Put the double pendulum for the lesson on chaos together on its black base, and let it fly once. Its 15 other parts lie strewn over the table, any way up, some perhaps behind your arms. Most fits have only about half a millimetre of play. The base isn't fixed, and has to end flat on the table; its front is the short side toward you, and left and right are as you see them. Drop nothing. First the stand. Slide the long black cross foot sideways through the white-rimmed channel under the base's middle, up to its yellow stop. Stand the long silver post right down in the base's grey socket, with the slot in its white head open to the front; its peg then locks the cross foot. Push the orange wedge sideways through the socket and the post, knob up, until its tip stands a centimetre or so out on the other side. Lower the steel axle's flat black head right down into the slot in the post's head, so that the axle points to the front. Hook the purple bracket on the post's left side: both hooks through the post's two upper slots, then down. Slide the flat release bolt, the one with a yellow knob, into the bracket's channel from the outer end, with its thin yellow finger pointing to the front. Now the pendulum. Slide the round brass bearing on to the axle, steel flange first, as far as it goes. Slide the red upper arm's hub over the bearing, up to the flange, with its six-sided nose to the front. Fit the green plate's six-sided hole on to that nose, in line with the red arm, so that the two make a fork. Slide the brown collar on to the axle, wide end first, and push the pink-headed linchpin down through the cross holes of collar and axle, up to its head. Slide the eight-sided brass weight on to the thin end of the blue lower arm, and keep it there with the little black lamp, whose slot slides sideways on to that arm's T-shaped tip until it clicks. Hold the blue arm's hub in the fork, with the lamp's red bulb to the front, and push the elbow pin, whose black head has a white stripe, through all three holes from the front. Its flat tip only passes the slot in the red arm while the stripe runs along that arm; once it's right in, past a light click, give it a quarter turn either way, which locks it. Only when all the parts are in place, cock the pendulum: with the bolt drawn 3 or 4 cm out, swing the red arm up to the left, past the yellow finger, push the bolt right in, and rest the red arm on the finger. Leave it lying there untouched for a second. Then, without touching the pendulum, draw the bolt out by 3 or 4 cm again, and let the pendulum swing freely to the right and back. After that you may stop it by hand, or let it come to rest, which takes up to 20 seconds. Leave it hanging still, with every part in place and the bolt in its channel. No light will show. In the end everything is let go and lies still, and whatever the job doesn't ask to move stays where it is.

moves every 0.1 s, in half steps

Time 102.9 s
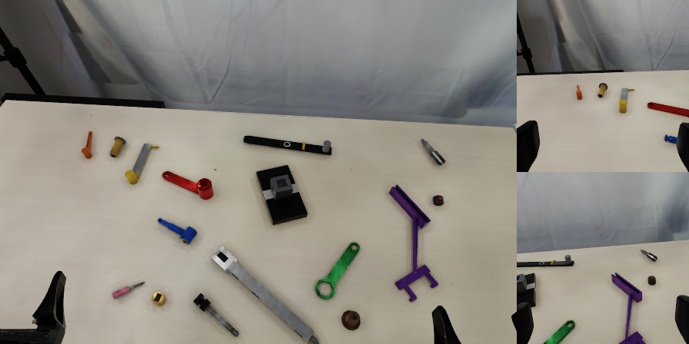C554 R577611272503520598600506496100 L424610284497514599600510501100

R494482506500498502460
R491466512500496502460
R481428531502490504463
R472394547504486506482
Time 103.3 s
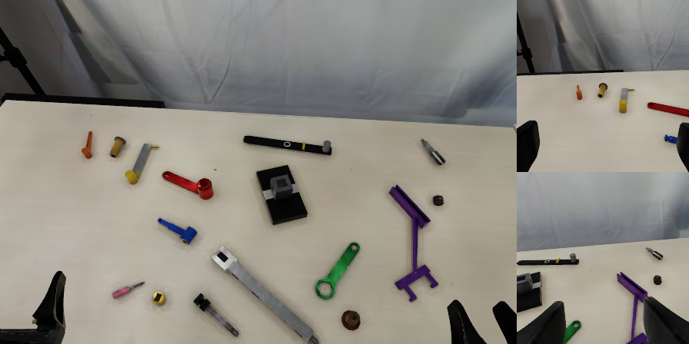C554 R575606274499524597600507499052 L424610284497514599600510501100

R467378572506486508494
R468378588506488510500
R471394604504492510500
R473406613504494510500
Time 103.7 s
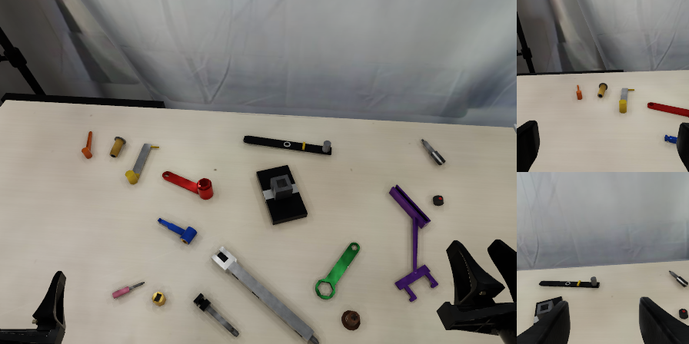C554 R569589288491523597599511506048 L424610284497514599600510501100

R477430607502496508500
R481446599502498508500
R482458591502498506500
R487470563502498506500
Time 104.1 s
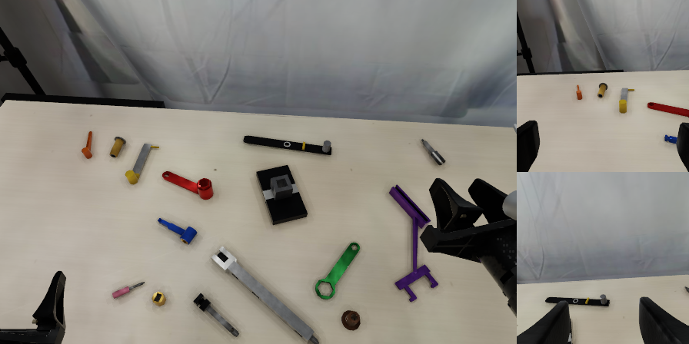C554 R566582304489525596599514508048 L424610284497514599600510501100

R489478565502500504500
R488484575500502504500
R486484589
R489484565
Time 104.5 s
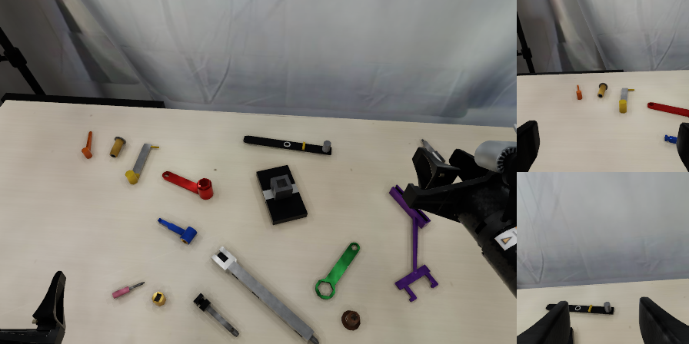C554 R564582315489527596598516507048 L424610284497514599600510501100

R489492565502504502500
R487496573502504502500
R484500587500506500500
R489498565
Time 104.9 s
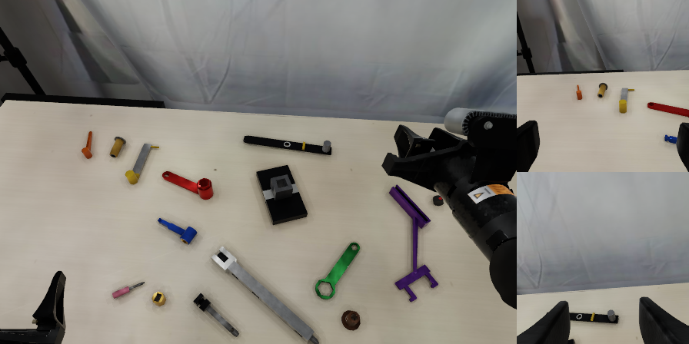C554 R561584327489529595598518506048 L424610284497514599600510501100

R491506563500506498500
R489514569500506498500
R488520581498506498500
R491512561
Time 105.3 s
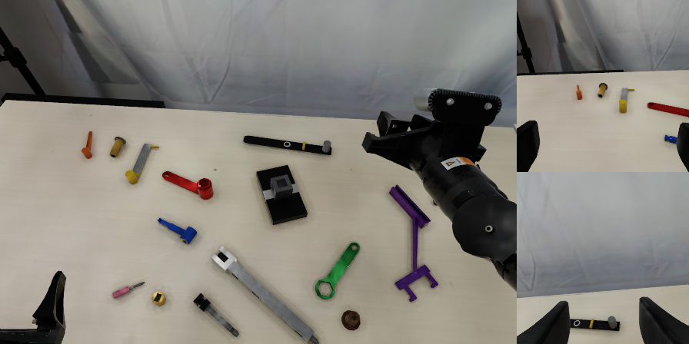C554 R558588337491532594598517503048 L424610284497514599600510501100

R493518556500506498500
R489526563500508498500
R487536573498508496500
R493524554500506498500
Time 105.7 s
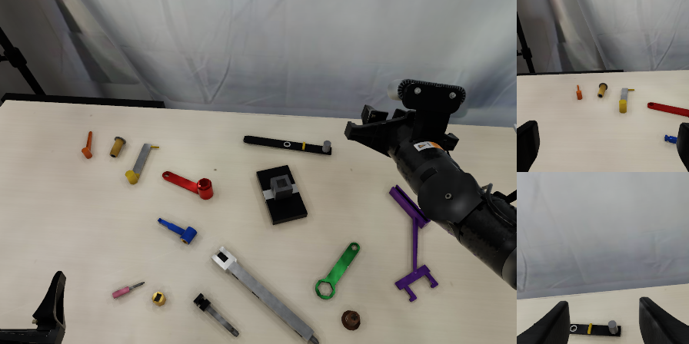C554 R556594347494535594599517500048 L424610284497514599600510501100

R492528550500506496500
R491534555500506496500
R489546565498508494500
R492532548498506496500
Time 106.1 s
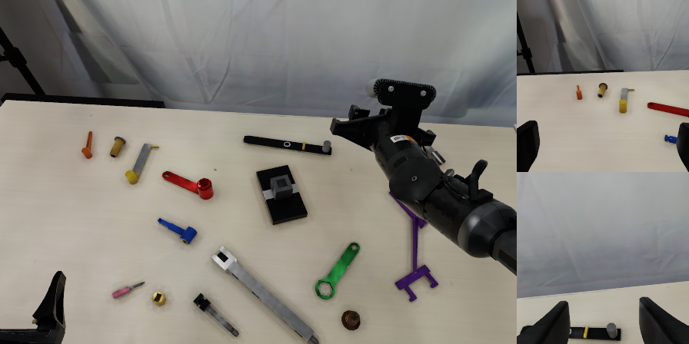C554 R553602355497537593599515497048 L424610284497514599600510501100

R494536544498508496500
R492544546498508496500
R489556553496508494500
R494542538498506494500
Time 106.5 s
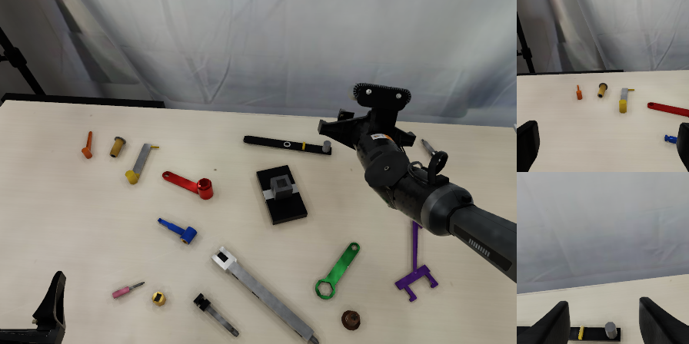C554 R551611362500541591599513494048 L424610284497514599600510501100

R494544536498506494500
R494550538498508494500
R490560543496508492500
R495546530498506494500
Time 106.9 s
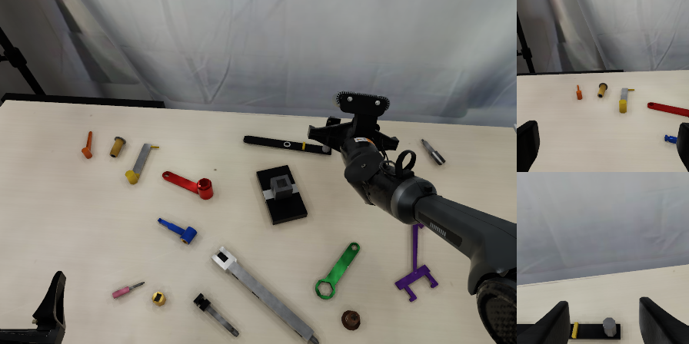C554 R550622367504544590599510490048 L424610284497514599600510501100

R495548526496506494500
R493554528496508492500
R494566532496508492500
R499550524498508494500
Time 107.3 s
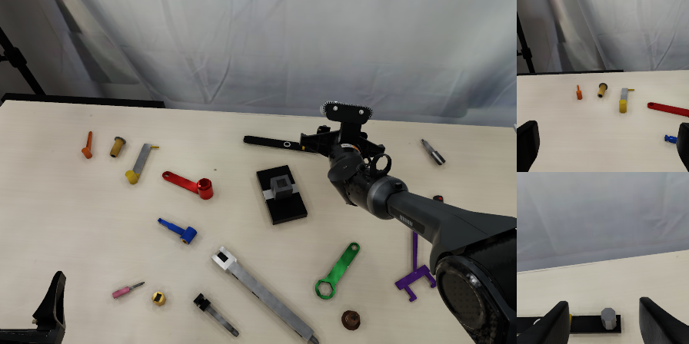C554 R548631370508547588599507487048 L424610284497514599600510501100

R497550520498506494500
R497544518498506492500
R499544518498506492500
R501540514498504494500
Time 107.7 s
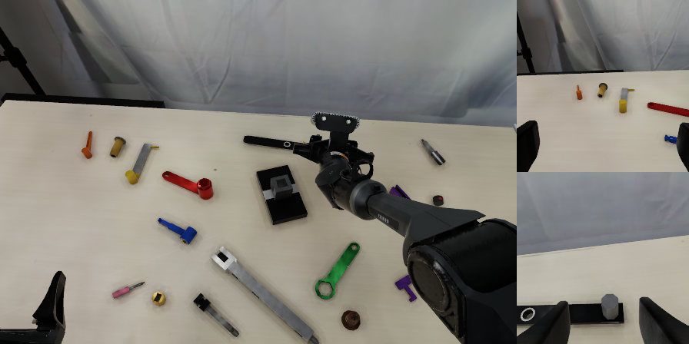C554 R547642372511550586599503485048 L424610284497514599600510501100

R501532512498504496500
R501518512
R500512510500504496500
R502510510
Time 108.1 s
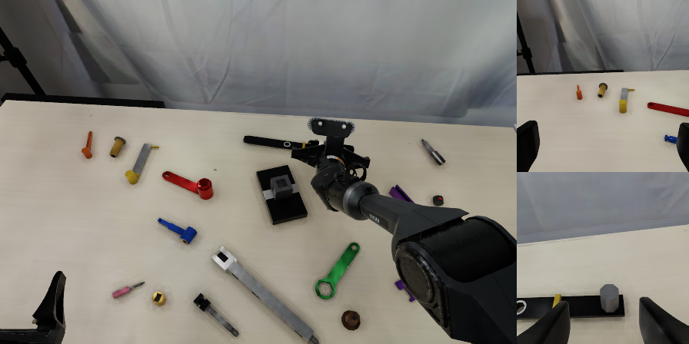C554 R546646373513552585599502484048 L424610284497514599600510501100

R502512508
R502512508500502496500
R500510508
R500508508
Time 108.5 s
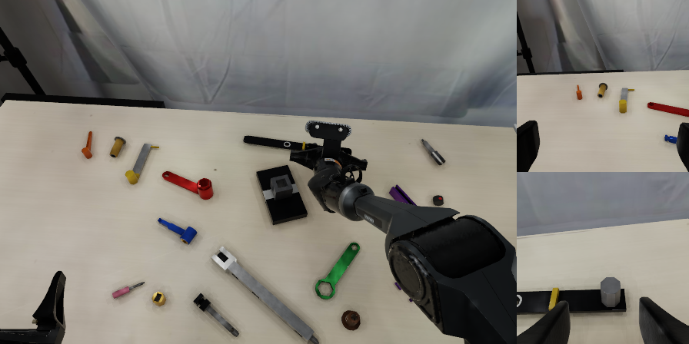C554 R546649374514553584599500483048 L424610284497514599600510501100

R502504508
R502500506
R502494506
R502492508
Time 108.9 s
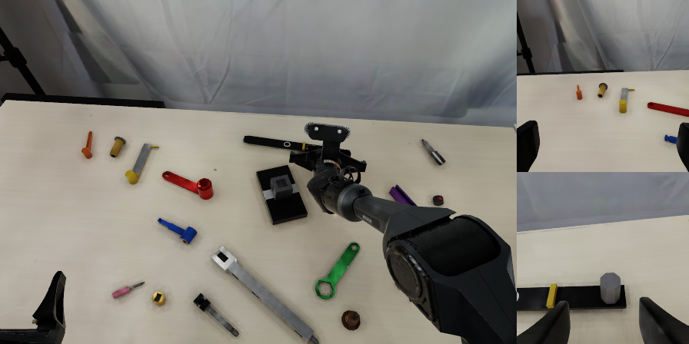C554 R546651374514553584599500483048 L424610284497514599600510501100

R502492506
R502492506
R502494506
R500496504
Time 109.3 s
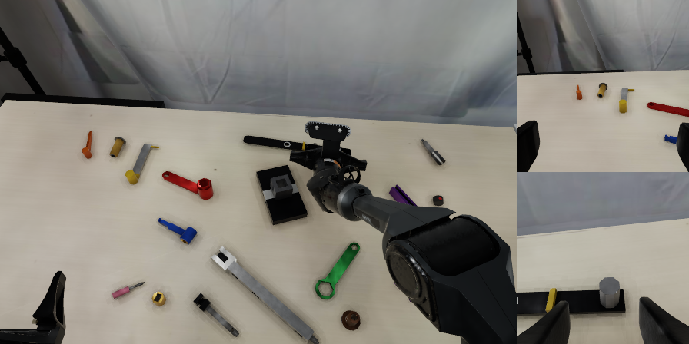C554 R546650374515552584598500483048 L424610284497514599600510501100

hold
hold
hold
R506506508500502498500
R513512513500504498500
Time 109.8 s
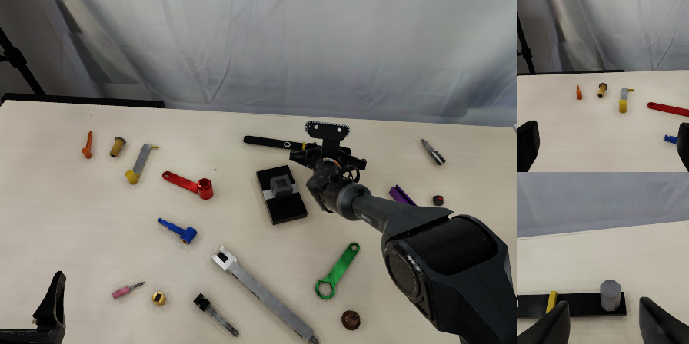C554 R546650375515551585598499483048 L424610284497514599600510501100

R515522523
R522530531
R524530535
R524528535
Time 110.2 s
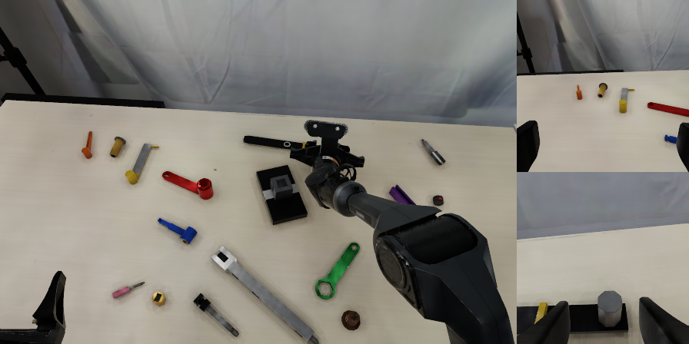C554 R548654380517550585598498482048 L424610284497514599600510501100

R517522527
R511518519
R507512512
R504508506
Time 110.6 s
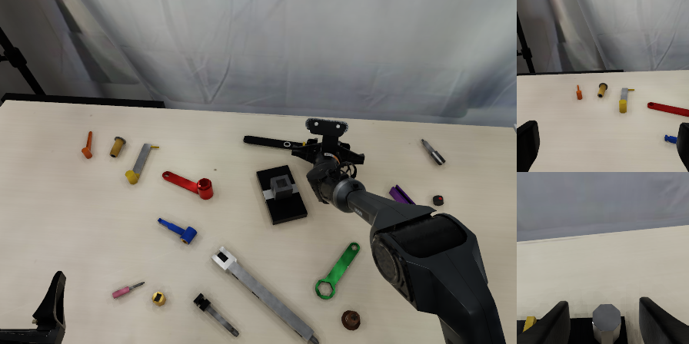C554 R549656384518550585598498481048 L424610284497514599600510501100

R504506502
R506506500
R506508500498502502460
R506508500498502502460
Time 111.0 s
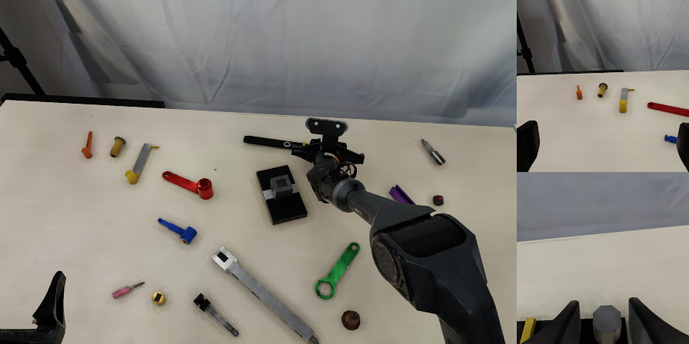C554 R549656384518550585598498481034 L424610284497514599600510501100

R504506500498502502467
R504502500498500502483
R504502500498500502483
R502504500498500502483
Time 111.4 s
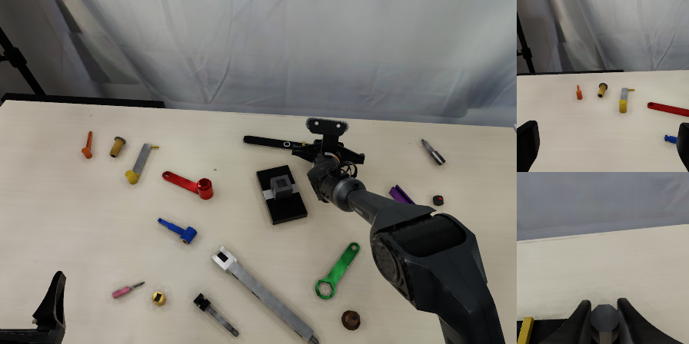C554 R549656384517551585598498481018 L424610284497514599600510501100

R502502498
hold
R502494498
R502484498
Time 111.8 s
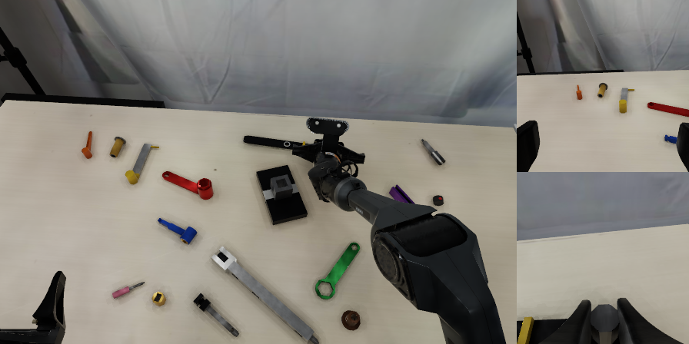C554 R549656384517551584598498481018 L424610284497514599600510501100

R502466498
R500448498
R498438500
R496432502
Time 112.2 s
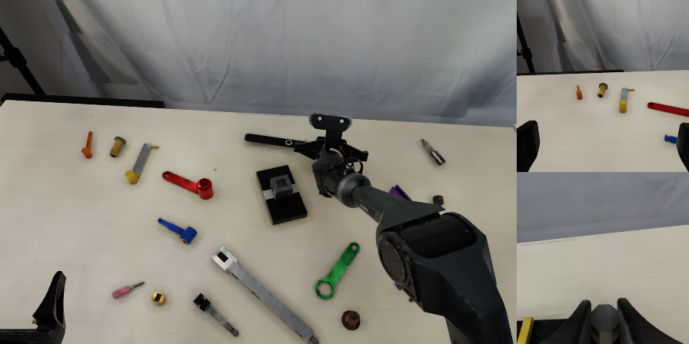C554 R550654383517553583598498481018 L424610284497514599600510501100

R494446502
R494462502
R494472502
R494476502
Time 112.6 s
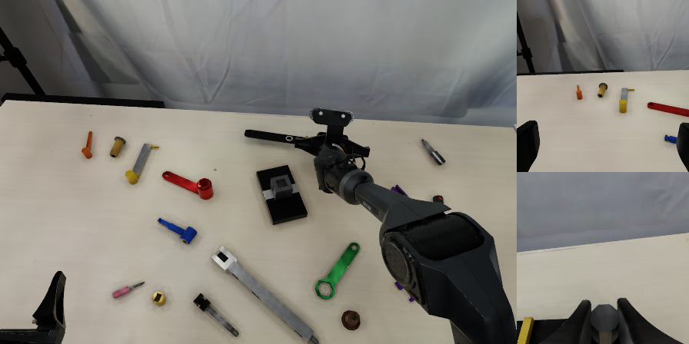C554 R550650383517553583598498481018 L424610284497514599600510501100

R494474502
R494478502
R496484502
R496494500
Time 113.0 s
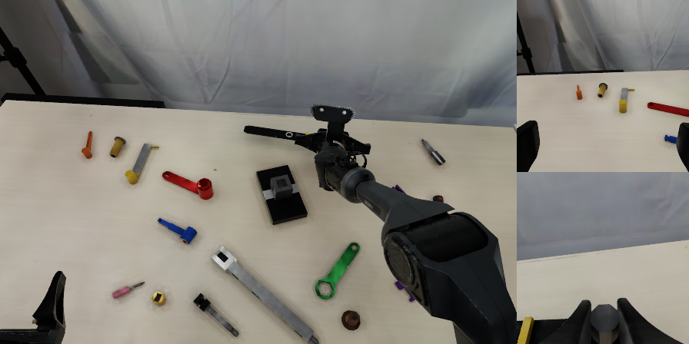C554 R550647384517552584598499481018 L424610284497514599600510501100

R496498500
hold
hold
hold
hold
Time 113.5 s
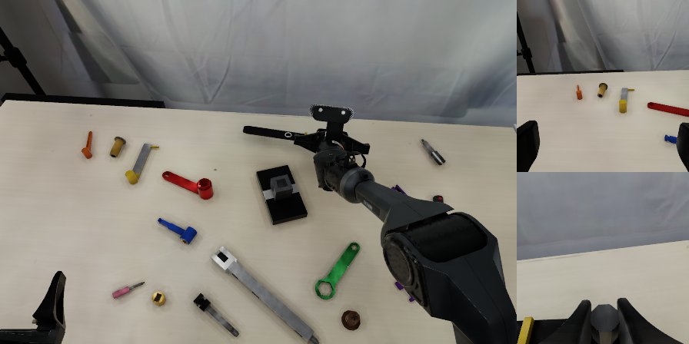C554 R549647384517552584598499481018 L424610284497514599600510501100

hold
hold
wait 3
R516492503504502496490 L506490506494504500470
R532486506508502494490 L510480510488506501470
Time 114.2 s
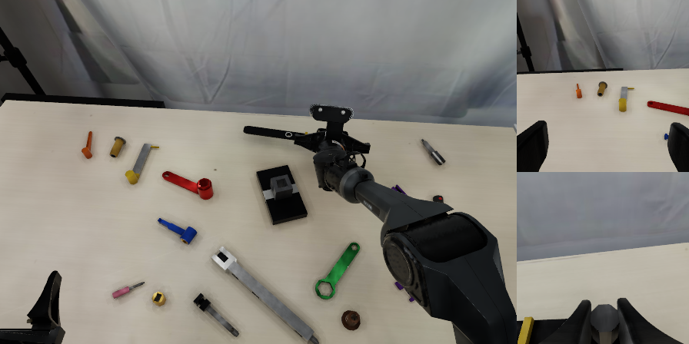C554 R550647384518551584598497481018 L424609284498516599600510501079

R557478511514502491490 L521466521482510501483
R581474514518502491490 L527458529476514501500
R589472516518502491490 L530460531476516503500
R593470512518498491490 L536464536474518501500
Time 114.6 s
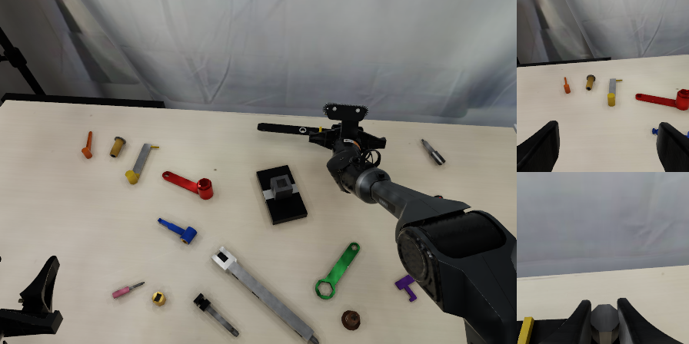C554 R558644386519544588598493482018 L427604288503527596599511494070

R591468510519492489490 L540468544472520499500
R582470506518490491490 L540472546474518499500
R578478498516484493490 L547476552474522499500
R574486490512478495490 L553480560474524499500
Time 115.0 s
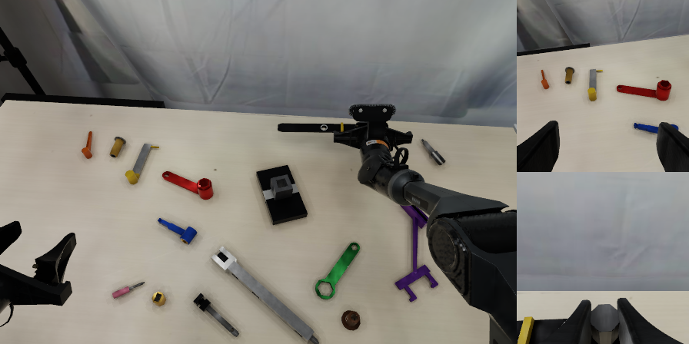C554 R572640387513535593599488490018 L435599296514543589597510480070

R561492487510478498490 L549482554478522499500
R549504480502476502490 L549488556478522497500
R537514470496474504490 L553492558478522497500
R529518469494476506490 L555494557478522499500
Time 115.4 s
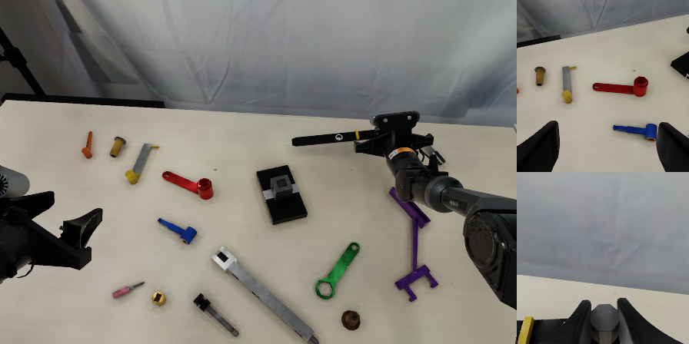C554 R580642383500536593599488505018 L443598306525555580594506467070

R524526463490478508490 L559500559480522497500
R522530459486480509490 L563506559480524497500
R522534453484480511490 L567510561480526497500
R518536453484482511490 L569516561480526495500
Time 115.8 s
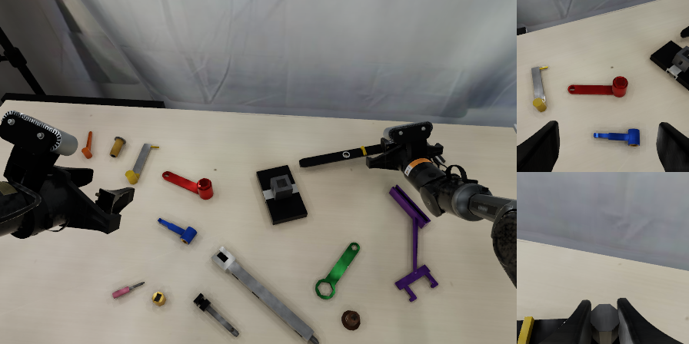C554 R583646377489542590598491516018 L451600316533563570590501457070

R514538455484486511490 L571516559482526495500
R512540457484488511490 L571520557482526495500
R509526472490494508490 L552514536488518495500
R507522480494496508490 L554516533490518494500
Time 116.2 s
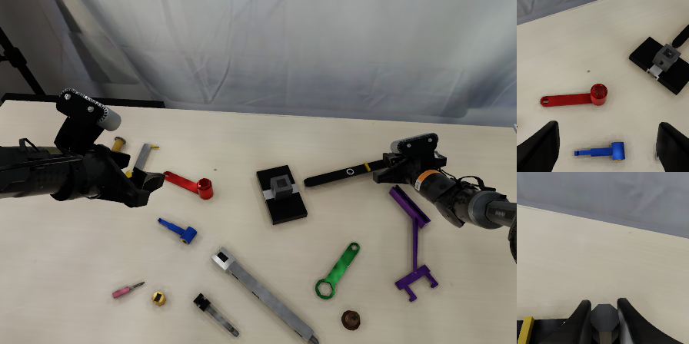C554 R584652370480550584596495526018 L461604326543569558583494445070

R503522486496500506490 L560522537488520493500
R501526488496500508490 L568528545486524493500
R504524490496502506490 L553520529490518494500
R504522492496502506490 L553524527490518494500
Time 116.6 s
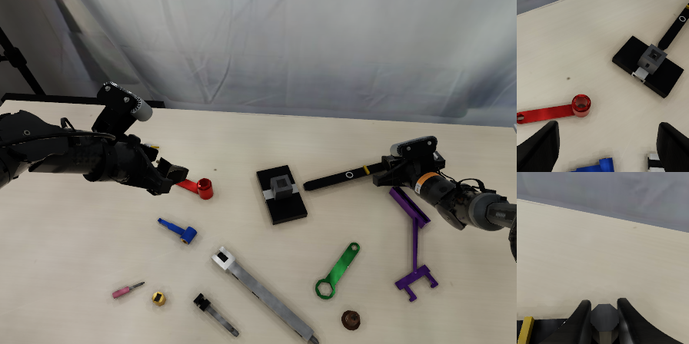C554 R584654369478550584596496527018 L469609332550572548577488438070

R502520492496502506490 L559530529490520492500
R500518492498502506490 L570536537488524491500
R502516494498504506490 L553526523492518492500
R502516494498504506490 L555528519492518492500
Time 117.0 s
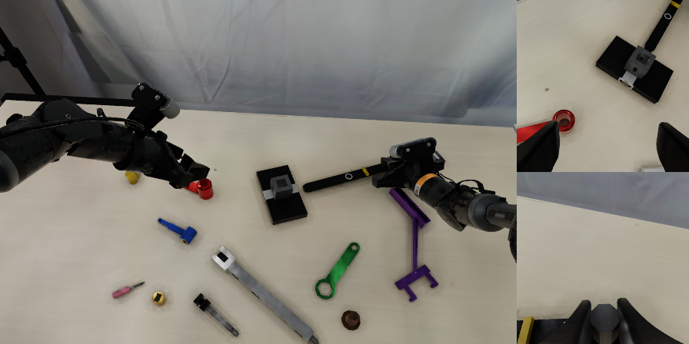C554 R583654369478550583596496528018 L477616338556573539570482431070

R502514496498504506490 L559534521492520490500
R502514496498504506490 L569544527490522490500
R502514496498504506490 L553532517492518492500
R502510496 L553532511492518490500
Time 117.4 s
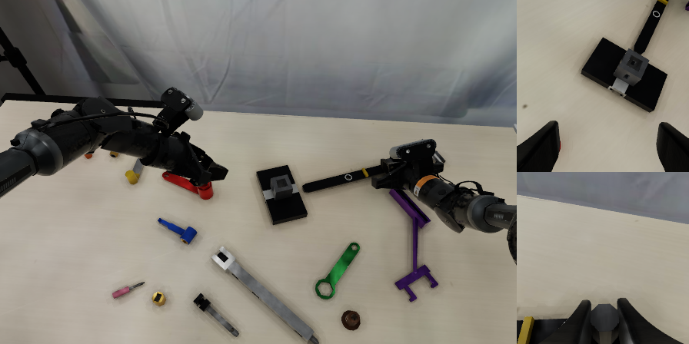C554 R583656368478551583596498527018 L485623343562572530563477426070

R502506498 L559538513492520490500
L569546517491522488500
L552534507494516490500
L548534502494516490500
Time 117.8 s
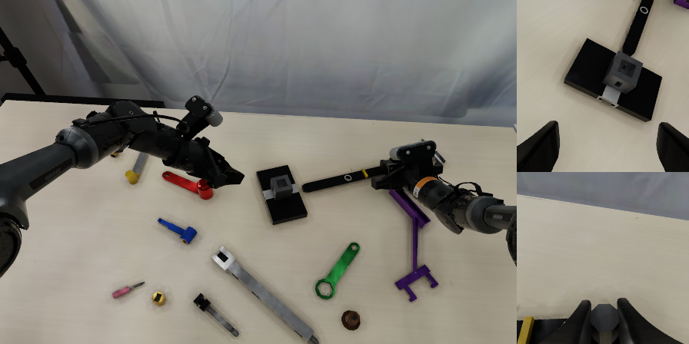C554 R583656368478550583597499526018 L493632346567571521556471422070

L546530502496516490500
L548530504496516490500
L544528500496514490500
L538520498496512490500
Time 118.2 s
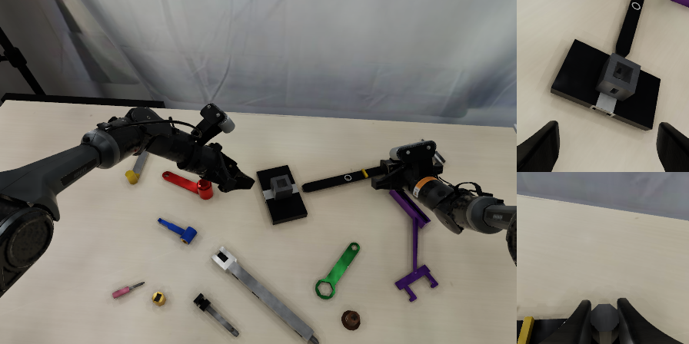C554 R583656368478550583597499526018 L499638347571569515549467419070

L530510499496508492500
L526506497496508494500
L524504497498508494500
L522504495498508494500
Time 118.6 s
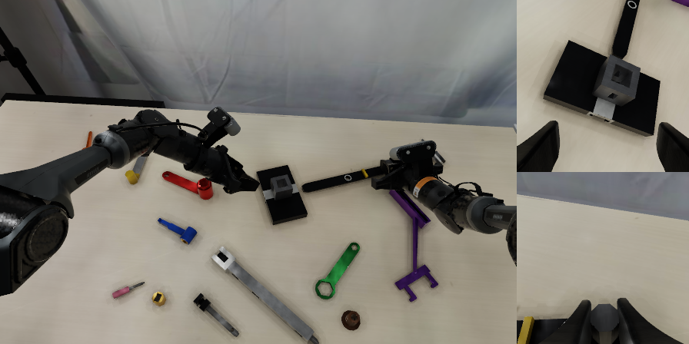C554 R583656368478550583597499526018 L501641347572568513546466418070

L522506495498506494500
L522506495498506494500
L524506495498508494500
L520500493498506494500
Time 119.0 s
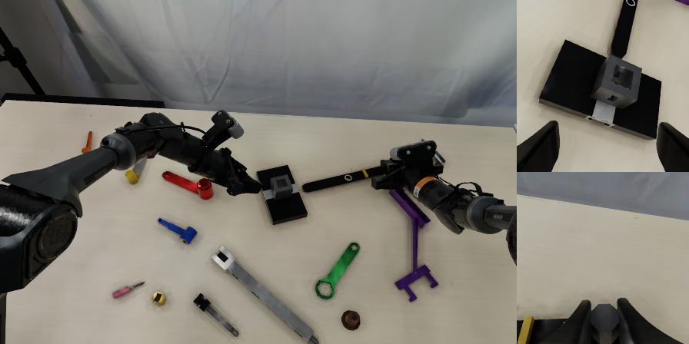C554 R583656368478550583597499526018 L503643348573567511545464418070

L516496493498506494500
L512492493
L512490493
L510490494
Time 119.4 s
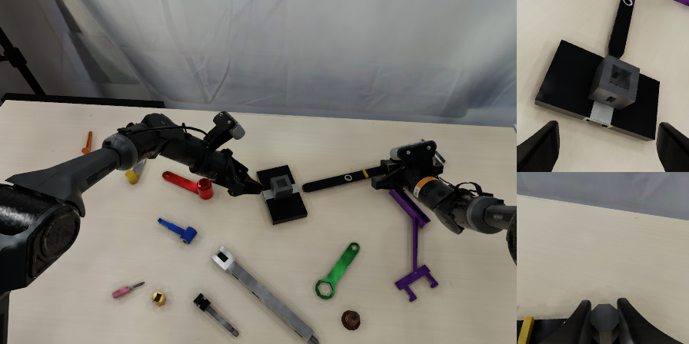C554 R583656368478550583597499526018 L504643347574567510543464418070

L510492494
L508492496
L506496496
L504498498
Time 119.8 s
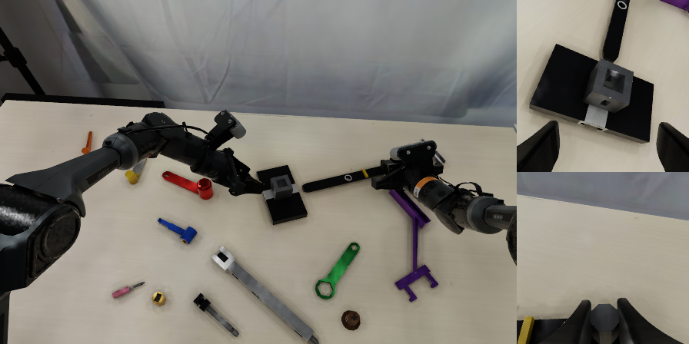C554 R583656368478550583597499526018 L505642347575565509542463417070

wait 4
R496498498
R492496498
R488496497
R484496497
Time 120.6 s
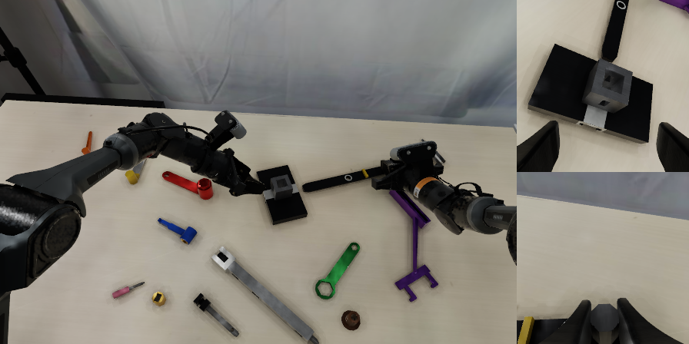C554 R584656368479550584597499525018 L505642347575565508542463417070

R484496497
R486498499
R488496499
R488496499
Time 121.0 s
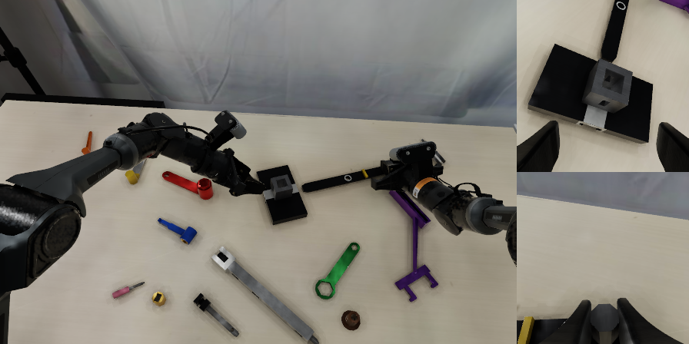C554 R583656368479550584597499525018 L505642347575565508542463417070

R488496499
R488496499
R492496500
R496498500
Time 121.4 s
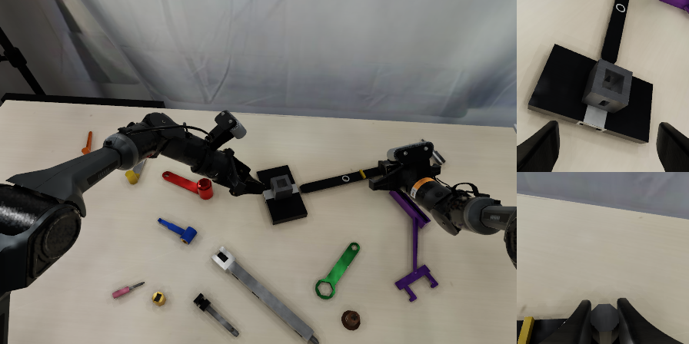C554 R582656368478550584597499526018 L505642347575565508542463417070

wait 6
R500500500
R496500500
R494500500
R490500498502500502490
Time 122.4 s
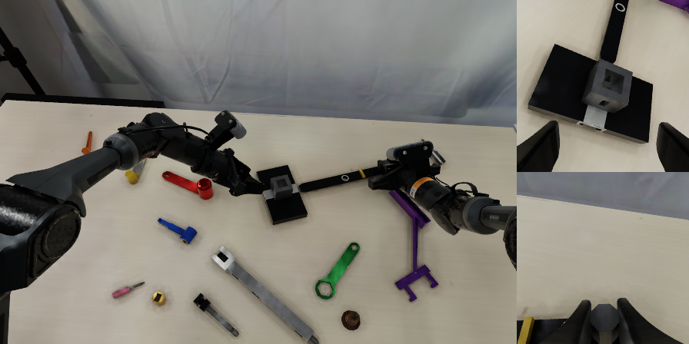C554 R581656368478550584597499525018 L505642347575565508542463417070

R490502496
R490500496
R486500497
R484498497
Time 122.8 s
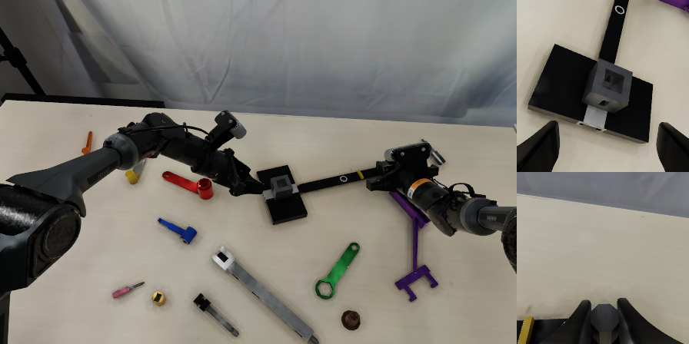C554 R580656367479551584597499525018 L505642347575565508542463417070

R484500497
R484500497
R484500499
R484500497
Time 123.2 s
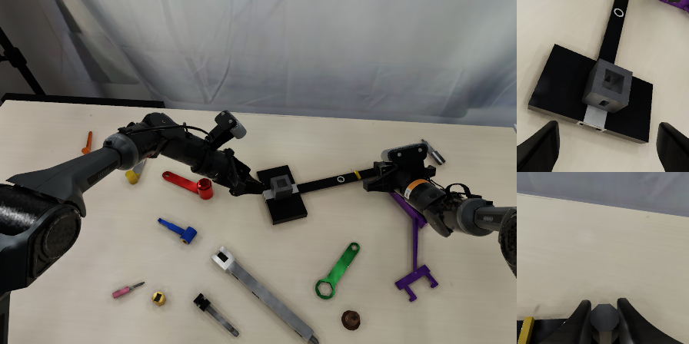C554 R579656367479550584597499525018 L505642347575565508542463417070

R484500497
R484500497
R486500497
R486500497
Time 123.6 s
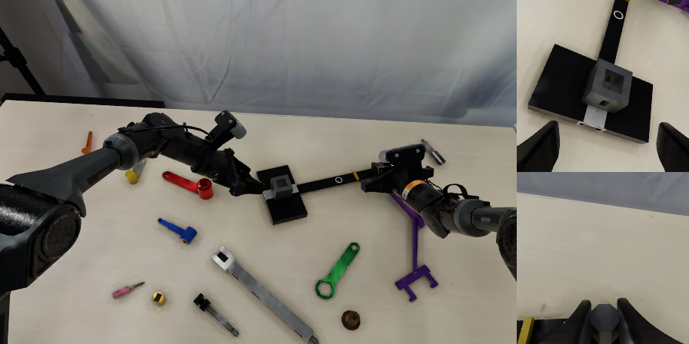C554 R578656366479550584597499525018 L505642347575565508542463417070

R488500499
R488500501
R488500501
R488500501
R488500501
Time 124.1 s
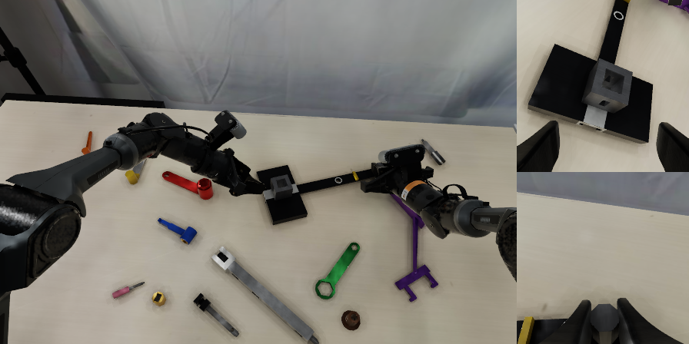C554 R577656366479550584597499525018 L505642347575565508542463417070

R490500500
R492500500
hold
R504502500
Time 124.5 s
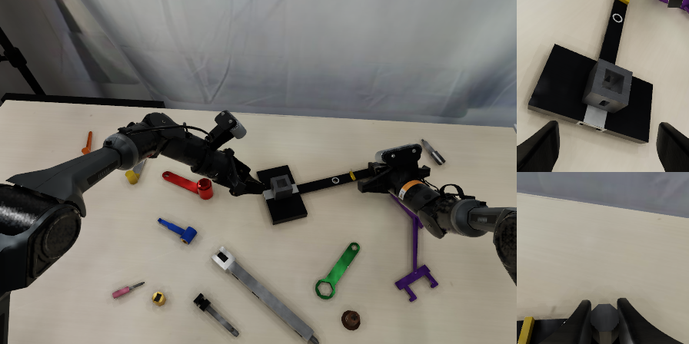C554 R575656366478550584597499526018 L505642347575565508542463417070

R504502500
hold
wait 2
R496502498
R492502496
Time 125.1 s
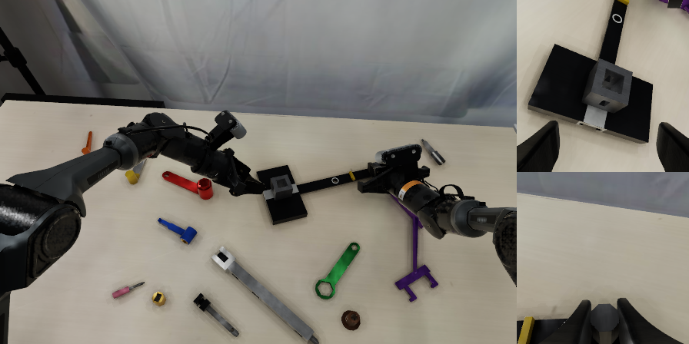C554 R575656366478550584597499526018 L505642347575565508542463417070

R484502495
R476500493
R470500491
R460500492
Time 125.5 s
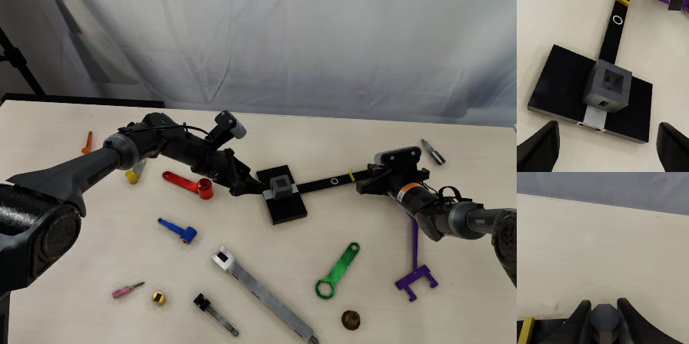C554 R575656365480549585597499524018 L505642347575565508542463417070

R454500492
R447500491
R443500489
R439500489498494498490
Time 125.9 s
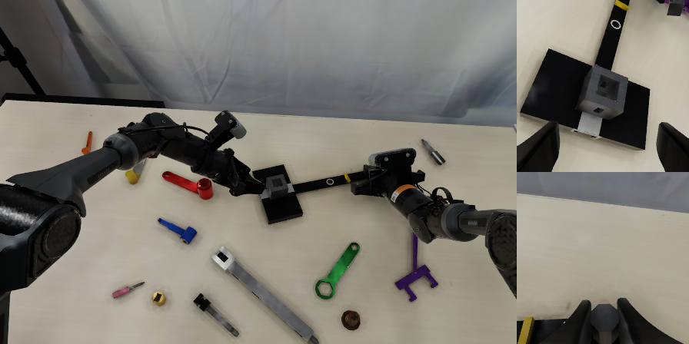C554 R572656364481549585598499522018 L505642347575565508542463417070

R437500489498492500490
R437502489498492500490
R439500487500492498490
R445500487500494498490
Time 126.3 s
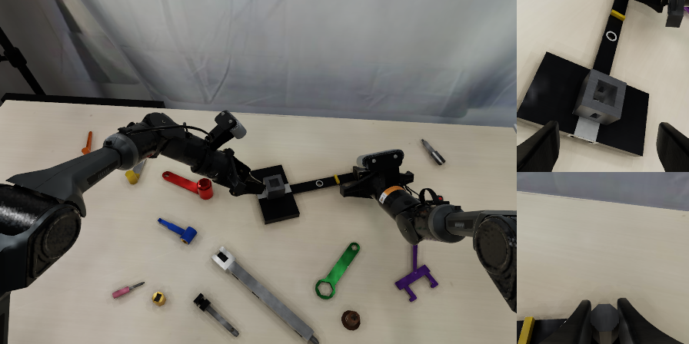C554 R566656363480549585597499523018 L505642347575565508542463417070

R449502486
R451500486
R449500486
R449502486498494498490
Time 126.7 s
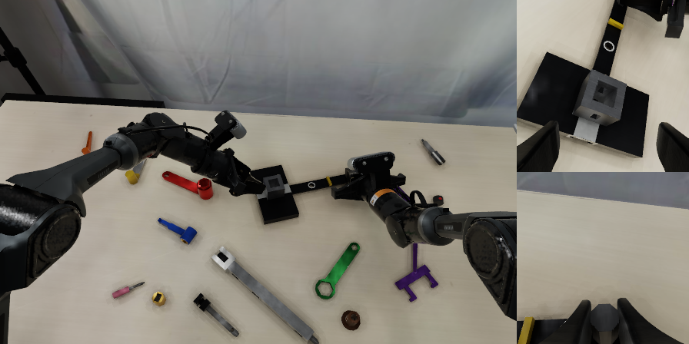C554 R560656362480549585597499523018 L505642347575565508542463417070

R449502486498494498490
R451500486
R453502486
R455502486
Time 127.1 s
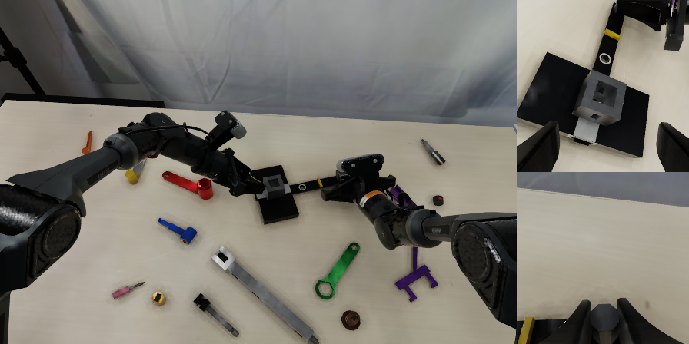C554 R555656361480549585597499524018 L505642347575565508542463417070

R455502486
R457502486
R457500486
R459502486
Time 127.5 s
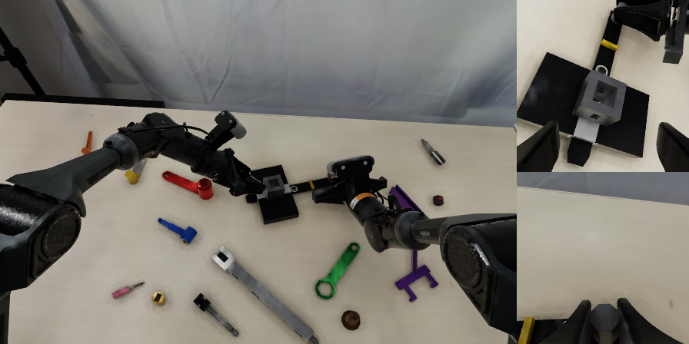C554 R550656360480549585597499524018 L505642347575565508542463417070

R467502488
R471502489
R473502489
R473502489
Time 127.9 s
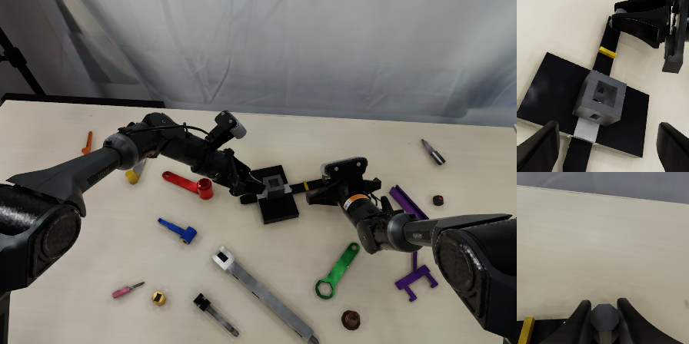C554 R547656359479549585597500524018 L505642347575565508542463417070

R473502489
R473502489
R478502491
R480502491
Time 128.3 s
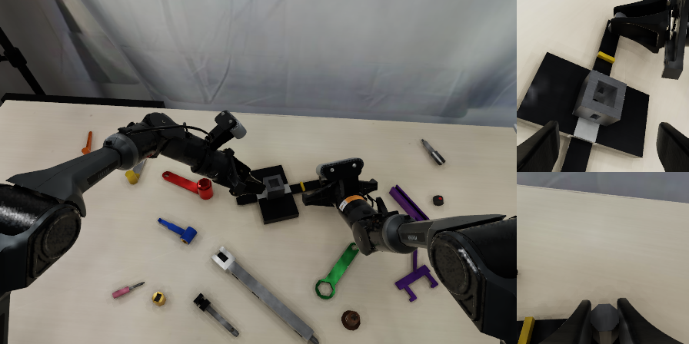C554 R545656358480549585597499524018 L505642347575565508542463417070

R482502491
R484502493
R486502493
R486502493
R486502493
R488502493
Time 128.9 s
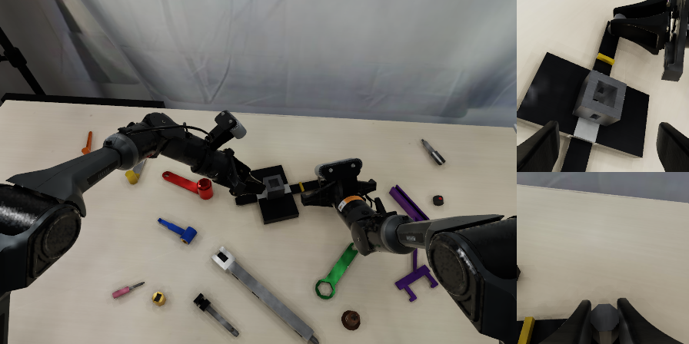C554 R544656358480549585597499524018 L505642347575565508542463417070

R488502495
R490502494
R492502494
R494502496
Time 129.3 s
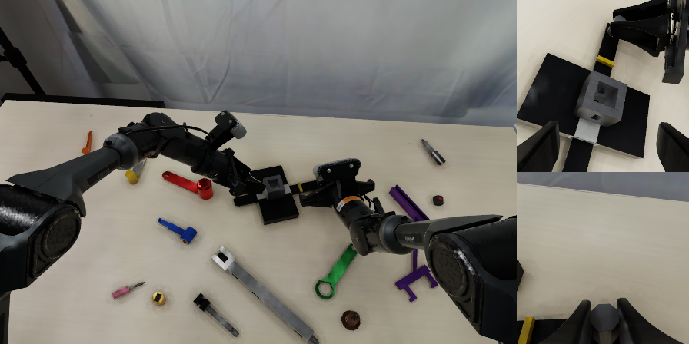C554 R543656358479549585597500524018 L505642347575565508542463417070

R498502496
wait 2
R504502500
R508500502500502500490
R510500502500502500514
R512500501
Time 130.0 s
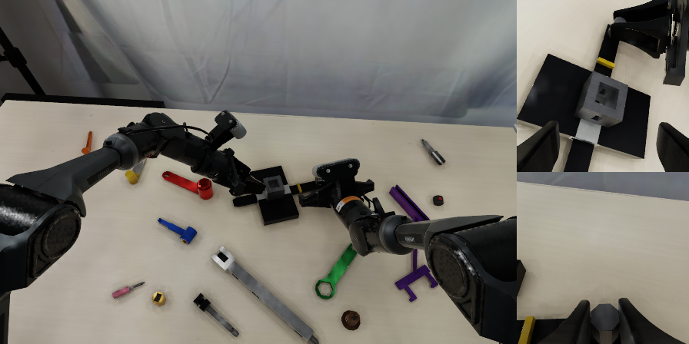C554 R543656357479550584597499525025 L505642347575565508542463417070

R512500501500502500480
R514504505500504500470
R516506505500504500483
R516506505500504500483
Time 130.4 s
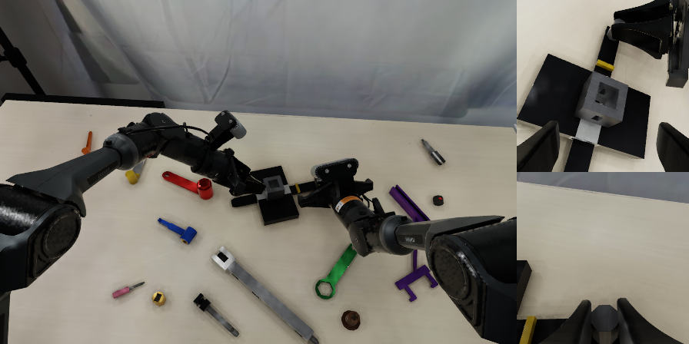C554 R542655357478549584597499526018 L505642347575565508542463417070

R514506503500504500483
R512504503
R512504503
R510506506500502502490
R508506506
R502506504498500502490
R498506502
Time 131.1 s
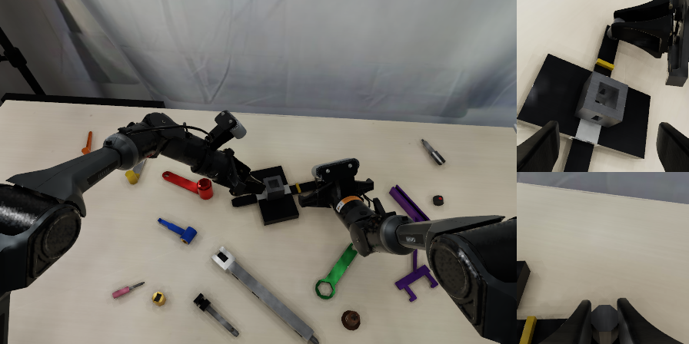C554 R542655357478549584596499526018 L505642347575565508542463417070

R496506500
R492506500
R490506498
R486506499
R484506499
R486506499
R486506499
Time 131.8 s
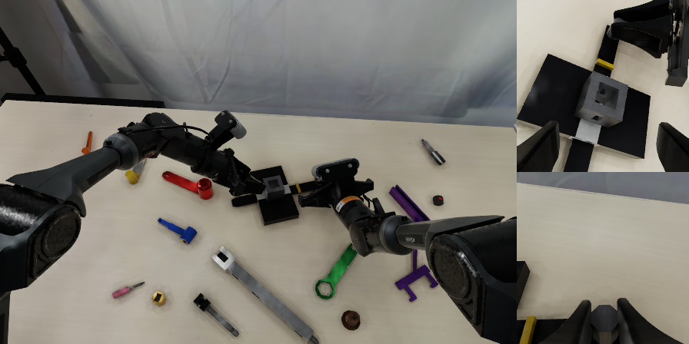C554 R542655357478549584597499526018 L505642347575565508542463417070

R486506499
R486506499
R486506499
R486506499
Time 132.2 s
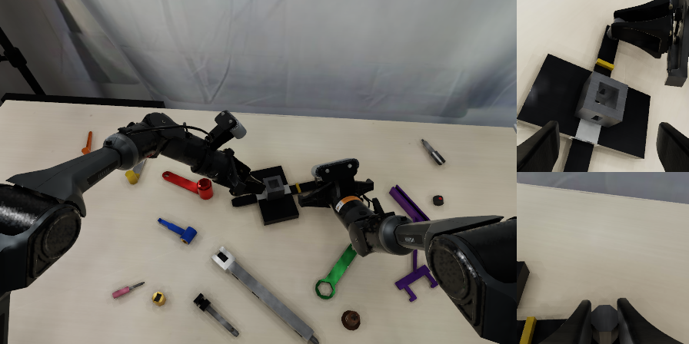C554 R542655357479549585597499525018 L505642347575565508542463417070

R488506499
R488506499
R490506498
R494506498
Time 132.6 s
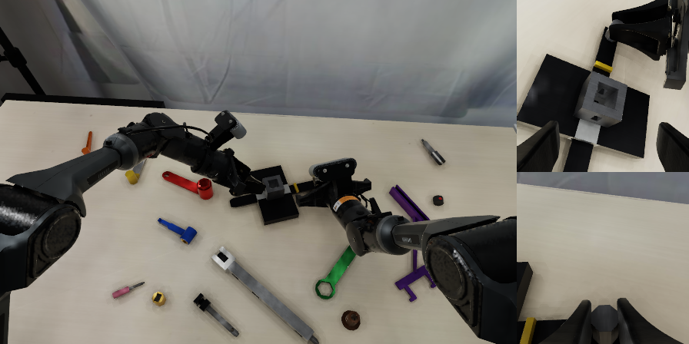C554 R541655357478549585597499525018 L505642347575565508542463417070

R498504498
R500504498
R500504498
R500504498
R500504498
R500504498
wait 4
R504504500
R506502502
R508502502500500502514
R508502502
R508502502500500502480
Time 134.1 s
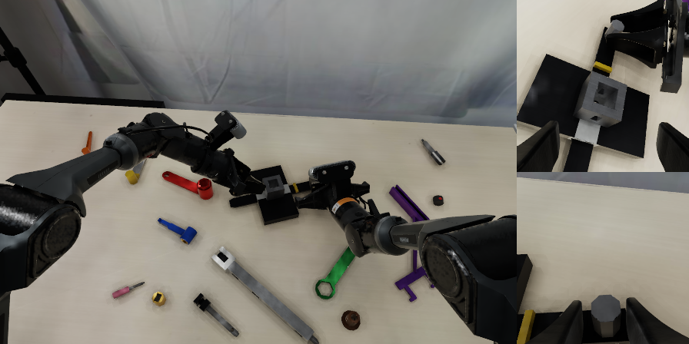C554 R541658357478551583597502525024 L505642347575565508542463417070

R508488506504498498470
R508478508506498498483
R506480506506498498483
R506482506506498498483
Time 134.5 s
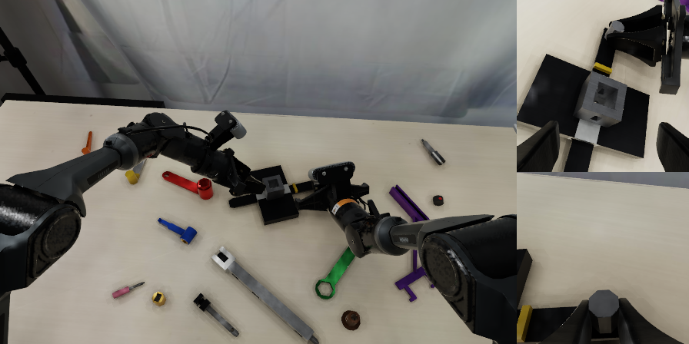C554 R541659356477551583597501526018 L505642347575565508542463417070

R504482506
R504484506
R504486506
R504486506504498502490
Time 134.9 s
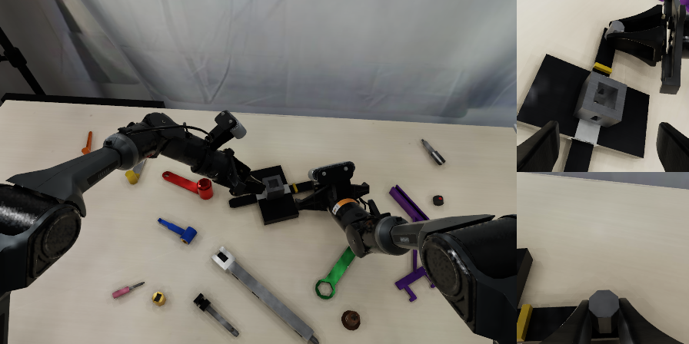C554 R541659356477552583596501527018 L505642347575565508542463417070

R498488506
R494488504
R490488502
R488488503
R484488503
R482490501
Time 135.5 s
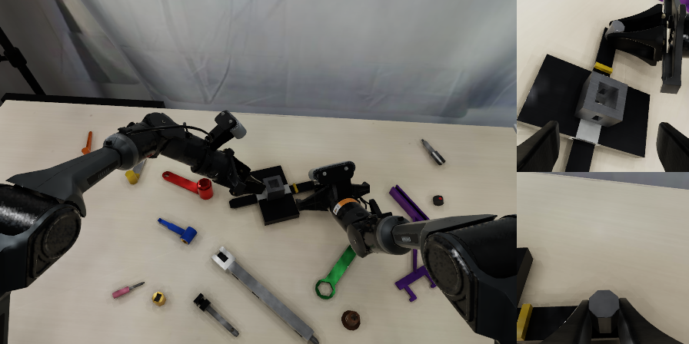C554 R541659356476552582596500527018 L505642347575565508542463417070

R482490501
R482488501
R482488501
R482490501
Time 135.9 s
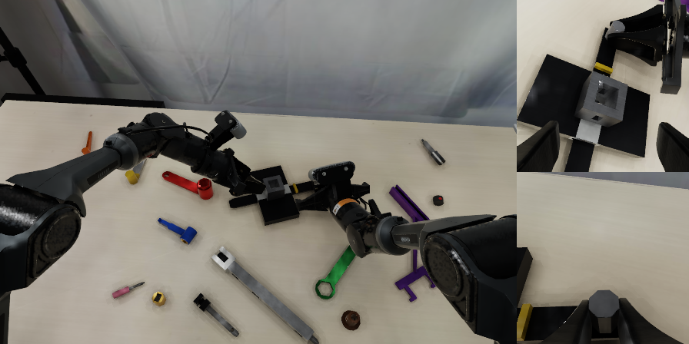C554 R541659356477552582596500527018 L505642347575565508542463417070

R482488503
R482488503
R482490503
R484490503
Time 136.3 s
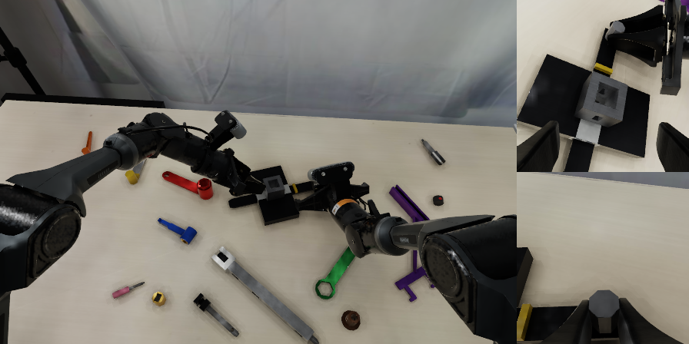C554 R540659356477552582596500526018 L505642347575565508542463417070

R486490503
R492490504
R494492504
R496492504
R496492504
R496492504
R498492504
R498492504
R498494504
R498494504
R498494504
R498494504
R500494504
R500494504
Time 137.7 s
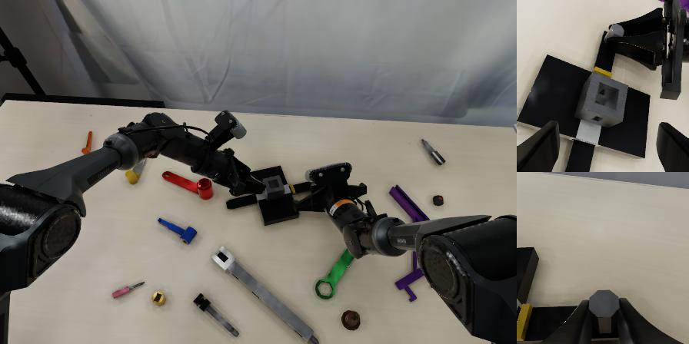C554 R539659356477552582596500527018 L505642347575565508542463417070

R500494502
R500494502
R500496502
R500496502
R500496502
R500496502
R500496502
R500496502
R500496502
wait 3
R504496504
R506496506
R508498506500500502514
R510498506
R512498505500500500480
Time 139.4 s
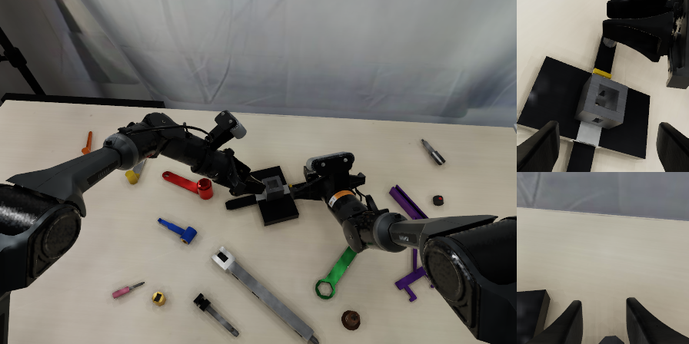C554 R536648361473540588596506527023 L505642347575565508542463417070

R519548481485498487470
R526594467473498479484
R530602465469500477500
R530602465469500477500
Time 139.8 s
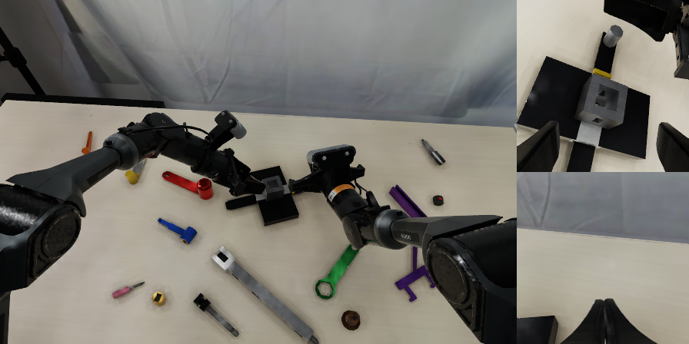C554 R536646361471537588596506528000 L505642347575565508542463417070

R528596465471500479500
R525578471475500483500
R519550481484502491500
R510526490490502494500
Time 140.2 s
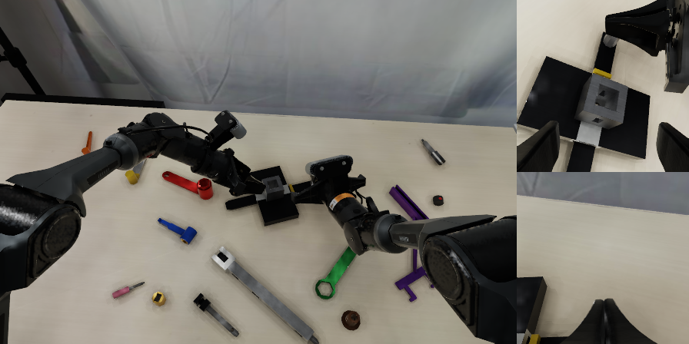C554 R537653359473545585596502529000 L505642347575565508542463417070

R506524490490502496500
R501522488492502496500
R498520490492502498500
R493520488492502498500
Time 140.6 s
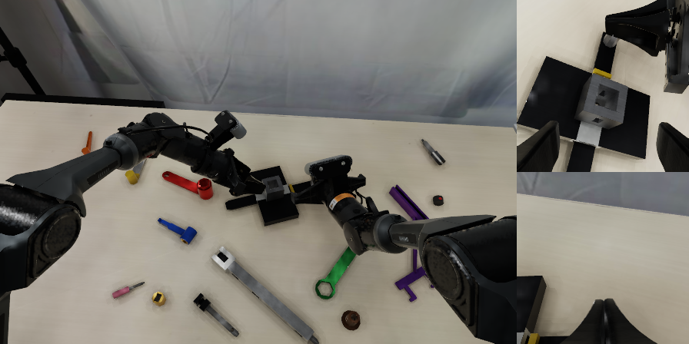C554 R538653359474545585596500529000 L505642347575565508542463417070

R491520488492502500500
R489520488492500500500
R489520486492500500500
R489520486492500500500
R489518488492500500500
R491520488492500498500
R491520488492500498500
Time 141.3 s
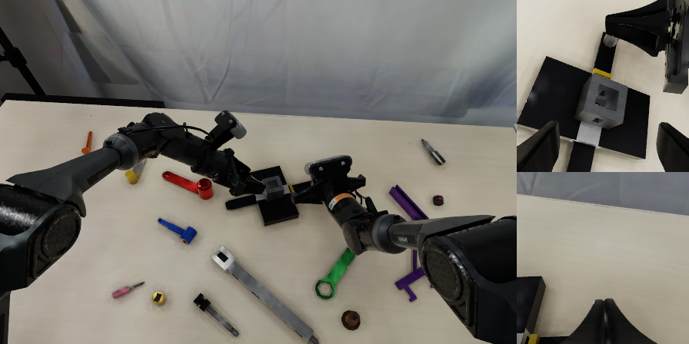C554 R538653359474545586596501528000 L505642347575565508542463417070

R491520488492500500500
R493518488492500500500
R494518490494500500500
R494516490494498498500
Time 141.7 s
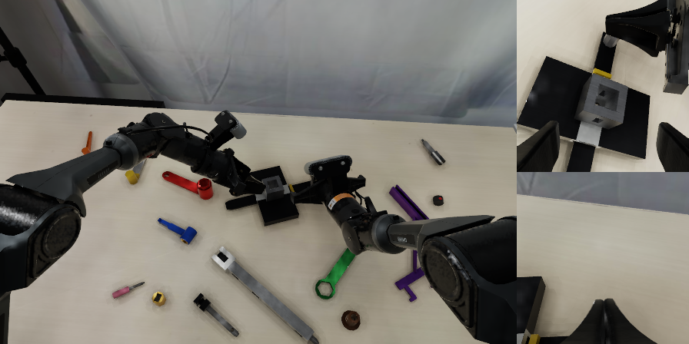C554 R538653358475545586596501527000 L505642347575565508542463417070

R494516490
R496514492
R496514492
R496514492
R496514492
R496512492
R496514492
R496514492
R496514492
R496514492
R496514492
R496512492
R496514492496498498530
R496514492496498498530
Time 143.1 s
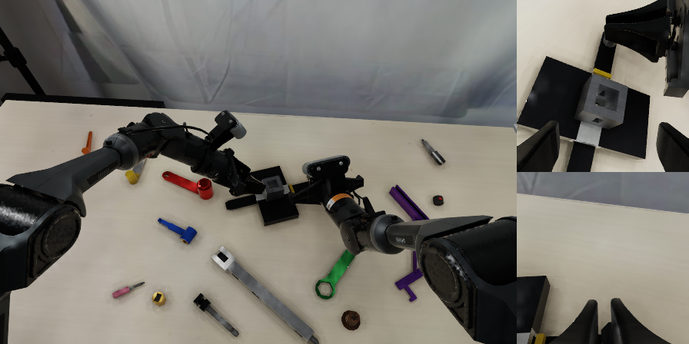C554 R535653358474546585596501529018 L505642347575565508542462417070

R502512492496500498520
R514510495
R521504483
R525498473
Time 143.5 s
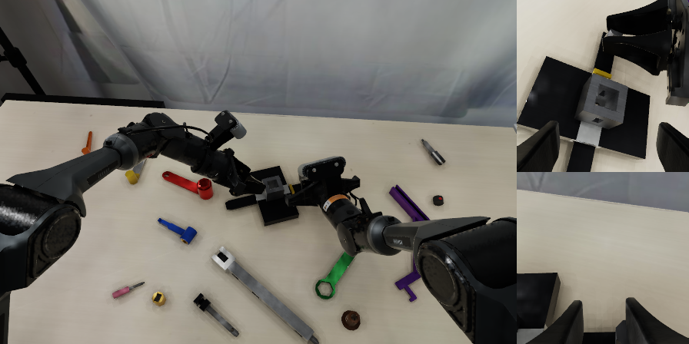C554 R534653356473547584595501530029 L505642347575565508542462417070

R523496477
R523490479
R523486481
R525484481
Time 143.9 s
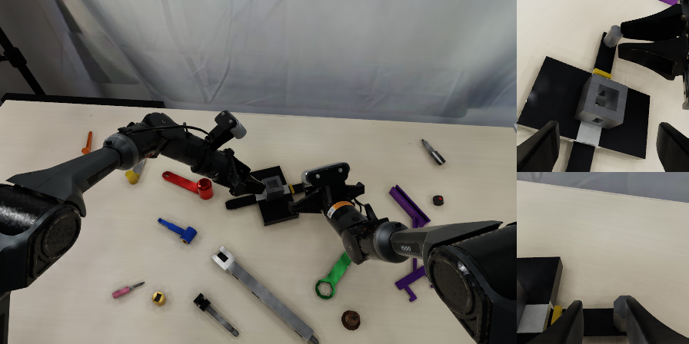C554 R536654351474551582595500530029 L505642347575565508542462417070

R523482487504504502500
R520472495508504504500
R511438523522504507500
R509426530526504509500
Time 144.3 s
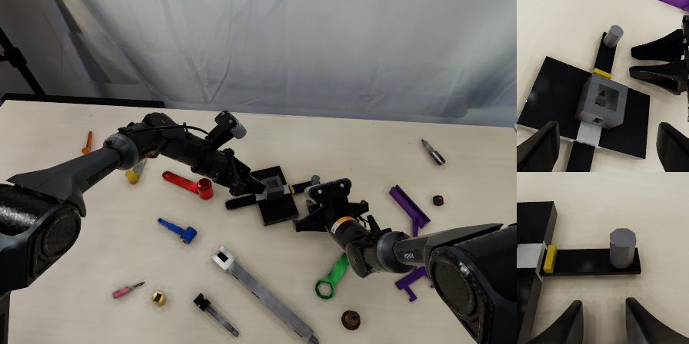C554 R539662344476560576596500530029 L505642347575565508542462417070

R509420528526502509500
R507416528528502509500
R508418534528504509500
R506420538528502509500
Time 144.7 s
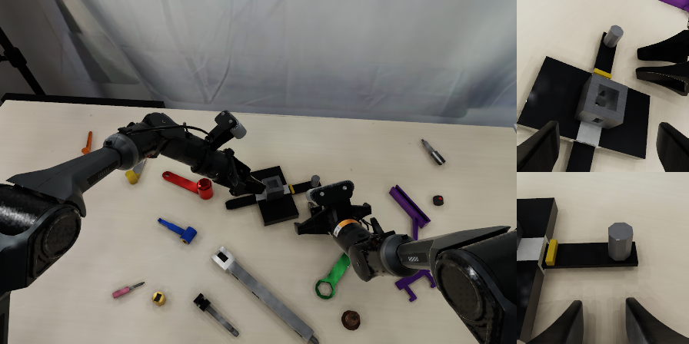C554 R539661342476560576596501529029 L505642347575565508542462417070

R504422542529502511500
R504422542529504511500
R504424540528502509500
R504424540528502509500
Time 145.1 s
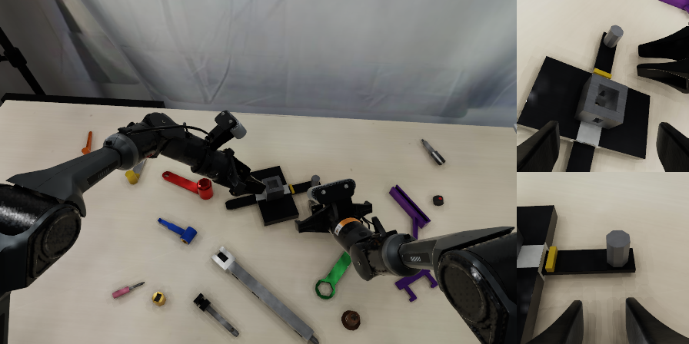C554 R540658343476558578596501529029 L505642347575565508542462417070

R502434536526502507500
R499452528520500505500
R497468518512500503500
R498482510506500502500
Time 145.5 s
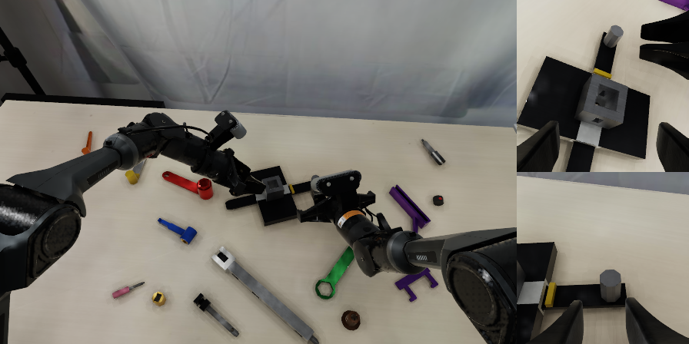C554 R540652347475550583596501528029 L505642347575565508542462417070

R498492504
hold
hold
hold
R496504500496500498518 L486486499500494504500
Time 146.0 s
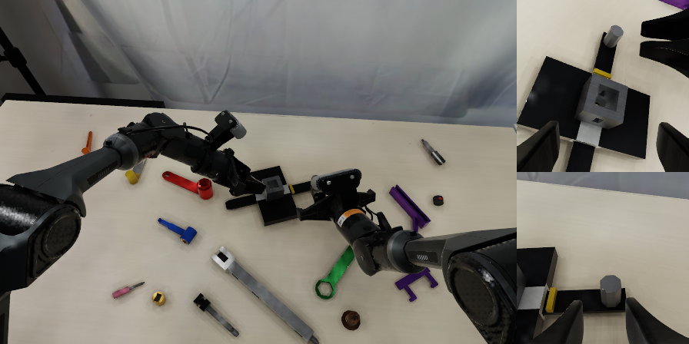C554 R540651347475550583596501528034 L505642347575565508542462417070

R494508500490498494518 L474474495500490508500
R492514498481496489509 L455456490501486512500
R492520494475496485500 L441444487501482514500
R490522492473494483500 L435442485501480514500
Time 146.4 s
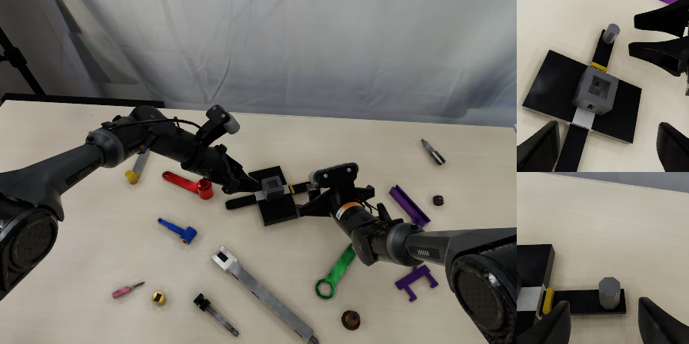C554 R540652348477557579596499528047 L500635344571569512548464420070

R489520488473494483500 L429444483501478514500
R491518484471494483500 L427446481501478516500
R491516482471494481500 L427448477501476516500
R493510486469496483500 L427450473503476516500
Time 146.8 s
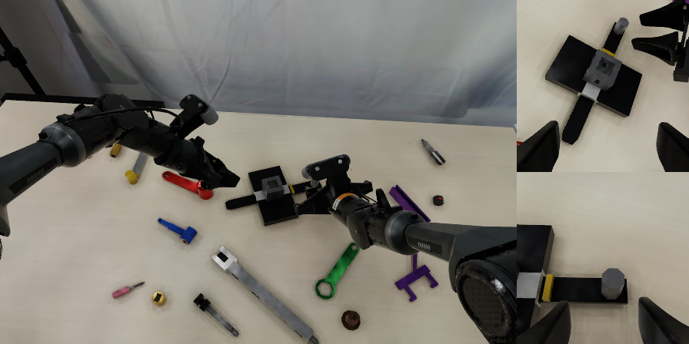C554 R539653348480568570595494532047 L490625339564574519558468425070

R496504490469498487500 L424452470505474514500
R498500492469500489500 L424454470505474514500
R502492498470504493500 L424458468505472514500
R506486504468510496500 L422460466505472514500
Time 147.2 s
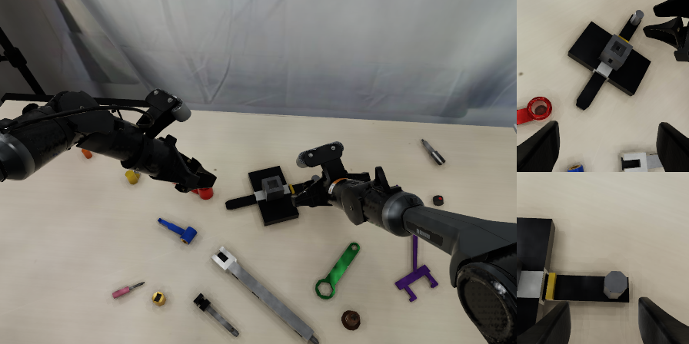C554 R538651349484578560594494532047 L479617333556578528569474433070

R512482507468512498500 L422462464505472514500
R512488503472510497500 L422466460507472512500
R512500495476508499500 L422468458507470512500
R508508492478506501500 L422470456509470512500
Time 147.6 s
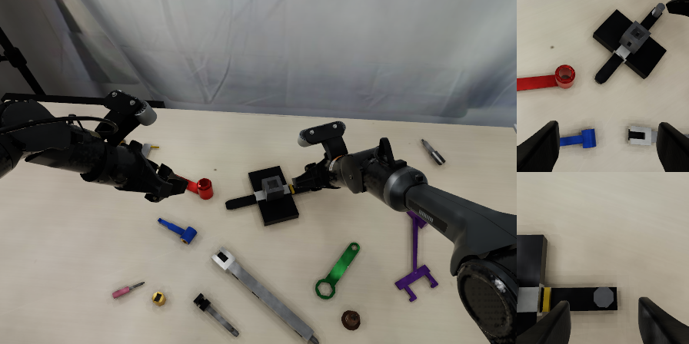C554 R540645352488584553596496528047 L467610325547581537579480442070

R506514490482504501500 L422474456509470512500
R503516488486502501500 L422476454511468512500
R501518488490502498500 L424480454511468512500
R499518488492500498500 L424482452510468510500
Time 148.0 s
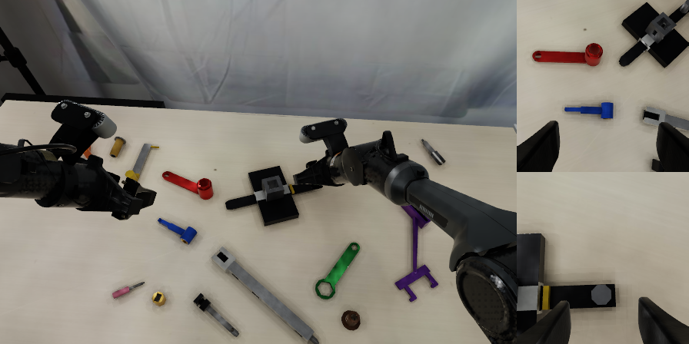C554 R540645352488586550596498527047 L458606318537581545587487453070

R499518488492500500500 L423486450512468509500
R499518488492500500500 L425488450512468509500
R500514490494500500500 L425492450514466509500
R500510494 L425494448516466507500
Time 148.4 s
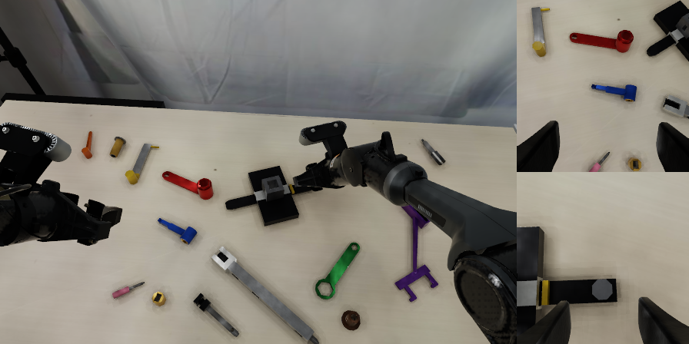C554 R540646351488587548596498527047 L446604308525580555594493467070

R500506496 L432498453516468507500
R500504498 L440500459514472505500
L448502466514474505500
L455502472512478503500
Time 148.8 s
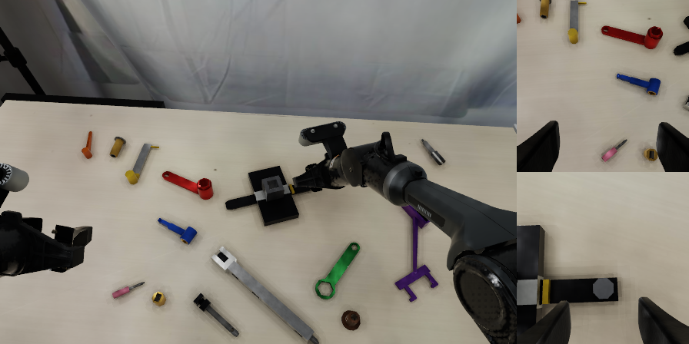C554 R540647351488587548596498527047 L436604298512576564599498483070

L461500480512482503500
L467500486510486504500
L475500489508488504500
L478500493508490504500
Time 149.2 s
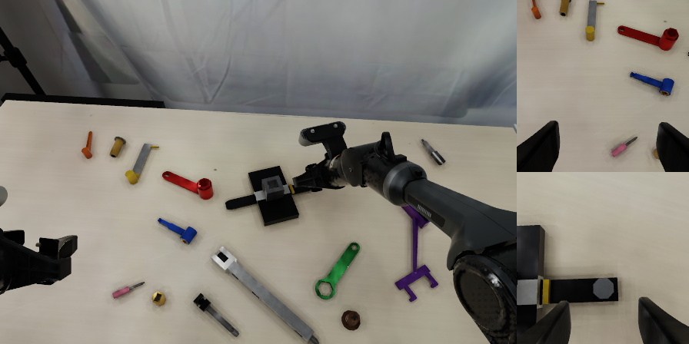C554 R540647351488587548596499527047 L433604295508574567599499489070

L480500493508490504500
L480502493508492504500
L480502493508490502500
L482500493508492502500
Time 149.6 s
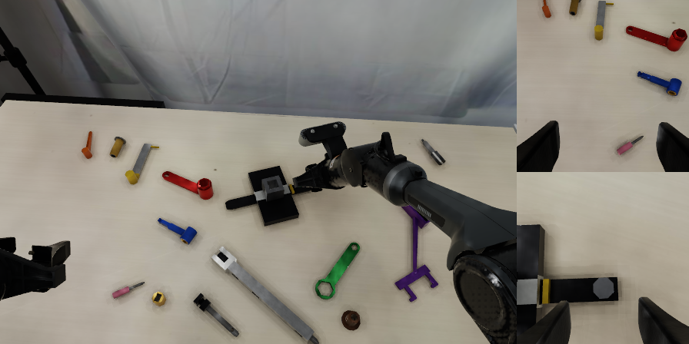C554 R540647351488587548596499527047 L430604293504573569600500494070

L486498499506494502500
L488498503506496504500
L490498504504496502500
L492500504
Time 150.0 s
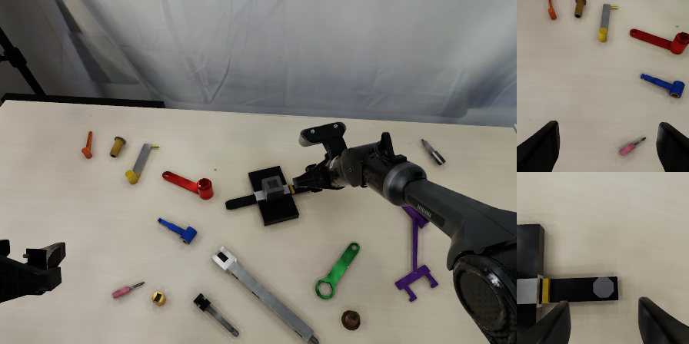C554 R540647351488587547596499527047 L429604292503571570600500495070

L494498504
L494498504
L494498504
L496500502
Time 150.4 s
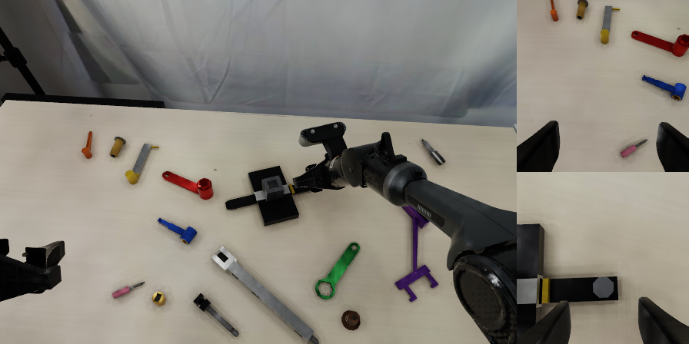C554 R540647351488587547596499527047 L429604292502571571600501496070

hold
hold
hold
hold
R498508504
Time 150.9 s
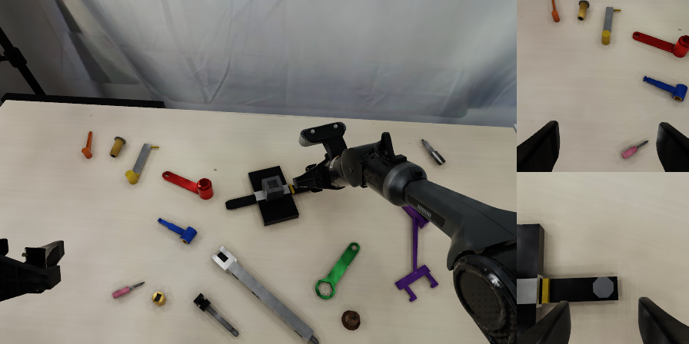C554 R540647351488587547596499527047 L429604292502570571600501496070

R498516510
R495528518
R493532526
R492528532506502502500
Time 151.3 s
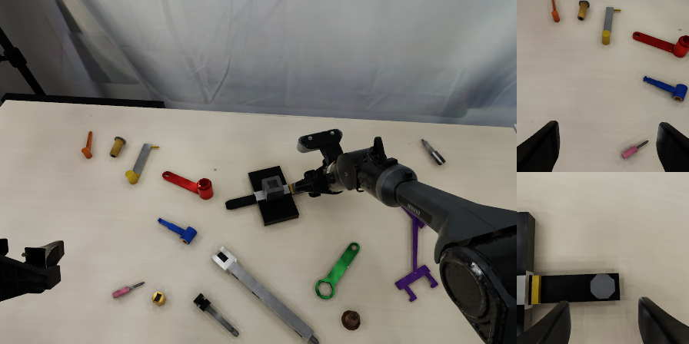C554 R540654351489589545596498527047 L429604292502570571600501496070

R490522535508502502500
R489512531508502502500
R489504527506500502500
R491496520506498500500
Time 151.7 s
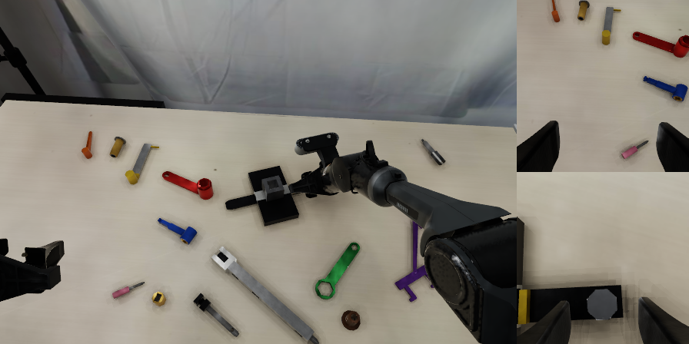C554 R540658354489588545597499526047 L429604292502570571600501496070

R493492516506498500500
R493490514
R493488512
R495488512506500500460
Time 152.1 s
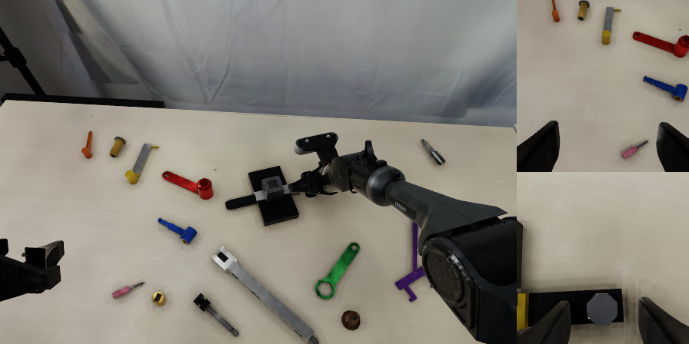C554 R539659354489588545597499526040 L429604292502570571600501496070

R495488512506500500460
R495488512506498500468
R492488510506498502483
R494490508504498502483
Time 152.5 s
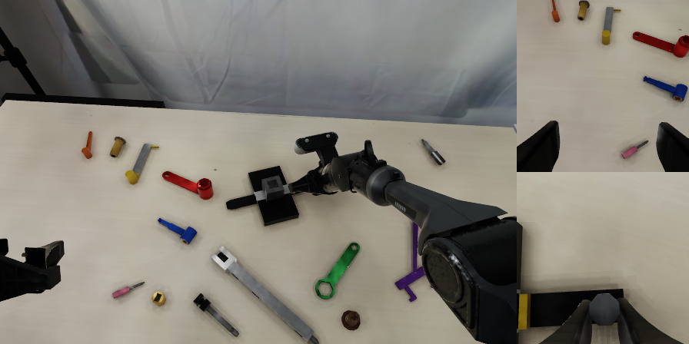C554 R540659355489588546597499526018 L429604292502570571600501496070

R494490508504500502483
R494490508
R494490508
R494484506
R496476506
R498456506
R498438504
R496430504
R498420506
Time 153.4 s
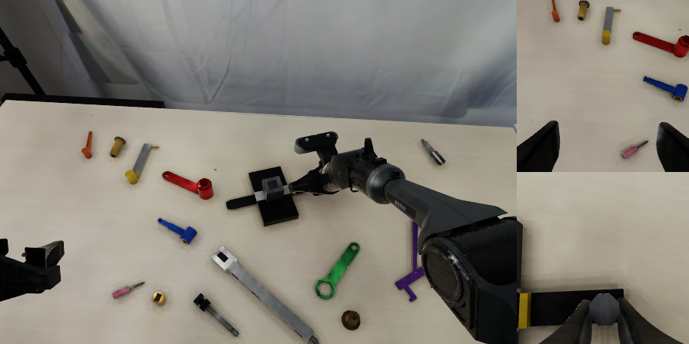C554 R540659354490590543597499525018 L429604292502570571600501496070

R496422508508498502490
R497424512510498502490
R495426516512498501490
R495426516514500503490
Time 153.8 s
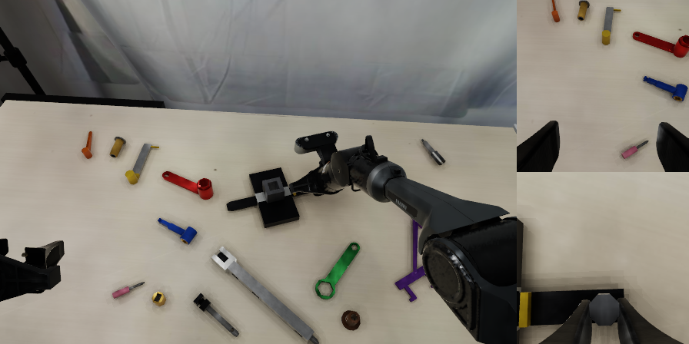C554 R540658353490591541597499526018 L429604292502570571600501496070

R495426518514500503490
R495428518514500503490
R493434516514500505490
R493444518512502507490
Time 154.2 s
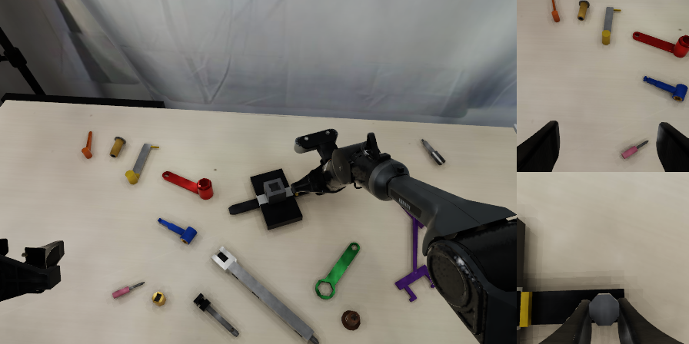C554 R541655352492591540595495530018 L429604292502570571600501496070

R491452522512506509490
R491460522512508509490
R491468520510508510490
R493472520510508510490
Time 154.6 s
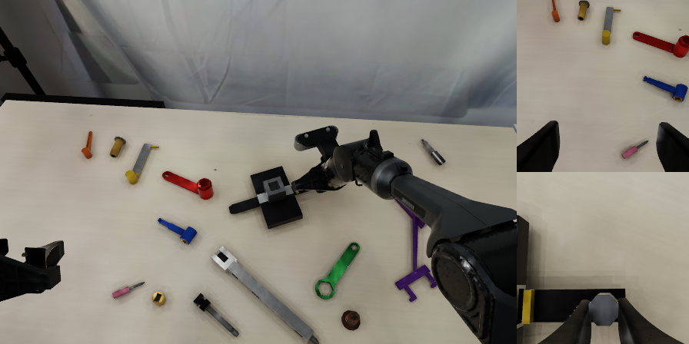C554 R541653352492591541595495531019 L429604292502570571600501496070

R493476518508508510490
R495482516508506508490
R495486514506504506490
R496490510504504504490
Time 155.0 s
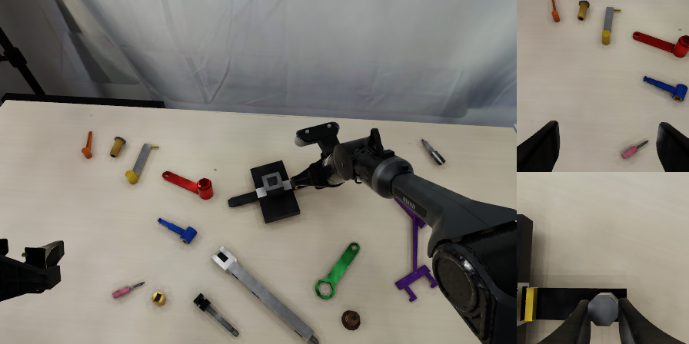C554 R540651354491589544596496528020 L429604292502570571600501496070

R498494504
R498496502
hold
hold
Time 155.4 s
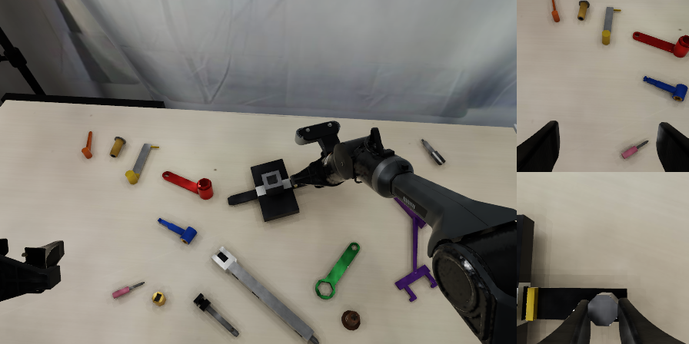C554 R540651354490589544596497527020 L429604292502570571600501496070

hold
R504482508504498500490 L510498510498506500500
R511466516508498502490 L521498517494512500500
R519442525512498499490 L536496532490518498500
R530424533516500501490 L548494542488524497500
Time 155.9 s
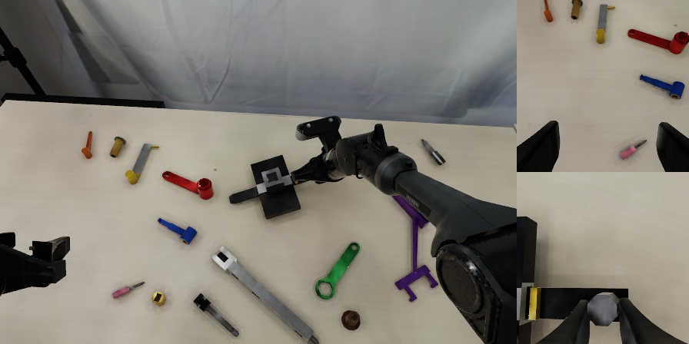C554 R540647356489588547596496529021 L431604295505573568600501491070

R536414536518502501490 L554494545486526495500
R540410536518502501490 L558496545486528495500
R540408532518502499490 L560500547486528495500
R537416526516500497490 L562504545486530495500
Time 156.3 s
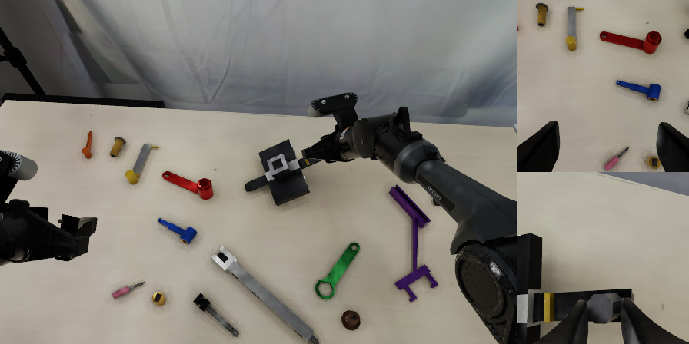C554 R544636362489583555597496525023 L439604304516577562597498477070

R500500500500500500490 L500500500500500500500
R500500500500500500490 L500500500500500500500
R498538490494502500479
R506616466471492483500 L506498506
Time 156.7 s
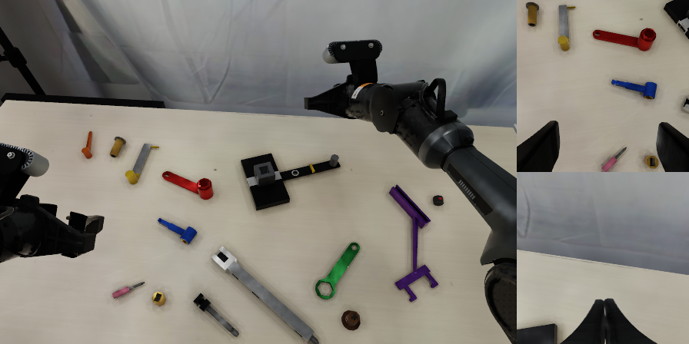C554 R542606371482562577598506518000 L440604304517578560597499475070

R513696447448486468500 L506498506
R515720441442484465530 L504496506
R517722441442484465530 L504496506
R517722443442484465520 L504496506
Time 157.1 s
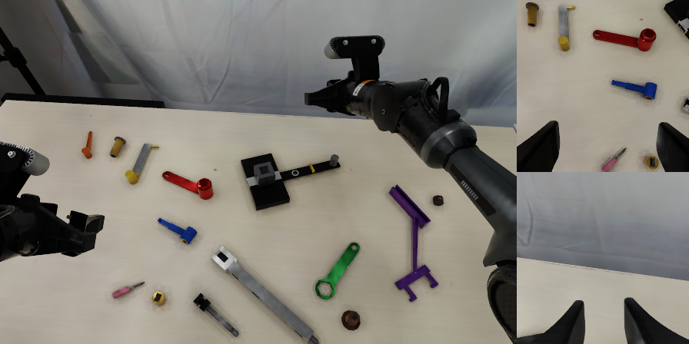C554 R542606371482561577598507518028 L440604305517578560597499475070

R517720441442484465500 L504498504
R515702445444486467500 L504498502
R516664449453488472500
R512614461467490482500
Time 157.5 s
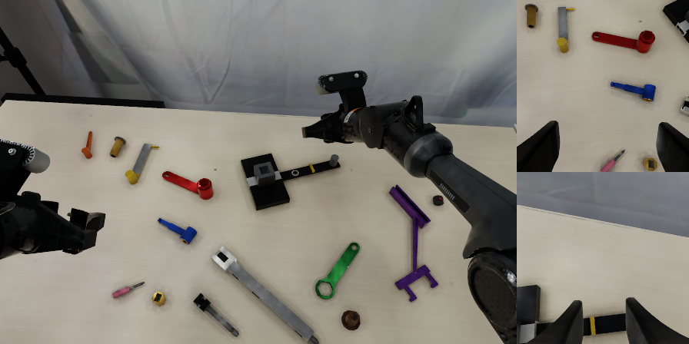C554 R543626366486576564598500522030 L440604305517578560597498475070

R509566474479494489500
R503528486490498494500
R502506492
R503488488
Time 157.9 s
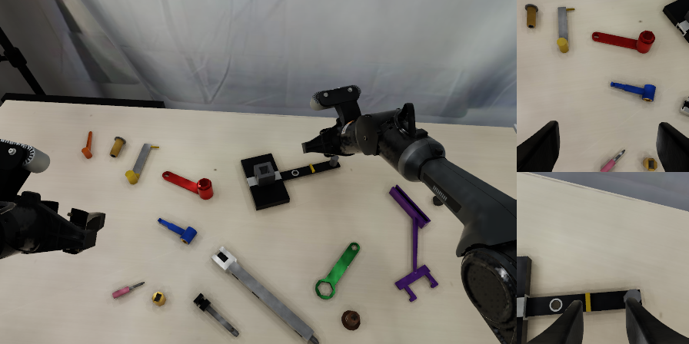C554 R544632363488580558597497524030 L440604305517578560597498475070

R505476482
R507460472
R506448468
R505452472
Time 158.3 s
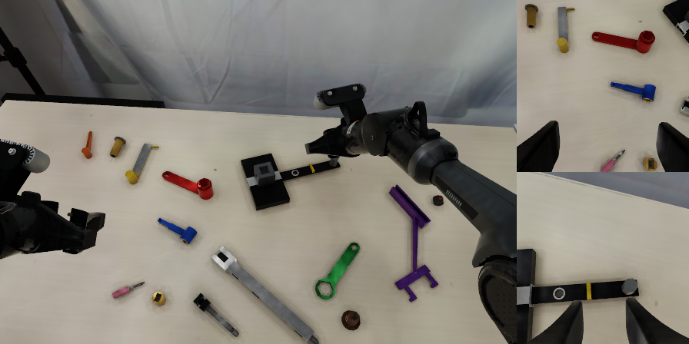C554 R545627359488581558597497525030 L440604305517578560597498475070

R505462478
R503478488
R502486494
R500490496
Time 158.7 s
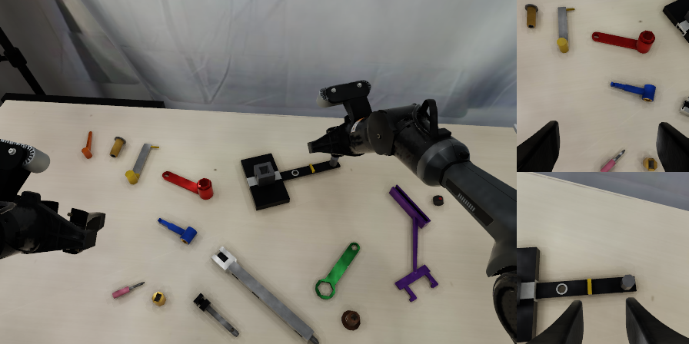C554 R545625357488581558597497525030 L440604305517578560597498475070

R500490498
R500490498
R500490498
R500492500
R500496500
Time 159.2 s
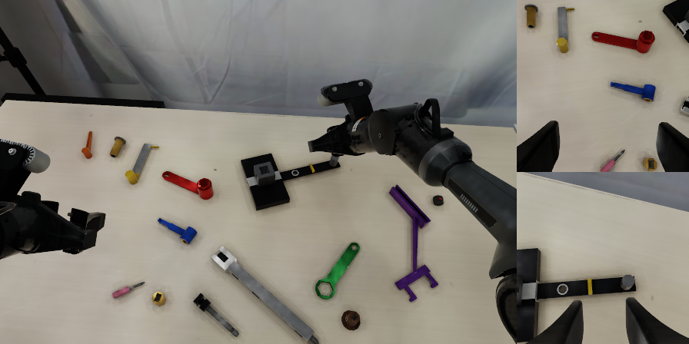C554 R545624357488580558597497524030 L440604305517578560597498475070

hold
hold
R506514502498498498518
R510528504494498496518
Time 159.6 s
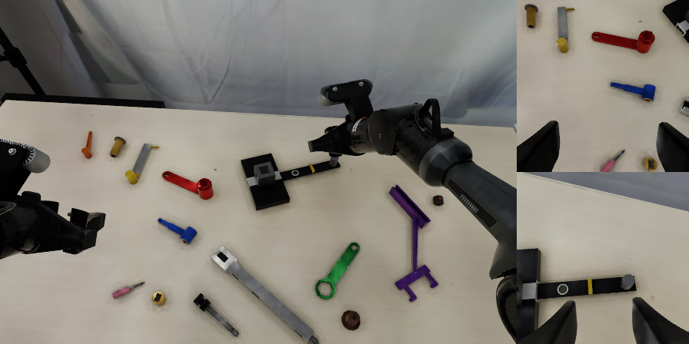C554 R545624357488580558597497524043 L440604305517578560597498475070

R516556503488496493509
R526580503484496491500
R528578503484496491500
R532578502484498491500
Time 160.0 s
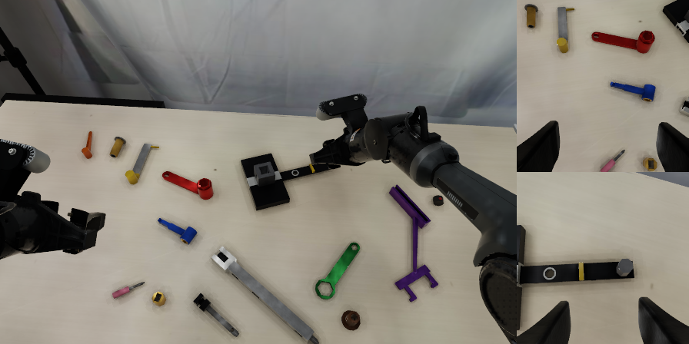C554 R548634356491585551596495527047 L440604305517578560597498475070

R534580500482496491500
R532578502484496491500
R536580498482496491500
R536582496482496493500
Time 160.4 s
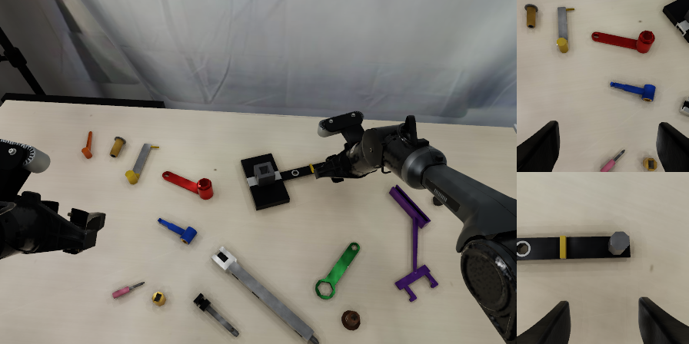C554 R552647355494591542595493529047 L440604305517578560597498475070

R534576496484494493500
R532570494486494495500
R528560495486496495500
R524550497488498497500
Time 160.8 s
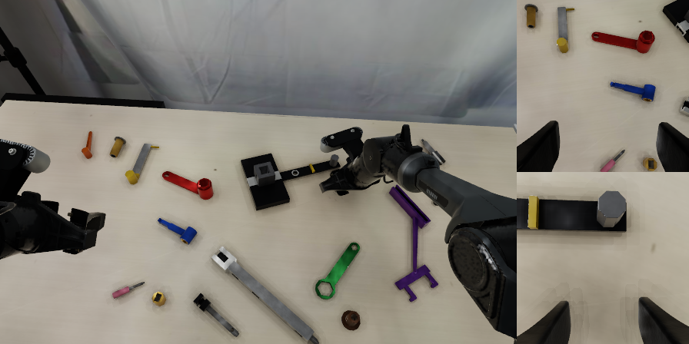C554 R557658353496594534594492533047 L440604305517578560597498475070

R520542497490498498500
R518534497492498498500
R516526499
R512522499
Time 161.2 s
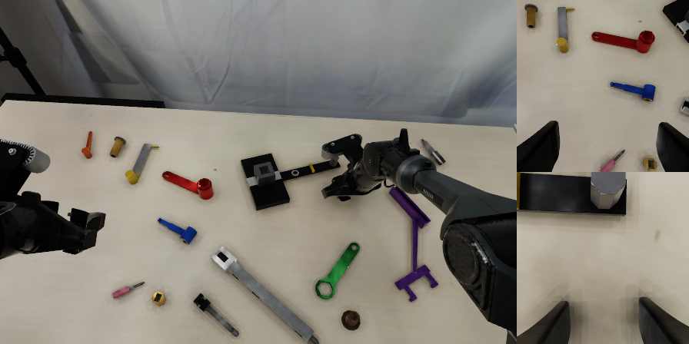C554 R558662352497595531594492534048 L440604305517578560597498475070

R512522499496500500500
R514528499494500500500
R516532497492500500500
R518536495492500500500
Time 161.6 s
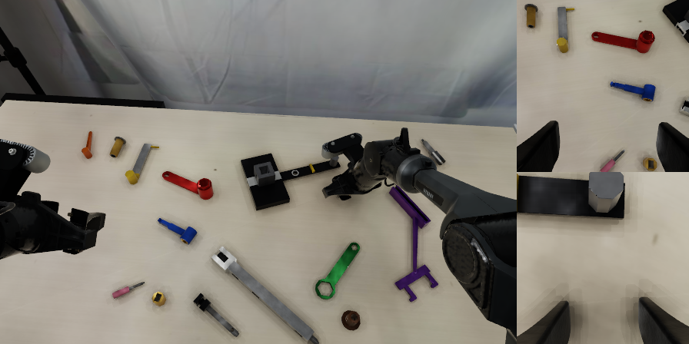C554 R559662353497595531593491535048 L440604305517578560597498475070

R516536491492500500500
R516536491492502500500
R516536491492502498500
R516536491492502498500
R514536491492502500500
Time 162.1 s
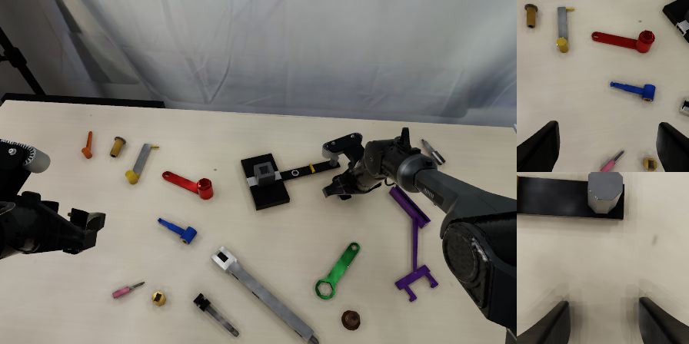C554 R559662353497595531593492536048 L440604305517578560597498475070

R514534489492502500500
R514532489492502500500
R512534489492502498500
R512532489492500498500
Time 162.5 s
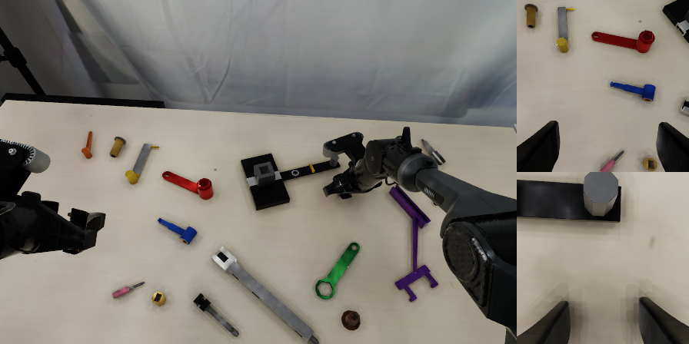C554 R559662353496595531593492535048 L440604305517578560597498475070

R511530487492500498500
R511532487492500498500
R509532488492500498500
R509532488492500498500
R511532487492502498500
R511532487492500498500
R509532488492500498500
R509520488492502498500
R509510488494502498500
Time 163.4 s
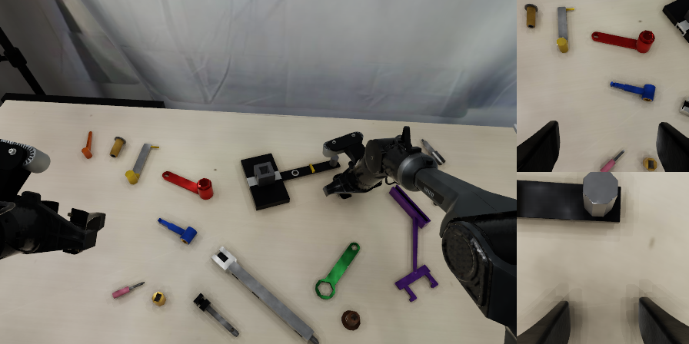C554 R559662354496595531593492535048 L440604305517578560597498475070

R510488490494502500500
R508466492
R501452512502504504500
R488438535512506509500
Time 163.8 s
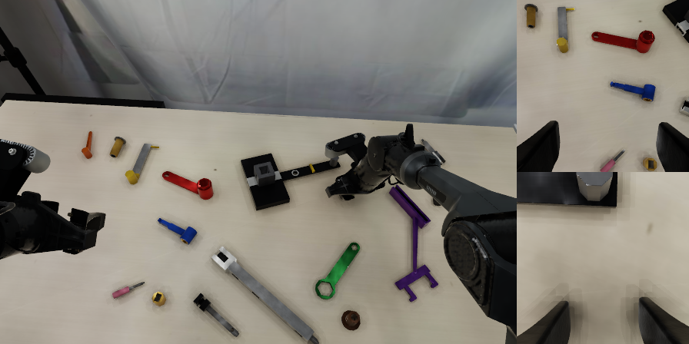C554 R560662351497597526594494535048 L440604305517578560597498475070

R477436553523508513500
R475442555525508515500
R474450549523508515500
R476456543521506513500
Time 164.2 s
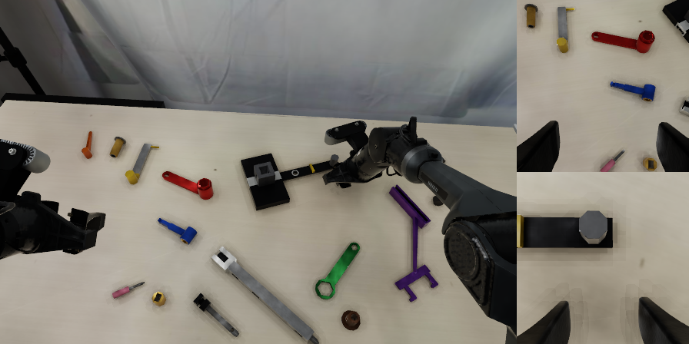C554 R558657358493594534595496532048 L440604305517578560597498475070

R480460539519506511500
R484466533514504509500
R483466531514504507500
R483466531514504507500
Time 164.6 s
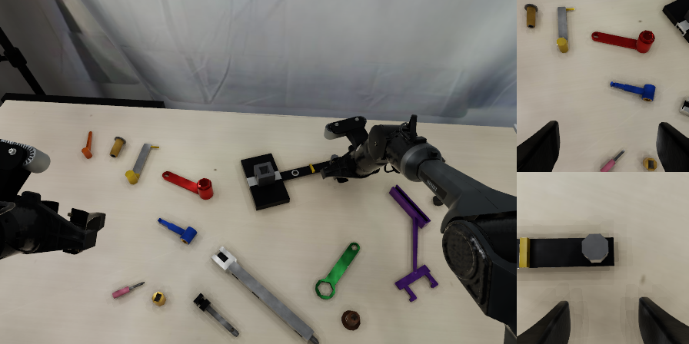C554 R557656361491592537595497530048 L440604305517578560597498475070

R481464531514504509500
R479464531514504509500
R483466527512502507500
R485468521512502505500
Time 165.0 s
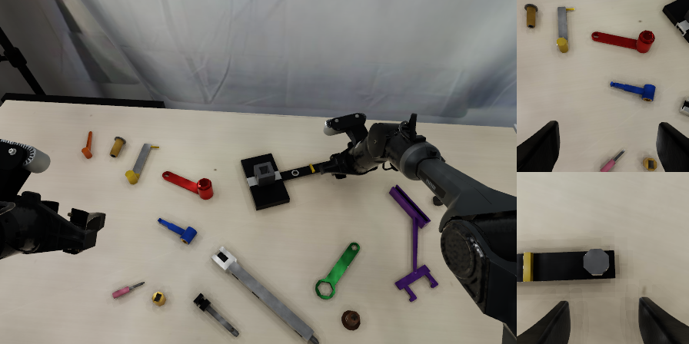C554 R556655363489591539596499529048 L440604305517578560597498475070

R487470519510502504500
R489472517510502504500
R487472515508500504500
R487472515508500504500
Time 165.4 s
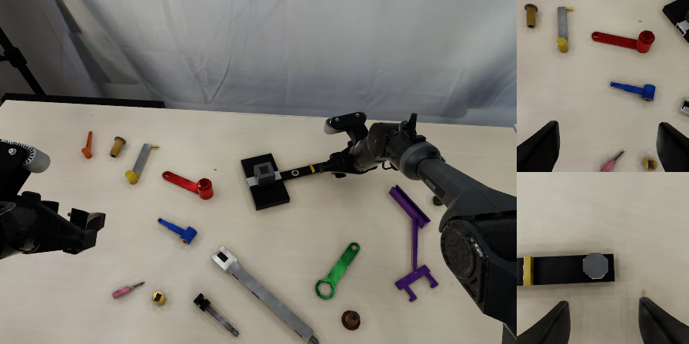C554 R556654363489591541596499528048 L440604305517578560597498475070

R489474513508500504500
R490480508506500502500
R494484506
R496488502
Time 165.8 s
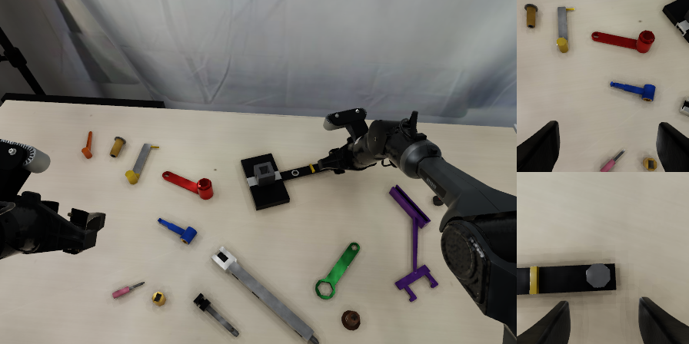C554 R555652365488590543596499528048 L440604305517578560597498475070

R498494502
hold
hold
hold
hold
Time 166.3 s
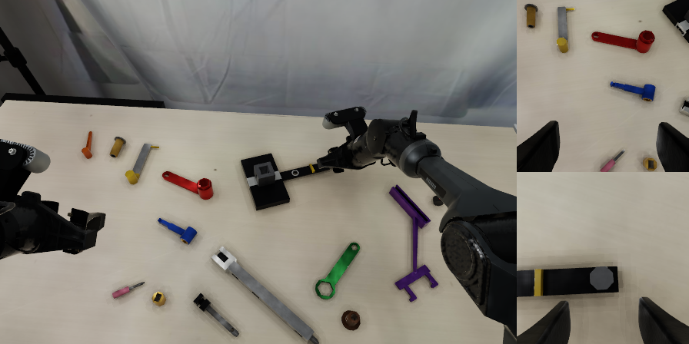C554 R554651365488589544596499528048 L440604305517578560597498475070

R498504506502500500486
R497506512504500502486
R493514524506500502487
R489524531506498502494
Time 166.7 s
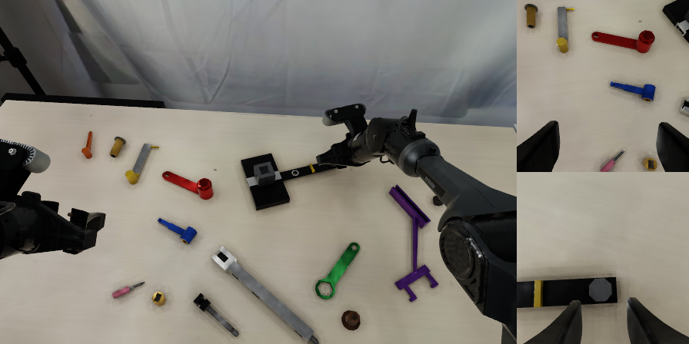C554 R554651368488588547596499527030 L440604305517578560597498475070

R489536527
R491540520
R490534510498498500495
R488526507498498498495
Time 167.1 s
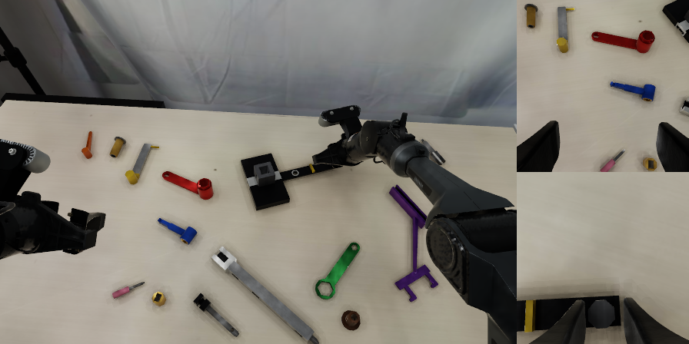C554 R552655371487587548596499527025 L440604305517578560597498475070

R482518499
R476514493
R469512489
R465514488
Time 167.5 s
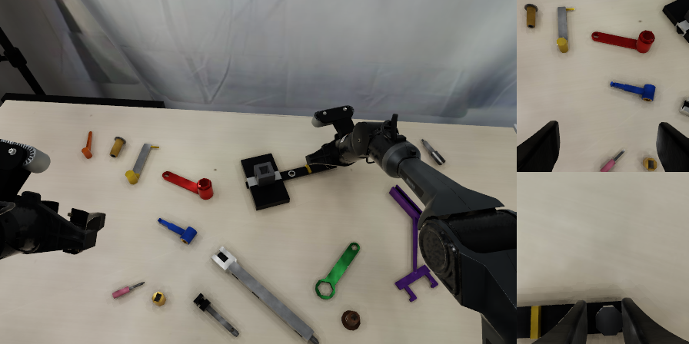C554 R549655371487587548596500527024 L440604305517578560597498475070

R461514484
R461514482498498500500
R461514480
R463514480
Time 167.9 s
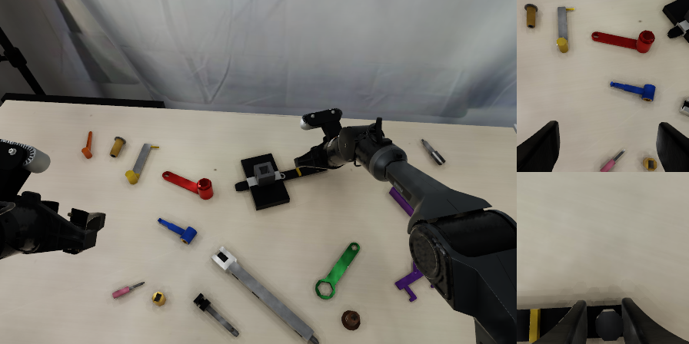C554 R542656370486587548596500528024 L440604305517578560597498475070

R463510480
R467510482
R475510483
R481510487
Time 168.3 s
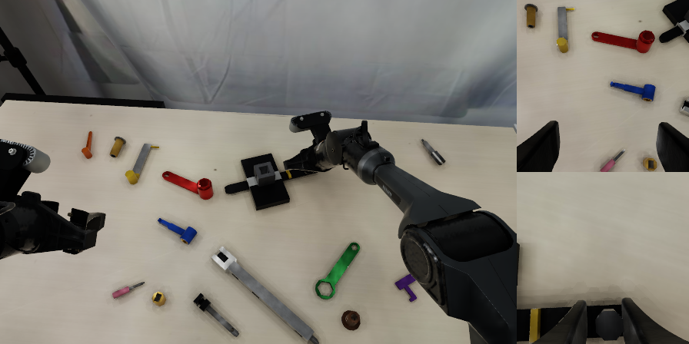C554 R536656368486586548596501527024 L440604305517578560597498475070

R485510487
R485510487
R489510488
R489510488
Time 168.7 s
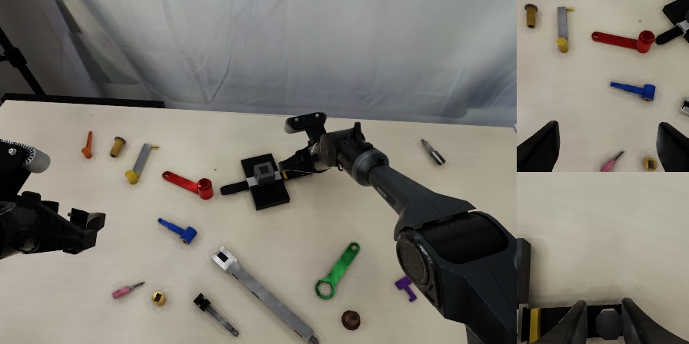C554 R534656367486586548596500527024 L440604305517578560597498475070

R491510488
R492510490
R494510490
R496510490
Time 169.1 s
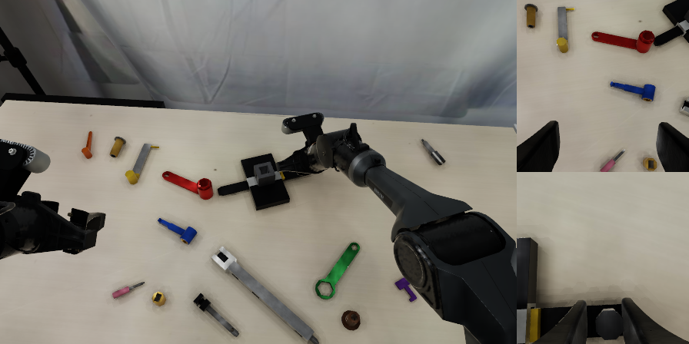C554 R532656367486586548596500527024 L440604305517578560597498475070

R500510492
R500510492
R502510492
R502510492
R502510494
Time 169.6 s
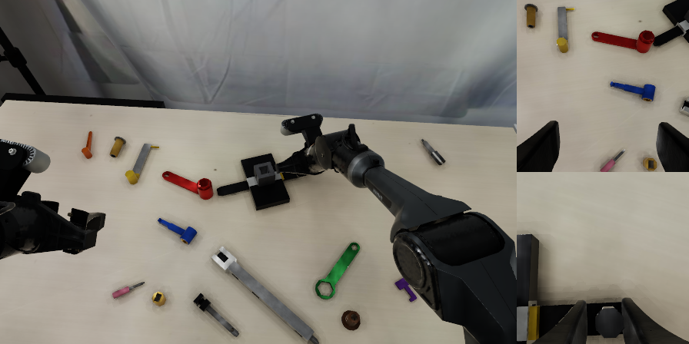C554 R532657366486587548596500528024 L440604305517578560597498475070

R502506496
R502504498
hold
hold
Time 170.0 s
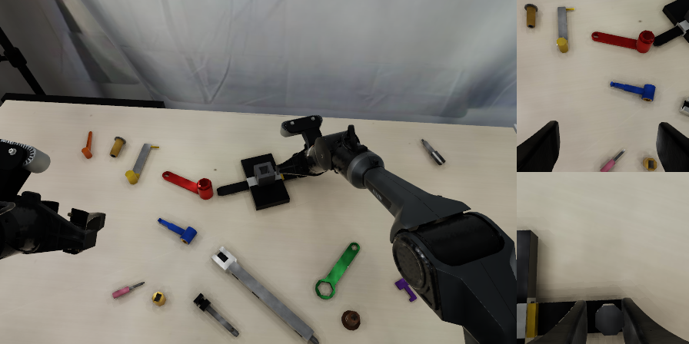C554 R532657366487587547596499528024 L440604305517578560597498475070

hold
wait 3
R500502500500500500512
R500500500500500500512
R500500500500500500506
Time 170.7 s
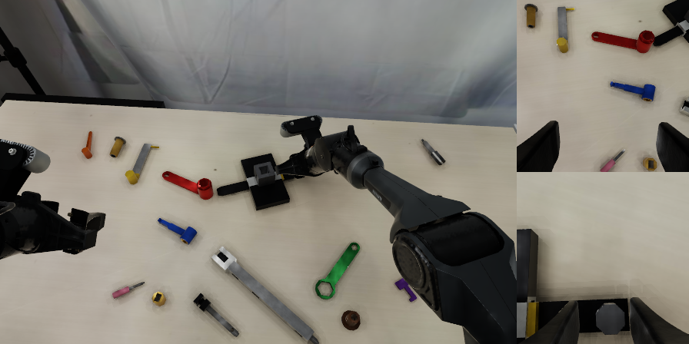C554 R532657366487587547596499528035 L440604305517578560597498475070

hold
hold
hold
R502494498
R504488494
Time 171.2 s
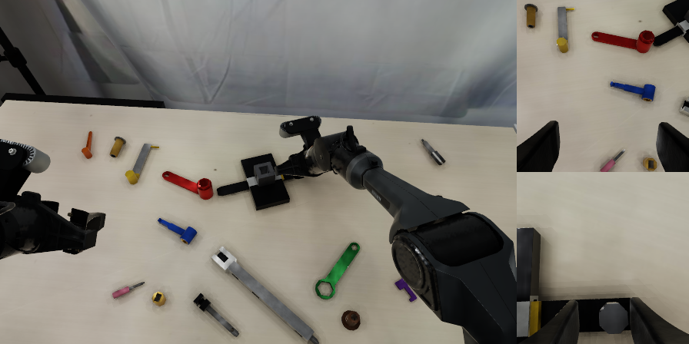C554 R532657365487587547596499528036 L440604305517578560597498475070

R505474486
R507460480
R509450476
R511446471
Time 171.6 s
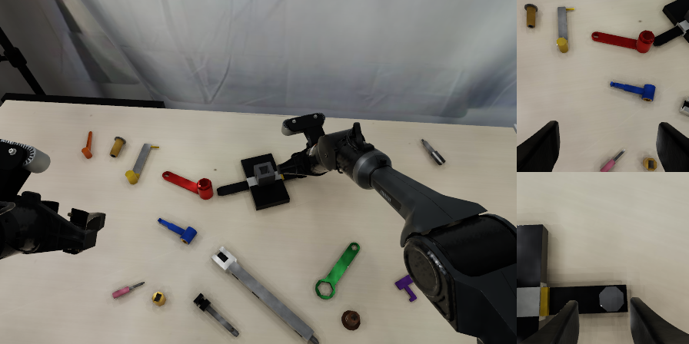C554 R533651362486587548596499528036 L440604305517578560597498475070

R519448473 L508504502496498496480
R525450477500504500500 L516508503492496490480
R537444474500506500500 L528512507487492485490
R547436472500508502500 L536516508483490481500
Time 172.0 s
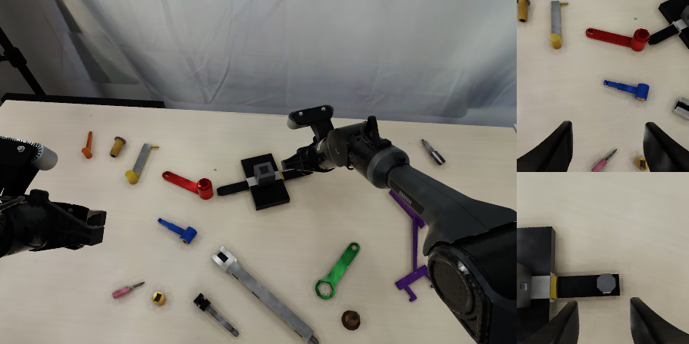C554 R535642358486586549596499527036 L443605306520580557597493477051

R553430469502508502500 L543516510481488479500
R554430465502510502500 L544518508479488479500
R552434461502508500500 L546518506479488479500
R552434457502508500500 L546518506477488479500
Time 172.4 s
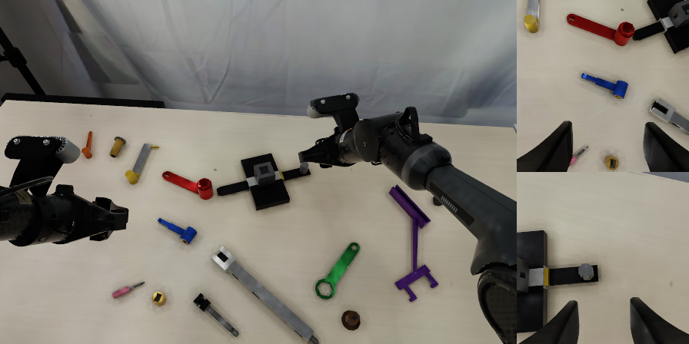C554 R542629353488584553597500523036 L450609308525583549597480484051

R539456470500506500500 L532512504483490485500
R540458466500506500500 L532514502483490487500
R544456458500508500500 L538516502481488487500
R550448450502508500500 L544520502477486483500
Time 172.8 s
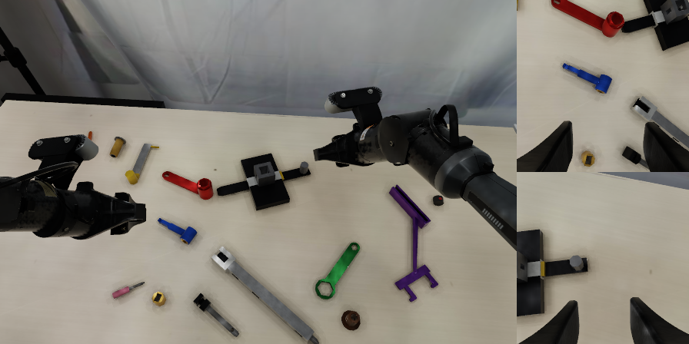C554 R548621348489583555598500520036 L456612309529586542596472491051

R538460464502506500500 L532514500483490487500
R540462460502506500500 L534516498483490487500
R542460452502508500500 L538518498481488487500
R549456442502508500500 L546520498477486487500
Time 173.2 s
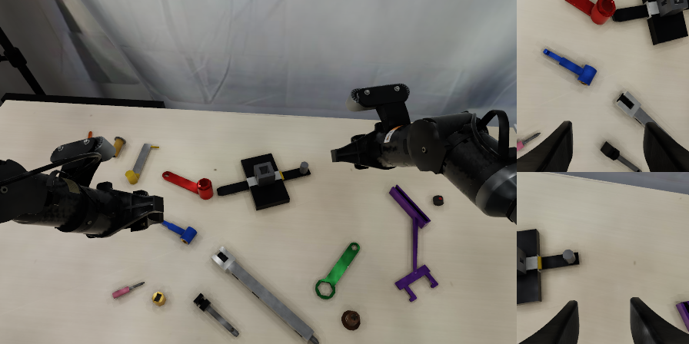C554 R553613341490581558599500517036 L462615309533588535594465500051

R538466458500508500500 L534514498482490491500
R538470454500508500500 L534516496482490491500
R539470444500508500500 L538518494479488489500
R547466432502508500500 L546522494475486487500
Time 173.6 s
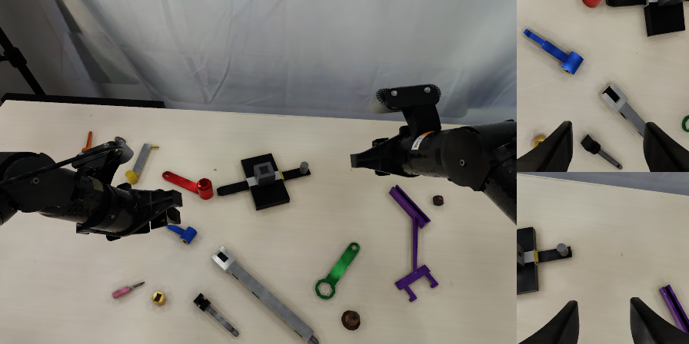C554 R559606333492579560599500514036 L468618309535589528592461509051

R538474450502508500500 L534516494482488491500
R536476448502508500500 L534518492480488493500
R537478440502508500500 L538520492478488493500
R545476428502510500500 L546524490474486491500
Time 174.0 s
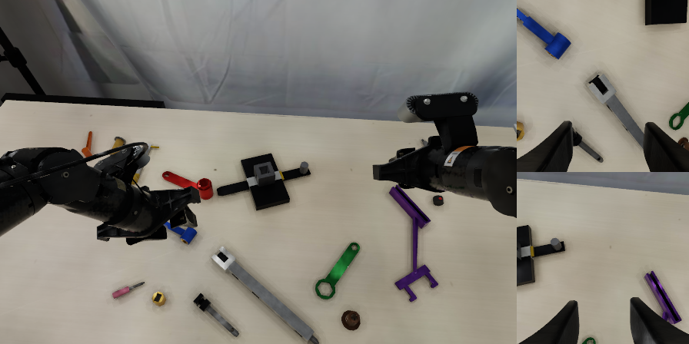C554 R564601324494577563600500510036 L474622308537591520589459519051

R533482446500508500500 L534518490480488493500
R531488442500508500500 L534518490480488493500
R533490432502508500500 L537520488478488495500
R540488420502510500500 L545524486476486493500
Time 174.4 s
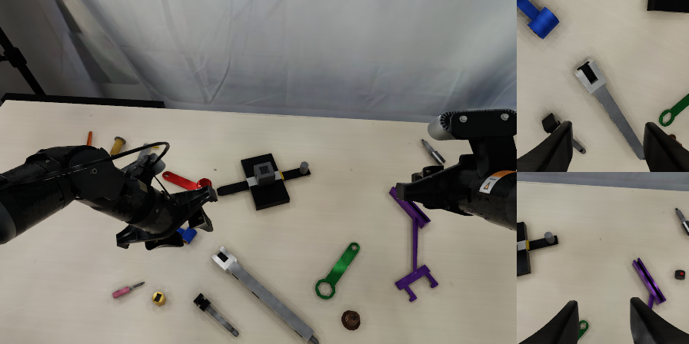C554 R569598314496575566600500506036 L480626307539591512587459529051

R531492442502508500500 L533518486480488495500
R527498441502508498500 L531518486480488497500
R527502431502508498500 L535522484478488497500
R532504418502510500500 L543526482474486497500
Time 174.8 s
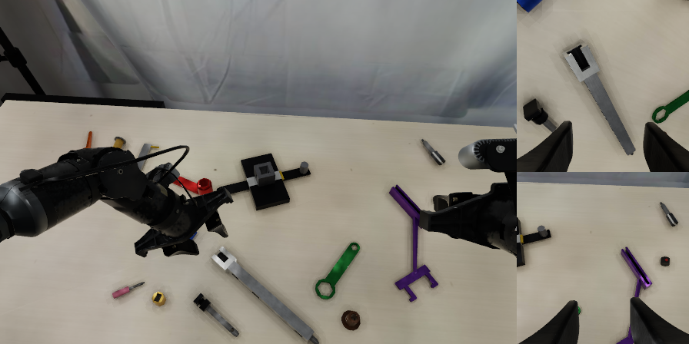C554 R573596303499573569600499502036 L486630305540592504584462539051

R527504439500510500500 L533520484480488497500
R523510439502510500500 L533520482478488499500
R523516431502510500500 L537524478476486499500
R528520419504512500500 L543528476472484499500
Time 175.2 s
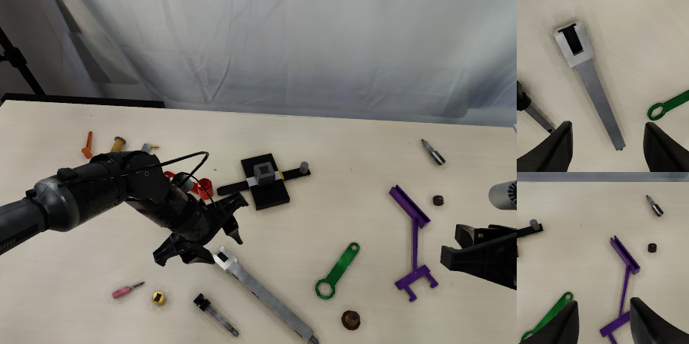C554 R577597292503570571600499497036 L492634303540591496580466549051

R524520425502510500500 L550536468466482502500
R519520435502510500500 L558542463462480502500
R510516459 L543530470472484503500
R505512480 L541532468472484503500
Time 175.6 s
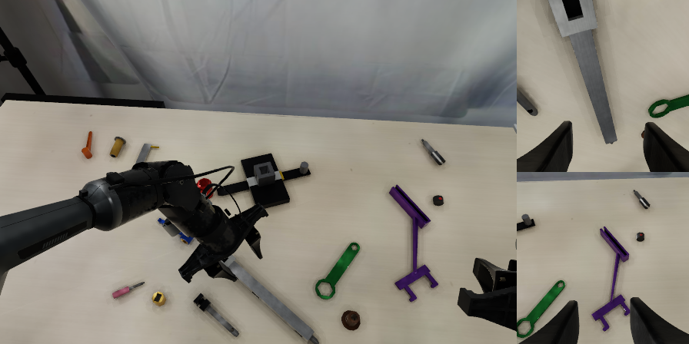C554 R579598283505568573600499493036 L500641298540590485576477561051

R506506492 L540532466472484505500
R506506496 L537528468474486505500
R506506496 L533526468474486505500
R504506496 L527522473478488505500
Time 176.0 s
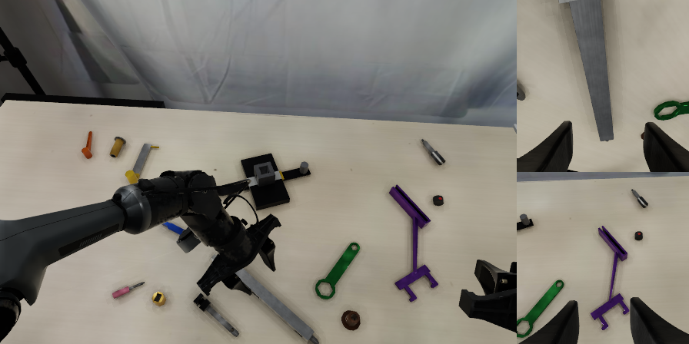C554 R580598282506568573600499492036 L506646294539589476571488569051

R502504496 L523520475480488505500
R500504498 L519516475482490505500
L515512479486492505500
L511508483488494503500
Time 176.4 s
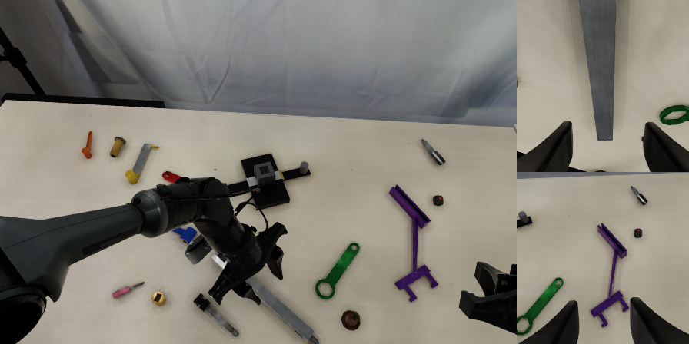C554 R580599282506569573600499492036 L509649291538588471568495573051

L509506486490496502500
L509506486490496502500
L509508484490496502500
L509508482490494504500
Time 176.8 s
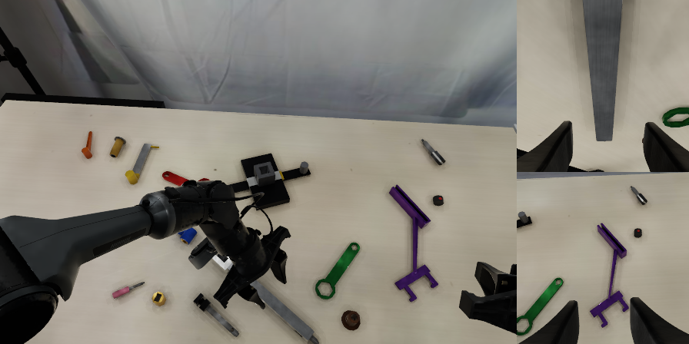C554 R580599282506569573600499492036 L511651289537587469566498575051

L507504486492496502500
L504500490494498502500
L502498494
L500498494
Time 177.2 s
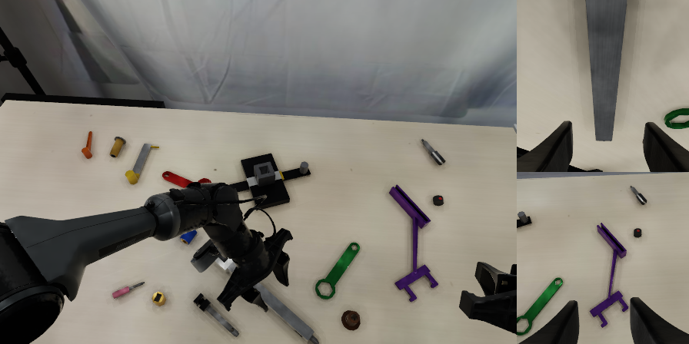C554 R580599282507569573600499492036 L511651289537587468566500575051

L498498494
L498498494
L498500494
L500500496
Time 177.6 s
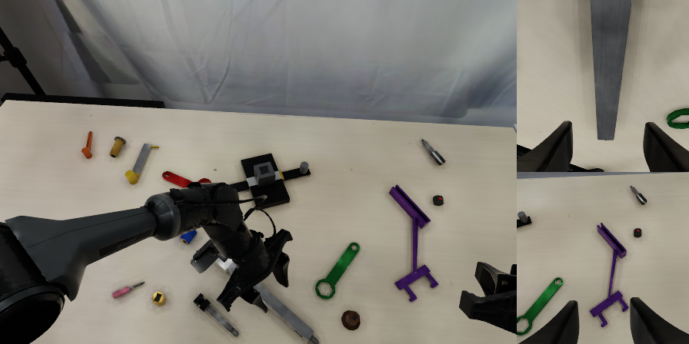C554 R580599282507569573600499492036 L511651288537587467566501575051

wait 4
L502510496
L506520494
L509534488
L513546487
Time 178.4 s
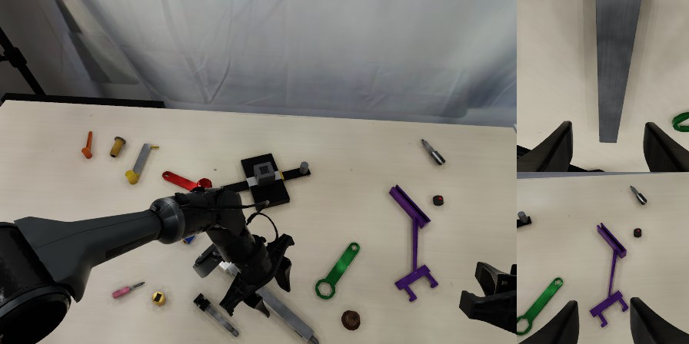C554 R580599282507569573600499492036 L512654286536586465565503576051

L515546487
L516542491
L512532493
L508526496
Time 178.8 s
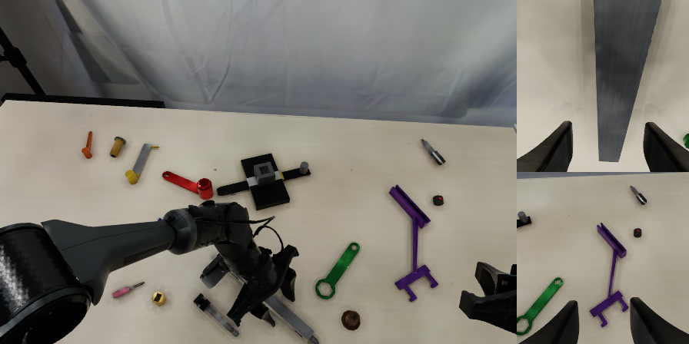C554 R580599282507569573600499492036 L515660284536586465565503576051

L504518500
L502514502
L500508504
L500508504
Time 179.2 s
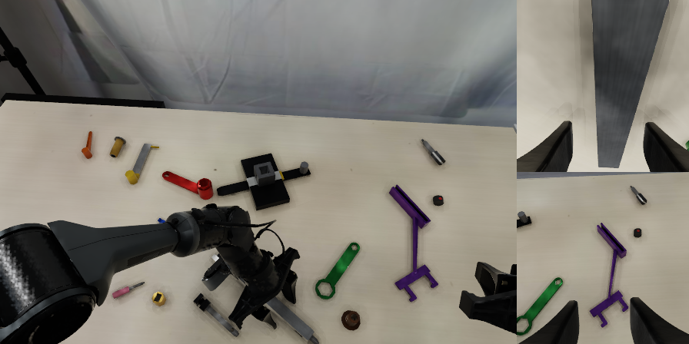C554 R580599282507569573600499492036 L515661283537586465565503576051

L500506504502500498460
L500506504502500498460
L498504502502500498464
L496504502502500500480
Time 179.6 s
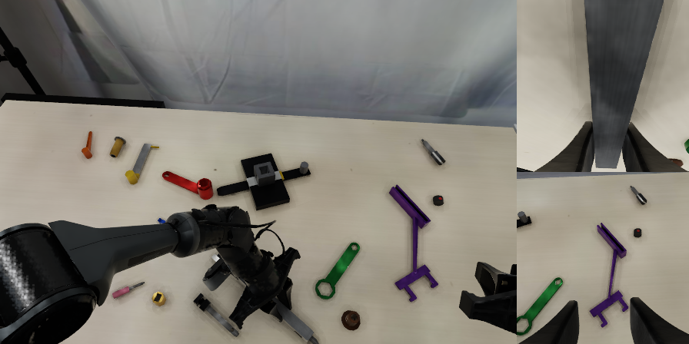C554 R580599282507569573600499492036 L516661284537586466565502576020

L496504502502500500480
L496504502500500500480
L496504500
hold
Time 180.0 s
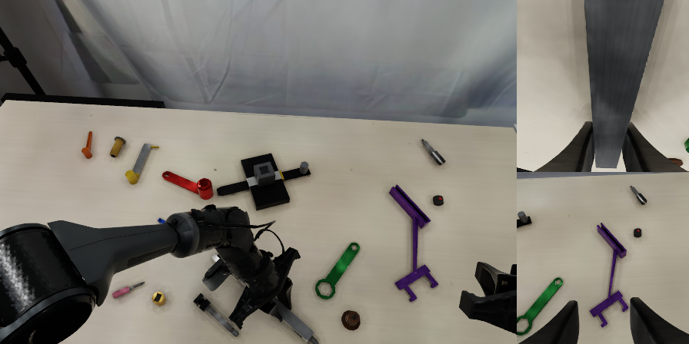C554 R580599282507569573600499492036 L516661284538586466565501576020

L498494500
L498484500
L498466500
L498448500
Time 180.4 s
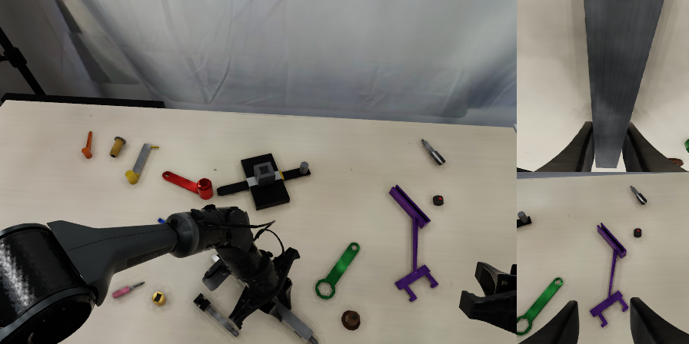C554 R580599282507569573600499492036 L515661283537586466565502576020

L498438500
L502432500
L506444504
L508456506
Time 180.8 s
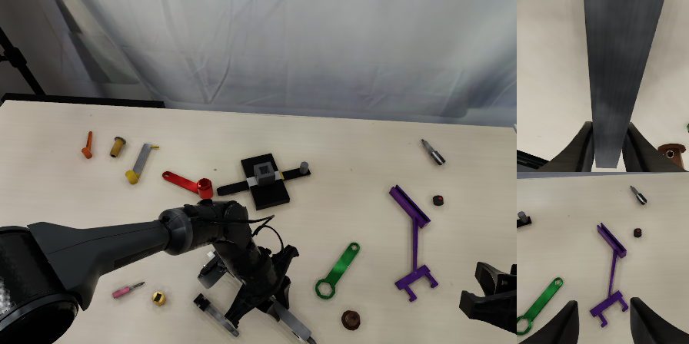C554 R580599282507569573600499492036 L514656283536587465566503575020

L508466508
L508468508
L510468508
L510468506
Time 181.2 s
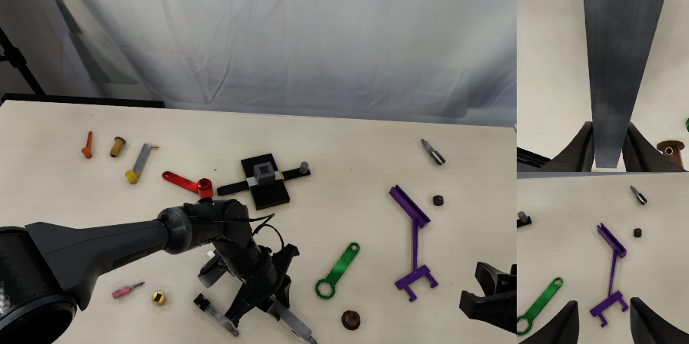C554 R580599282507569573600499492036 L514654283536586465566503575020

L508474506
L504484504
L502494502
hold
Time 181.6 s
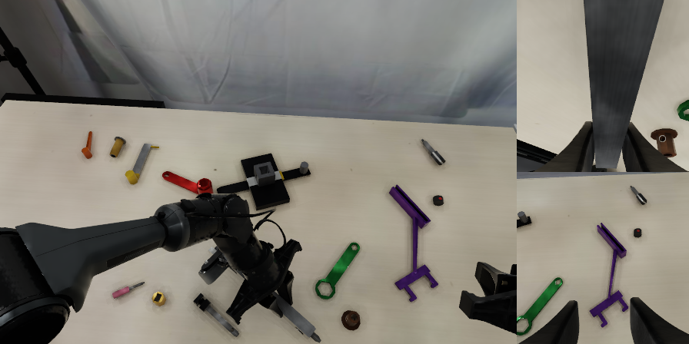C554 R580599282507569573600499492036 L515652283537586466566502576020

hold
hold
R494506502496498504534 L498500506506504502490
R486514507490496508534 L495500512510508504490
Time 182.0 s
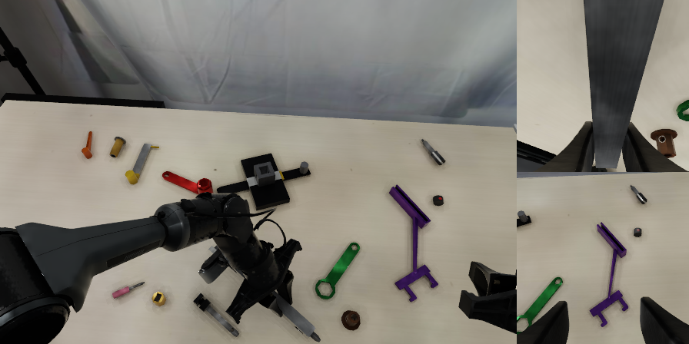C554 R580599282507569572600499492050 L515652284537587466566502575020

R471532511483494519520 L489496529520514509490
R457542514475492529500 L486492541529520513490
R449544516474492535500 L484488551537522514490
R445542519472492537500 L483486555539524516490
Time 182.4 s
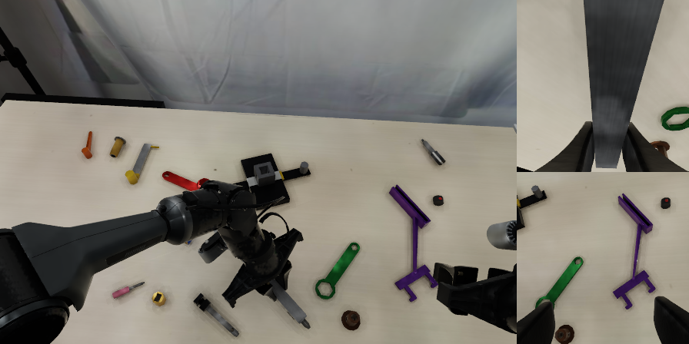C554 R573608284493579561599513495070 L513650291528593477574495567020

R441536521474492539500 L483480561541522516490
R441532523476492541500 L485476565541522516490
R441526523478494543500 L485470569543520516490
R441522525480496543500 L487466573543520516490
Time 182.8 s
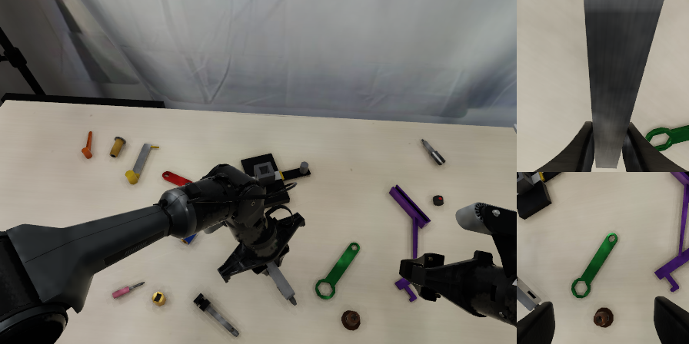C554 R564615287473584547594533494070 L510646302517598495582488556020

R443518529480498545500 L488458575545518516490
R444514533482498545500 L490452577547516516490
R448508537486500547500 L492446576547514516490
R452504538488502547500 L494440576545512514490
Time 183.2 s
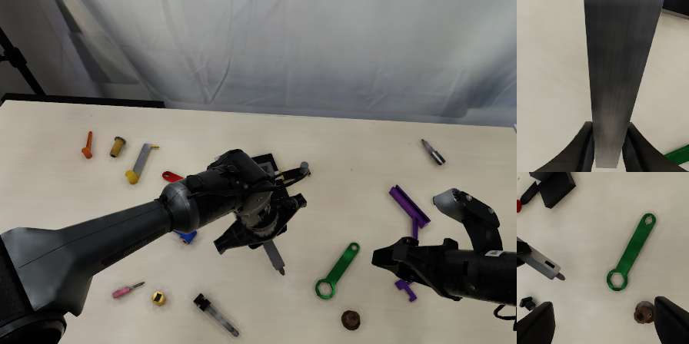C554 R556621292454581537584554488070 L507639314508598517588485546020

R465496530494502534500 L497454556535510510490
R470492534496502532500 L499450554532508508490
R470492537496504536500 L497444558537508510490
R474492535496504532500 L500448550532508508490
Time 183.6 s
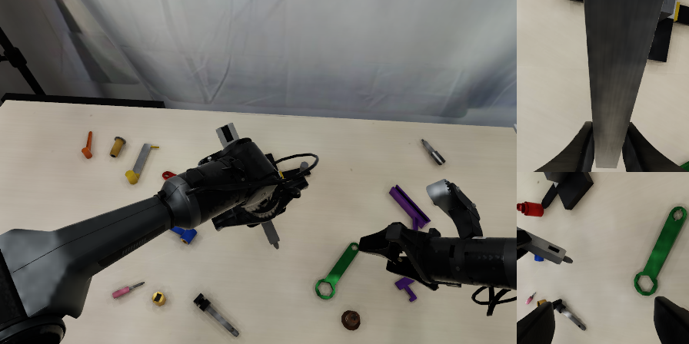C554 R552623297441573534573566482070 L506632323503594533590483540020

R476492541498508536500 L499446558535508510490
R476492551498510540500 L499444566539508514490
R484490541500508532500 L503456552531506511490
R488488549502512534500 L503476560533504516490
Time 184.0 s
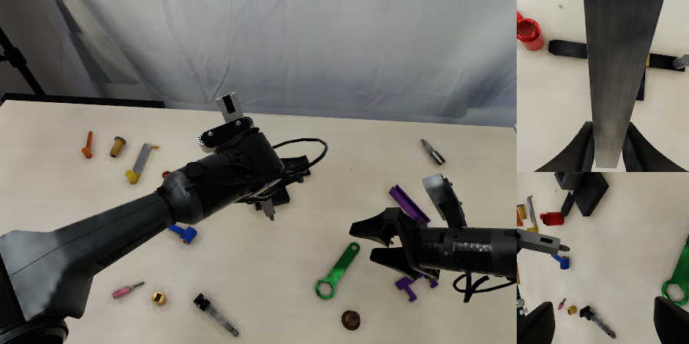C554 R549624303432564535559577474070 L505623332499587549592482534020

R491490557502514538500 L505492570533502522490
R497494572502520542500 L508502582539502528490
R504496578504524544500 L508502588541502530490
R514498579506528542500 L510498584541502530490
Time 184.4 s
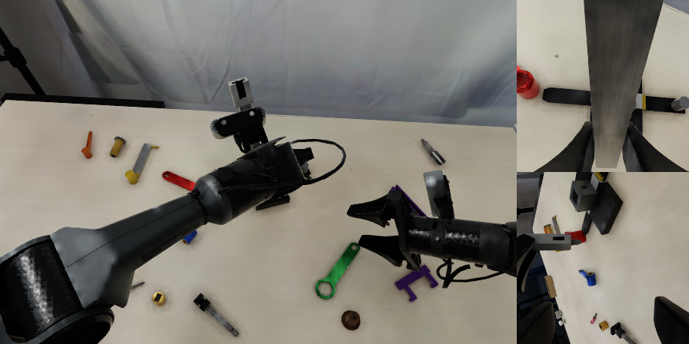C554 R549628313425551542539586466070 L506624344487576564594490532020

R520498575508528538500 L512494574539502526490
R517492559507520528500 L511492554531502521490
R516488547509516520500 L512492545529504517490
R514484537509512516500 L514492541529504517490
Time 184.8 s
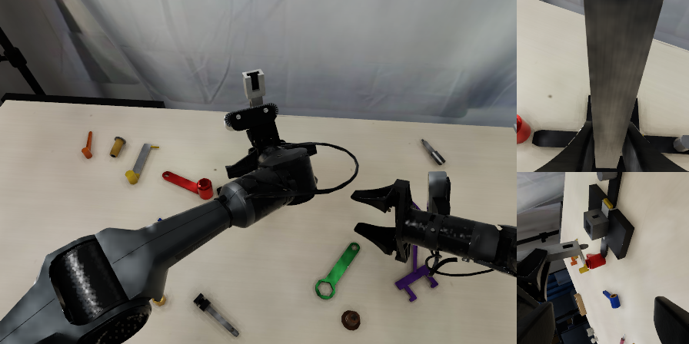C554 R551631321424542550523589461070 L507625352479563575595496530020

R512484531509510514500 L514492539527504515490
R509482522508506510500 L513500529521504511490
R505480516510502508500 L511506517514504507490
R505478512510500506500 L511508512510504506490
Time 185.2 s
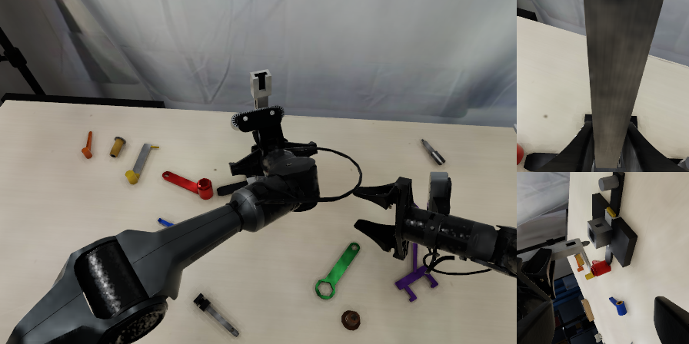C554 R552631323425539553519590461070 L507626356476556580595498530020

R503478512508500506500 L512508509510504504490
R502478510508502506500 L512508507508504504490
R502478510508502506500 L514510505506506504490
R502482508506500504500 L512510505506506504490
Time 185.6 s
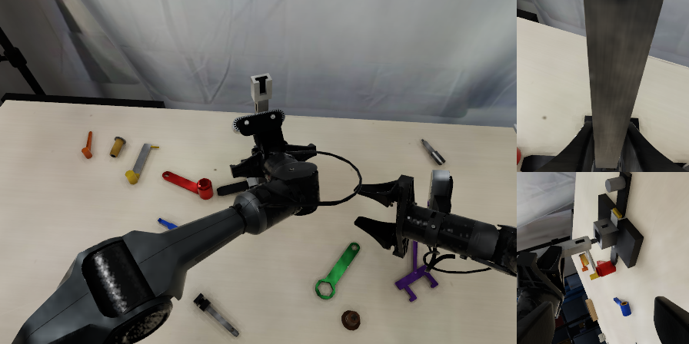C554 R552630323424537554518591462070 L507628357475554580595499531020

R502488506 L512506503506506504490
R500492502 L512502503504506502490
R500498500 L512500503504506502490
L512500501504506504490
L512500501504506502490
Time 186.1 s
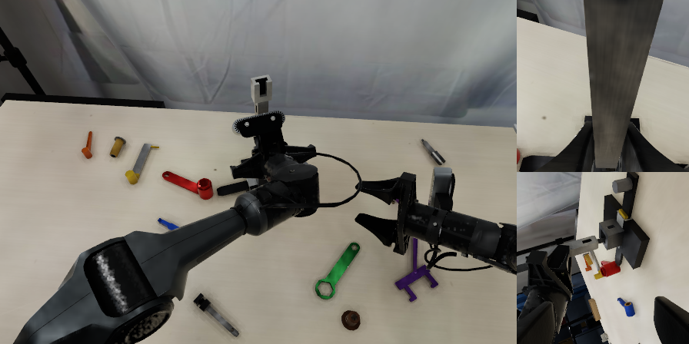C554 R552629324424536554517592464070 L507629357474553581595499531020

L512498503504506502490
L510498504502506502490
L506500502
hold
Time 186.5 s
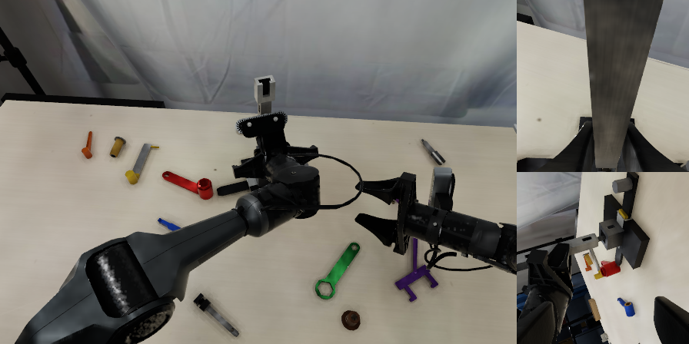C554 R552629324424536554517592464070 L508629357476552582596499529020

hold
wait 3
L500504500
L500510500502500500490
L502514500
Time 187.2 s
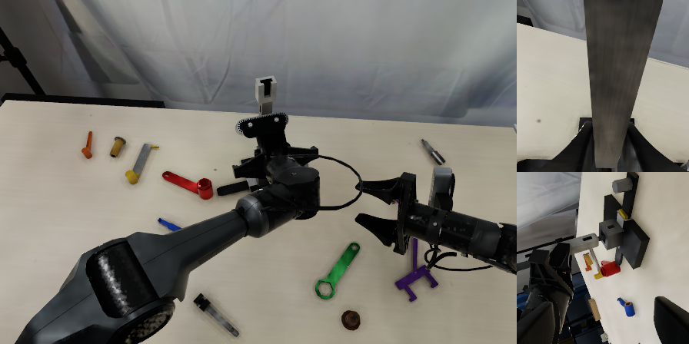C554 R552629324424536554517592464070 L509630357476552582596500528020

L502516500
L502510500
L500504500
hold
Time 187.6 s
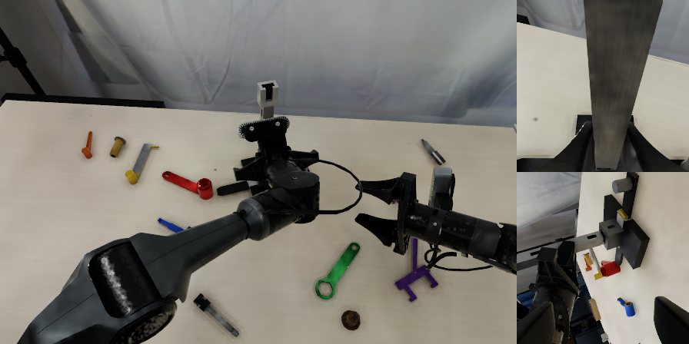C554 R552629324424536554517592464070 L509632357477551583596500527020

hold
hold
hold
L498500500502498498490
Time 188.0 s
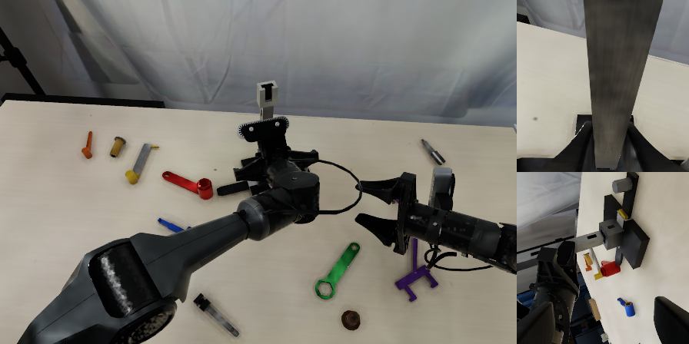C554 R552629324424536554517592464070 L509632357477551583596499528020

hold
L498502500502496500490
L498504500
L500506500
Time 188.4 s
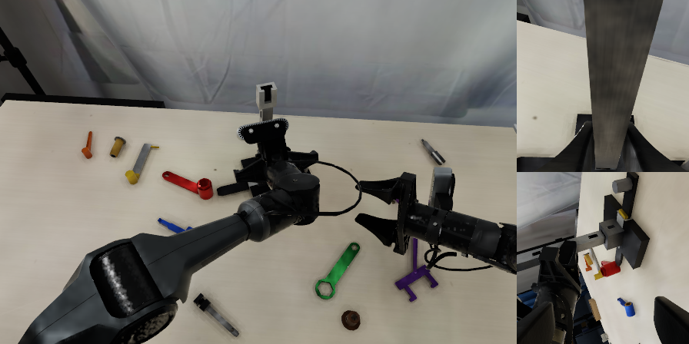C554 R552629324424536554517592464070 L509632357476551583596499528020

L498508500
L498508502
L498508502
L498508500
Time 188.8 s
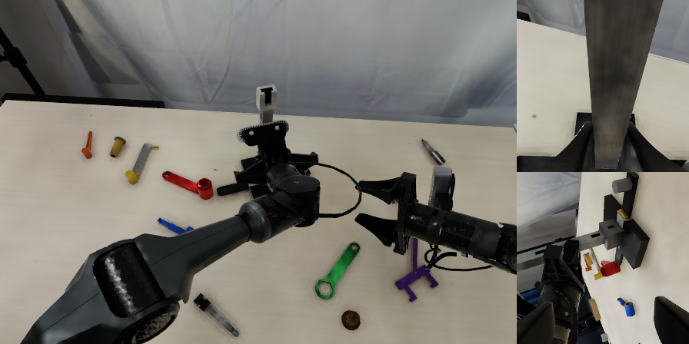C554 R552629324424536554517592464070 L509634357476551583596499529020

L498508500
L498506500
L498506500
L500504500
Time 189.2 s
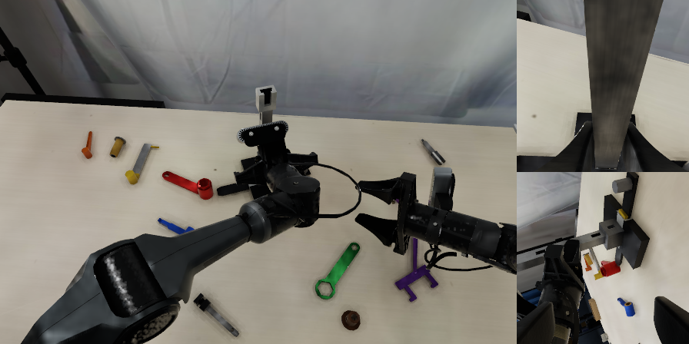C554 R552629324424536554517592464070 L509634357476550583596499529020

L500504500
L500504500
L500504500
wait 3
L498494500
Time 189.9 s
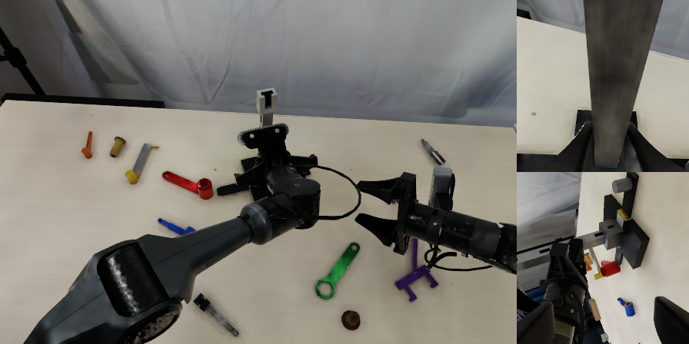C554 R552629324424536554517592464070 L509635357475551583596499529020

L498494500
L498498500
L498504500
L500512500
L498518500
L498520502
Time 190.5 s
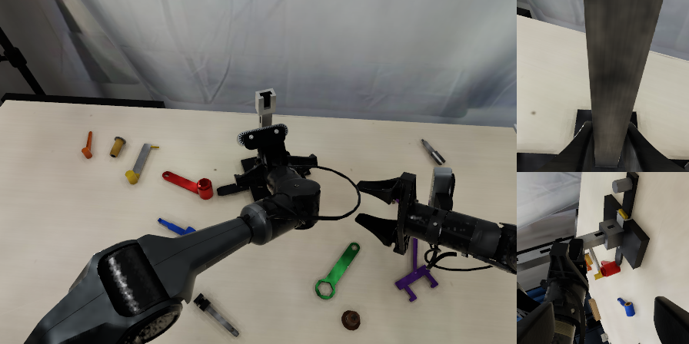C554 R552629324424536554517592464070 L509636357475550583595498530020

L500524502
L500526502
L500522502
L500520502
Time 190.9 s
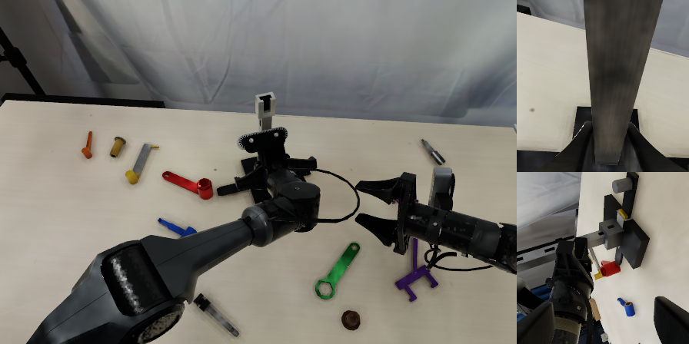C554 R552629324424536554517592464070 L509637357475550583595498530020

L500522502
L500522502
L498524502
L498522502
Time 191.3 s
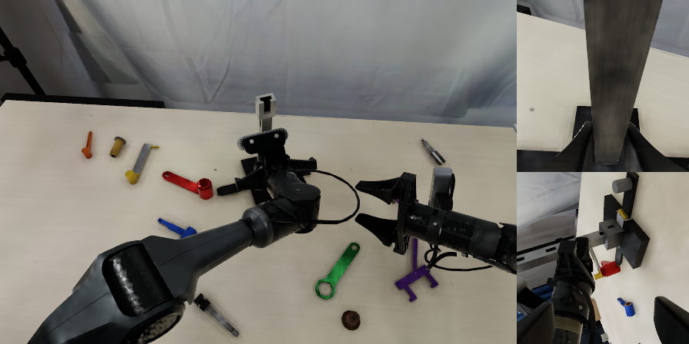C554 R552629324424536554517592464070 L509638357475550583595498530020

L498522502
L498520502
L498520502
L498520502
L498520502
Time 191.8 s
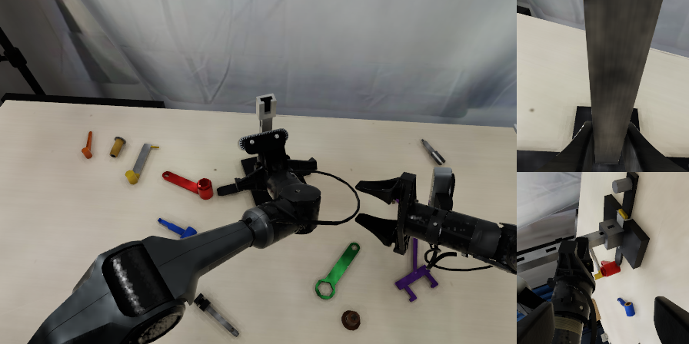C554 R552629324424536554517592464070 L509638357475549583595499530020

L500518500
L500518500
L500516500
L500516500
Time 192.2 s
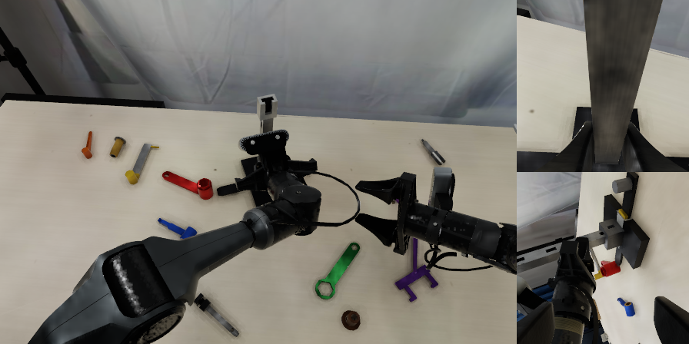C554 R552629324424536554517592464070 L509638357475549584596499529020

L500516500
L500516500
L500516500
L500516500
L500516500
L500516500
L500516500
L500516500
L500510500
L500504500
L500500500
L500494500
L500492500498502498514
L500490500
L500490498498500498478
L496488496498498500468
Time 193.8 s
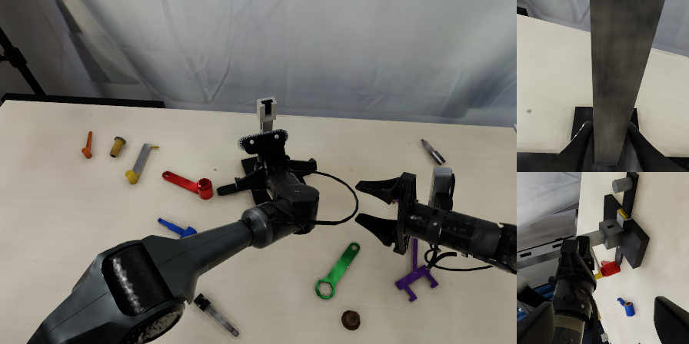C554 R552629324424536554517592464070 L509638358476549584596499529020

L498488496498498500480
L498488496498500500480
L500488496498500500480
L500488496
L500490498
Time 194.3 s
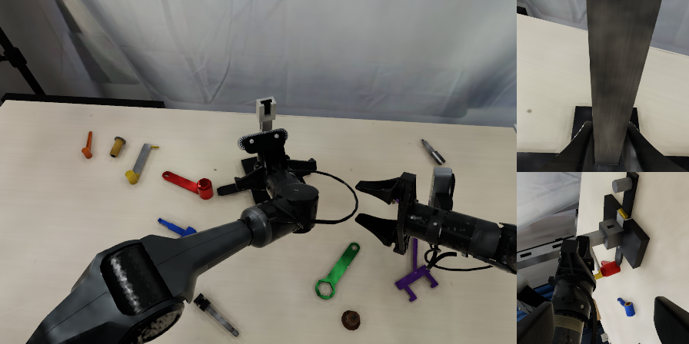C554 R552629324424536554517592464070 L509638358476550583596499528020

L498492500
L496492502
L496496502498498498490
L498502502
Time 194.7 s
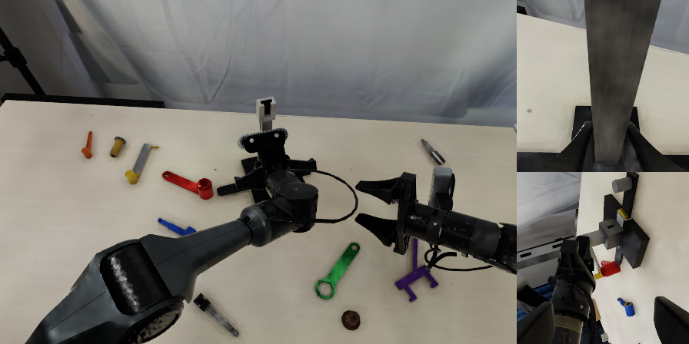C554 R552629324424536554517592464070 L509639358476551583596499528020

L498506502
L498508502
L500510502
L500514500
L500514500
L500516500
L500516500
L500516500
L500516500
L500516500
L500514500
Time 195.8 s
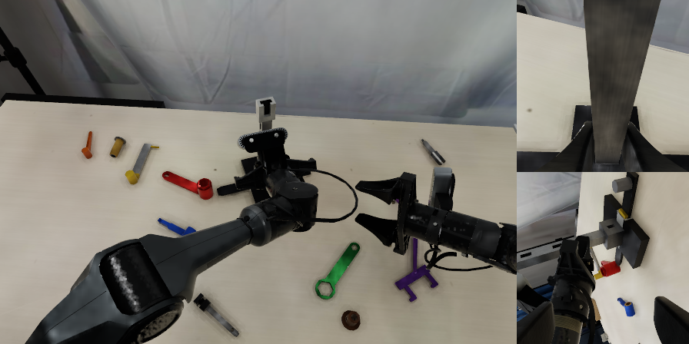C554 R552629324424536554517592464070 L509639358476551583596499528020

L498514500
L500514500
L500512500
L500512500
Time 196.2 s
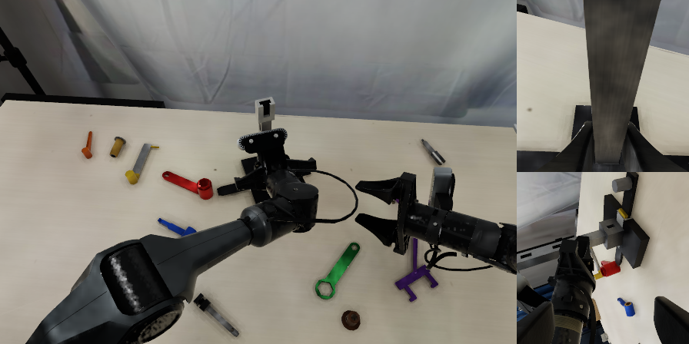C554 R552629324424536554517592464070 L509639358476551583596498529020

L500510500
L500510500
L500510500
L500510500
L500508500
L500508500
L500510500
L500510500
L500508500
L500508500
L500504500
L500498500
L500494500500500500514
L500492500
L500492500500500502478
L498484500500502504468
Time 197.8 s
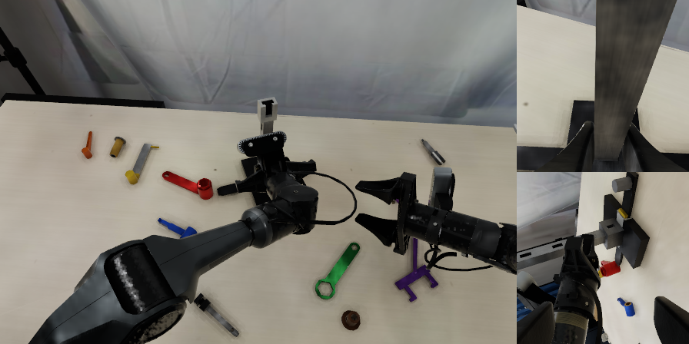C554 R552629324424536554517592464070 L509641358476551583595497530020

L498478500500502506480
L500478500500502506480
L498478500500502506480
L500476498500504506490
L498478500
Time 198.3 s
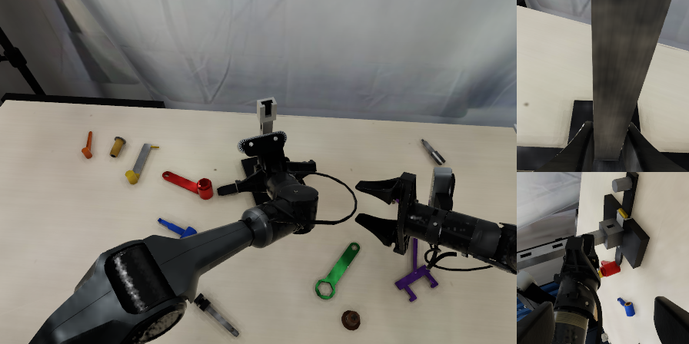C554 R552629324424536554517592464070 L509641358476551582596498529020

L498480500
L498482500
L498486502500500498490
L498490502
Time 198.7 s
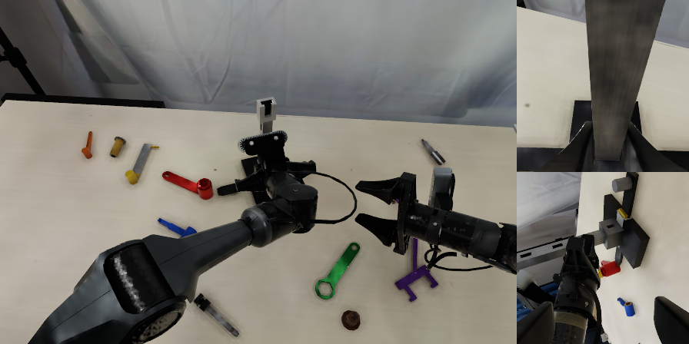C554 R552629324424536554517592464070 L509641358476552582596499529020

L498494502
L498498502
L498502502
L500504502
L500506502
L500506502
L500506502
L500506502
L500506502
L500506502
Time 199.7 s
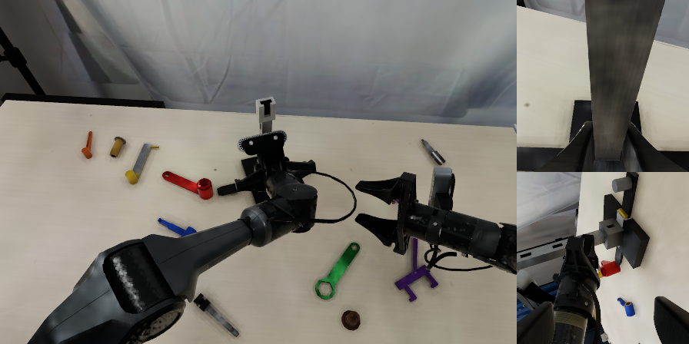C554 R552629324424536554517592464070 L509641358476552582596498529020

L500506500
L500506500
L500504502
L500504502
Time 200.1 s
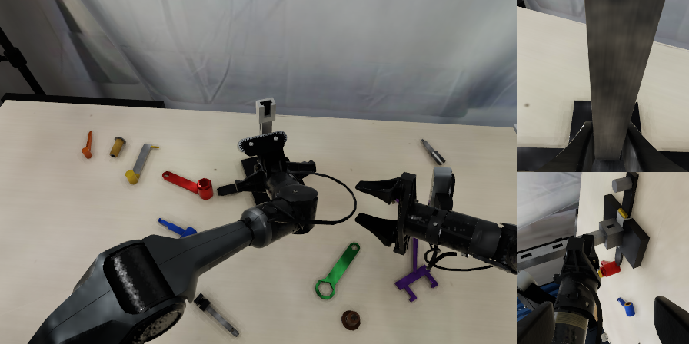C554 R552629324424536554517592464070 L509641358476551582596498529020

L498504500
hold
L498504500
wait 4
L500502500498500500509
hold
L500502500498500502516
L500502500498500502515
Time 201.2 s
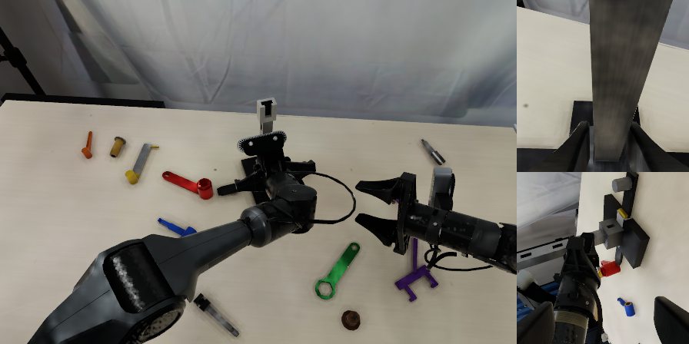C554 R552629324424536554517592464070 L509641358477552582596498528030

L500500500500500502508
L504498496
L504496496
L502496498
L504490492
L507484484
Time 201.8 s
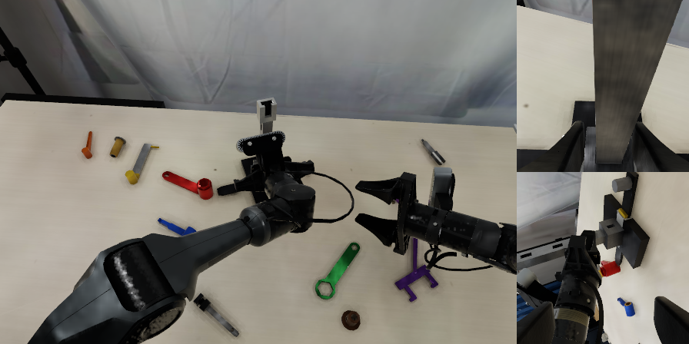C554 R552629324424536554517592464070 L509642358476552582596498529034

L511478469
L512470457
L514466449
L513468445
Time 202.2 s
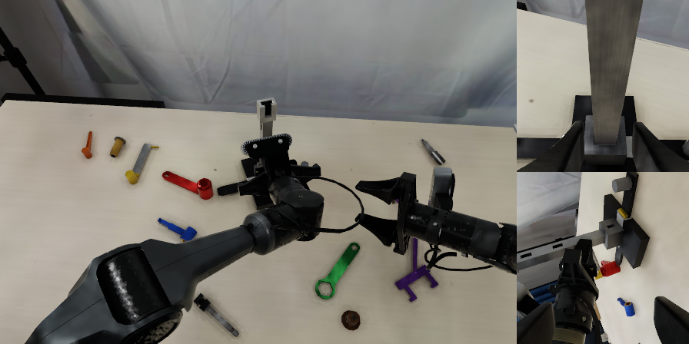C554 R552629324424536554517592464070 L511637353477551583596499528034

L494482454494494496529
L474496465488490497529
L450510460476484493516
L434518453468480492500
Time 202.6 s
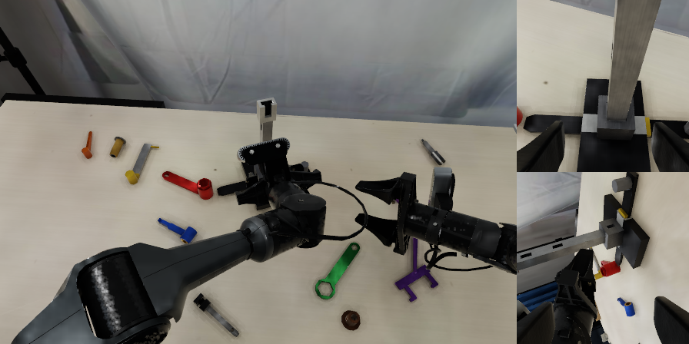C554 R552629324424536554517592464070 L509637346475558577595498532063

L442516461474484495500
L440516457472484495500
L435518449470482493500
L446516455474484493500
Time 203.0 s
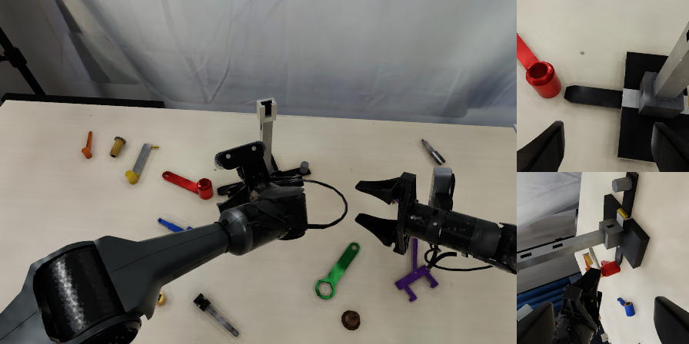C554 R552629324424536554517592464070 L499639339471571565591500541063

L437520477474484491500
L426526498473484489500
L440522503480488491500
L449522518486490491500
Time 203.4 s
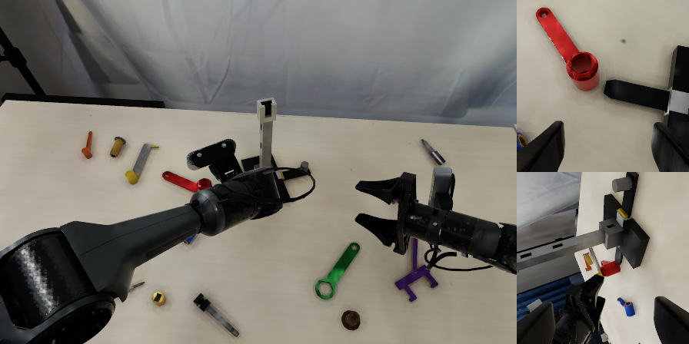C554 R552629324424536554517592464070 L488642339469580552587502550063

L457520526490492490500
L461520528490494490500
L463518526492496492500
L471516521494496492500
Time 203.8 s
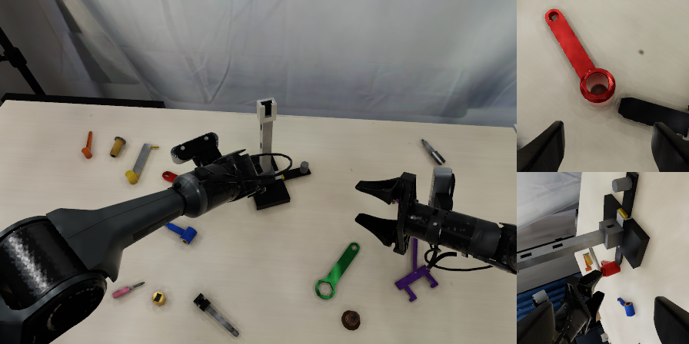C554 R552629324424536554517592464070 L482644343470583547585501553063

L483514513496498494500
L486514511496498494500
L488512509
L488512509496498496500
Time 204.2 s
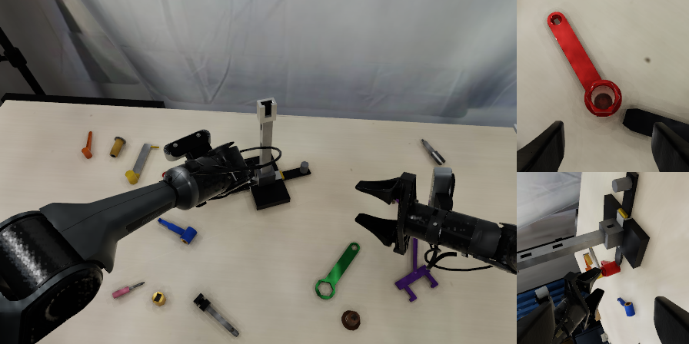C554 R552629324424536554517592464070 L479646345471585544584500554063

L486512511
L486510511
L488510511498498496500
L494508508
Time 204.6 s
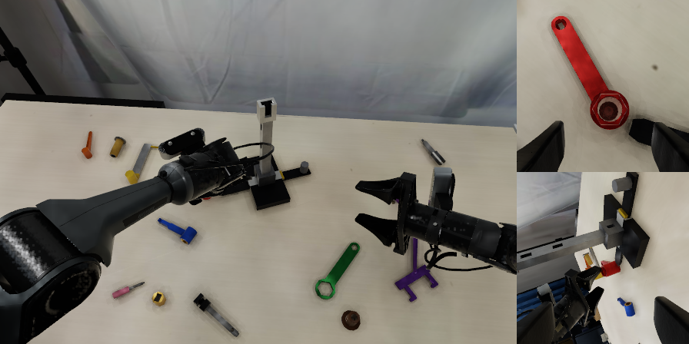C554 R552629324424536554517592464070 L476647346471586542583500556063

L498506504
L502504502
L502504502
L502504502
L502504502
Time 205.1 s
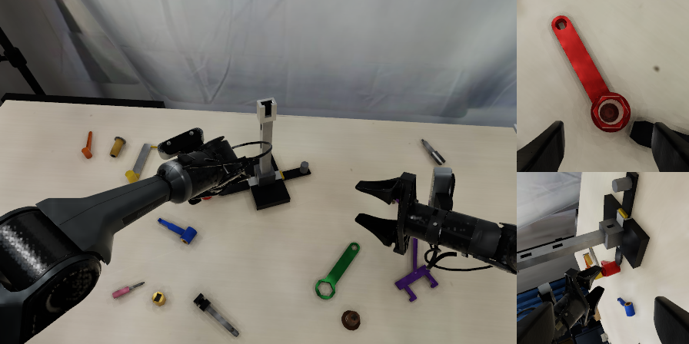C554 R552629324424536554517592464070 L476647347472586542583500556063

hold
hold
hold
hold
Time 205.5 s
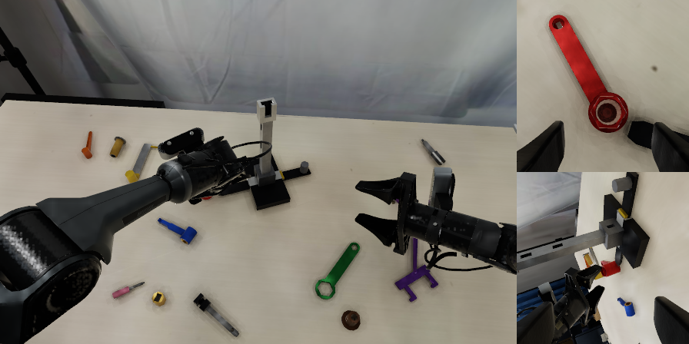C554 R552629324424536554517592464070 L476647347473586542583499556063

hold
L498510502
L494518506
L491530512
L487540517
L487542519
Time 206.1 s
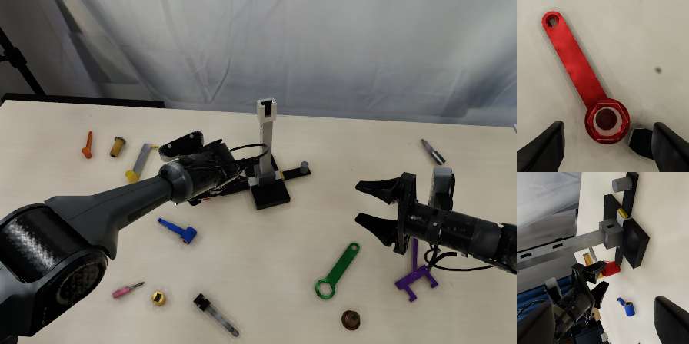C554 R552629324424536554517592464070 L475652349473587542583499556063

L485538519
L487528517
L491520514
L494510510
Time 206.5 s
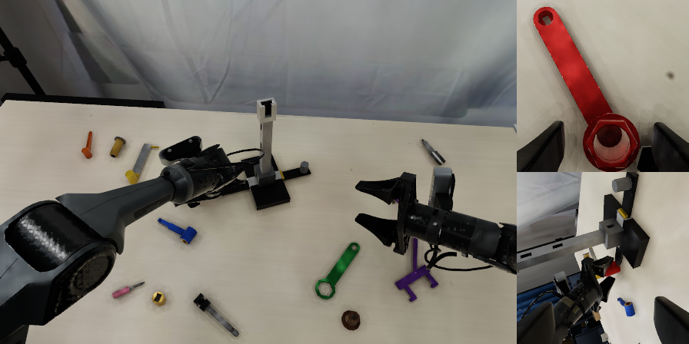C554 R552629324424536554517592464070 L473658351473587541583500555063

L496502506
L498496506
L498496506
L498496504502500500460
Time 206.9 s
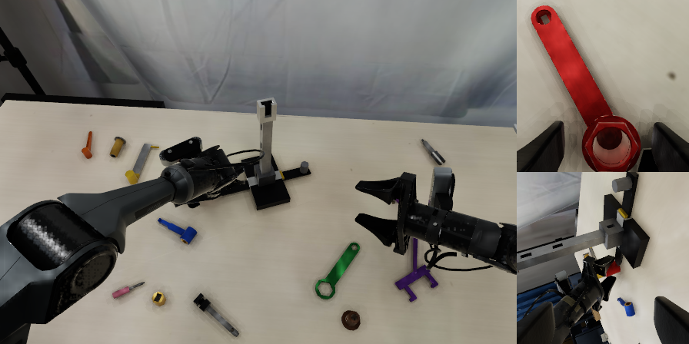C554 R552629324424536554517592464070 L473659351473587541583500555056

L498494504502500500460
L498496504502500500460
L498496502502500500467
L500496502502500500467
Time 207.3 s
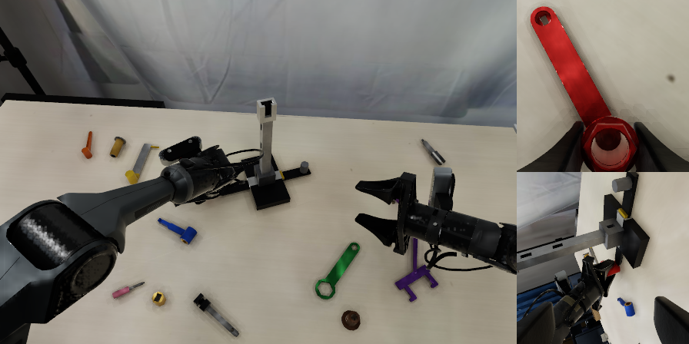C554 R552629324424536554517592464070 L473658351473587541583499556034

L500496502500500500466
L498498500
hold
L500488500
L500480498
L500460498
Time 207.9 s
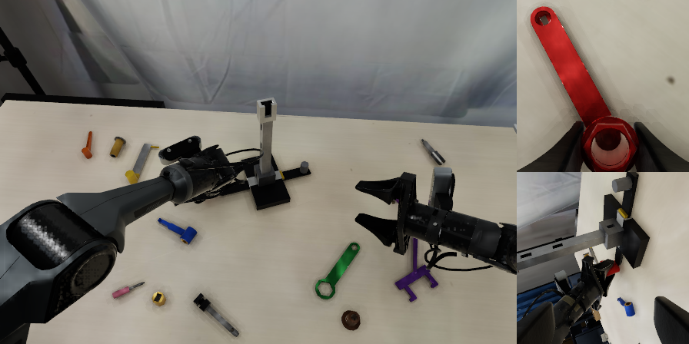C554 R552629324424536554517592464070 L473658352473587542583499555034

L502442498
L502438498
L500444498
L500462498
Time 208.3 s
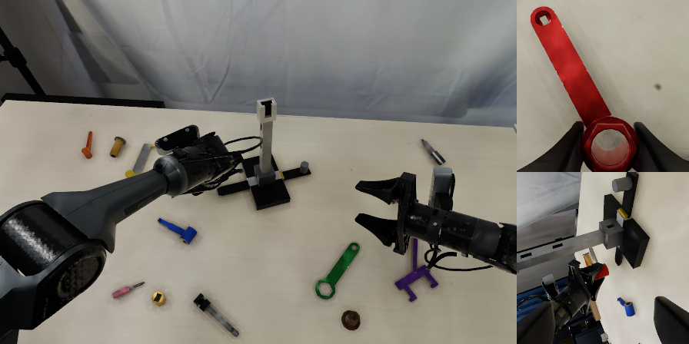C554 R552629324424536554517592464070 L473650352473587542583499555034

L502478496
L502488496
L502490498
L502490498
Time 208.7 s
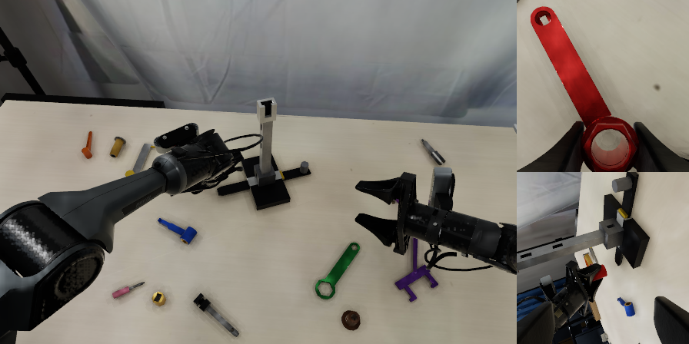C554 R552629324424536554517592464070 L473649352473587542583499555034

L502490498
L502492498
L502492500
L502496500
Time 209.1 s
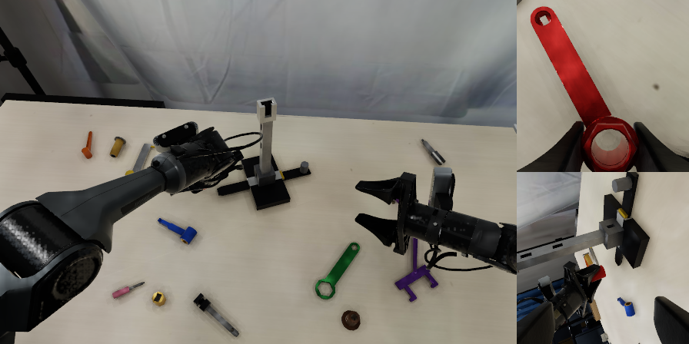C554 R552629324424536554517592464070 L473648352473587542583499556034

hold
hold
hold
L484500493502502502490
L467498486
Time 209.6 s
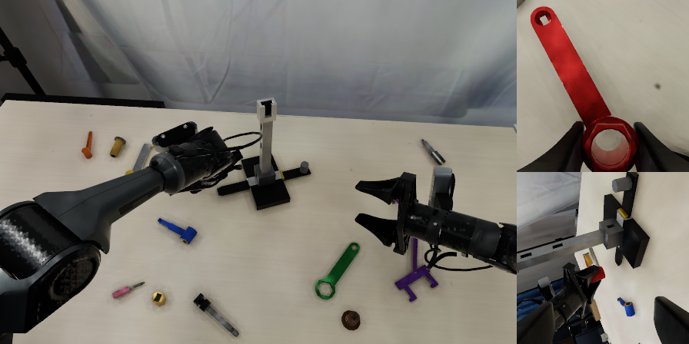C554 R552629324424536554517592464070 L472647350473587541583500555034

L447500473504504502490
L432500467504506504490
L430502465506506502490
L432506459504506502490
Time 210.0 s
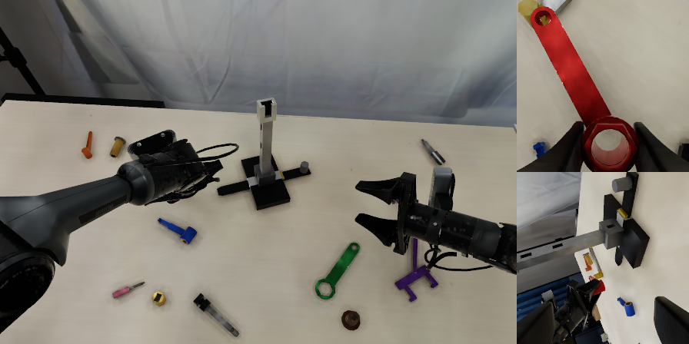C554 R552629324424536554517592464070 L461647344472586543585501553034

L436508453504506500490
L437510449502506500490
L441514443502508500490
L445516439500508498490
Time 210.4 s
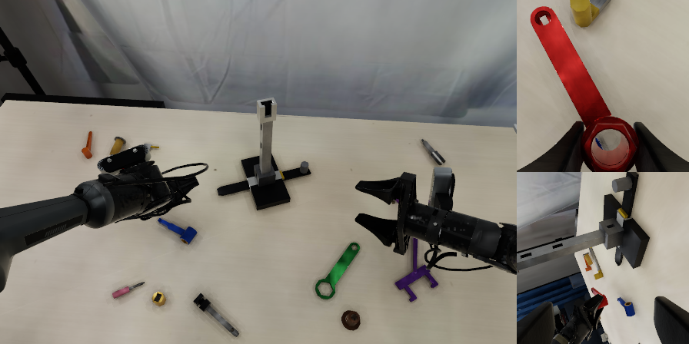C554 R552629324424536554517592464070 L451647335473586544586501550034

L449518436500508498490
L453522432498508496490
L459524436498508496490
L467526444498506496490
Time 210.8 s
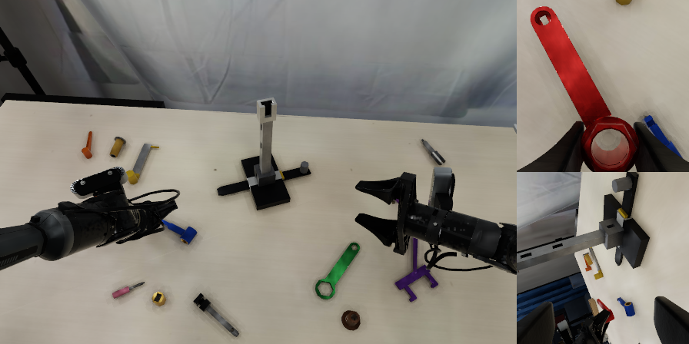C554 R552629324424536554517592464070 L443649325476587544588501548034

L478520459
L487526471498504498490
L491530478
L493532482
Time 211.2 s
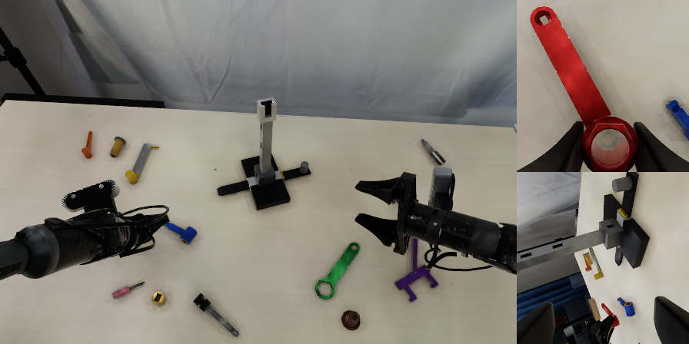C554 R552629324424536554517592464070 L440652319477587544589500546034

L493532482
L495526486
L498526490
L498530492
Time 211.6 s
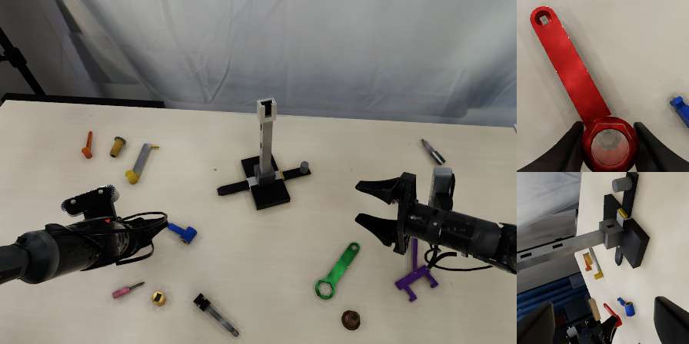C554 R552629324424536554517592464070 L440654319478586545589499545034

L498532492
L498532490
L498530490
L498528490
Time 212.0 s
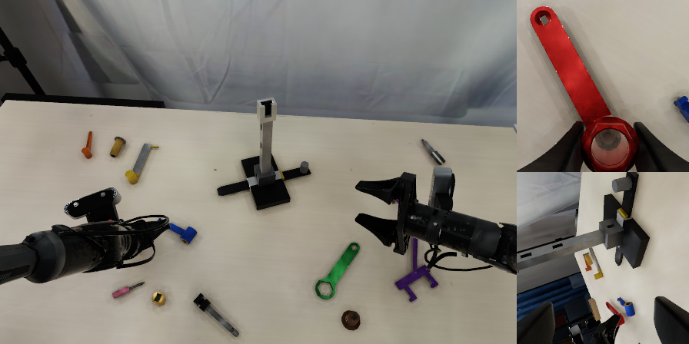C554 R552629324424536554517592464070 L440656319478586546589499545034

L498524490
L497520488
L497518488494500498490
L497518488494500500490
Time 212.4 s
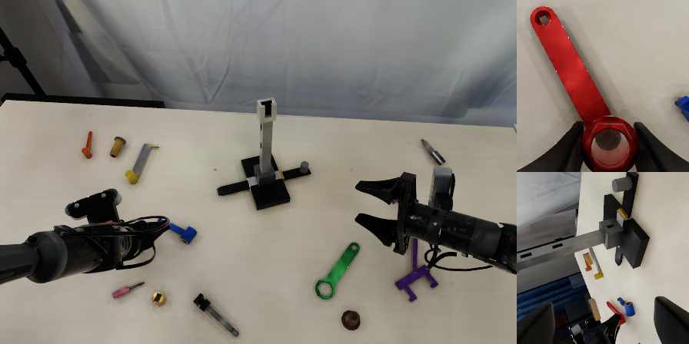C554 R552629324424536554517592464070 L440657319479586546589498545034

L497516488494502500490
L498514490
L498508494
L500504496
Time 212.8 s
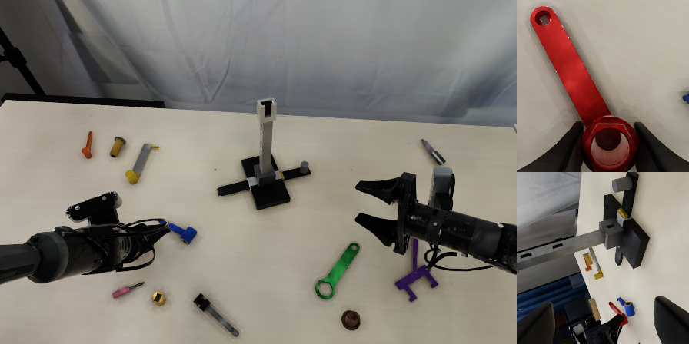C554 R552629324424536554517592464070 L439658318479587544589499545034

hold
hold
L500502498500498500509
hold
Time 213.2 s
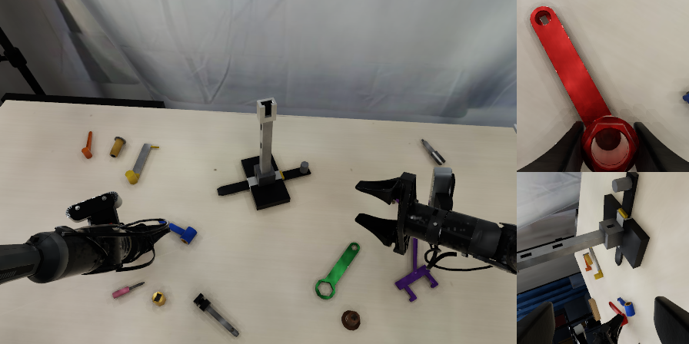C554 R552629324424536554517592464070 L439658318479587544590499545034

hold
hold
hold
L498502500500498500519
L498500500500500500519
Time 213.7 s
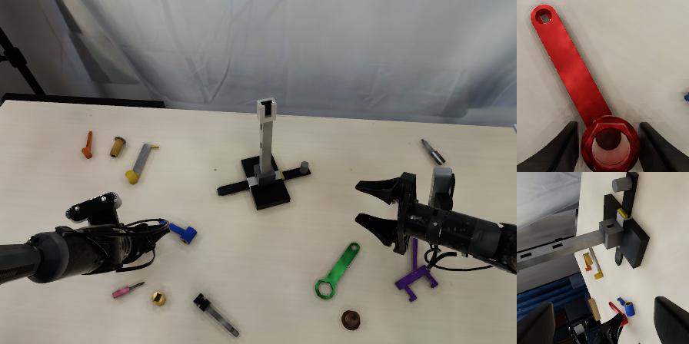C554 R552629324424536554517592464070 L439659318479587544589499545047

L500500500500500500511
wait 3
L502492498
L504486494
L507470488
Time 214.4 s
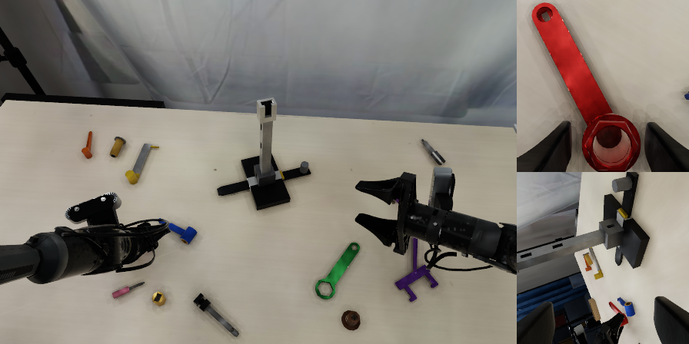C554 R552629324424536554517592464070 L440658317479588544589499546053

L509456482
L511448475
L511444473
L504446492502500502493
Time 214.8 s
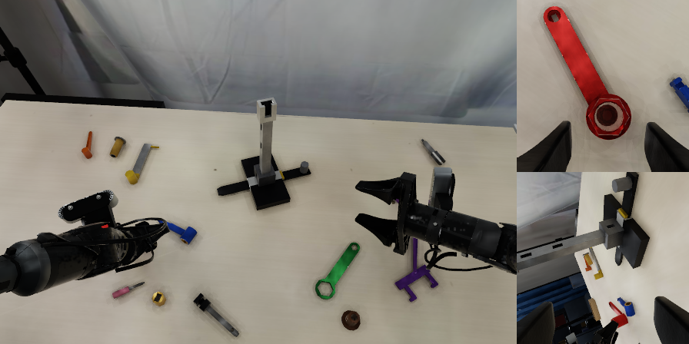C554 R552629324424536554517592464070 L441651314479587544589499546051

L499448512504500502493
L494436544506500502495
L489422567508502502500
L488444581504508498500
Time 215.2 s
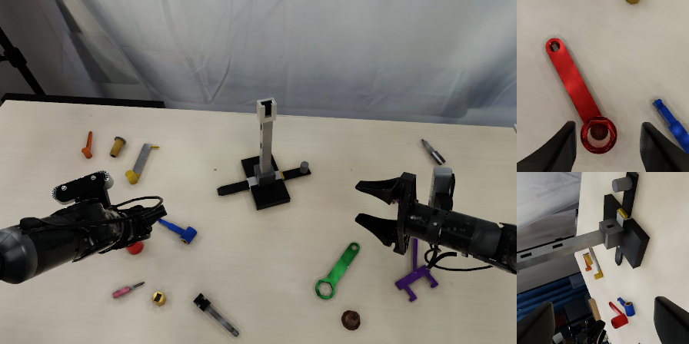C554 R552629324424536554517592464070 L441642320479586546589498545046

L488474585500516494500
L492496576496518494500
L488508577498520492500
L486510583504520492500
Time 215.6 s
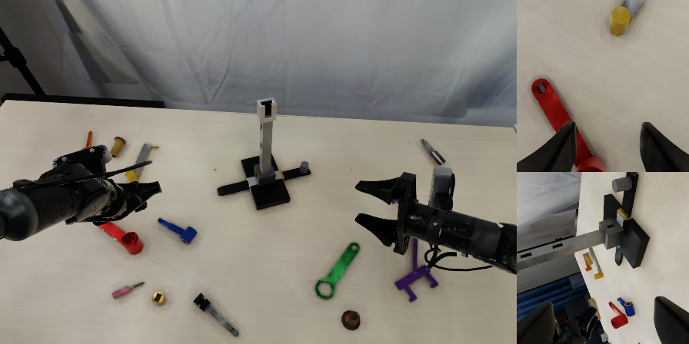C554 R552629324424536554517592464070 L437642332485588544592497539046

L480510589506522492500
L487504567508516494500
L481500565510514496500
L471498571514512495500
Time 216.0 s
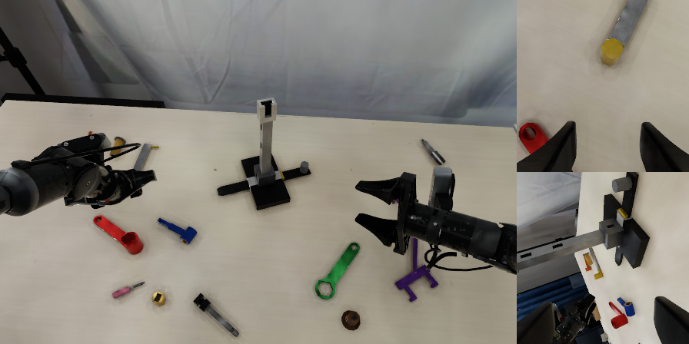C554 R552629324424536554517592464070 L433645342491588546595494531046

L462498584516516497500
L471496565514512497500
L467494562514510501500
L457492564516508503500
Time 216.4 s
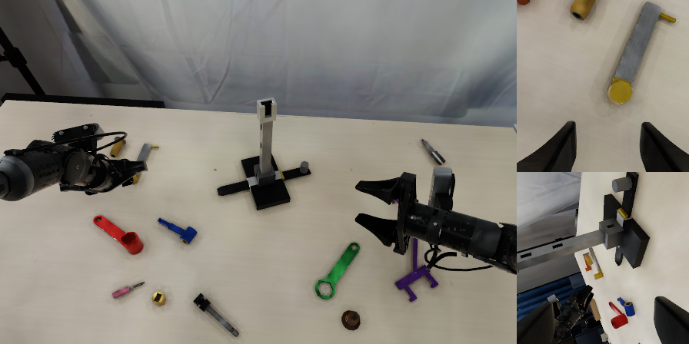C554 R552629324424536554517592464070 L427647351494586550596492525046

L448492575520508503500
L457490558516506503500
L453490556516504505500
L445490557518504505500
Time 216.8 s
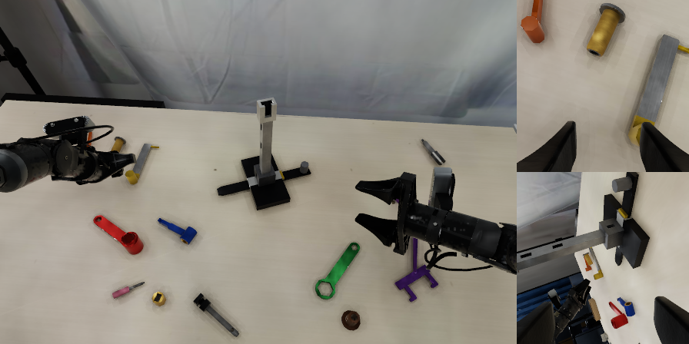C554 R552629324424536554517592464070 L420648358494584554597492522046

L435490563520504507500
L448488551518504507500
L448488545516500507500
L450490538516498507500
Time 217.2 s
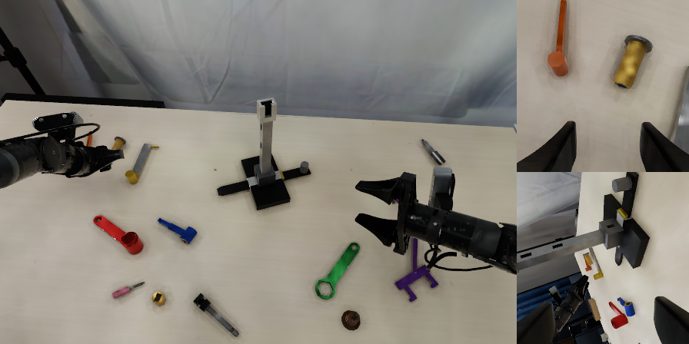C554 R552629324424536554517592464070 L411650365493580560598494520046

L450490538516498507500
L452490534514498507500
L459488532514498505500
L471484527512498503500
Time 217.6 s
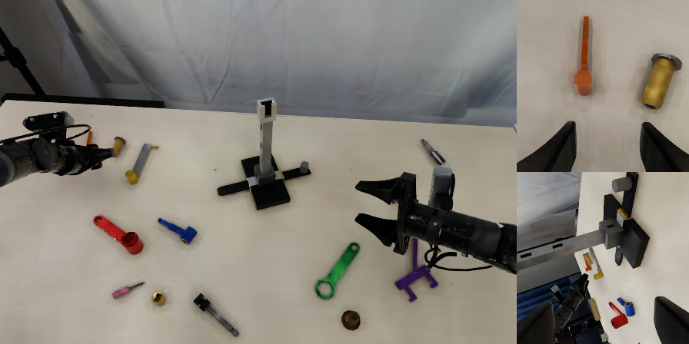C554 R552629324424536554517592464070 L404652368490577563598496521046

L475484523510498504500
L477484521510498504500
L477484521510498504500
L477484521510498504500
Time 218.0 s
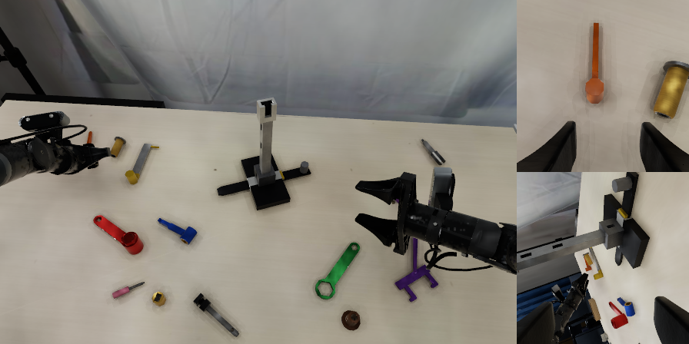C554 R552629324424536554517592464070 L401652370489576564598496522046

L477484519510498504500
L477484519510498506500
L481482519510498504500
L487482517508498504500
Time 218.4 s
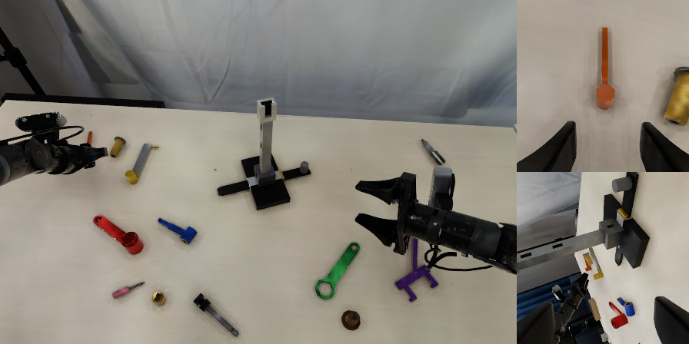C554 R552629324424536554517592464070 L399652370488575565597496522046

L491482514508500504500
L493480514508498502500
L495482514508500504500
L495482514506500502500
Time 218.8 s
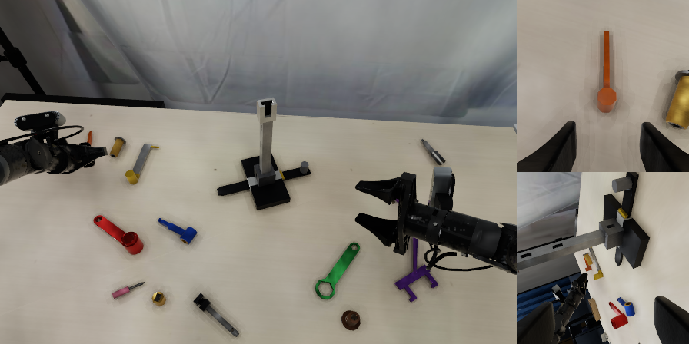C554 R552629324424536554517592464070 L399652371487574566597497523046

L495484512506500502500
L496488508
L498496502
hold
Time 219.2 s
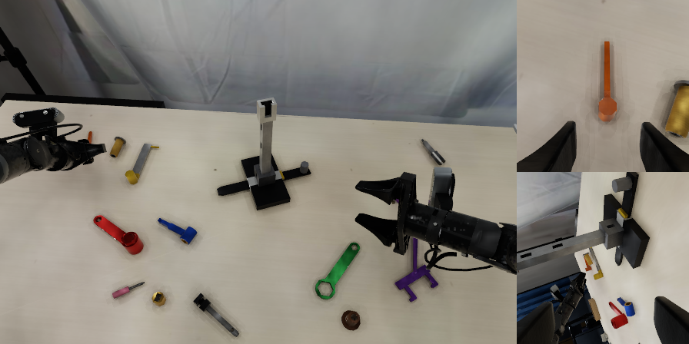C554 R552629324424536554517592464070 L398650372487573567597497522046

hold
hold
L500506506
L501514512500500502500
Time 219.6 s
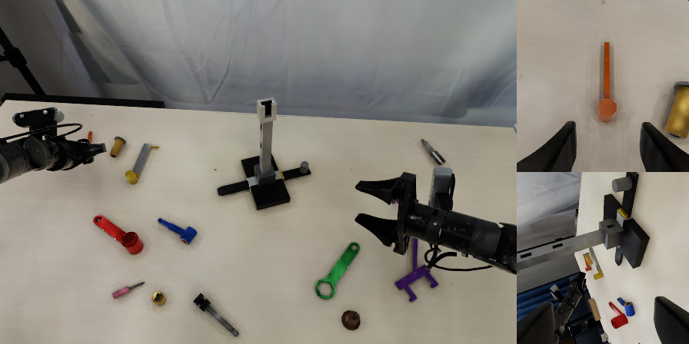C554 R552629324424536554517592464070 L398650373487572568597497523046

L499526522
L497536528500500504500
L497538528
L497536528
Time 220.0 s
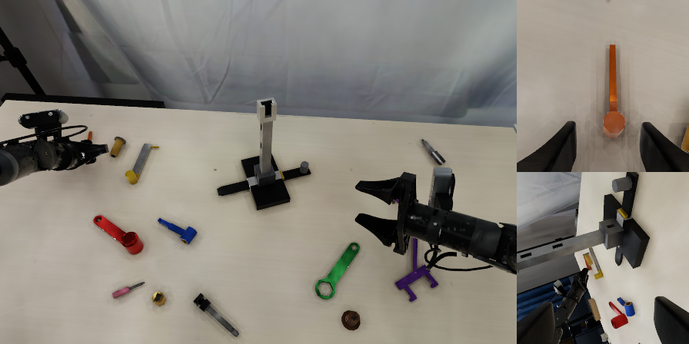C554 R552629324424536554517592464070 L396655376485572568597499523046

L499526522
L503520518498500500500
L505512512
L504510506
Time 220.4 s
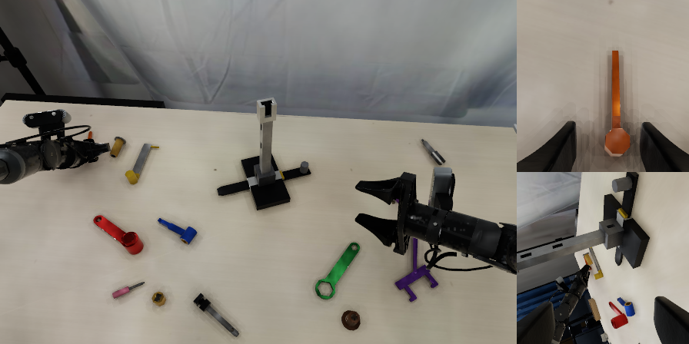C554 R552629324424536554517592464070 L395658380484571568597499524046

L508510500
L508510498
L508508496496502498460
L508508496496502498460
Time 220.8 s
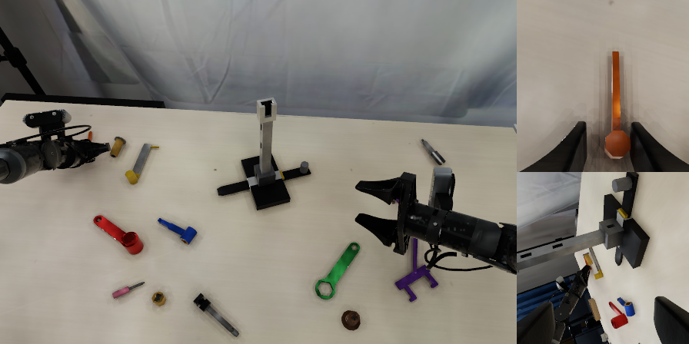C554 R552629324424536554517592464070 L395658380484572568597499524023

L508508496496504500469
L506506498498502500485
L506506498498500500484
L504504498498500498484
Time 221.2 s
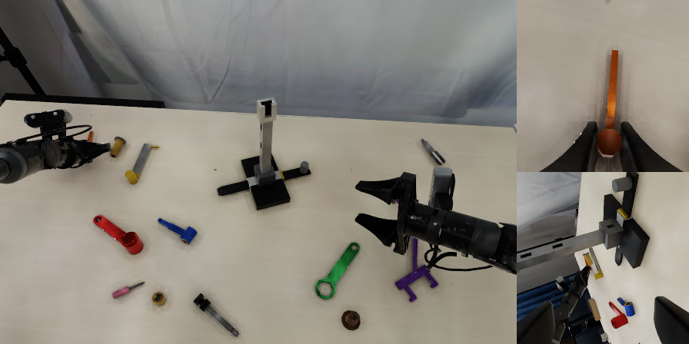C554 R552629324424536554517592464070 L396658380485572568597499523016

L504504498
L502504498
L500494498
L498484498
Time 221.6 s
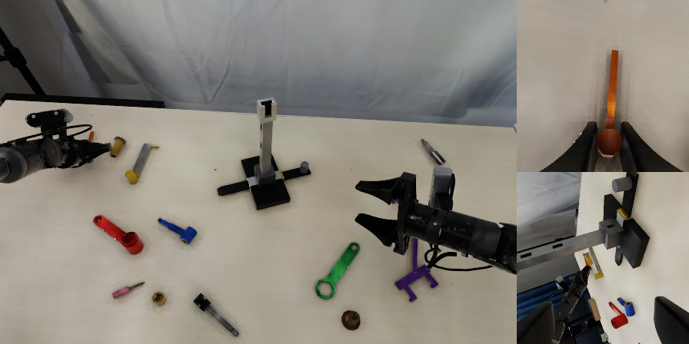C554 R552629324424536554517592464070 L396658380485572567597499523016

L498466496
L498448496
L496440500
L494434506506498502490
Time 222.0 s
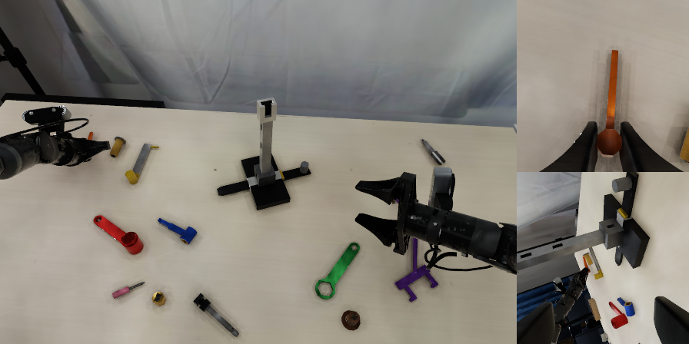C554 R552629324424536554517592464070 L397655378486575564597498523016

L492444508508498504490
L492458508508498502490
L494470508508500502490
L496474508508500502490
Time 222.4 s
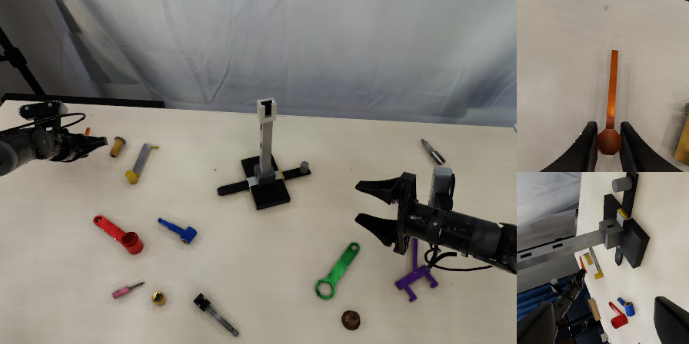C554 R552629324424536554517592464070 L396652378485575565597499523016

L496474510508500502490
L494474510508498502490
L496476508506500502490
L496482508506500500490
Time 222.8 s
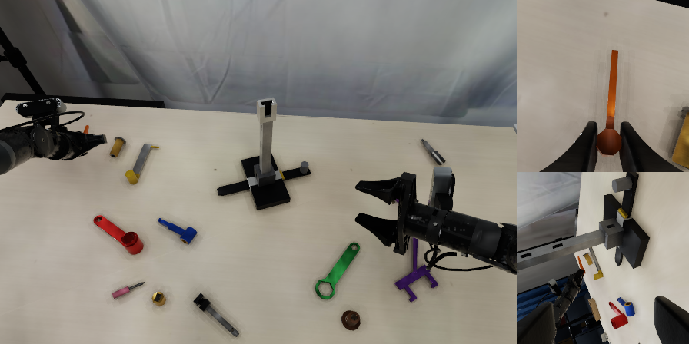C554 R552629324424536554517592464070 L396650379485574566597499523016

L496488506
L498494504
L498496504
hold
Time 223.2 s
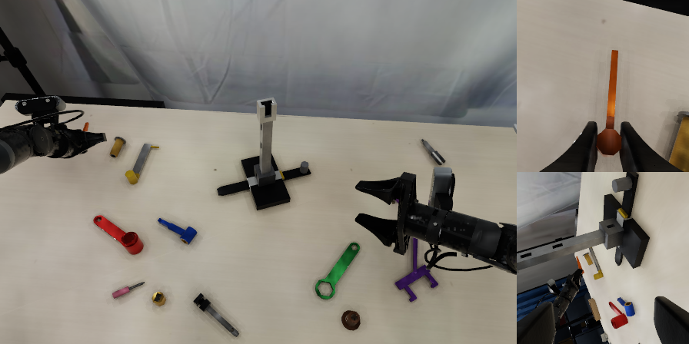C554 R552629324424536554517592464070 L396649380486573567597499522016

hold
hold
hold
hold
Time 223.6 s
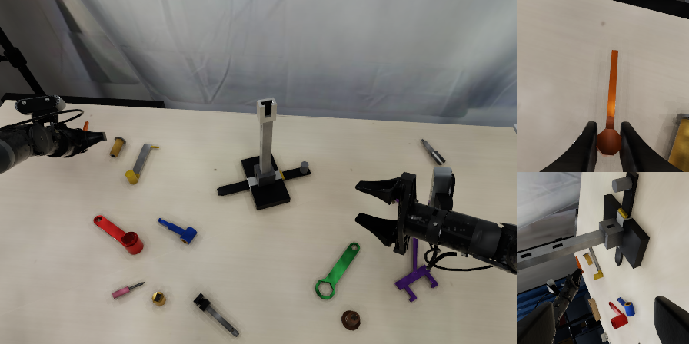C554 R552629324424536554517592464070 L396649380486572567597499522016

R492498494498500496500 L516500497496504502490
R486496491494498490500 L530498497494510502490
R477490483487498481500 L556492493490522504490
R471488477481498473500 L580486492488532507490
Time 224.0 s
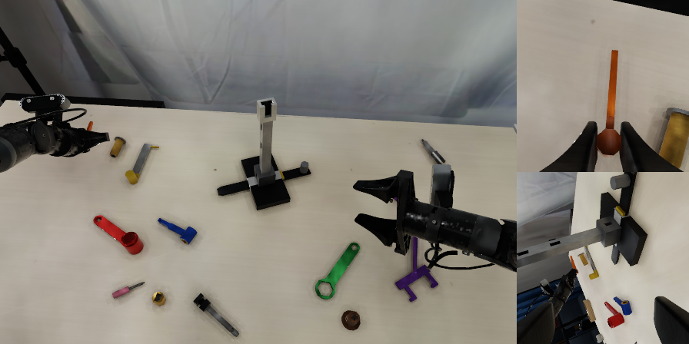C554 R551627323425540553520590462070 L399648380487573567598500519016

R477490481483500475500 L572488493488528505490
R485480489489506475500 L576488490490530502490
R490470492493512470500 L579488486488532503490
R494470496495512474500 L571488487490530502490
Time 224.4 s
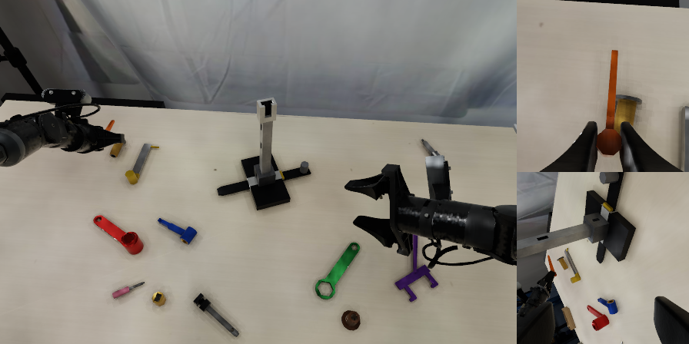C554 R548623320433554551532583455070 L411646379497576565600503502016

R498462500499516474500 L577486484490534502490
R500456504505520476500 L583484482492536500490
R504460508507520478500 L573486482492532500490
R503492514505520476500 L579484482494534500490
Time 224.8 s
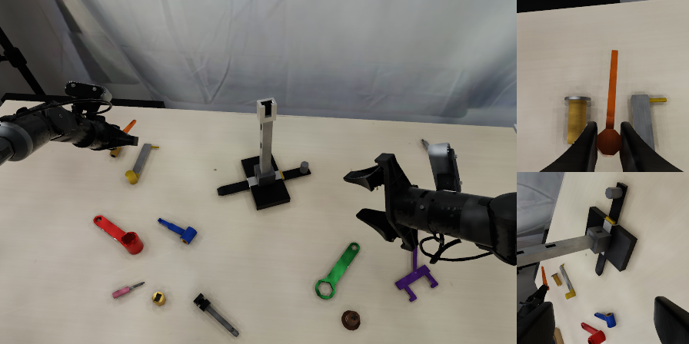C554 R547616320446562557540578453070 L424642378509578561598504481016

R503522518501522474500 L583482480494534498490
R505530518499520476500 L573484480494532498490
R505550522501518474500 L575480478496534498490
R499572522501516470500 L577478474498534498490
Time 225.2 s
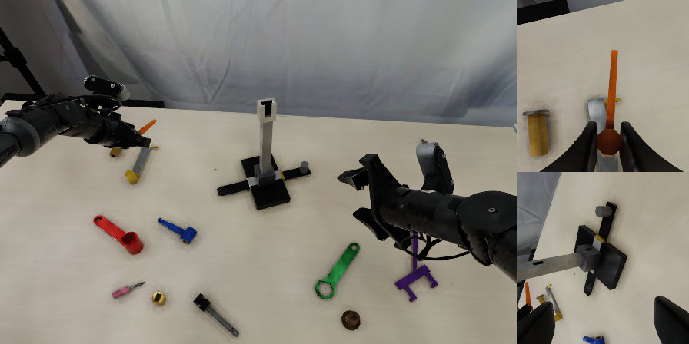C554 R546621323459568561546573449070 L436639376520579558593503464016

R501578522499514470500 L573480476498532498490
R489578521505512470500 L579478472498534498490
R479574523512508467500 L583476470498538496490
R481560521515508471500 L571480473498534496490
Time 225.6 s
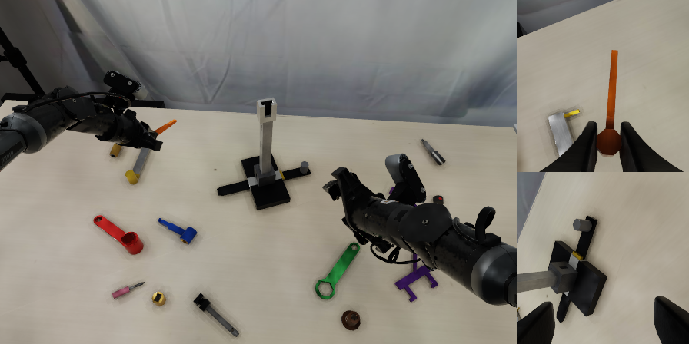C554 R542632326473572564555566449070 L447635373531578554585502448016

R479548517517506475500 L573486468500536496490
R477532511517502487500 L551494474498524498490
R459532514523496487500 L558498467498528496490
R459526512521494489500 L549502470496524496490
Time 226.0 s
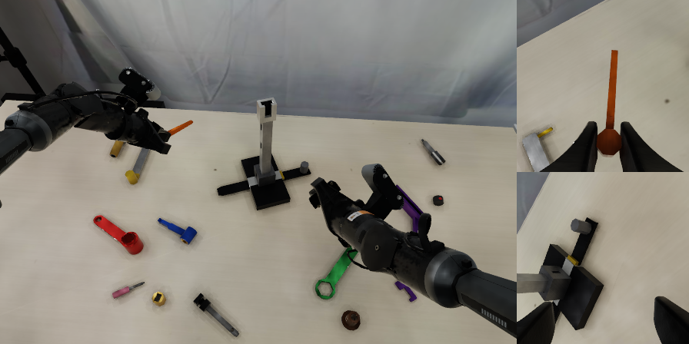C554 R537638328480568570561565454070 L456632370540576551577502436016

R442520507526488491500 L556522461496530496490
R430516501528486495500 L562540455494534496490
R430514499528486497500 L560548453492532496490
R424510492528482501500 L562556449492534496490
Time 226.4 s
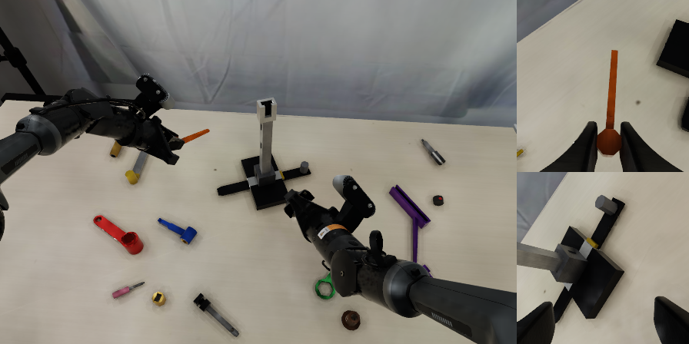C554 R527641328476559577565568467070 L464634366549575545566503425016

R419508486528480503500 L561564443492536494490
R423504484524480505500 L557562445492534494490
R439502485520484505500 L557560443492534494490
R455500486514488503500 L555554445494530492490
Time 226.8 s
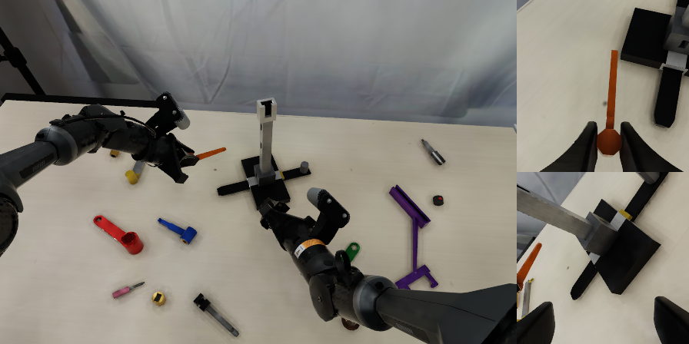C554 R515642326468550580566573481070 L472642360557574537553502415016

R467500490512490503500 L551548445494528492490
R475502489510492502500 L544544452494526494490
R484502493506494502500 L538538458494522494490
R490502494504496500500 L532534462494516494490
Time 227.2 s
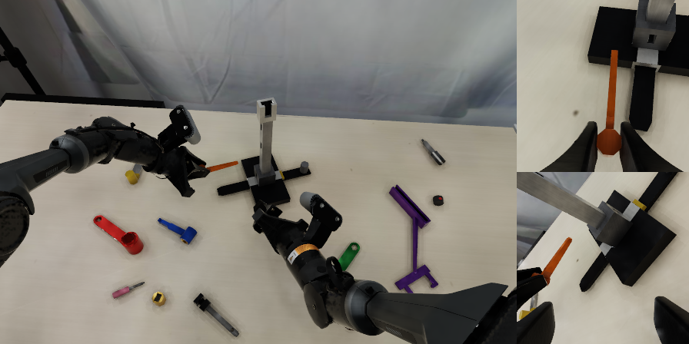C554 R512643325465547581566574486070 L477646356562572531543502410016

R494500494 L528530465492514494490
R496500496 L524528467492512494490
R496500496 L522528467492512496490
R496502496 L522526467492512496490
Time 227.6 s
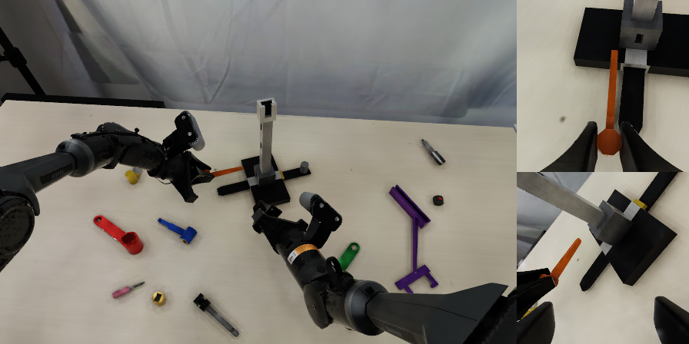C554 R512642325464547581566574486070 L480648354564571529539503408016

R496502496 L521524469492510496490
R498502496 L521522473492508496490
L519520477492506496490
L517518479492506496490
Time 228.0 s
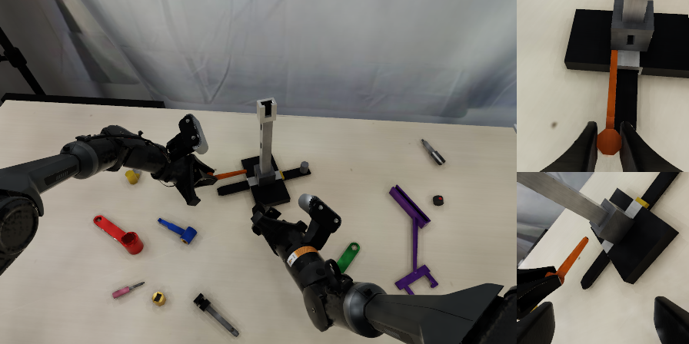C554 R512643324464546581566574487070 L481649353565570528537503407016

L513518479492504496490
L509516480492504498490
L509514482492504498490
L509516480490504498490
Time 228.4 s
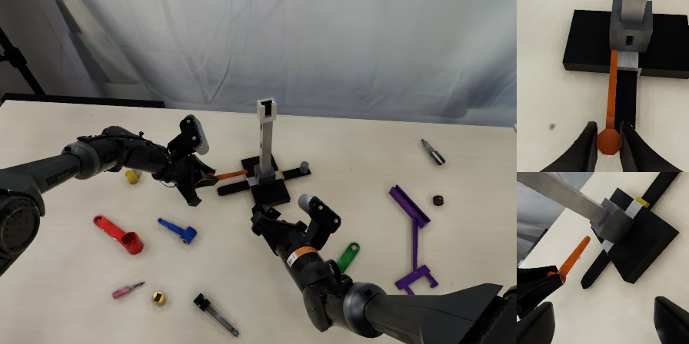C554 R512643324464546581566574487070 L482649353566570528536503407016

L509516480492504498490
L507512482492504498490
L505508486494504498490
L504504492
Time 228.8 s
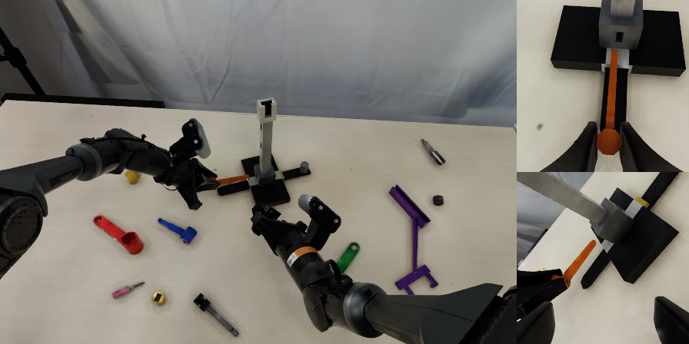C554 R512643324464546581566574487070 L483651351567570524535500406016

L500502496
hold
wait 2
L504500502
L510498502502500498490
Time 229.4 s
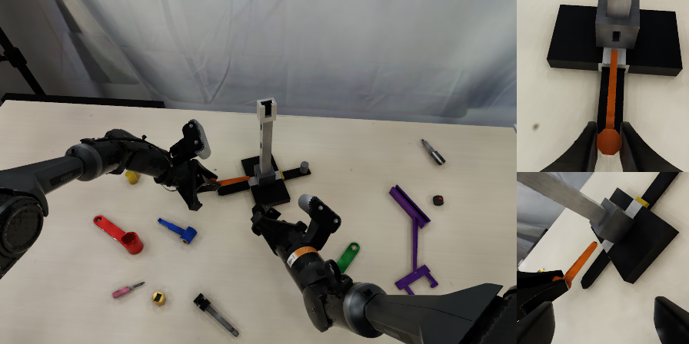C554 R512643324464546581566574487070 L483651350567570524534499406016

L514498503
L516498505
L512498507
L508496510
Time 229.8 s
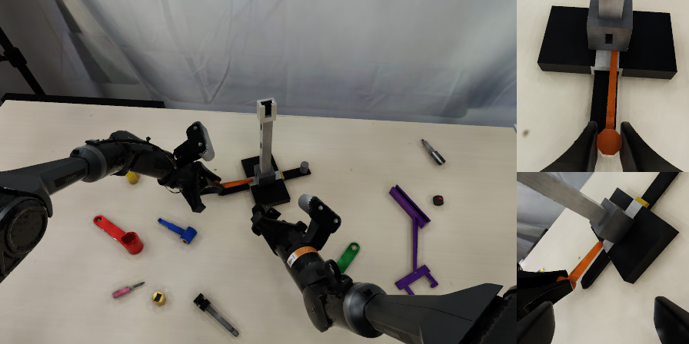C554 R512643324464546581566574487070 L485652350567570522533498406016

L505492512
L503492512504496498490
L503492512
L503492512
L500494510
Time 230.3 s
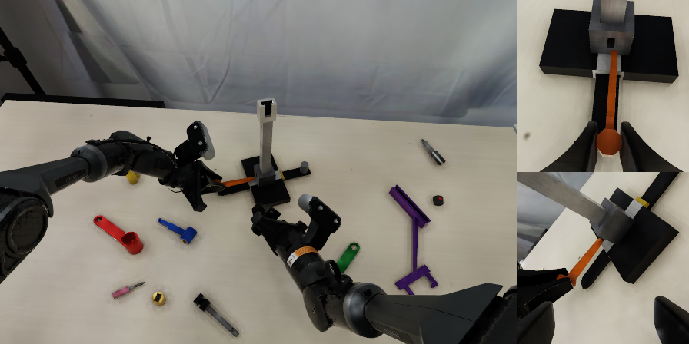C554 R512643324464546581566574487070 L485652350568570523534498406016

L500496508
L500496504
L500498502
hold
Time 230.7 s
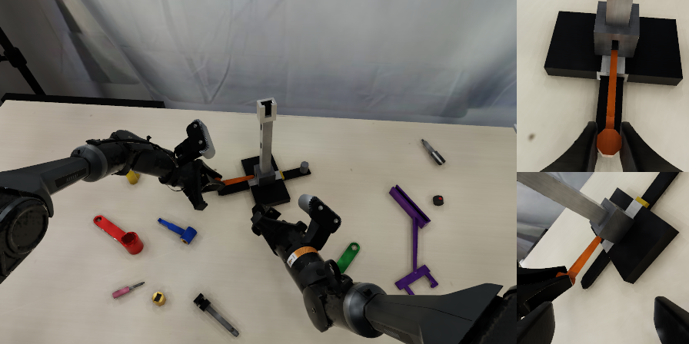C554 R512643324464546581566574487070 L486651351568569524535499406016

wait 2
L500498500
L502498502502502502490
L504498502
L508498504
L508500504
L508502504
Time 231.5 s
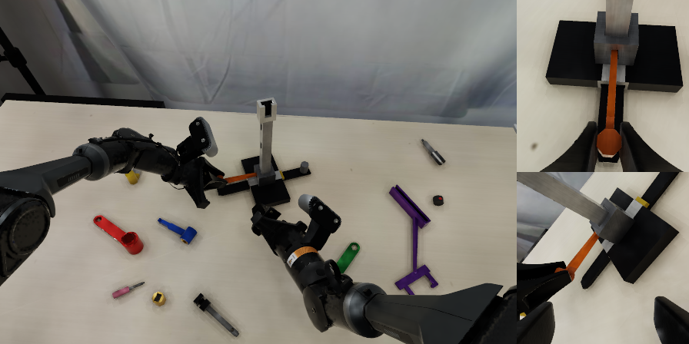C554 R512643324464546581566574487070 L487650352568569525534501406016

L506506502
L506506502
L502506500
L500506500
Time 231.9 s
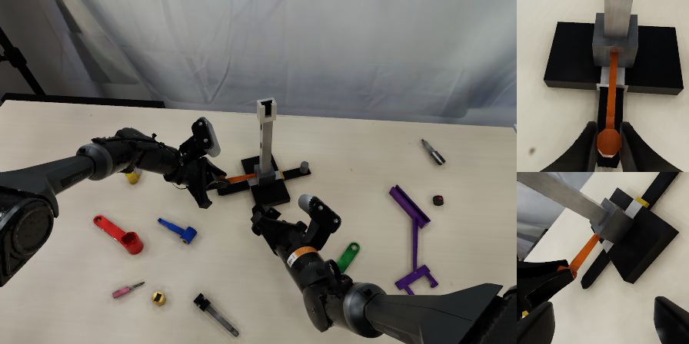C554 R512643324464546581566574487070 L488650352568569525534501406016

L500504500
L500504500
L498504500
L498504500
L498504500
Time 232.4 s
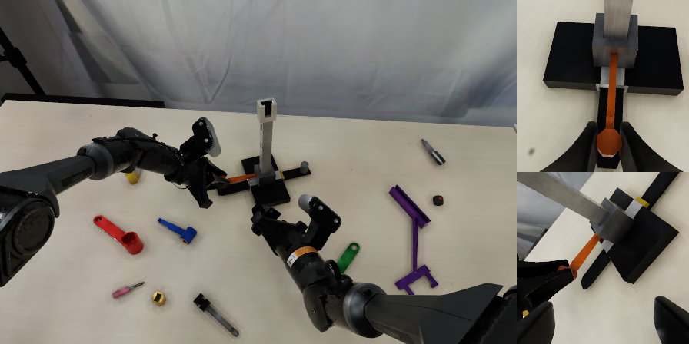C554 R512643324464546581566574487070 L488650352568569525534500406016

L498504500
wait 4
L500500500
L502500500
L506500502
L510500504
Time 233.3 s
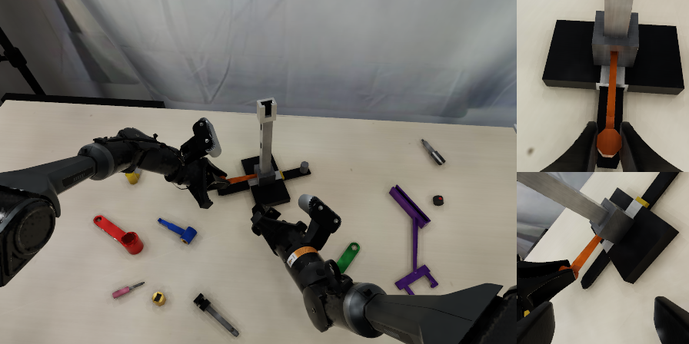C554 R512643324464546581566574487070 L488651352567570524534500406016

L512500503
L512500503
L510500504
L508500504
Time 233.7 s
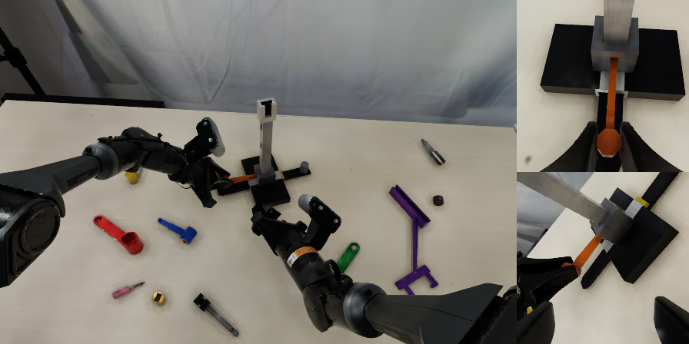C554 R512643324464546581566574487070 L490651352567570524534500406016

L506500502
L504498502
hold
hold
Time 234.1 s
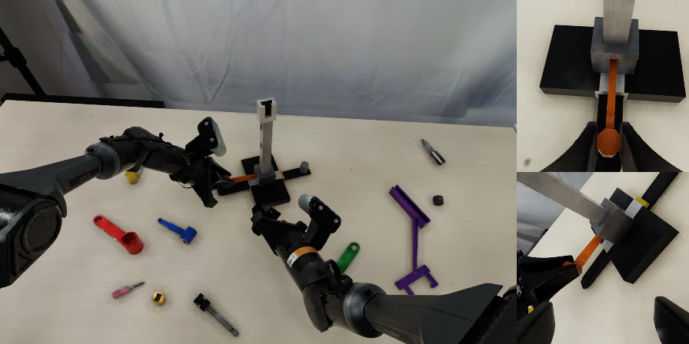C554 R512643324464546581566574487070 L491651353567570524534500406016

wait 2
L506500502
L510500502
L516500505
L522500505
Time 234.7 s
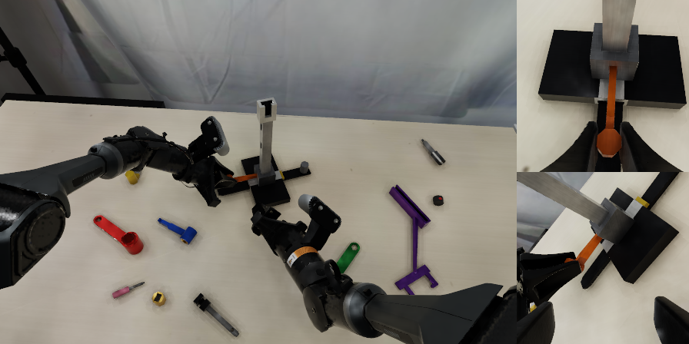C554 R512643324464546581566574487070 L493651353567570524534500406016

L524502507
L522500507
L516502505
L514502503
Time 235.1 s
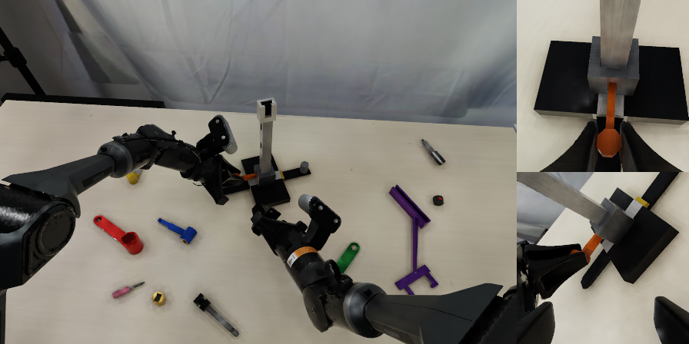C554 R512643324464546581566574487070 L496651354568570524534500406016

L514502503
L514500503
L514500501
L512500501
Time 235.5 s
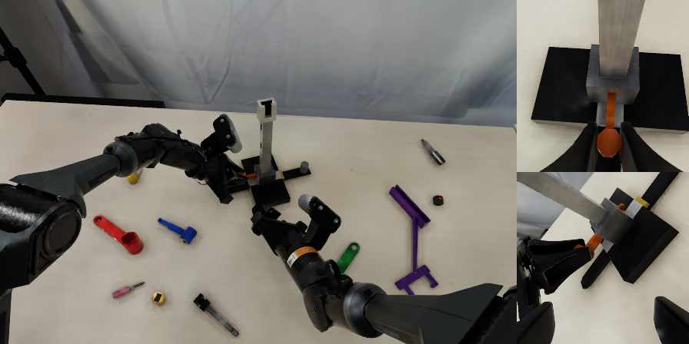C554 R512643324464546581566574487070 L498651355567570524534500406016

L508502502
L508502500
L504500500
hold
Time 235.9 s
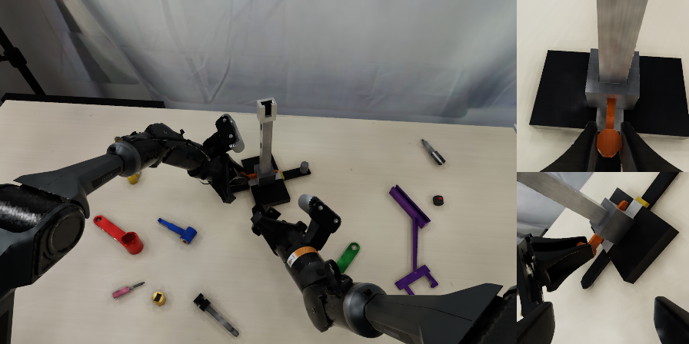C554 R512643324464546581566574487070 L499651355567570524534500406016

hold
hold
L500500498500500500509
hold
L500500500500500500516
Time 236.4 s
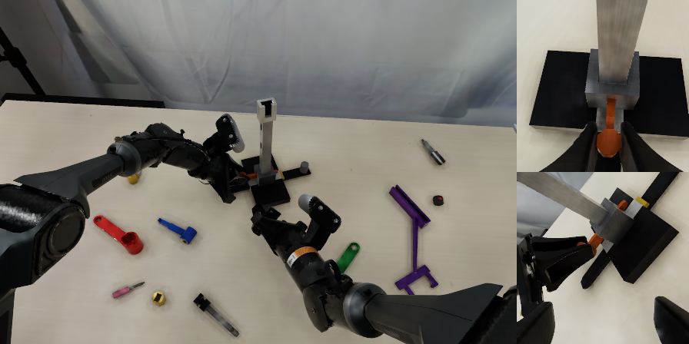C554 R512643324464546581566574487070 L499651355567570524534500406019

L500500498500500500515
L500500498500500500508
hold
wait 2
L494494496
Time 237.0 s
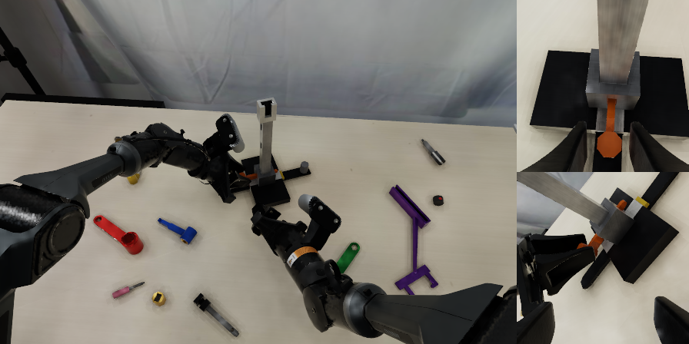C554 R512643324464546581566574487070 L499651355567570524534500406030

L488490495
L478478491
L467468490
L459462486
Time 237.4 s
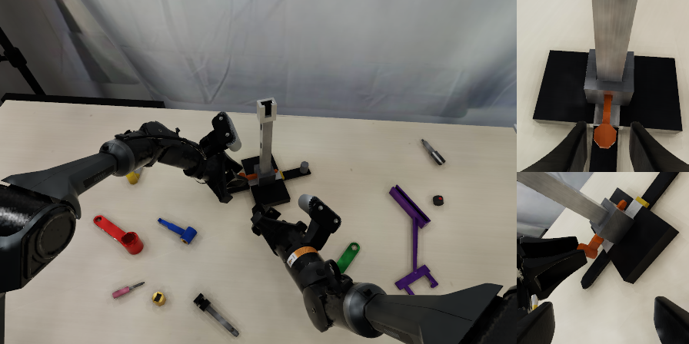C554 R512643324464546581566574487070 L497648354567570525535500406030

L453458484
R512486503500500498500 L471476471498508504519
R524472507500498494500 L490492460498514508519
R542452506499496488500 L503506444499522512510
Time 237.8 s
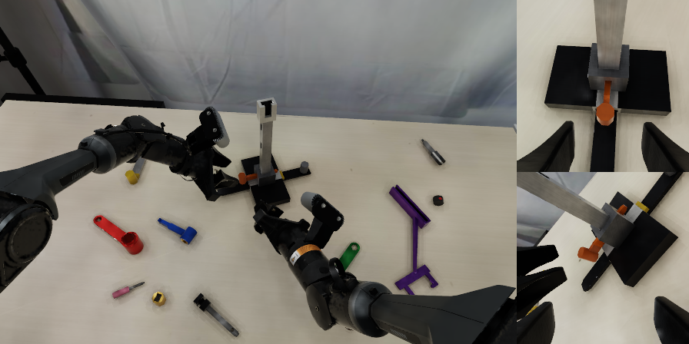C554 R513640325464547581567573488070 L492644351566571524533502406049

R554440505499494482500 L509512432497526516500
R558436503499494480500 L512512425499528518500
R562438497499494478500 L508512426499530518500
R566440491499494478500 L504512426499530518500
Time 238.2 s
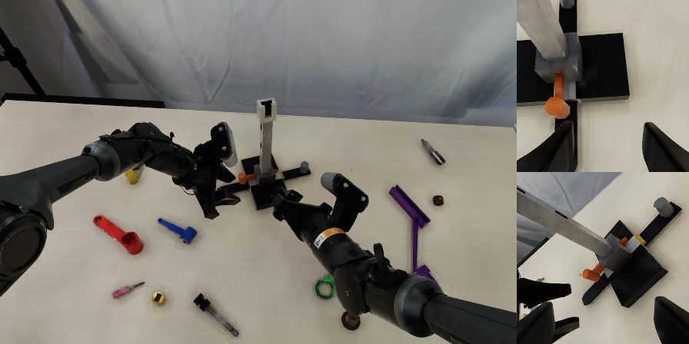C554 R521631326466549580573568489070 L494645342563576517521504402049

R567442487499494478500 L500512426499530520500
R548462490497494484500 L499510446499522514500
R549464484497494482500 L497508446499522514500
R555460479499494480500 L493510442499522514500
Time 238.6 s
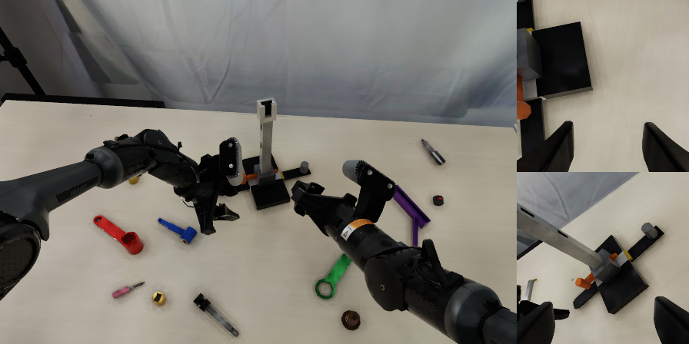C554 R531622324469553579579560491070 L495646332557582509507506400049

R567450475499494476500 L493510432499526518500
R549464482499496482500 L494508448499522514500
R549468476499496482500 L492508448499522514500
R557466469499496480500 L487508443499524516500
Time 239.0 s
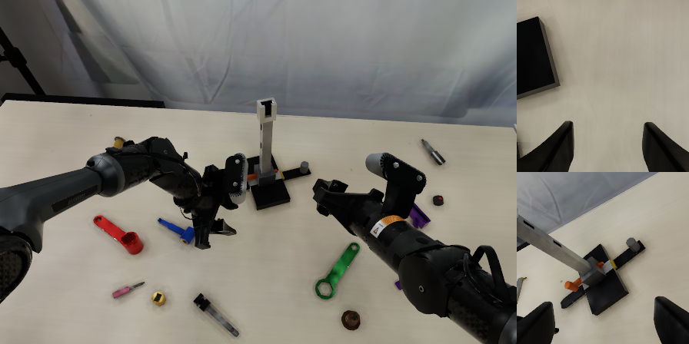C554 R539615321472555579585553493070 L494647323551586503496506400049

R568458463499496476500 L485510433499528518500
R549470474499496482500 L488508451499522514500
R550474468497498480500 L484508451499522514500
R556474459497498478500 L481508447501522516500
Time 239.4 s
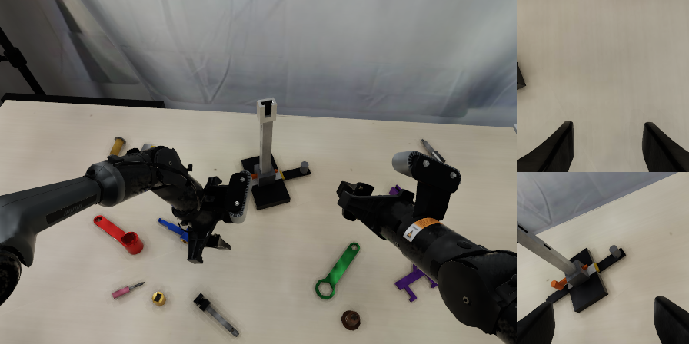C554 R548610316476558578590544495070 L493648316545589499484506402049

R568468451497498474500 L477508437501526518500
R550478464497498482500 L484506453499520514500
R548482460497498480500 L480506457499522514500
R554480451495500478500 L476506451501524516500
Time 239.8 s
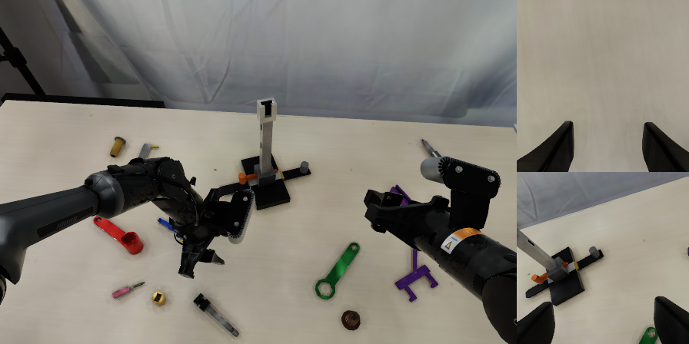C554 R556606311481560578594534496070 L491649309539592496474506404049

R561478441495500478500 L471508441501528518500
R548484458495500482500 L476508455499522514500
R544488454495500480500 L474506459499520514500
R547488444493502480500 L470506455501522516500
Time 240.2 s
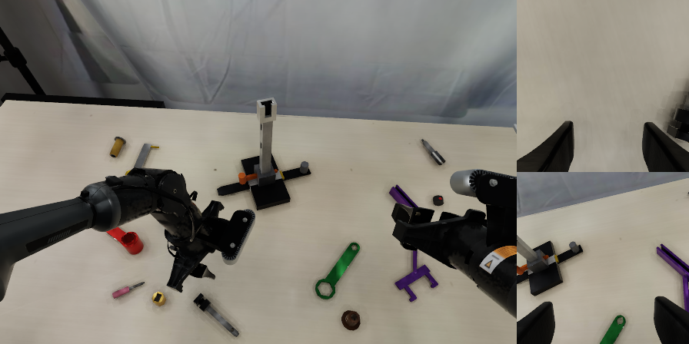C554 R564602302489563577597523495070 L488649302530595493461505408049

R557486433493502476500 L465506448501528520500
R544492450495500482500 L474506459499522516500
R538496450493500482500 L472504465499520514500
R534496450493502484500 L472504467501518514500
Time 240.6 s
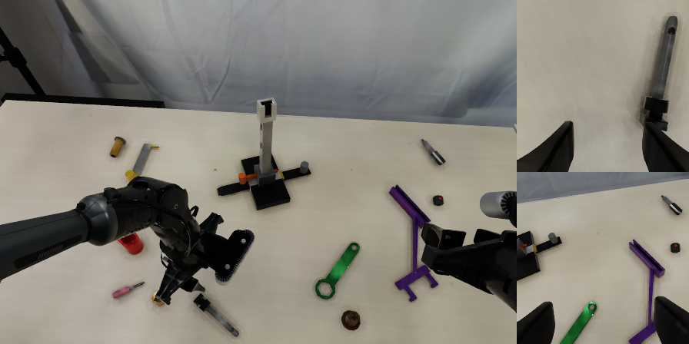C554 R572600294496565576599513494070 L484650296523597492451504413049

R534496448493502484500 L470504465501518514500
R532498454493502484500 L472504469499518512500
R528500461493502486500 L475504473499514512500
R521500471496502490500 L481502479498512510500
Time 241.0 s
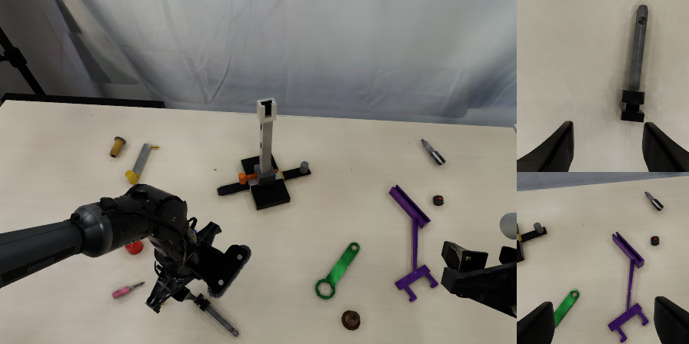C554 R576599288501567574600506493070 L482650292517598491444503417049

R517500475496502492500 L483502481498510508500
R515500477496502494500 L483502483498508508500
R513500477496500494500 L483504483498508508500
R513500477498500494500 L483504485496508508500
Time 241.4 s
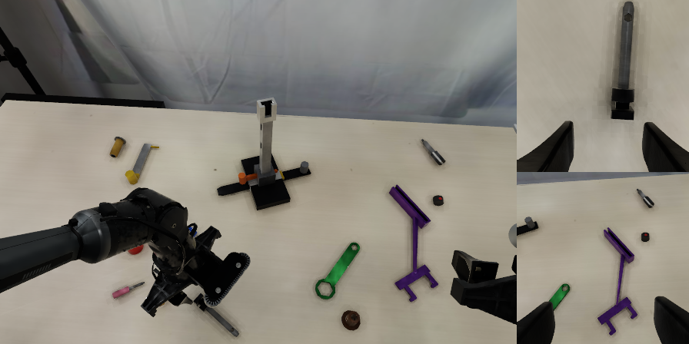C554 R578599285504568573600501493070 L481650290515599492441502419049

R511500479498500494500 L483504485496508506500
R509500480 L483502485496508506500
R505500486 L485502487498506506500
R502502490 L487502489498504506500
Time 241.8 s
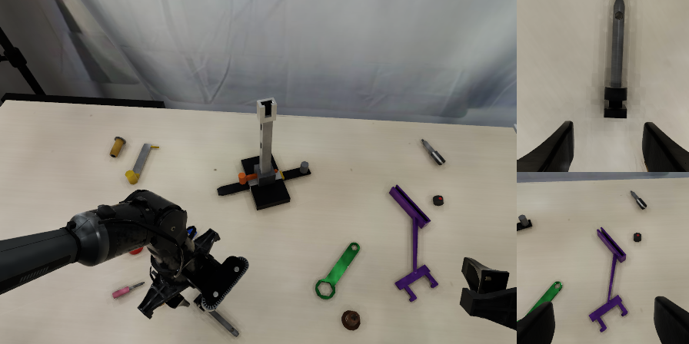C554 R580598283507567574600498493070 L480650289513599491439501421049

R498502492 L490502490498504504500
R498500494 L490502492
R498500494 L490502492
R498500494 L490502494
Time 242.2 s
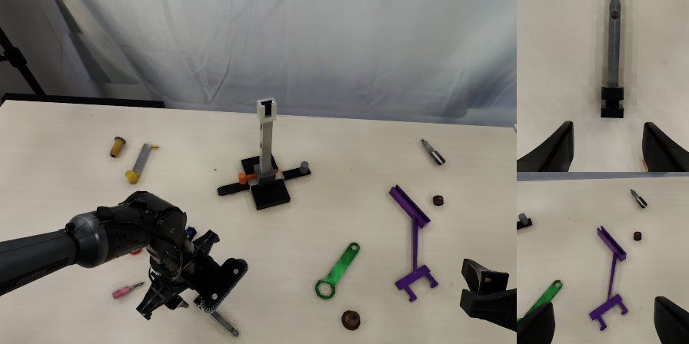C554 R580599282506568573600499493070 L479650289513599491439501421049

R498500496 L492502494
L494502496
L496502498
hold
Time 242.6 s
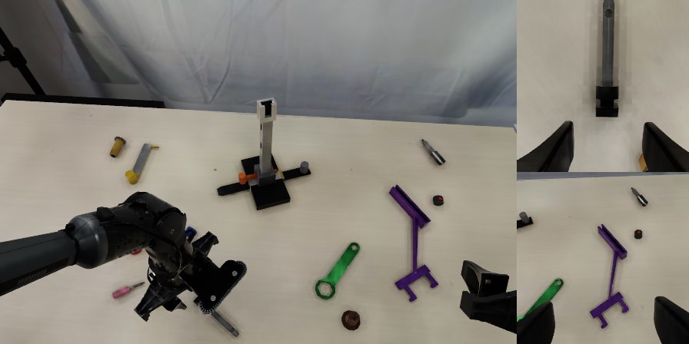C554 R580599282506568573600499493070 L478650288512599491438500422049

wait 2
L502510500
L504520500
L506536500500498500500
L510548502
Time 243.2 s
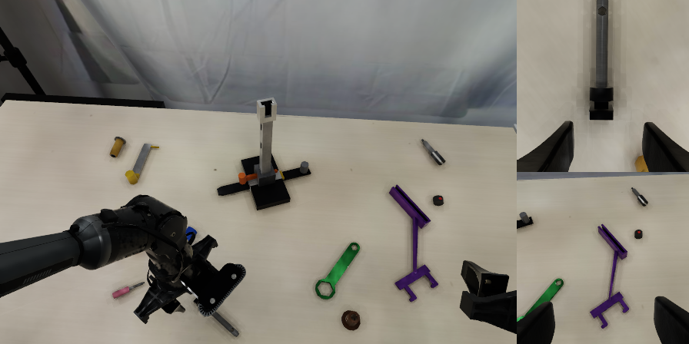C554 R580599282506568573600499493070 L478653287510599489438498422049

L514550501
L516546501
L514536499
L514528499
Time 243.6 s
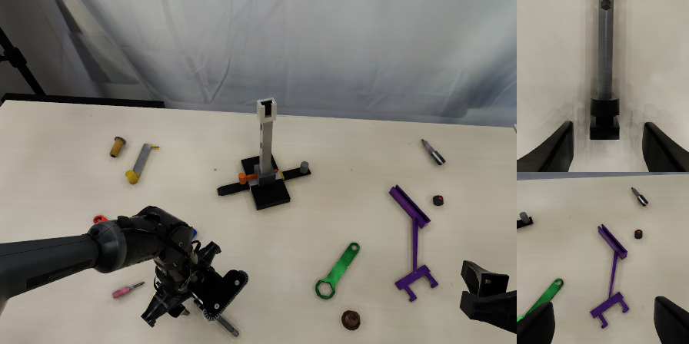C554 R580599282506568573600499493070 L478659288510599490438499422049

L512520499
L512514499
L510510500
L510508500
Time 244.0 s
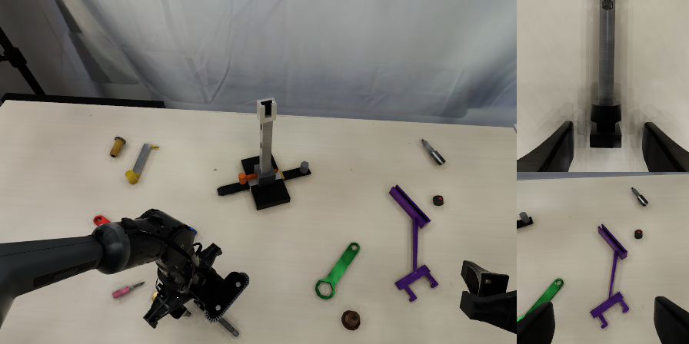C554 R580599282506568573600499493070 L479661287510599490438499422049

L508506500502498496460
L508506500502498496460
L508504500500498498465
L506502502500498498481
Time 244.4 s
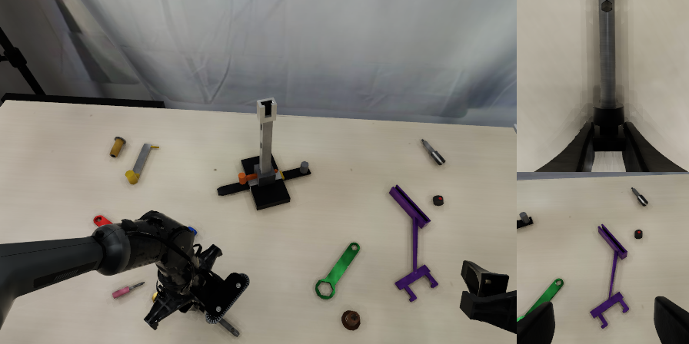C554 R580599282506568573600499493070 L479661287511599490438499421020

L504502502500500500481
L504502502500500500481
L502502502
hold
L500492502
L500482502
L500464502
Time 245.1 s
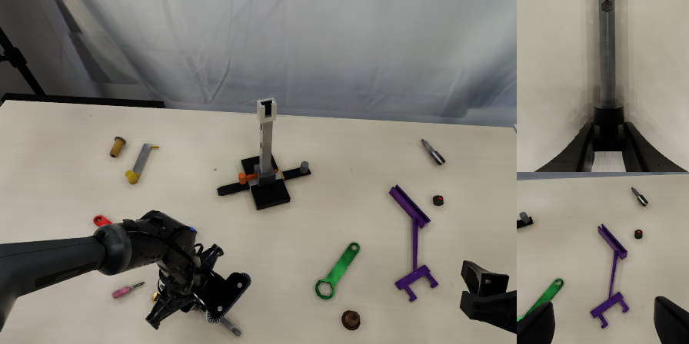C554 R580599282506568573600499493070 L480661287512599490438500421020

L498446502
L498438500
L496440500
L494458500
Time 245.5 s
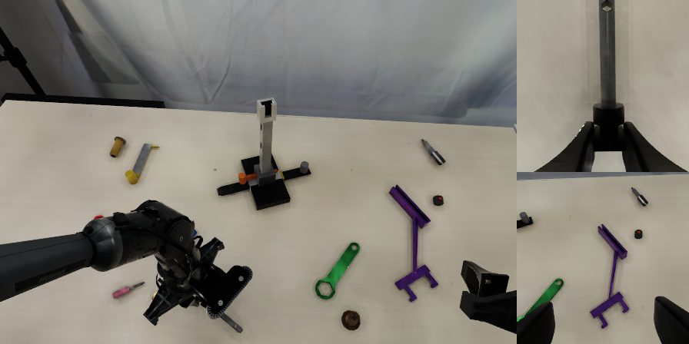C554 R580599282506568573600499493070 L481654287512599490438500421020

L492472500
L492482500
L492484500
L494486502
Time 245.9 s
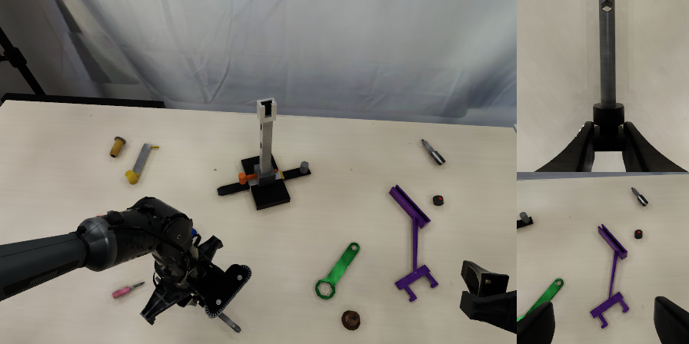C554 R580599282506568573600499493070 L480652287512599490438499422020

L496492502
L498496502
hold
hold
hold
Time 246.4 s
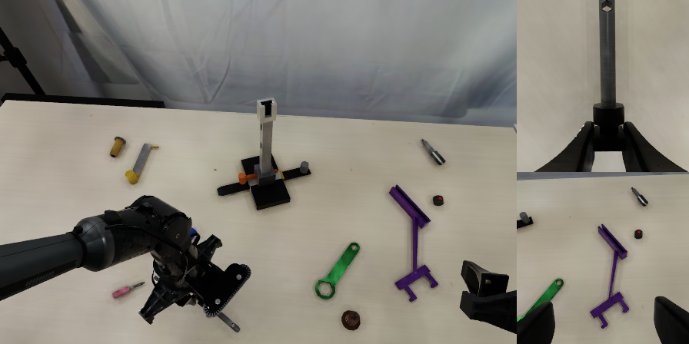C554 R580599282506568573600499493070 L480651287511599490438499422020

R505504516504504500469 L499502512508496500490
R508508532510508502469 L497504524514494499490
R501518556520510505483 L498506546522490499490
R492530574526508507500 L497510560530486499490
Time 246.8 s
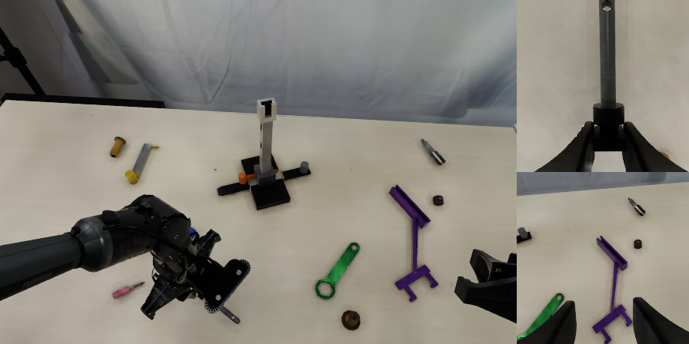C554 R580600287508563577599503488039 L480651291511599498441505420020

R489530569524506507500 L497510556528486499490
R467530562523496513500 L499508558530488497490
R447532555521488517500 L501504562530488495490
R442532545519484517500 L503504558528488495490
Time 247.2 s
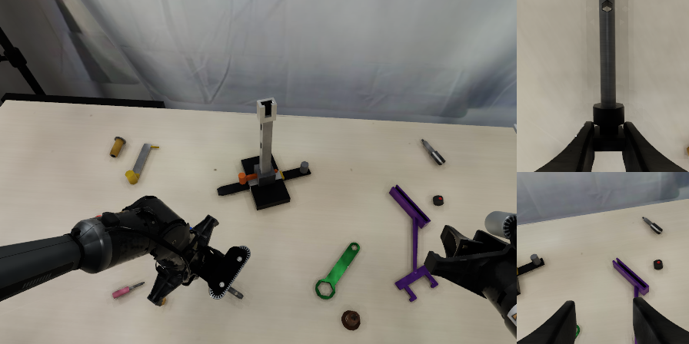C554 R575604297502553585599512490039 L480651301512598515446519418020

R433532531515480519500 L509498560530490491490
R423534520511476521500 L515496561531492488490
R426534512507476520500 L515498555527494489490
R424536502503474522500 L523492555529494485490
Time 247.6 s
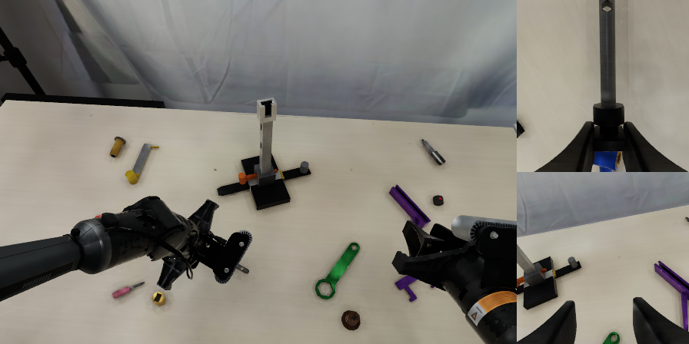C554 R564608301487546588597524502039 L482650310516594531452535420020

R420538492499472524500 L529490553529496481490
R427536487497472520500 L528492545525498481490
R425538480493470520500 L538488540523502477490
R421540472491470522500 L546482538523502473490
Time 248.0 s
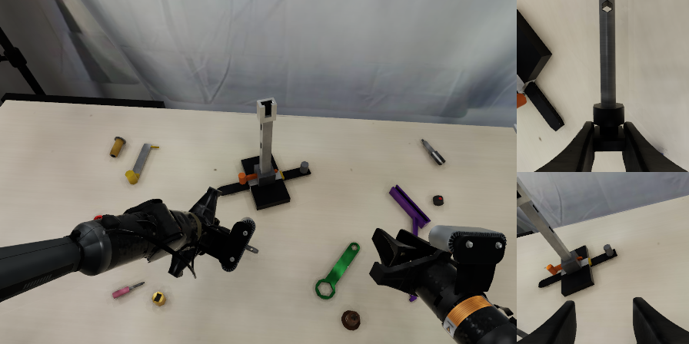C554 R553613299470544585592536514039 L486647318525586545457551425020

R431538471491474520500 L541486530521504475490
R432538463489474521500 L549482522517506471490
R430538455485472523500 L557480515516510467490
R438534459485474519500 L551482512513510471490
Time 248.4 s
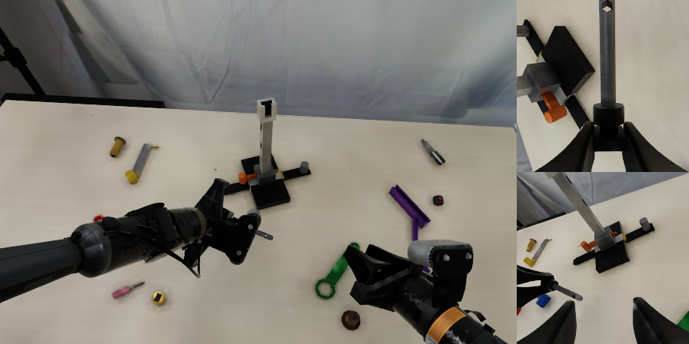C554 R543617295454544577584548523039 L493643322538576552464564433020

R438536451483472519500 L558480501508512468490
R435538445481472521500 L564480491506518466490
R448534450483476517500 L553486487503516472490
R458528456485480513500 L561484473496522468490
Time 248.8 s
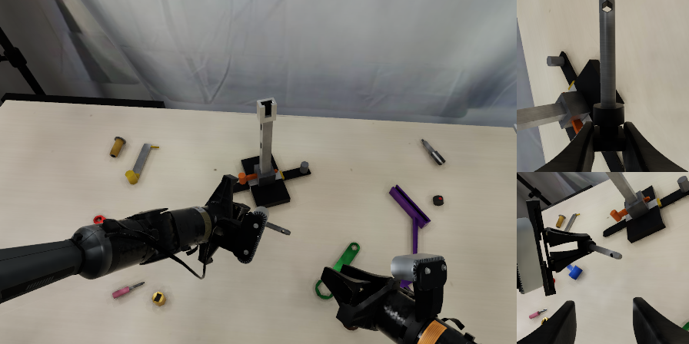C554 R534621288440543567575559529039 L501638322552567553469573439020

R466524462486484511500 L566484461492526466490
R477520471490488506500 L571484443486530463490
R485516479492492502500 L571486431482532463490
R491514484496494500500 L560490421476534465490
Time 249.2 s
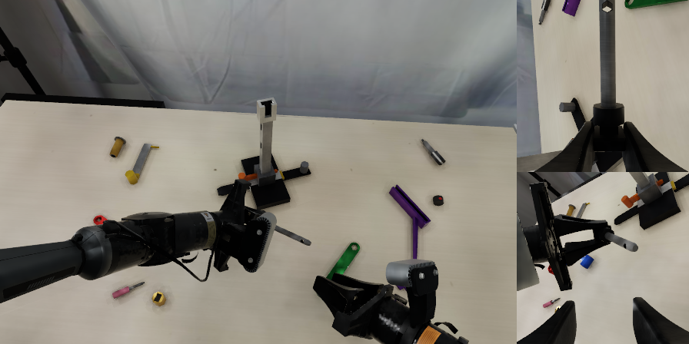C554 R531622286436543563572563530039 L511635315571558541474575439020

R493514486496496500500 L550492419475532471490
R495514488 L537496432479526479490
R496514490 L527500441479522485490
R498510492 L519502445481520487490
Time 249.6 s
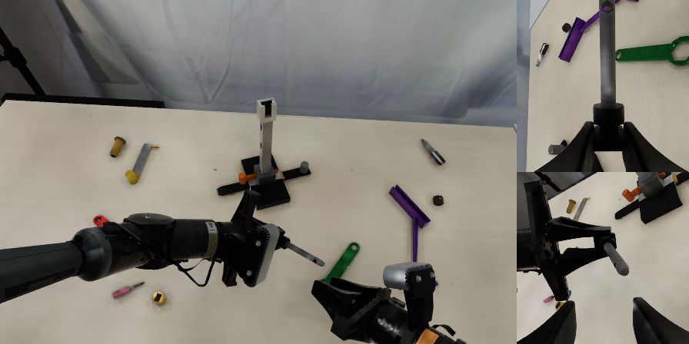C554 R531623285435544562571563530039 L516633306581553526474572435020

R500504496 L517504447481518489490
L514504453484516491490
L512504459484512493490
L508506468486510493490
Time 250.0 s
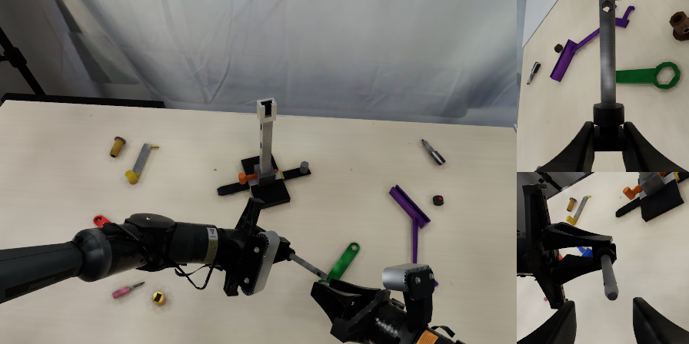C554 R530624284434544561571563530039 L518632301584551518472569433020

L507506470488510495490
L506506468488510495490
L506506468486510495490
L506506468486510495490
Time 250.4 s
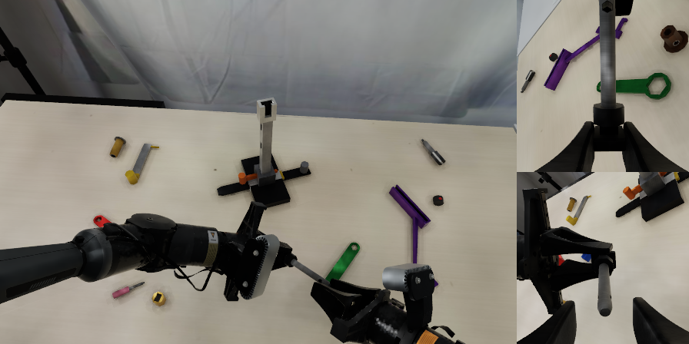C554 R530624284434544561571563530039 L519632298585551513471567432020

L505506472488508495490
L503504480490506494490
L503506484492504496490
L501506486492502496490
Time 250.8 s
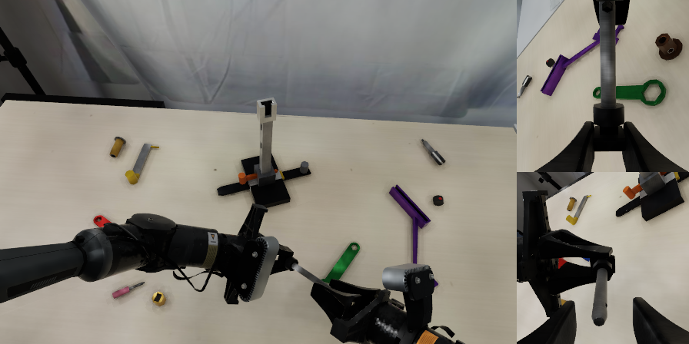C554 R530624284434544561571564530039 L519632297586550511470566431020

L501506486494502496490
L501506486494502496490
L504504490494502498490
L504500494
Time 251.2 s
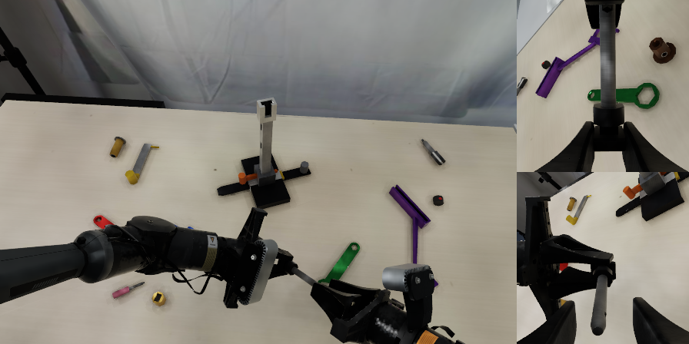C554 R530624284434544561571564530039 L519633296586550509470565430020

hold
hold
hold
R492504504500502498486
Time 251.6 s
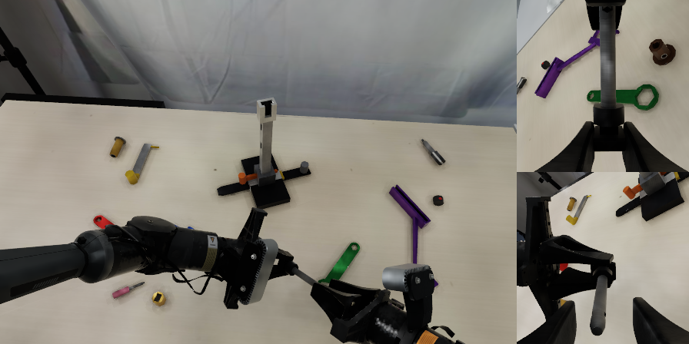C554 R530624284434544561571564530036 L519633295586550509470564429020

R486508509498504494486
R479514517498506492493
R479514525498508494500
R483510527500508496500
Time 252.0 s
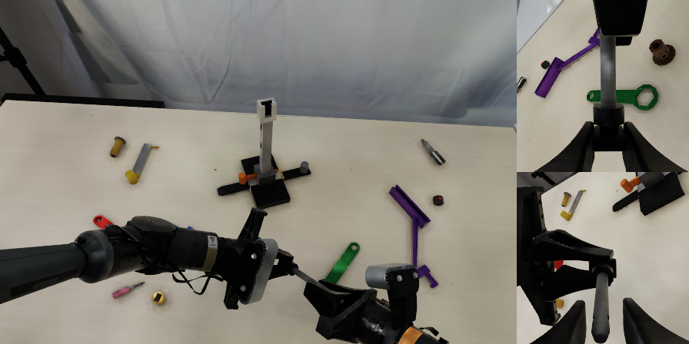C554 R527627285436547561573562528026 L519633295586550509470564429020

R485506525502506498500
R487504523
R485502521
R483496519
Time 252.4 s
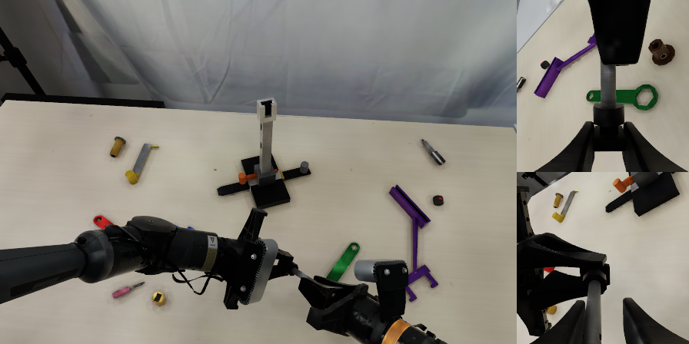C554 R526629288439549562575561525026 L519633295586550508470564429020

R483496519
R483496519
R485494515
R488492511
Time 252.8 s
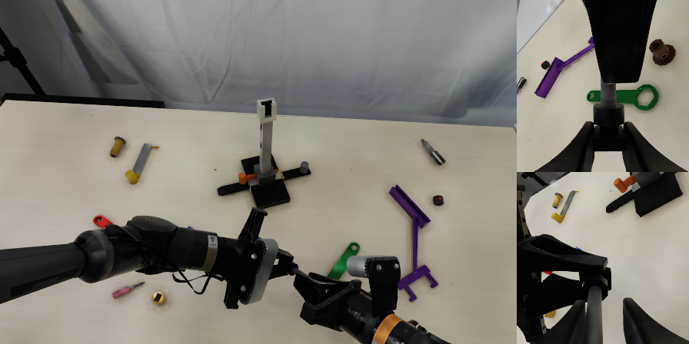C554 R524630289439549562575561525026 L519633295586550509470564429020

R490490508
R492490508
R492490508
R492490508504498502475
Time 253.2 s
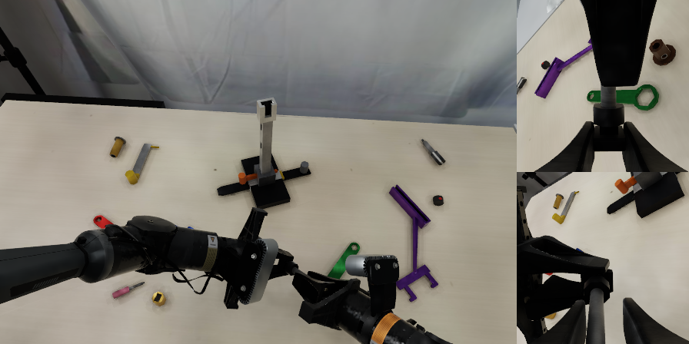C554 R524630290439549562575561526026 L519633295586550509470564429020

R494492506504498500475
R498496502502500500489
R500498502500500500491
R500498502500500498491
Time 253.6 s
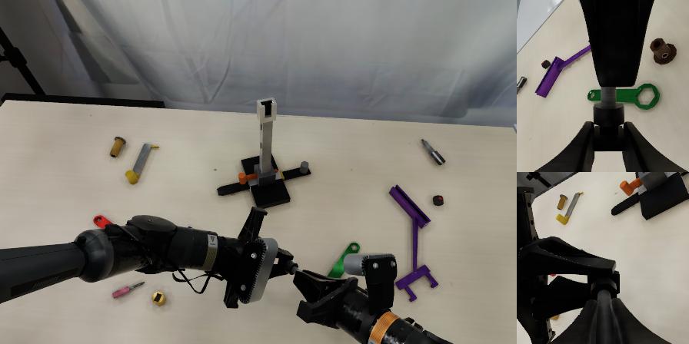C554 R523629290438548562574562527010 L519633296586550509470564429020

R500500502500500500491
hold
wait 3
L500500498500500500509
hold
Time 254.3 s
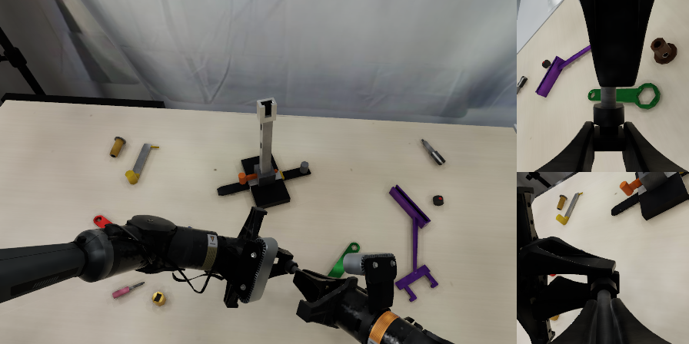C554 R523629290438548562574562527010 L519633296586550509470564429020

L500500498500500500514
L500500498500500500511
L500502500500500500505
hold
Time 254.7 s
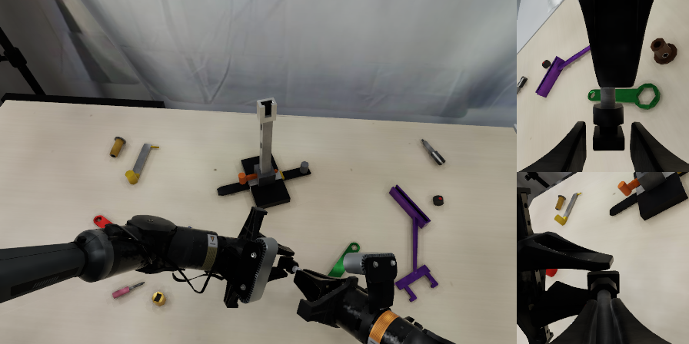C554 R523629290438548562574562526010 L519633296586550509470564429031

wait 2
L494496498
L488492499
L472484497
L460480496
L448478497
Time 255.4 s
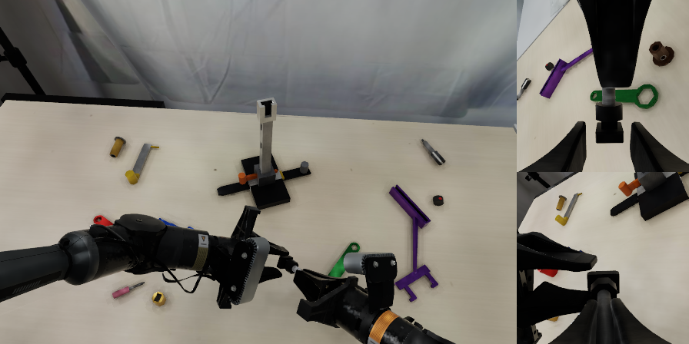C554 R523629290438548562574562527010 L516629295587549509471565430031

L444478497
L463482512506500498538
L483486527510500496538
L499480552520500491524
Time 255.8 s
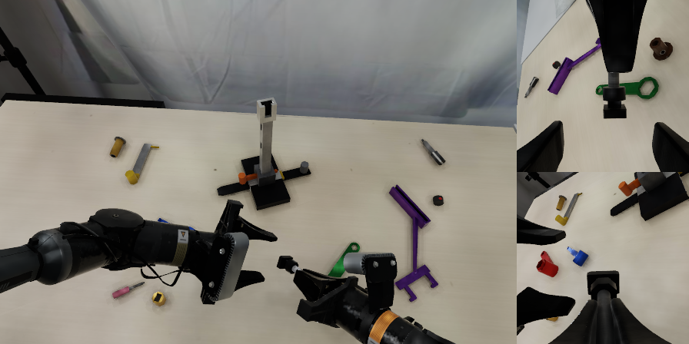C554 R523629290438548562574562527010 L510626296588547510471568432066

L506470574527498487505
L505472570525498489500
R497488512500504504491 L504470574527498489500
R491478522502506508491 L502468580529496489500
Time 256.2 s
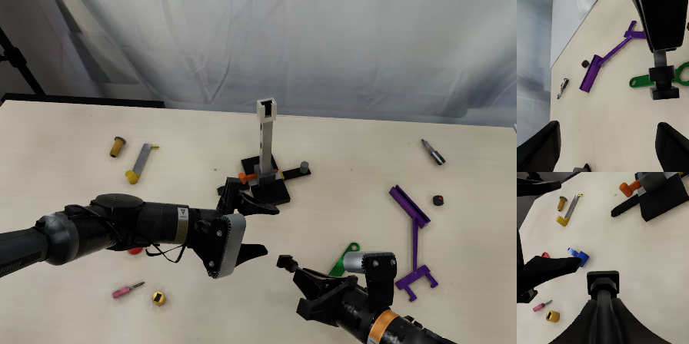C554 R522628291438547563574562527010 L512621306591539516476579443069

R489476527502506510491 L499472572527496489500
R486468539503510514491 L497474570527496489500
R483458553501514520491 L495474566528496491500
R479446563503518524491 L493472570528494491500
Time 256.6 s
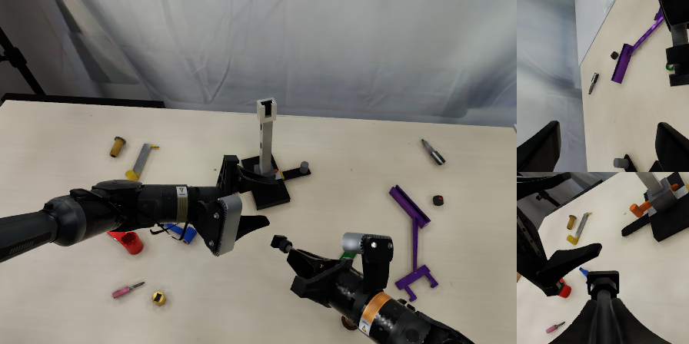C554 R520622298438540567570567525010 L512617317593530522482588456069

R482460547501514520491 L493480554520496493500
R484460545501514520491 L491480553520494493500
R480456549501514522491 L489478557522494493500
R479444559503516526491 L487474567528492493500
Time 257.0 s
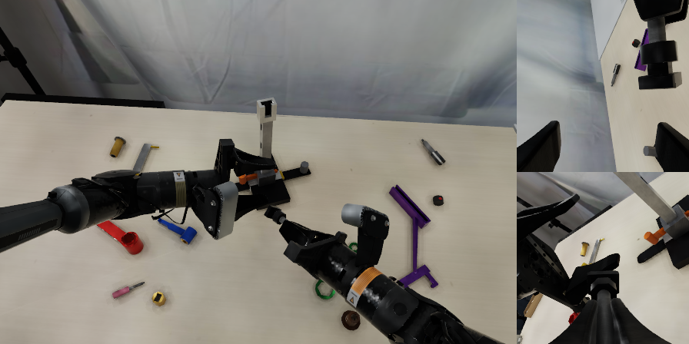C554 R517615306439532573564574521010 L511613325593524528486593467069

R484458545501512522491 L489480553522494495500
R484456545501512524491 L487480553522494495500
R482452549501514526491 L483478557524492495500
R481440557501516530491 L479474565528492493500
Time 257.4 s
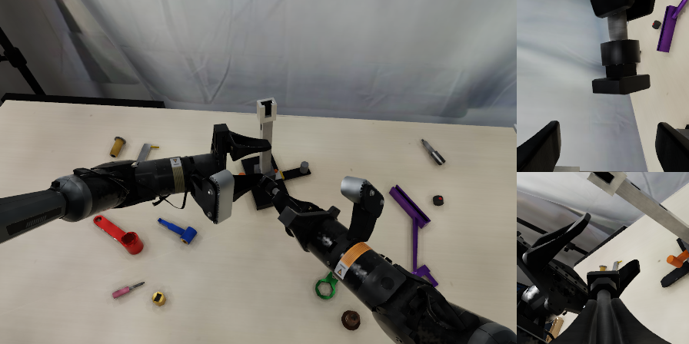C554 R514607315441523577555582518010 L509610332593517533490597479069

R481434559504516532491 L475470571530490493500
R481434559502516534491 L473468571532488494500
R483442553502514532491 L473472565530488495500
R489450559500516534491 L467470570534488494500
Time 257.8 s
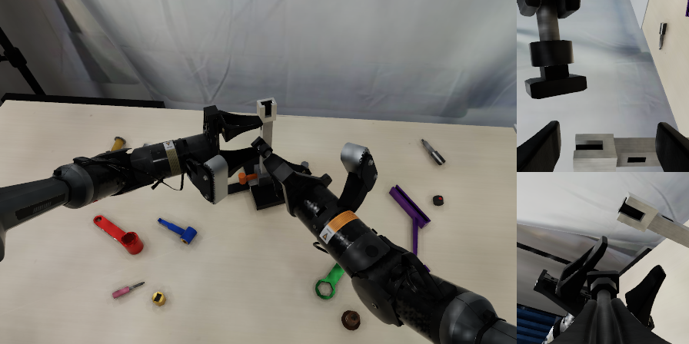C554 R511597325445511582541590515010 L506605342592508539494600495069

R493456566496520536491 L462466576538486494500
R496470550495516528491 L469474560528488497500
R501478554493520528491 L465472560530486497500
R505486558491520530491 L463472558530486497500
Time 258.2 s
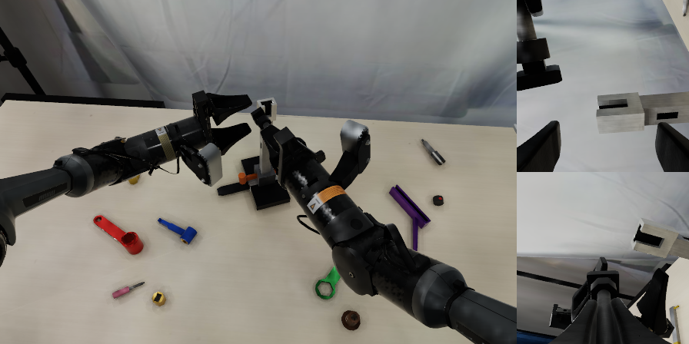C554 R510592334452505588527596510010 L502601352589498545496599512069

R504492548493518524491 L468476550526488499500
R506494544493516524491 L472482539518490499500
R504496540493516522491 L479488529514492499500
R504496540493516522491 L481490525512494499500
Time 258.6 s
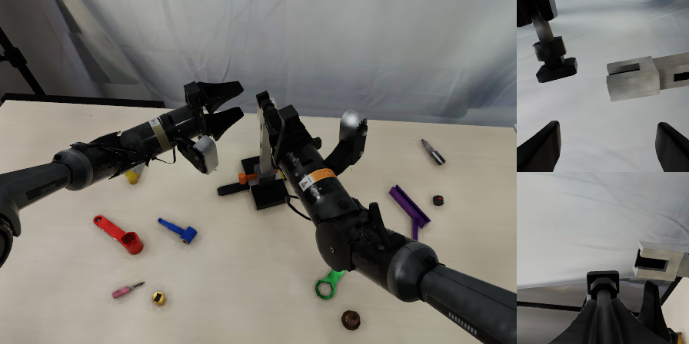C554 R511591342461503592515599504010 L499599357587493549495597523069

R501496530495512518491 L483492521508494500500
R501500524495510516491 L487496517506496500500
R501500520497508512491 L491498512
R501502518497508512491 L492500510
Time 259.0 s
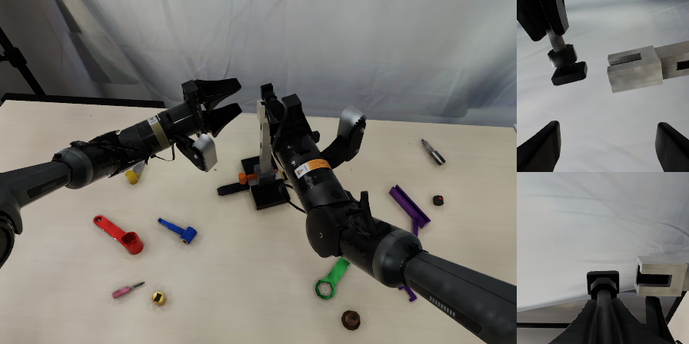C554 R512592347466502594507600500010 L498598358587492549495597525069

R501502516497508512491 L492500510
R499502516497506512491 L492498510
R498500510498504508491 L492498508
R498502506498504506491 L494500504
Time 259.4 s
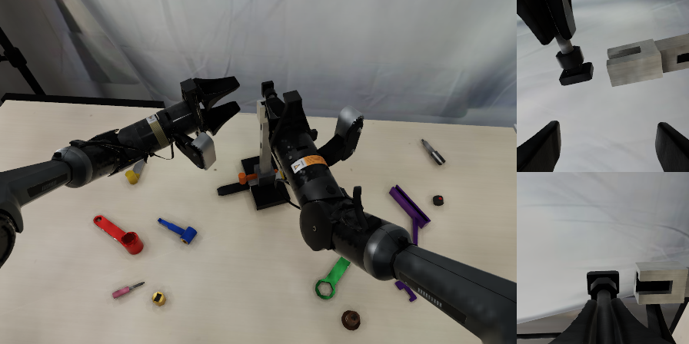C554 R512592349469502595502600499010 L497598359586491550495597526069

R498506504498502506491
R496504502
R496502500
hold
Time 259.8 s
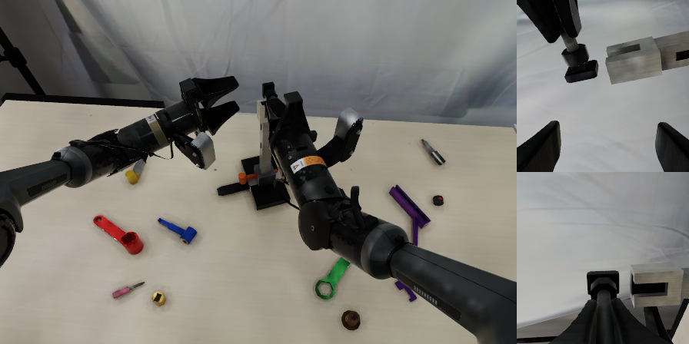C554 R512593350470502595501600498010 L497598359586491550495596526069

R496496500
R496498500
R496498500
hold
hold
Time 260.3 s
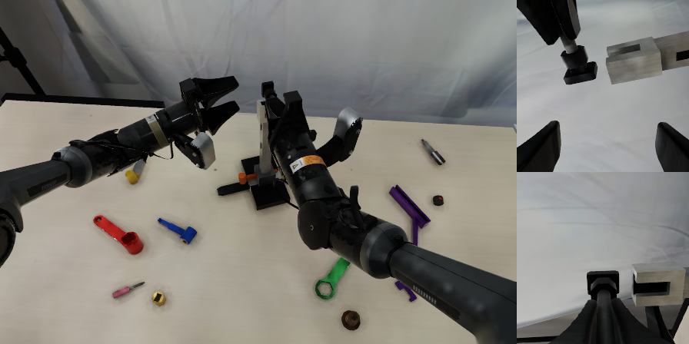C554 R512593350469502595500600498010 L497598359586491550495596526069

hold
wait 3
R500504498
R500508496502500498491
R500514496
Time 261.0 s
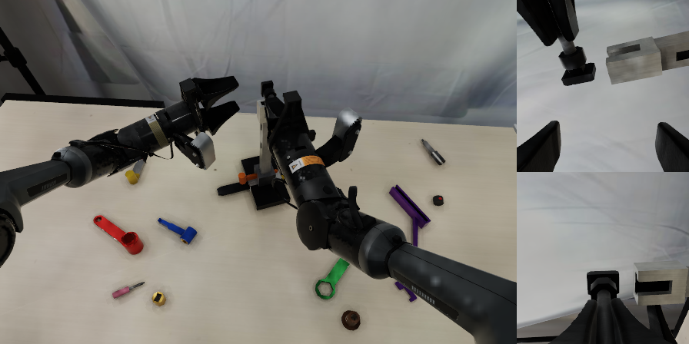C554 R512593350470501595500600499010 L497598359586491550495596526069

R500518494
R500520494
R500516494
R500512496
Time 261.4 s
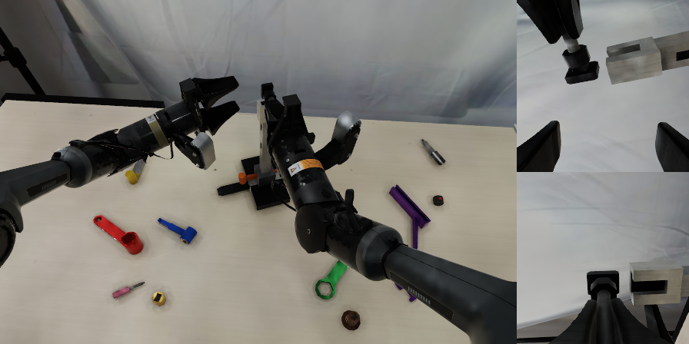C554 R512594349470500595499600499010 L497598359586491550495596526069

R500512496
R500512496
R500512496
R498508496
R498506498
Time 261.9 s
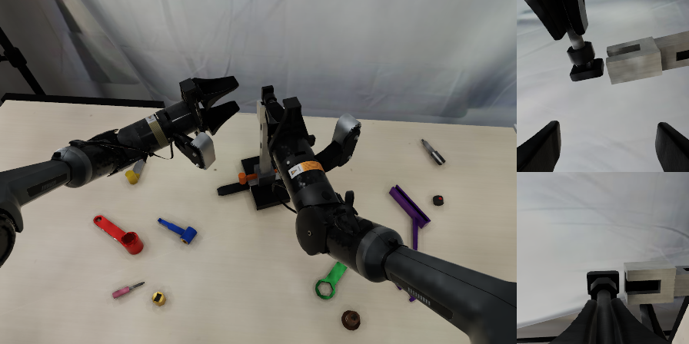C554 R512595349470501595500600499010 L497598359586491550495596526069

hold
hold
hold
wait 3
R500504500502500500491
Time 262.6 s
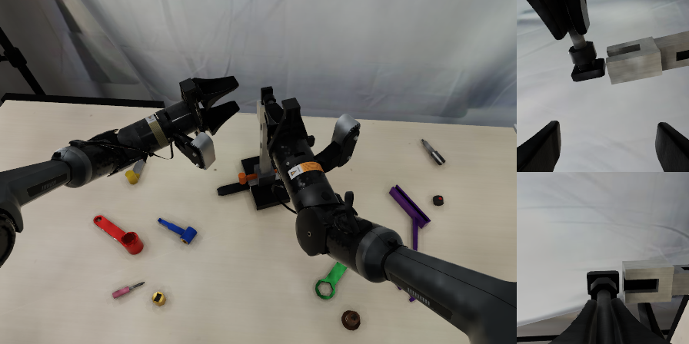C554 R511595349470501595501600499010 L497598359586491550495596526069

R500506498
R500510498
R500510500
R498510500
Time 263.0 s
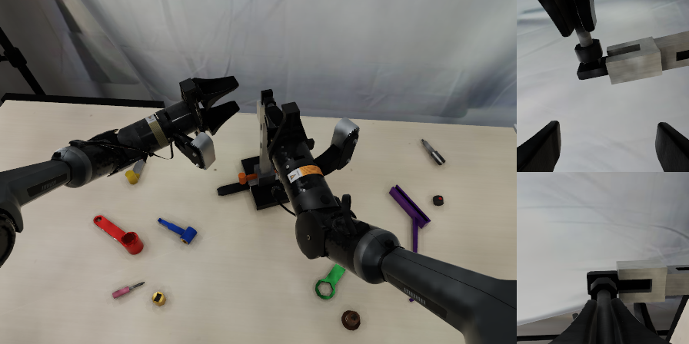C554 R512597349470501595501600499010 L497598359586491550495596526069

R500508500
R500508500
R500504500
hold
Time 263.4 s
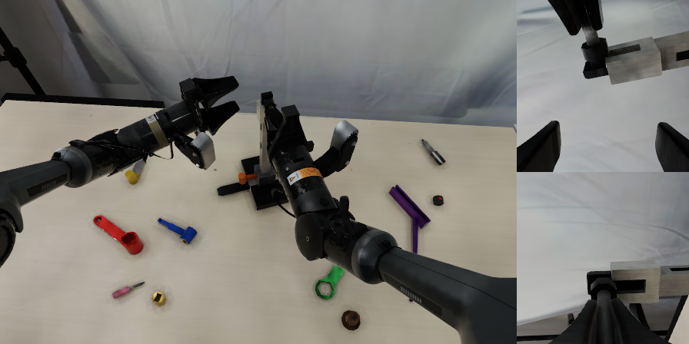C554 R512598349470501595501600500010 L497598359586491550495596526069

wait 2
R500502500
R500502500498500498491
R500508500496500498491
R500514500
R500522500
R500528500
R500522500
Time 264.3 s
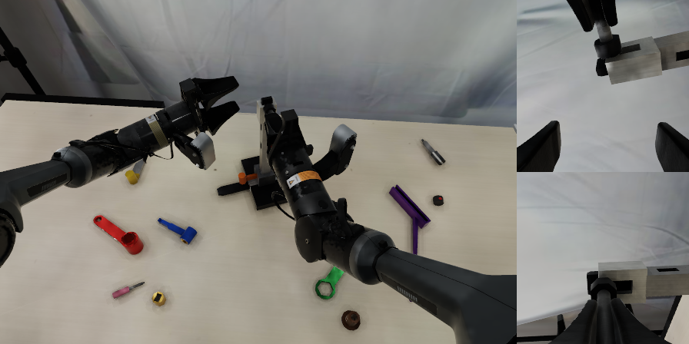C554 R512601349470502595502600498010 L497598359586491550495596526069

R498516500
R498514500
R500514500
R500512500
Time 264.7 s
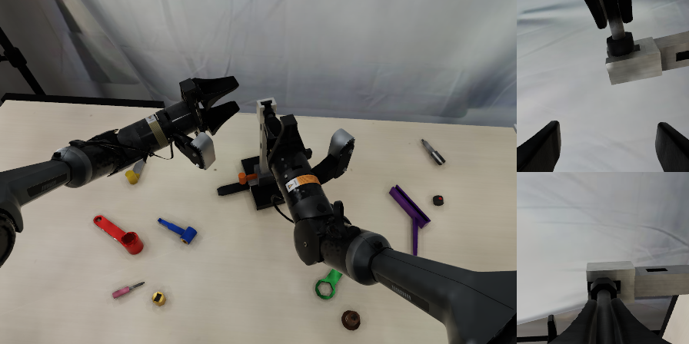C554 R511603349470502595502600498010 L497598359586491550495596526069

R500510500
R500508500
R500508500
R500506500
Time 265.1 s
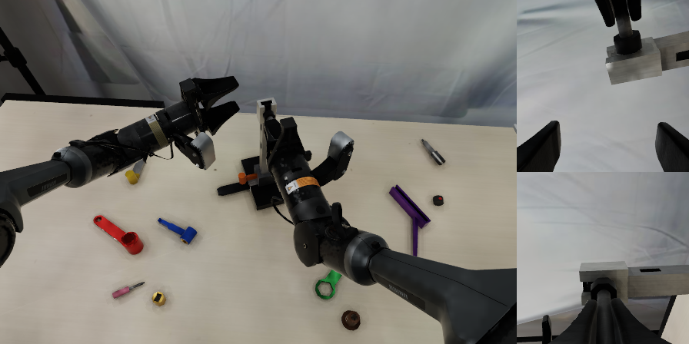C554 R512604349470503595502600498010 L497598359586491550495596526069

hold
hold
hold
R500502500498498500509
hold
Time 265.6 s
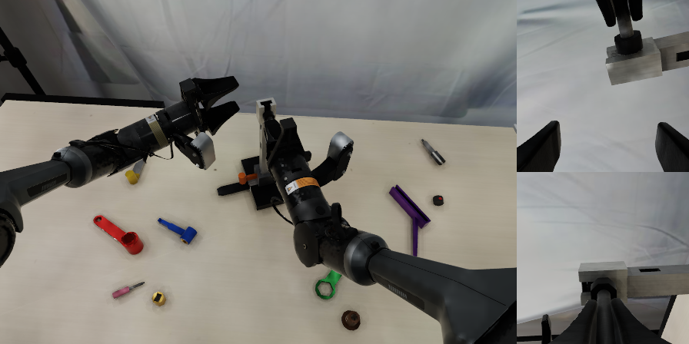C554 R511605349469502595501600498010 L497598359586491550495596526069

R500502500500500500515
R502502500498500500515
R502502500498500500508
hold
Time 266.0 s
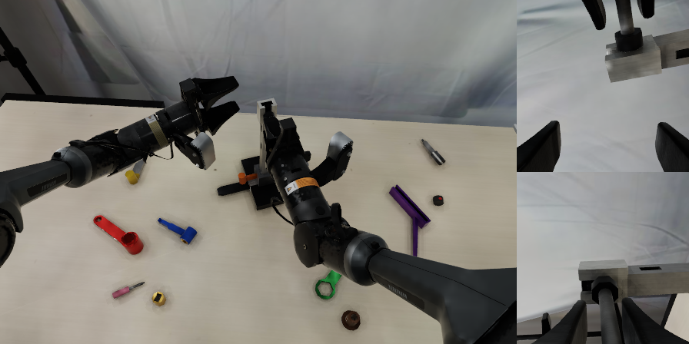C554 R511605349469502595501600498024 L497598359586491550495596526069

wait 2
R504502494
R507500488
R511498473
R514496459
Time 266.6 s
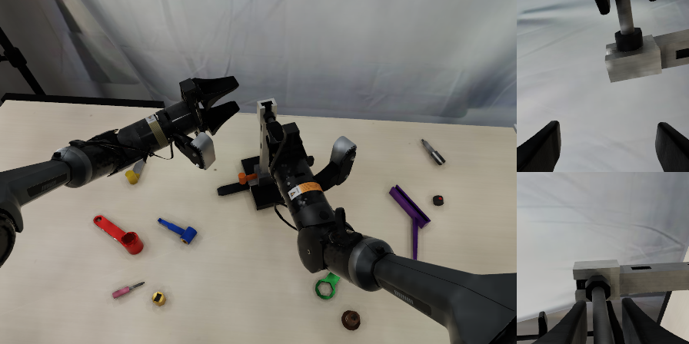C554 R513606346469505595502600496024 L497598359586491550495596526069

R516494449
R515490445
R525488471504506500521
R538488498502512498521
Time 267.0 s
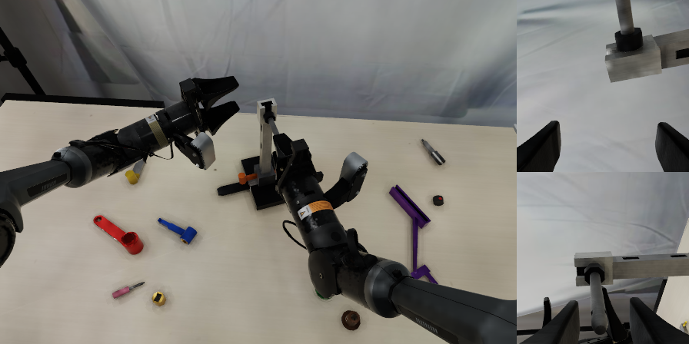C554 R516606339469505595503600496040 L497598359586491550495596526069

R559490519498518494511
R582494530496524492500
R588498534494524490500
R588498532492524490500
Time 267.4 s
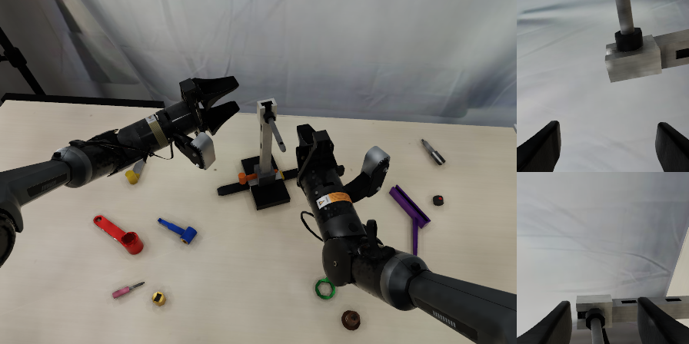C554 R527606343480509598507599493046 L497598359586491550495596526069

R588496530492524490500
R590494530492524492500
R591492526492524492500
R593492524492522492500
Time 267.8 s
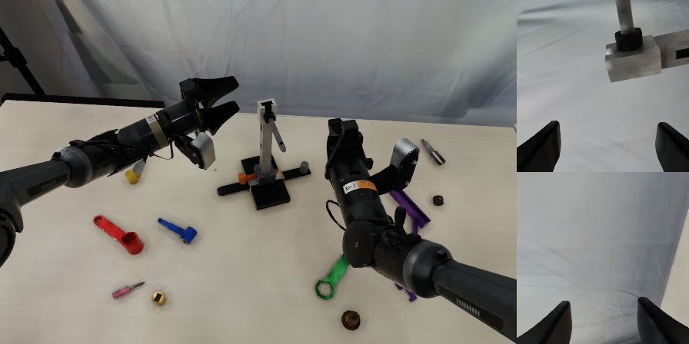C554 R542607347493515599511598486046 L497598359586491550495596526069

R593492522492522492500
R591496520490520494500
R591498518486518499500
R569498513488514501500
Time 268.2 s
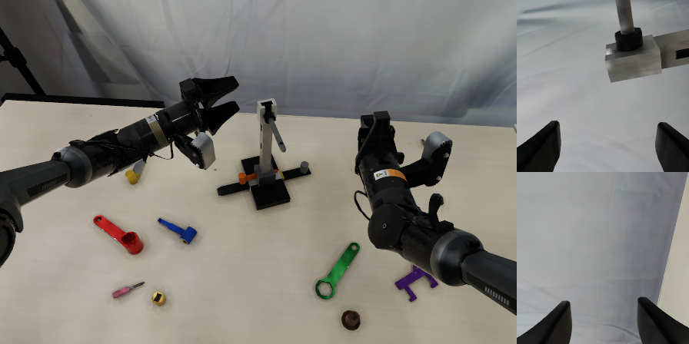C554 R556608350504522597512597477046 L497598359586491550495596526069

R547510512482506509500
R529520511477498515500
R520532507471494523500
R516538501467494528500
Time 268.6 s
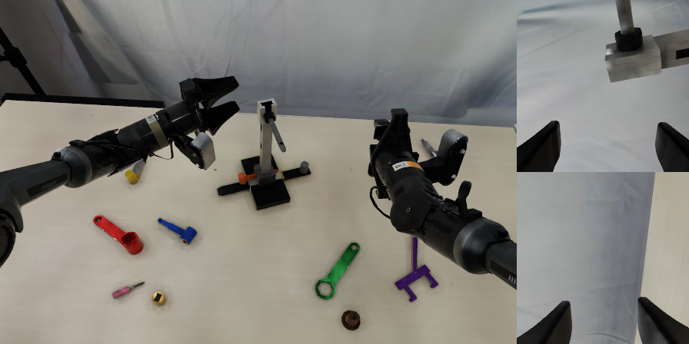C554 R562613350502537593503593463046 L497598359586491550495596526069

R518538493465496526500
R521538489463498526500
R527538483463502524500
R533538478463504524500
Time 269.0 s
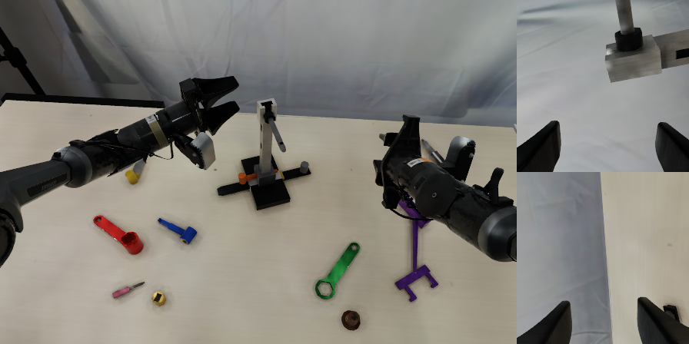C554 R566620348496554584492584446046 L497598359586491550495596526069

R537538478465510524500
R541540482469518528500
R543542488473524529500
R544548492475526529500
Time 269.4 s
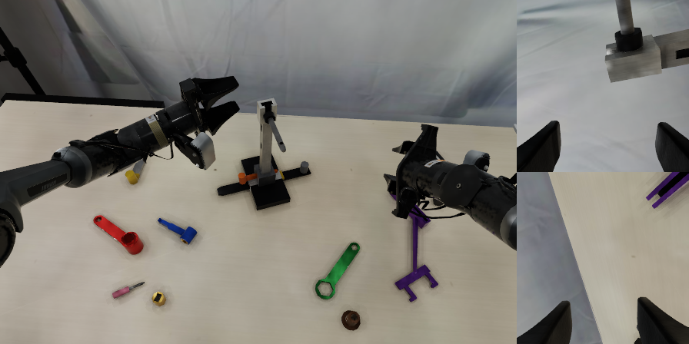C554 R572627344494567574476571434046 L497598359586491550495596526069

R544548492475528529500
R542546492477530531500
R538544490478532533500
R536544490478530533500
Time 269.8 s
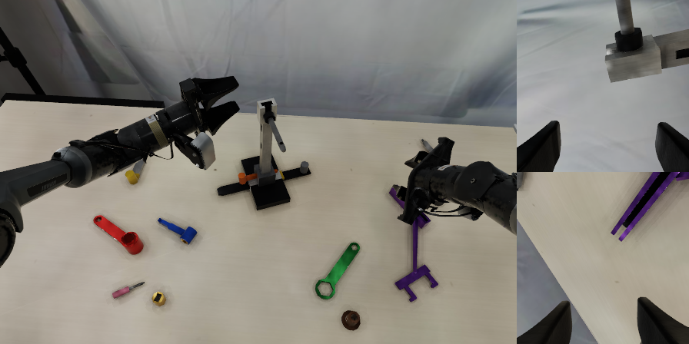C554 R581636342495577564454555430046 L497598359586491550495596526069

R533542488480530535500
R531540488480530535500
R529538489482532537500
R527536489482532537500
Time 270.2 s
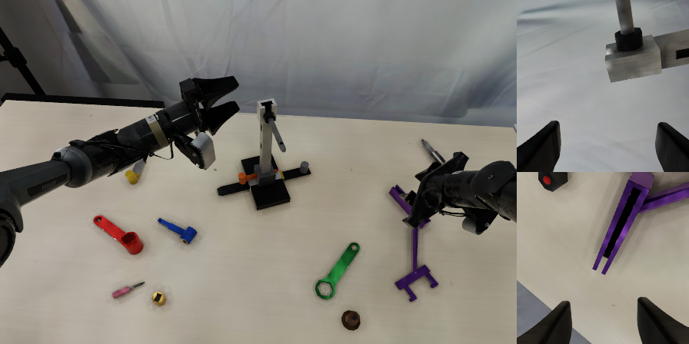C554 R586642339491582556435538434046 L497598359586491550495596526069

R523534489482530537500
R519528489484528533500
R514520493487522527500
R510516496491520524500
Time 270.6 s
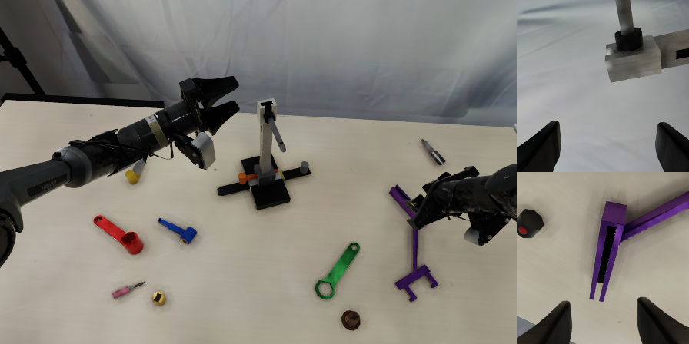C554 R590647336486585550422522442046 L497598359586491550495596526069

R508514498493516522500
R508512498493516520500
R506512498491516520500
R502508500495512516500
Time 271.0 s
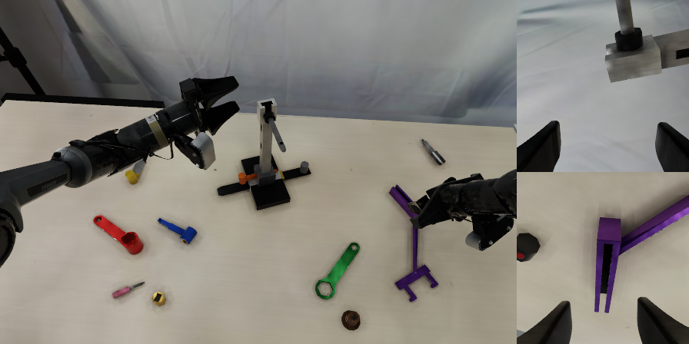C554 R592649335483586548416513448046 L497598359586491550495596526069

R502508500495512516500
R504508500495512516500
R502506500495510512500
R498502502496506510500
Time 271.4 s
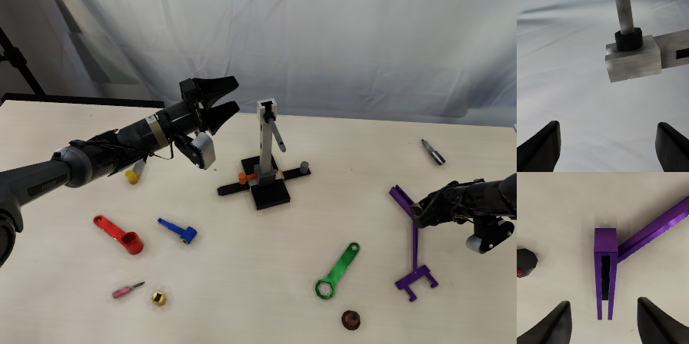C554 R593650335481586547413508451046 L497598359586491550495596526069

R496500504498504506500
R498500504
R498500504
R498500504
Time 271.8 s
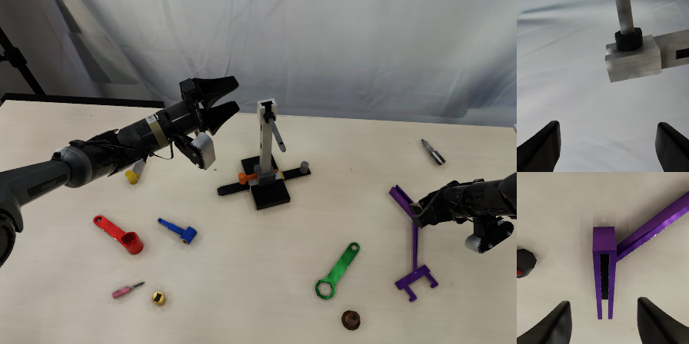C554 R593650335481586547413507452046 L497598359586491550495596526069

hold
hold
hold
hold
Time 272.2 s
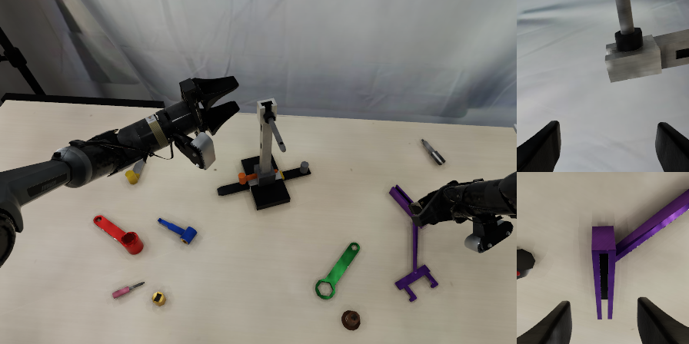C554 R593650335480586547412506452046 L497598359586491550495596526069

hold
R496508506
R494516510
R493528516
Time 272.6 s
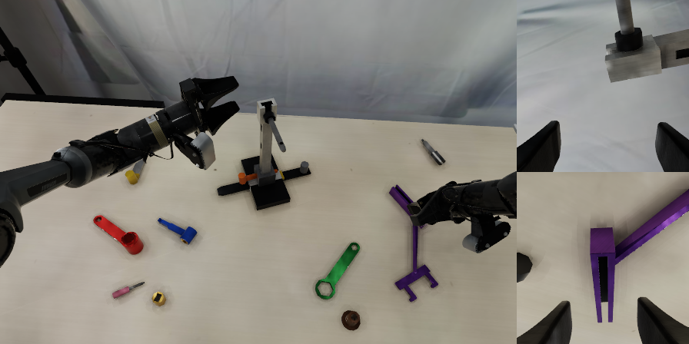C554 R593652336479586546412504453046 L497598359586491550495596526069

R489536523
R489538525
R489534527
R491526522504498496500
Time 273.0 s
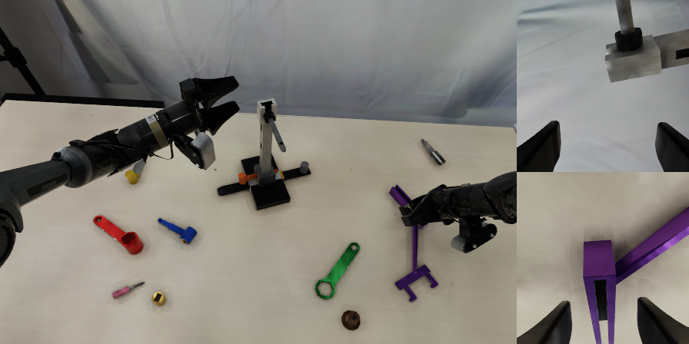C554 R591658338478587545411502454046 L497598359586491550495596526069

R493520520504498496500
R495512514504498496500
R496504510504498496500
R498500508504498496500
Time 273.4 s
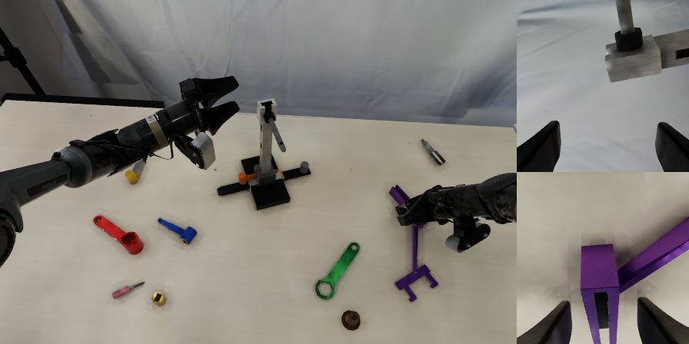C554 R591661339478586546411502454046 L497598359586491550495596526069

R498498506504498496500
R498500506504496494460
R498500506502496494460
R498500504502498496469
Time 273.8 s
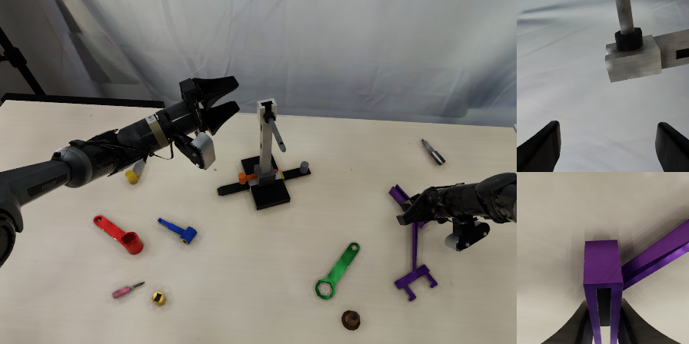C554 R591661340479586547411504454016 L497598359586491550495596526069

R498500500500498498485
R500500500500498498485
R500500500500500498485
hold
hold
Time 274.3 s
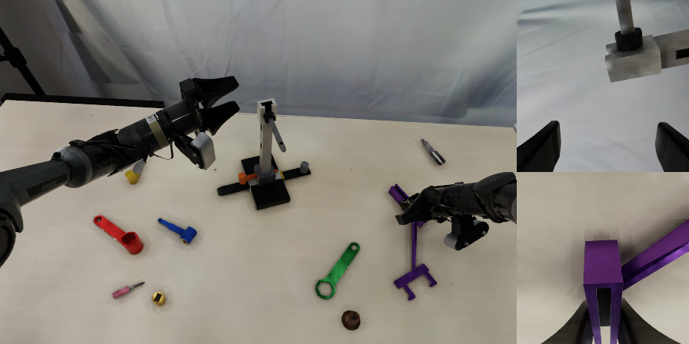C554 R590661341480586547412505454016 L497598359586491550495596526069

R500492498
R500484496
R500464496
R500446496
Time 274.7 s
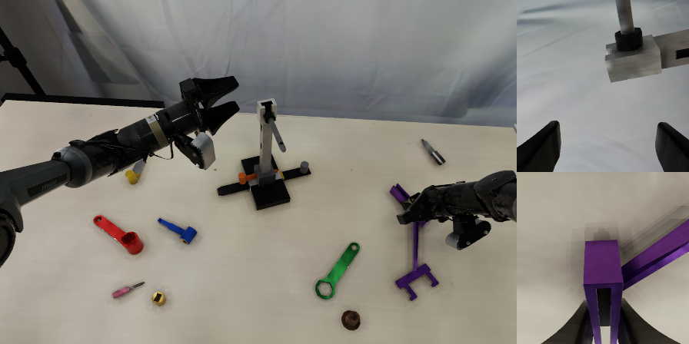C554 R591659340481586547411506454016 L497598359586491550495596526069

R498440498
R496444500
R496460500
R496476500
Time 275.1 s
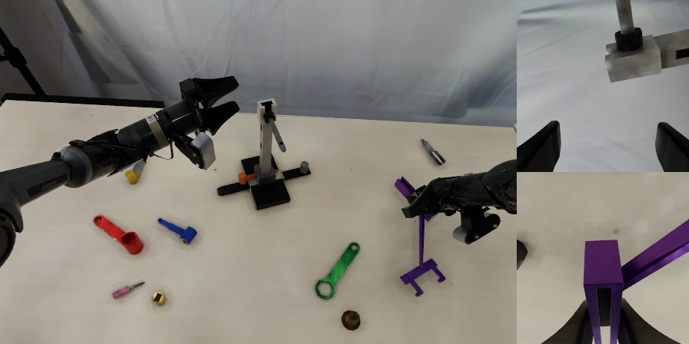C554 R591653340481586547411506454016 L497598359586491550495596526069

R496484500
R496486500
R496486502
R496486502
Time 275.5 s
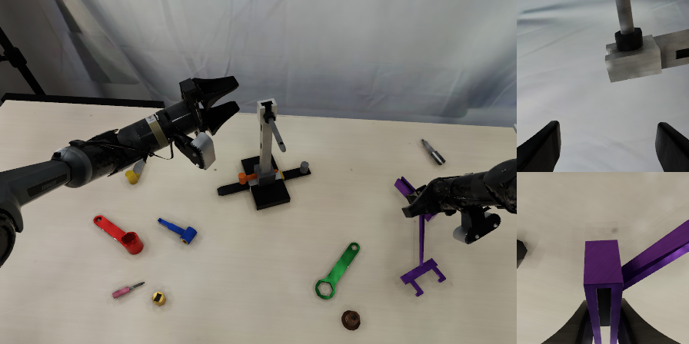C554 R591652340481586547411506454016 L497598359586491550495596526069

R498488502
R498492500
R500496500
hold
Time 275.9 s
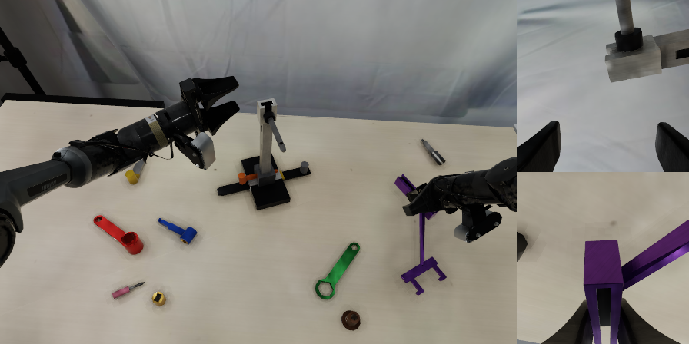C554 R591651340481586547411505454016 L497598359586491550495596526069

hold
hold
L504496496494500494477
L506492490488500491477
L507490484477500483488
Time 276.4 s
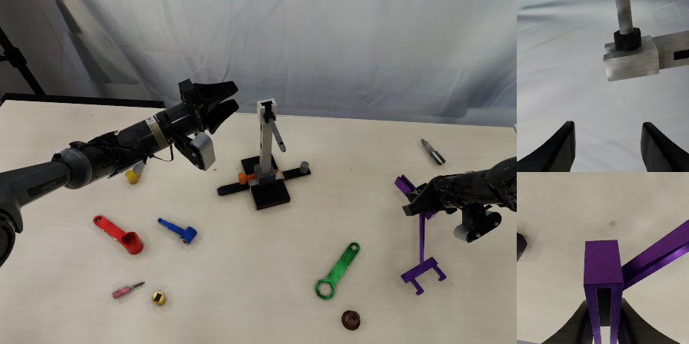C554 R591651340481586547411505454016 L496599359586491551497598522047

L507484478469500475500
L509480474463502472500
L509480474461502470500
L507482474458502468500
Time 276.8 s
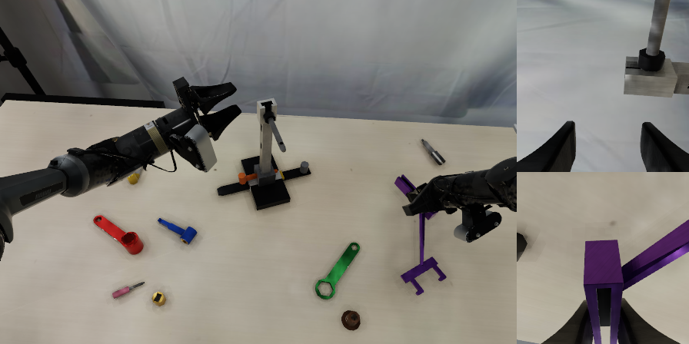C554 R591651340481586547411505454016 L497597355584489553512599502047

L507484474458500468500
L507484472458500468500
L507484472460502468500
L505486472460502468500
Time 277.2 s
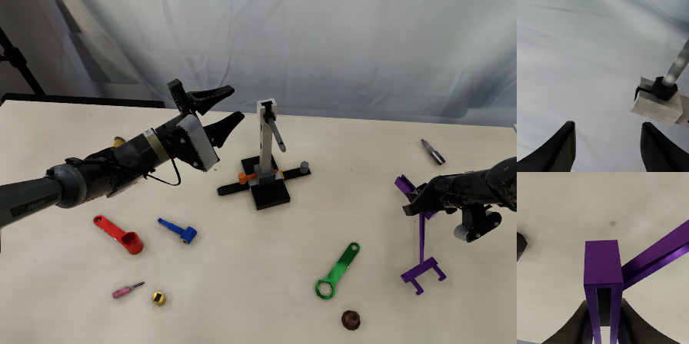C554 R591651340481586547411505454016 L497595351581487557529594480047

L503488472458502468500
L503488472458502468500
L503488472460502468500
L501488472460500468500
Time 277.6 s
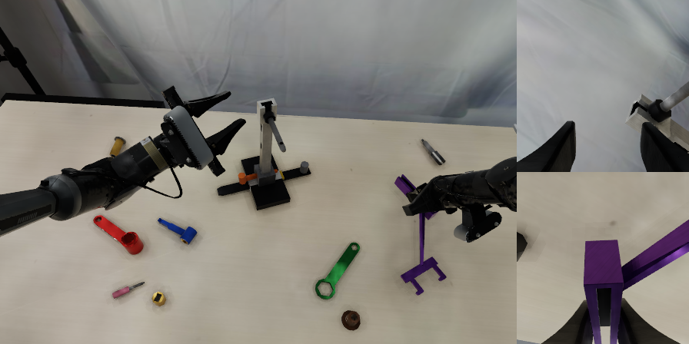C554 R591651340481586547411505454016 L497593347579485560545581461047

L501490470460500468500
L499492470460502468500
L499494472458502468500
L497496472458502468500
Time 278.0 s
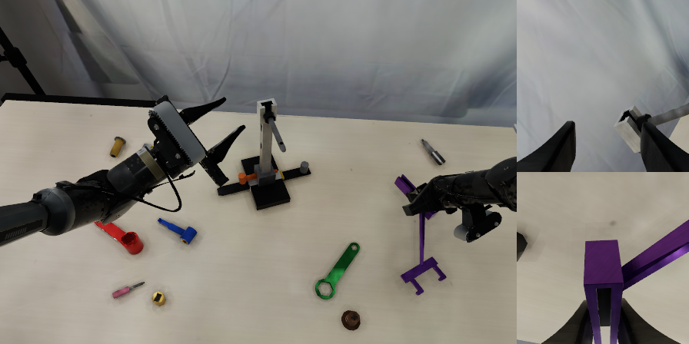C554 R591651340481586547411505454016 L496592343576485563557561445047

L497494470460500466500
L497496470460500466500
L495496470460500466500
L495496472460502466500
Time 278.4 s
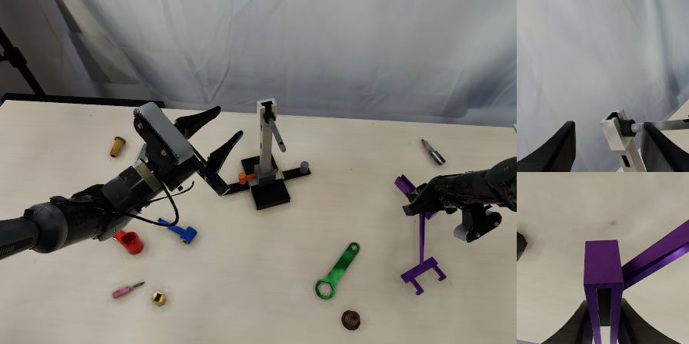C554 R591651340481586547411505454016 L494592339572485567567536435047

L493498472460502466500
L493500470460500466500
L493500470462500466500
L491502470462500466500
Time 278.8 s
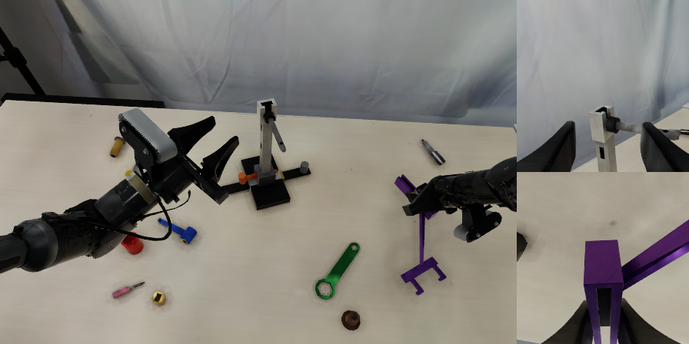C554 R591651340481586547411505454016 L492593335569487571572508431047

L491502470462500466500
L489502471462500466500
L489502471462500466500
R486496501502496496490 L487504471462500466500
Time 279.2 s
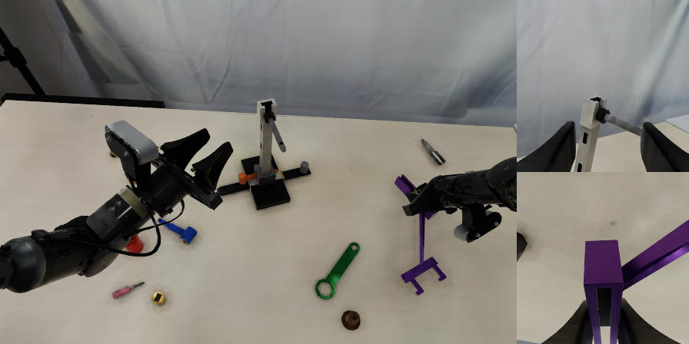C554 R590651340481586547412505454016 L489594331566489575572480434047

R472492501506492492490 L487506471462500466500
R448484503511486483490 L487508471464500468500
R430480499515484477490 L489508473468498469500
R438484499515486477490 L491506478475498475500
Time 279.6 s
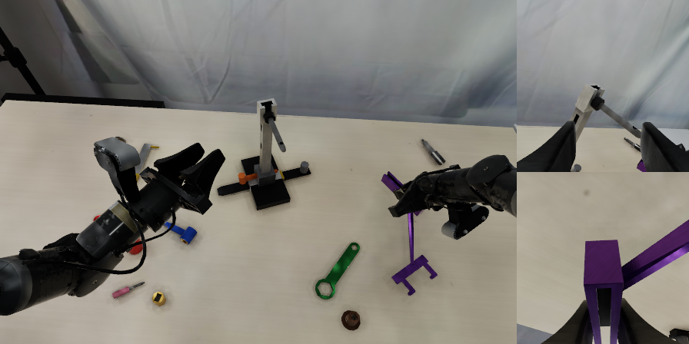C554 R583648341482585549416513448016 L486595327563491577568458440047

R436480499517486479490 L491506480477498477500
R434476497521484479490 L489506479475500475500
R440476497521486481490 L491506478477500477500
R436474493521484481490 L489506479477500475500
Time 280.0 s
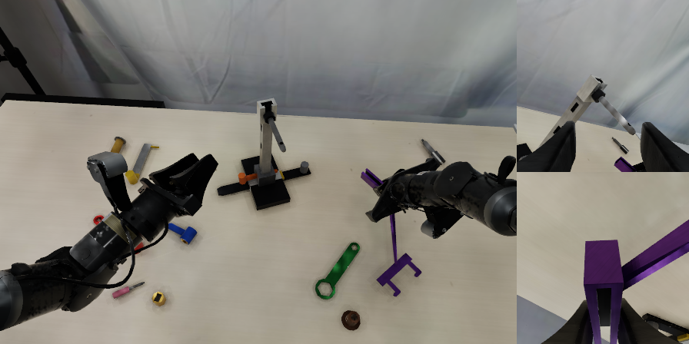C554 R569643340486581557424529441016 L484597324560493580561440449047

R433470491523482483490 L489508479477498475500
R437472491523484483490 L489508479477498477500
R435468487525482485490 L489506479477498475500
R433466485525482487490 L487506479477498475500
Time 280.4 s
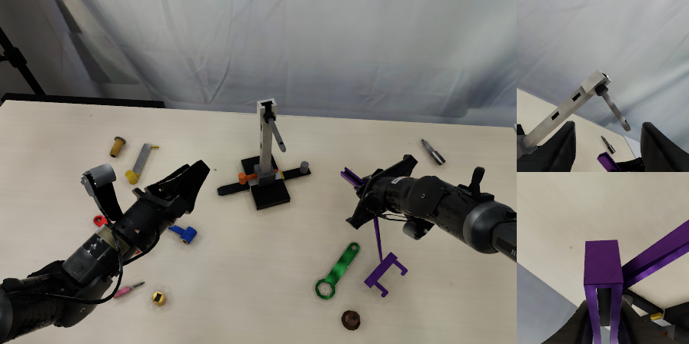C554 R557638338486575565434541438016 L481598321557496582553426459047

R435466485525482487490 L487508479477500477500
R435464481527480489490 L487510479477498477500
R435462479528480491490 L487512479477498475500
R435462477528480493490 L487512479479498475500
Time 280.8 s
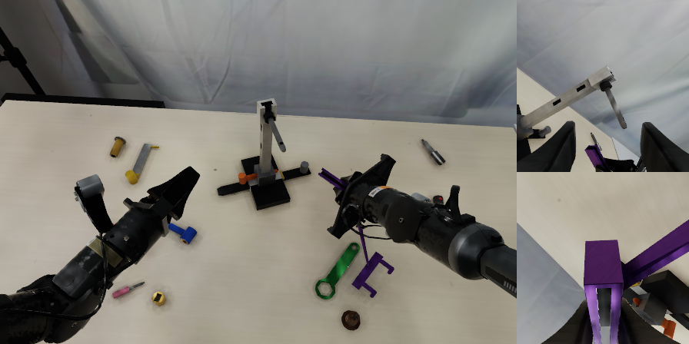C554 R546633334481567572444553436016 L478601318554499584543415471047

R435462473528480495490 L485512479479498475500
R432460469528478497490 L485510479479498475500
R434460467528478497490 L485506479481498475500
R432458467530478497490 L485508477479496473500
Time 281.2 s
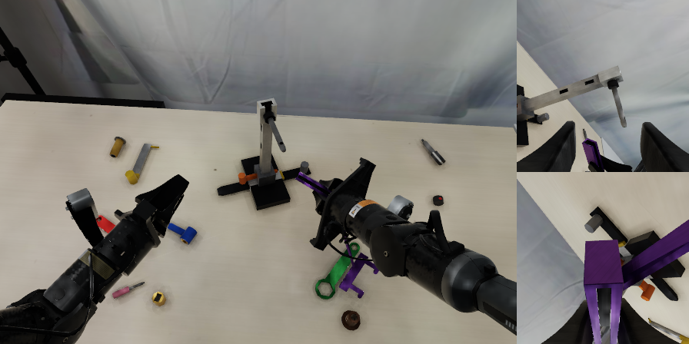C554 R534627329472557577452561437016 L474603315552502586531406483047

R430456467530476497490 L483510477479496473500
R439460471528478497490 L483510479481496475500
R435464485530474493490 L479514477477496471500
R430466497533470486490 L477518473474494467500
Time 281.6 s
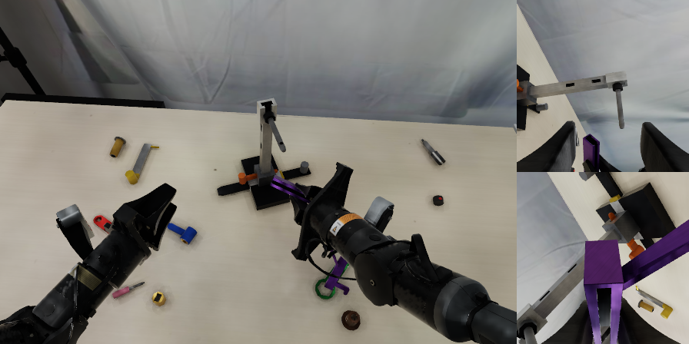C554 R522621324462548580462570440016 L470606312548505587517401496047

R422466506537468482490 L473520471472494463500
R416470512539466480490 L470522469470492463500
R412470510541466482490 L477516475476494469500
R408468508541466482490 L483512481483496477500
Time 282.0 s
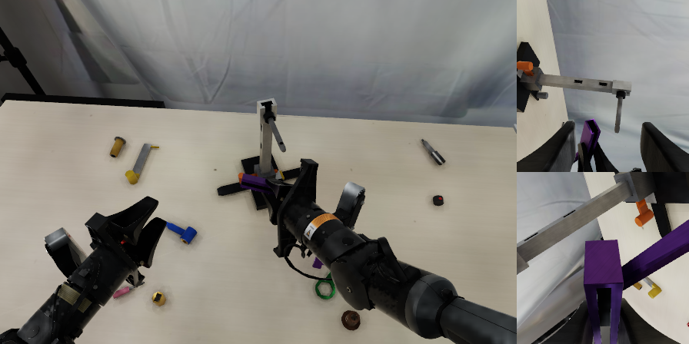C554 R509618325451538579479583448016 L465609308545509589497401511047

R408470500541466484490 L493508488489498486500
R408470496541466484490 L500504492496500494500
R436476497531476488490 L504500496
R436478493530476491490 L504500496
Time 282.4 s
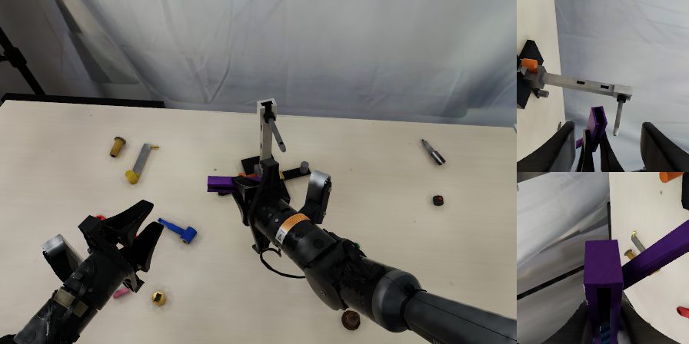C554 R496615324441529575493591459016 L464610307544510589493401514047

R431478489532476492490 L506498496
R439480491528478493490 L506498496
R441480487528480495490 L504498496
R449480486526482495490
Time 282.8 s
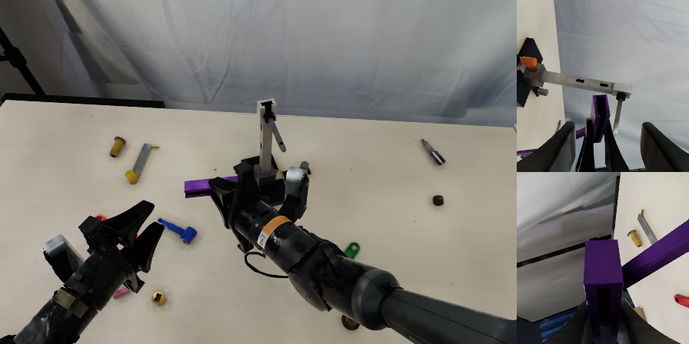C554 R487613322434524571501595469016 L465610306544509589493401514047

R453482488524482497490
R459484490522484497490
R466484492520486499490
R476486493516490499490
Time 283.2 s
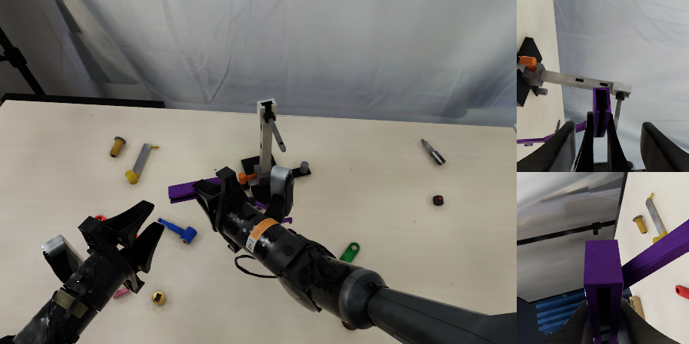C554 R482612320429520567505597476016 L465610306544509589492401514047

R478486495514492499490
R478486495514492499490
R478486493516492499490
R478488493516492499490
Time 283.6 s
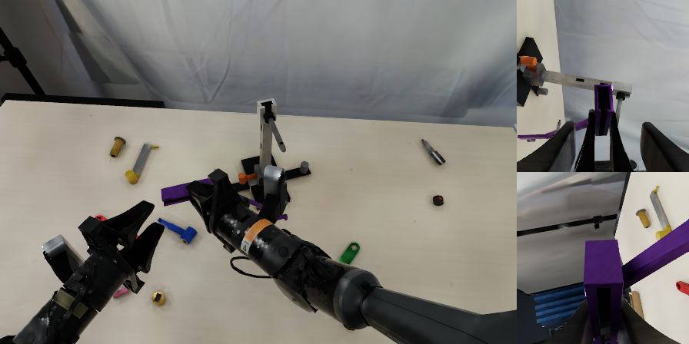C554 R479612319427519566507598479016 L465610306544509589493401514047

R480488495514492501490
R484488497512494501490
R488488499510496502490
R492488498510496502490
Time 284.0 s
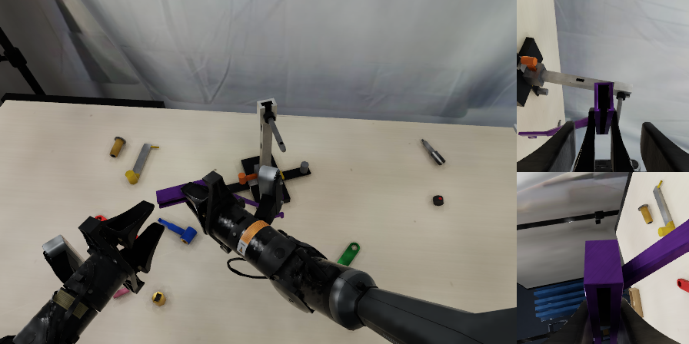C554 R478612319426518565507598481016 L465610306544509589493401514047

R494490500510498502490
R494490500508498502490
R494490500508498502490
R496492500506498502490
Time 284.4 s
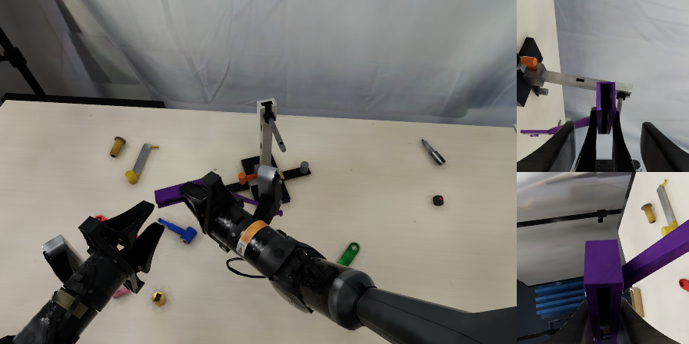C554 R477611319425517564507598483016 L465610306544509589493401514047

R498494500
R498496500
hold
hold
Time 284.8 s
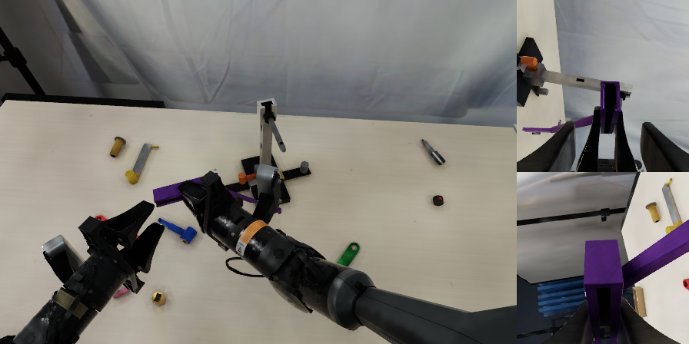C554 R477611319425515564507599485016 L465610306544509589493401514047

hold
L504500510500502500485
L507500518500502500485
L513500529500502500492
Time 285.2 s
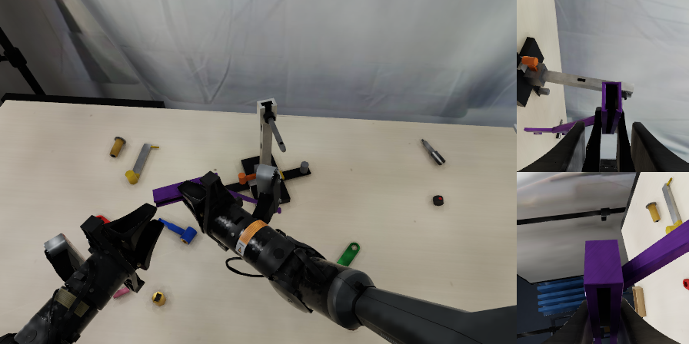C554 R477610319425515564507599485016 L465611307545510589494401514032

L518498535
L518496533
L515496529
L513496527
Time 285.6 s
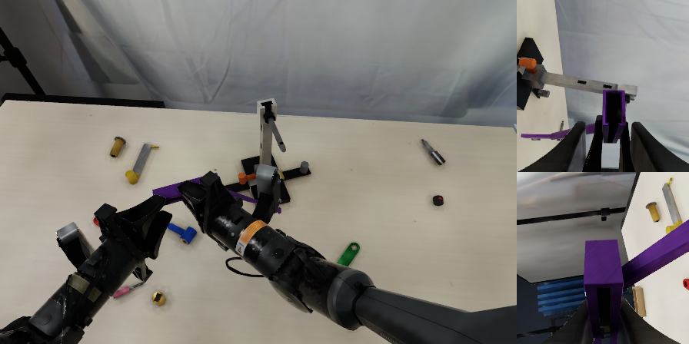C554 R477610319425515564507599485016 L467611311545511588495401515032

L511496525
L509494524
L509494522
L509492522
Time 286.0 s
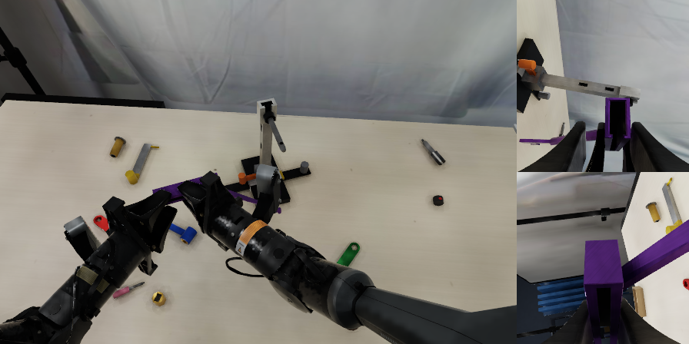C554 R477610319425515564507599485016 L469612314545512588495401516032

L507492518
L505490514
L505490512
L502490510
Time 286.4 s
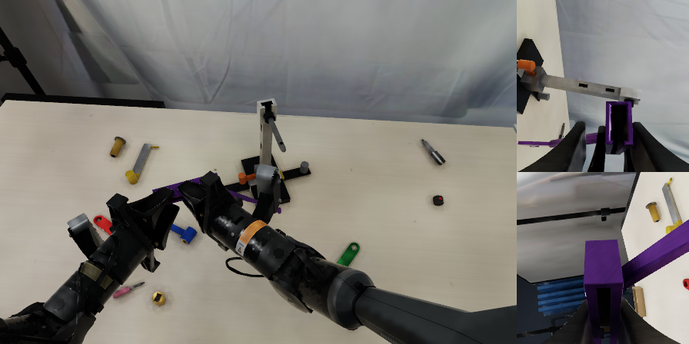C554 R477610319425515564507599485016 L470612315545512588495401516032

L502490510504500496468
L502490508504500496468
L502494506502500498483
R500496500 L502496506502500498484
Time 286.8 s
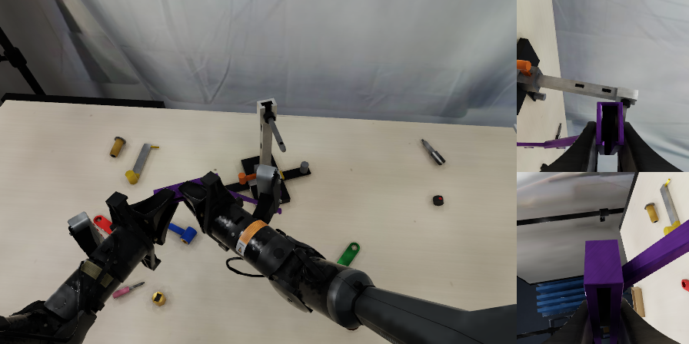C554 R477611319425516564507599484016 L470611316545511588494401515016

L500496504502500498484
L500496504502500498484
R498496498
R498498498
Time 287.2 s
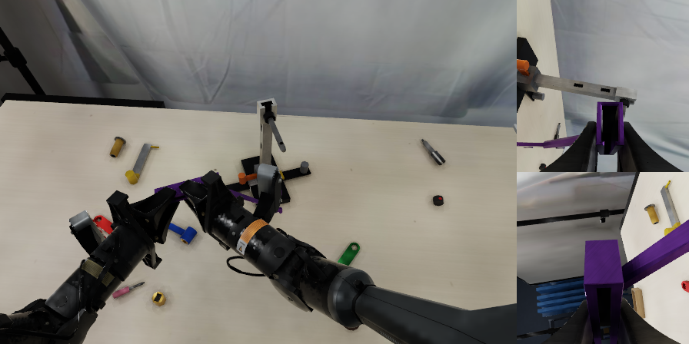C554 R477611319425516565507599485016 L470611316546510588494401514016

R498498496
hold
R498498498500500502509
hold
R500498500500500502514
R500498500500500500511
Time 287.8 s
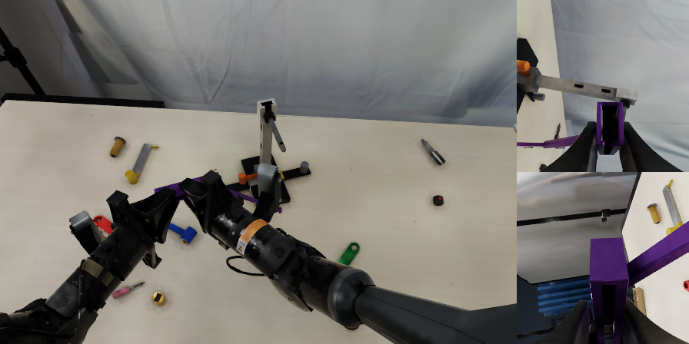C554 R477610319425515565507599485022 L470611316546510588494401514016

R502502500500500500505
R502506500 L502496498
R502506500
R500506498
R506506496
R512504491
R525502481
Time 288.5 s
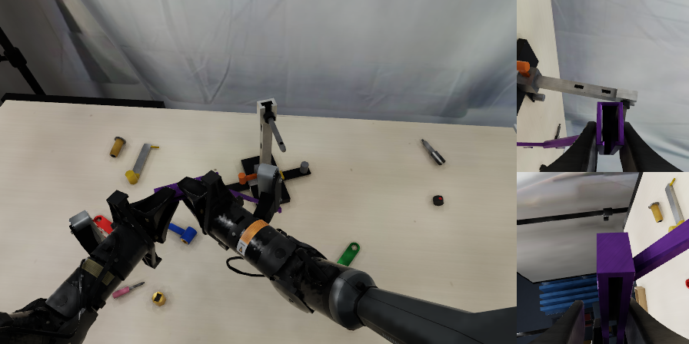C554 R477610318425514564506599486028 L470612316545510588494401514016

R537502470
R544500466
R550502466
R539502486504502496540 L489496517498498500490
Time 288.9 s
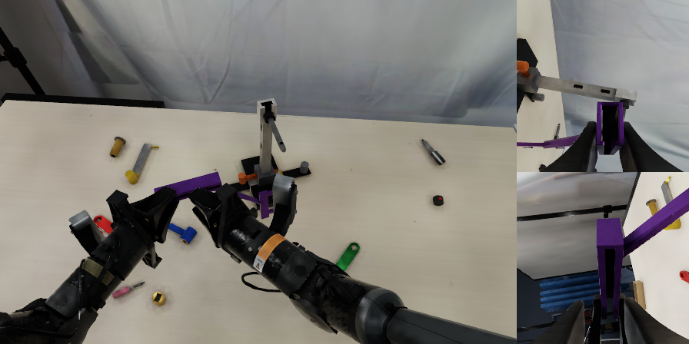C554 R483608312424514564506599486035 L470611317545510589493401514016

R530506509508502492540 L479492531496496500490
R523510527515502483528 L466484552494494500490
R524514533521500479508 L461480562494496500490
R522516537523498477500 L459480564
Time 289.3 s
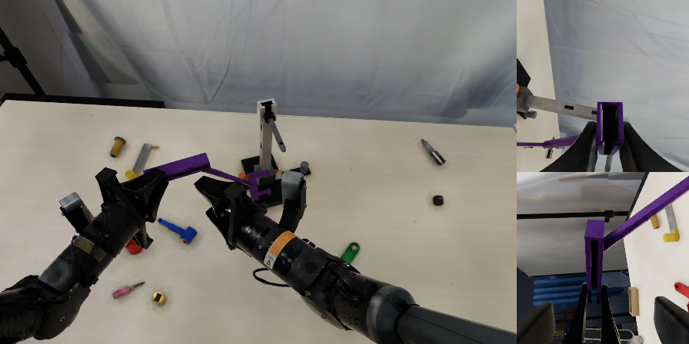C554 R486608315425514564513599494070 L464608325542510590492401515016

R522518541525498477500 L465468562506502506490
R522518543525498477500 L471460561514506507490
R524518543525498477500 L477458559518510509490
R528520547529498473500 L481458555521512511490
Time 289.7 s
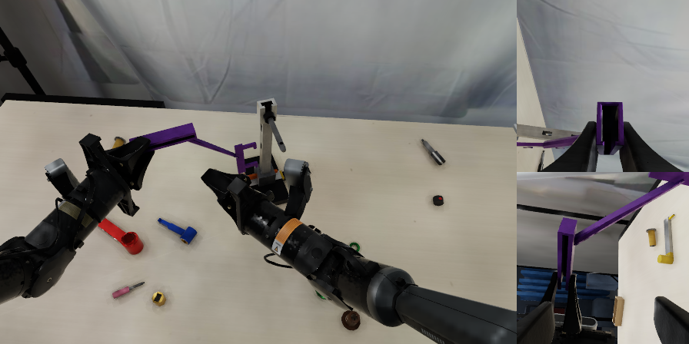C554 R489610320425513564524597508070 L458601336544505590496400507016

R533524552533498468500 L484458551521514511490
R537526556534496464500 L496472534514510507490
R539528556534496464500 L505488520506506504490
R543528554536496464500 L504500508
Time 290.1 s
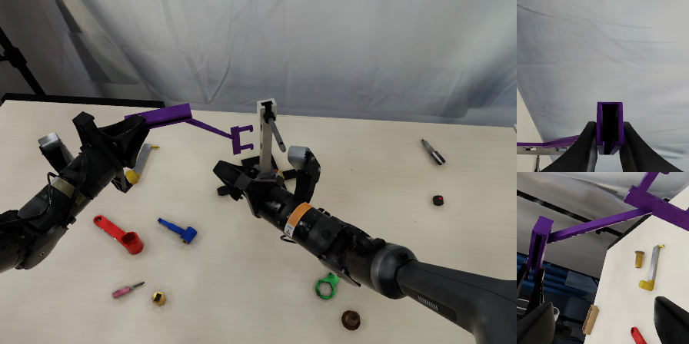C554 R493612328425514565538590524070 L457596341547499588499400499016

R545530552536494464500 L504504504
R546532550536494462500 L504504502
R548534550534494462500 L504504502
R548536548534492464500 L502504502
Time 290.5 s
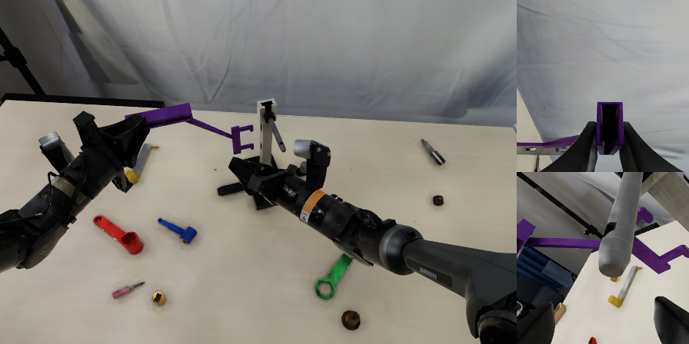C554 R500615335425515564552574543070 L457596342548499588499400499016

R550536548532488466500 L502504502
R548538546533482470500 L502504502
R546540542529478473500
R533532526519482481500
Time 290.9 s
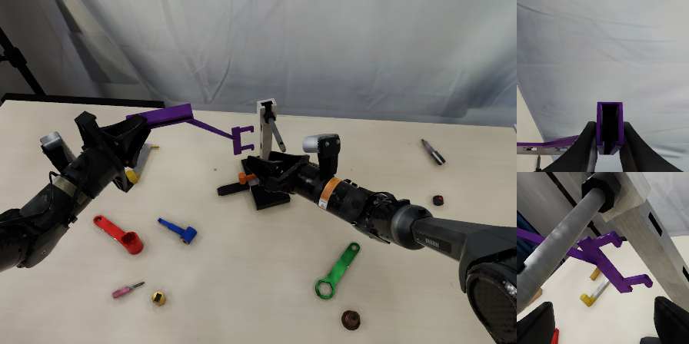C554 R507621343421516559557555562070 L457596342548499588500400499016

R531532519515484485500
R529530515511486487500
R531530515511488487500
R531528515510490490500
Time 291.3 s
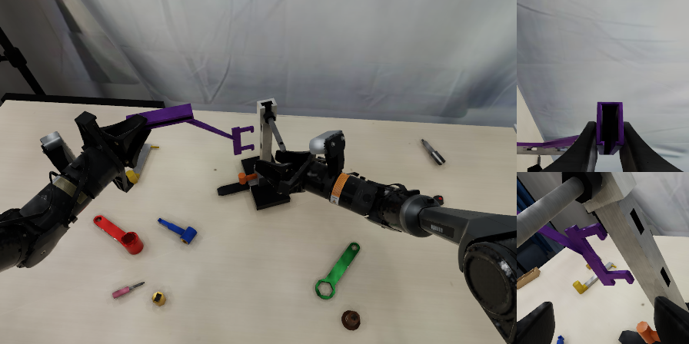C554 R511624345417518552554546570070 L457596342548499588500400499016

R527526513508492492500
R518520509504496494500
R518518507504496494500
R518518507504496494500
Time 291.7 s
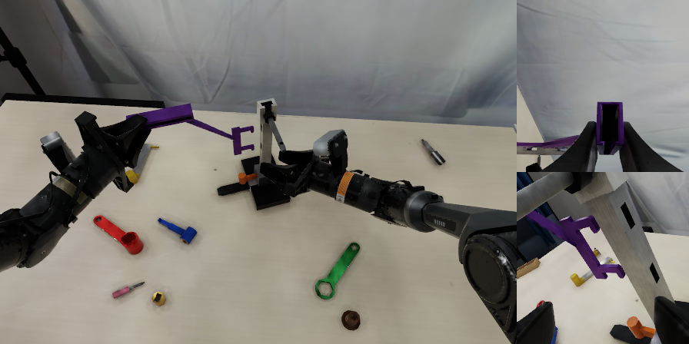C554 R513626345415519549552543574070 L457596342548499588500400499016

R522520509504496494500
R525524511504496494500
R520520509
R514516507
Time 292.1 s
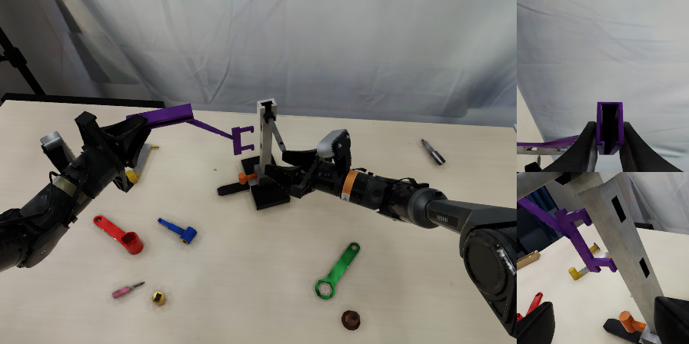C554 R514627346414520547550540577070 L457596342548499588500400499016

R510512506
R510510506
R510510506
R510510506
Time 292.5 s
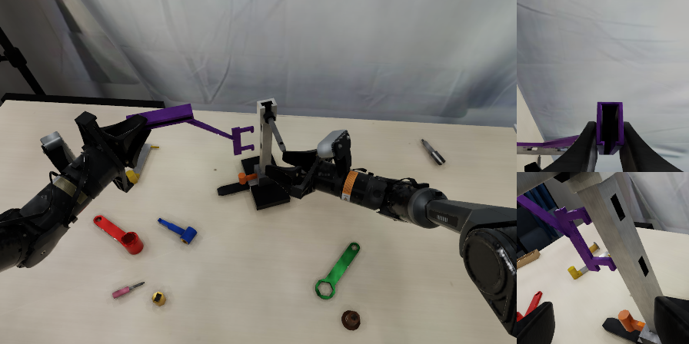C554 R515628346414520547550540577070 L457596342548499588500400499016

R508508506
R506504504
R504502504
hold
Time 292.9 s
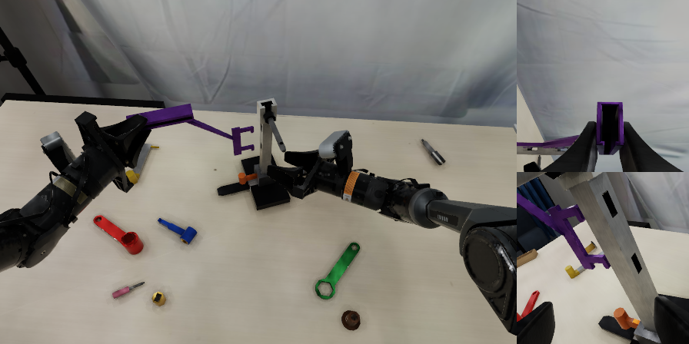C554 R516629347414520547551540576070 L457596342548499588500400500016

hold
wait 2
L506498498
L510496498502498500490
L510494498
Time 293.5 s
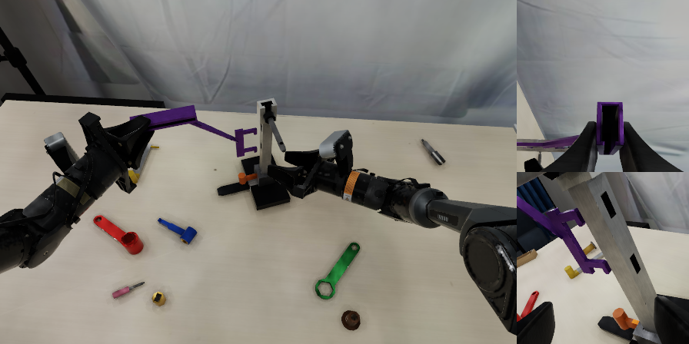C554 R516629347414520547551539576070 L459597341549500587500400500016

L508494500
L506498504
L504498504
L500498502
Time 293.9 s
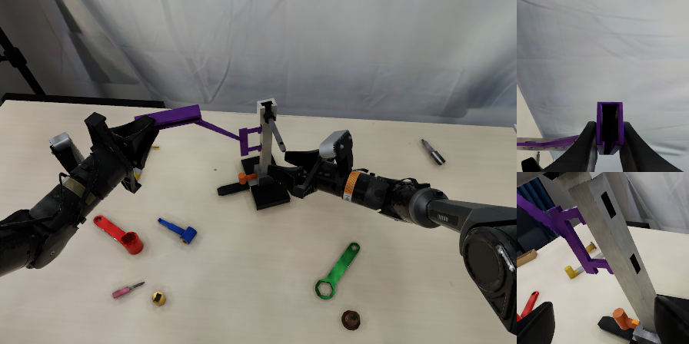C554 R516629347414520547551539576070 L461596341548499587499400499016

L496498502
L494498502
L496498502
L494498502
L496498502
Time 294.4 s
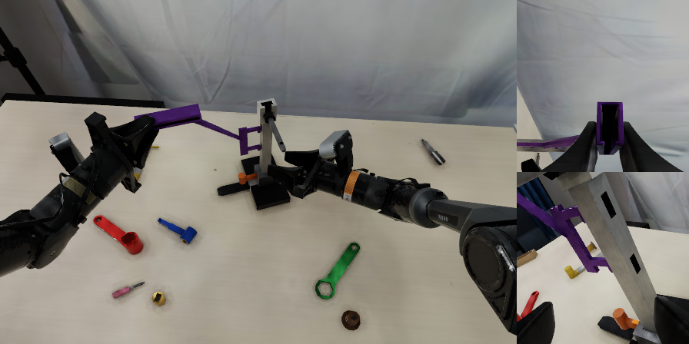C554 R516629347414520547551539576070 L461596342548499588500400499016

hold
hold
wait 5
L504498502
L506498502
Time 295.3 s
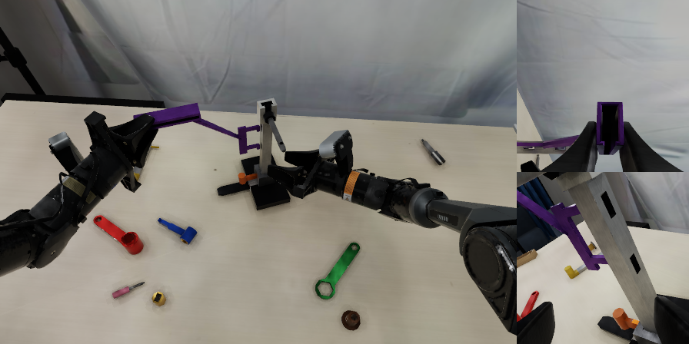C554 R516629347414520547551539576070 L461596342547499588500400499016

L510498502
L510500504
L512502503
L512502503
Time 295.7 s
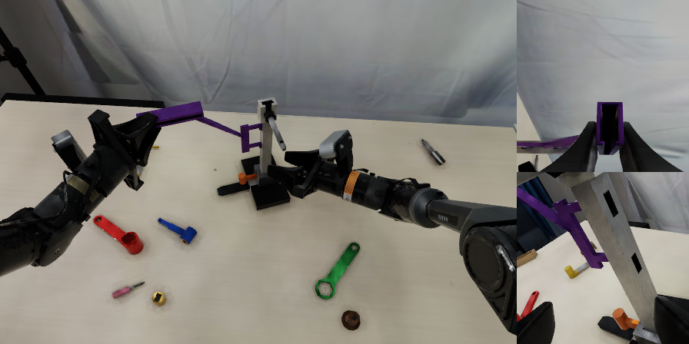C554 R516629347414520547551539576070 L462596342547499588500400499016

L510502502
L510502502
L506500502
L504500502
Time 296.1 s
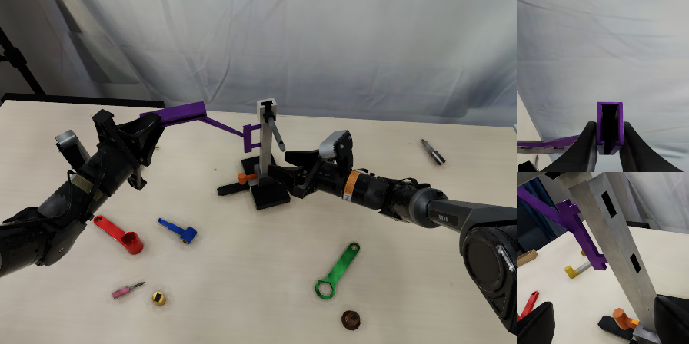C554 R516629347414520547551539576070 L463596343547499588500400499016

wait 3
L504500500
L508500502
L512500503
L514500505
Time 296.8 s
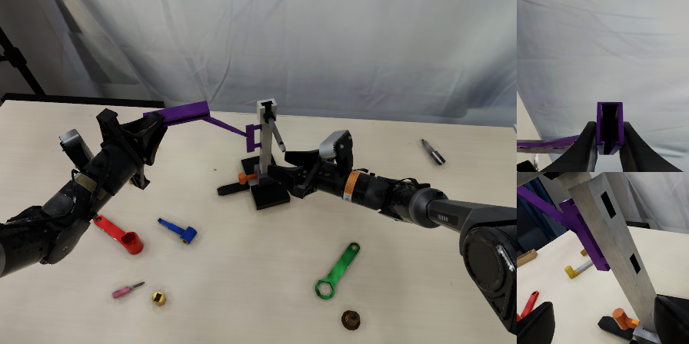C554 R516629347414520547551539576070 L464596343548499588500400499016

L514500505
L516500505
L514500505
L514500505
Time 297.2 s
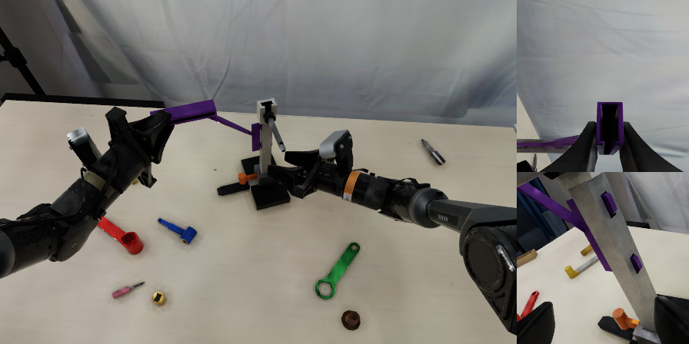C554 R516629347414520547551540576070 L467596344548499588500400499016

L508504504
L506506502
L502508500
L502508500
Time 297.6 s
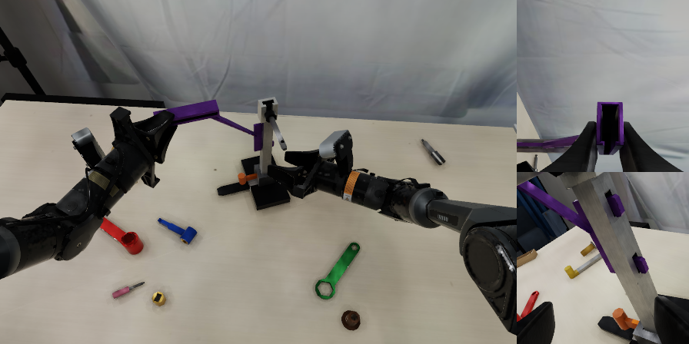C554 R516629347414520547551540576070 L468597345547499588500400499016

L502510500
L502508498
L500508498
L502508498
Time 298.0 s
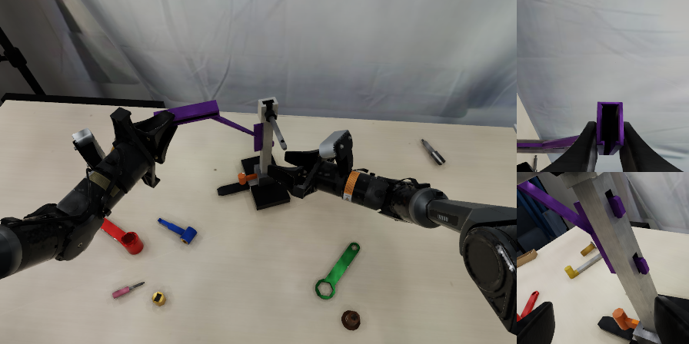C554 R516629347414520547551540576070 L468597345547499588499400499016

L502508498
L502508498
L502508498
L502508498
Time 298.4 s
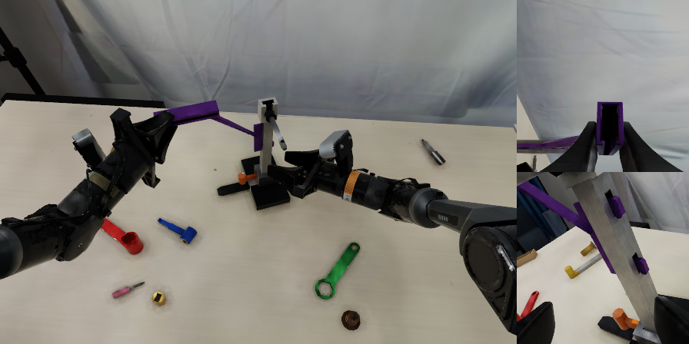C554 R516629347414520547551540576070 L468597345547498588499400499016

L502506498
L502506498
L502506500
L502504500
L502504500
L500504500
L502504500
L502504500
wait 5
L500500500
L500496500
L502492500
L502488500
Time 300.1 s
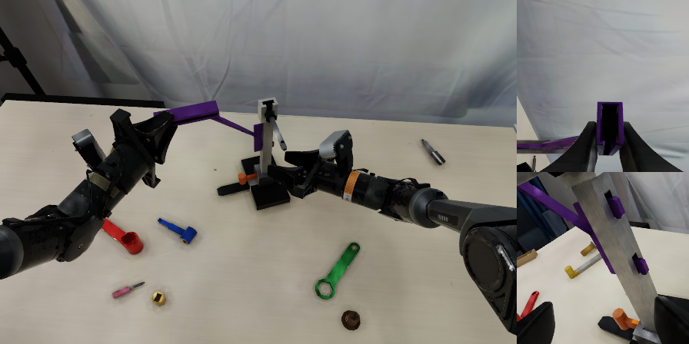C554 R516629347414520547551540576070 L468597345547498588499400498016

L502490500498500502490
L502492500
L500496500
L500500500
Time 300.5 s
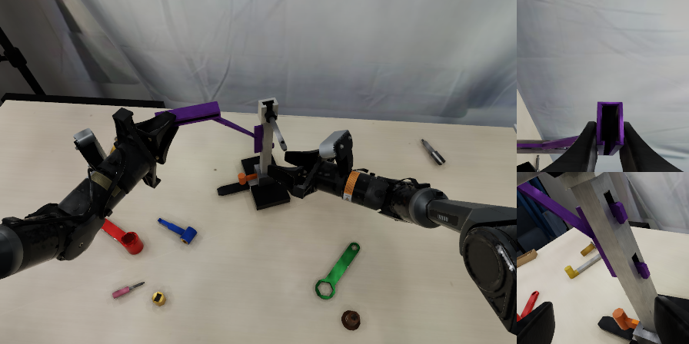C554 R516629347414520547551540576070 L468597345547500588500400499016

L498498500
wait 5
L498498500498500500509
hold
L498498500498500500516
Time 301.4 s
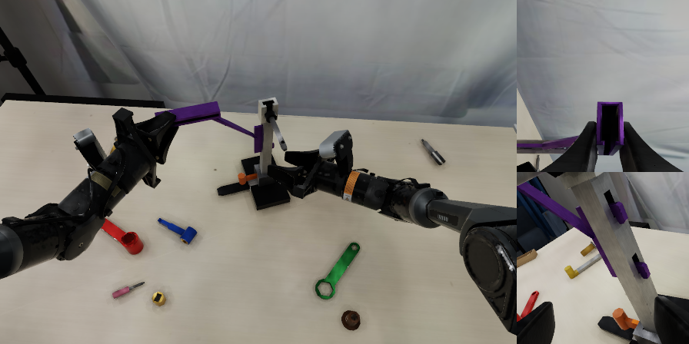C554 R516629347414520547551540576070 L468598345547500588501400500019

L500498500498500500515
L498496500500500498508
L496494500
L498494500
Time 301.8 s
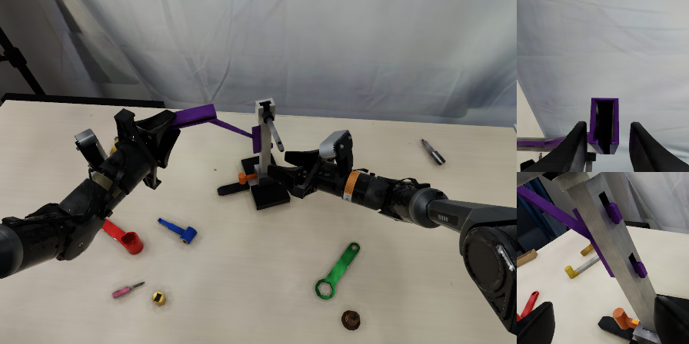C554 R516629347414520547551540576070 L469598345548501588501400501030

L498494500
L494492494
L489492488
L483494473
L476498459
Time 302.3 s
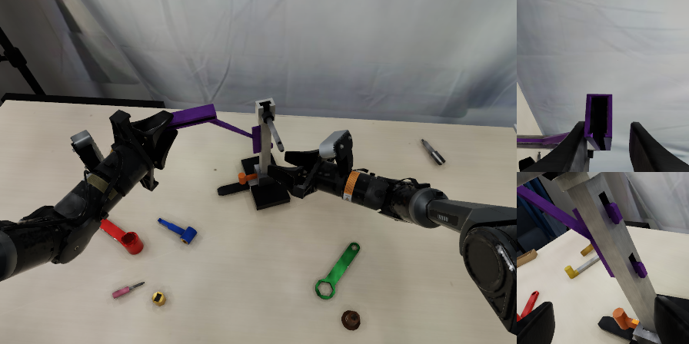C554 R516629347414520547551540576070 L467597342548501588501400500030

L472500449
L471500445
L474502463502496506519
L475504483504492510519
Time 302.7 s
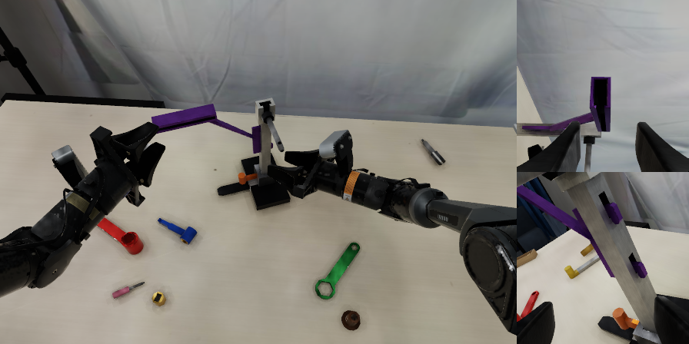C554 R516629347414520547551540576070 L463597335548501588502400500044

L468506498509486522510
L456512506512480531500
L448516506514476537500
L444520507512474541500
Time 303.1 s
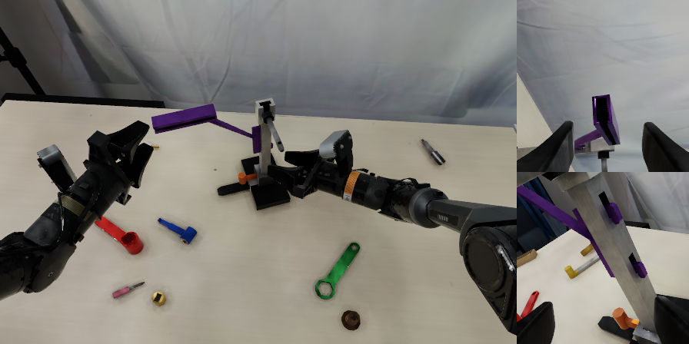C554 R516629347414520547551540576070 L458598336540501592518402493049

L442522505510474542500
L442522503508476544500
L442522501506476544500
L442524501506476544500
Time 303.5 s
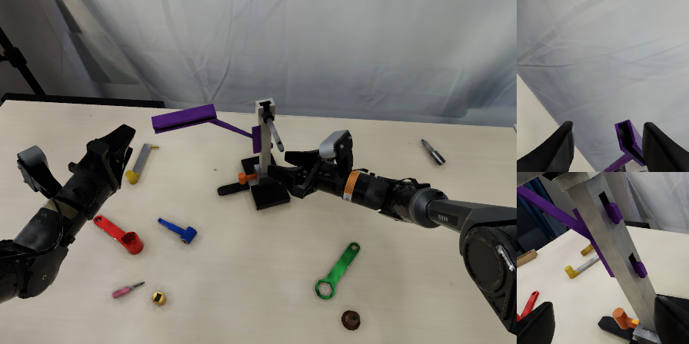C554 R516629347414520547551540576070 L450600337529503596541409491049

L442526499504476544500
L442526497502476544500
L444532501498478544500
L444538505494478544500
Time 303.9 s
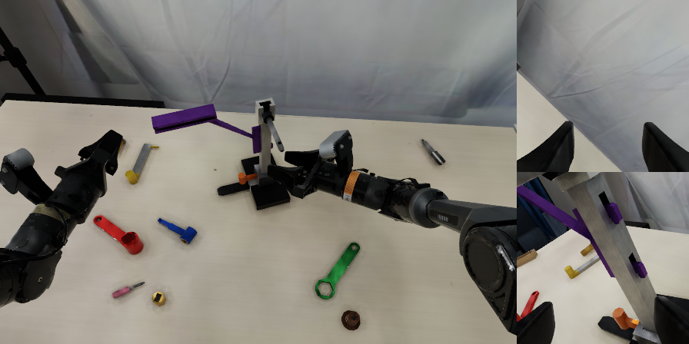C554 R516629347414520547551540576070 L442602337517506598562422494049

L453556518486478539500
L461574532478476535500
L473564527481482523500
L481566529479484521500
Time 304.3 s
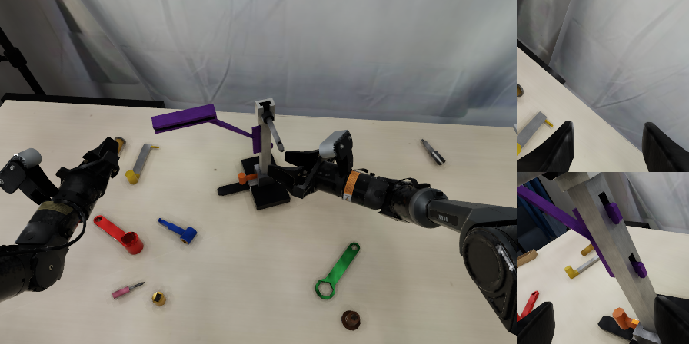C554 R516629347414520547551540576070 L436611341504517599575434508049

L485572531477486519500
L487570529479488519500
L487578525475488519500
L491584522473488519500
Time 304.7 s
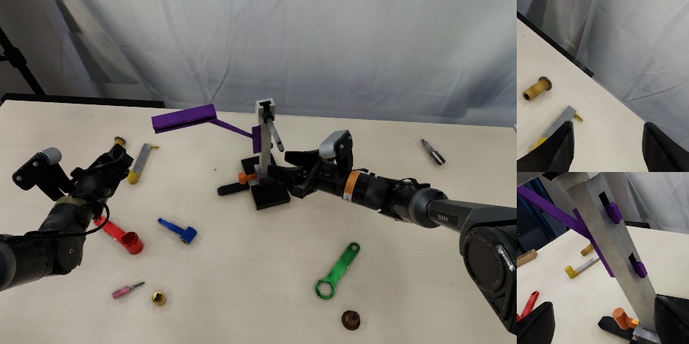C554 R516629347414520547551540576070 L434620345496526596580442519049

L493576518475490517500
L495582514473490517500
L496588510471492517500
L498582508473492517500
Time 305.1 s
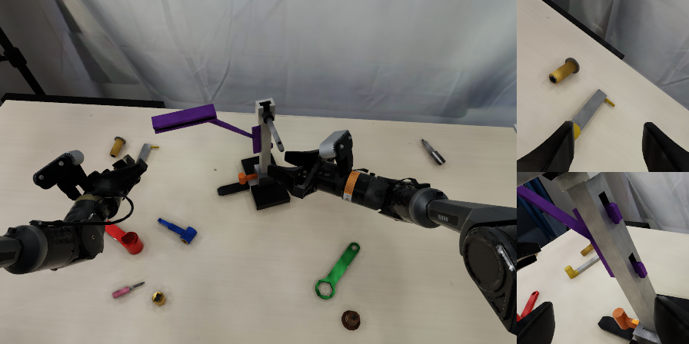C554 R516629347414520547551540576070 L433633348488538592584454530049

L500584504473494517500
L502580502473494515500
L504574500475496513500
L504556498481496511500
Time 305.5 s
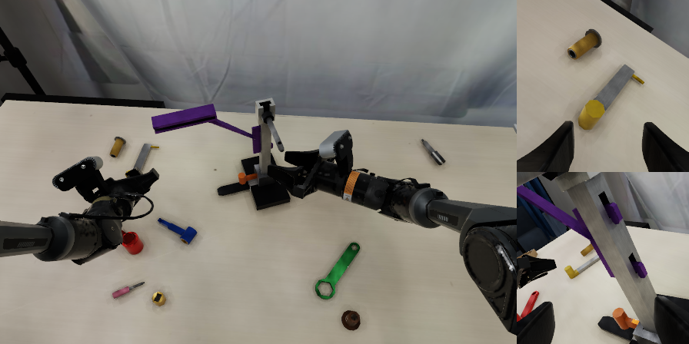C554 R516629347414520547551540576070 L433646349481550584586467539049

L500538506487492517500
L499528514489488523500
L499518512493490518500
L495500514495482522500
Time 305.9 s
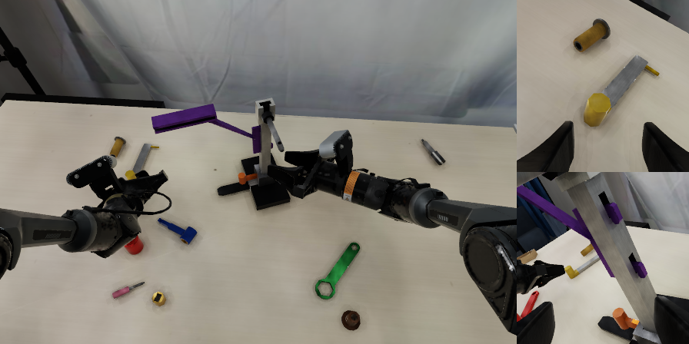C554 R516629347414520547551540576070 L434650352472553580587478544049

L491484516499476528500
L494482508494472532500
L494490496486470533500
L495500486483476525500
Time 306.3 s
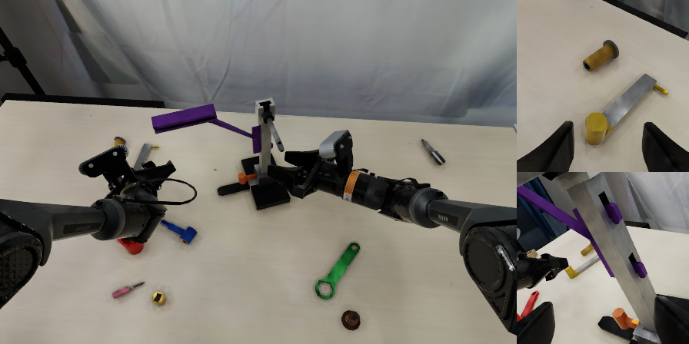C554 R516629347414520547551540576070 L435646354454549574583492556049

L497506482483482519500
L497508486488488511500
L498508490494494506500
L498506494
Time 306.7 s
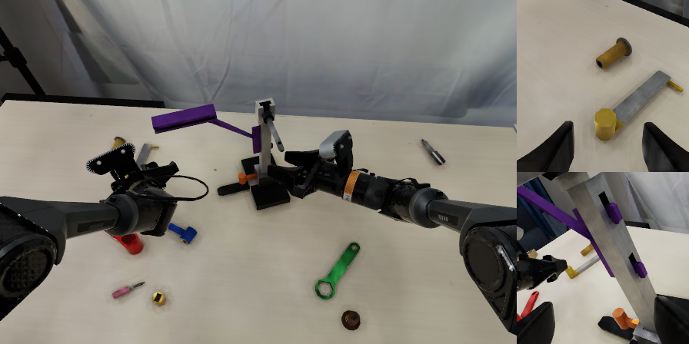C554 R516629347414520547551540576070 L434647353447549569579500561049

L498506494
L500506494
L500506494
L500506496
L500504496
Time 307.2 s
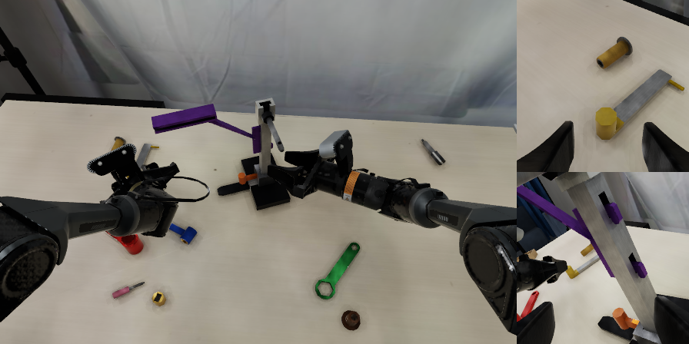C554 R516629347414520547551540576070 L435647353447549569579501561049

L498502496
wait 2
L494510504
L488518511500500498500
L481530521
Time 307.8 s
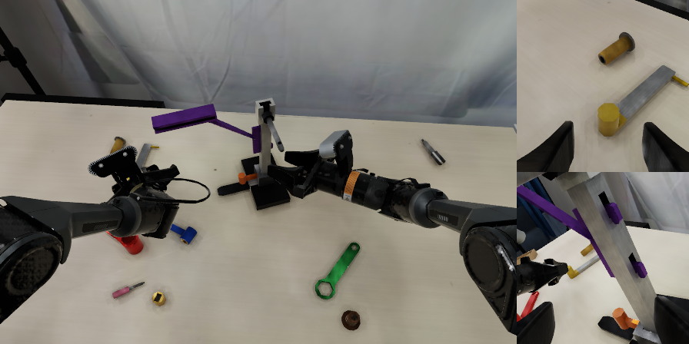C554 R516629347414520547551540576070 L434649353446549568579502561049

L477534531
L478530537
L480522539
L486514535
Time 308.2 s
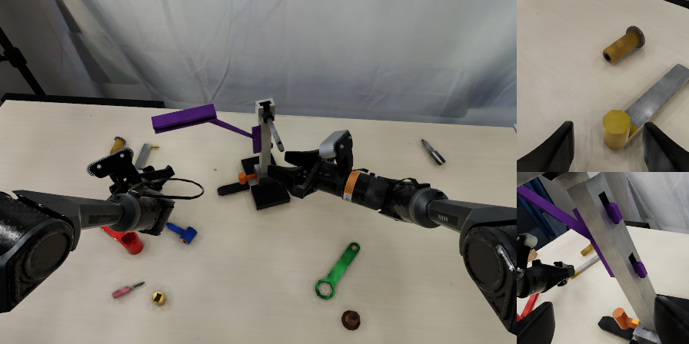C554 R516629347414520547551540576070 L429654356445550568579502562049

L489510531
L497504522
L501502518
L503498514
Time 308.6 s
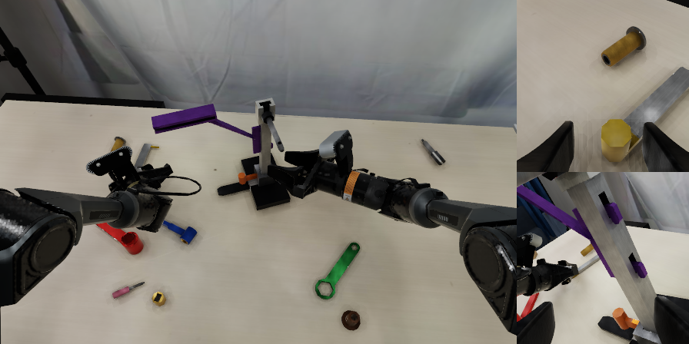C554 R516629347414520547551540576070 L428656358446550568579502562049

L503498512
L502498510502502496460
L502498510502502496460
L502498508502500496465
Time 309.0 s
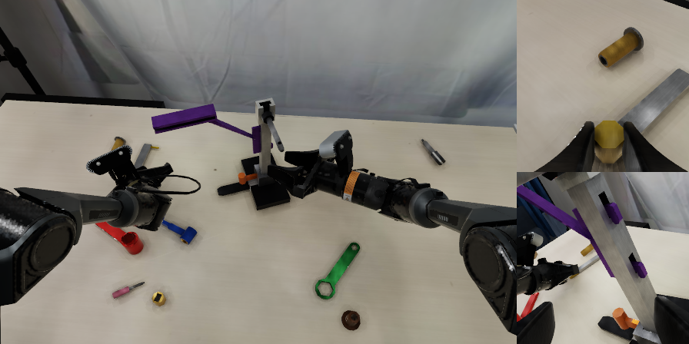C554 R516629347414520547551540576070 L428656359446550568579501561020

L500498506500500498480
L500498504500500498480
L500498502500500500480
hold
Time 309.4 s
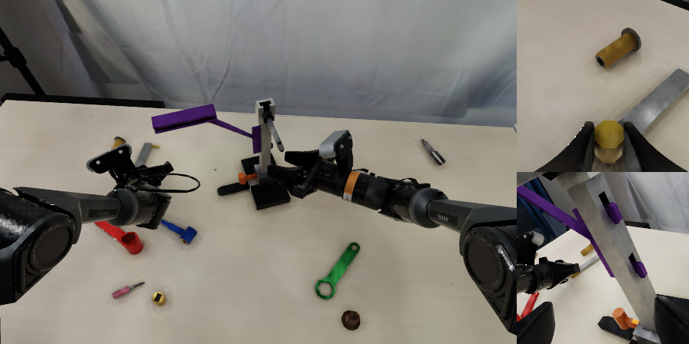C554 R516629347414520547551540576070 L429656360447550568579500561020

hold
L500490500
L500480498
L500462498
L500444500
L500442500
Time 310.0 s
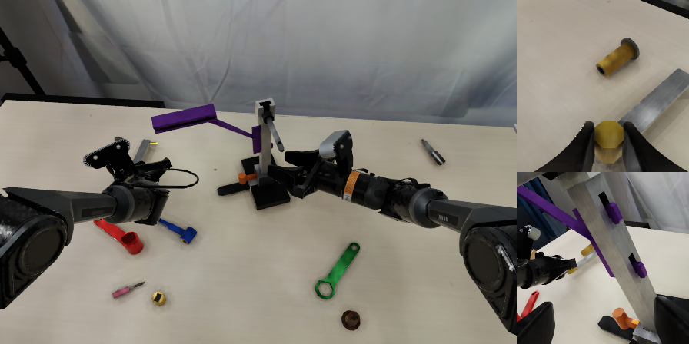C554 R516629347414520547551540576070 L429651360447550568579501561020

L500446498
L500464498
L500480500
L500488500
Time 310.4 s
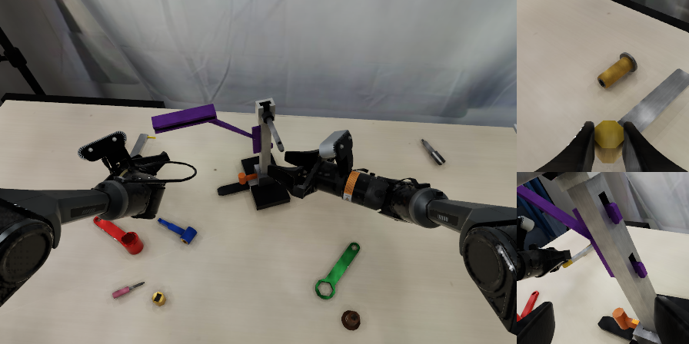C554 R516629347414520547551540576070 L428647360447550568579501561020

L500490500
L500490500
L500490500
L500492500
L500496500
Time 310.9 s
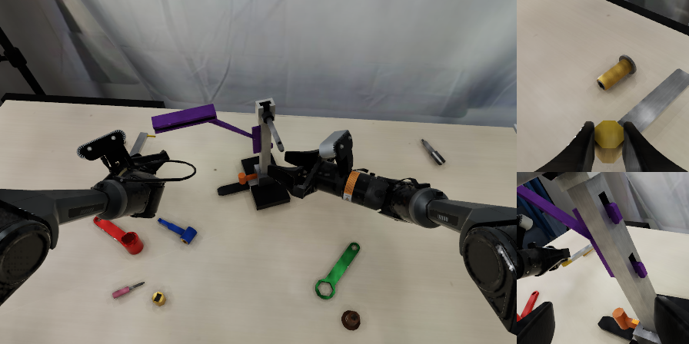C554 R516629347414520547551540576070 L429646360447550568579501561020

hold
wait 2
R487506483498498498500 L498492506500504496490
R476512467494494494500 L496486510498510494490
R463520444489488488500 L495476514498518490490
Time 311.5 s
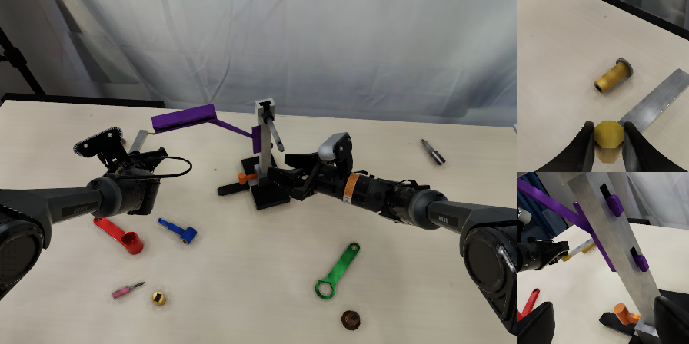C554 R515630345414522546551540576070 L428644361450552570580497559020

R454522426489484486500 L493470516498524490490
R450524416487482485500 L495468516496528490490
R463518440491486488500 L498480510496520494490
R469518437491488488500 L500478506496522496490
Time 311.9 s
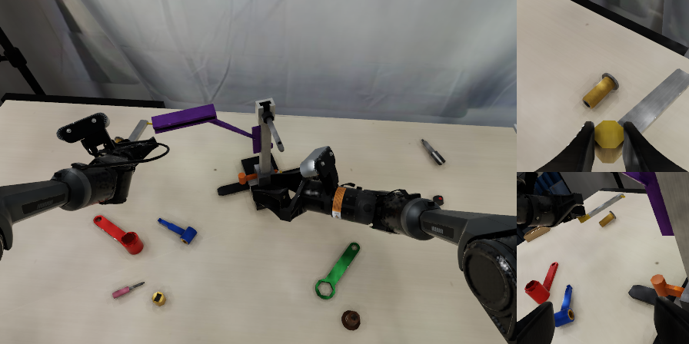C554 R508633334412530537547541578070 L427638364462555574586492550020

R469520429491486486500 L498472504498526496490
R466524416489484484500 L498464504498530494490
R471520433491486486500 L498474502498524496490
R475520429491486486500 L500472498498524498490
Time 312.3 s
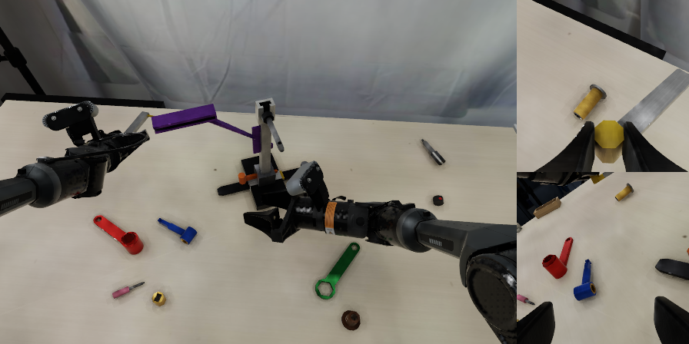C554 R504636325412537530544542579070 L426632365473556578591489540020

R476522423491484486500 L502470494498526498490
R476526411491484484500 L502462492500530498490
R483520431493488486500 L502472494500524498490
R484520427493486486500 L503470488500526500490
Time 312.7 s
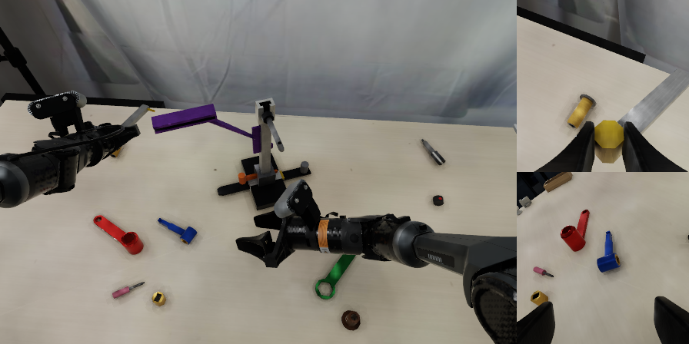C554 R501639314413544522541542581070 L425626365485556582595486527020

R486520421493484484500 L503466482500528500490
R488524408491482482500 L503458478502532500490
R491520430493486486500 L503472484500524500490
R480508451500490494500 L507464474502528502490
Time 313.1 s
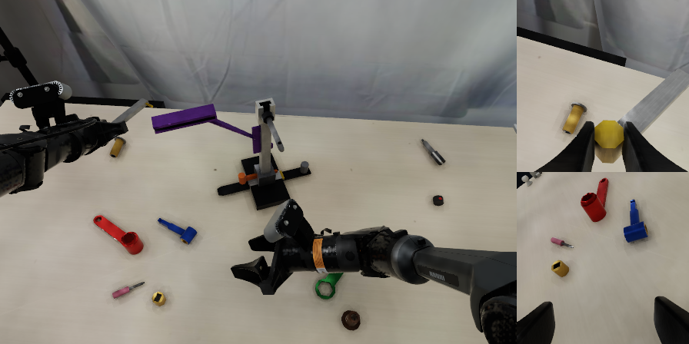C554 R499641302415551513538542582070 L425618363497554584598484514020

R468496467506494500500 L508454462502536504490
R473494477506496500500 L506464468502530504490
R466478506510502508500 L510468467502530504490
R457466532515508515500 L508472464502528506490
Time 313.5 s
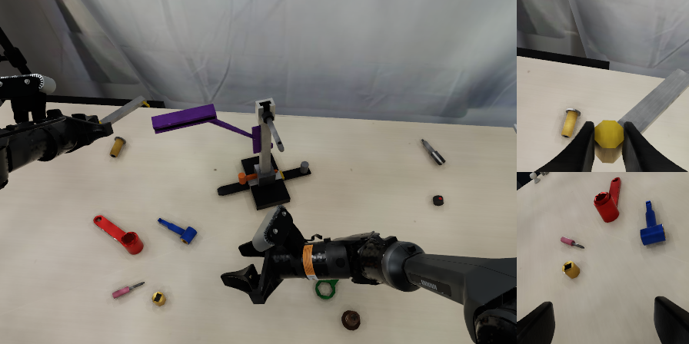C554 R494640300414549513535540585070 L425610358510551585599487497020

R450454552519512521500 L510468455502530504490
R460466542515510515500 L510476465502524504490
R460464538515508517500 L512478461502524504490
R454460542517510519500 L512476453502528506490
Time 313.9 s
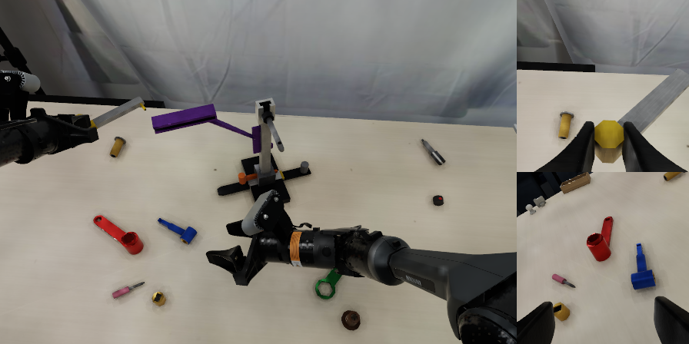C554 R488635308411540522538536586070 L425603352519549585598490484020

R450452550519512523500 L511472445502530506490
R449444555519514525500 L515470439502534508490
R449440555521516527500 L519472433502534510490
R452444548519514525500 L519476435502532510490
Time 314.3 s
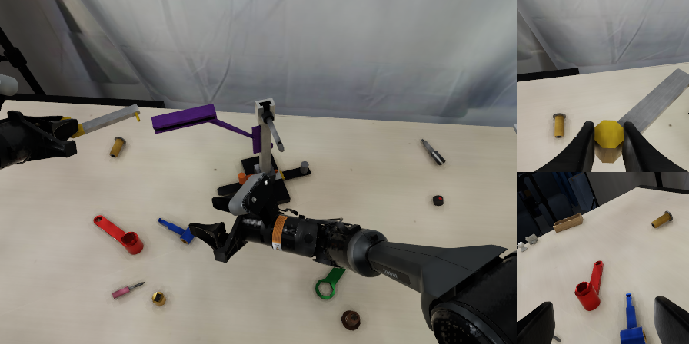C554 R480627318410526534541531585070 L426596343531547583594496467020

R454442550521516525500 L521482441500528508490
R456440548521518525500 L522488451500524506490
R462444544519516523500 L520494461498520504490
R470450537517516521500 L517500475498512500490
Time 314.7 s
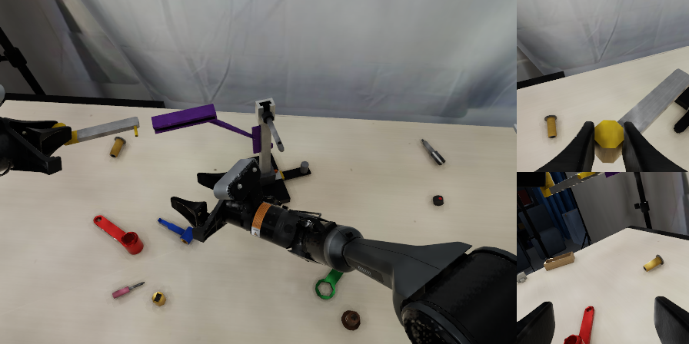C554 R474619326411512544546528584070 L429592336539547579590501456020

R475456531515514517500 L515506487496508498490
R479462525513514515500 L512508493
R481466519511510514500 L510508496
R483472515509508512500 L510508498
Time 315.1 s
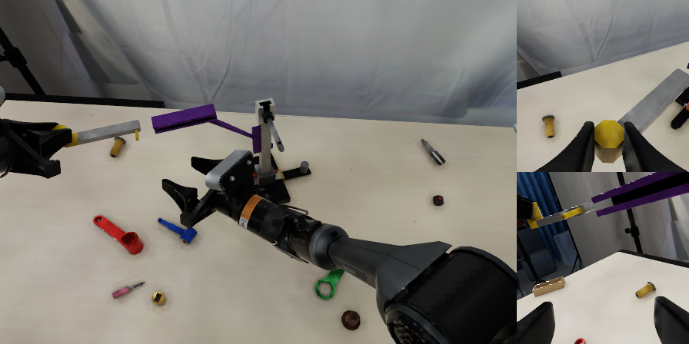C554 R471615331414503552550526582070 L430592335539548579589502454020

R486478511508506510500 L510506498
R488480507506506508500 L510506498
R488480507506506508500 L508506498
R488478507506504508500 L508506498
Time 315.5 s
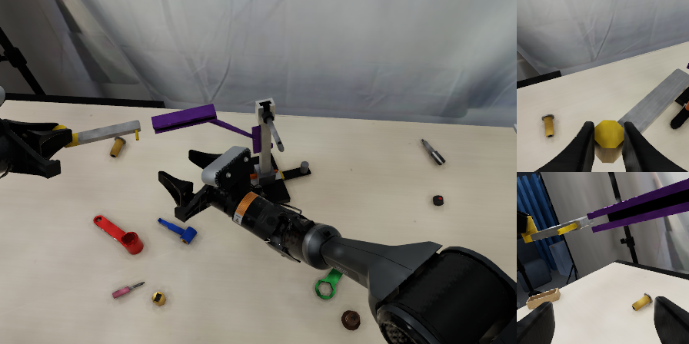C554 R470613333416499555553526581070 L430592335540548579589501454020

R488478507508504508500 L508506498
R490484502506504508500 L508506498
R490488498504502506500 L508506498
R492490496 L504506498
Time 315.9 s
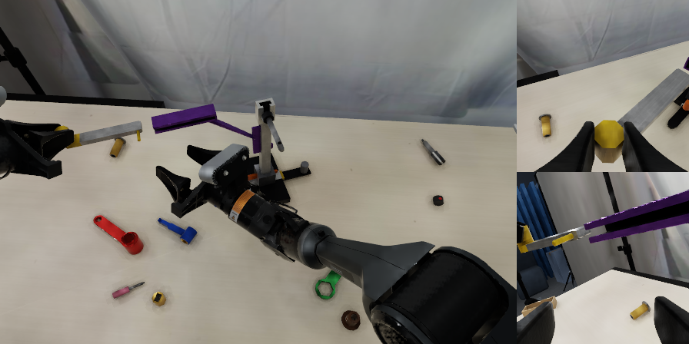C554 R469611335418496557554526580070 L430592335540548578589500454020

R494490494 L502504500
R494492494
R494492494
R494494494
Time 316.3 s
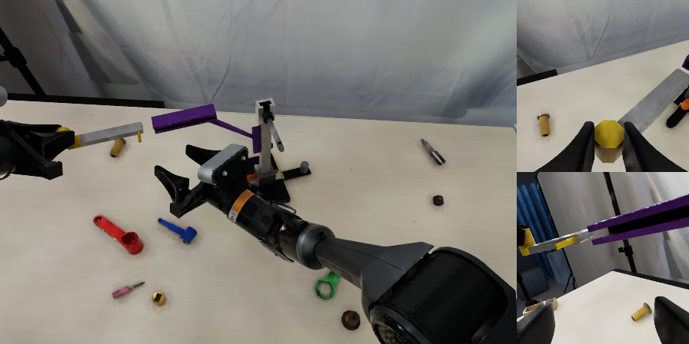C554 R469611334418495557554526580070 L431593334541548578589500454020

R496494496
hold
hold
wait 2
L506500502
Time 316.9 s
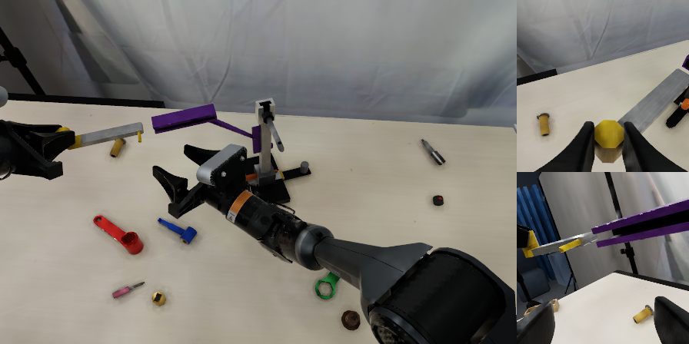C554 R468610334418494556553526581070 L431593334541548578589500454020

L512498503502500500490
L512498503
L510500504
L508498506
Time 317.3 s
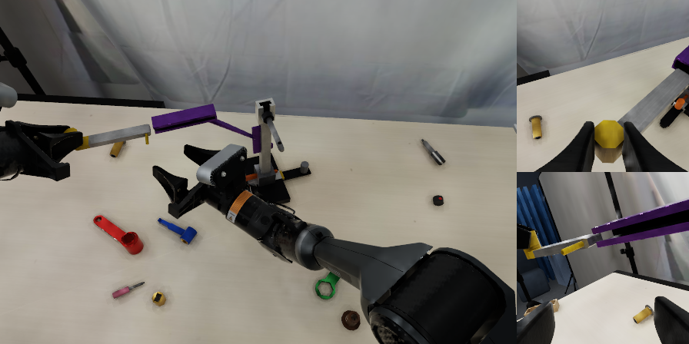C554 R468610334418494556553526581070 L434593334543548576587499452020

L502498506
L498496504
L494496504
L494496502
L494496502
L494496502
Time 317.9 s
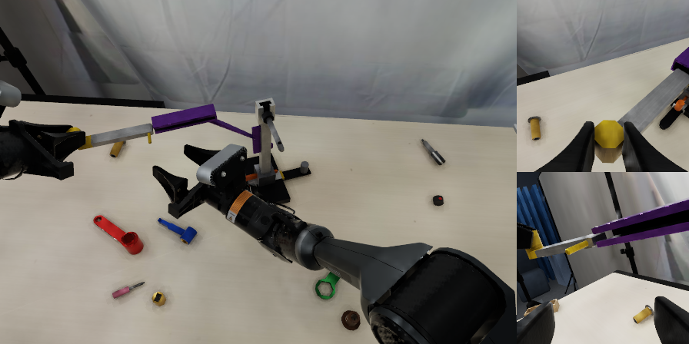C554 R468610334418494556553526581070 L434593335542548577588499452020

L496496502
hold
hold
hold
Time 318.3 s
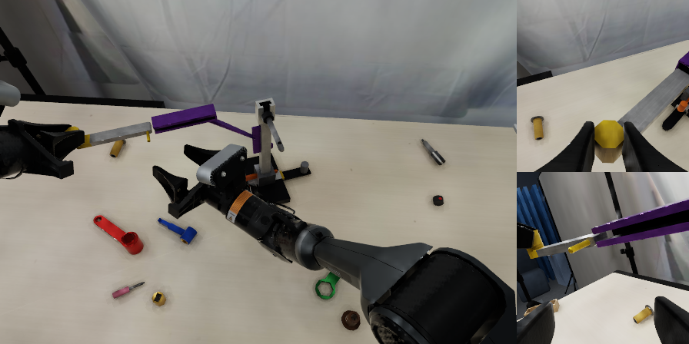C554 R468610334418494556553526581070 L434593335541548577588500453020

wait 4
L500500502
L500498504502500500490
hold
hold
hold
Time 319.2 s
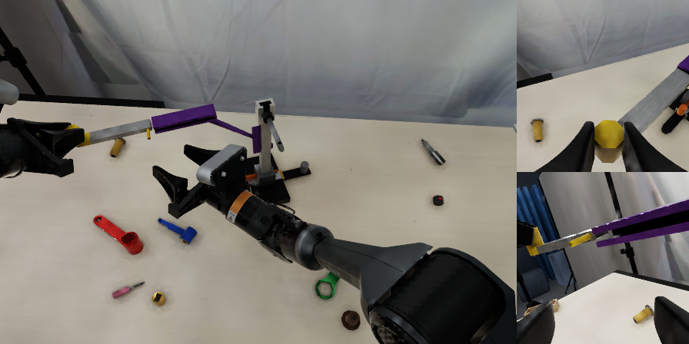C554 R468610334418494556553526581070 L434592335541547578589499454020

hold
hold
L500502500
L500504498
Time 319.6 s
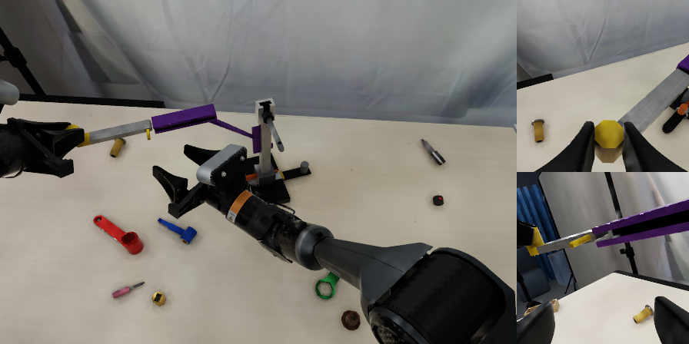C554 R468610334418494556553526581070 L434592335541547578588500453020

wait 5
L500500500
hold
L504498500
L506498502
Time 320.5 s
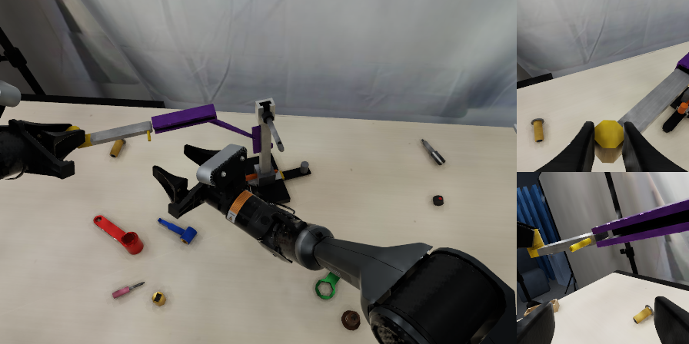C554 R468610334418494556553526581070 L434593335541547578588500453020

L510498502
L510500504
L510500504
L512498503
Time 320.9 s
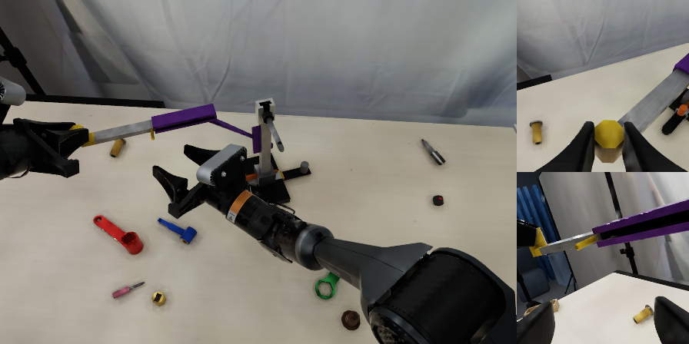C554 R468610334418494556553526581070 L436593336541547578588500453020

L514500503
L514500503
L508500504
L506502504
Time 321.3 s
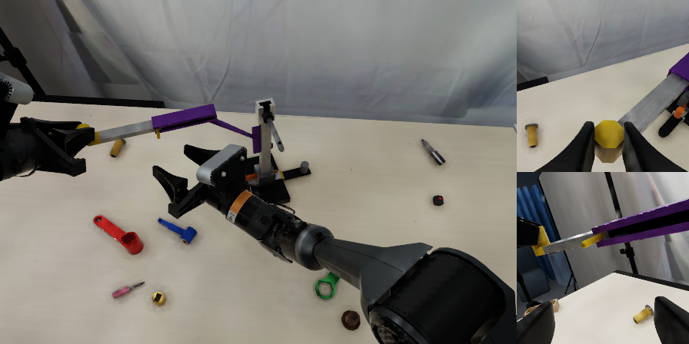C554 R468610334418494556553526581070 L438593336542546578588500453020

L504502502
hold
hold
hold
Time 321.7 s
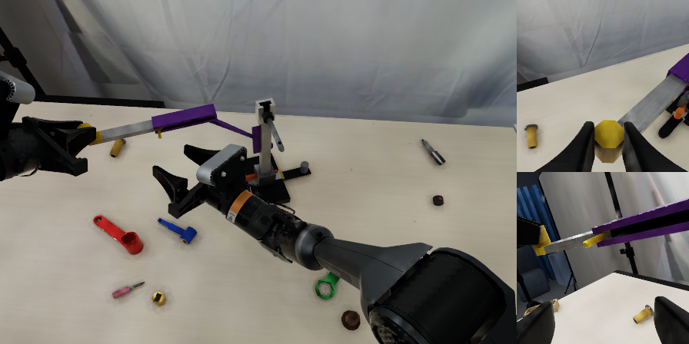C554 R468610334418494556553526581070 L438593336541546578588500453020

L506502504
L514502505
L529500511
L537500514
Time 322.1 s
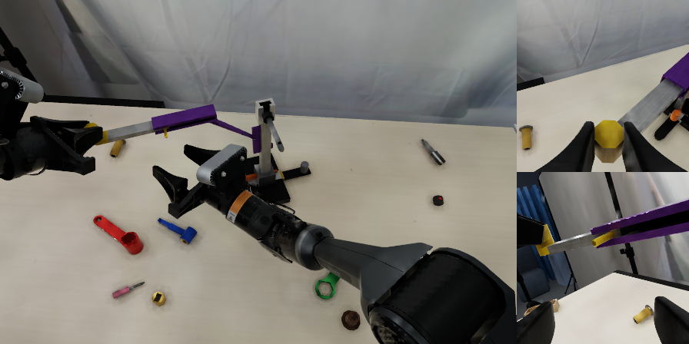C554 R468610334418494556553526581070 L441593337542547578588500453020

L541498516
L543498518
L543500518
L543500518
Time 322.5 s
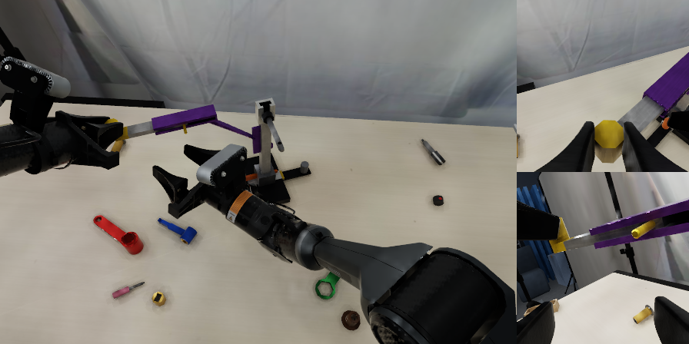C554 R468610334418494556553526581070 L449593339542547578588499453020

L541500518
L537500516
L529500515
L523500513
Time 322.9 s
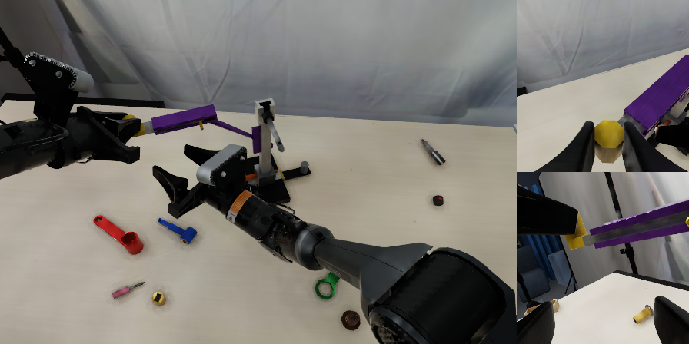C554 R468610334418494556553526581070 L455592341542547578588499453020

L519500511
L516500509
L516500509
L514500509
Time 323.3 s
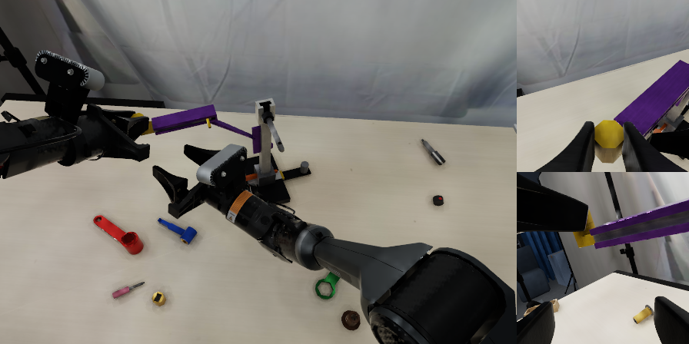C554 R468610334418494556553526581070 L458592342541547578588499453020

L512500509
L508502508
L506502508
L502502506
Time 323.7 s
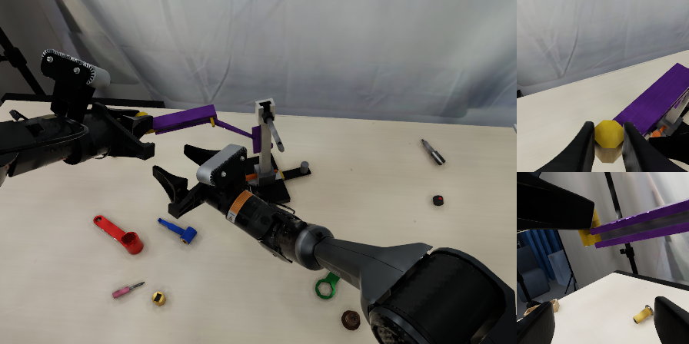C554 R468610334418494556553526581070 L460592342541547578589500454020

L502502506
L502502504
L502502504
L502502504
hold
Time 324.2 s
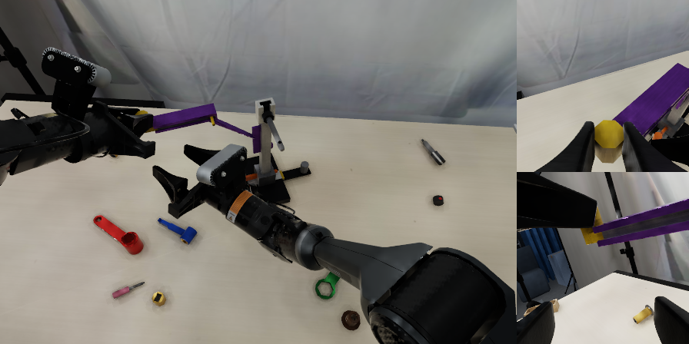C554 R468610334418494556553526581070 L460592343541547578589500454020

hold
hold
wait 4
L502502498500500500509
hold
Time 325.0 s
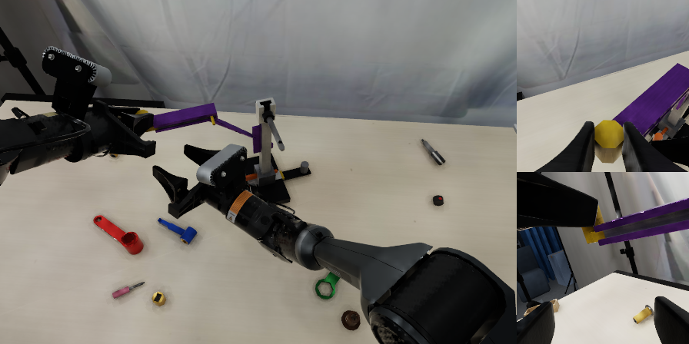C554 R468610334418494556553526581070 L460592343541547578589501454020

L502502498500500500514
L500504498498502500506
hold
L494500498
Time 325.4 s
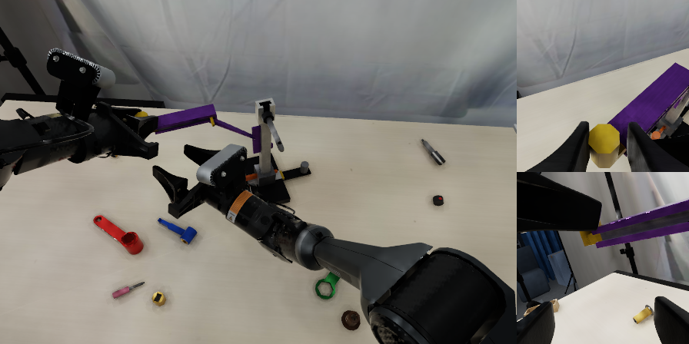C554 R468610334418494556553526581070 L461593343541548578588500453027

L496498498
L498498500
L498496500
L494494494
L489488488
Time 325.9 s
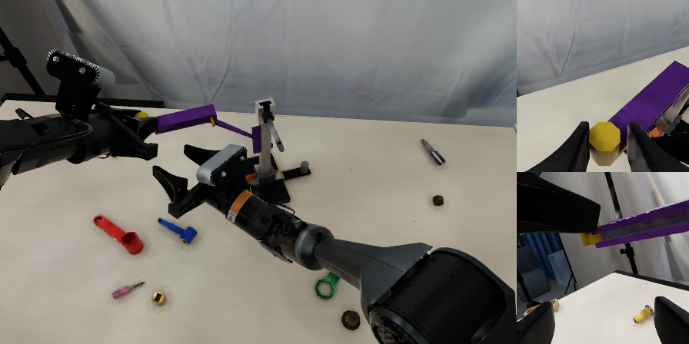C554 R468610334418494556553526581070 L460593343542548577588500452027

L483480477
L478474465
L476472455
L476472451
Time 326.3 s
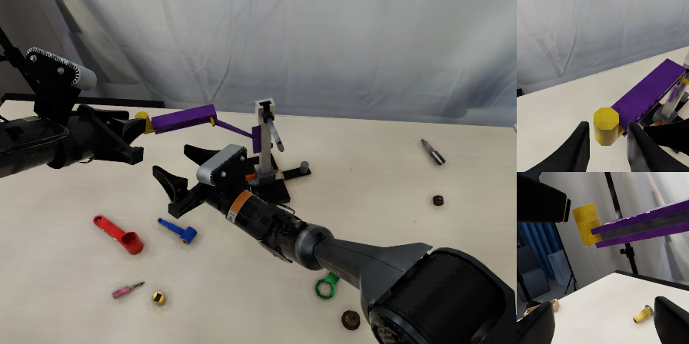C554 R468610334418494556553526581070 L458589338542547577588500452027

R503490488498502494500 L482482467
R507478474495504488500 L489492483
R516468455491506482500 L496498494
R523466441489506477500 L496500496
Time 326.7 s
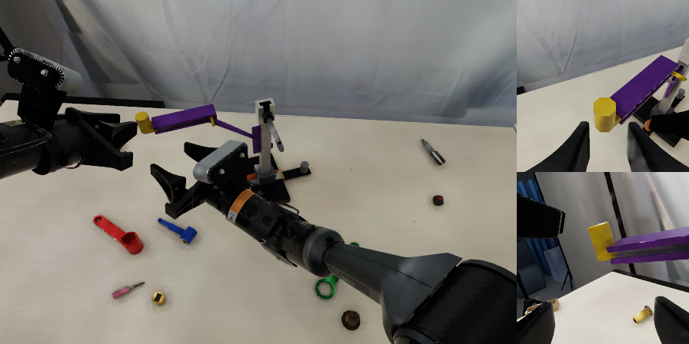C554 R470604330418499558556524579070 L456587334542547577588500452027

R525470435487506475500 L496498498
R533478432487506473500 L498510494498500502523
R539488430485506473500 L498522490494502504523
R547492430485508473500 L499532488492504506512
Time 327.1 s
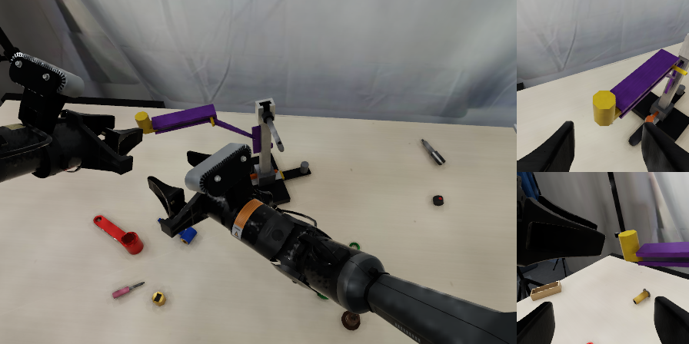C554 R474597318420512559560521577070 L456589333542549576587500451048

R534502452487506481500 L500524492494504504500
R536510452489504481500 L498536490490506506500
R543512444487504481500 L495550488486510509500
R553512431485504477500 L495566484483512511500
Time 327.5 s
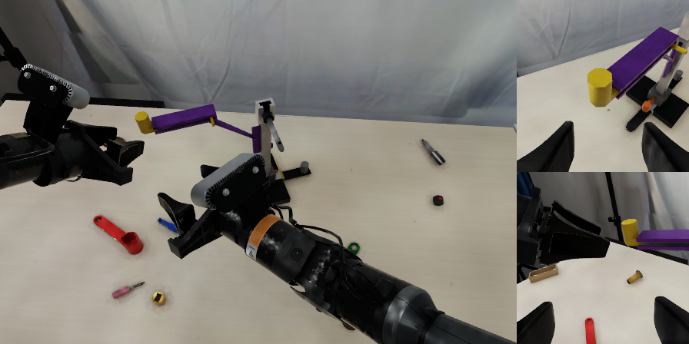C554 R480594309424522561564519574070 L455595331543555572586499449049

R540512452489504483500 L498552490486510511500
R542518452489504483500 L489542513488502507500
R549524446487504481500 L480538535490496506500
R561526433485504479500 L472538551488494507500
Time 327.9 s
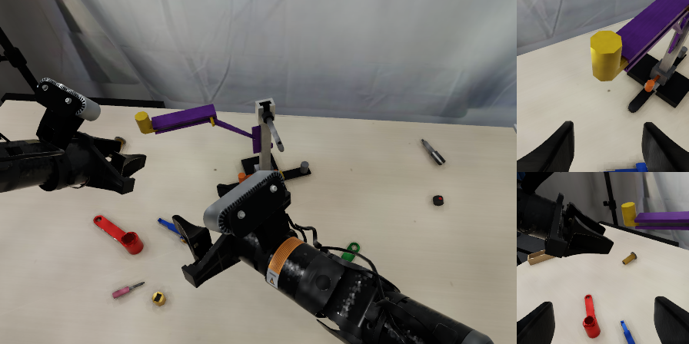C554 R487594300427531561567517572070 L453603333542562567585499447049

R544524452489502483500 L480524541492496504500
R546526460489504483500 L474522549494492502500
R554528461489504483500 L469524560494490502500
R566530455489506481500 L461528572494486502500
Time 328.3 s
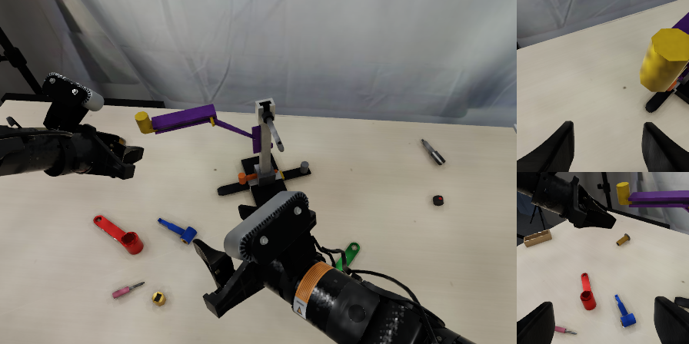C554 R495594293430538560569516570070 L449607341538565565587498451049

R550528466491504484500 L471522555496490502500
R556524489491510486500 L469524554496490502500
R567520509493516486500 L463528560496488502500
R581518520493522486500 L453536570496486504500
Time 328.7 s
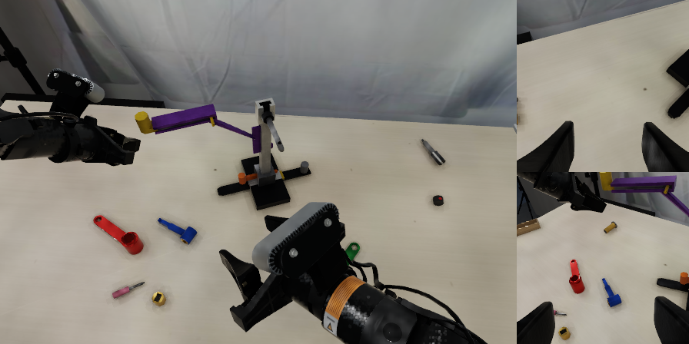C554 R504595291435543563574514566070 L444613350534569564590497456049

R565518517495518488500 L464526552498488502500
R567516519495518488500 L464526552498488502500
R577516522495522486500 L459530556498488502500
R591514528493526486500 L451538564498486504500
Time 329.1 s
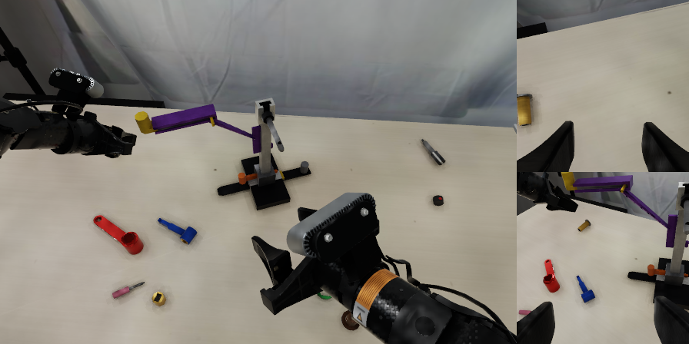C554 R514595295444546569581512558070 L438619357530571564592496461049

R571516521493520488500 L462530548498490504500
R573518515493518488500 L460532546498490504500
R581518512493522488500 L456536550498488502500
R595516513491526486500 L449544557498486502500
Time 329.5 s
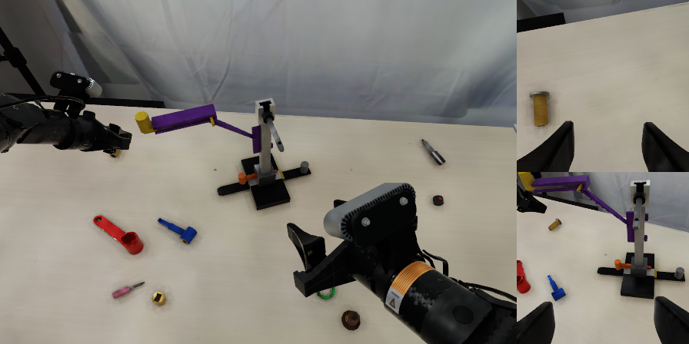C554 R526594298454549574587509548070 L432626364526574563594496466049

R570518509491520488500 L460534544498490502500
R572518503491520488500 L460536542498490504500
R580516498492522490500 L456540544498488504500
R596516497489526488500 L450550548496486504500
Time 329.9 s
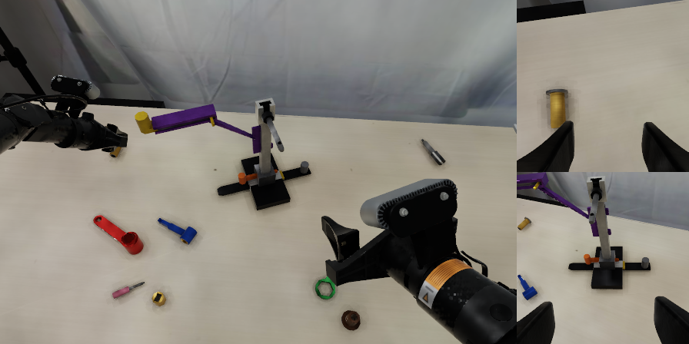C554 R538594299465552578593506537070 L426633370522576561596496471049

R572520497492518490500 L460538536498490504500
R572522491490518490500 L462540534498490504500
R579522484488522491500 L460544538498490506500
R593522479486526491500 L454552542496488506500
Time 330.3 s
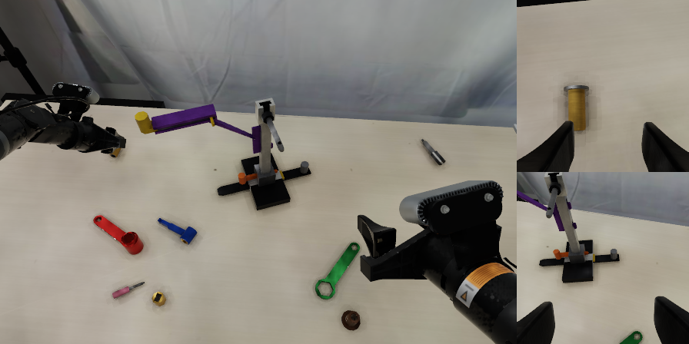C554 R550594298476555580596504526070 L420642375518579559597496476049

R569522483488520493500 L463540532496490506500
R565524475488520495500 L471528525498492506500
R573524468486522495500 L477520521500494504500
R586524462484526493500 L479520521500494504500
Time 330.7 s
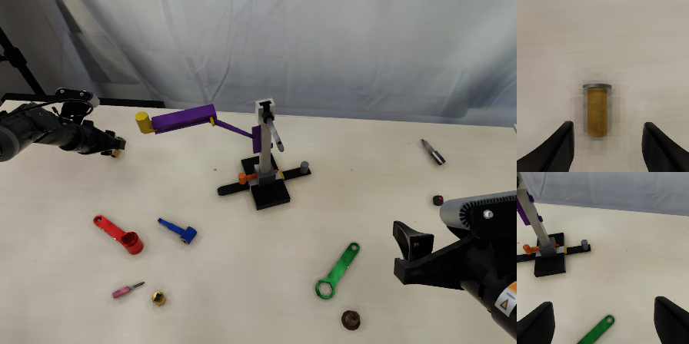C554 R561595295487559580599502514070 L416648378513581557598498480049

R565524471486518493500 L483514517
R554526465486518495500 L489506513
R552526463486518497500 L494500510
R552524459486518497500 L496496508
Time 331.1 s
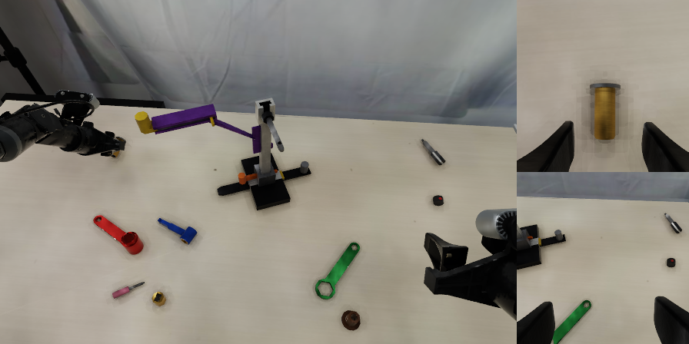C554 R570596290496562578600500504070 L414650379512581557598498482049

R546524464486516497500 L496496508
R539524468488514499500 L496498508
R527522477488510499500 L498498506
R523522479490508498500 L498498504
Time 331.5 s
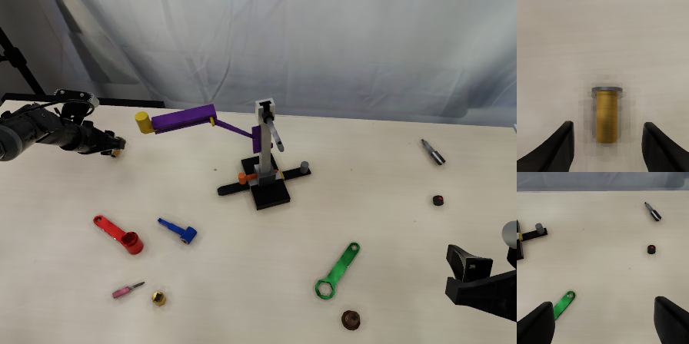C554 R575596287502565576600500498070 L414650379512581557598499482049

R519520481490506498500
R519518481490506500500
R517518479490506500500
R515518479492508500500
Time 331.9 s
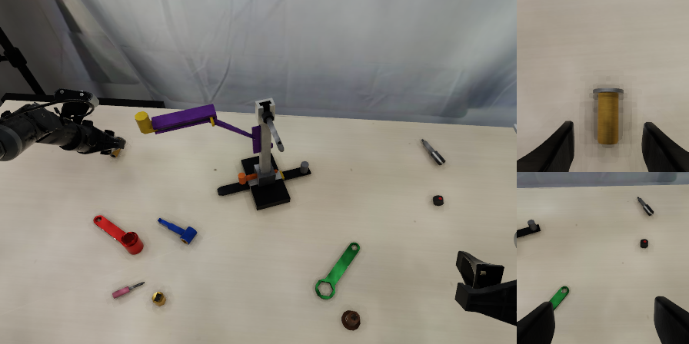C554 R578597284504566575600499495070 L414649380511581558598499482049

R515518481492508500500
R513518485492506500500
R511518487492504498500
R508518490492502498500
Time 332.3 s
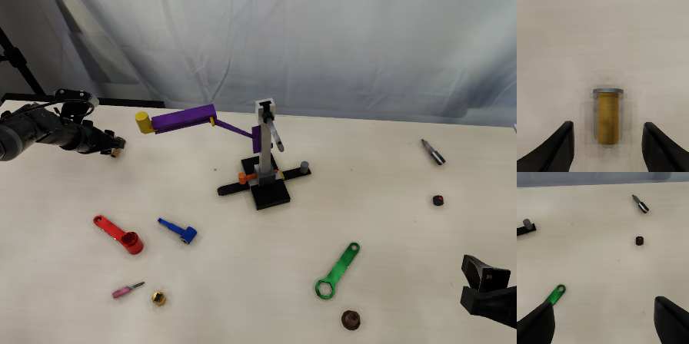C554 R579597283506566575600499493070 L414649380511581558598499482049

R506516492494502500500
R506516494494502500500
R504516494494502500500
R502514494494502500500
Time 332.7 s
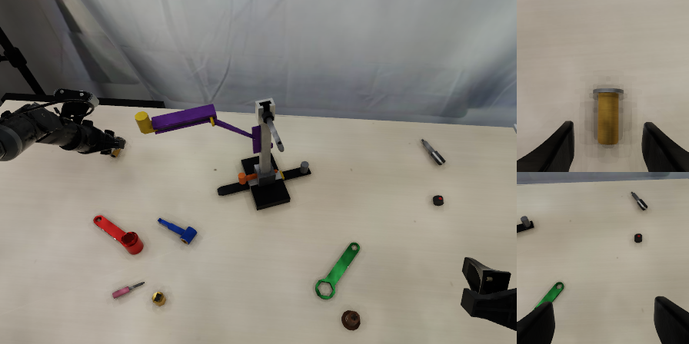C554 R580598282506567574600499493070 L414649380511581558598499482049

R502510496
R500506498
hold
hold
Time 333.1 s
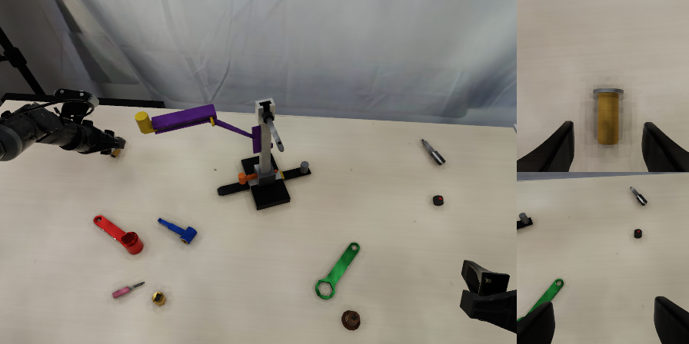C554 R580599282506568573600500492070 L414649380511581558598499482049

hold
hold
L502510506
L504518510
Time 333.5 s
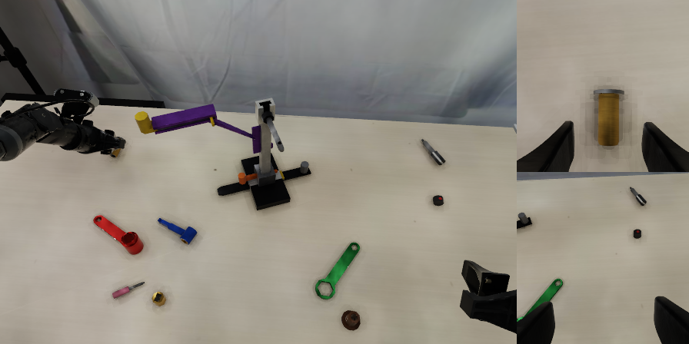C554 R580599282507568573600499492070 L414650380511581558598499482049

L507530520
L507538526500502500500
L507538528
L509536526
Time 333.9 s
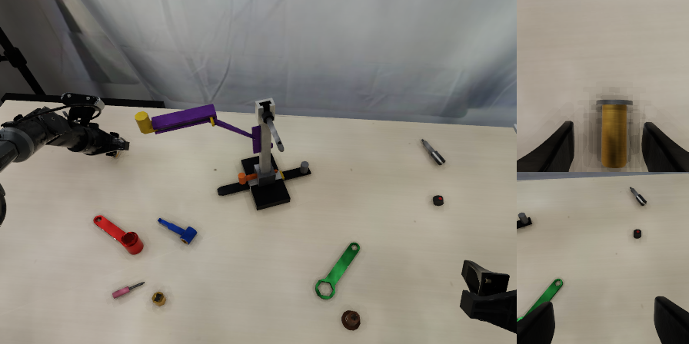C554 R580599282507568573600499492070 L414656384511581558598499482049

L509526520
L509518514
L508510508
L506504506
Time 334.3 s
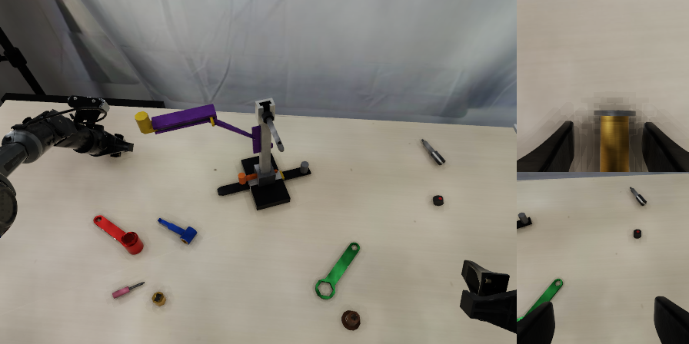C554 R580599282507568573600499492070 L414660386511581558598499482049

L506500504
L504500502
L504500500500502500460
L506500500500502500460
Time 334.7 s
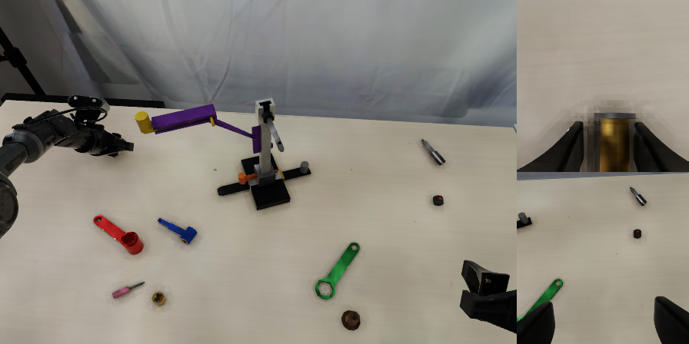C554 R580599282507568573600499492070 L414660386511581558598499482035

L504500500500502500465
L504500500500502500481
L504500500500500500481
L504500500500500500481
hold
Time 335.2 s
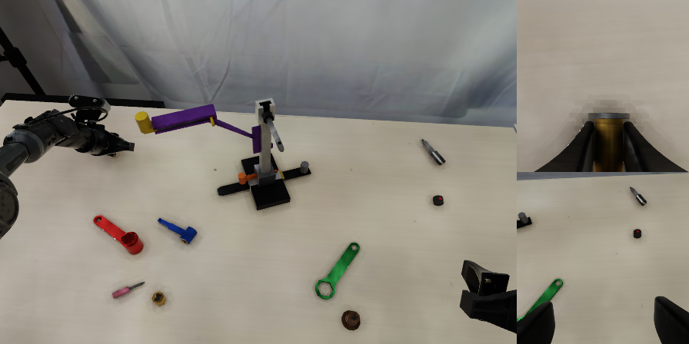C554 R580599282507568573600499492070 L415659386511581558598499482020

hold
L500490500
L500480498
L500462498
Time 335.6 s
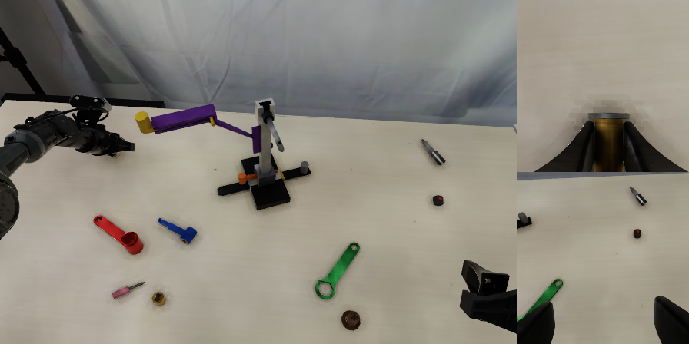C554 R580599282507568573600499492070 L415659386511581557598499481020

L498444498
L498434500
L496434502
L496450502
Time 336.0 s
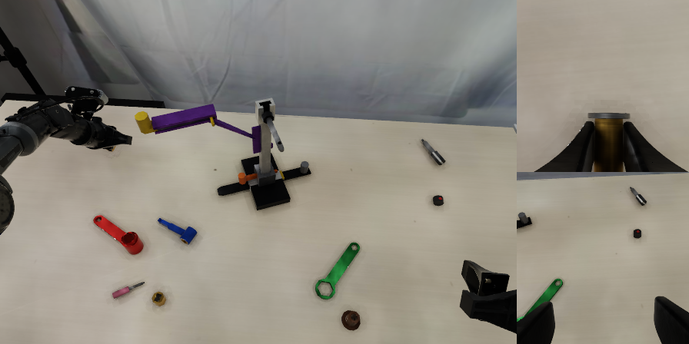C554 R580599282507568573600499492070 L415653386512581557598499481020

L496468500
L496480498
L496482500
L494482500
L496482500
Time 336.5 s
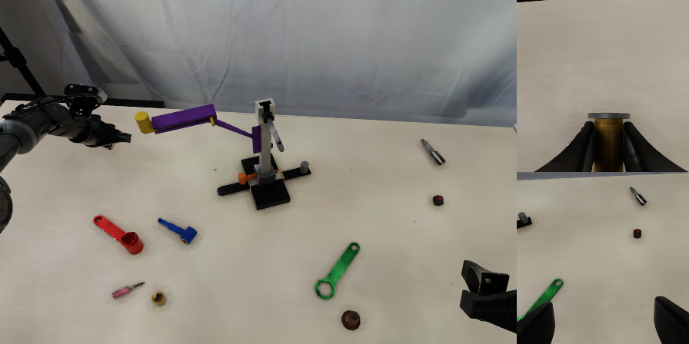C554 R580599282507568573600499492070 L415651386512581557598499481020

L496484500
L496488500
L496494500
hold
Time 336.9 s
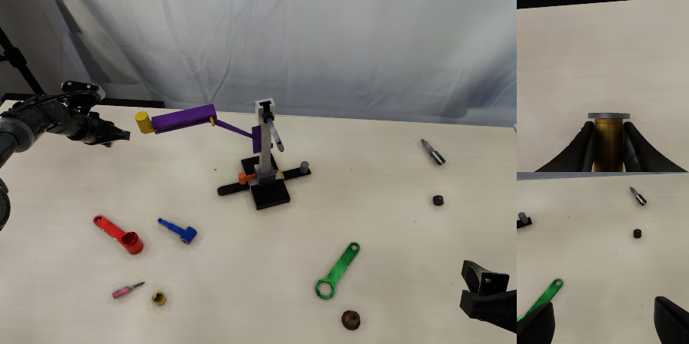C554 R580599282507568573600499492070 L415650386512581558598499481020

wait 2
R507494518506502496500 L512486501502502500490
R516490535510504494500 L526470501504504500490
R521482559517504489500 L540450500506508502490
R522474575525502487500 L552436499508510502490
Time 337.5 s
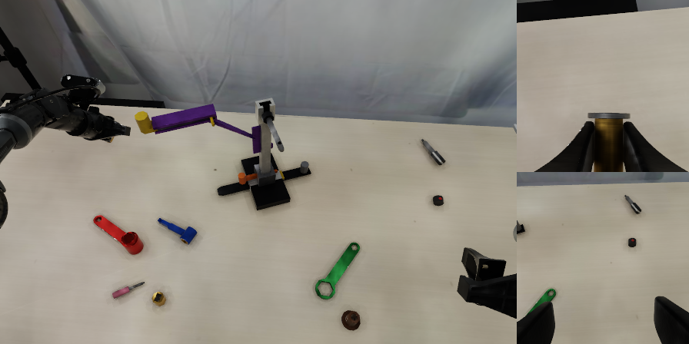C554 R582598287510565575599496490070 L418644387512579560598500479020

R522470585529502485500 L562432497508512502490
R515476559521500489500 L544456498504508500490
R503478558522496491500 L542458494504506500490
R495478564524492491500 L546452492506506502490
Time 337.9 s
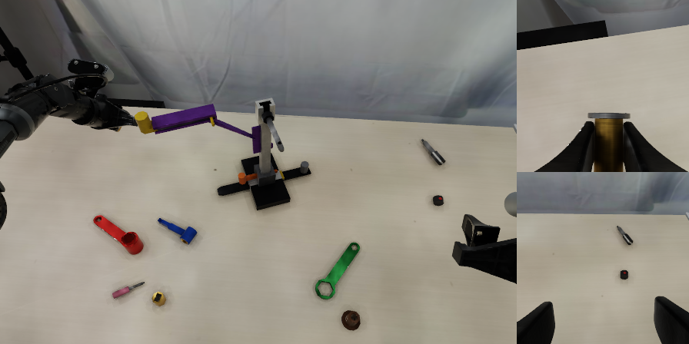C554 R584596298514556582599490489070 L426634386515577562597502475020

R490476579528488491500 L552440492508508502490
R491478561524490493500 L544454494506508502490
R481482555522486495500 L546456490504508500490
R471488553520482497500 L547452486506508500490
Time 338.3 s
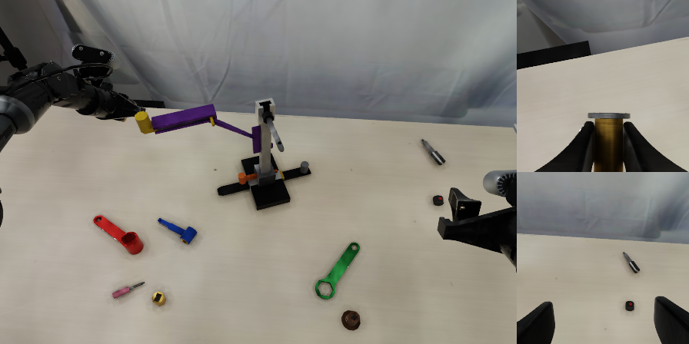C554 R582595308511547588599487494070 L433626385517575564596503471020

R463488560522478497500 L553438485508508500490
R470488545518484497500 L542450490508508500490
R464490540516482499500 L543454486506508500490
R454494538516478501500 L545450482506508502490
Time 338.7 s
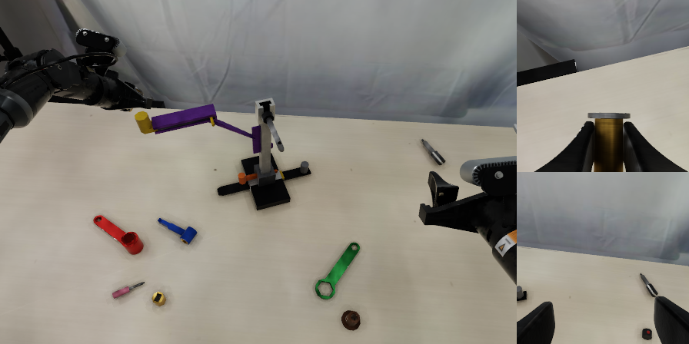C554 R577595316503540592599487503070 L440616383520572567594505467020

R444494543518472501500 L551440478508508502490
R457492530514478503500 L541454484506506500490
R453496524512476505500 L543454480506506500490
R447502521510476508500 L545454476506508500490
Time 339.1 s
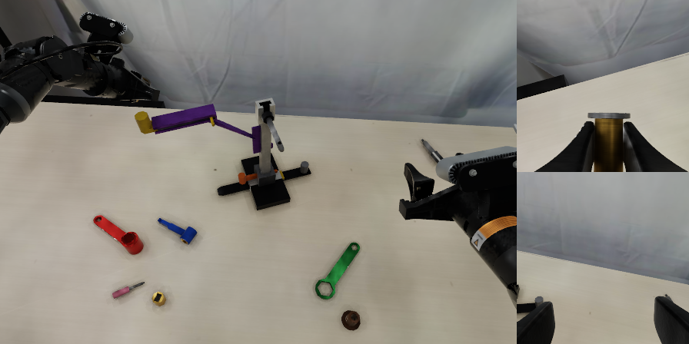C554 R570596321492535593598487514070 L446607381522569569593506464020

R437506521510472508500 L549444474508508500490
R455502514508478506500 L539458480506506498490
R452504510506478508500 L547466478502502492490
R446506507504474510500 L557470473499498488490
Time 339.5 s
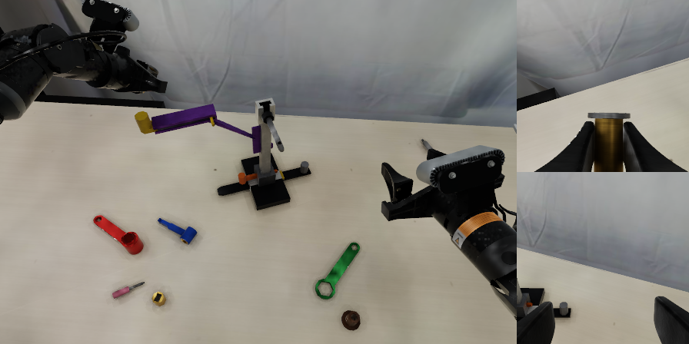C554 R562598324477531592596490527070 L454598377525566571592506461020

R436510507505470512500 L569466469499498486490
R434512501503470512500 L576466466497494480490
R434512497503470514500 L578470464495492476490
R436512493501470514500 L578476464491490474490
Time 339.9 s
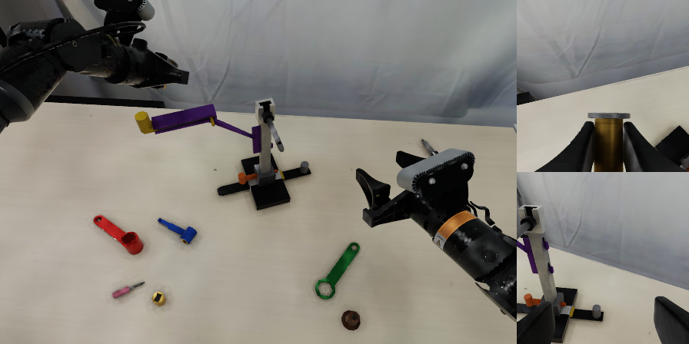C554 R552602325461530587591495542070 L466591372530563571593496465020

R454506494502478510500 L555488475493492482490
R455506490501478512500 L555486473493492480490
R453510486499478512500 L559480469493490478490
R447512483497474514500 L570474463493490474490
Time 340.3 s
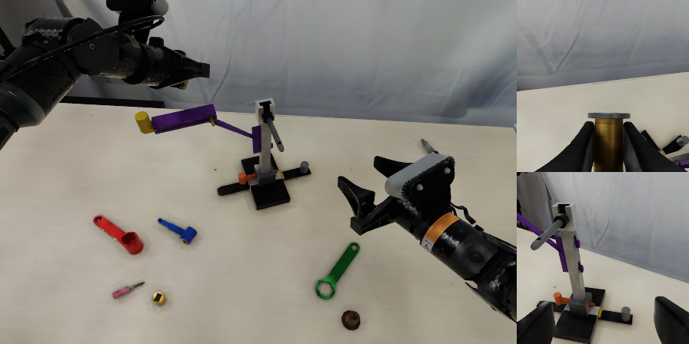C554 R545605323449529581585501553070 L476587367533562571594483470020

R459508486499480512500 L555482471493492480490
R461506484499480512500 L553484469493492480490
R459508480497478514500 L556482463491492478490
R453510474495474514500 L564476457491490474490
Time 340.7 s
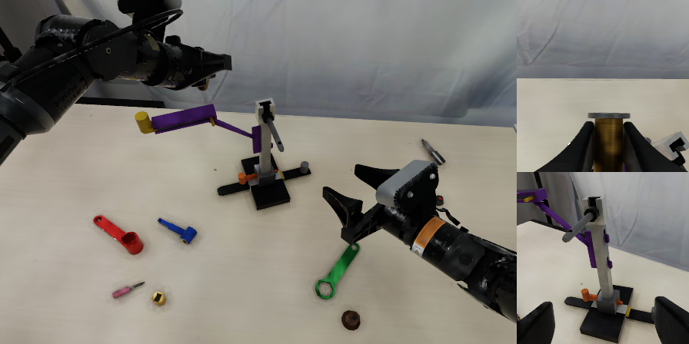C554 R538608321438527574578508562070 L485583361537561570593471476020

R463506480497480512500 L550482466493494480490
R471500483498486510500 L550482466493492480490
R477498487498488508500 L552482461491492478490
R479500487498488508500 L560478453489490475490
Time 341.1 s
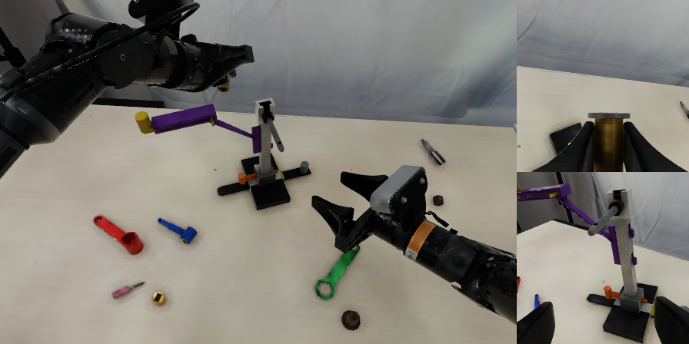C554 R534609318431527567572513568070 L494579355541559569589458482020

R486498491500492506500 L565474445489492471490
R492494494502496504500 L563472443487490471490
R496492496 L560474447489490473490
R496492498 L557472445487490471490
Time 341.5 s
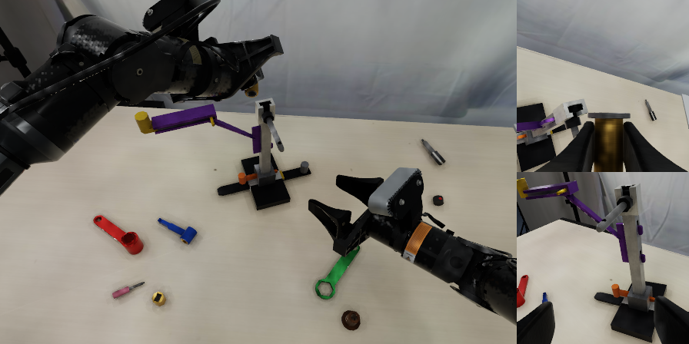C554 R532610317429526566570515570070 L504574345547557568582443491020

R498492498 L555472443487492471490
R498492498 L550476448487492473490
R500492500 L546506452485490481490
R500494500 L544534454481488489490
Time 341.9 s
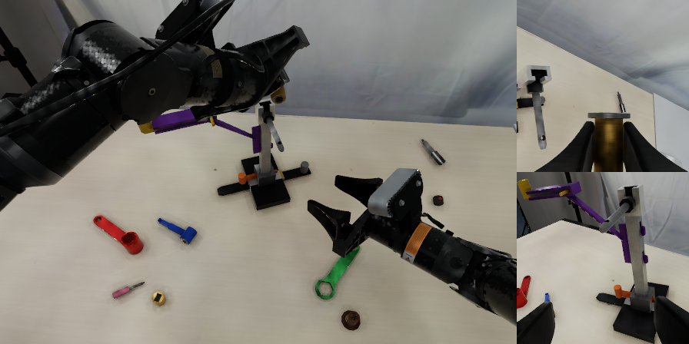C554 R532610317429526565569515570070 L512571336551555566573432501020

R500494502 L536566466482488501490
R500494502 L527586479484488509490
R500496502 L519596487487490515490
R502496502 L514582495489492515490
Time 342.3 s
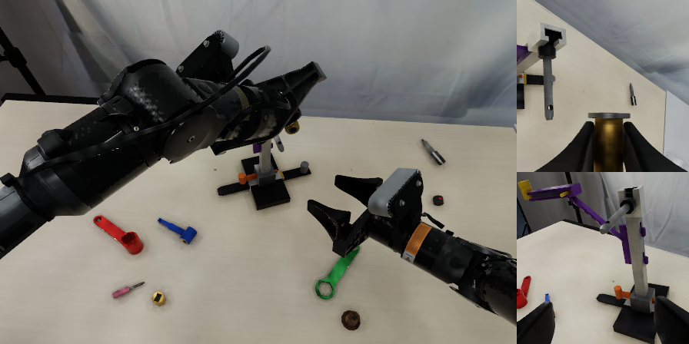C554 R532610317428525565569515570070 L515579332546561565574433511020

L514584493491492514490
L512586489493492516490
L511586485493492516490
L511580487493494514490
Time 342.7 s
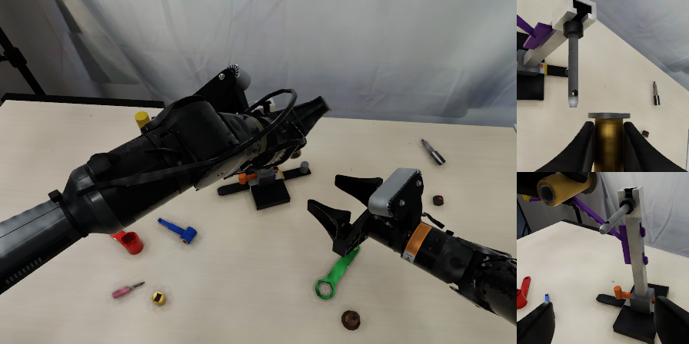C554 R532610317429525565569515570070 L516592329537568564578440519020

L510568490495496512490
L506558492497498512490
L504552494499498512490
L504546496498498510490
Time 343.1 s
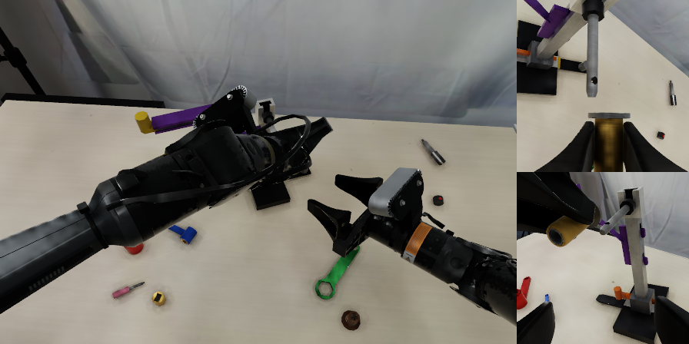C554 R532609317429525565569515570070 L517599328532570563580444522020

L506540496498498508490
L506538496498500508490
L504538496498500508490
L502534496498502508490
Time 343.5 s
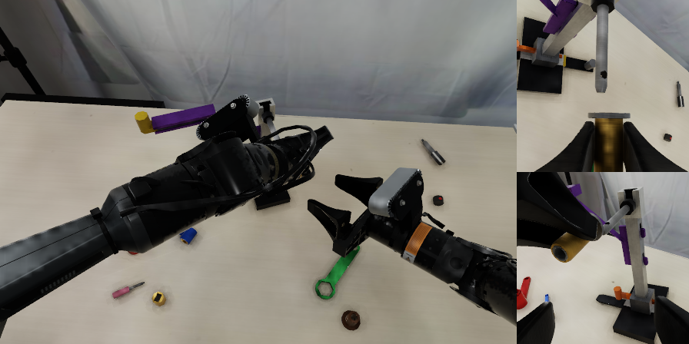C554 R532609317429525565569515570070 L517602328530571564580445523020

L500530500498500508490
L500526504498500508490
L500524504498500506490
L502520504
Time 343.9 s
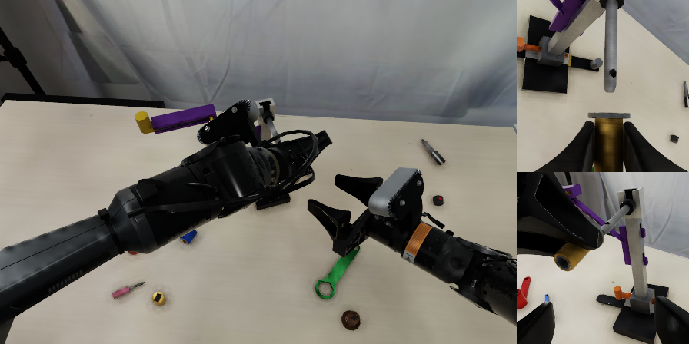C554 R532609317429525565569515570070 L517604328528572563581447525020

L502514504
L502512504
L502512504
L502512502
L502510502
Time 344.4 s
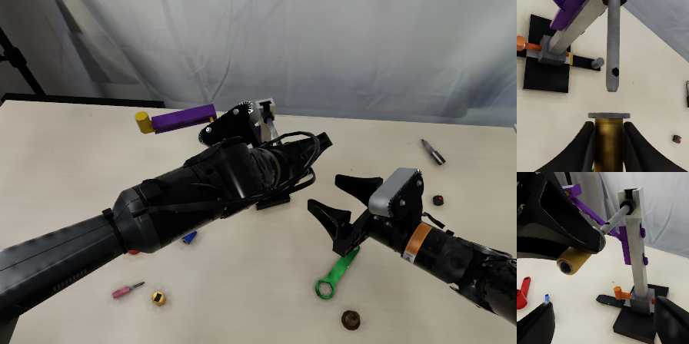C554 R532609317429525565569515570070 L517605328527573563582448525020

L500506502
hold
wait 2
L500500504
L500498508500502500490
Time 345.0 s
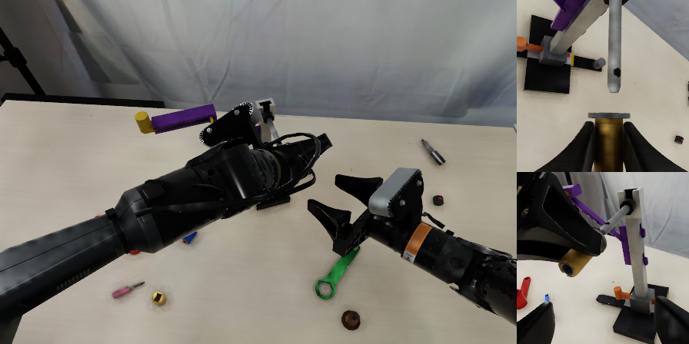C554 R532609317429525565569515570070 L517606328527573563582449525020

L499496512
L501494512500504500490
L500496510
L502498504
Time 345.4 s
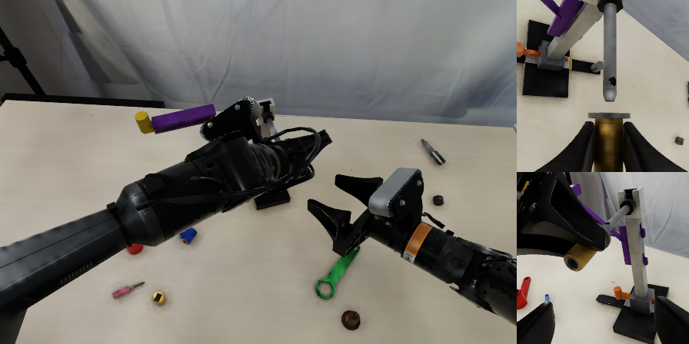C554 R532609317429525565569515570070 L517605330527573563583449523020

hold
hold
hold
L500498500
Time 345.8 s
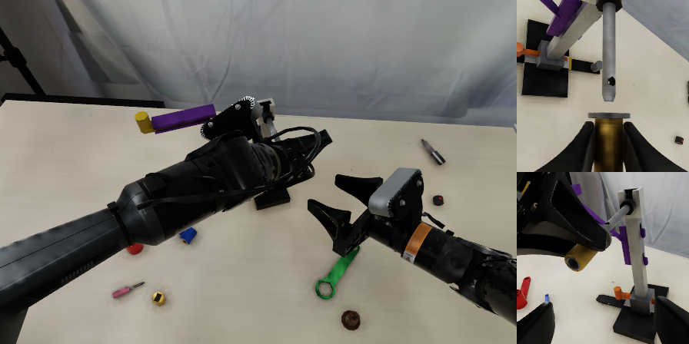C554 R532609317429525565569515570070 L517605330527573563583449523020

L500498502
L498498508
L496498510
L496498510
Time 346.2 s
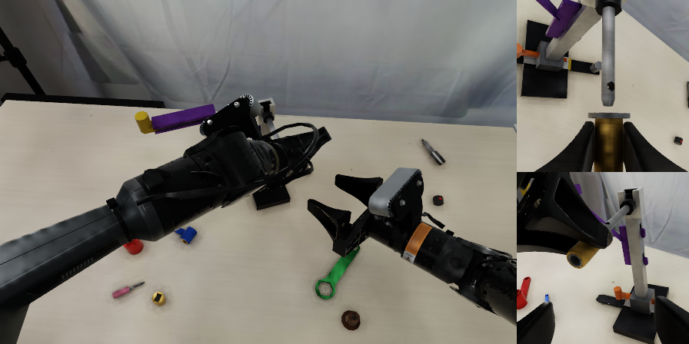C554 R532609317429525565569515570070 L517605331528573562583449523020

L496498510
L498498510
L498500510
L498500510
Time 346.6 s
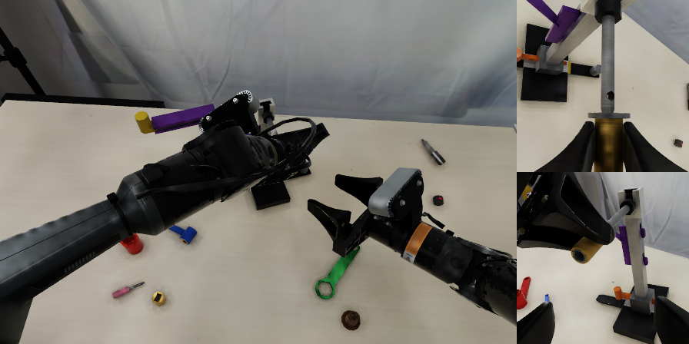C554 R532609317429525565569515570070 L516605332528573562583449523020

L496500510
L498498508
L498498508
L500498504
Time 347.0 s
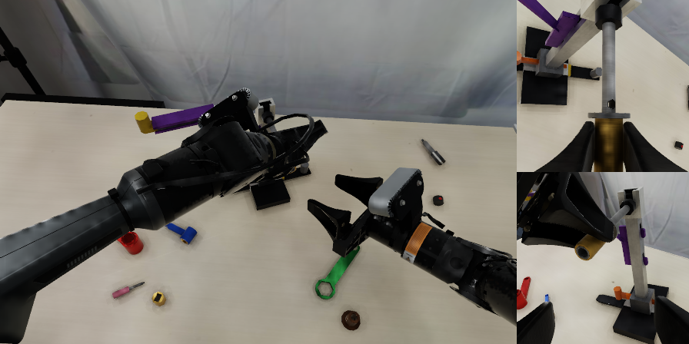C554 R532609317429525565569515570070 L516605334528573562583449523020

hold
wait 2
L498498504
L496498510
L495500518
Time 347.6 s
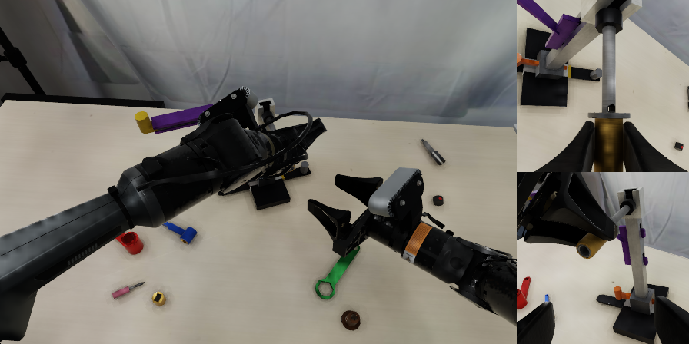C554 R532609317429525565569515570070 L515605335528573562583449523020

L493498522
L491498526
L491498526
L491498526
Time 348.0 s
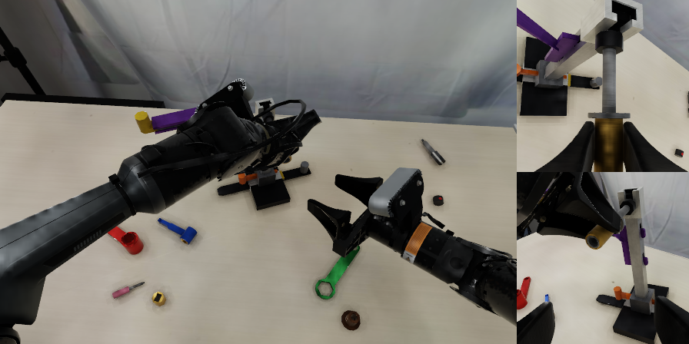C554 R532609317429525565569515570070 L514605339528573562583449523020

L491498526
L493498526
L493500526
L491500524
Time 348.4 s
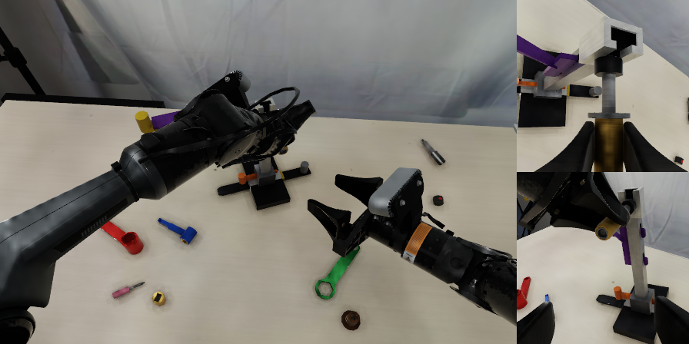C554 R532609317429525565569515570070 L513605344528573562583449523020

L493500522
L495500516
L495500514
L495500514
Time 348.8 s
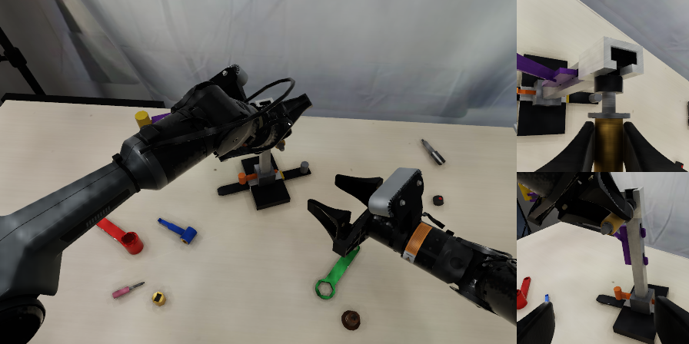C554 R532609317429525565569515570070 L512605347528573562583448523020

L495500514
L497500512
L496500510
L496500508
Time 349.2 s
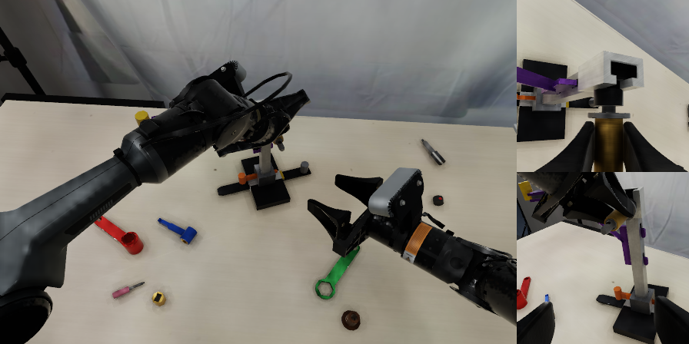C554 R532609317429525565569515570070 L511605349528573562583448523020

L498500506
hold
hold
hold
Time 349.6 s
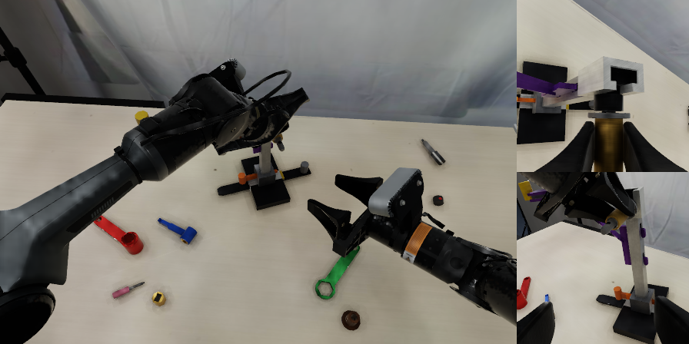C554 R532609317429525565569515570070 L511605349528573562583449523020

hold
L500500500
L498500502
L498500504500500502490
L498500504
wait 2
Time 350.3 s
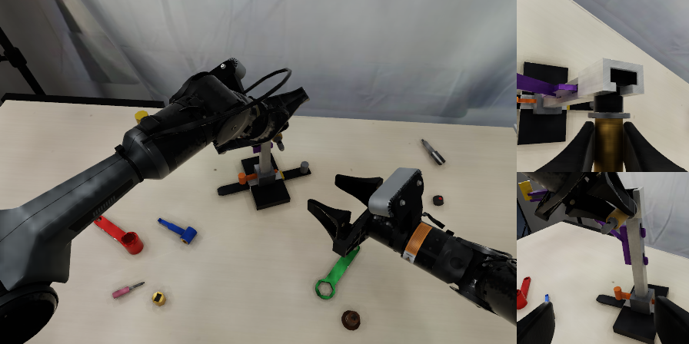C554 R532609317429525565569515570070 L511605350528574562583449523020

hold
hold
L500500502502500500509
hold
L500500502500500500516
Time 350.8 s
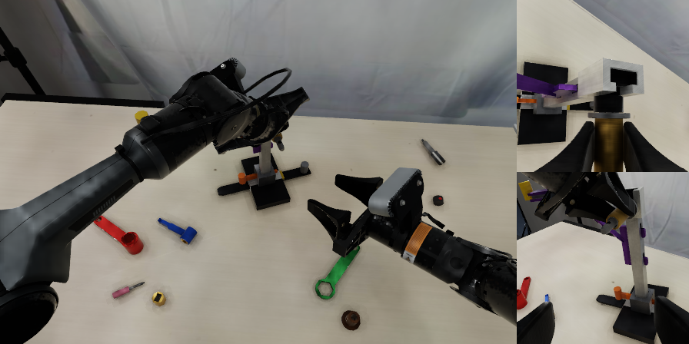C554 R532609317429525565569515570070 L511605350528574562583449523020

L500500502500500500516
L500500502500500500509
L498504500
L498506500
L500506500
L500498492
L497492486
L493480476
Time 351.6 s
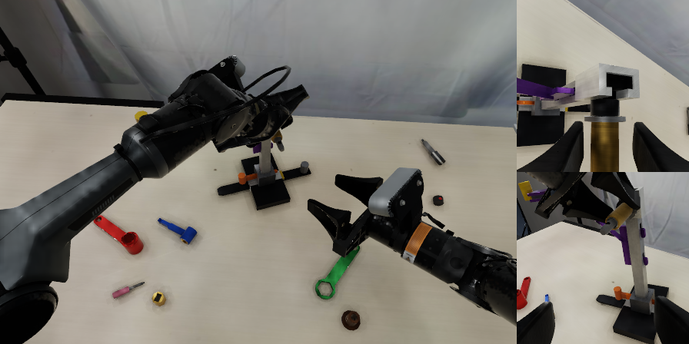C554 R532609317429525565569515570070 L511604350528573562583448523035

L486468467
L482460459
L482456453
L476458457500498500516
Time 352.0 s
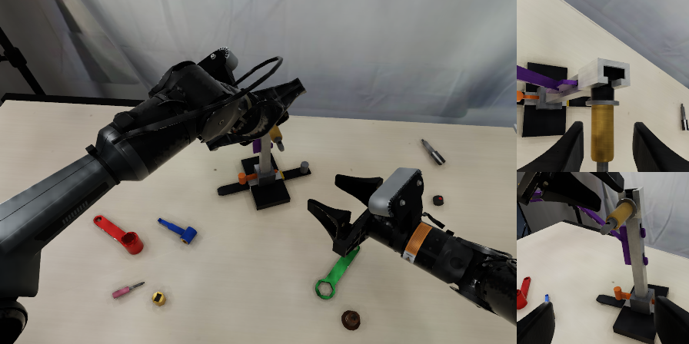C554 R532609317429525565569515570070 L508597345529572563582448522039

L470460461500494500516
L452444456500488496508
L433426447498482494500
L419414438498478492500
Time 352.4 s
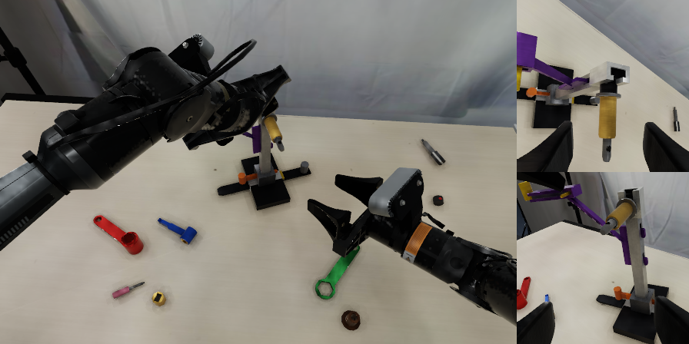C554 R532609317429525565569515570070 L502588340528571565580446525050

L413410432500476490500
L406418428499474488500
L404426427499474488500
L411444436498476490500
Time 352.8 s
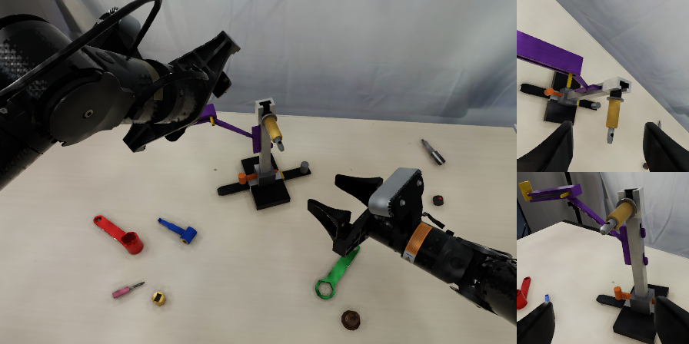C554 R532609317429525565569515570070 L488572330524568570572440534050

L417460446498478494500
L426474456496482496500
L423502480492484504500
L418522500488488511500
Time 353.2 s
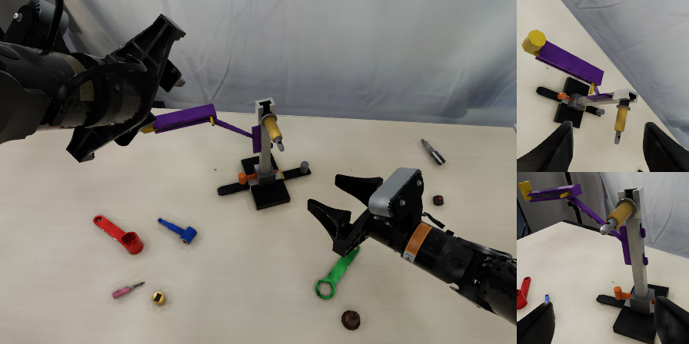C554 R532609317429525565569515570070 L474565323518567572566437541050

L426532508487492513500
L433544513485496515500
L435550517483498515500
L433554521481500515500
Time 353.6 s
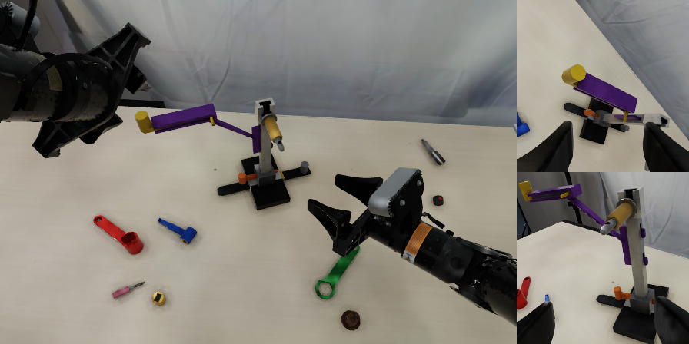C554 R532609317429525565569515570070 L462570327511572569569445547050

L453542514484500511500
L451546512483502511500
L443552513483500511500
L431556515481500511500
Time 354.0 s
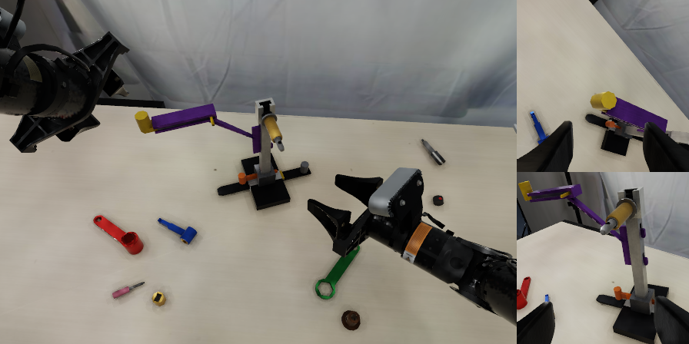C554 R532609317429525565569515570070 L452576331506577564572452551050

L450546508482500509500
L448544506484502507500
L442546505482502505500
L430552505480502505500
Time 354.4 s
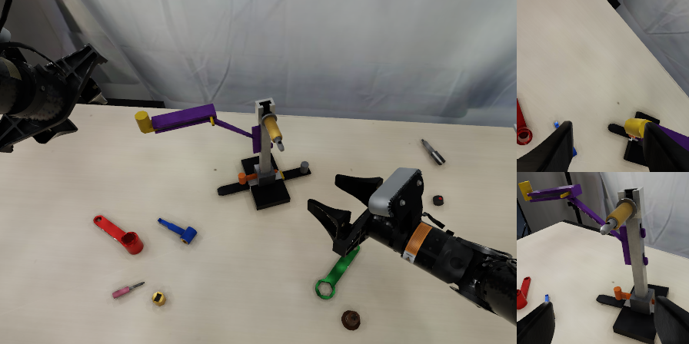C554 R532609317429525565569515570070 L443580333503580560573458553050

L450542504484502503500
L450544500484502503500
L442546499484500501500
L432552499482500501500
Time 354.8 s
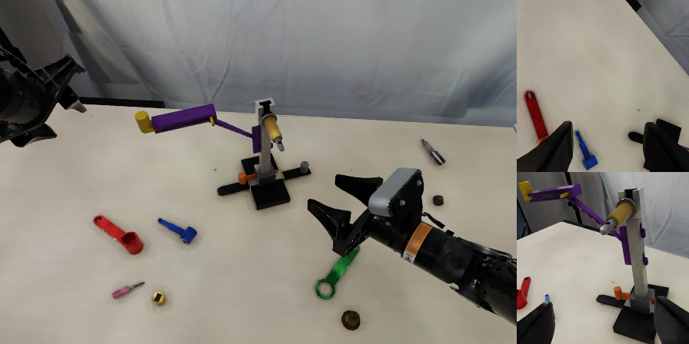C554 R532609317429525565569515570070 L431587335501584554574463556050

L452540496486502499500
L470556499484500497500
L480572501480496495500
L482580503478494493500
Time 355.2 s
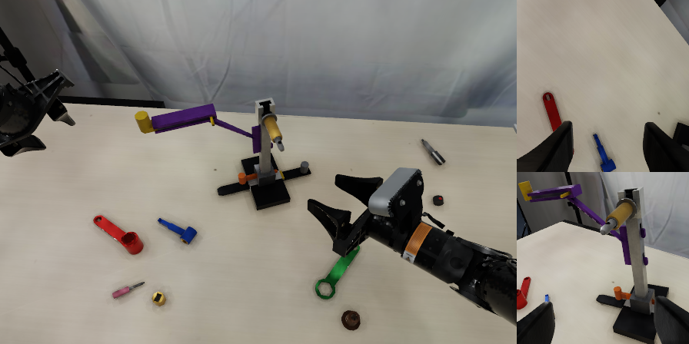C554 R532609317429525565569515570070 L424595335501588547573468560050

L490586502478492493500
L500588502478492493500
L508592502478490493500
L508570502484492495500
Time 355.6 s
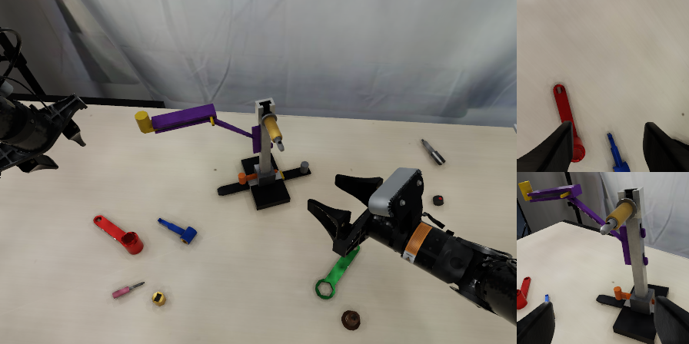C554 R532609317429525565569515570070 L423609336501593536570474566050

L508572498484490495500
L510578494482490495500
L510590492478488495500
L510572490482490495500
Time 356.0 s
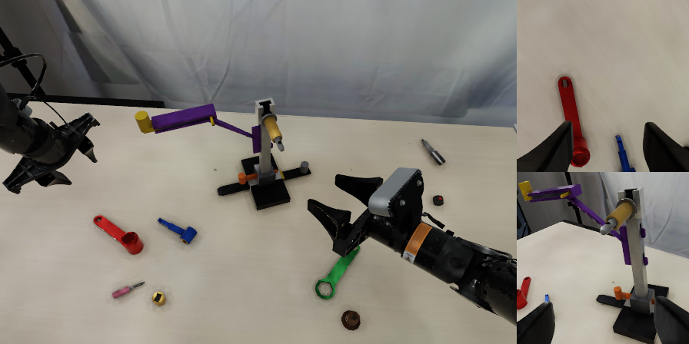C554 R532609317429525565569515570070 L423621336501596527566479572050

L509570486482490497500
L509574482480490497500
L511588479478488497500
L509570482482492499500
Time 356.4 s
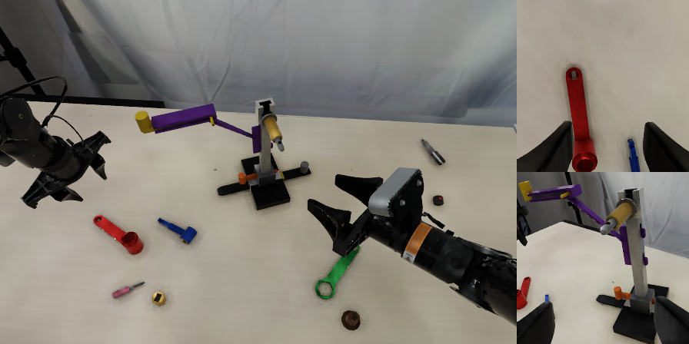C554 R532609317429525565569515570070 L424631334502598519563484576050

L507566478482492499500
L507562476482492499500
L507562476482492499500
L507556476484492501500
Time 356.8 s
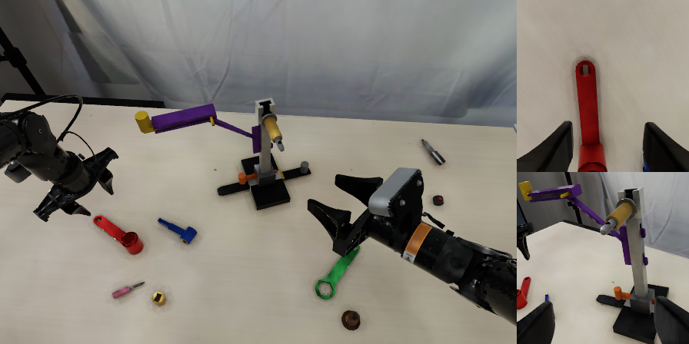C554 R532609317429525565569515570070 L424642331501600510559491580050

L505546478486494501500
L505534482490494500500
L505528484490496500500
L505526484492496500500
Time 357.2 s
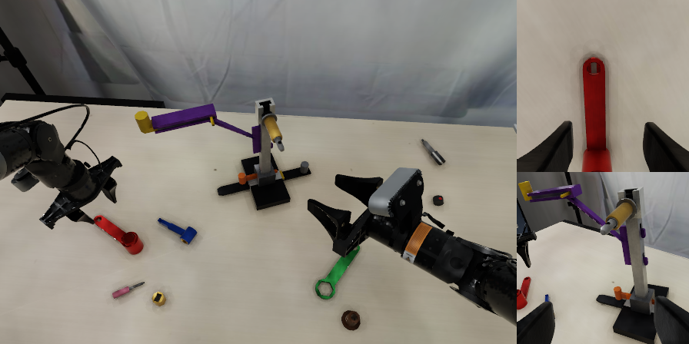C554 R532609317429525565569515570070 L424646329501600506557495582050

L505526484492496500500
L505524484492496500500
L505524484490496500500
L505524482490498500500
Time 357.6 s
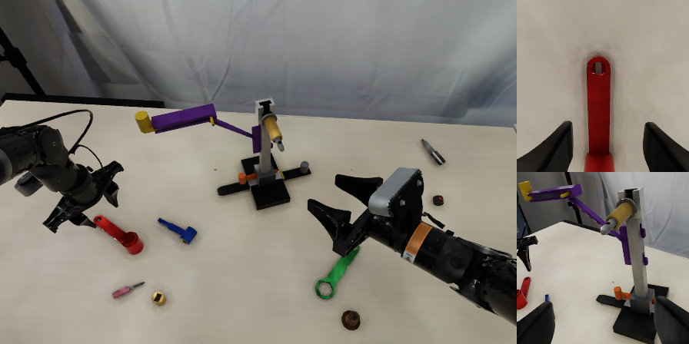C554 R532609317429525565569515570070 L424649328501600504556496583050

L505520484492498500500
L505514486494498500500
L505510488
L506508490
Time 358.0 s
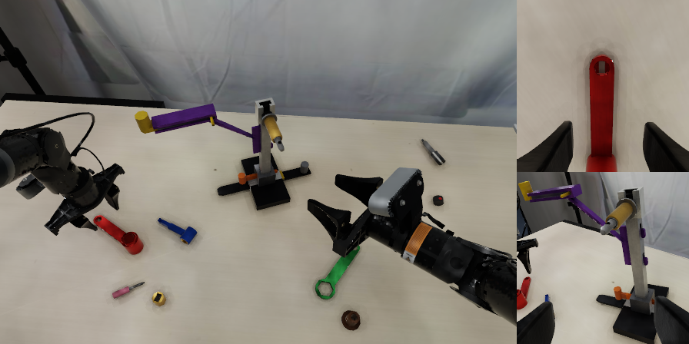C554 R532609317429525565569515570070 L424650328501600503556497583050

L505508488
L505508488
L504506490
L502504494
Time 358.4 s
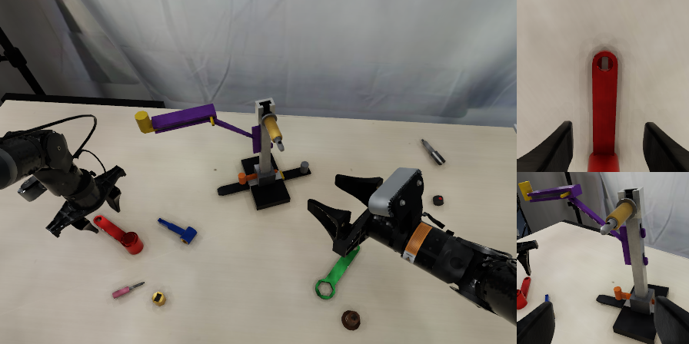C554 R532609317429525565569515570070 L425651327501600501555498583050

hold
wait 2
L500508498
L502518498500500502500
L502532498
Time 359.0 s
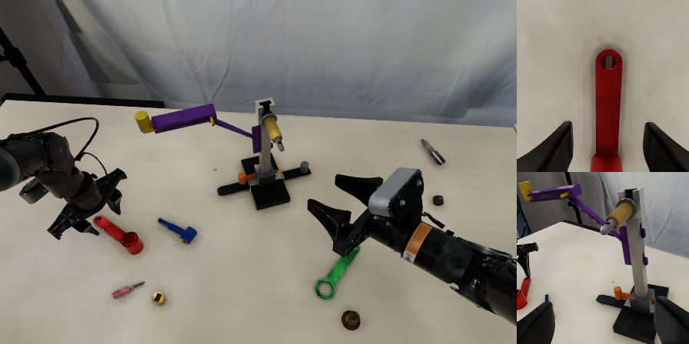C554 R532609317429525565569515570070 L425653326500600500555500583050

L502540500
L500542504
L500540506
L500530506
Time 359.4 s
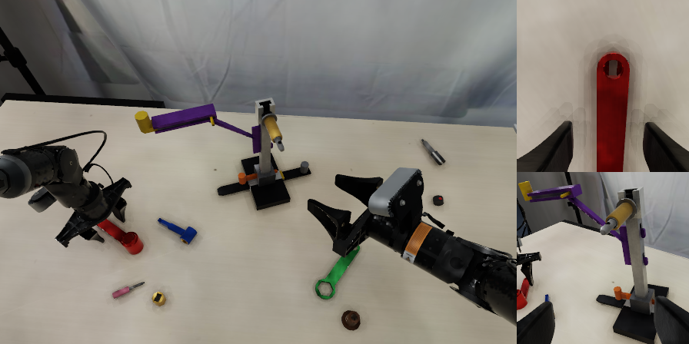C554 R532609317429525565569515570070 L425660325500600500555500584050

L500522506
L500512506
L500506506
L500502506
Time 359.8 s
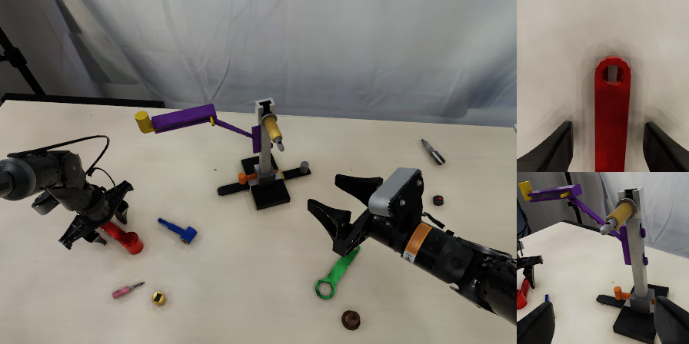C554 R532609317429525565569515570070 L425662325500600500555500584050

L500500504
L500500504502500502460
L500500504502500502460
L500500502502500500464
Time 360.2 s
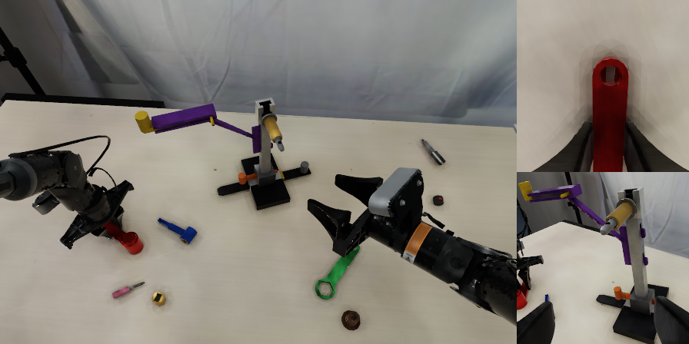C554 R532609317429525565569515570070 L425662326499600501555500584022

L500500500502500500479
L500500500502500500479
L500500500500500500478
hold
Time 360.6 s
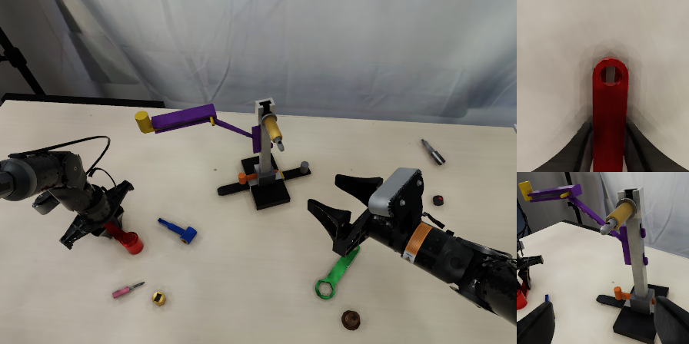C554 R532609317429525565569515570070 L425662326499600501555500583022

hold
L500490500
L498482500
L498462500
L498444500
L498436502
L498440504
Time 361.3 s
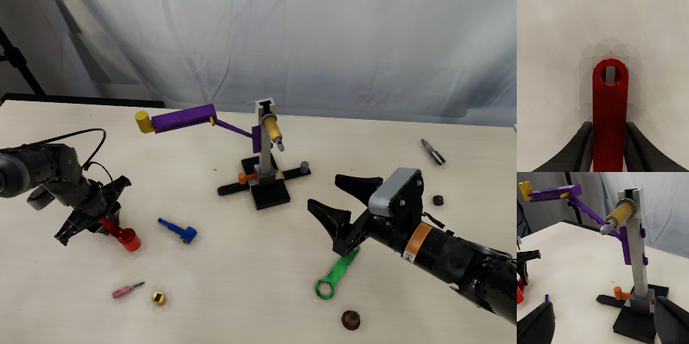C554 R532609317429525565569515570070 L425657326499600501555500583022

L498458504
L496472502
L496480502
L496482504
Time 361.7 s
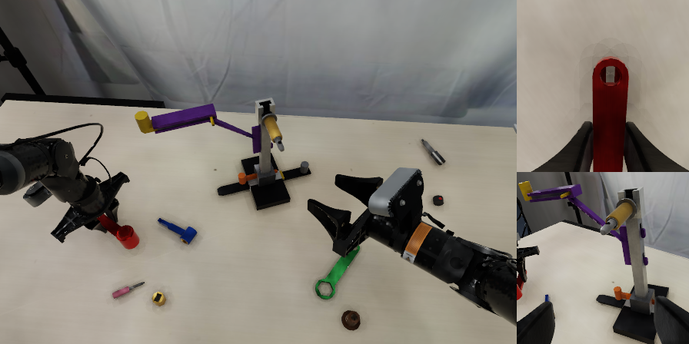C554 R532609317429525565569515570070 L425655325499600501555500583022

L498482504
L498482504
L498484504
L498490502
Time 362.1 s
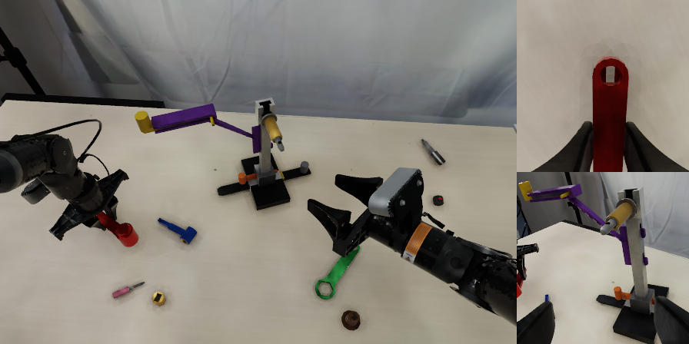C554 R532609317429525565569515570070 L425653326499600501555499583022

L500496500
hold
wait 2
R507496512500506500494 L520500507506498496490
R515492521500514502494 L541500514510496492490
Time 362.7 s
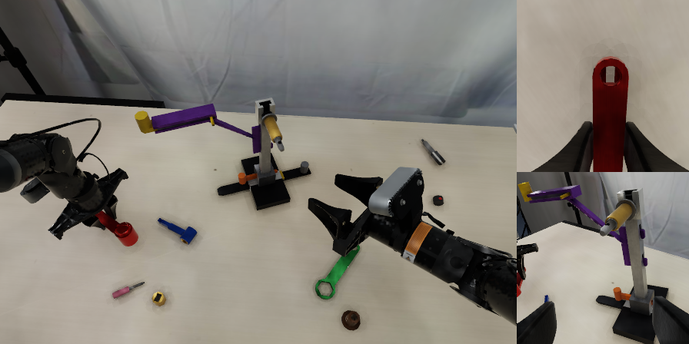C554 R532609317429525565570515570067 L425652326499600501555499583022

R526490535498522502500 L565498521515490487490
R534490542498528500500 L585500524519488481490
R538488546498530500500 L593498526521484479490
R530492533498522500500 L569500519515488483490
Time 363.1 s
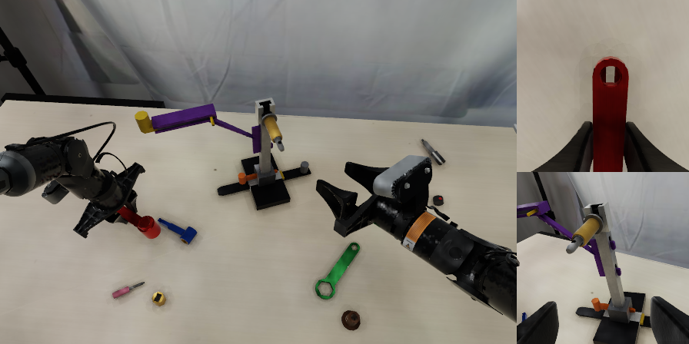C554 R536607323437524574578517561064 L436652329506599510552489585022

R532494531496522500500 L569498517513486483490
R534494532496526500500 L575494516515484479490
R538492536494530502500 L589492520517482477490
R531494529496524500500 L571494517515486481490
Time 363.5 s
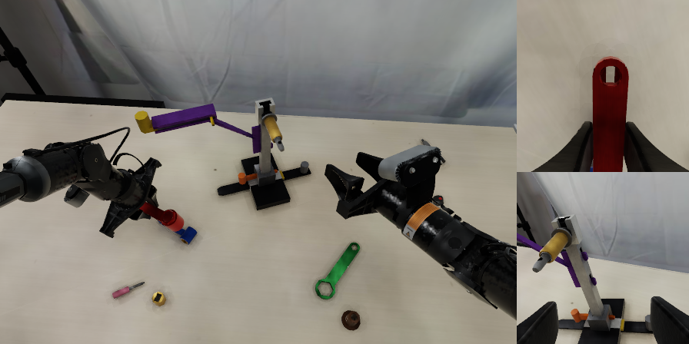C554 R541605328447525581585519550064 L447651332513598518545478587022

R531496525494522502500 L571492513513484479490
R533496524492524502500 L577488510515482477490
R537496526490528504500 L589486512515480473490
R541496526488530507500 L595480509517478471490
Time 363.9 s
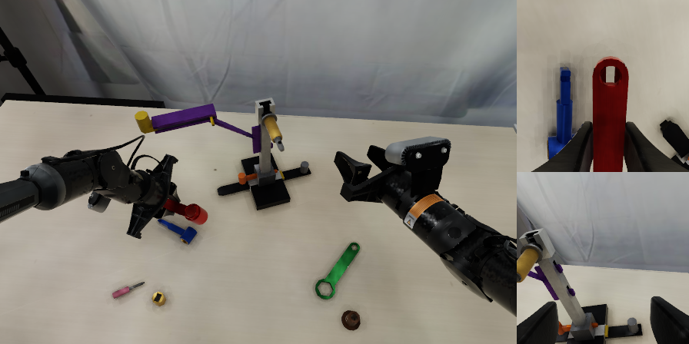C554 R546604333459527587591524535064 L461649333523594527535466588022

R541498522486530509500 L593478510515474469490
R537500518486528509500 L584478506515476471490
R533504514484528511500 L582476504513474469490
R531506511483528511500 L584474500513472469490
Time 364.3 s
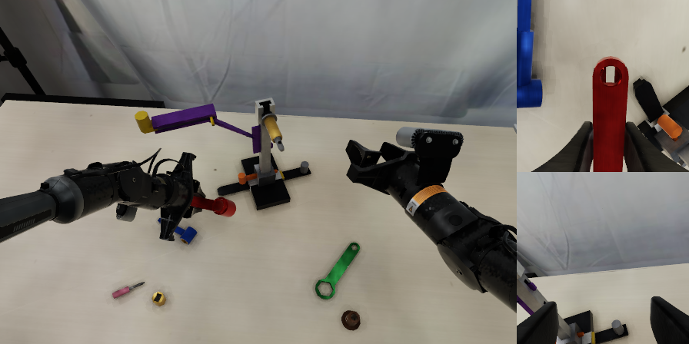C554 R552604336472531591593532518064 L475646333532587536519456588022

R526508507483524511500 L572476501511474471490
R522510503481522513500 L570472497509472470490
R518512499477522517500 L572468493508470468490
R512512497481516513500 L556474495507474474490
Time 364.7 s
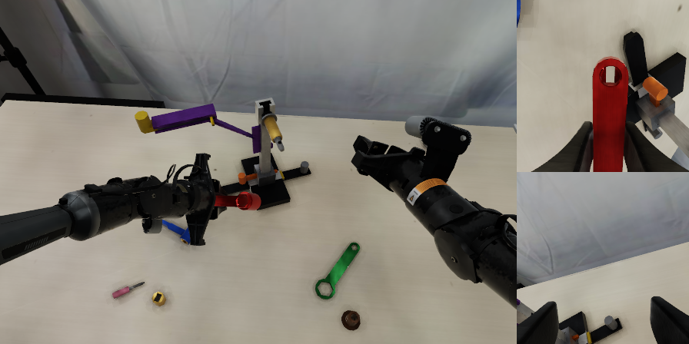C554 R555605337481538590591541502064 L488642331540580544501451587022

R506514492479516517500 L558472491507472470490
R499518488475518523500 L559468487506470466490
R489518483469518530500 L563462483508464462490
R483520477465516532500 L561456481510462459490
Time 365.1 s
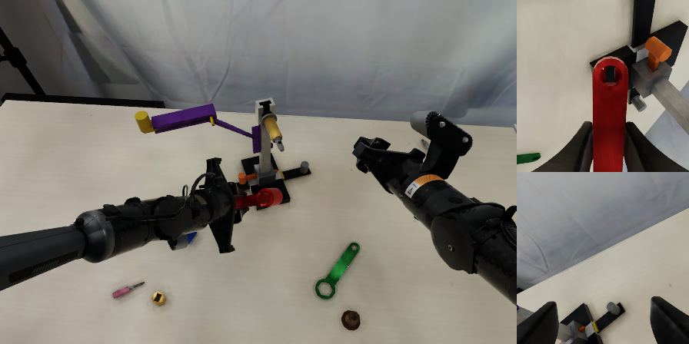C554 R555607335484548586584552487064 L499638328546572553481450585022

R471518471465512532500 L547448484514460461490
R462518468466508534500 L535444488518458463490
R450514464466504536500 L519442487518456467490
R442510463468498536500 L505444486519454471490
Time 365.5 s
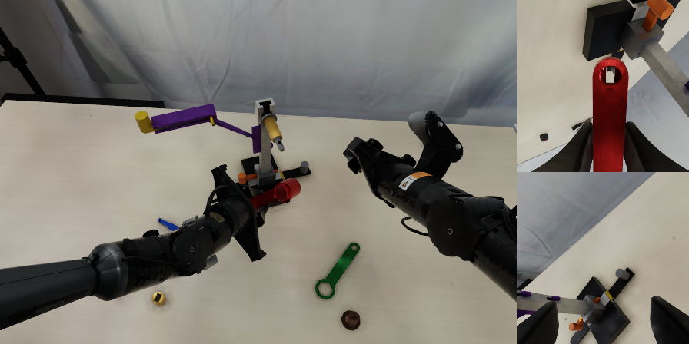C554 R549609331478559578571564471064 L507630324546558567455450574022

R432502459468494536500 L489448479517452473490
R428498455470490535500 L477454473517452477490
R424490452470488535500 L460462468515450481490
R420486452472486535500 L450466462513450483490
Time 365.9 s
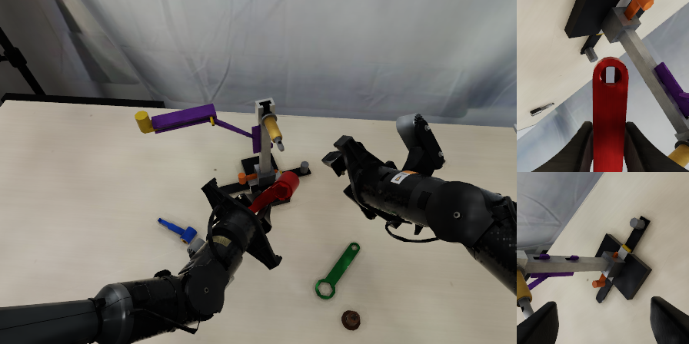C554 R537607324463565566557572462064 L506623318535547581434451556022

R442488465481488525500 L455478474510462490490
R442484463483488525500 L459486482508470494490
R440480461483486525500 L465492486506476498490
R446480465485486523500 L471494487504482500490
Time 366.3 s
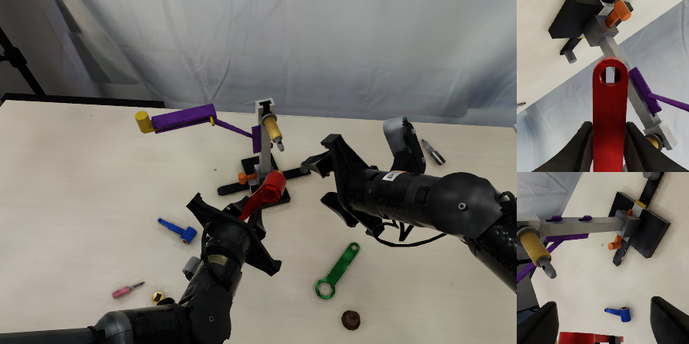C554 R529605320451564559549576457064 L502621315525543587425452545022

R450478464487484521500 L478496493504486500490
R456480468489486517500 L482496499504492500490
R461480470491486514500 L486498501504494502490
R465482474493488512500 L486500501502494502490
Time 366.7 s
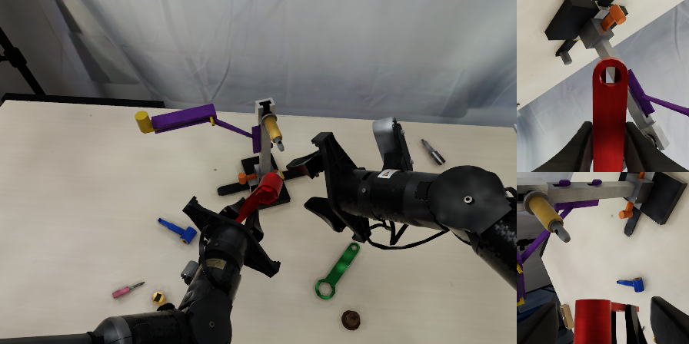C554 R522601315440562552542579455064 L501620314522543588423453543022

R471486477492490510500 L488498501504496502490
R477490483494492508500 L488498501504496502490
R481492485496492506500 L490498500
R483492485496492506500 L494498500
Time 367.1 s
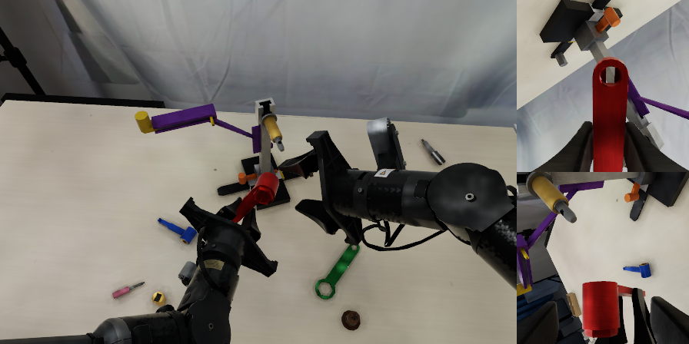C554 R518599313436560549539579454064 L499620314520542589422452541022

R483490483496492506500
R481490483496492506500
R481490483496492506500
R487494487498492504500
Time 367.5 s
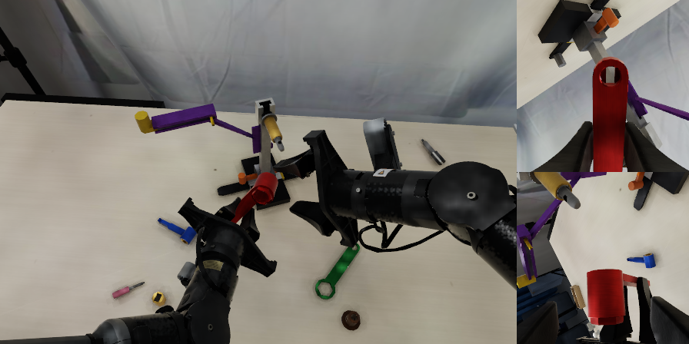C554 R516598312433558546537580453064 L499620314520541589422452540022

R492496490498494502500
R494498492
R496500492
R496500492
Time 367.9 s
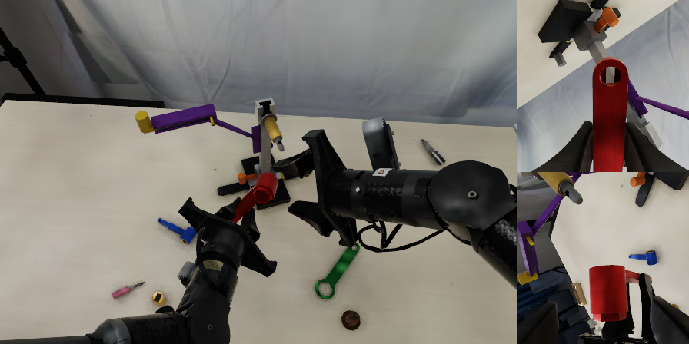C554 R516597312433558546537580453064 L499620314520541589422451540022

R496502492
R496500494
R498500496
hold
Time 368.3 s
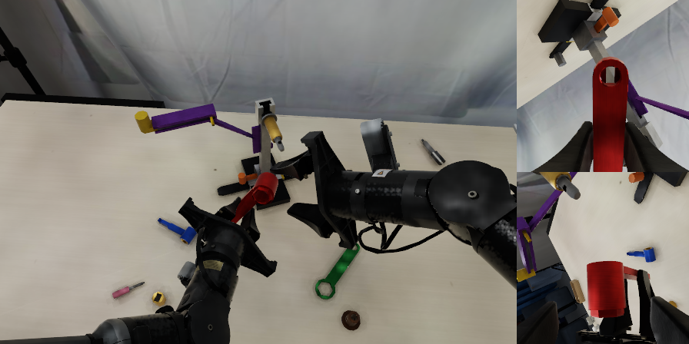C554 R515598311432558544538580453064 L499620314520541589422451540022

hold
hold
R494508504500500500486
R486514509500502500486
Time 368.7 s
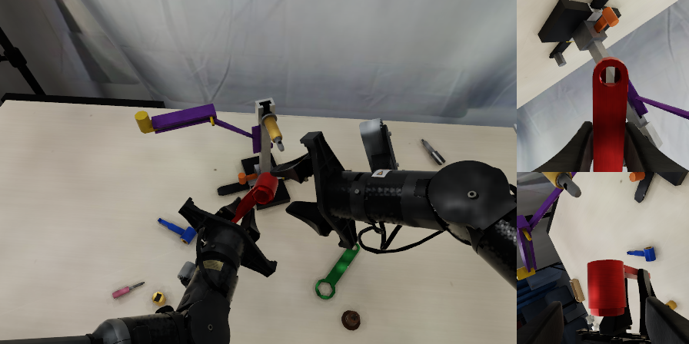C554 R515598311431558544538580454054 L499620314520541589422451540022

R479522515500502500493
R477528521
R481530523
R485524523
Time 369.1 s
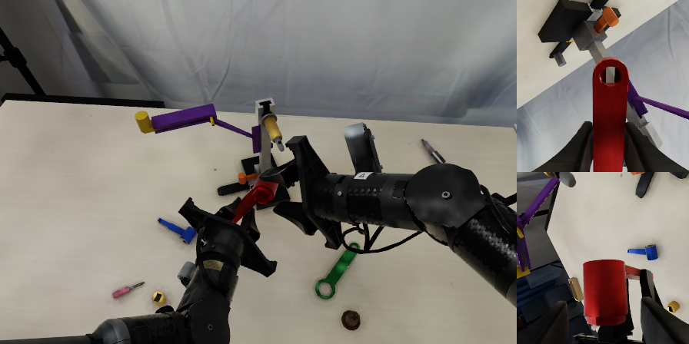C554 R511601312431558543538580454051 L499620314520541589422451540022

R489520521
R489518521
R491516520
R491516518
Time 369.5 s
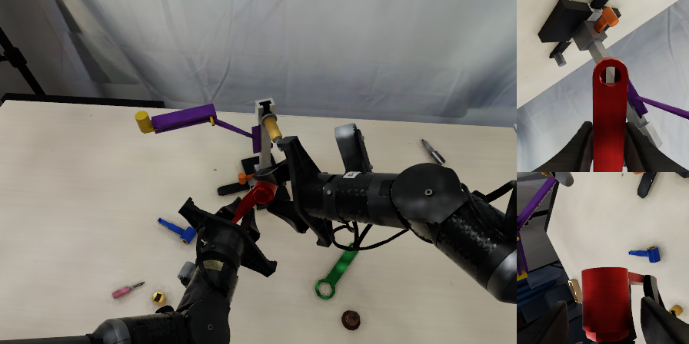C554 R508603313431558544538580454051 L499620314520541589422451540022

R491516518
R495514516
R499512514
R501510512
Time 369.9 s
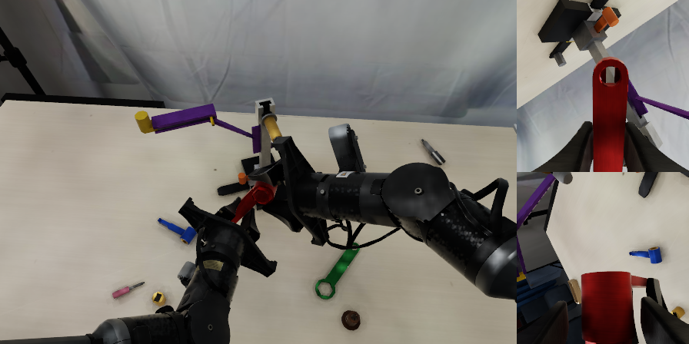C554 R507604314431558543538580454051 L499620314520541589422451540022

R502508510
R502508510502504500460
R502508510502504500460
R502508508500502498464
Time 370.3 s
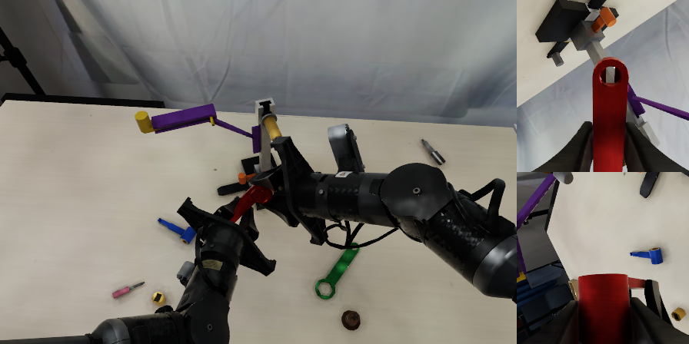C554 R507604315431557544538580454034 L498620314520541589422451539022

R504506508500504498467 L504502500
R504506506500504500467 L506502498
R504504506500504500467 L506500500
R504504506 L506500500
R504504506 L506500500
R504504504 L506500498
R504504504 L504500498
R504502504 L504500498
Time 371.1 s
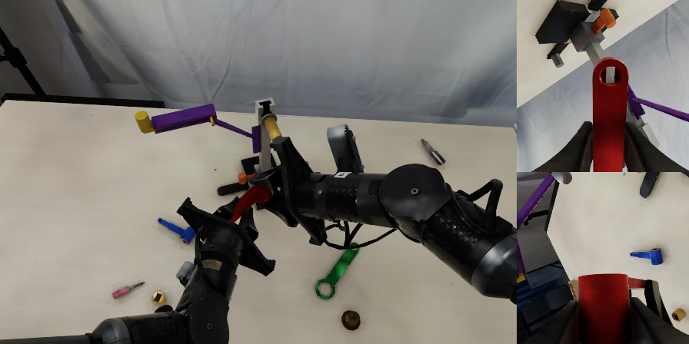C554 R506604315431557544538580454034 L498620314519541589422451539022

R504502504 L504500498
R502502504 L504498498
R502502504 L504498498
R502500504 L504498500
L504498500
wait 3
L502498498500500500509
hold
L502498498500500500514
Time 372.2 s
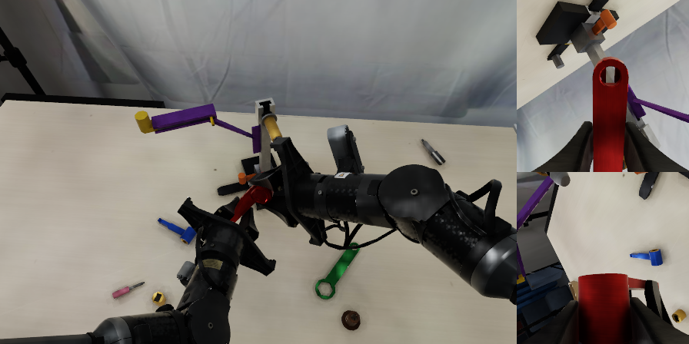C554 R507605315432558545537580454034 L499620314520541589422452540025

L502498498500500500512
R498496494 L496502500500500500505
R491490480498492502490 L484510507
R489490479498490502490 L482510507
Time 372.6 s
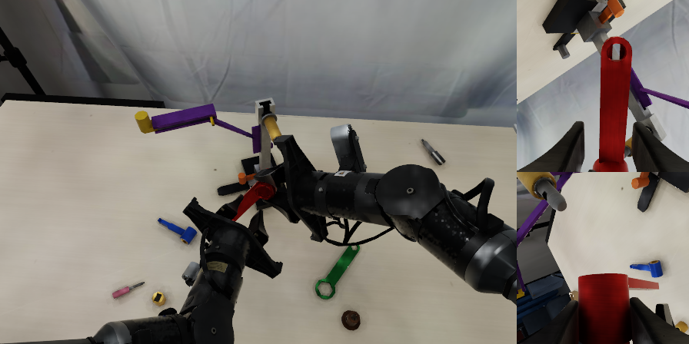C554 R508606318434558547537580453034 L501619313522540589422452541034

R489490483498492502490 L484512505
R493490486500494500490 L486506499
R496492492 L490500490
R498494496 L491492474
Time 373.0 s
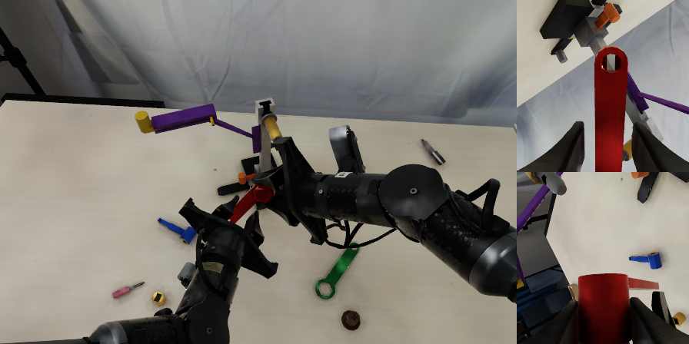C554 R507605316432558545537580453034 L499619313522541589423452541034

L486486463
L484482453
L482478449
R500500502504496496490 L484486465
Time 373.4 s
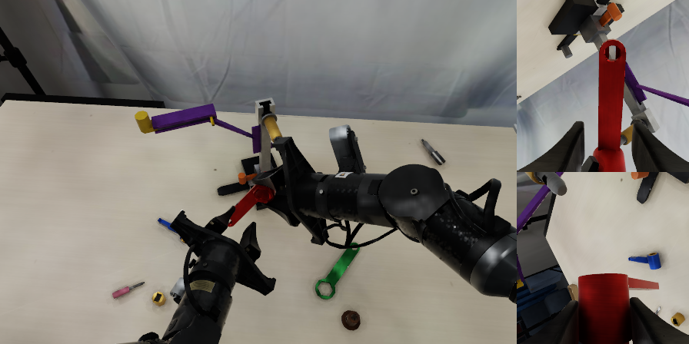C554 R508605316432558545538580453034 L498616306523541589422453541034

R502500504506492494490 L487494483500496504500
R504498508513484485490 L490500494
R507500512521476479490 L492502498
R513506517525472473490 L494500498
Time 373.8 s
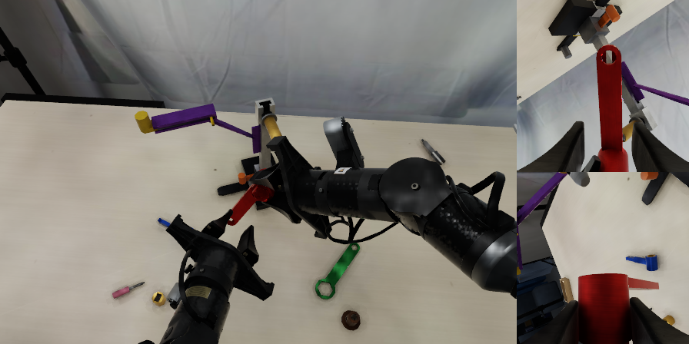C554 R507604316432559543548580464034 L498615304522541589422453541034

R519510521525472471490 L494500498
R521512523525472469490 L496492506502504506500
R523512523525470469490 L501484514504510508500
R525514523523470469490 L503468526509522514500
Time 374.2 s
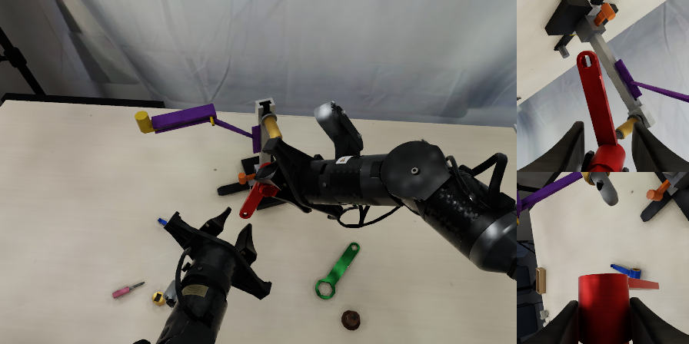C554 R509604318434564540564575485034 L497613305522540589424450542034

R527514523523470469490 L508456536513532519500
R529514523523472469490 L508448536519538525500
R529514523523470469490 L508446532521540527500
R531514523523470469490 L501450524524540531500
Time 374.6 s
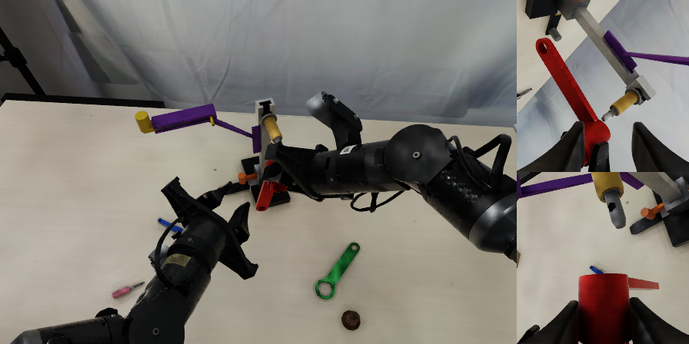C554 R513605321438569537576565506034 L496605311534535587439437549034

R533516522522470467490 L499454520524538531500
R527514529519474471490 L493458514524536535500
R524512537517478475490 L490460510524534535500
R512510545509486484490 L486466507524532537500
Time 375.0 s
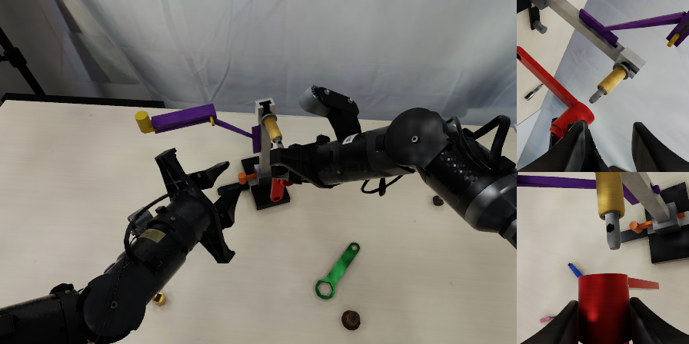C554 R516605325443574536582552524034 L494597315544530584461422549034

R504508552506494492490 L484470503524530539500
R500508542 L480476499524528541500
R502508532 L478480497524526541500
R505508520 L474484495524526541500
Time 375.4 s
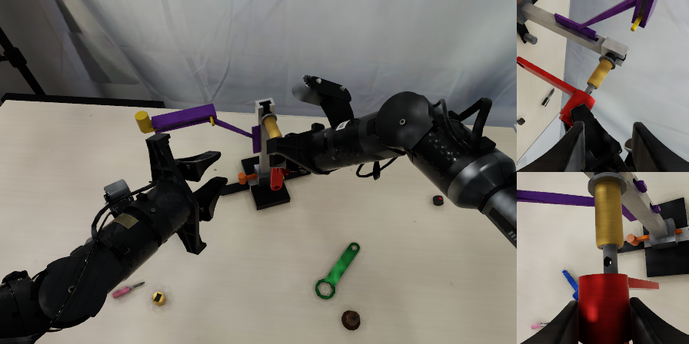C554 R515606330444575535583549526034 L490592315550529581484410542034

R507506514 L472488493522524543500
R506506510 L470492491522524545500
R506506510 L468496492522522545500
R506506510 L463502490520520545500
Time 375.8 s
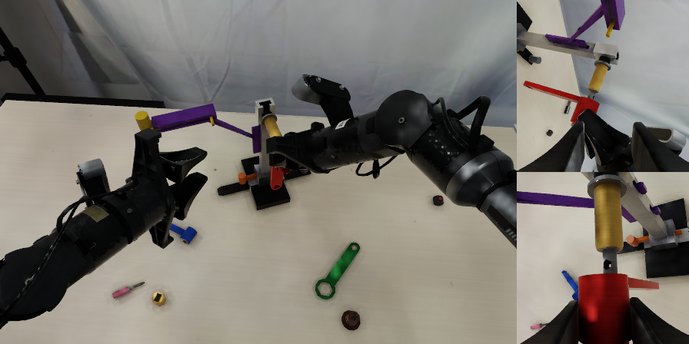C554 R515606330444575535583549526034 L484589315553530579510405530034

R506506510 L461506488518518545500
R506506508 L457508486518518547500
R504504506 L457510486516516547500
R502500504 L453514484516516549500
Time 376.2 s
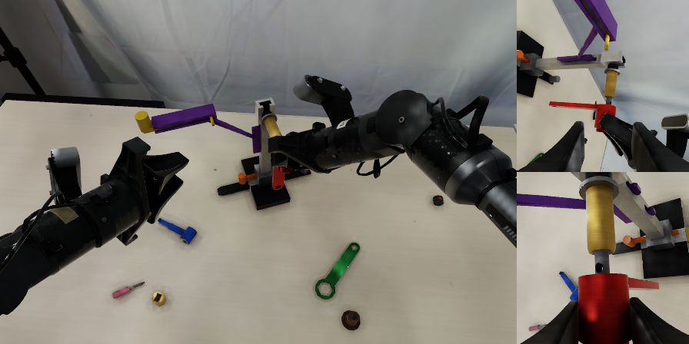C554 R516607331445575535583549525034 L478589313553534578531407519034

L451518484514514551500
L447522483512514551500
L445524483510512552500
L441526481508512552500
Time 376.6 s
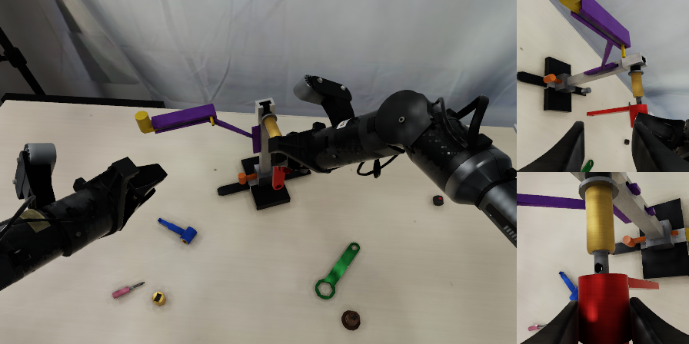C554 R516607331445575535583549526034 L468591310548542577559420507034

L439526481508510552500
L435530479506510552500
L431530477504508552500
L429532475503508554500
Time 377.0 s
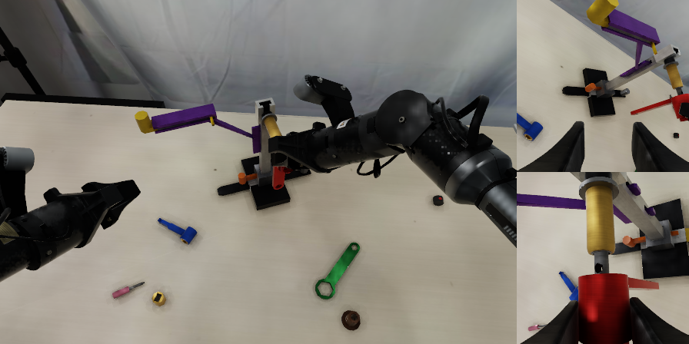C554 R516607331445575535583549526034 L458594307540550577579439500034

L427532473501506554500
L423534472499506554500
L420534470497504552500
L418534466493504552500
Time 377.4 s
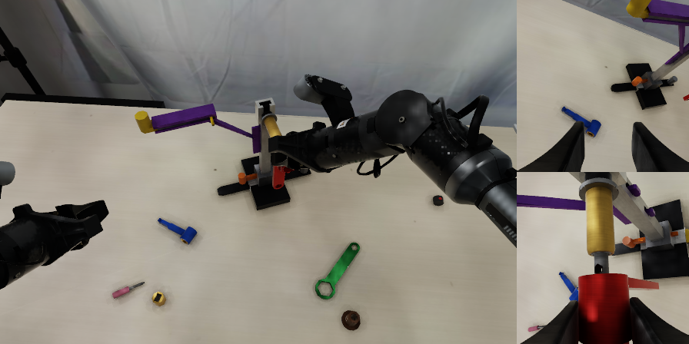C554 R516607331445575536583549526034 L446598303526559576593464496034

L424530466492502548500
L441522473494500536500
L451520476493500528500
L455516480493498524500
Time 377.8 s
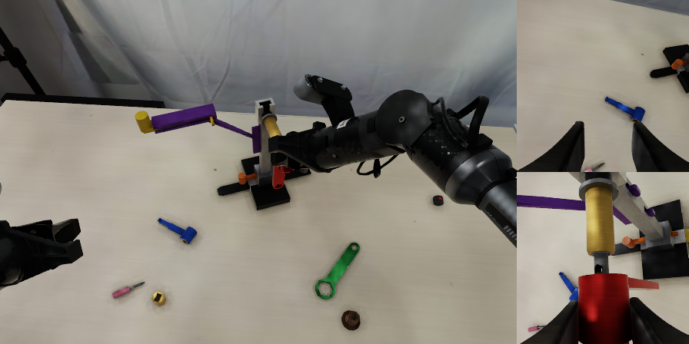C554 R516607331445575536583549526034 L437601298515565574598483495034

L459514480491498522500
L463514482493498520500
L467512486493498518500
L475508489497498512500
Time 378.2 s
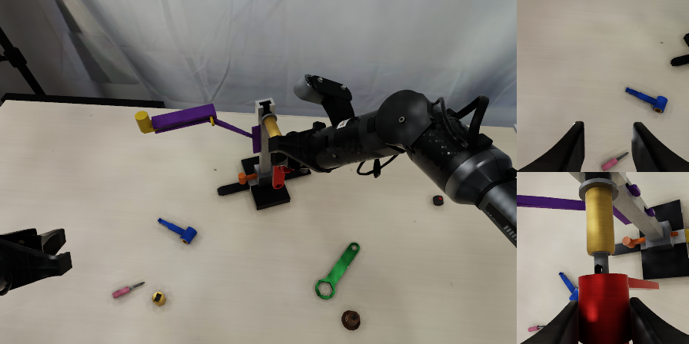C554 R516607331445575536583549526034 L433603296508568573600493495034

L480506491494498510500
L479506489494498508500
L479506489494498510500
L479506489496498510500
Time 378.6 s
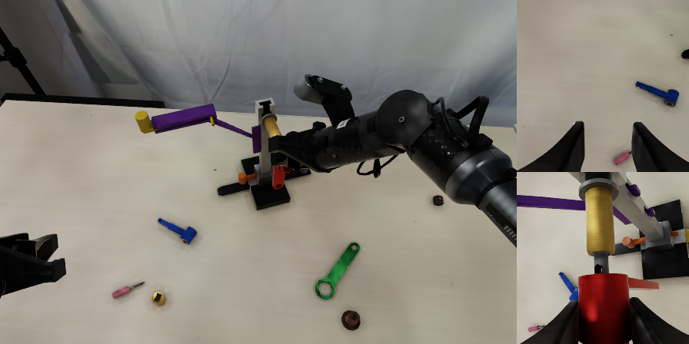C554 R516607331445575536583549526034 L430603294505570572600498495034

L482504491496498508500
L486504495496498506500
L492504496
L494502496
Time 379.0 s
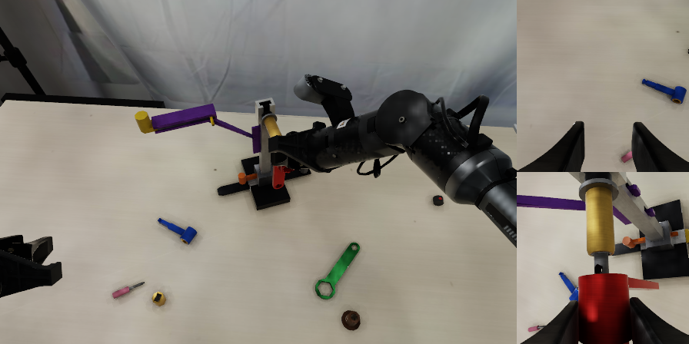C554 R516607331445575536583549526034 L429604294503570572600501495034

L494502496
L494502498
hold
hold
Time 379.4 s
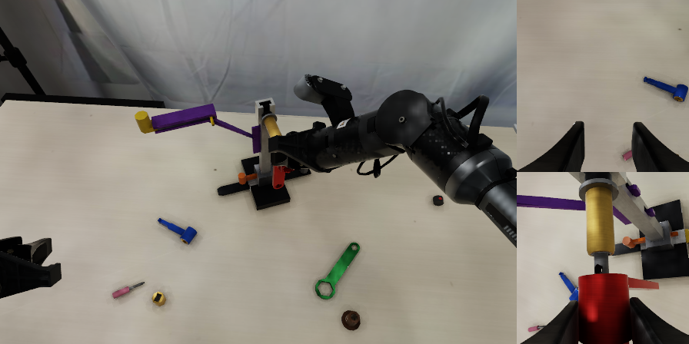C554 R516607331445575536583549526034 L428604293502571571600501495034

hold
hold
R498498504498498500490
R498496508496498500490
R500494508494496500490
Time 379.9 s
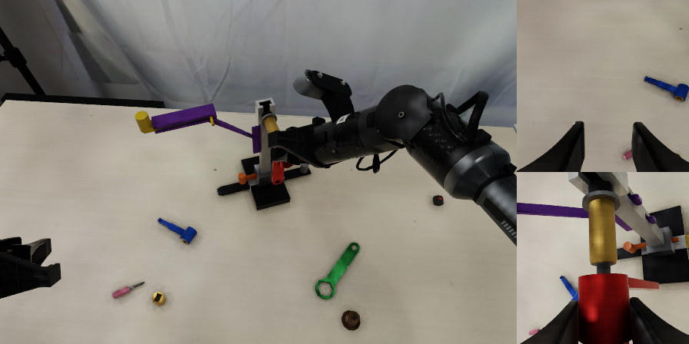C554 R516605333444575536583549527034 L428604293502571571600501496034

R500498504490496500490
R500502498490496498490
R500504494492498498490
R502506494
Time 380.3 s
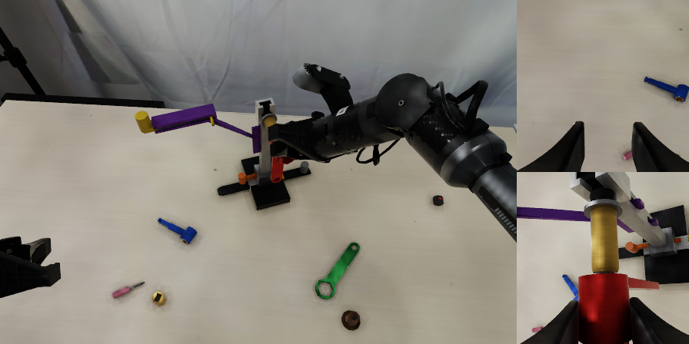C554 R516605334443575533582550526034 L428604293502571571600501496034

R502506494
R502506494
R502506492
R502504494
R502504496
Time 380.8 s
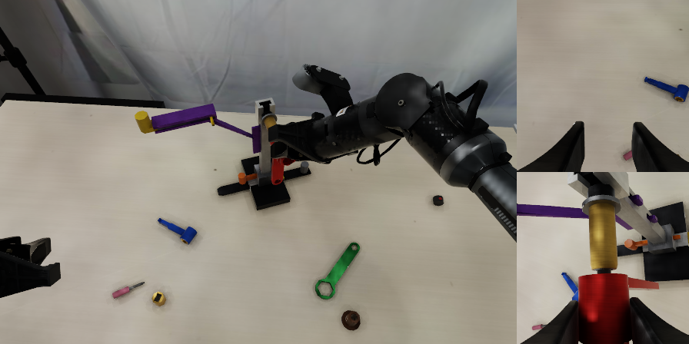C554 R516605334444576532583550526034 L428604293502571571600501496034

hold
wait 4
R500500502
R498502504
R498500508
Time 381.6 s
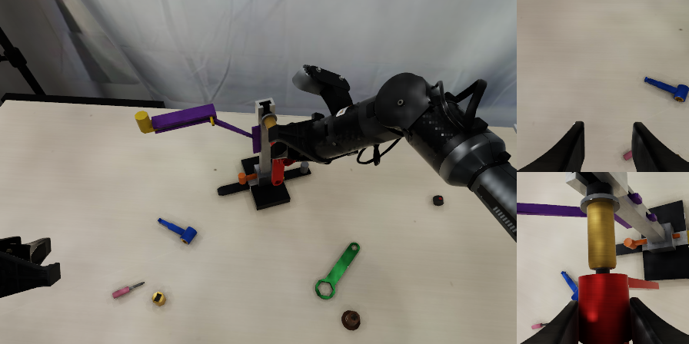C554 R516606334444576532583550526034 L428604293502571571600501496034

R496500510
R496500510
R496500510
R496500510
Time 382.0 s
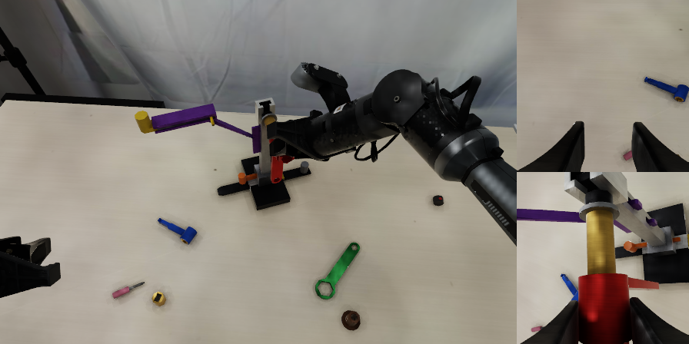C554 R515606335444576532583550526034 L428604293502571571600501496034

R496498508
R496498508
R498498506
R498498504
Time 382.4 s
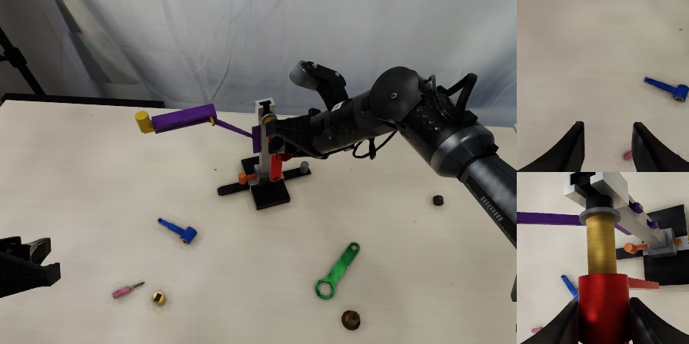C554 R515606336444577531583550525034 L428604293502571571600501496034

R500498504
R500498502
hold
R498498506
R497498512
R493498518
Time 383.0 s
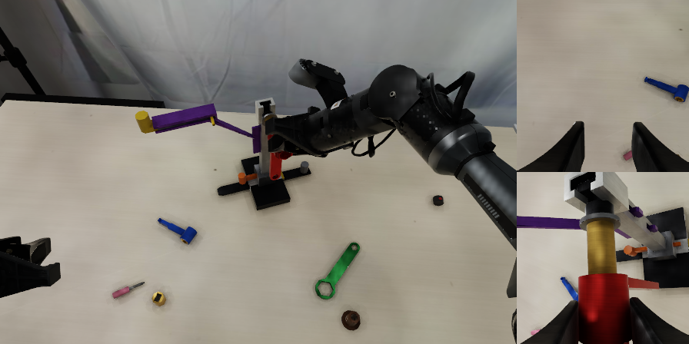C554 R515606338444577532583550525034 L428604293502571571600501496034

R491498522
R489498525
R489498525
R491498516
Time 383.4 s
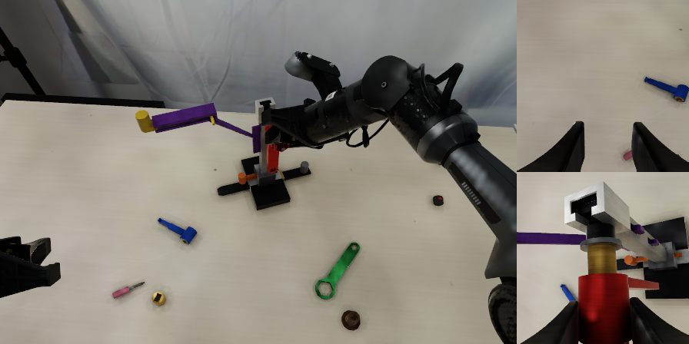C554 R513606342444576532583550525034 L428604293502571571600501496034

R493500512
R493500512
R493500514
R493500512
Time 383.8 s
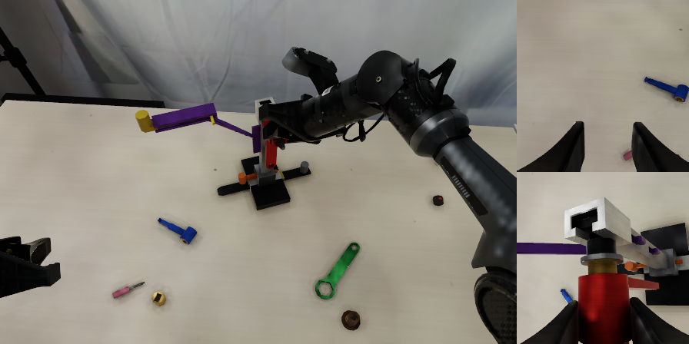C554 R513606344444576532583550525034 L428604293502571571600501496034

R492500510
R494500508
R494500506
R496500502
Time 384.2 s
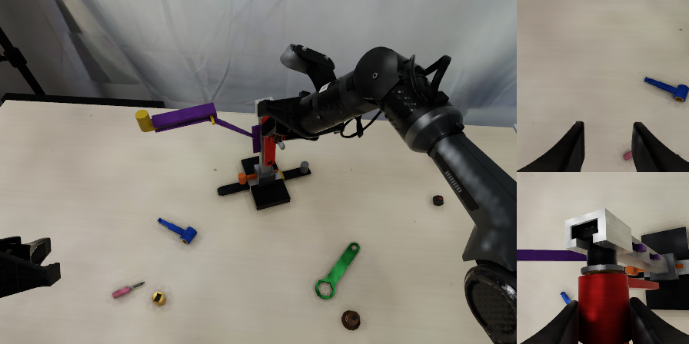C554 R512606346444576532583550525034 L428604293502571571600501496034

hold
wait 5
R498500500
R496500502
R496500502
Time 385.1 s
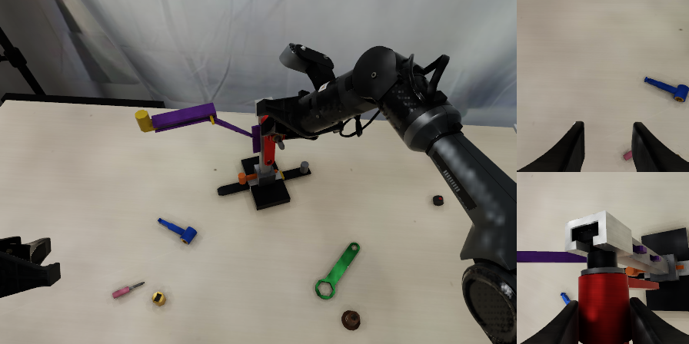C554 R512606346444577532583550525034 L428604293502571571600501496034

R498500504
hold
hold
hold
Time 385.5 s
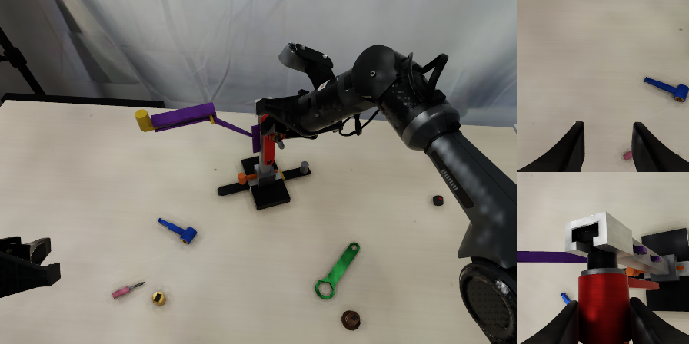C554 R512606347444577532583550525034 L428604293502571571600501496034

hold
R500500502502500500509
hold
R500502500502500500516
R500500500502500500516
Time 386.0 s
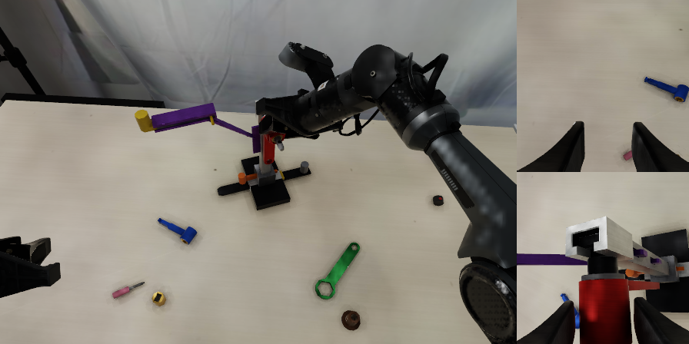C554 R512605347444576532583550525045 L428604293502571571600501496034

R500502500502500500508
R500504496
R500504494
R498500496
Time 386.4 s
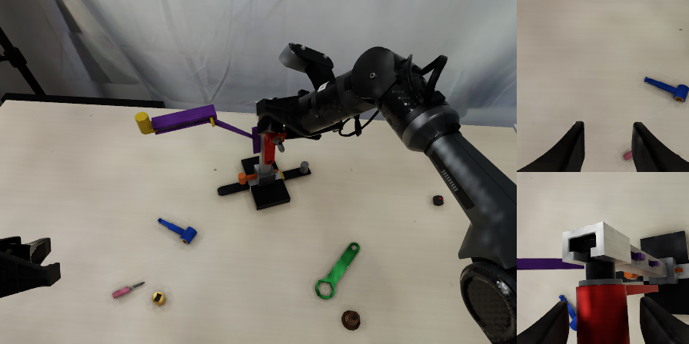C554 R512606347444576533583549526049 L428604293502571571600501496034

R504494496
R508488494
R517476487
R527468483
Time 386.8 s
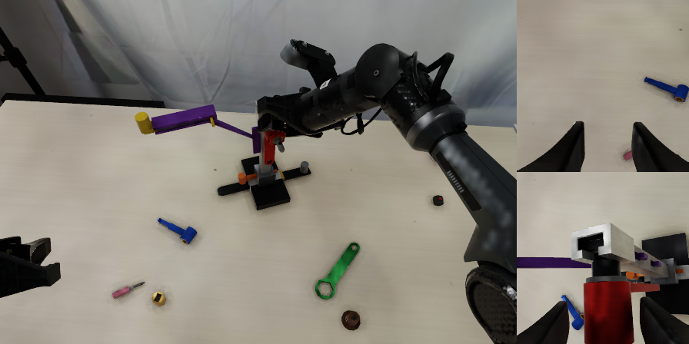C554 R512603346444576534583549527049 L428604293502571571600501496034

R537464478
R543460476
R537482476496496494500
R531502476497492488500
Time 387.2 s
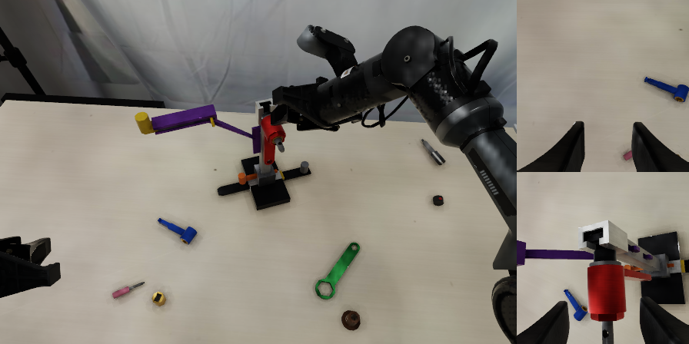C554 R517597343444576534583549527049 L428604293502571571600501496034

R535524468501486476500
R544538462502480466500
R552542455504474460500
R554542451504472458500
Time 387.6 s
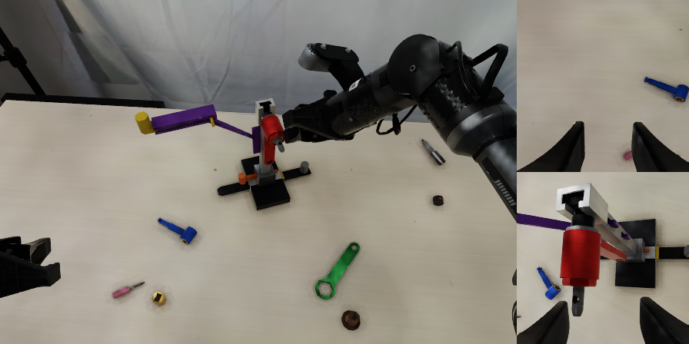C554 R523600339452582531586536536049 L428604293502571571600501496034

R554542449504470460500
R554542449504470460500
R540546456504466462500
R530548465504464464500
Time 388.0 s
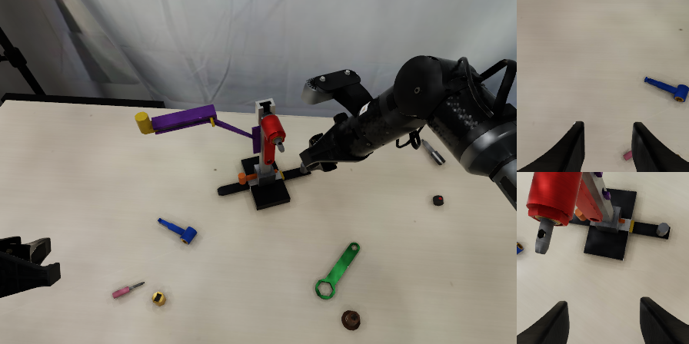C554 R532607330467590527583515554049 L428604293502571571600501496034

R519552471504462466500
R513554477506460468500
R509554480507460470500
R509552482507458470500
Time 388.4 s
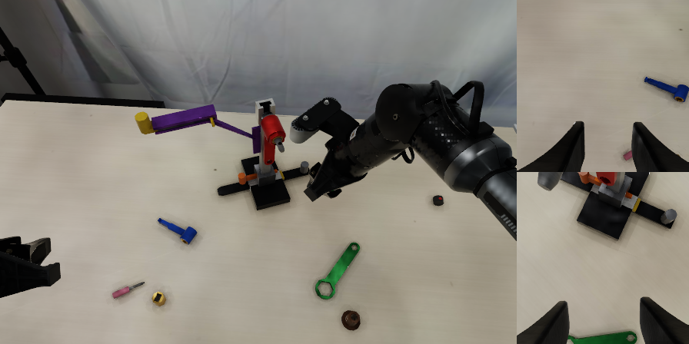C554 R533616326476595523570500572049 L428604293502571571600501496034

R509550482507458472500
R511548479507458472500
R511548477505458472500
R511546477505458472500
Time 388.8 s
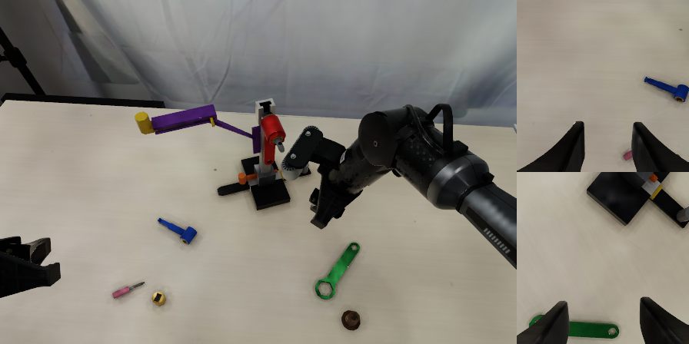C554 R534623322484596521552490585049 L428604293502571571600501496034

R511544477505458472500
R513542477505456474500
R513540477503456474500
R511540477503456474500
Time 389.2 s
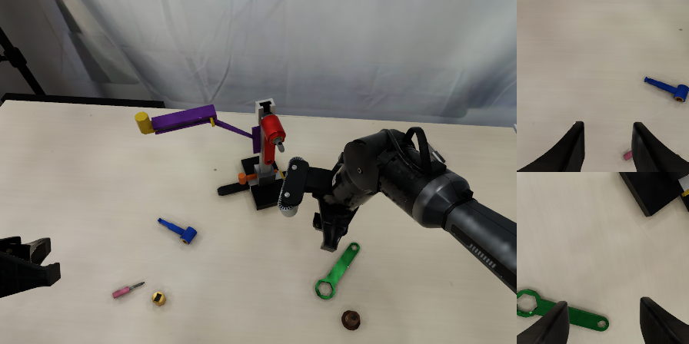C554 R535631317493598520524483595049 L428604293502571571600501496034

R513540477501456476500
R513540475501456476500
R513538475501454476500
R513536475499454476500
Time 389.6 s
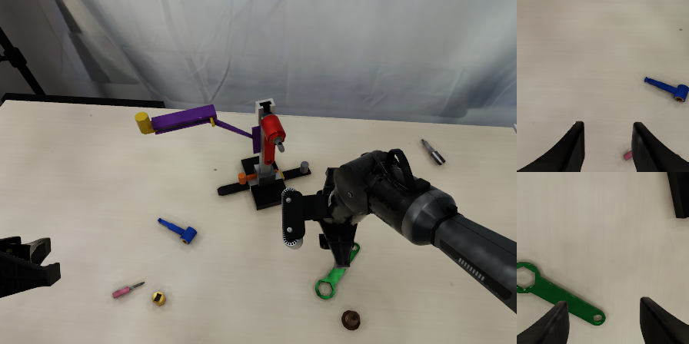C554 R537637313500598519497481598049 L428604293502571571600501496034

R513534475499454476500
R513534473499454478500
R515534473499454478500
R515534473497454478500
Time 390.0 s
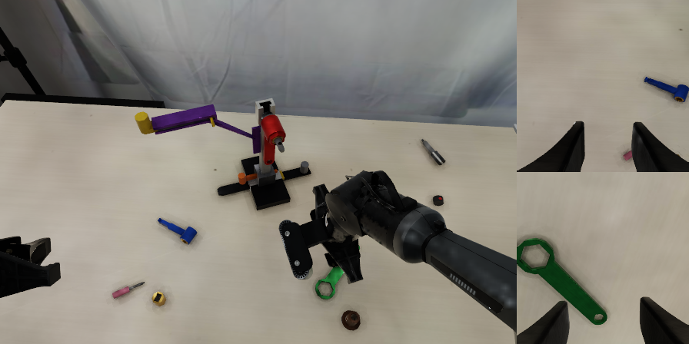C554 R538642308506598519469484594049 L428604293502571571600501496034

R513532473497454478500
R513530473497454478500
R515530473497454478500
R515526475497458480500
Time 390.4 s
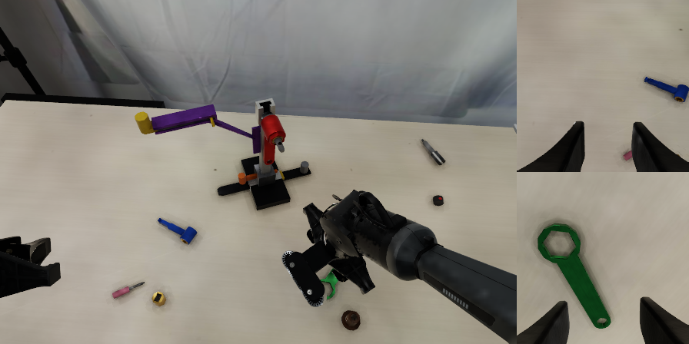C554 R540646304511598519448489585049 L428604293502571571600501496034

R513520481497468484500
R509516484497474488500
R509514486498478490500
R509514486498478490500
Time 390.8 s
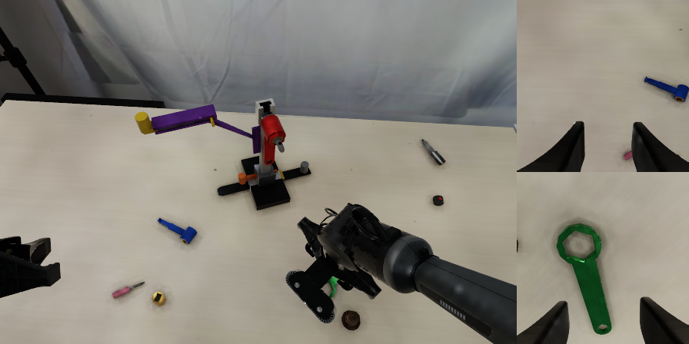C554 R541649301514597520433494574049 L428604293502571571600501496034

R509516486495478488500
R510512490498484490500
R510512490498486492500
R509514488498484492500
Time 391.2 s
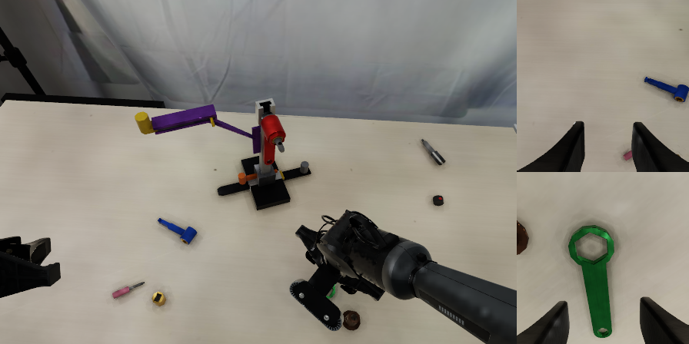C554 R541651299515597521426497567049 L428604293502571571600501496034

R508510490498488492500
R508506494498492494500
R506504498
R506504498
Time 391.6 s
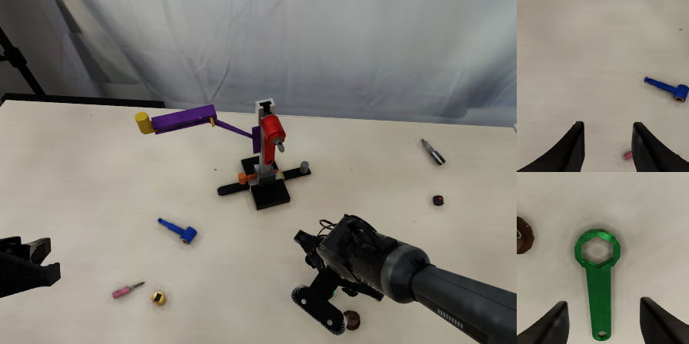C554 R541651299515597521423499563049 L428604293502571571600501496034

R506504498
R506504498
R506502498
R506504496
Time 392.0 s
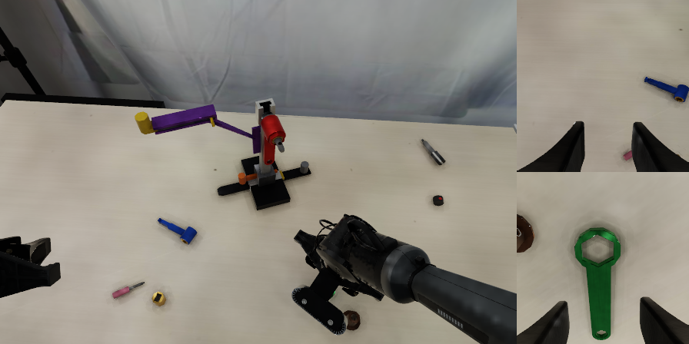C554 R542651299516596521422499563049 L428604293502571571600501496034

R504504496
R502502498
hold
hold
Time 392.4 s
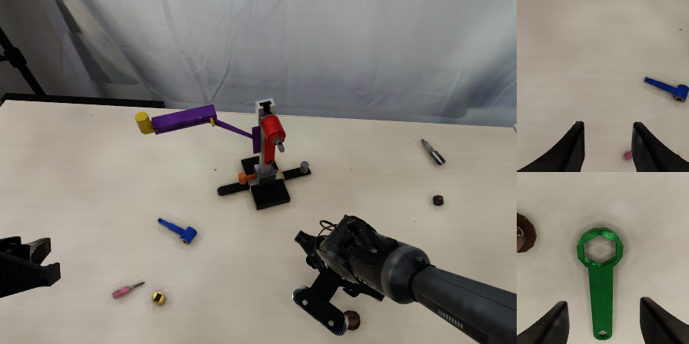C554 R542651299516596521422499563049 L428604293502571571600501496034

R502510502500502500483
R506520504500504500483
R508534508500504500491
R510544510
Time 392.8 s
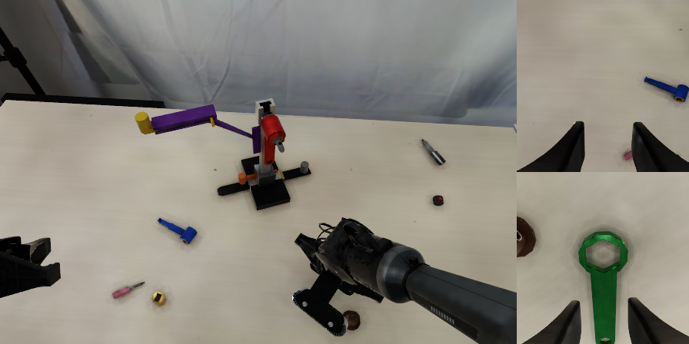C554 R543655299517596520422501563032 L428604293502571571600501496034

R513546511
R513542511
R511532512
R508526510
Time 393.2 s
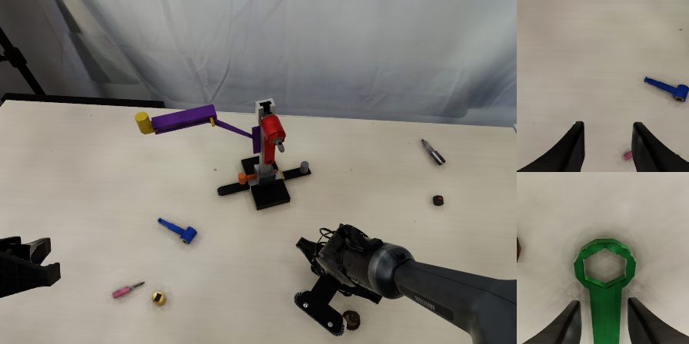C554 R544661300517596520422500563032 L428604293502571571600501496034

R506516508
R506510504
R506504504
R506504502
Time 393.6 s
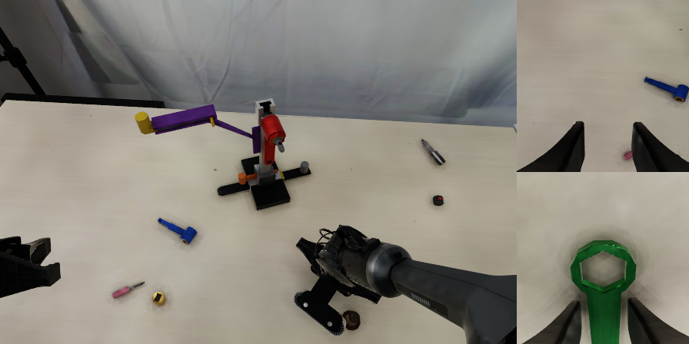C554 R544662300517596521422500563032 L428604293502571571600501496034

R506504502500504500468
R504504502500504500468
R504502502500502500480
R504502502500502500479
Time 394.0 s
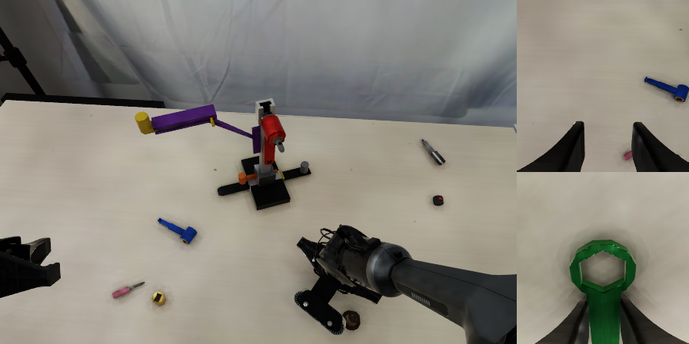C554 R544662301517596521423500564022 L428604293502571571600501496034

R502502500500502500479
hold
hold
R500492500
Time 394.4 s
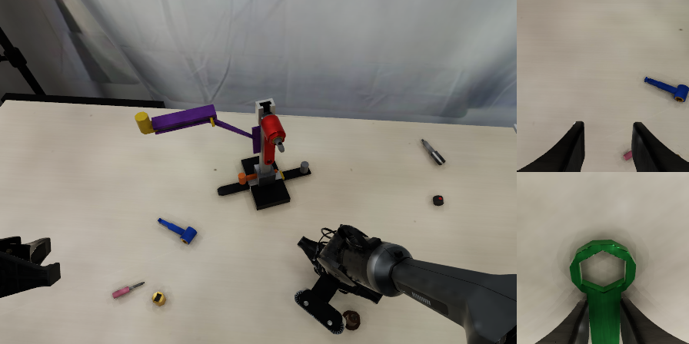C554 R544662301517596521424500565022 L428604293502571571600501496034

R500484500
R500466498
R498446500
R498438502
R494440502
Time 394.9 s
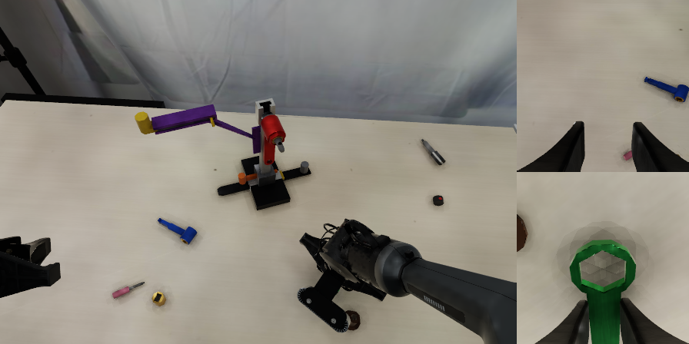C554 R545657301518596521423501564022 L428604293502571571600501496034

R494458502
R494472502
R494480502
R492482502
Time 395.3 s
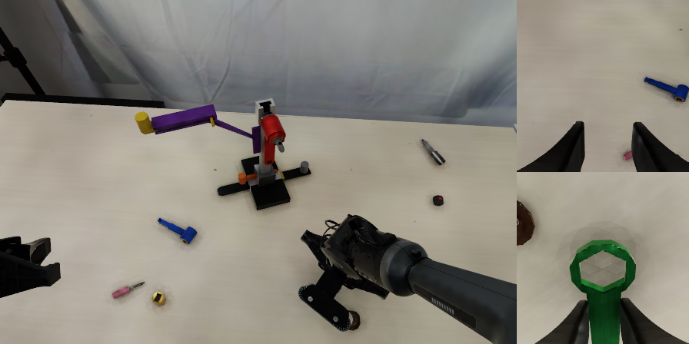C554 R545655300518596520423501564022 L428604293502571571600501496034

R492482504
R492482504
R492484502
R496490500
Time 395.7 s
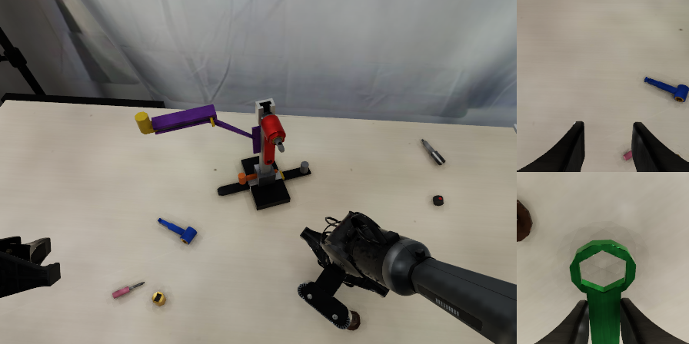C554 R545653301517596521424500565022 L428604293502571571600501496034

R498496500
hold
hold
hold
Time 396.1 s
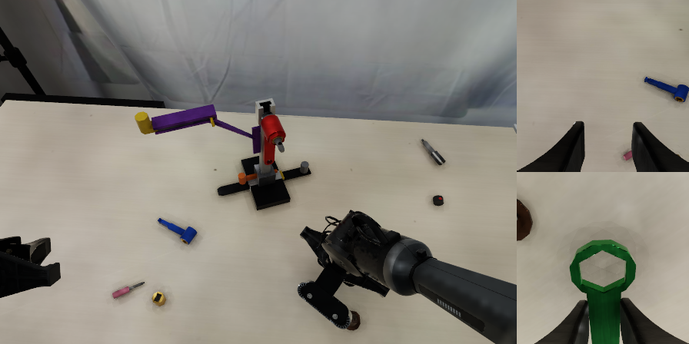C554 R545652301517596521424500565022 L428604293502571571600501496034

R488502501502502506490 L516498505500502492536
R480502503504506510490 L531496513499504486536
R464502508509514520490 L555490521499506474522
R451502512513522527490 L576488530496508464500
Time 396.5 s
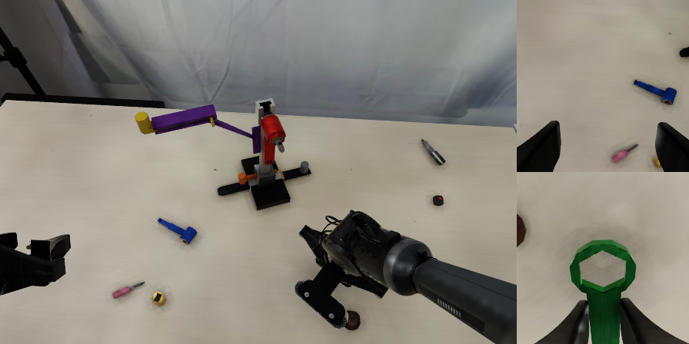C554 R542652301513597522427495568022 L432603295508570570600494494069

R457502512511520525490 L567490527496508468500
R456500510511522527490 L569486529496508466500
R454500508511524529490 L578484530494508462500
R460500508509520526490 L567486527494508468500
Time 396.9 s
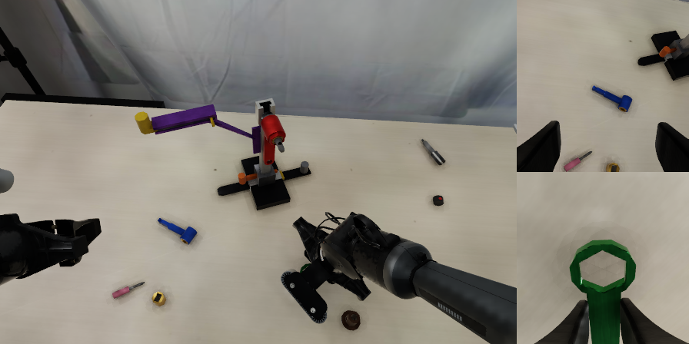C554 R536652304503596527437481575022 L443601299524569568596475492069

R458498510511522527490 L571484529494506466500
R456496510511524529490 L578482530494506464500
R462496508509522526490 L565484525495506470500
R463494512509524528490 L569482527492504466500
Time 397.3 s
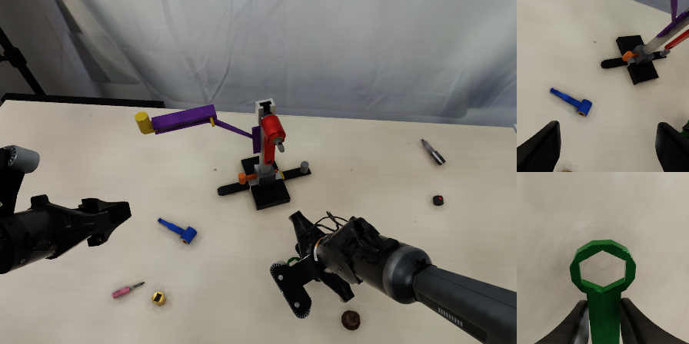C554 R530651305493595532450469581022 L453599304538567564590458491069

R459490514509526530490 L575482528490504462500
R466492510509522526490 L563482525492502468500
R465488512509522528490 L567480527492502466500
R463486514510526532490 L573480528490502464500
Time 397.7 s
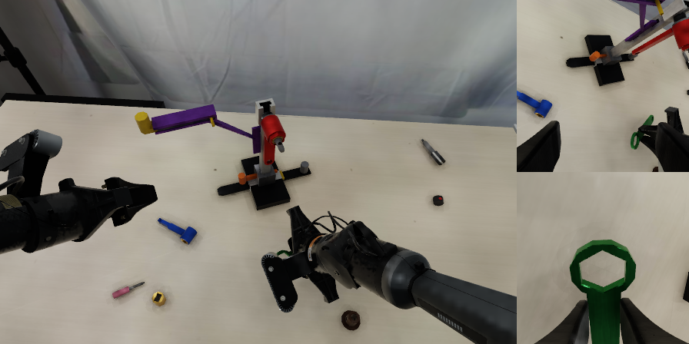C554 R524650307485592537464460584022 L464596308550562560581442493069

R469488512507522528490 L561484523491502470500
R469484516509524530490 L565482525488500469500
R467482516510526532490 L571480529486500465500
R473486513507522526490 L557484525489500471500
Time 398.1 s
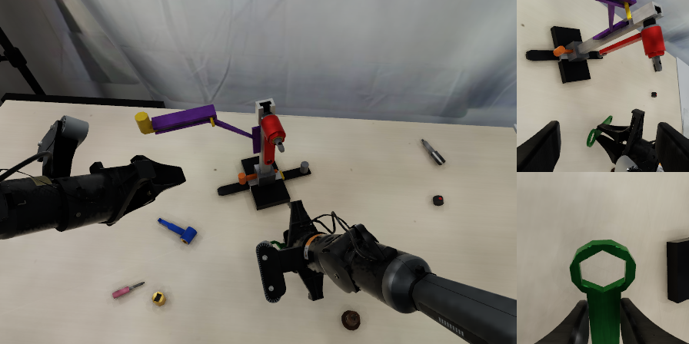C554 R520648310477587543482453586022 L474594312560556556570428497069

R473480515507524530490 L561484527486496469500
R471476517508526534490 L570484531484496465500
R469470522510532540490 L580484536480494459500
R469466524510534542490 L580486538478494457500
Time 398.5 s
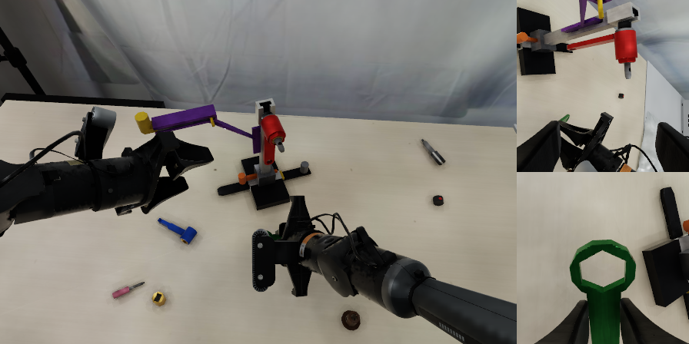C554 R515644312470582549502449586022 L485592317569549553554416507069

R473464523512534541490 L566488531480494467500
R475462525512534541490 L551492524485496475500
R481462525510534544490 L529496513491498486500
R485460525510536544490 L516500505496498492500
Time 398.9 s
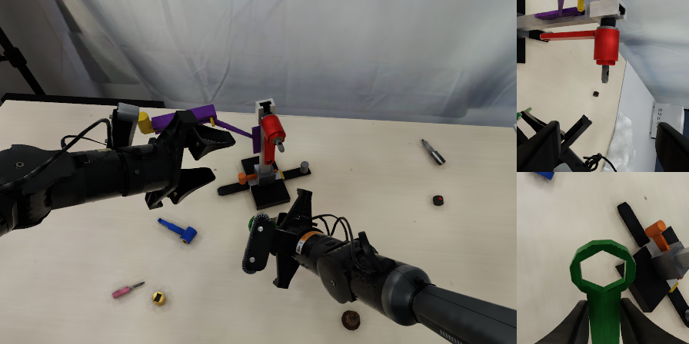C554 R512639316464572559530449581022 L491590320574544552543411515069

R487458525510534544490 L508502502
R491456524512532541490 L508502500
R495454524510534544490 L506504500
R499454522510534544490 L506504500
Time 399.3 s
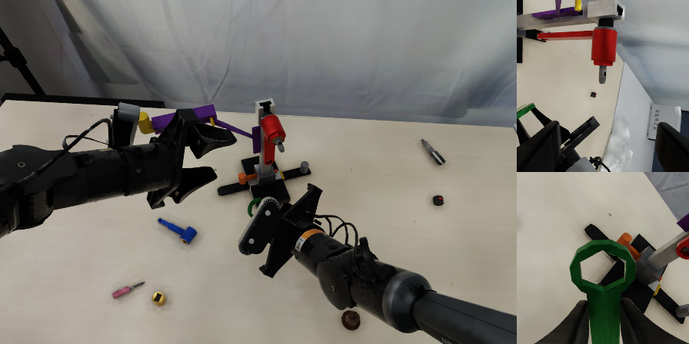C554 R511634320461563568551453572022 L492590321574543552542410515069

R503452522510532544490 L504504500
R507452522512532543490 L504504500
R509452522512532543490
R513452519512532543490
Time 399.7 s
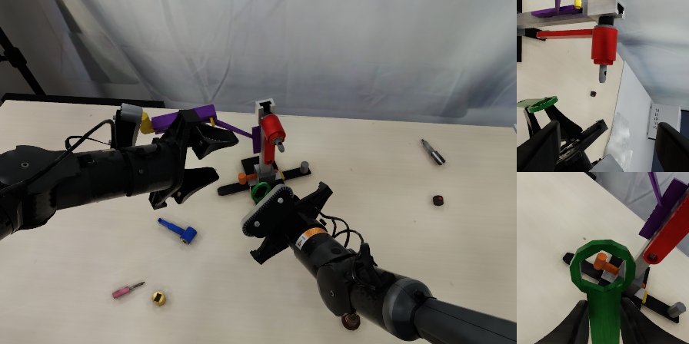C554 R511628323461551577572464560022 L492591321574543552541410515069

R519450519512532545490
R521450517512532545490
R525450515514532545490
R527450515514530543490
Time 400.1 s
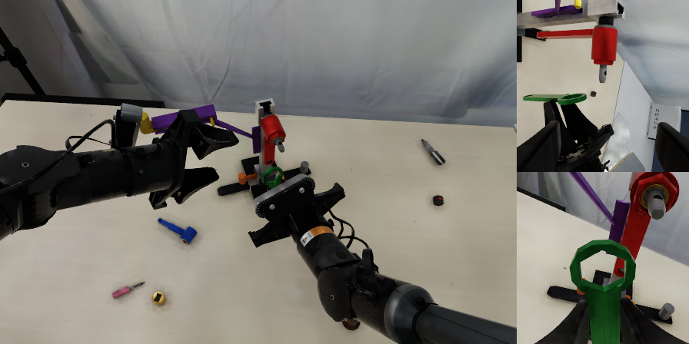C554 R514620326466538586589483542022 L492591321574543552542410515069

R527454519514528539490
R523458523514524533490
R517468517511516523490
R507478522509510514490
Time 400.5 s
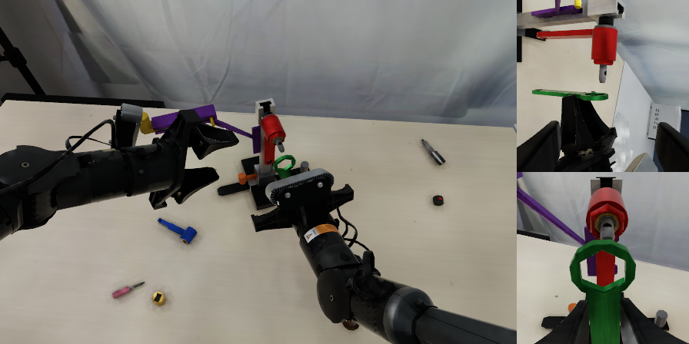C554 R517616329471530591595496531022 L492591321574543552542410515069

R499486524506504508490
R497488526506504504490
R499492526506504504490
R497494524
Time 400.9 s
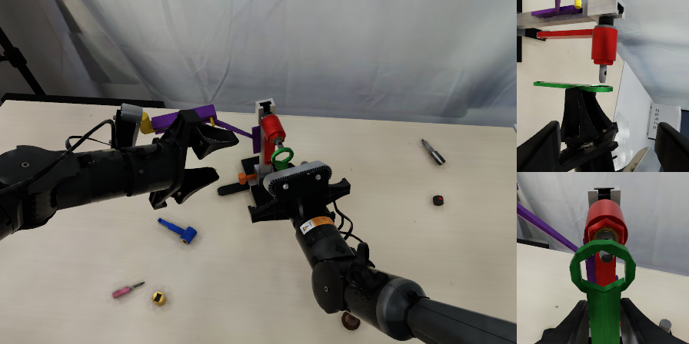C554 R516614332472528592595497530022 L492591321574543552542410515069

R501496520
R501496518
R501496518
R501496516
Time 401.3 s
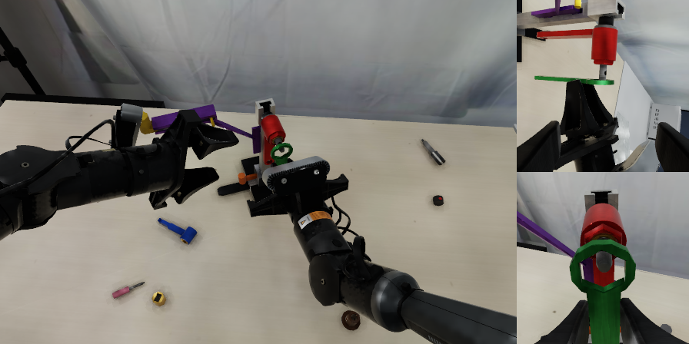C554 R516614334472527592596498529022 L492591321574543552542410515069

R500496510
R500498506
R500500506
R500498506
R500498506
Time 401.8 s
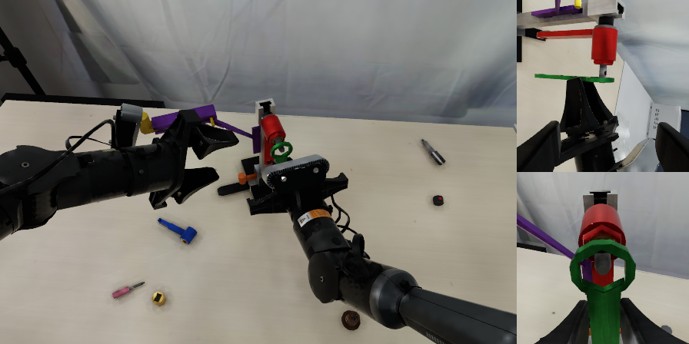C554 R516614335473527592596498529022 L492591321574543552542410515069

R500498504
R502496504
R502496502
R502494502
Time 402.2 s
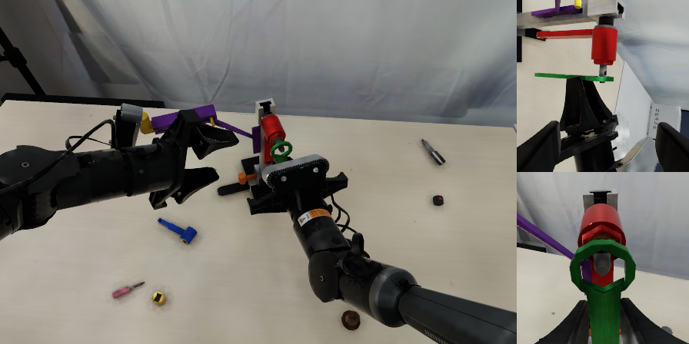C554 R516614335472527592596498529022 L492591321574543552542410515069

R500496502
hold
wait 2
R498498504
R496496510
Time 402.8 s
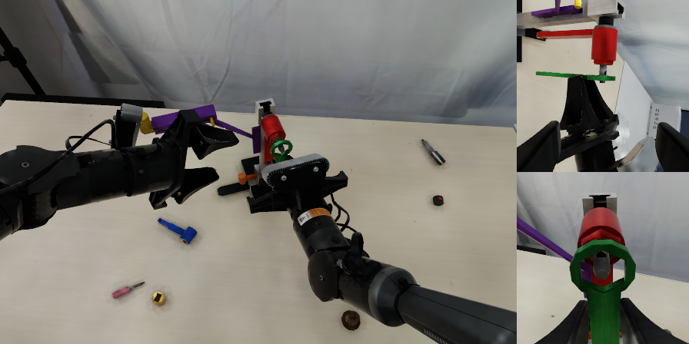C554 R516614336472525593596498529022 L492591321574543552542410515069

R497496512502500502490
R497498514
R496502508
R498502504
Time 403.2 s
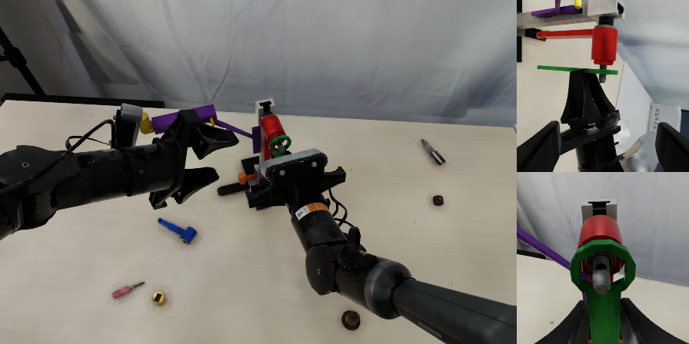C554 R515613338472524593596498529022 L492591321574543552542410515069

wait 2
R498502502
R498502502
R498502504
R496502506
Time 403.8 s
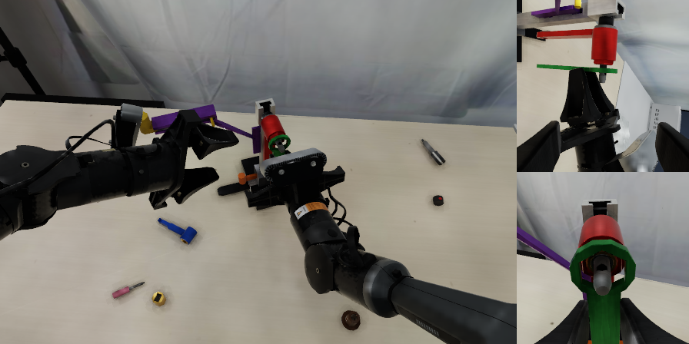C554 R515613338472524593596498529022 L492591321574543552542410515069

R496502508
R496502510
R496504510
R496504508
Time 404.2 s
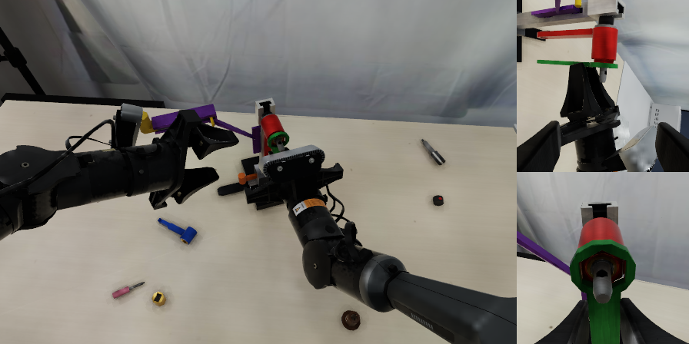C554 R514613340473524593596498529022 L492591321574543552542410515069

R496502508
R496502506
R498502504
hold
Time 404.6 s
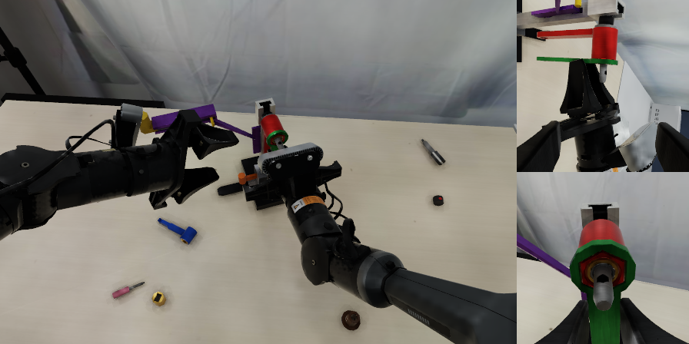C554 R514613341473524593596498529022 L492591321574543552542410515069

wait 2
R500502500498498500509
hold
R500502500498500500515
R500502498498500500515
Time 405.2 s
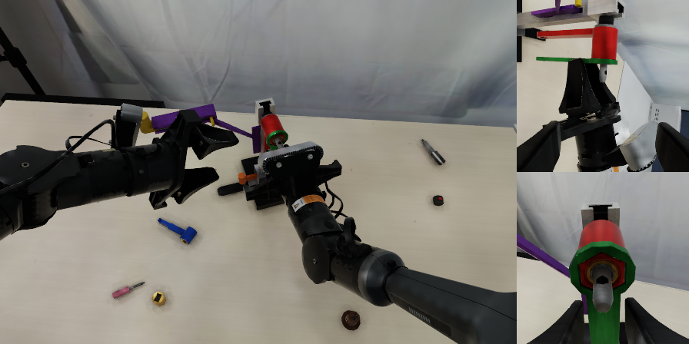C554 R514613341472524593596498529032 L492591321574543552542410515069

R500502498498500500508
R500504498
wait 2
R502498492
R503496484
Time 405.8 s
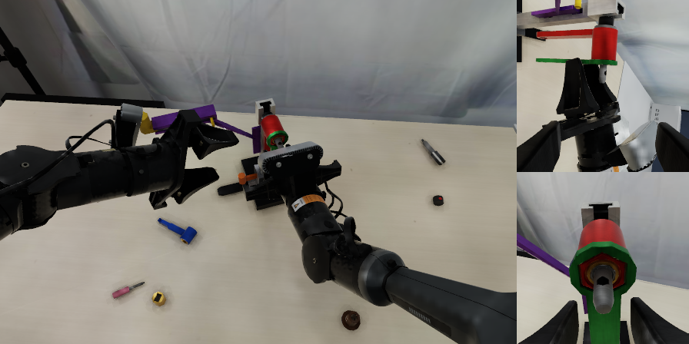C554 R514613341472524593596499529036 L492591321574543552542410515069

R508494468
R510494453
R513494445
R513488441
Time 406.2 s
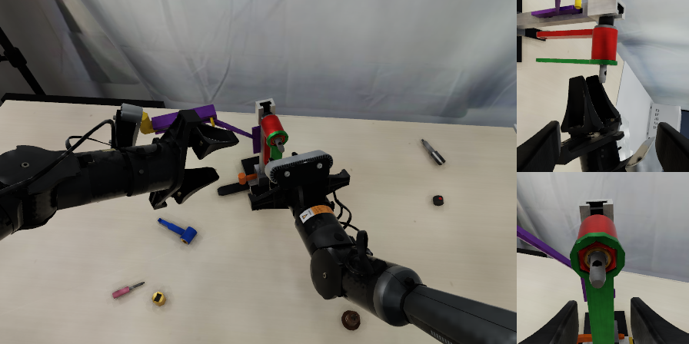C554 R517612334472526592596500529036 L492591321574543552542410515069

R522500457500500494514
R529512473496502490514
R545532478487504483507
R559546475479504477500
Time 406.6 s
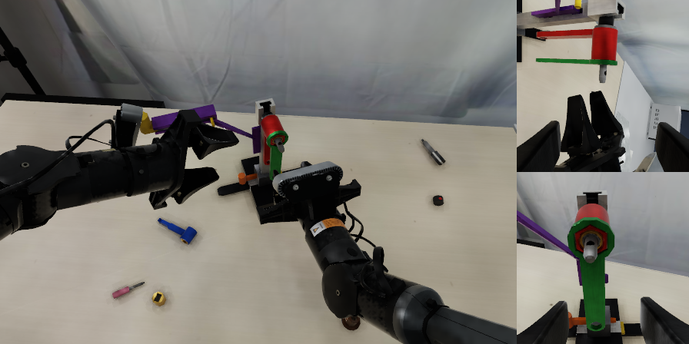C554 R520612330473528592596497529050 L492591321574543552542410515069

R555546477479504479500
R555552471477502477500
R558554465477500477500
R556552463477498479500
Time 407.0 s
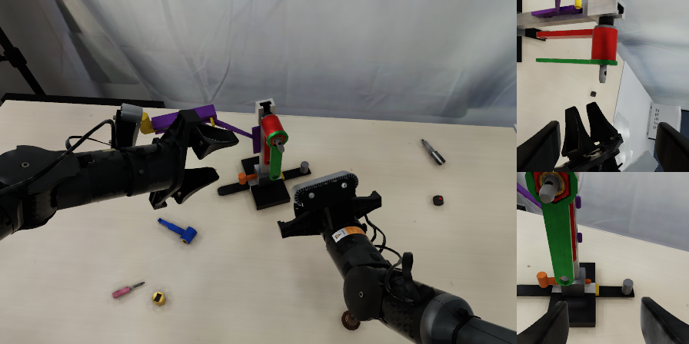C554 R530621325480544587595489528050 L492591321574543552542410515069

R554554457475498479500
R554556451473496479500
R552554451475496481500
R549554444473494483500
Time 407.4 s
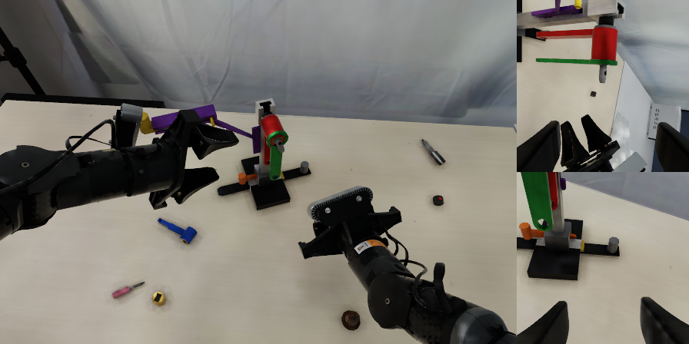C554 R539628318483557580594483531050 L492591321574543552542410515069

R547554440471492483500
R543552438471492483500
R539554432471490487500
R536552424471488489500
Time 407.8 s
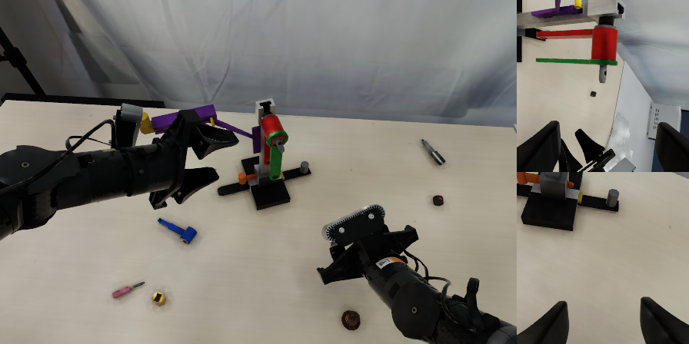C554 R545634310485568572591481537050 L492591321574543552542410515069

R534552422472488491500
R528548419472484491500
R522546415472482493500
R518544413472480495500
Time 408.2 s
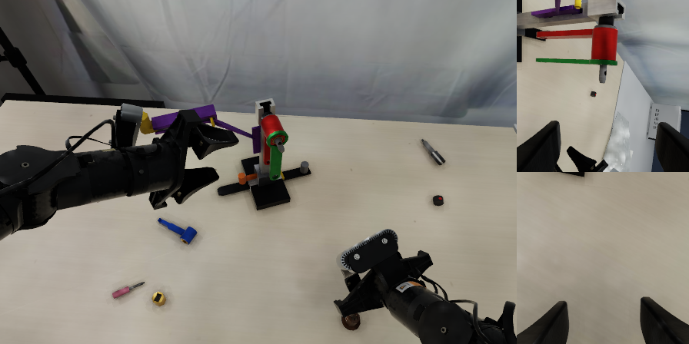C554 R550642297482579558588487545050 L492591321574543552542410515069

R510542415474480497500
R506534424478480501500
R503528434482484503500
R499522444486486505500
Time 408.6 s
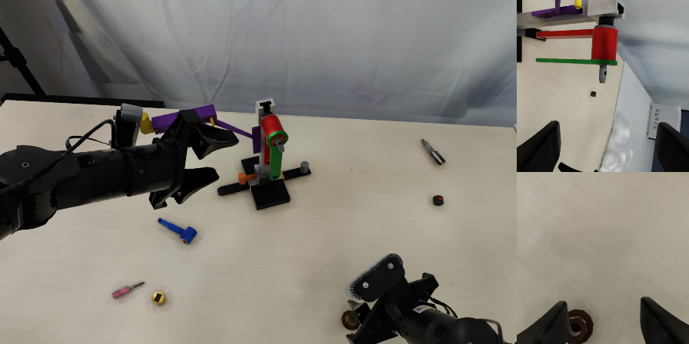C554 R552646286477585547583492555050 L492591321574543552542410515069

R498520454488490503500
R498516464490492500500
R499514470492494502500
R501512470492494502500
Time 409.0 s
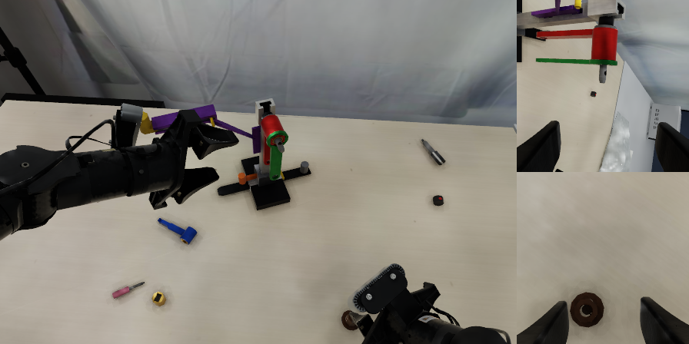C554 R552647282475586544582494558050 L492591321574543552542410515069

R499514470492492502500
R496512468492494502500
R497512470492494502500
R499512472494496502500
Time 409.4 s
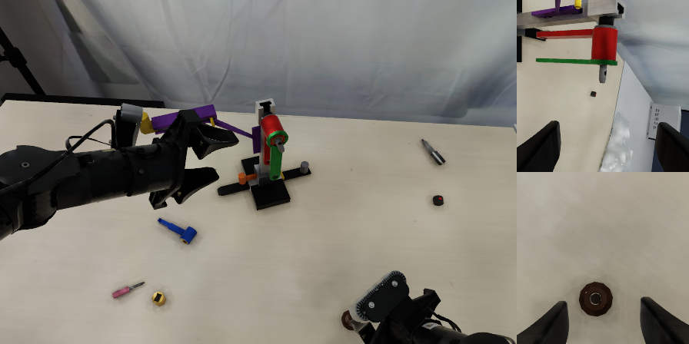C554 R551648279473587541580497560050 L492591321574543552542410515069

R499510478494496500500
R499508484
R499508488
R499508488
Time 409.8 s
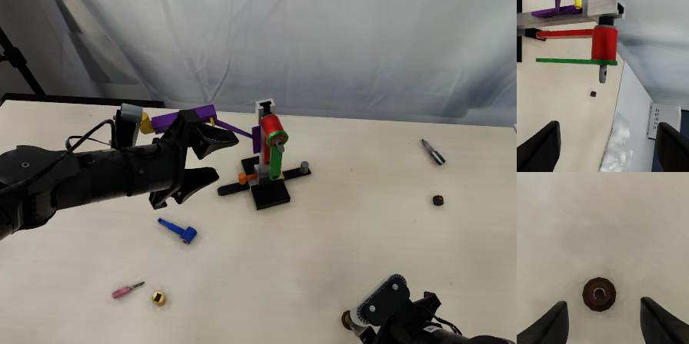C554 R551648278472587541580498560050 L492591321574543552542410515069

R499506488
R499508488
R500506490
R500504492
R500502496
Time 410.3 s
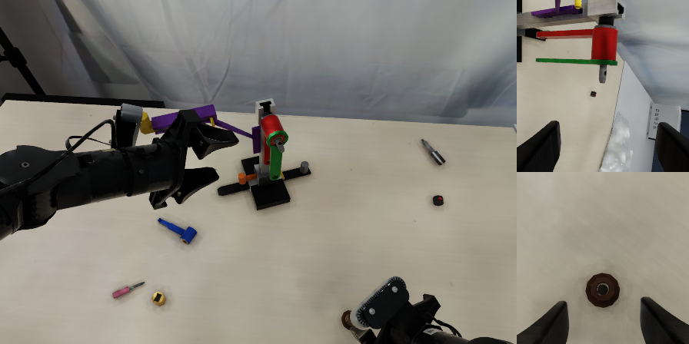C554 R551649277472588539579498561050 L492591321574543552542410515069

hold
hold
hold
R498510504
R496520506
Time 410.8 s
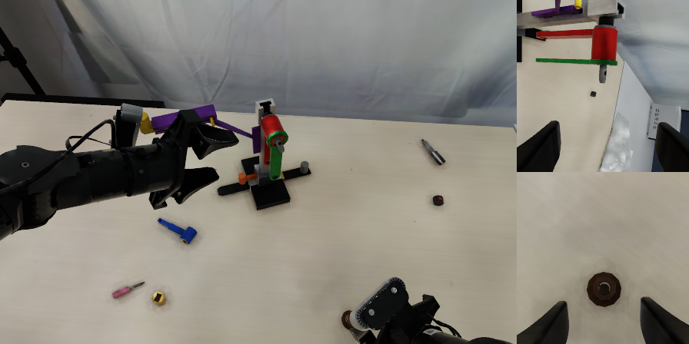C554 R551650277471588539579499561050 L492591321574543552542410515069

R493534512500498500500
R489540517498500498500
R495528516
R500516510
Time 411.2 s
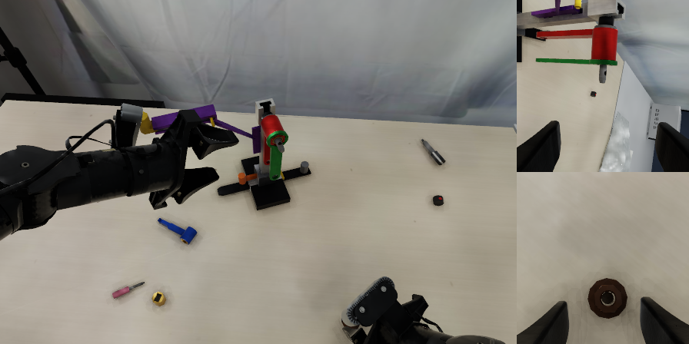C554 R549655278471588538579500561050 L492591321574543552542410515069

R500506506
R500504504
R502504504
R502502504
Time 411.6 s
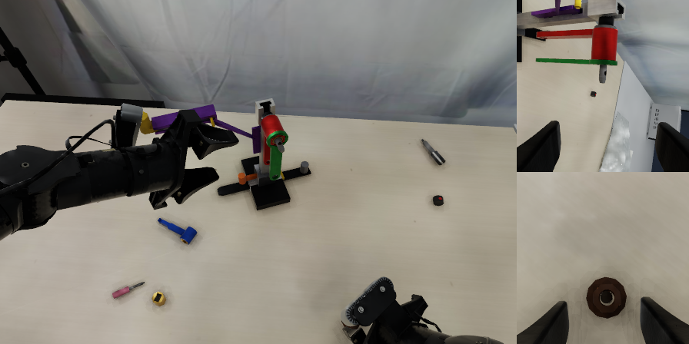C554 R550655278472588537579499561050 L492591321574543552542410515069

R500500504
R498498504
R498498504
hold
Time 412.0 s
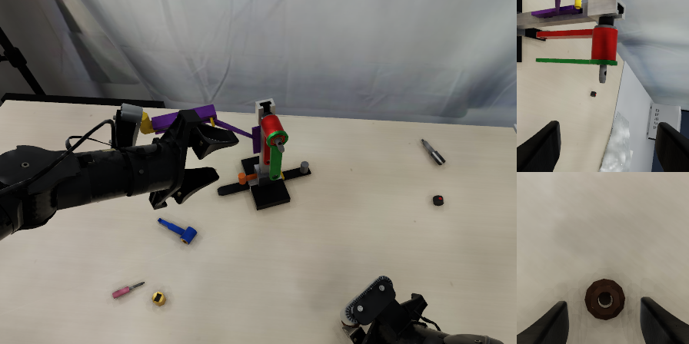C554 R550655279472588538579499561050 L492591321574543552542410515069

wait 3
R500498502502494496500 L488500495504502506500
R500494502504490494500 L475500489509502512500
R500488504509480488500 L453506478515506523500
R500482506513470481500 L434506467522508533500
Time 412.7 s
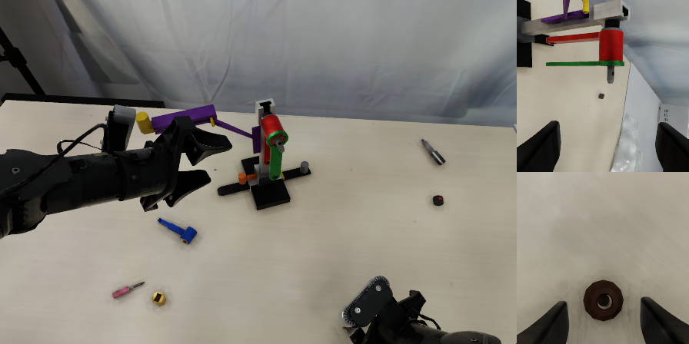C554 R550655279473589538576496564050 L490591320572545553546412512069

R503474512519464477500 L422512462524508541500
R503472516521464475500 L418516458522508545500
R503478512515476483500 L443512471516506531500
R503476514517476483500 L441514473514504531500
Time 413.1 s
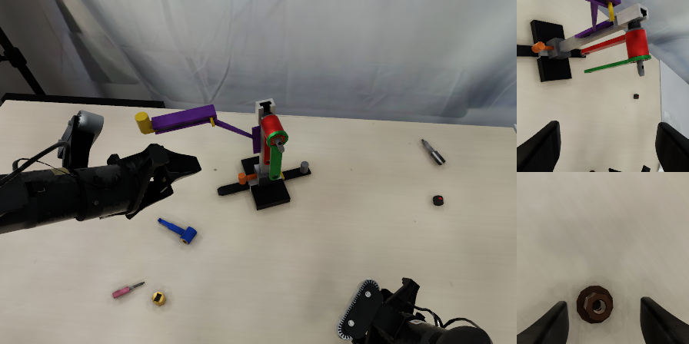C554 R549651280476588540559481578050 L477593313563553556565424499069

R505472518519474481500 L433518471514502533500
R505476518517480485500 L445514475511502527500
R503472520519480483500 L441518475512500531500
R501466524523478483500 L431520471512500535500
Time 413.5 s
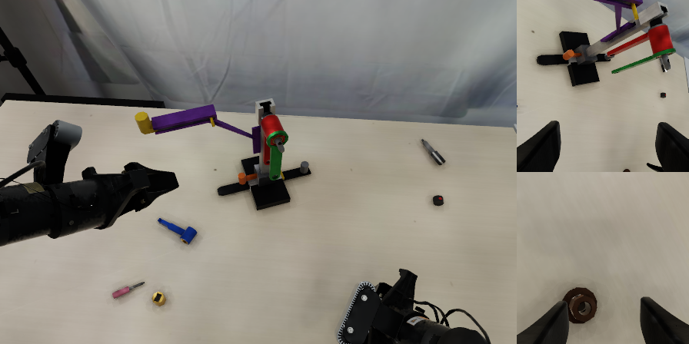C554 R550648282478587545547469583050 L468595310555559559577436493069

R501470522519482485500 L441516477509500530500
R501466526523480485500 L435518475508498532500
R499460528525478483500 L429520471508498536500
R499464524523482487500 L437516475507498530500
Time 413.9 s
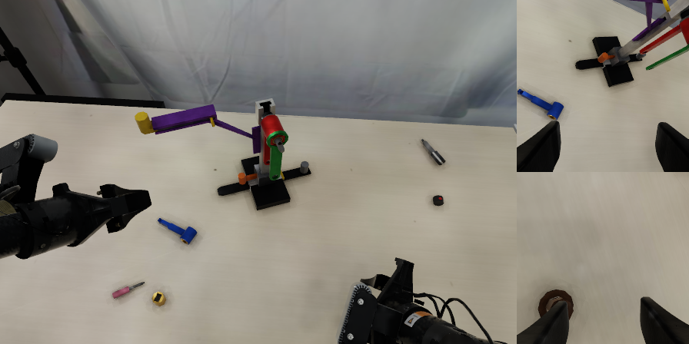C554 R550644286479583551533457584050 L458598306544565563587451490069

R495458526525482487500 L433518475508496532500
R493454528527480485500 L425520472508494536500
R493458524525482487500 L435516475508496532500
R489454525527482487500 L429516473506494534500
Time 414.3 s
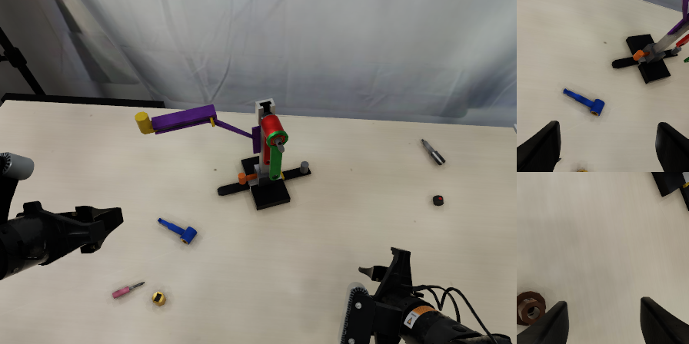C554 R549639289479579558519445581050 L448600302531568566594467490069

R485450525529480487500 L423516472506492536500
R487454523525484489500 L433514475504492532500
R485448525527482489500 L429514473504492536500
R481444525531480486500 L422514470504490538500
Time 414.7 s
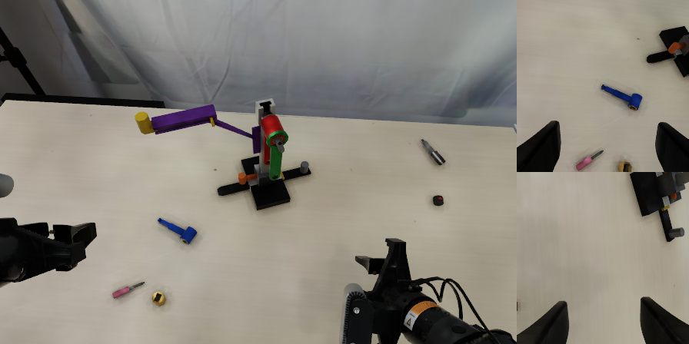C554 R547633292477573565506435576050 L438602298517570569599485491069

R483450521528484491500 L435510475503490530500
R481450529529482487500 L443508479503490524500
R480446537533478482500 L451506482503492520500
R478442551537474476500 L465502486501494512500
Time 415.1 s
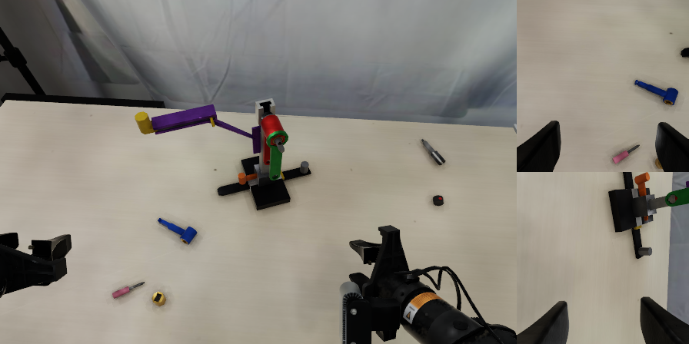C554 R544626297473564572492425565050 L430604294505570571600498495069

R477444557539474474500 L480502491500496508500
R477448557537474474500 L490500494
R475450557535474474500 L492500496
R473452553535474476500 L494498496
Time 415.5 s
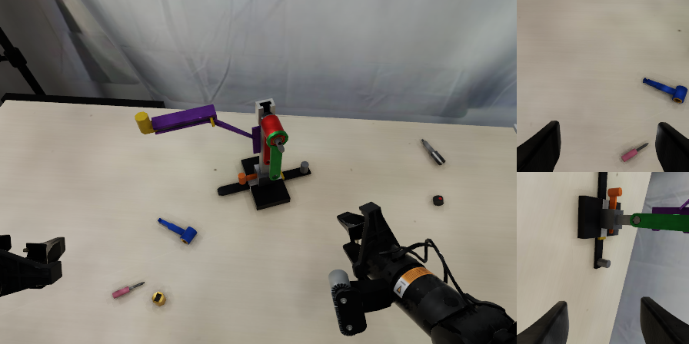C554 R540619306470555578472417548050 L428604294503570571600501496069

R468452550535470474500 L494500496
R468454548535470474500 L494500498
R468456546533470476500
R466458542533470476500
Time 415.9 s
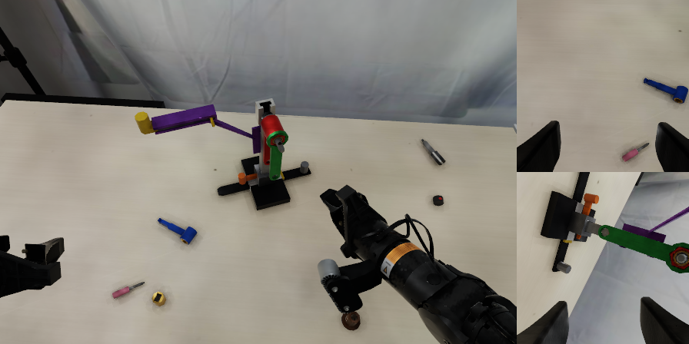C554 R534613313463546581453416526050 L428604294502570571600501496069

R464460540531470478500
R462464536531468478500
R461468532529468479500
R473476519521478485500
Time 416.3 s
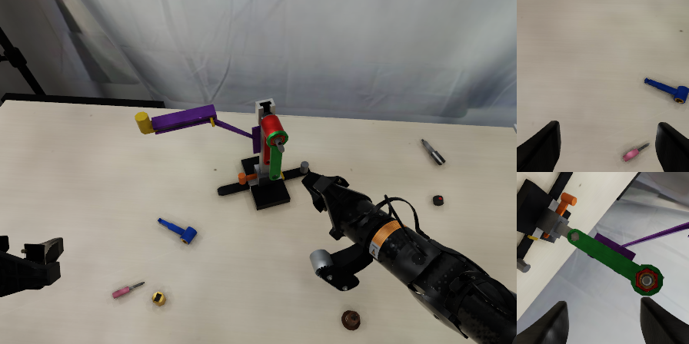C554 R528609319454538580440420504050 L428604294502570571600501496069

R477480515519480487500
R479484513517480489500
R479484513517480489500
R484486509514484491500
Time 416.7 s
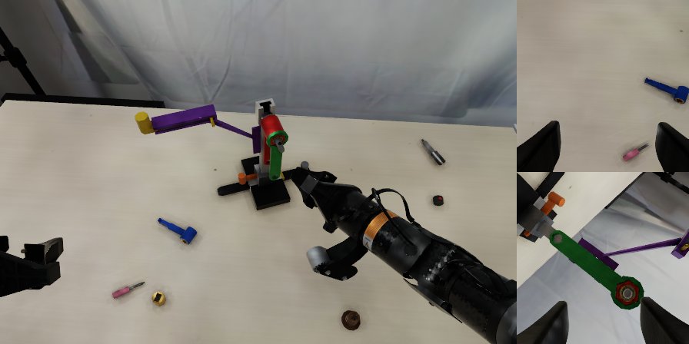C554 R524607321448535578435425490050 L428604294502570571600501496069

R486488509512486493500
R488488511512488493500
R486488511512488493500
R486488509510488494500
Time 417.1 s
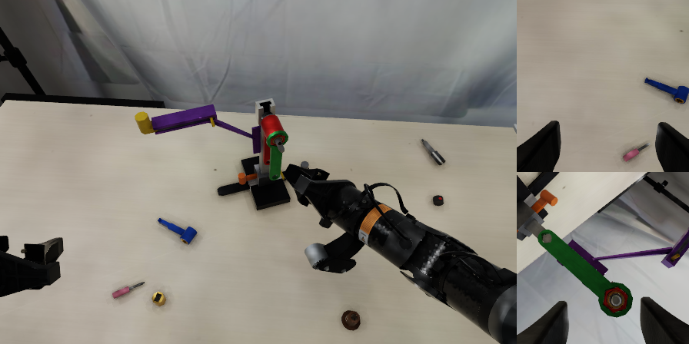C554 R522607322444534576432428482050 L428604294502570571600501497069

R490490508508490496500
R494492510506494498500
R498494508
R502494504
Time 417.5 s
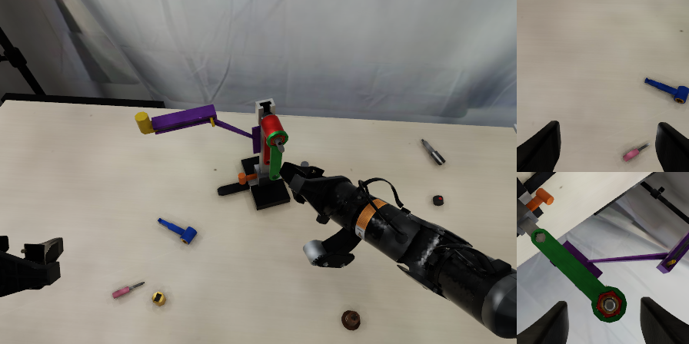C554 R520607323443533575431431478050 L428604294502570571600501497069

R502492502
R502492502
R502494502
R502496502
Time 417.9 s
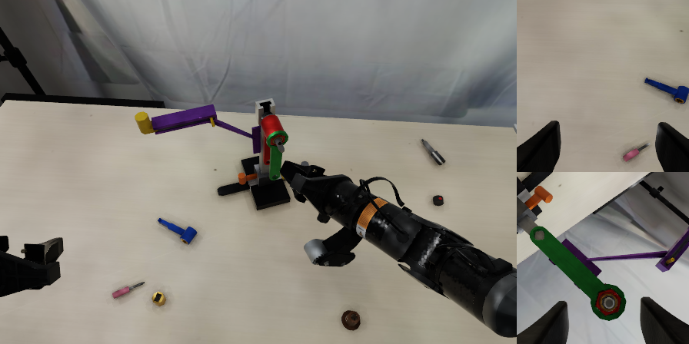C554 R520606323442533575432431478050 L428604294502570571600501497069

hold
hold
hold
hold
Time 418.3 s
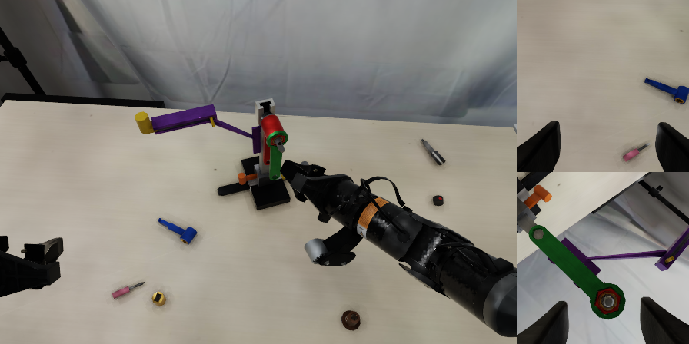C554 R521606324442532575432430477050 L428604294502570571600501497069

R502500494
R503500488
R503500488
R505502484498500498500
R505504482
R505504488494500496500
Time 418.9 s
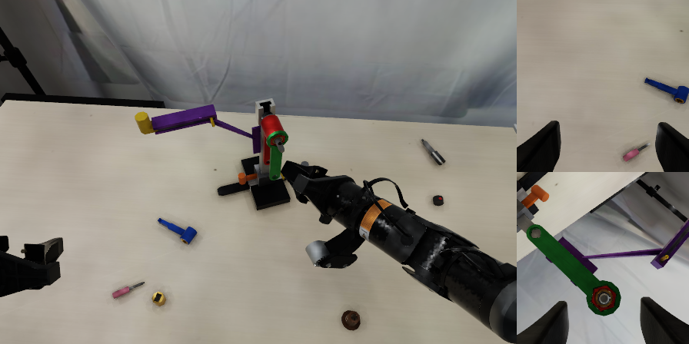C554 R521605322442532575433430477050 L428604294502570571600501497069

R504506494492502492500
R504508498492502494500
R504504500496502494500
hold
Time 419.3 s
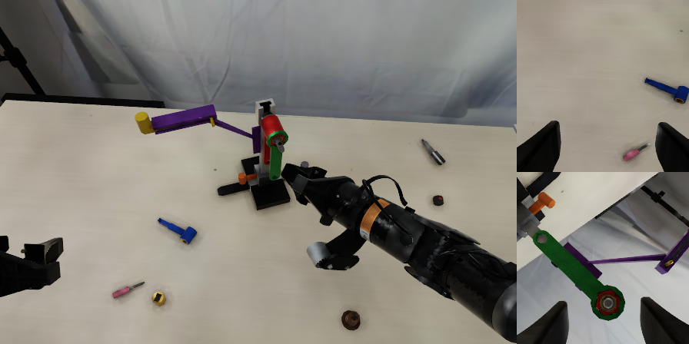C554 R521606322442535574431431479050 L428604294502570571600501497069

hold
hold
hold
hold
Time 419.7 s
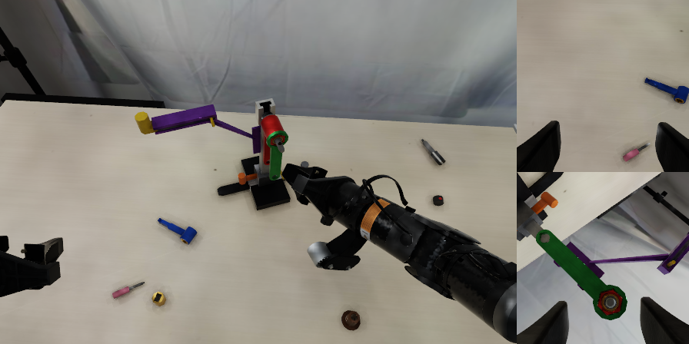C554 R521606322443536574430431480050 L428604294502570571600501497069

hold
hold
hold
hold
R502500494
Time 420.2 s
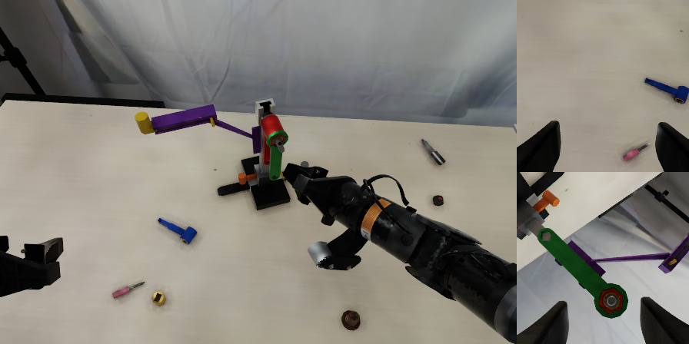C554 R522606322444536574430431480050 L428604294502570571600501497069

R503500488
R503502488
R505508486496502498500
R505512486494504498500
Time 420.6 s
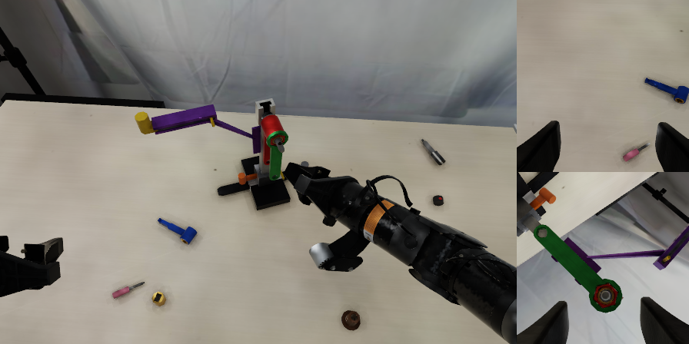C554 R522604321444535575430431479050 L428604294502570571600501497069

R506512492494506496500
R504512498492506494500
R504512500494506496500
R504506502
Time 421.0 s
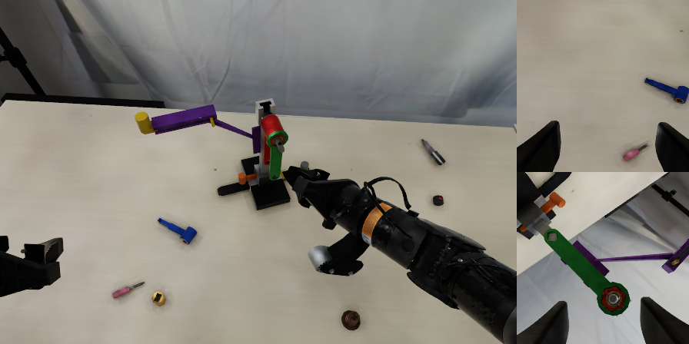C554 R522605320447539575428433484050 L428604294502570571600501497069

hold
hold
hold
R504510502494504500500
R508520502490508498500
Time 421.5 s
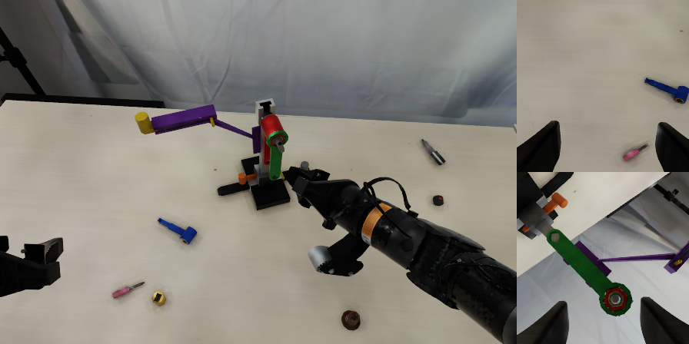C554 R523606320448540575427433486050 L428604294502570571600501497069

R516542499480518497500
R522560495474524495500
R528574491468528494500
R531586484464530492500
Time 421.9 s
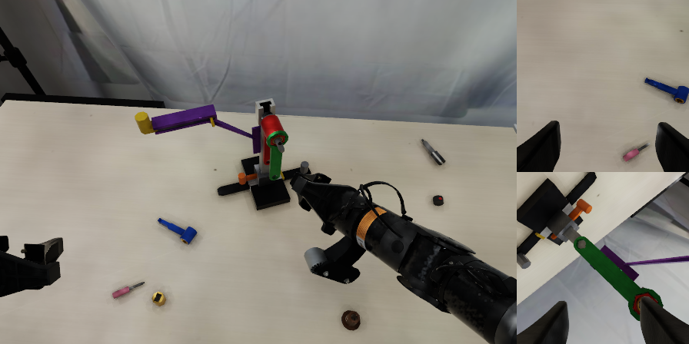C554 R526612320458550576425434502050 L428604294502570571600501497069

R533594474459530490500
R535596468457532490500
R536594460457532488500
R538592454457530488500
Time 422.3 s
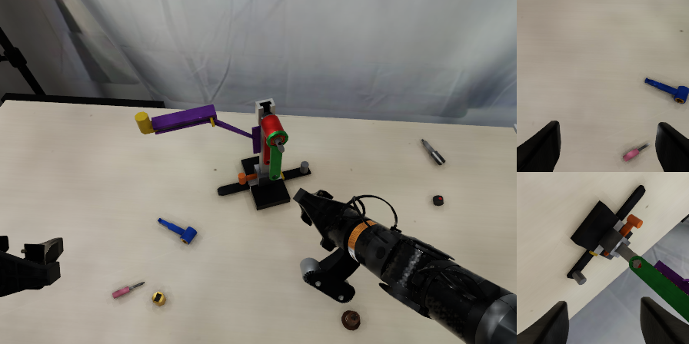C554 R530624315474566570424441528050 L428604294502570571600501497069

R537590444457530486500
R537588438459528484500
R539584432459526482500
R541580428459528482500
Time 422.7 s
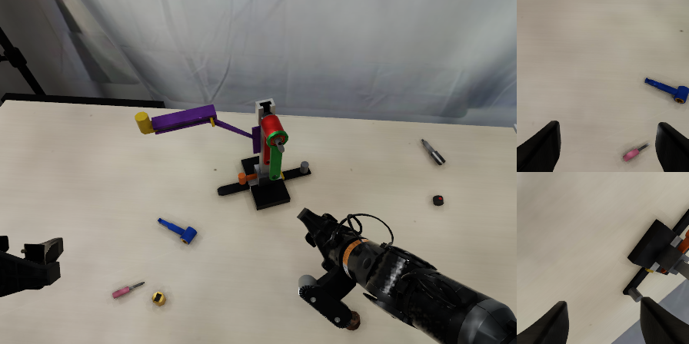C554 R535634307489581558425455549050 L428604294502570571600501496069

R538574422457528482500
R540570418457528482500
R529552439469518487500
R529548437471516485500
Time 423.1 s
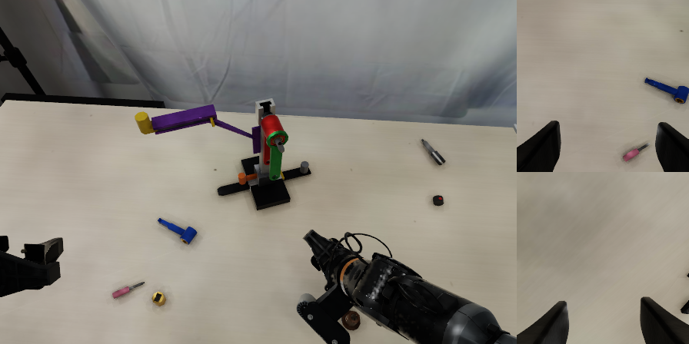C554 R539642296502590543430470565050 L428604294502570571600501496069

R529546435469516483500
R529540439471516485500
R529536441473516485500
R525530447477514487500
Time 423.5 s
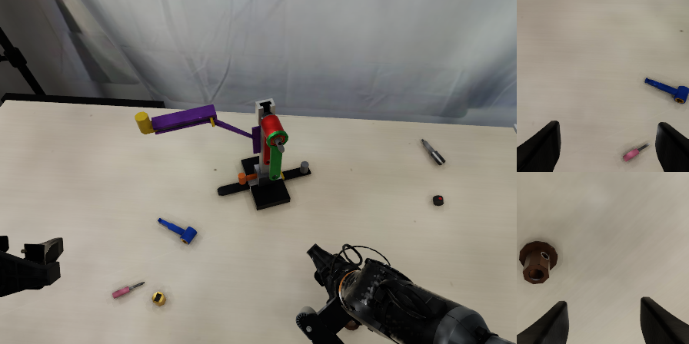C554 R542645289510594532433482572050 L428604294502570571600501496069

R524528449479512487500
R524526453481510489500
R520524459483508489500
R518522467486506491500
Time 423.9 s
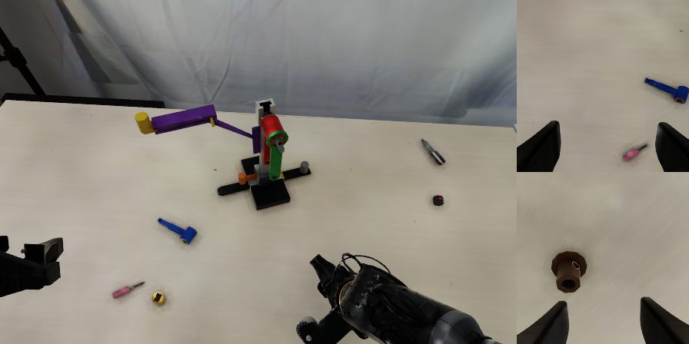C554 R544647284515596525436490576050 L428604294502570571600501496069

R517520471488506493500
R517518471488504493500
R517518469486504491500
R518518467486506491500
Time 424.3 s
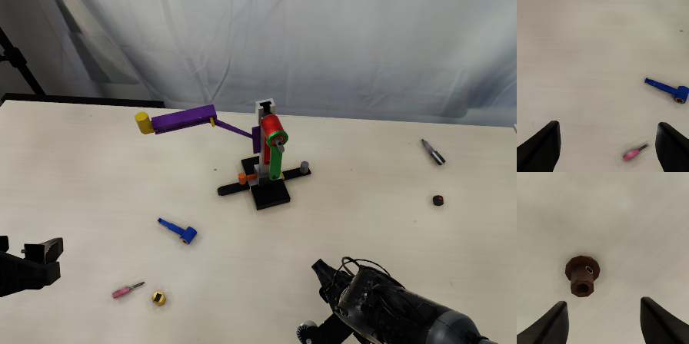C554 R545648281517596521438494578050 L428604294502570571600501496069

R517518473488504493500
R513514481492502494500
R511514485494502494500
R511514485494500494500
R513514485494500494500
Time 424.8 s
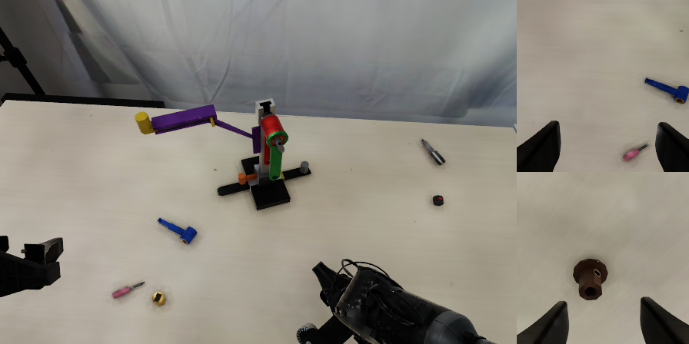C554 R545649280518596519439496579050 L428604294502570571600501496069

R513514485494500494500
R511510487496500494500
R506506494
R502502498
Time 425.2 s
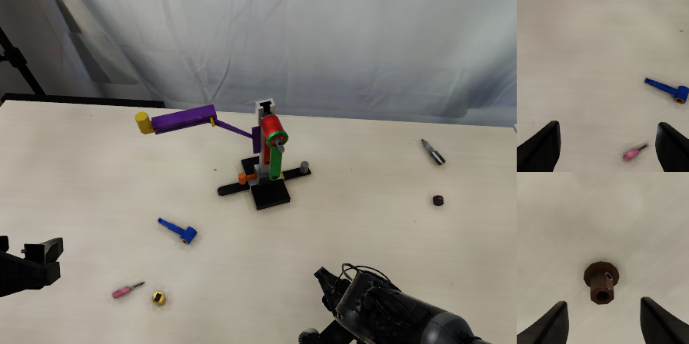C554 R546650278520596517439499579050 L428604294502570571600501496069

hold
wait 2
R504510504
R506518506
R508532510
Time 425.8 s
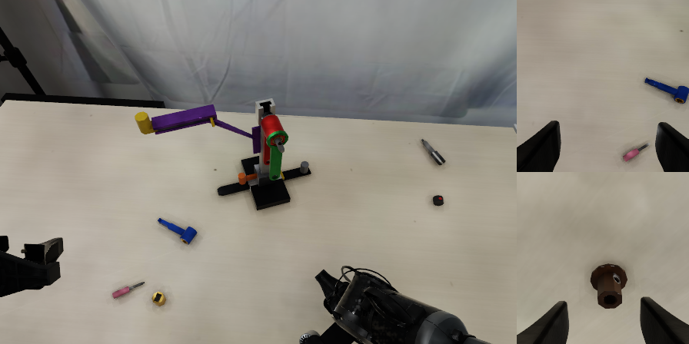C554 R548652277522596515439502579050 L428604294502570571600501496069

R509540514
R509542518
R507540518
R505530516
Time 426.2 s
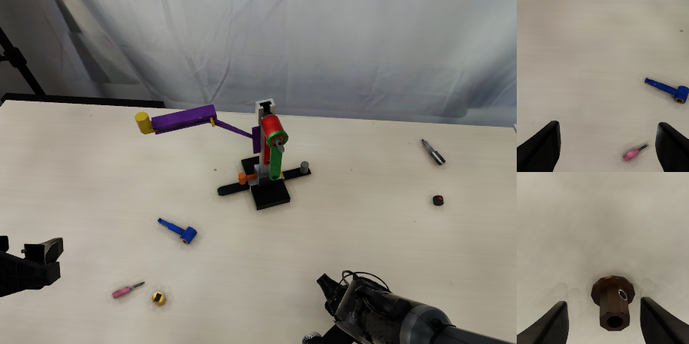C554 R549659278523596515439503579050 L428604294502570571600501496069

R503522514
R501512512
R498506510
R498504510
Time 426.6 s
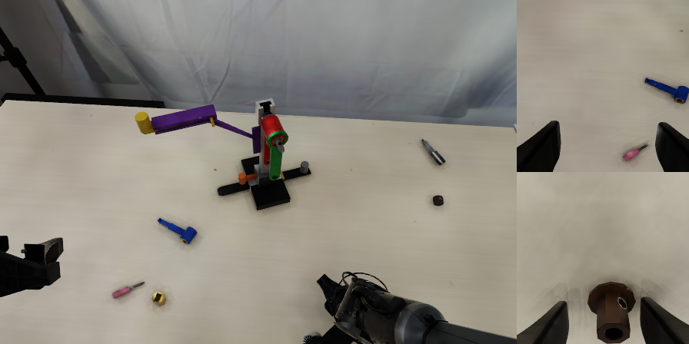C554 R550661279522596515439502579050 L428604294502570571600501496069

R498502508
R498502508502500502460
R498500508502500502460
R498500506502500502465
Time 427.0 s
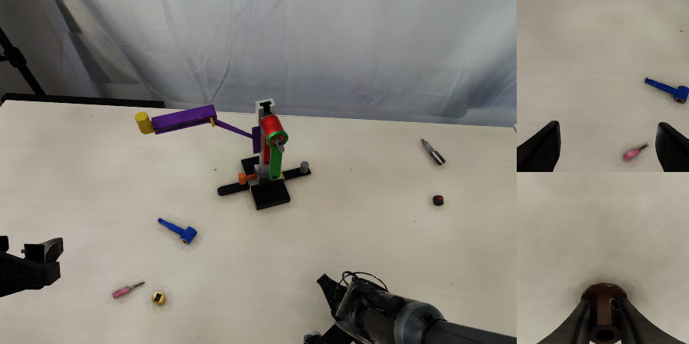C554 R550661279522596515439502579020 L428604294502570571600501496069

R498500506502500502481
R498500504502500500481
R498500502502500500481
hold
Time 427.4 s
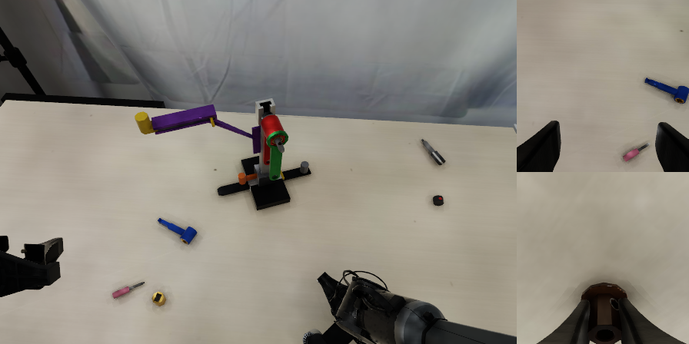C554 R550661280522596516439501579020 L428604294502570571600501496069

hold
R498492498
R500482498
R500464498
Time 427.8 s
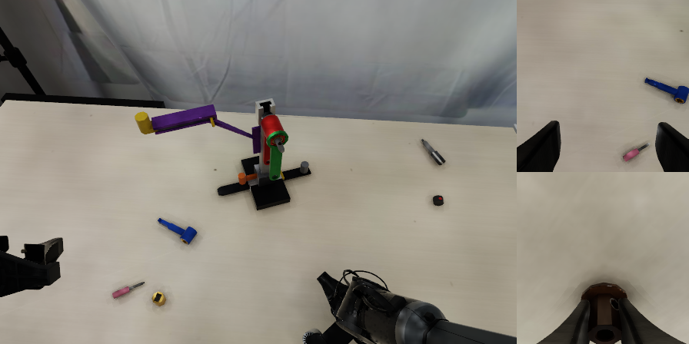C554 R550660280522596517439500579020 L428604294502570571600501496069

R498446498
R498444498
R498448498
R498466498
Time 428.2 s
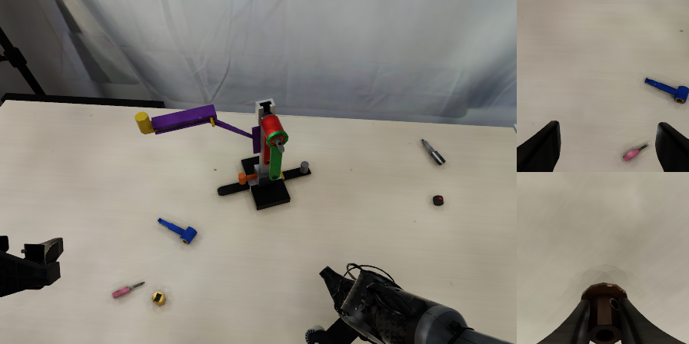C554 R550653280522596518438500579020 L428604294502570571600501496069

R498480498
R496488498
R496490500
R496490500
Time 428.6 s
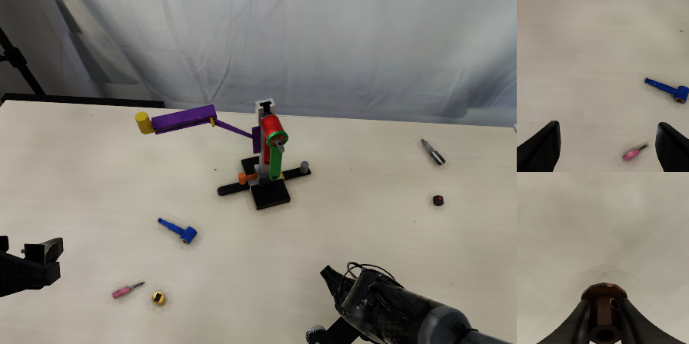C554 R550652280522596517438500579020 L428604294502570571600501496069

R496490500
R498492500
R498494500
hold
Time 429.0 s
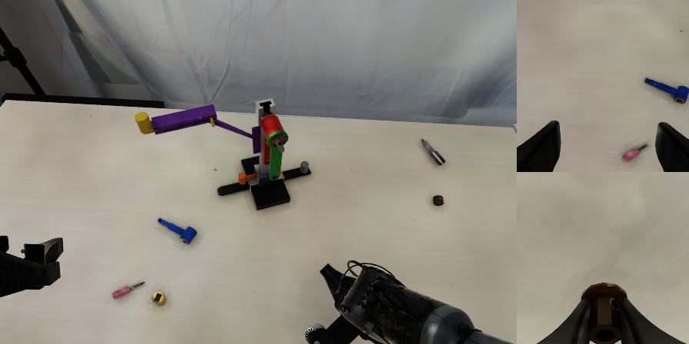C554 R549651280522596517439500579020 L428604294502570571600501496069

hold
hold
hold
R486502503500500508490 L498496510502504506500
R470504505503502514490 L497494518506506510500
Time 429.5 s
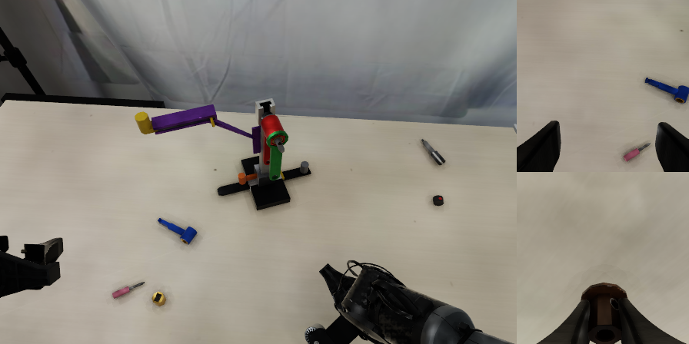C554 R549651280521596517439500579020 L428604294502570571600501496069

R443504515507504526490 L494484536513512521500
R421504524512506537490 L489476553519516529500
R433502521512506531490 L492480546515512523500
R429500523512506531490 L494476548517514525500
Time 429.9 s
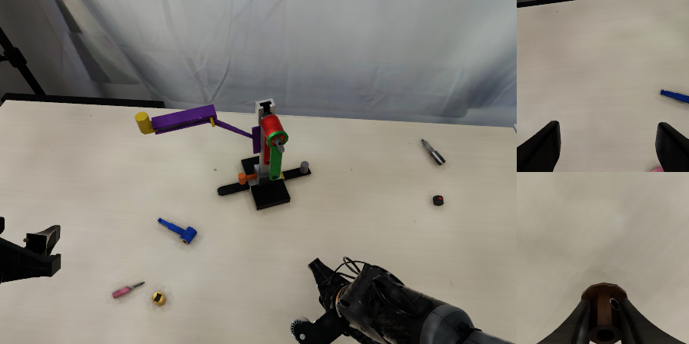C554 R540651282507598520443487581020 L426602299497565576598516490069

R423498528514508535490 L497472554519518527500
R435498523511508529490 L500474546517516521500
R431494527514510531490 L502472550519518525500
R426488534514512535490 L505470556521520527500
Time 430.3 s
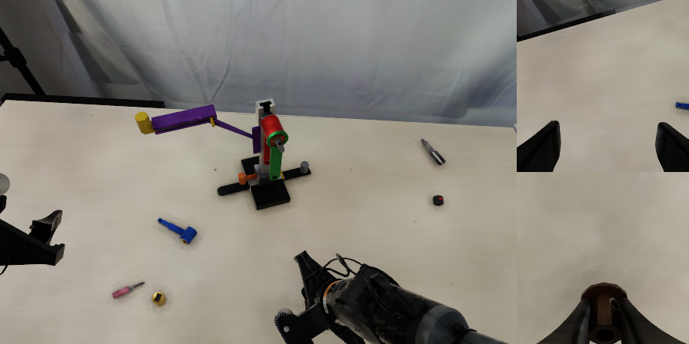C554 R530650286492596526449473582020 L425599306496558581594529484069

R441490527511510529490 L504474544517514521500
R440484533514512531490 L510472548519518525500
R434480537516514535490 L512470551519522527500
R428470546520518541490 L521466557524526531500
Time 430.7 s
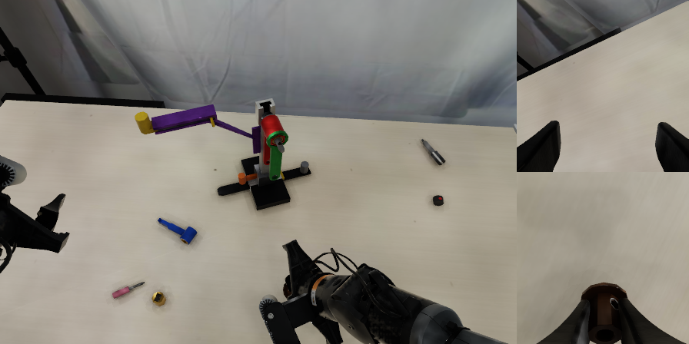C554 R520647290477591534461460583020 L426597313496550586586545477069

R426462552522520543490 L525464559524528533500
R433456555522522543490 L531466557524530533500
R439454557522524543490 L535468554524532533500
R449450559524526541490 L541470552524532533500
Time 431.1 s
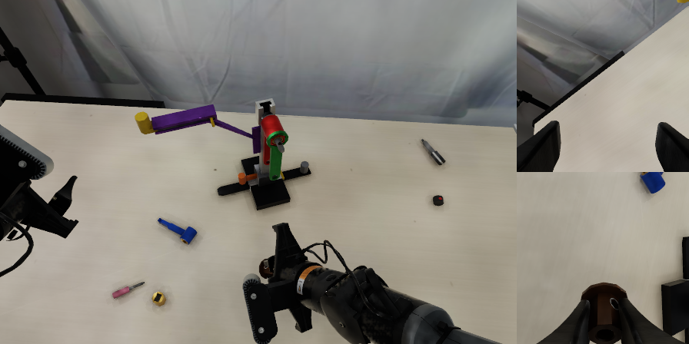C554 R511642297464582545478446581020 L429595320501543590574560471069

R455446560524528541490 L544472548524532531500
R465444560524530539490 L550474546524534531500
R471440561526530537490 L554474541524534531500
R483440561528530535490 L560476537523536529500
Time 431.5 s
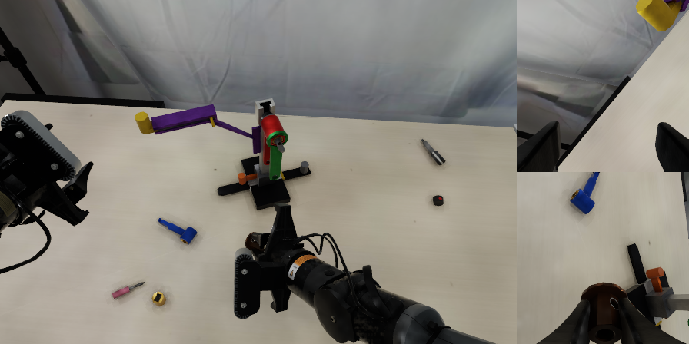C554 R504633307456565562506433574020 L437592327512533594554577466069

R491438561528532535490 L562480535523536527500
R501438558528534533490 L566484531523538527500
R507436556526534533490 L567486527523538525500
R519436555526536531490 L573488521521538525500
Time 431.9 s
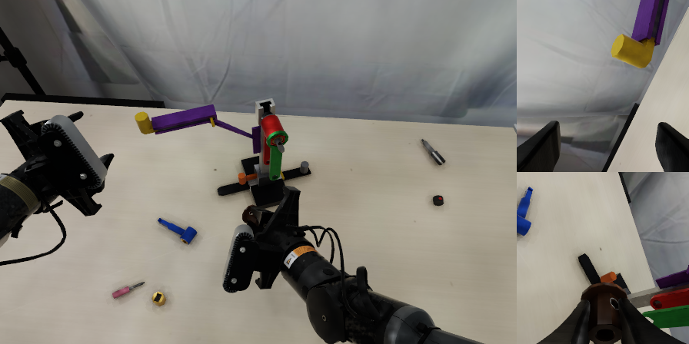C554 R504623315458548577529427562020 L446592331526526593534588466069

R525438553525538529490 L575490516521540523500
R532440547527540527490 L575492512521540523500
R540442544527540527490 L576496508521542521500
R548442538527540523490 L580498502521542521500
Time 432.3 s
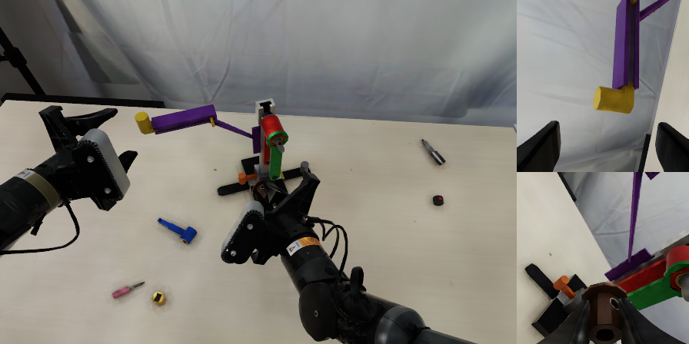C554 R509614322470532590551426544020 L456592332542521588515594470069

R554444533527540521490 L580500498521542519500
R551452528525538519490 L580504492521542517500
R549458524523534515490 L579506486521544515500
R533472520517524511490 L579508480521546515500
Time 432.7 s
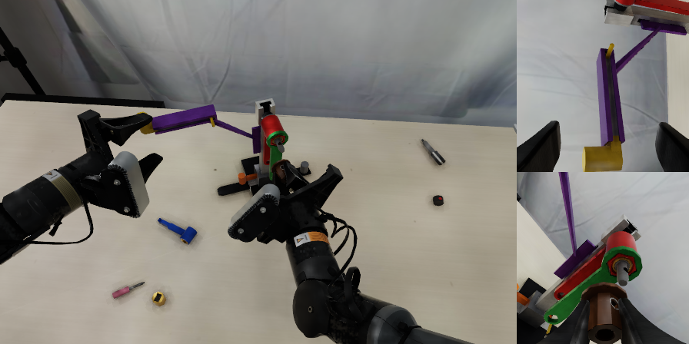C554 R516607327485520597564427524020 L468595331559518578498598478069

R521482517510514508490 L579510476519546513500
R508490510506508504490 L577512470519546511500
R504494506504504502490 L569512469516542509500
R506494506504504502490 L553508475512532505500
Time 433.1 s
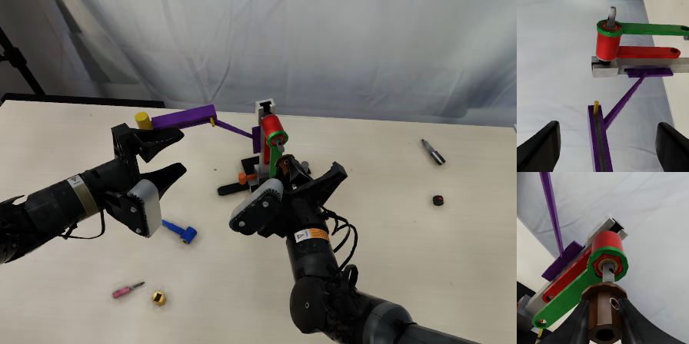C554 R517606328488518598566428521020 L478598326575517564487599489069

R504496504 L545506478510528504500
R504496504 L539504478508524502500
R504496504 L535504478508522502500
R502496502 L531502482506520500500
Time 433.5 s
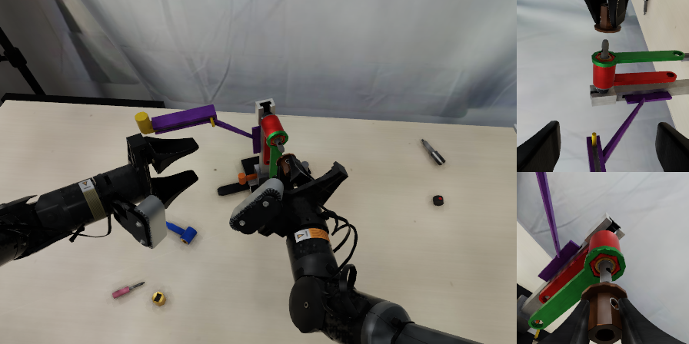C554 R518606328489517598566428520020 L483600323581517556484599495069

L527502485506516500500
L521500489504512500500
L519500489504512500500
L519502489504512500500
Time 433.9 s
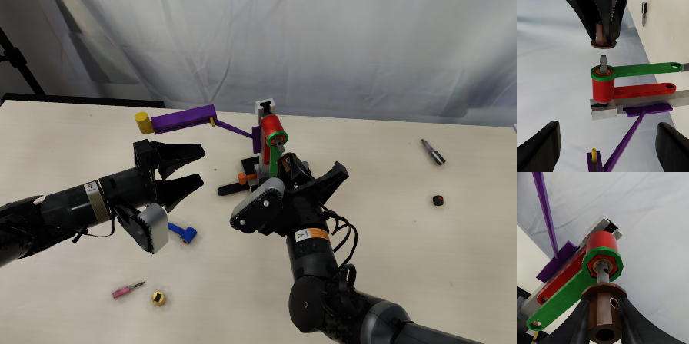C554 R518606328490516598567428519020 L485600321584516551482598498069

L521502489504514500500
L520500491504512498500
L516498493502508498500
L512496495500506498500
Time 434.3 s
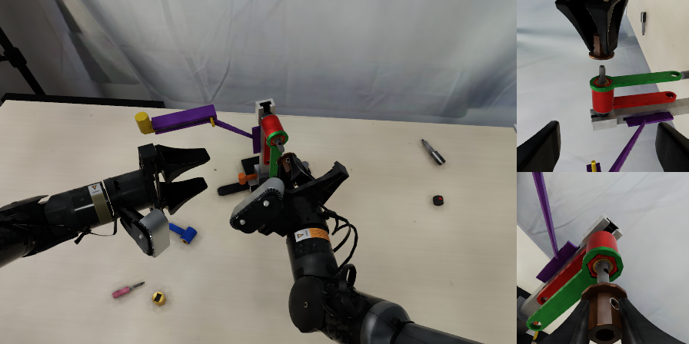C554 R518606328490516598567428519020 L486601320586516548482598500069

L510496498
L508494498
L508494500
L506496500
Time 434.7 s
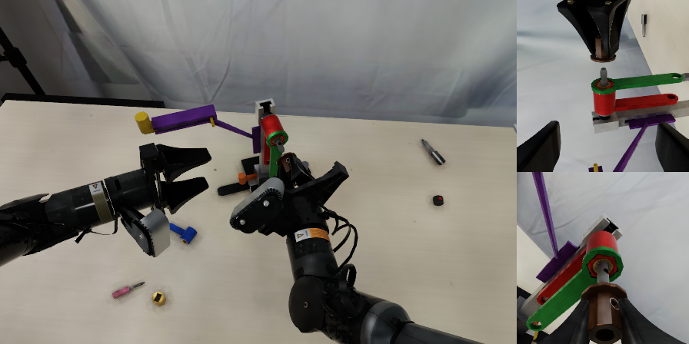C554 R518606328490516598567428519020 L487601320587516547482598501069

L504498500
hold
hold
hold
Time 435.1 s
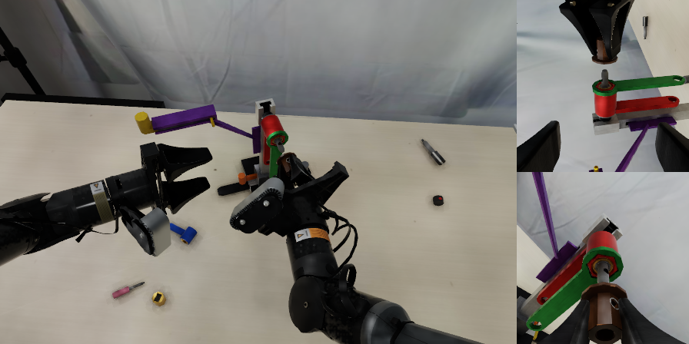C554 R518606328490516598567428519020 L487601320587515546483598500069

hold
R498500504
R496500508
R495500514
R495500518
R499500514
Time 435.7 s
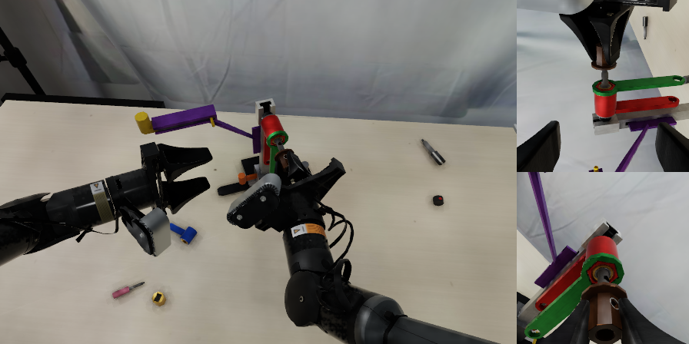C554 R517605330490515598567428518020 L487601320587515546483598500069

R499502514
R497504512
R497506514
R497506514
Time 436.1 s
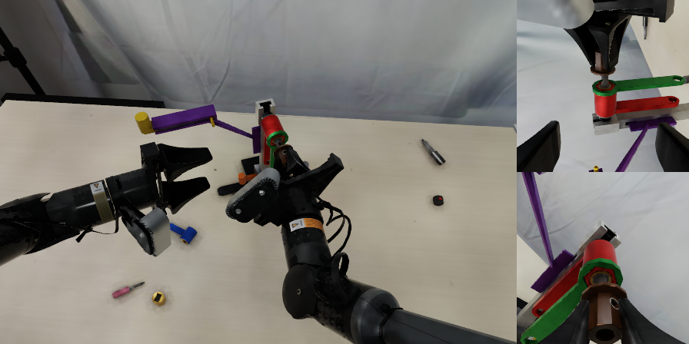C554 R517605332490515598568429517020 L487601320587515546483598500069

R497504512
R497504512
R496504510
R496502510
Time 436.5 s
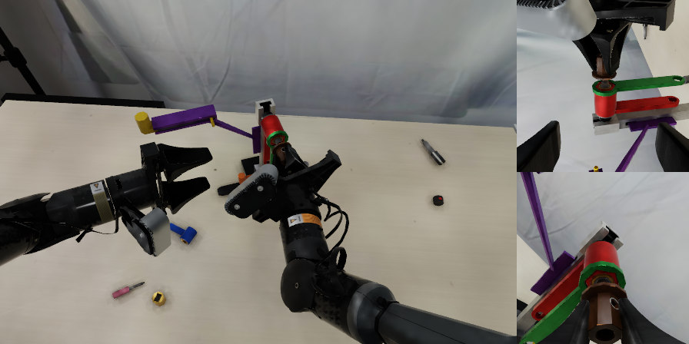C554 R516605333490515598568429518020 L487601320587515546483598500069

R498502508
R498502506
hold
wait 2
R498500506
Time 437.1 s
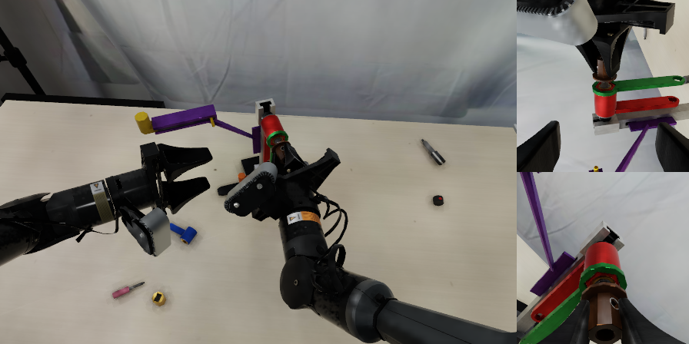C554 R516605334490516598568429518020 L487601320587515546483598500069

R496500508498498500490
R497500512
R495500516
R497500512
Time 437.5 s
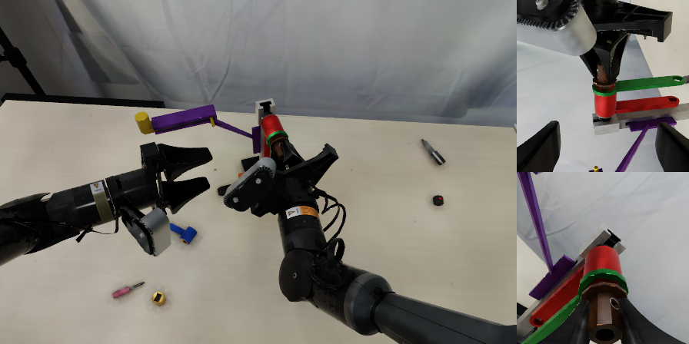C554 R515605336490516598568429519020 L487601320587515546483598500069

R496500510
R496502508
R496500508
R498500506
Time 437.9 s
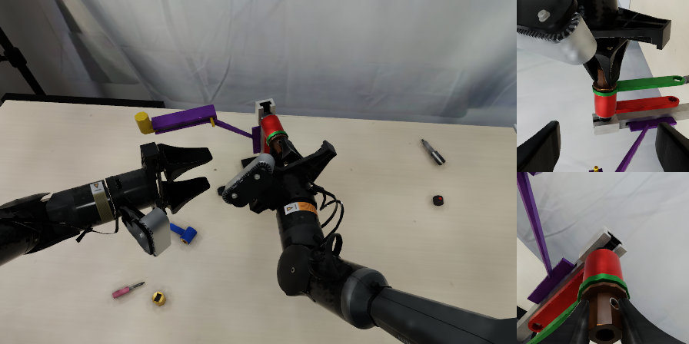C554 R515605338490516598568429519020 L487601320587515546483598500069

R498502504
hold
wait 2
R500502500502498498509
hold
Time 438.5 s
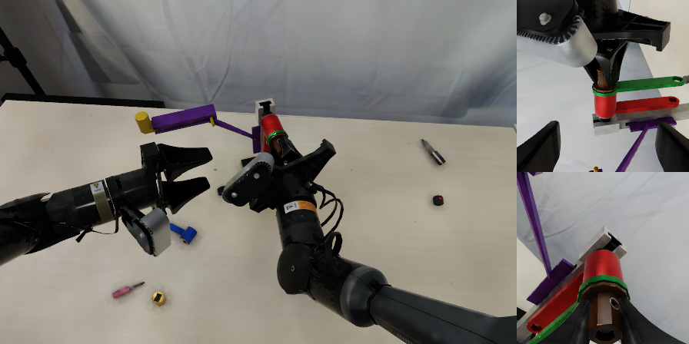C554 R515605338489516598567428519020 L487601320587515546483598500069

R500502500500500500516
R500502498500500500515
R500502498500500500508
hold
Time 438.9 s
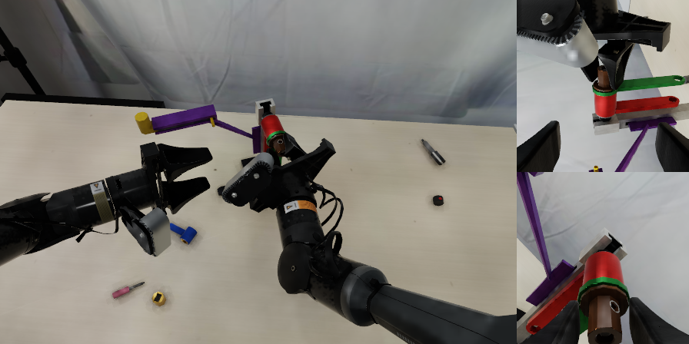C554 R515605338489516598567428519035 L487601320587515546483598500069

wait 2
R502500492
R501498484
R504496468
R508490454
R509484443
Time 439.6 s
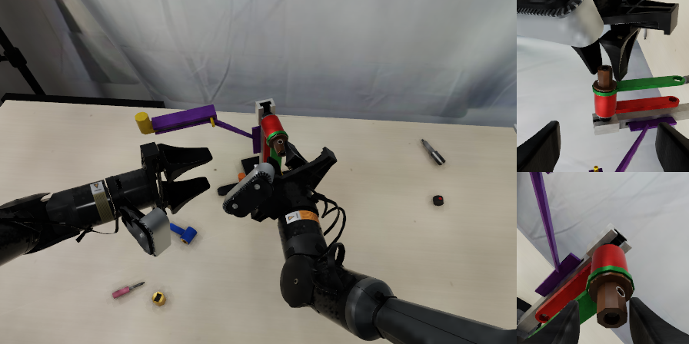C554 R515606333488516598566428520035 L487601320587515546483598500069

R513482441
R512486459 L494498502496494496472
R511490479 L486498507492490492472
R510492494 L478500509479484487484
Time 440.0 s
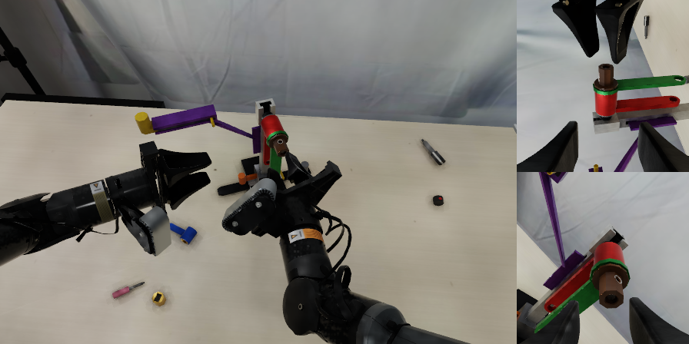C554 R515605327487516598566428520035 L487600320587515547484599498042

R508492496 L469500512471478481500
R508492496 L463500514465474476500
R508492496 L457502516463470476500
R506494498 L457504516463470474500
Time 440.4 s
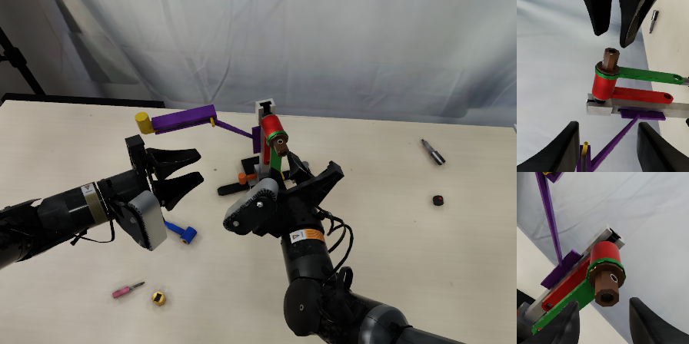C554 R516604327488516598567428519035 L483600321583513554498598479041

R504498498 L457504516463470474500
R500500500 L457506514463470472500
L455506512463470472500
L454506510463470472500
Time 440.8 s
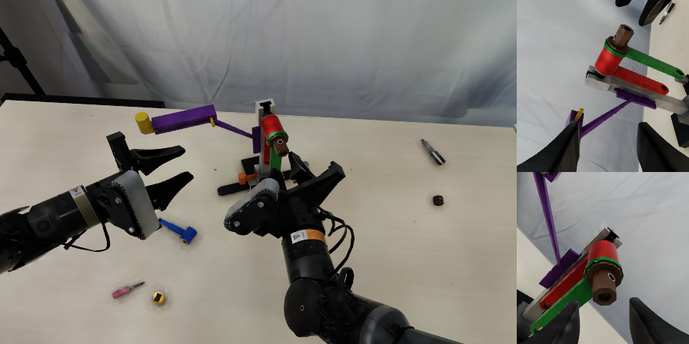C554 R516604327489515598567428519035 L478600323577513563516591462041

L452506510465470472500
L452508510465470470500
L452508510466470470500
L454510506466472468500
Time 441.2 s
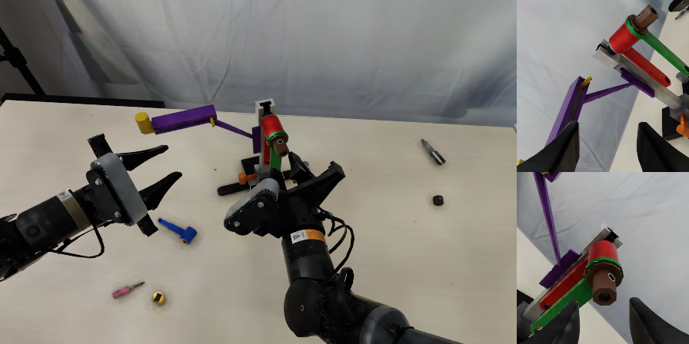C554 R516604327489515598567428519035 L473600325570513570534580451041

L454510506466472468500
L454510504466472466500
L452510504468470465500
L452510502468470465500
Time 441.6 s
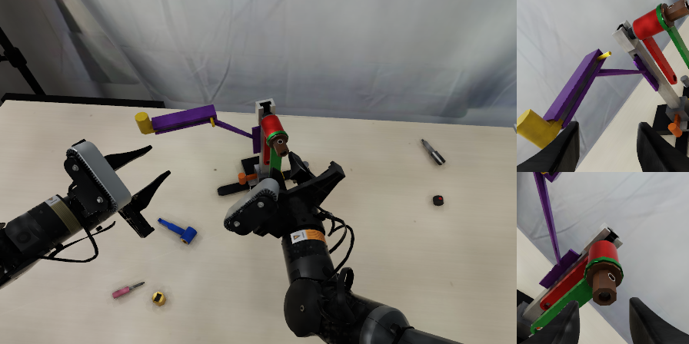C554 R516604327489515598567428519035 L466601326562514578557561444041

L452512502470472465500
L450516504468470467500
L450520506468468469500
L447528513467466472500
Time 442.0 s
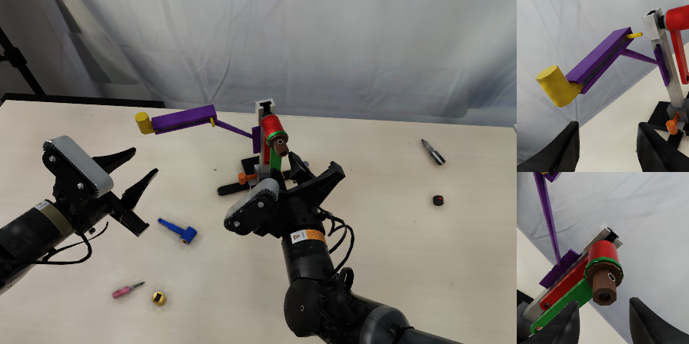C554 R516604327489515598567428519035 L460602327554516583572543445041

L445534515467466474500
L458528510477474481500
L462528508479476485500
L462528506479478485500
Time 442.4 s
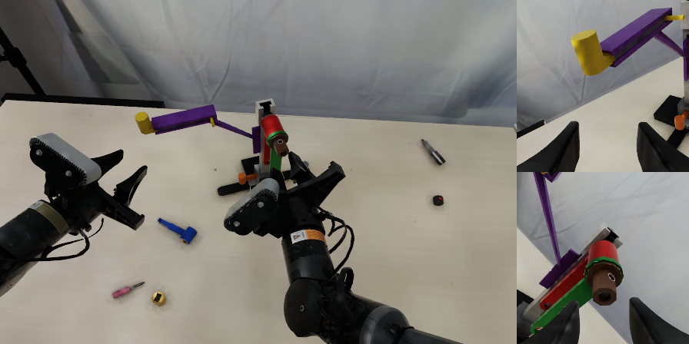C554 R516604327489515598567428519035 L454605330543521588584526453041

L464530506477478485500
L472526503481482489500
L474524501484484491500
L476522501486486491500
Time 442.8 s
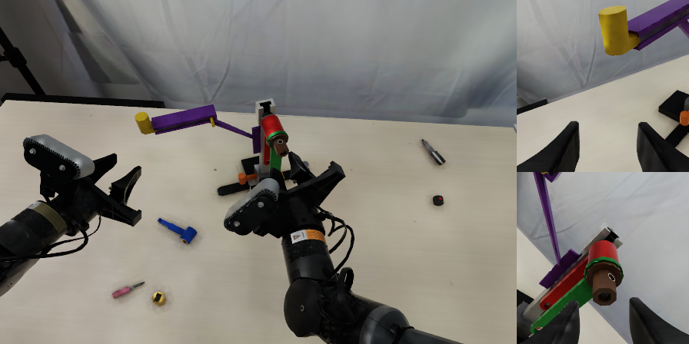C554 R516604327489515598567428519035 L450608330537526589589517458041

L476522501486486491500
L474522501486484491500
L474522501486484491500
L476520501488486493500
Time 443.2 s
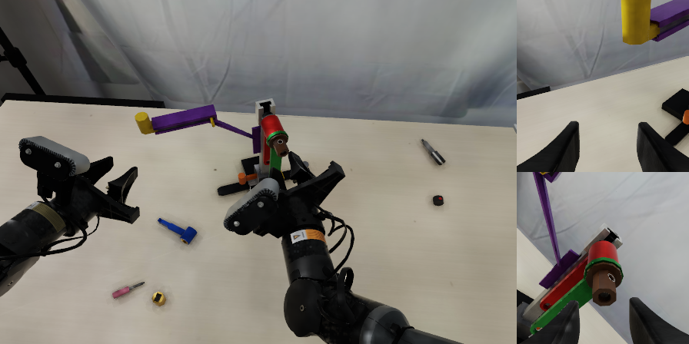C554 R516604327489515598567428519035 L448610331533529590592510463041

L482516499490490494500
L486514499494492496500
L488512499496494498500
L490510498496496500500
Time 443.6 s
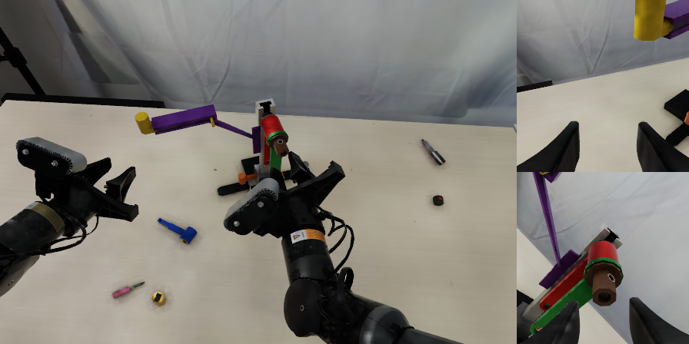C554 R516604327489515598567428519035 L447610331531530590593507465041

L492510496
L492510496
L494510496
L494508498
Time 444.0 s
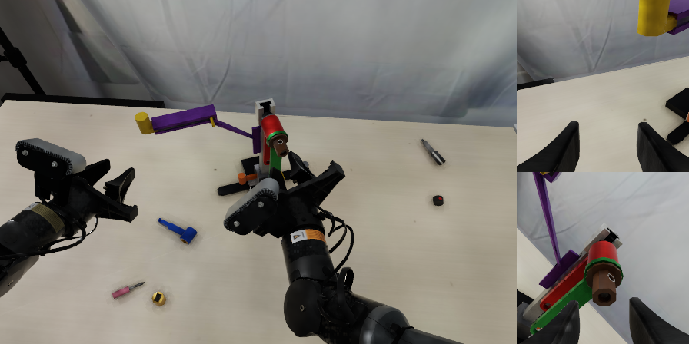C554 R516604327489515598567428519035 L446611331531531590594507466041

L496504498
hold
hold
hold
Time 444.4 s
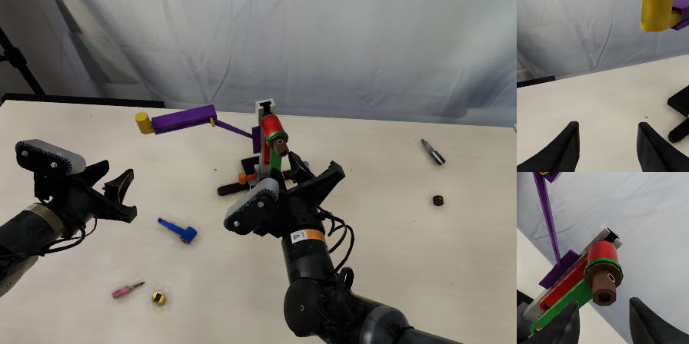C554 R516604327489515598567428519035 L446612331530532590594507466041

L488510501492490490500
L474522501483478483500
L464532500475470475500
L460534500473466471500
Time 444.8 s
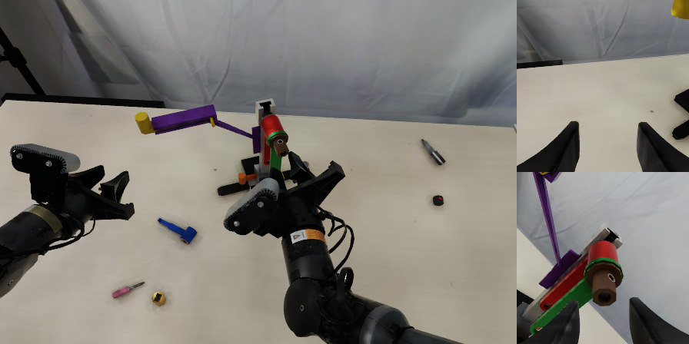C554 R516604327489515598567428519035 L442615331523538590597497476041

L462536498472466469500
L464536496474466469500
L464534494474466469500
L466534492474466469500
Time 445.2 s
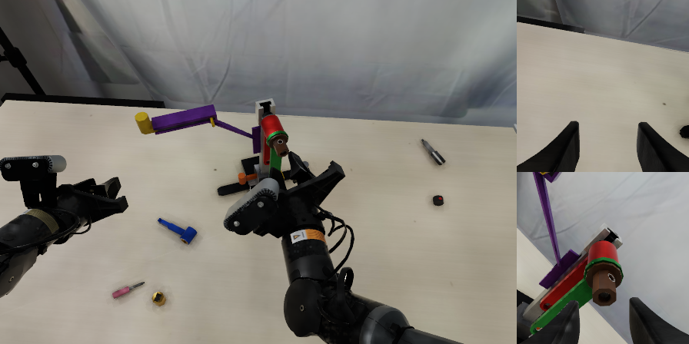C554 R516604327489515598567428519035 L436621330514548587598480496041

L467536490474464469500
L469536487474464469500
L471534485476464469500
L475532483476464469500
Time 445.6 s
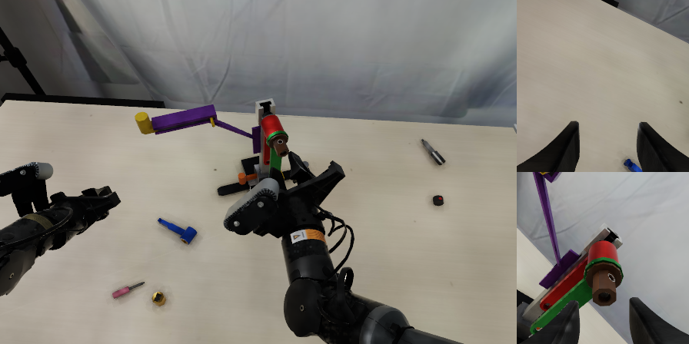C554 R516604327489515598567428519035 L430627327506559581592466519041

L477532483477464471500
L479534481477464471500
L481534479477464471500
L485532479476464469500
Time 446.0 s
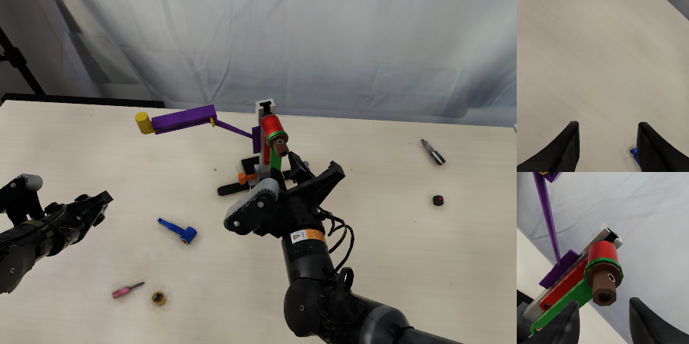C554 R516604327489515598567428519035 L427634322500569572580457541041

L487530477479464471500
L489528477479464471500
L491526476479462471500
L493528474479462471500
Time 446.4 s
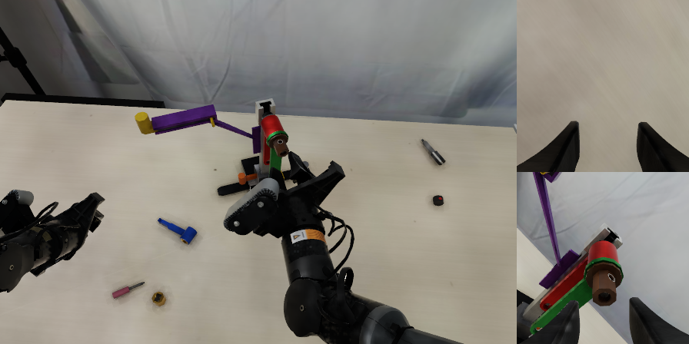C554 R516604327489515598567428519035 L425639317498578562562452562041

L495526472479462471500
L497524472479464473500
L501524470477466473500
L505524470477462473500
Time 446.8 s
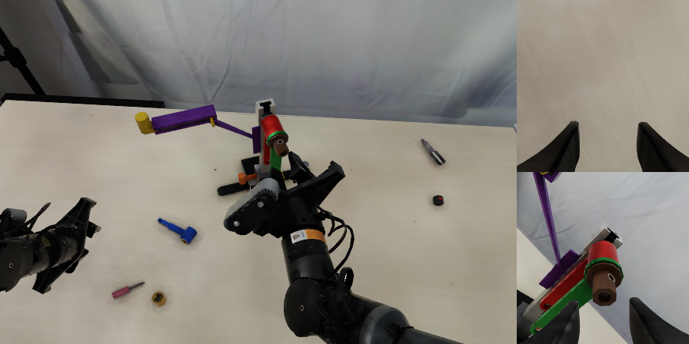C554 R516604327489515598567428519035 L424644311499586551541454579041

L509522470477462473500
L509520470479462473500
L513518469479464473500
L515516469479464473500
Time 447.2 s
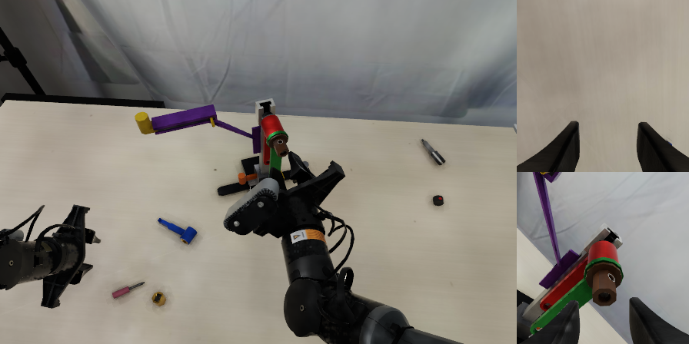C554 R516604327489515598567428519035 L425647305501592540518460590041

L518516467477464471500
L518514467475464471500
L522514467475464471500
L524510467475462473500
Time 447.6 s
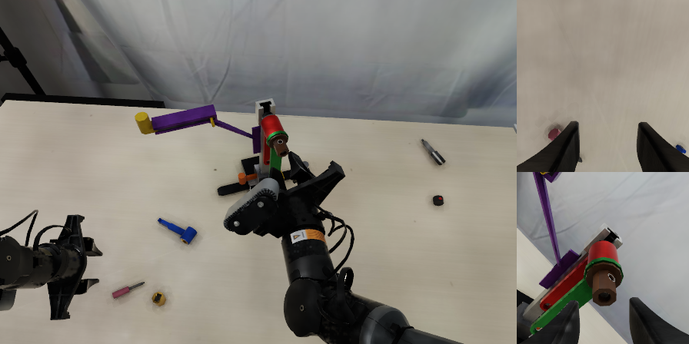C554 R516604327489515598567428519035 L428650299508596528494473596041

L527508469475462473500
L527506471477466475500
L521502481483476481500
L519500485485480485500
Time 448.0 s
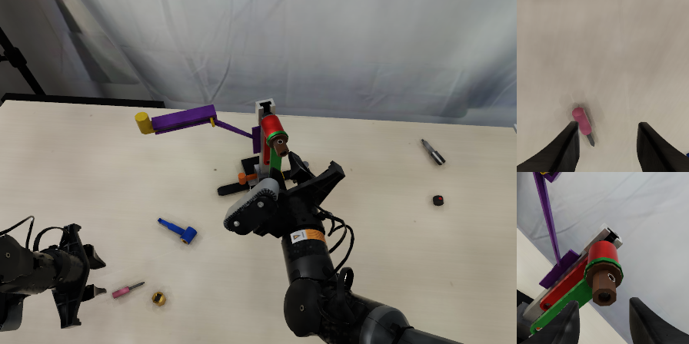C554 R516604327489515598567428519035 L432651294515597519475485596041

L517500487487482487500
L517498487487482487500
L517498489487484487500
L514498493492488490500
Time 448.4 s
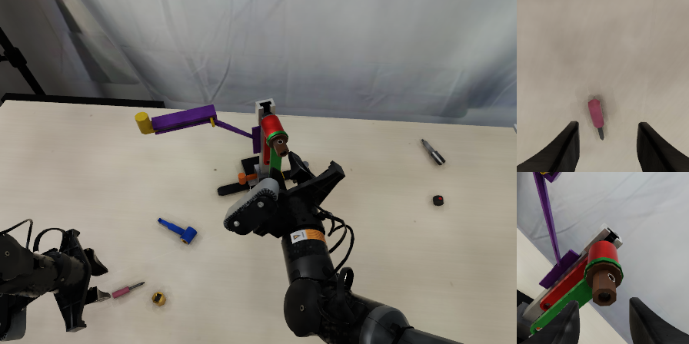C554 R516604327489515598567428519035 L434652291519597515467492594041

L514498493492488490500
L514498493491486488500
L512498493492490490500
L510498496494494494500
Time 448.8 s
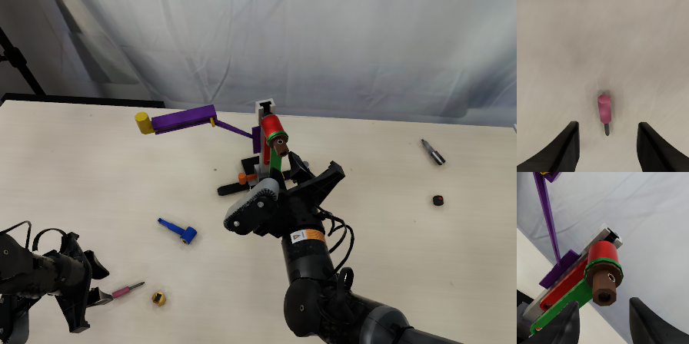C554 R516604327489515598567428519035 L435652290522597512460498592041

L506498500
L506498502
L504498504
L504498504
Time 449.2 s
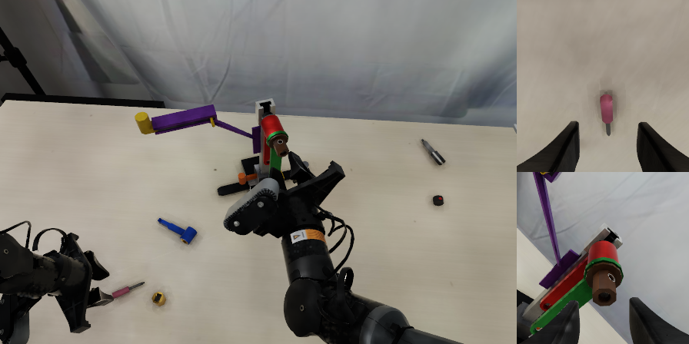C554 R516604327489515598567428519035 L435652290523597511459499591041

L504498502
hold
hold
hold
L506508502500496502500
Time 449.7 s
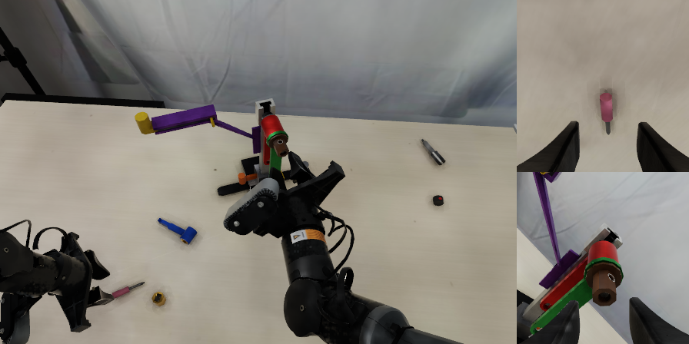C554 R516604327489515598567428519035 L436651290523597510459500591041

L512518503498494506500
L514532505498490508500
L512542507498488510500
L506544508500494508500
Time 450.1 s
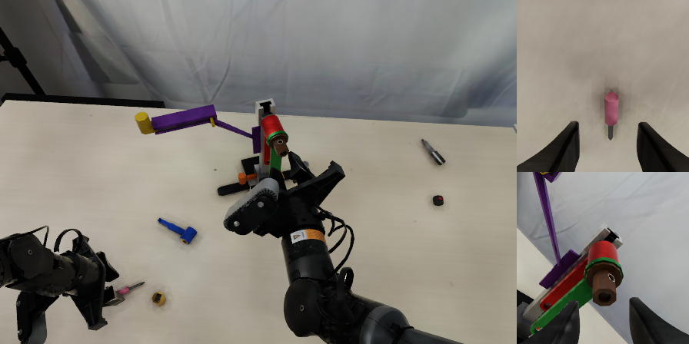C554 R516604327489515598567428519035 L439656290520598509454501589041

L504544504502498506500
L502536502
L502528500
L500518500
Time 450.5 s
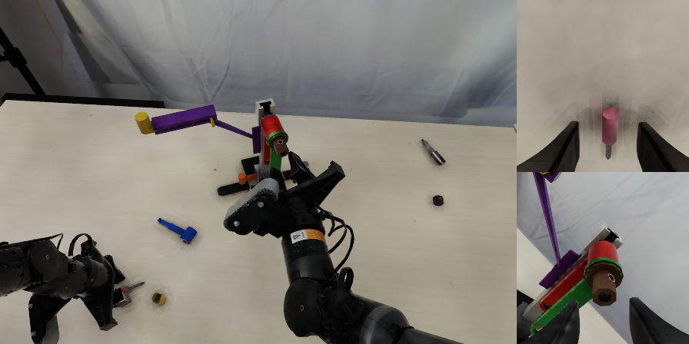C554 R516604327489515598567428519035 L440661291519598509452501588041

L498510498
L498506496
L498506494
L498506496500502502460
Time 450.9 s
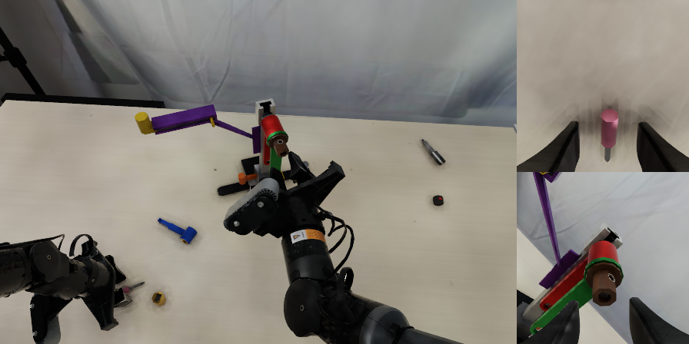C554 R516604327489515598567428519035 L440662291519598510452500588033

L498504496500502502460
L498502496500502500474
L498502498500502500490
L498502498500500500490
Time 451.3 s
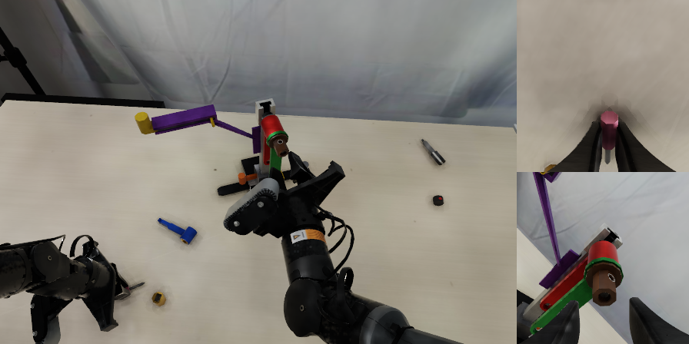C554 R516604327489515598567428519035 L440662291518598510454500589010

L498502498500500500490
hold
hold
L500492498
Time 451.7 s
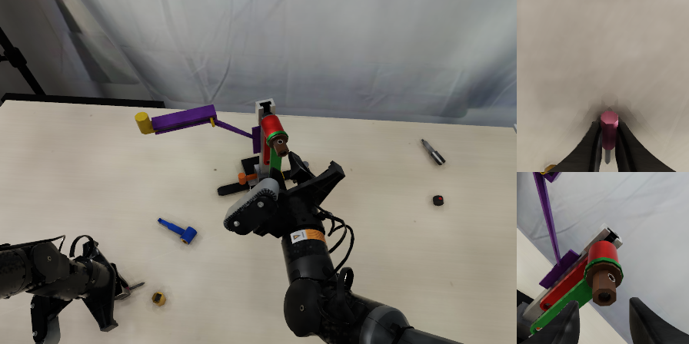C554 R516604327489515598567428519035 L440662291519598510454499589010

L500484496
L500464496
L500446500
L500444502
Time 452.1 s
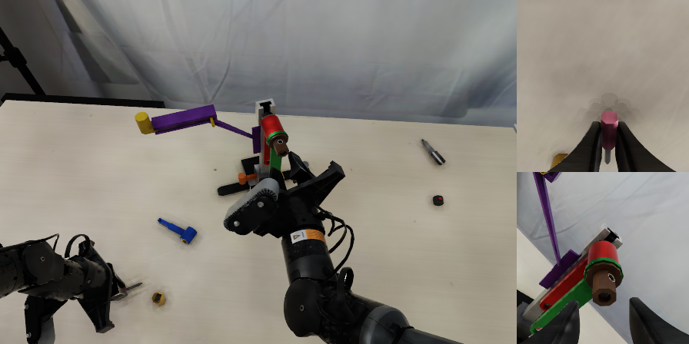C554 R516604327489515598567428519035 L440658290519598510454500589010

L498448506
L498464508
L498476508
L498484508
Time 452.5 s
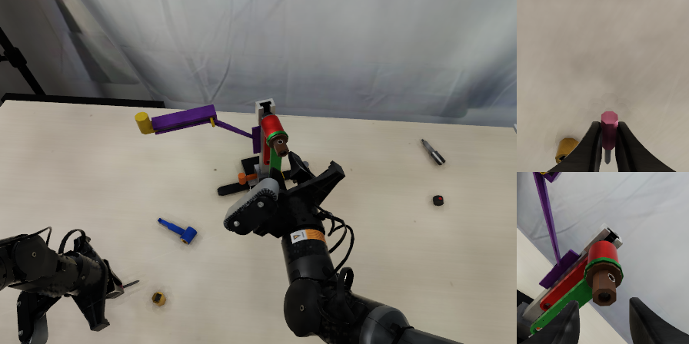C554 R516604327489515598567428519035 L440654290519598509454501589010

L498486510
L498486510
L498486510
L500488508
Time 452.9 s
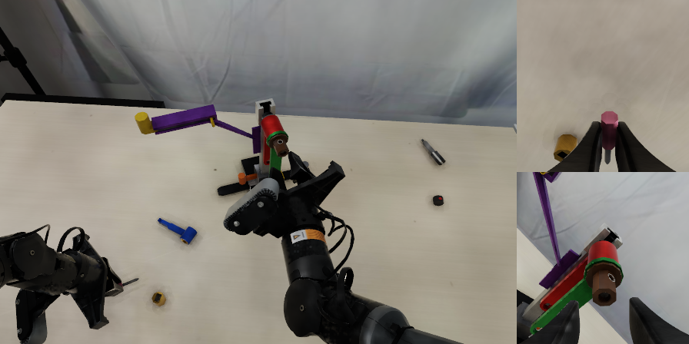C554 R516604327489515598567428519035 L440653290519598510454500589010

L500494504
hold
hold
hold
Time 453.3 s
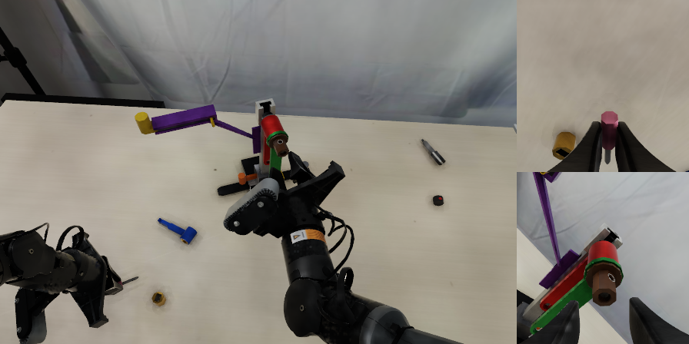C554 R516604327489515598567428519035 L439652291519598510454500589010

R508496504496502506535
R516492505493502512535
R529484511483504523521
R541474514478504533500
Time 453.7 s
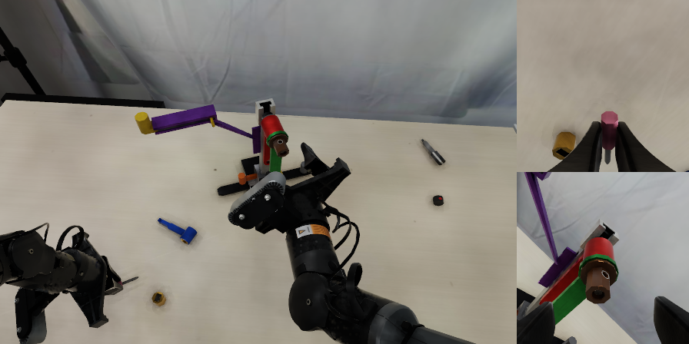C554 R518603328489519597571433521070 L439652291519598510454500589010

R543464512476504539500
R540460506476502543500
R532466502476500543500
R526472501476498545500
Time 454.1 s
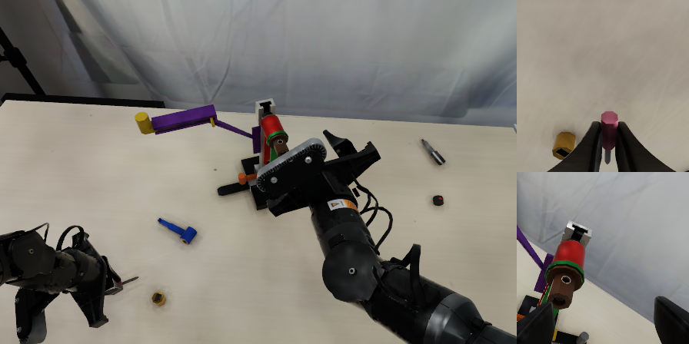C554 R525597329486529595585454527070 L439652291519598510454500589010

R518490501476498545500 L504496502500506502490
R512504499476498545500 L506494504502512506490
R508512500474500545500 L512488507502524510490
R506512500474500545500 L516484507505536514490
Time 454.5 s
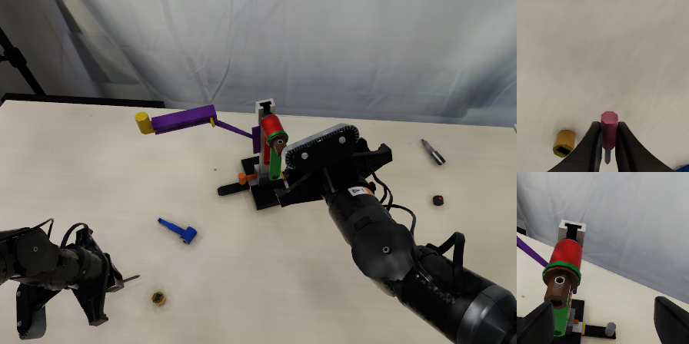C554 R527598330478538590593479531070 L440651292516598510461497592010

R506510498474502545500 L518482509505542518490
R506508498474502545500 L519480511505546520490
R504504496474502545500 L519478513505546520490
R504502494474502545500 L519476513507546522490
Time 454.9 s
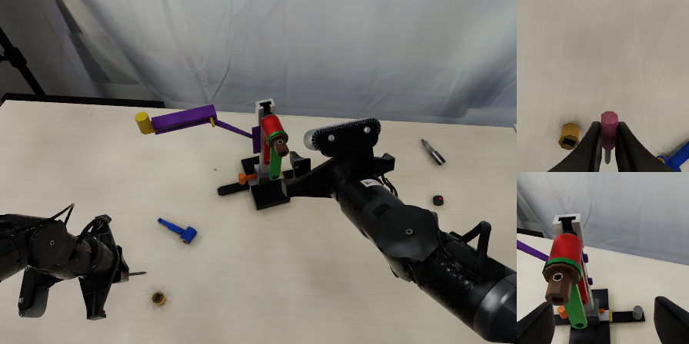C554 R528600330471545585595506529070 L443646295509599511485490598010

R504500492474504543500 L519476513507546524490
R504498490474504543500 L517474515507546524490
R503496488474504543500 L517472519509544524490
R501494488474504545500 L519470521511544525490
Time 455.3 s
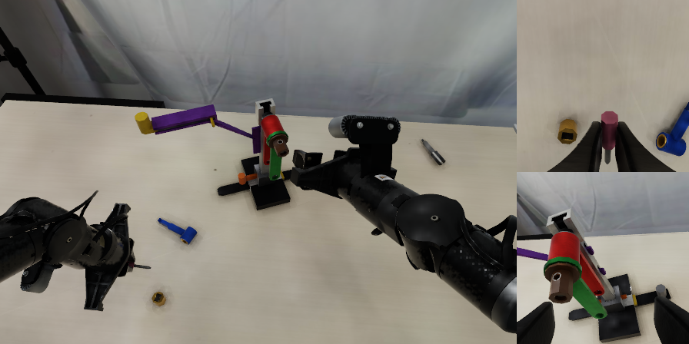C554 R529602329463549579592533522070 L446641299500599516511484598010

R501492486474502543500 L521468521511544527490
R501490484474502539500 L521464523513542527490
R501488482474502539500 L521460525513540527490
R501486480474502539500 L523458527515540527490
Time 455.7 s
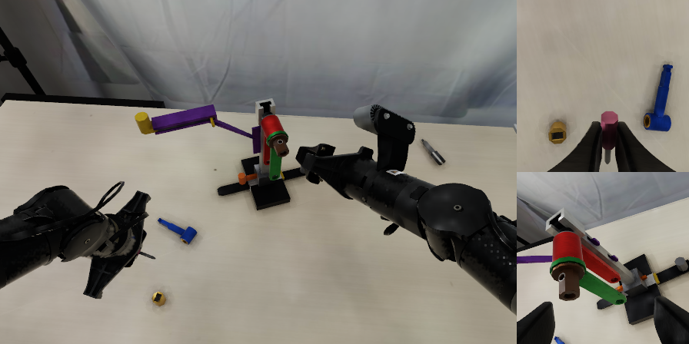C554 R530601327455551573582556512070 L450634303491596526535479591010

R503486480474500539500 L525454529517540529490
R501484478474500539500 L527452529519540529490
R501480476472502541500 L531446529521538529490
R499476474472502543500 L533440528523538529490
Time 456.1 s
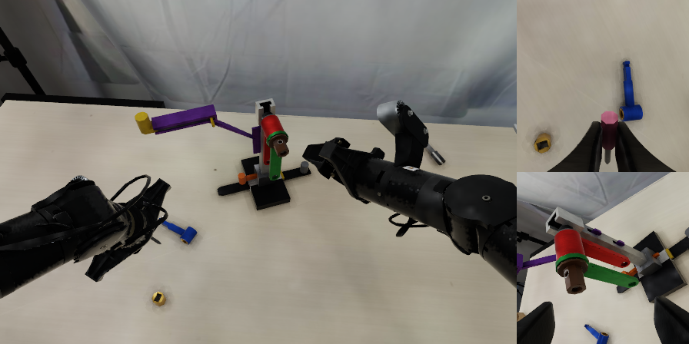C554 R531600325446552567569572499070 L456624308484590540556475579010

R501474474472502541500 L537434528525536529490
R501472474472502541500 L539432528525534529490
R499478480479500529500 L527454519519524521490
R499476478481500527500 L527452517519520519490
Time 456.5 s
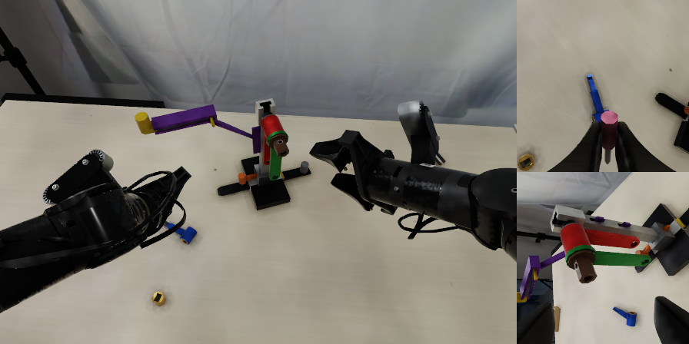C554 R532599323439550561555582487070 L461614312482582554570473566010

R501474476479500529500 L533444516521522521490
R501476478483500527500 L531448515519520517490
R509472476483500527500 L535444516521520517490
R519466471483500529500 L539442516523520519490
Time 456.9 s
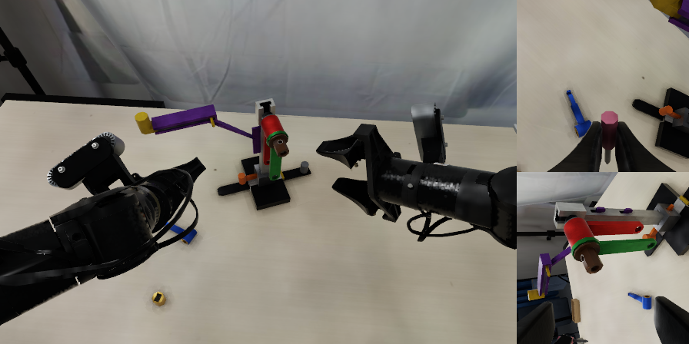C554 R533596320433548557542587476070 L467604315482573566579471554010

R521468471483500529500 L539444514523518517490
R530462465485502529500 L547452526523520519490
R540458458487502531500 L558458535521522521490
R546458454487504531500 L562464537519522521490
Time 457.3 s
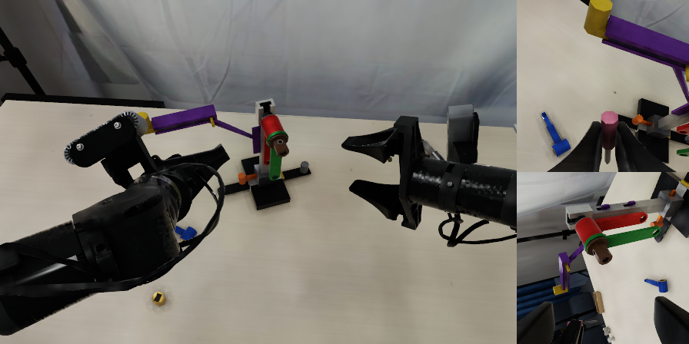C554 R540590316428542556528590468070 L475595319484563576586472542010

R534468458491502526500 L568470539519522523490
R522474463493500520500 L572474541519522523490
R516478467495498516500 L574476542519522523490
R509484476497498512500 L580478540521522523490
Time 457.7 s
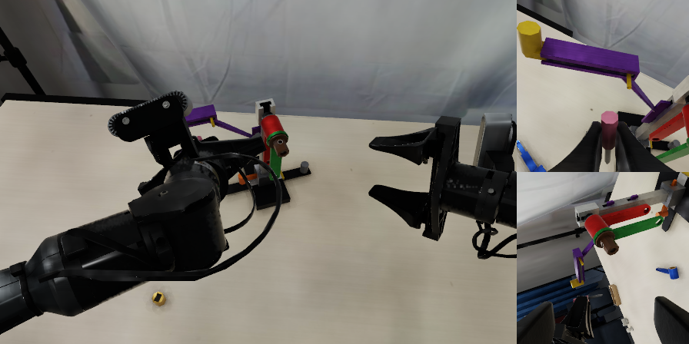C554 R545586312426537556519591464070 L486590326486553584593478530010

R501492482498498508500 L584478540521524523490
R497496486498498506500 L582480536521524523490
R497496488498498506500 L584482532521524523490
R497496488500496506500 L581484528519522523490
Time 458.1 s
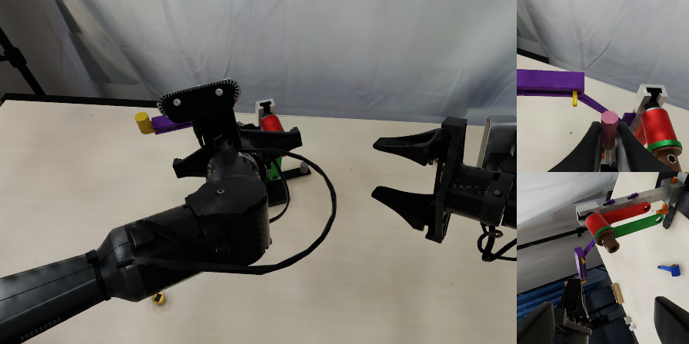C554 R545586311426536556517591463070 L498587332489542590597486518010

R495496488 L577488522517520519490
R496496490 L563492517515516517490
R498496494 L553494511513514513490
L547496510511514512490
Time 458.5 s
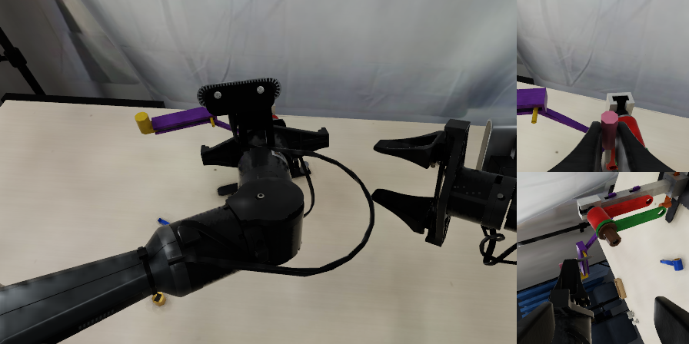C554 R545585310424535555516592463070 L506585335492534594599492511010

L542498508509512512490
L538500506508512510490
L534502504506510510490
L532502502506510508490
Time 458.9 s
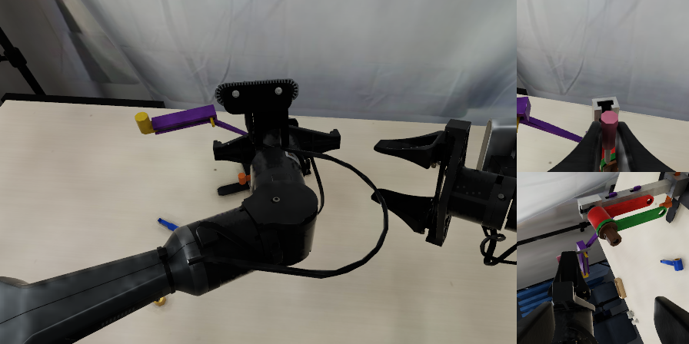C554 R545585310424535555516592464070 L511585336494530595600496507010

L530502503506510508490
L528504501504508506490
L526506501504508506490
L520506499502506504490
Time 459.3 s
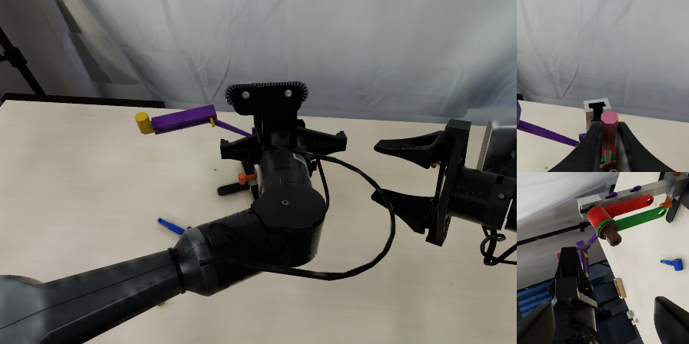C554 R545585310424535555516592464070 L513586337495528596600497506010

L516506499502506504490
L514504499502506504490
L514504499500506504490
L514504497
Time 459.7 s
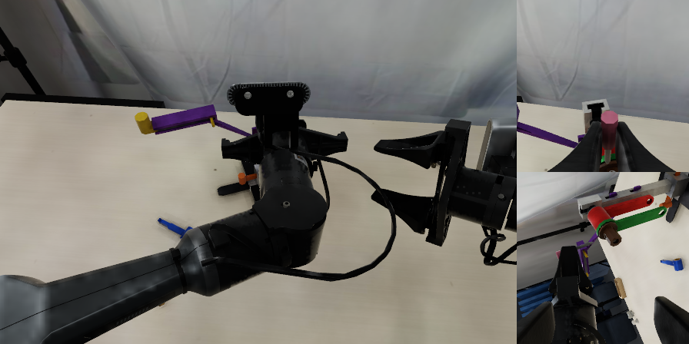C554 R545585310424535555516592464070 L513586337496528596600498505010

L514504497
L512504497
L508502500
hold
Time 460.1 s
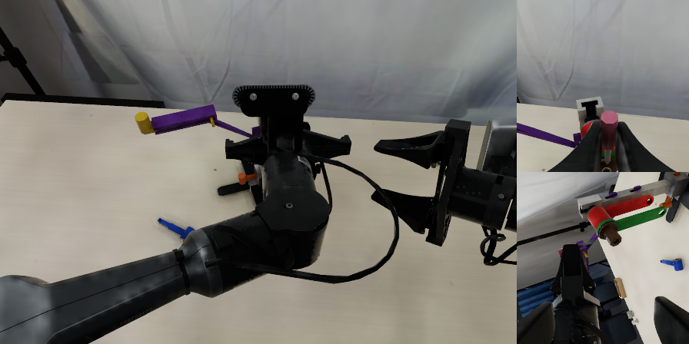C554 R545585310424535555516592464070 L515586337497528596600499503010

hold
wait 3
L498506502
L496512502
L496518504
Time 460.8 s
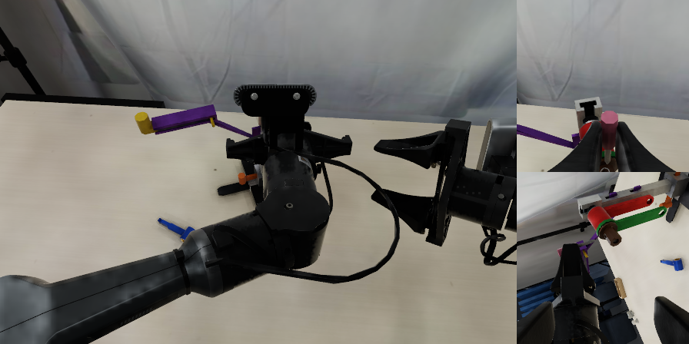C554 R545585310424535555516592464070 L515586337498528596600499502010

L494516504
L494516504
L494518504
L494516504
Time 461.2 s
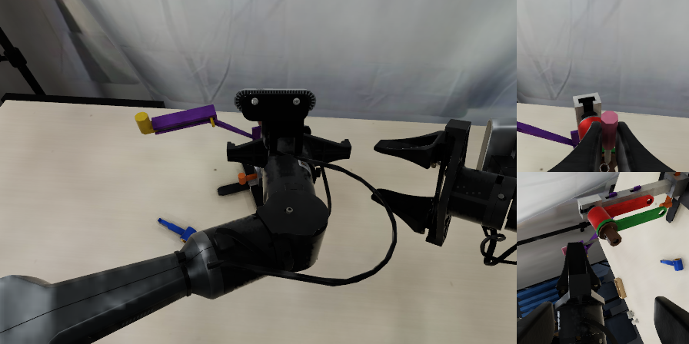C554 R545585310424535555516592464070 L515588337499528596600499502010

L494512504
L494508504
L492508504
L492508504
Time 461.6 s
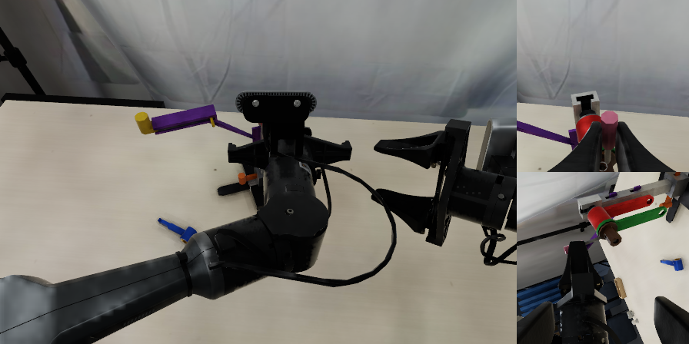C554 R545585310424535555516592464070 L516589337499528596600499501010

L492508504
L496504502
L496502502
hold
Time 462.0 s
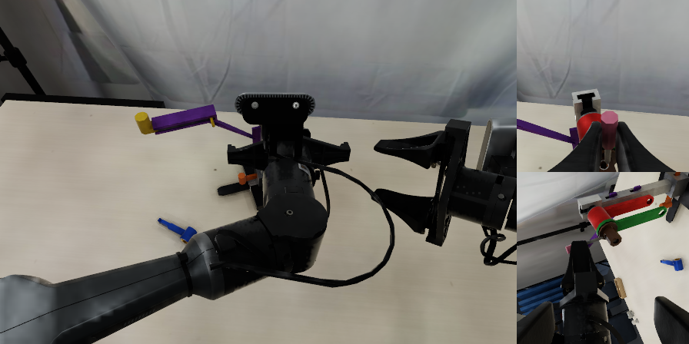C554 R545585310424535555516592464070 L515589337499528596600499502010

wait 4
L498502502498498500490
L494506502
L496504502
L496504502
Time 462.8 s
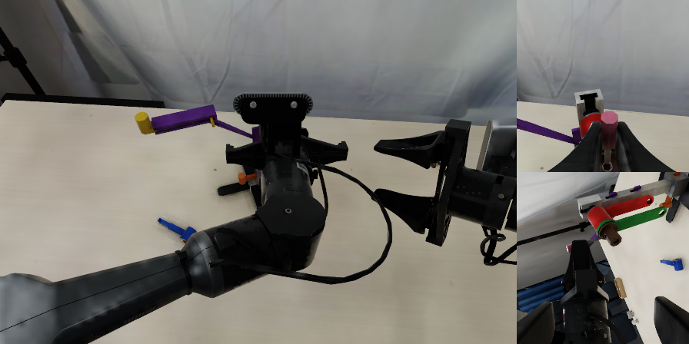C554 R545585310424535555516592464070 L515590337498528596600500502010

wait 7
L500502498
hold
L502504498
L502506498
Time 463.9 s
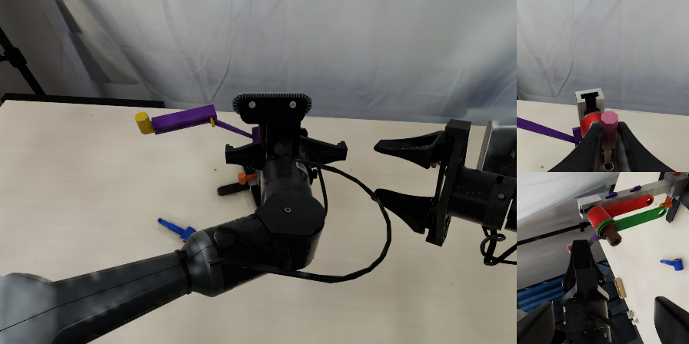C554 R545585310424535555516592464070 L514590337498529596600499503010

L502508500
L502510500
L502510500
L502508500
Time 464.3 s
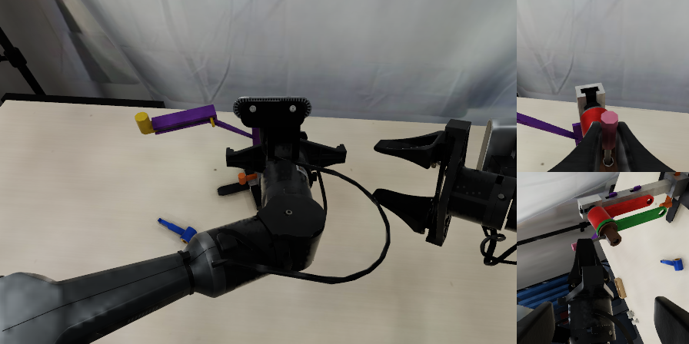C554 R545585310424535555516592464070 L514592337497529596600499503010

L502508502
L502508502
L502508502
L502508500
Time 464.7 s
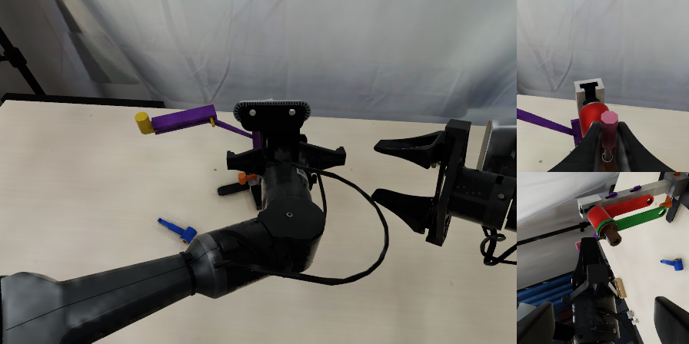C554 R545585310424535555516592464070 L515594337497530595600499503010

L502508500
L500506502
hold
hold
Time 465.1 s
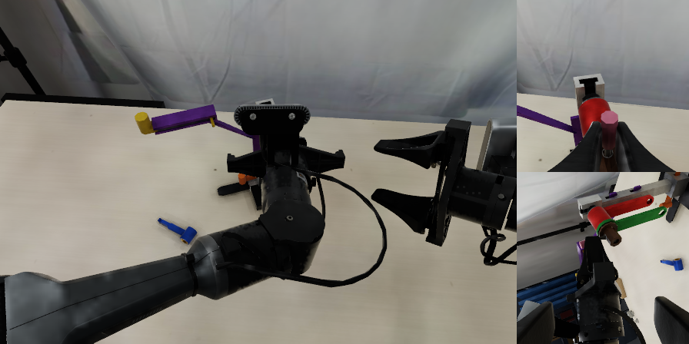C554 R545585310424535555516592464070 L515595337498530595600499503010

hold
hold
L502502500
L500506500
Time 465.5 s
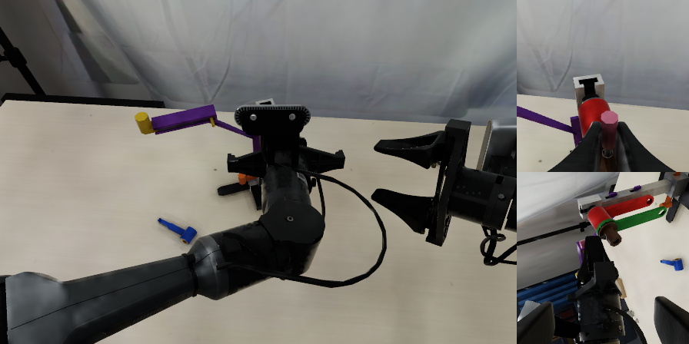C554 R545585310424535555516592464070 L515595337498529596600499503010

L500512500498500500490
L500516500
L502512500
L500512500
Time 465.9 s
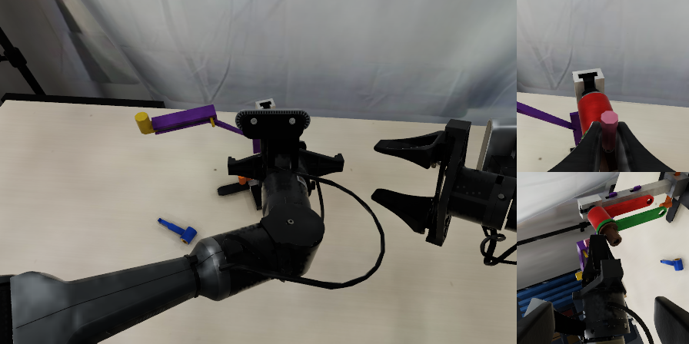C554 R545585310424535555516592464070 L515597337498530595600500503010

L500510500
L500508502
L500508502
L500506500
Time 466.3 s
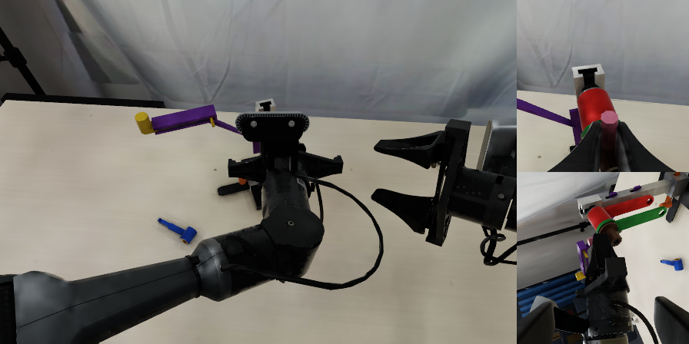C554 R545585310424535555516592464070 L515598337498530595600499503010

hold
hold
hold
L500502500500500500509
hold
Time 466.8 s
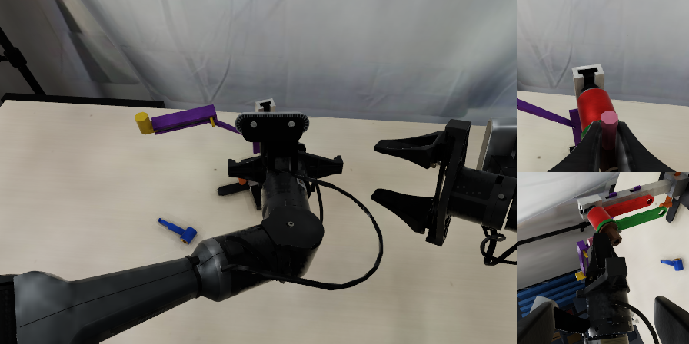C554 R545585310424535555516592464070 L515598337498530595600499503010

L500502500500500500515
L500502500500500500515
L500500500500500500509
hold
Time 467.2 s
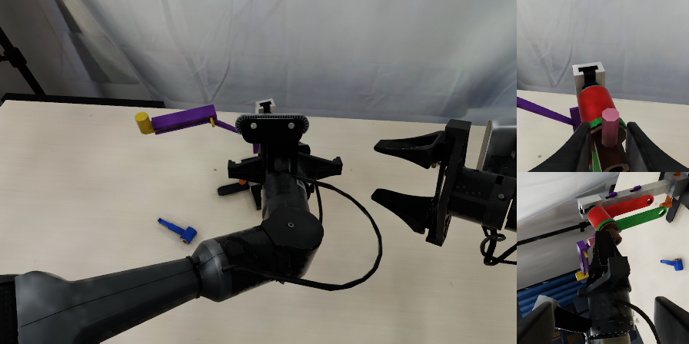C554 R545585310424535555516592464070 L515599337497530595600500503025

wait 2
L502494492
L503490484
L502486468
L500482454
L499478442
L497476438
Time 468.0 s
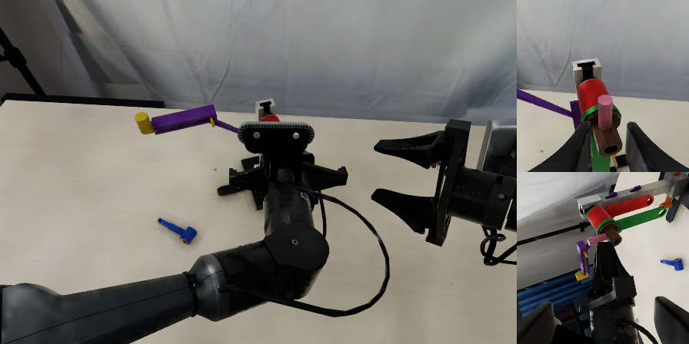C554 R545585310424535555516592464070 L516597331498529596600501502025

L495496446494496494519
L494516454488494491519
L492542452479490487510
L491560444473488485500
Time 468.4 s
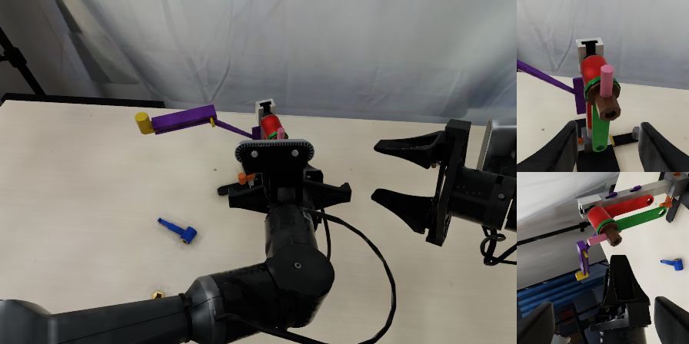C554 R545585310424535555516592464070 L515601324498536593600496504044

L491560444473488485500
L489560440471488483500
L487560437471486483500
L487558437471486485500
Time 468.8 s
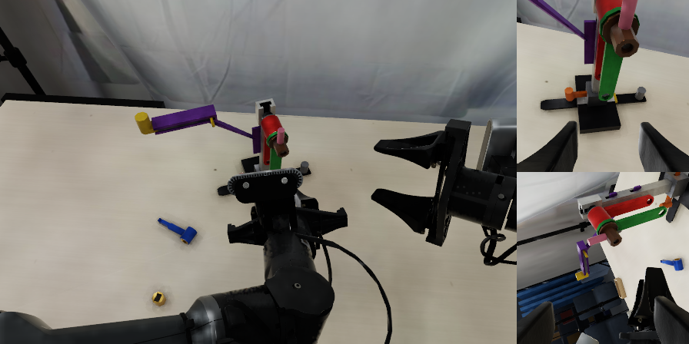C554 R545585310424535555516592464070 L514612315495550586599489511044

L485558435469484487500
L481560435469482487500
L479552441473482489500
L462552468472478493500
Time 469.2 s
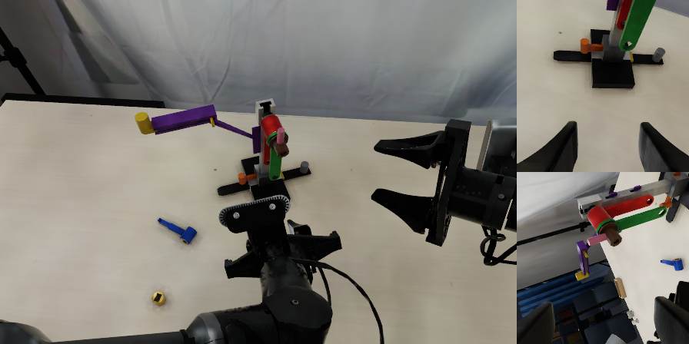C554 R545585310424535555516592464070 L512622306492563577597486522044

L448554493470474495500
L450544504476476499500
L443540519476476499500
L441538527476476499500
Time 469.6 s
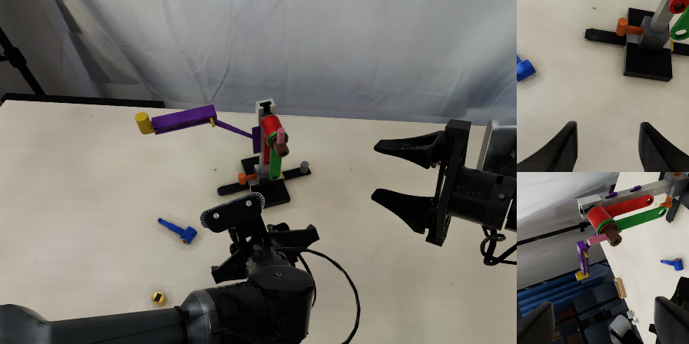C554 R545585310424535555516592464070 L503629308482573566592488538044

L445538525476478499500
L441540527474478497500
L437544527474476497500
L447542521476480497500
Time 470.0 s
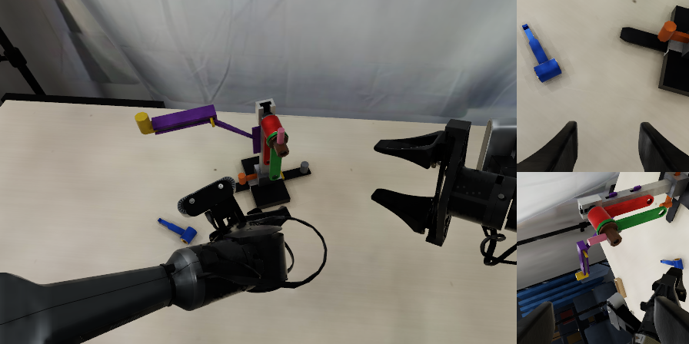C554 R545585310424535555516592464070 L493634314475581553585492552044

L445542519474478495500
L441544519474476491500
L453536512478480491500
L449536514477478489500
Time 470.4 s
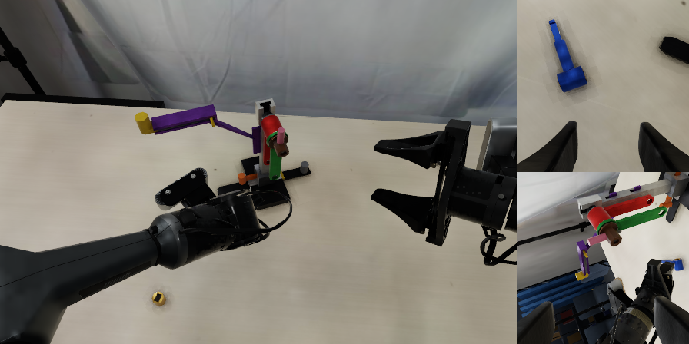C554 R545585310424535555516592464070 L483640318472588539576495565044

L443540517473474487500
L460532508479480489500
L454530510479478487500
L456528510481478485500
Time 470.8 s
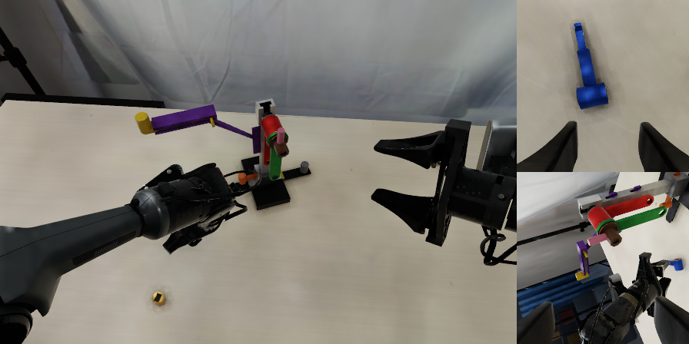C554 R545585310424535555516592464070 L474644321473593525565498576044

L464526508483482487500
L466524508485482487500
L472520505487484487500
L478518503487486489500
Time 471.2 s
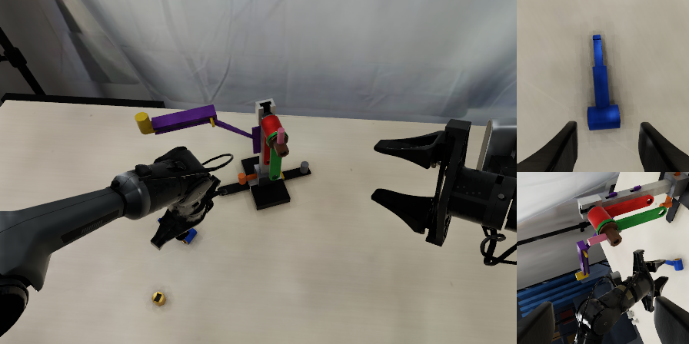C554 R545585310424535555516592464070 L467647323477596516556500583044

L480516503489490488500
L486514503492492490500
L492510500494494492500
L494508500494494492500
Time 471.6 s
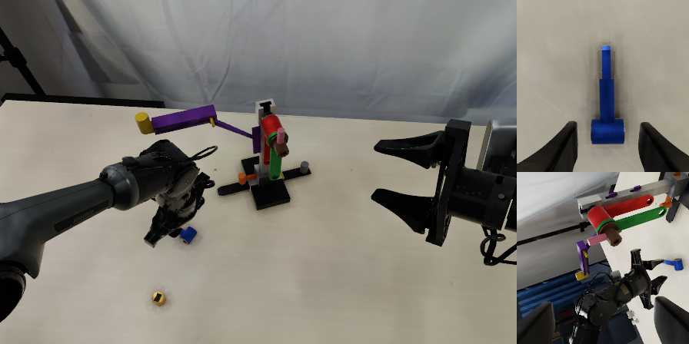C554 R545585310424535555516592464070 L464649324480597511551501586044

L492510500494494492500
L492510502494494492500
L494508502496494492500
L498506500496498494500
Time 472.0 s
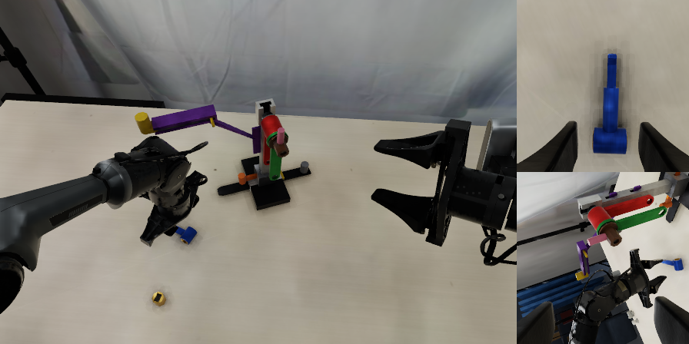C554 R545585310424535555516592464070 L461650324482598508547501588044

L504504498
L506502498
L506502498
L506502498
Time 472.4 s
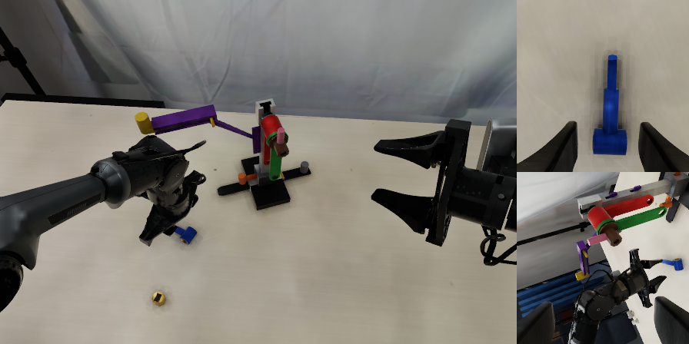C554 R545585310424535555516592464070 L461650324483598508547501588044

L506504498
L506502498
hold
hold
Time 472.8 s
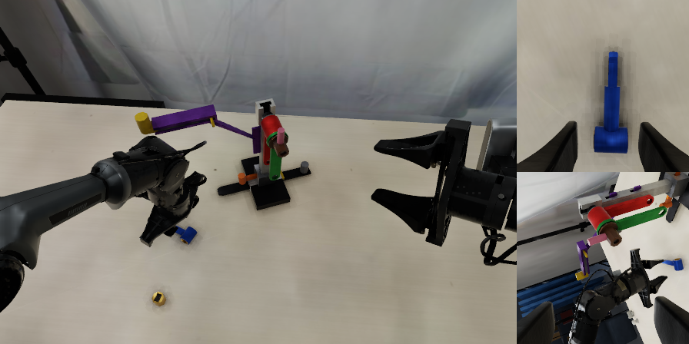C554 R545585310424535555516592464070 L462651324484598507547502588044

hold
hold
L498508504
L498518504
L494532506500502502500
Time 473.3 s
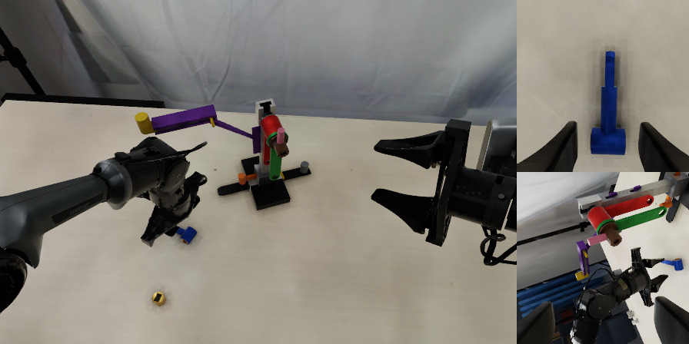C554 R545585310424535555516592464070 L462652325484598507548501588044

L492542504
L488546503
L486542503
L488532503
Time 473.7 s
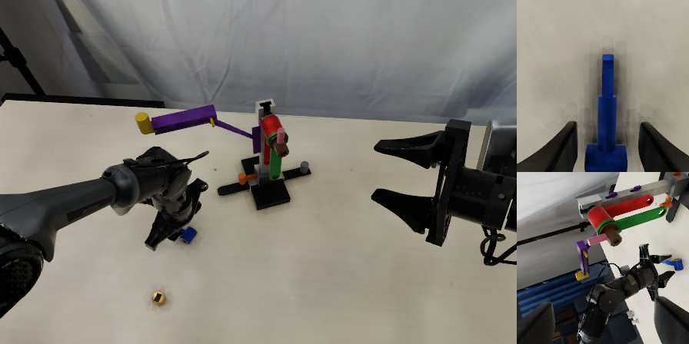C554 R545585310424535555516592464070 L462659325485599507548502588044

L488526501
L490516500
L490510498
L492506498
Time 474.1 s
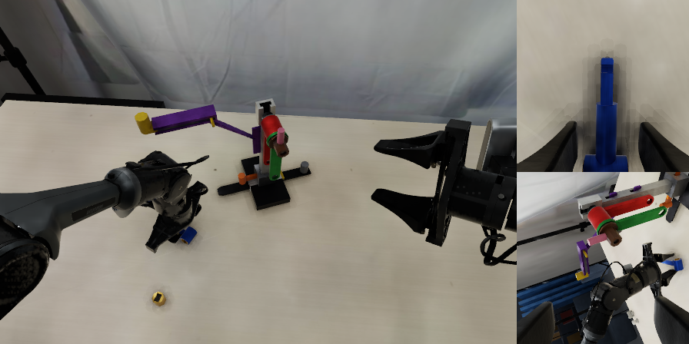C554 R545585310424535555516592464070 L461661325485599507548501587044

L492504498
L492502498500500504460
L492502498500500504460
L492502498500498502471
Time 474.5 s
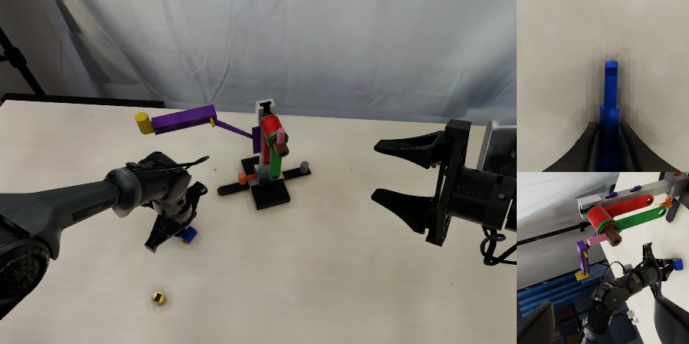C554 R545585310424535555516592464070 L461661325484598507549501587014

L496502498500498500486
L496502498500500500486
L496502498500500500486
L496502498
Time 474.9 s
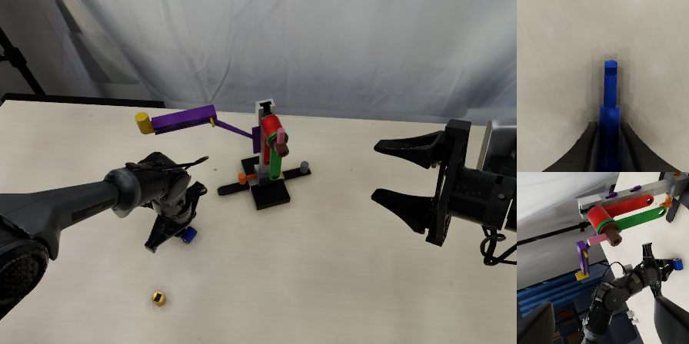C554 R545585310424535555516592464070 L461661325484598508549501587014

hold
L498492498
L498482498
L498462498
L500444498
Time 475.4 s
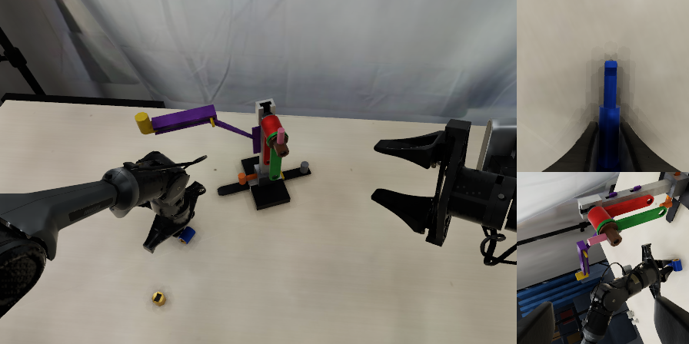C554 R545585310424535555516592464070 L460660325483598507548502588014

L502438500
L508438504
L510454506
L510468506
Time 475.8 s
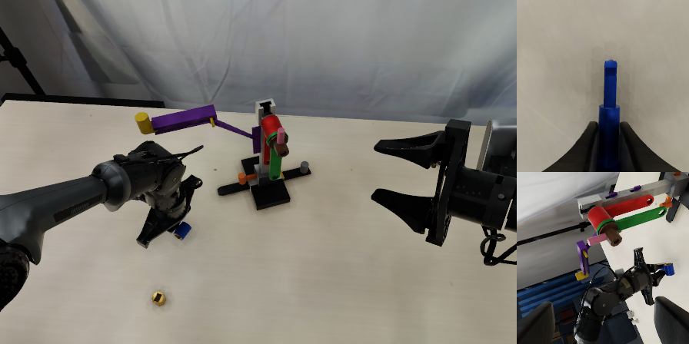C554 R545585310424535555516592464070 L459654324482598507548503588014

L512476505
L512480505
L512480505
L512480505
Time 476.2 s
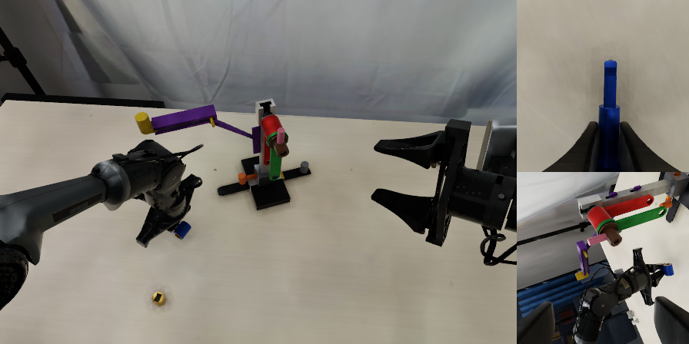C554 R545585310424535555516592464070 L459653325482598507548503588014

L510482506
L508488504
L504494500
hold
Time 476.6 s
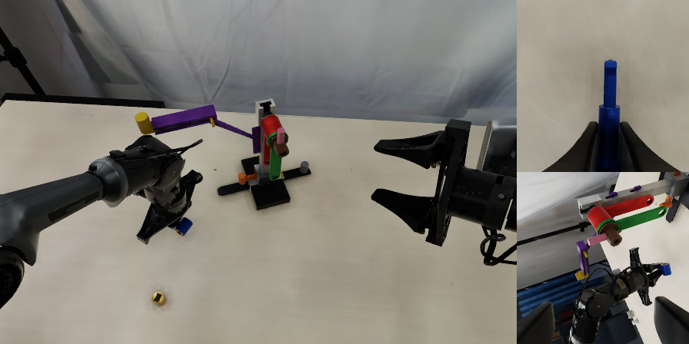C554 R545585310424535555516592464070 L460651325484598508548501588014

hold
hold
hold
R490502502500496494481 L490488498502504502490
R478502503502492490481 L478474497504508502490
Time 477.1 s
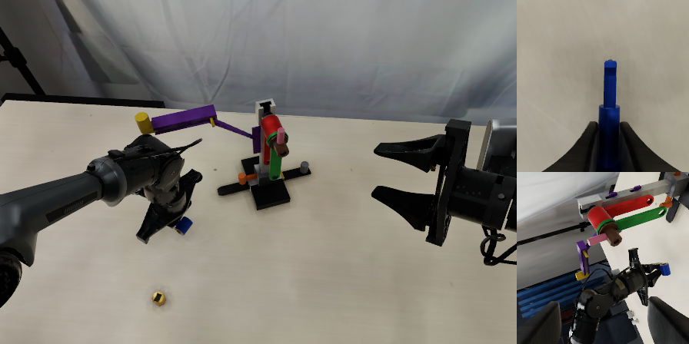C554 R544585310424535554516592464056 L460650325484598509549500587014

R464500504503486484491 L461456490508516502490
R454500506505480480500 L447444485510522504490
R454502508505480478500 L443442487512524503490
R452502508507480478500 L441444485514524505490
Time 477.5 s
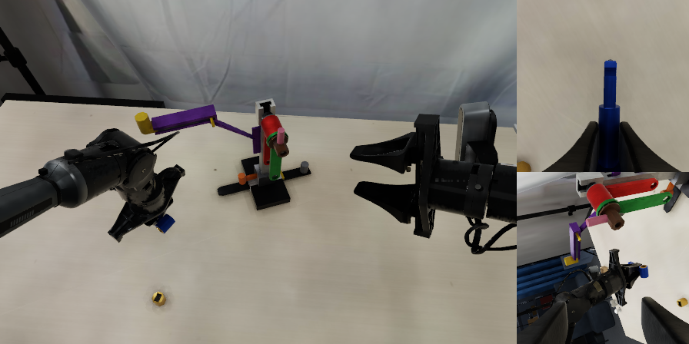C554 R537584309421540546529591469051 L453640322485598514558497582014

R452502508509482476500 L439444481516526507490
R450500508509482476500 L439446479518526507490
R448498508511482475500 L439448477518528509490
R446498509511480477500 L441450473518528509490
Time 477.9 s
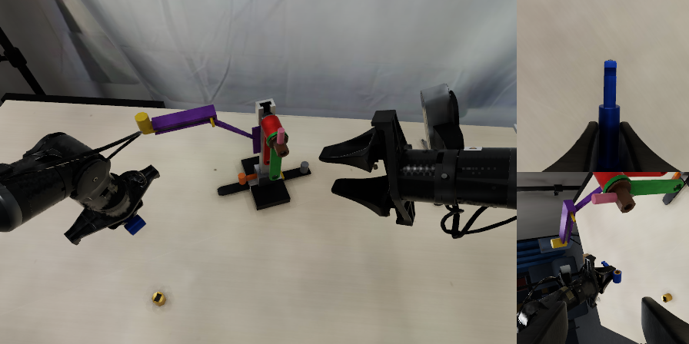C554 R528584309421548538542588478051 L443630318485596525568492572014

R448500508513482477500 L441452471519528511490
R446512507509482476500 L440456467519528513490
R444524507505482474500 L440460463519528515490
R448528508503484476500 L444466467517526515490
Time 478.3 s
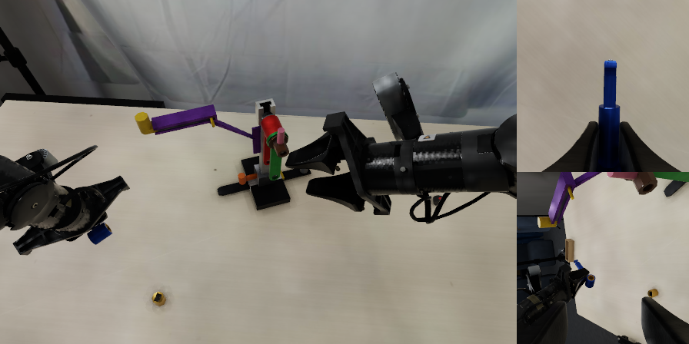C554 R518585308423556529555583487051 L434622311485592535579490561014

R446542509499486474500 L450470464517526515490
R442552509497486472500 L452470462519528517490
R448552510497488472500 L460476466517526515490
R446556507499488472500 L475478473515528513490
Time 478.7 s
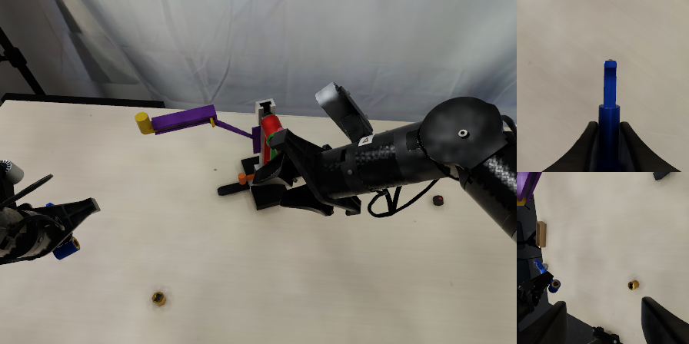C554 R509594308429568519567573490051 L426617303484588545587491549014

R444558505501486470500 L487478479514530509490
R444554507503488472500 L493478484514530507490
R442554505505488472500 L501478486514530505490
R438554503507488472500 L507478488514530505490
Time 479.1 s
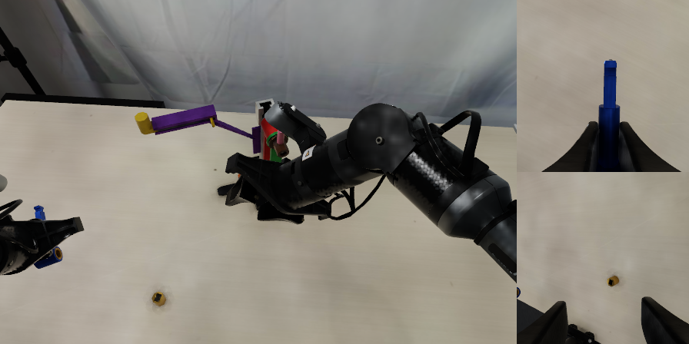C554 R500603306439578512579562496051 L425613299488584553594493533014

R438552503507488472500 L510480490514528505490
R436554499511488473500 L510480492516528505490
R434554497513488473500 L510478492518528507490
R432552495515486473500 L510478492518528507490
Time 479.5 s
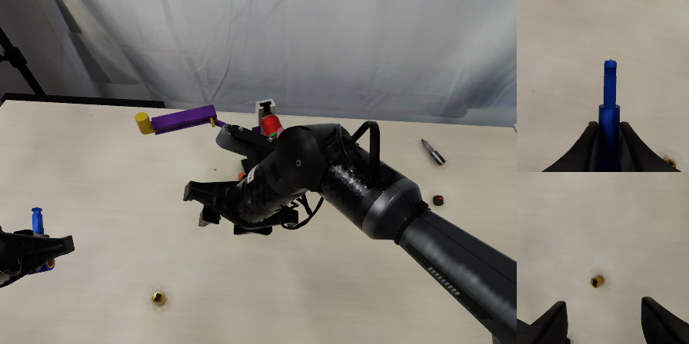C554 R490613304451587509587549504051 L426609296494580560598494518014

R430552493517486475500 L510476494518526507490
R430550491517486475500 L510478494518526509490
R429552489517486477500 L510478494518524509490
R452532496515490485500 L508484500514516505490
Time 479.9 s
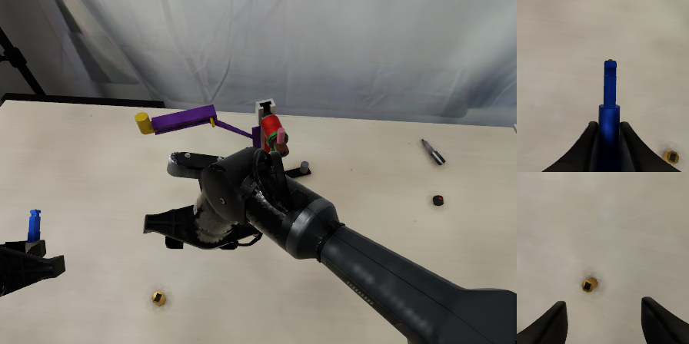C554 R479622300463592510592536515051 L428606293499575566600498503014

R460536492513488485500 L506488504512512503490
R457544488515486483500 L504488506512508503490
R451554484515484479500 L504488504512508503490
R449562476515480477500 L502490506510506502490
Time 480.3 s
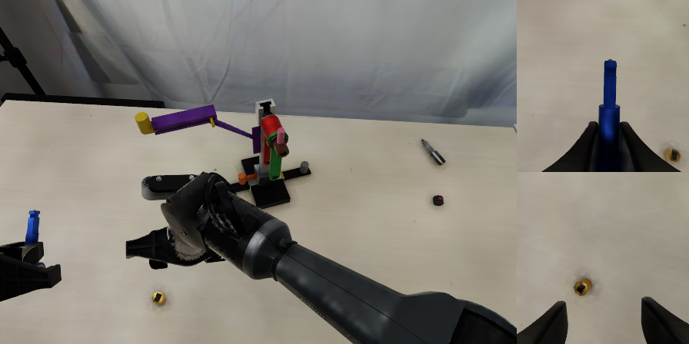C554 R474629298470595512594527523051 L428605292501572569600500499014

R449564474515478477500 L500494508506504502490
R455560474515478479500 L502496510
R461556476515480481500 L503496512
R467548478515484483500 L501496512
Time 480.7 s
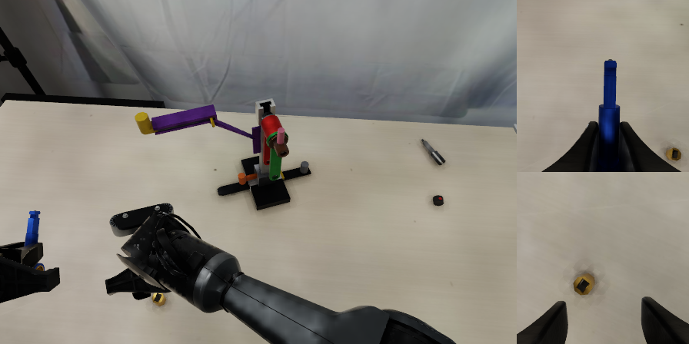C554 R467640292480597514592514536051 L428604292502572570600501496014

R471538481513486485500 L500494510506498498490
R475530485512488489500 L500494508
R480522491512490491500 L500498506
R484514495510492494500
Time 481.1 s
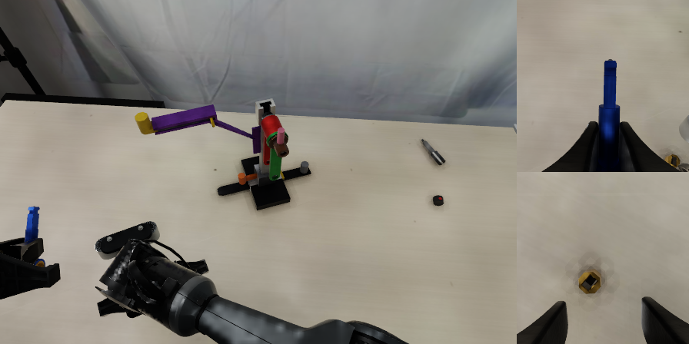C554 R463647289486598517590505543051 L428603293502570572600501497014

R484512497508494496500
R486510497508494496500
R486510495508494496500
R486510495508494496500
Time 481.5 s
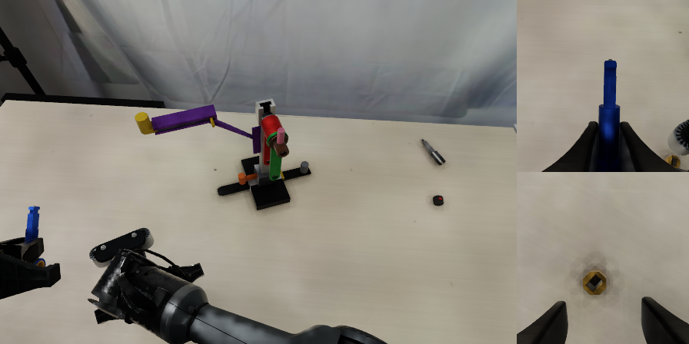C554 R462649287488598519589502546051 L428603293502570572600501497014

R486510495508494496500
R488508497508494496500
R490504498506496498500
R492500500506498500500
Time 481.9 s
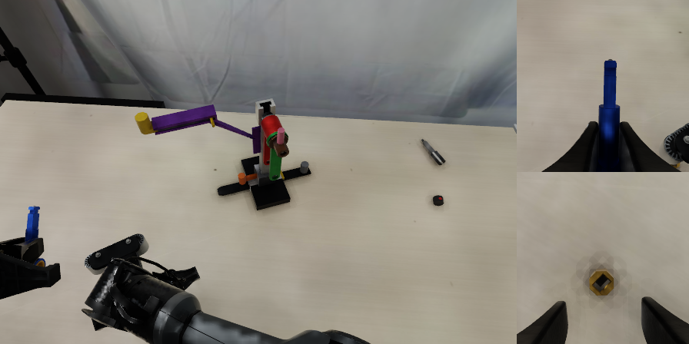C554 R461651286489597520588500548051 L428603293502570572600501497014

R494498502
R494496504
R494498502
R496498502
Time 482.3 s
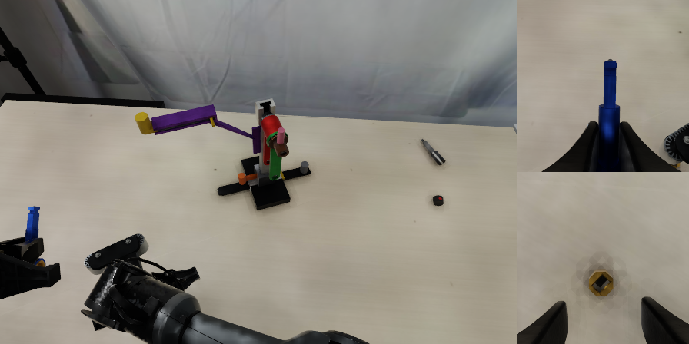C554 R461651287490597521588499548051 L428603293502570572600501497014

R496498502
R496498502
hold
hold
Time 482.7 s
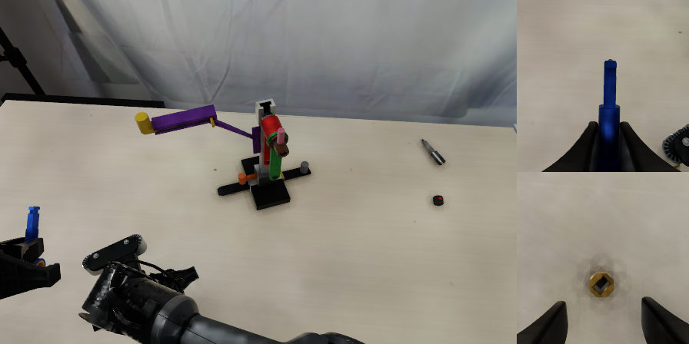C554 R460651287490597522588499548051 L428603293502570572600501497014

hold
hold
R496510502
R494518506500502502500
R492532510500504502500
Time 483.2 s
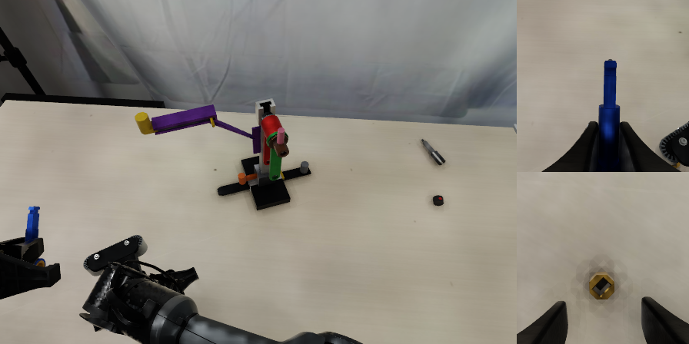C554 R460653287490597522588498547051 L428604293502570572600501497014

R491540514
R489540517
R489536519
R491526518
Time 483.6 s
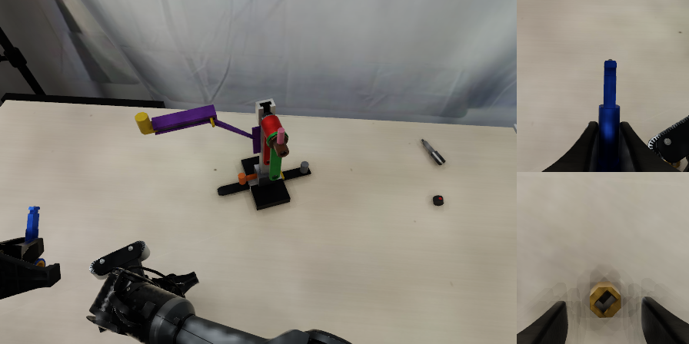C554 R459659287491597521588498547051 L428604293502570572600501497014

R493520516
R497510516
R497504514
R499500514
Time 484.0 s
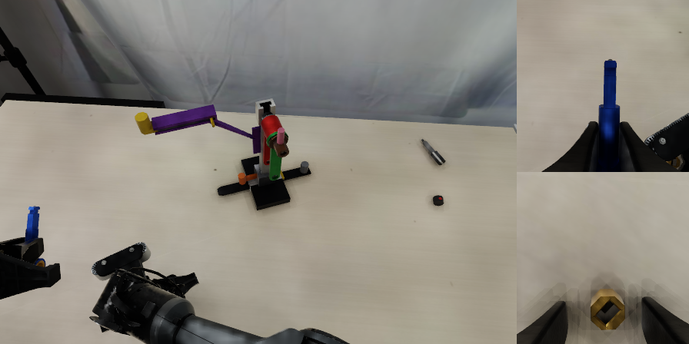C554 R459662288491597521588498547051 L428604293502570572600501497014

R499498512
R499498512502504504460
R499498512502504504460
R498498510502502502464
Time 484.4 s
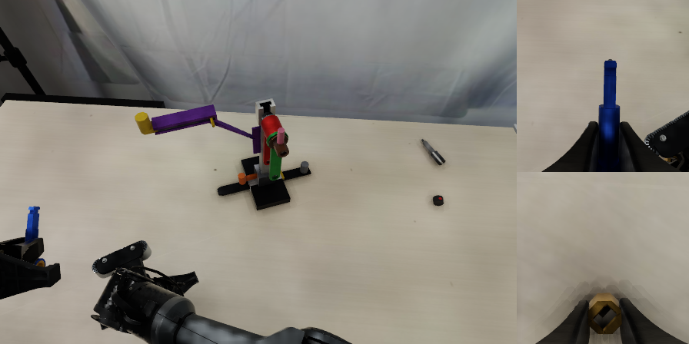C554 R458662289490597522589499546021 L428604293502570572600501497014

R500500506500500502480
R500500502500500500480
R500500502500500500480
hold
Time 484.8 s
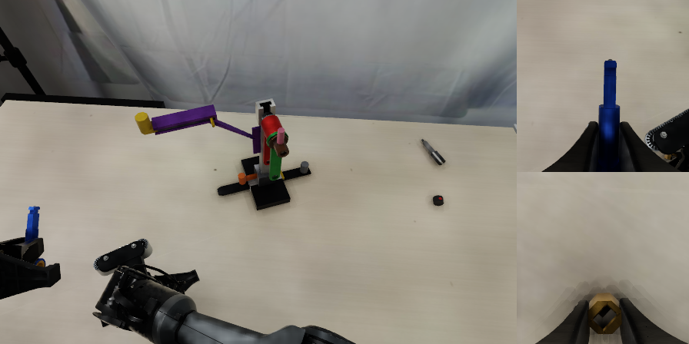C554 R458662290489597523589499546021 L428604293502570572600501497014

hold
R500490498
R502482498
R502464498
R502446496
R502438496
R502440496
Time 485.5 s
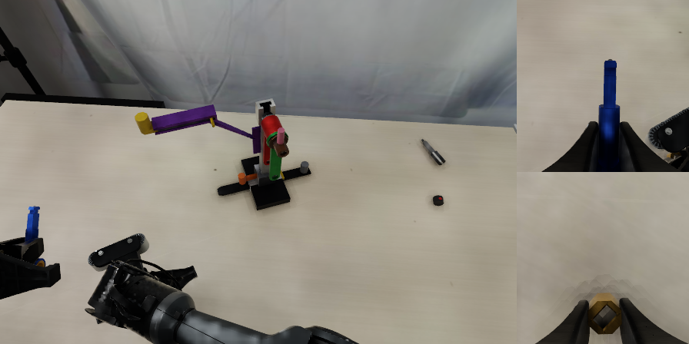C554 R458656290490597523589499545021 L428603293502570572600501497014

R502458496
R502476496
R502484496
R502488496
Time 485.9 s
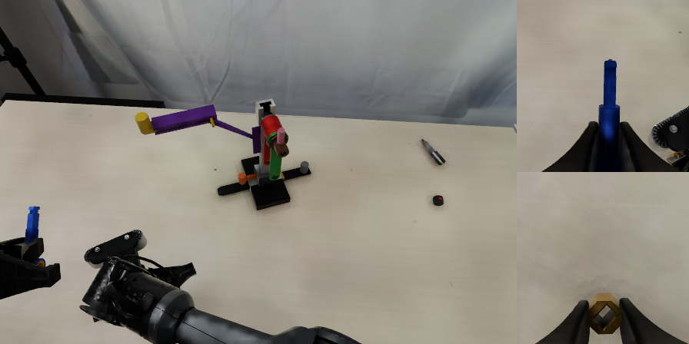C554 R458653290490597523589498545021 L428603293502570572600501497014

R502488496
R502488496
R500488496
R500492496
R500496498
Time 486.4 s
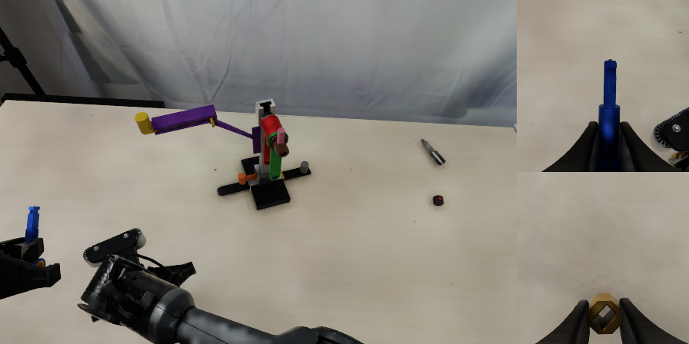C554 R459652290490597523589499545021 L428603293502570572600501497014

hold
hold
hold
R510486506496502504490
R519472511492504506490
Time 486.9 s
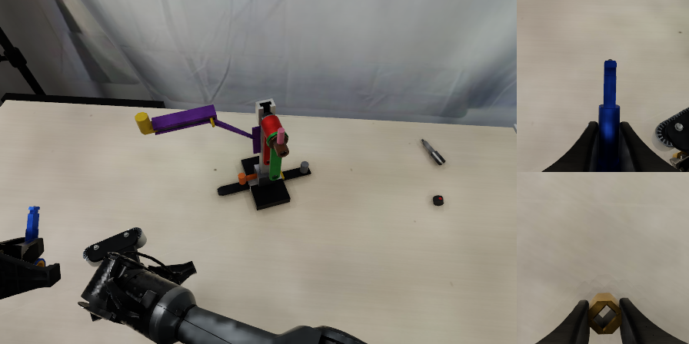C554 R459650290489597522589500545021 L428603293502570572600501497014

R533454518488506511490
R543444522487506515490
R549440522485506517490
R549438520485506519490 L508502504500504500490
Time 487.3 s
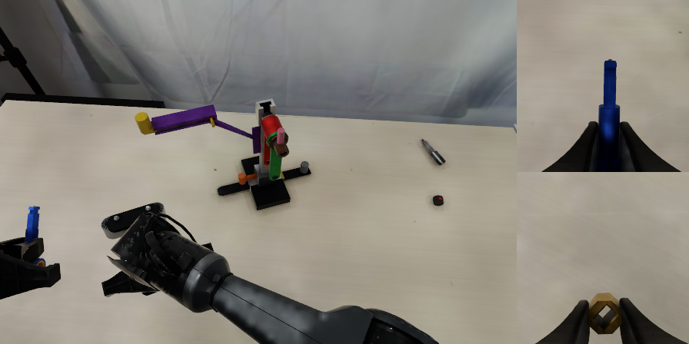C554 R466640294482597515591511541021 L428603293502570572600501497014

R545438516487506521490 L516502509502508500490
R543436514489506521490 L523502513504510500490
R526458509493504514490 L521504511502508498490
R528458509493504516490 L531506517504514498490
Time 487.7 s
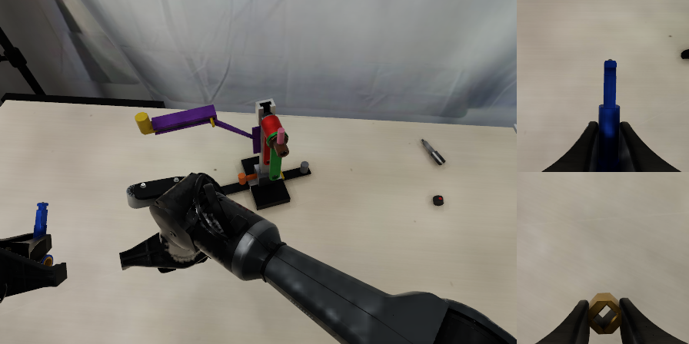C554 R473629297472595510590523536021 L431603295506568573600500492014

R536454504493504518490 L543506522508520496490
R544444506491506522490 L557506527510526496490
R530458509495504518490 L545504522508518498490
R528454507497506520490 L547504522508518498490
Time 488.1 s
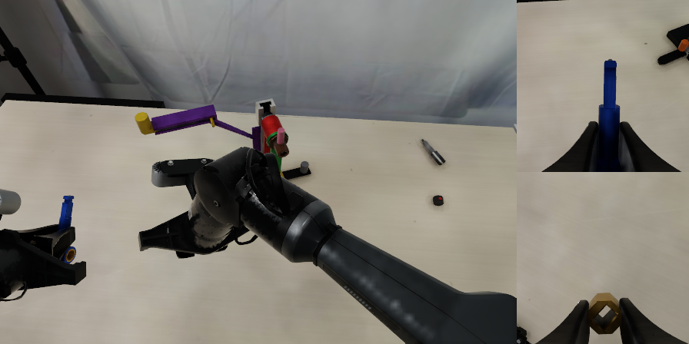C554 R480620298463592507588533533021 L439603298516563576598499480014

R534450502497506520490 L553504521510520496490
R542440504497506524490 L563506525514524495490
R528456505499506518490 L547504518510518498490
R530456503501506520490 L551504516512518495490
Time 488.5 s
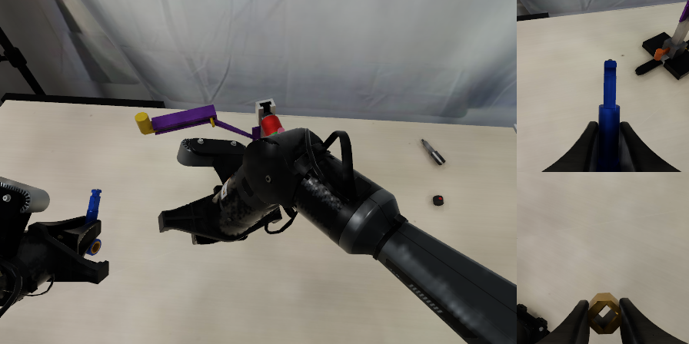C554 R486610298453588507585544529021 L447604301525558578595499470014

R534452498501506522490 L561504515512520495490
R542442500501506526490 L571506519516524495490
R536446502501506524490 L581506516520526495490
R528458501501506520490 L587506514524528495490
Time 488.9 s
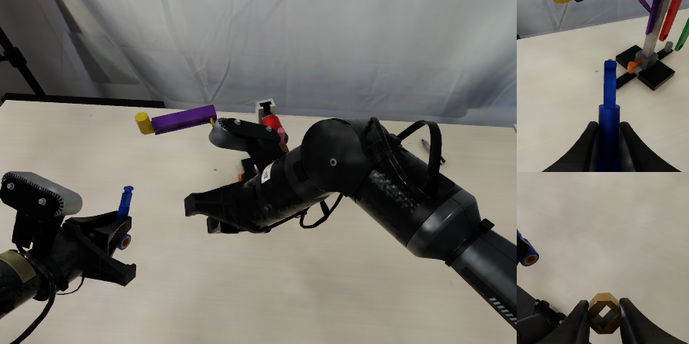C554 R493600298442581509580554527021 L458605303537550578590499457014

R518474499501504514490 L578504508520524495490
R508490498500502508490 L578506504524522497490
L578506498526522497490
R498506500 L560508499522512501490
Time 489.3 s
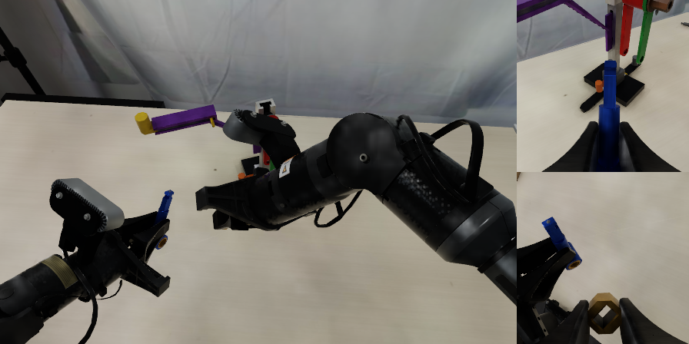C554 R494597298439578510578557526021 L472607304550540577583504444014

R498508502 L538506500516504503490
R498508502 L536512496520502505490
R498504504 L544518490524506507490
R498502504 L543518488526508509490
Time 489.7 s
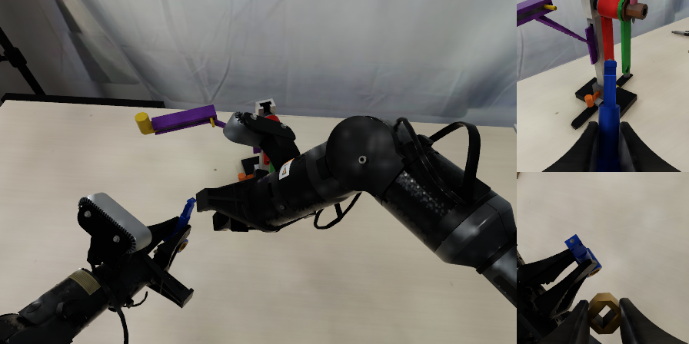C554 R494598297438578510577558526021 L478609302552533579581511442014

L533514486529504511490
L525512485527502511490
L519512485527500513490
L512510489518500509490
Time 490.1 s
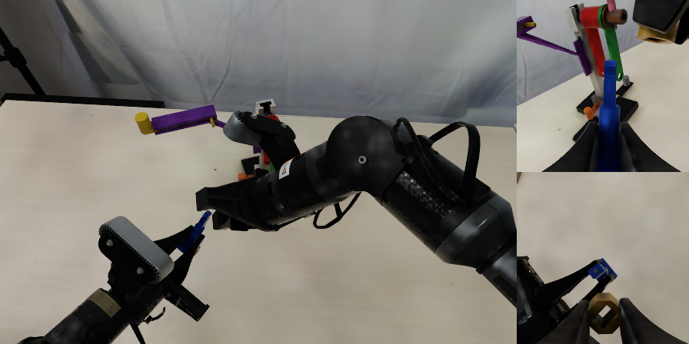C554 R494598298438578510577558526021 L483611300552523582578527443014

L508508490516500509490
L505508488517500511490
L505508484521500515490
L503508486519498513490
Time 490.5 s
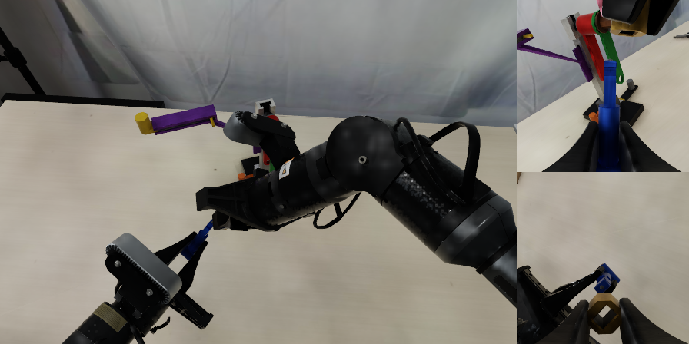C554 R494598298438578510577558526021 L484612298551518584576535446014

L499506488517498511490
L500504490517498511490
L500504492510500508490
L500504494506500506490
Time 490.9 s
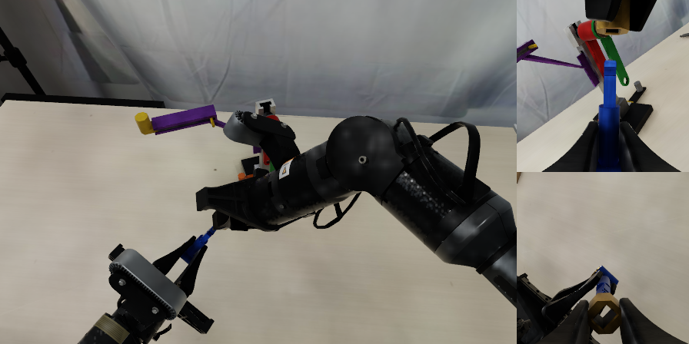C554 R494598298438578510577558526021 L484612296549513586575545451014

L502506498
L502506498
L502506498
L502504498
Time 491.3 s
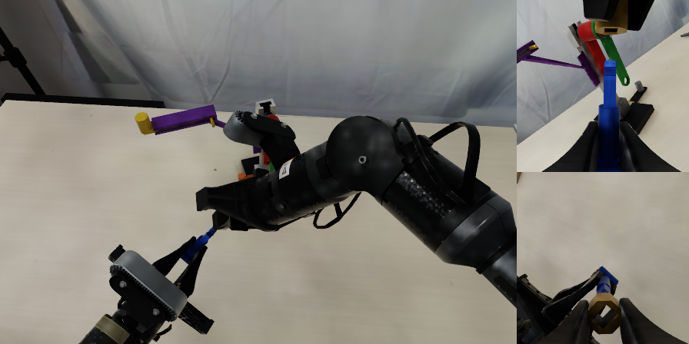C554 R494598298438578510577558526021 L484612296549513586574545451014

L502504498
hold
hold
hold
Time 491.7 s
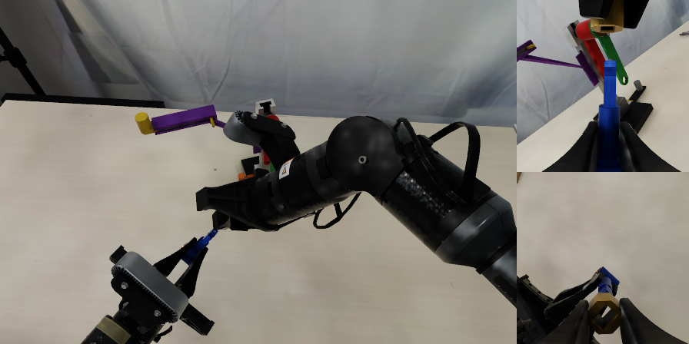C554 R494598298438578510577558526021 L484612296549513586574546451014

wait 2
R496508498502502500490
R494512496
R490514494504504500490
R490508492
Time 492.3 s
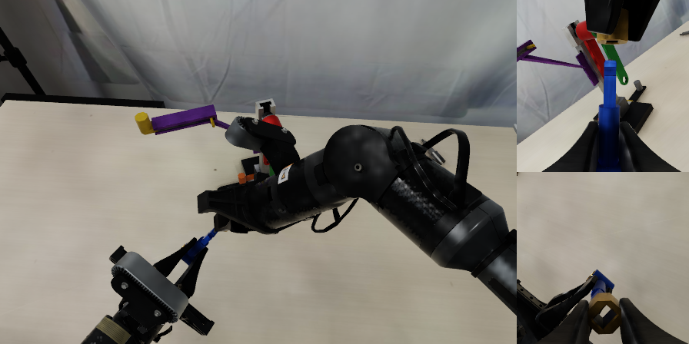C554 R494601298439578512578558524021 L484612296549513586574546451014

R488506491
R488504493
R490502494
R494500494
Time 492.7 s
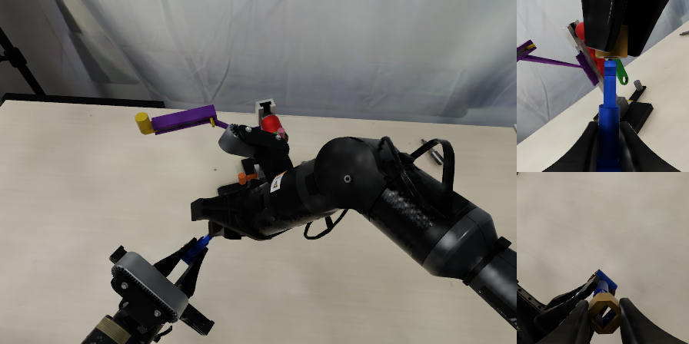C554 R492602297438578512578558525021 L484612296549513586574546451014

R496498494
R498498494
R496496496
R496496496
R496494496
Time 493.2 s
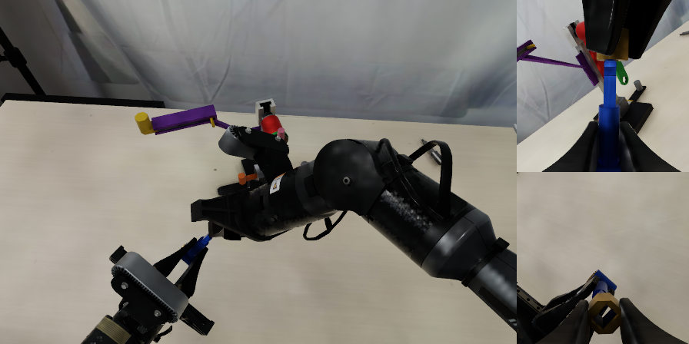C554 R492602297439578513578558525021 L484612296549513586574546451014

R498494496
R500496498
R500496500
R500496500
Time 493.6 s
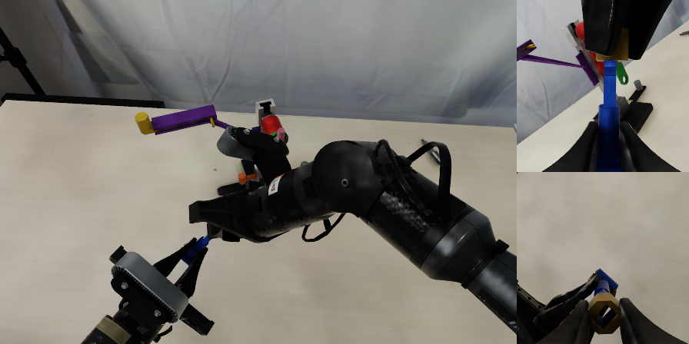C554 R492602297439578513578557525021 L484613296549513586574546451014

hold
hold
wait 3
R500498500502502500490
R498498500
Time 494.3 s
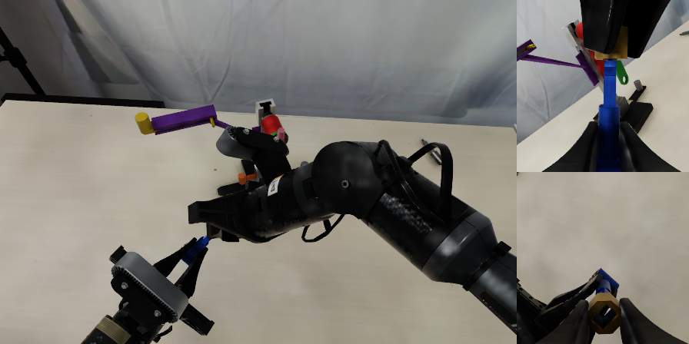C554 R492602297439578514578557525021 L484613296549513586574546451014

hold
hold
R500504498
R500504498
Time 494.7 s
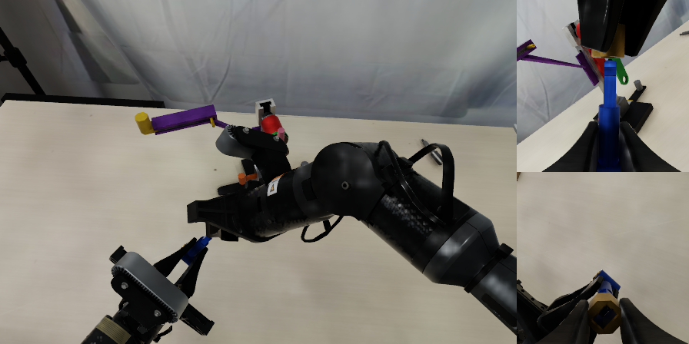C554 R492601297439578514578557525021 L484613296549513586574546451014

hold
hold
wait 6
R498502500
R496506498
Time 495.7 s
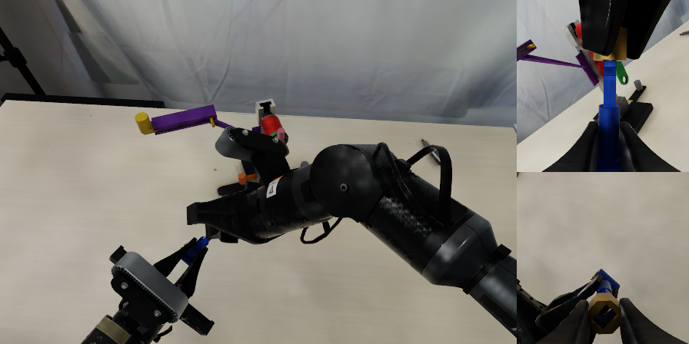C554 R492602297439578514578557525021 L484613296549513586574546451014

R496508498
R494510500
R494508500
R494510500
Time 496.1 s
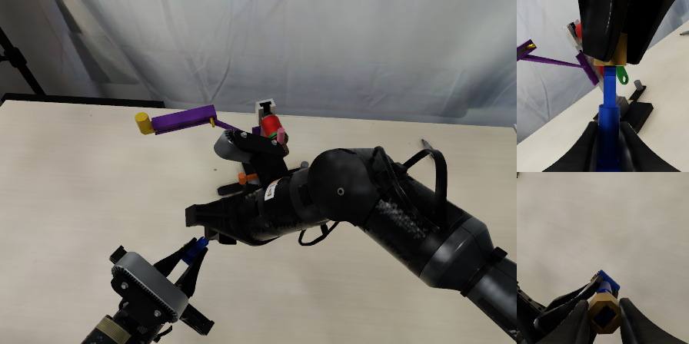C554 R491603297439578515578557525021 L484613296549513586574546451014

R496508500
R496508500
R498506500
R498506500
R498506500
R498506500
R498506500
R498506500
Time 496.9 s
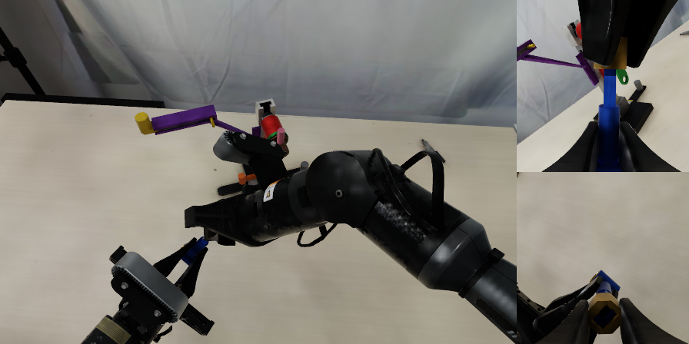C554 R491603297439578515578557525021 L484613296549513586574546451014

R498504500
hold
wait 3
R496504500
R494508498
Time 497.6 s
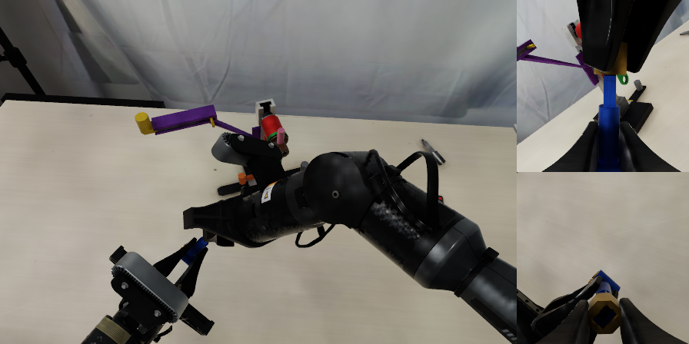C554 R490604296439578514578557525021 L484613296549513586574546451014

R490514498502500502490
R488516501
R490514500
R490514500
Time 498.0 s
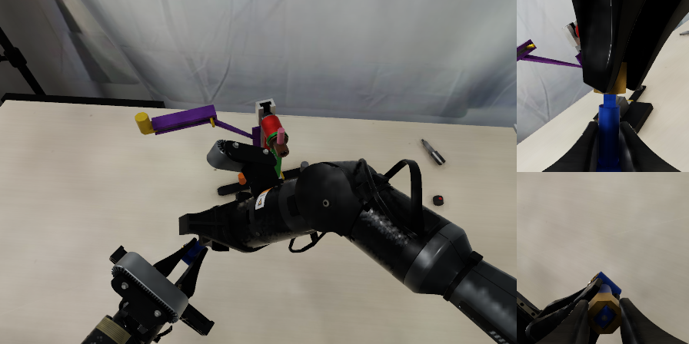C554 R489607296439578515578557526021 L484613296549513586574546451014

R490512500
R492512498
R492510498
R494506500
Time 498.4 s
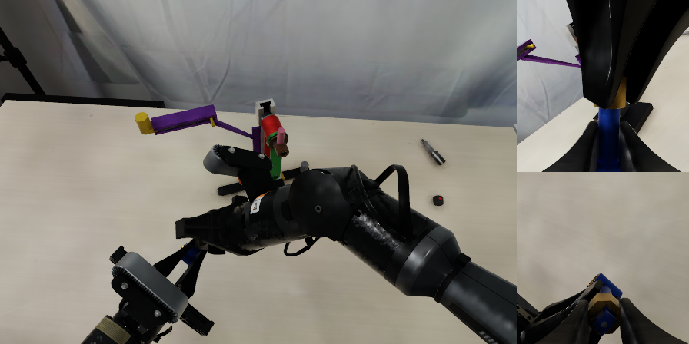C554 R487608296438577515578557526021 L484613296549513586574546451014

R496506500
R496504500
R498504500
R498504500
R498504502
hold
R500502500500502502509
hold
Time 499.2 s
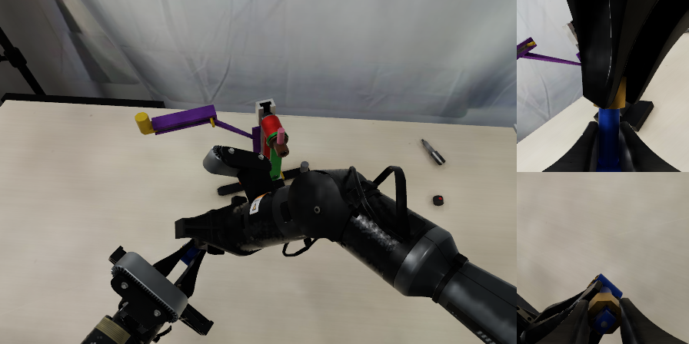C554 R487609296438577515578557525021 L484613296549514586574546451014

R500502500500500500514
R500500500500500500512 L502496500
R500498500500500500505 L502496500
L502496500
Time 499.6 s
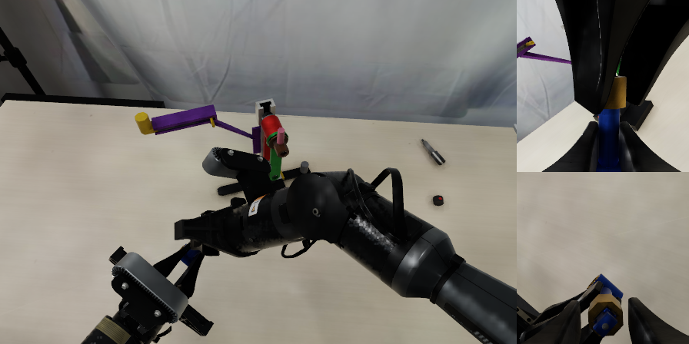C554 R487609296438577515578558525033 L484613296549514586574546451014

L502496500
hold
R506492498
R512486497
R524474495
R534462492
R542454490
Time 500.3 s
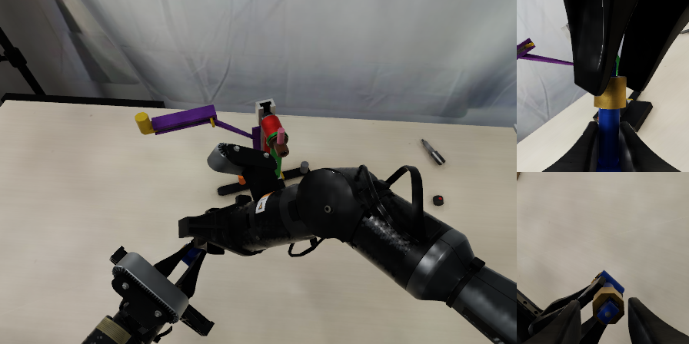C554 R489606295437576515577558525033 L484613295549514586574546450014

R546452490
R548474504500504494517
R549494520502508492517
R560514533501514488509
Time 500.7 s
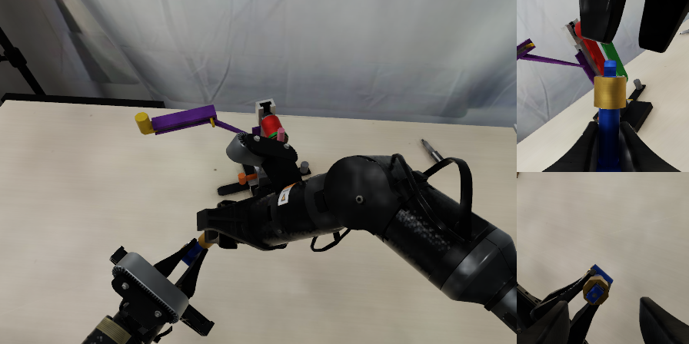C554 R495603296439578517579557524049 L484613295549514586574546451014

R570526541503518486500
R578534542503520484500
R582536542503520484500
R584532544503520486500
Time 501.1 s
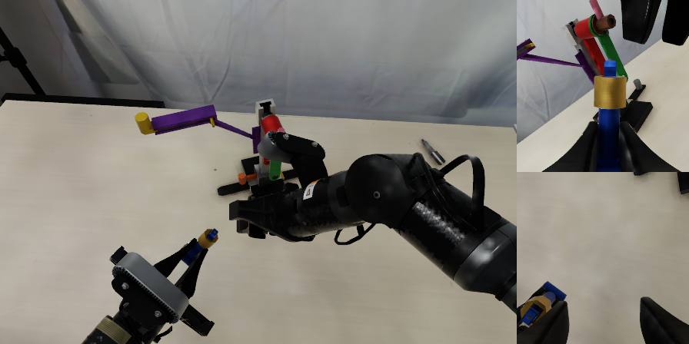C554 R506609302448582522585550516050 L484613295549514586574546451014

R586532542503520486500
R562520531504514490500
R563520527503514488500
R569522529505514486500
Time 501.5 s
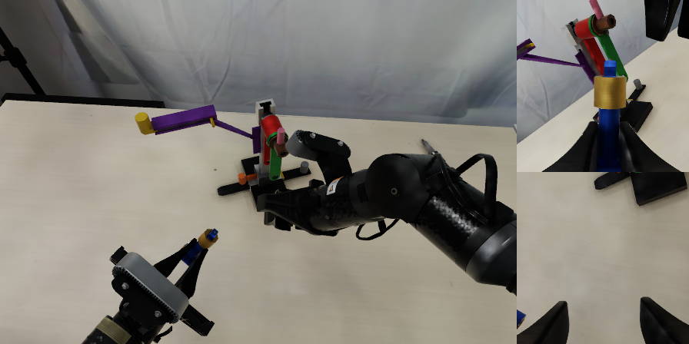C554 R516613307455585527589545510050 L484613295549514586574546451014

R584530532503518484500
R565522525503514488500
R563522529506514490500
R566526537510516490500
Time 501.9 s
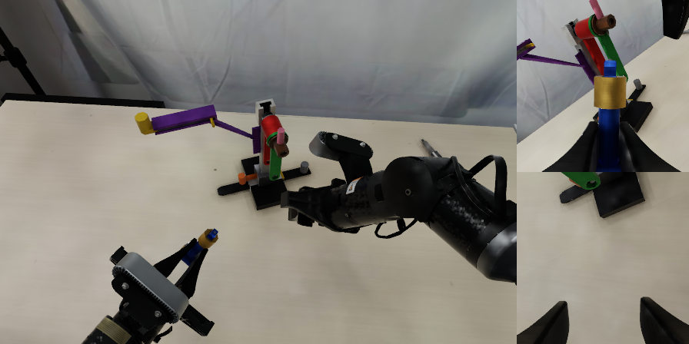C554 R526617311462587531592539504050 L484613295549514586574546451014

R574532546511518487500
R558524535508512490500
R556528539510512490500
R560532545511512487500
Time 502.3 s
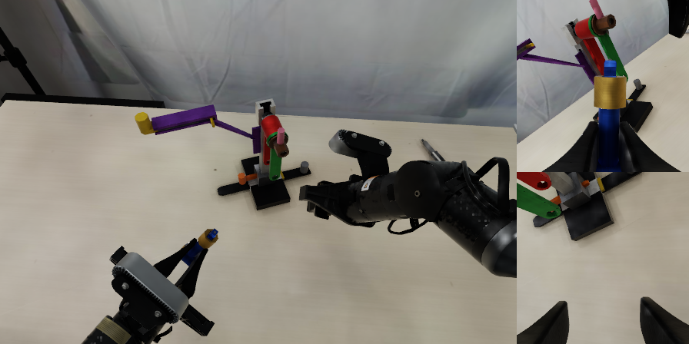C554 R535621317469587538594535498050 L484613295549514586574546451014

R571538555515516487500
R556528541512512489500
R558528539512510489500
R566530539513510487500
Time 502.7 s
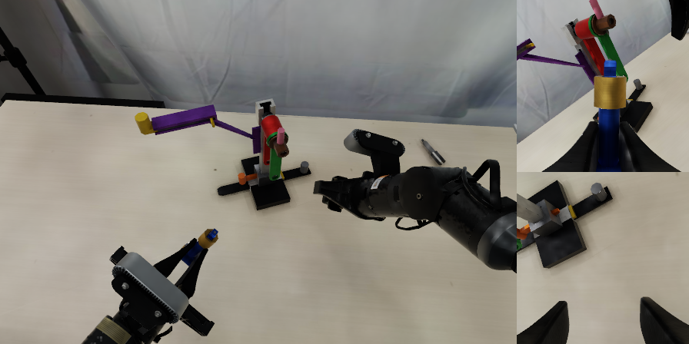C554 R543626324476585546595530494050 L484613295549514586574546451014

R576536544515512485500
R560528533511510487500
R562526533511510487500
R570528533513510487500
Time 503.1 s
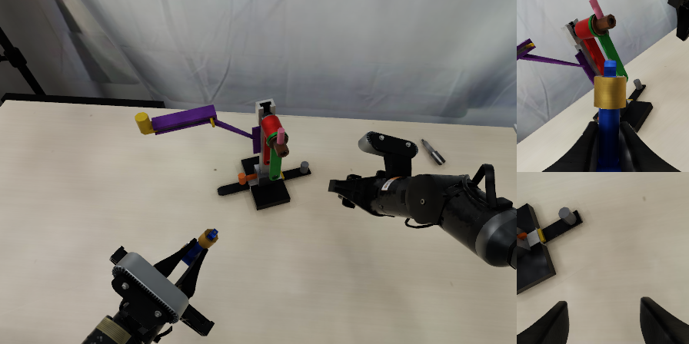C554 R553631330484583553596525491050 L484613295549514586574546451014

R582532536515512485500
R563524527512508489500
R563524525511508487500
R571526525513508487500
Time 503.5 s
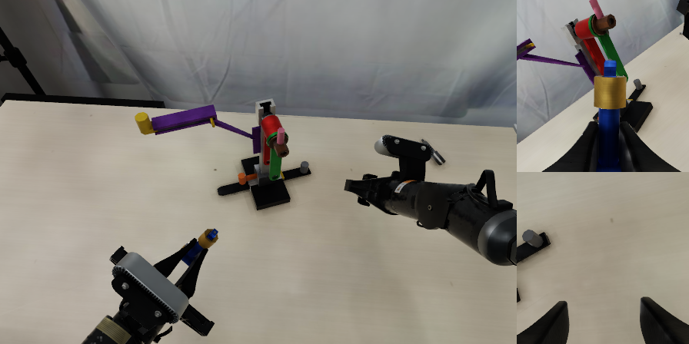C554 R563635334491580560597520487050 L484613295549514586574546451014

R583532526515510485500
R565524519511508487500
R567524517513506487500
R573526515515506487500
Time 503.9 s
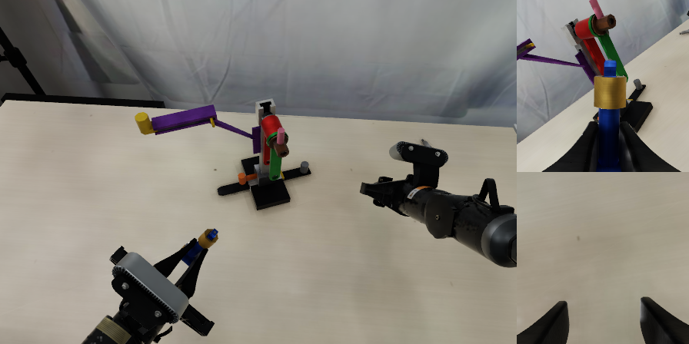C554 R573640337499576565598514485050 L484613295549514586574546451014

R585530516517508485500
R565522511512508489500
R564522505514506489500
R572524501515506487500
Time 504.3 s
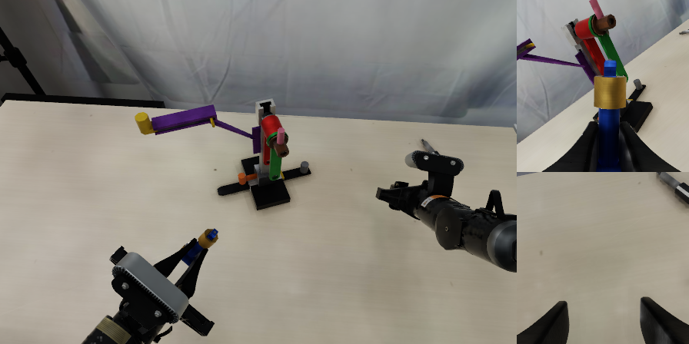C554 R584644339506570571598509482050 L484613295549514586574546451014

R586530500519506485500
R564522499516504489500
R558518493516502489500
R554516489516500489500
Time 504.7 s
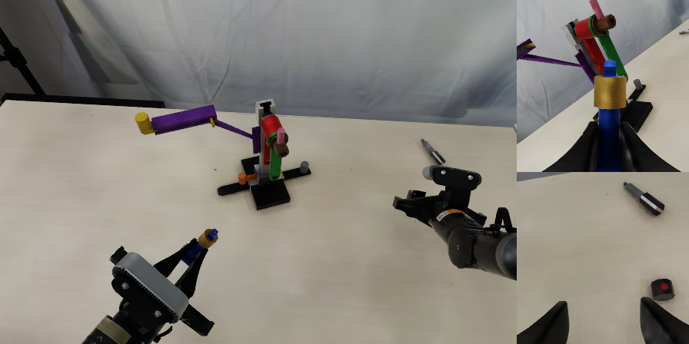C554 R595648338512563577598505480050 L484613295549514586574546451014

R555518487516500489500
R547516488514500491500
R540512490512500493500
R528506493510498494500
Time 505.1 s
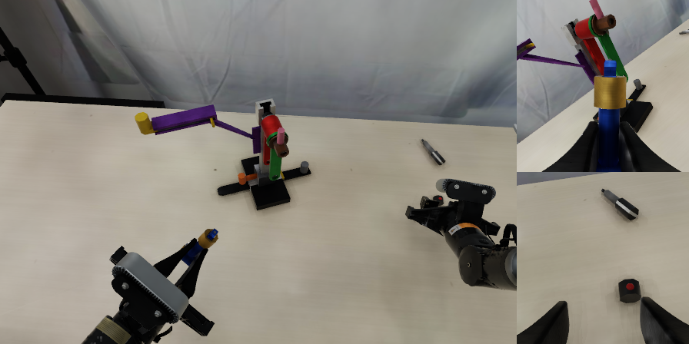C554 R602651337516557581598503479050 L484613295549514586574546451014

R522506493508498496500
R518506491506498496500
R517506489506500496500
R517506489506500496500
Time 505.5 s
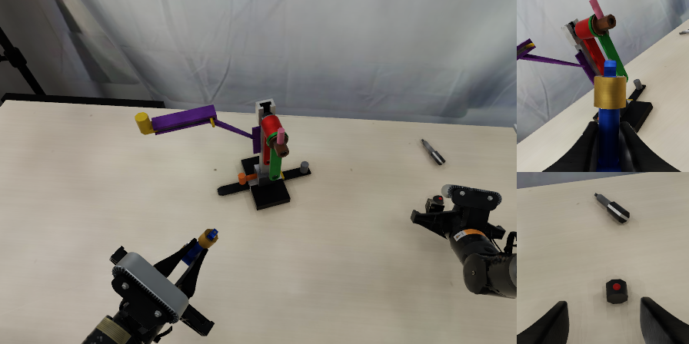C554 R605652336517554583598502479050 L484613295549514586574546451014

R517506489506500498500
R519506489506498498500
R514506491
R508504496
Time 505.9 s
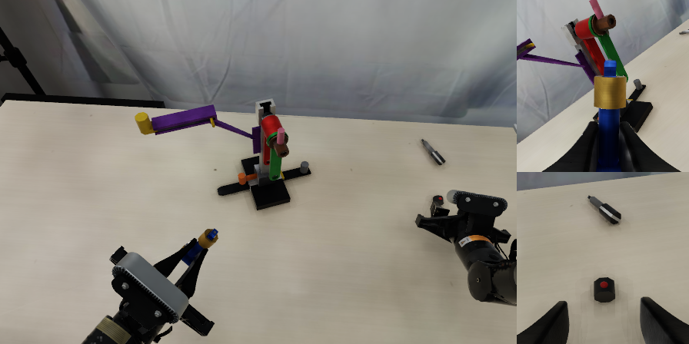C554 R607652335517551584598501479050 L484613295549514586574546451014

R502502496
hold
R502502496
hold
hold
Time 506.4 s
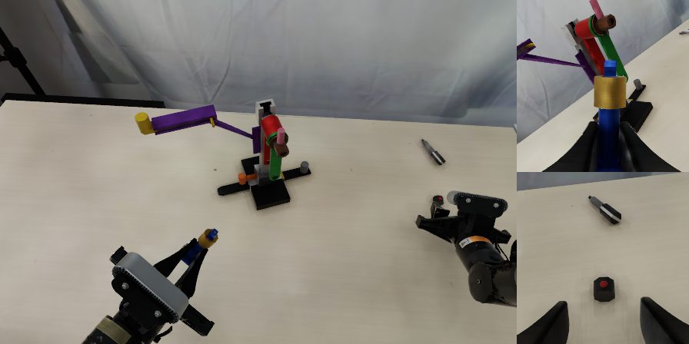C554 R607652334517551585598501480050 L484613295549514586574546451014

hold
hold
hold
hold
R500508508500502500495
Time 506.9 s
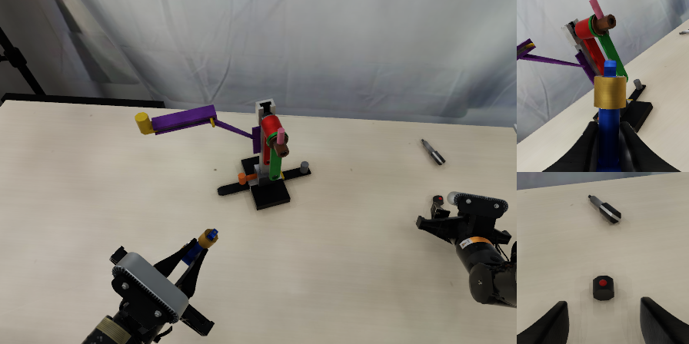C554 R607653334516551585598501480050 L484613295549514586574546451014

R503516516500502500495
R505524530
R508524542
R508520546
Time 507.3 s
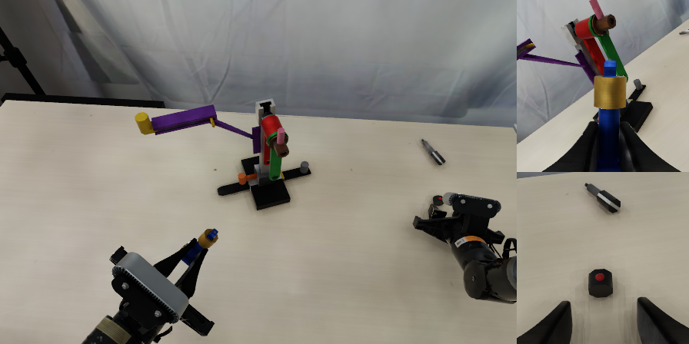C554 R608658337516552584598502480045 L484613295549514586574546451014

R506516546
R506508540
R506506534
R503502524
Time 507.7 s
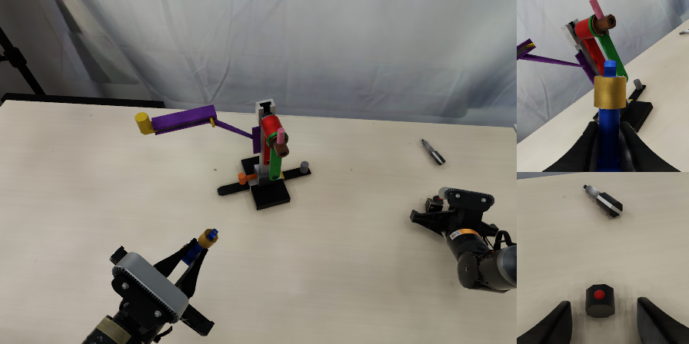C554 R609661342517551585598502480045 L484613295549514586574546451014

R501502516
R498500510
R498500508
R498498506498500500460
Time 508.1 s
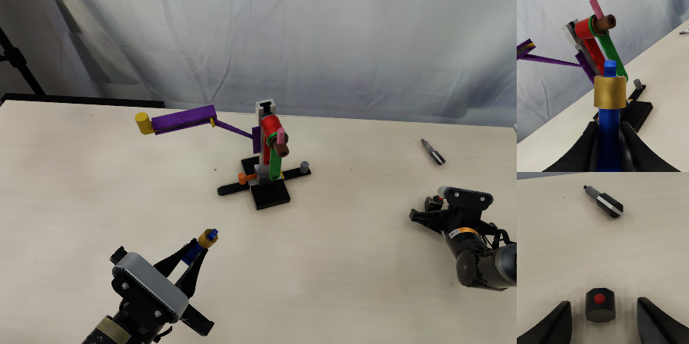C554 R610661343517551585598502480038 L484613295549514586574546451014

R498498508498500498460
R498498506498500498470
R500498504500500500482
R500498502500500500482
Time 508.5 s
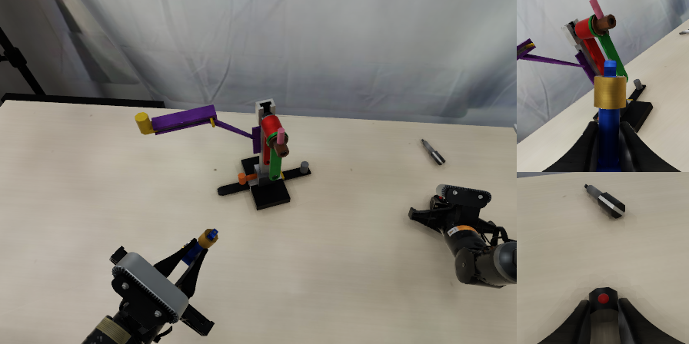C554 R609661344517551584598501480019 L484613295549514586574546451014

R502498500500500500482
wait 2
R498490500
R498482500
R498464500
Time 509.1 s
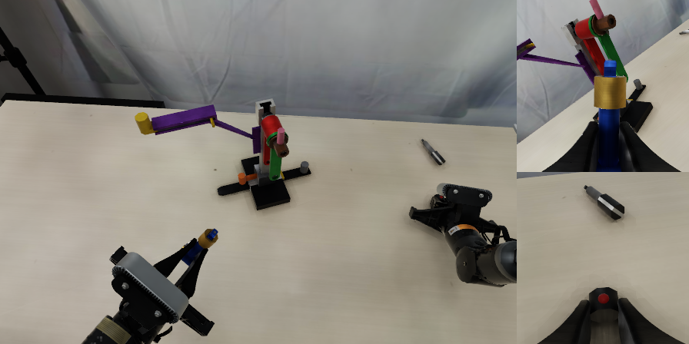C554 R610660344517552584598500480019 L484613295549514586574546451014

R498448498
R498448498
R496458494
R494478492
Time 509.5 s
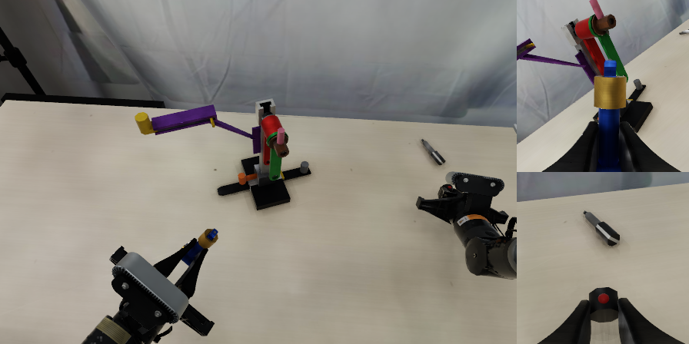C554 R610651345518550584598500479019 L484613295549514586574546451014

R494492492
R494502494
R494504494
R494502494
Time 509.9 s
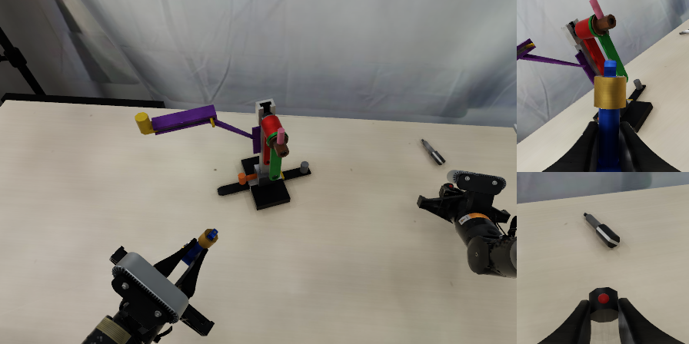C554 R610651344518551584598500479019 L484613295549514586574546451014

R494502494
R494502494
R496500496
hold
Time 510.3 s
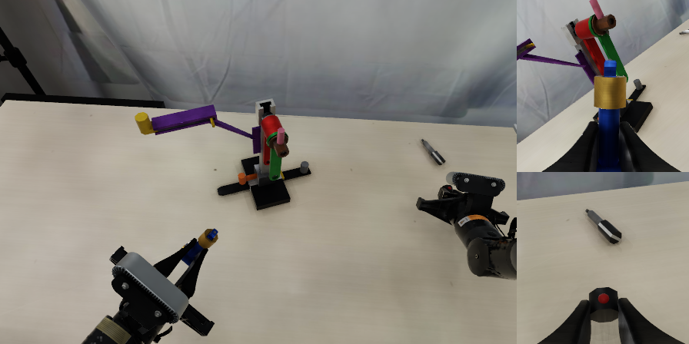C554 R610651344517552584598501479019 L484613295549514586574546451014

hold
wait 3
L514488503504506496490
L528478505506510494490
L552462503512520489490
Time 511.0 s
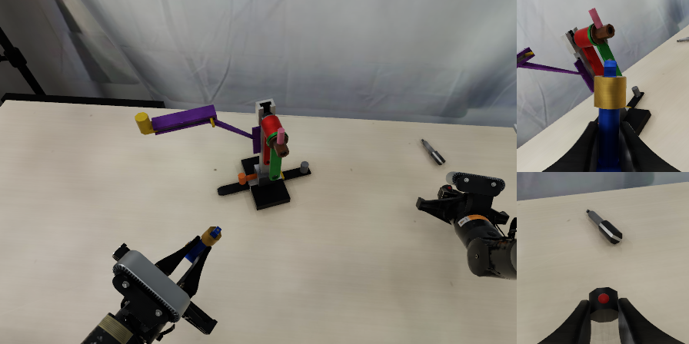C554 R609651344517552584598501480019 L487610296552510585574545449014

L568456503516526489490
L570462501514526491490
L572460499516530493490
L574458498516532493490
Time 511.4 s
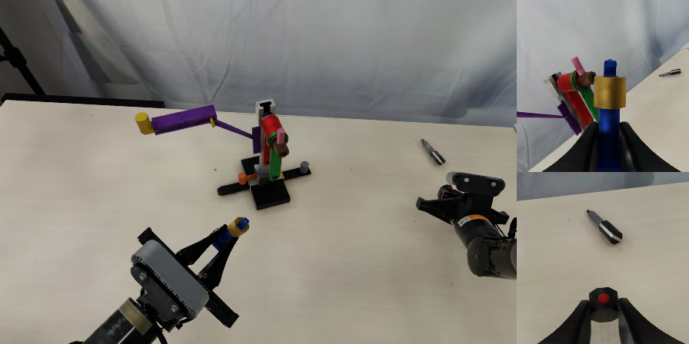C554 R609651344517552584598501480019 L496603296562501578570545444014

L566466497514530495490
R486490505498500502490 L570470493514534497490
R470480509494500504490 L574472490516538499490
R474482509494500504490 L556484493510530500490
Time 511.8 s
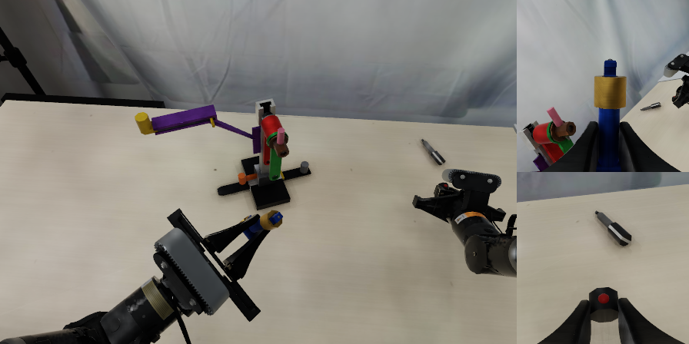C554 R607650344516552584598501481019 L507596296575490565561548437014

R462474508490500506490 L550492490510528504490
R450464510488500511490 L544496492508526504490
R438454511487502513490 L544494494510528506490
R454466510490502508490 L534498494506522504490
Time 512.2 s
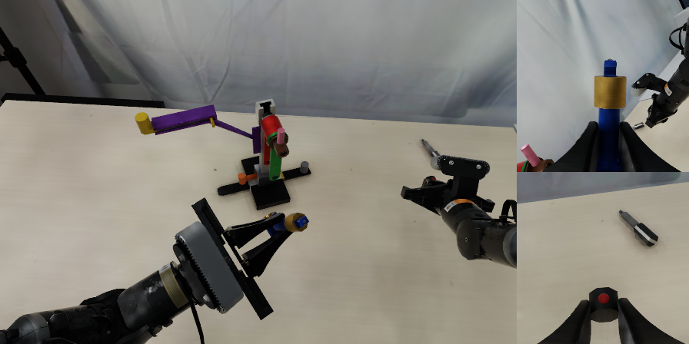C554 R597644345512559580598504483019 L516593294585486550549553431014

R452468504490502510490 L530504495506522506490
R446466499488500511490 L528510497506522508490
R434458497487498513490 L530510499508524510490
R448466499490498510490 L524508497506520508490
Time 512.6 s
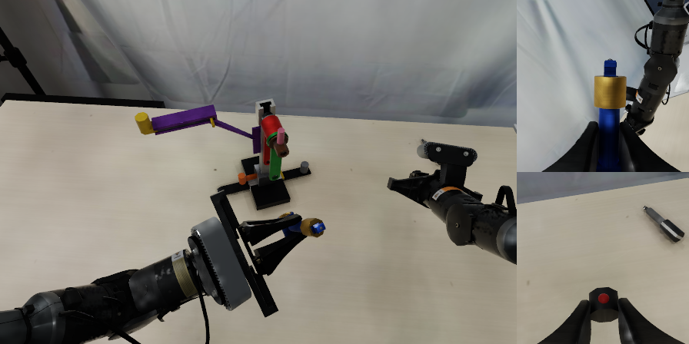C554 R587638345507565576599507485019 L520592293591487538539558428014

R448466493491498512490 L522514497506520510490
R441464487489498513490 L518518499505522512490
R431458485487498515490 L520522499507524516490
R445468491490496508490 L514520499505520512490
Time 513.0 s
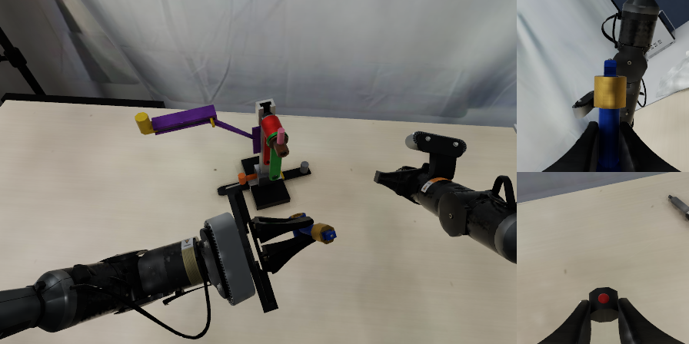C554 R577633342502569572598513486019 L524593292596489526526563427014

R445468485490496510490 L510528502505518516490
R441466479489496513490 L506536506505518518490
R431460473487494515490 L506538506505520520490
R445468481490494510490 L504534506503516516490
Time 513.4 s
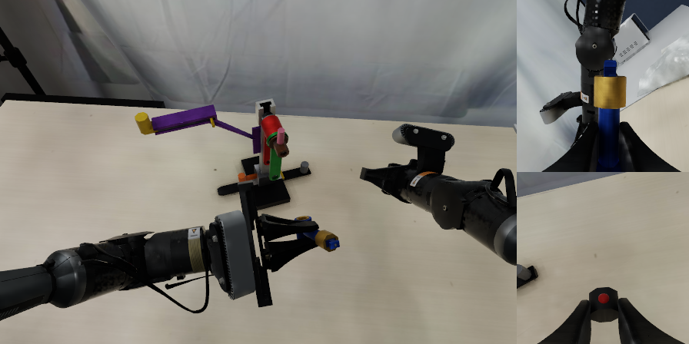C554 R567628338495574567598518487019 L525597292599496514513568428014

R447470475490494510490 L498538508503516518490
R440468469488492511490 L493544512503516522490
R432462463487492513490 L491548514503516524490
R447468473491494512490 L492540510501512520490
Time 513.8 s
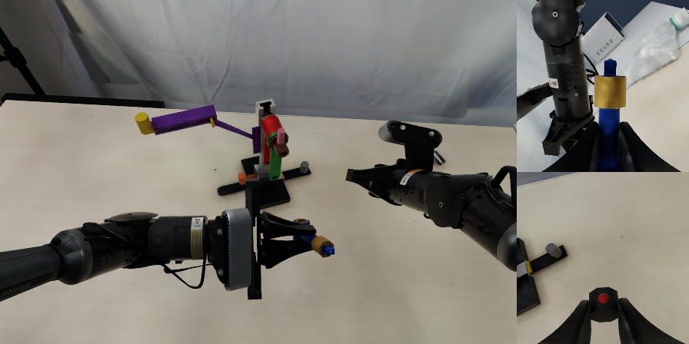C554 R559624333490577563597520491019 L525601293600504505501571429014

R448468468491494512490 L487544513501512520490
R444468463489492513490 L483550519501510524490
R436462455487490513490 L477556523503512526490
R448468466490492510490 L481546519501508520490
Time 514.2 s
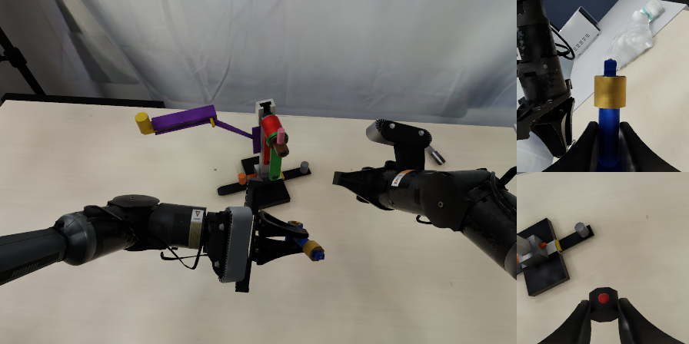C554 R549619326482580557597526495019 L522608294599517497485572432014

R452470462488492511490 L485538517499506516490
R448468454488490511490 L487532515499504514490
R441462447487488513490 L487530515499502514490
R452468458488490511490 L489524513498502510490
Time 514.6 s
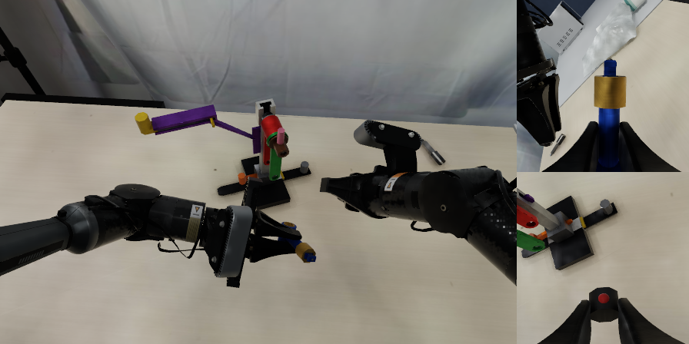C554 R542614319475582551595530499019 L520612296597524493478572434014

R456468456488490511490 L492518510498498506490
R453468448486488511490 L494512508
R447462438486486511490 L496510508
R456470452488490511490 L496510508
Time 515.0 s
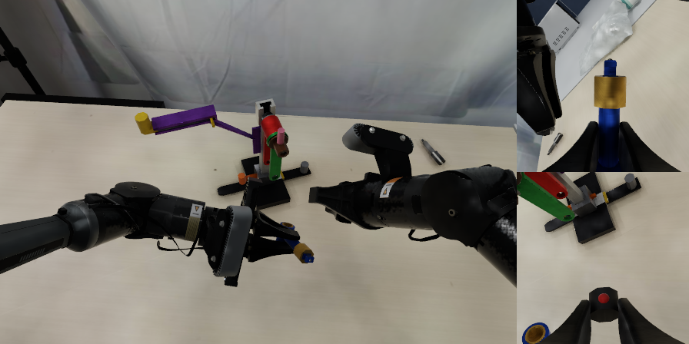C554 R535609310468584543594534503019 L520612296597525492476572434014

R460470452488490509490 L496510508
R464472452488490509490 L496510508
R468472452490488508490 L496508506
R470474457490490508490 L498508504
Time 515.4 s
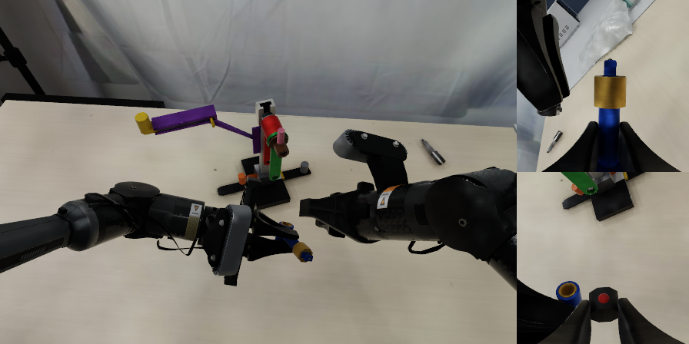C554 R530606302464585537593537506019 L520613296597525493476571434014

R472478465492492506490 L498506502
R479482475494494504490 L500504502
R483484479496494504490
R485484483496494504490
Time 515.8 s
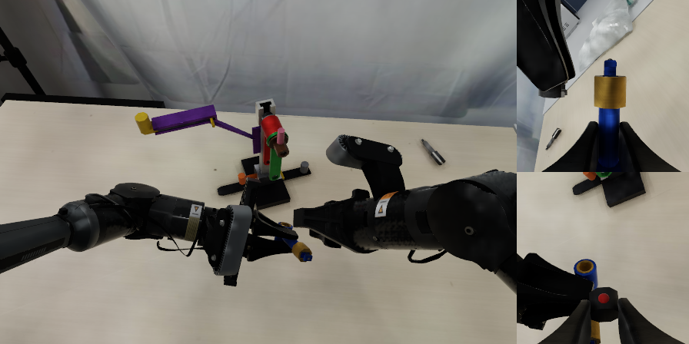C554 R527604298461586534592538508019 L520614297596526493477571433014

R485484483496496504490
R485484483496496504490
R485486483496496504490
R485486485496496504490
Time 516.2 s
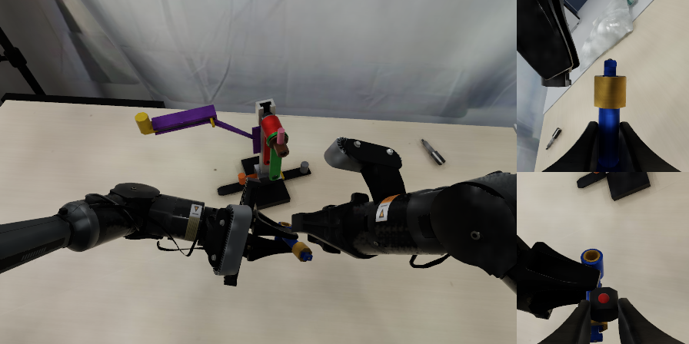C554 R526603296460586532592539509019 L520614297596526494477571433014

R487488489496496504490
R490488492496498504490
R492490496
R494490498
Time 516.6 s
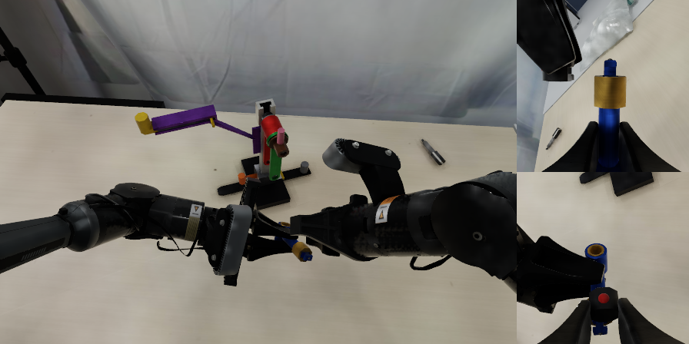C554 R526602295460586530591539509019 L520614297596526494477571433014

R494492498
R494492498
R494494498
R496496500
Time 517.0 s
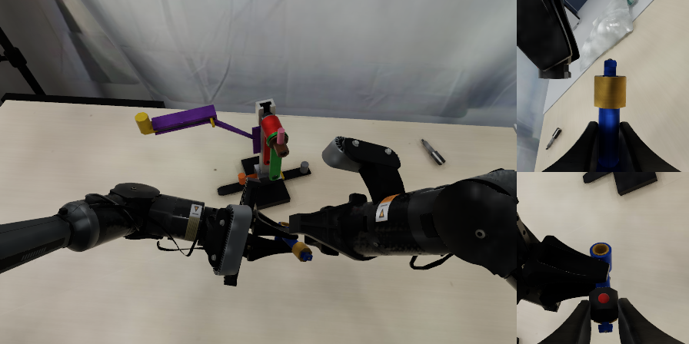C554 R525601294458586530591541509019 L520614297596526494477571433014

hold
hold
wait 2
R500508494
R500510490
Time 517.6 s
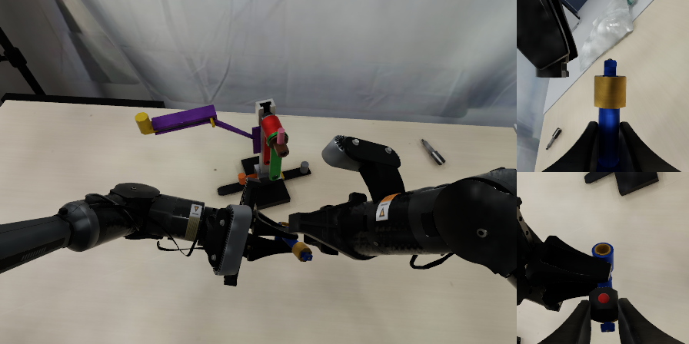C554 R525601294458586530591541510019 L520614297596526494477571433014

R501514488500498498490
R502512490
R502512490
R500514490
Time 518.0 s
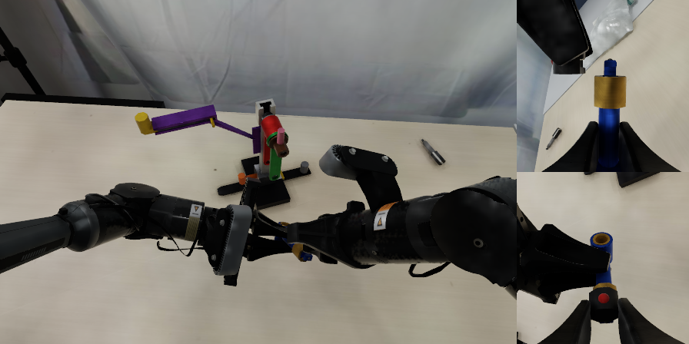C554 R524603292458587528591540510019 L520614297596526494477571433014

R500512492
R502508496
R504504500
R504504502
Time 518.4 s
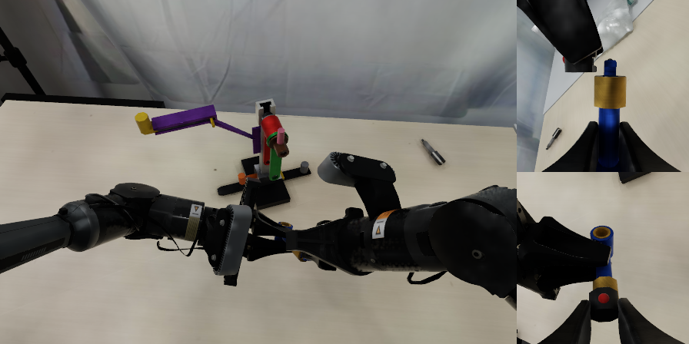C554 R524604291458586528591541511019 L520614297596526494477571433014

R504504504
R504504504
R502502504
hold
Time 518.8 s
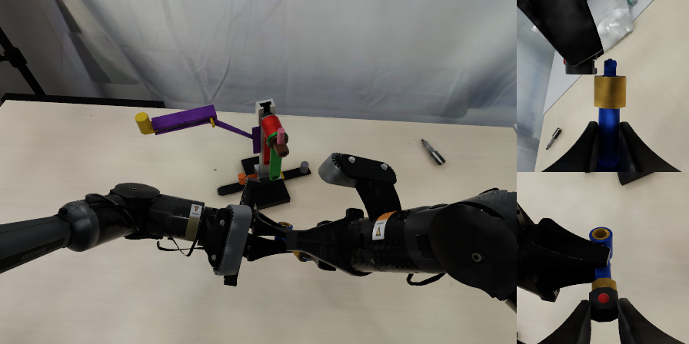C554 R524604291458586529591541510019 L520614297596526494477571433014

hold
hold
hold
R502502498500500498490
hold
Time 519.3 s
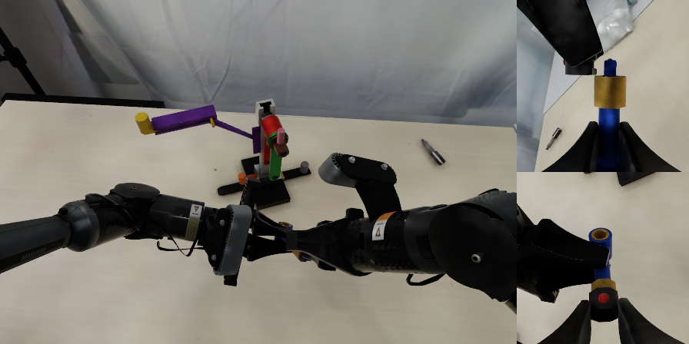C554 R524604291458586529591541510019 L520614297596526494477571433014

R500504496502500498490
R498506494
R498508494
R498508494
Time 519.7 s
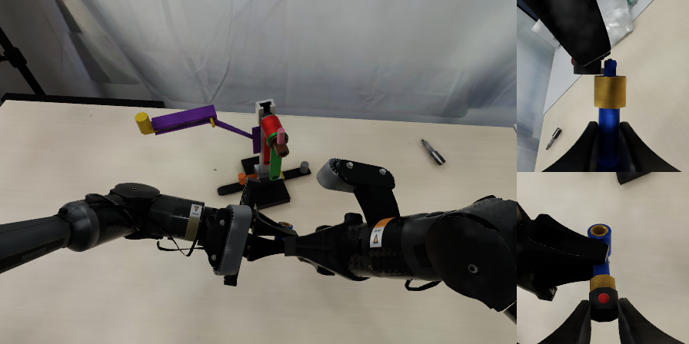C554 R524605290459586530591540511019 L520614297596526494477571433014

R498508494
R498508492
R498508492
R498508492
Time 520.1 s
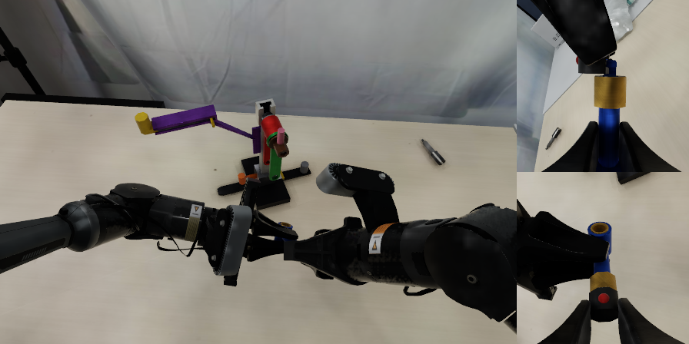C554 R524606289459586531591540511019 L520614297596526494477571433014

R498510490
R495512488
R495514488
R498512490
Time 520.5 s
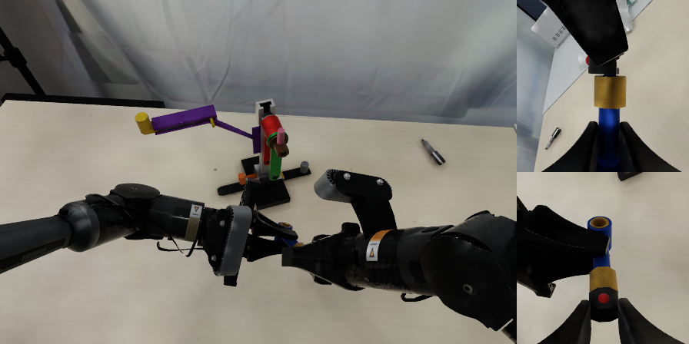C554 R523607288459586531591540511019 L520614297596526494477571433014

R498506494
R500502496
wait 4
R500500500498500498490
hold
hold
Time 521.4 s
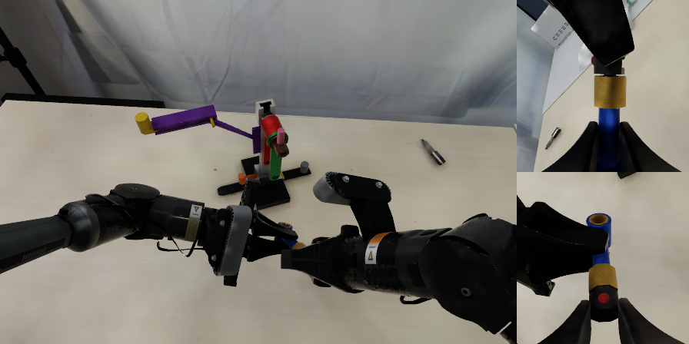C554 R523608288459586530591540510019 L520614297596526493477571433014

hold
hold
hold
hold
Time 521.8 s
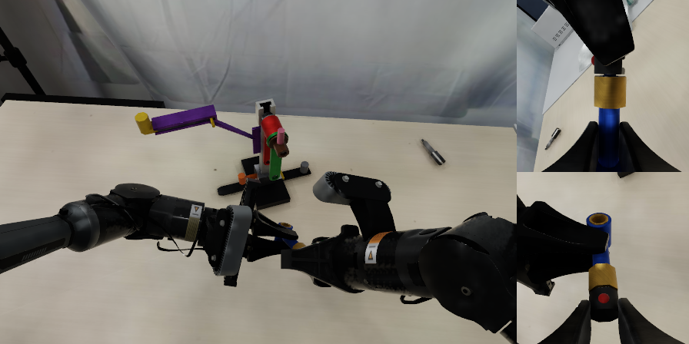C554 R523608288460586530591539510019 L520614297596526493477571433014

hold
hold
hold
R500500500500500500509
R500500500
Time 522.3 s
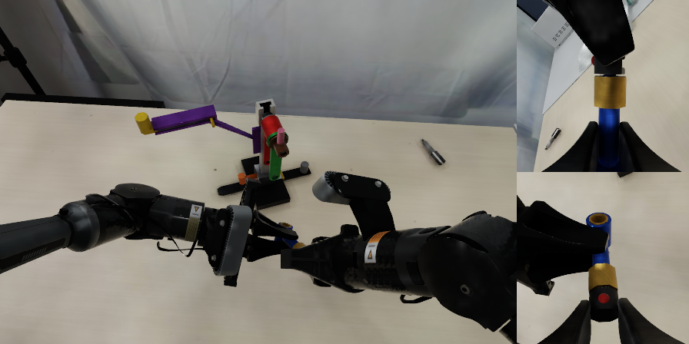C554 R523608288460587530591539510019 L520614297596526493477571433014

R500500500500500500514
R500500500500500500511
R500500502500500500505
hold
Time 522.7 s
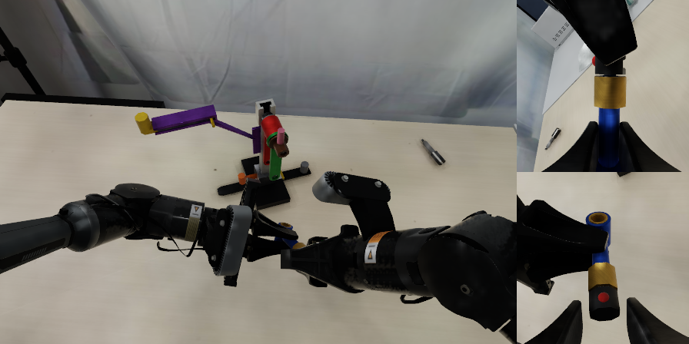C554 R523608287460587529592539510031 L520614297596526493477571433014

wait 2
R504494498
R506488496
R514474489
R519460487
R527448485
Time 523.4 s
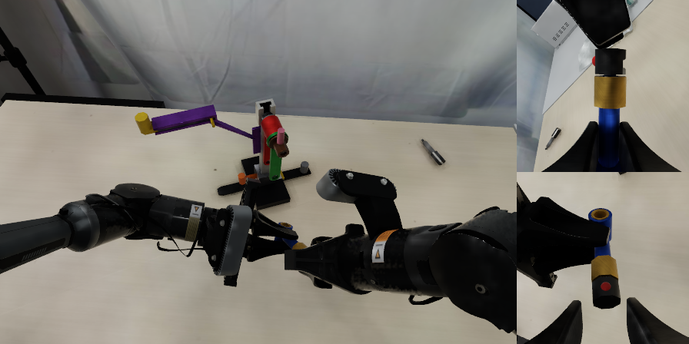C554 R524604286460587528592539511031 L520614297596526493477571433014

R529444483
R523462487
R514480493
R510492498
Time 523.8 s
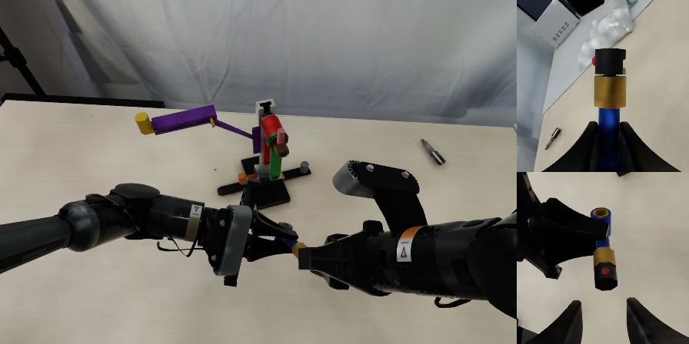C554 R527599284460587528591539510031 L520614297596526493477571433014

R508494500
R506494502
R506494502
R504494502
R504496500
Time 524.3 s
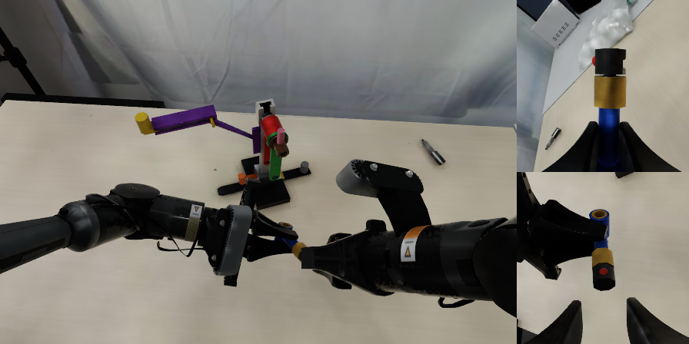C554 R528598284460587529591539510031 L520614297596526493477571433014

hold
hold
hold
hold
R499502520502498500517
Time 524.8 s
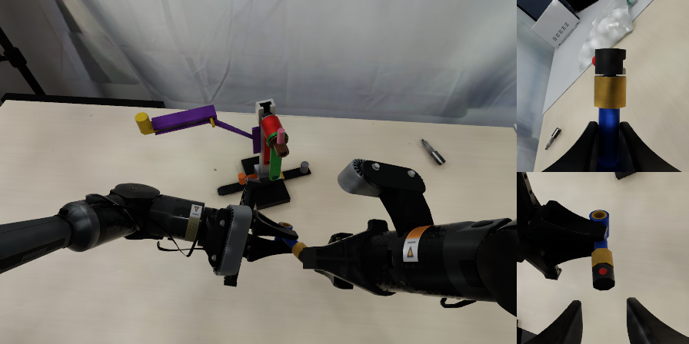C554 R528598284460587529591539511035 L520614297596526493477571433014

R500502540504496500517
R503504566506496500509
R504508582508494500500
R502508590508494502500
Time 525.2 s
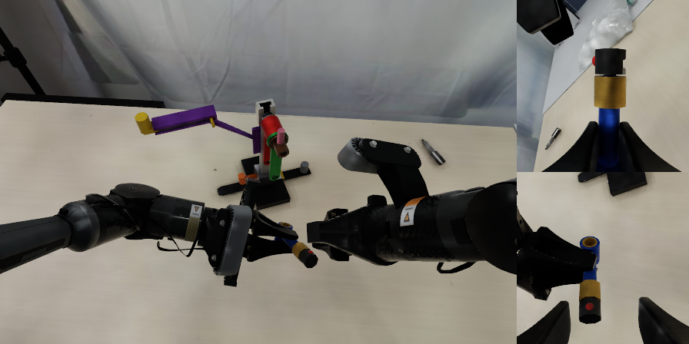C554 R530599294461587531592536515048 L520614297596526493477571433014

R497506566506496502500
R501506566508496504500
R508510574508496504500
R514512587510496502500
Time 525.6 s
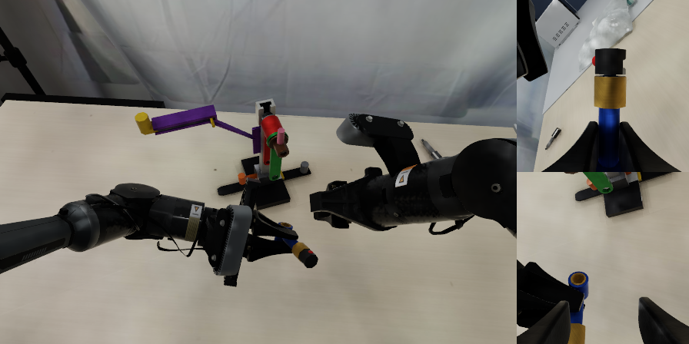C554 R532600303461586532592535518048 L520614297596526493477571433014

R509510568508498502500
R513512567508498502500
R520514573510498502500
R526516583510498502500
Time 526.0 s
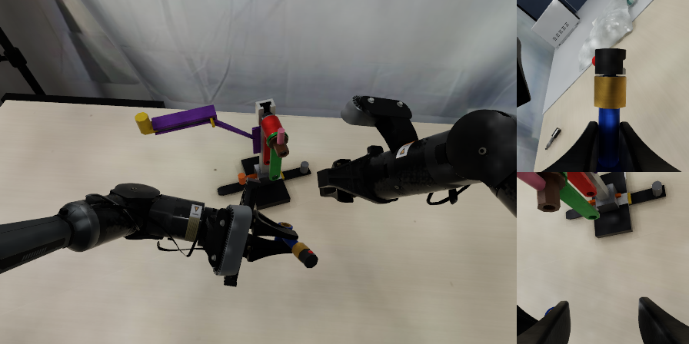C554 R536603316461585535592533522048 L520614297596526493477571433014

R519514565508500502500
R523514563508500502500
R527518567510500502500
R536520578512498501500
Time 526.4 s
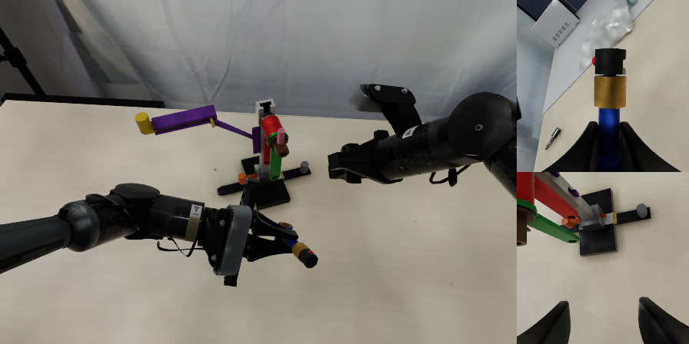C554 R541605326462584538592531525048 L520614297596526493477571433014

R527516561508500502500
R531518559508500502500
R537520562510500502500
R546526572512500499500
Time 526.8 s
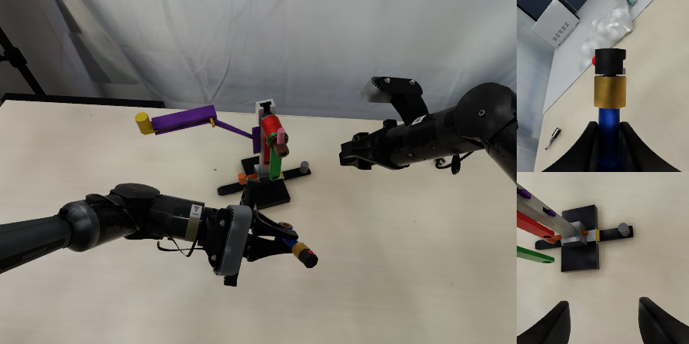C554 R547608333462583540592529527048 L520614297596526493477571433014

R535520556510502502500
R537522554508502500500
R543524556510502500500
R553528564510502500500
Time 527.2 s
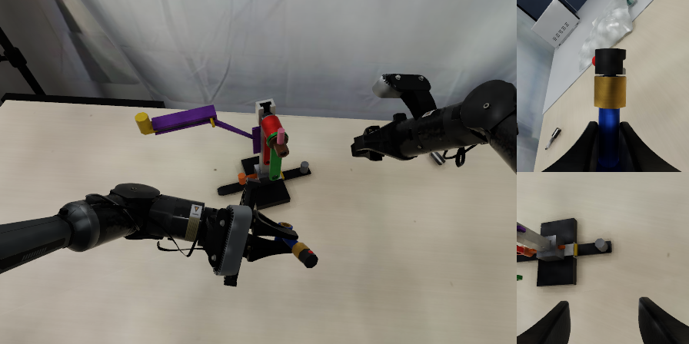C554 R555613343463582544592526529048 L520614297596526493477571433014

R540522550508502500500
R542524546508502500500
R546526548510502500500
R559530555512502497500
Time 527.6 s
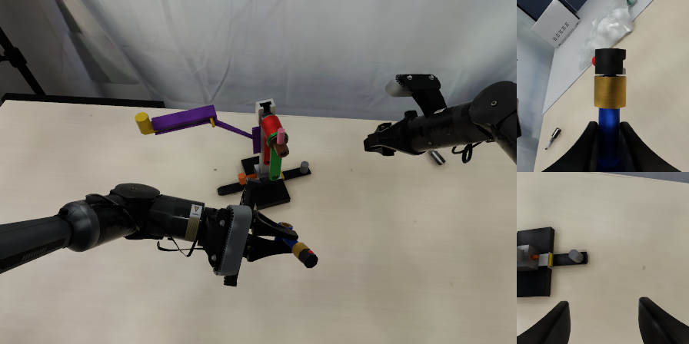C554 R563618350465581547592523531048 L520614297596526493477571433014

R546524544510502500500
R548526542510502500500
R552528542510504498500
R562534547510504498500
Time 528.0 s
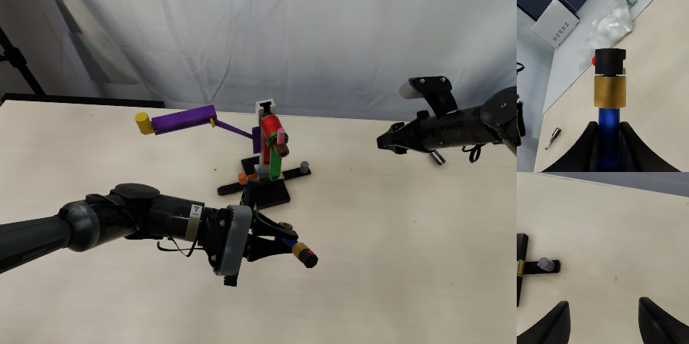C554 R572623356467580550593519532048 L520614297596526493477571433014

R550528538508504498500
R552528534508504498500
R558530533508504498500
R568536539510504498500
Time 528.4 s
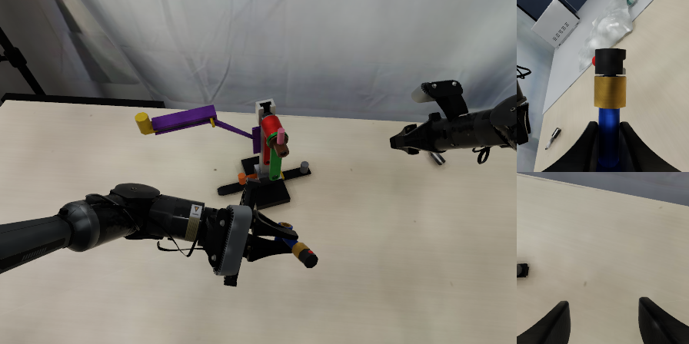C554 R582628361469579553593515532048 L520614297596526493477571433014

R554530531508504498500
R555530527508504498500
R557532527508504498500
R569538529510504496500
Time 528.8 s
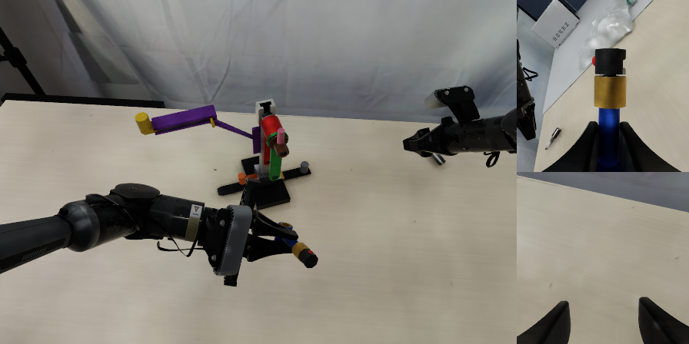C554 R592633364471578555594511532048 L520614297596526493477571433014

R555530523508506498500
R555532519508506496500
R559534519508506496500
R571540521510506496500
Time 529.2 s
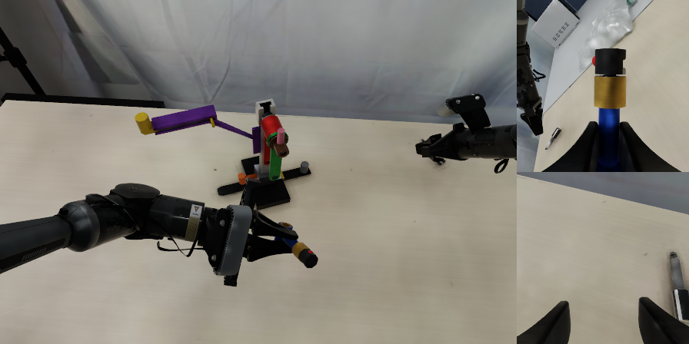C554 R602639366475577558595507532048 L520614297596526493477571433014

R557532517508506498500
R557532513506506496500
R551530512506504496500
R549528512506504496500
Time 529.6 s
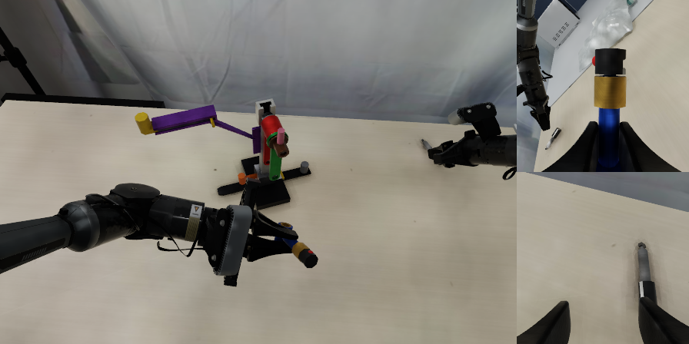C554 R611645367478577560595503531048 L520614297596526493477571433014

R547526510506504498500
R538522508506506498500
R526516509506506500500
R520512509504504500500
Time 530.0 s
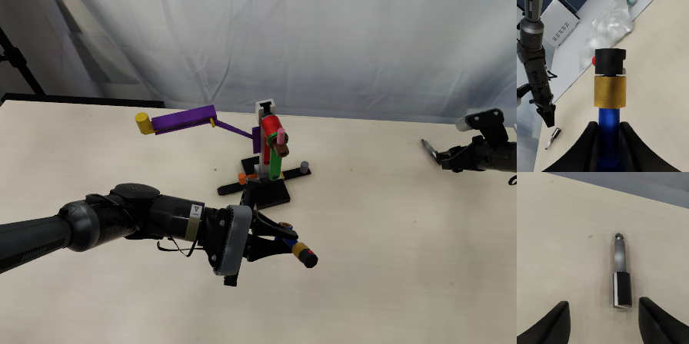C554 R617648368480576562595500531048 L520614297596526493477571433014

R516512507
R516512507
R516512503502504502500
R514512503
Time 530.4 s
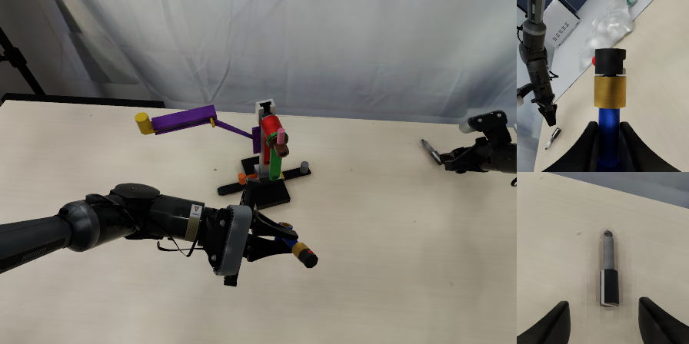C554 R620650368481576562595499530048 L520614297596526493477571433014

R514512503502504502500
R510510506
R504508506
R502504506
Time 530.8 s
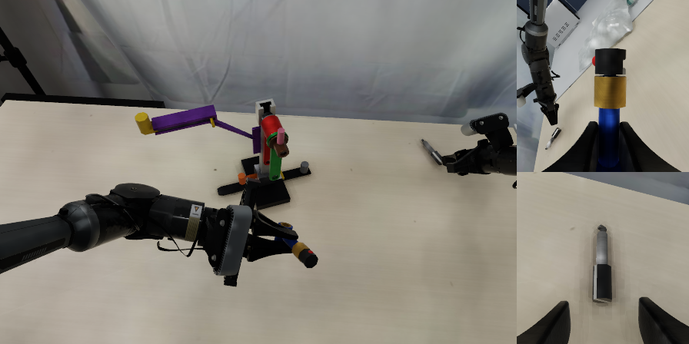C554 R621651368482576562595499530048 L520614297596526493477571433014

R500502506
R500502506
R500502506
R500502504
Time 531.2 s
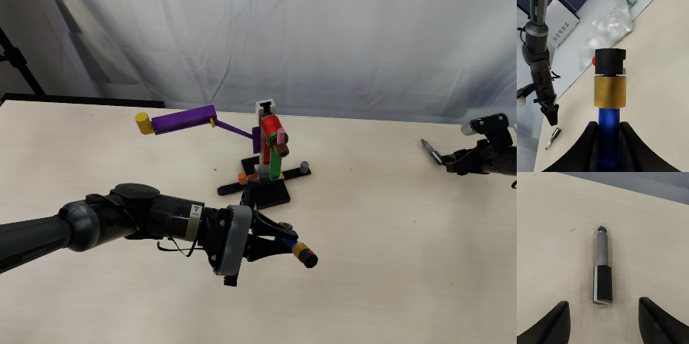C554 R621651368481576563596500529048 L520614297596526493477571433014

hold
hold
hold
hold
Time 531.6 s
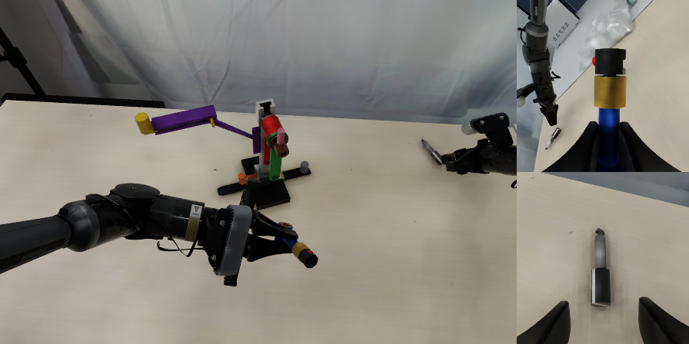C554 R621651369482575563596500528048 L520614297596526493477571433014

hold
R496510504
R492520508498502498500
R489532519498504498500
R487536527
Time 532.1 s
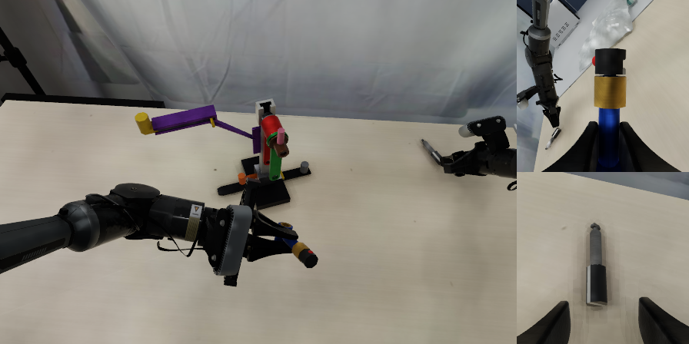C554 R622655370483575563596499526048 L520614297596526493477571433014

R485534531
R485532529
R489524523
R491516518
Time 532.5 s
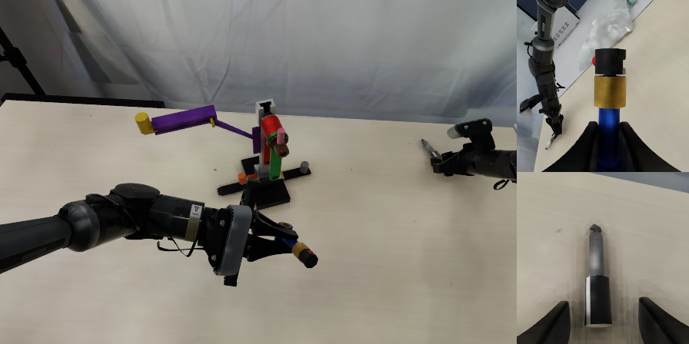C554 R620660374483575563597500526048 L520614297596526493477571433014

R493508512
R492502508
R492500504
R494498502
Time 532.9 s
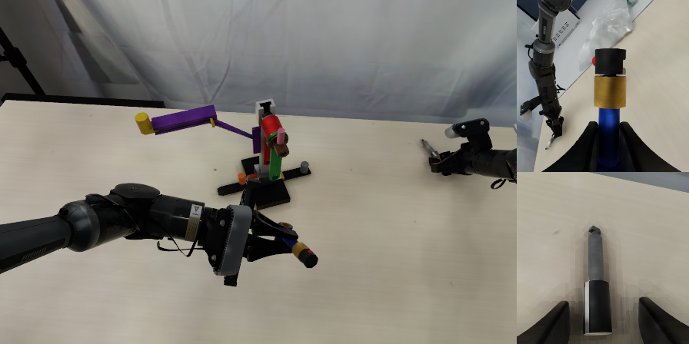C554 R620661375483575564597500526048 L520614297596526493477571433014

R494500502498500498460
R494500502498500498460
R494498502498500500467
R496498502500500500483
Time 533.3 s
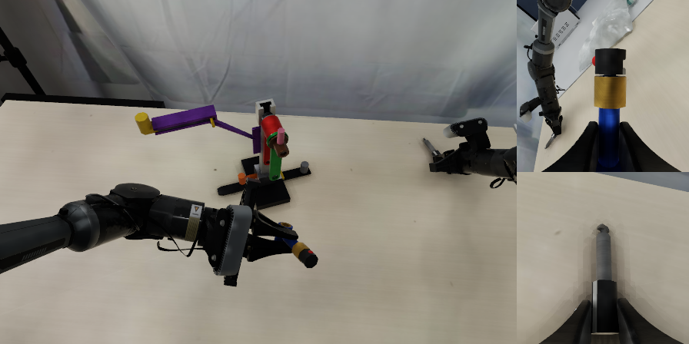C554 R620661375484576563597499526018 L520614297596526493477571433014

R498498500500500500483
R498500500500500500483
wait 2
R498490500
R498480500
R500462498
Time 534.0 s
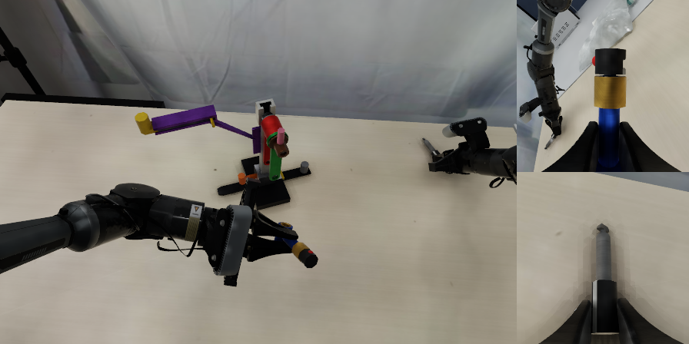C554 R619661375484576563597499525018 L520614297596526493477571433014

R500444498
R498438498
R498440498
R500458500
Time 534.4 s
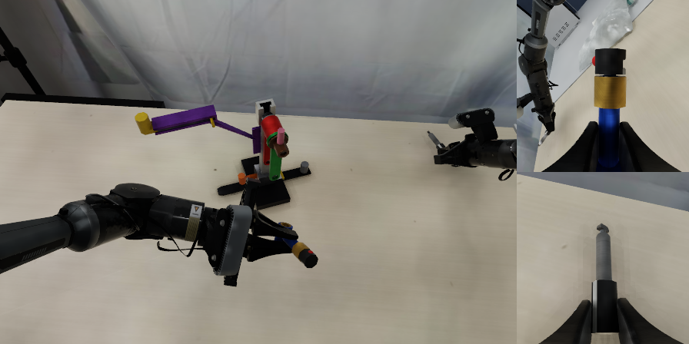C554 R619654375485576563597499525018 L520614297596526493477571433014

R500474500
R498484500
R498488498
R500488500
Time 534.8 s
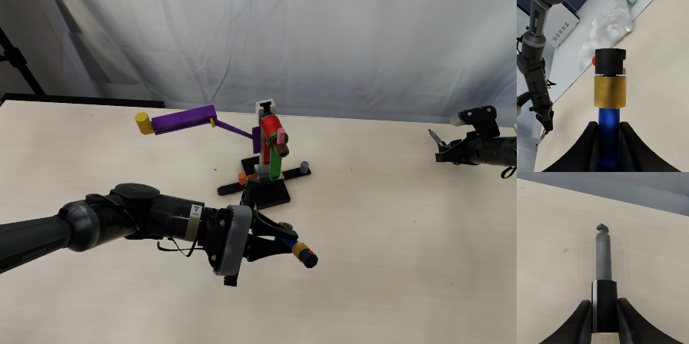C554 R619652375484576563597499525018 L520614297596526493477571433014

R500490500
R500492500
R502494500
R502496500
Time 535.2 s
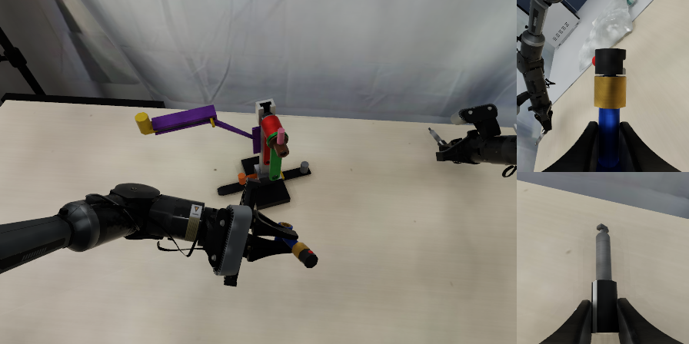C554 R619651375484576563597499526018 L520614297596526493477571433014

hold
hold
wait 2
R496502494496504498490 L493494512498494502490
R490504490494510498490 L487488523496488504490
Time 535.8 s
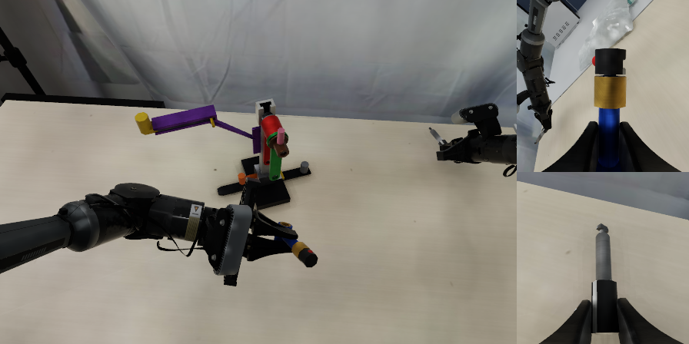C554 R619651375485577562597499525018 L519614297596526495477570433014

R477506477488524497490 L476476541490478506490
R466508470484534493490 L469468554484468509490
R452498460488540491490 L474468549478466503490
R444488457493542488490 L484470539474466497490
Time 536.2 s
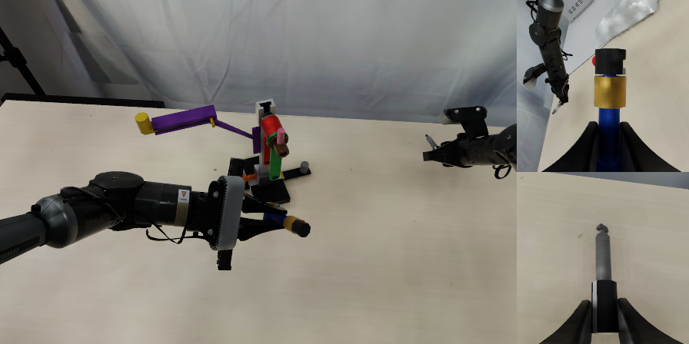C554 R614651370496582557599498511018 L516609304596529507485566426014

R458486468500532492490 L491480522478476495490
R457480474508526496490 L495482516478478491490
R449476472512520495490 L495484512478480491490
R440472467514522497490 L497486512475478489490
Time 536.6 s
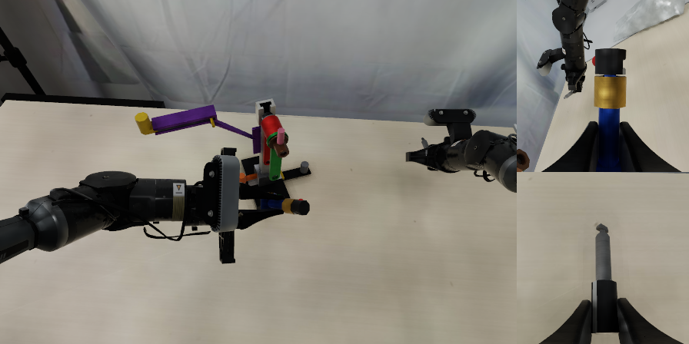C554 R604646363510582557600494492018 L515605309595526517500557418014

R455480478512514497490 L496490508482484493490
R449480480514508501490 L496490506482484493490
R443482477514502503490 L496490504480484491490
R430480469516502507490 L496488506475480489490
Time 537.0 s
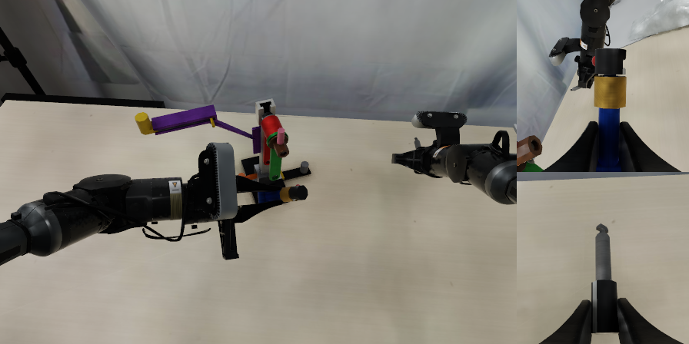C554 R595642358513578561599495486018 L514602311594523524511549413014

R443484479514500505490 L496492504480484491490
R439486477514498507490 L496492504480484491490
R431486471513494511490 L494492506480484491490
R424488464513494515490 L492492506475484489490
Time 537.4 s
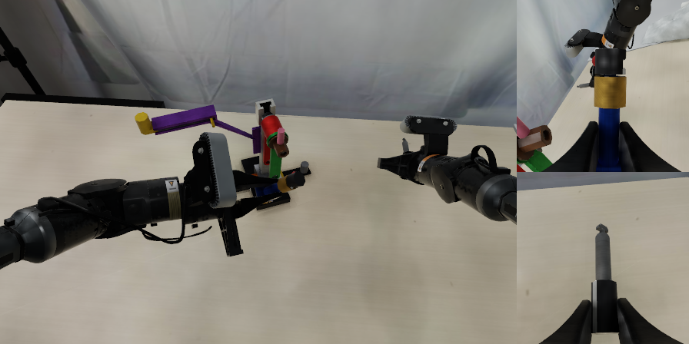C554 R585639353509574566599500486018 L513600314593521531521539411014

R441492473511494512490 L494494504480486491490
R437494471509494514490 L494494502480486491490
R432498465509490516490 L492492504479484489490
R424498456507488518490 L492492504477484487490
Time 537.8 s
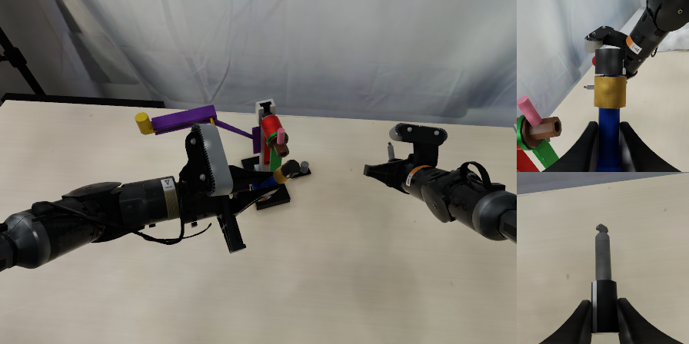C554 R575637348502572570599508489018 L511599315591519538531529410014

R438500467507490514490 L494494502482488491490
R434500469505488518490 L492494502479486489490
R426502468505486522490 L490494502477484489490
R420504464505484526490 L490494504475484487490
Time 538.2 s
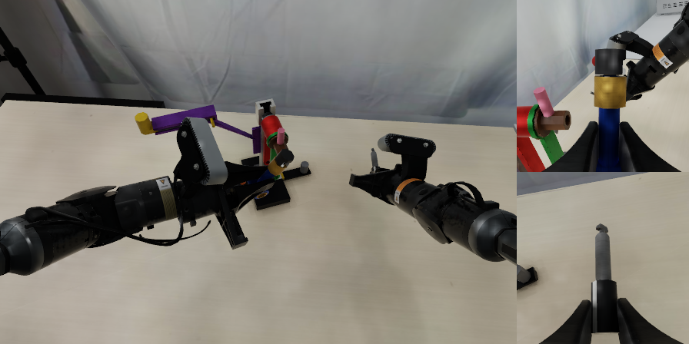C554 R565636342492569572598518494018 L510597317588518544541518410014

R410504466505480528490 L486498509473480487490
R406504468505476530490 L484504511471480487490
R413504472503478528490 L484508511473480489490
R414504468501478528490 L481516517474478491490
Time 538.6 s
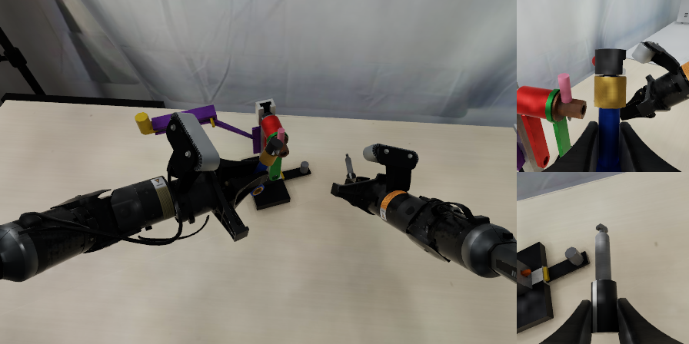C554 R551636338475564572594533504018 L507598320583519552552503415014

R412502462499478530490 L477522519474476493490
R418504460499478528490 L477524519476478495490
R420502454497478530490 L475528517476478495490
R417502450495476530490 L475530517474478495490
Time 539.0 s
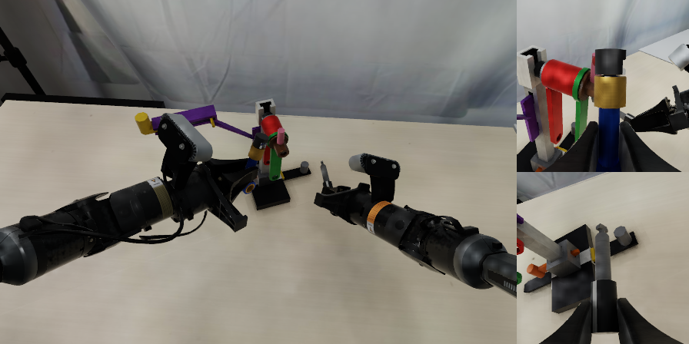C554 R539635333458559568587547513018 L503601324576524560563491423014

R426500452495478528490 L477530515476478497490
R425500446493478530490 L473532515474478497490
R425498438491478530490 L471538513474476497490
R435498443491480526490 L474534509476480495490
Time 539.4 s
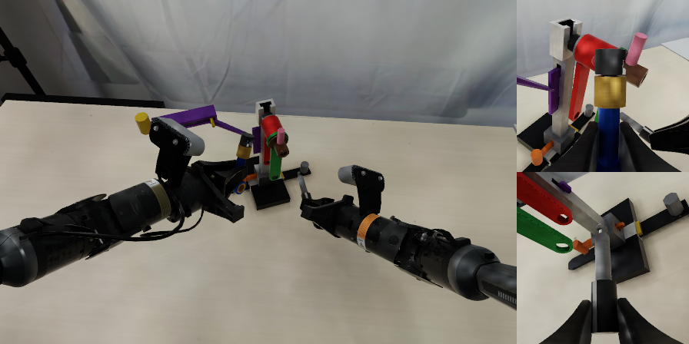C554 R528634325442554562577560520018 L498606328568532566573480434014

R446498451491482522490 L470540507472476495490
R454498456493484520490 L466546508468472496490
R470502467495488514490 L460556506464470496490
R481504477496492508490 L460558502462468496490
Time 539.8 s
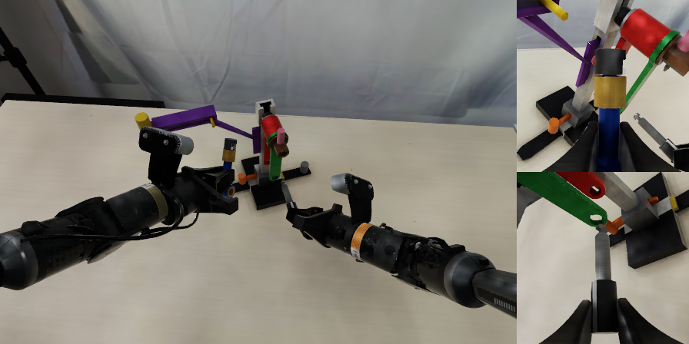C554 R522633320434550556570567523018 L492613330558542570582469451014

R489506484498496504490 L458564498462470498490
R493506488 L454570496462470502490
R493506488 L454580496464476510490
R496506490 L454588496469480518490
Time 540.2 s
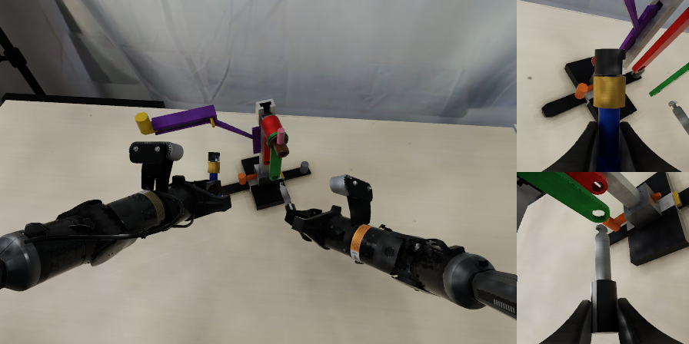C554 R521634319433550555570568523018 L486621329547554570587462470014

R496504492 L464574496475488517490
R498502496 L466566494479492519490
L470556493483494517490
L474550495485496517490
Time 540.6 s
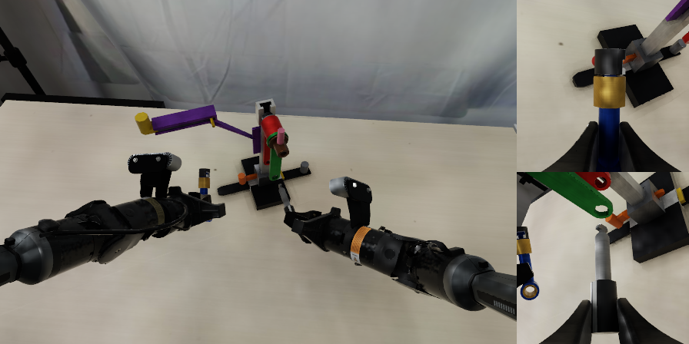C554 R521634319432549555569568524018 L479633328536568564593468482014

L478542497487496515490
L482534499490498510490
L484526501490494506490
L488522501490492504490
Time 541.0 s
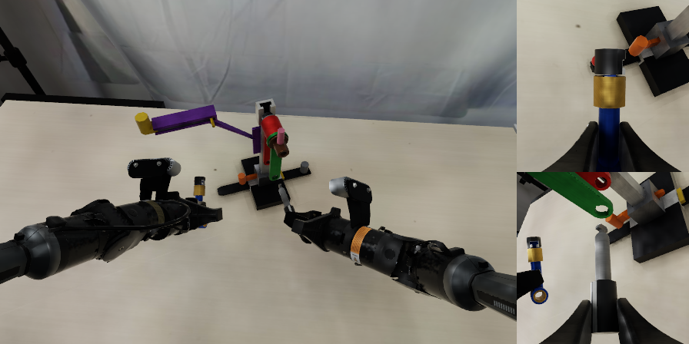C554 R521634319432549555569568524018 L476638328531574560595471486014

L488520501490492502490
L488520501490490500490
L488520501490492500490
L490518500490492500490
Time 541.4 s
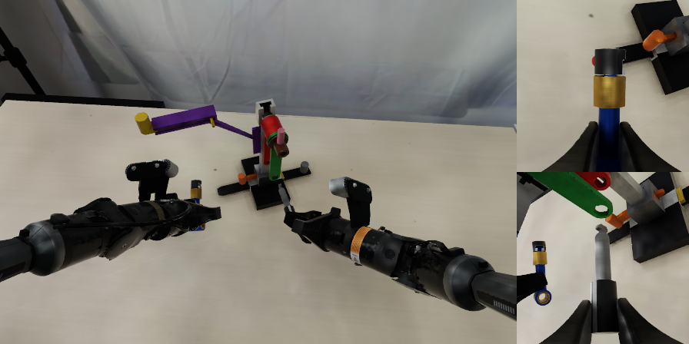C554 R521634319432549555569568524018 L475641327528577558595470494014

L492512502494496502490
L496508502
L496504502
L498504502
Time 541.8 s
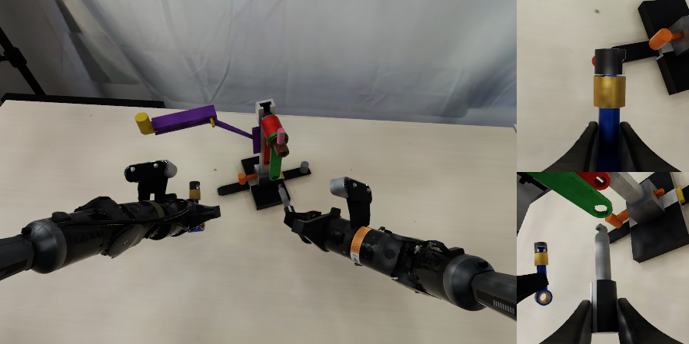C554 R521634319432549555569568524018 L474641327527578557595470496014

L498504502
L498504502
L498504500
hold
L494508502490488494490
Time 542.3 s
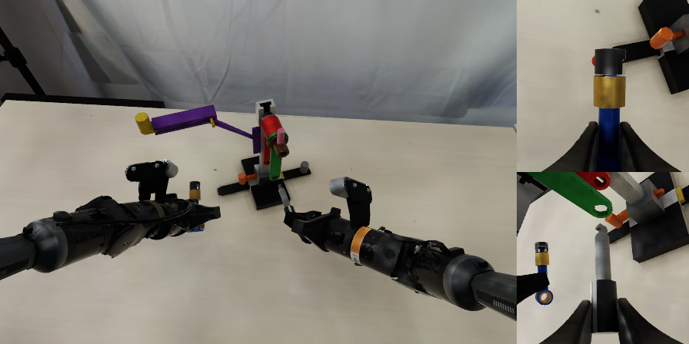C554 R521634319432549555569568524018 L474642328527578556596471496014

L490514502481474487490
L490520500475466483490
L492522498473464479490
L496520496471462477490
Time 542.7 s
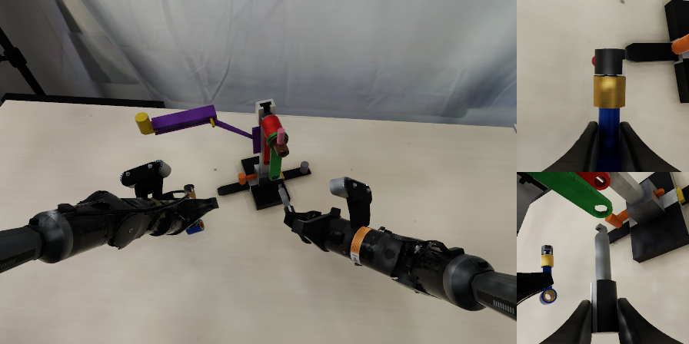C554 R521634319432549555569568524018 L472645328524583550592464516014

L500518496471462477490
L504516494471464477490
L506516494471464475490
L510514492471464473490
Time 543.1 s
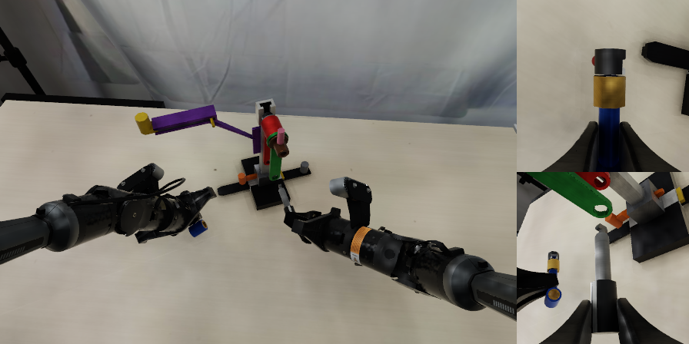C554 R521634319432549555569568524018 L472648327525587542582458540014

L514512491471464473490
L518510491469466473490
L522508491469466471490
L524506491469468471490
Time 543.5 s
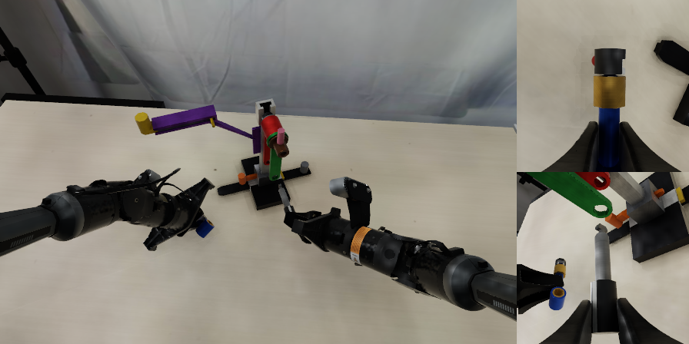C554 R521634319432549555569568524018 L474650326530590533566456560014

L528504493468468469490
L530500495470468467490
L532496494470468467490
L536492496470470467490
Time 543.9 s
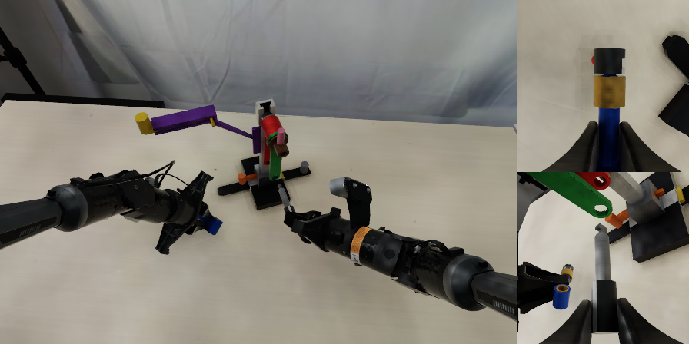C554 R521634319432549555569568524018 L479650326539588526547457577014

L538488498470472465490
L540484500470472463490
L540482500470472463490
L542476504470474461490
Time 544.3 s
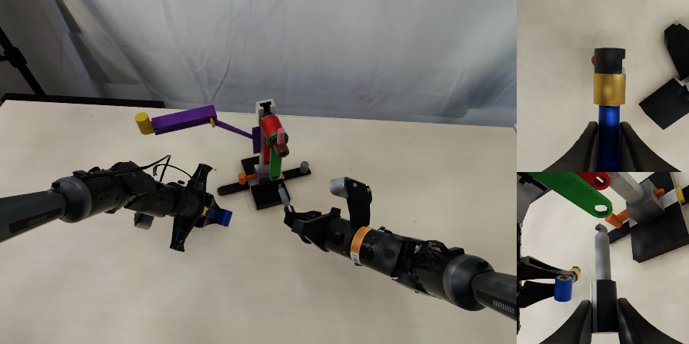C554 R521634319432549555569568524018 L484649327551584521526462589014

L542472506470474461490
L545468510472476459490
L543464512474476459490
L543460516474476457490
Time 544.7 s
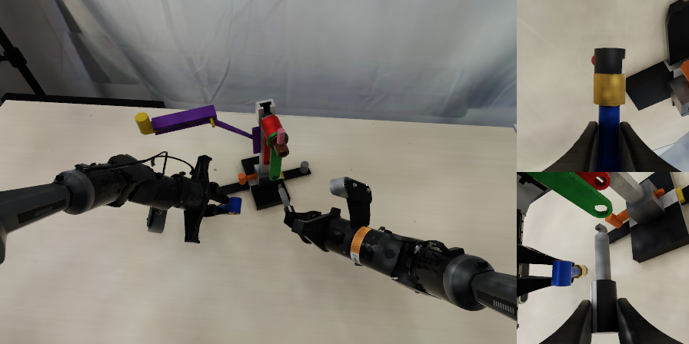C554 R521634319432549555569568524018 L490645329564575518506471596014

L541454518474476455490
L539450522476478455490
L537446524478480455490
L527458517484486467490
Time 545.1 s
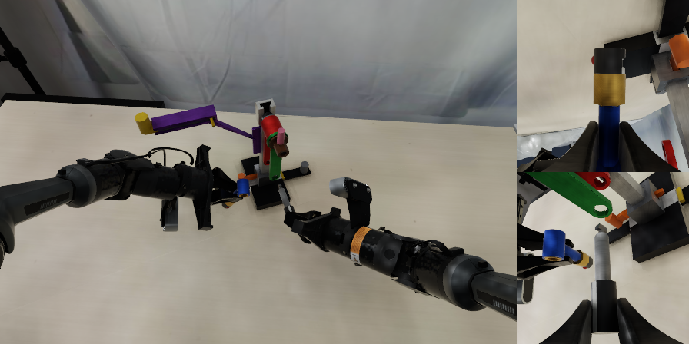C554 R521634319432549555569568524018 L495639334576562520489483598014

L523468519482484469490
L521476523483482471490
L517482519485486477490
L517490517489488483490
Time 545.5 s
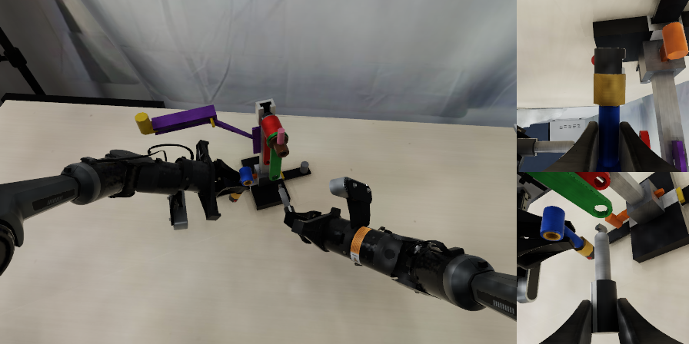C554 R521634319432549555569568524018 L498637338580555523478491597014

L517496513491492488490
L519498511492492490490
L517500511494492492490
L515500511494492492490
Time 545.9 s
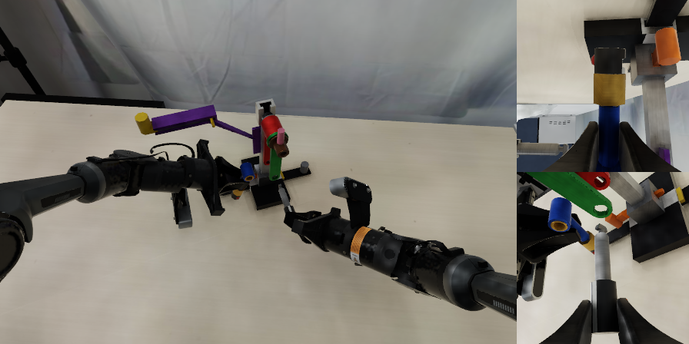C554 R521634319432549555569568524018 L498639341580554526473495596014

L516498505496494494490
L520496503496496494490
L522496503498498494490
L520494501498498494490
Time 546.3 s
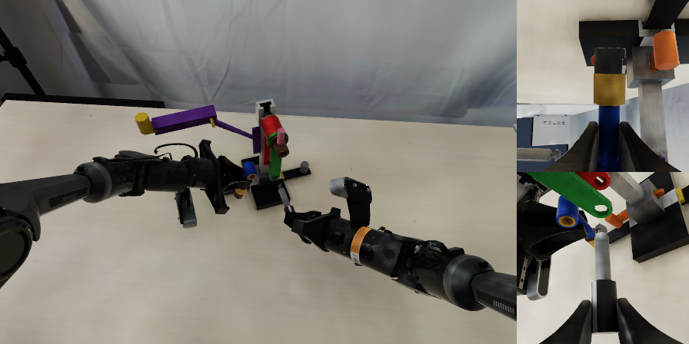C554 R521634319432549555569568524018 L500640342580554527471496596014

L516492497
L512492495
L512490495
L512490495
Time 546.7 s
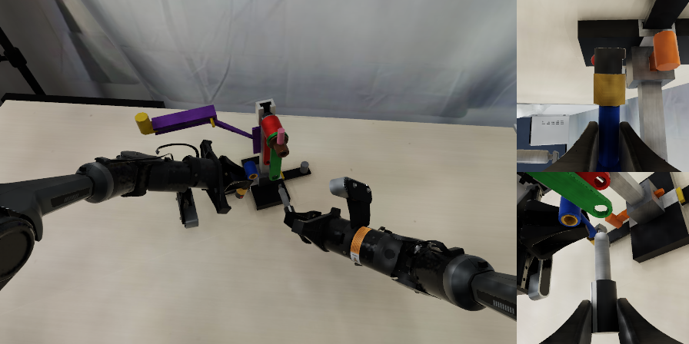C554 R521634319432549555569568524018 L500640342580554527470496595014

L512492495
L510492496
L506494496
L504496496
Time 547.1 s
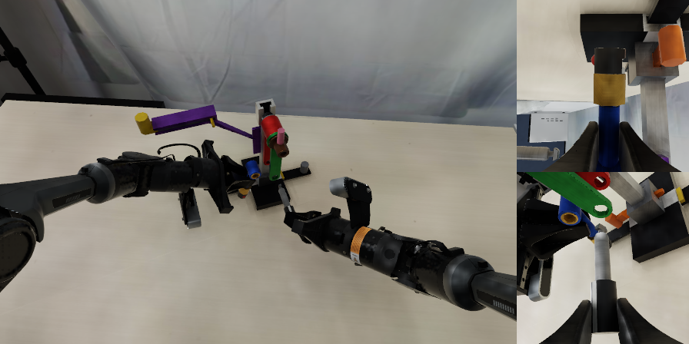C554 R521634319432549555569568524018 L501639342580553527470497595014

L502496498
L502498498
L502498496
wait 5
L504500502
L510502504
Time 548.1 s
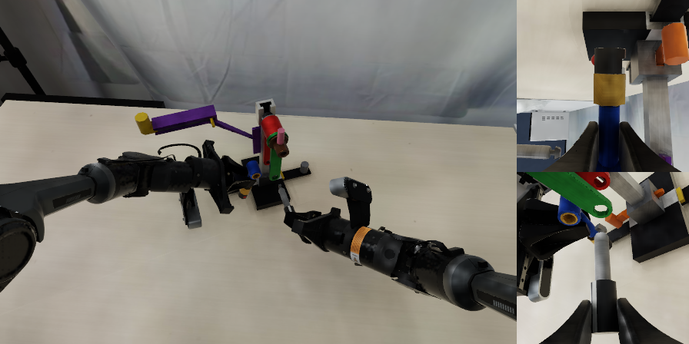C554 R521634319432549555569568524018 L502639342581553527470497595014

L514504505502502500490
L514504507
L508506508
L502506508
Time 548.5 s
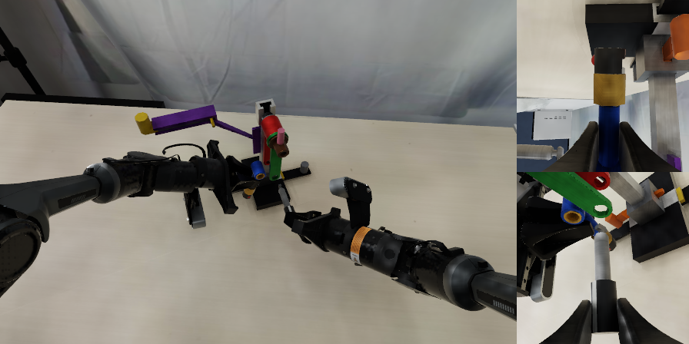C554 R521634319432549555569568524018 L504639342581552526471497596014

L500506508
L500504508
L498504506
L498504504
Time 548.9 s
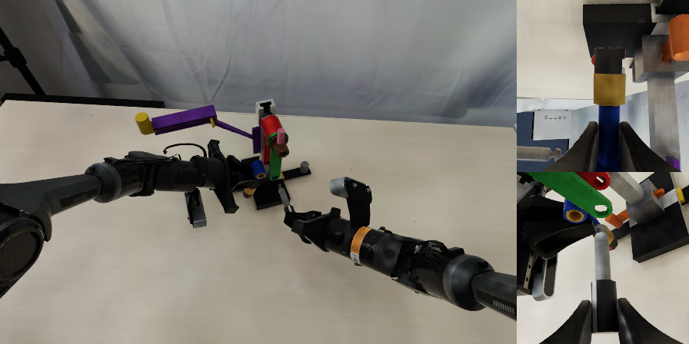C554 R521634319432549555569568524018 L504639342581552526471497596014

L498502504
L498502504
hold
hold
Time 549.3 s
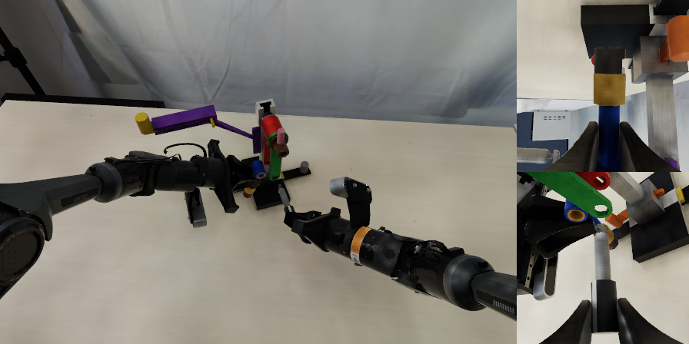C554 R521634319432549555569568524018 L504640342581552526471497596014

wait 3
L502500500
L504502502
L508502502
L512502501
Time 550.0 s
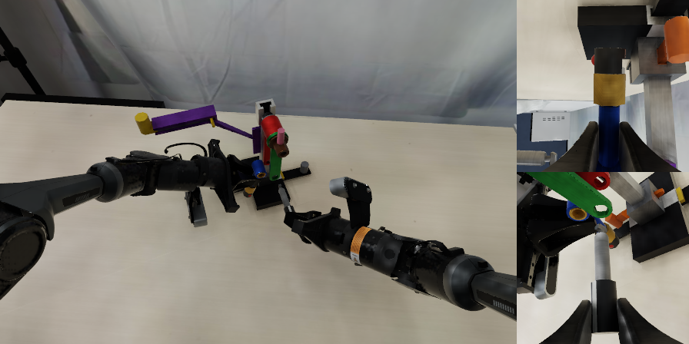C554 R521634319432549555569568524018 L504640343581552527471496596014

L512502501
L514502501
L512502501
L512504501
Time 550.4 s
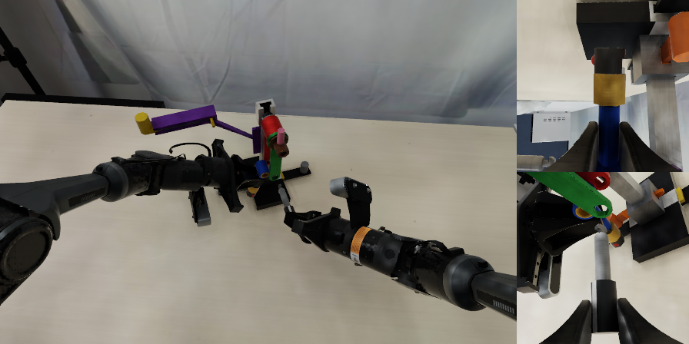C554 R521634319432549555569568524018 L506640343581552527471496596014

L512504501
L512502503
L514502503
L514502503
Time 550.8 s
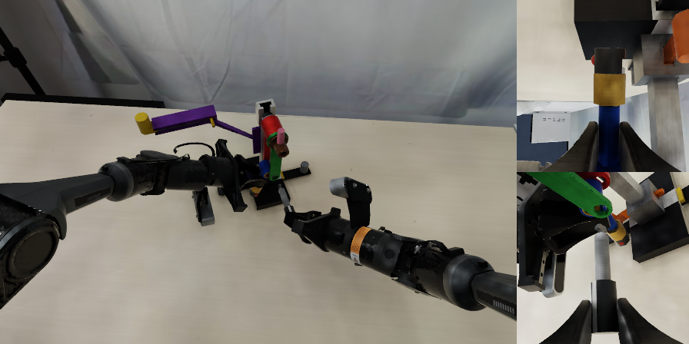C554 R521634319432549555569568524018 L508641344581552527471496596014

L514502501
L512502501
L512502501
L510500502
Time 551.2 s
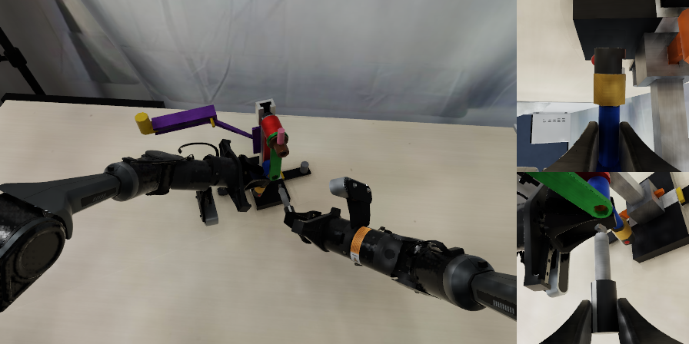C554 R521634319432549555569568524018 L510642344581553527471496596014

L510500502
L506500500
L504500500
hold
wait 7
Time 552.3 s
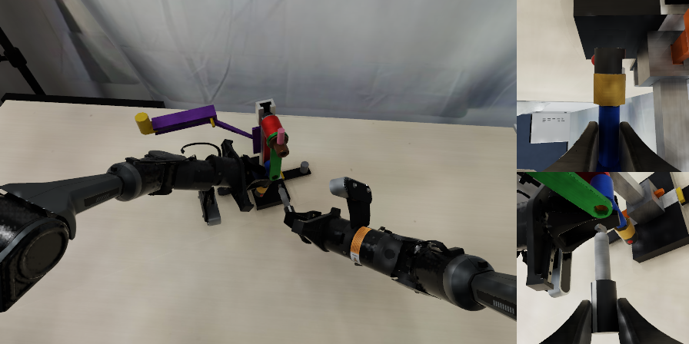C554 R521634319432549555569568524018 L511642345581552527471497596014

L500498500
L502496500
L502496500
L502494500
L500496498
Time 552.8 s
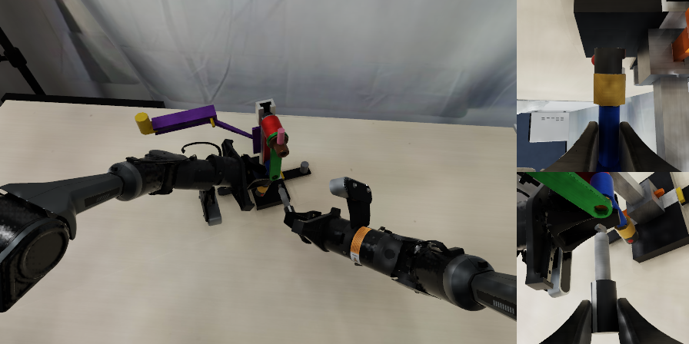C554 R521634319432549555569568524018 L511642345581552527470497595014

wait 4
R498502506498500500490
R496502510
R495500516496500498490
R497498516
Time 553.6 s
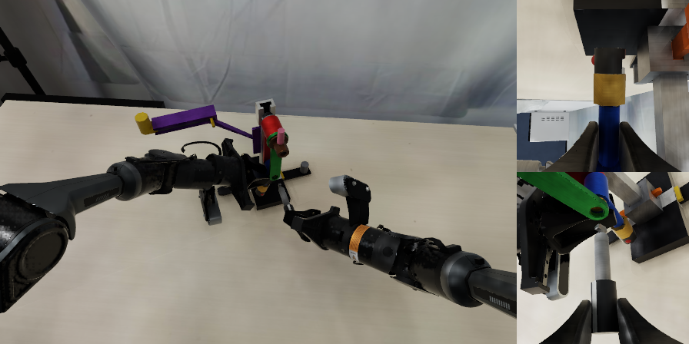C554 R521634320432550554568570521018 L511641345581552527471497595014

R497498516
R497500518
R497500516
R498498510
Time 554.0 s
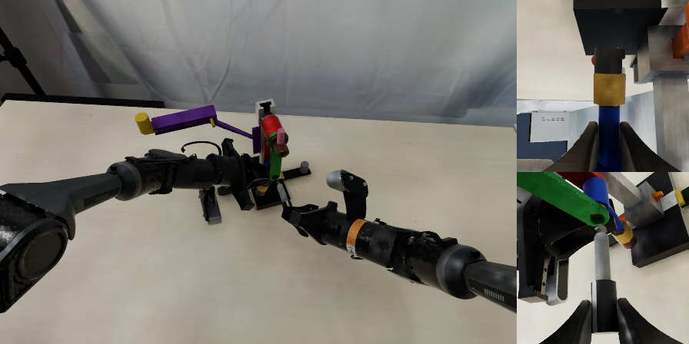C554 R520634322432550554569570521018 L511641345581552527471497596014

R500498506
R500498506
R500498506
R500498506
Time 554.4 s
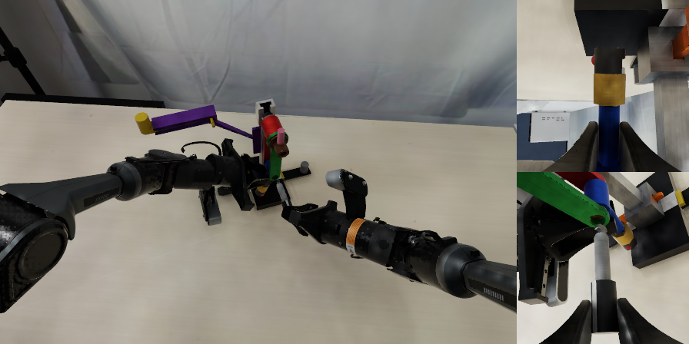C554 R520634322433550554569569521018 L511641345581552527471497596014

R500500504
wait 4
R498498500
hold
R498498502
R496498506
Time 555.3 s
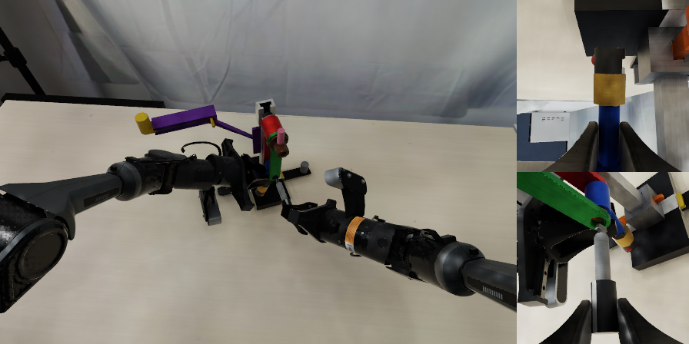C554 R520634323433551554569568522018 L511641345581552527471497596014

R496498508
R496498510
R496500510
R496500510
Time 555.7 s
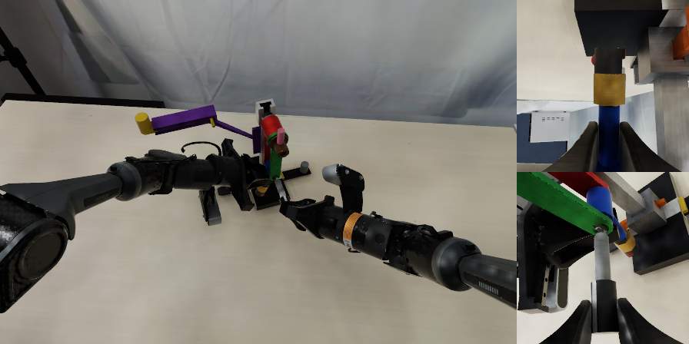C554 R519634324433551554569568522018 L511641345581552527471497596014

R496500510
R498500510
R499498512
R496498510
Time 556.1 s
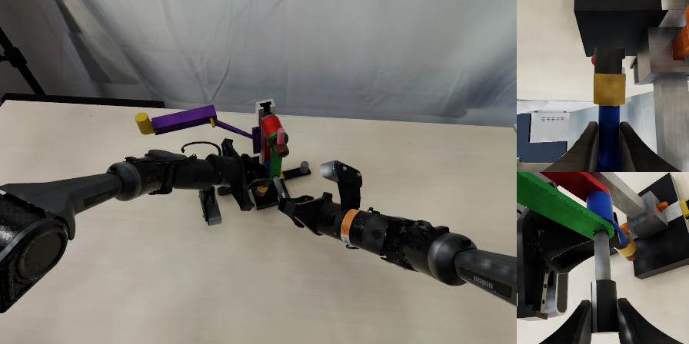C554 R519634326433551554569568522018 L511641345581552527470497595014

R496498510
R497500512
R497500512
R497500512
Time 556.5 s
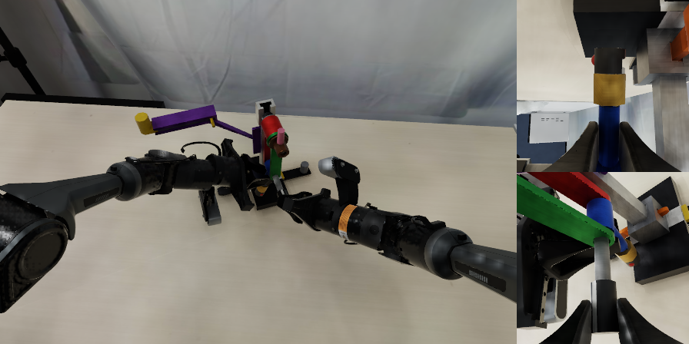C554 R518634328433551554570568522018 L511641345581553527470497595014

R498500510
R498498510
R498500510
R497500512
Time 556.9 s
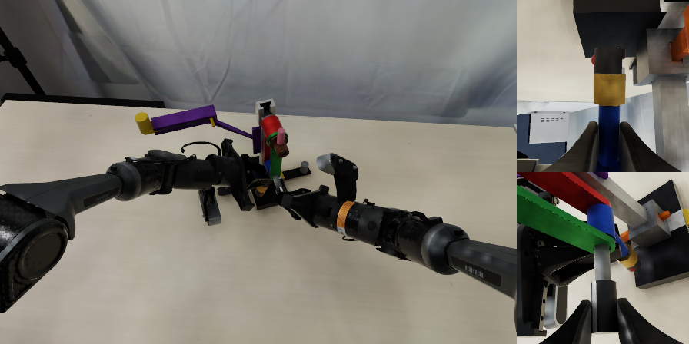C554 R517634329433551554569568522018 L511642345581553527470497595014

R497500512
R497500512
R498498510
R498500506
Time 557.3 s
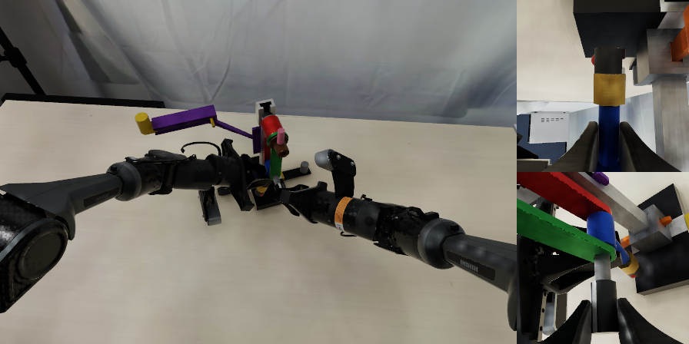C554 R517634331433551554569568522018 L511642345581553527470497595014

hold
hold
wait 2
R500500506
R499500512
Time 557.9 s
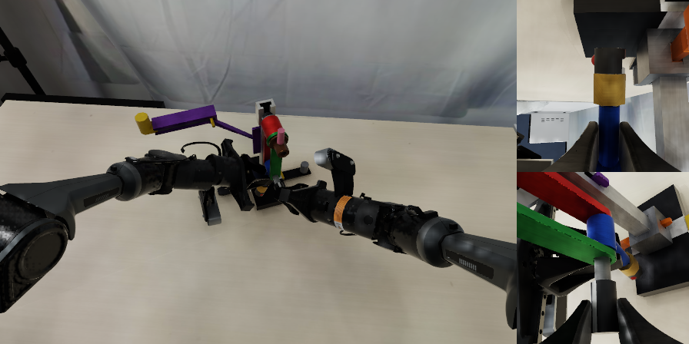C554 R517634332433551554569568522018 L511642345581553527470497595014

R495498516500498502490
R495498516
R495500514
R495500512
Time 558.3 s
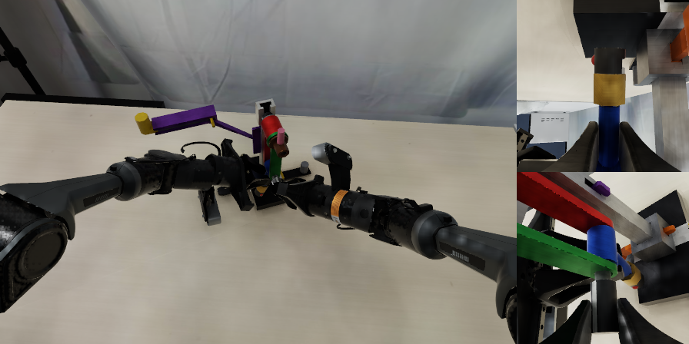C554 R516634335432550554569569522018 L511642345581553527470497595014

R494500510
R496500510
R496498510
R496500510 L504498498
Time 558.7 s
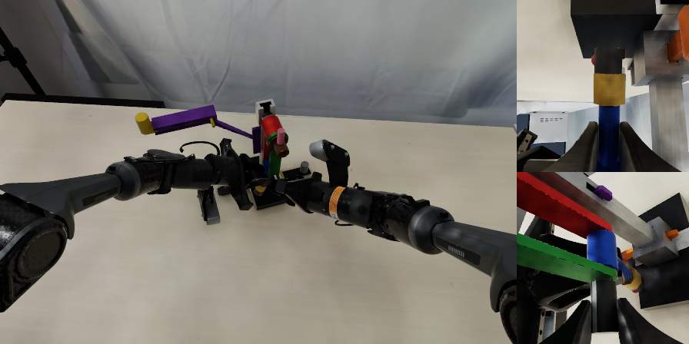C554 R515634336432550553569569523018 L510642345581553527470497595014

R498500508 L506500498
R498500506 L506500498
R498500504 L504500498
L504500498
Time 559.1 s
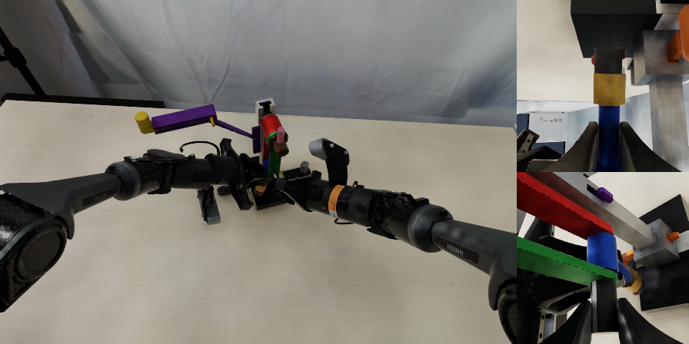C554 R515634337432550553569569523018 L510641345581553527470497595014

L504500498
L504500498
L504500498
L504500498
L504500496
L504500496
L504500496
L504500496
L504500496
L504500496
R502500500500500506490 L504500496
R502500502498500510490 L504500496
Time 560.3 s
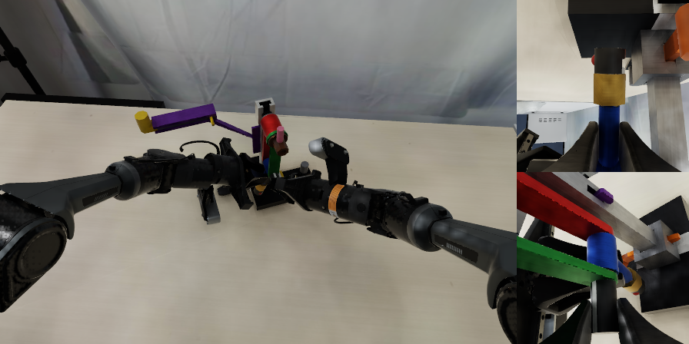C554 R515634337431550553568569523018 L510641346580553528469497595014

R502500500495500520490 L504500498
R502500500491500528490 L504500498
R502500500490500535490 L504500496
R502500498488500537490 L502500496
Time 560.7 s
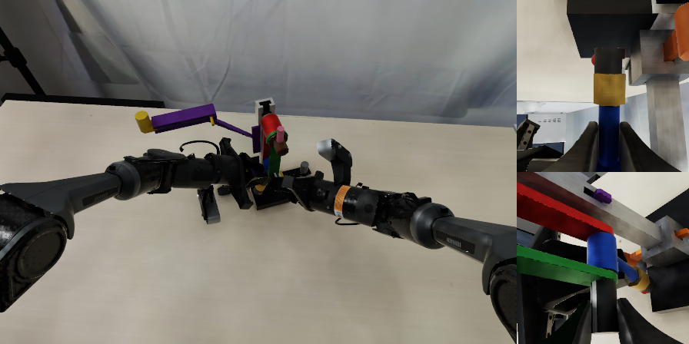C554 R515634337424542550557579521018 L510641346580553528469497595014

R502498498488500539490 L504500496
R502498498488500539490 L504500496
R500498500488500537490
R500498500488500537490
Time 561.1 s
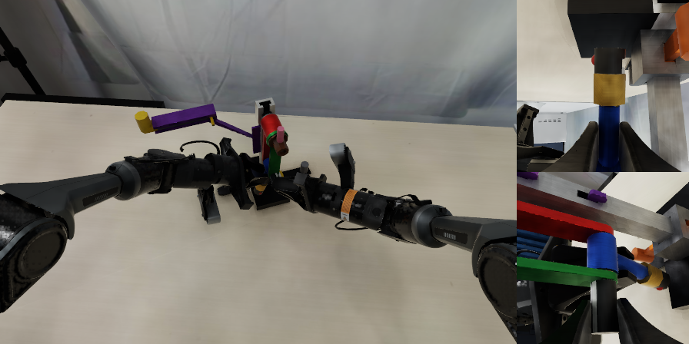C554 R515634337416528547540590516018 L510641346580553528469497595014

R500498500491500528490
R502498502493502522490
R502500502497502512490
R502500502498502506490
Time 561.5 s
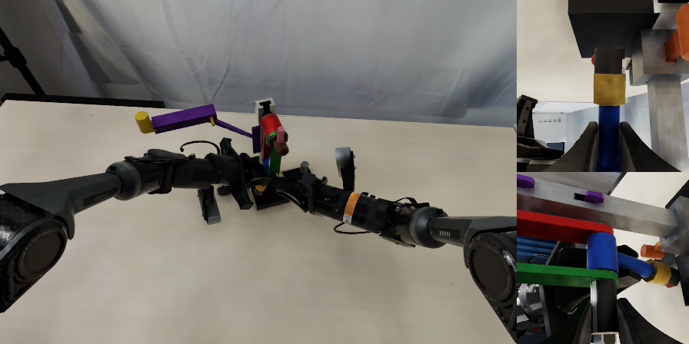C554 R515634337414520546529595513018 L510641345580553528469497595014

hold
hold
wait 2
R502500502498502500509
hold
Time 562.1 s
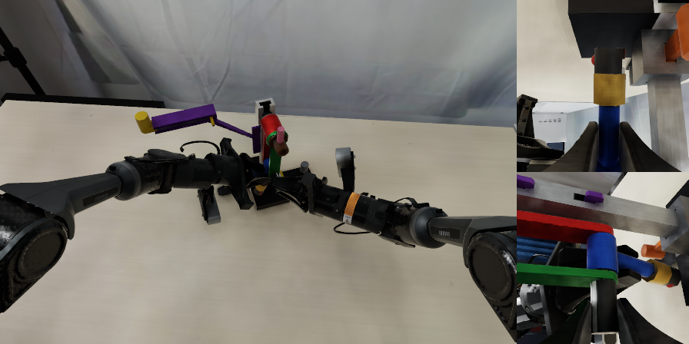C554 R515634337413520546529595513018 L510641345580553528469497595014

R502500502498502500515
R502500502500502500515
R502500500500502500508 L490500508
L483502515504496504490
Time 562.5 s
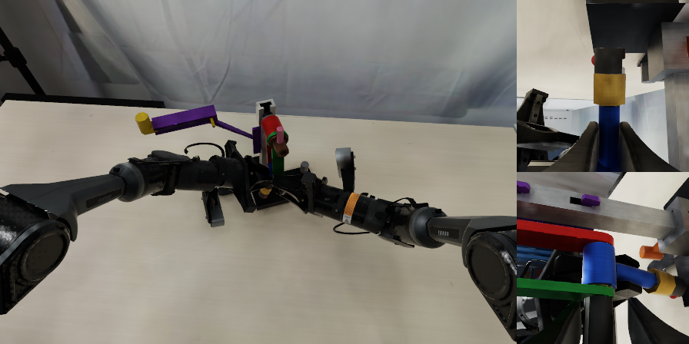C554 R515634337414520547528595512032 L513641343582552525472498596014

L485502515504496504490
L485502513502496504490
R506496494 L487502513
R512496489 L488502511
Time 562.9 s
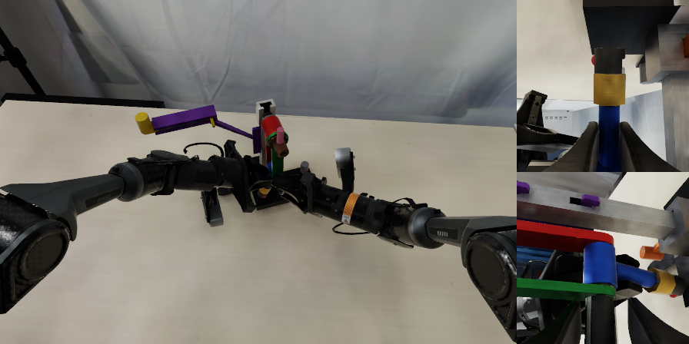C554 R515634337414520547528595511032 L512641343581552525472497596014

R525494481 L490500510
R541490474 L490500510
R551486470 L492500508
R552484463504494500500 L494500508
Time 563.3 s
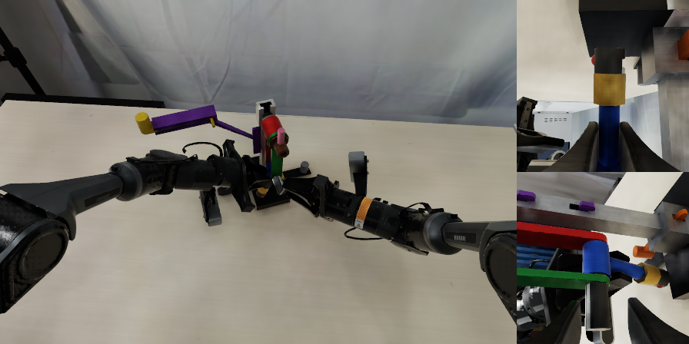C554 R522633335415521549529595510032 L511642344581553526472497596014

R533486476508496496500 L496500506
R516488489512498491500 L496498506
R506488504521504485500 L498498504
R509488516529510477500 L498498504
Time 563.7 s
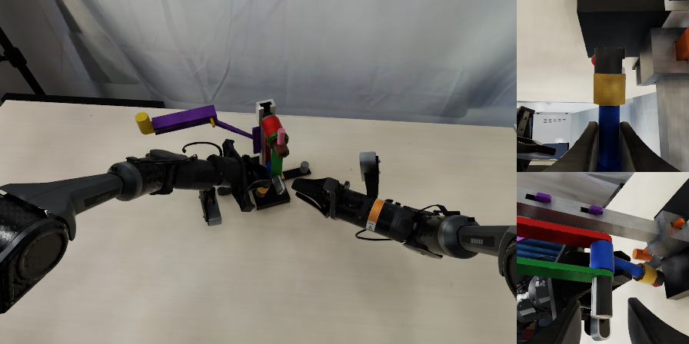C554 R525631334416521550532594515032 L511642344581553526471497596014

R511490521533514470500 L498498504
R511492523533516468500
R515492521530516466500
R517492521530516465500
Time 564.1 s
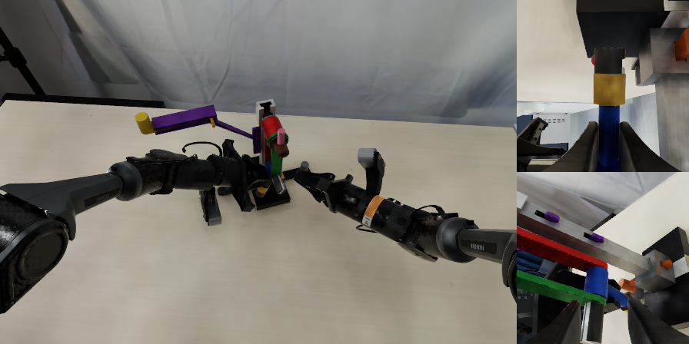C554 R527630339426524563551581529032 L511642344581553526471497596014

R519492517528516463500
R519494515528516461500
R519496511524514459500
R520496509524514459500
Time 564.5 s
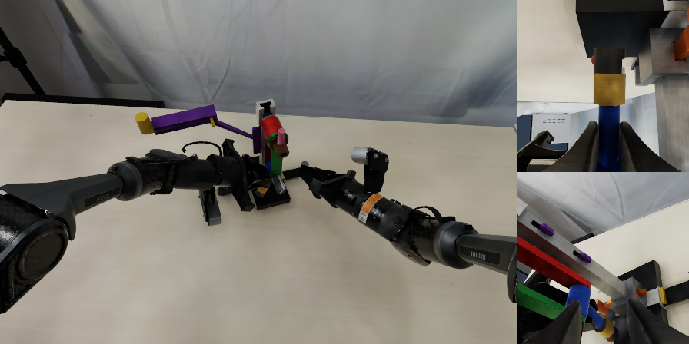C554 R530629342438529573569563534032 L511642344581553526471497596014

R522496505520512457500
R524498503518512455500
R524500499516510453500
R524504495514508453500
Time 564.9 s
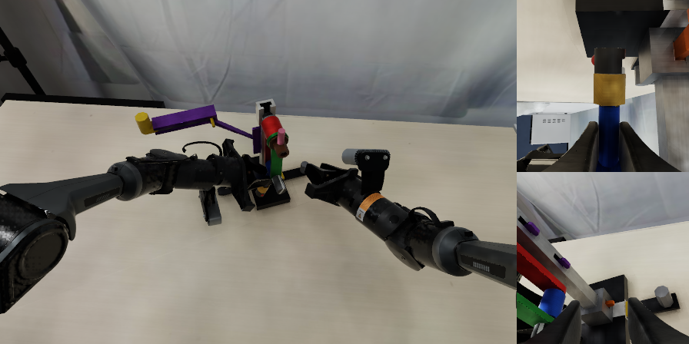C554 R534628343451535580585541535032 L511641344581553526471497596014

R523506487510506451500
R521508483508504452500
R521510477504502450500
R519514473502500450500
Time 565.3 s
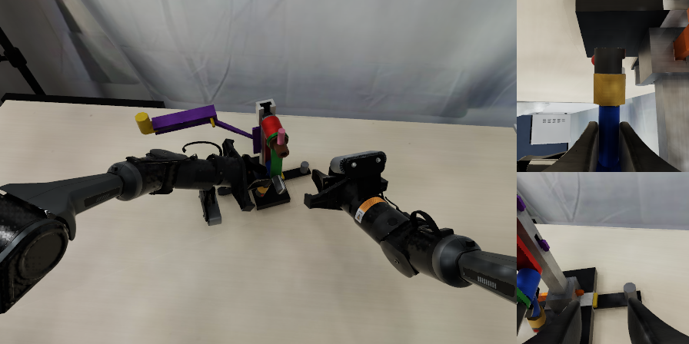C554 R538629341463543582593515534032 L511641344581553526471497596014

R516516465498498450500
R514518461496494450500
R510522453492490452500
R506524450490486452500
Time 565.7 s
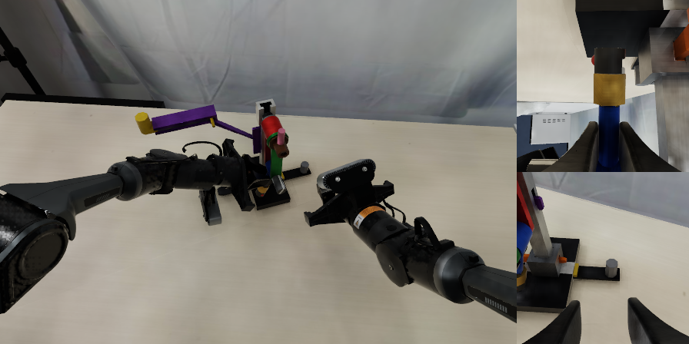C554 R540632334474554580593491537032 L511641344581553526471497596014

R490518452492484460500
R474510457494484468500
R451492478505492482500
R436480495516498493500
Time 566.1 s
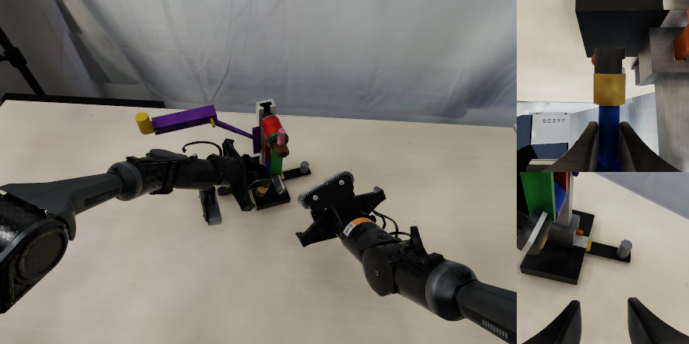C554 R536634329477560576587478544032 L511641344581553526471497596014

R432470505522504501500
R438468511524510501500
R450474508520512499500
R462480504516512497500
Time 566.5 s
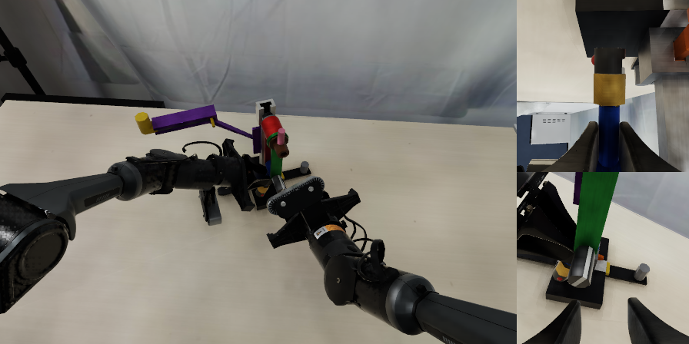C554 R523631328479552583589474538032 L511641344581553526471497596014

R470486501514512497500
R476486503514510497500
R480488505512508497500
R488488507510506498500
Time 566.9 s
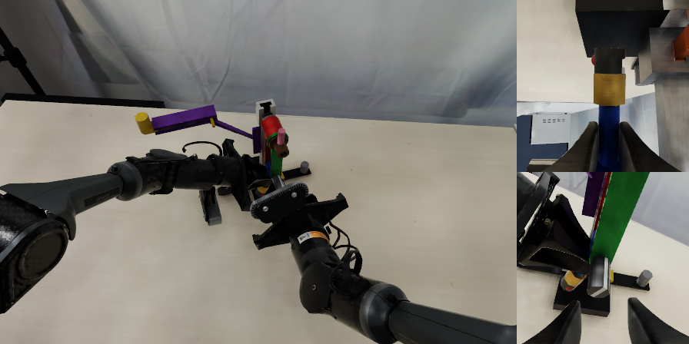C554 R519630327484549586590472533032 L511641344581553526471497596014

R490490504508506496500
R490492500508506496500
R488494499508508496500
R488494497508508496500
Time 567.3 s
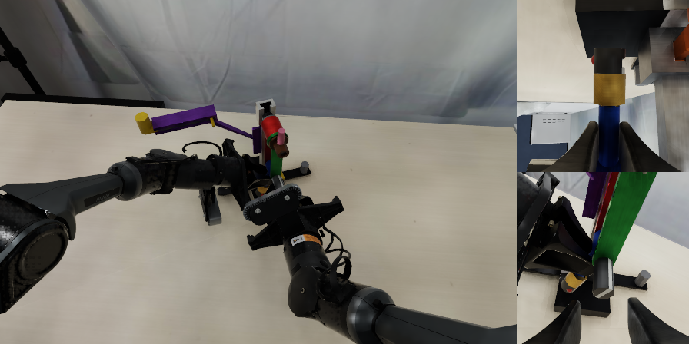C554 R517630326488547587591470529032 L511641344581553526471497596014

R492492500506506496500
R496492504506504498500
R500492506
R500492508
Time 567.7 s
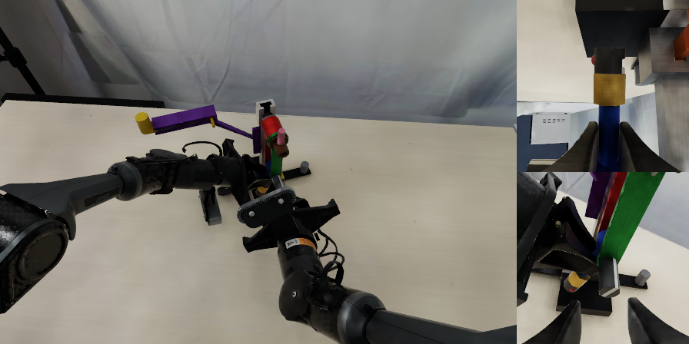C554 R516630325490547588591469527032 L511641344581553526471497596014

R500492506
R498494506
R498494506
R498496504
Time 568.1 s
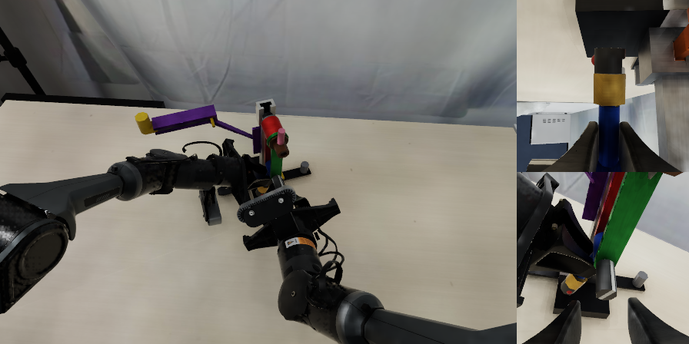C554 R517629326491546589591468526032 L511641344581553526471497596014

R498496502
hold
hold
hold
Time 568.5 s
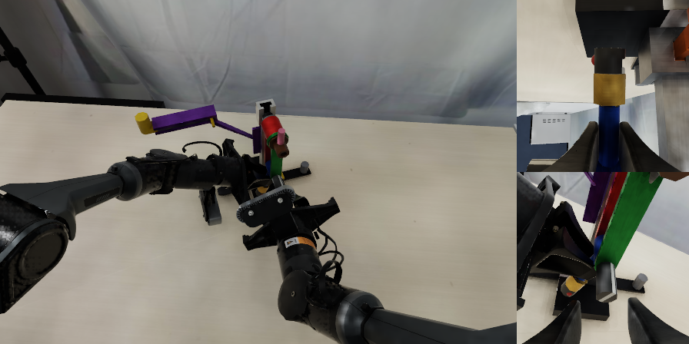C554 R516629326491545589591467526032 L511641344581553526471497596014

hold
hold
R502504508
R503508516500502498500
R503514526
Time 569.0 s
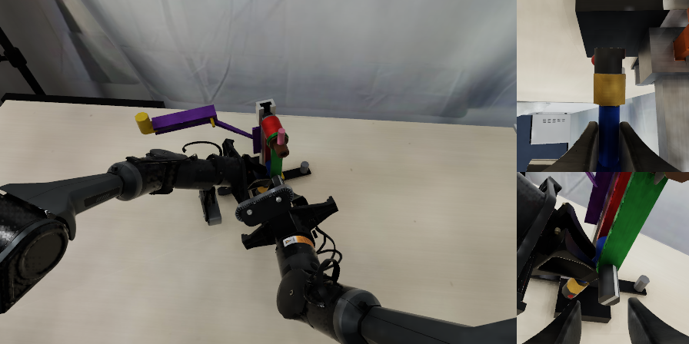C554 R516629327490545589591467526032 L511641344581553526471497596014

R506516532
R505516530
R503514526
R503512520
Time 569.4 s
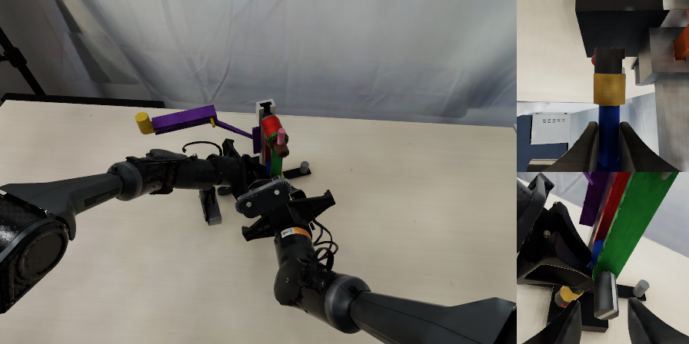C554 R516631332492544589591466525032 L511641344581553526471497596014

R503512518
R503512516
R501512516
R501514516
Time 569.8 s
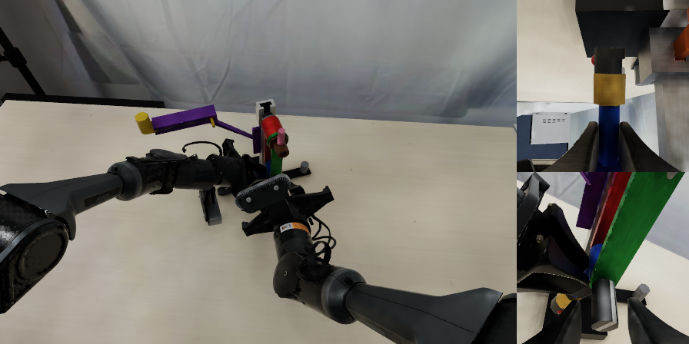C554 R516632335492544590591466525032 L511641344581553526471497596014

R500512510
R502510506
R502508502
R504508502
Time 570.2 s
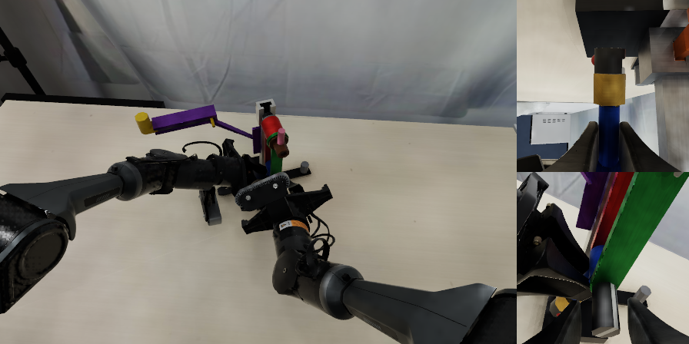C554 R516633335492544590591466525032 L511641344581553526471497596014

R502508500496500500468
R502506500496500500468
R502506500498500500482
R502506500498500500483
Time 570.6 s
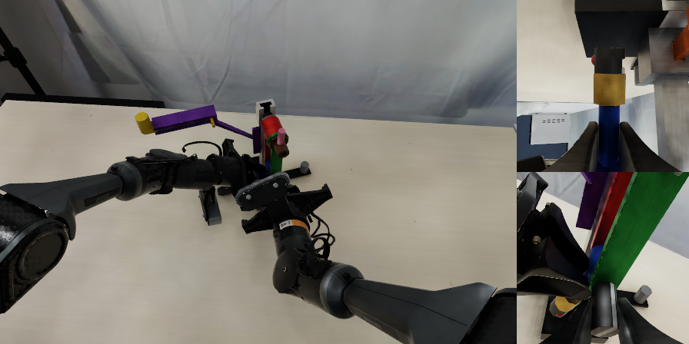C554 R516633336492544589591466525018 L511641344581553526471497596014

R502504500498500500483
R502504500
R502504500
R502504500
R502504498
R502504498
R502504500
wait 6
R502502498498500504490
R502502498496500510490
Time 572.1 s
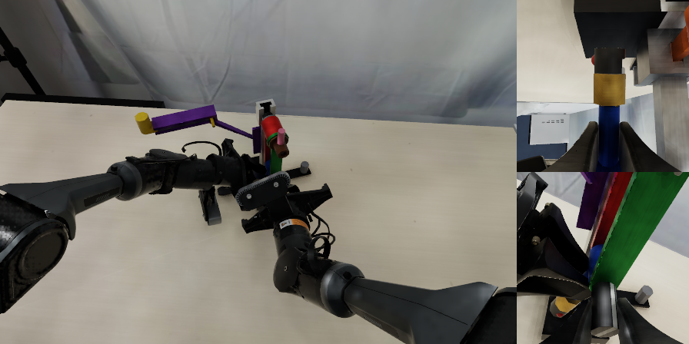C554 R516633336491544589591468526018 L511642345580553527471497596014

R502502498493500520490
R502502496491500528490
R502502496488498535490
R502502496488498537490
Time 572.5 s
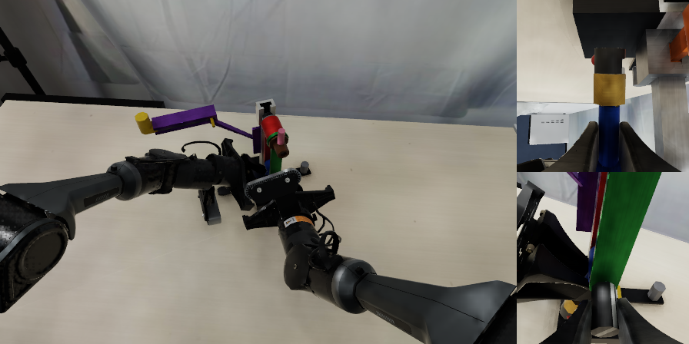C554 R516633336483546587595483527018 L511642345580553527470497595014

R502502496488498539490
R502502496488498539490
R502502496488498541490
R500502496486498541490
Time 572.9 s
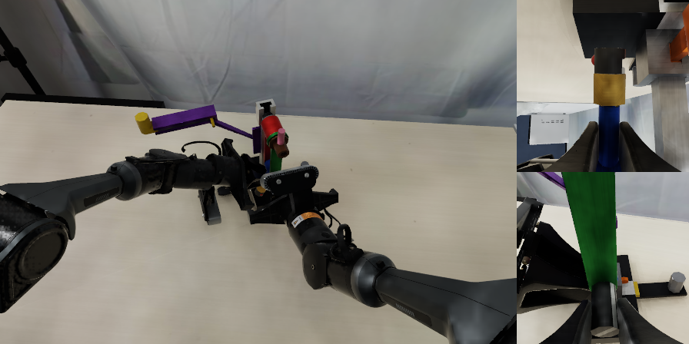C554 R516633336472547584596506528018 L511642345580553527470497595014

R500500496486498541490
R500500496488498539490
R500500496488498539490
R500502496488498539490
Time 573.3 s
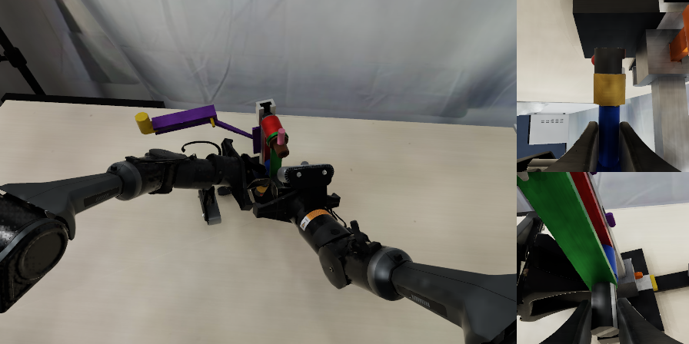C554 R516633336462546580592529528018 L511642345580553527470497595014

R500502494488498541490
R498502494488498541490
R498500496488498541490
R498500496488496541490
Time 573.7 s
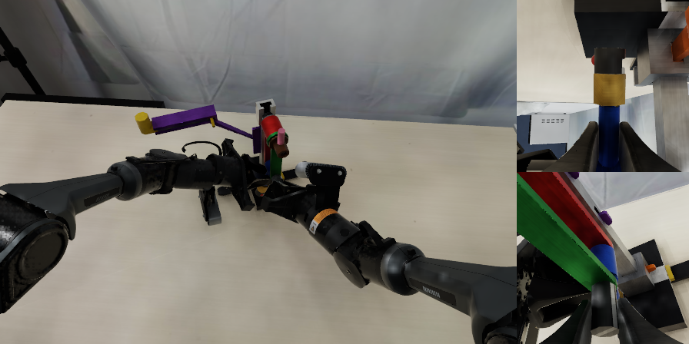C554 R516633336452542577583550525018 L511642345580553527471497596014

R498500496488496539490
R498500496488496539490
R496500496491498530490
R496500496493498524490
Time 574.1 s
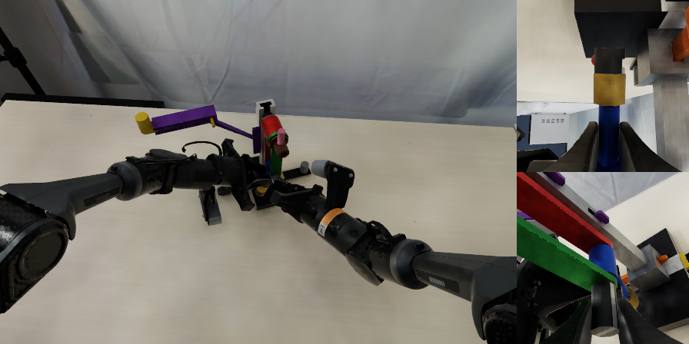C554 R516633336444536574571567522018 L511642345580553527471497596014

R496502496497498514490
R498500496498498508490
R498500496
R498502496
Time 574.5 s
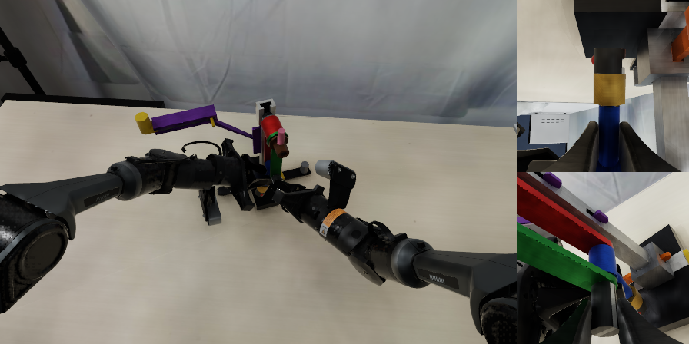C554 R516633336442535574568570521018 L511642345580553527471497596014

R496502496
R498500496
R498500496
R498500496
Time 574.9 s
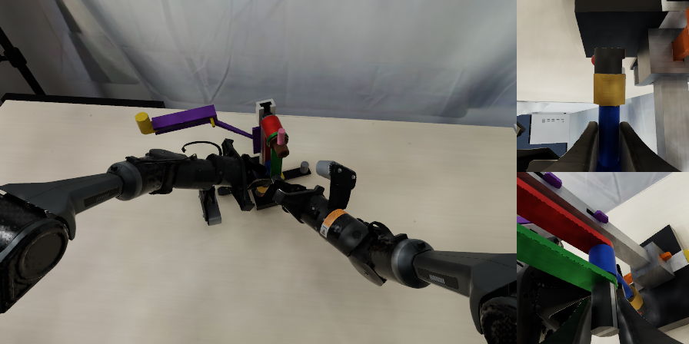C554 R516633336442534574568570521018 L511641345581553526471497596014

R496500498
R496502498
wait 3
R498500498500500500509
hold
R498500498500500500514
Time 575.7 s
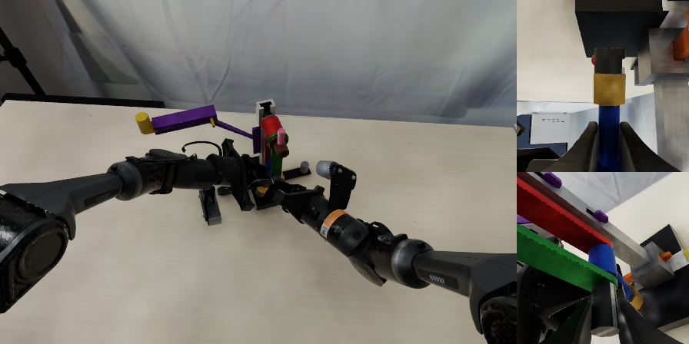C554 R516633336442535574568570521021 L511641344581553526471497596014

R498500498500500500513
R498496500502500500507
R496486504
R498486504
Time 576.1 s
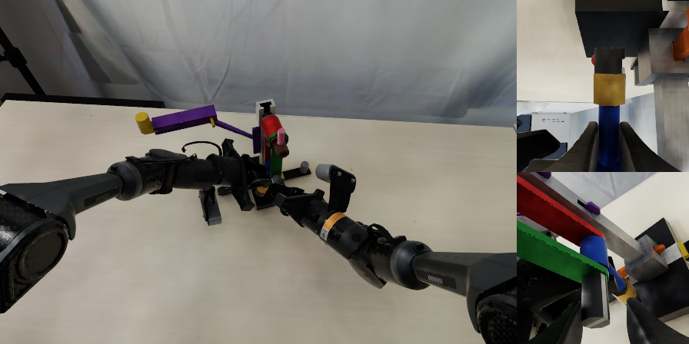C554 R517635335442536573568570520031 L511641344581553526471497596014

R498486504
R502484500
R506484494
R517480481
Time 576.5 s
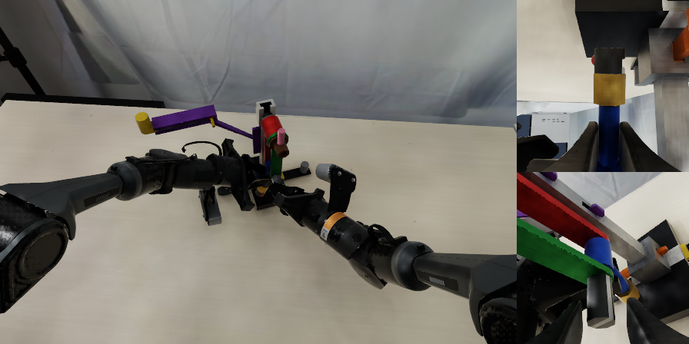C554 R517634334442536573568570520031 L511641344581553526471497596014

R525480469
R532476460
R536474458
R525480473 L498502502502500496490
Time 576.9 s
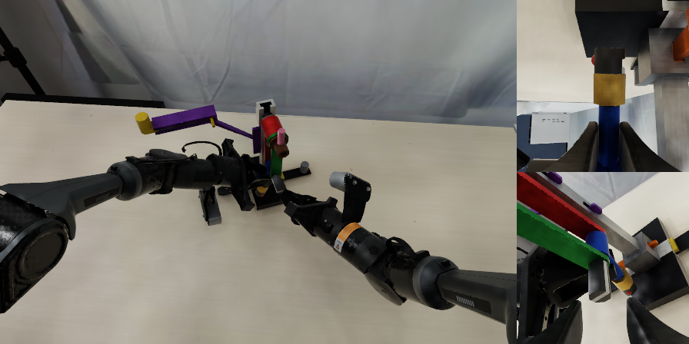C554 R521632329443536574569570519031 L511641344581553526471497596014

R513486487 L496504502502500492490
R506490496 L498504500502500490490
R502490498 L502502498501500488490
R502490498 L502502498500500490509
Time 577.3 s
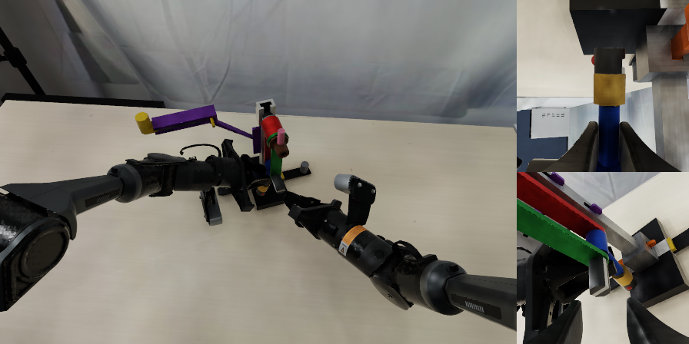C554 R522631327443536574569570520031 L511641345582549528471495595014

R502492500 L502504498498500494500
R502494500 L500502496
R500496500 L500502496
L500504496
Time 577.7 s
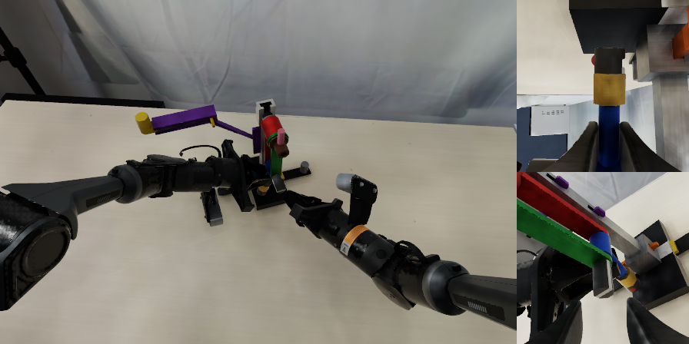C554 R523630327442535574568570521031 L511642345583548528470496595015

L500502496498502496515
L500502498498502498515
L498506498500500500509
L498510500
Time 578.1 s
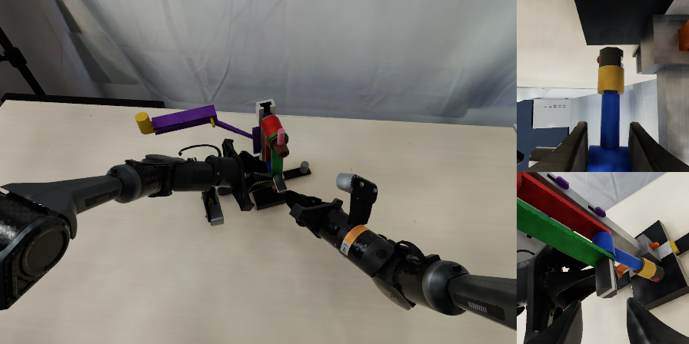C554 R523630327442534574568570521031 L512640345585546527471497596029

L496512500
L496512498
L490508496
L486502495
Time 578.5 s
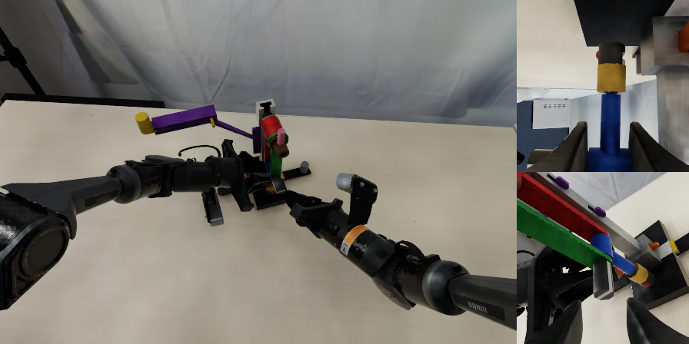C554 R523630327442534574568570521031 L511640344585546527471497596029

L472492491
L461484490
L451480486
L449478480
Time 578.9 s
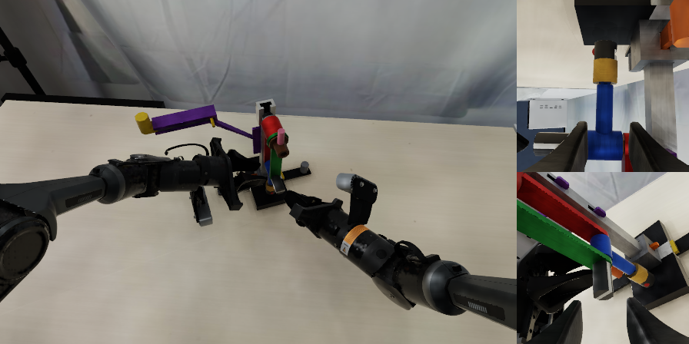C554 R523630327442534574568570521031 L505637343584547529469497595029

R500498502504500496476 L474492465494506504507
R500494506508500492476 L498510452488510507507
R501490512513500487489 L513526433481512511500
R501488516517500483500 L520536417475512511500
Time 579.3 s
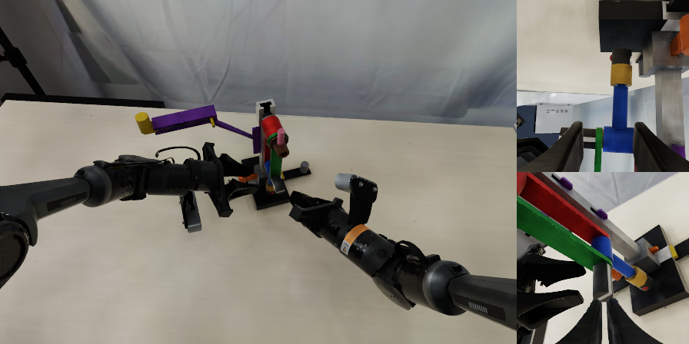C554 R523629328443534575571566524004 L503638337583551524472501596036

R501486520519500481500 L522538411473512513500
R499484522521500481500 L516540411473512515500
R499484522523502481500 L510540411473510517500
R499484522523502479500 L506542412473508517500
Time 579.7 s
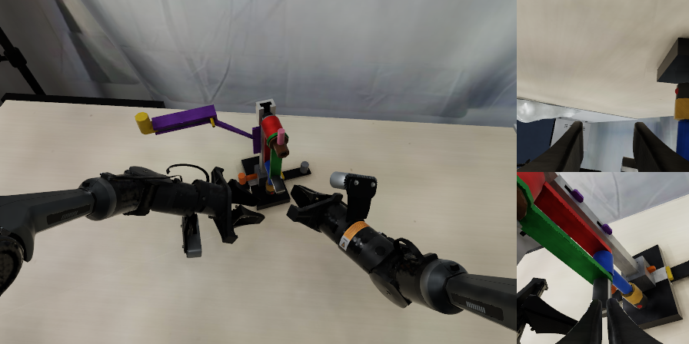C554 R524627330446531578577555531004 L505643323580559510478513597036

R499488518515502485500 L503532440481506513500
R501490522517502483500 L492526448489504515500
R501488524523502477500 L484524451495504518500
R501484528527504471500 L465512478511500519500
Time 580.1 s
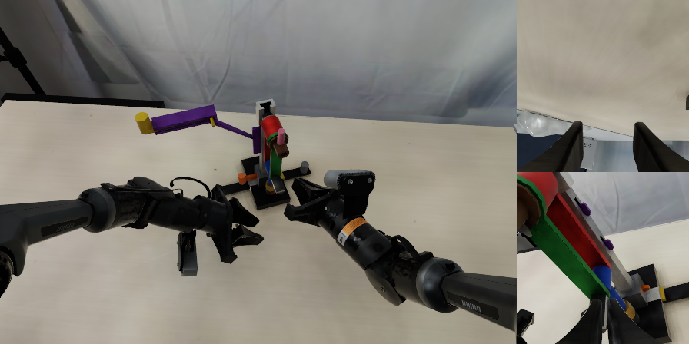C554 R524625333449528581583543536004 L504646314576565504480517596036

R503482530528504467500 L452500508525496519500
R503484528528506467500 L441490531537494520500
R503486528526506467500 L434484539543494522500
R503488522521506475500 L428484540545494524500
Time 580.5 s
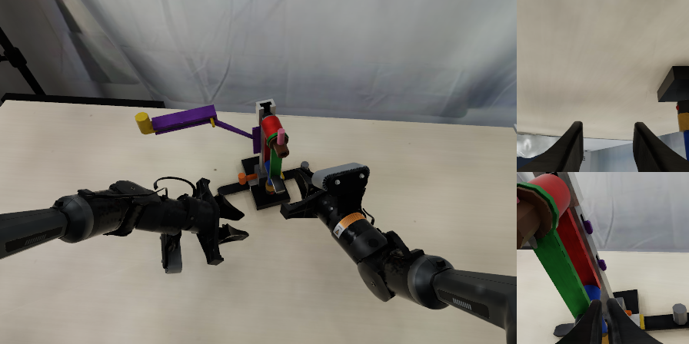C554 R525622336456524586589521540004 L496643317569570519477496597036

R501490518515504481500 L426484538543494524500
R499496512508502490500 L428486534539494524500
R496498510504502494500 L433486529533494522500
R496502508 L443490523529494521500
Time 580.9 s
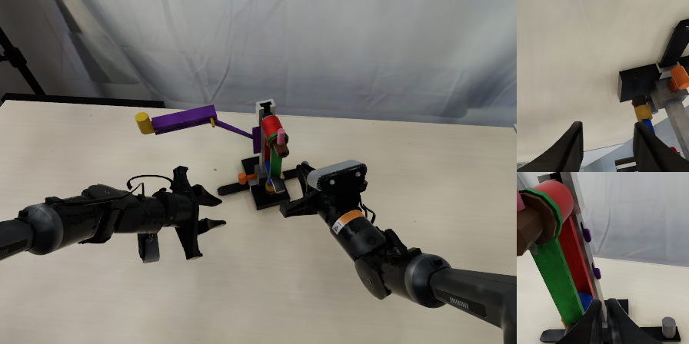C554 R525621337458523588590514540004 L486640322561572534477475594036

R496504506 L463496514517496513500
R496504506 L469498512513496513500
R496504506 L470498509511496512500
R498504504 L468498508513496513500
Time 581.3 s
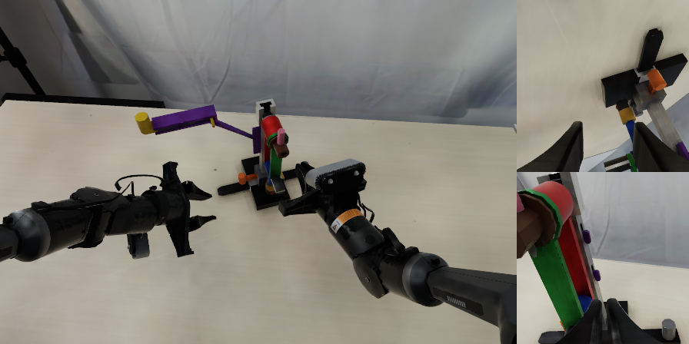C554 R525621338458523588591513540004 L481638324555572543477464590036

R498504502 L470500505511498512500
L472500507509498512500
L474500507508498510500
L474500507508498510500
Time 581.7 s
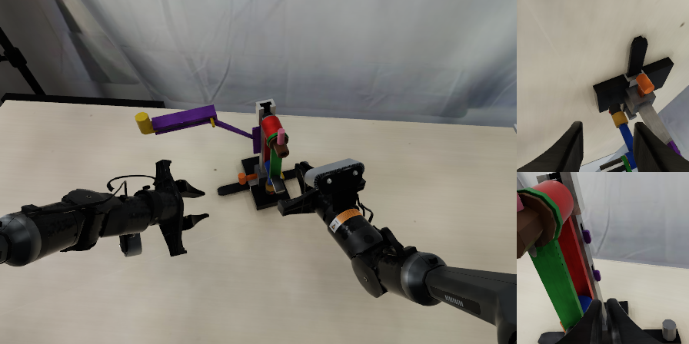C554 R525621338458523588591513540004 L477637325552572546479459589036

L476502505508498510500
L482502505506496508500
L486504503502496506500
L490504502
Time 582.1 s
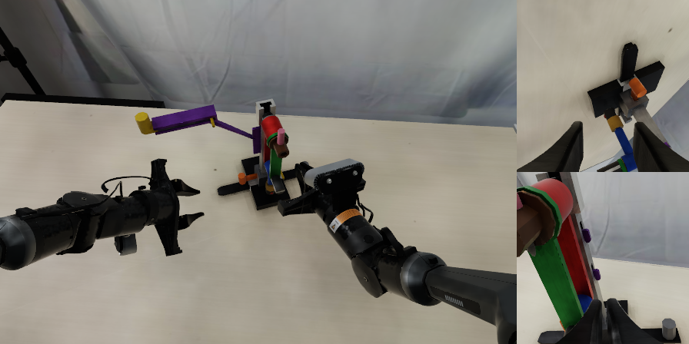C554 R525621338458523588591513540004 L475636326549572549479455587036

L494504500
L494504500
L494504500
L496504500
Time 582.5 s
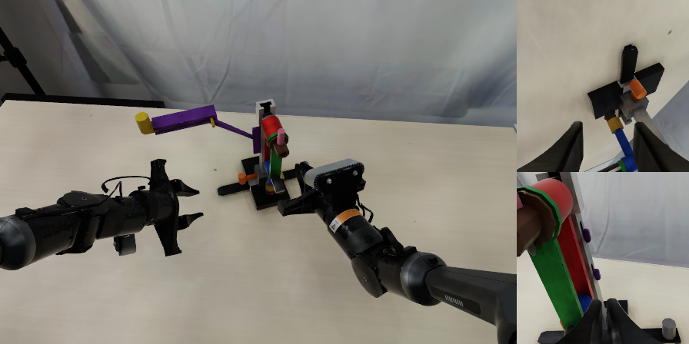C554 R525621338458523588591513540004 L475637326549572549479455587036

L498504500
hold
hold
L470494503511498512500
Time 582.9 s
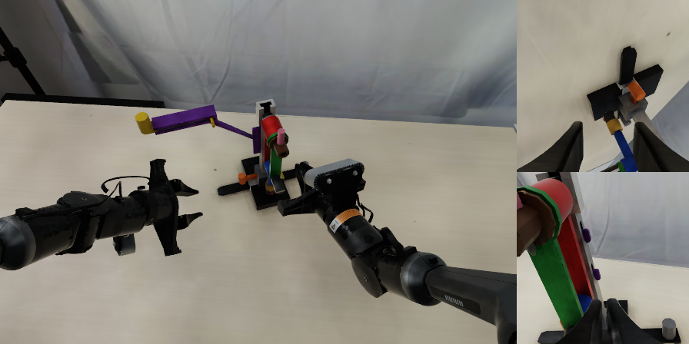C554 R525621338458523588591513540004 L474637326548572550479455587036

L440486507521496523500
L418480508528496533500
L410478508530494537500
L438484507521496527500
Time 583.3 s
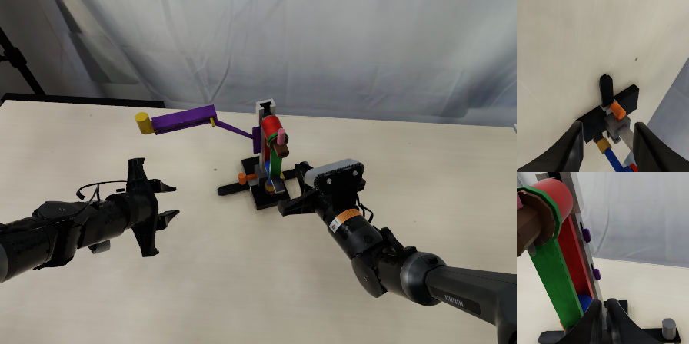C554 R525621338458523588591513540004 L464634326537572559485442580036

L438486503519496529500
L428484499518496531500
L440486499515496525500
L436486495513496529500
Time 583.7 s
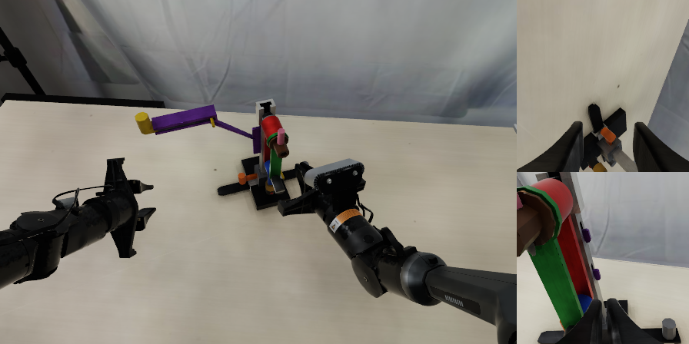C554 R525621338458523588591513540004 L452631326523570568493432573036

L429486489514496533500
L439488491511496529500
L433488489510496534500
L427486483510494536500
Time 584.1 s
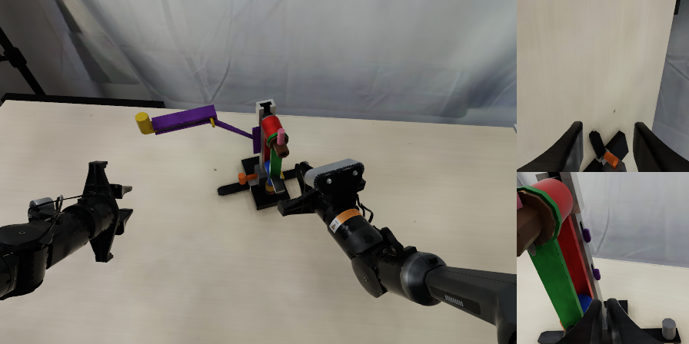C554 R525621338458523588591513540004 L442629324510568573504427568036

L437488485507494530500
L433490481506494532500
L427490475506492534500
L437492477503494530500
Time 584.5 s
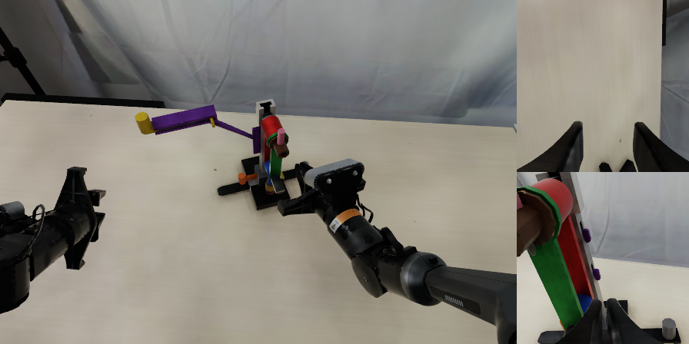C554 R525621338458523588591513540004 L432627321497566576513425565036

L433492473502492532500
L428490469502492536500
L439494471499492530500
L434494467498492532500
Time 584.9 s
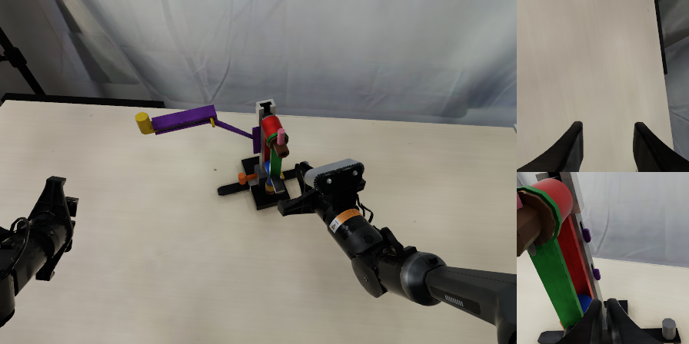C554 R525621338458523588591513540004 L422625316482562576524428565036

L432494461496492534500
L440494465497492530500
L438496459493490530500
L434496453492490532500
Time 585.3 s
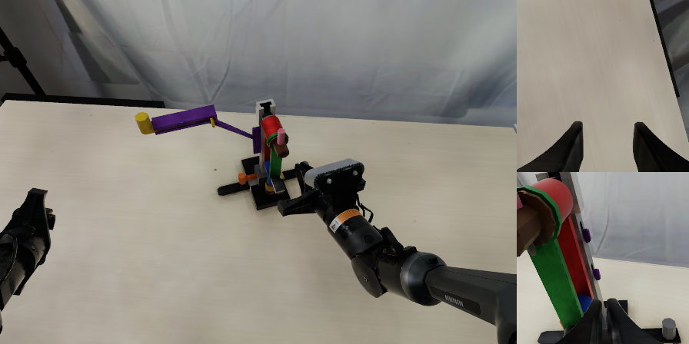C554 R525621338458523588591513540004 L411624310467559574534434567036

L442498459491492530500
L440500453489490531500
L437498447490490533500
L446498453489490531500
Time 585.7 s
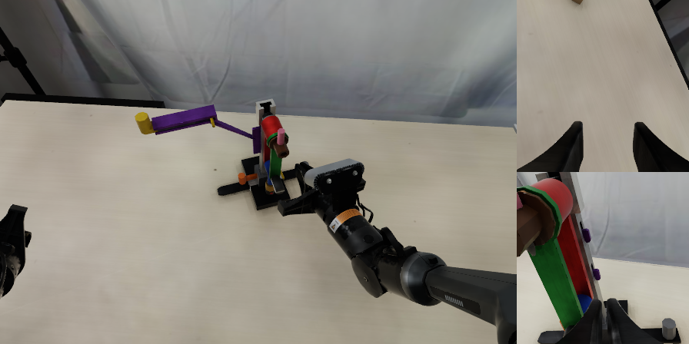C554 R525621338458523588591513540004 L401623302454555569541444572036

L445500447485490531500
L443500441483488531500
L451500448485490527500
L471490473489498527500
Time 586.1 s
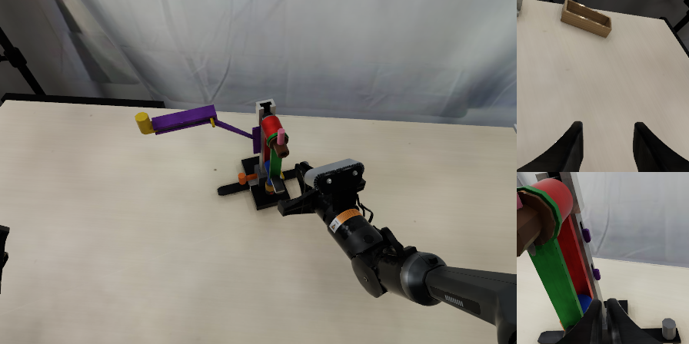C554 R525621338458523588591513540004 L393622294442551563545456578036

L488480497491508526500
L511468527495518522500
L532462550499526520500
L545456568505530516500
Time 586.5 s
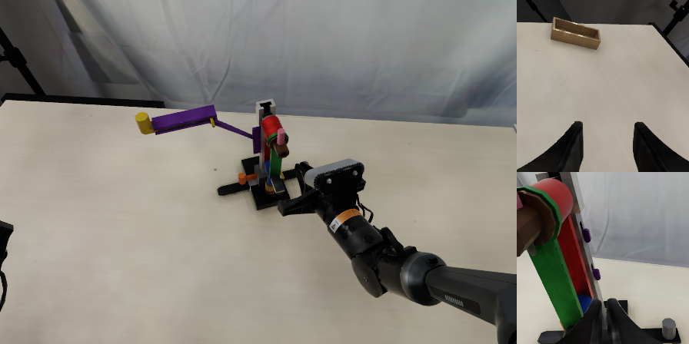C554 R525621338458523588591513540004 L395618297442546567556462574036

L535466552504520510500
L538470550504520510500
L551468556504524510500
L559462565504528510500
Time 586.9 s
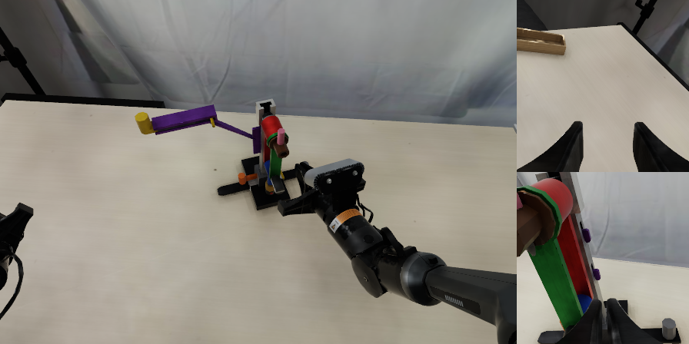C554 R525621338458523588591513540004 L401613305448541575566464565036

L542468550504520508500
L548470548504522508500
L559472551504524508500
L571464559506530510500
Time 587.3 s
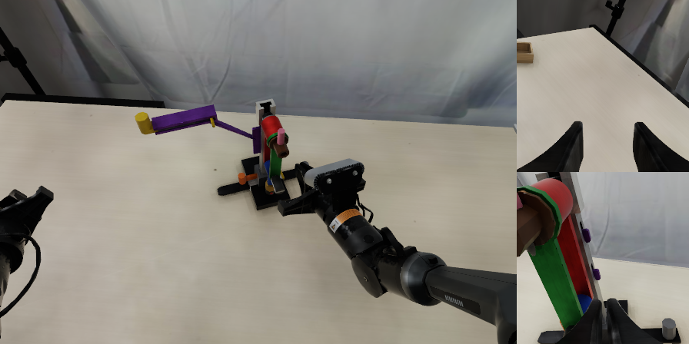C554 R525621338458523588591513540004 L408608312455537581575466557036

L554474545504522508500
L558474543504522506500
L566472545504524506500
L579468550506528508500
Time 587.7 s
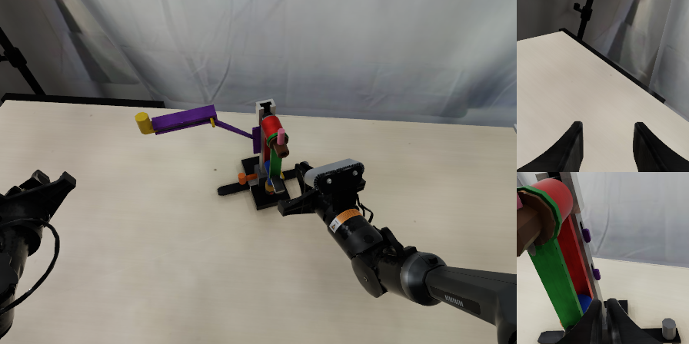C554 R525621338458523588591513540004 L417604319463532587582468547036

L560476537504522506500
L564476535504524508500
L572474537506524508500
L584470542506528508500
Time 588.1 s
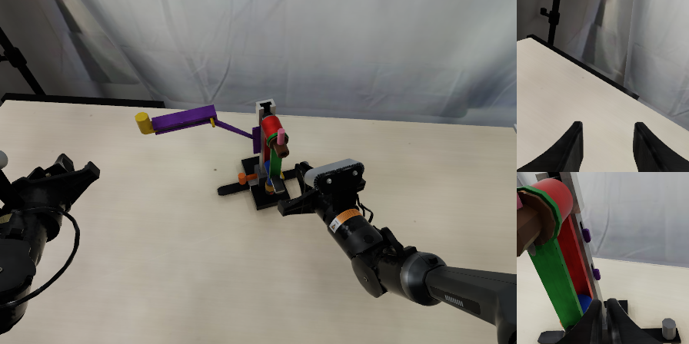C554 R525621338458523588591513540004 L427600325473528592589471535036

L566478533504522506500
L565478529506522506500
L575476528506524506500
L590472532508528508500
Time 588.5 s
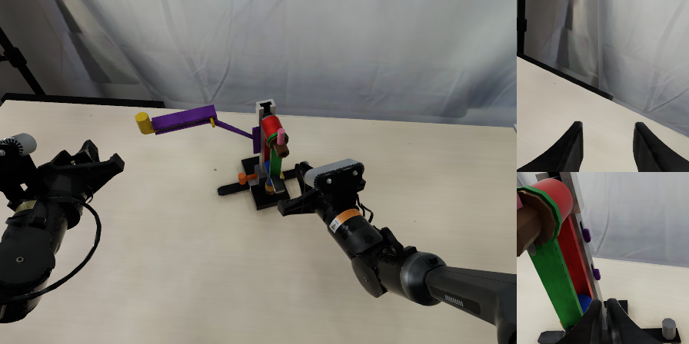C554 R525621338458523588591513540004 L437596329483524596593473523036

L569478523506520506500
L565480519504520504500
L563482517504518504500
L565482517504518504500
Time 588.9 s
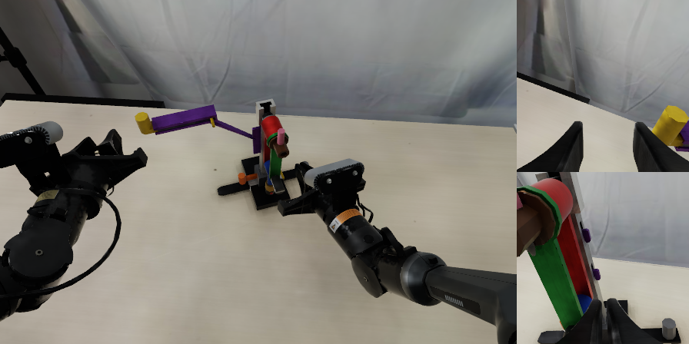C554 R525621338458523588591513540004 L446593332492520598596475513036

L561484515504518506500
L551486512504514504500
L539490510502512504500
L534492508502510502500
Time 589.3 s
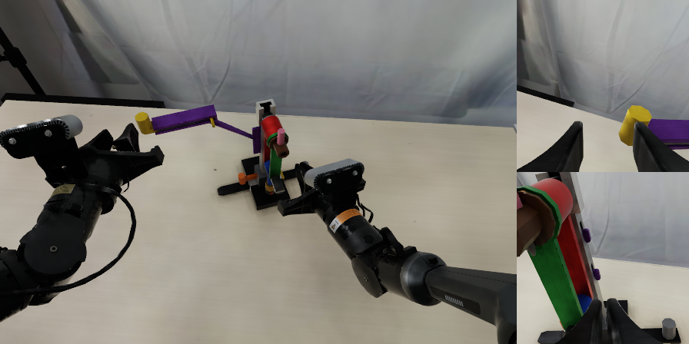C554 R525621338458523588591513540004 L452591333498518598597477507036

L530494507502510502500
L532494506502508502500
L532494506500508502500
L530494507500508502500
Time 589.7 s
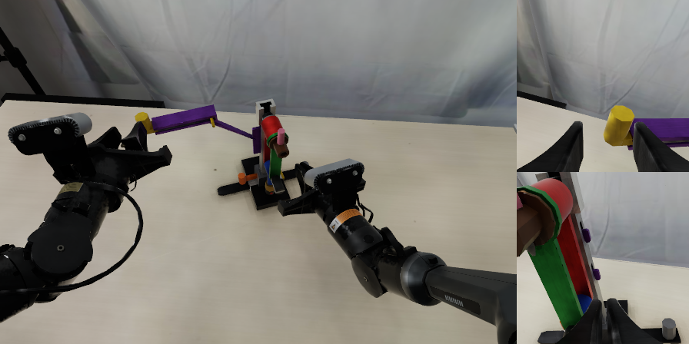C554 R525621338458523588591513540004 L456590334501517599597478503036

L526494507502508502500
L522498505500506502500
L518498505
L516498505
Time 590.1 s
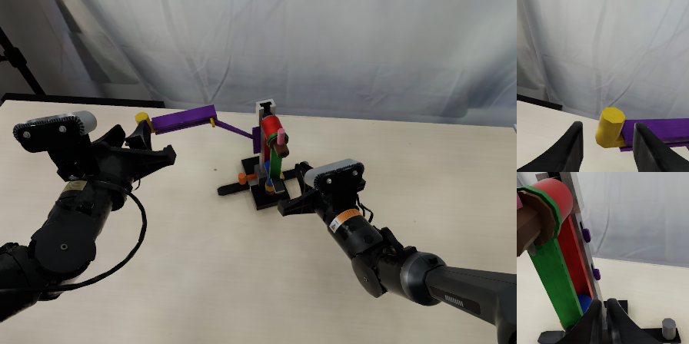C554 R525621338458523588591513540004 L457589334502516599598478501036

L512498503
L512500503
L512500503
L510500504
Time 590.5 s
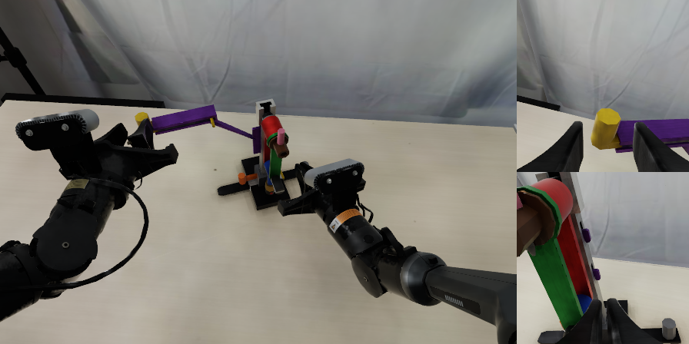C554 R525621338458523588591513540004 L458589334503516599598478501036

L506502502
hold
hold
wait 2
R498502504 L496502510
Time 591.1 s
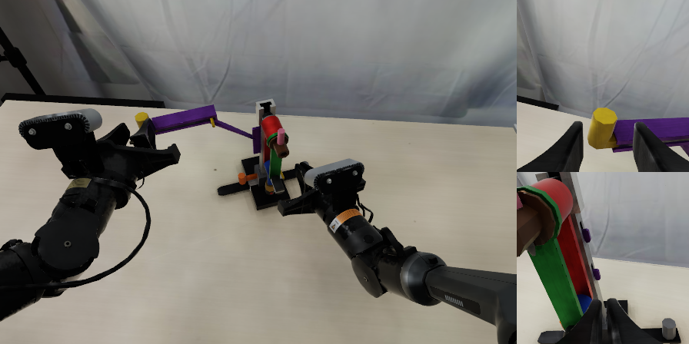C554 R525621338458523588591513540004 L459589335504517599598479500036

R494504508 L495504522500498498500
R489506521500500502500 L494506536
R483508529 L494506546502496498500
R482510533 L494504544504498498488
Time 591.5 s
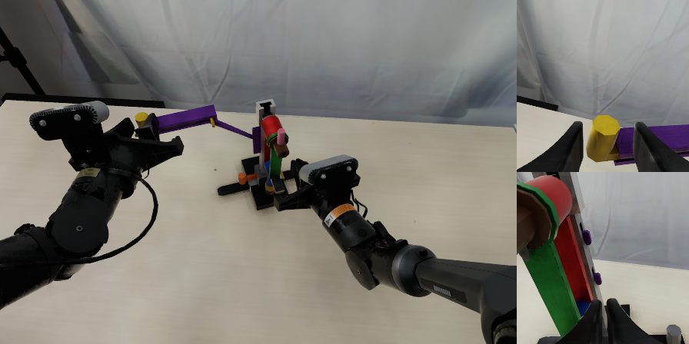C554 R523622342458522588591513540004 L459591340503518598598479501033

R484510533500500502500 L496502540504498498488
R485508529 L495498526502498498494
R489506525 L499498516
R491504516 L492496504
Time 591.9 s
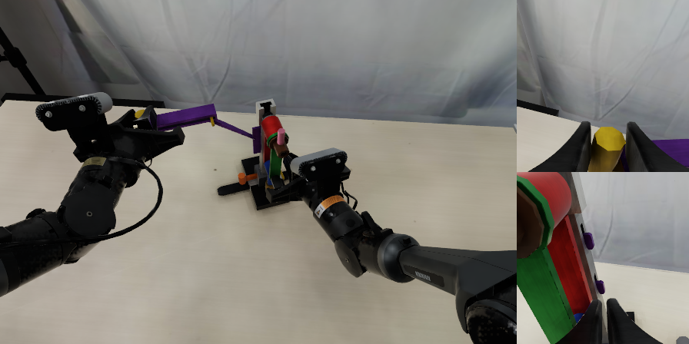C554 R520624346457522588590513540004 L458591344502517599598478502025

R495504512 L488496499
R498502506 L478498495
L472498491
L472496491
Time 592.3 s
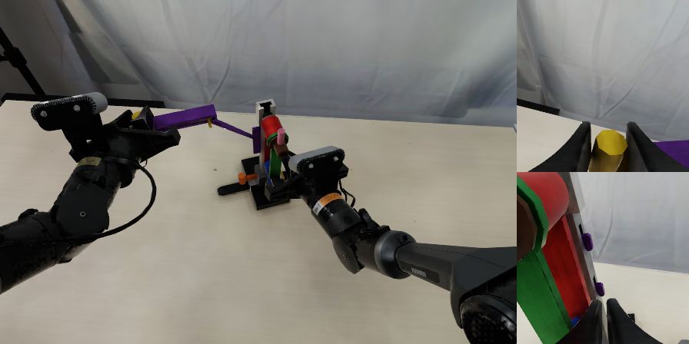C554 R519624347458522588590513540004 L457592344503517598598478501025

L472498491
L474498491
L473498489
L473498489
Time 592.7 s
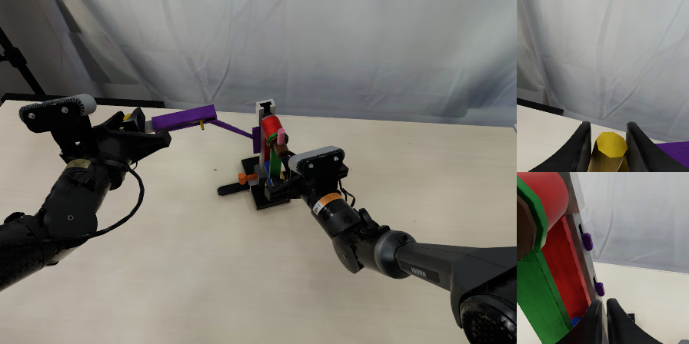C554 R519624347458522588590513540004 L453591343503517598597478501025

L480498493
L480498493
L478498491
L482498493
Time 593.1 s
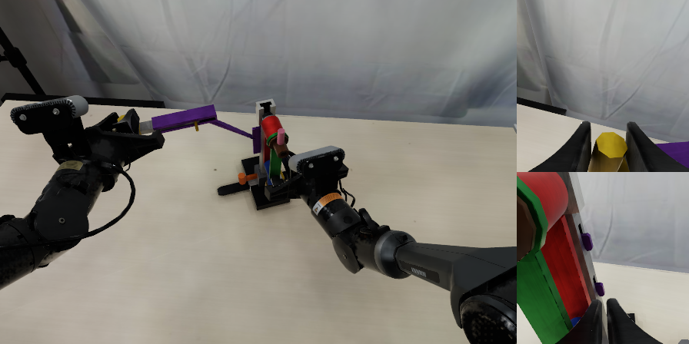C554 R519624347458522588590514540004 L451591342503517598597478501025

L486498495
L490498494
L490498494
L490498496
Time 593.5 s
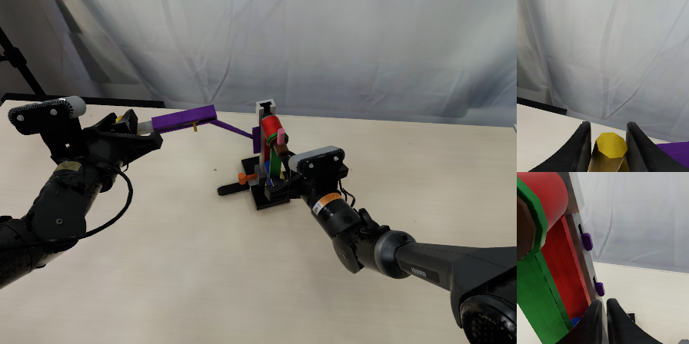C554 R519624347458522588590514540004 L451591342503517598597478501025

L490498496
L492500496
L496500498
hold
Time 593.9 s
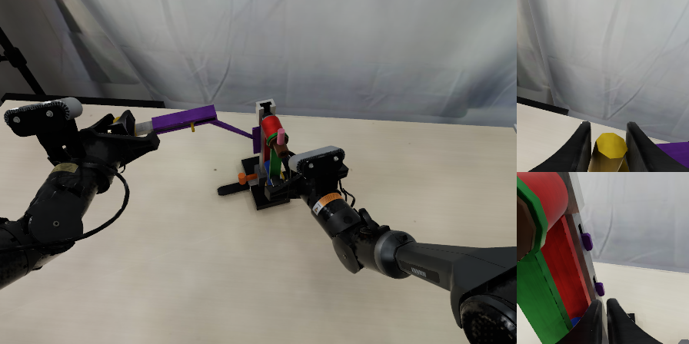C554 R519624347458522588590514540004 L450591342502517599597477501025

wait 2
R498502500
R496502500
R492502498
R488502499
R484504497
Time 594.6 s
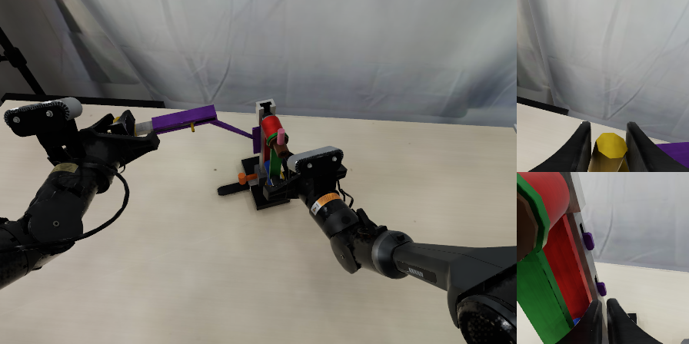C554 R518625347458522588591515540004 L450591342502517599597477502025

R482504495
R480504493504502500500
R478504493506502500500
R472500491510500500500
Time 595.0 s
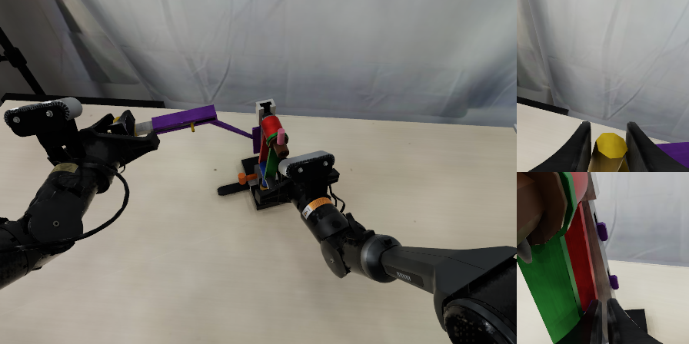C554 R515626346458522588591515539004 L450591342502517599597477502025

R468496492514500501500
R461490490516500501500
R457486488516498503500
R457482486516498503500
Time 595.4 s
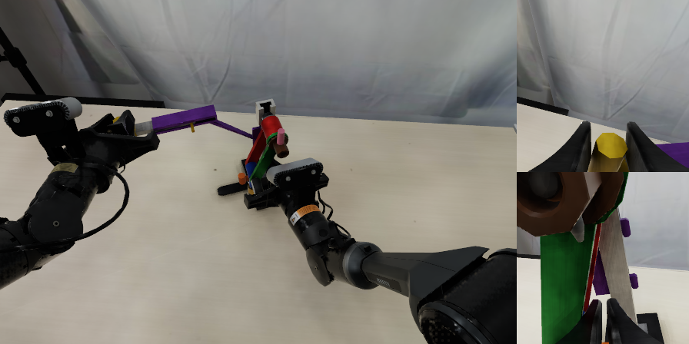C554 R510627345459517590591515539004 L450591342502517599597477502025

R457478486516498501500
R457474486518498501500
R459472486518498501500
R459466486518498501500
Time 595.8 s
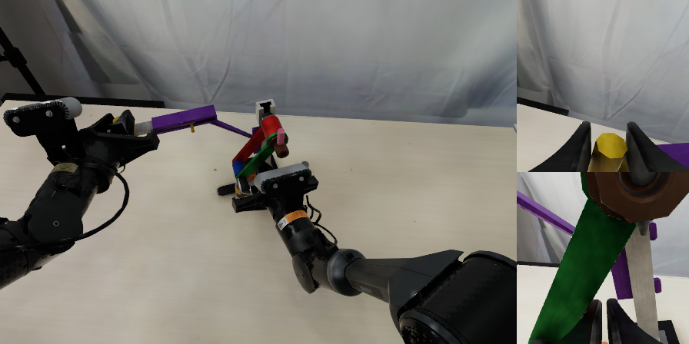C554 R505626343460512591591514539004 L450591342502517599597477502025

R459462484518496501500
R457454484518496503500
R459450484518496503500
R459444484520496503500
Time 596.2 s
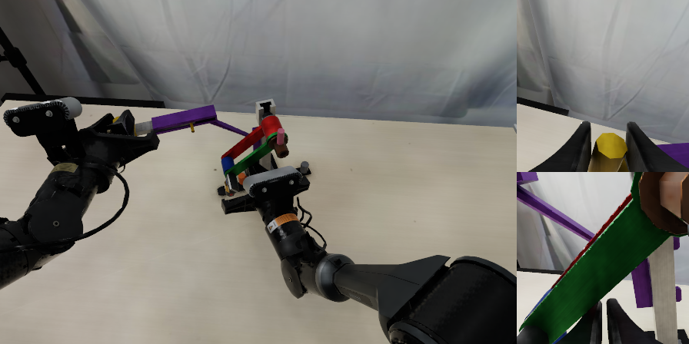C554 R501623342460508591591514539004 L450591342502517599597477502025

R463440486520496503500
R465434486520496503500
R467430486520496503500
R469426485520496503500
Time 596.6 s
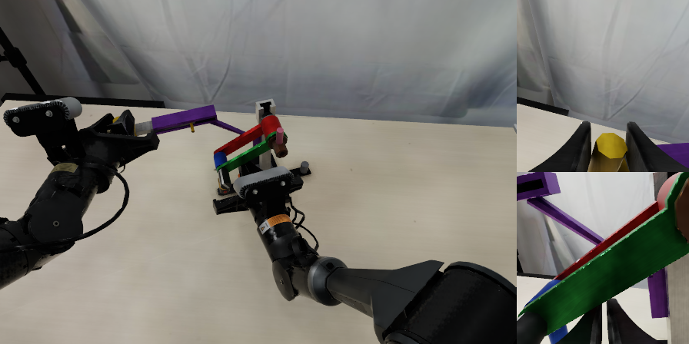C554 R498620341460505591591512540004 L450591342502517599597477502025

R471420487518496505500
R475422489516496505500
R479424489514496503500
R486428491514498503500
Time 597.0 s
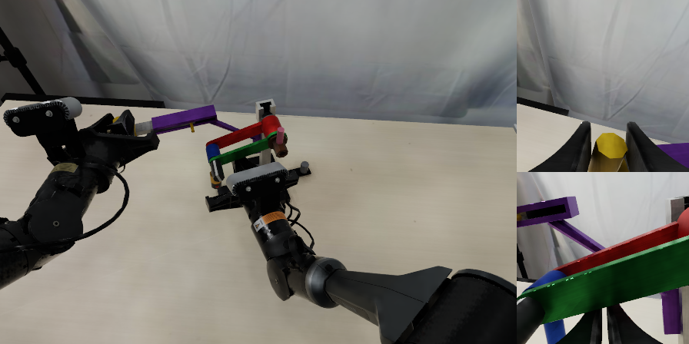C554 R495615340459503591591511541004 L450591342502517599597477502025

R488428493514498503500
R488426493514498505500
R490424494514498505500
R492422494514498505500
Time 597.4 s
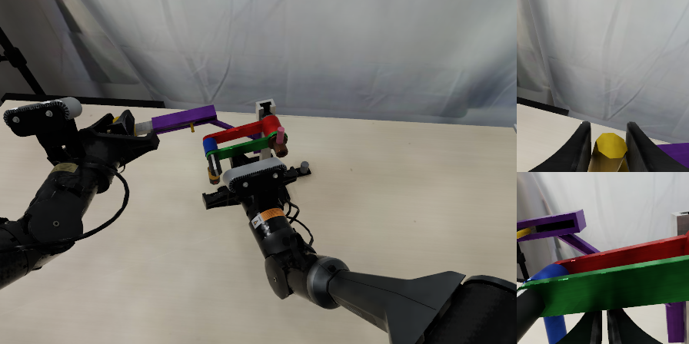C554 R495612339459504591591511541004 L450591342502517599597477502025

R496422496514498505500
R498422496514498505500
R500424498514500505500
R500430498514500505500
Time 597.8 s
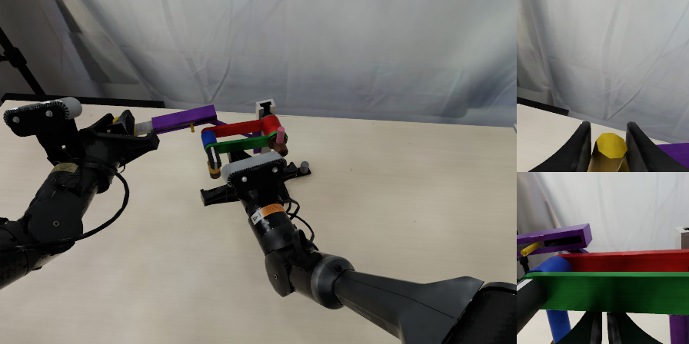C554 R494609339458505591590511542004 L450591342502517599597477502025

R500432498514500505500
R500432498516500505500
R500434498518500505500
R500434498518500507500
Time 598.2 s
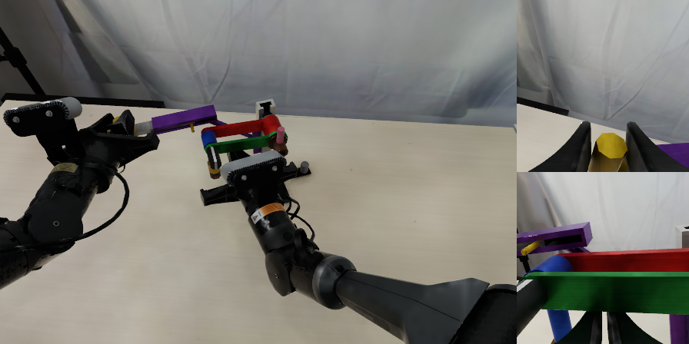C554 R494609339458506590590511542004 L450591342502517599597477502025

R500432498518500507500
R500432498518500507500
R500440500518500505500
R500454500514500503500
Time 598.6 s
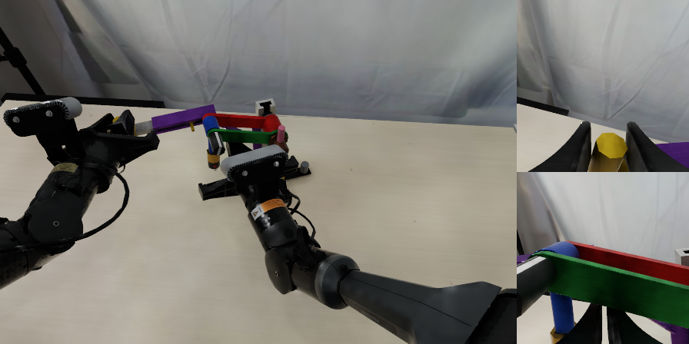C554 R494603339458500591590511542004 L450591342502517599597477502025

R500474500510500502500
R500496500
R502512502
R502518502
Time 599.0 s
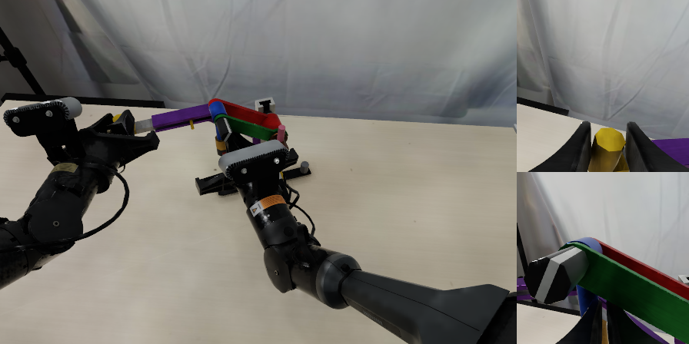C554 R493598338457495590590510543004 L450591342502517599597477502025

R502518502
R502516502
R502516502
R502514502
R502514502
R502512502
R502510502
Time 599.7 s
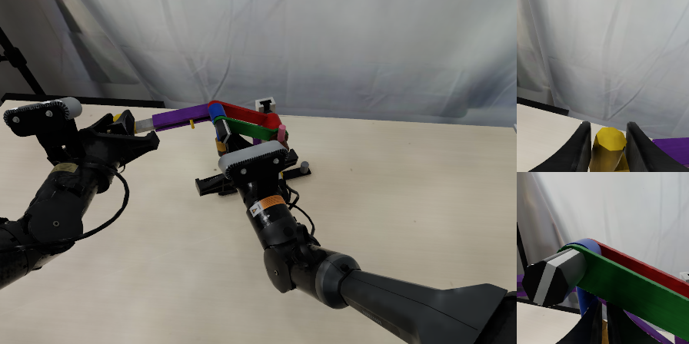C554 R493599339457495590590510543004 L450591342502517599597477502025

R502508502
R502506502
R502504500
R502502500
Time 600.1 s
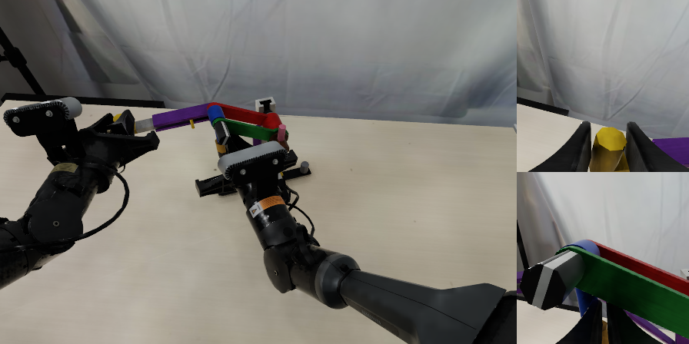C554 R493600338457496590590510543004 L450591342502517599597477502025

R502502502
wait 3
L506500502
L514500503
L524500507
L533498510
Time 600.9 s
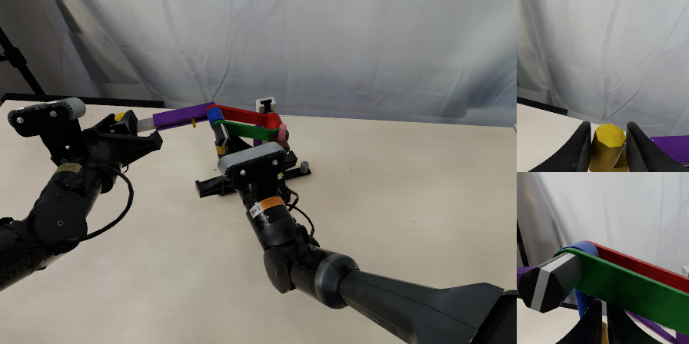C554 R493601339457497590590510543004 L451592342502517599597477502025

L526496509
R502496500 L526496509
R502496500 L524496509
R502496500 L524496509
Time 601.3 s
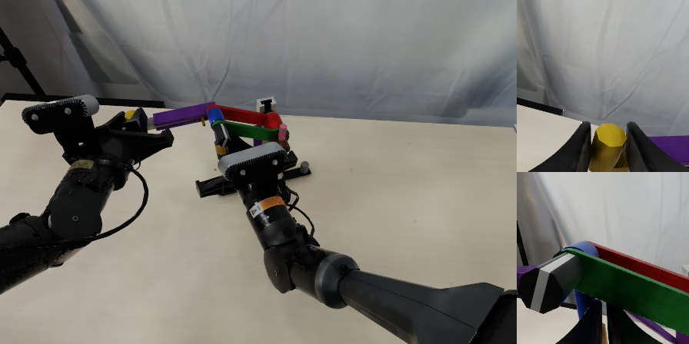C554 R493601339457497590590510543004 L455591343502517599597477502025

L520498507
L520498507
L522498509
L522498507
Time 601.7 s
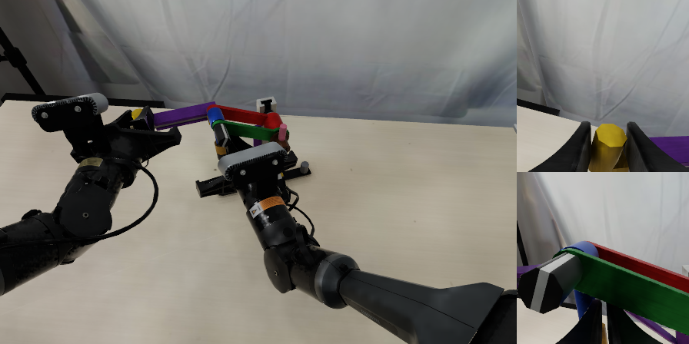C554 R493601339457497590590510543004 L458591344502517599597477502025

L518498505
L514498505
L510498504
L508498504
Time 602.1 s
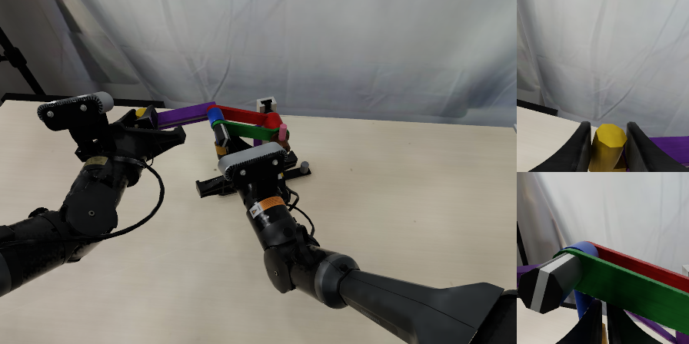C554 R493601339457497590590510543004 L459591344502517599597477502025

L508498504
L508498504
L506498502
L504498500
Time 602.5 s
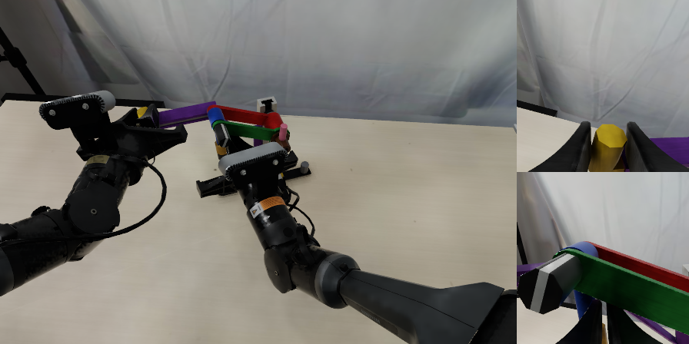C554 R493601339457497590590510543004 L459591345501517599597477502025

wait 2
R498500498 L500500500
L496498498
R498504498 L494498498
R496508496 L494500498
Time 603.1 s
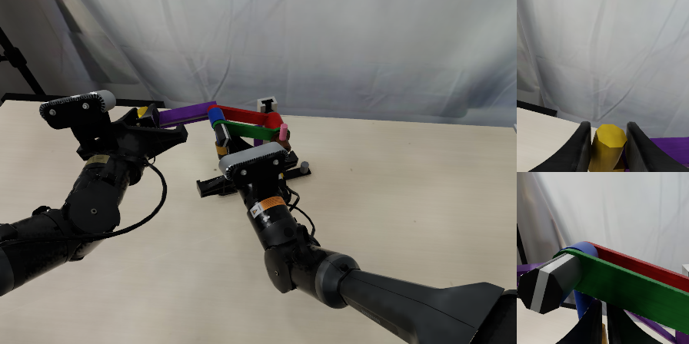C554 R494601339457497590590510543004 L459591345501517599597477502025

R494512496 L494500498
R494516496 L494500498
R492522494 L494500498
R492528492 L496500498
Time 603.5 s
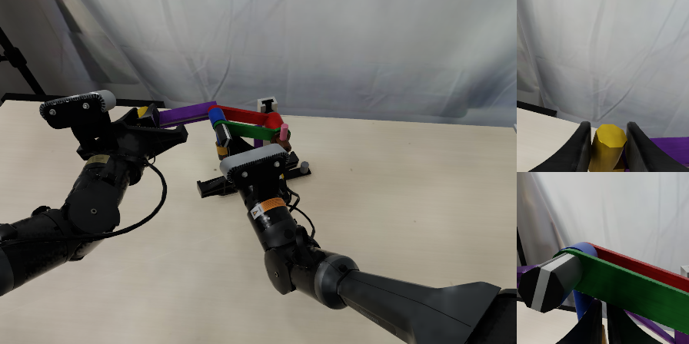C554 R494601338458495590590510543004 L459591345502516599597478502025

R499528480 L496500496
R505526470 L496500498
R505520474
R503516474
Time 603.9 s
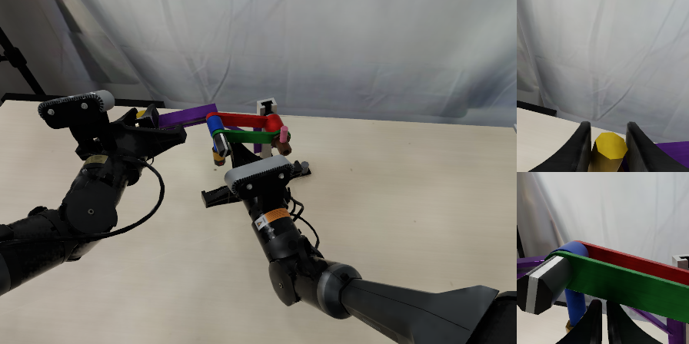C554 R496603336458495591590509542004 L459591345502517599597478502025

R501514472
R501514470
R499516470
R497518472494496498500
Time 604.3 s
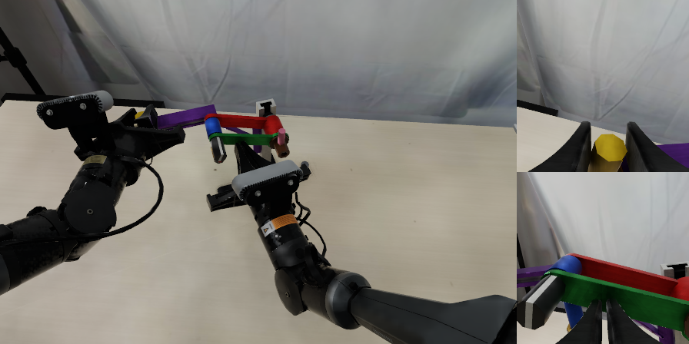C554 R499600333459491591591510541004 L458591345502517599597478502025

R491532476492496496500
R489538477490494494500
R489538477490494494500
R489536475490494494500
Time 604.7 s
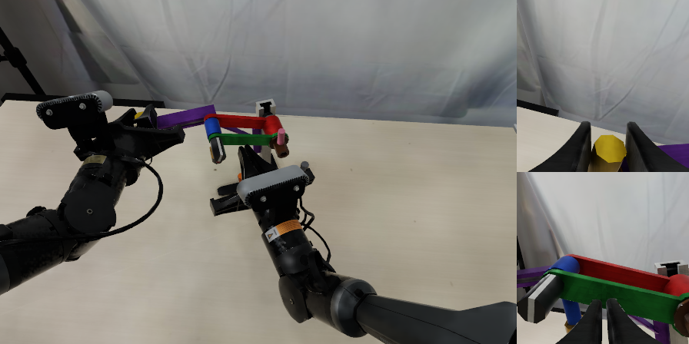C554 R500600331460491591591511541004 L458591345502517599597478502025

R485534479490494492500
R483534483492494492500
R481536487492494492500
R481538489490494492500
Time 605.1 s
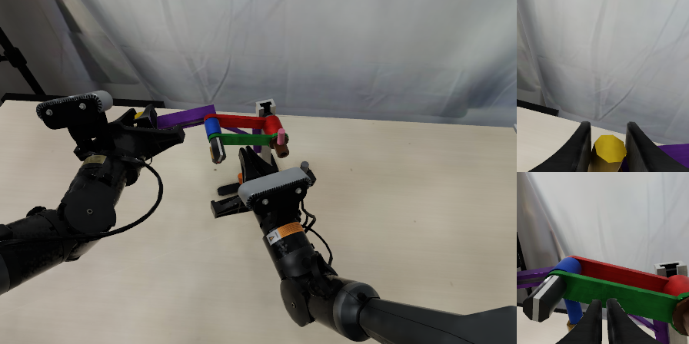C554 R500600330460491591590512541004 L458591345502517599597478502025

R481538489490494492500
R481538489490494492500
R486536491490496494500
R488532493492496494500
R494522496494498496500
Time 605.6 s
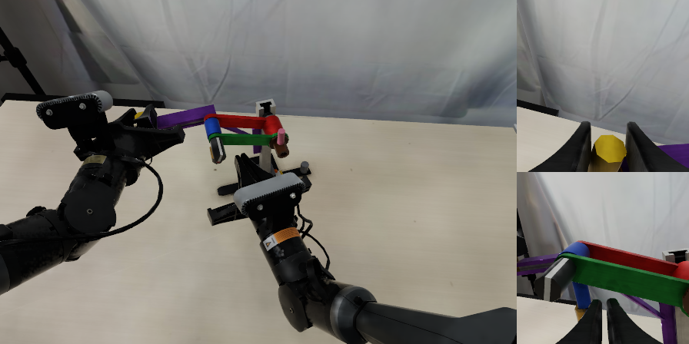C554 R498602328458494590590511543004 L458591345502517599597478502025

R498514500
R500504502
hold
hold
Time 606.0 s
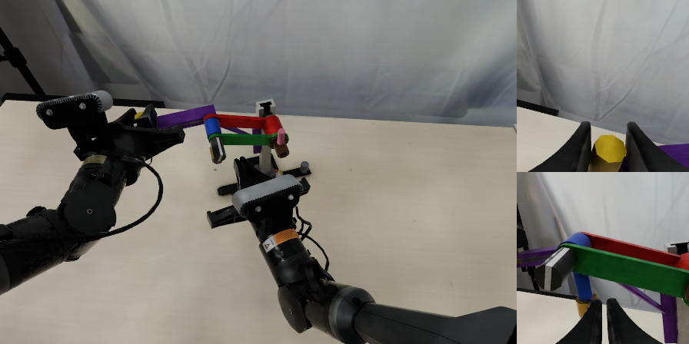C554 R498604328457496590590511543004 L458591345502517599597478502025

hold
R514492501494500498500
R528486503488498499500
R554478497478498497500
R572470493474496495500
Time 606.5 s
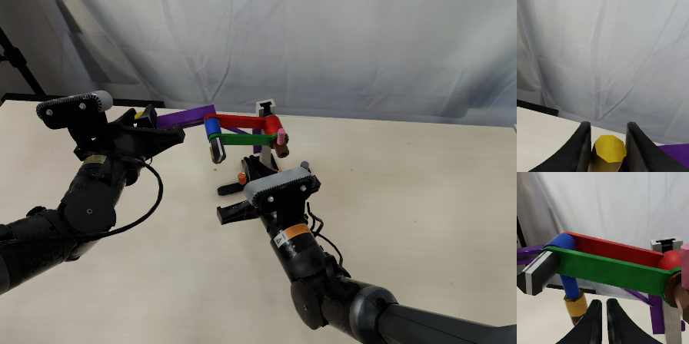C554 R503603328457505590590513542004 L458591345502517599597478502025

R570472489474496493500
R571478481476496491500
R573486470475498489500
R580488466473500487500
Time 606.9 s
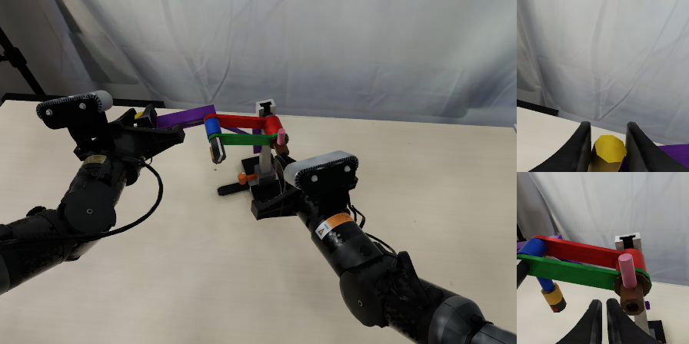C554 R516600325457521588590517540004 L458591345502517599597478502025

R555492475482500491500
R555496473484502491500
R562500465484504491500
R578500458481506489500
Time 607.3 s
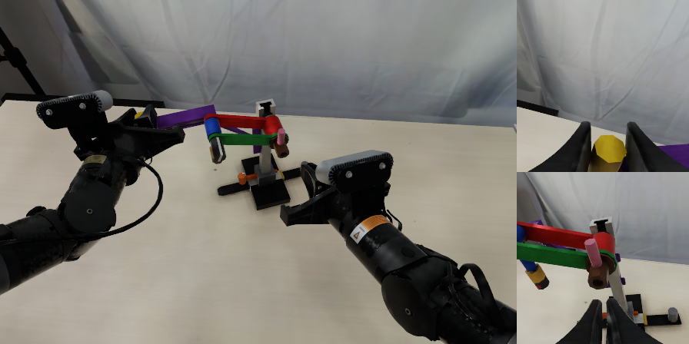C554 R524599321459531586591517537004 L458591345502517599597478502025

R557498469488504491500
R556502467488506491500
R562506461485508489500
R574508454483510485500
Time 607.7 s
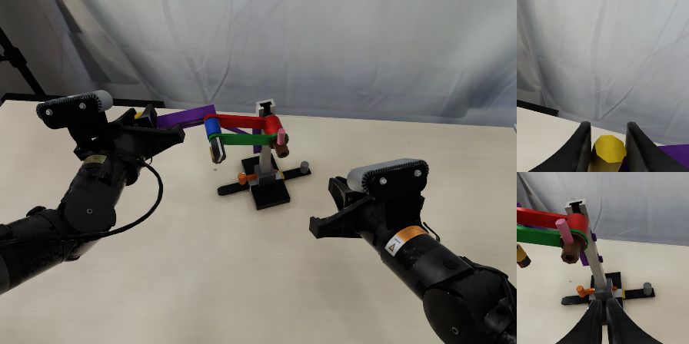C554 R534600315464541584593516533004 L458591345502517599597478502025

R554506467487506489500
R554508463488508491500
R562510459487512489500
R574512450483514489500
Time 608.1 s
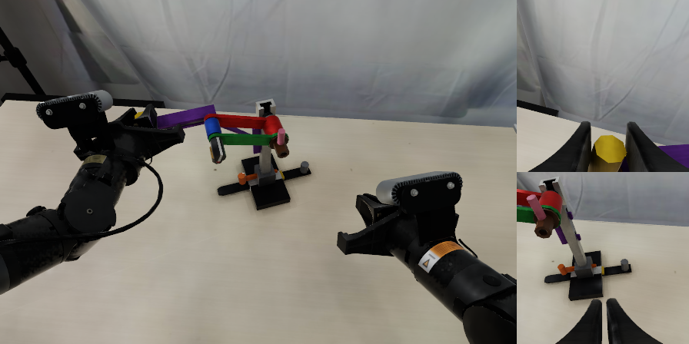C554 R545602307471551581596513526004 L458591345502517599597478502025

R554510463488512491500
R554512461489512488500
R560512455487514489500
R572516446485516487500
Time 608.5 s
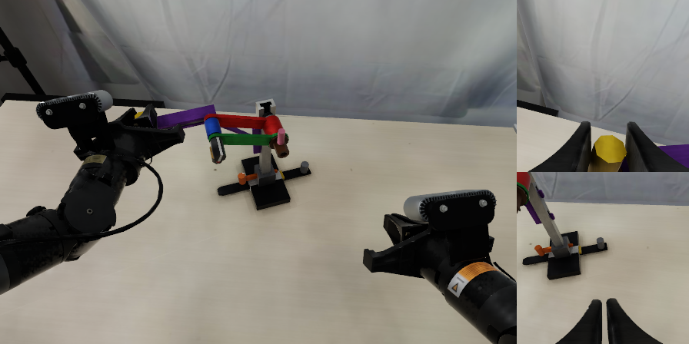C554 R554604300480559578598510517004 L458591345502517599597478502025

R554512461489512488500
R556508461491514488500
R564500457491516488500
R574498452489520488500
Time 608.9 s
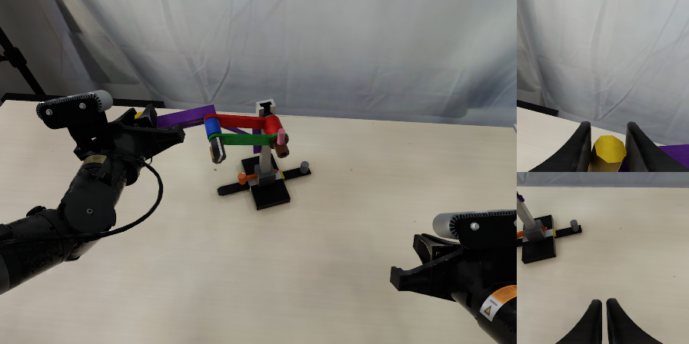C554 R564605293490564576599506508004 L458591345502517599597478502025

R572490454492520490500
R560482461494516490500
R548476468498512492500
R537472476500510496500
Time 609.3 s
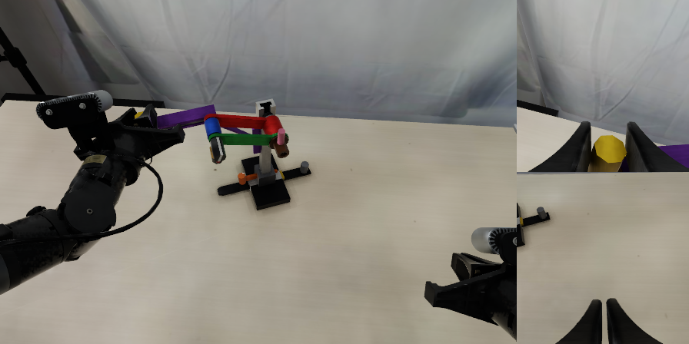C554 R573604287500569573600501499004 L458591345502517599597478502025

R531472482500508498500
R521476487502506498500
R517478489502504498540
R514480489502504498540
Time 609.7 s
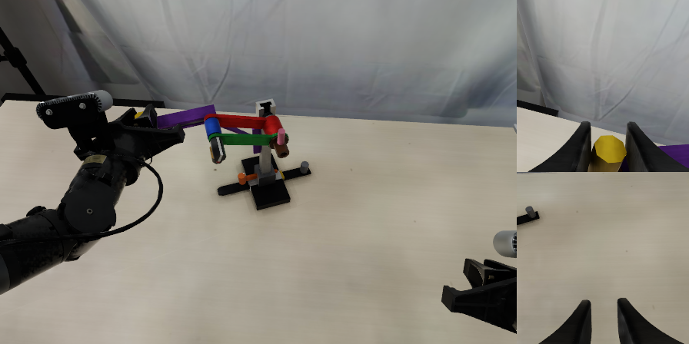C554 R577603284503570572600501495028 L458591345502517599597478502025

R516480491504504496532
R514478491504504498512
R516478491
R514480491504502498500
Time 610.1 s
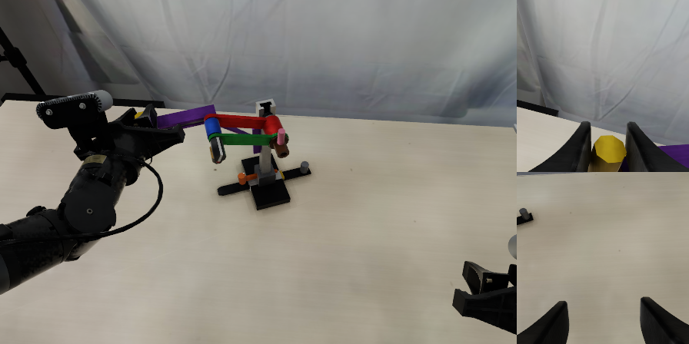C554 R579601282506569572600500492050 L458591345502517599597478502025

R508482496
R504484498
R502484500
R502486500
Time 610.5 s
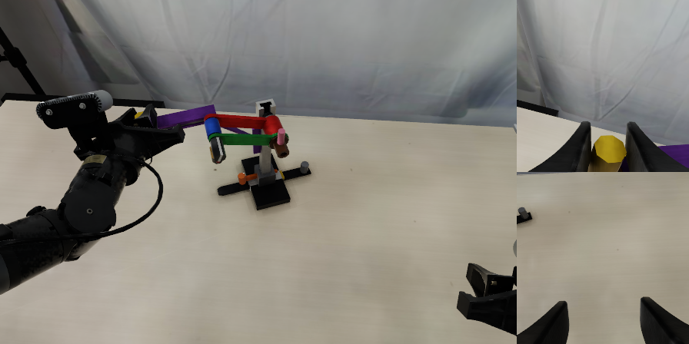C554 R580601282506570572600500492050 L458591345502517599597478502025

R502486502
R502486502
R500488502
R500492500
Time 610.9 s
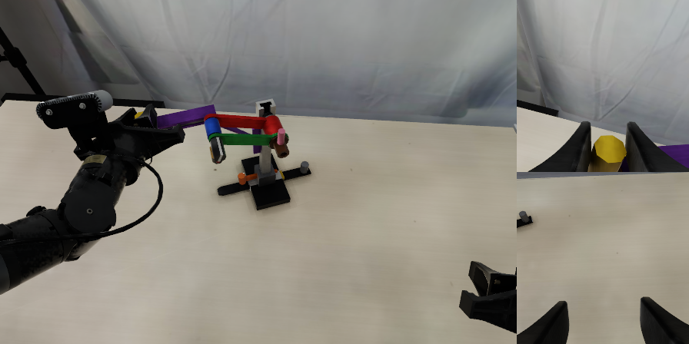C554 R580599282506568573600499492050 L458591345502517599597478502025

hold
hold
hold
hold
hold
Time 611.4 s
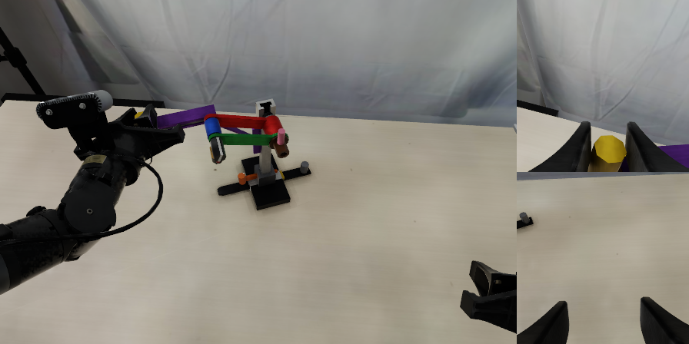C554 R580599282506568573600499492050 L458591345502517599597478502025

hold
hold
hold
hold
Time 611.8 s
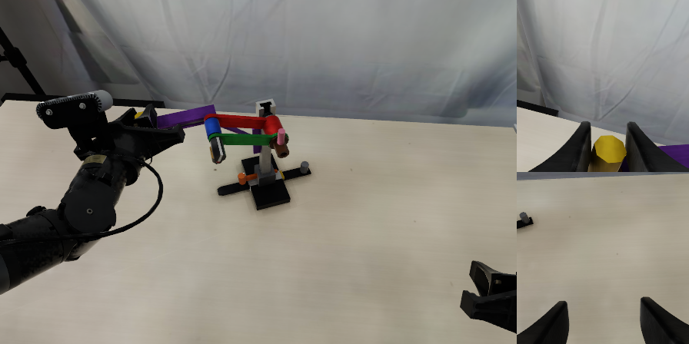C554 R580599282506568573600499492050 L458591345502517599597478502025

hold
hold
hold
hold
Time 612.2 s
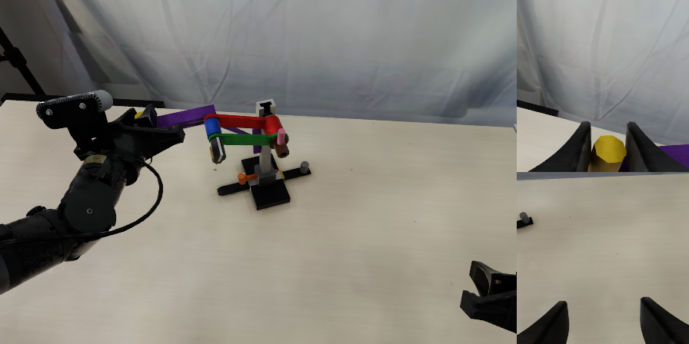C554 R580599282506568573600499492050 L458591345502517599597478502025

hold
L496500498
L492500496
L484502493
L474506491
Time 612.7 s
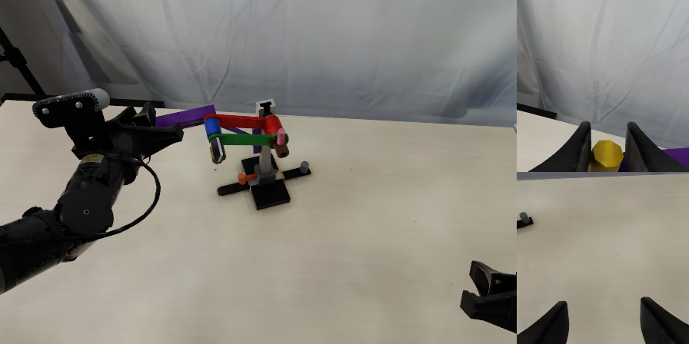C554 R580599282506568573600499492050 L458589344502515599597477501025

L467512490
L466516492
L468514494
L468514494
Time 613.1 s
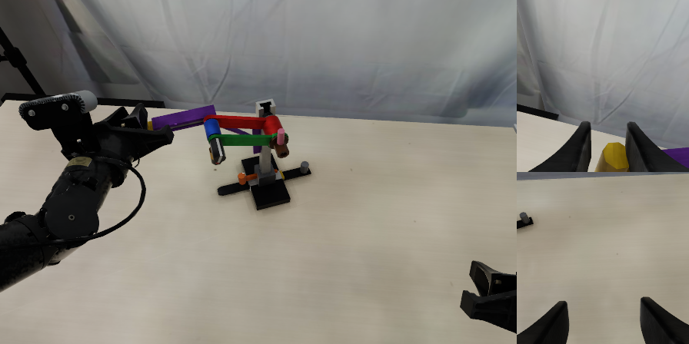C554 R580599282506568573600499492050 L456589343504515599597477500025

L468518494
L472520493
L478518495
L480518495
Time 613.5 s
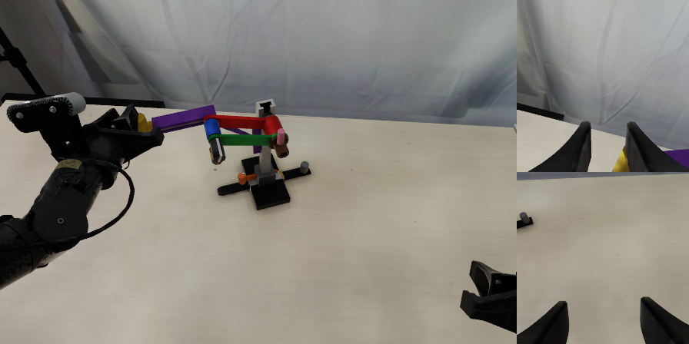C554 R580599282506568573600499492050 L452589342503515599597477501025

L480518495
L484516495
L488516497
L490516496
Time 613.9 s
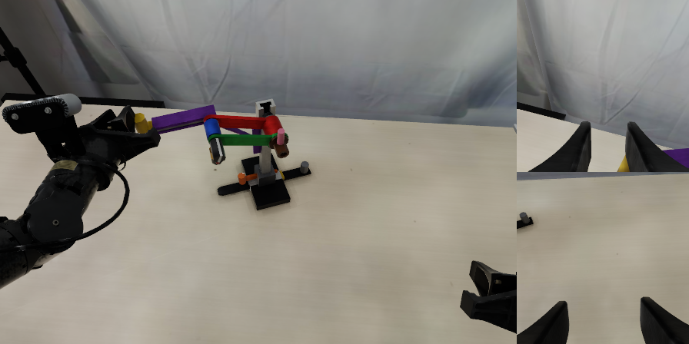C554 R580599282506568573600499492050 L451589342503515599597477501025

L490516498
L490516498
L490516498
L492514498
L496510498
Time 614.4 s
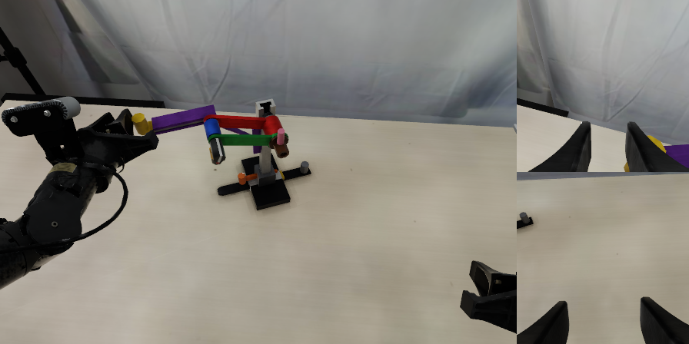C554 R580599282506568573600499492050 L450591342502516599597477502025

L498504500
hold
hold
L500500500502502502512
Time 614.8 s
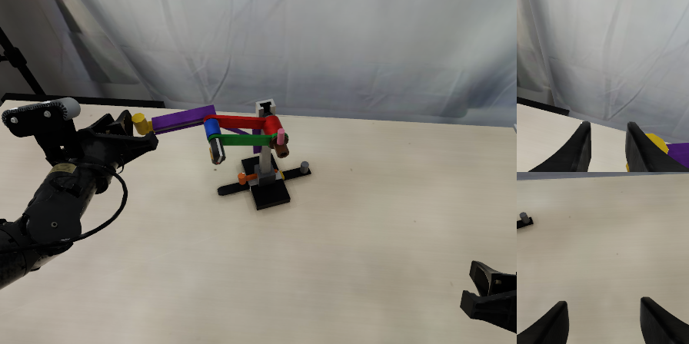C554 R580599282506568573600499492050 L449591341502517599597477502027

L500500500502502502512
L502500496500502500506
L504498494
L503496476
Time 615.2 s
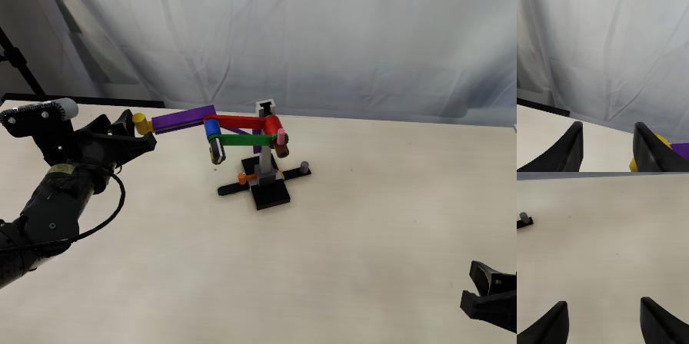C554 R580599282506568573600499492050 L449591341503516599597478501036

L502494458
L507492442500504500500
L509488435498508500500
L515484441496518498500
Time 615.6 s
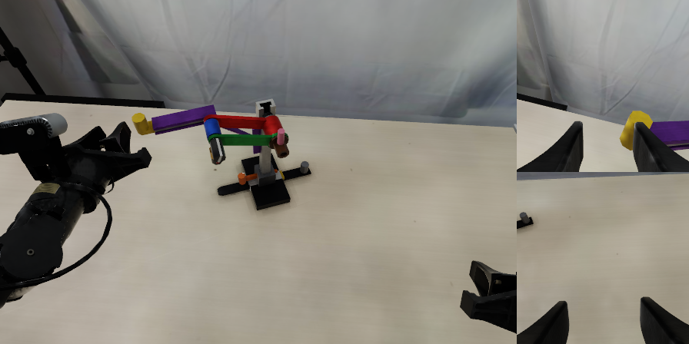C554 R580599282506568573600499492050 L450589332506516598597477498036

L521482447492530498500
L521494443482536503500
L517506437476538509500
L501524428471532515500
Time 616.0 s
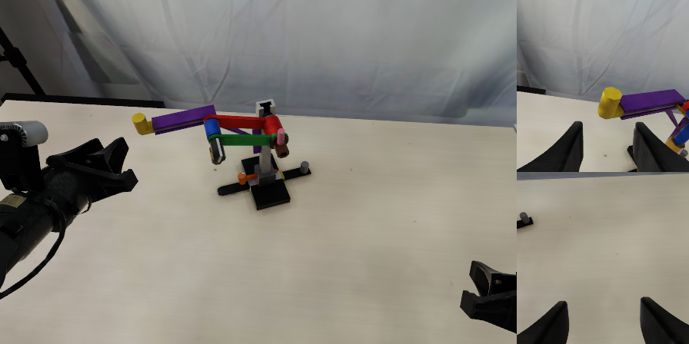C554 R580599282506568573600499492050 L452587323524525594596477482036

L486534425467524520500
L487528445475514515500
L471536447473504519500
L457538446471496521500
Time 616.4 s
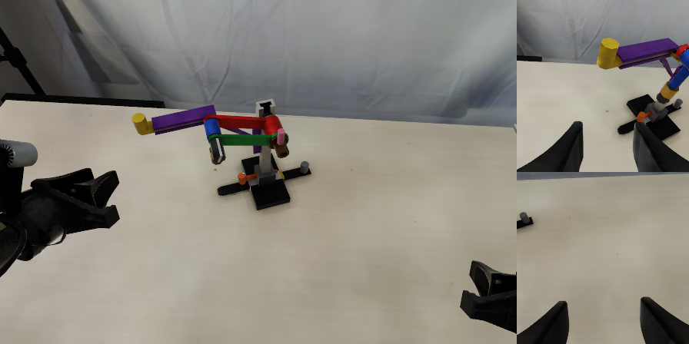C554 R580599282506568573600499492050 L449593313529542586596483476036

L456532452475496517500
L452528452477492515500
L448526450477490517500
L450524454479488515500
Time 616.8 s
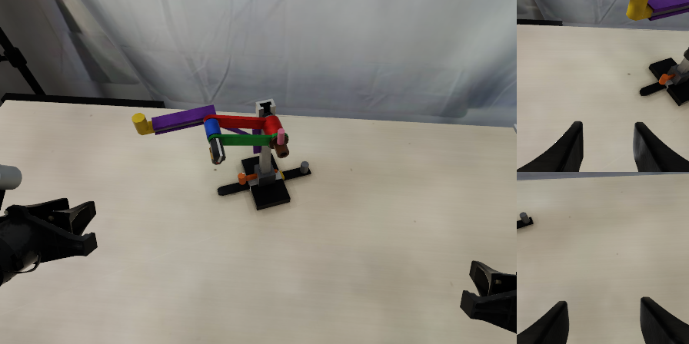C554 R580599282506568573600499492050 L443598305522555581598489481036

L450522458481486515500
L454514464485488513500
L461510470486488511500
L467506476490490508500
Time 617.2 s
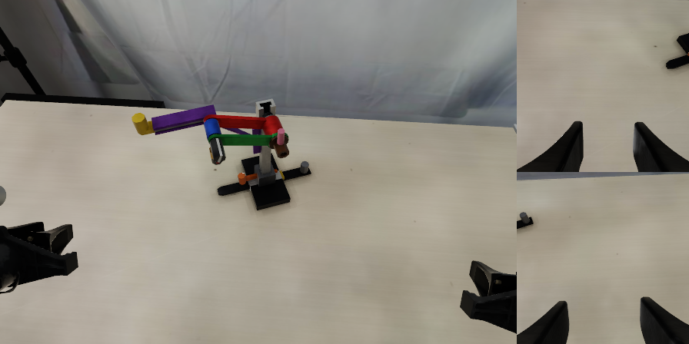C554 R580599282506568573600499492050 L434603298511566574599496490036

L475502481492492506500
L481498489496494504500
L486498491496494504500
L486496493498494502500
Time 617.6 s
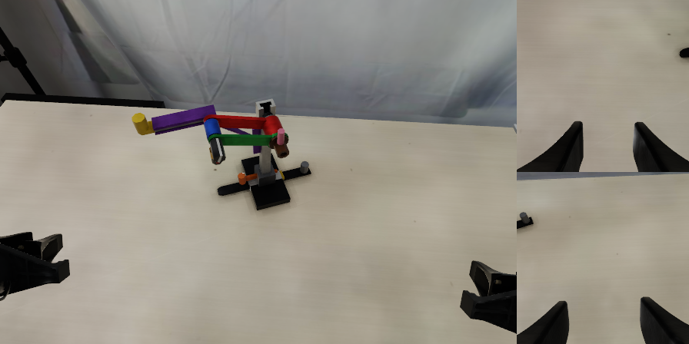C554 R580599282506568573600499492050 L431604295506569572600498493036

L486496493498494502500
L486496493498496504500
L488496491498496504500
L490496494
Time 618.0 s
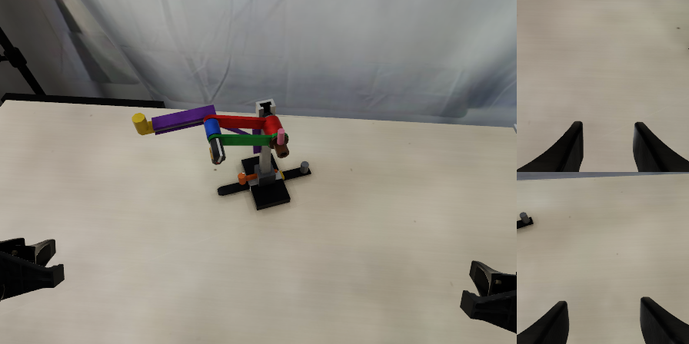C554 R580599282506568573600499492050 L429605293503571571600501496036

L494494498
L498492502
L500494502
L500494502
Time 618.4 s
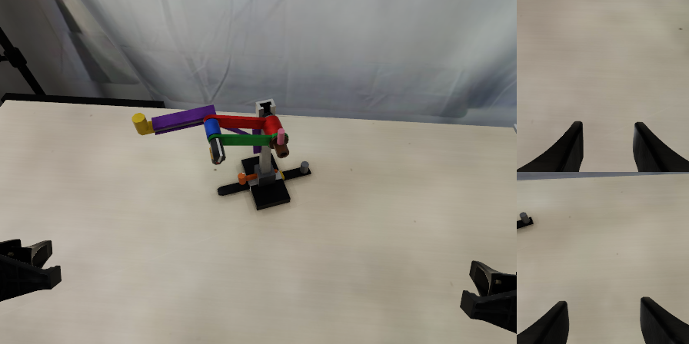C554 R580599282506568573600499492050 L428604293502570571600501496036

L500494502
L500494502
L500494502
L500496502
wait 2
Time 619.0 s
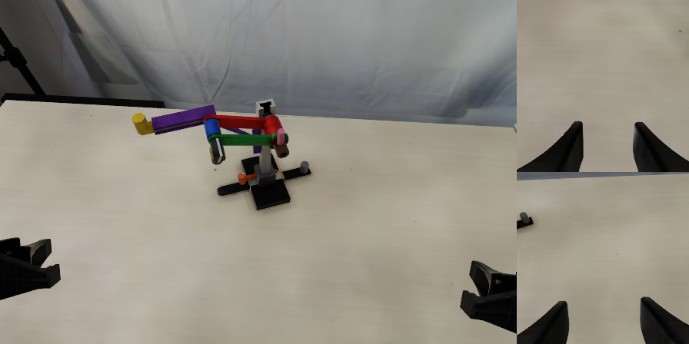C554 R580599282506568573600499492050 L428604293502570572600501496036

hold
hold
hold
hold
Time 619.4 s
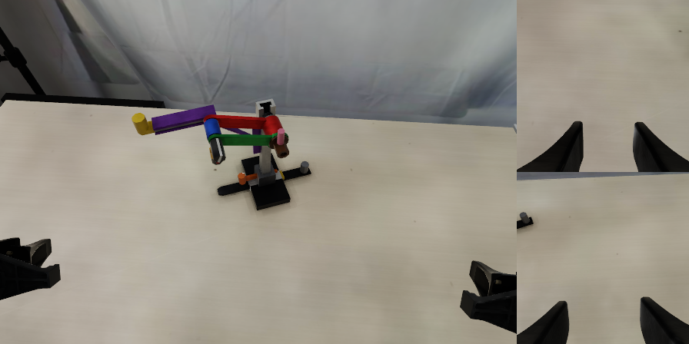C554 R580599282506568573600499492050 L428604293502570572600501496036

hold
hold
hold
hold
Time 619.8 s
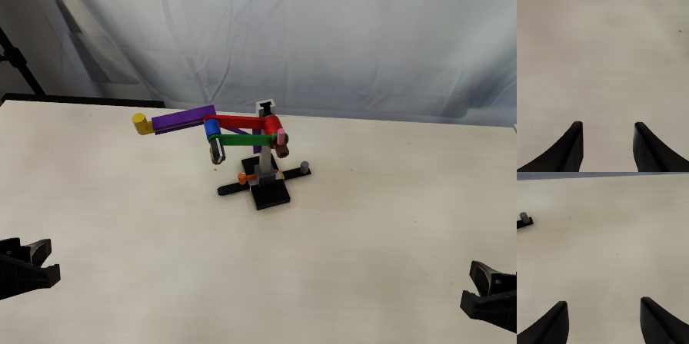C554 R580599282506568573600499492050 L428604293502570572600501496036

hold
hold
hold
hold
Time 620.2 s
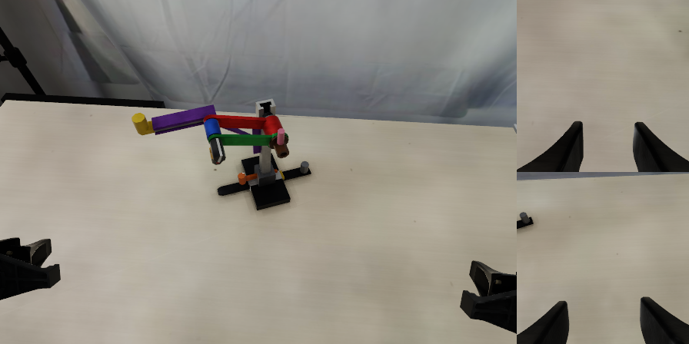C554 R580599282506568573600499492050 L428604293502570572600501496036

hold
hold
hold
hold
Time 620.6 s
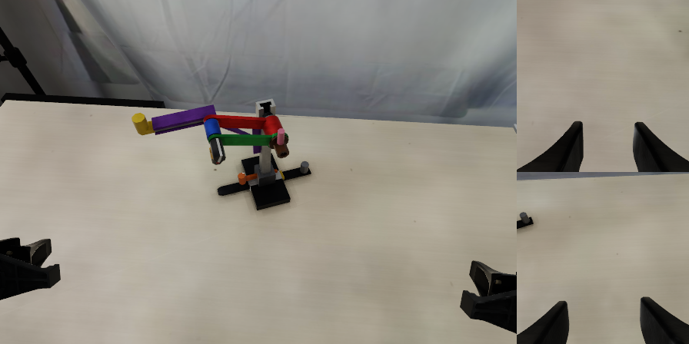C554 R580599282506568573600499492050 L428604293502570572600501496036

hold
hold
hold
hold
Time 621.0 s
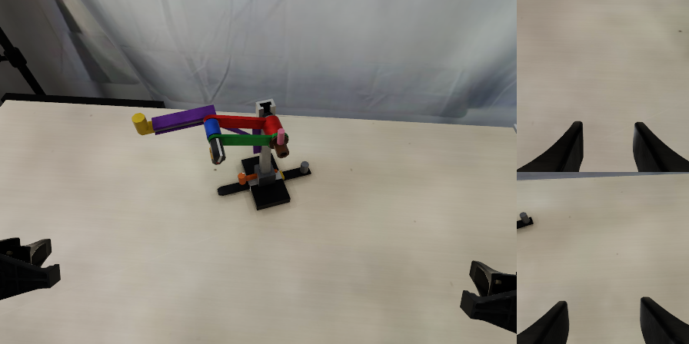C554 R580599282506568573600500492050 L428604293502570572600501496036

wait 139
L515494511504506498500
L527490521508512496500
L546480538516518491500
L563474551519524489500
L562472549519524489500
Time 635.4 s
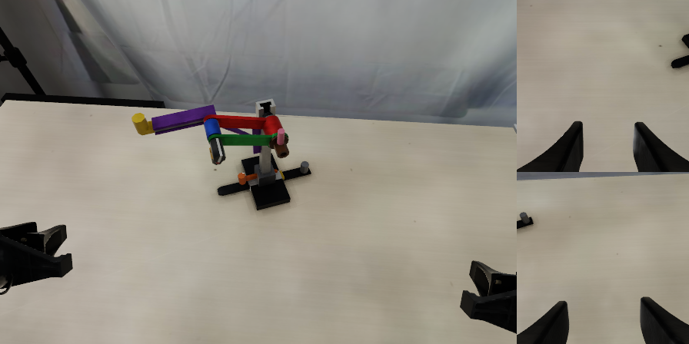C554 R580599282506568573600500492050 L434601299511564576599498488036

L563468551523522489500
L567466551525522489500
L565464551525520489500
L563462553527516489500
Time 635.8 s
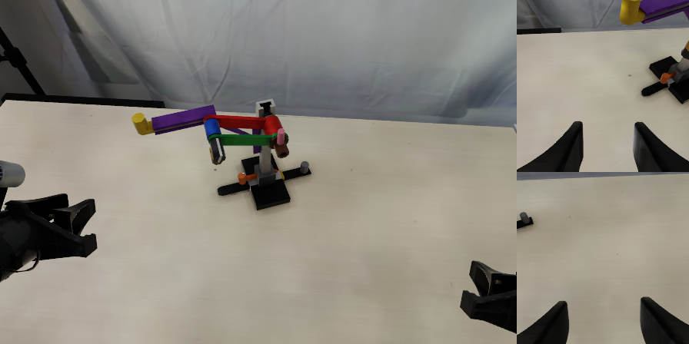C554 R580599282506568573600500492050 L444596306523553582597495476036

L563458557529514487500
L559458557529512487500
L553458562533506488500
L549460566534500490500
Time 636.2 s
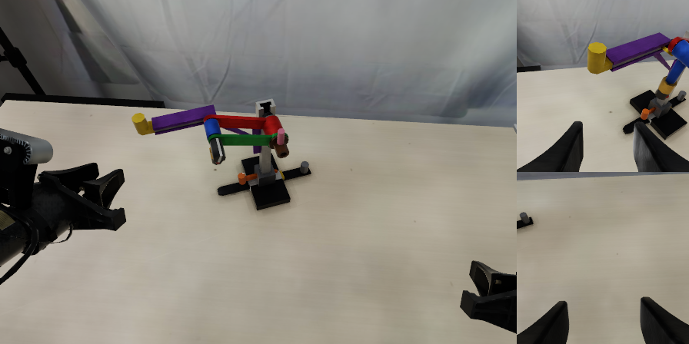C554 R580599282506568573600500492050 L454591316531538587595493469036

L541466560532496492500
L532470550528494493500
L516484537518488499500
L508492538516482503500
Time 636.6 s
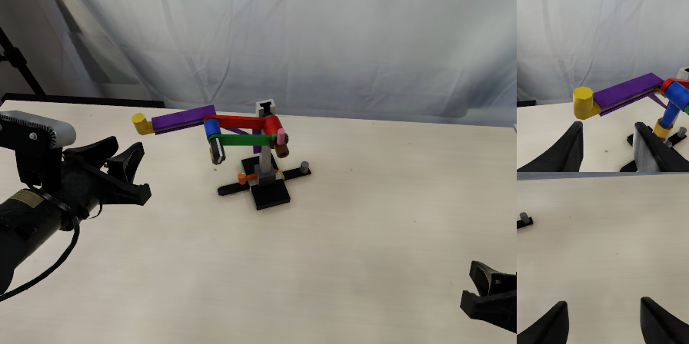C554 R580599282506568573600500492050 L459587324530524592595495470036

L504496540516478505500
L502498532512482501500
L497502526510482506500
L495506522508484508500
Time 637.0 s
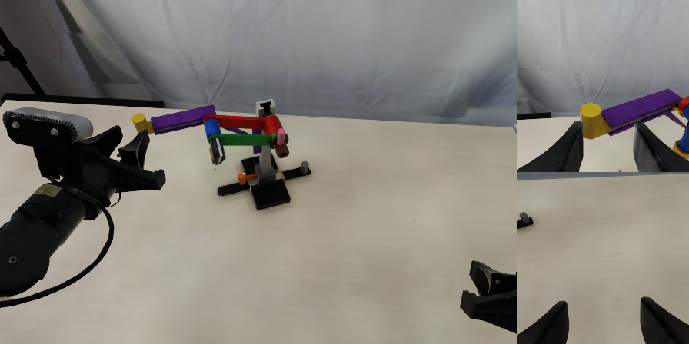C554 R580599282506568573600500492050 L459587329520518596598499480036

L493510520506482510500
L493512516504484508500
L495510514504486506500
L493512512504486508500
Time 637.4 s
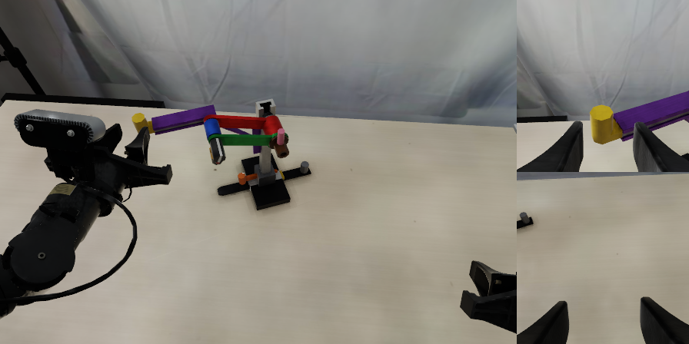C554 R580599282506568573600500492050 L458588332511516598599503488036

L492512510502486508500
L492510508502488508500
L496506504500492506500
L498504502
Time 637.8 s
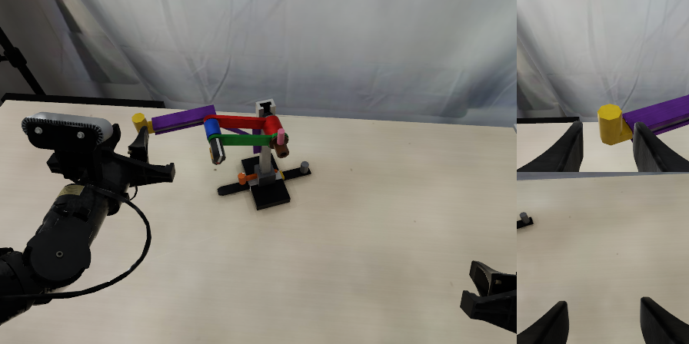C554 R580599282506568573600500492050 L457590333505514599600507494036

hold
L502504500
L502504500
hold
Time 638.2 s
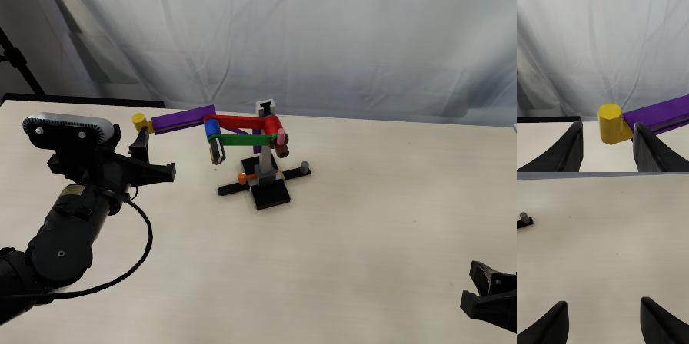C554 R580599282506568573600500492050 L457590333504515599600507495036

hold
hold
hold
L501500512
L499502524502498500500
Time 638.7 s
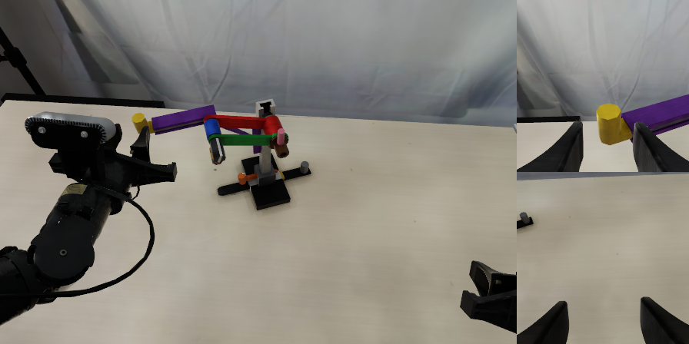C554 R580599282506568573600500492050 L458590334504515599600508495036

L500502536
L500502540
L500500532
L501502526
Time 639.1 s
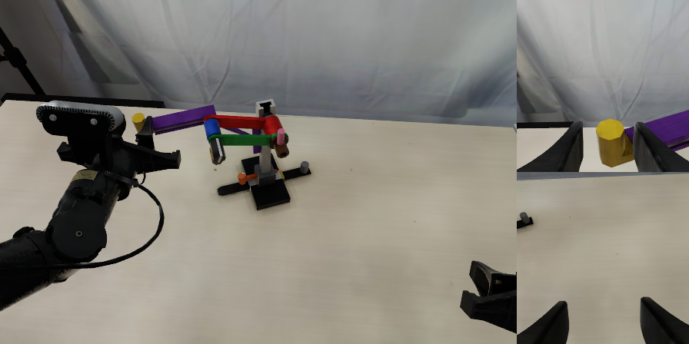C554 R580599282506568573600500492050 L458590339502514599600508497036

L503504522
L503504520
L503504516498502498488
L503504514500502498488
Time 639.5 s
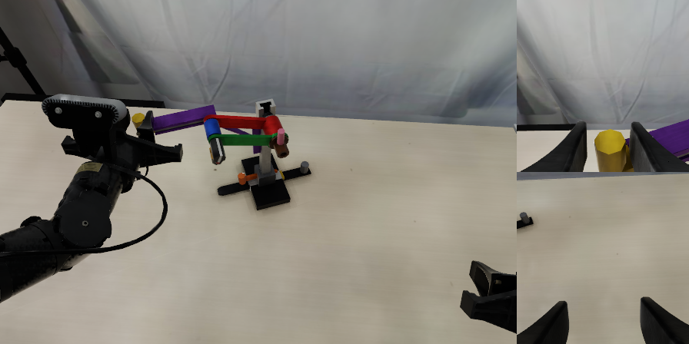C554 R580599282506568573600500492050 L458591342502514599600508497028

L500504508500502498494
L498502504
L494500500
L490500498
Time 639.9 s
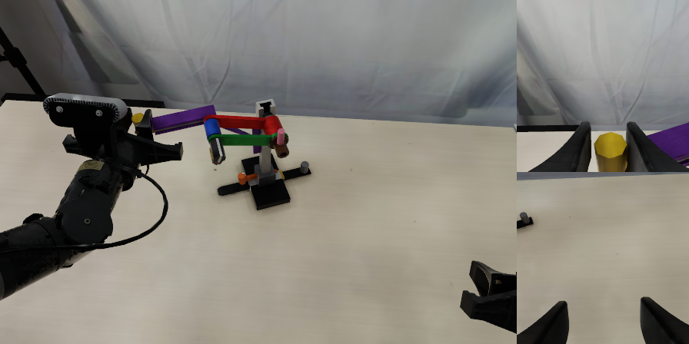C554 R580599282506568573600500492050 L458591343503513599600508496025

L490502496
L488502495
L488502495
L488502495
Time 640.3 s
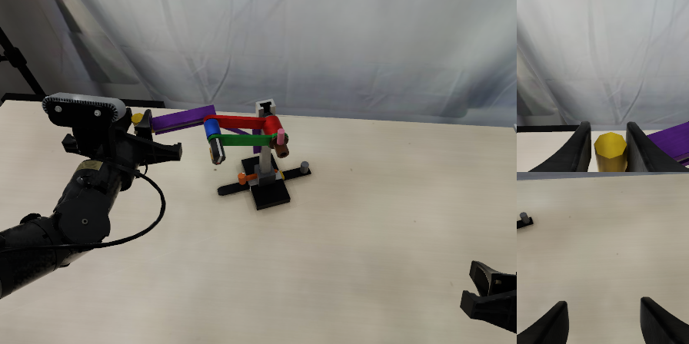C554 R580599282506568573600500492050 L458591343504513599600508495025

L490502496
L490502496
L490502496
L490502496
L492502496
L494500498
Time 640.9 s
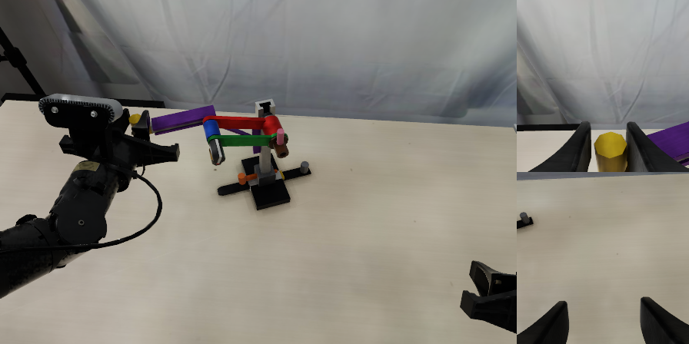C554 R580599282506568573600500492050 L457591343503514599600507496025

hold
hold
hold
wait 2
L496500496
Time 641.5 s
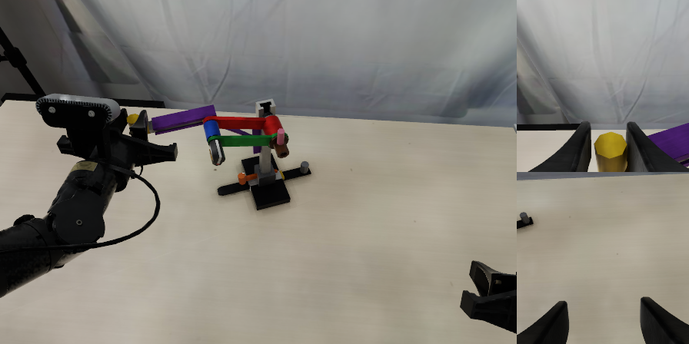C554 R580599282506568573600500492050 L456591343503514599600507496025

L490500496
L484502495
L484502495
L488502495
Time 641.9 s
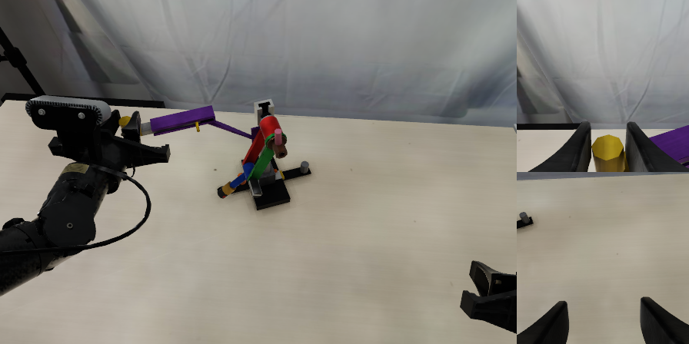C554 R580599282506568573600500492050 L453591342502513599600507497025

L490502494
L490502496
L488504495
L492502496
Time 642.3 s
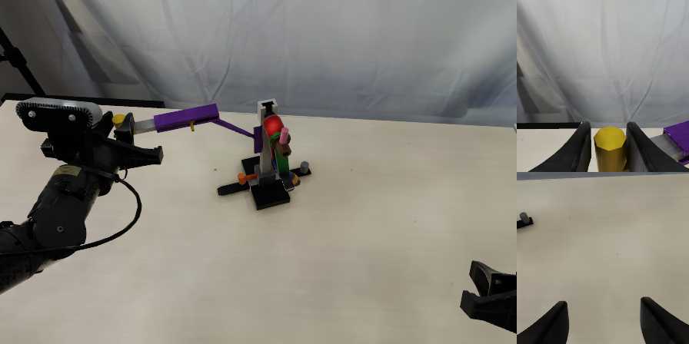C554 R580599282506568573600500492050 L451591341503513599600507496025

hold
hold
L504502500
L504502500
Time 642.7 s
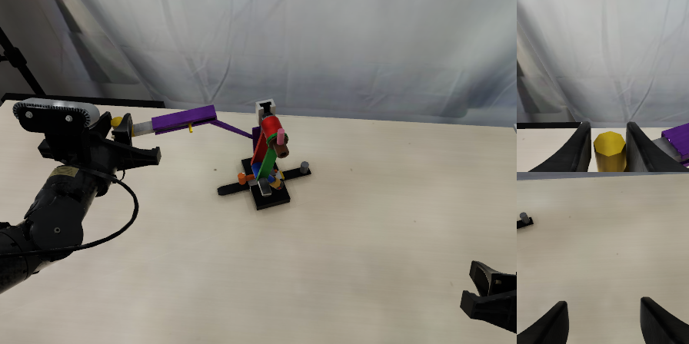C554 R580599282506568573600500492050 L450591341503513599600507496025

hold
hold
hold
hold
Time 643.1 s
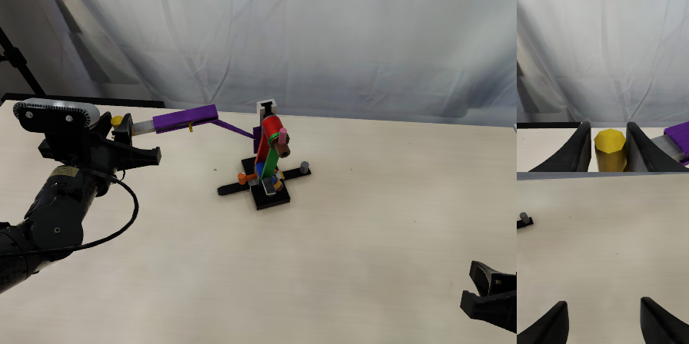C554 R580599282506568573600500492050 L450591341503514599600507496025

hold
hold
hold
hold
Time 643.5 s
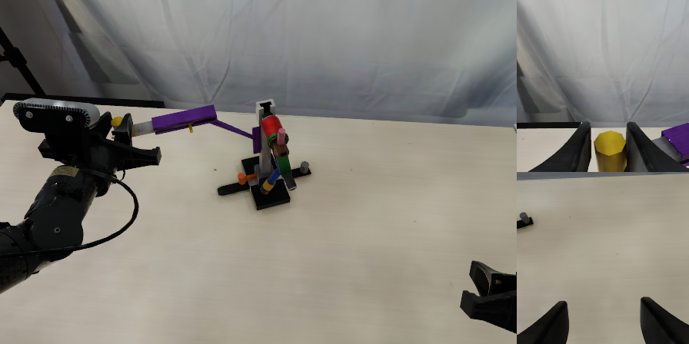C554 R580599282506568573600500492050 L450591341503514599600507496025

L500500500500500500510
L500500500500500500510
L500500500500500500505
hold
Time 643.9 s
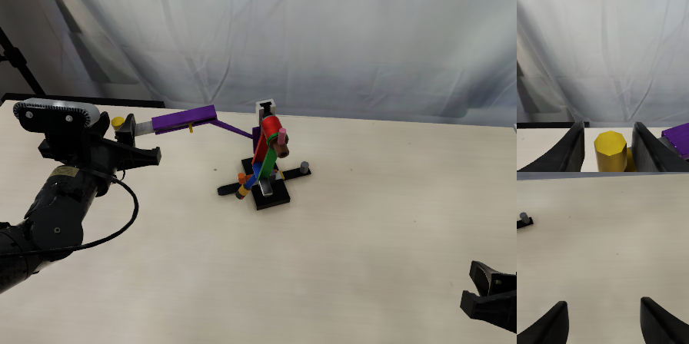C554 R580599282506568573600500492050 L450591341503514599600507496034

hold
hold
L502500498
L504500494
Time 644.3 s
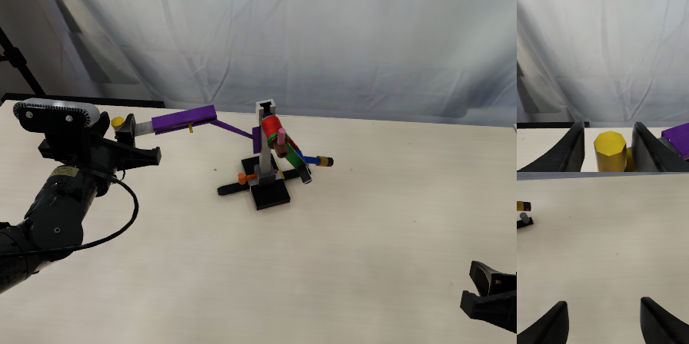C554 R580599282506568573600500492050 L450591341503514599600507496034

L501498474
L500494456
L501488442498502498500
L503486438498506496500
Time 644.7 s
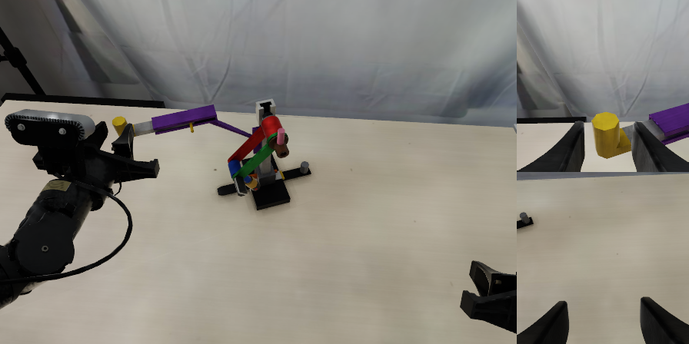C554 R580599282506568573600500492050 L451590334505514599600506494034

L511484443494518492500
L520484449489528488500
L519496445479532487500
L513504439472534491500
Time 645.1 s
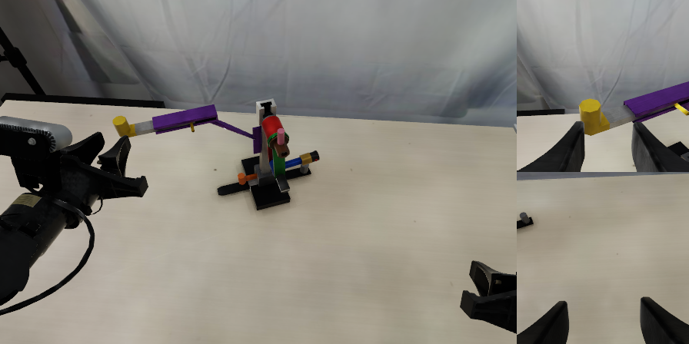C554 R580599282506568573600500492050 L453587326517518597598500482034

L497522430464526498500
L485532429462522500500
L488522449472510503500
L490516466482502505500
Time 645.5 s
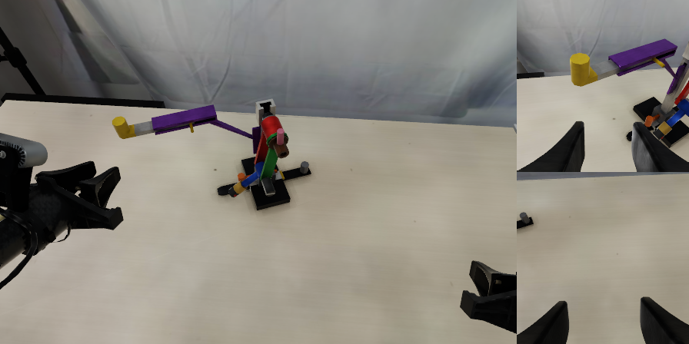C554 R580599282506568573600500492050 L451592315530537588595494470034

L474518465480494505500
L460520456476490507500
L460522454476492507500
L452524452474488509500
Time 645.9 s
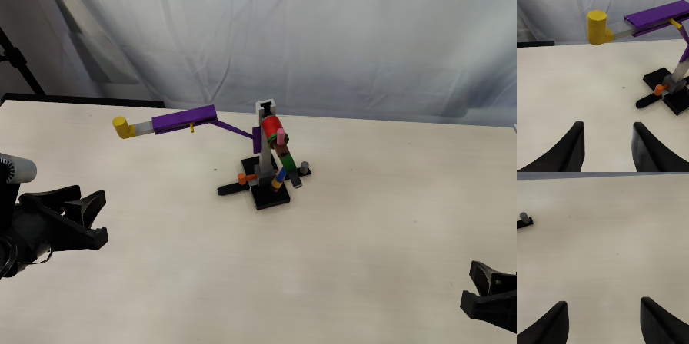C554 R580599282506568573600500492050 L445597308525550583597494475034

L446524451474484509500
L448520454476484509500
L450516458480482509500
L456512466484484507500
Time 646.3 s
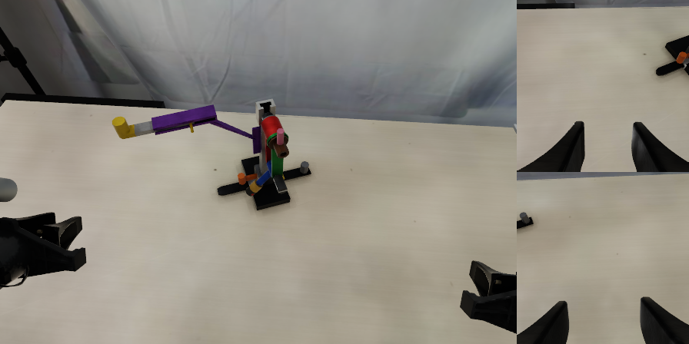C554 R580599282506568573600500492050 L437602300514563576599497484034

L463506472488484505500
L467504478492486504500
L475500481494490502500
L481498489496492502500
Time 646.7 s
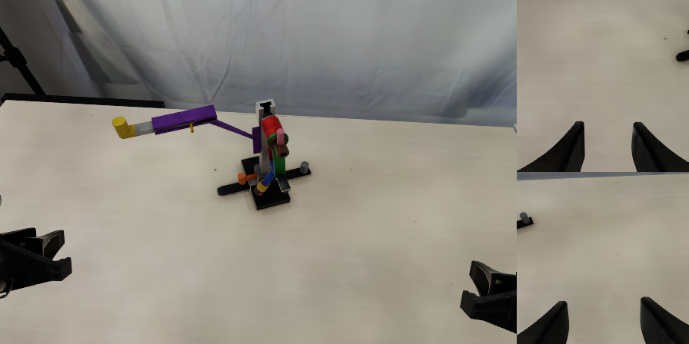C554 R580599282506568573600500492050 L432604296507568573600499491034

L486498491496494502500
L488496493498494502500
L486494491498494502500
L486494491498494502500
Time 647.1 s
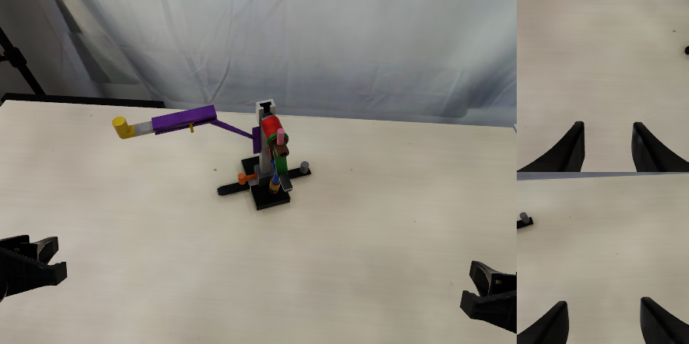C554 R580599282506568573600500492050 L430605294504570571600500494034

L486496491498494502500
L490494494
L494492500
L498492502
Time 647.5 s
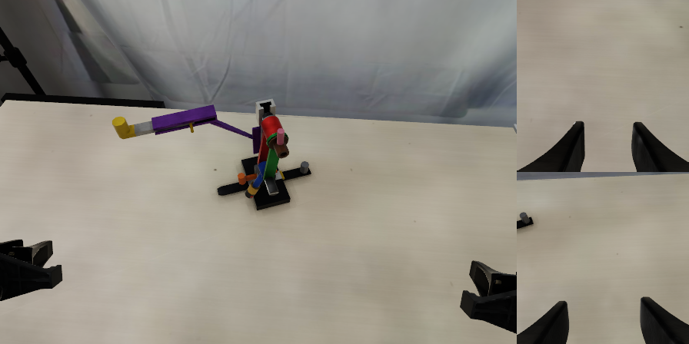C554 R580599282506568573600500492050 L428605293502571570600500496034

L498490502
L498490502
L500490502
L500492502
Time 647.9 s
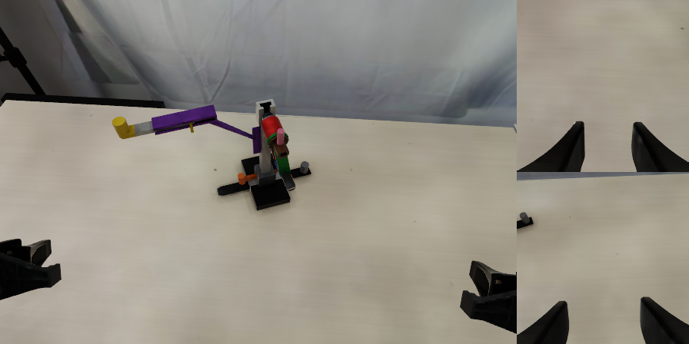C554 R580599282506568573600500492050 L428605293502571571600501497034

L500494502
hold
hold
hold
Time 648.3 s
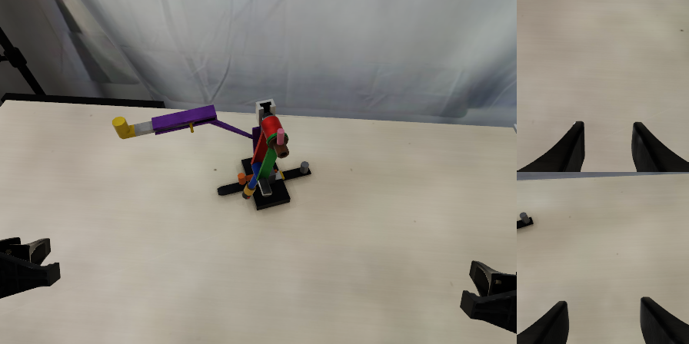C554 R580599282506568573600500492050 L428604293502570571600501497034

hold
hold
hold
hold
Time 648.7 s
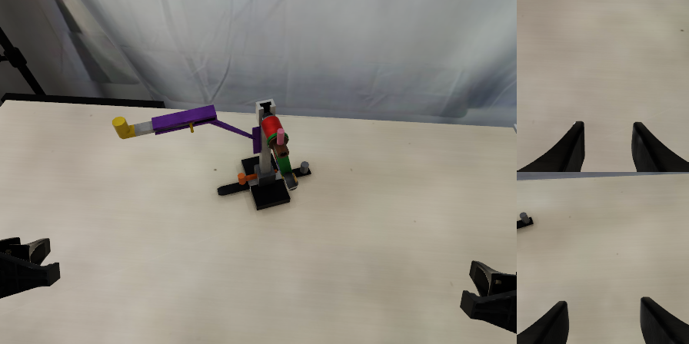C554 R580599282506568573600500492050 L428604293502570571600501497034

hold
hold
hold
hold
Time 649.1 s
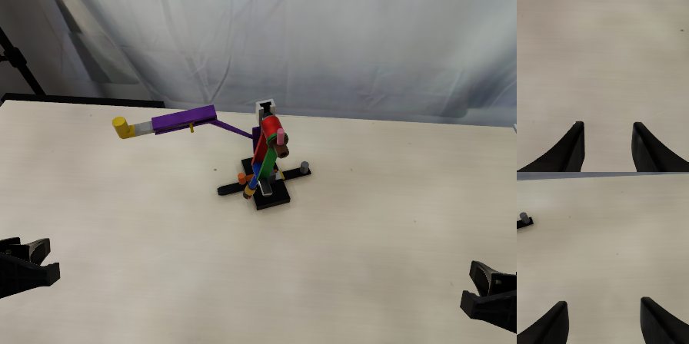C554 R580599282506568573600500492050 L428604293502570571600501497034

hold
hold
hold
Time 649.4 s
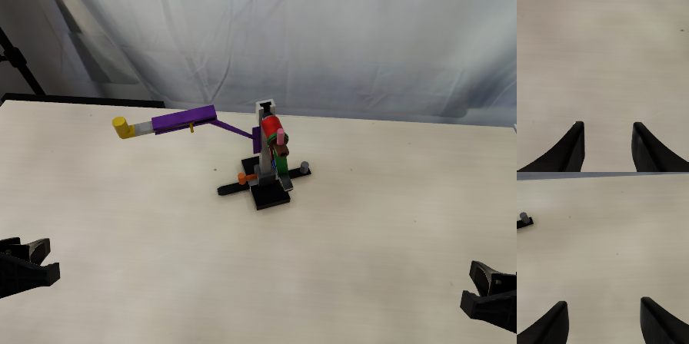C554 R580599282506568573600500492050 L428604293502570571600501497034

hold
hold
hold
hold
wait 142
done
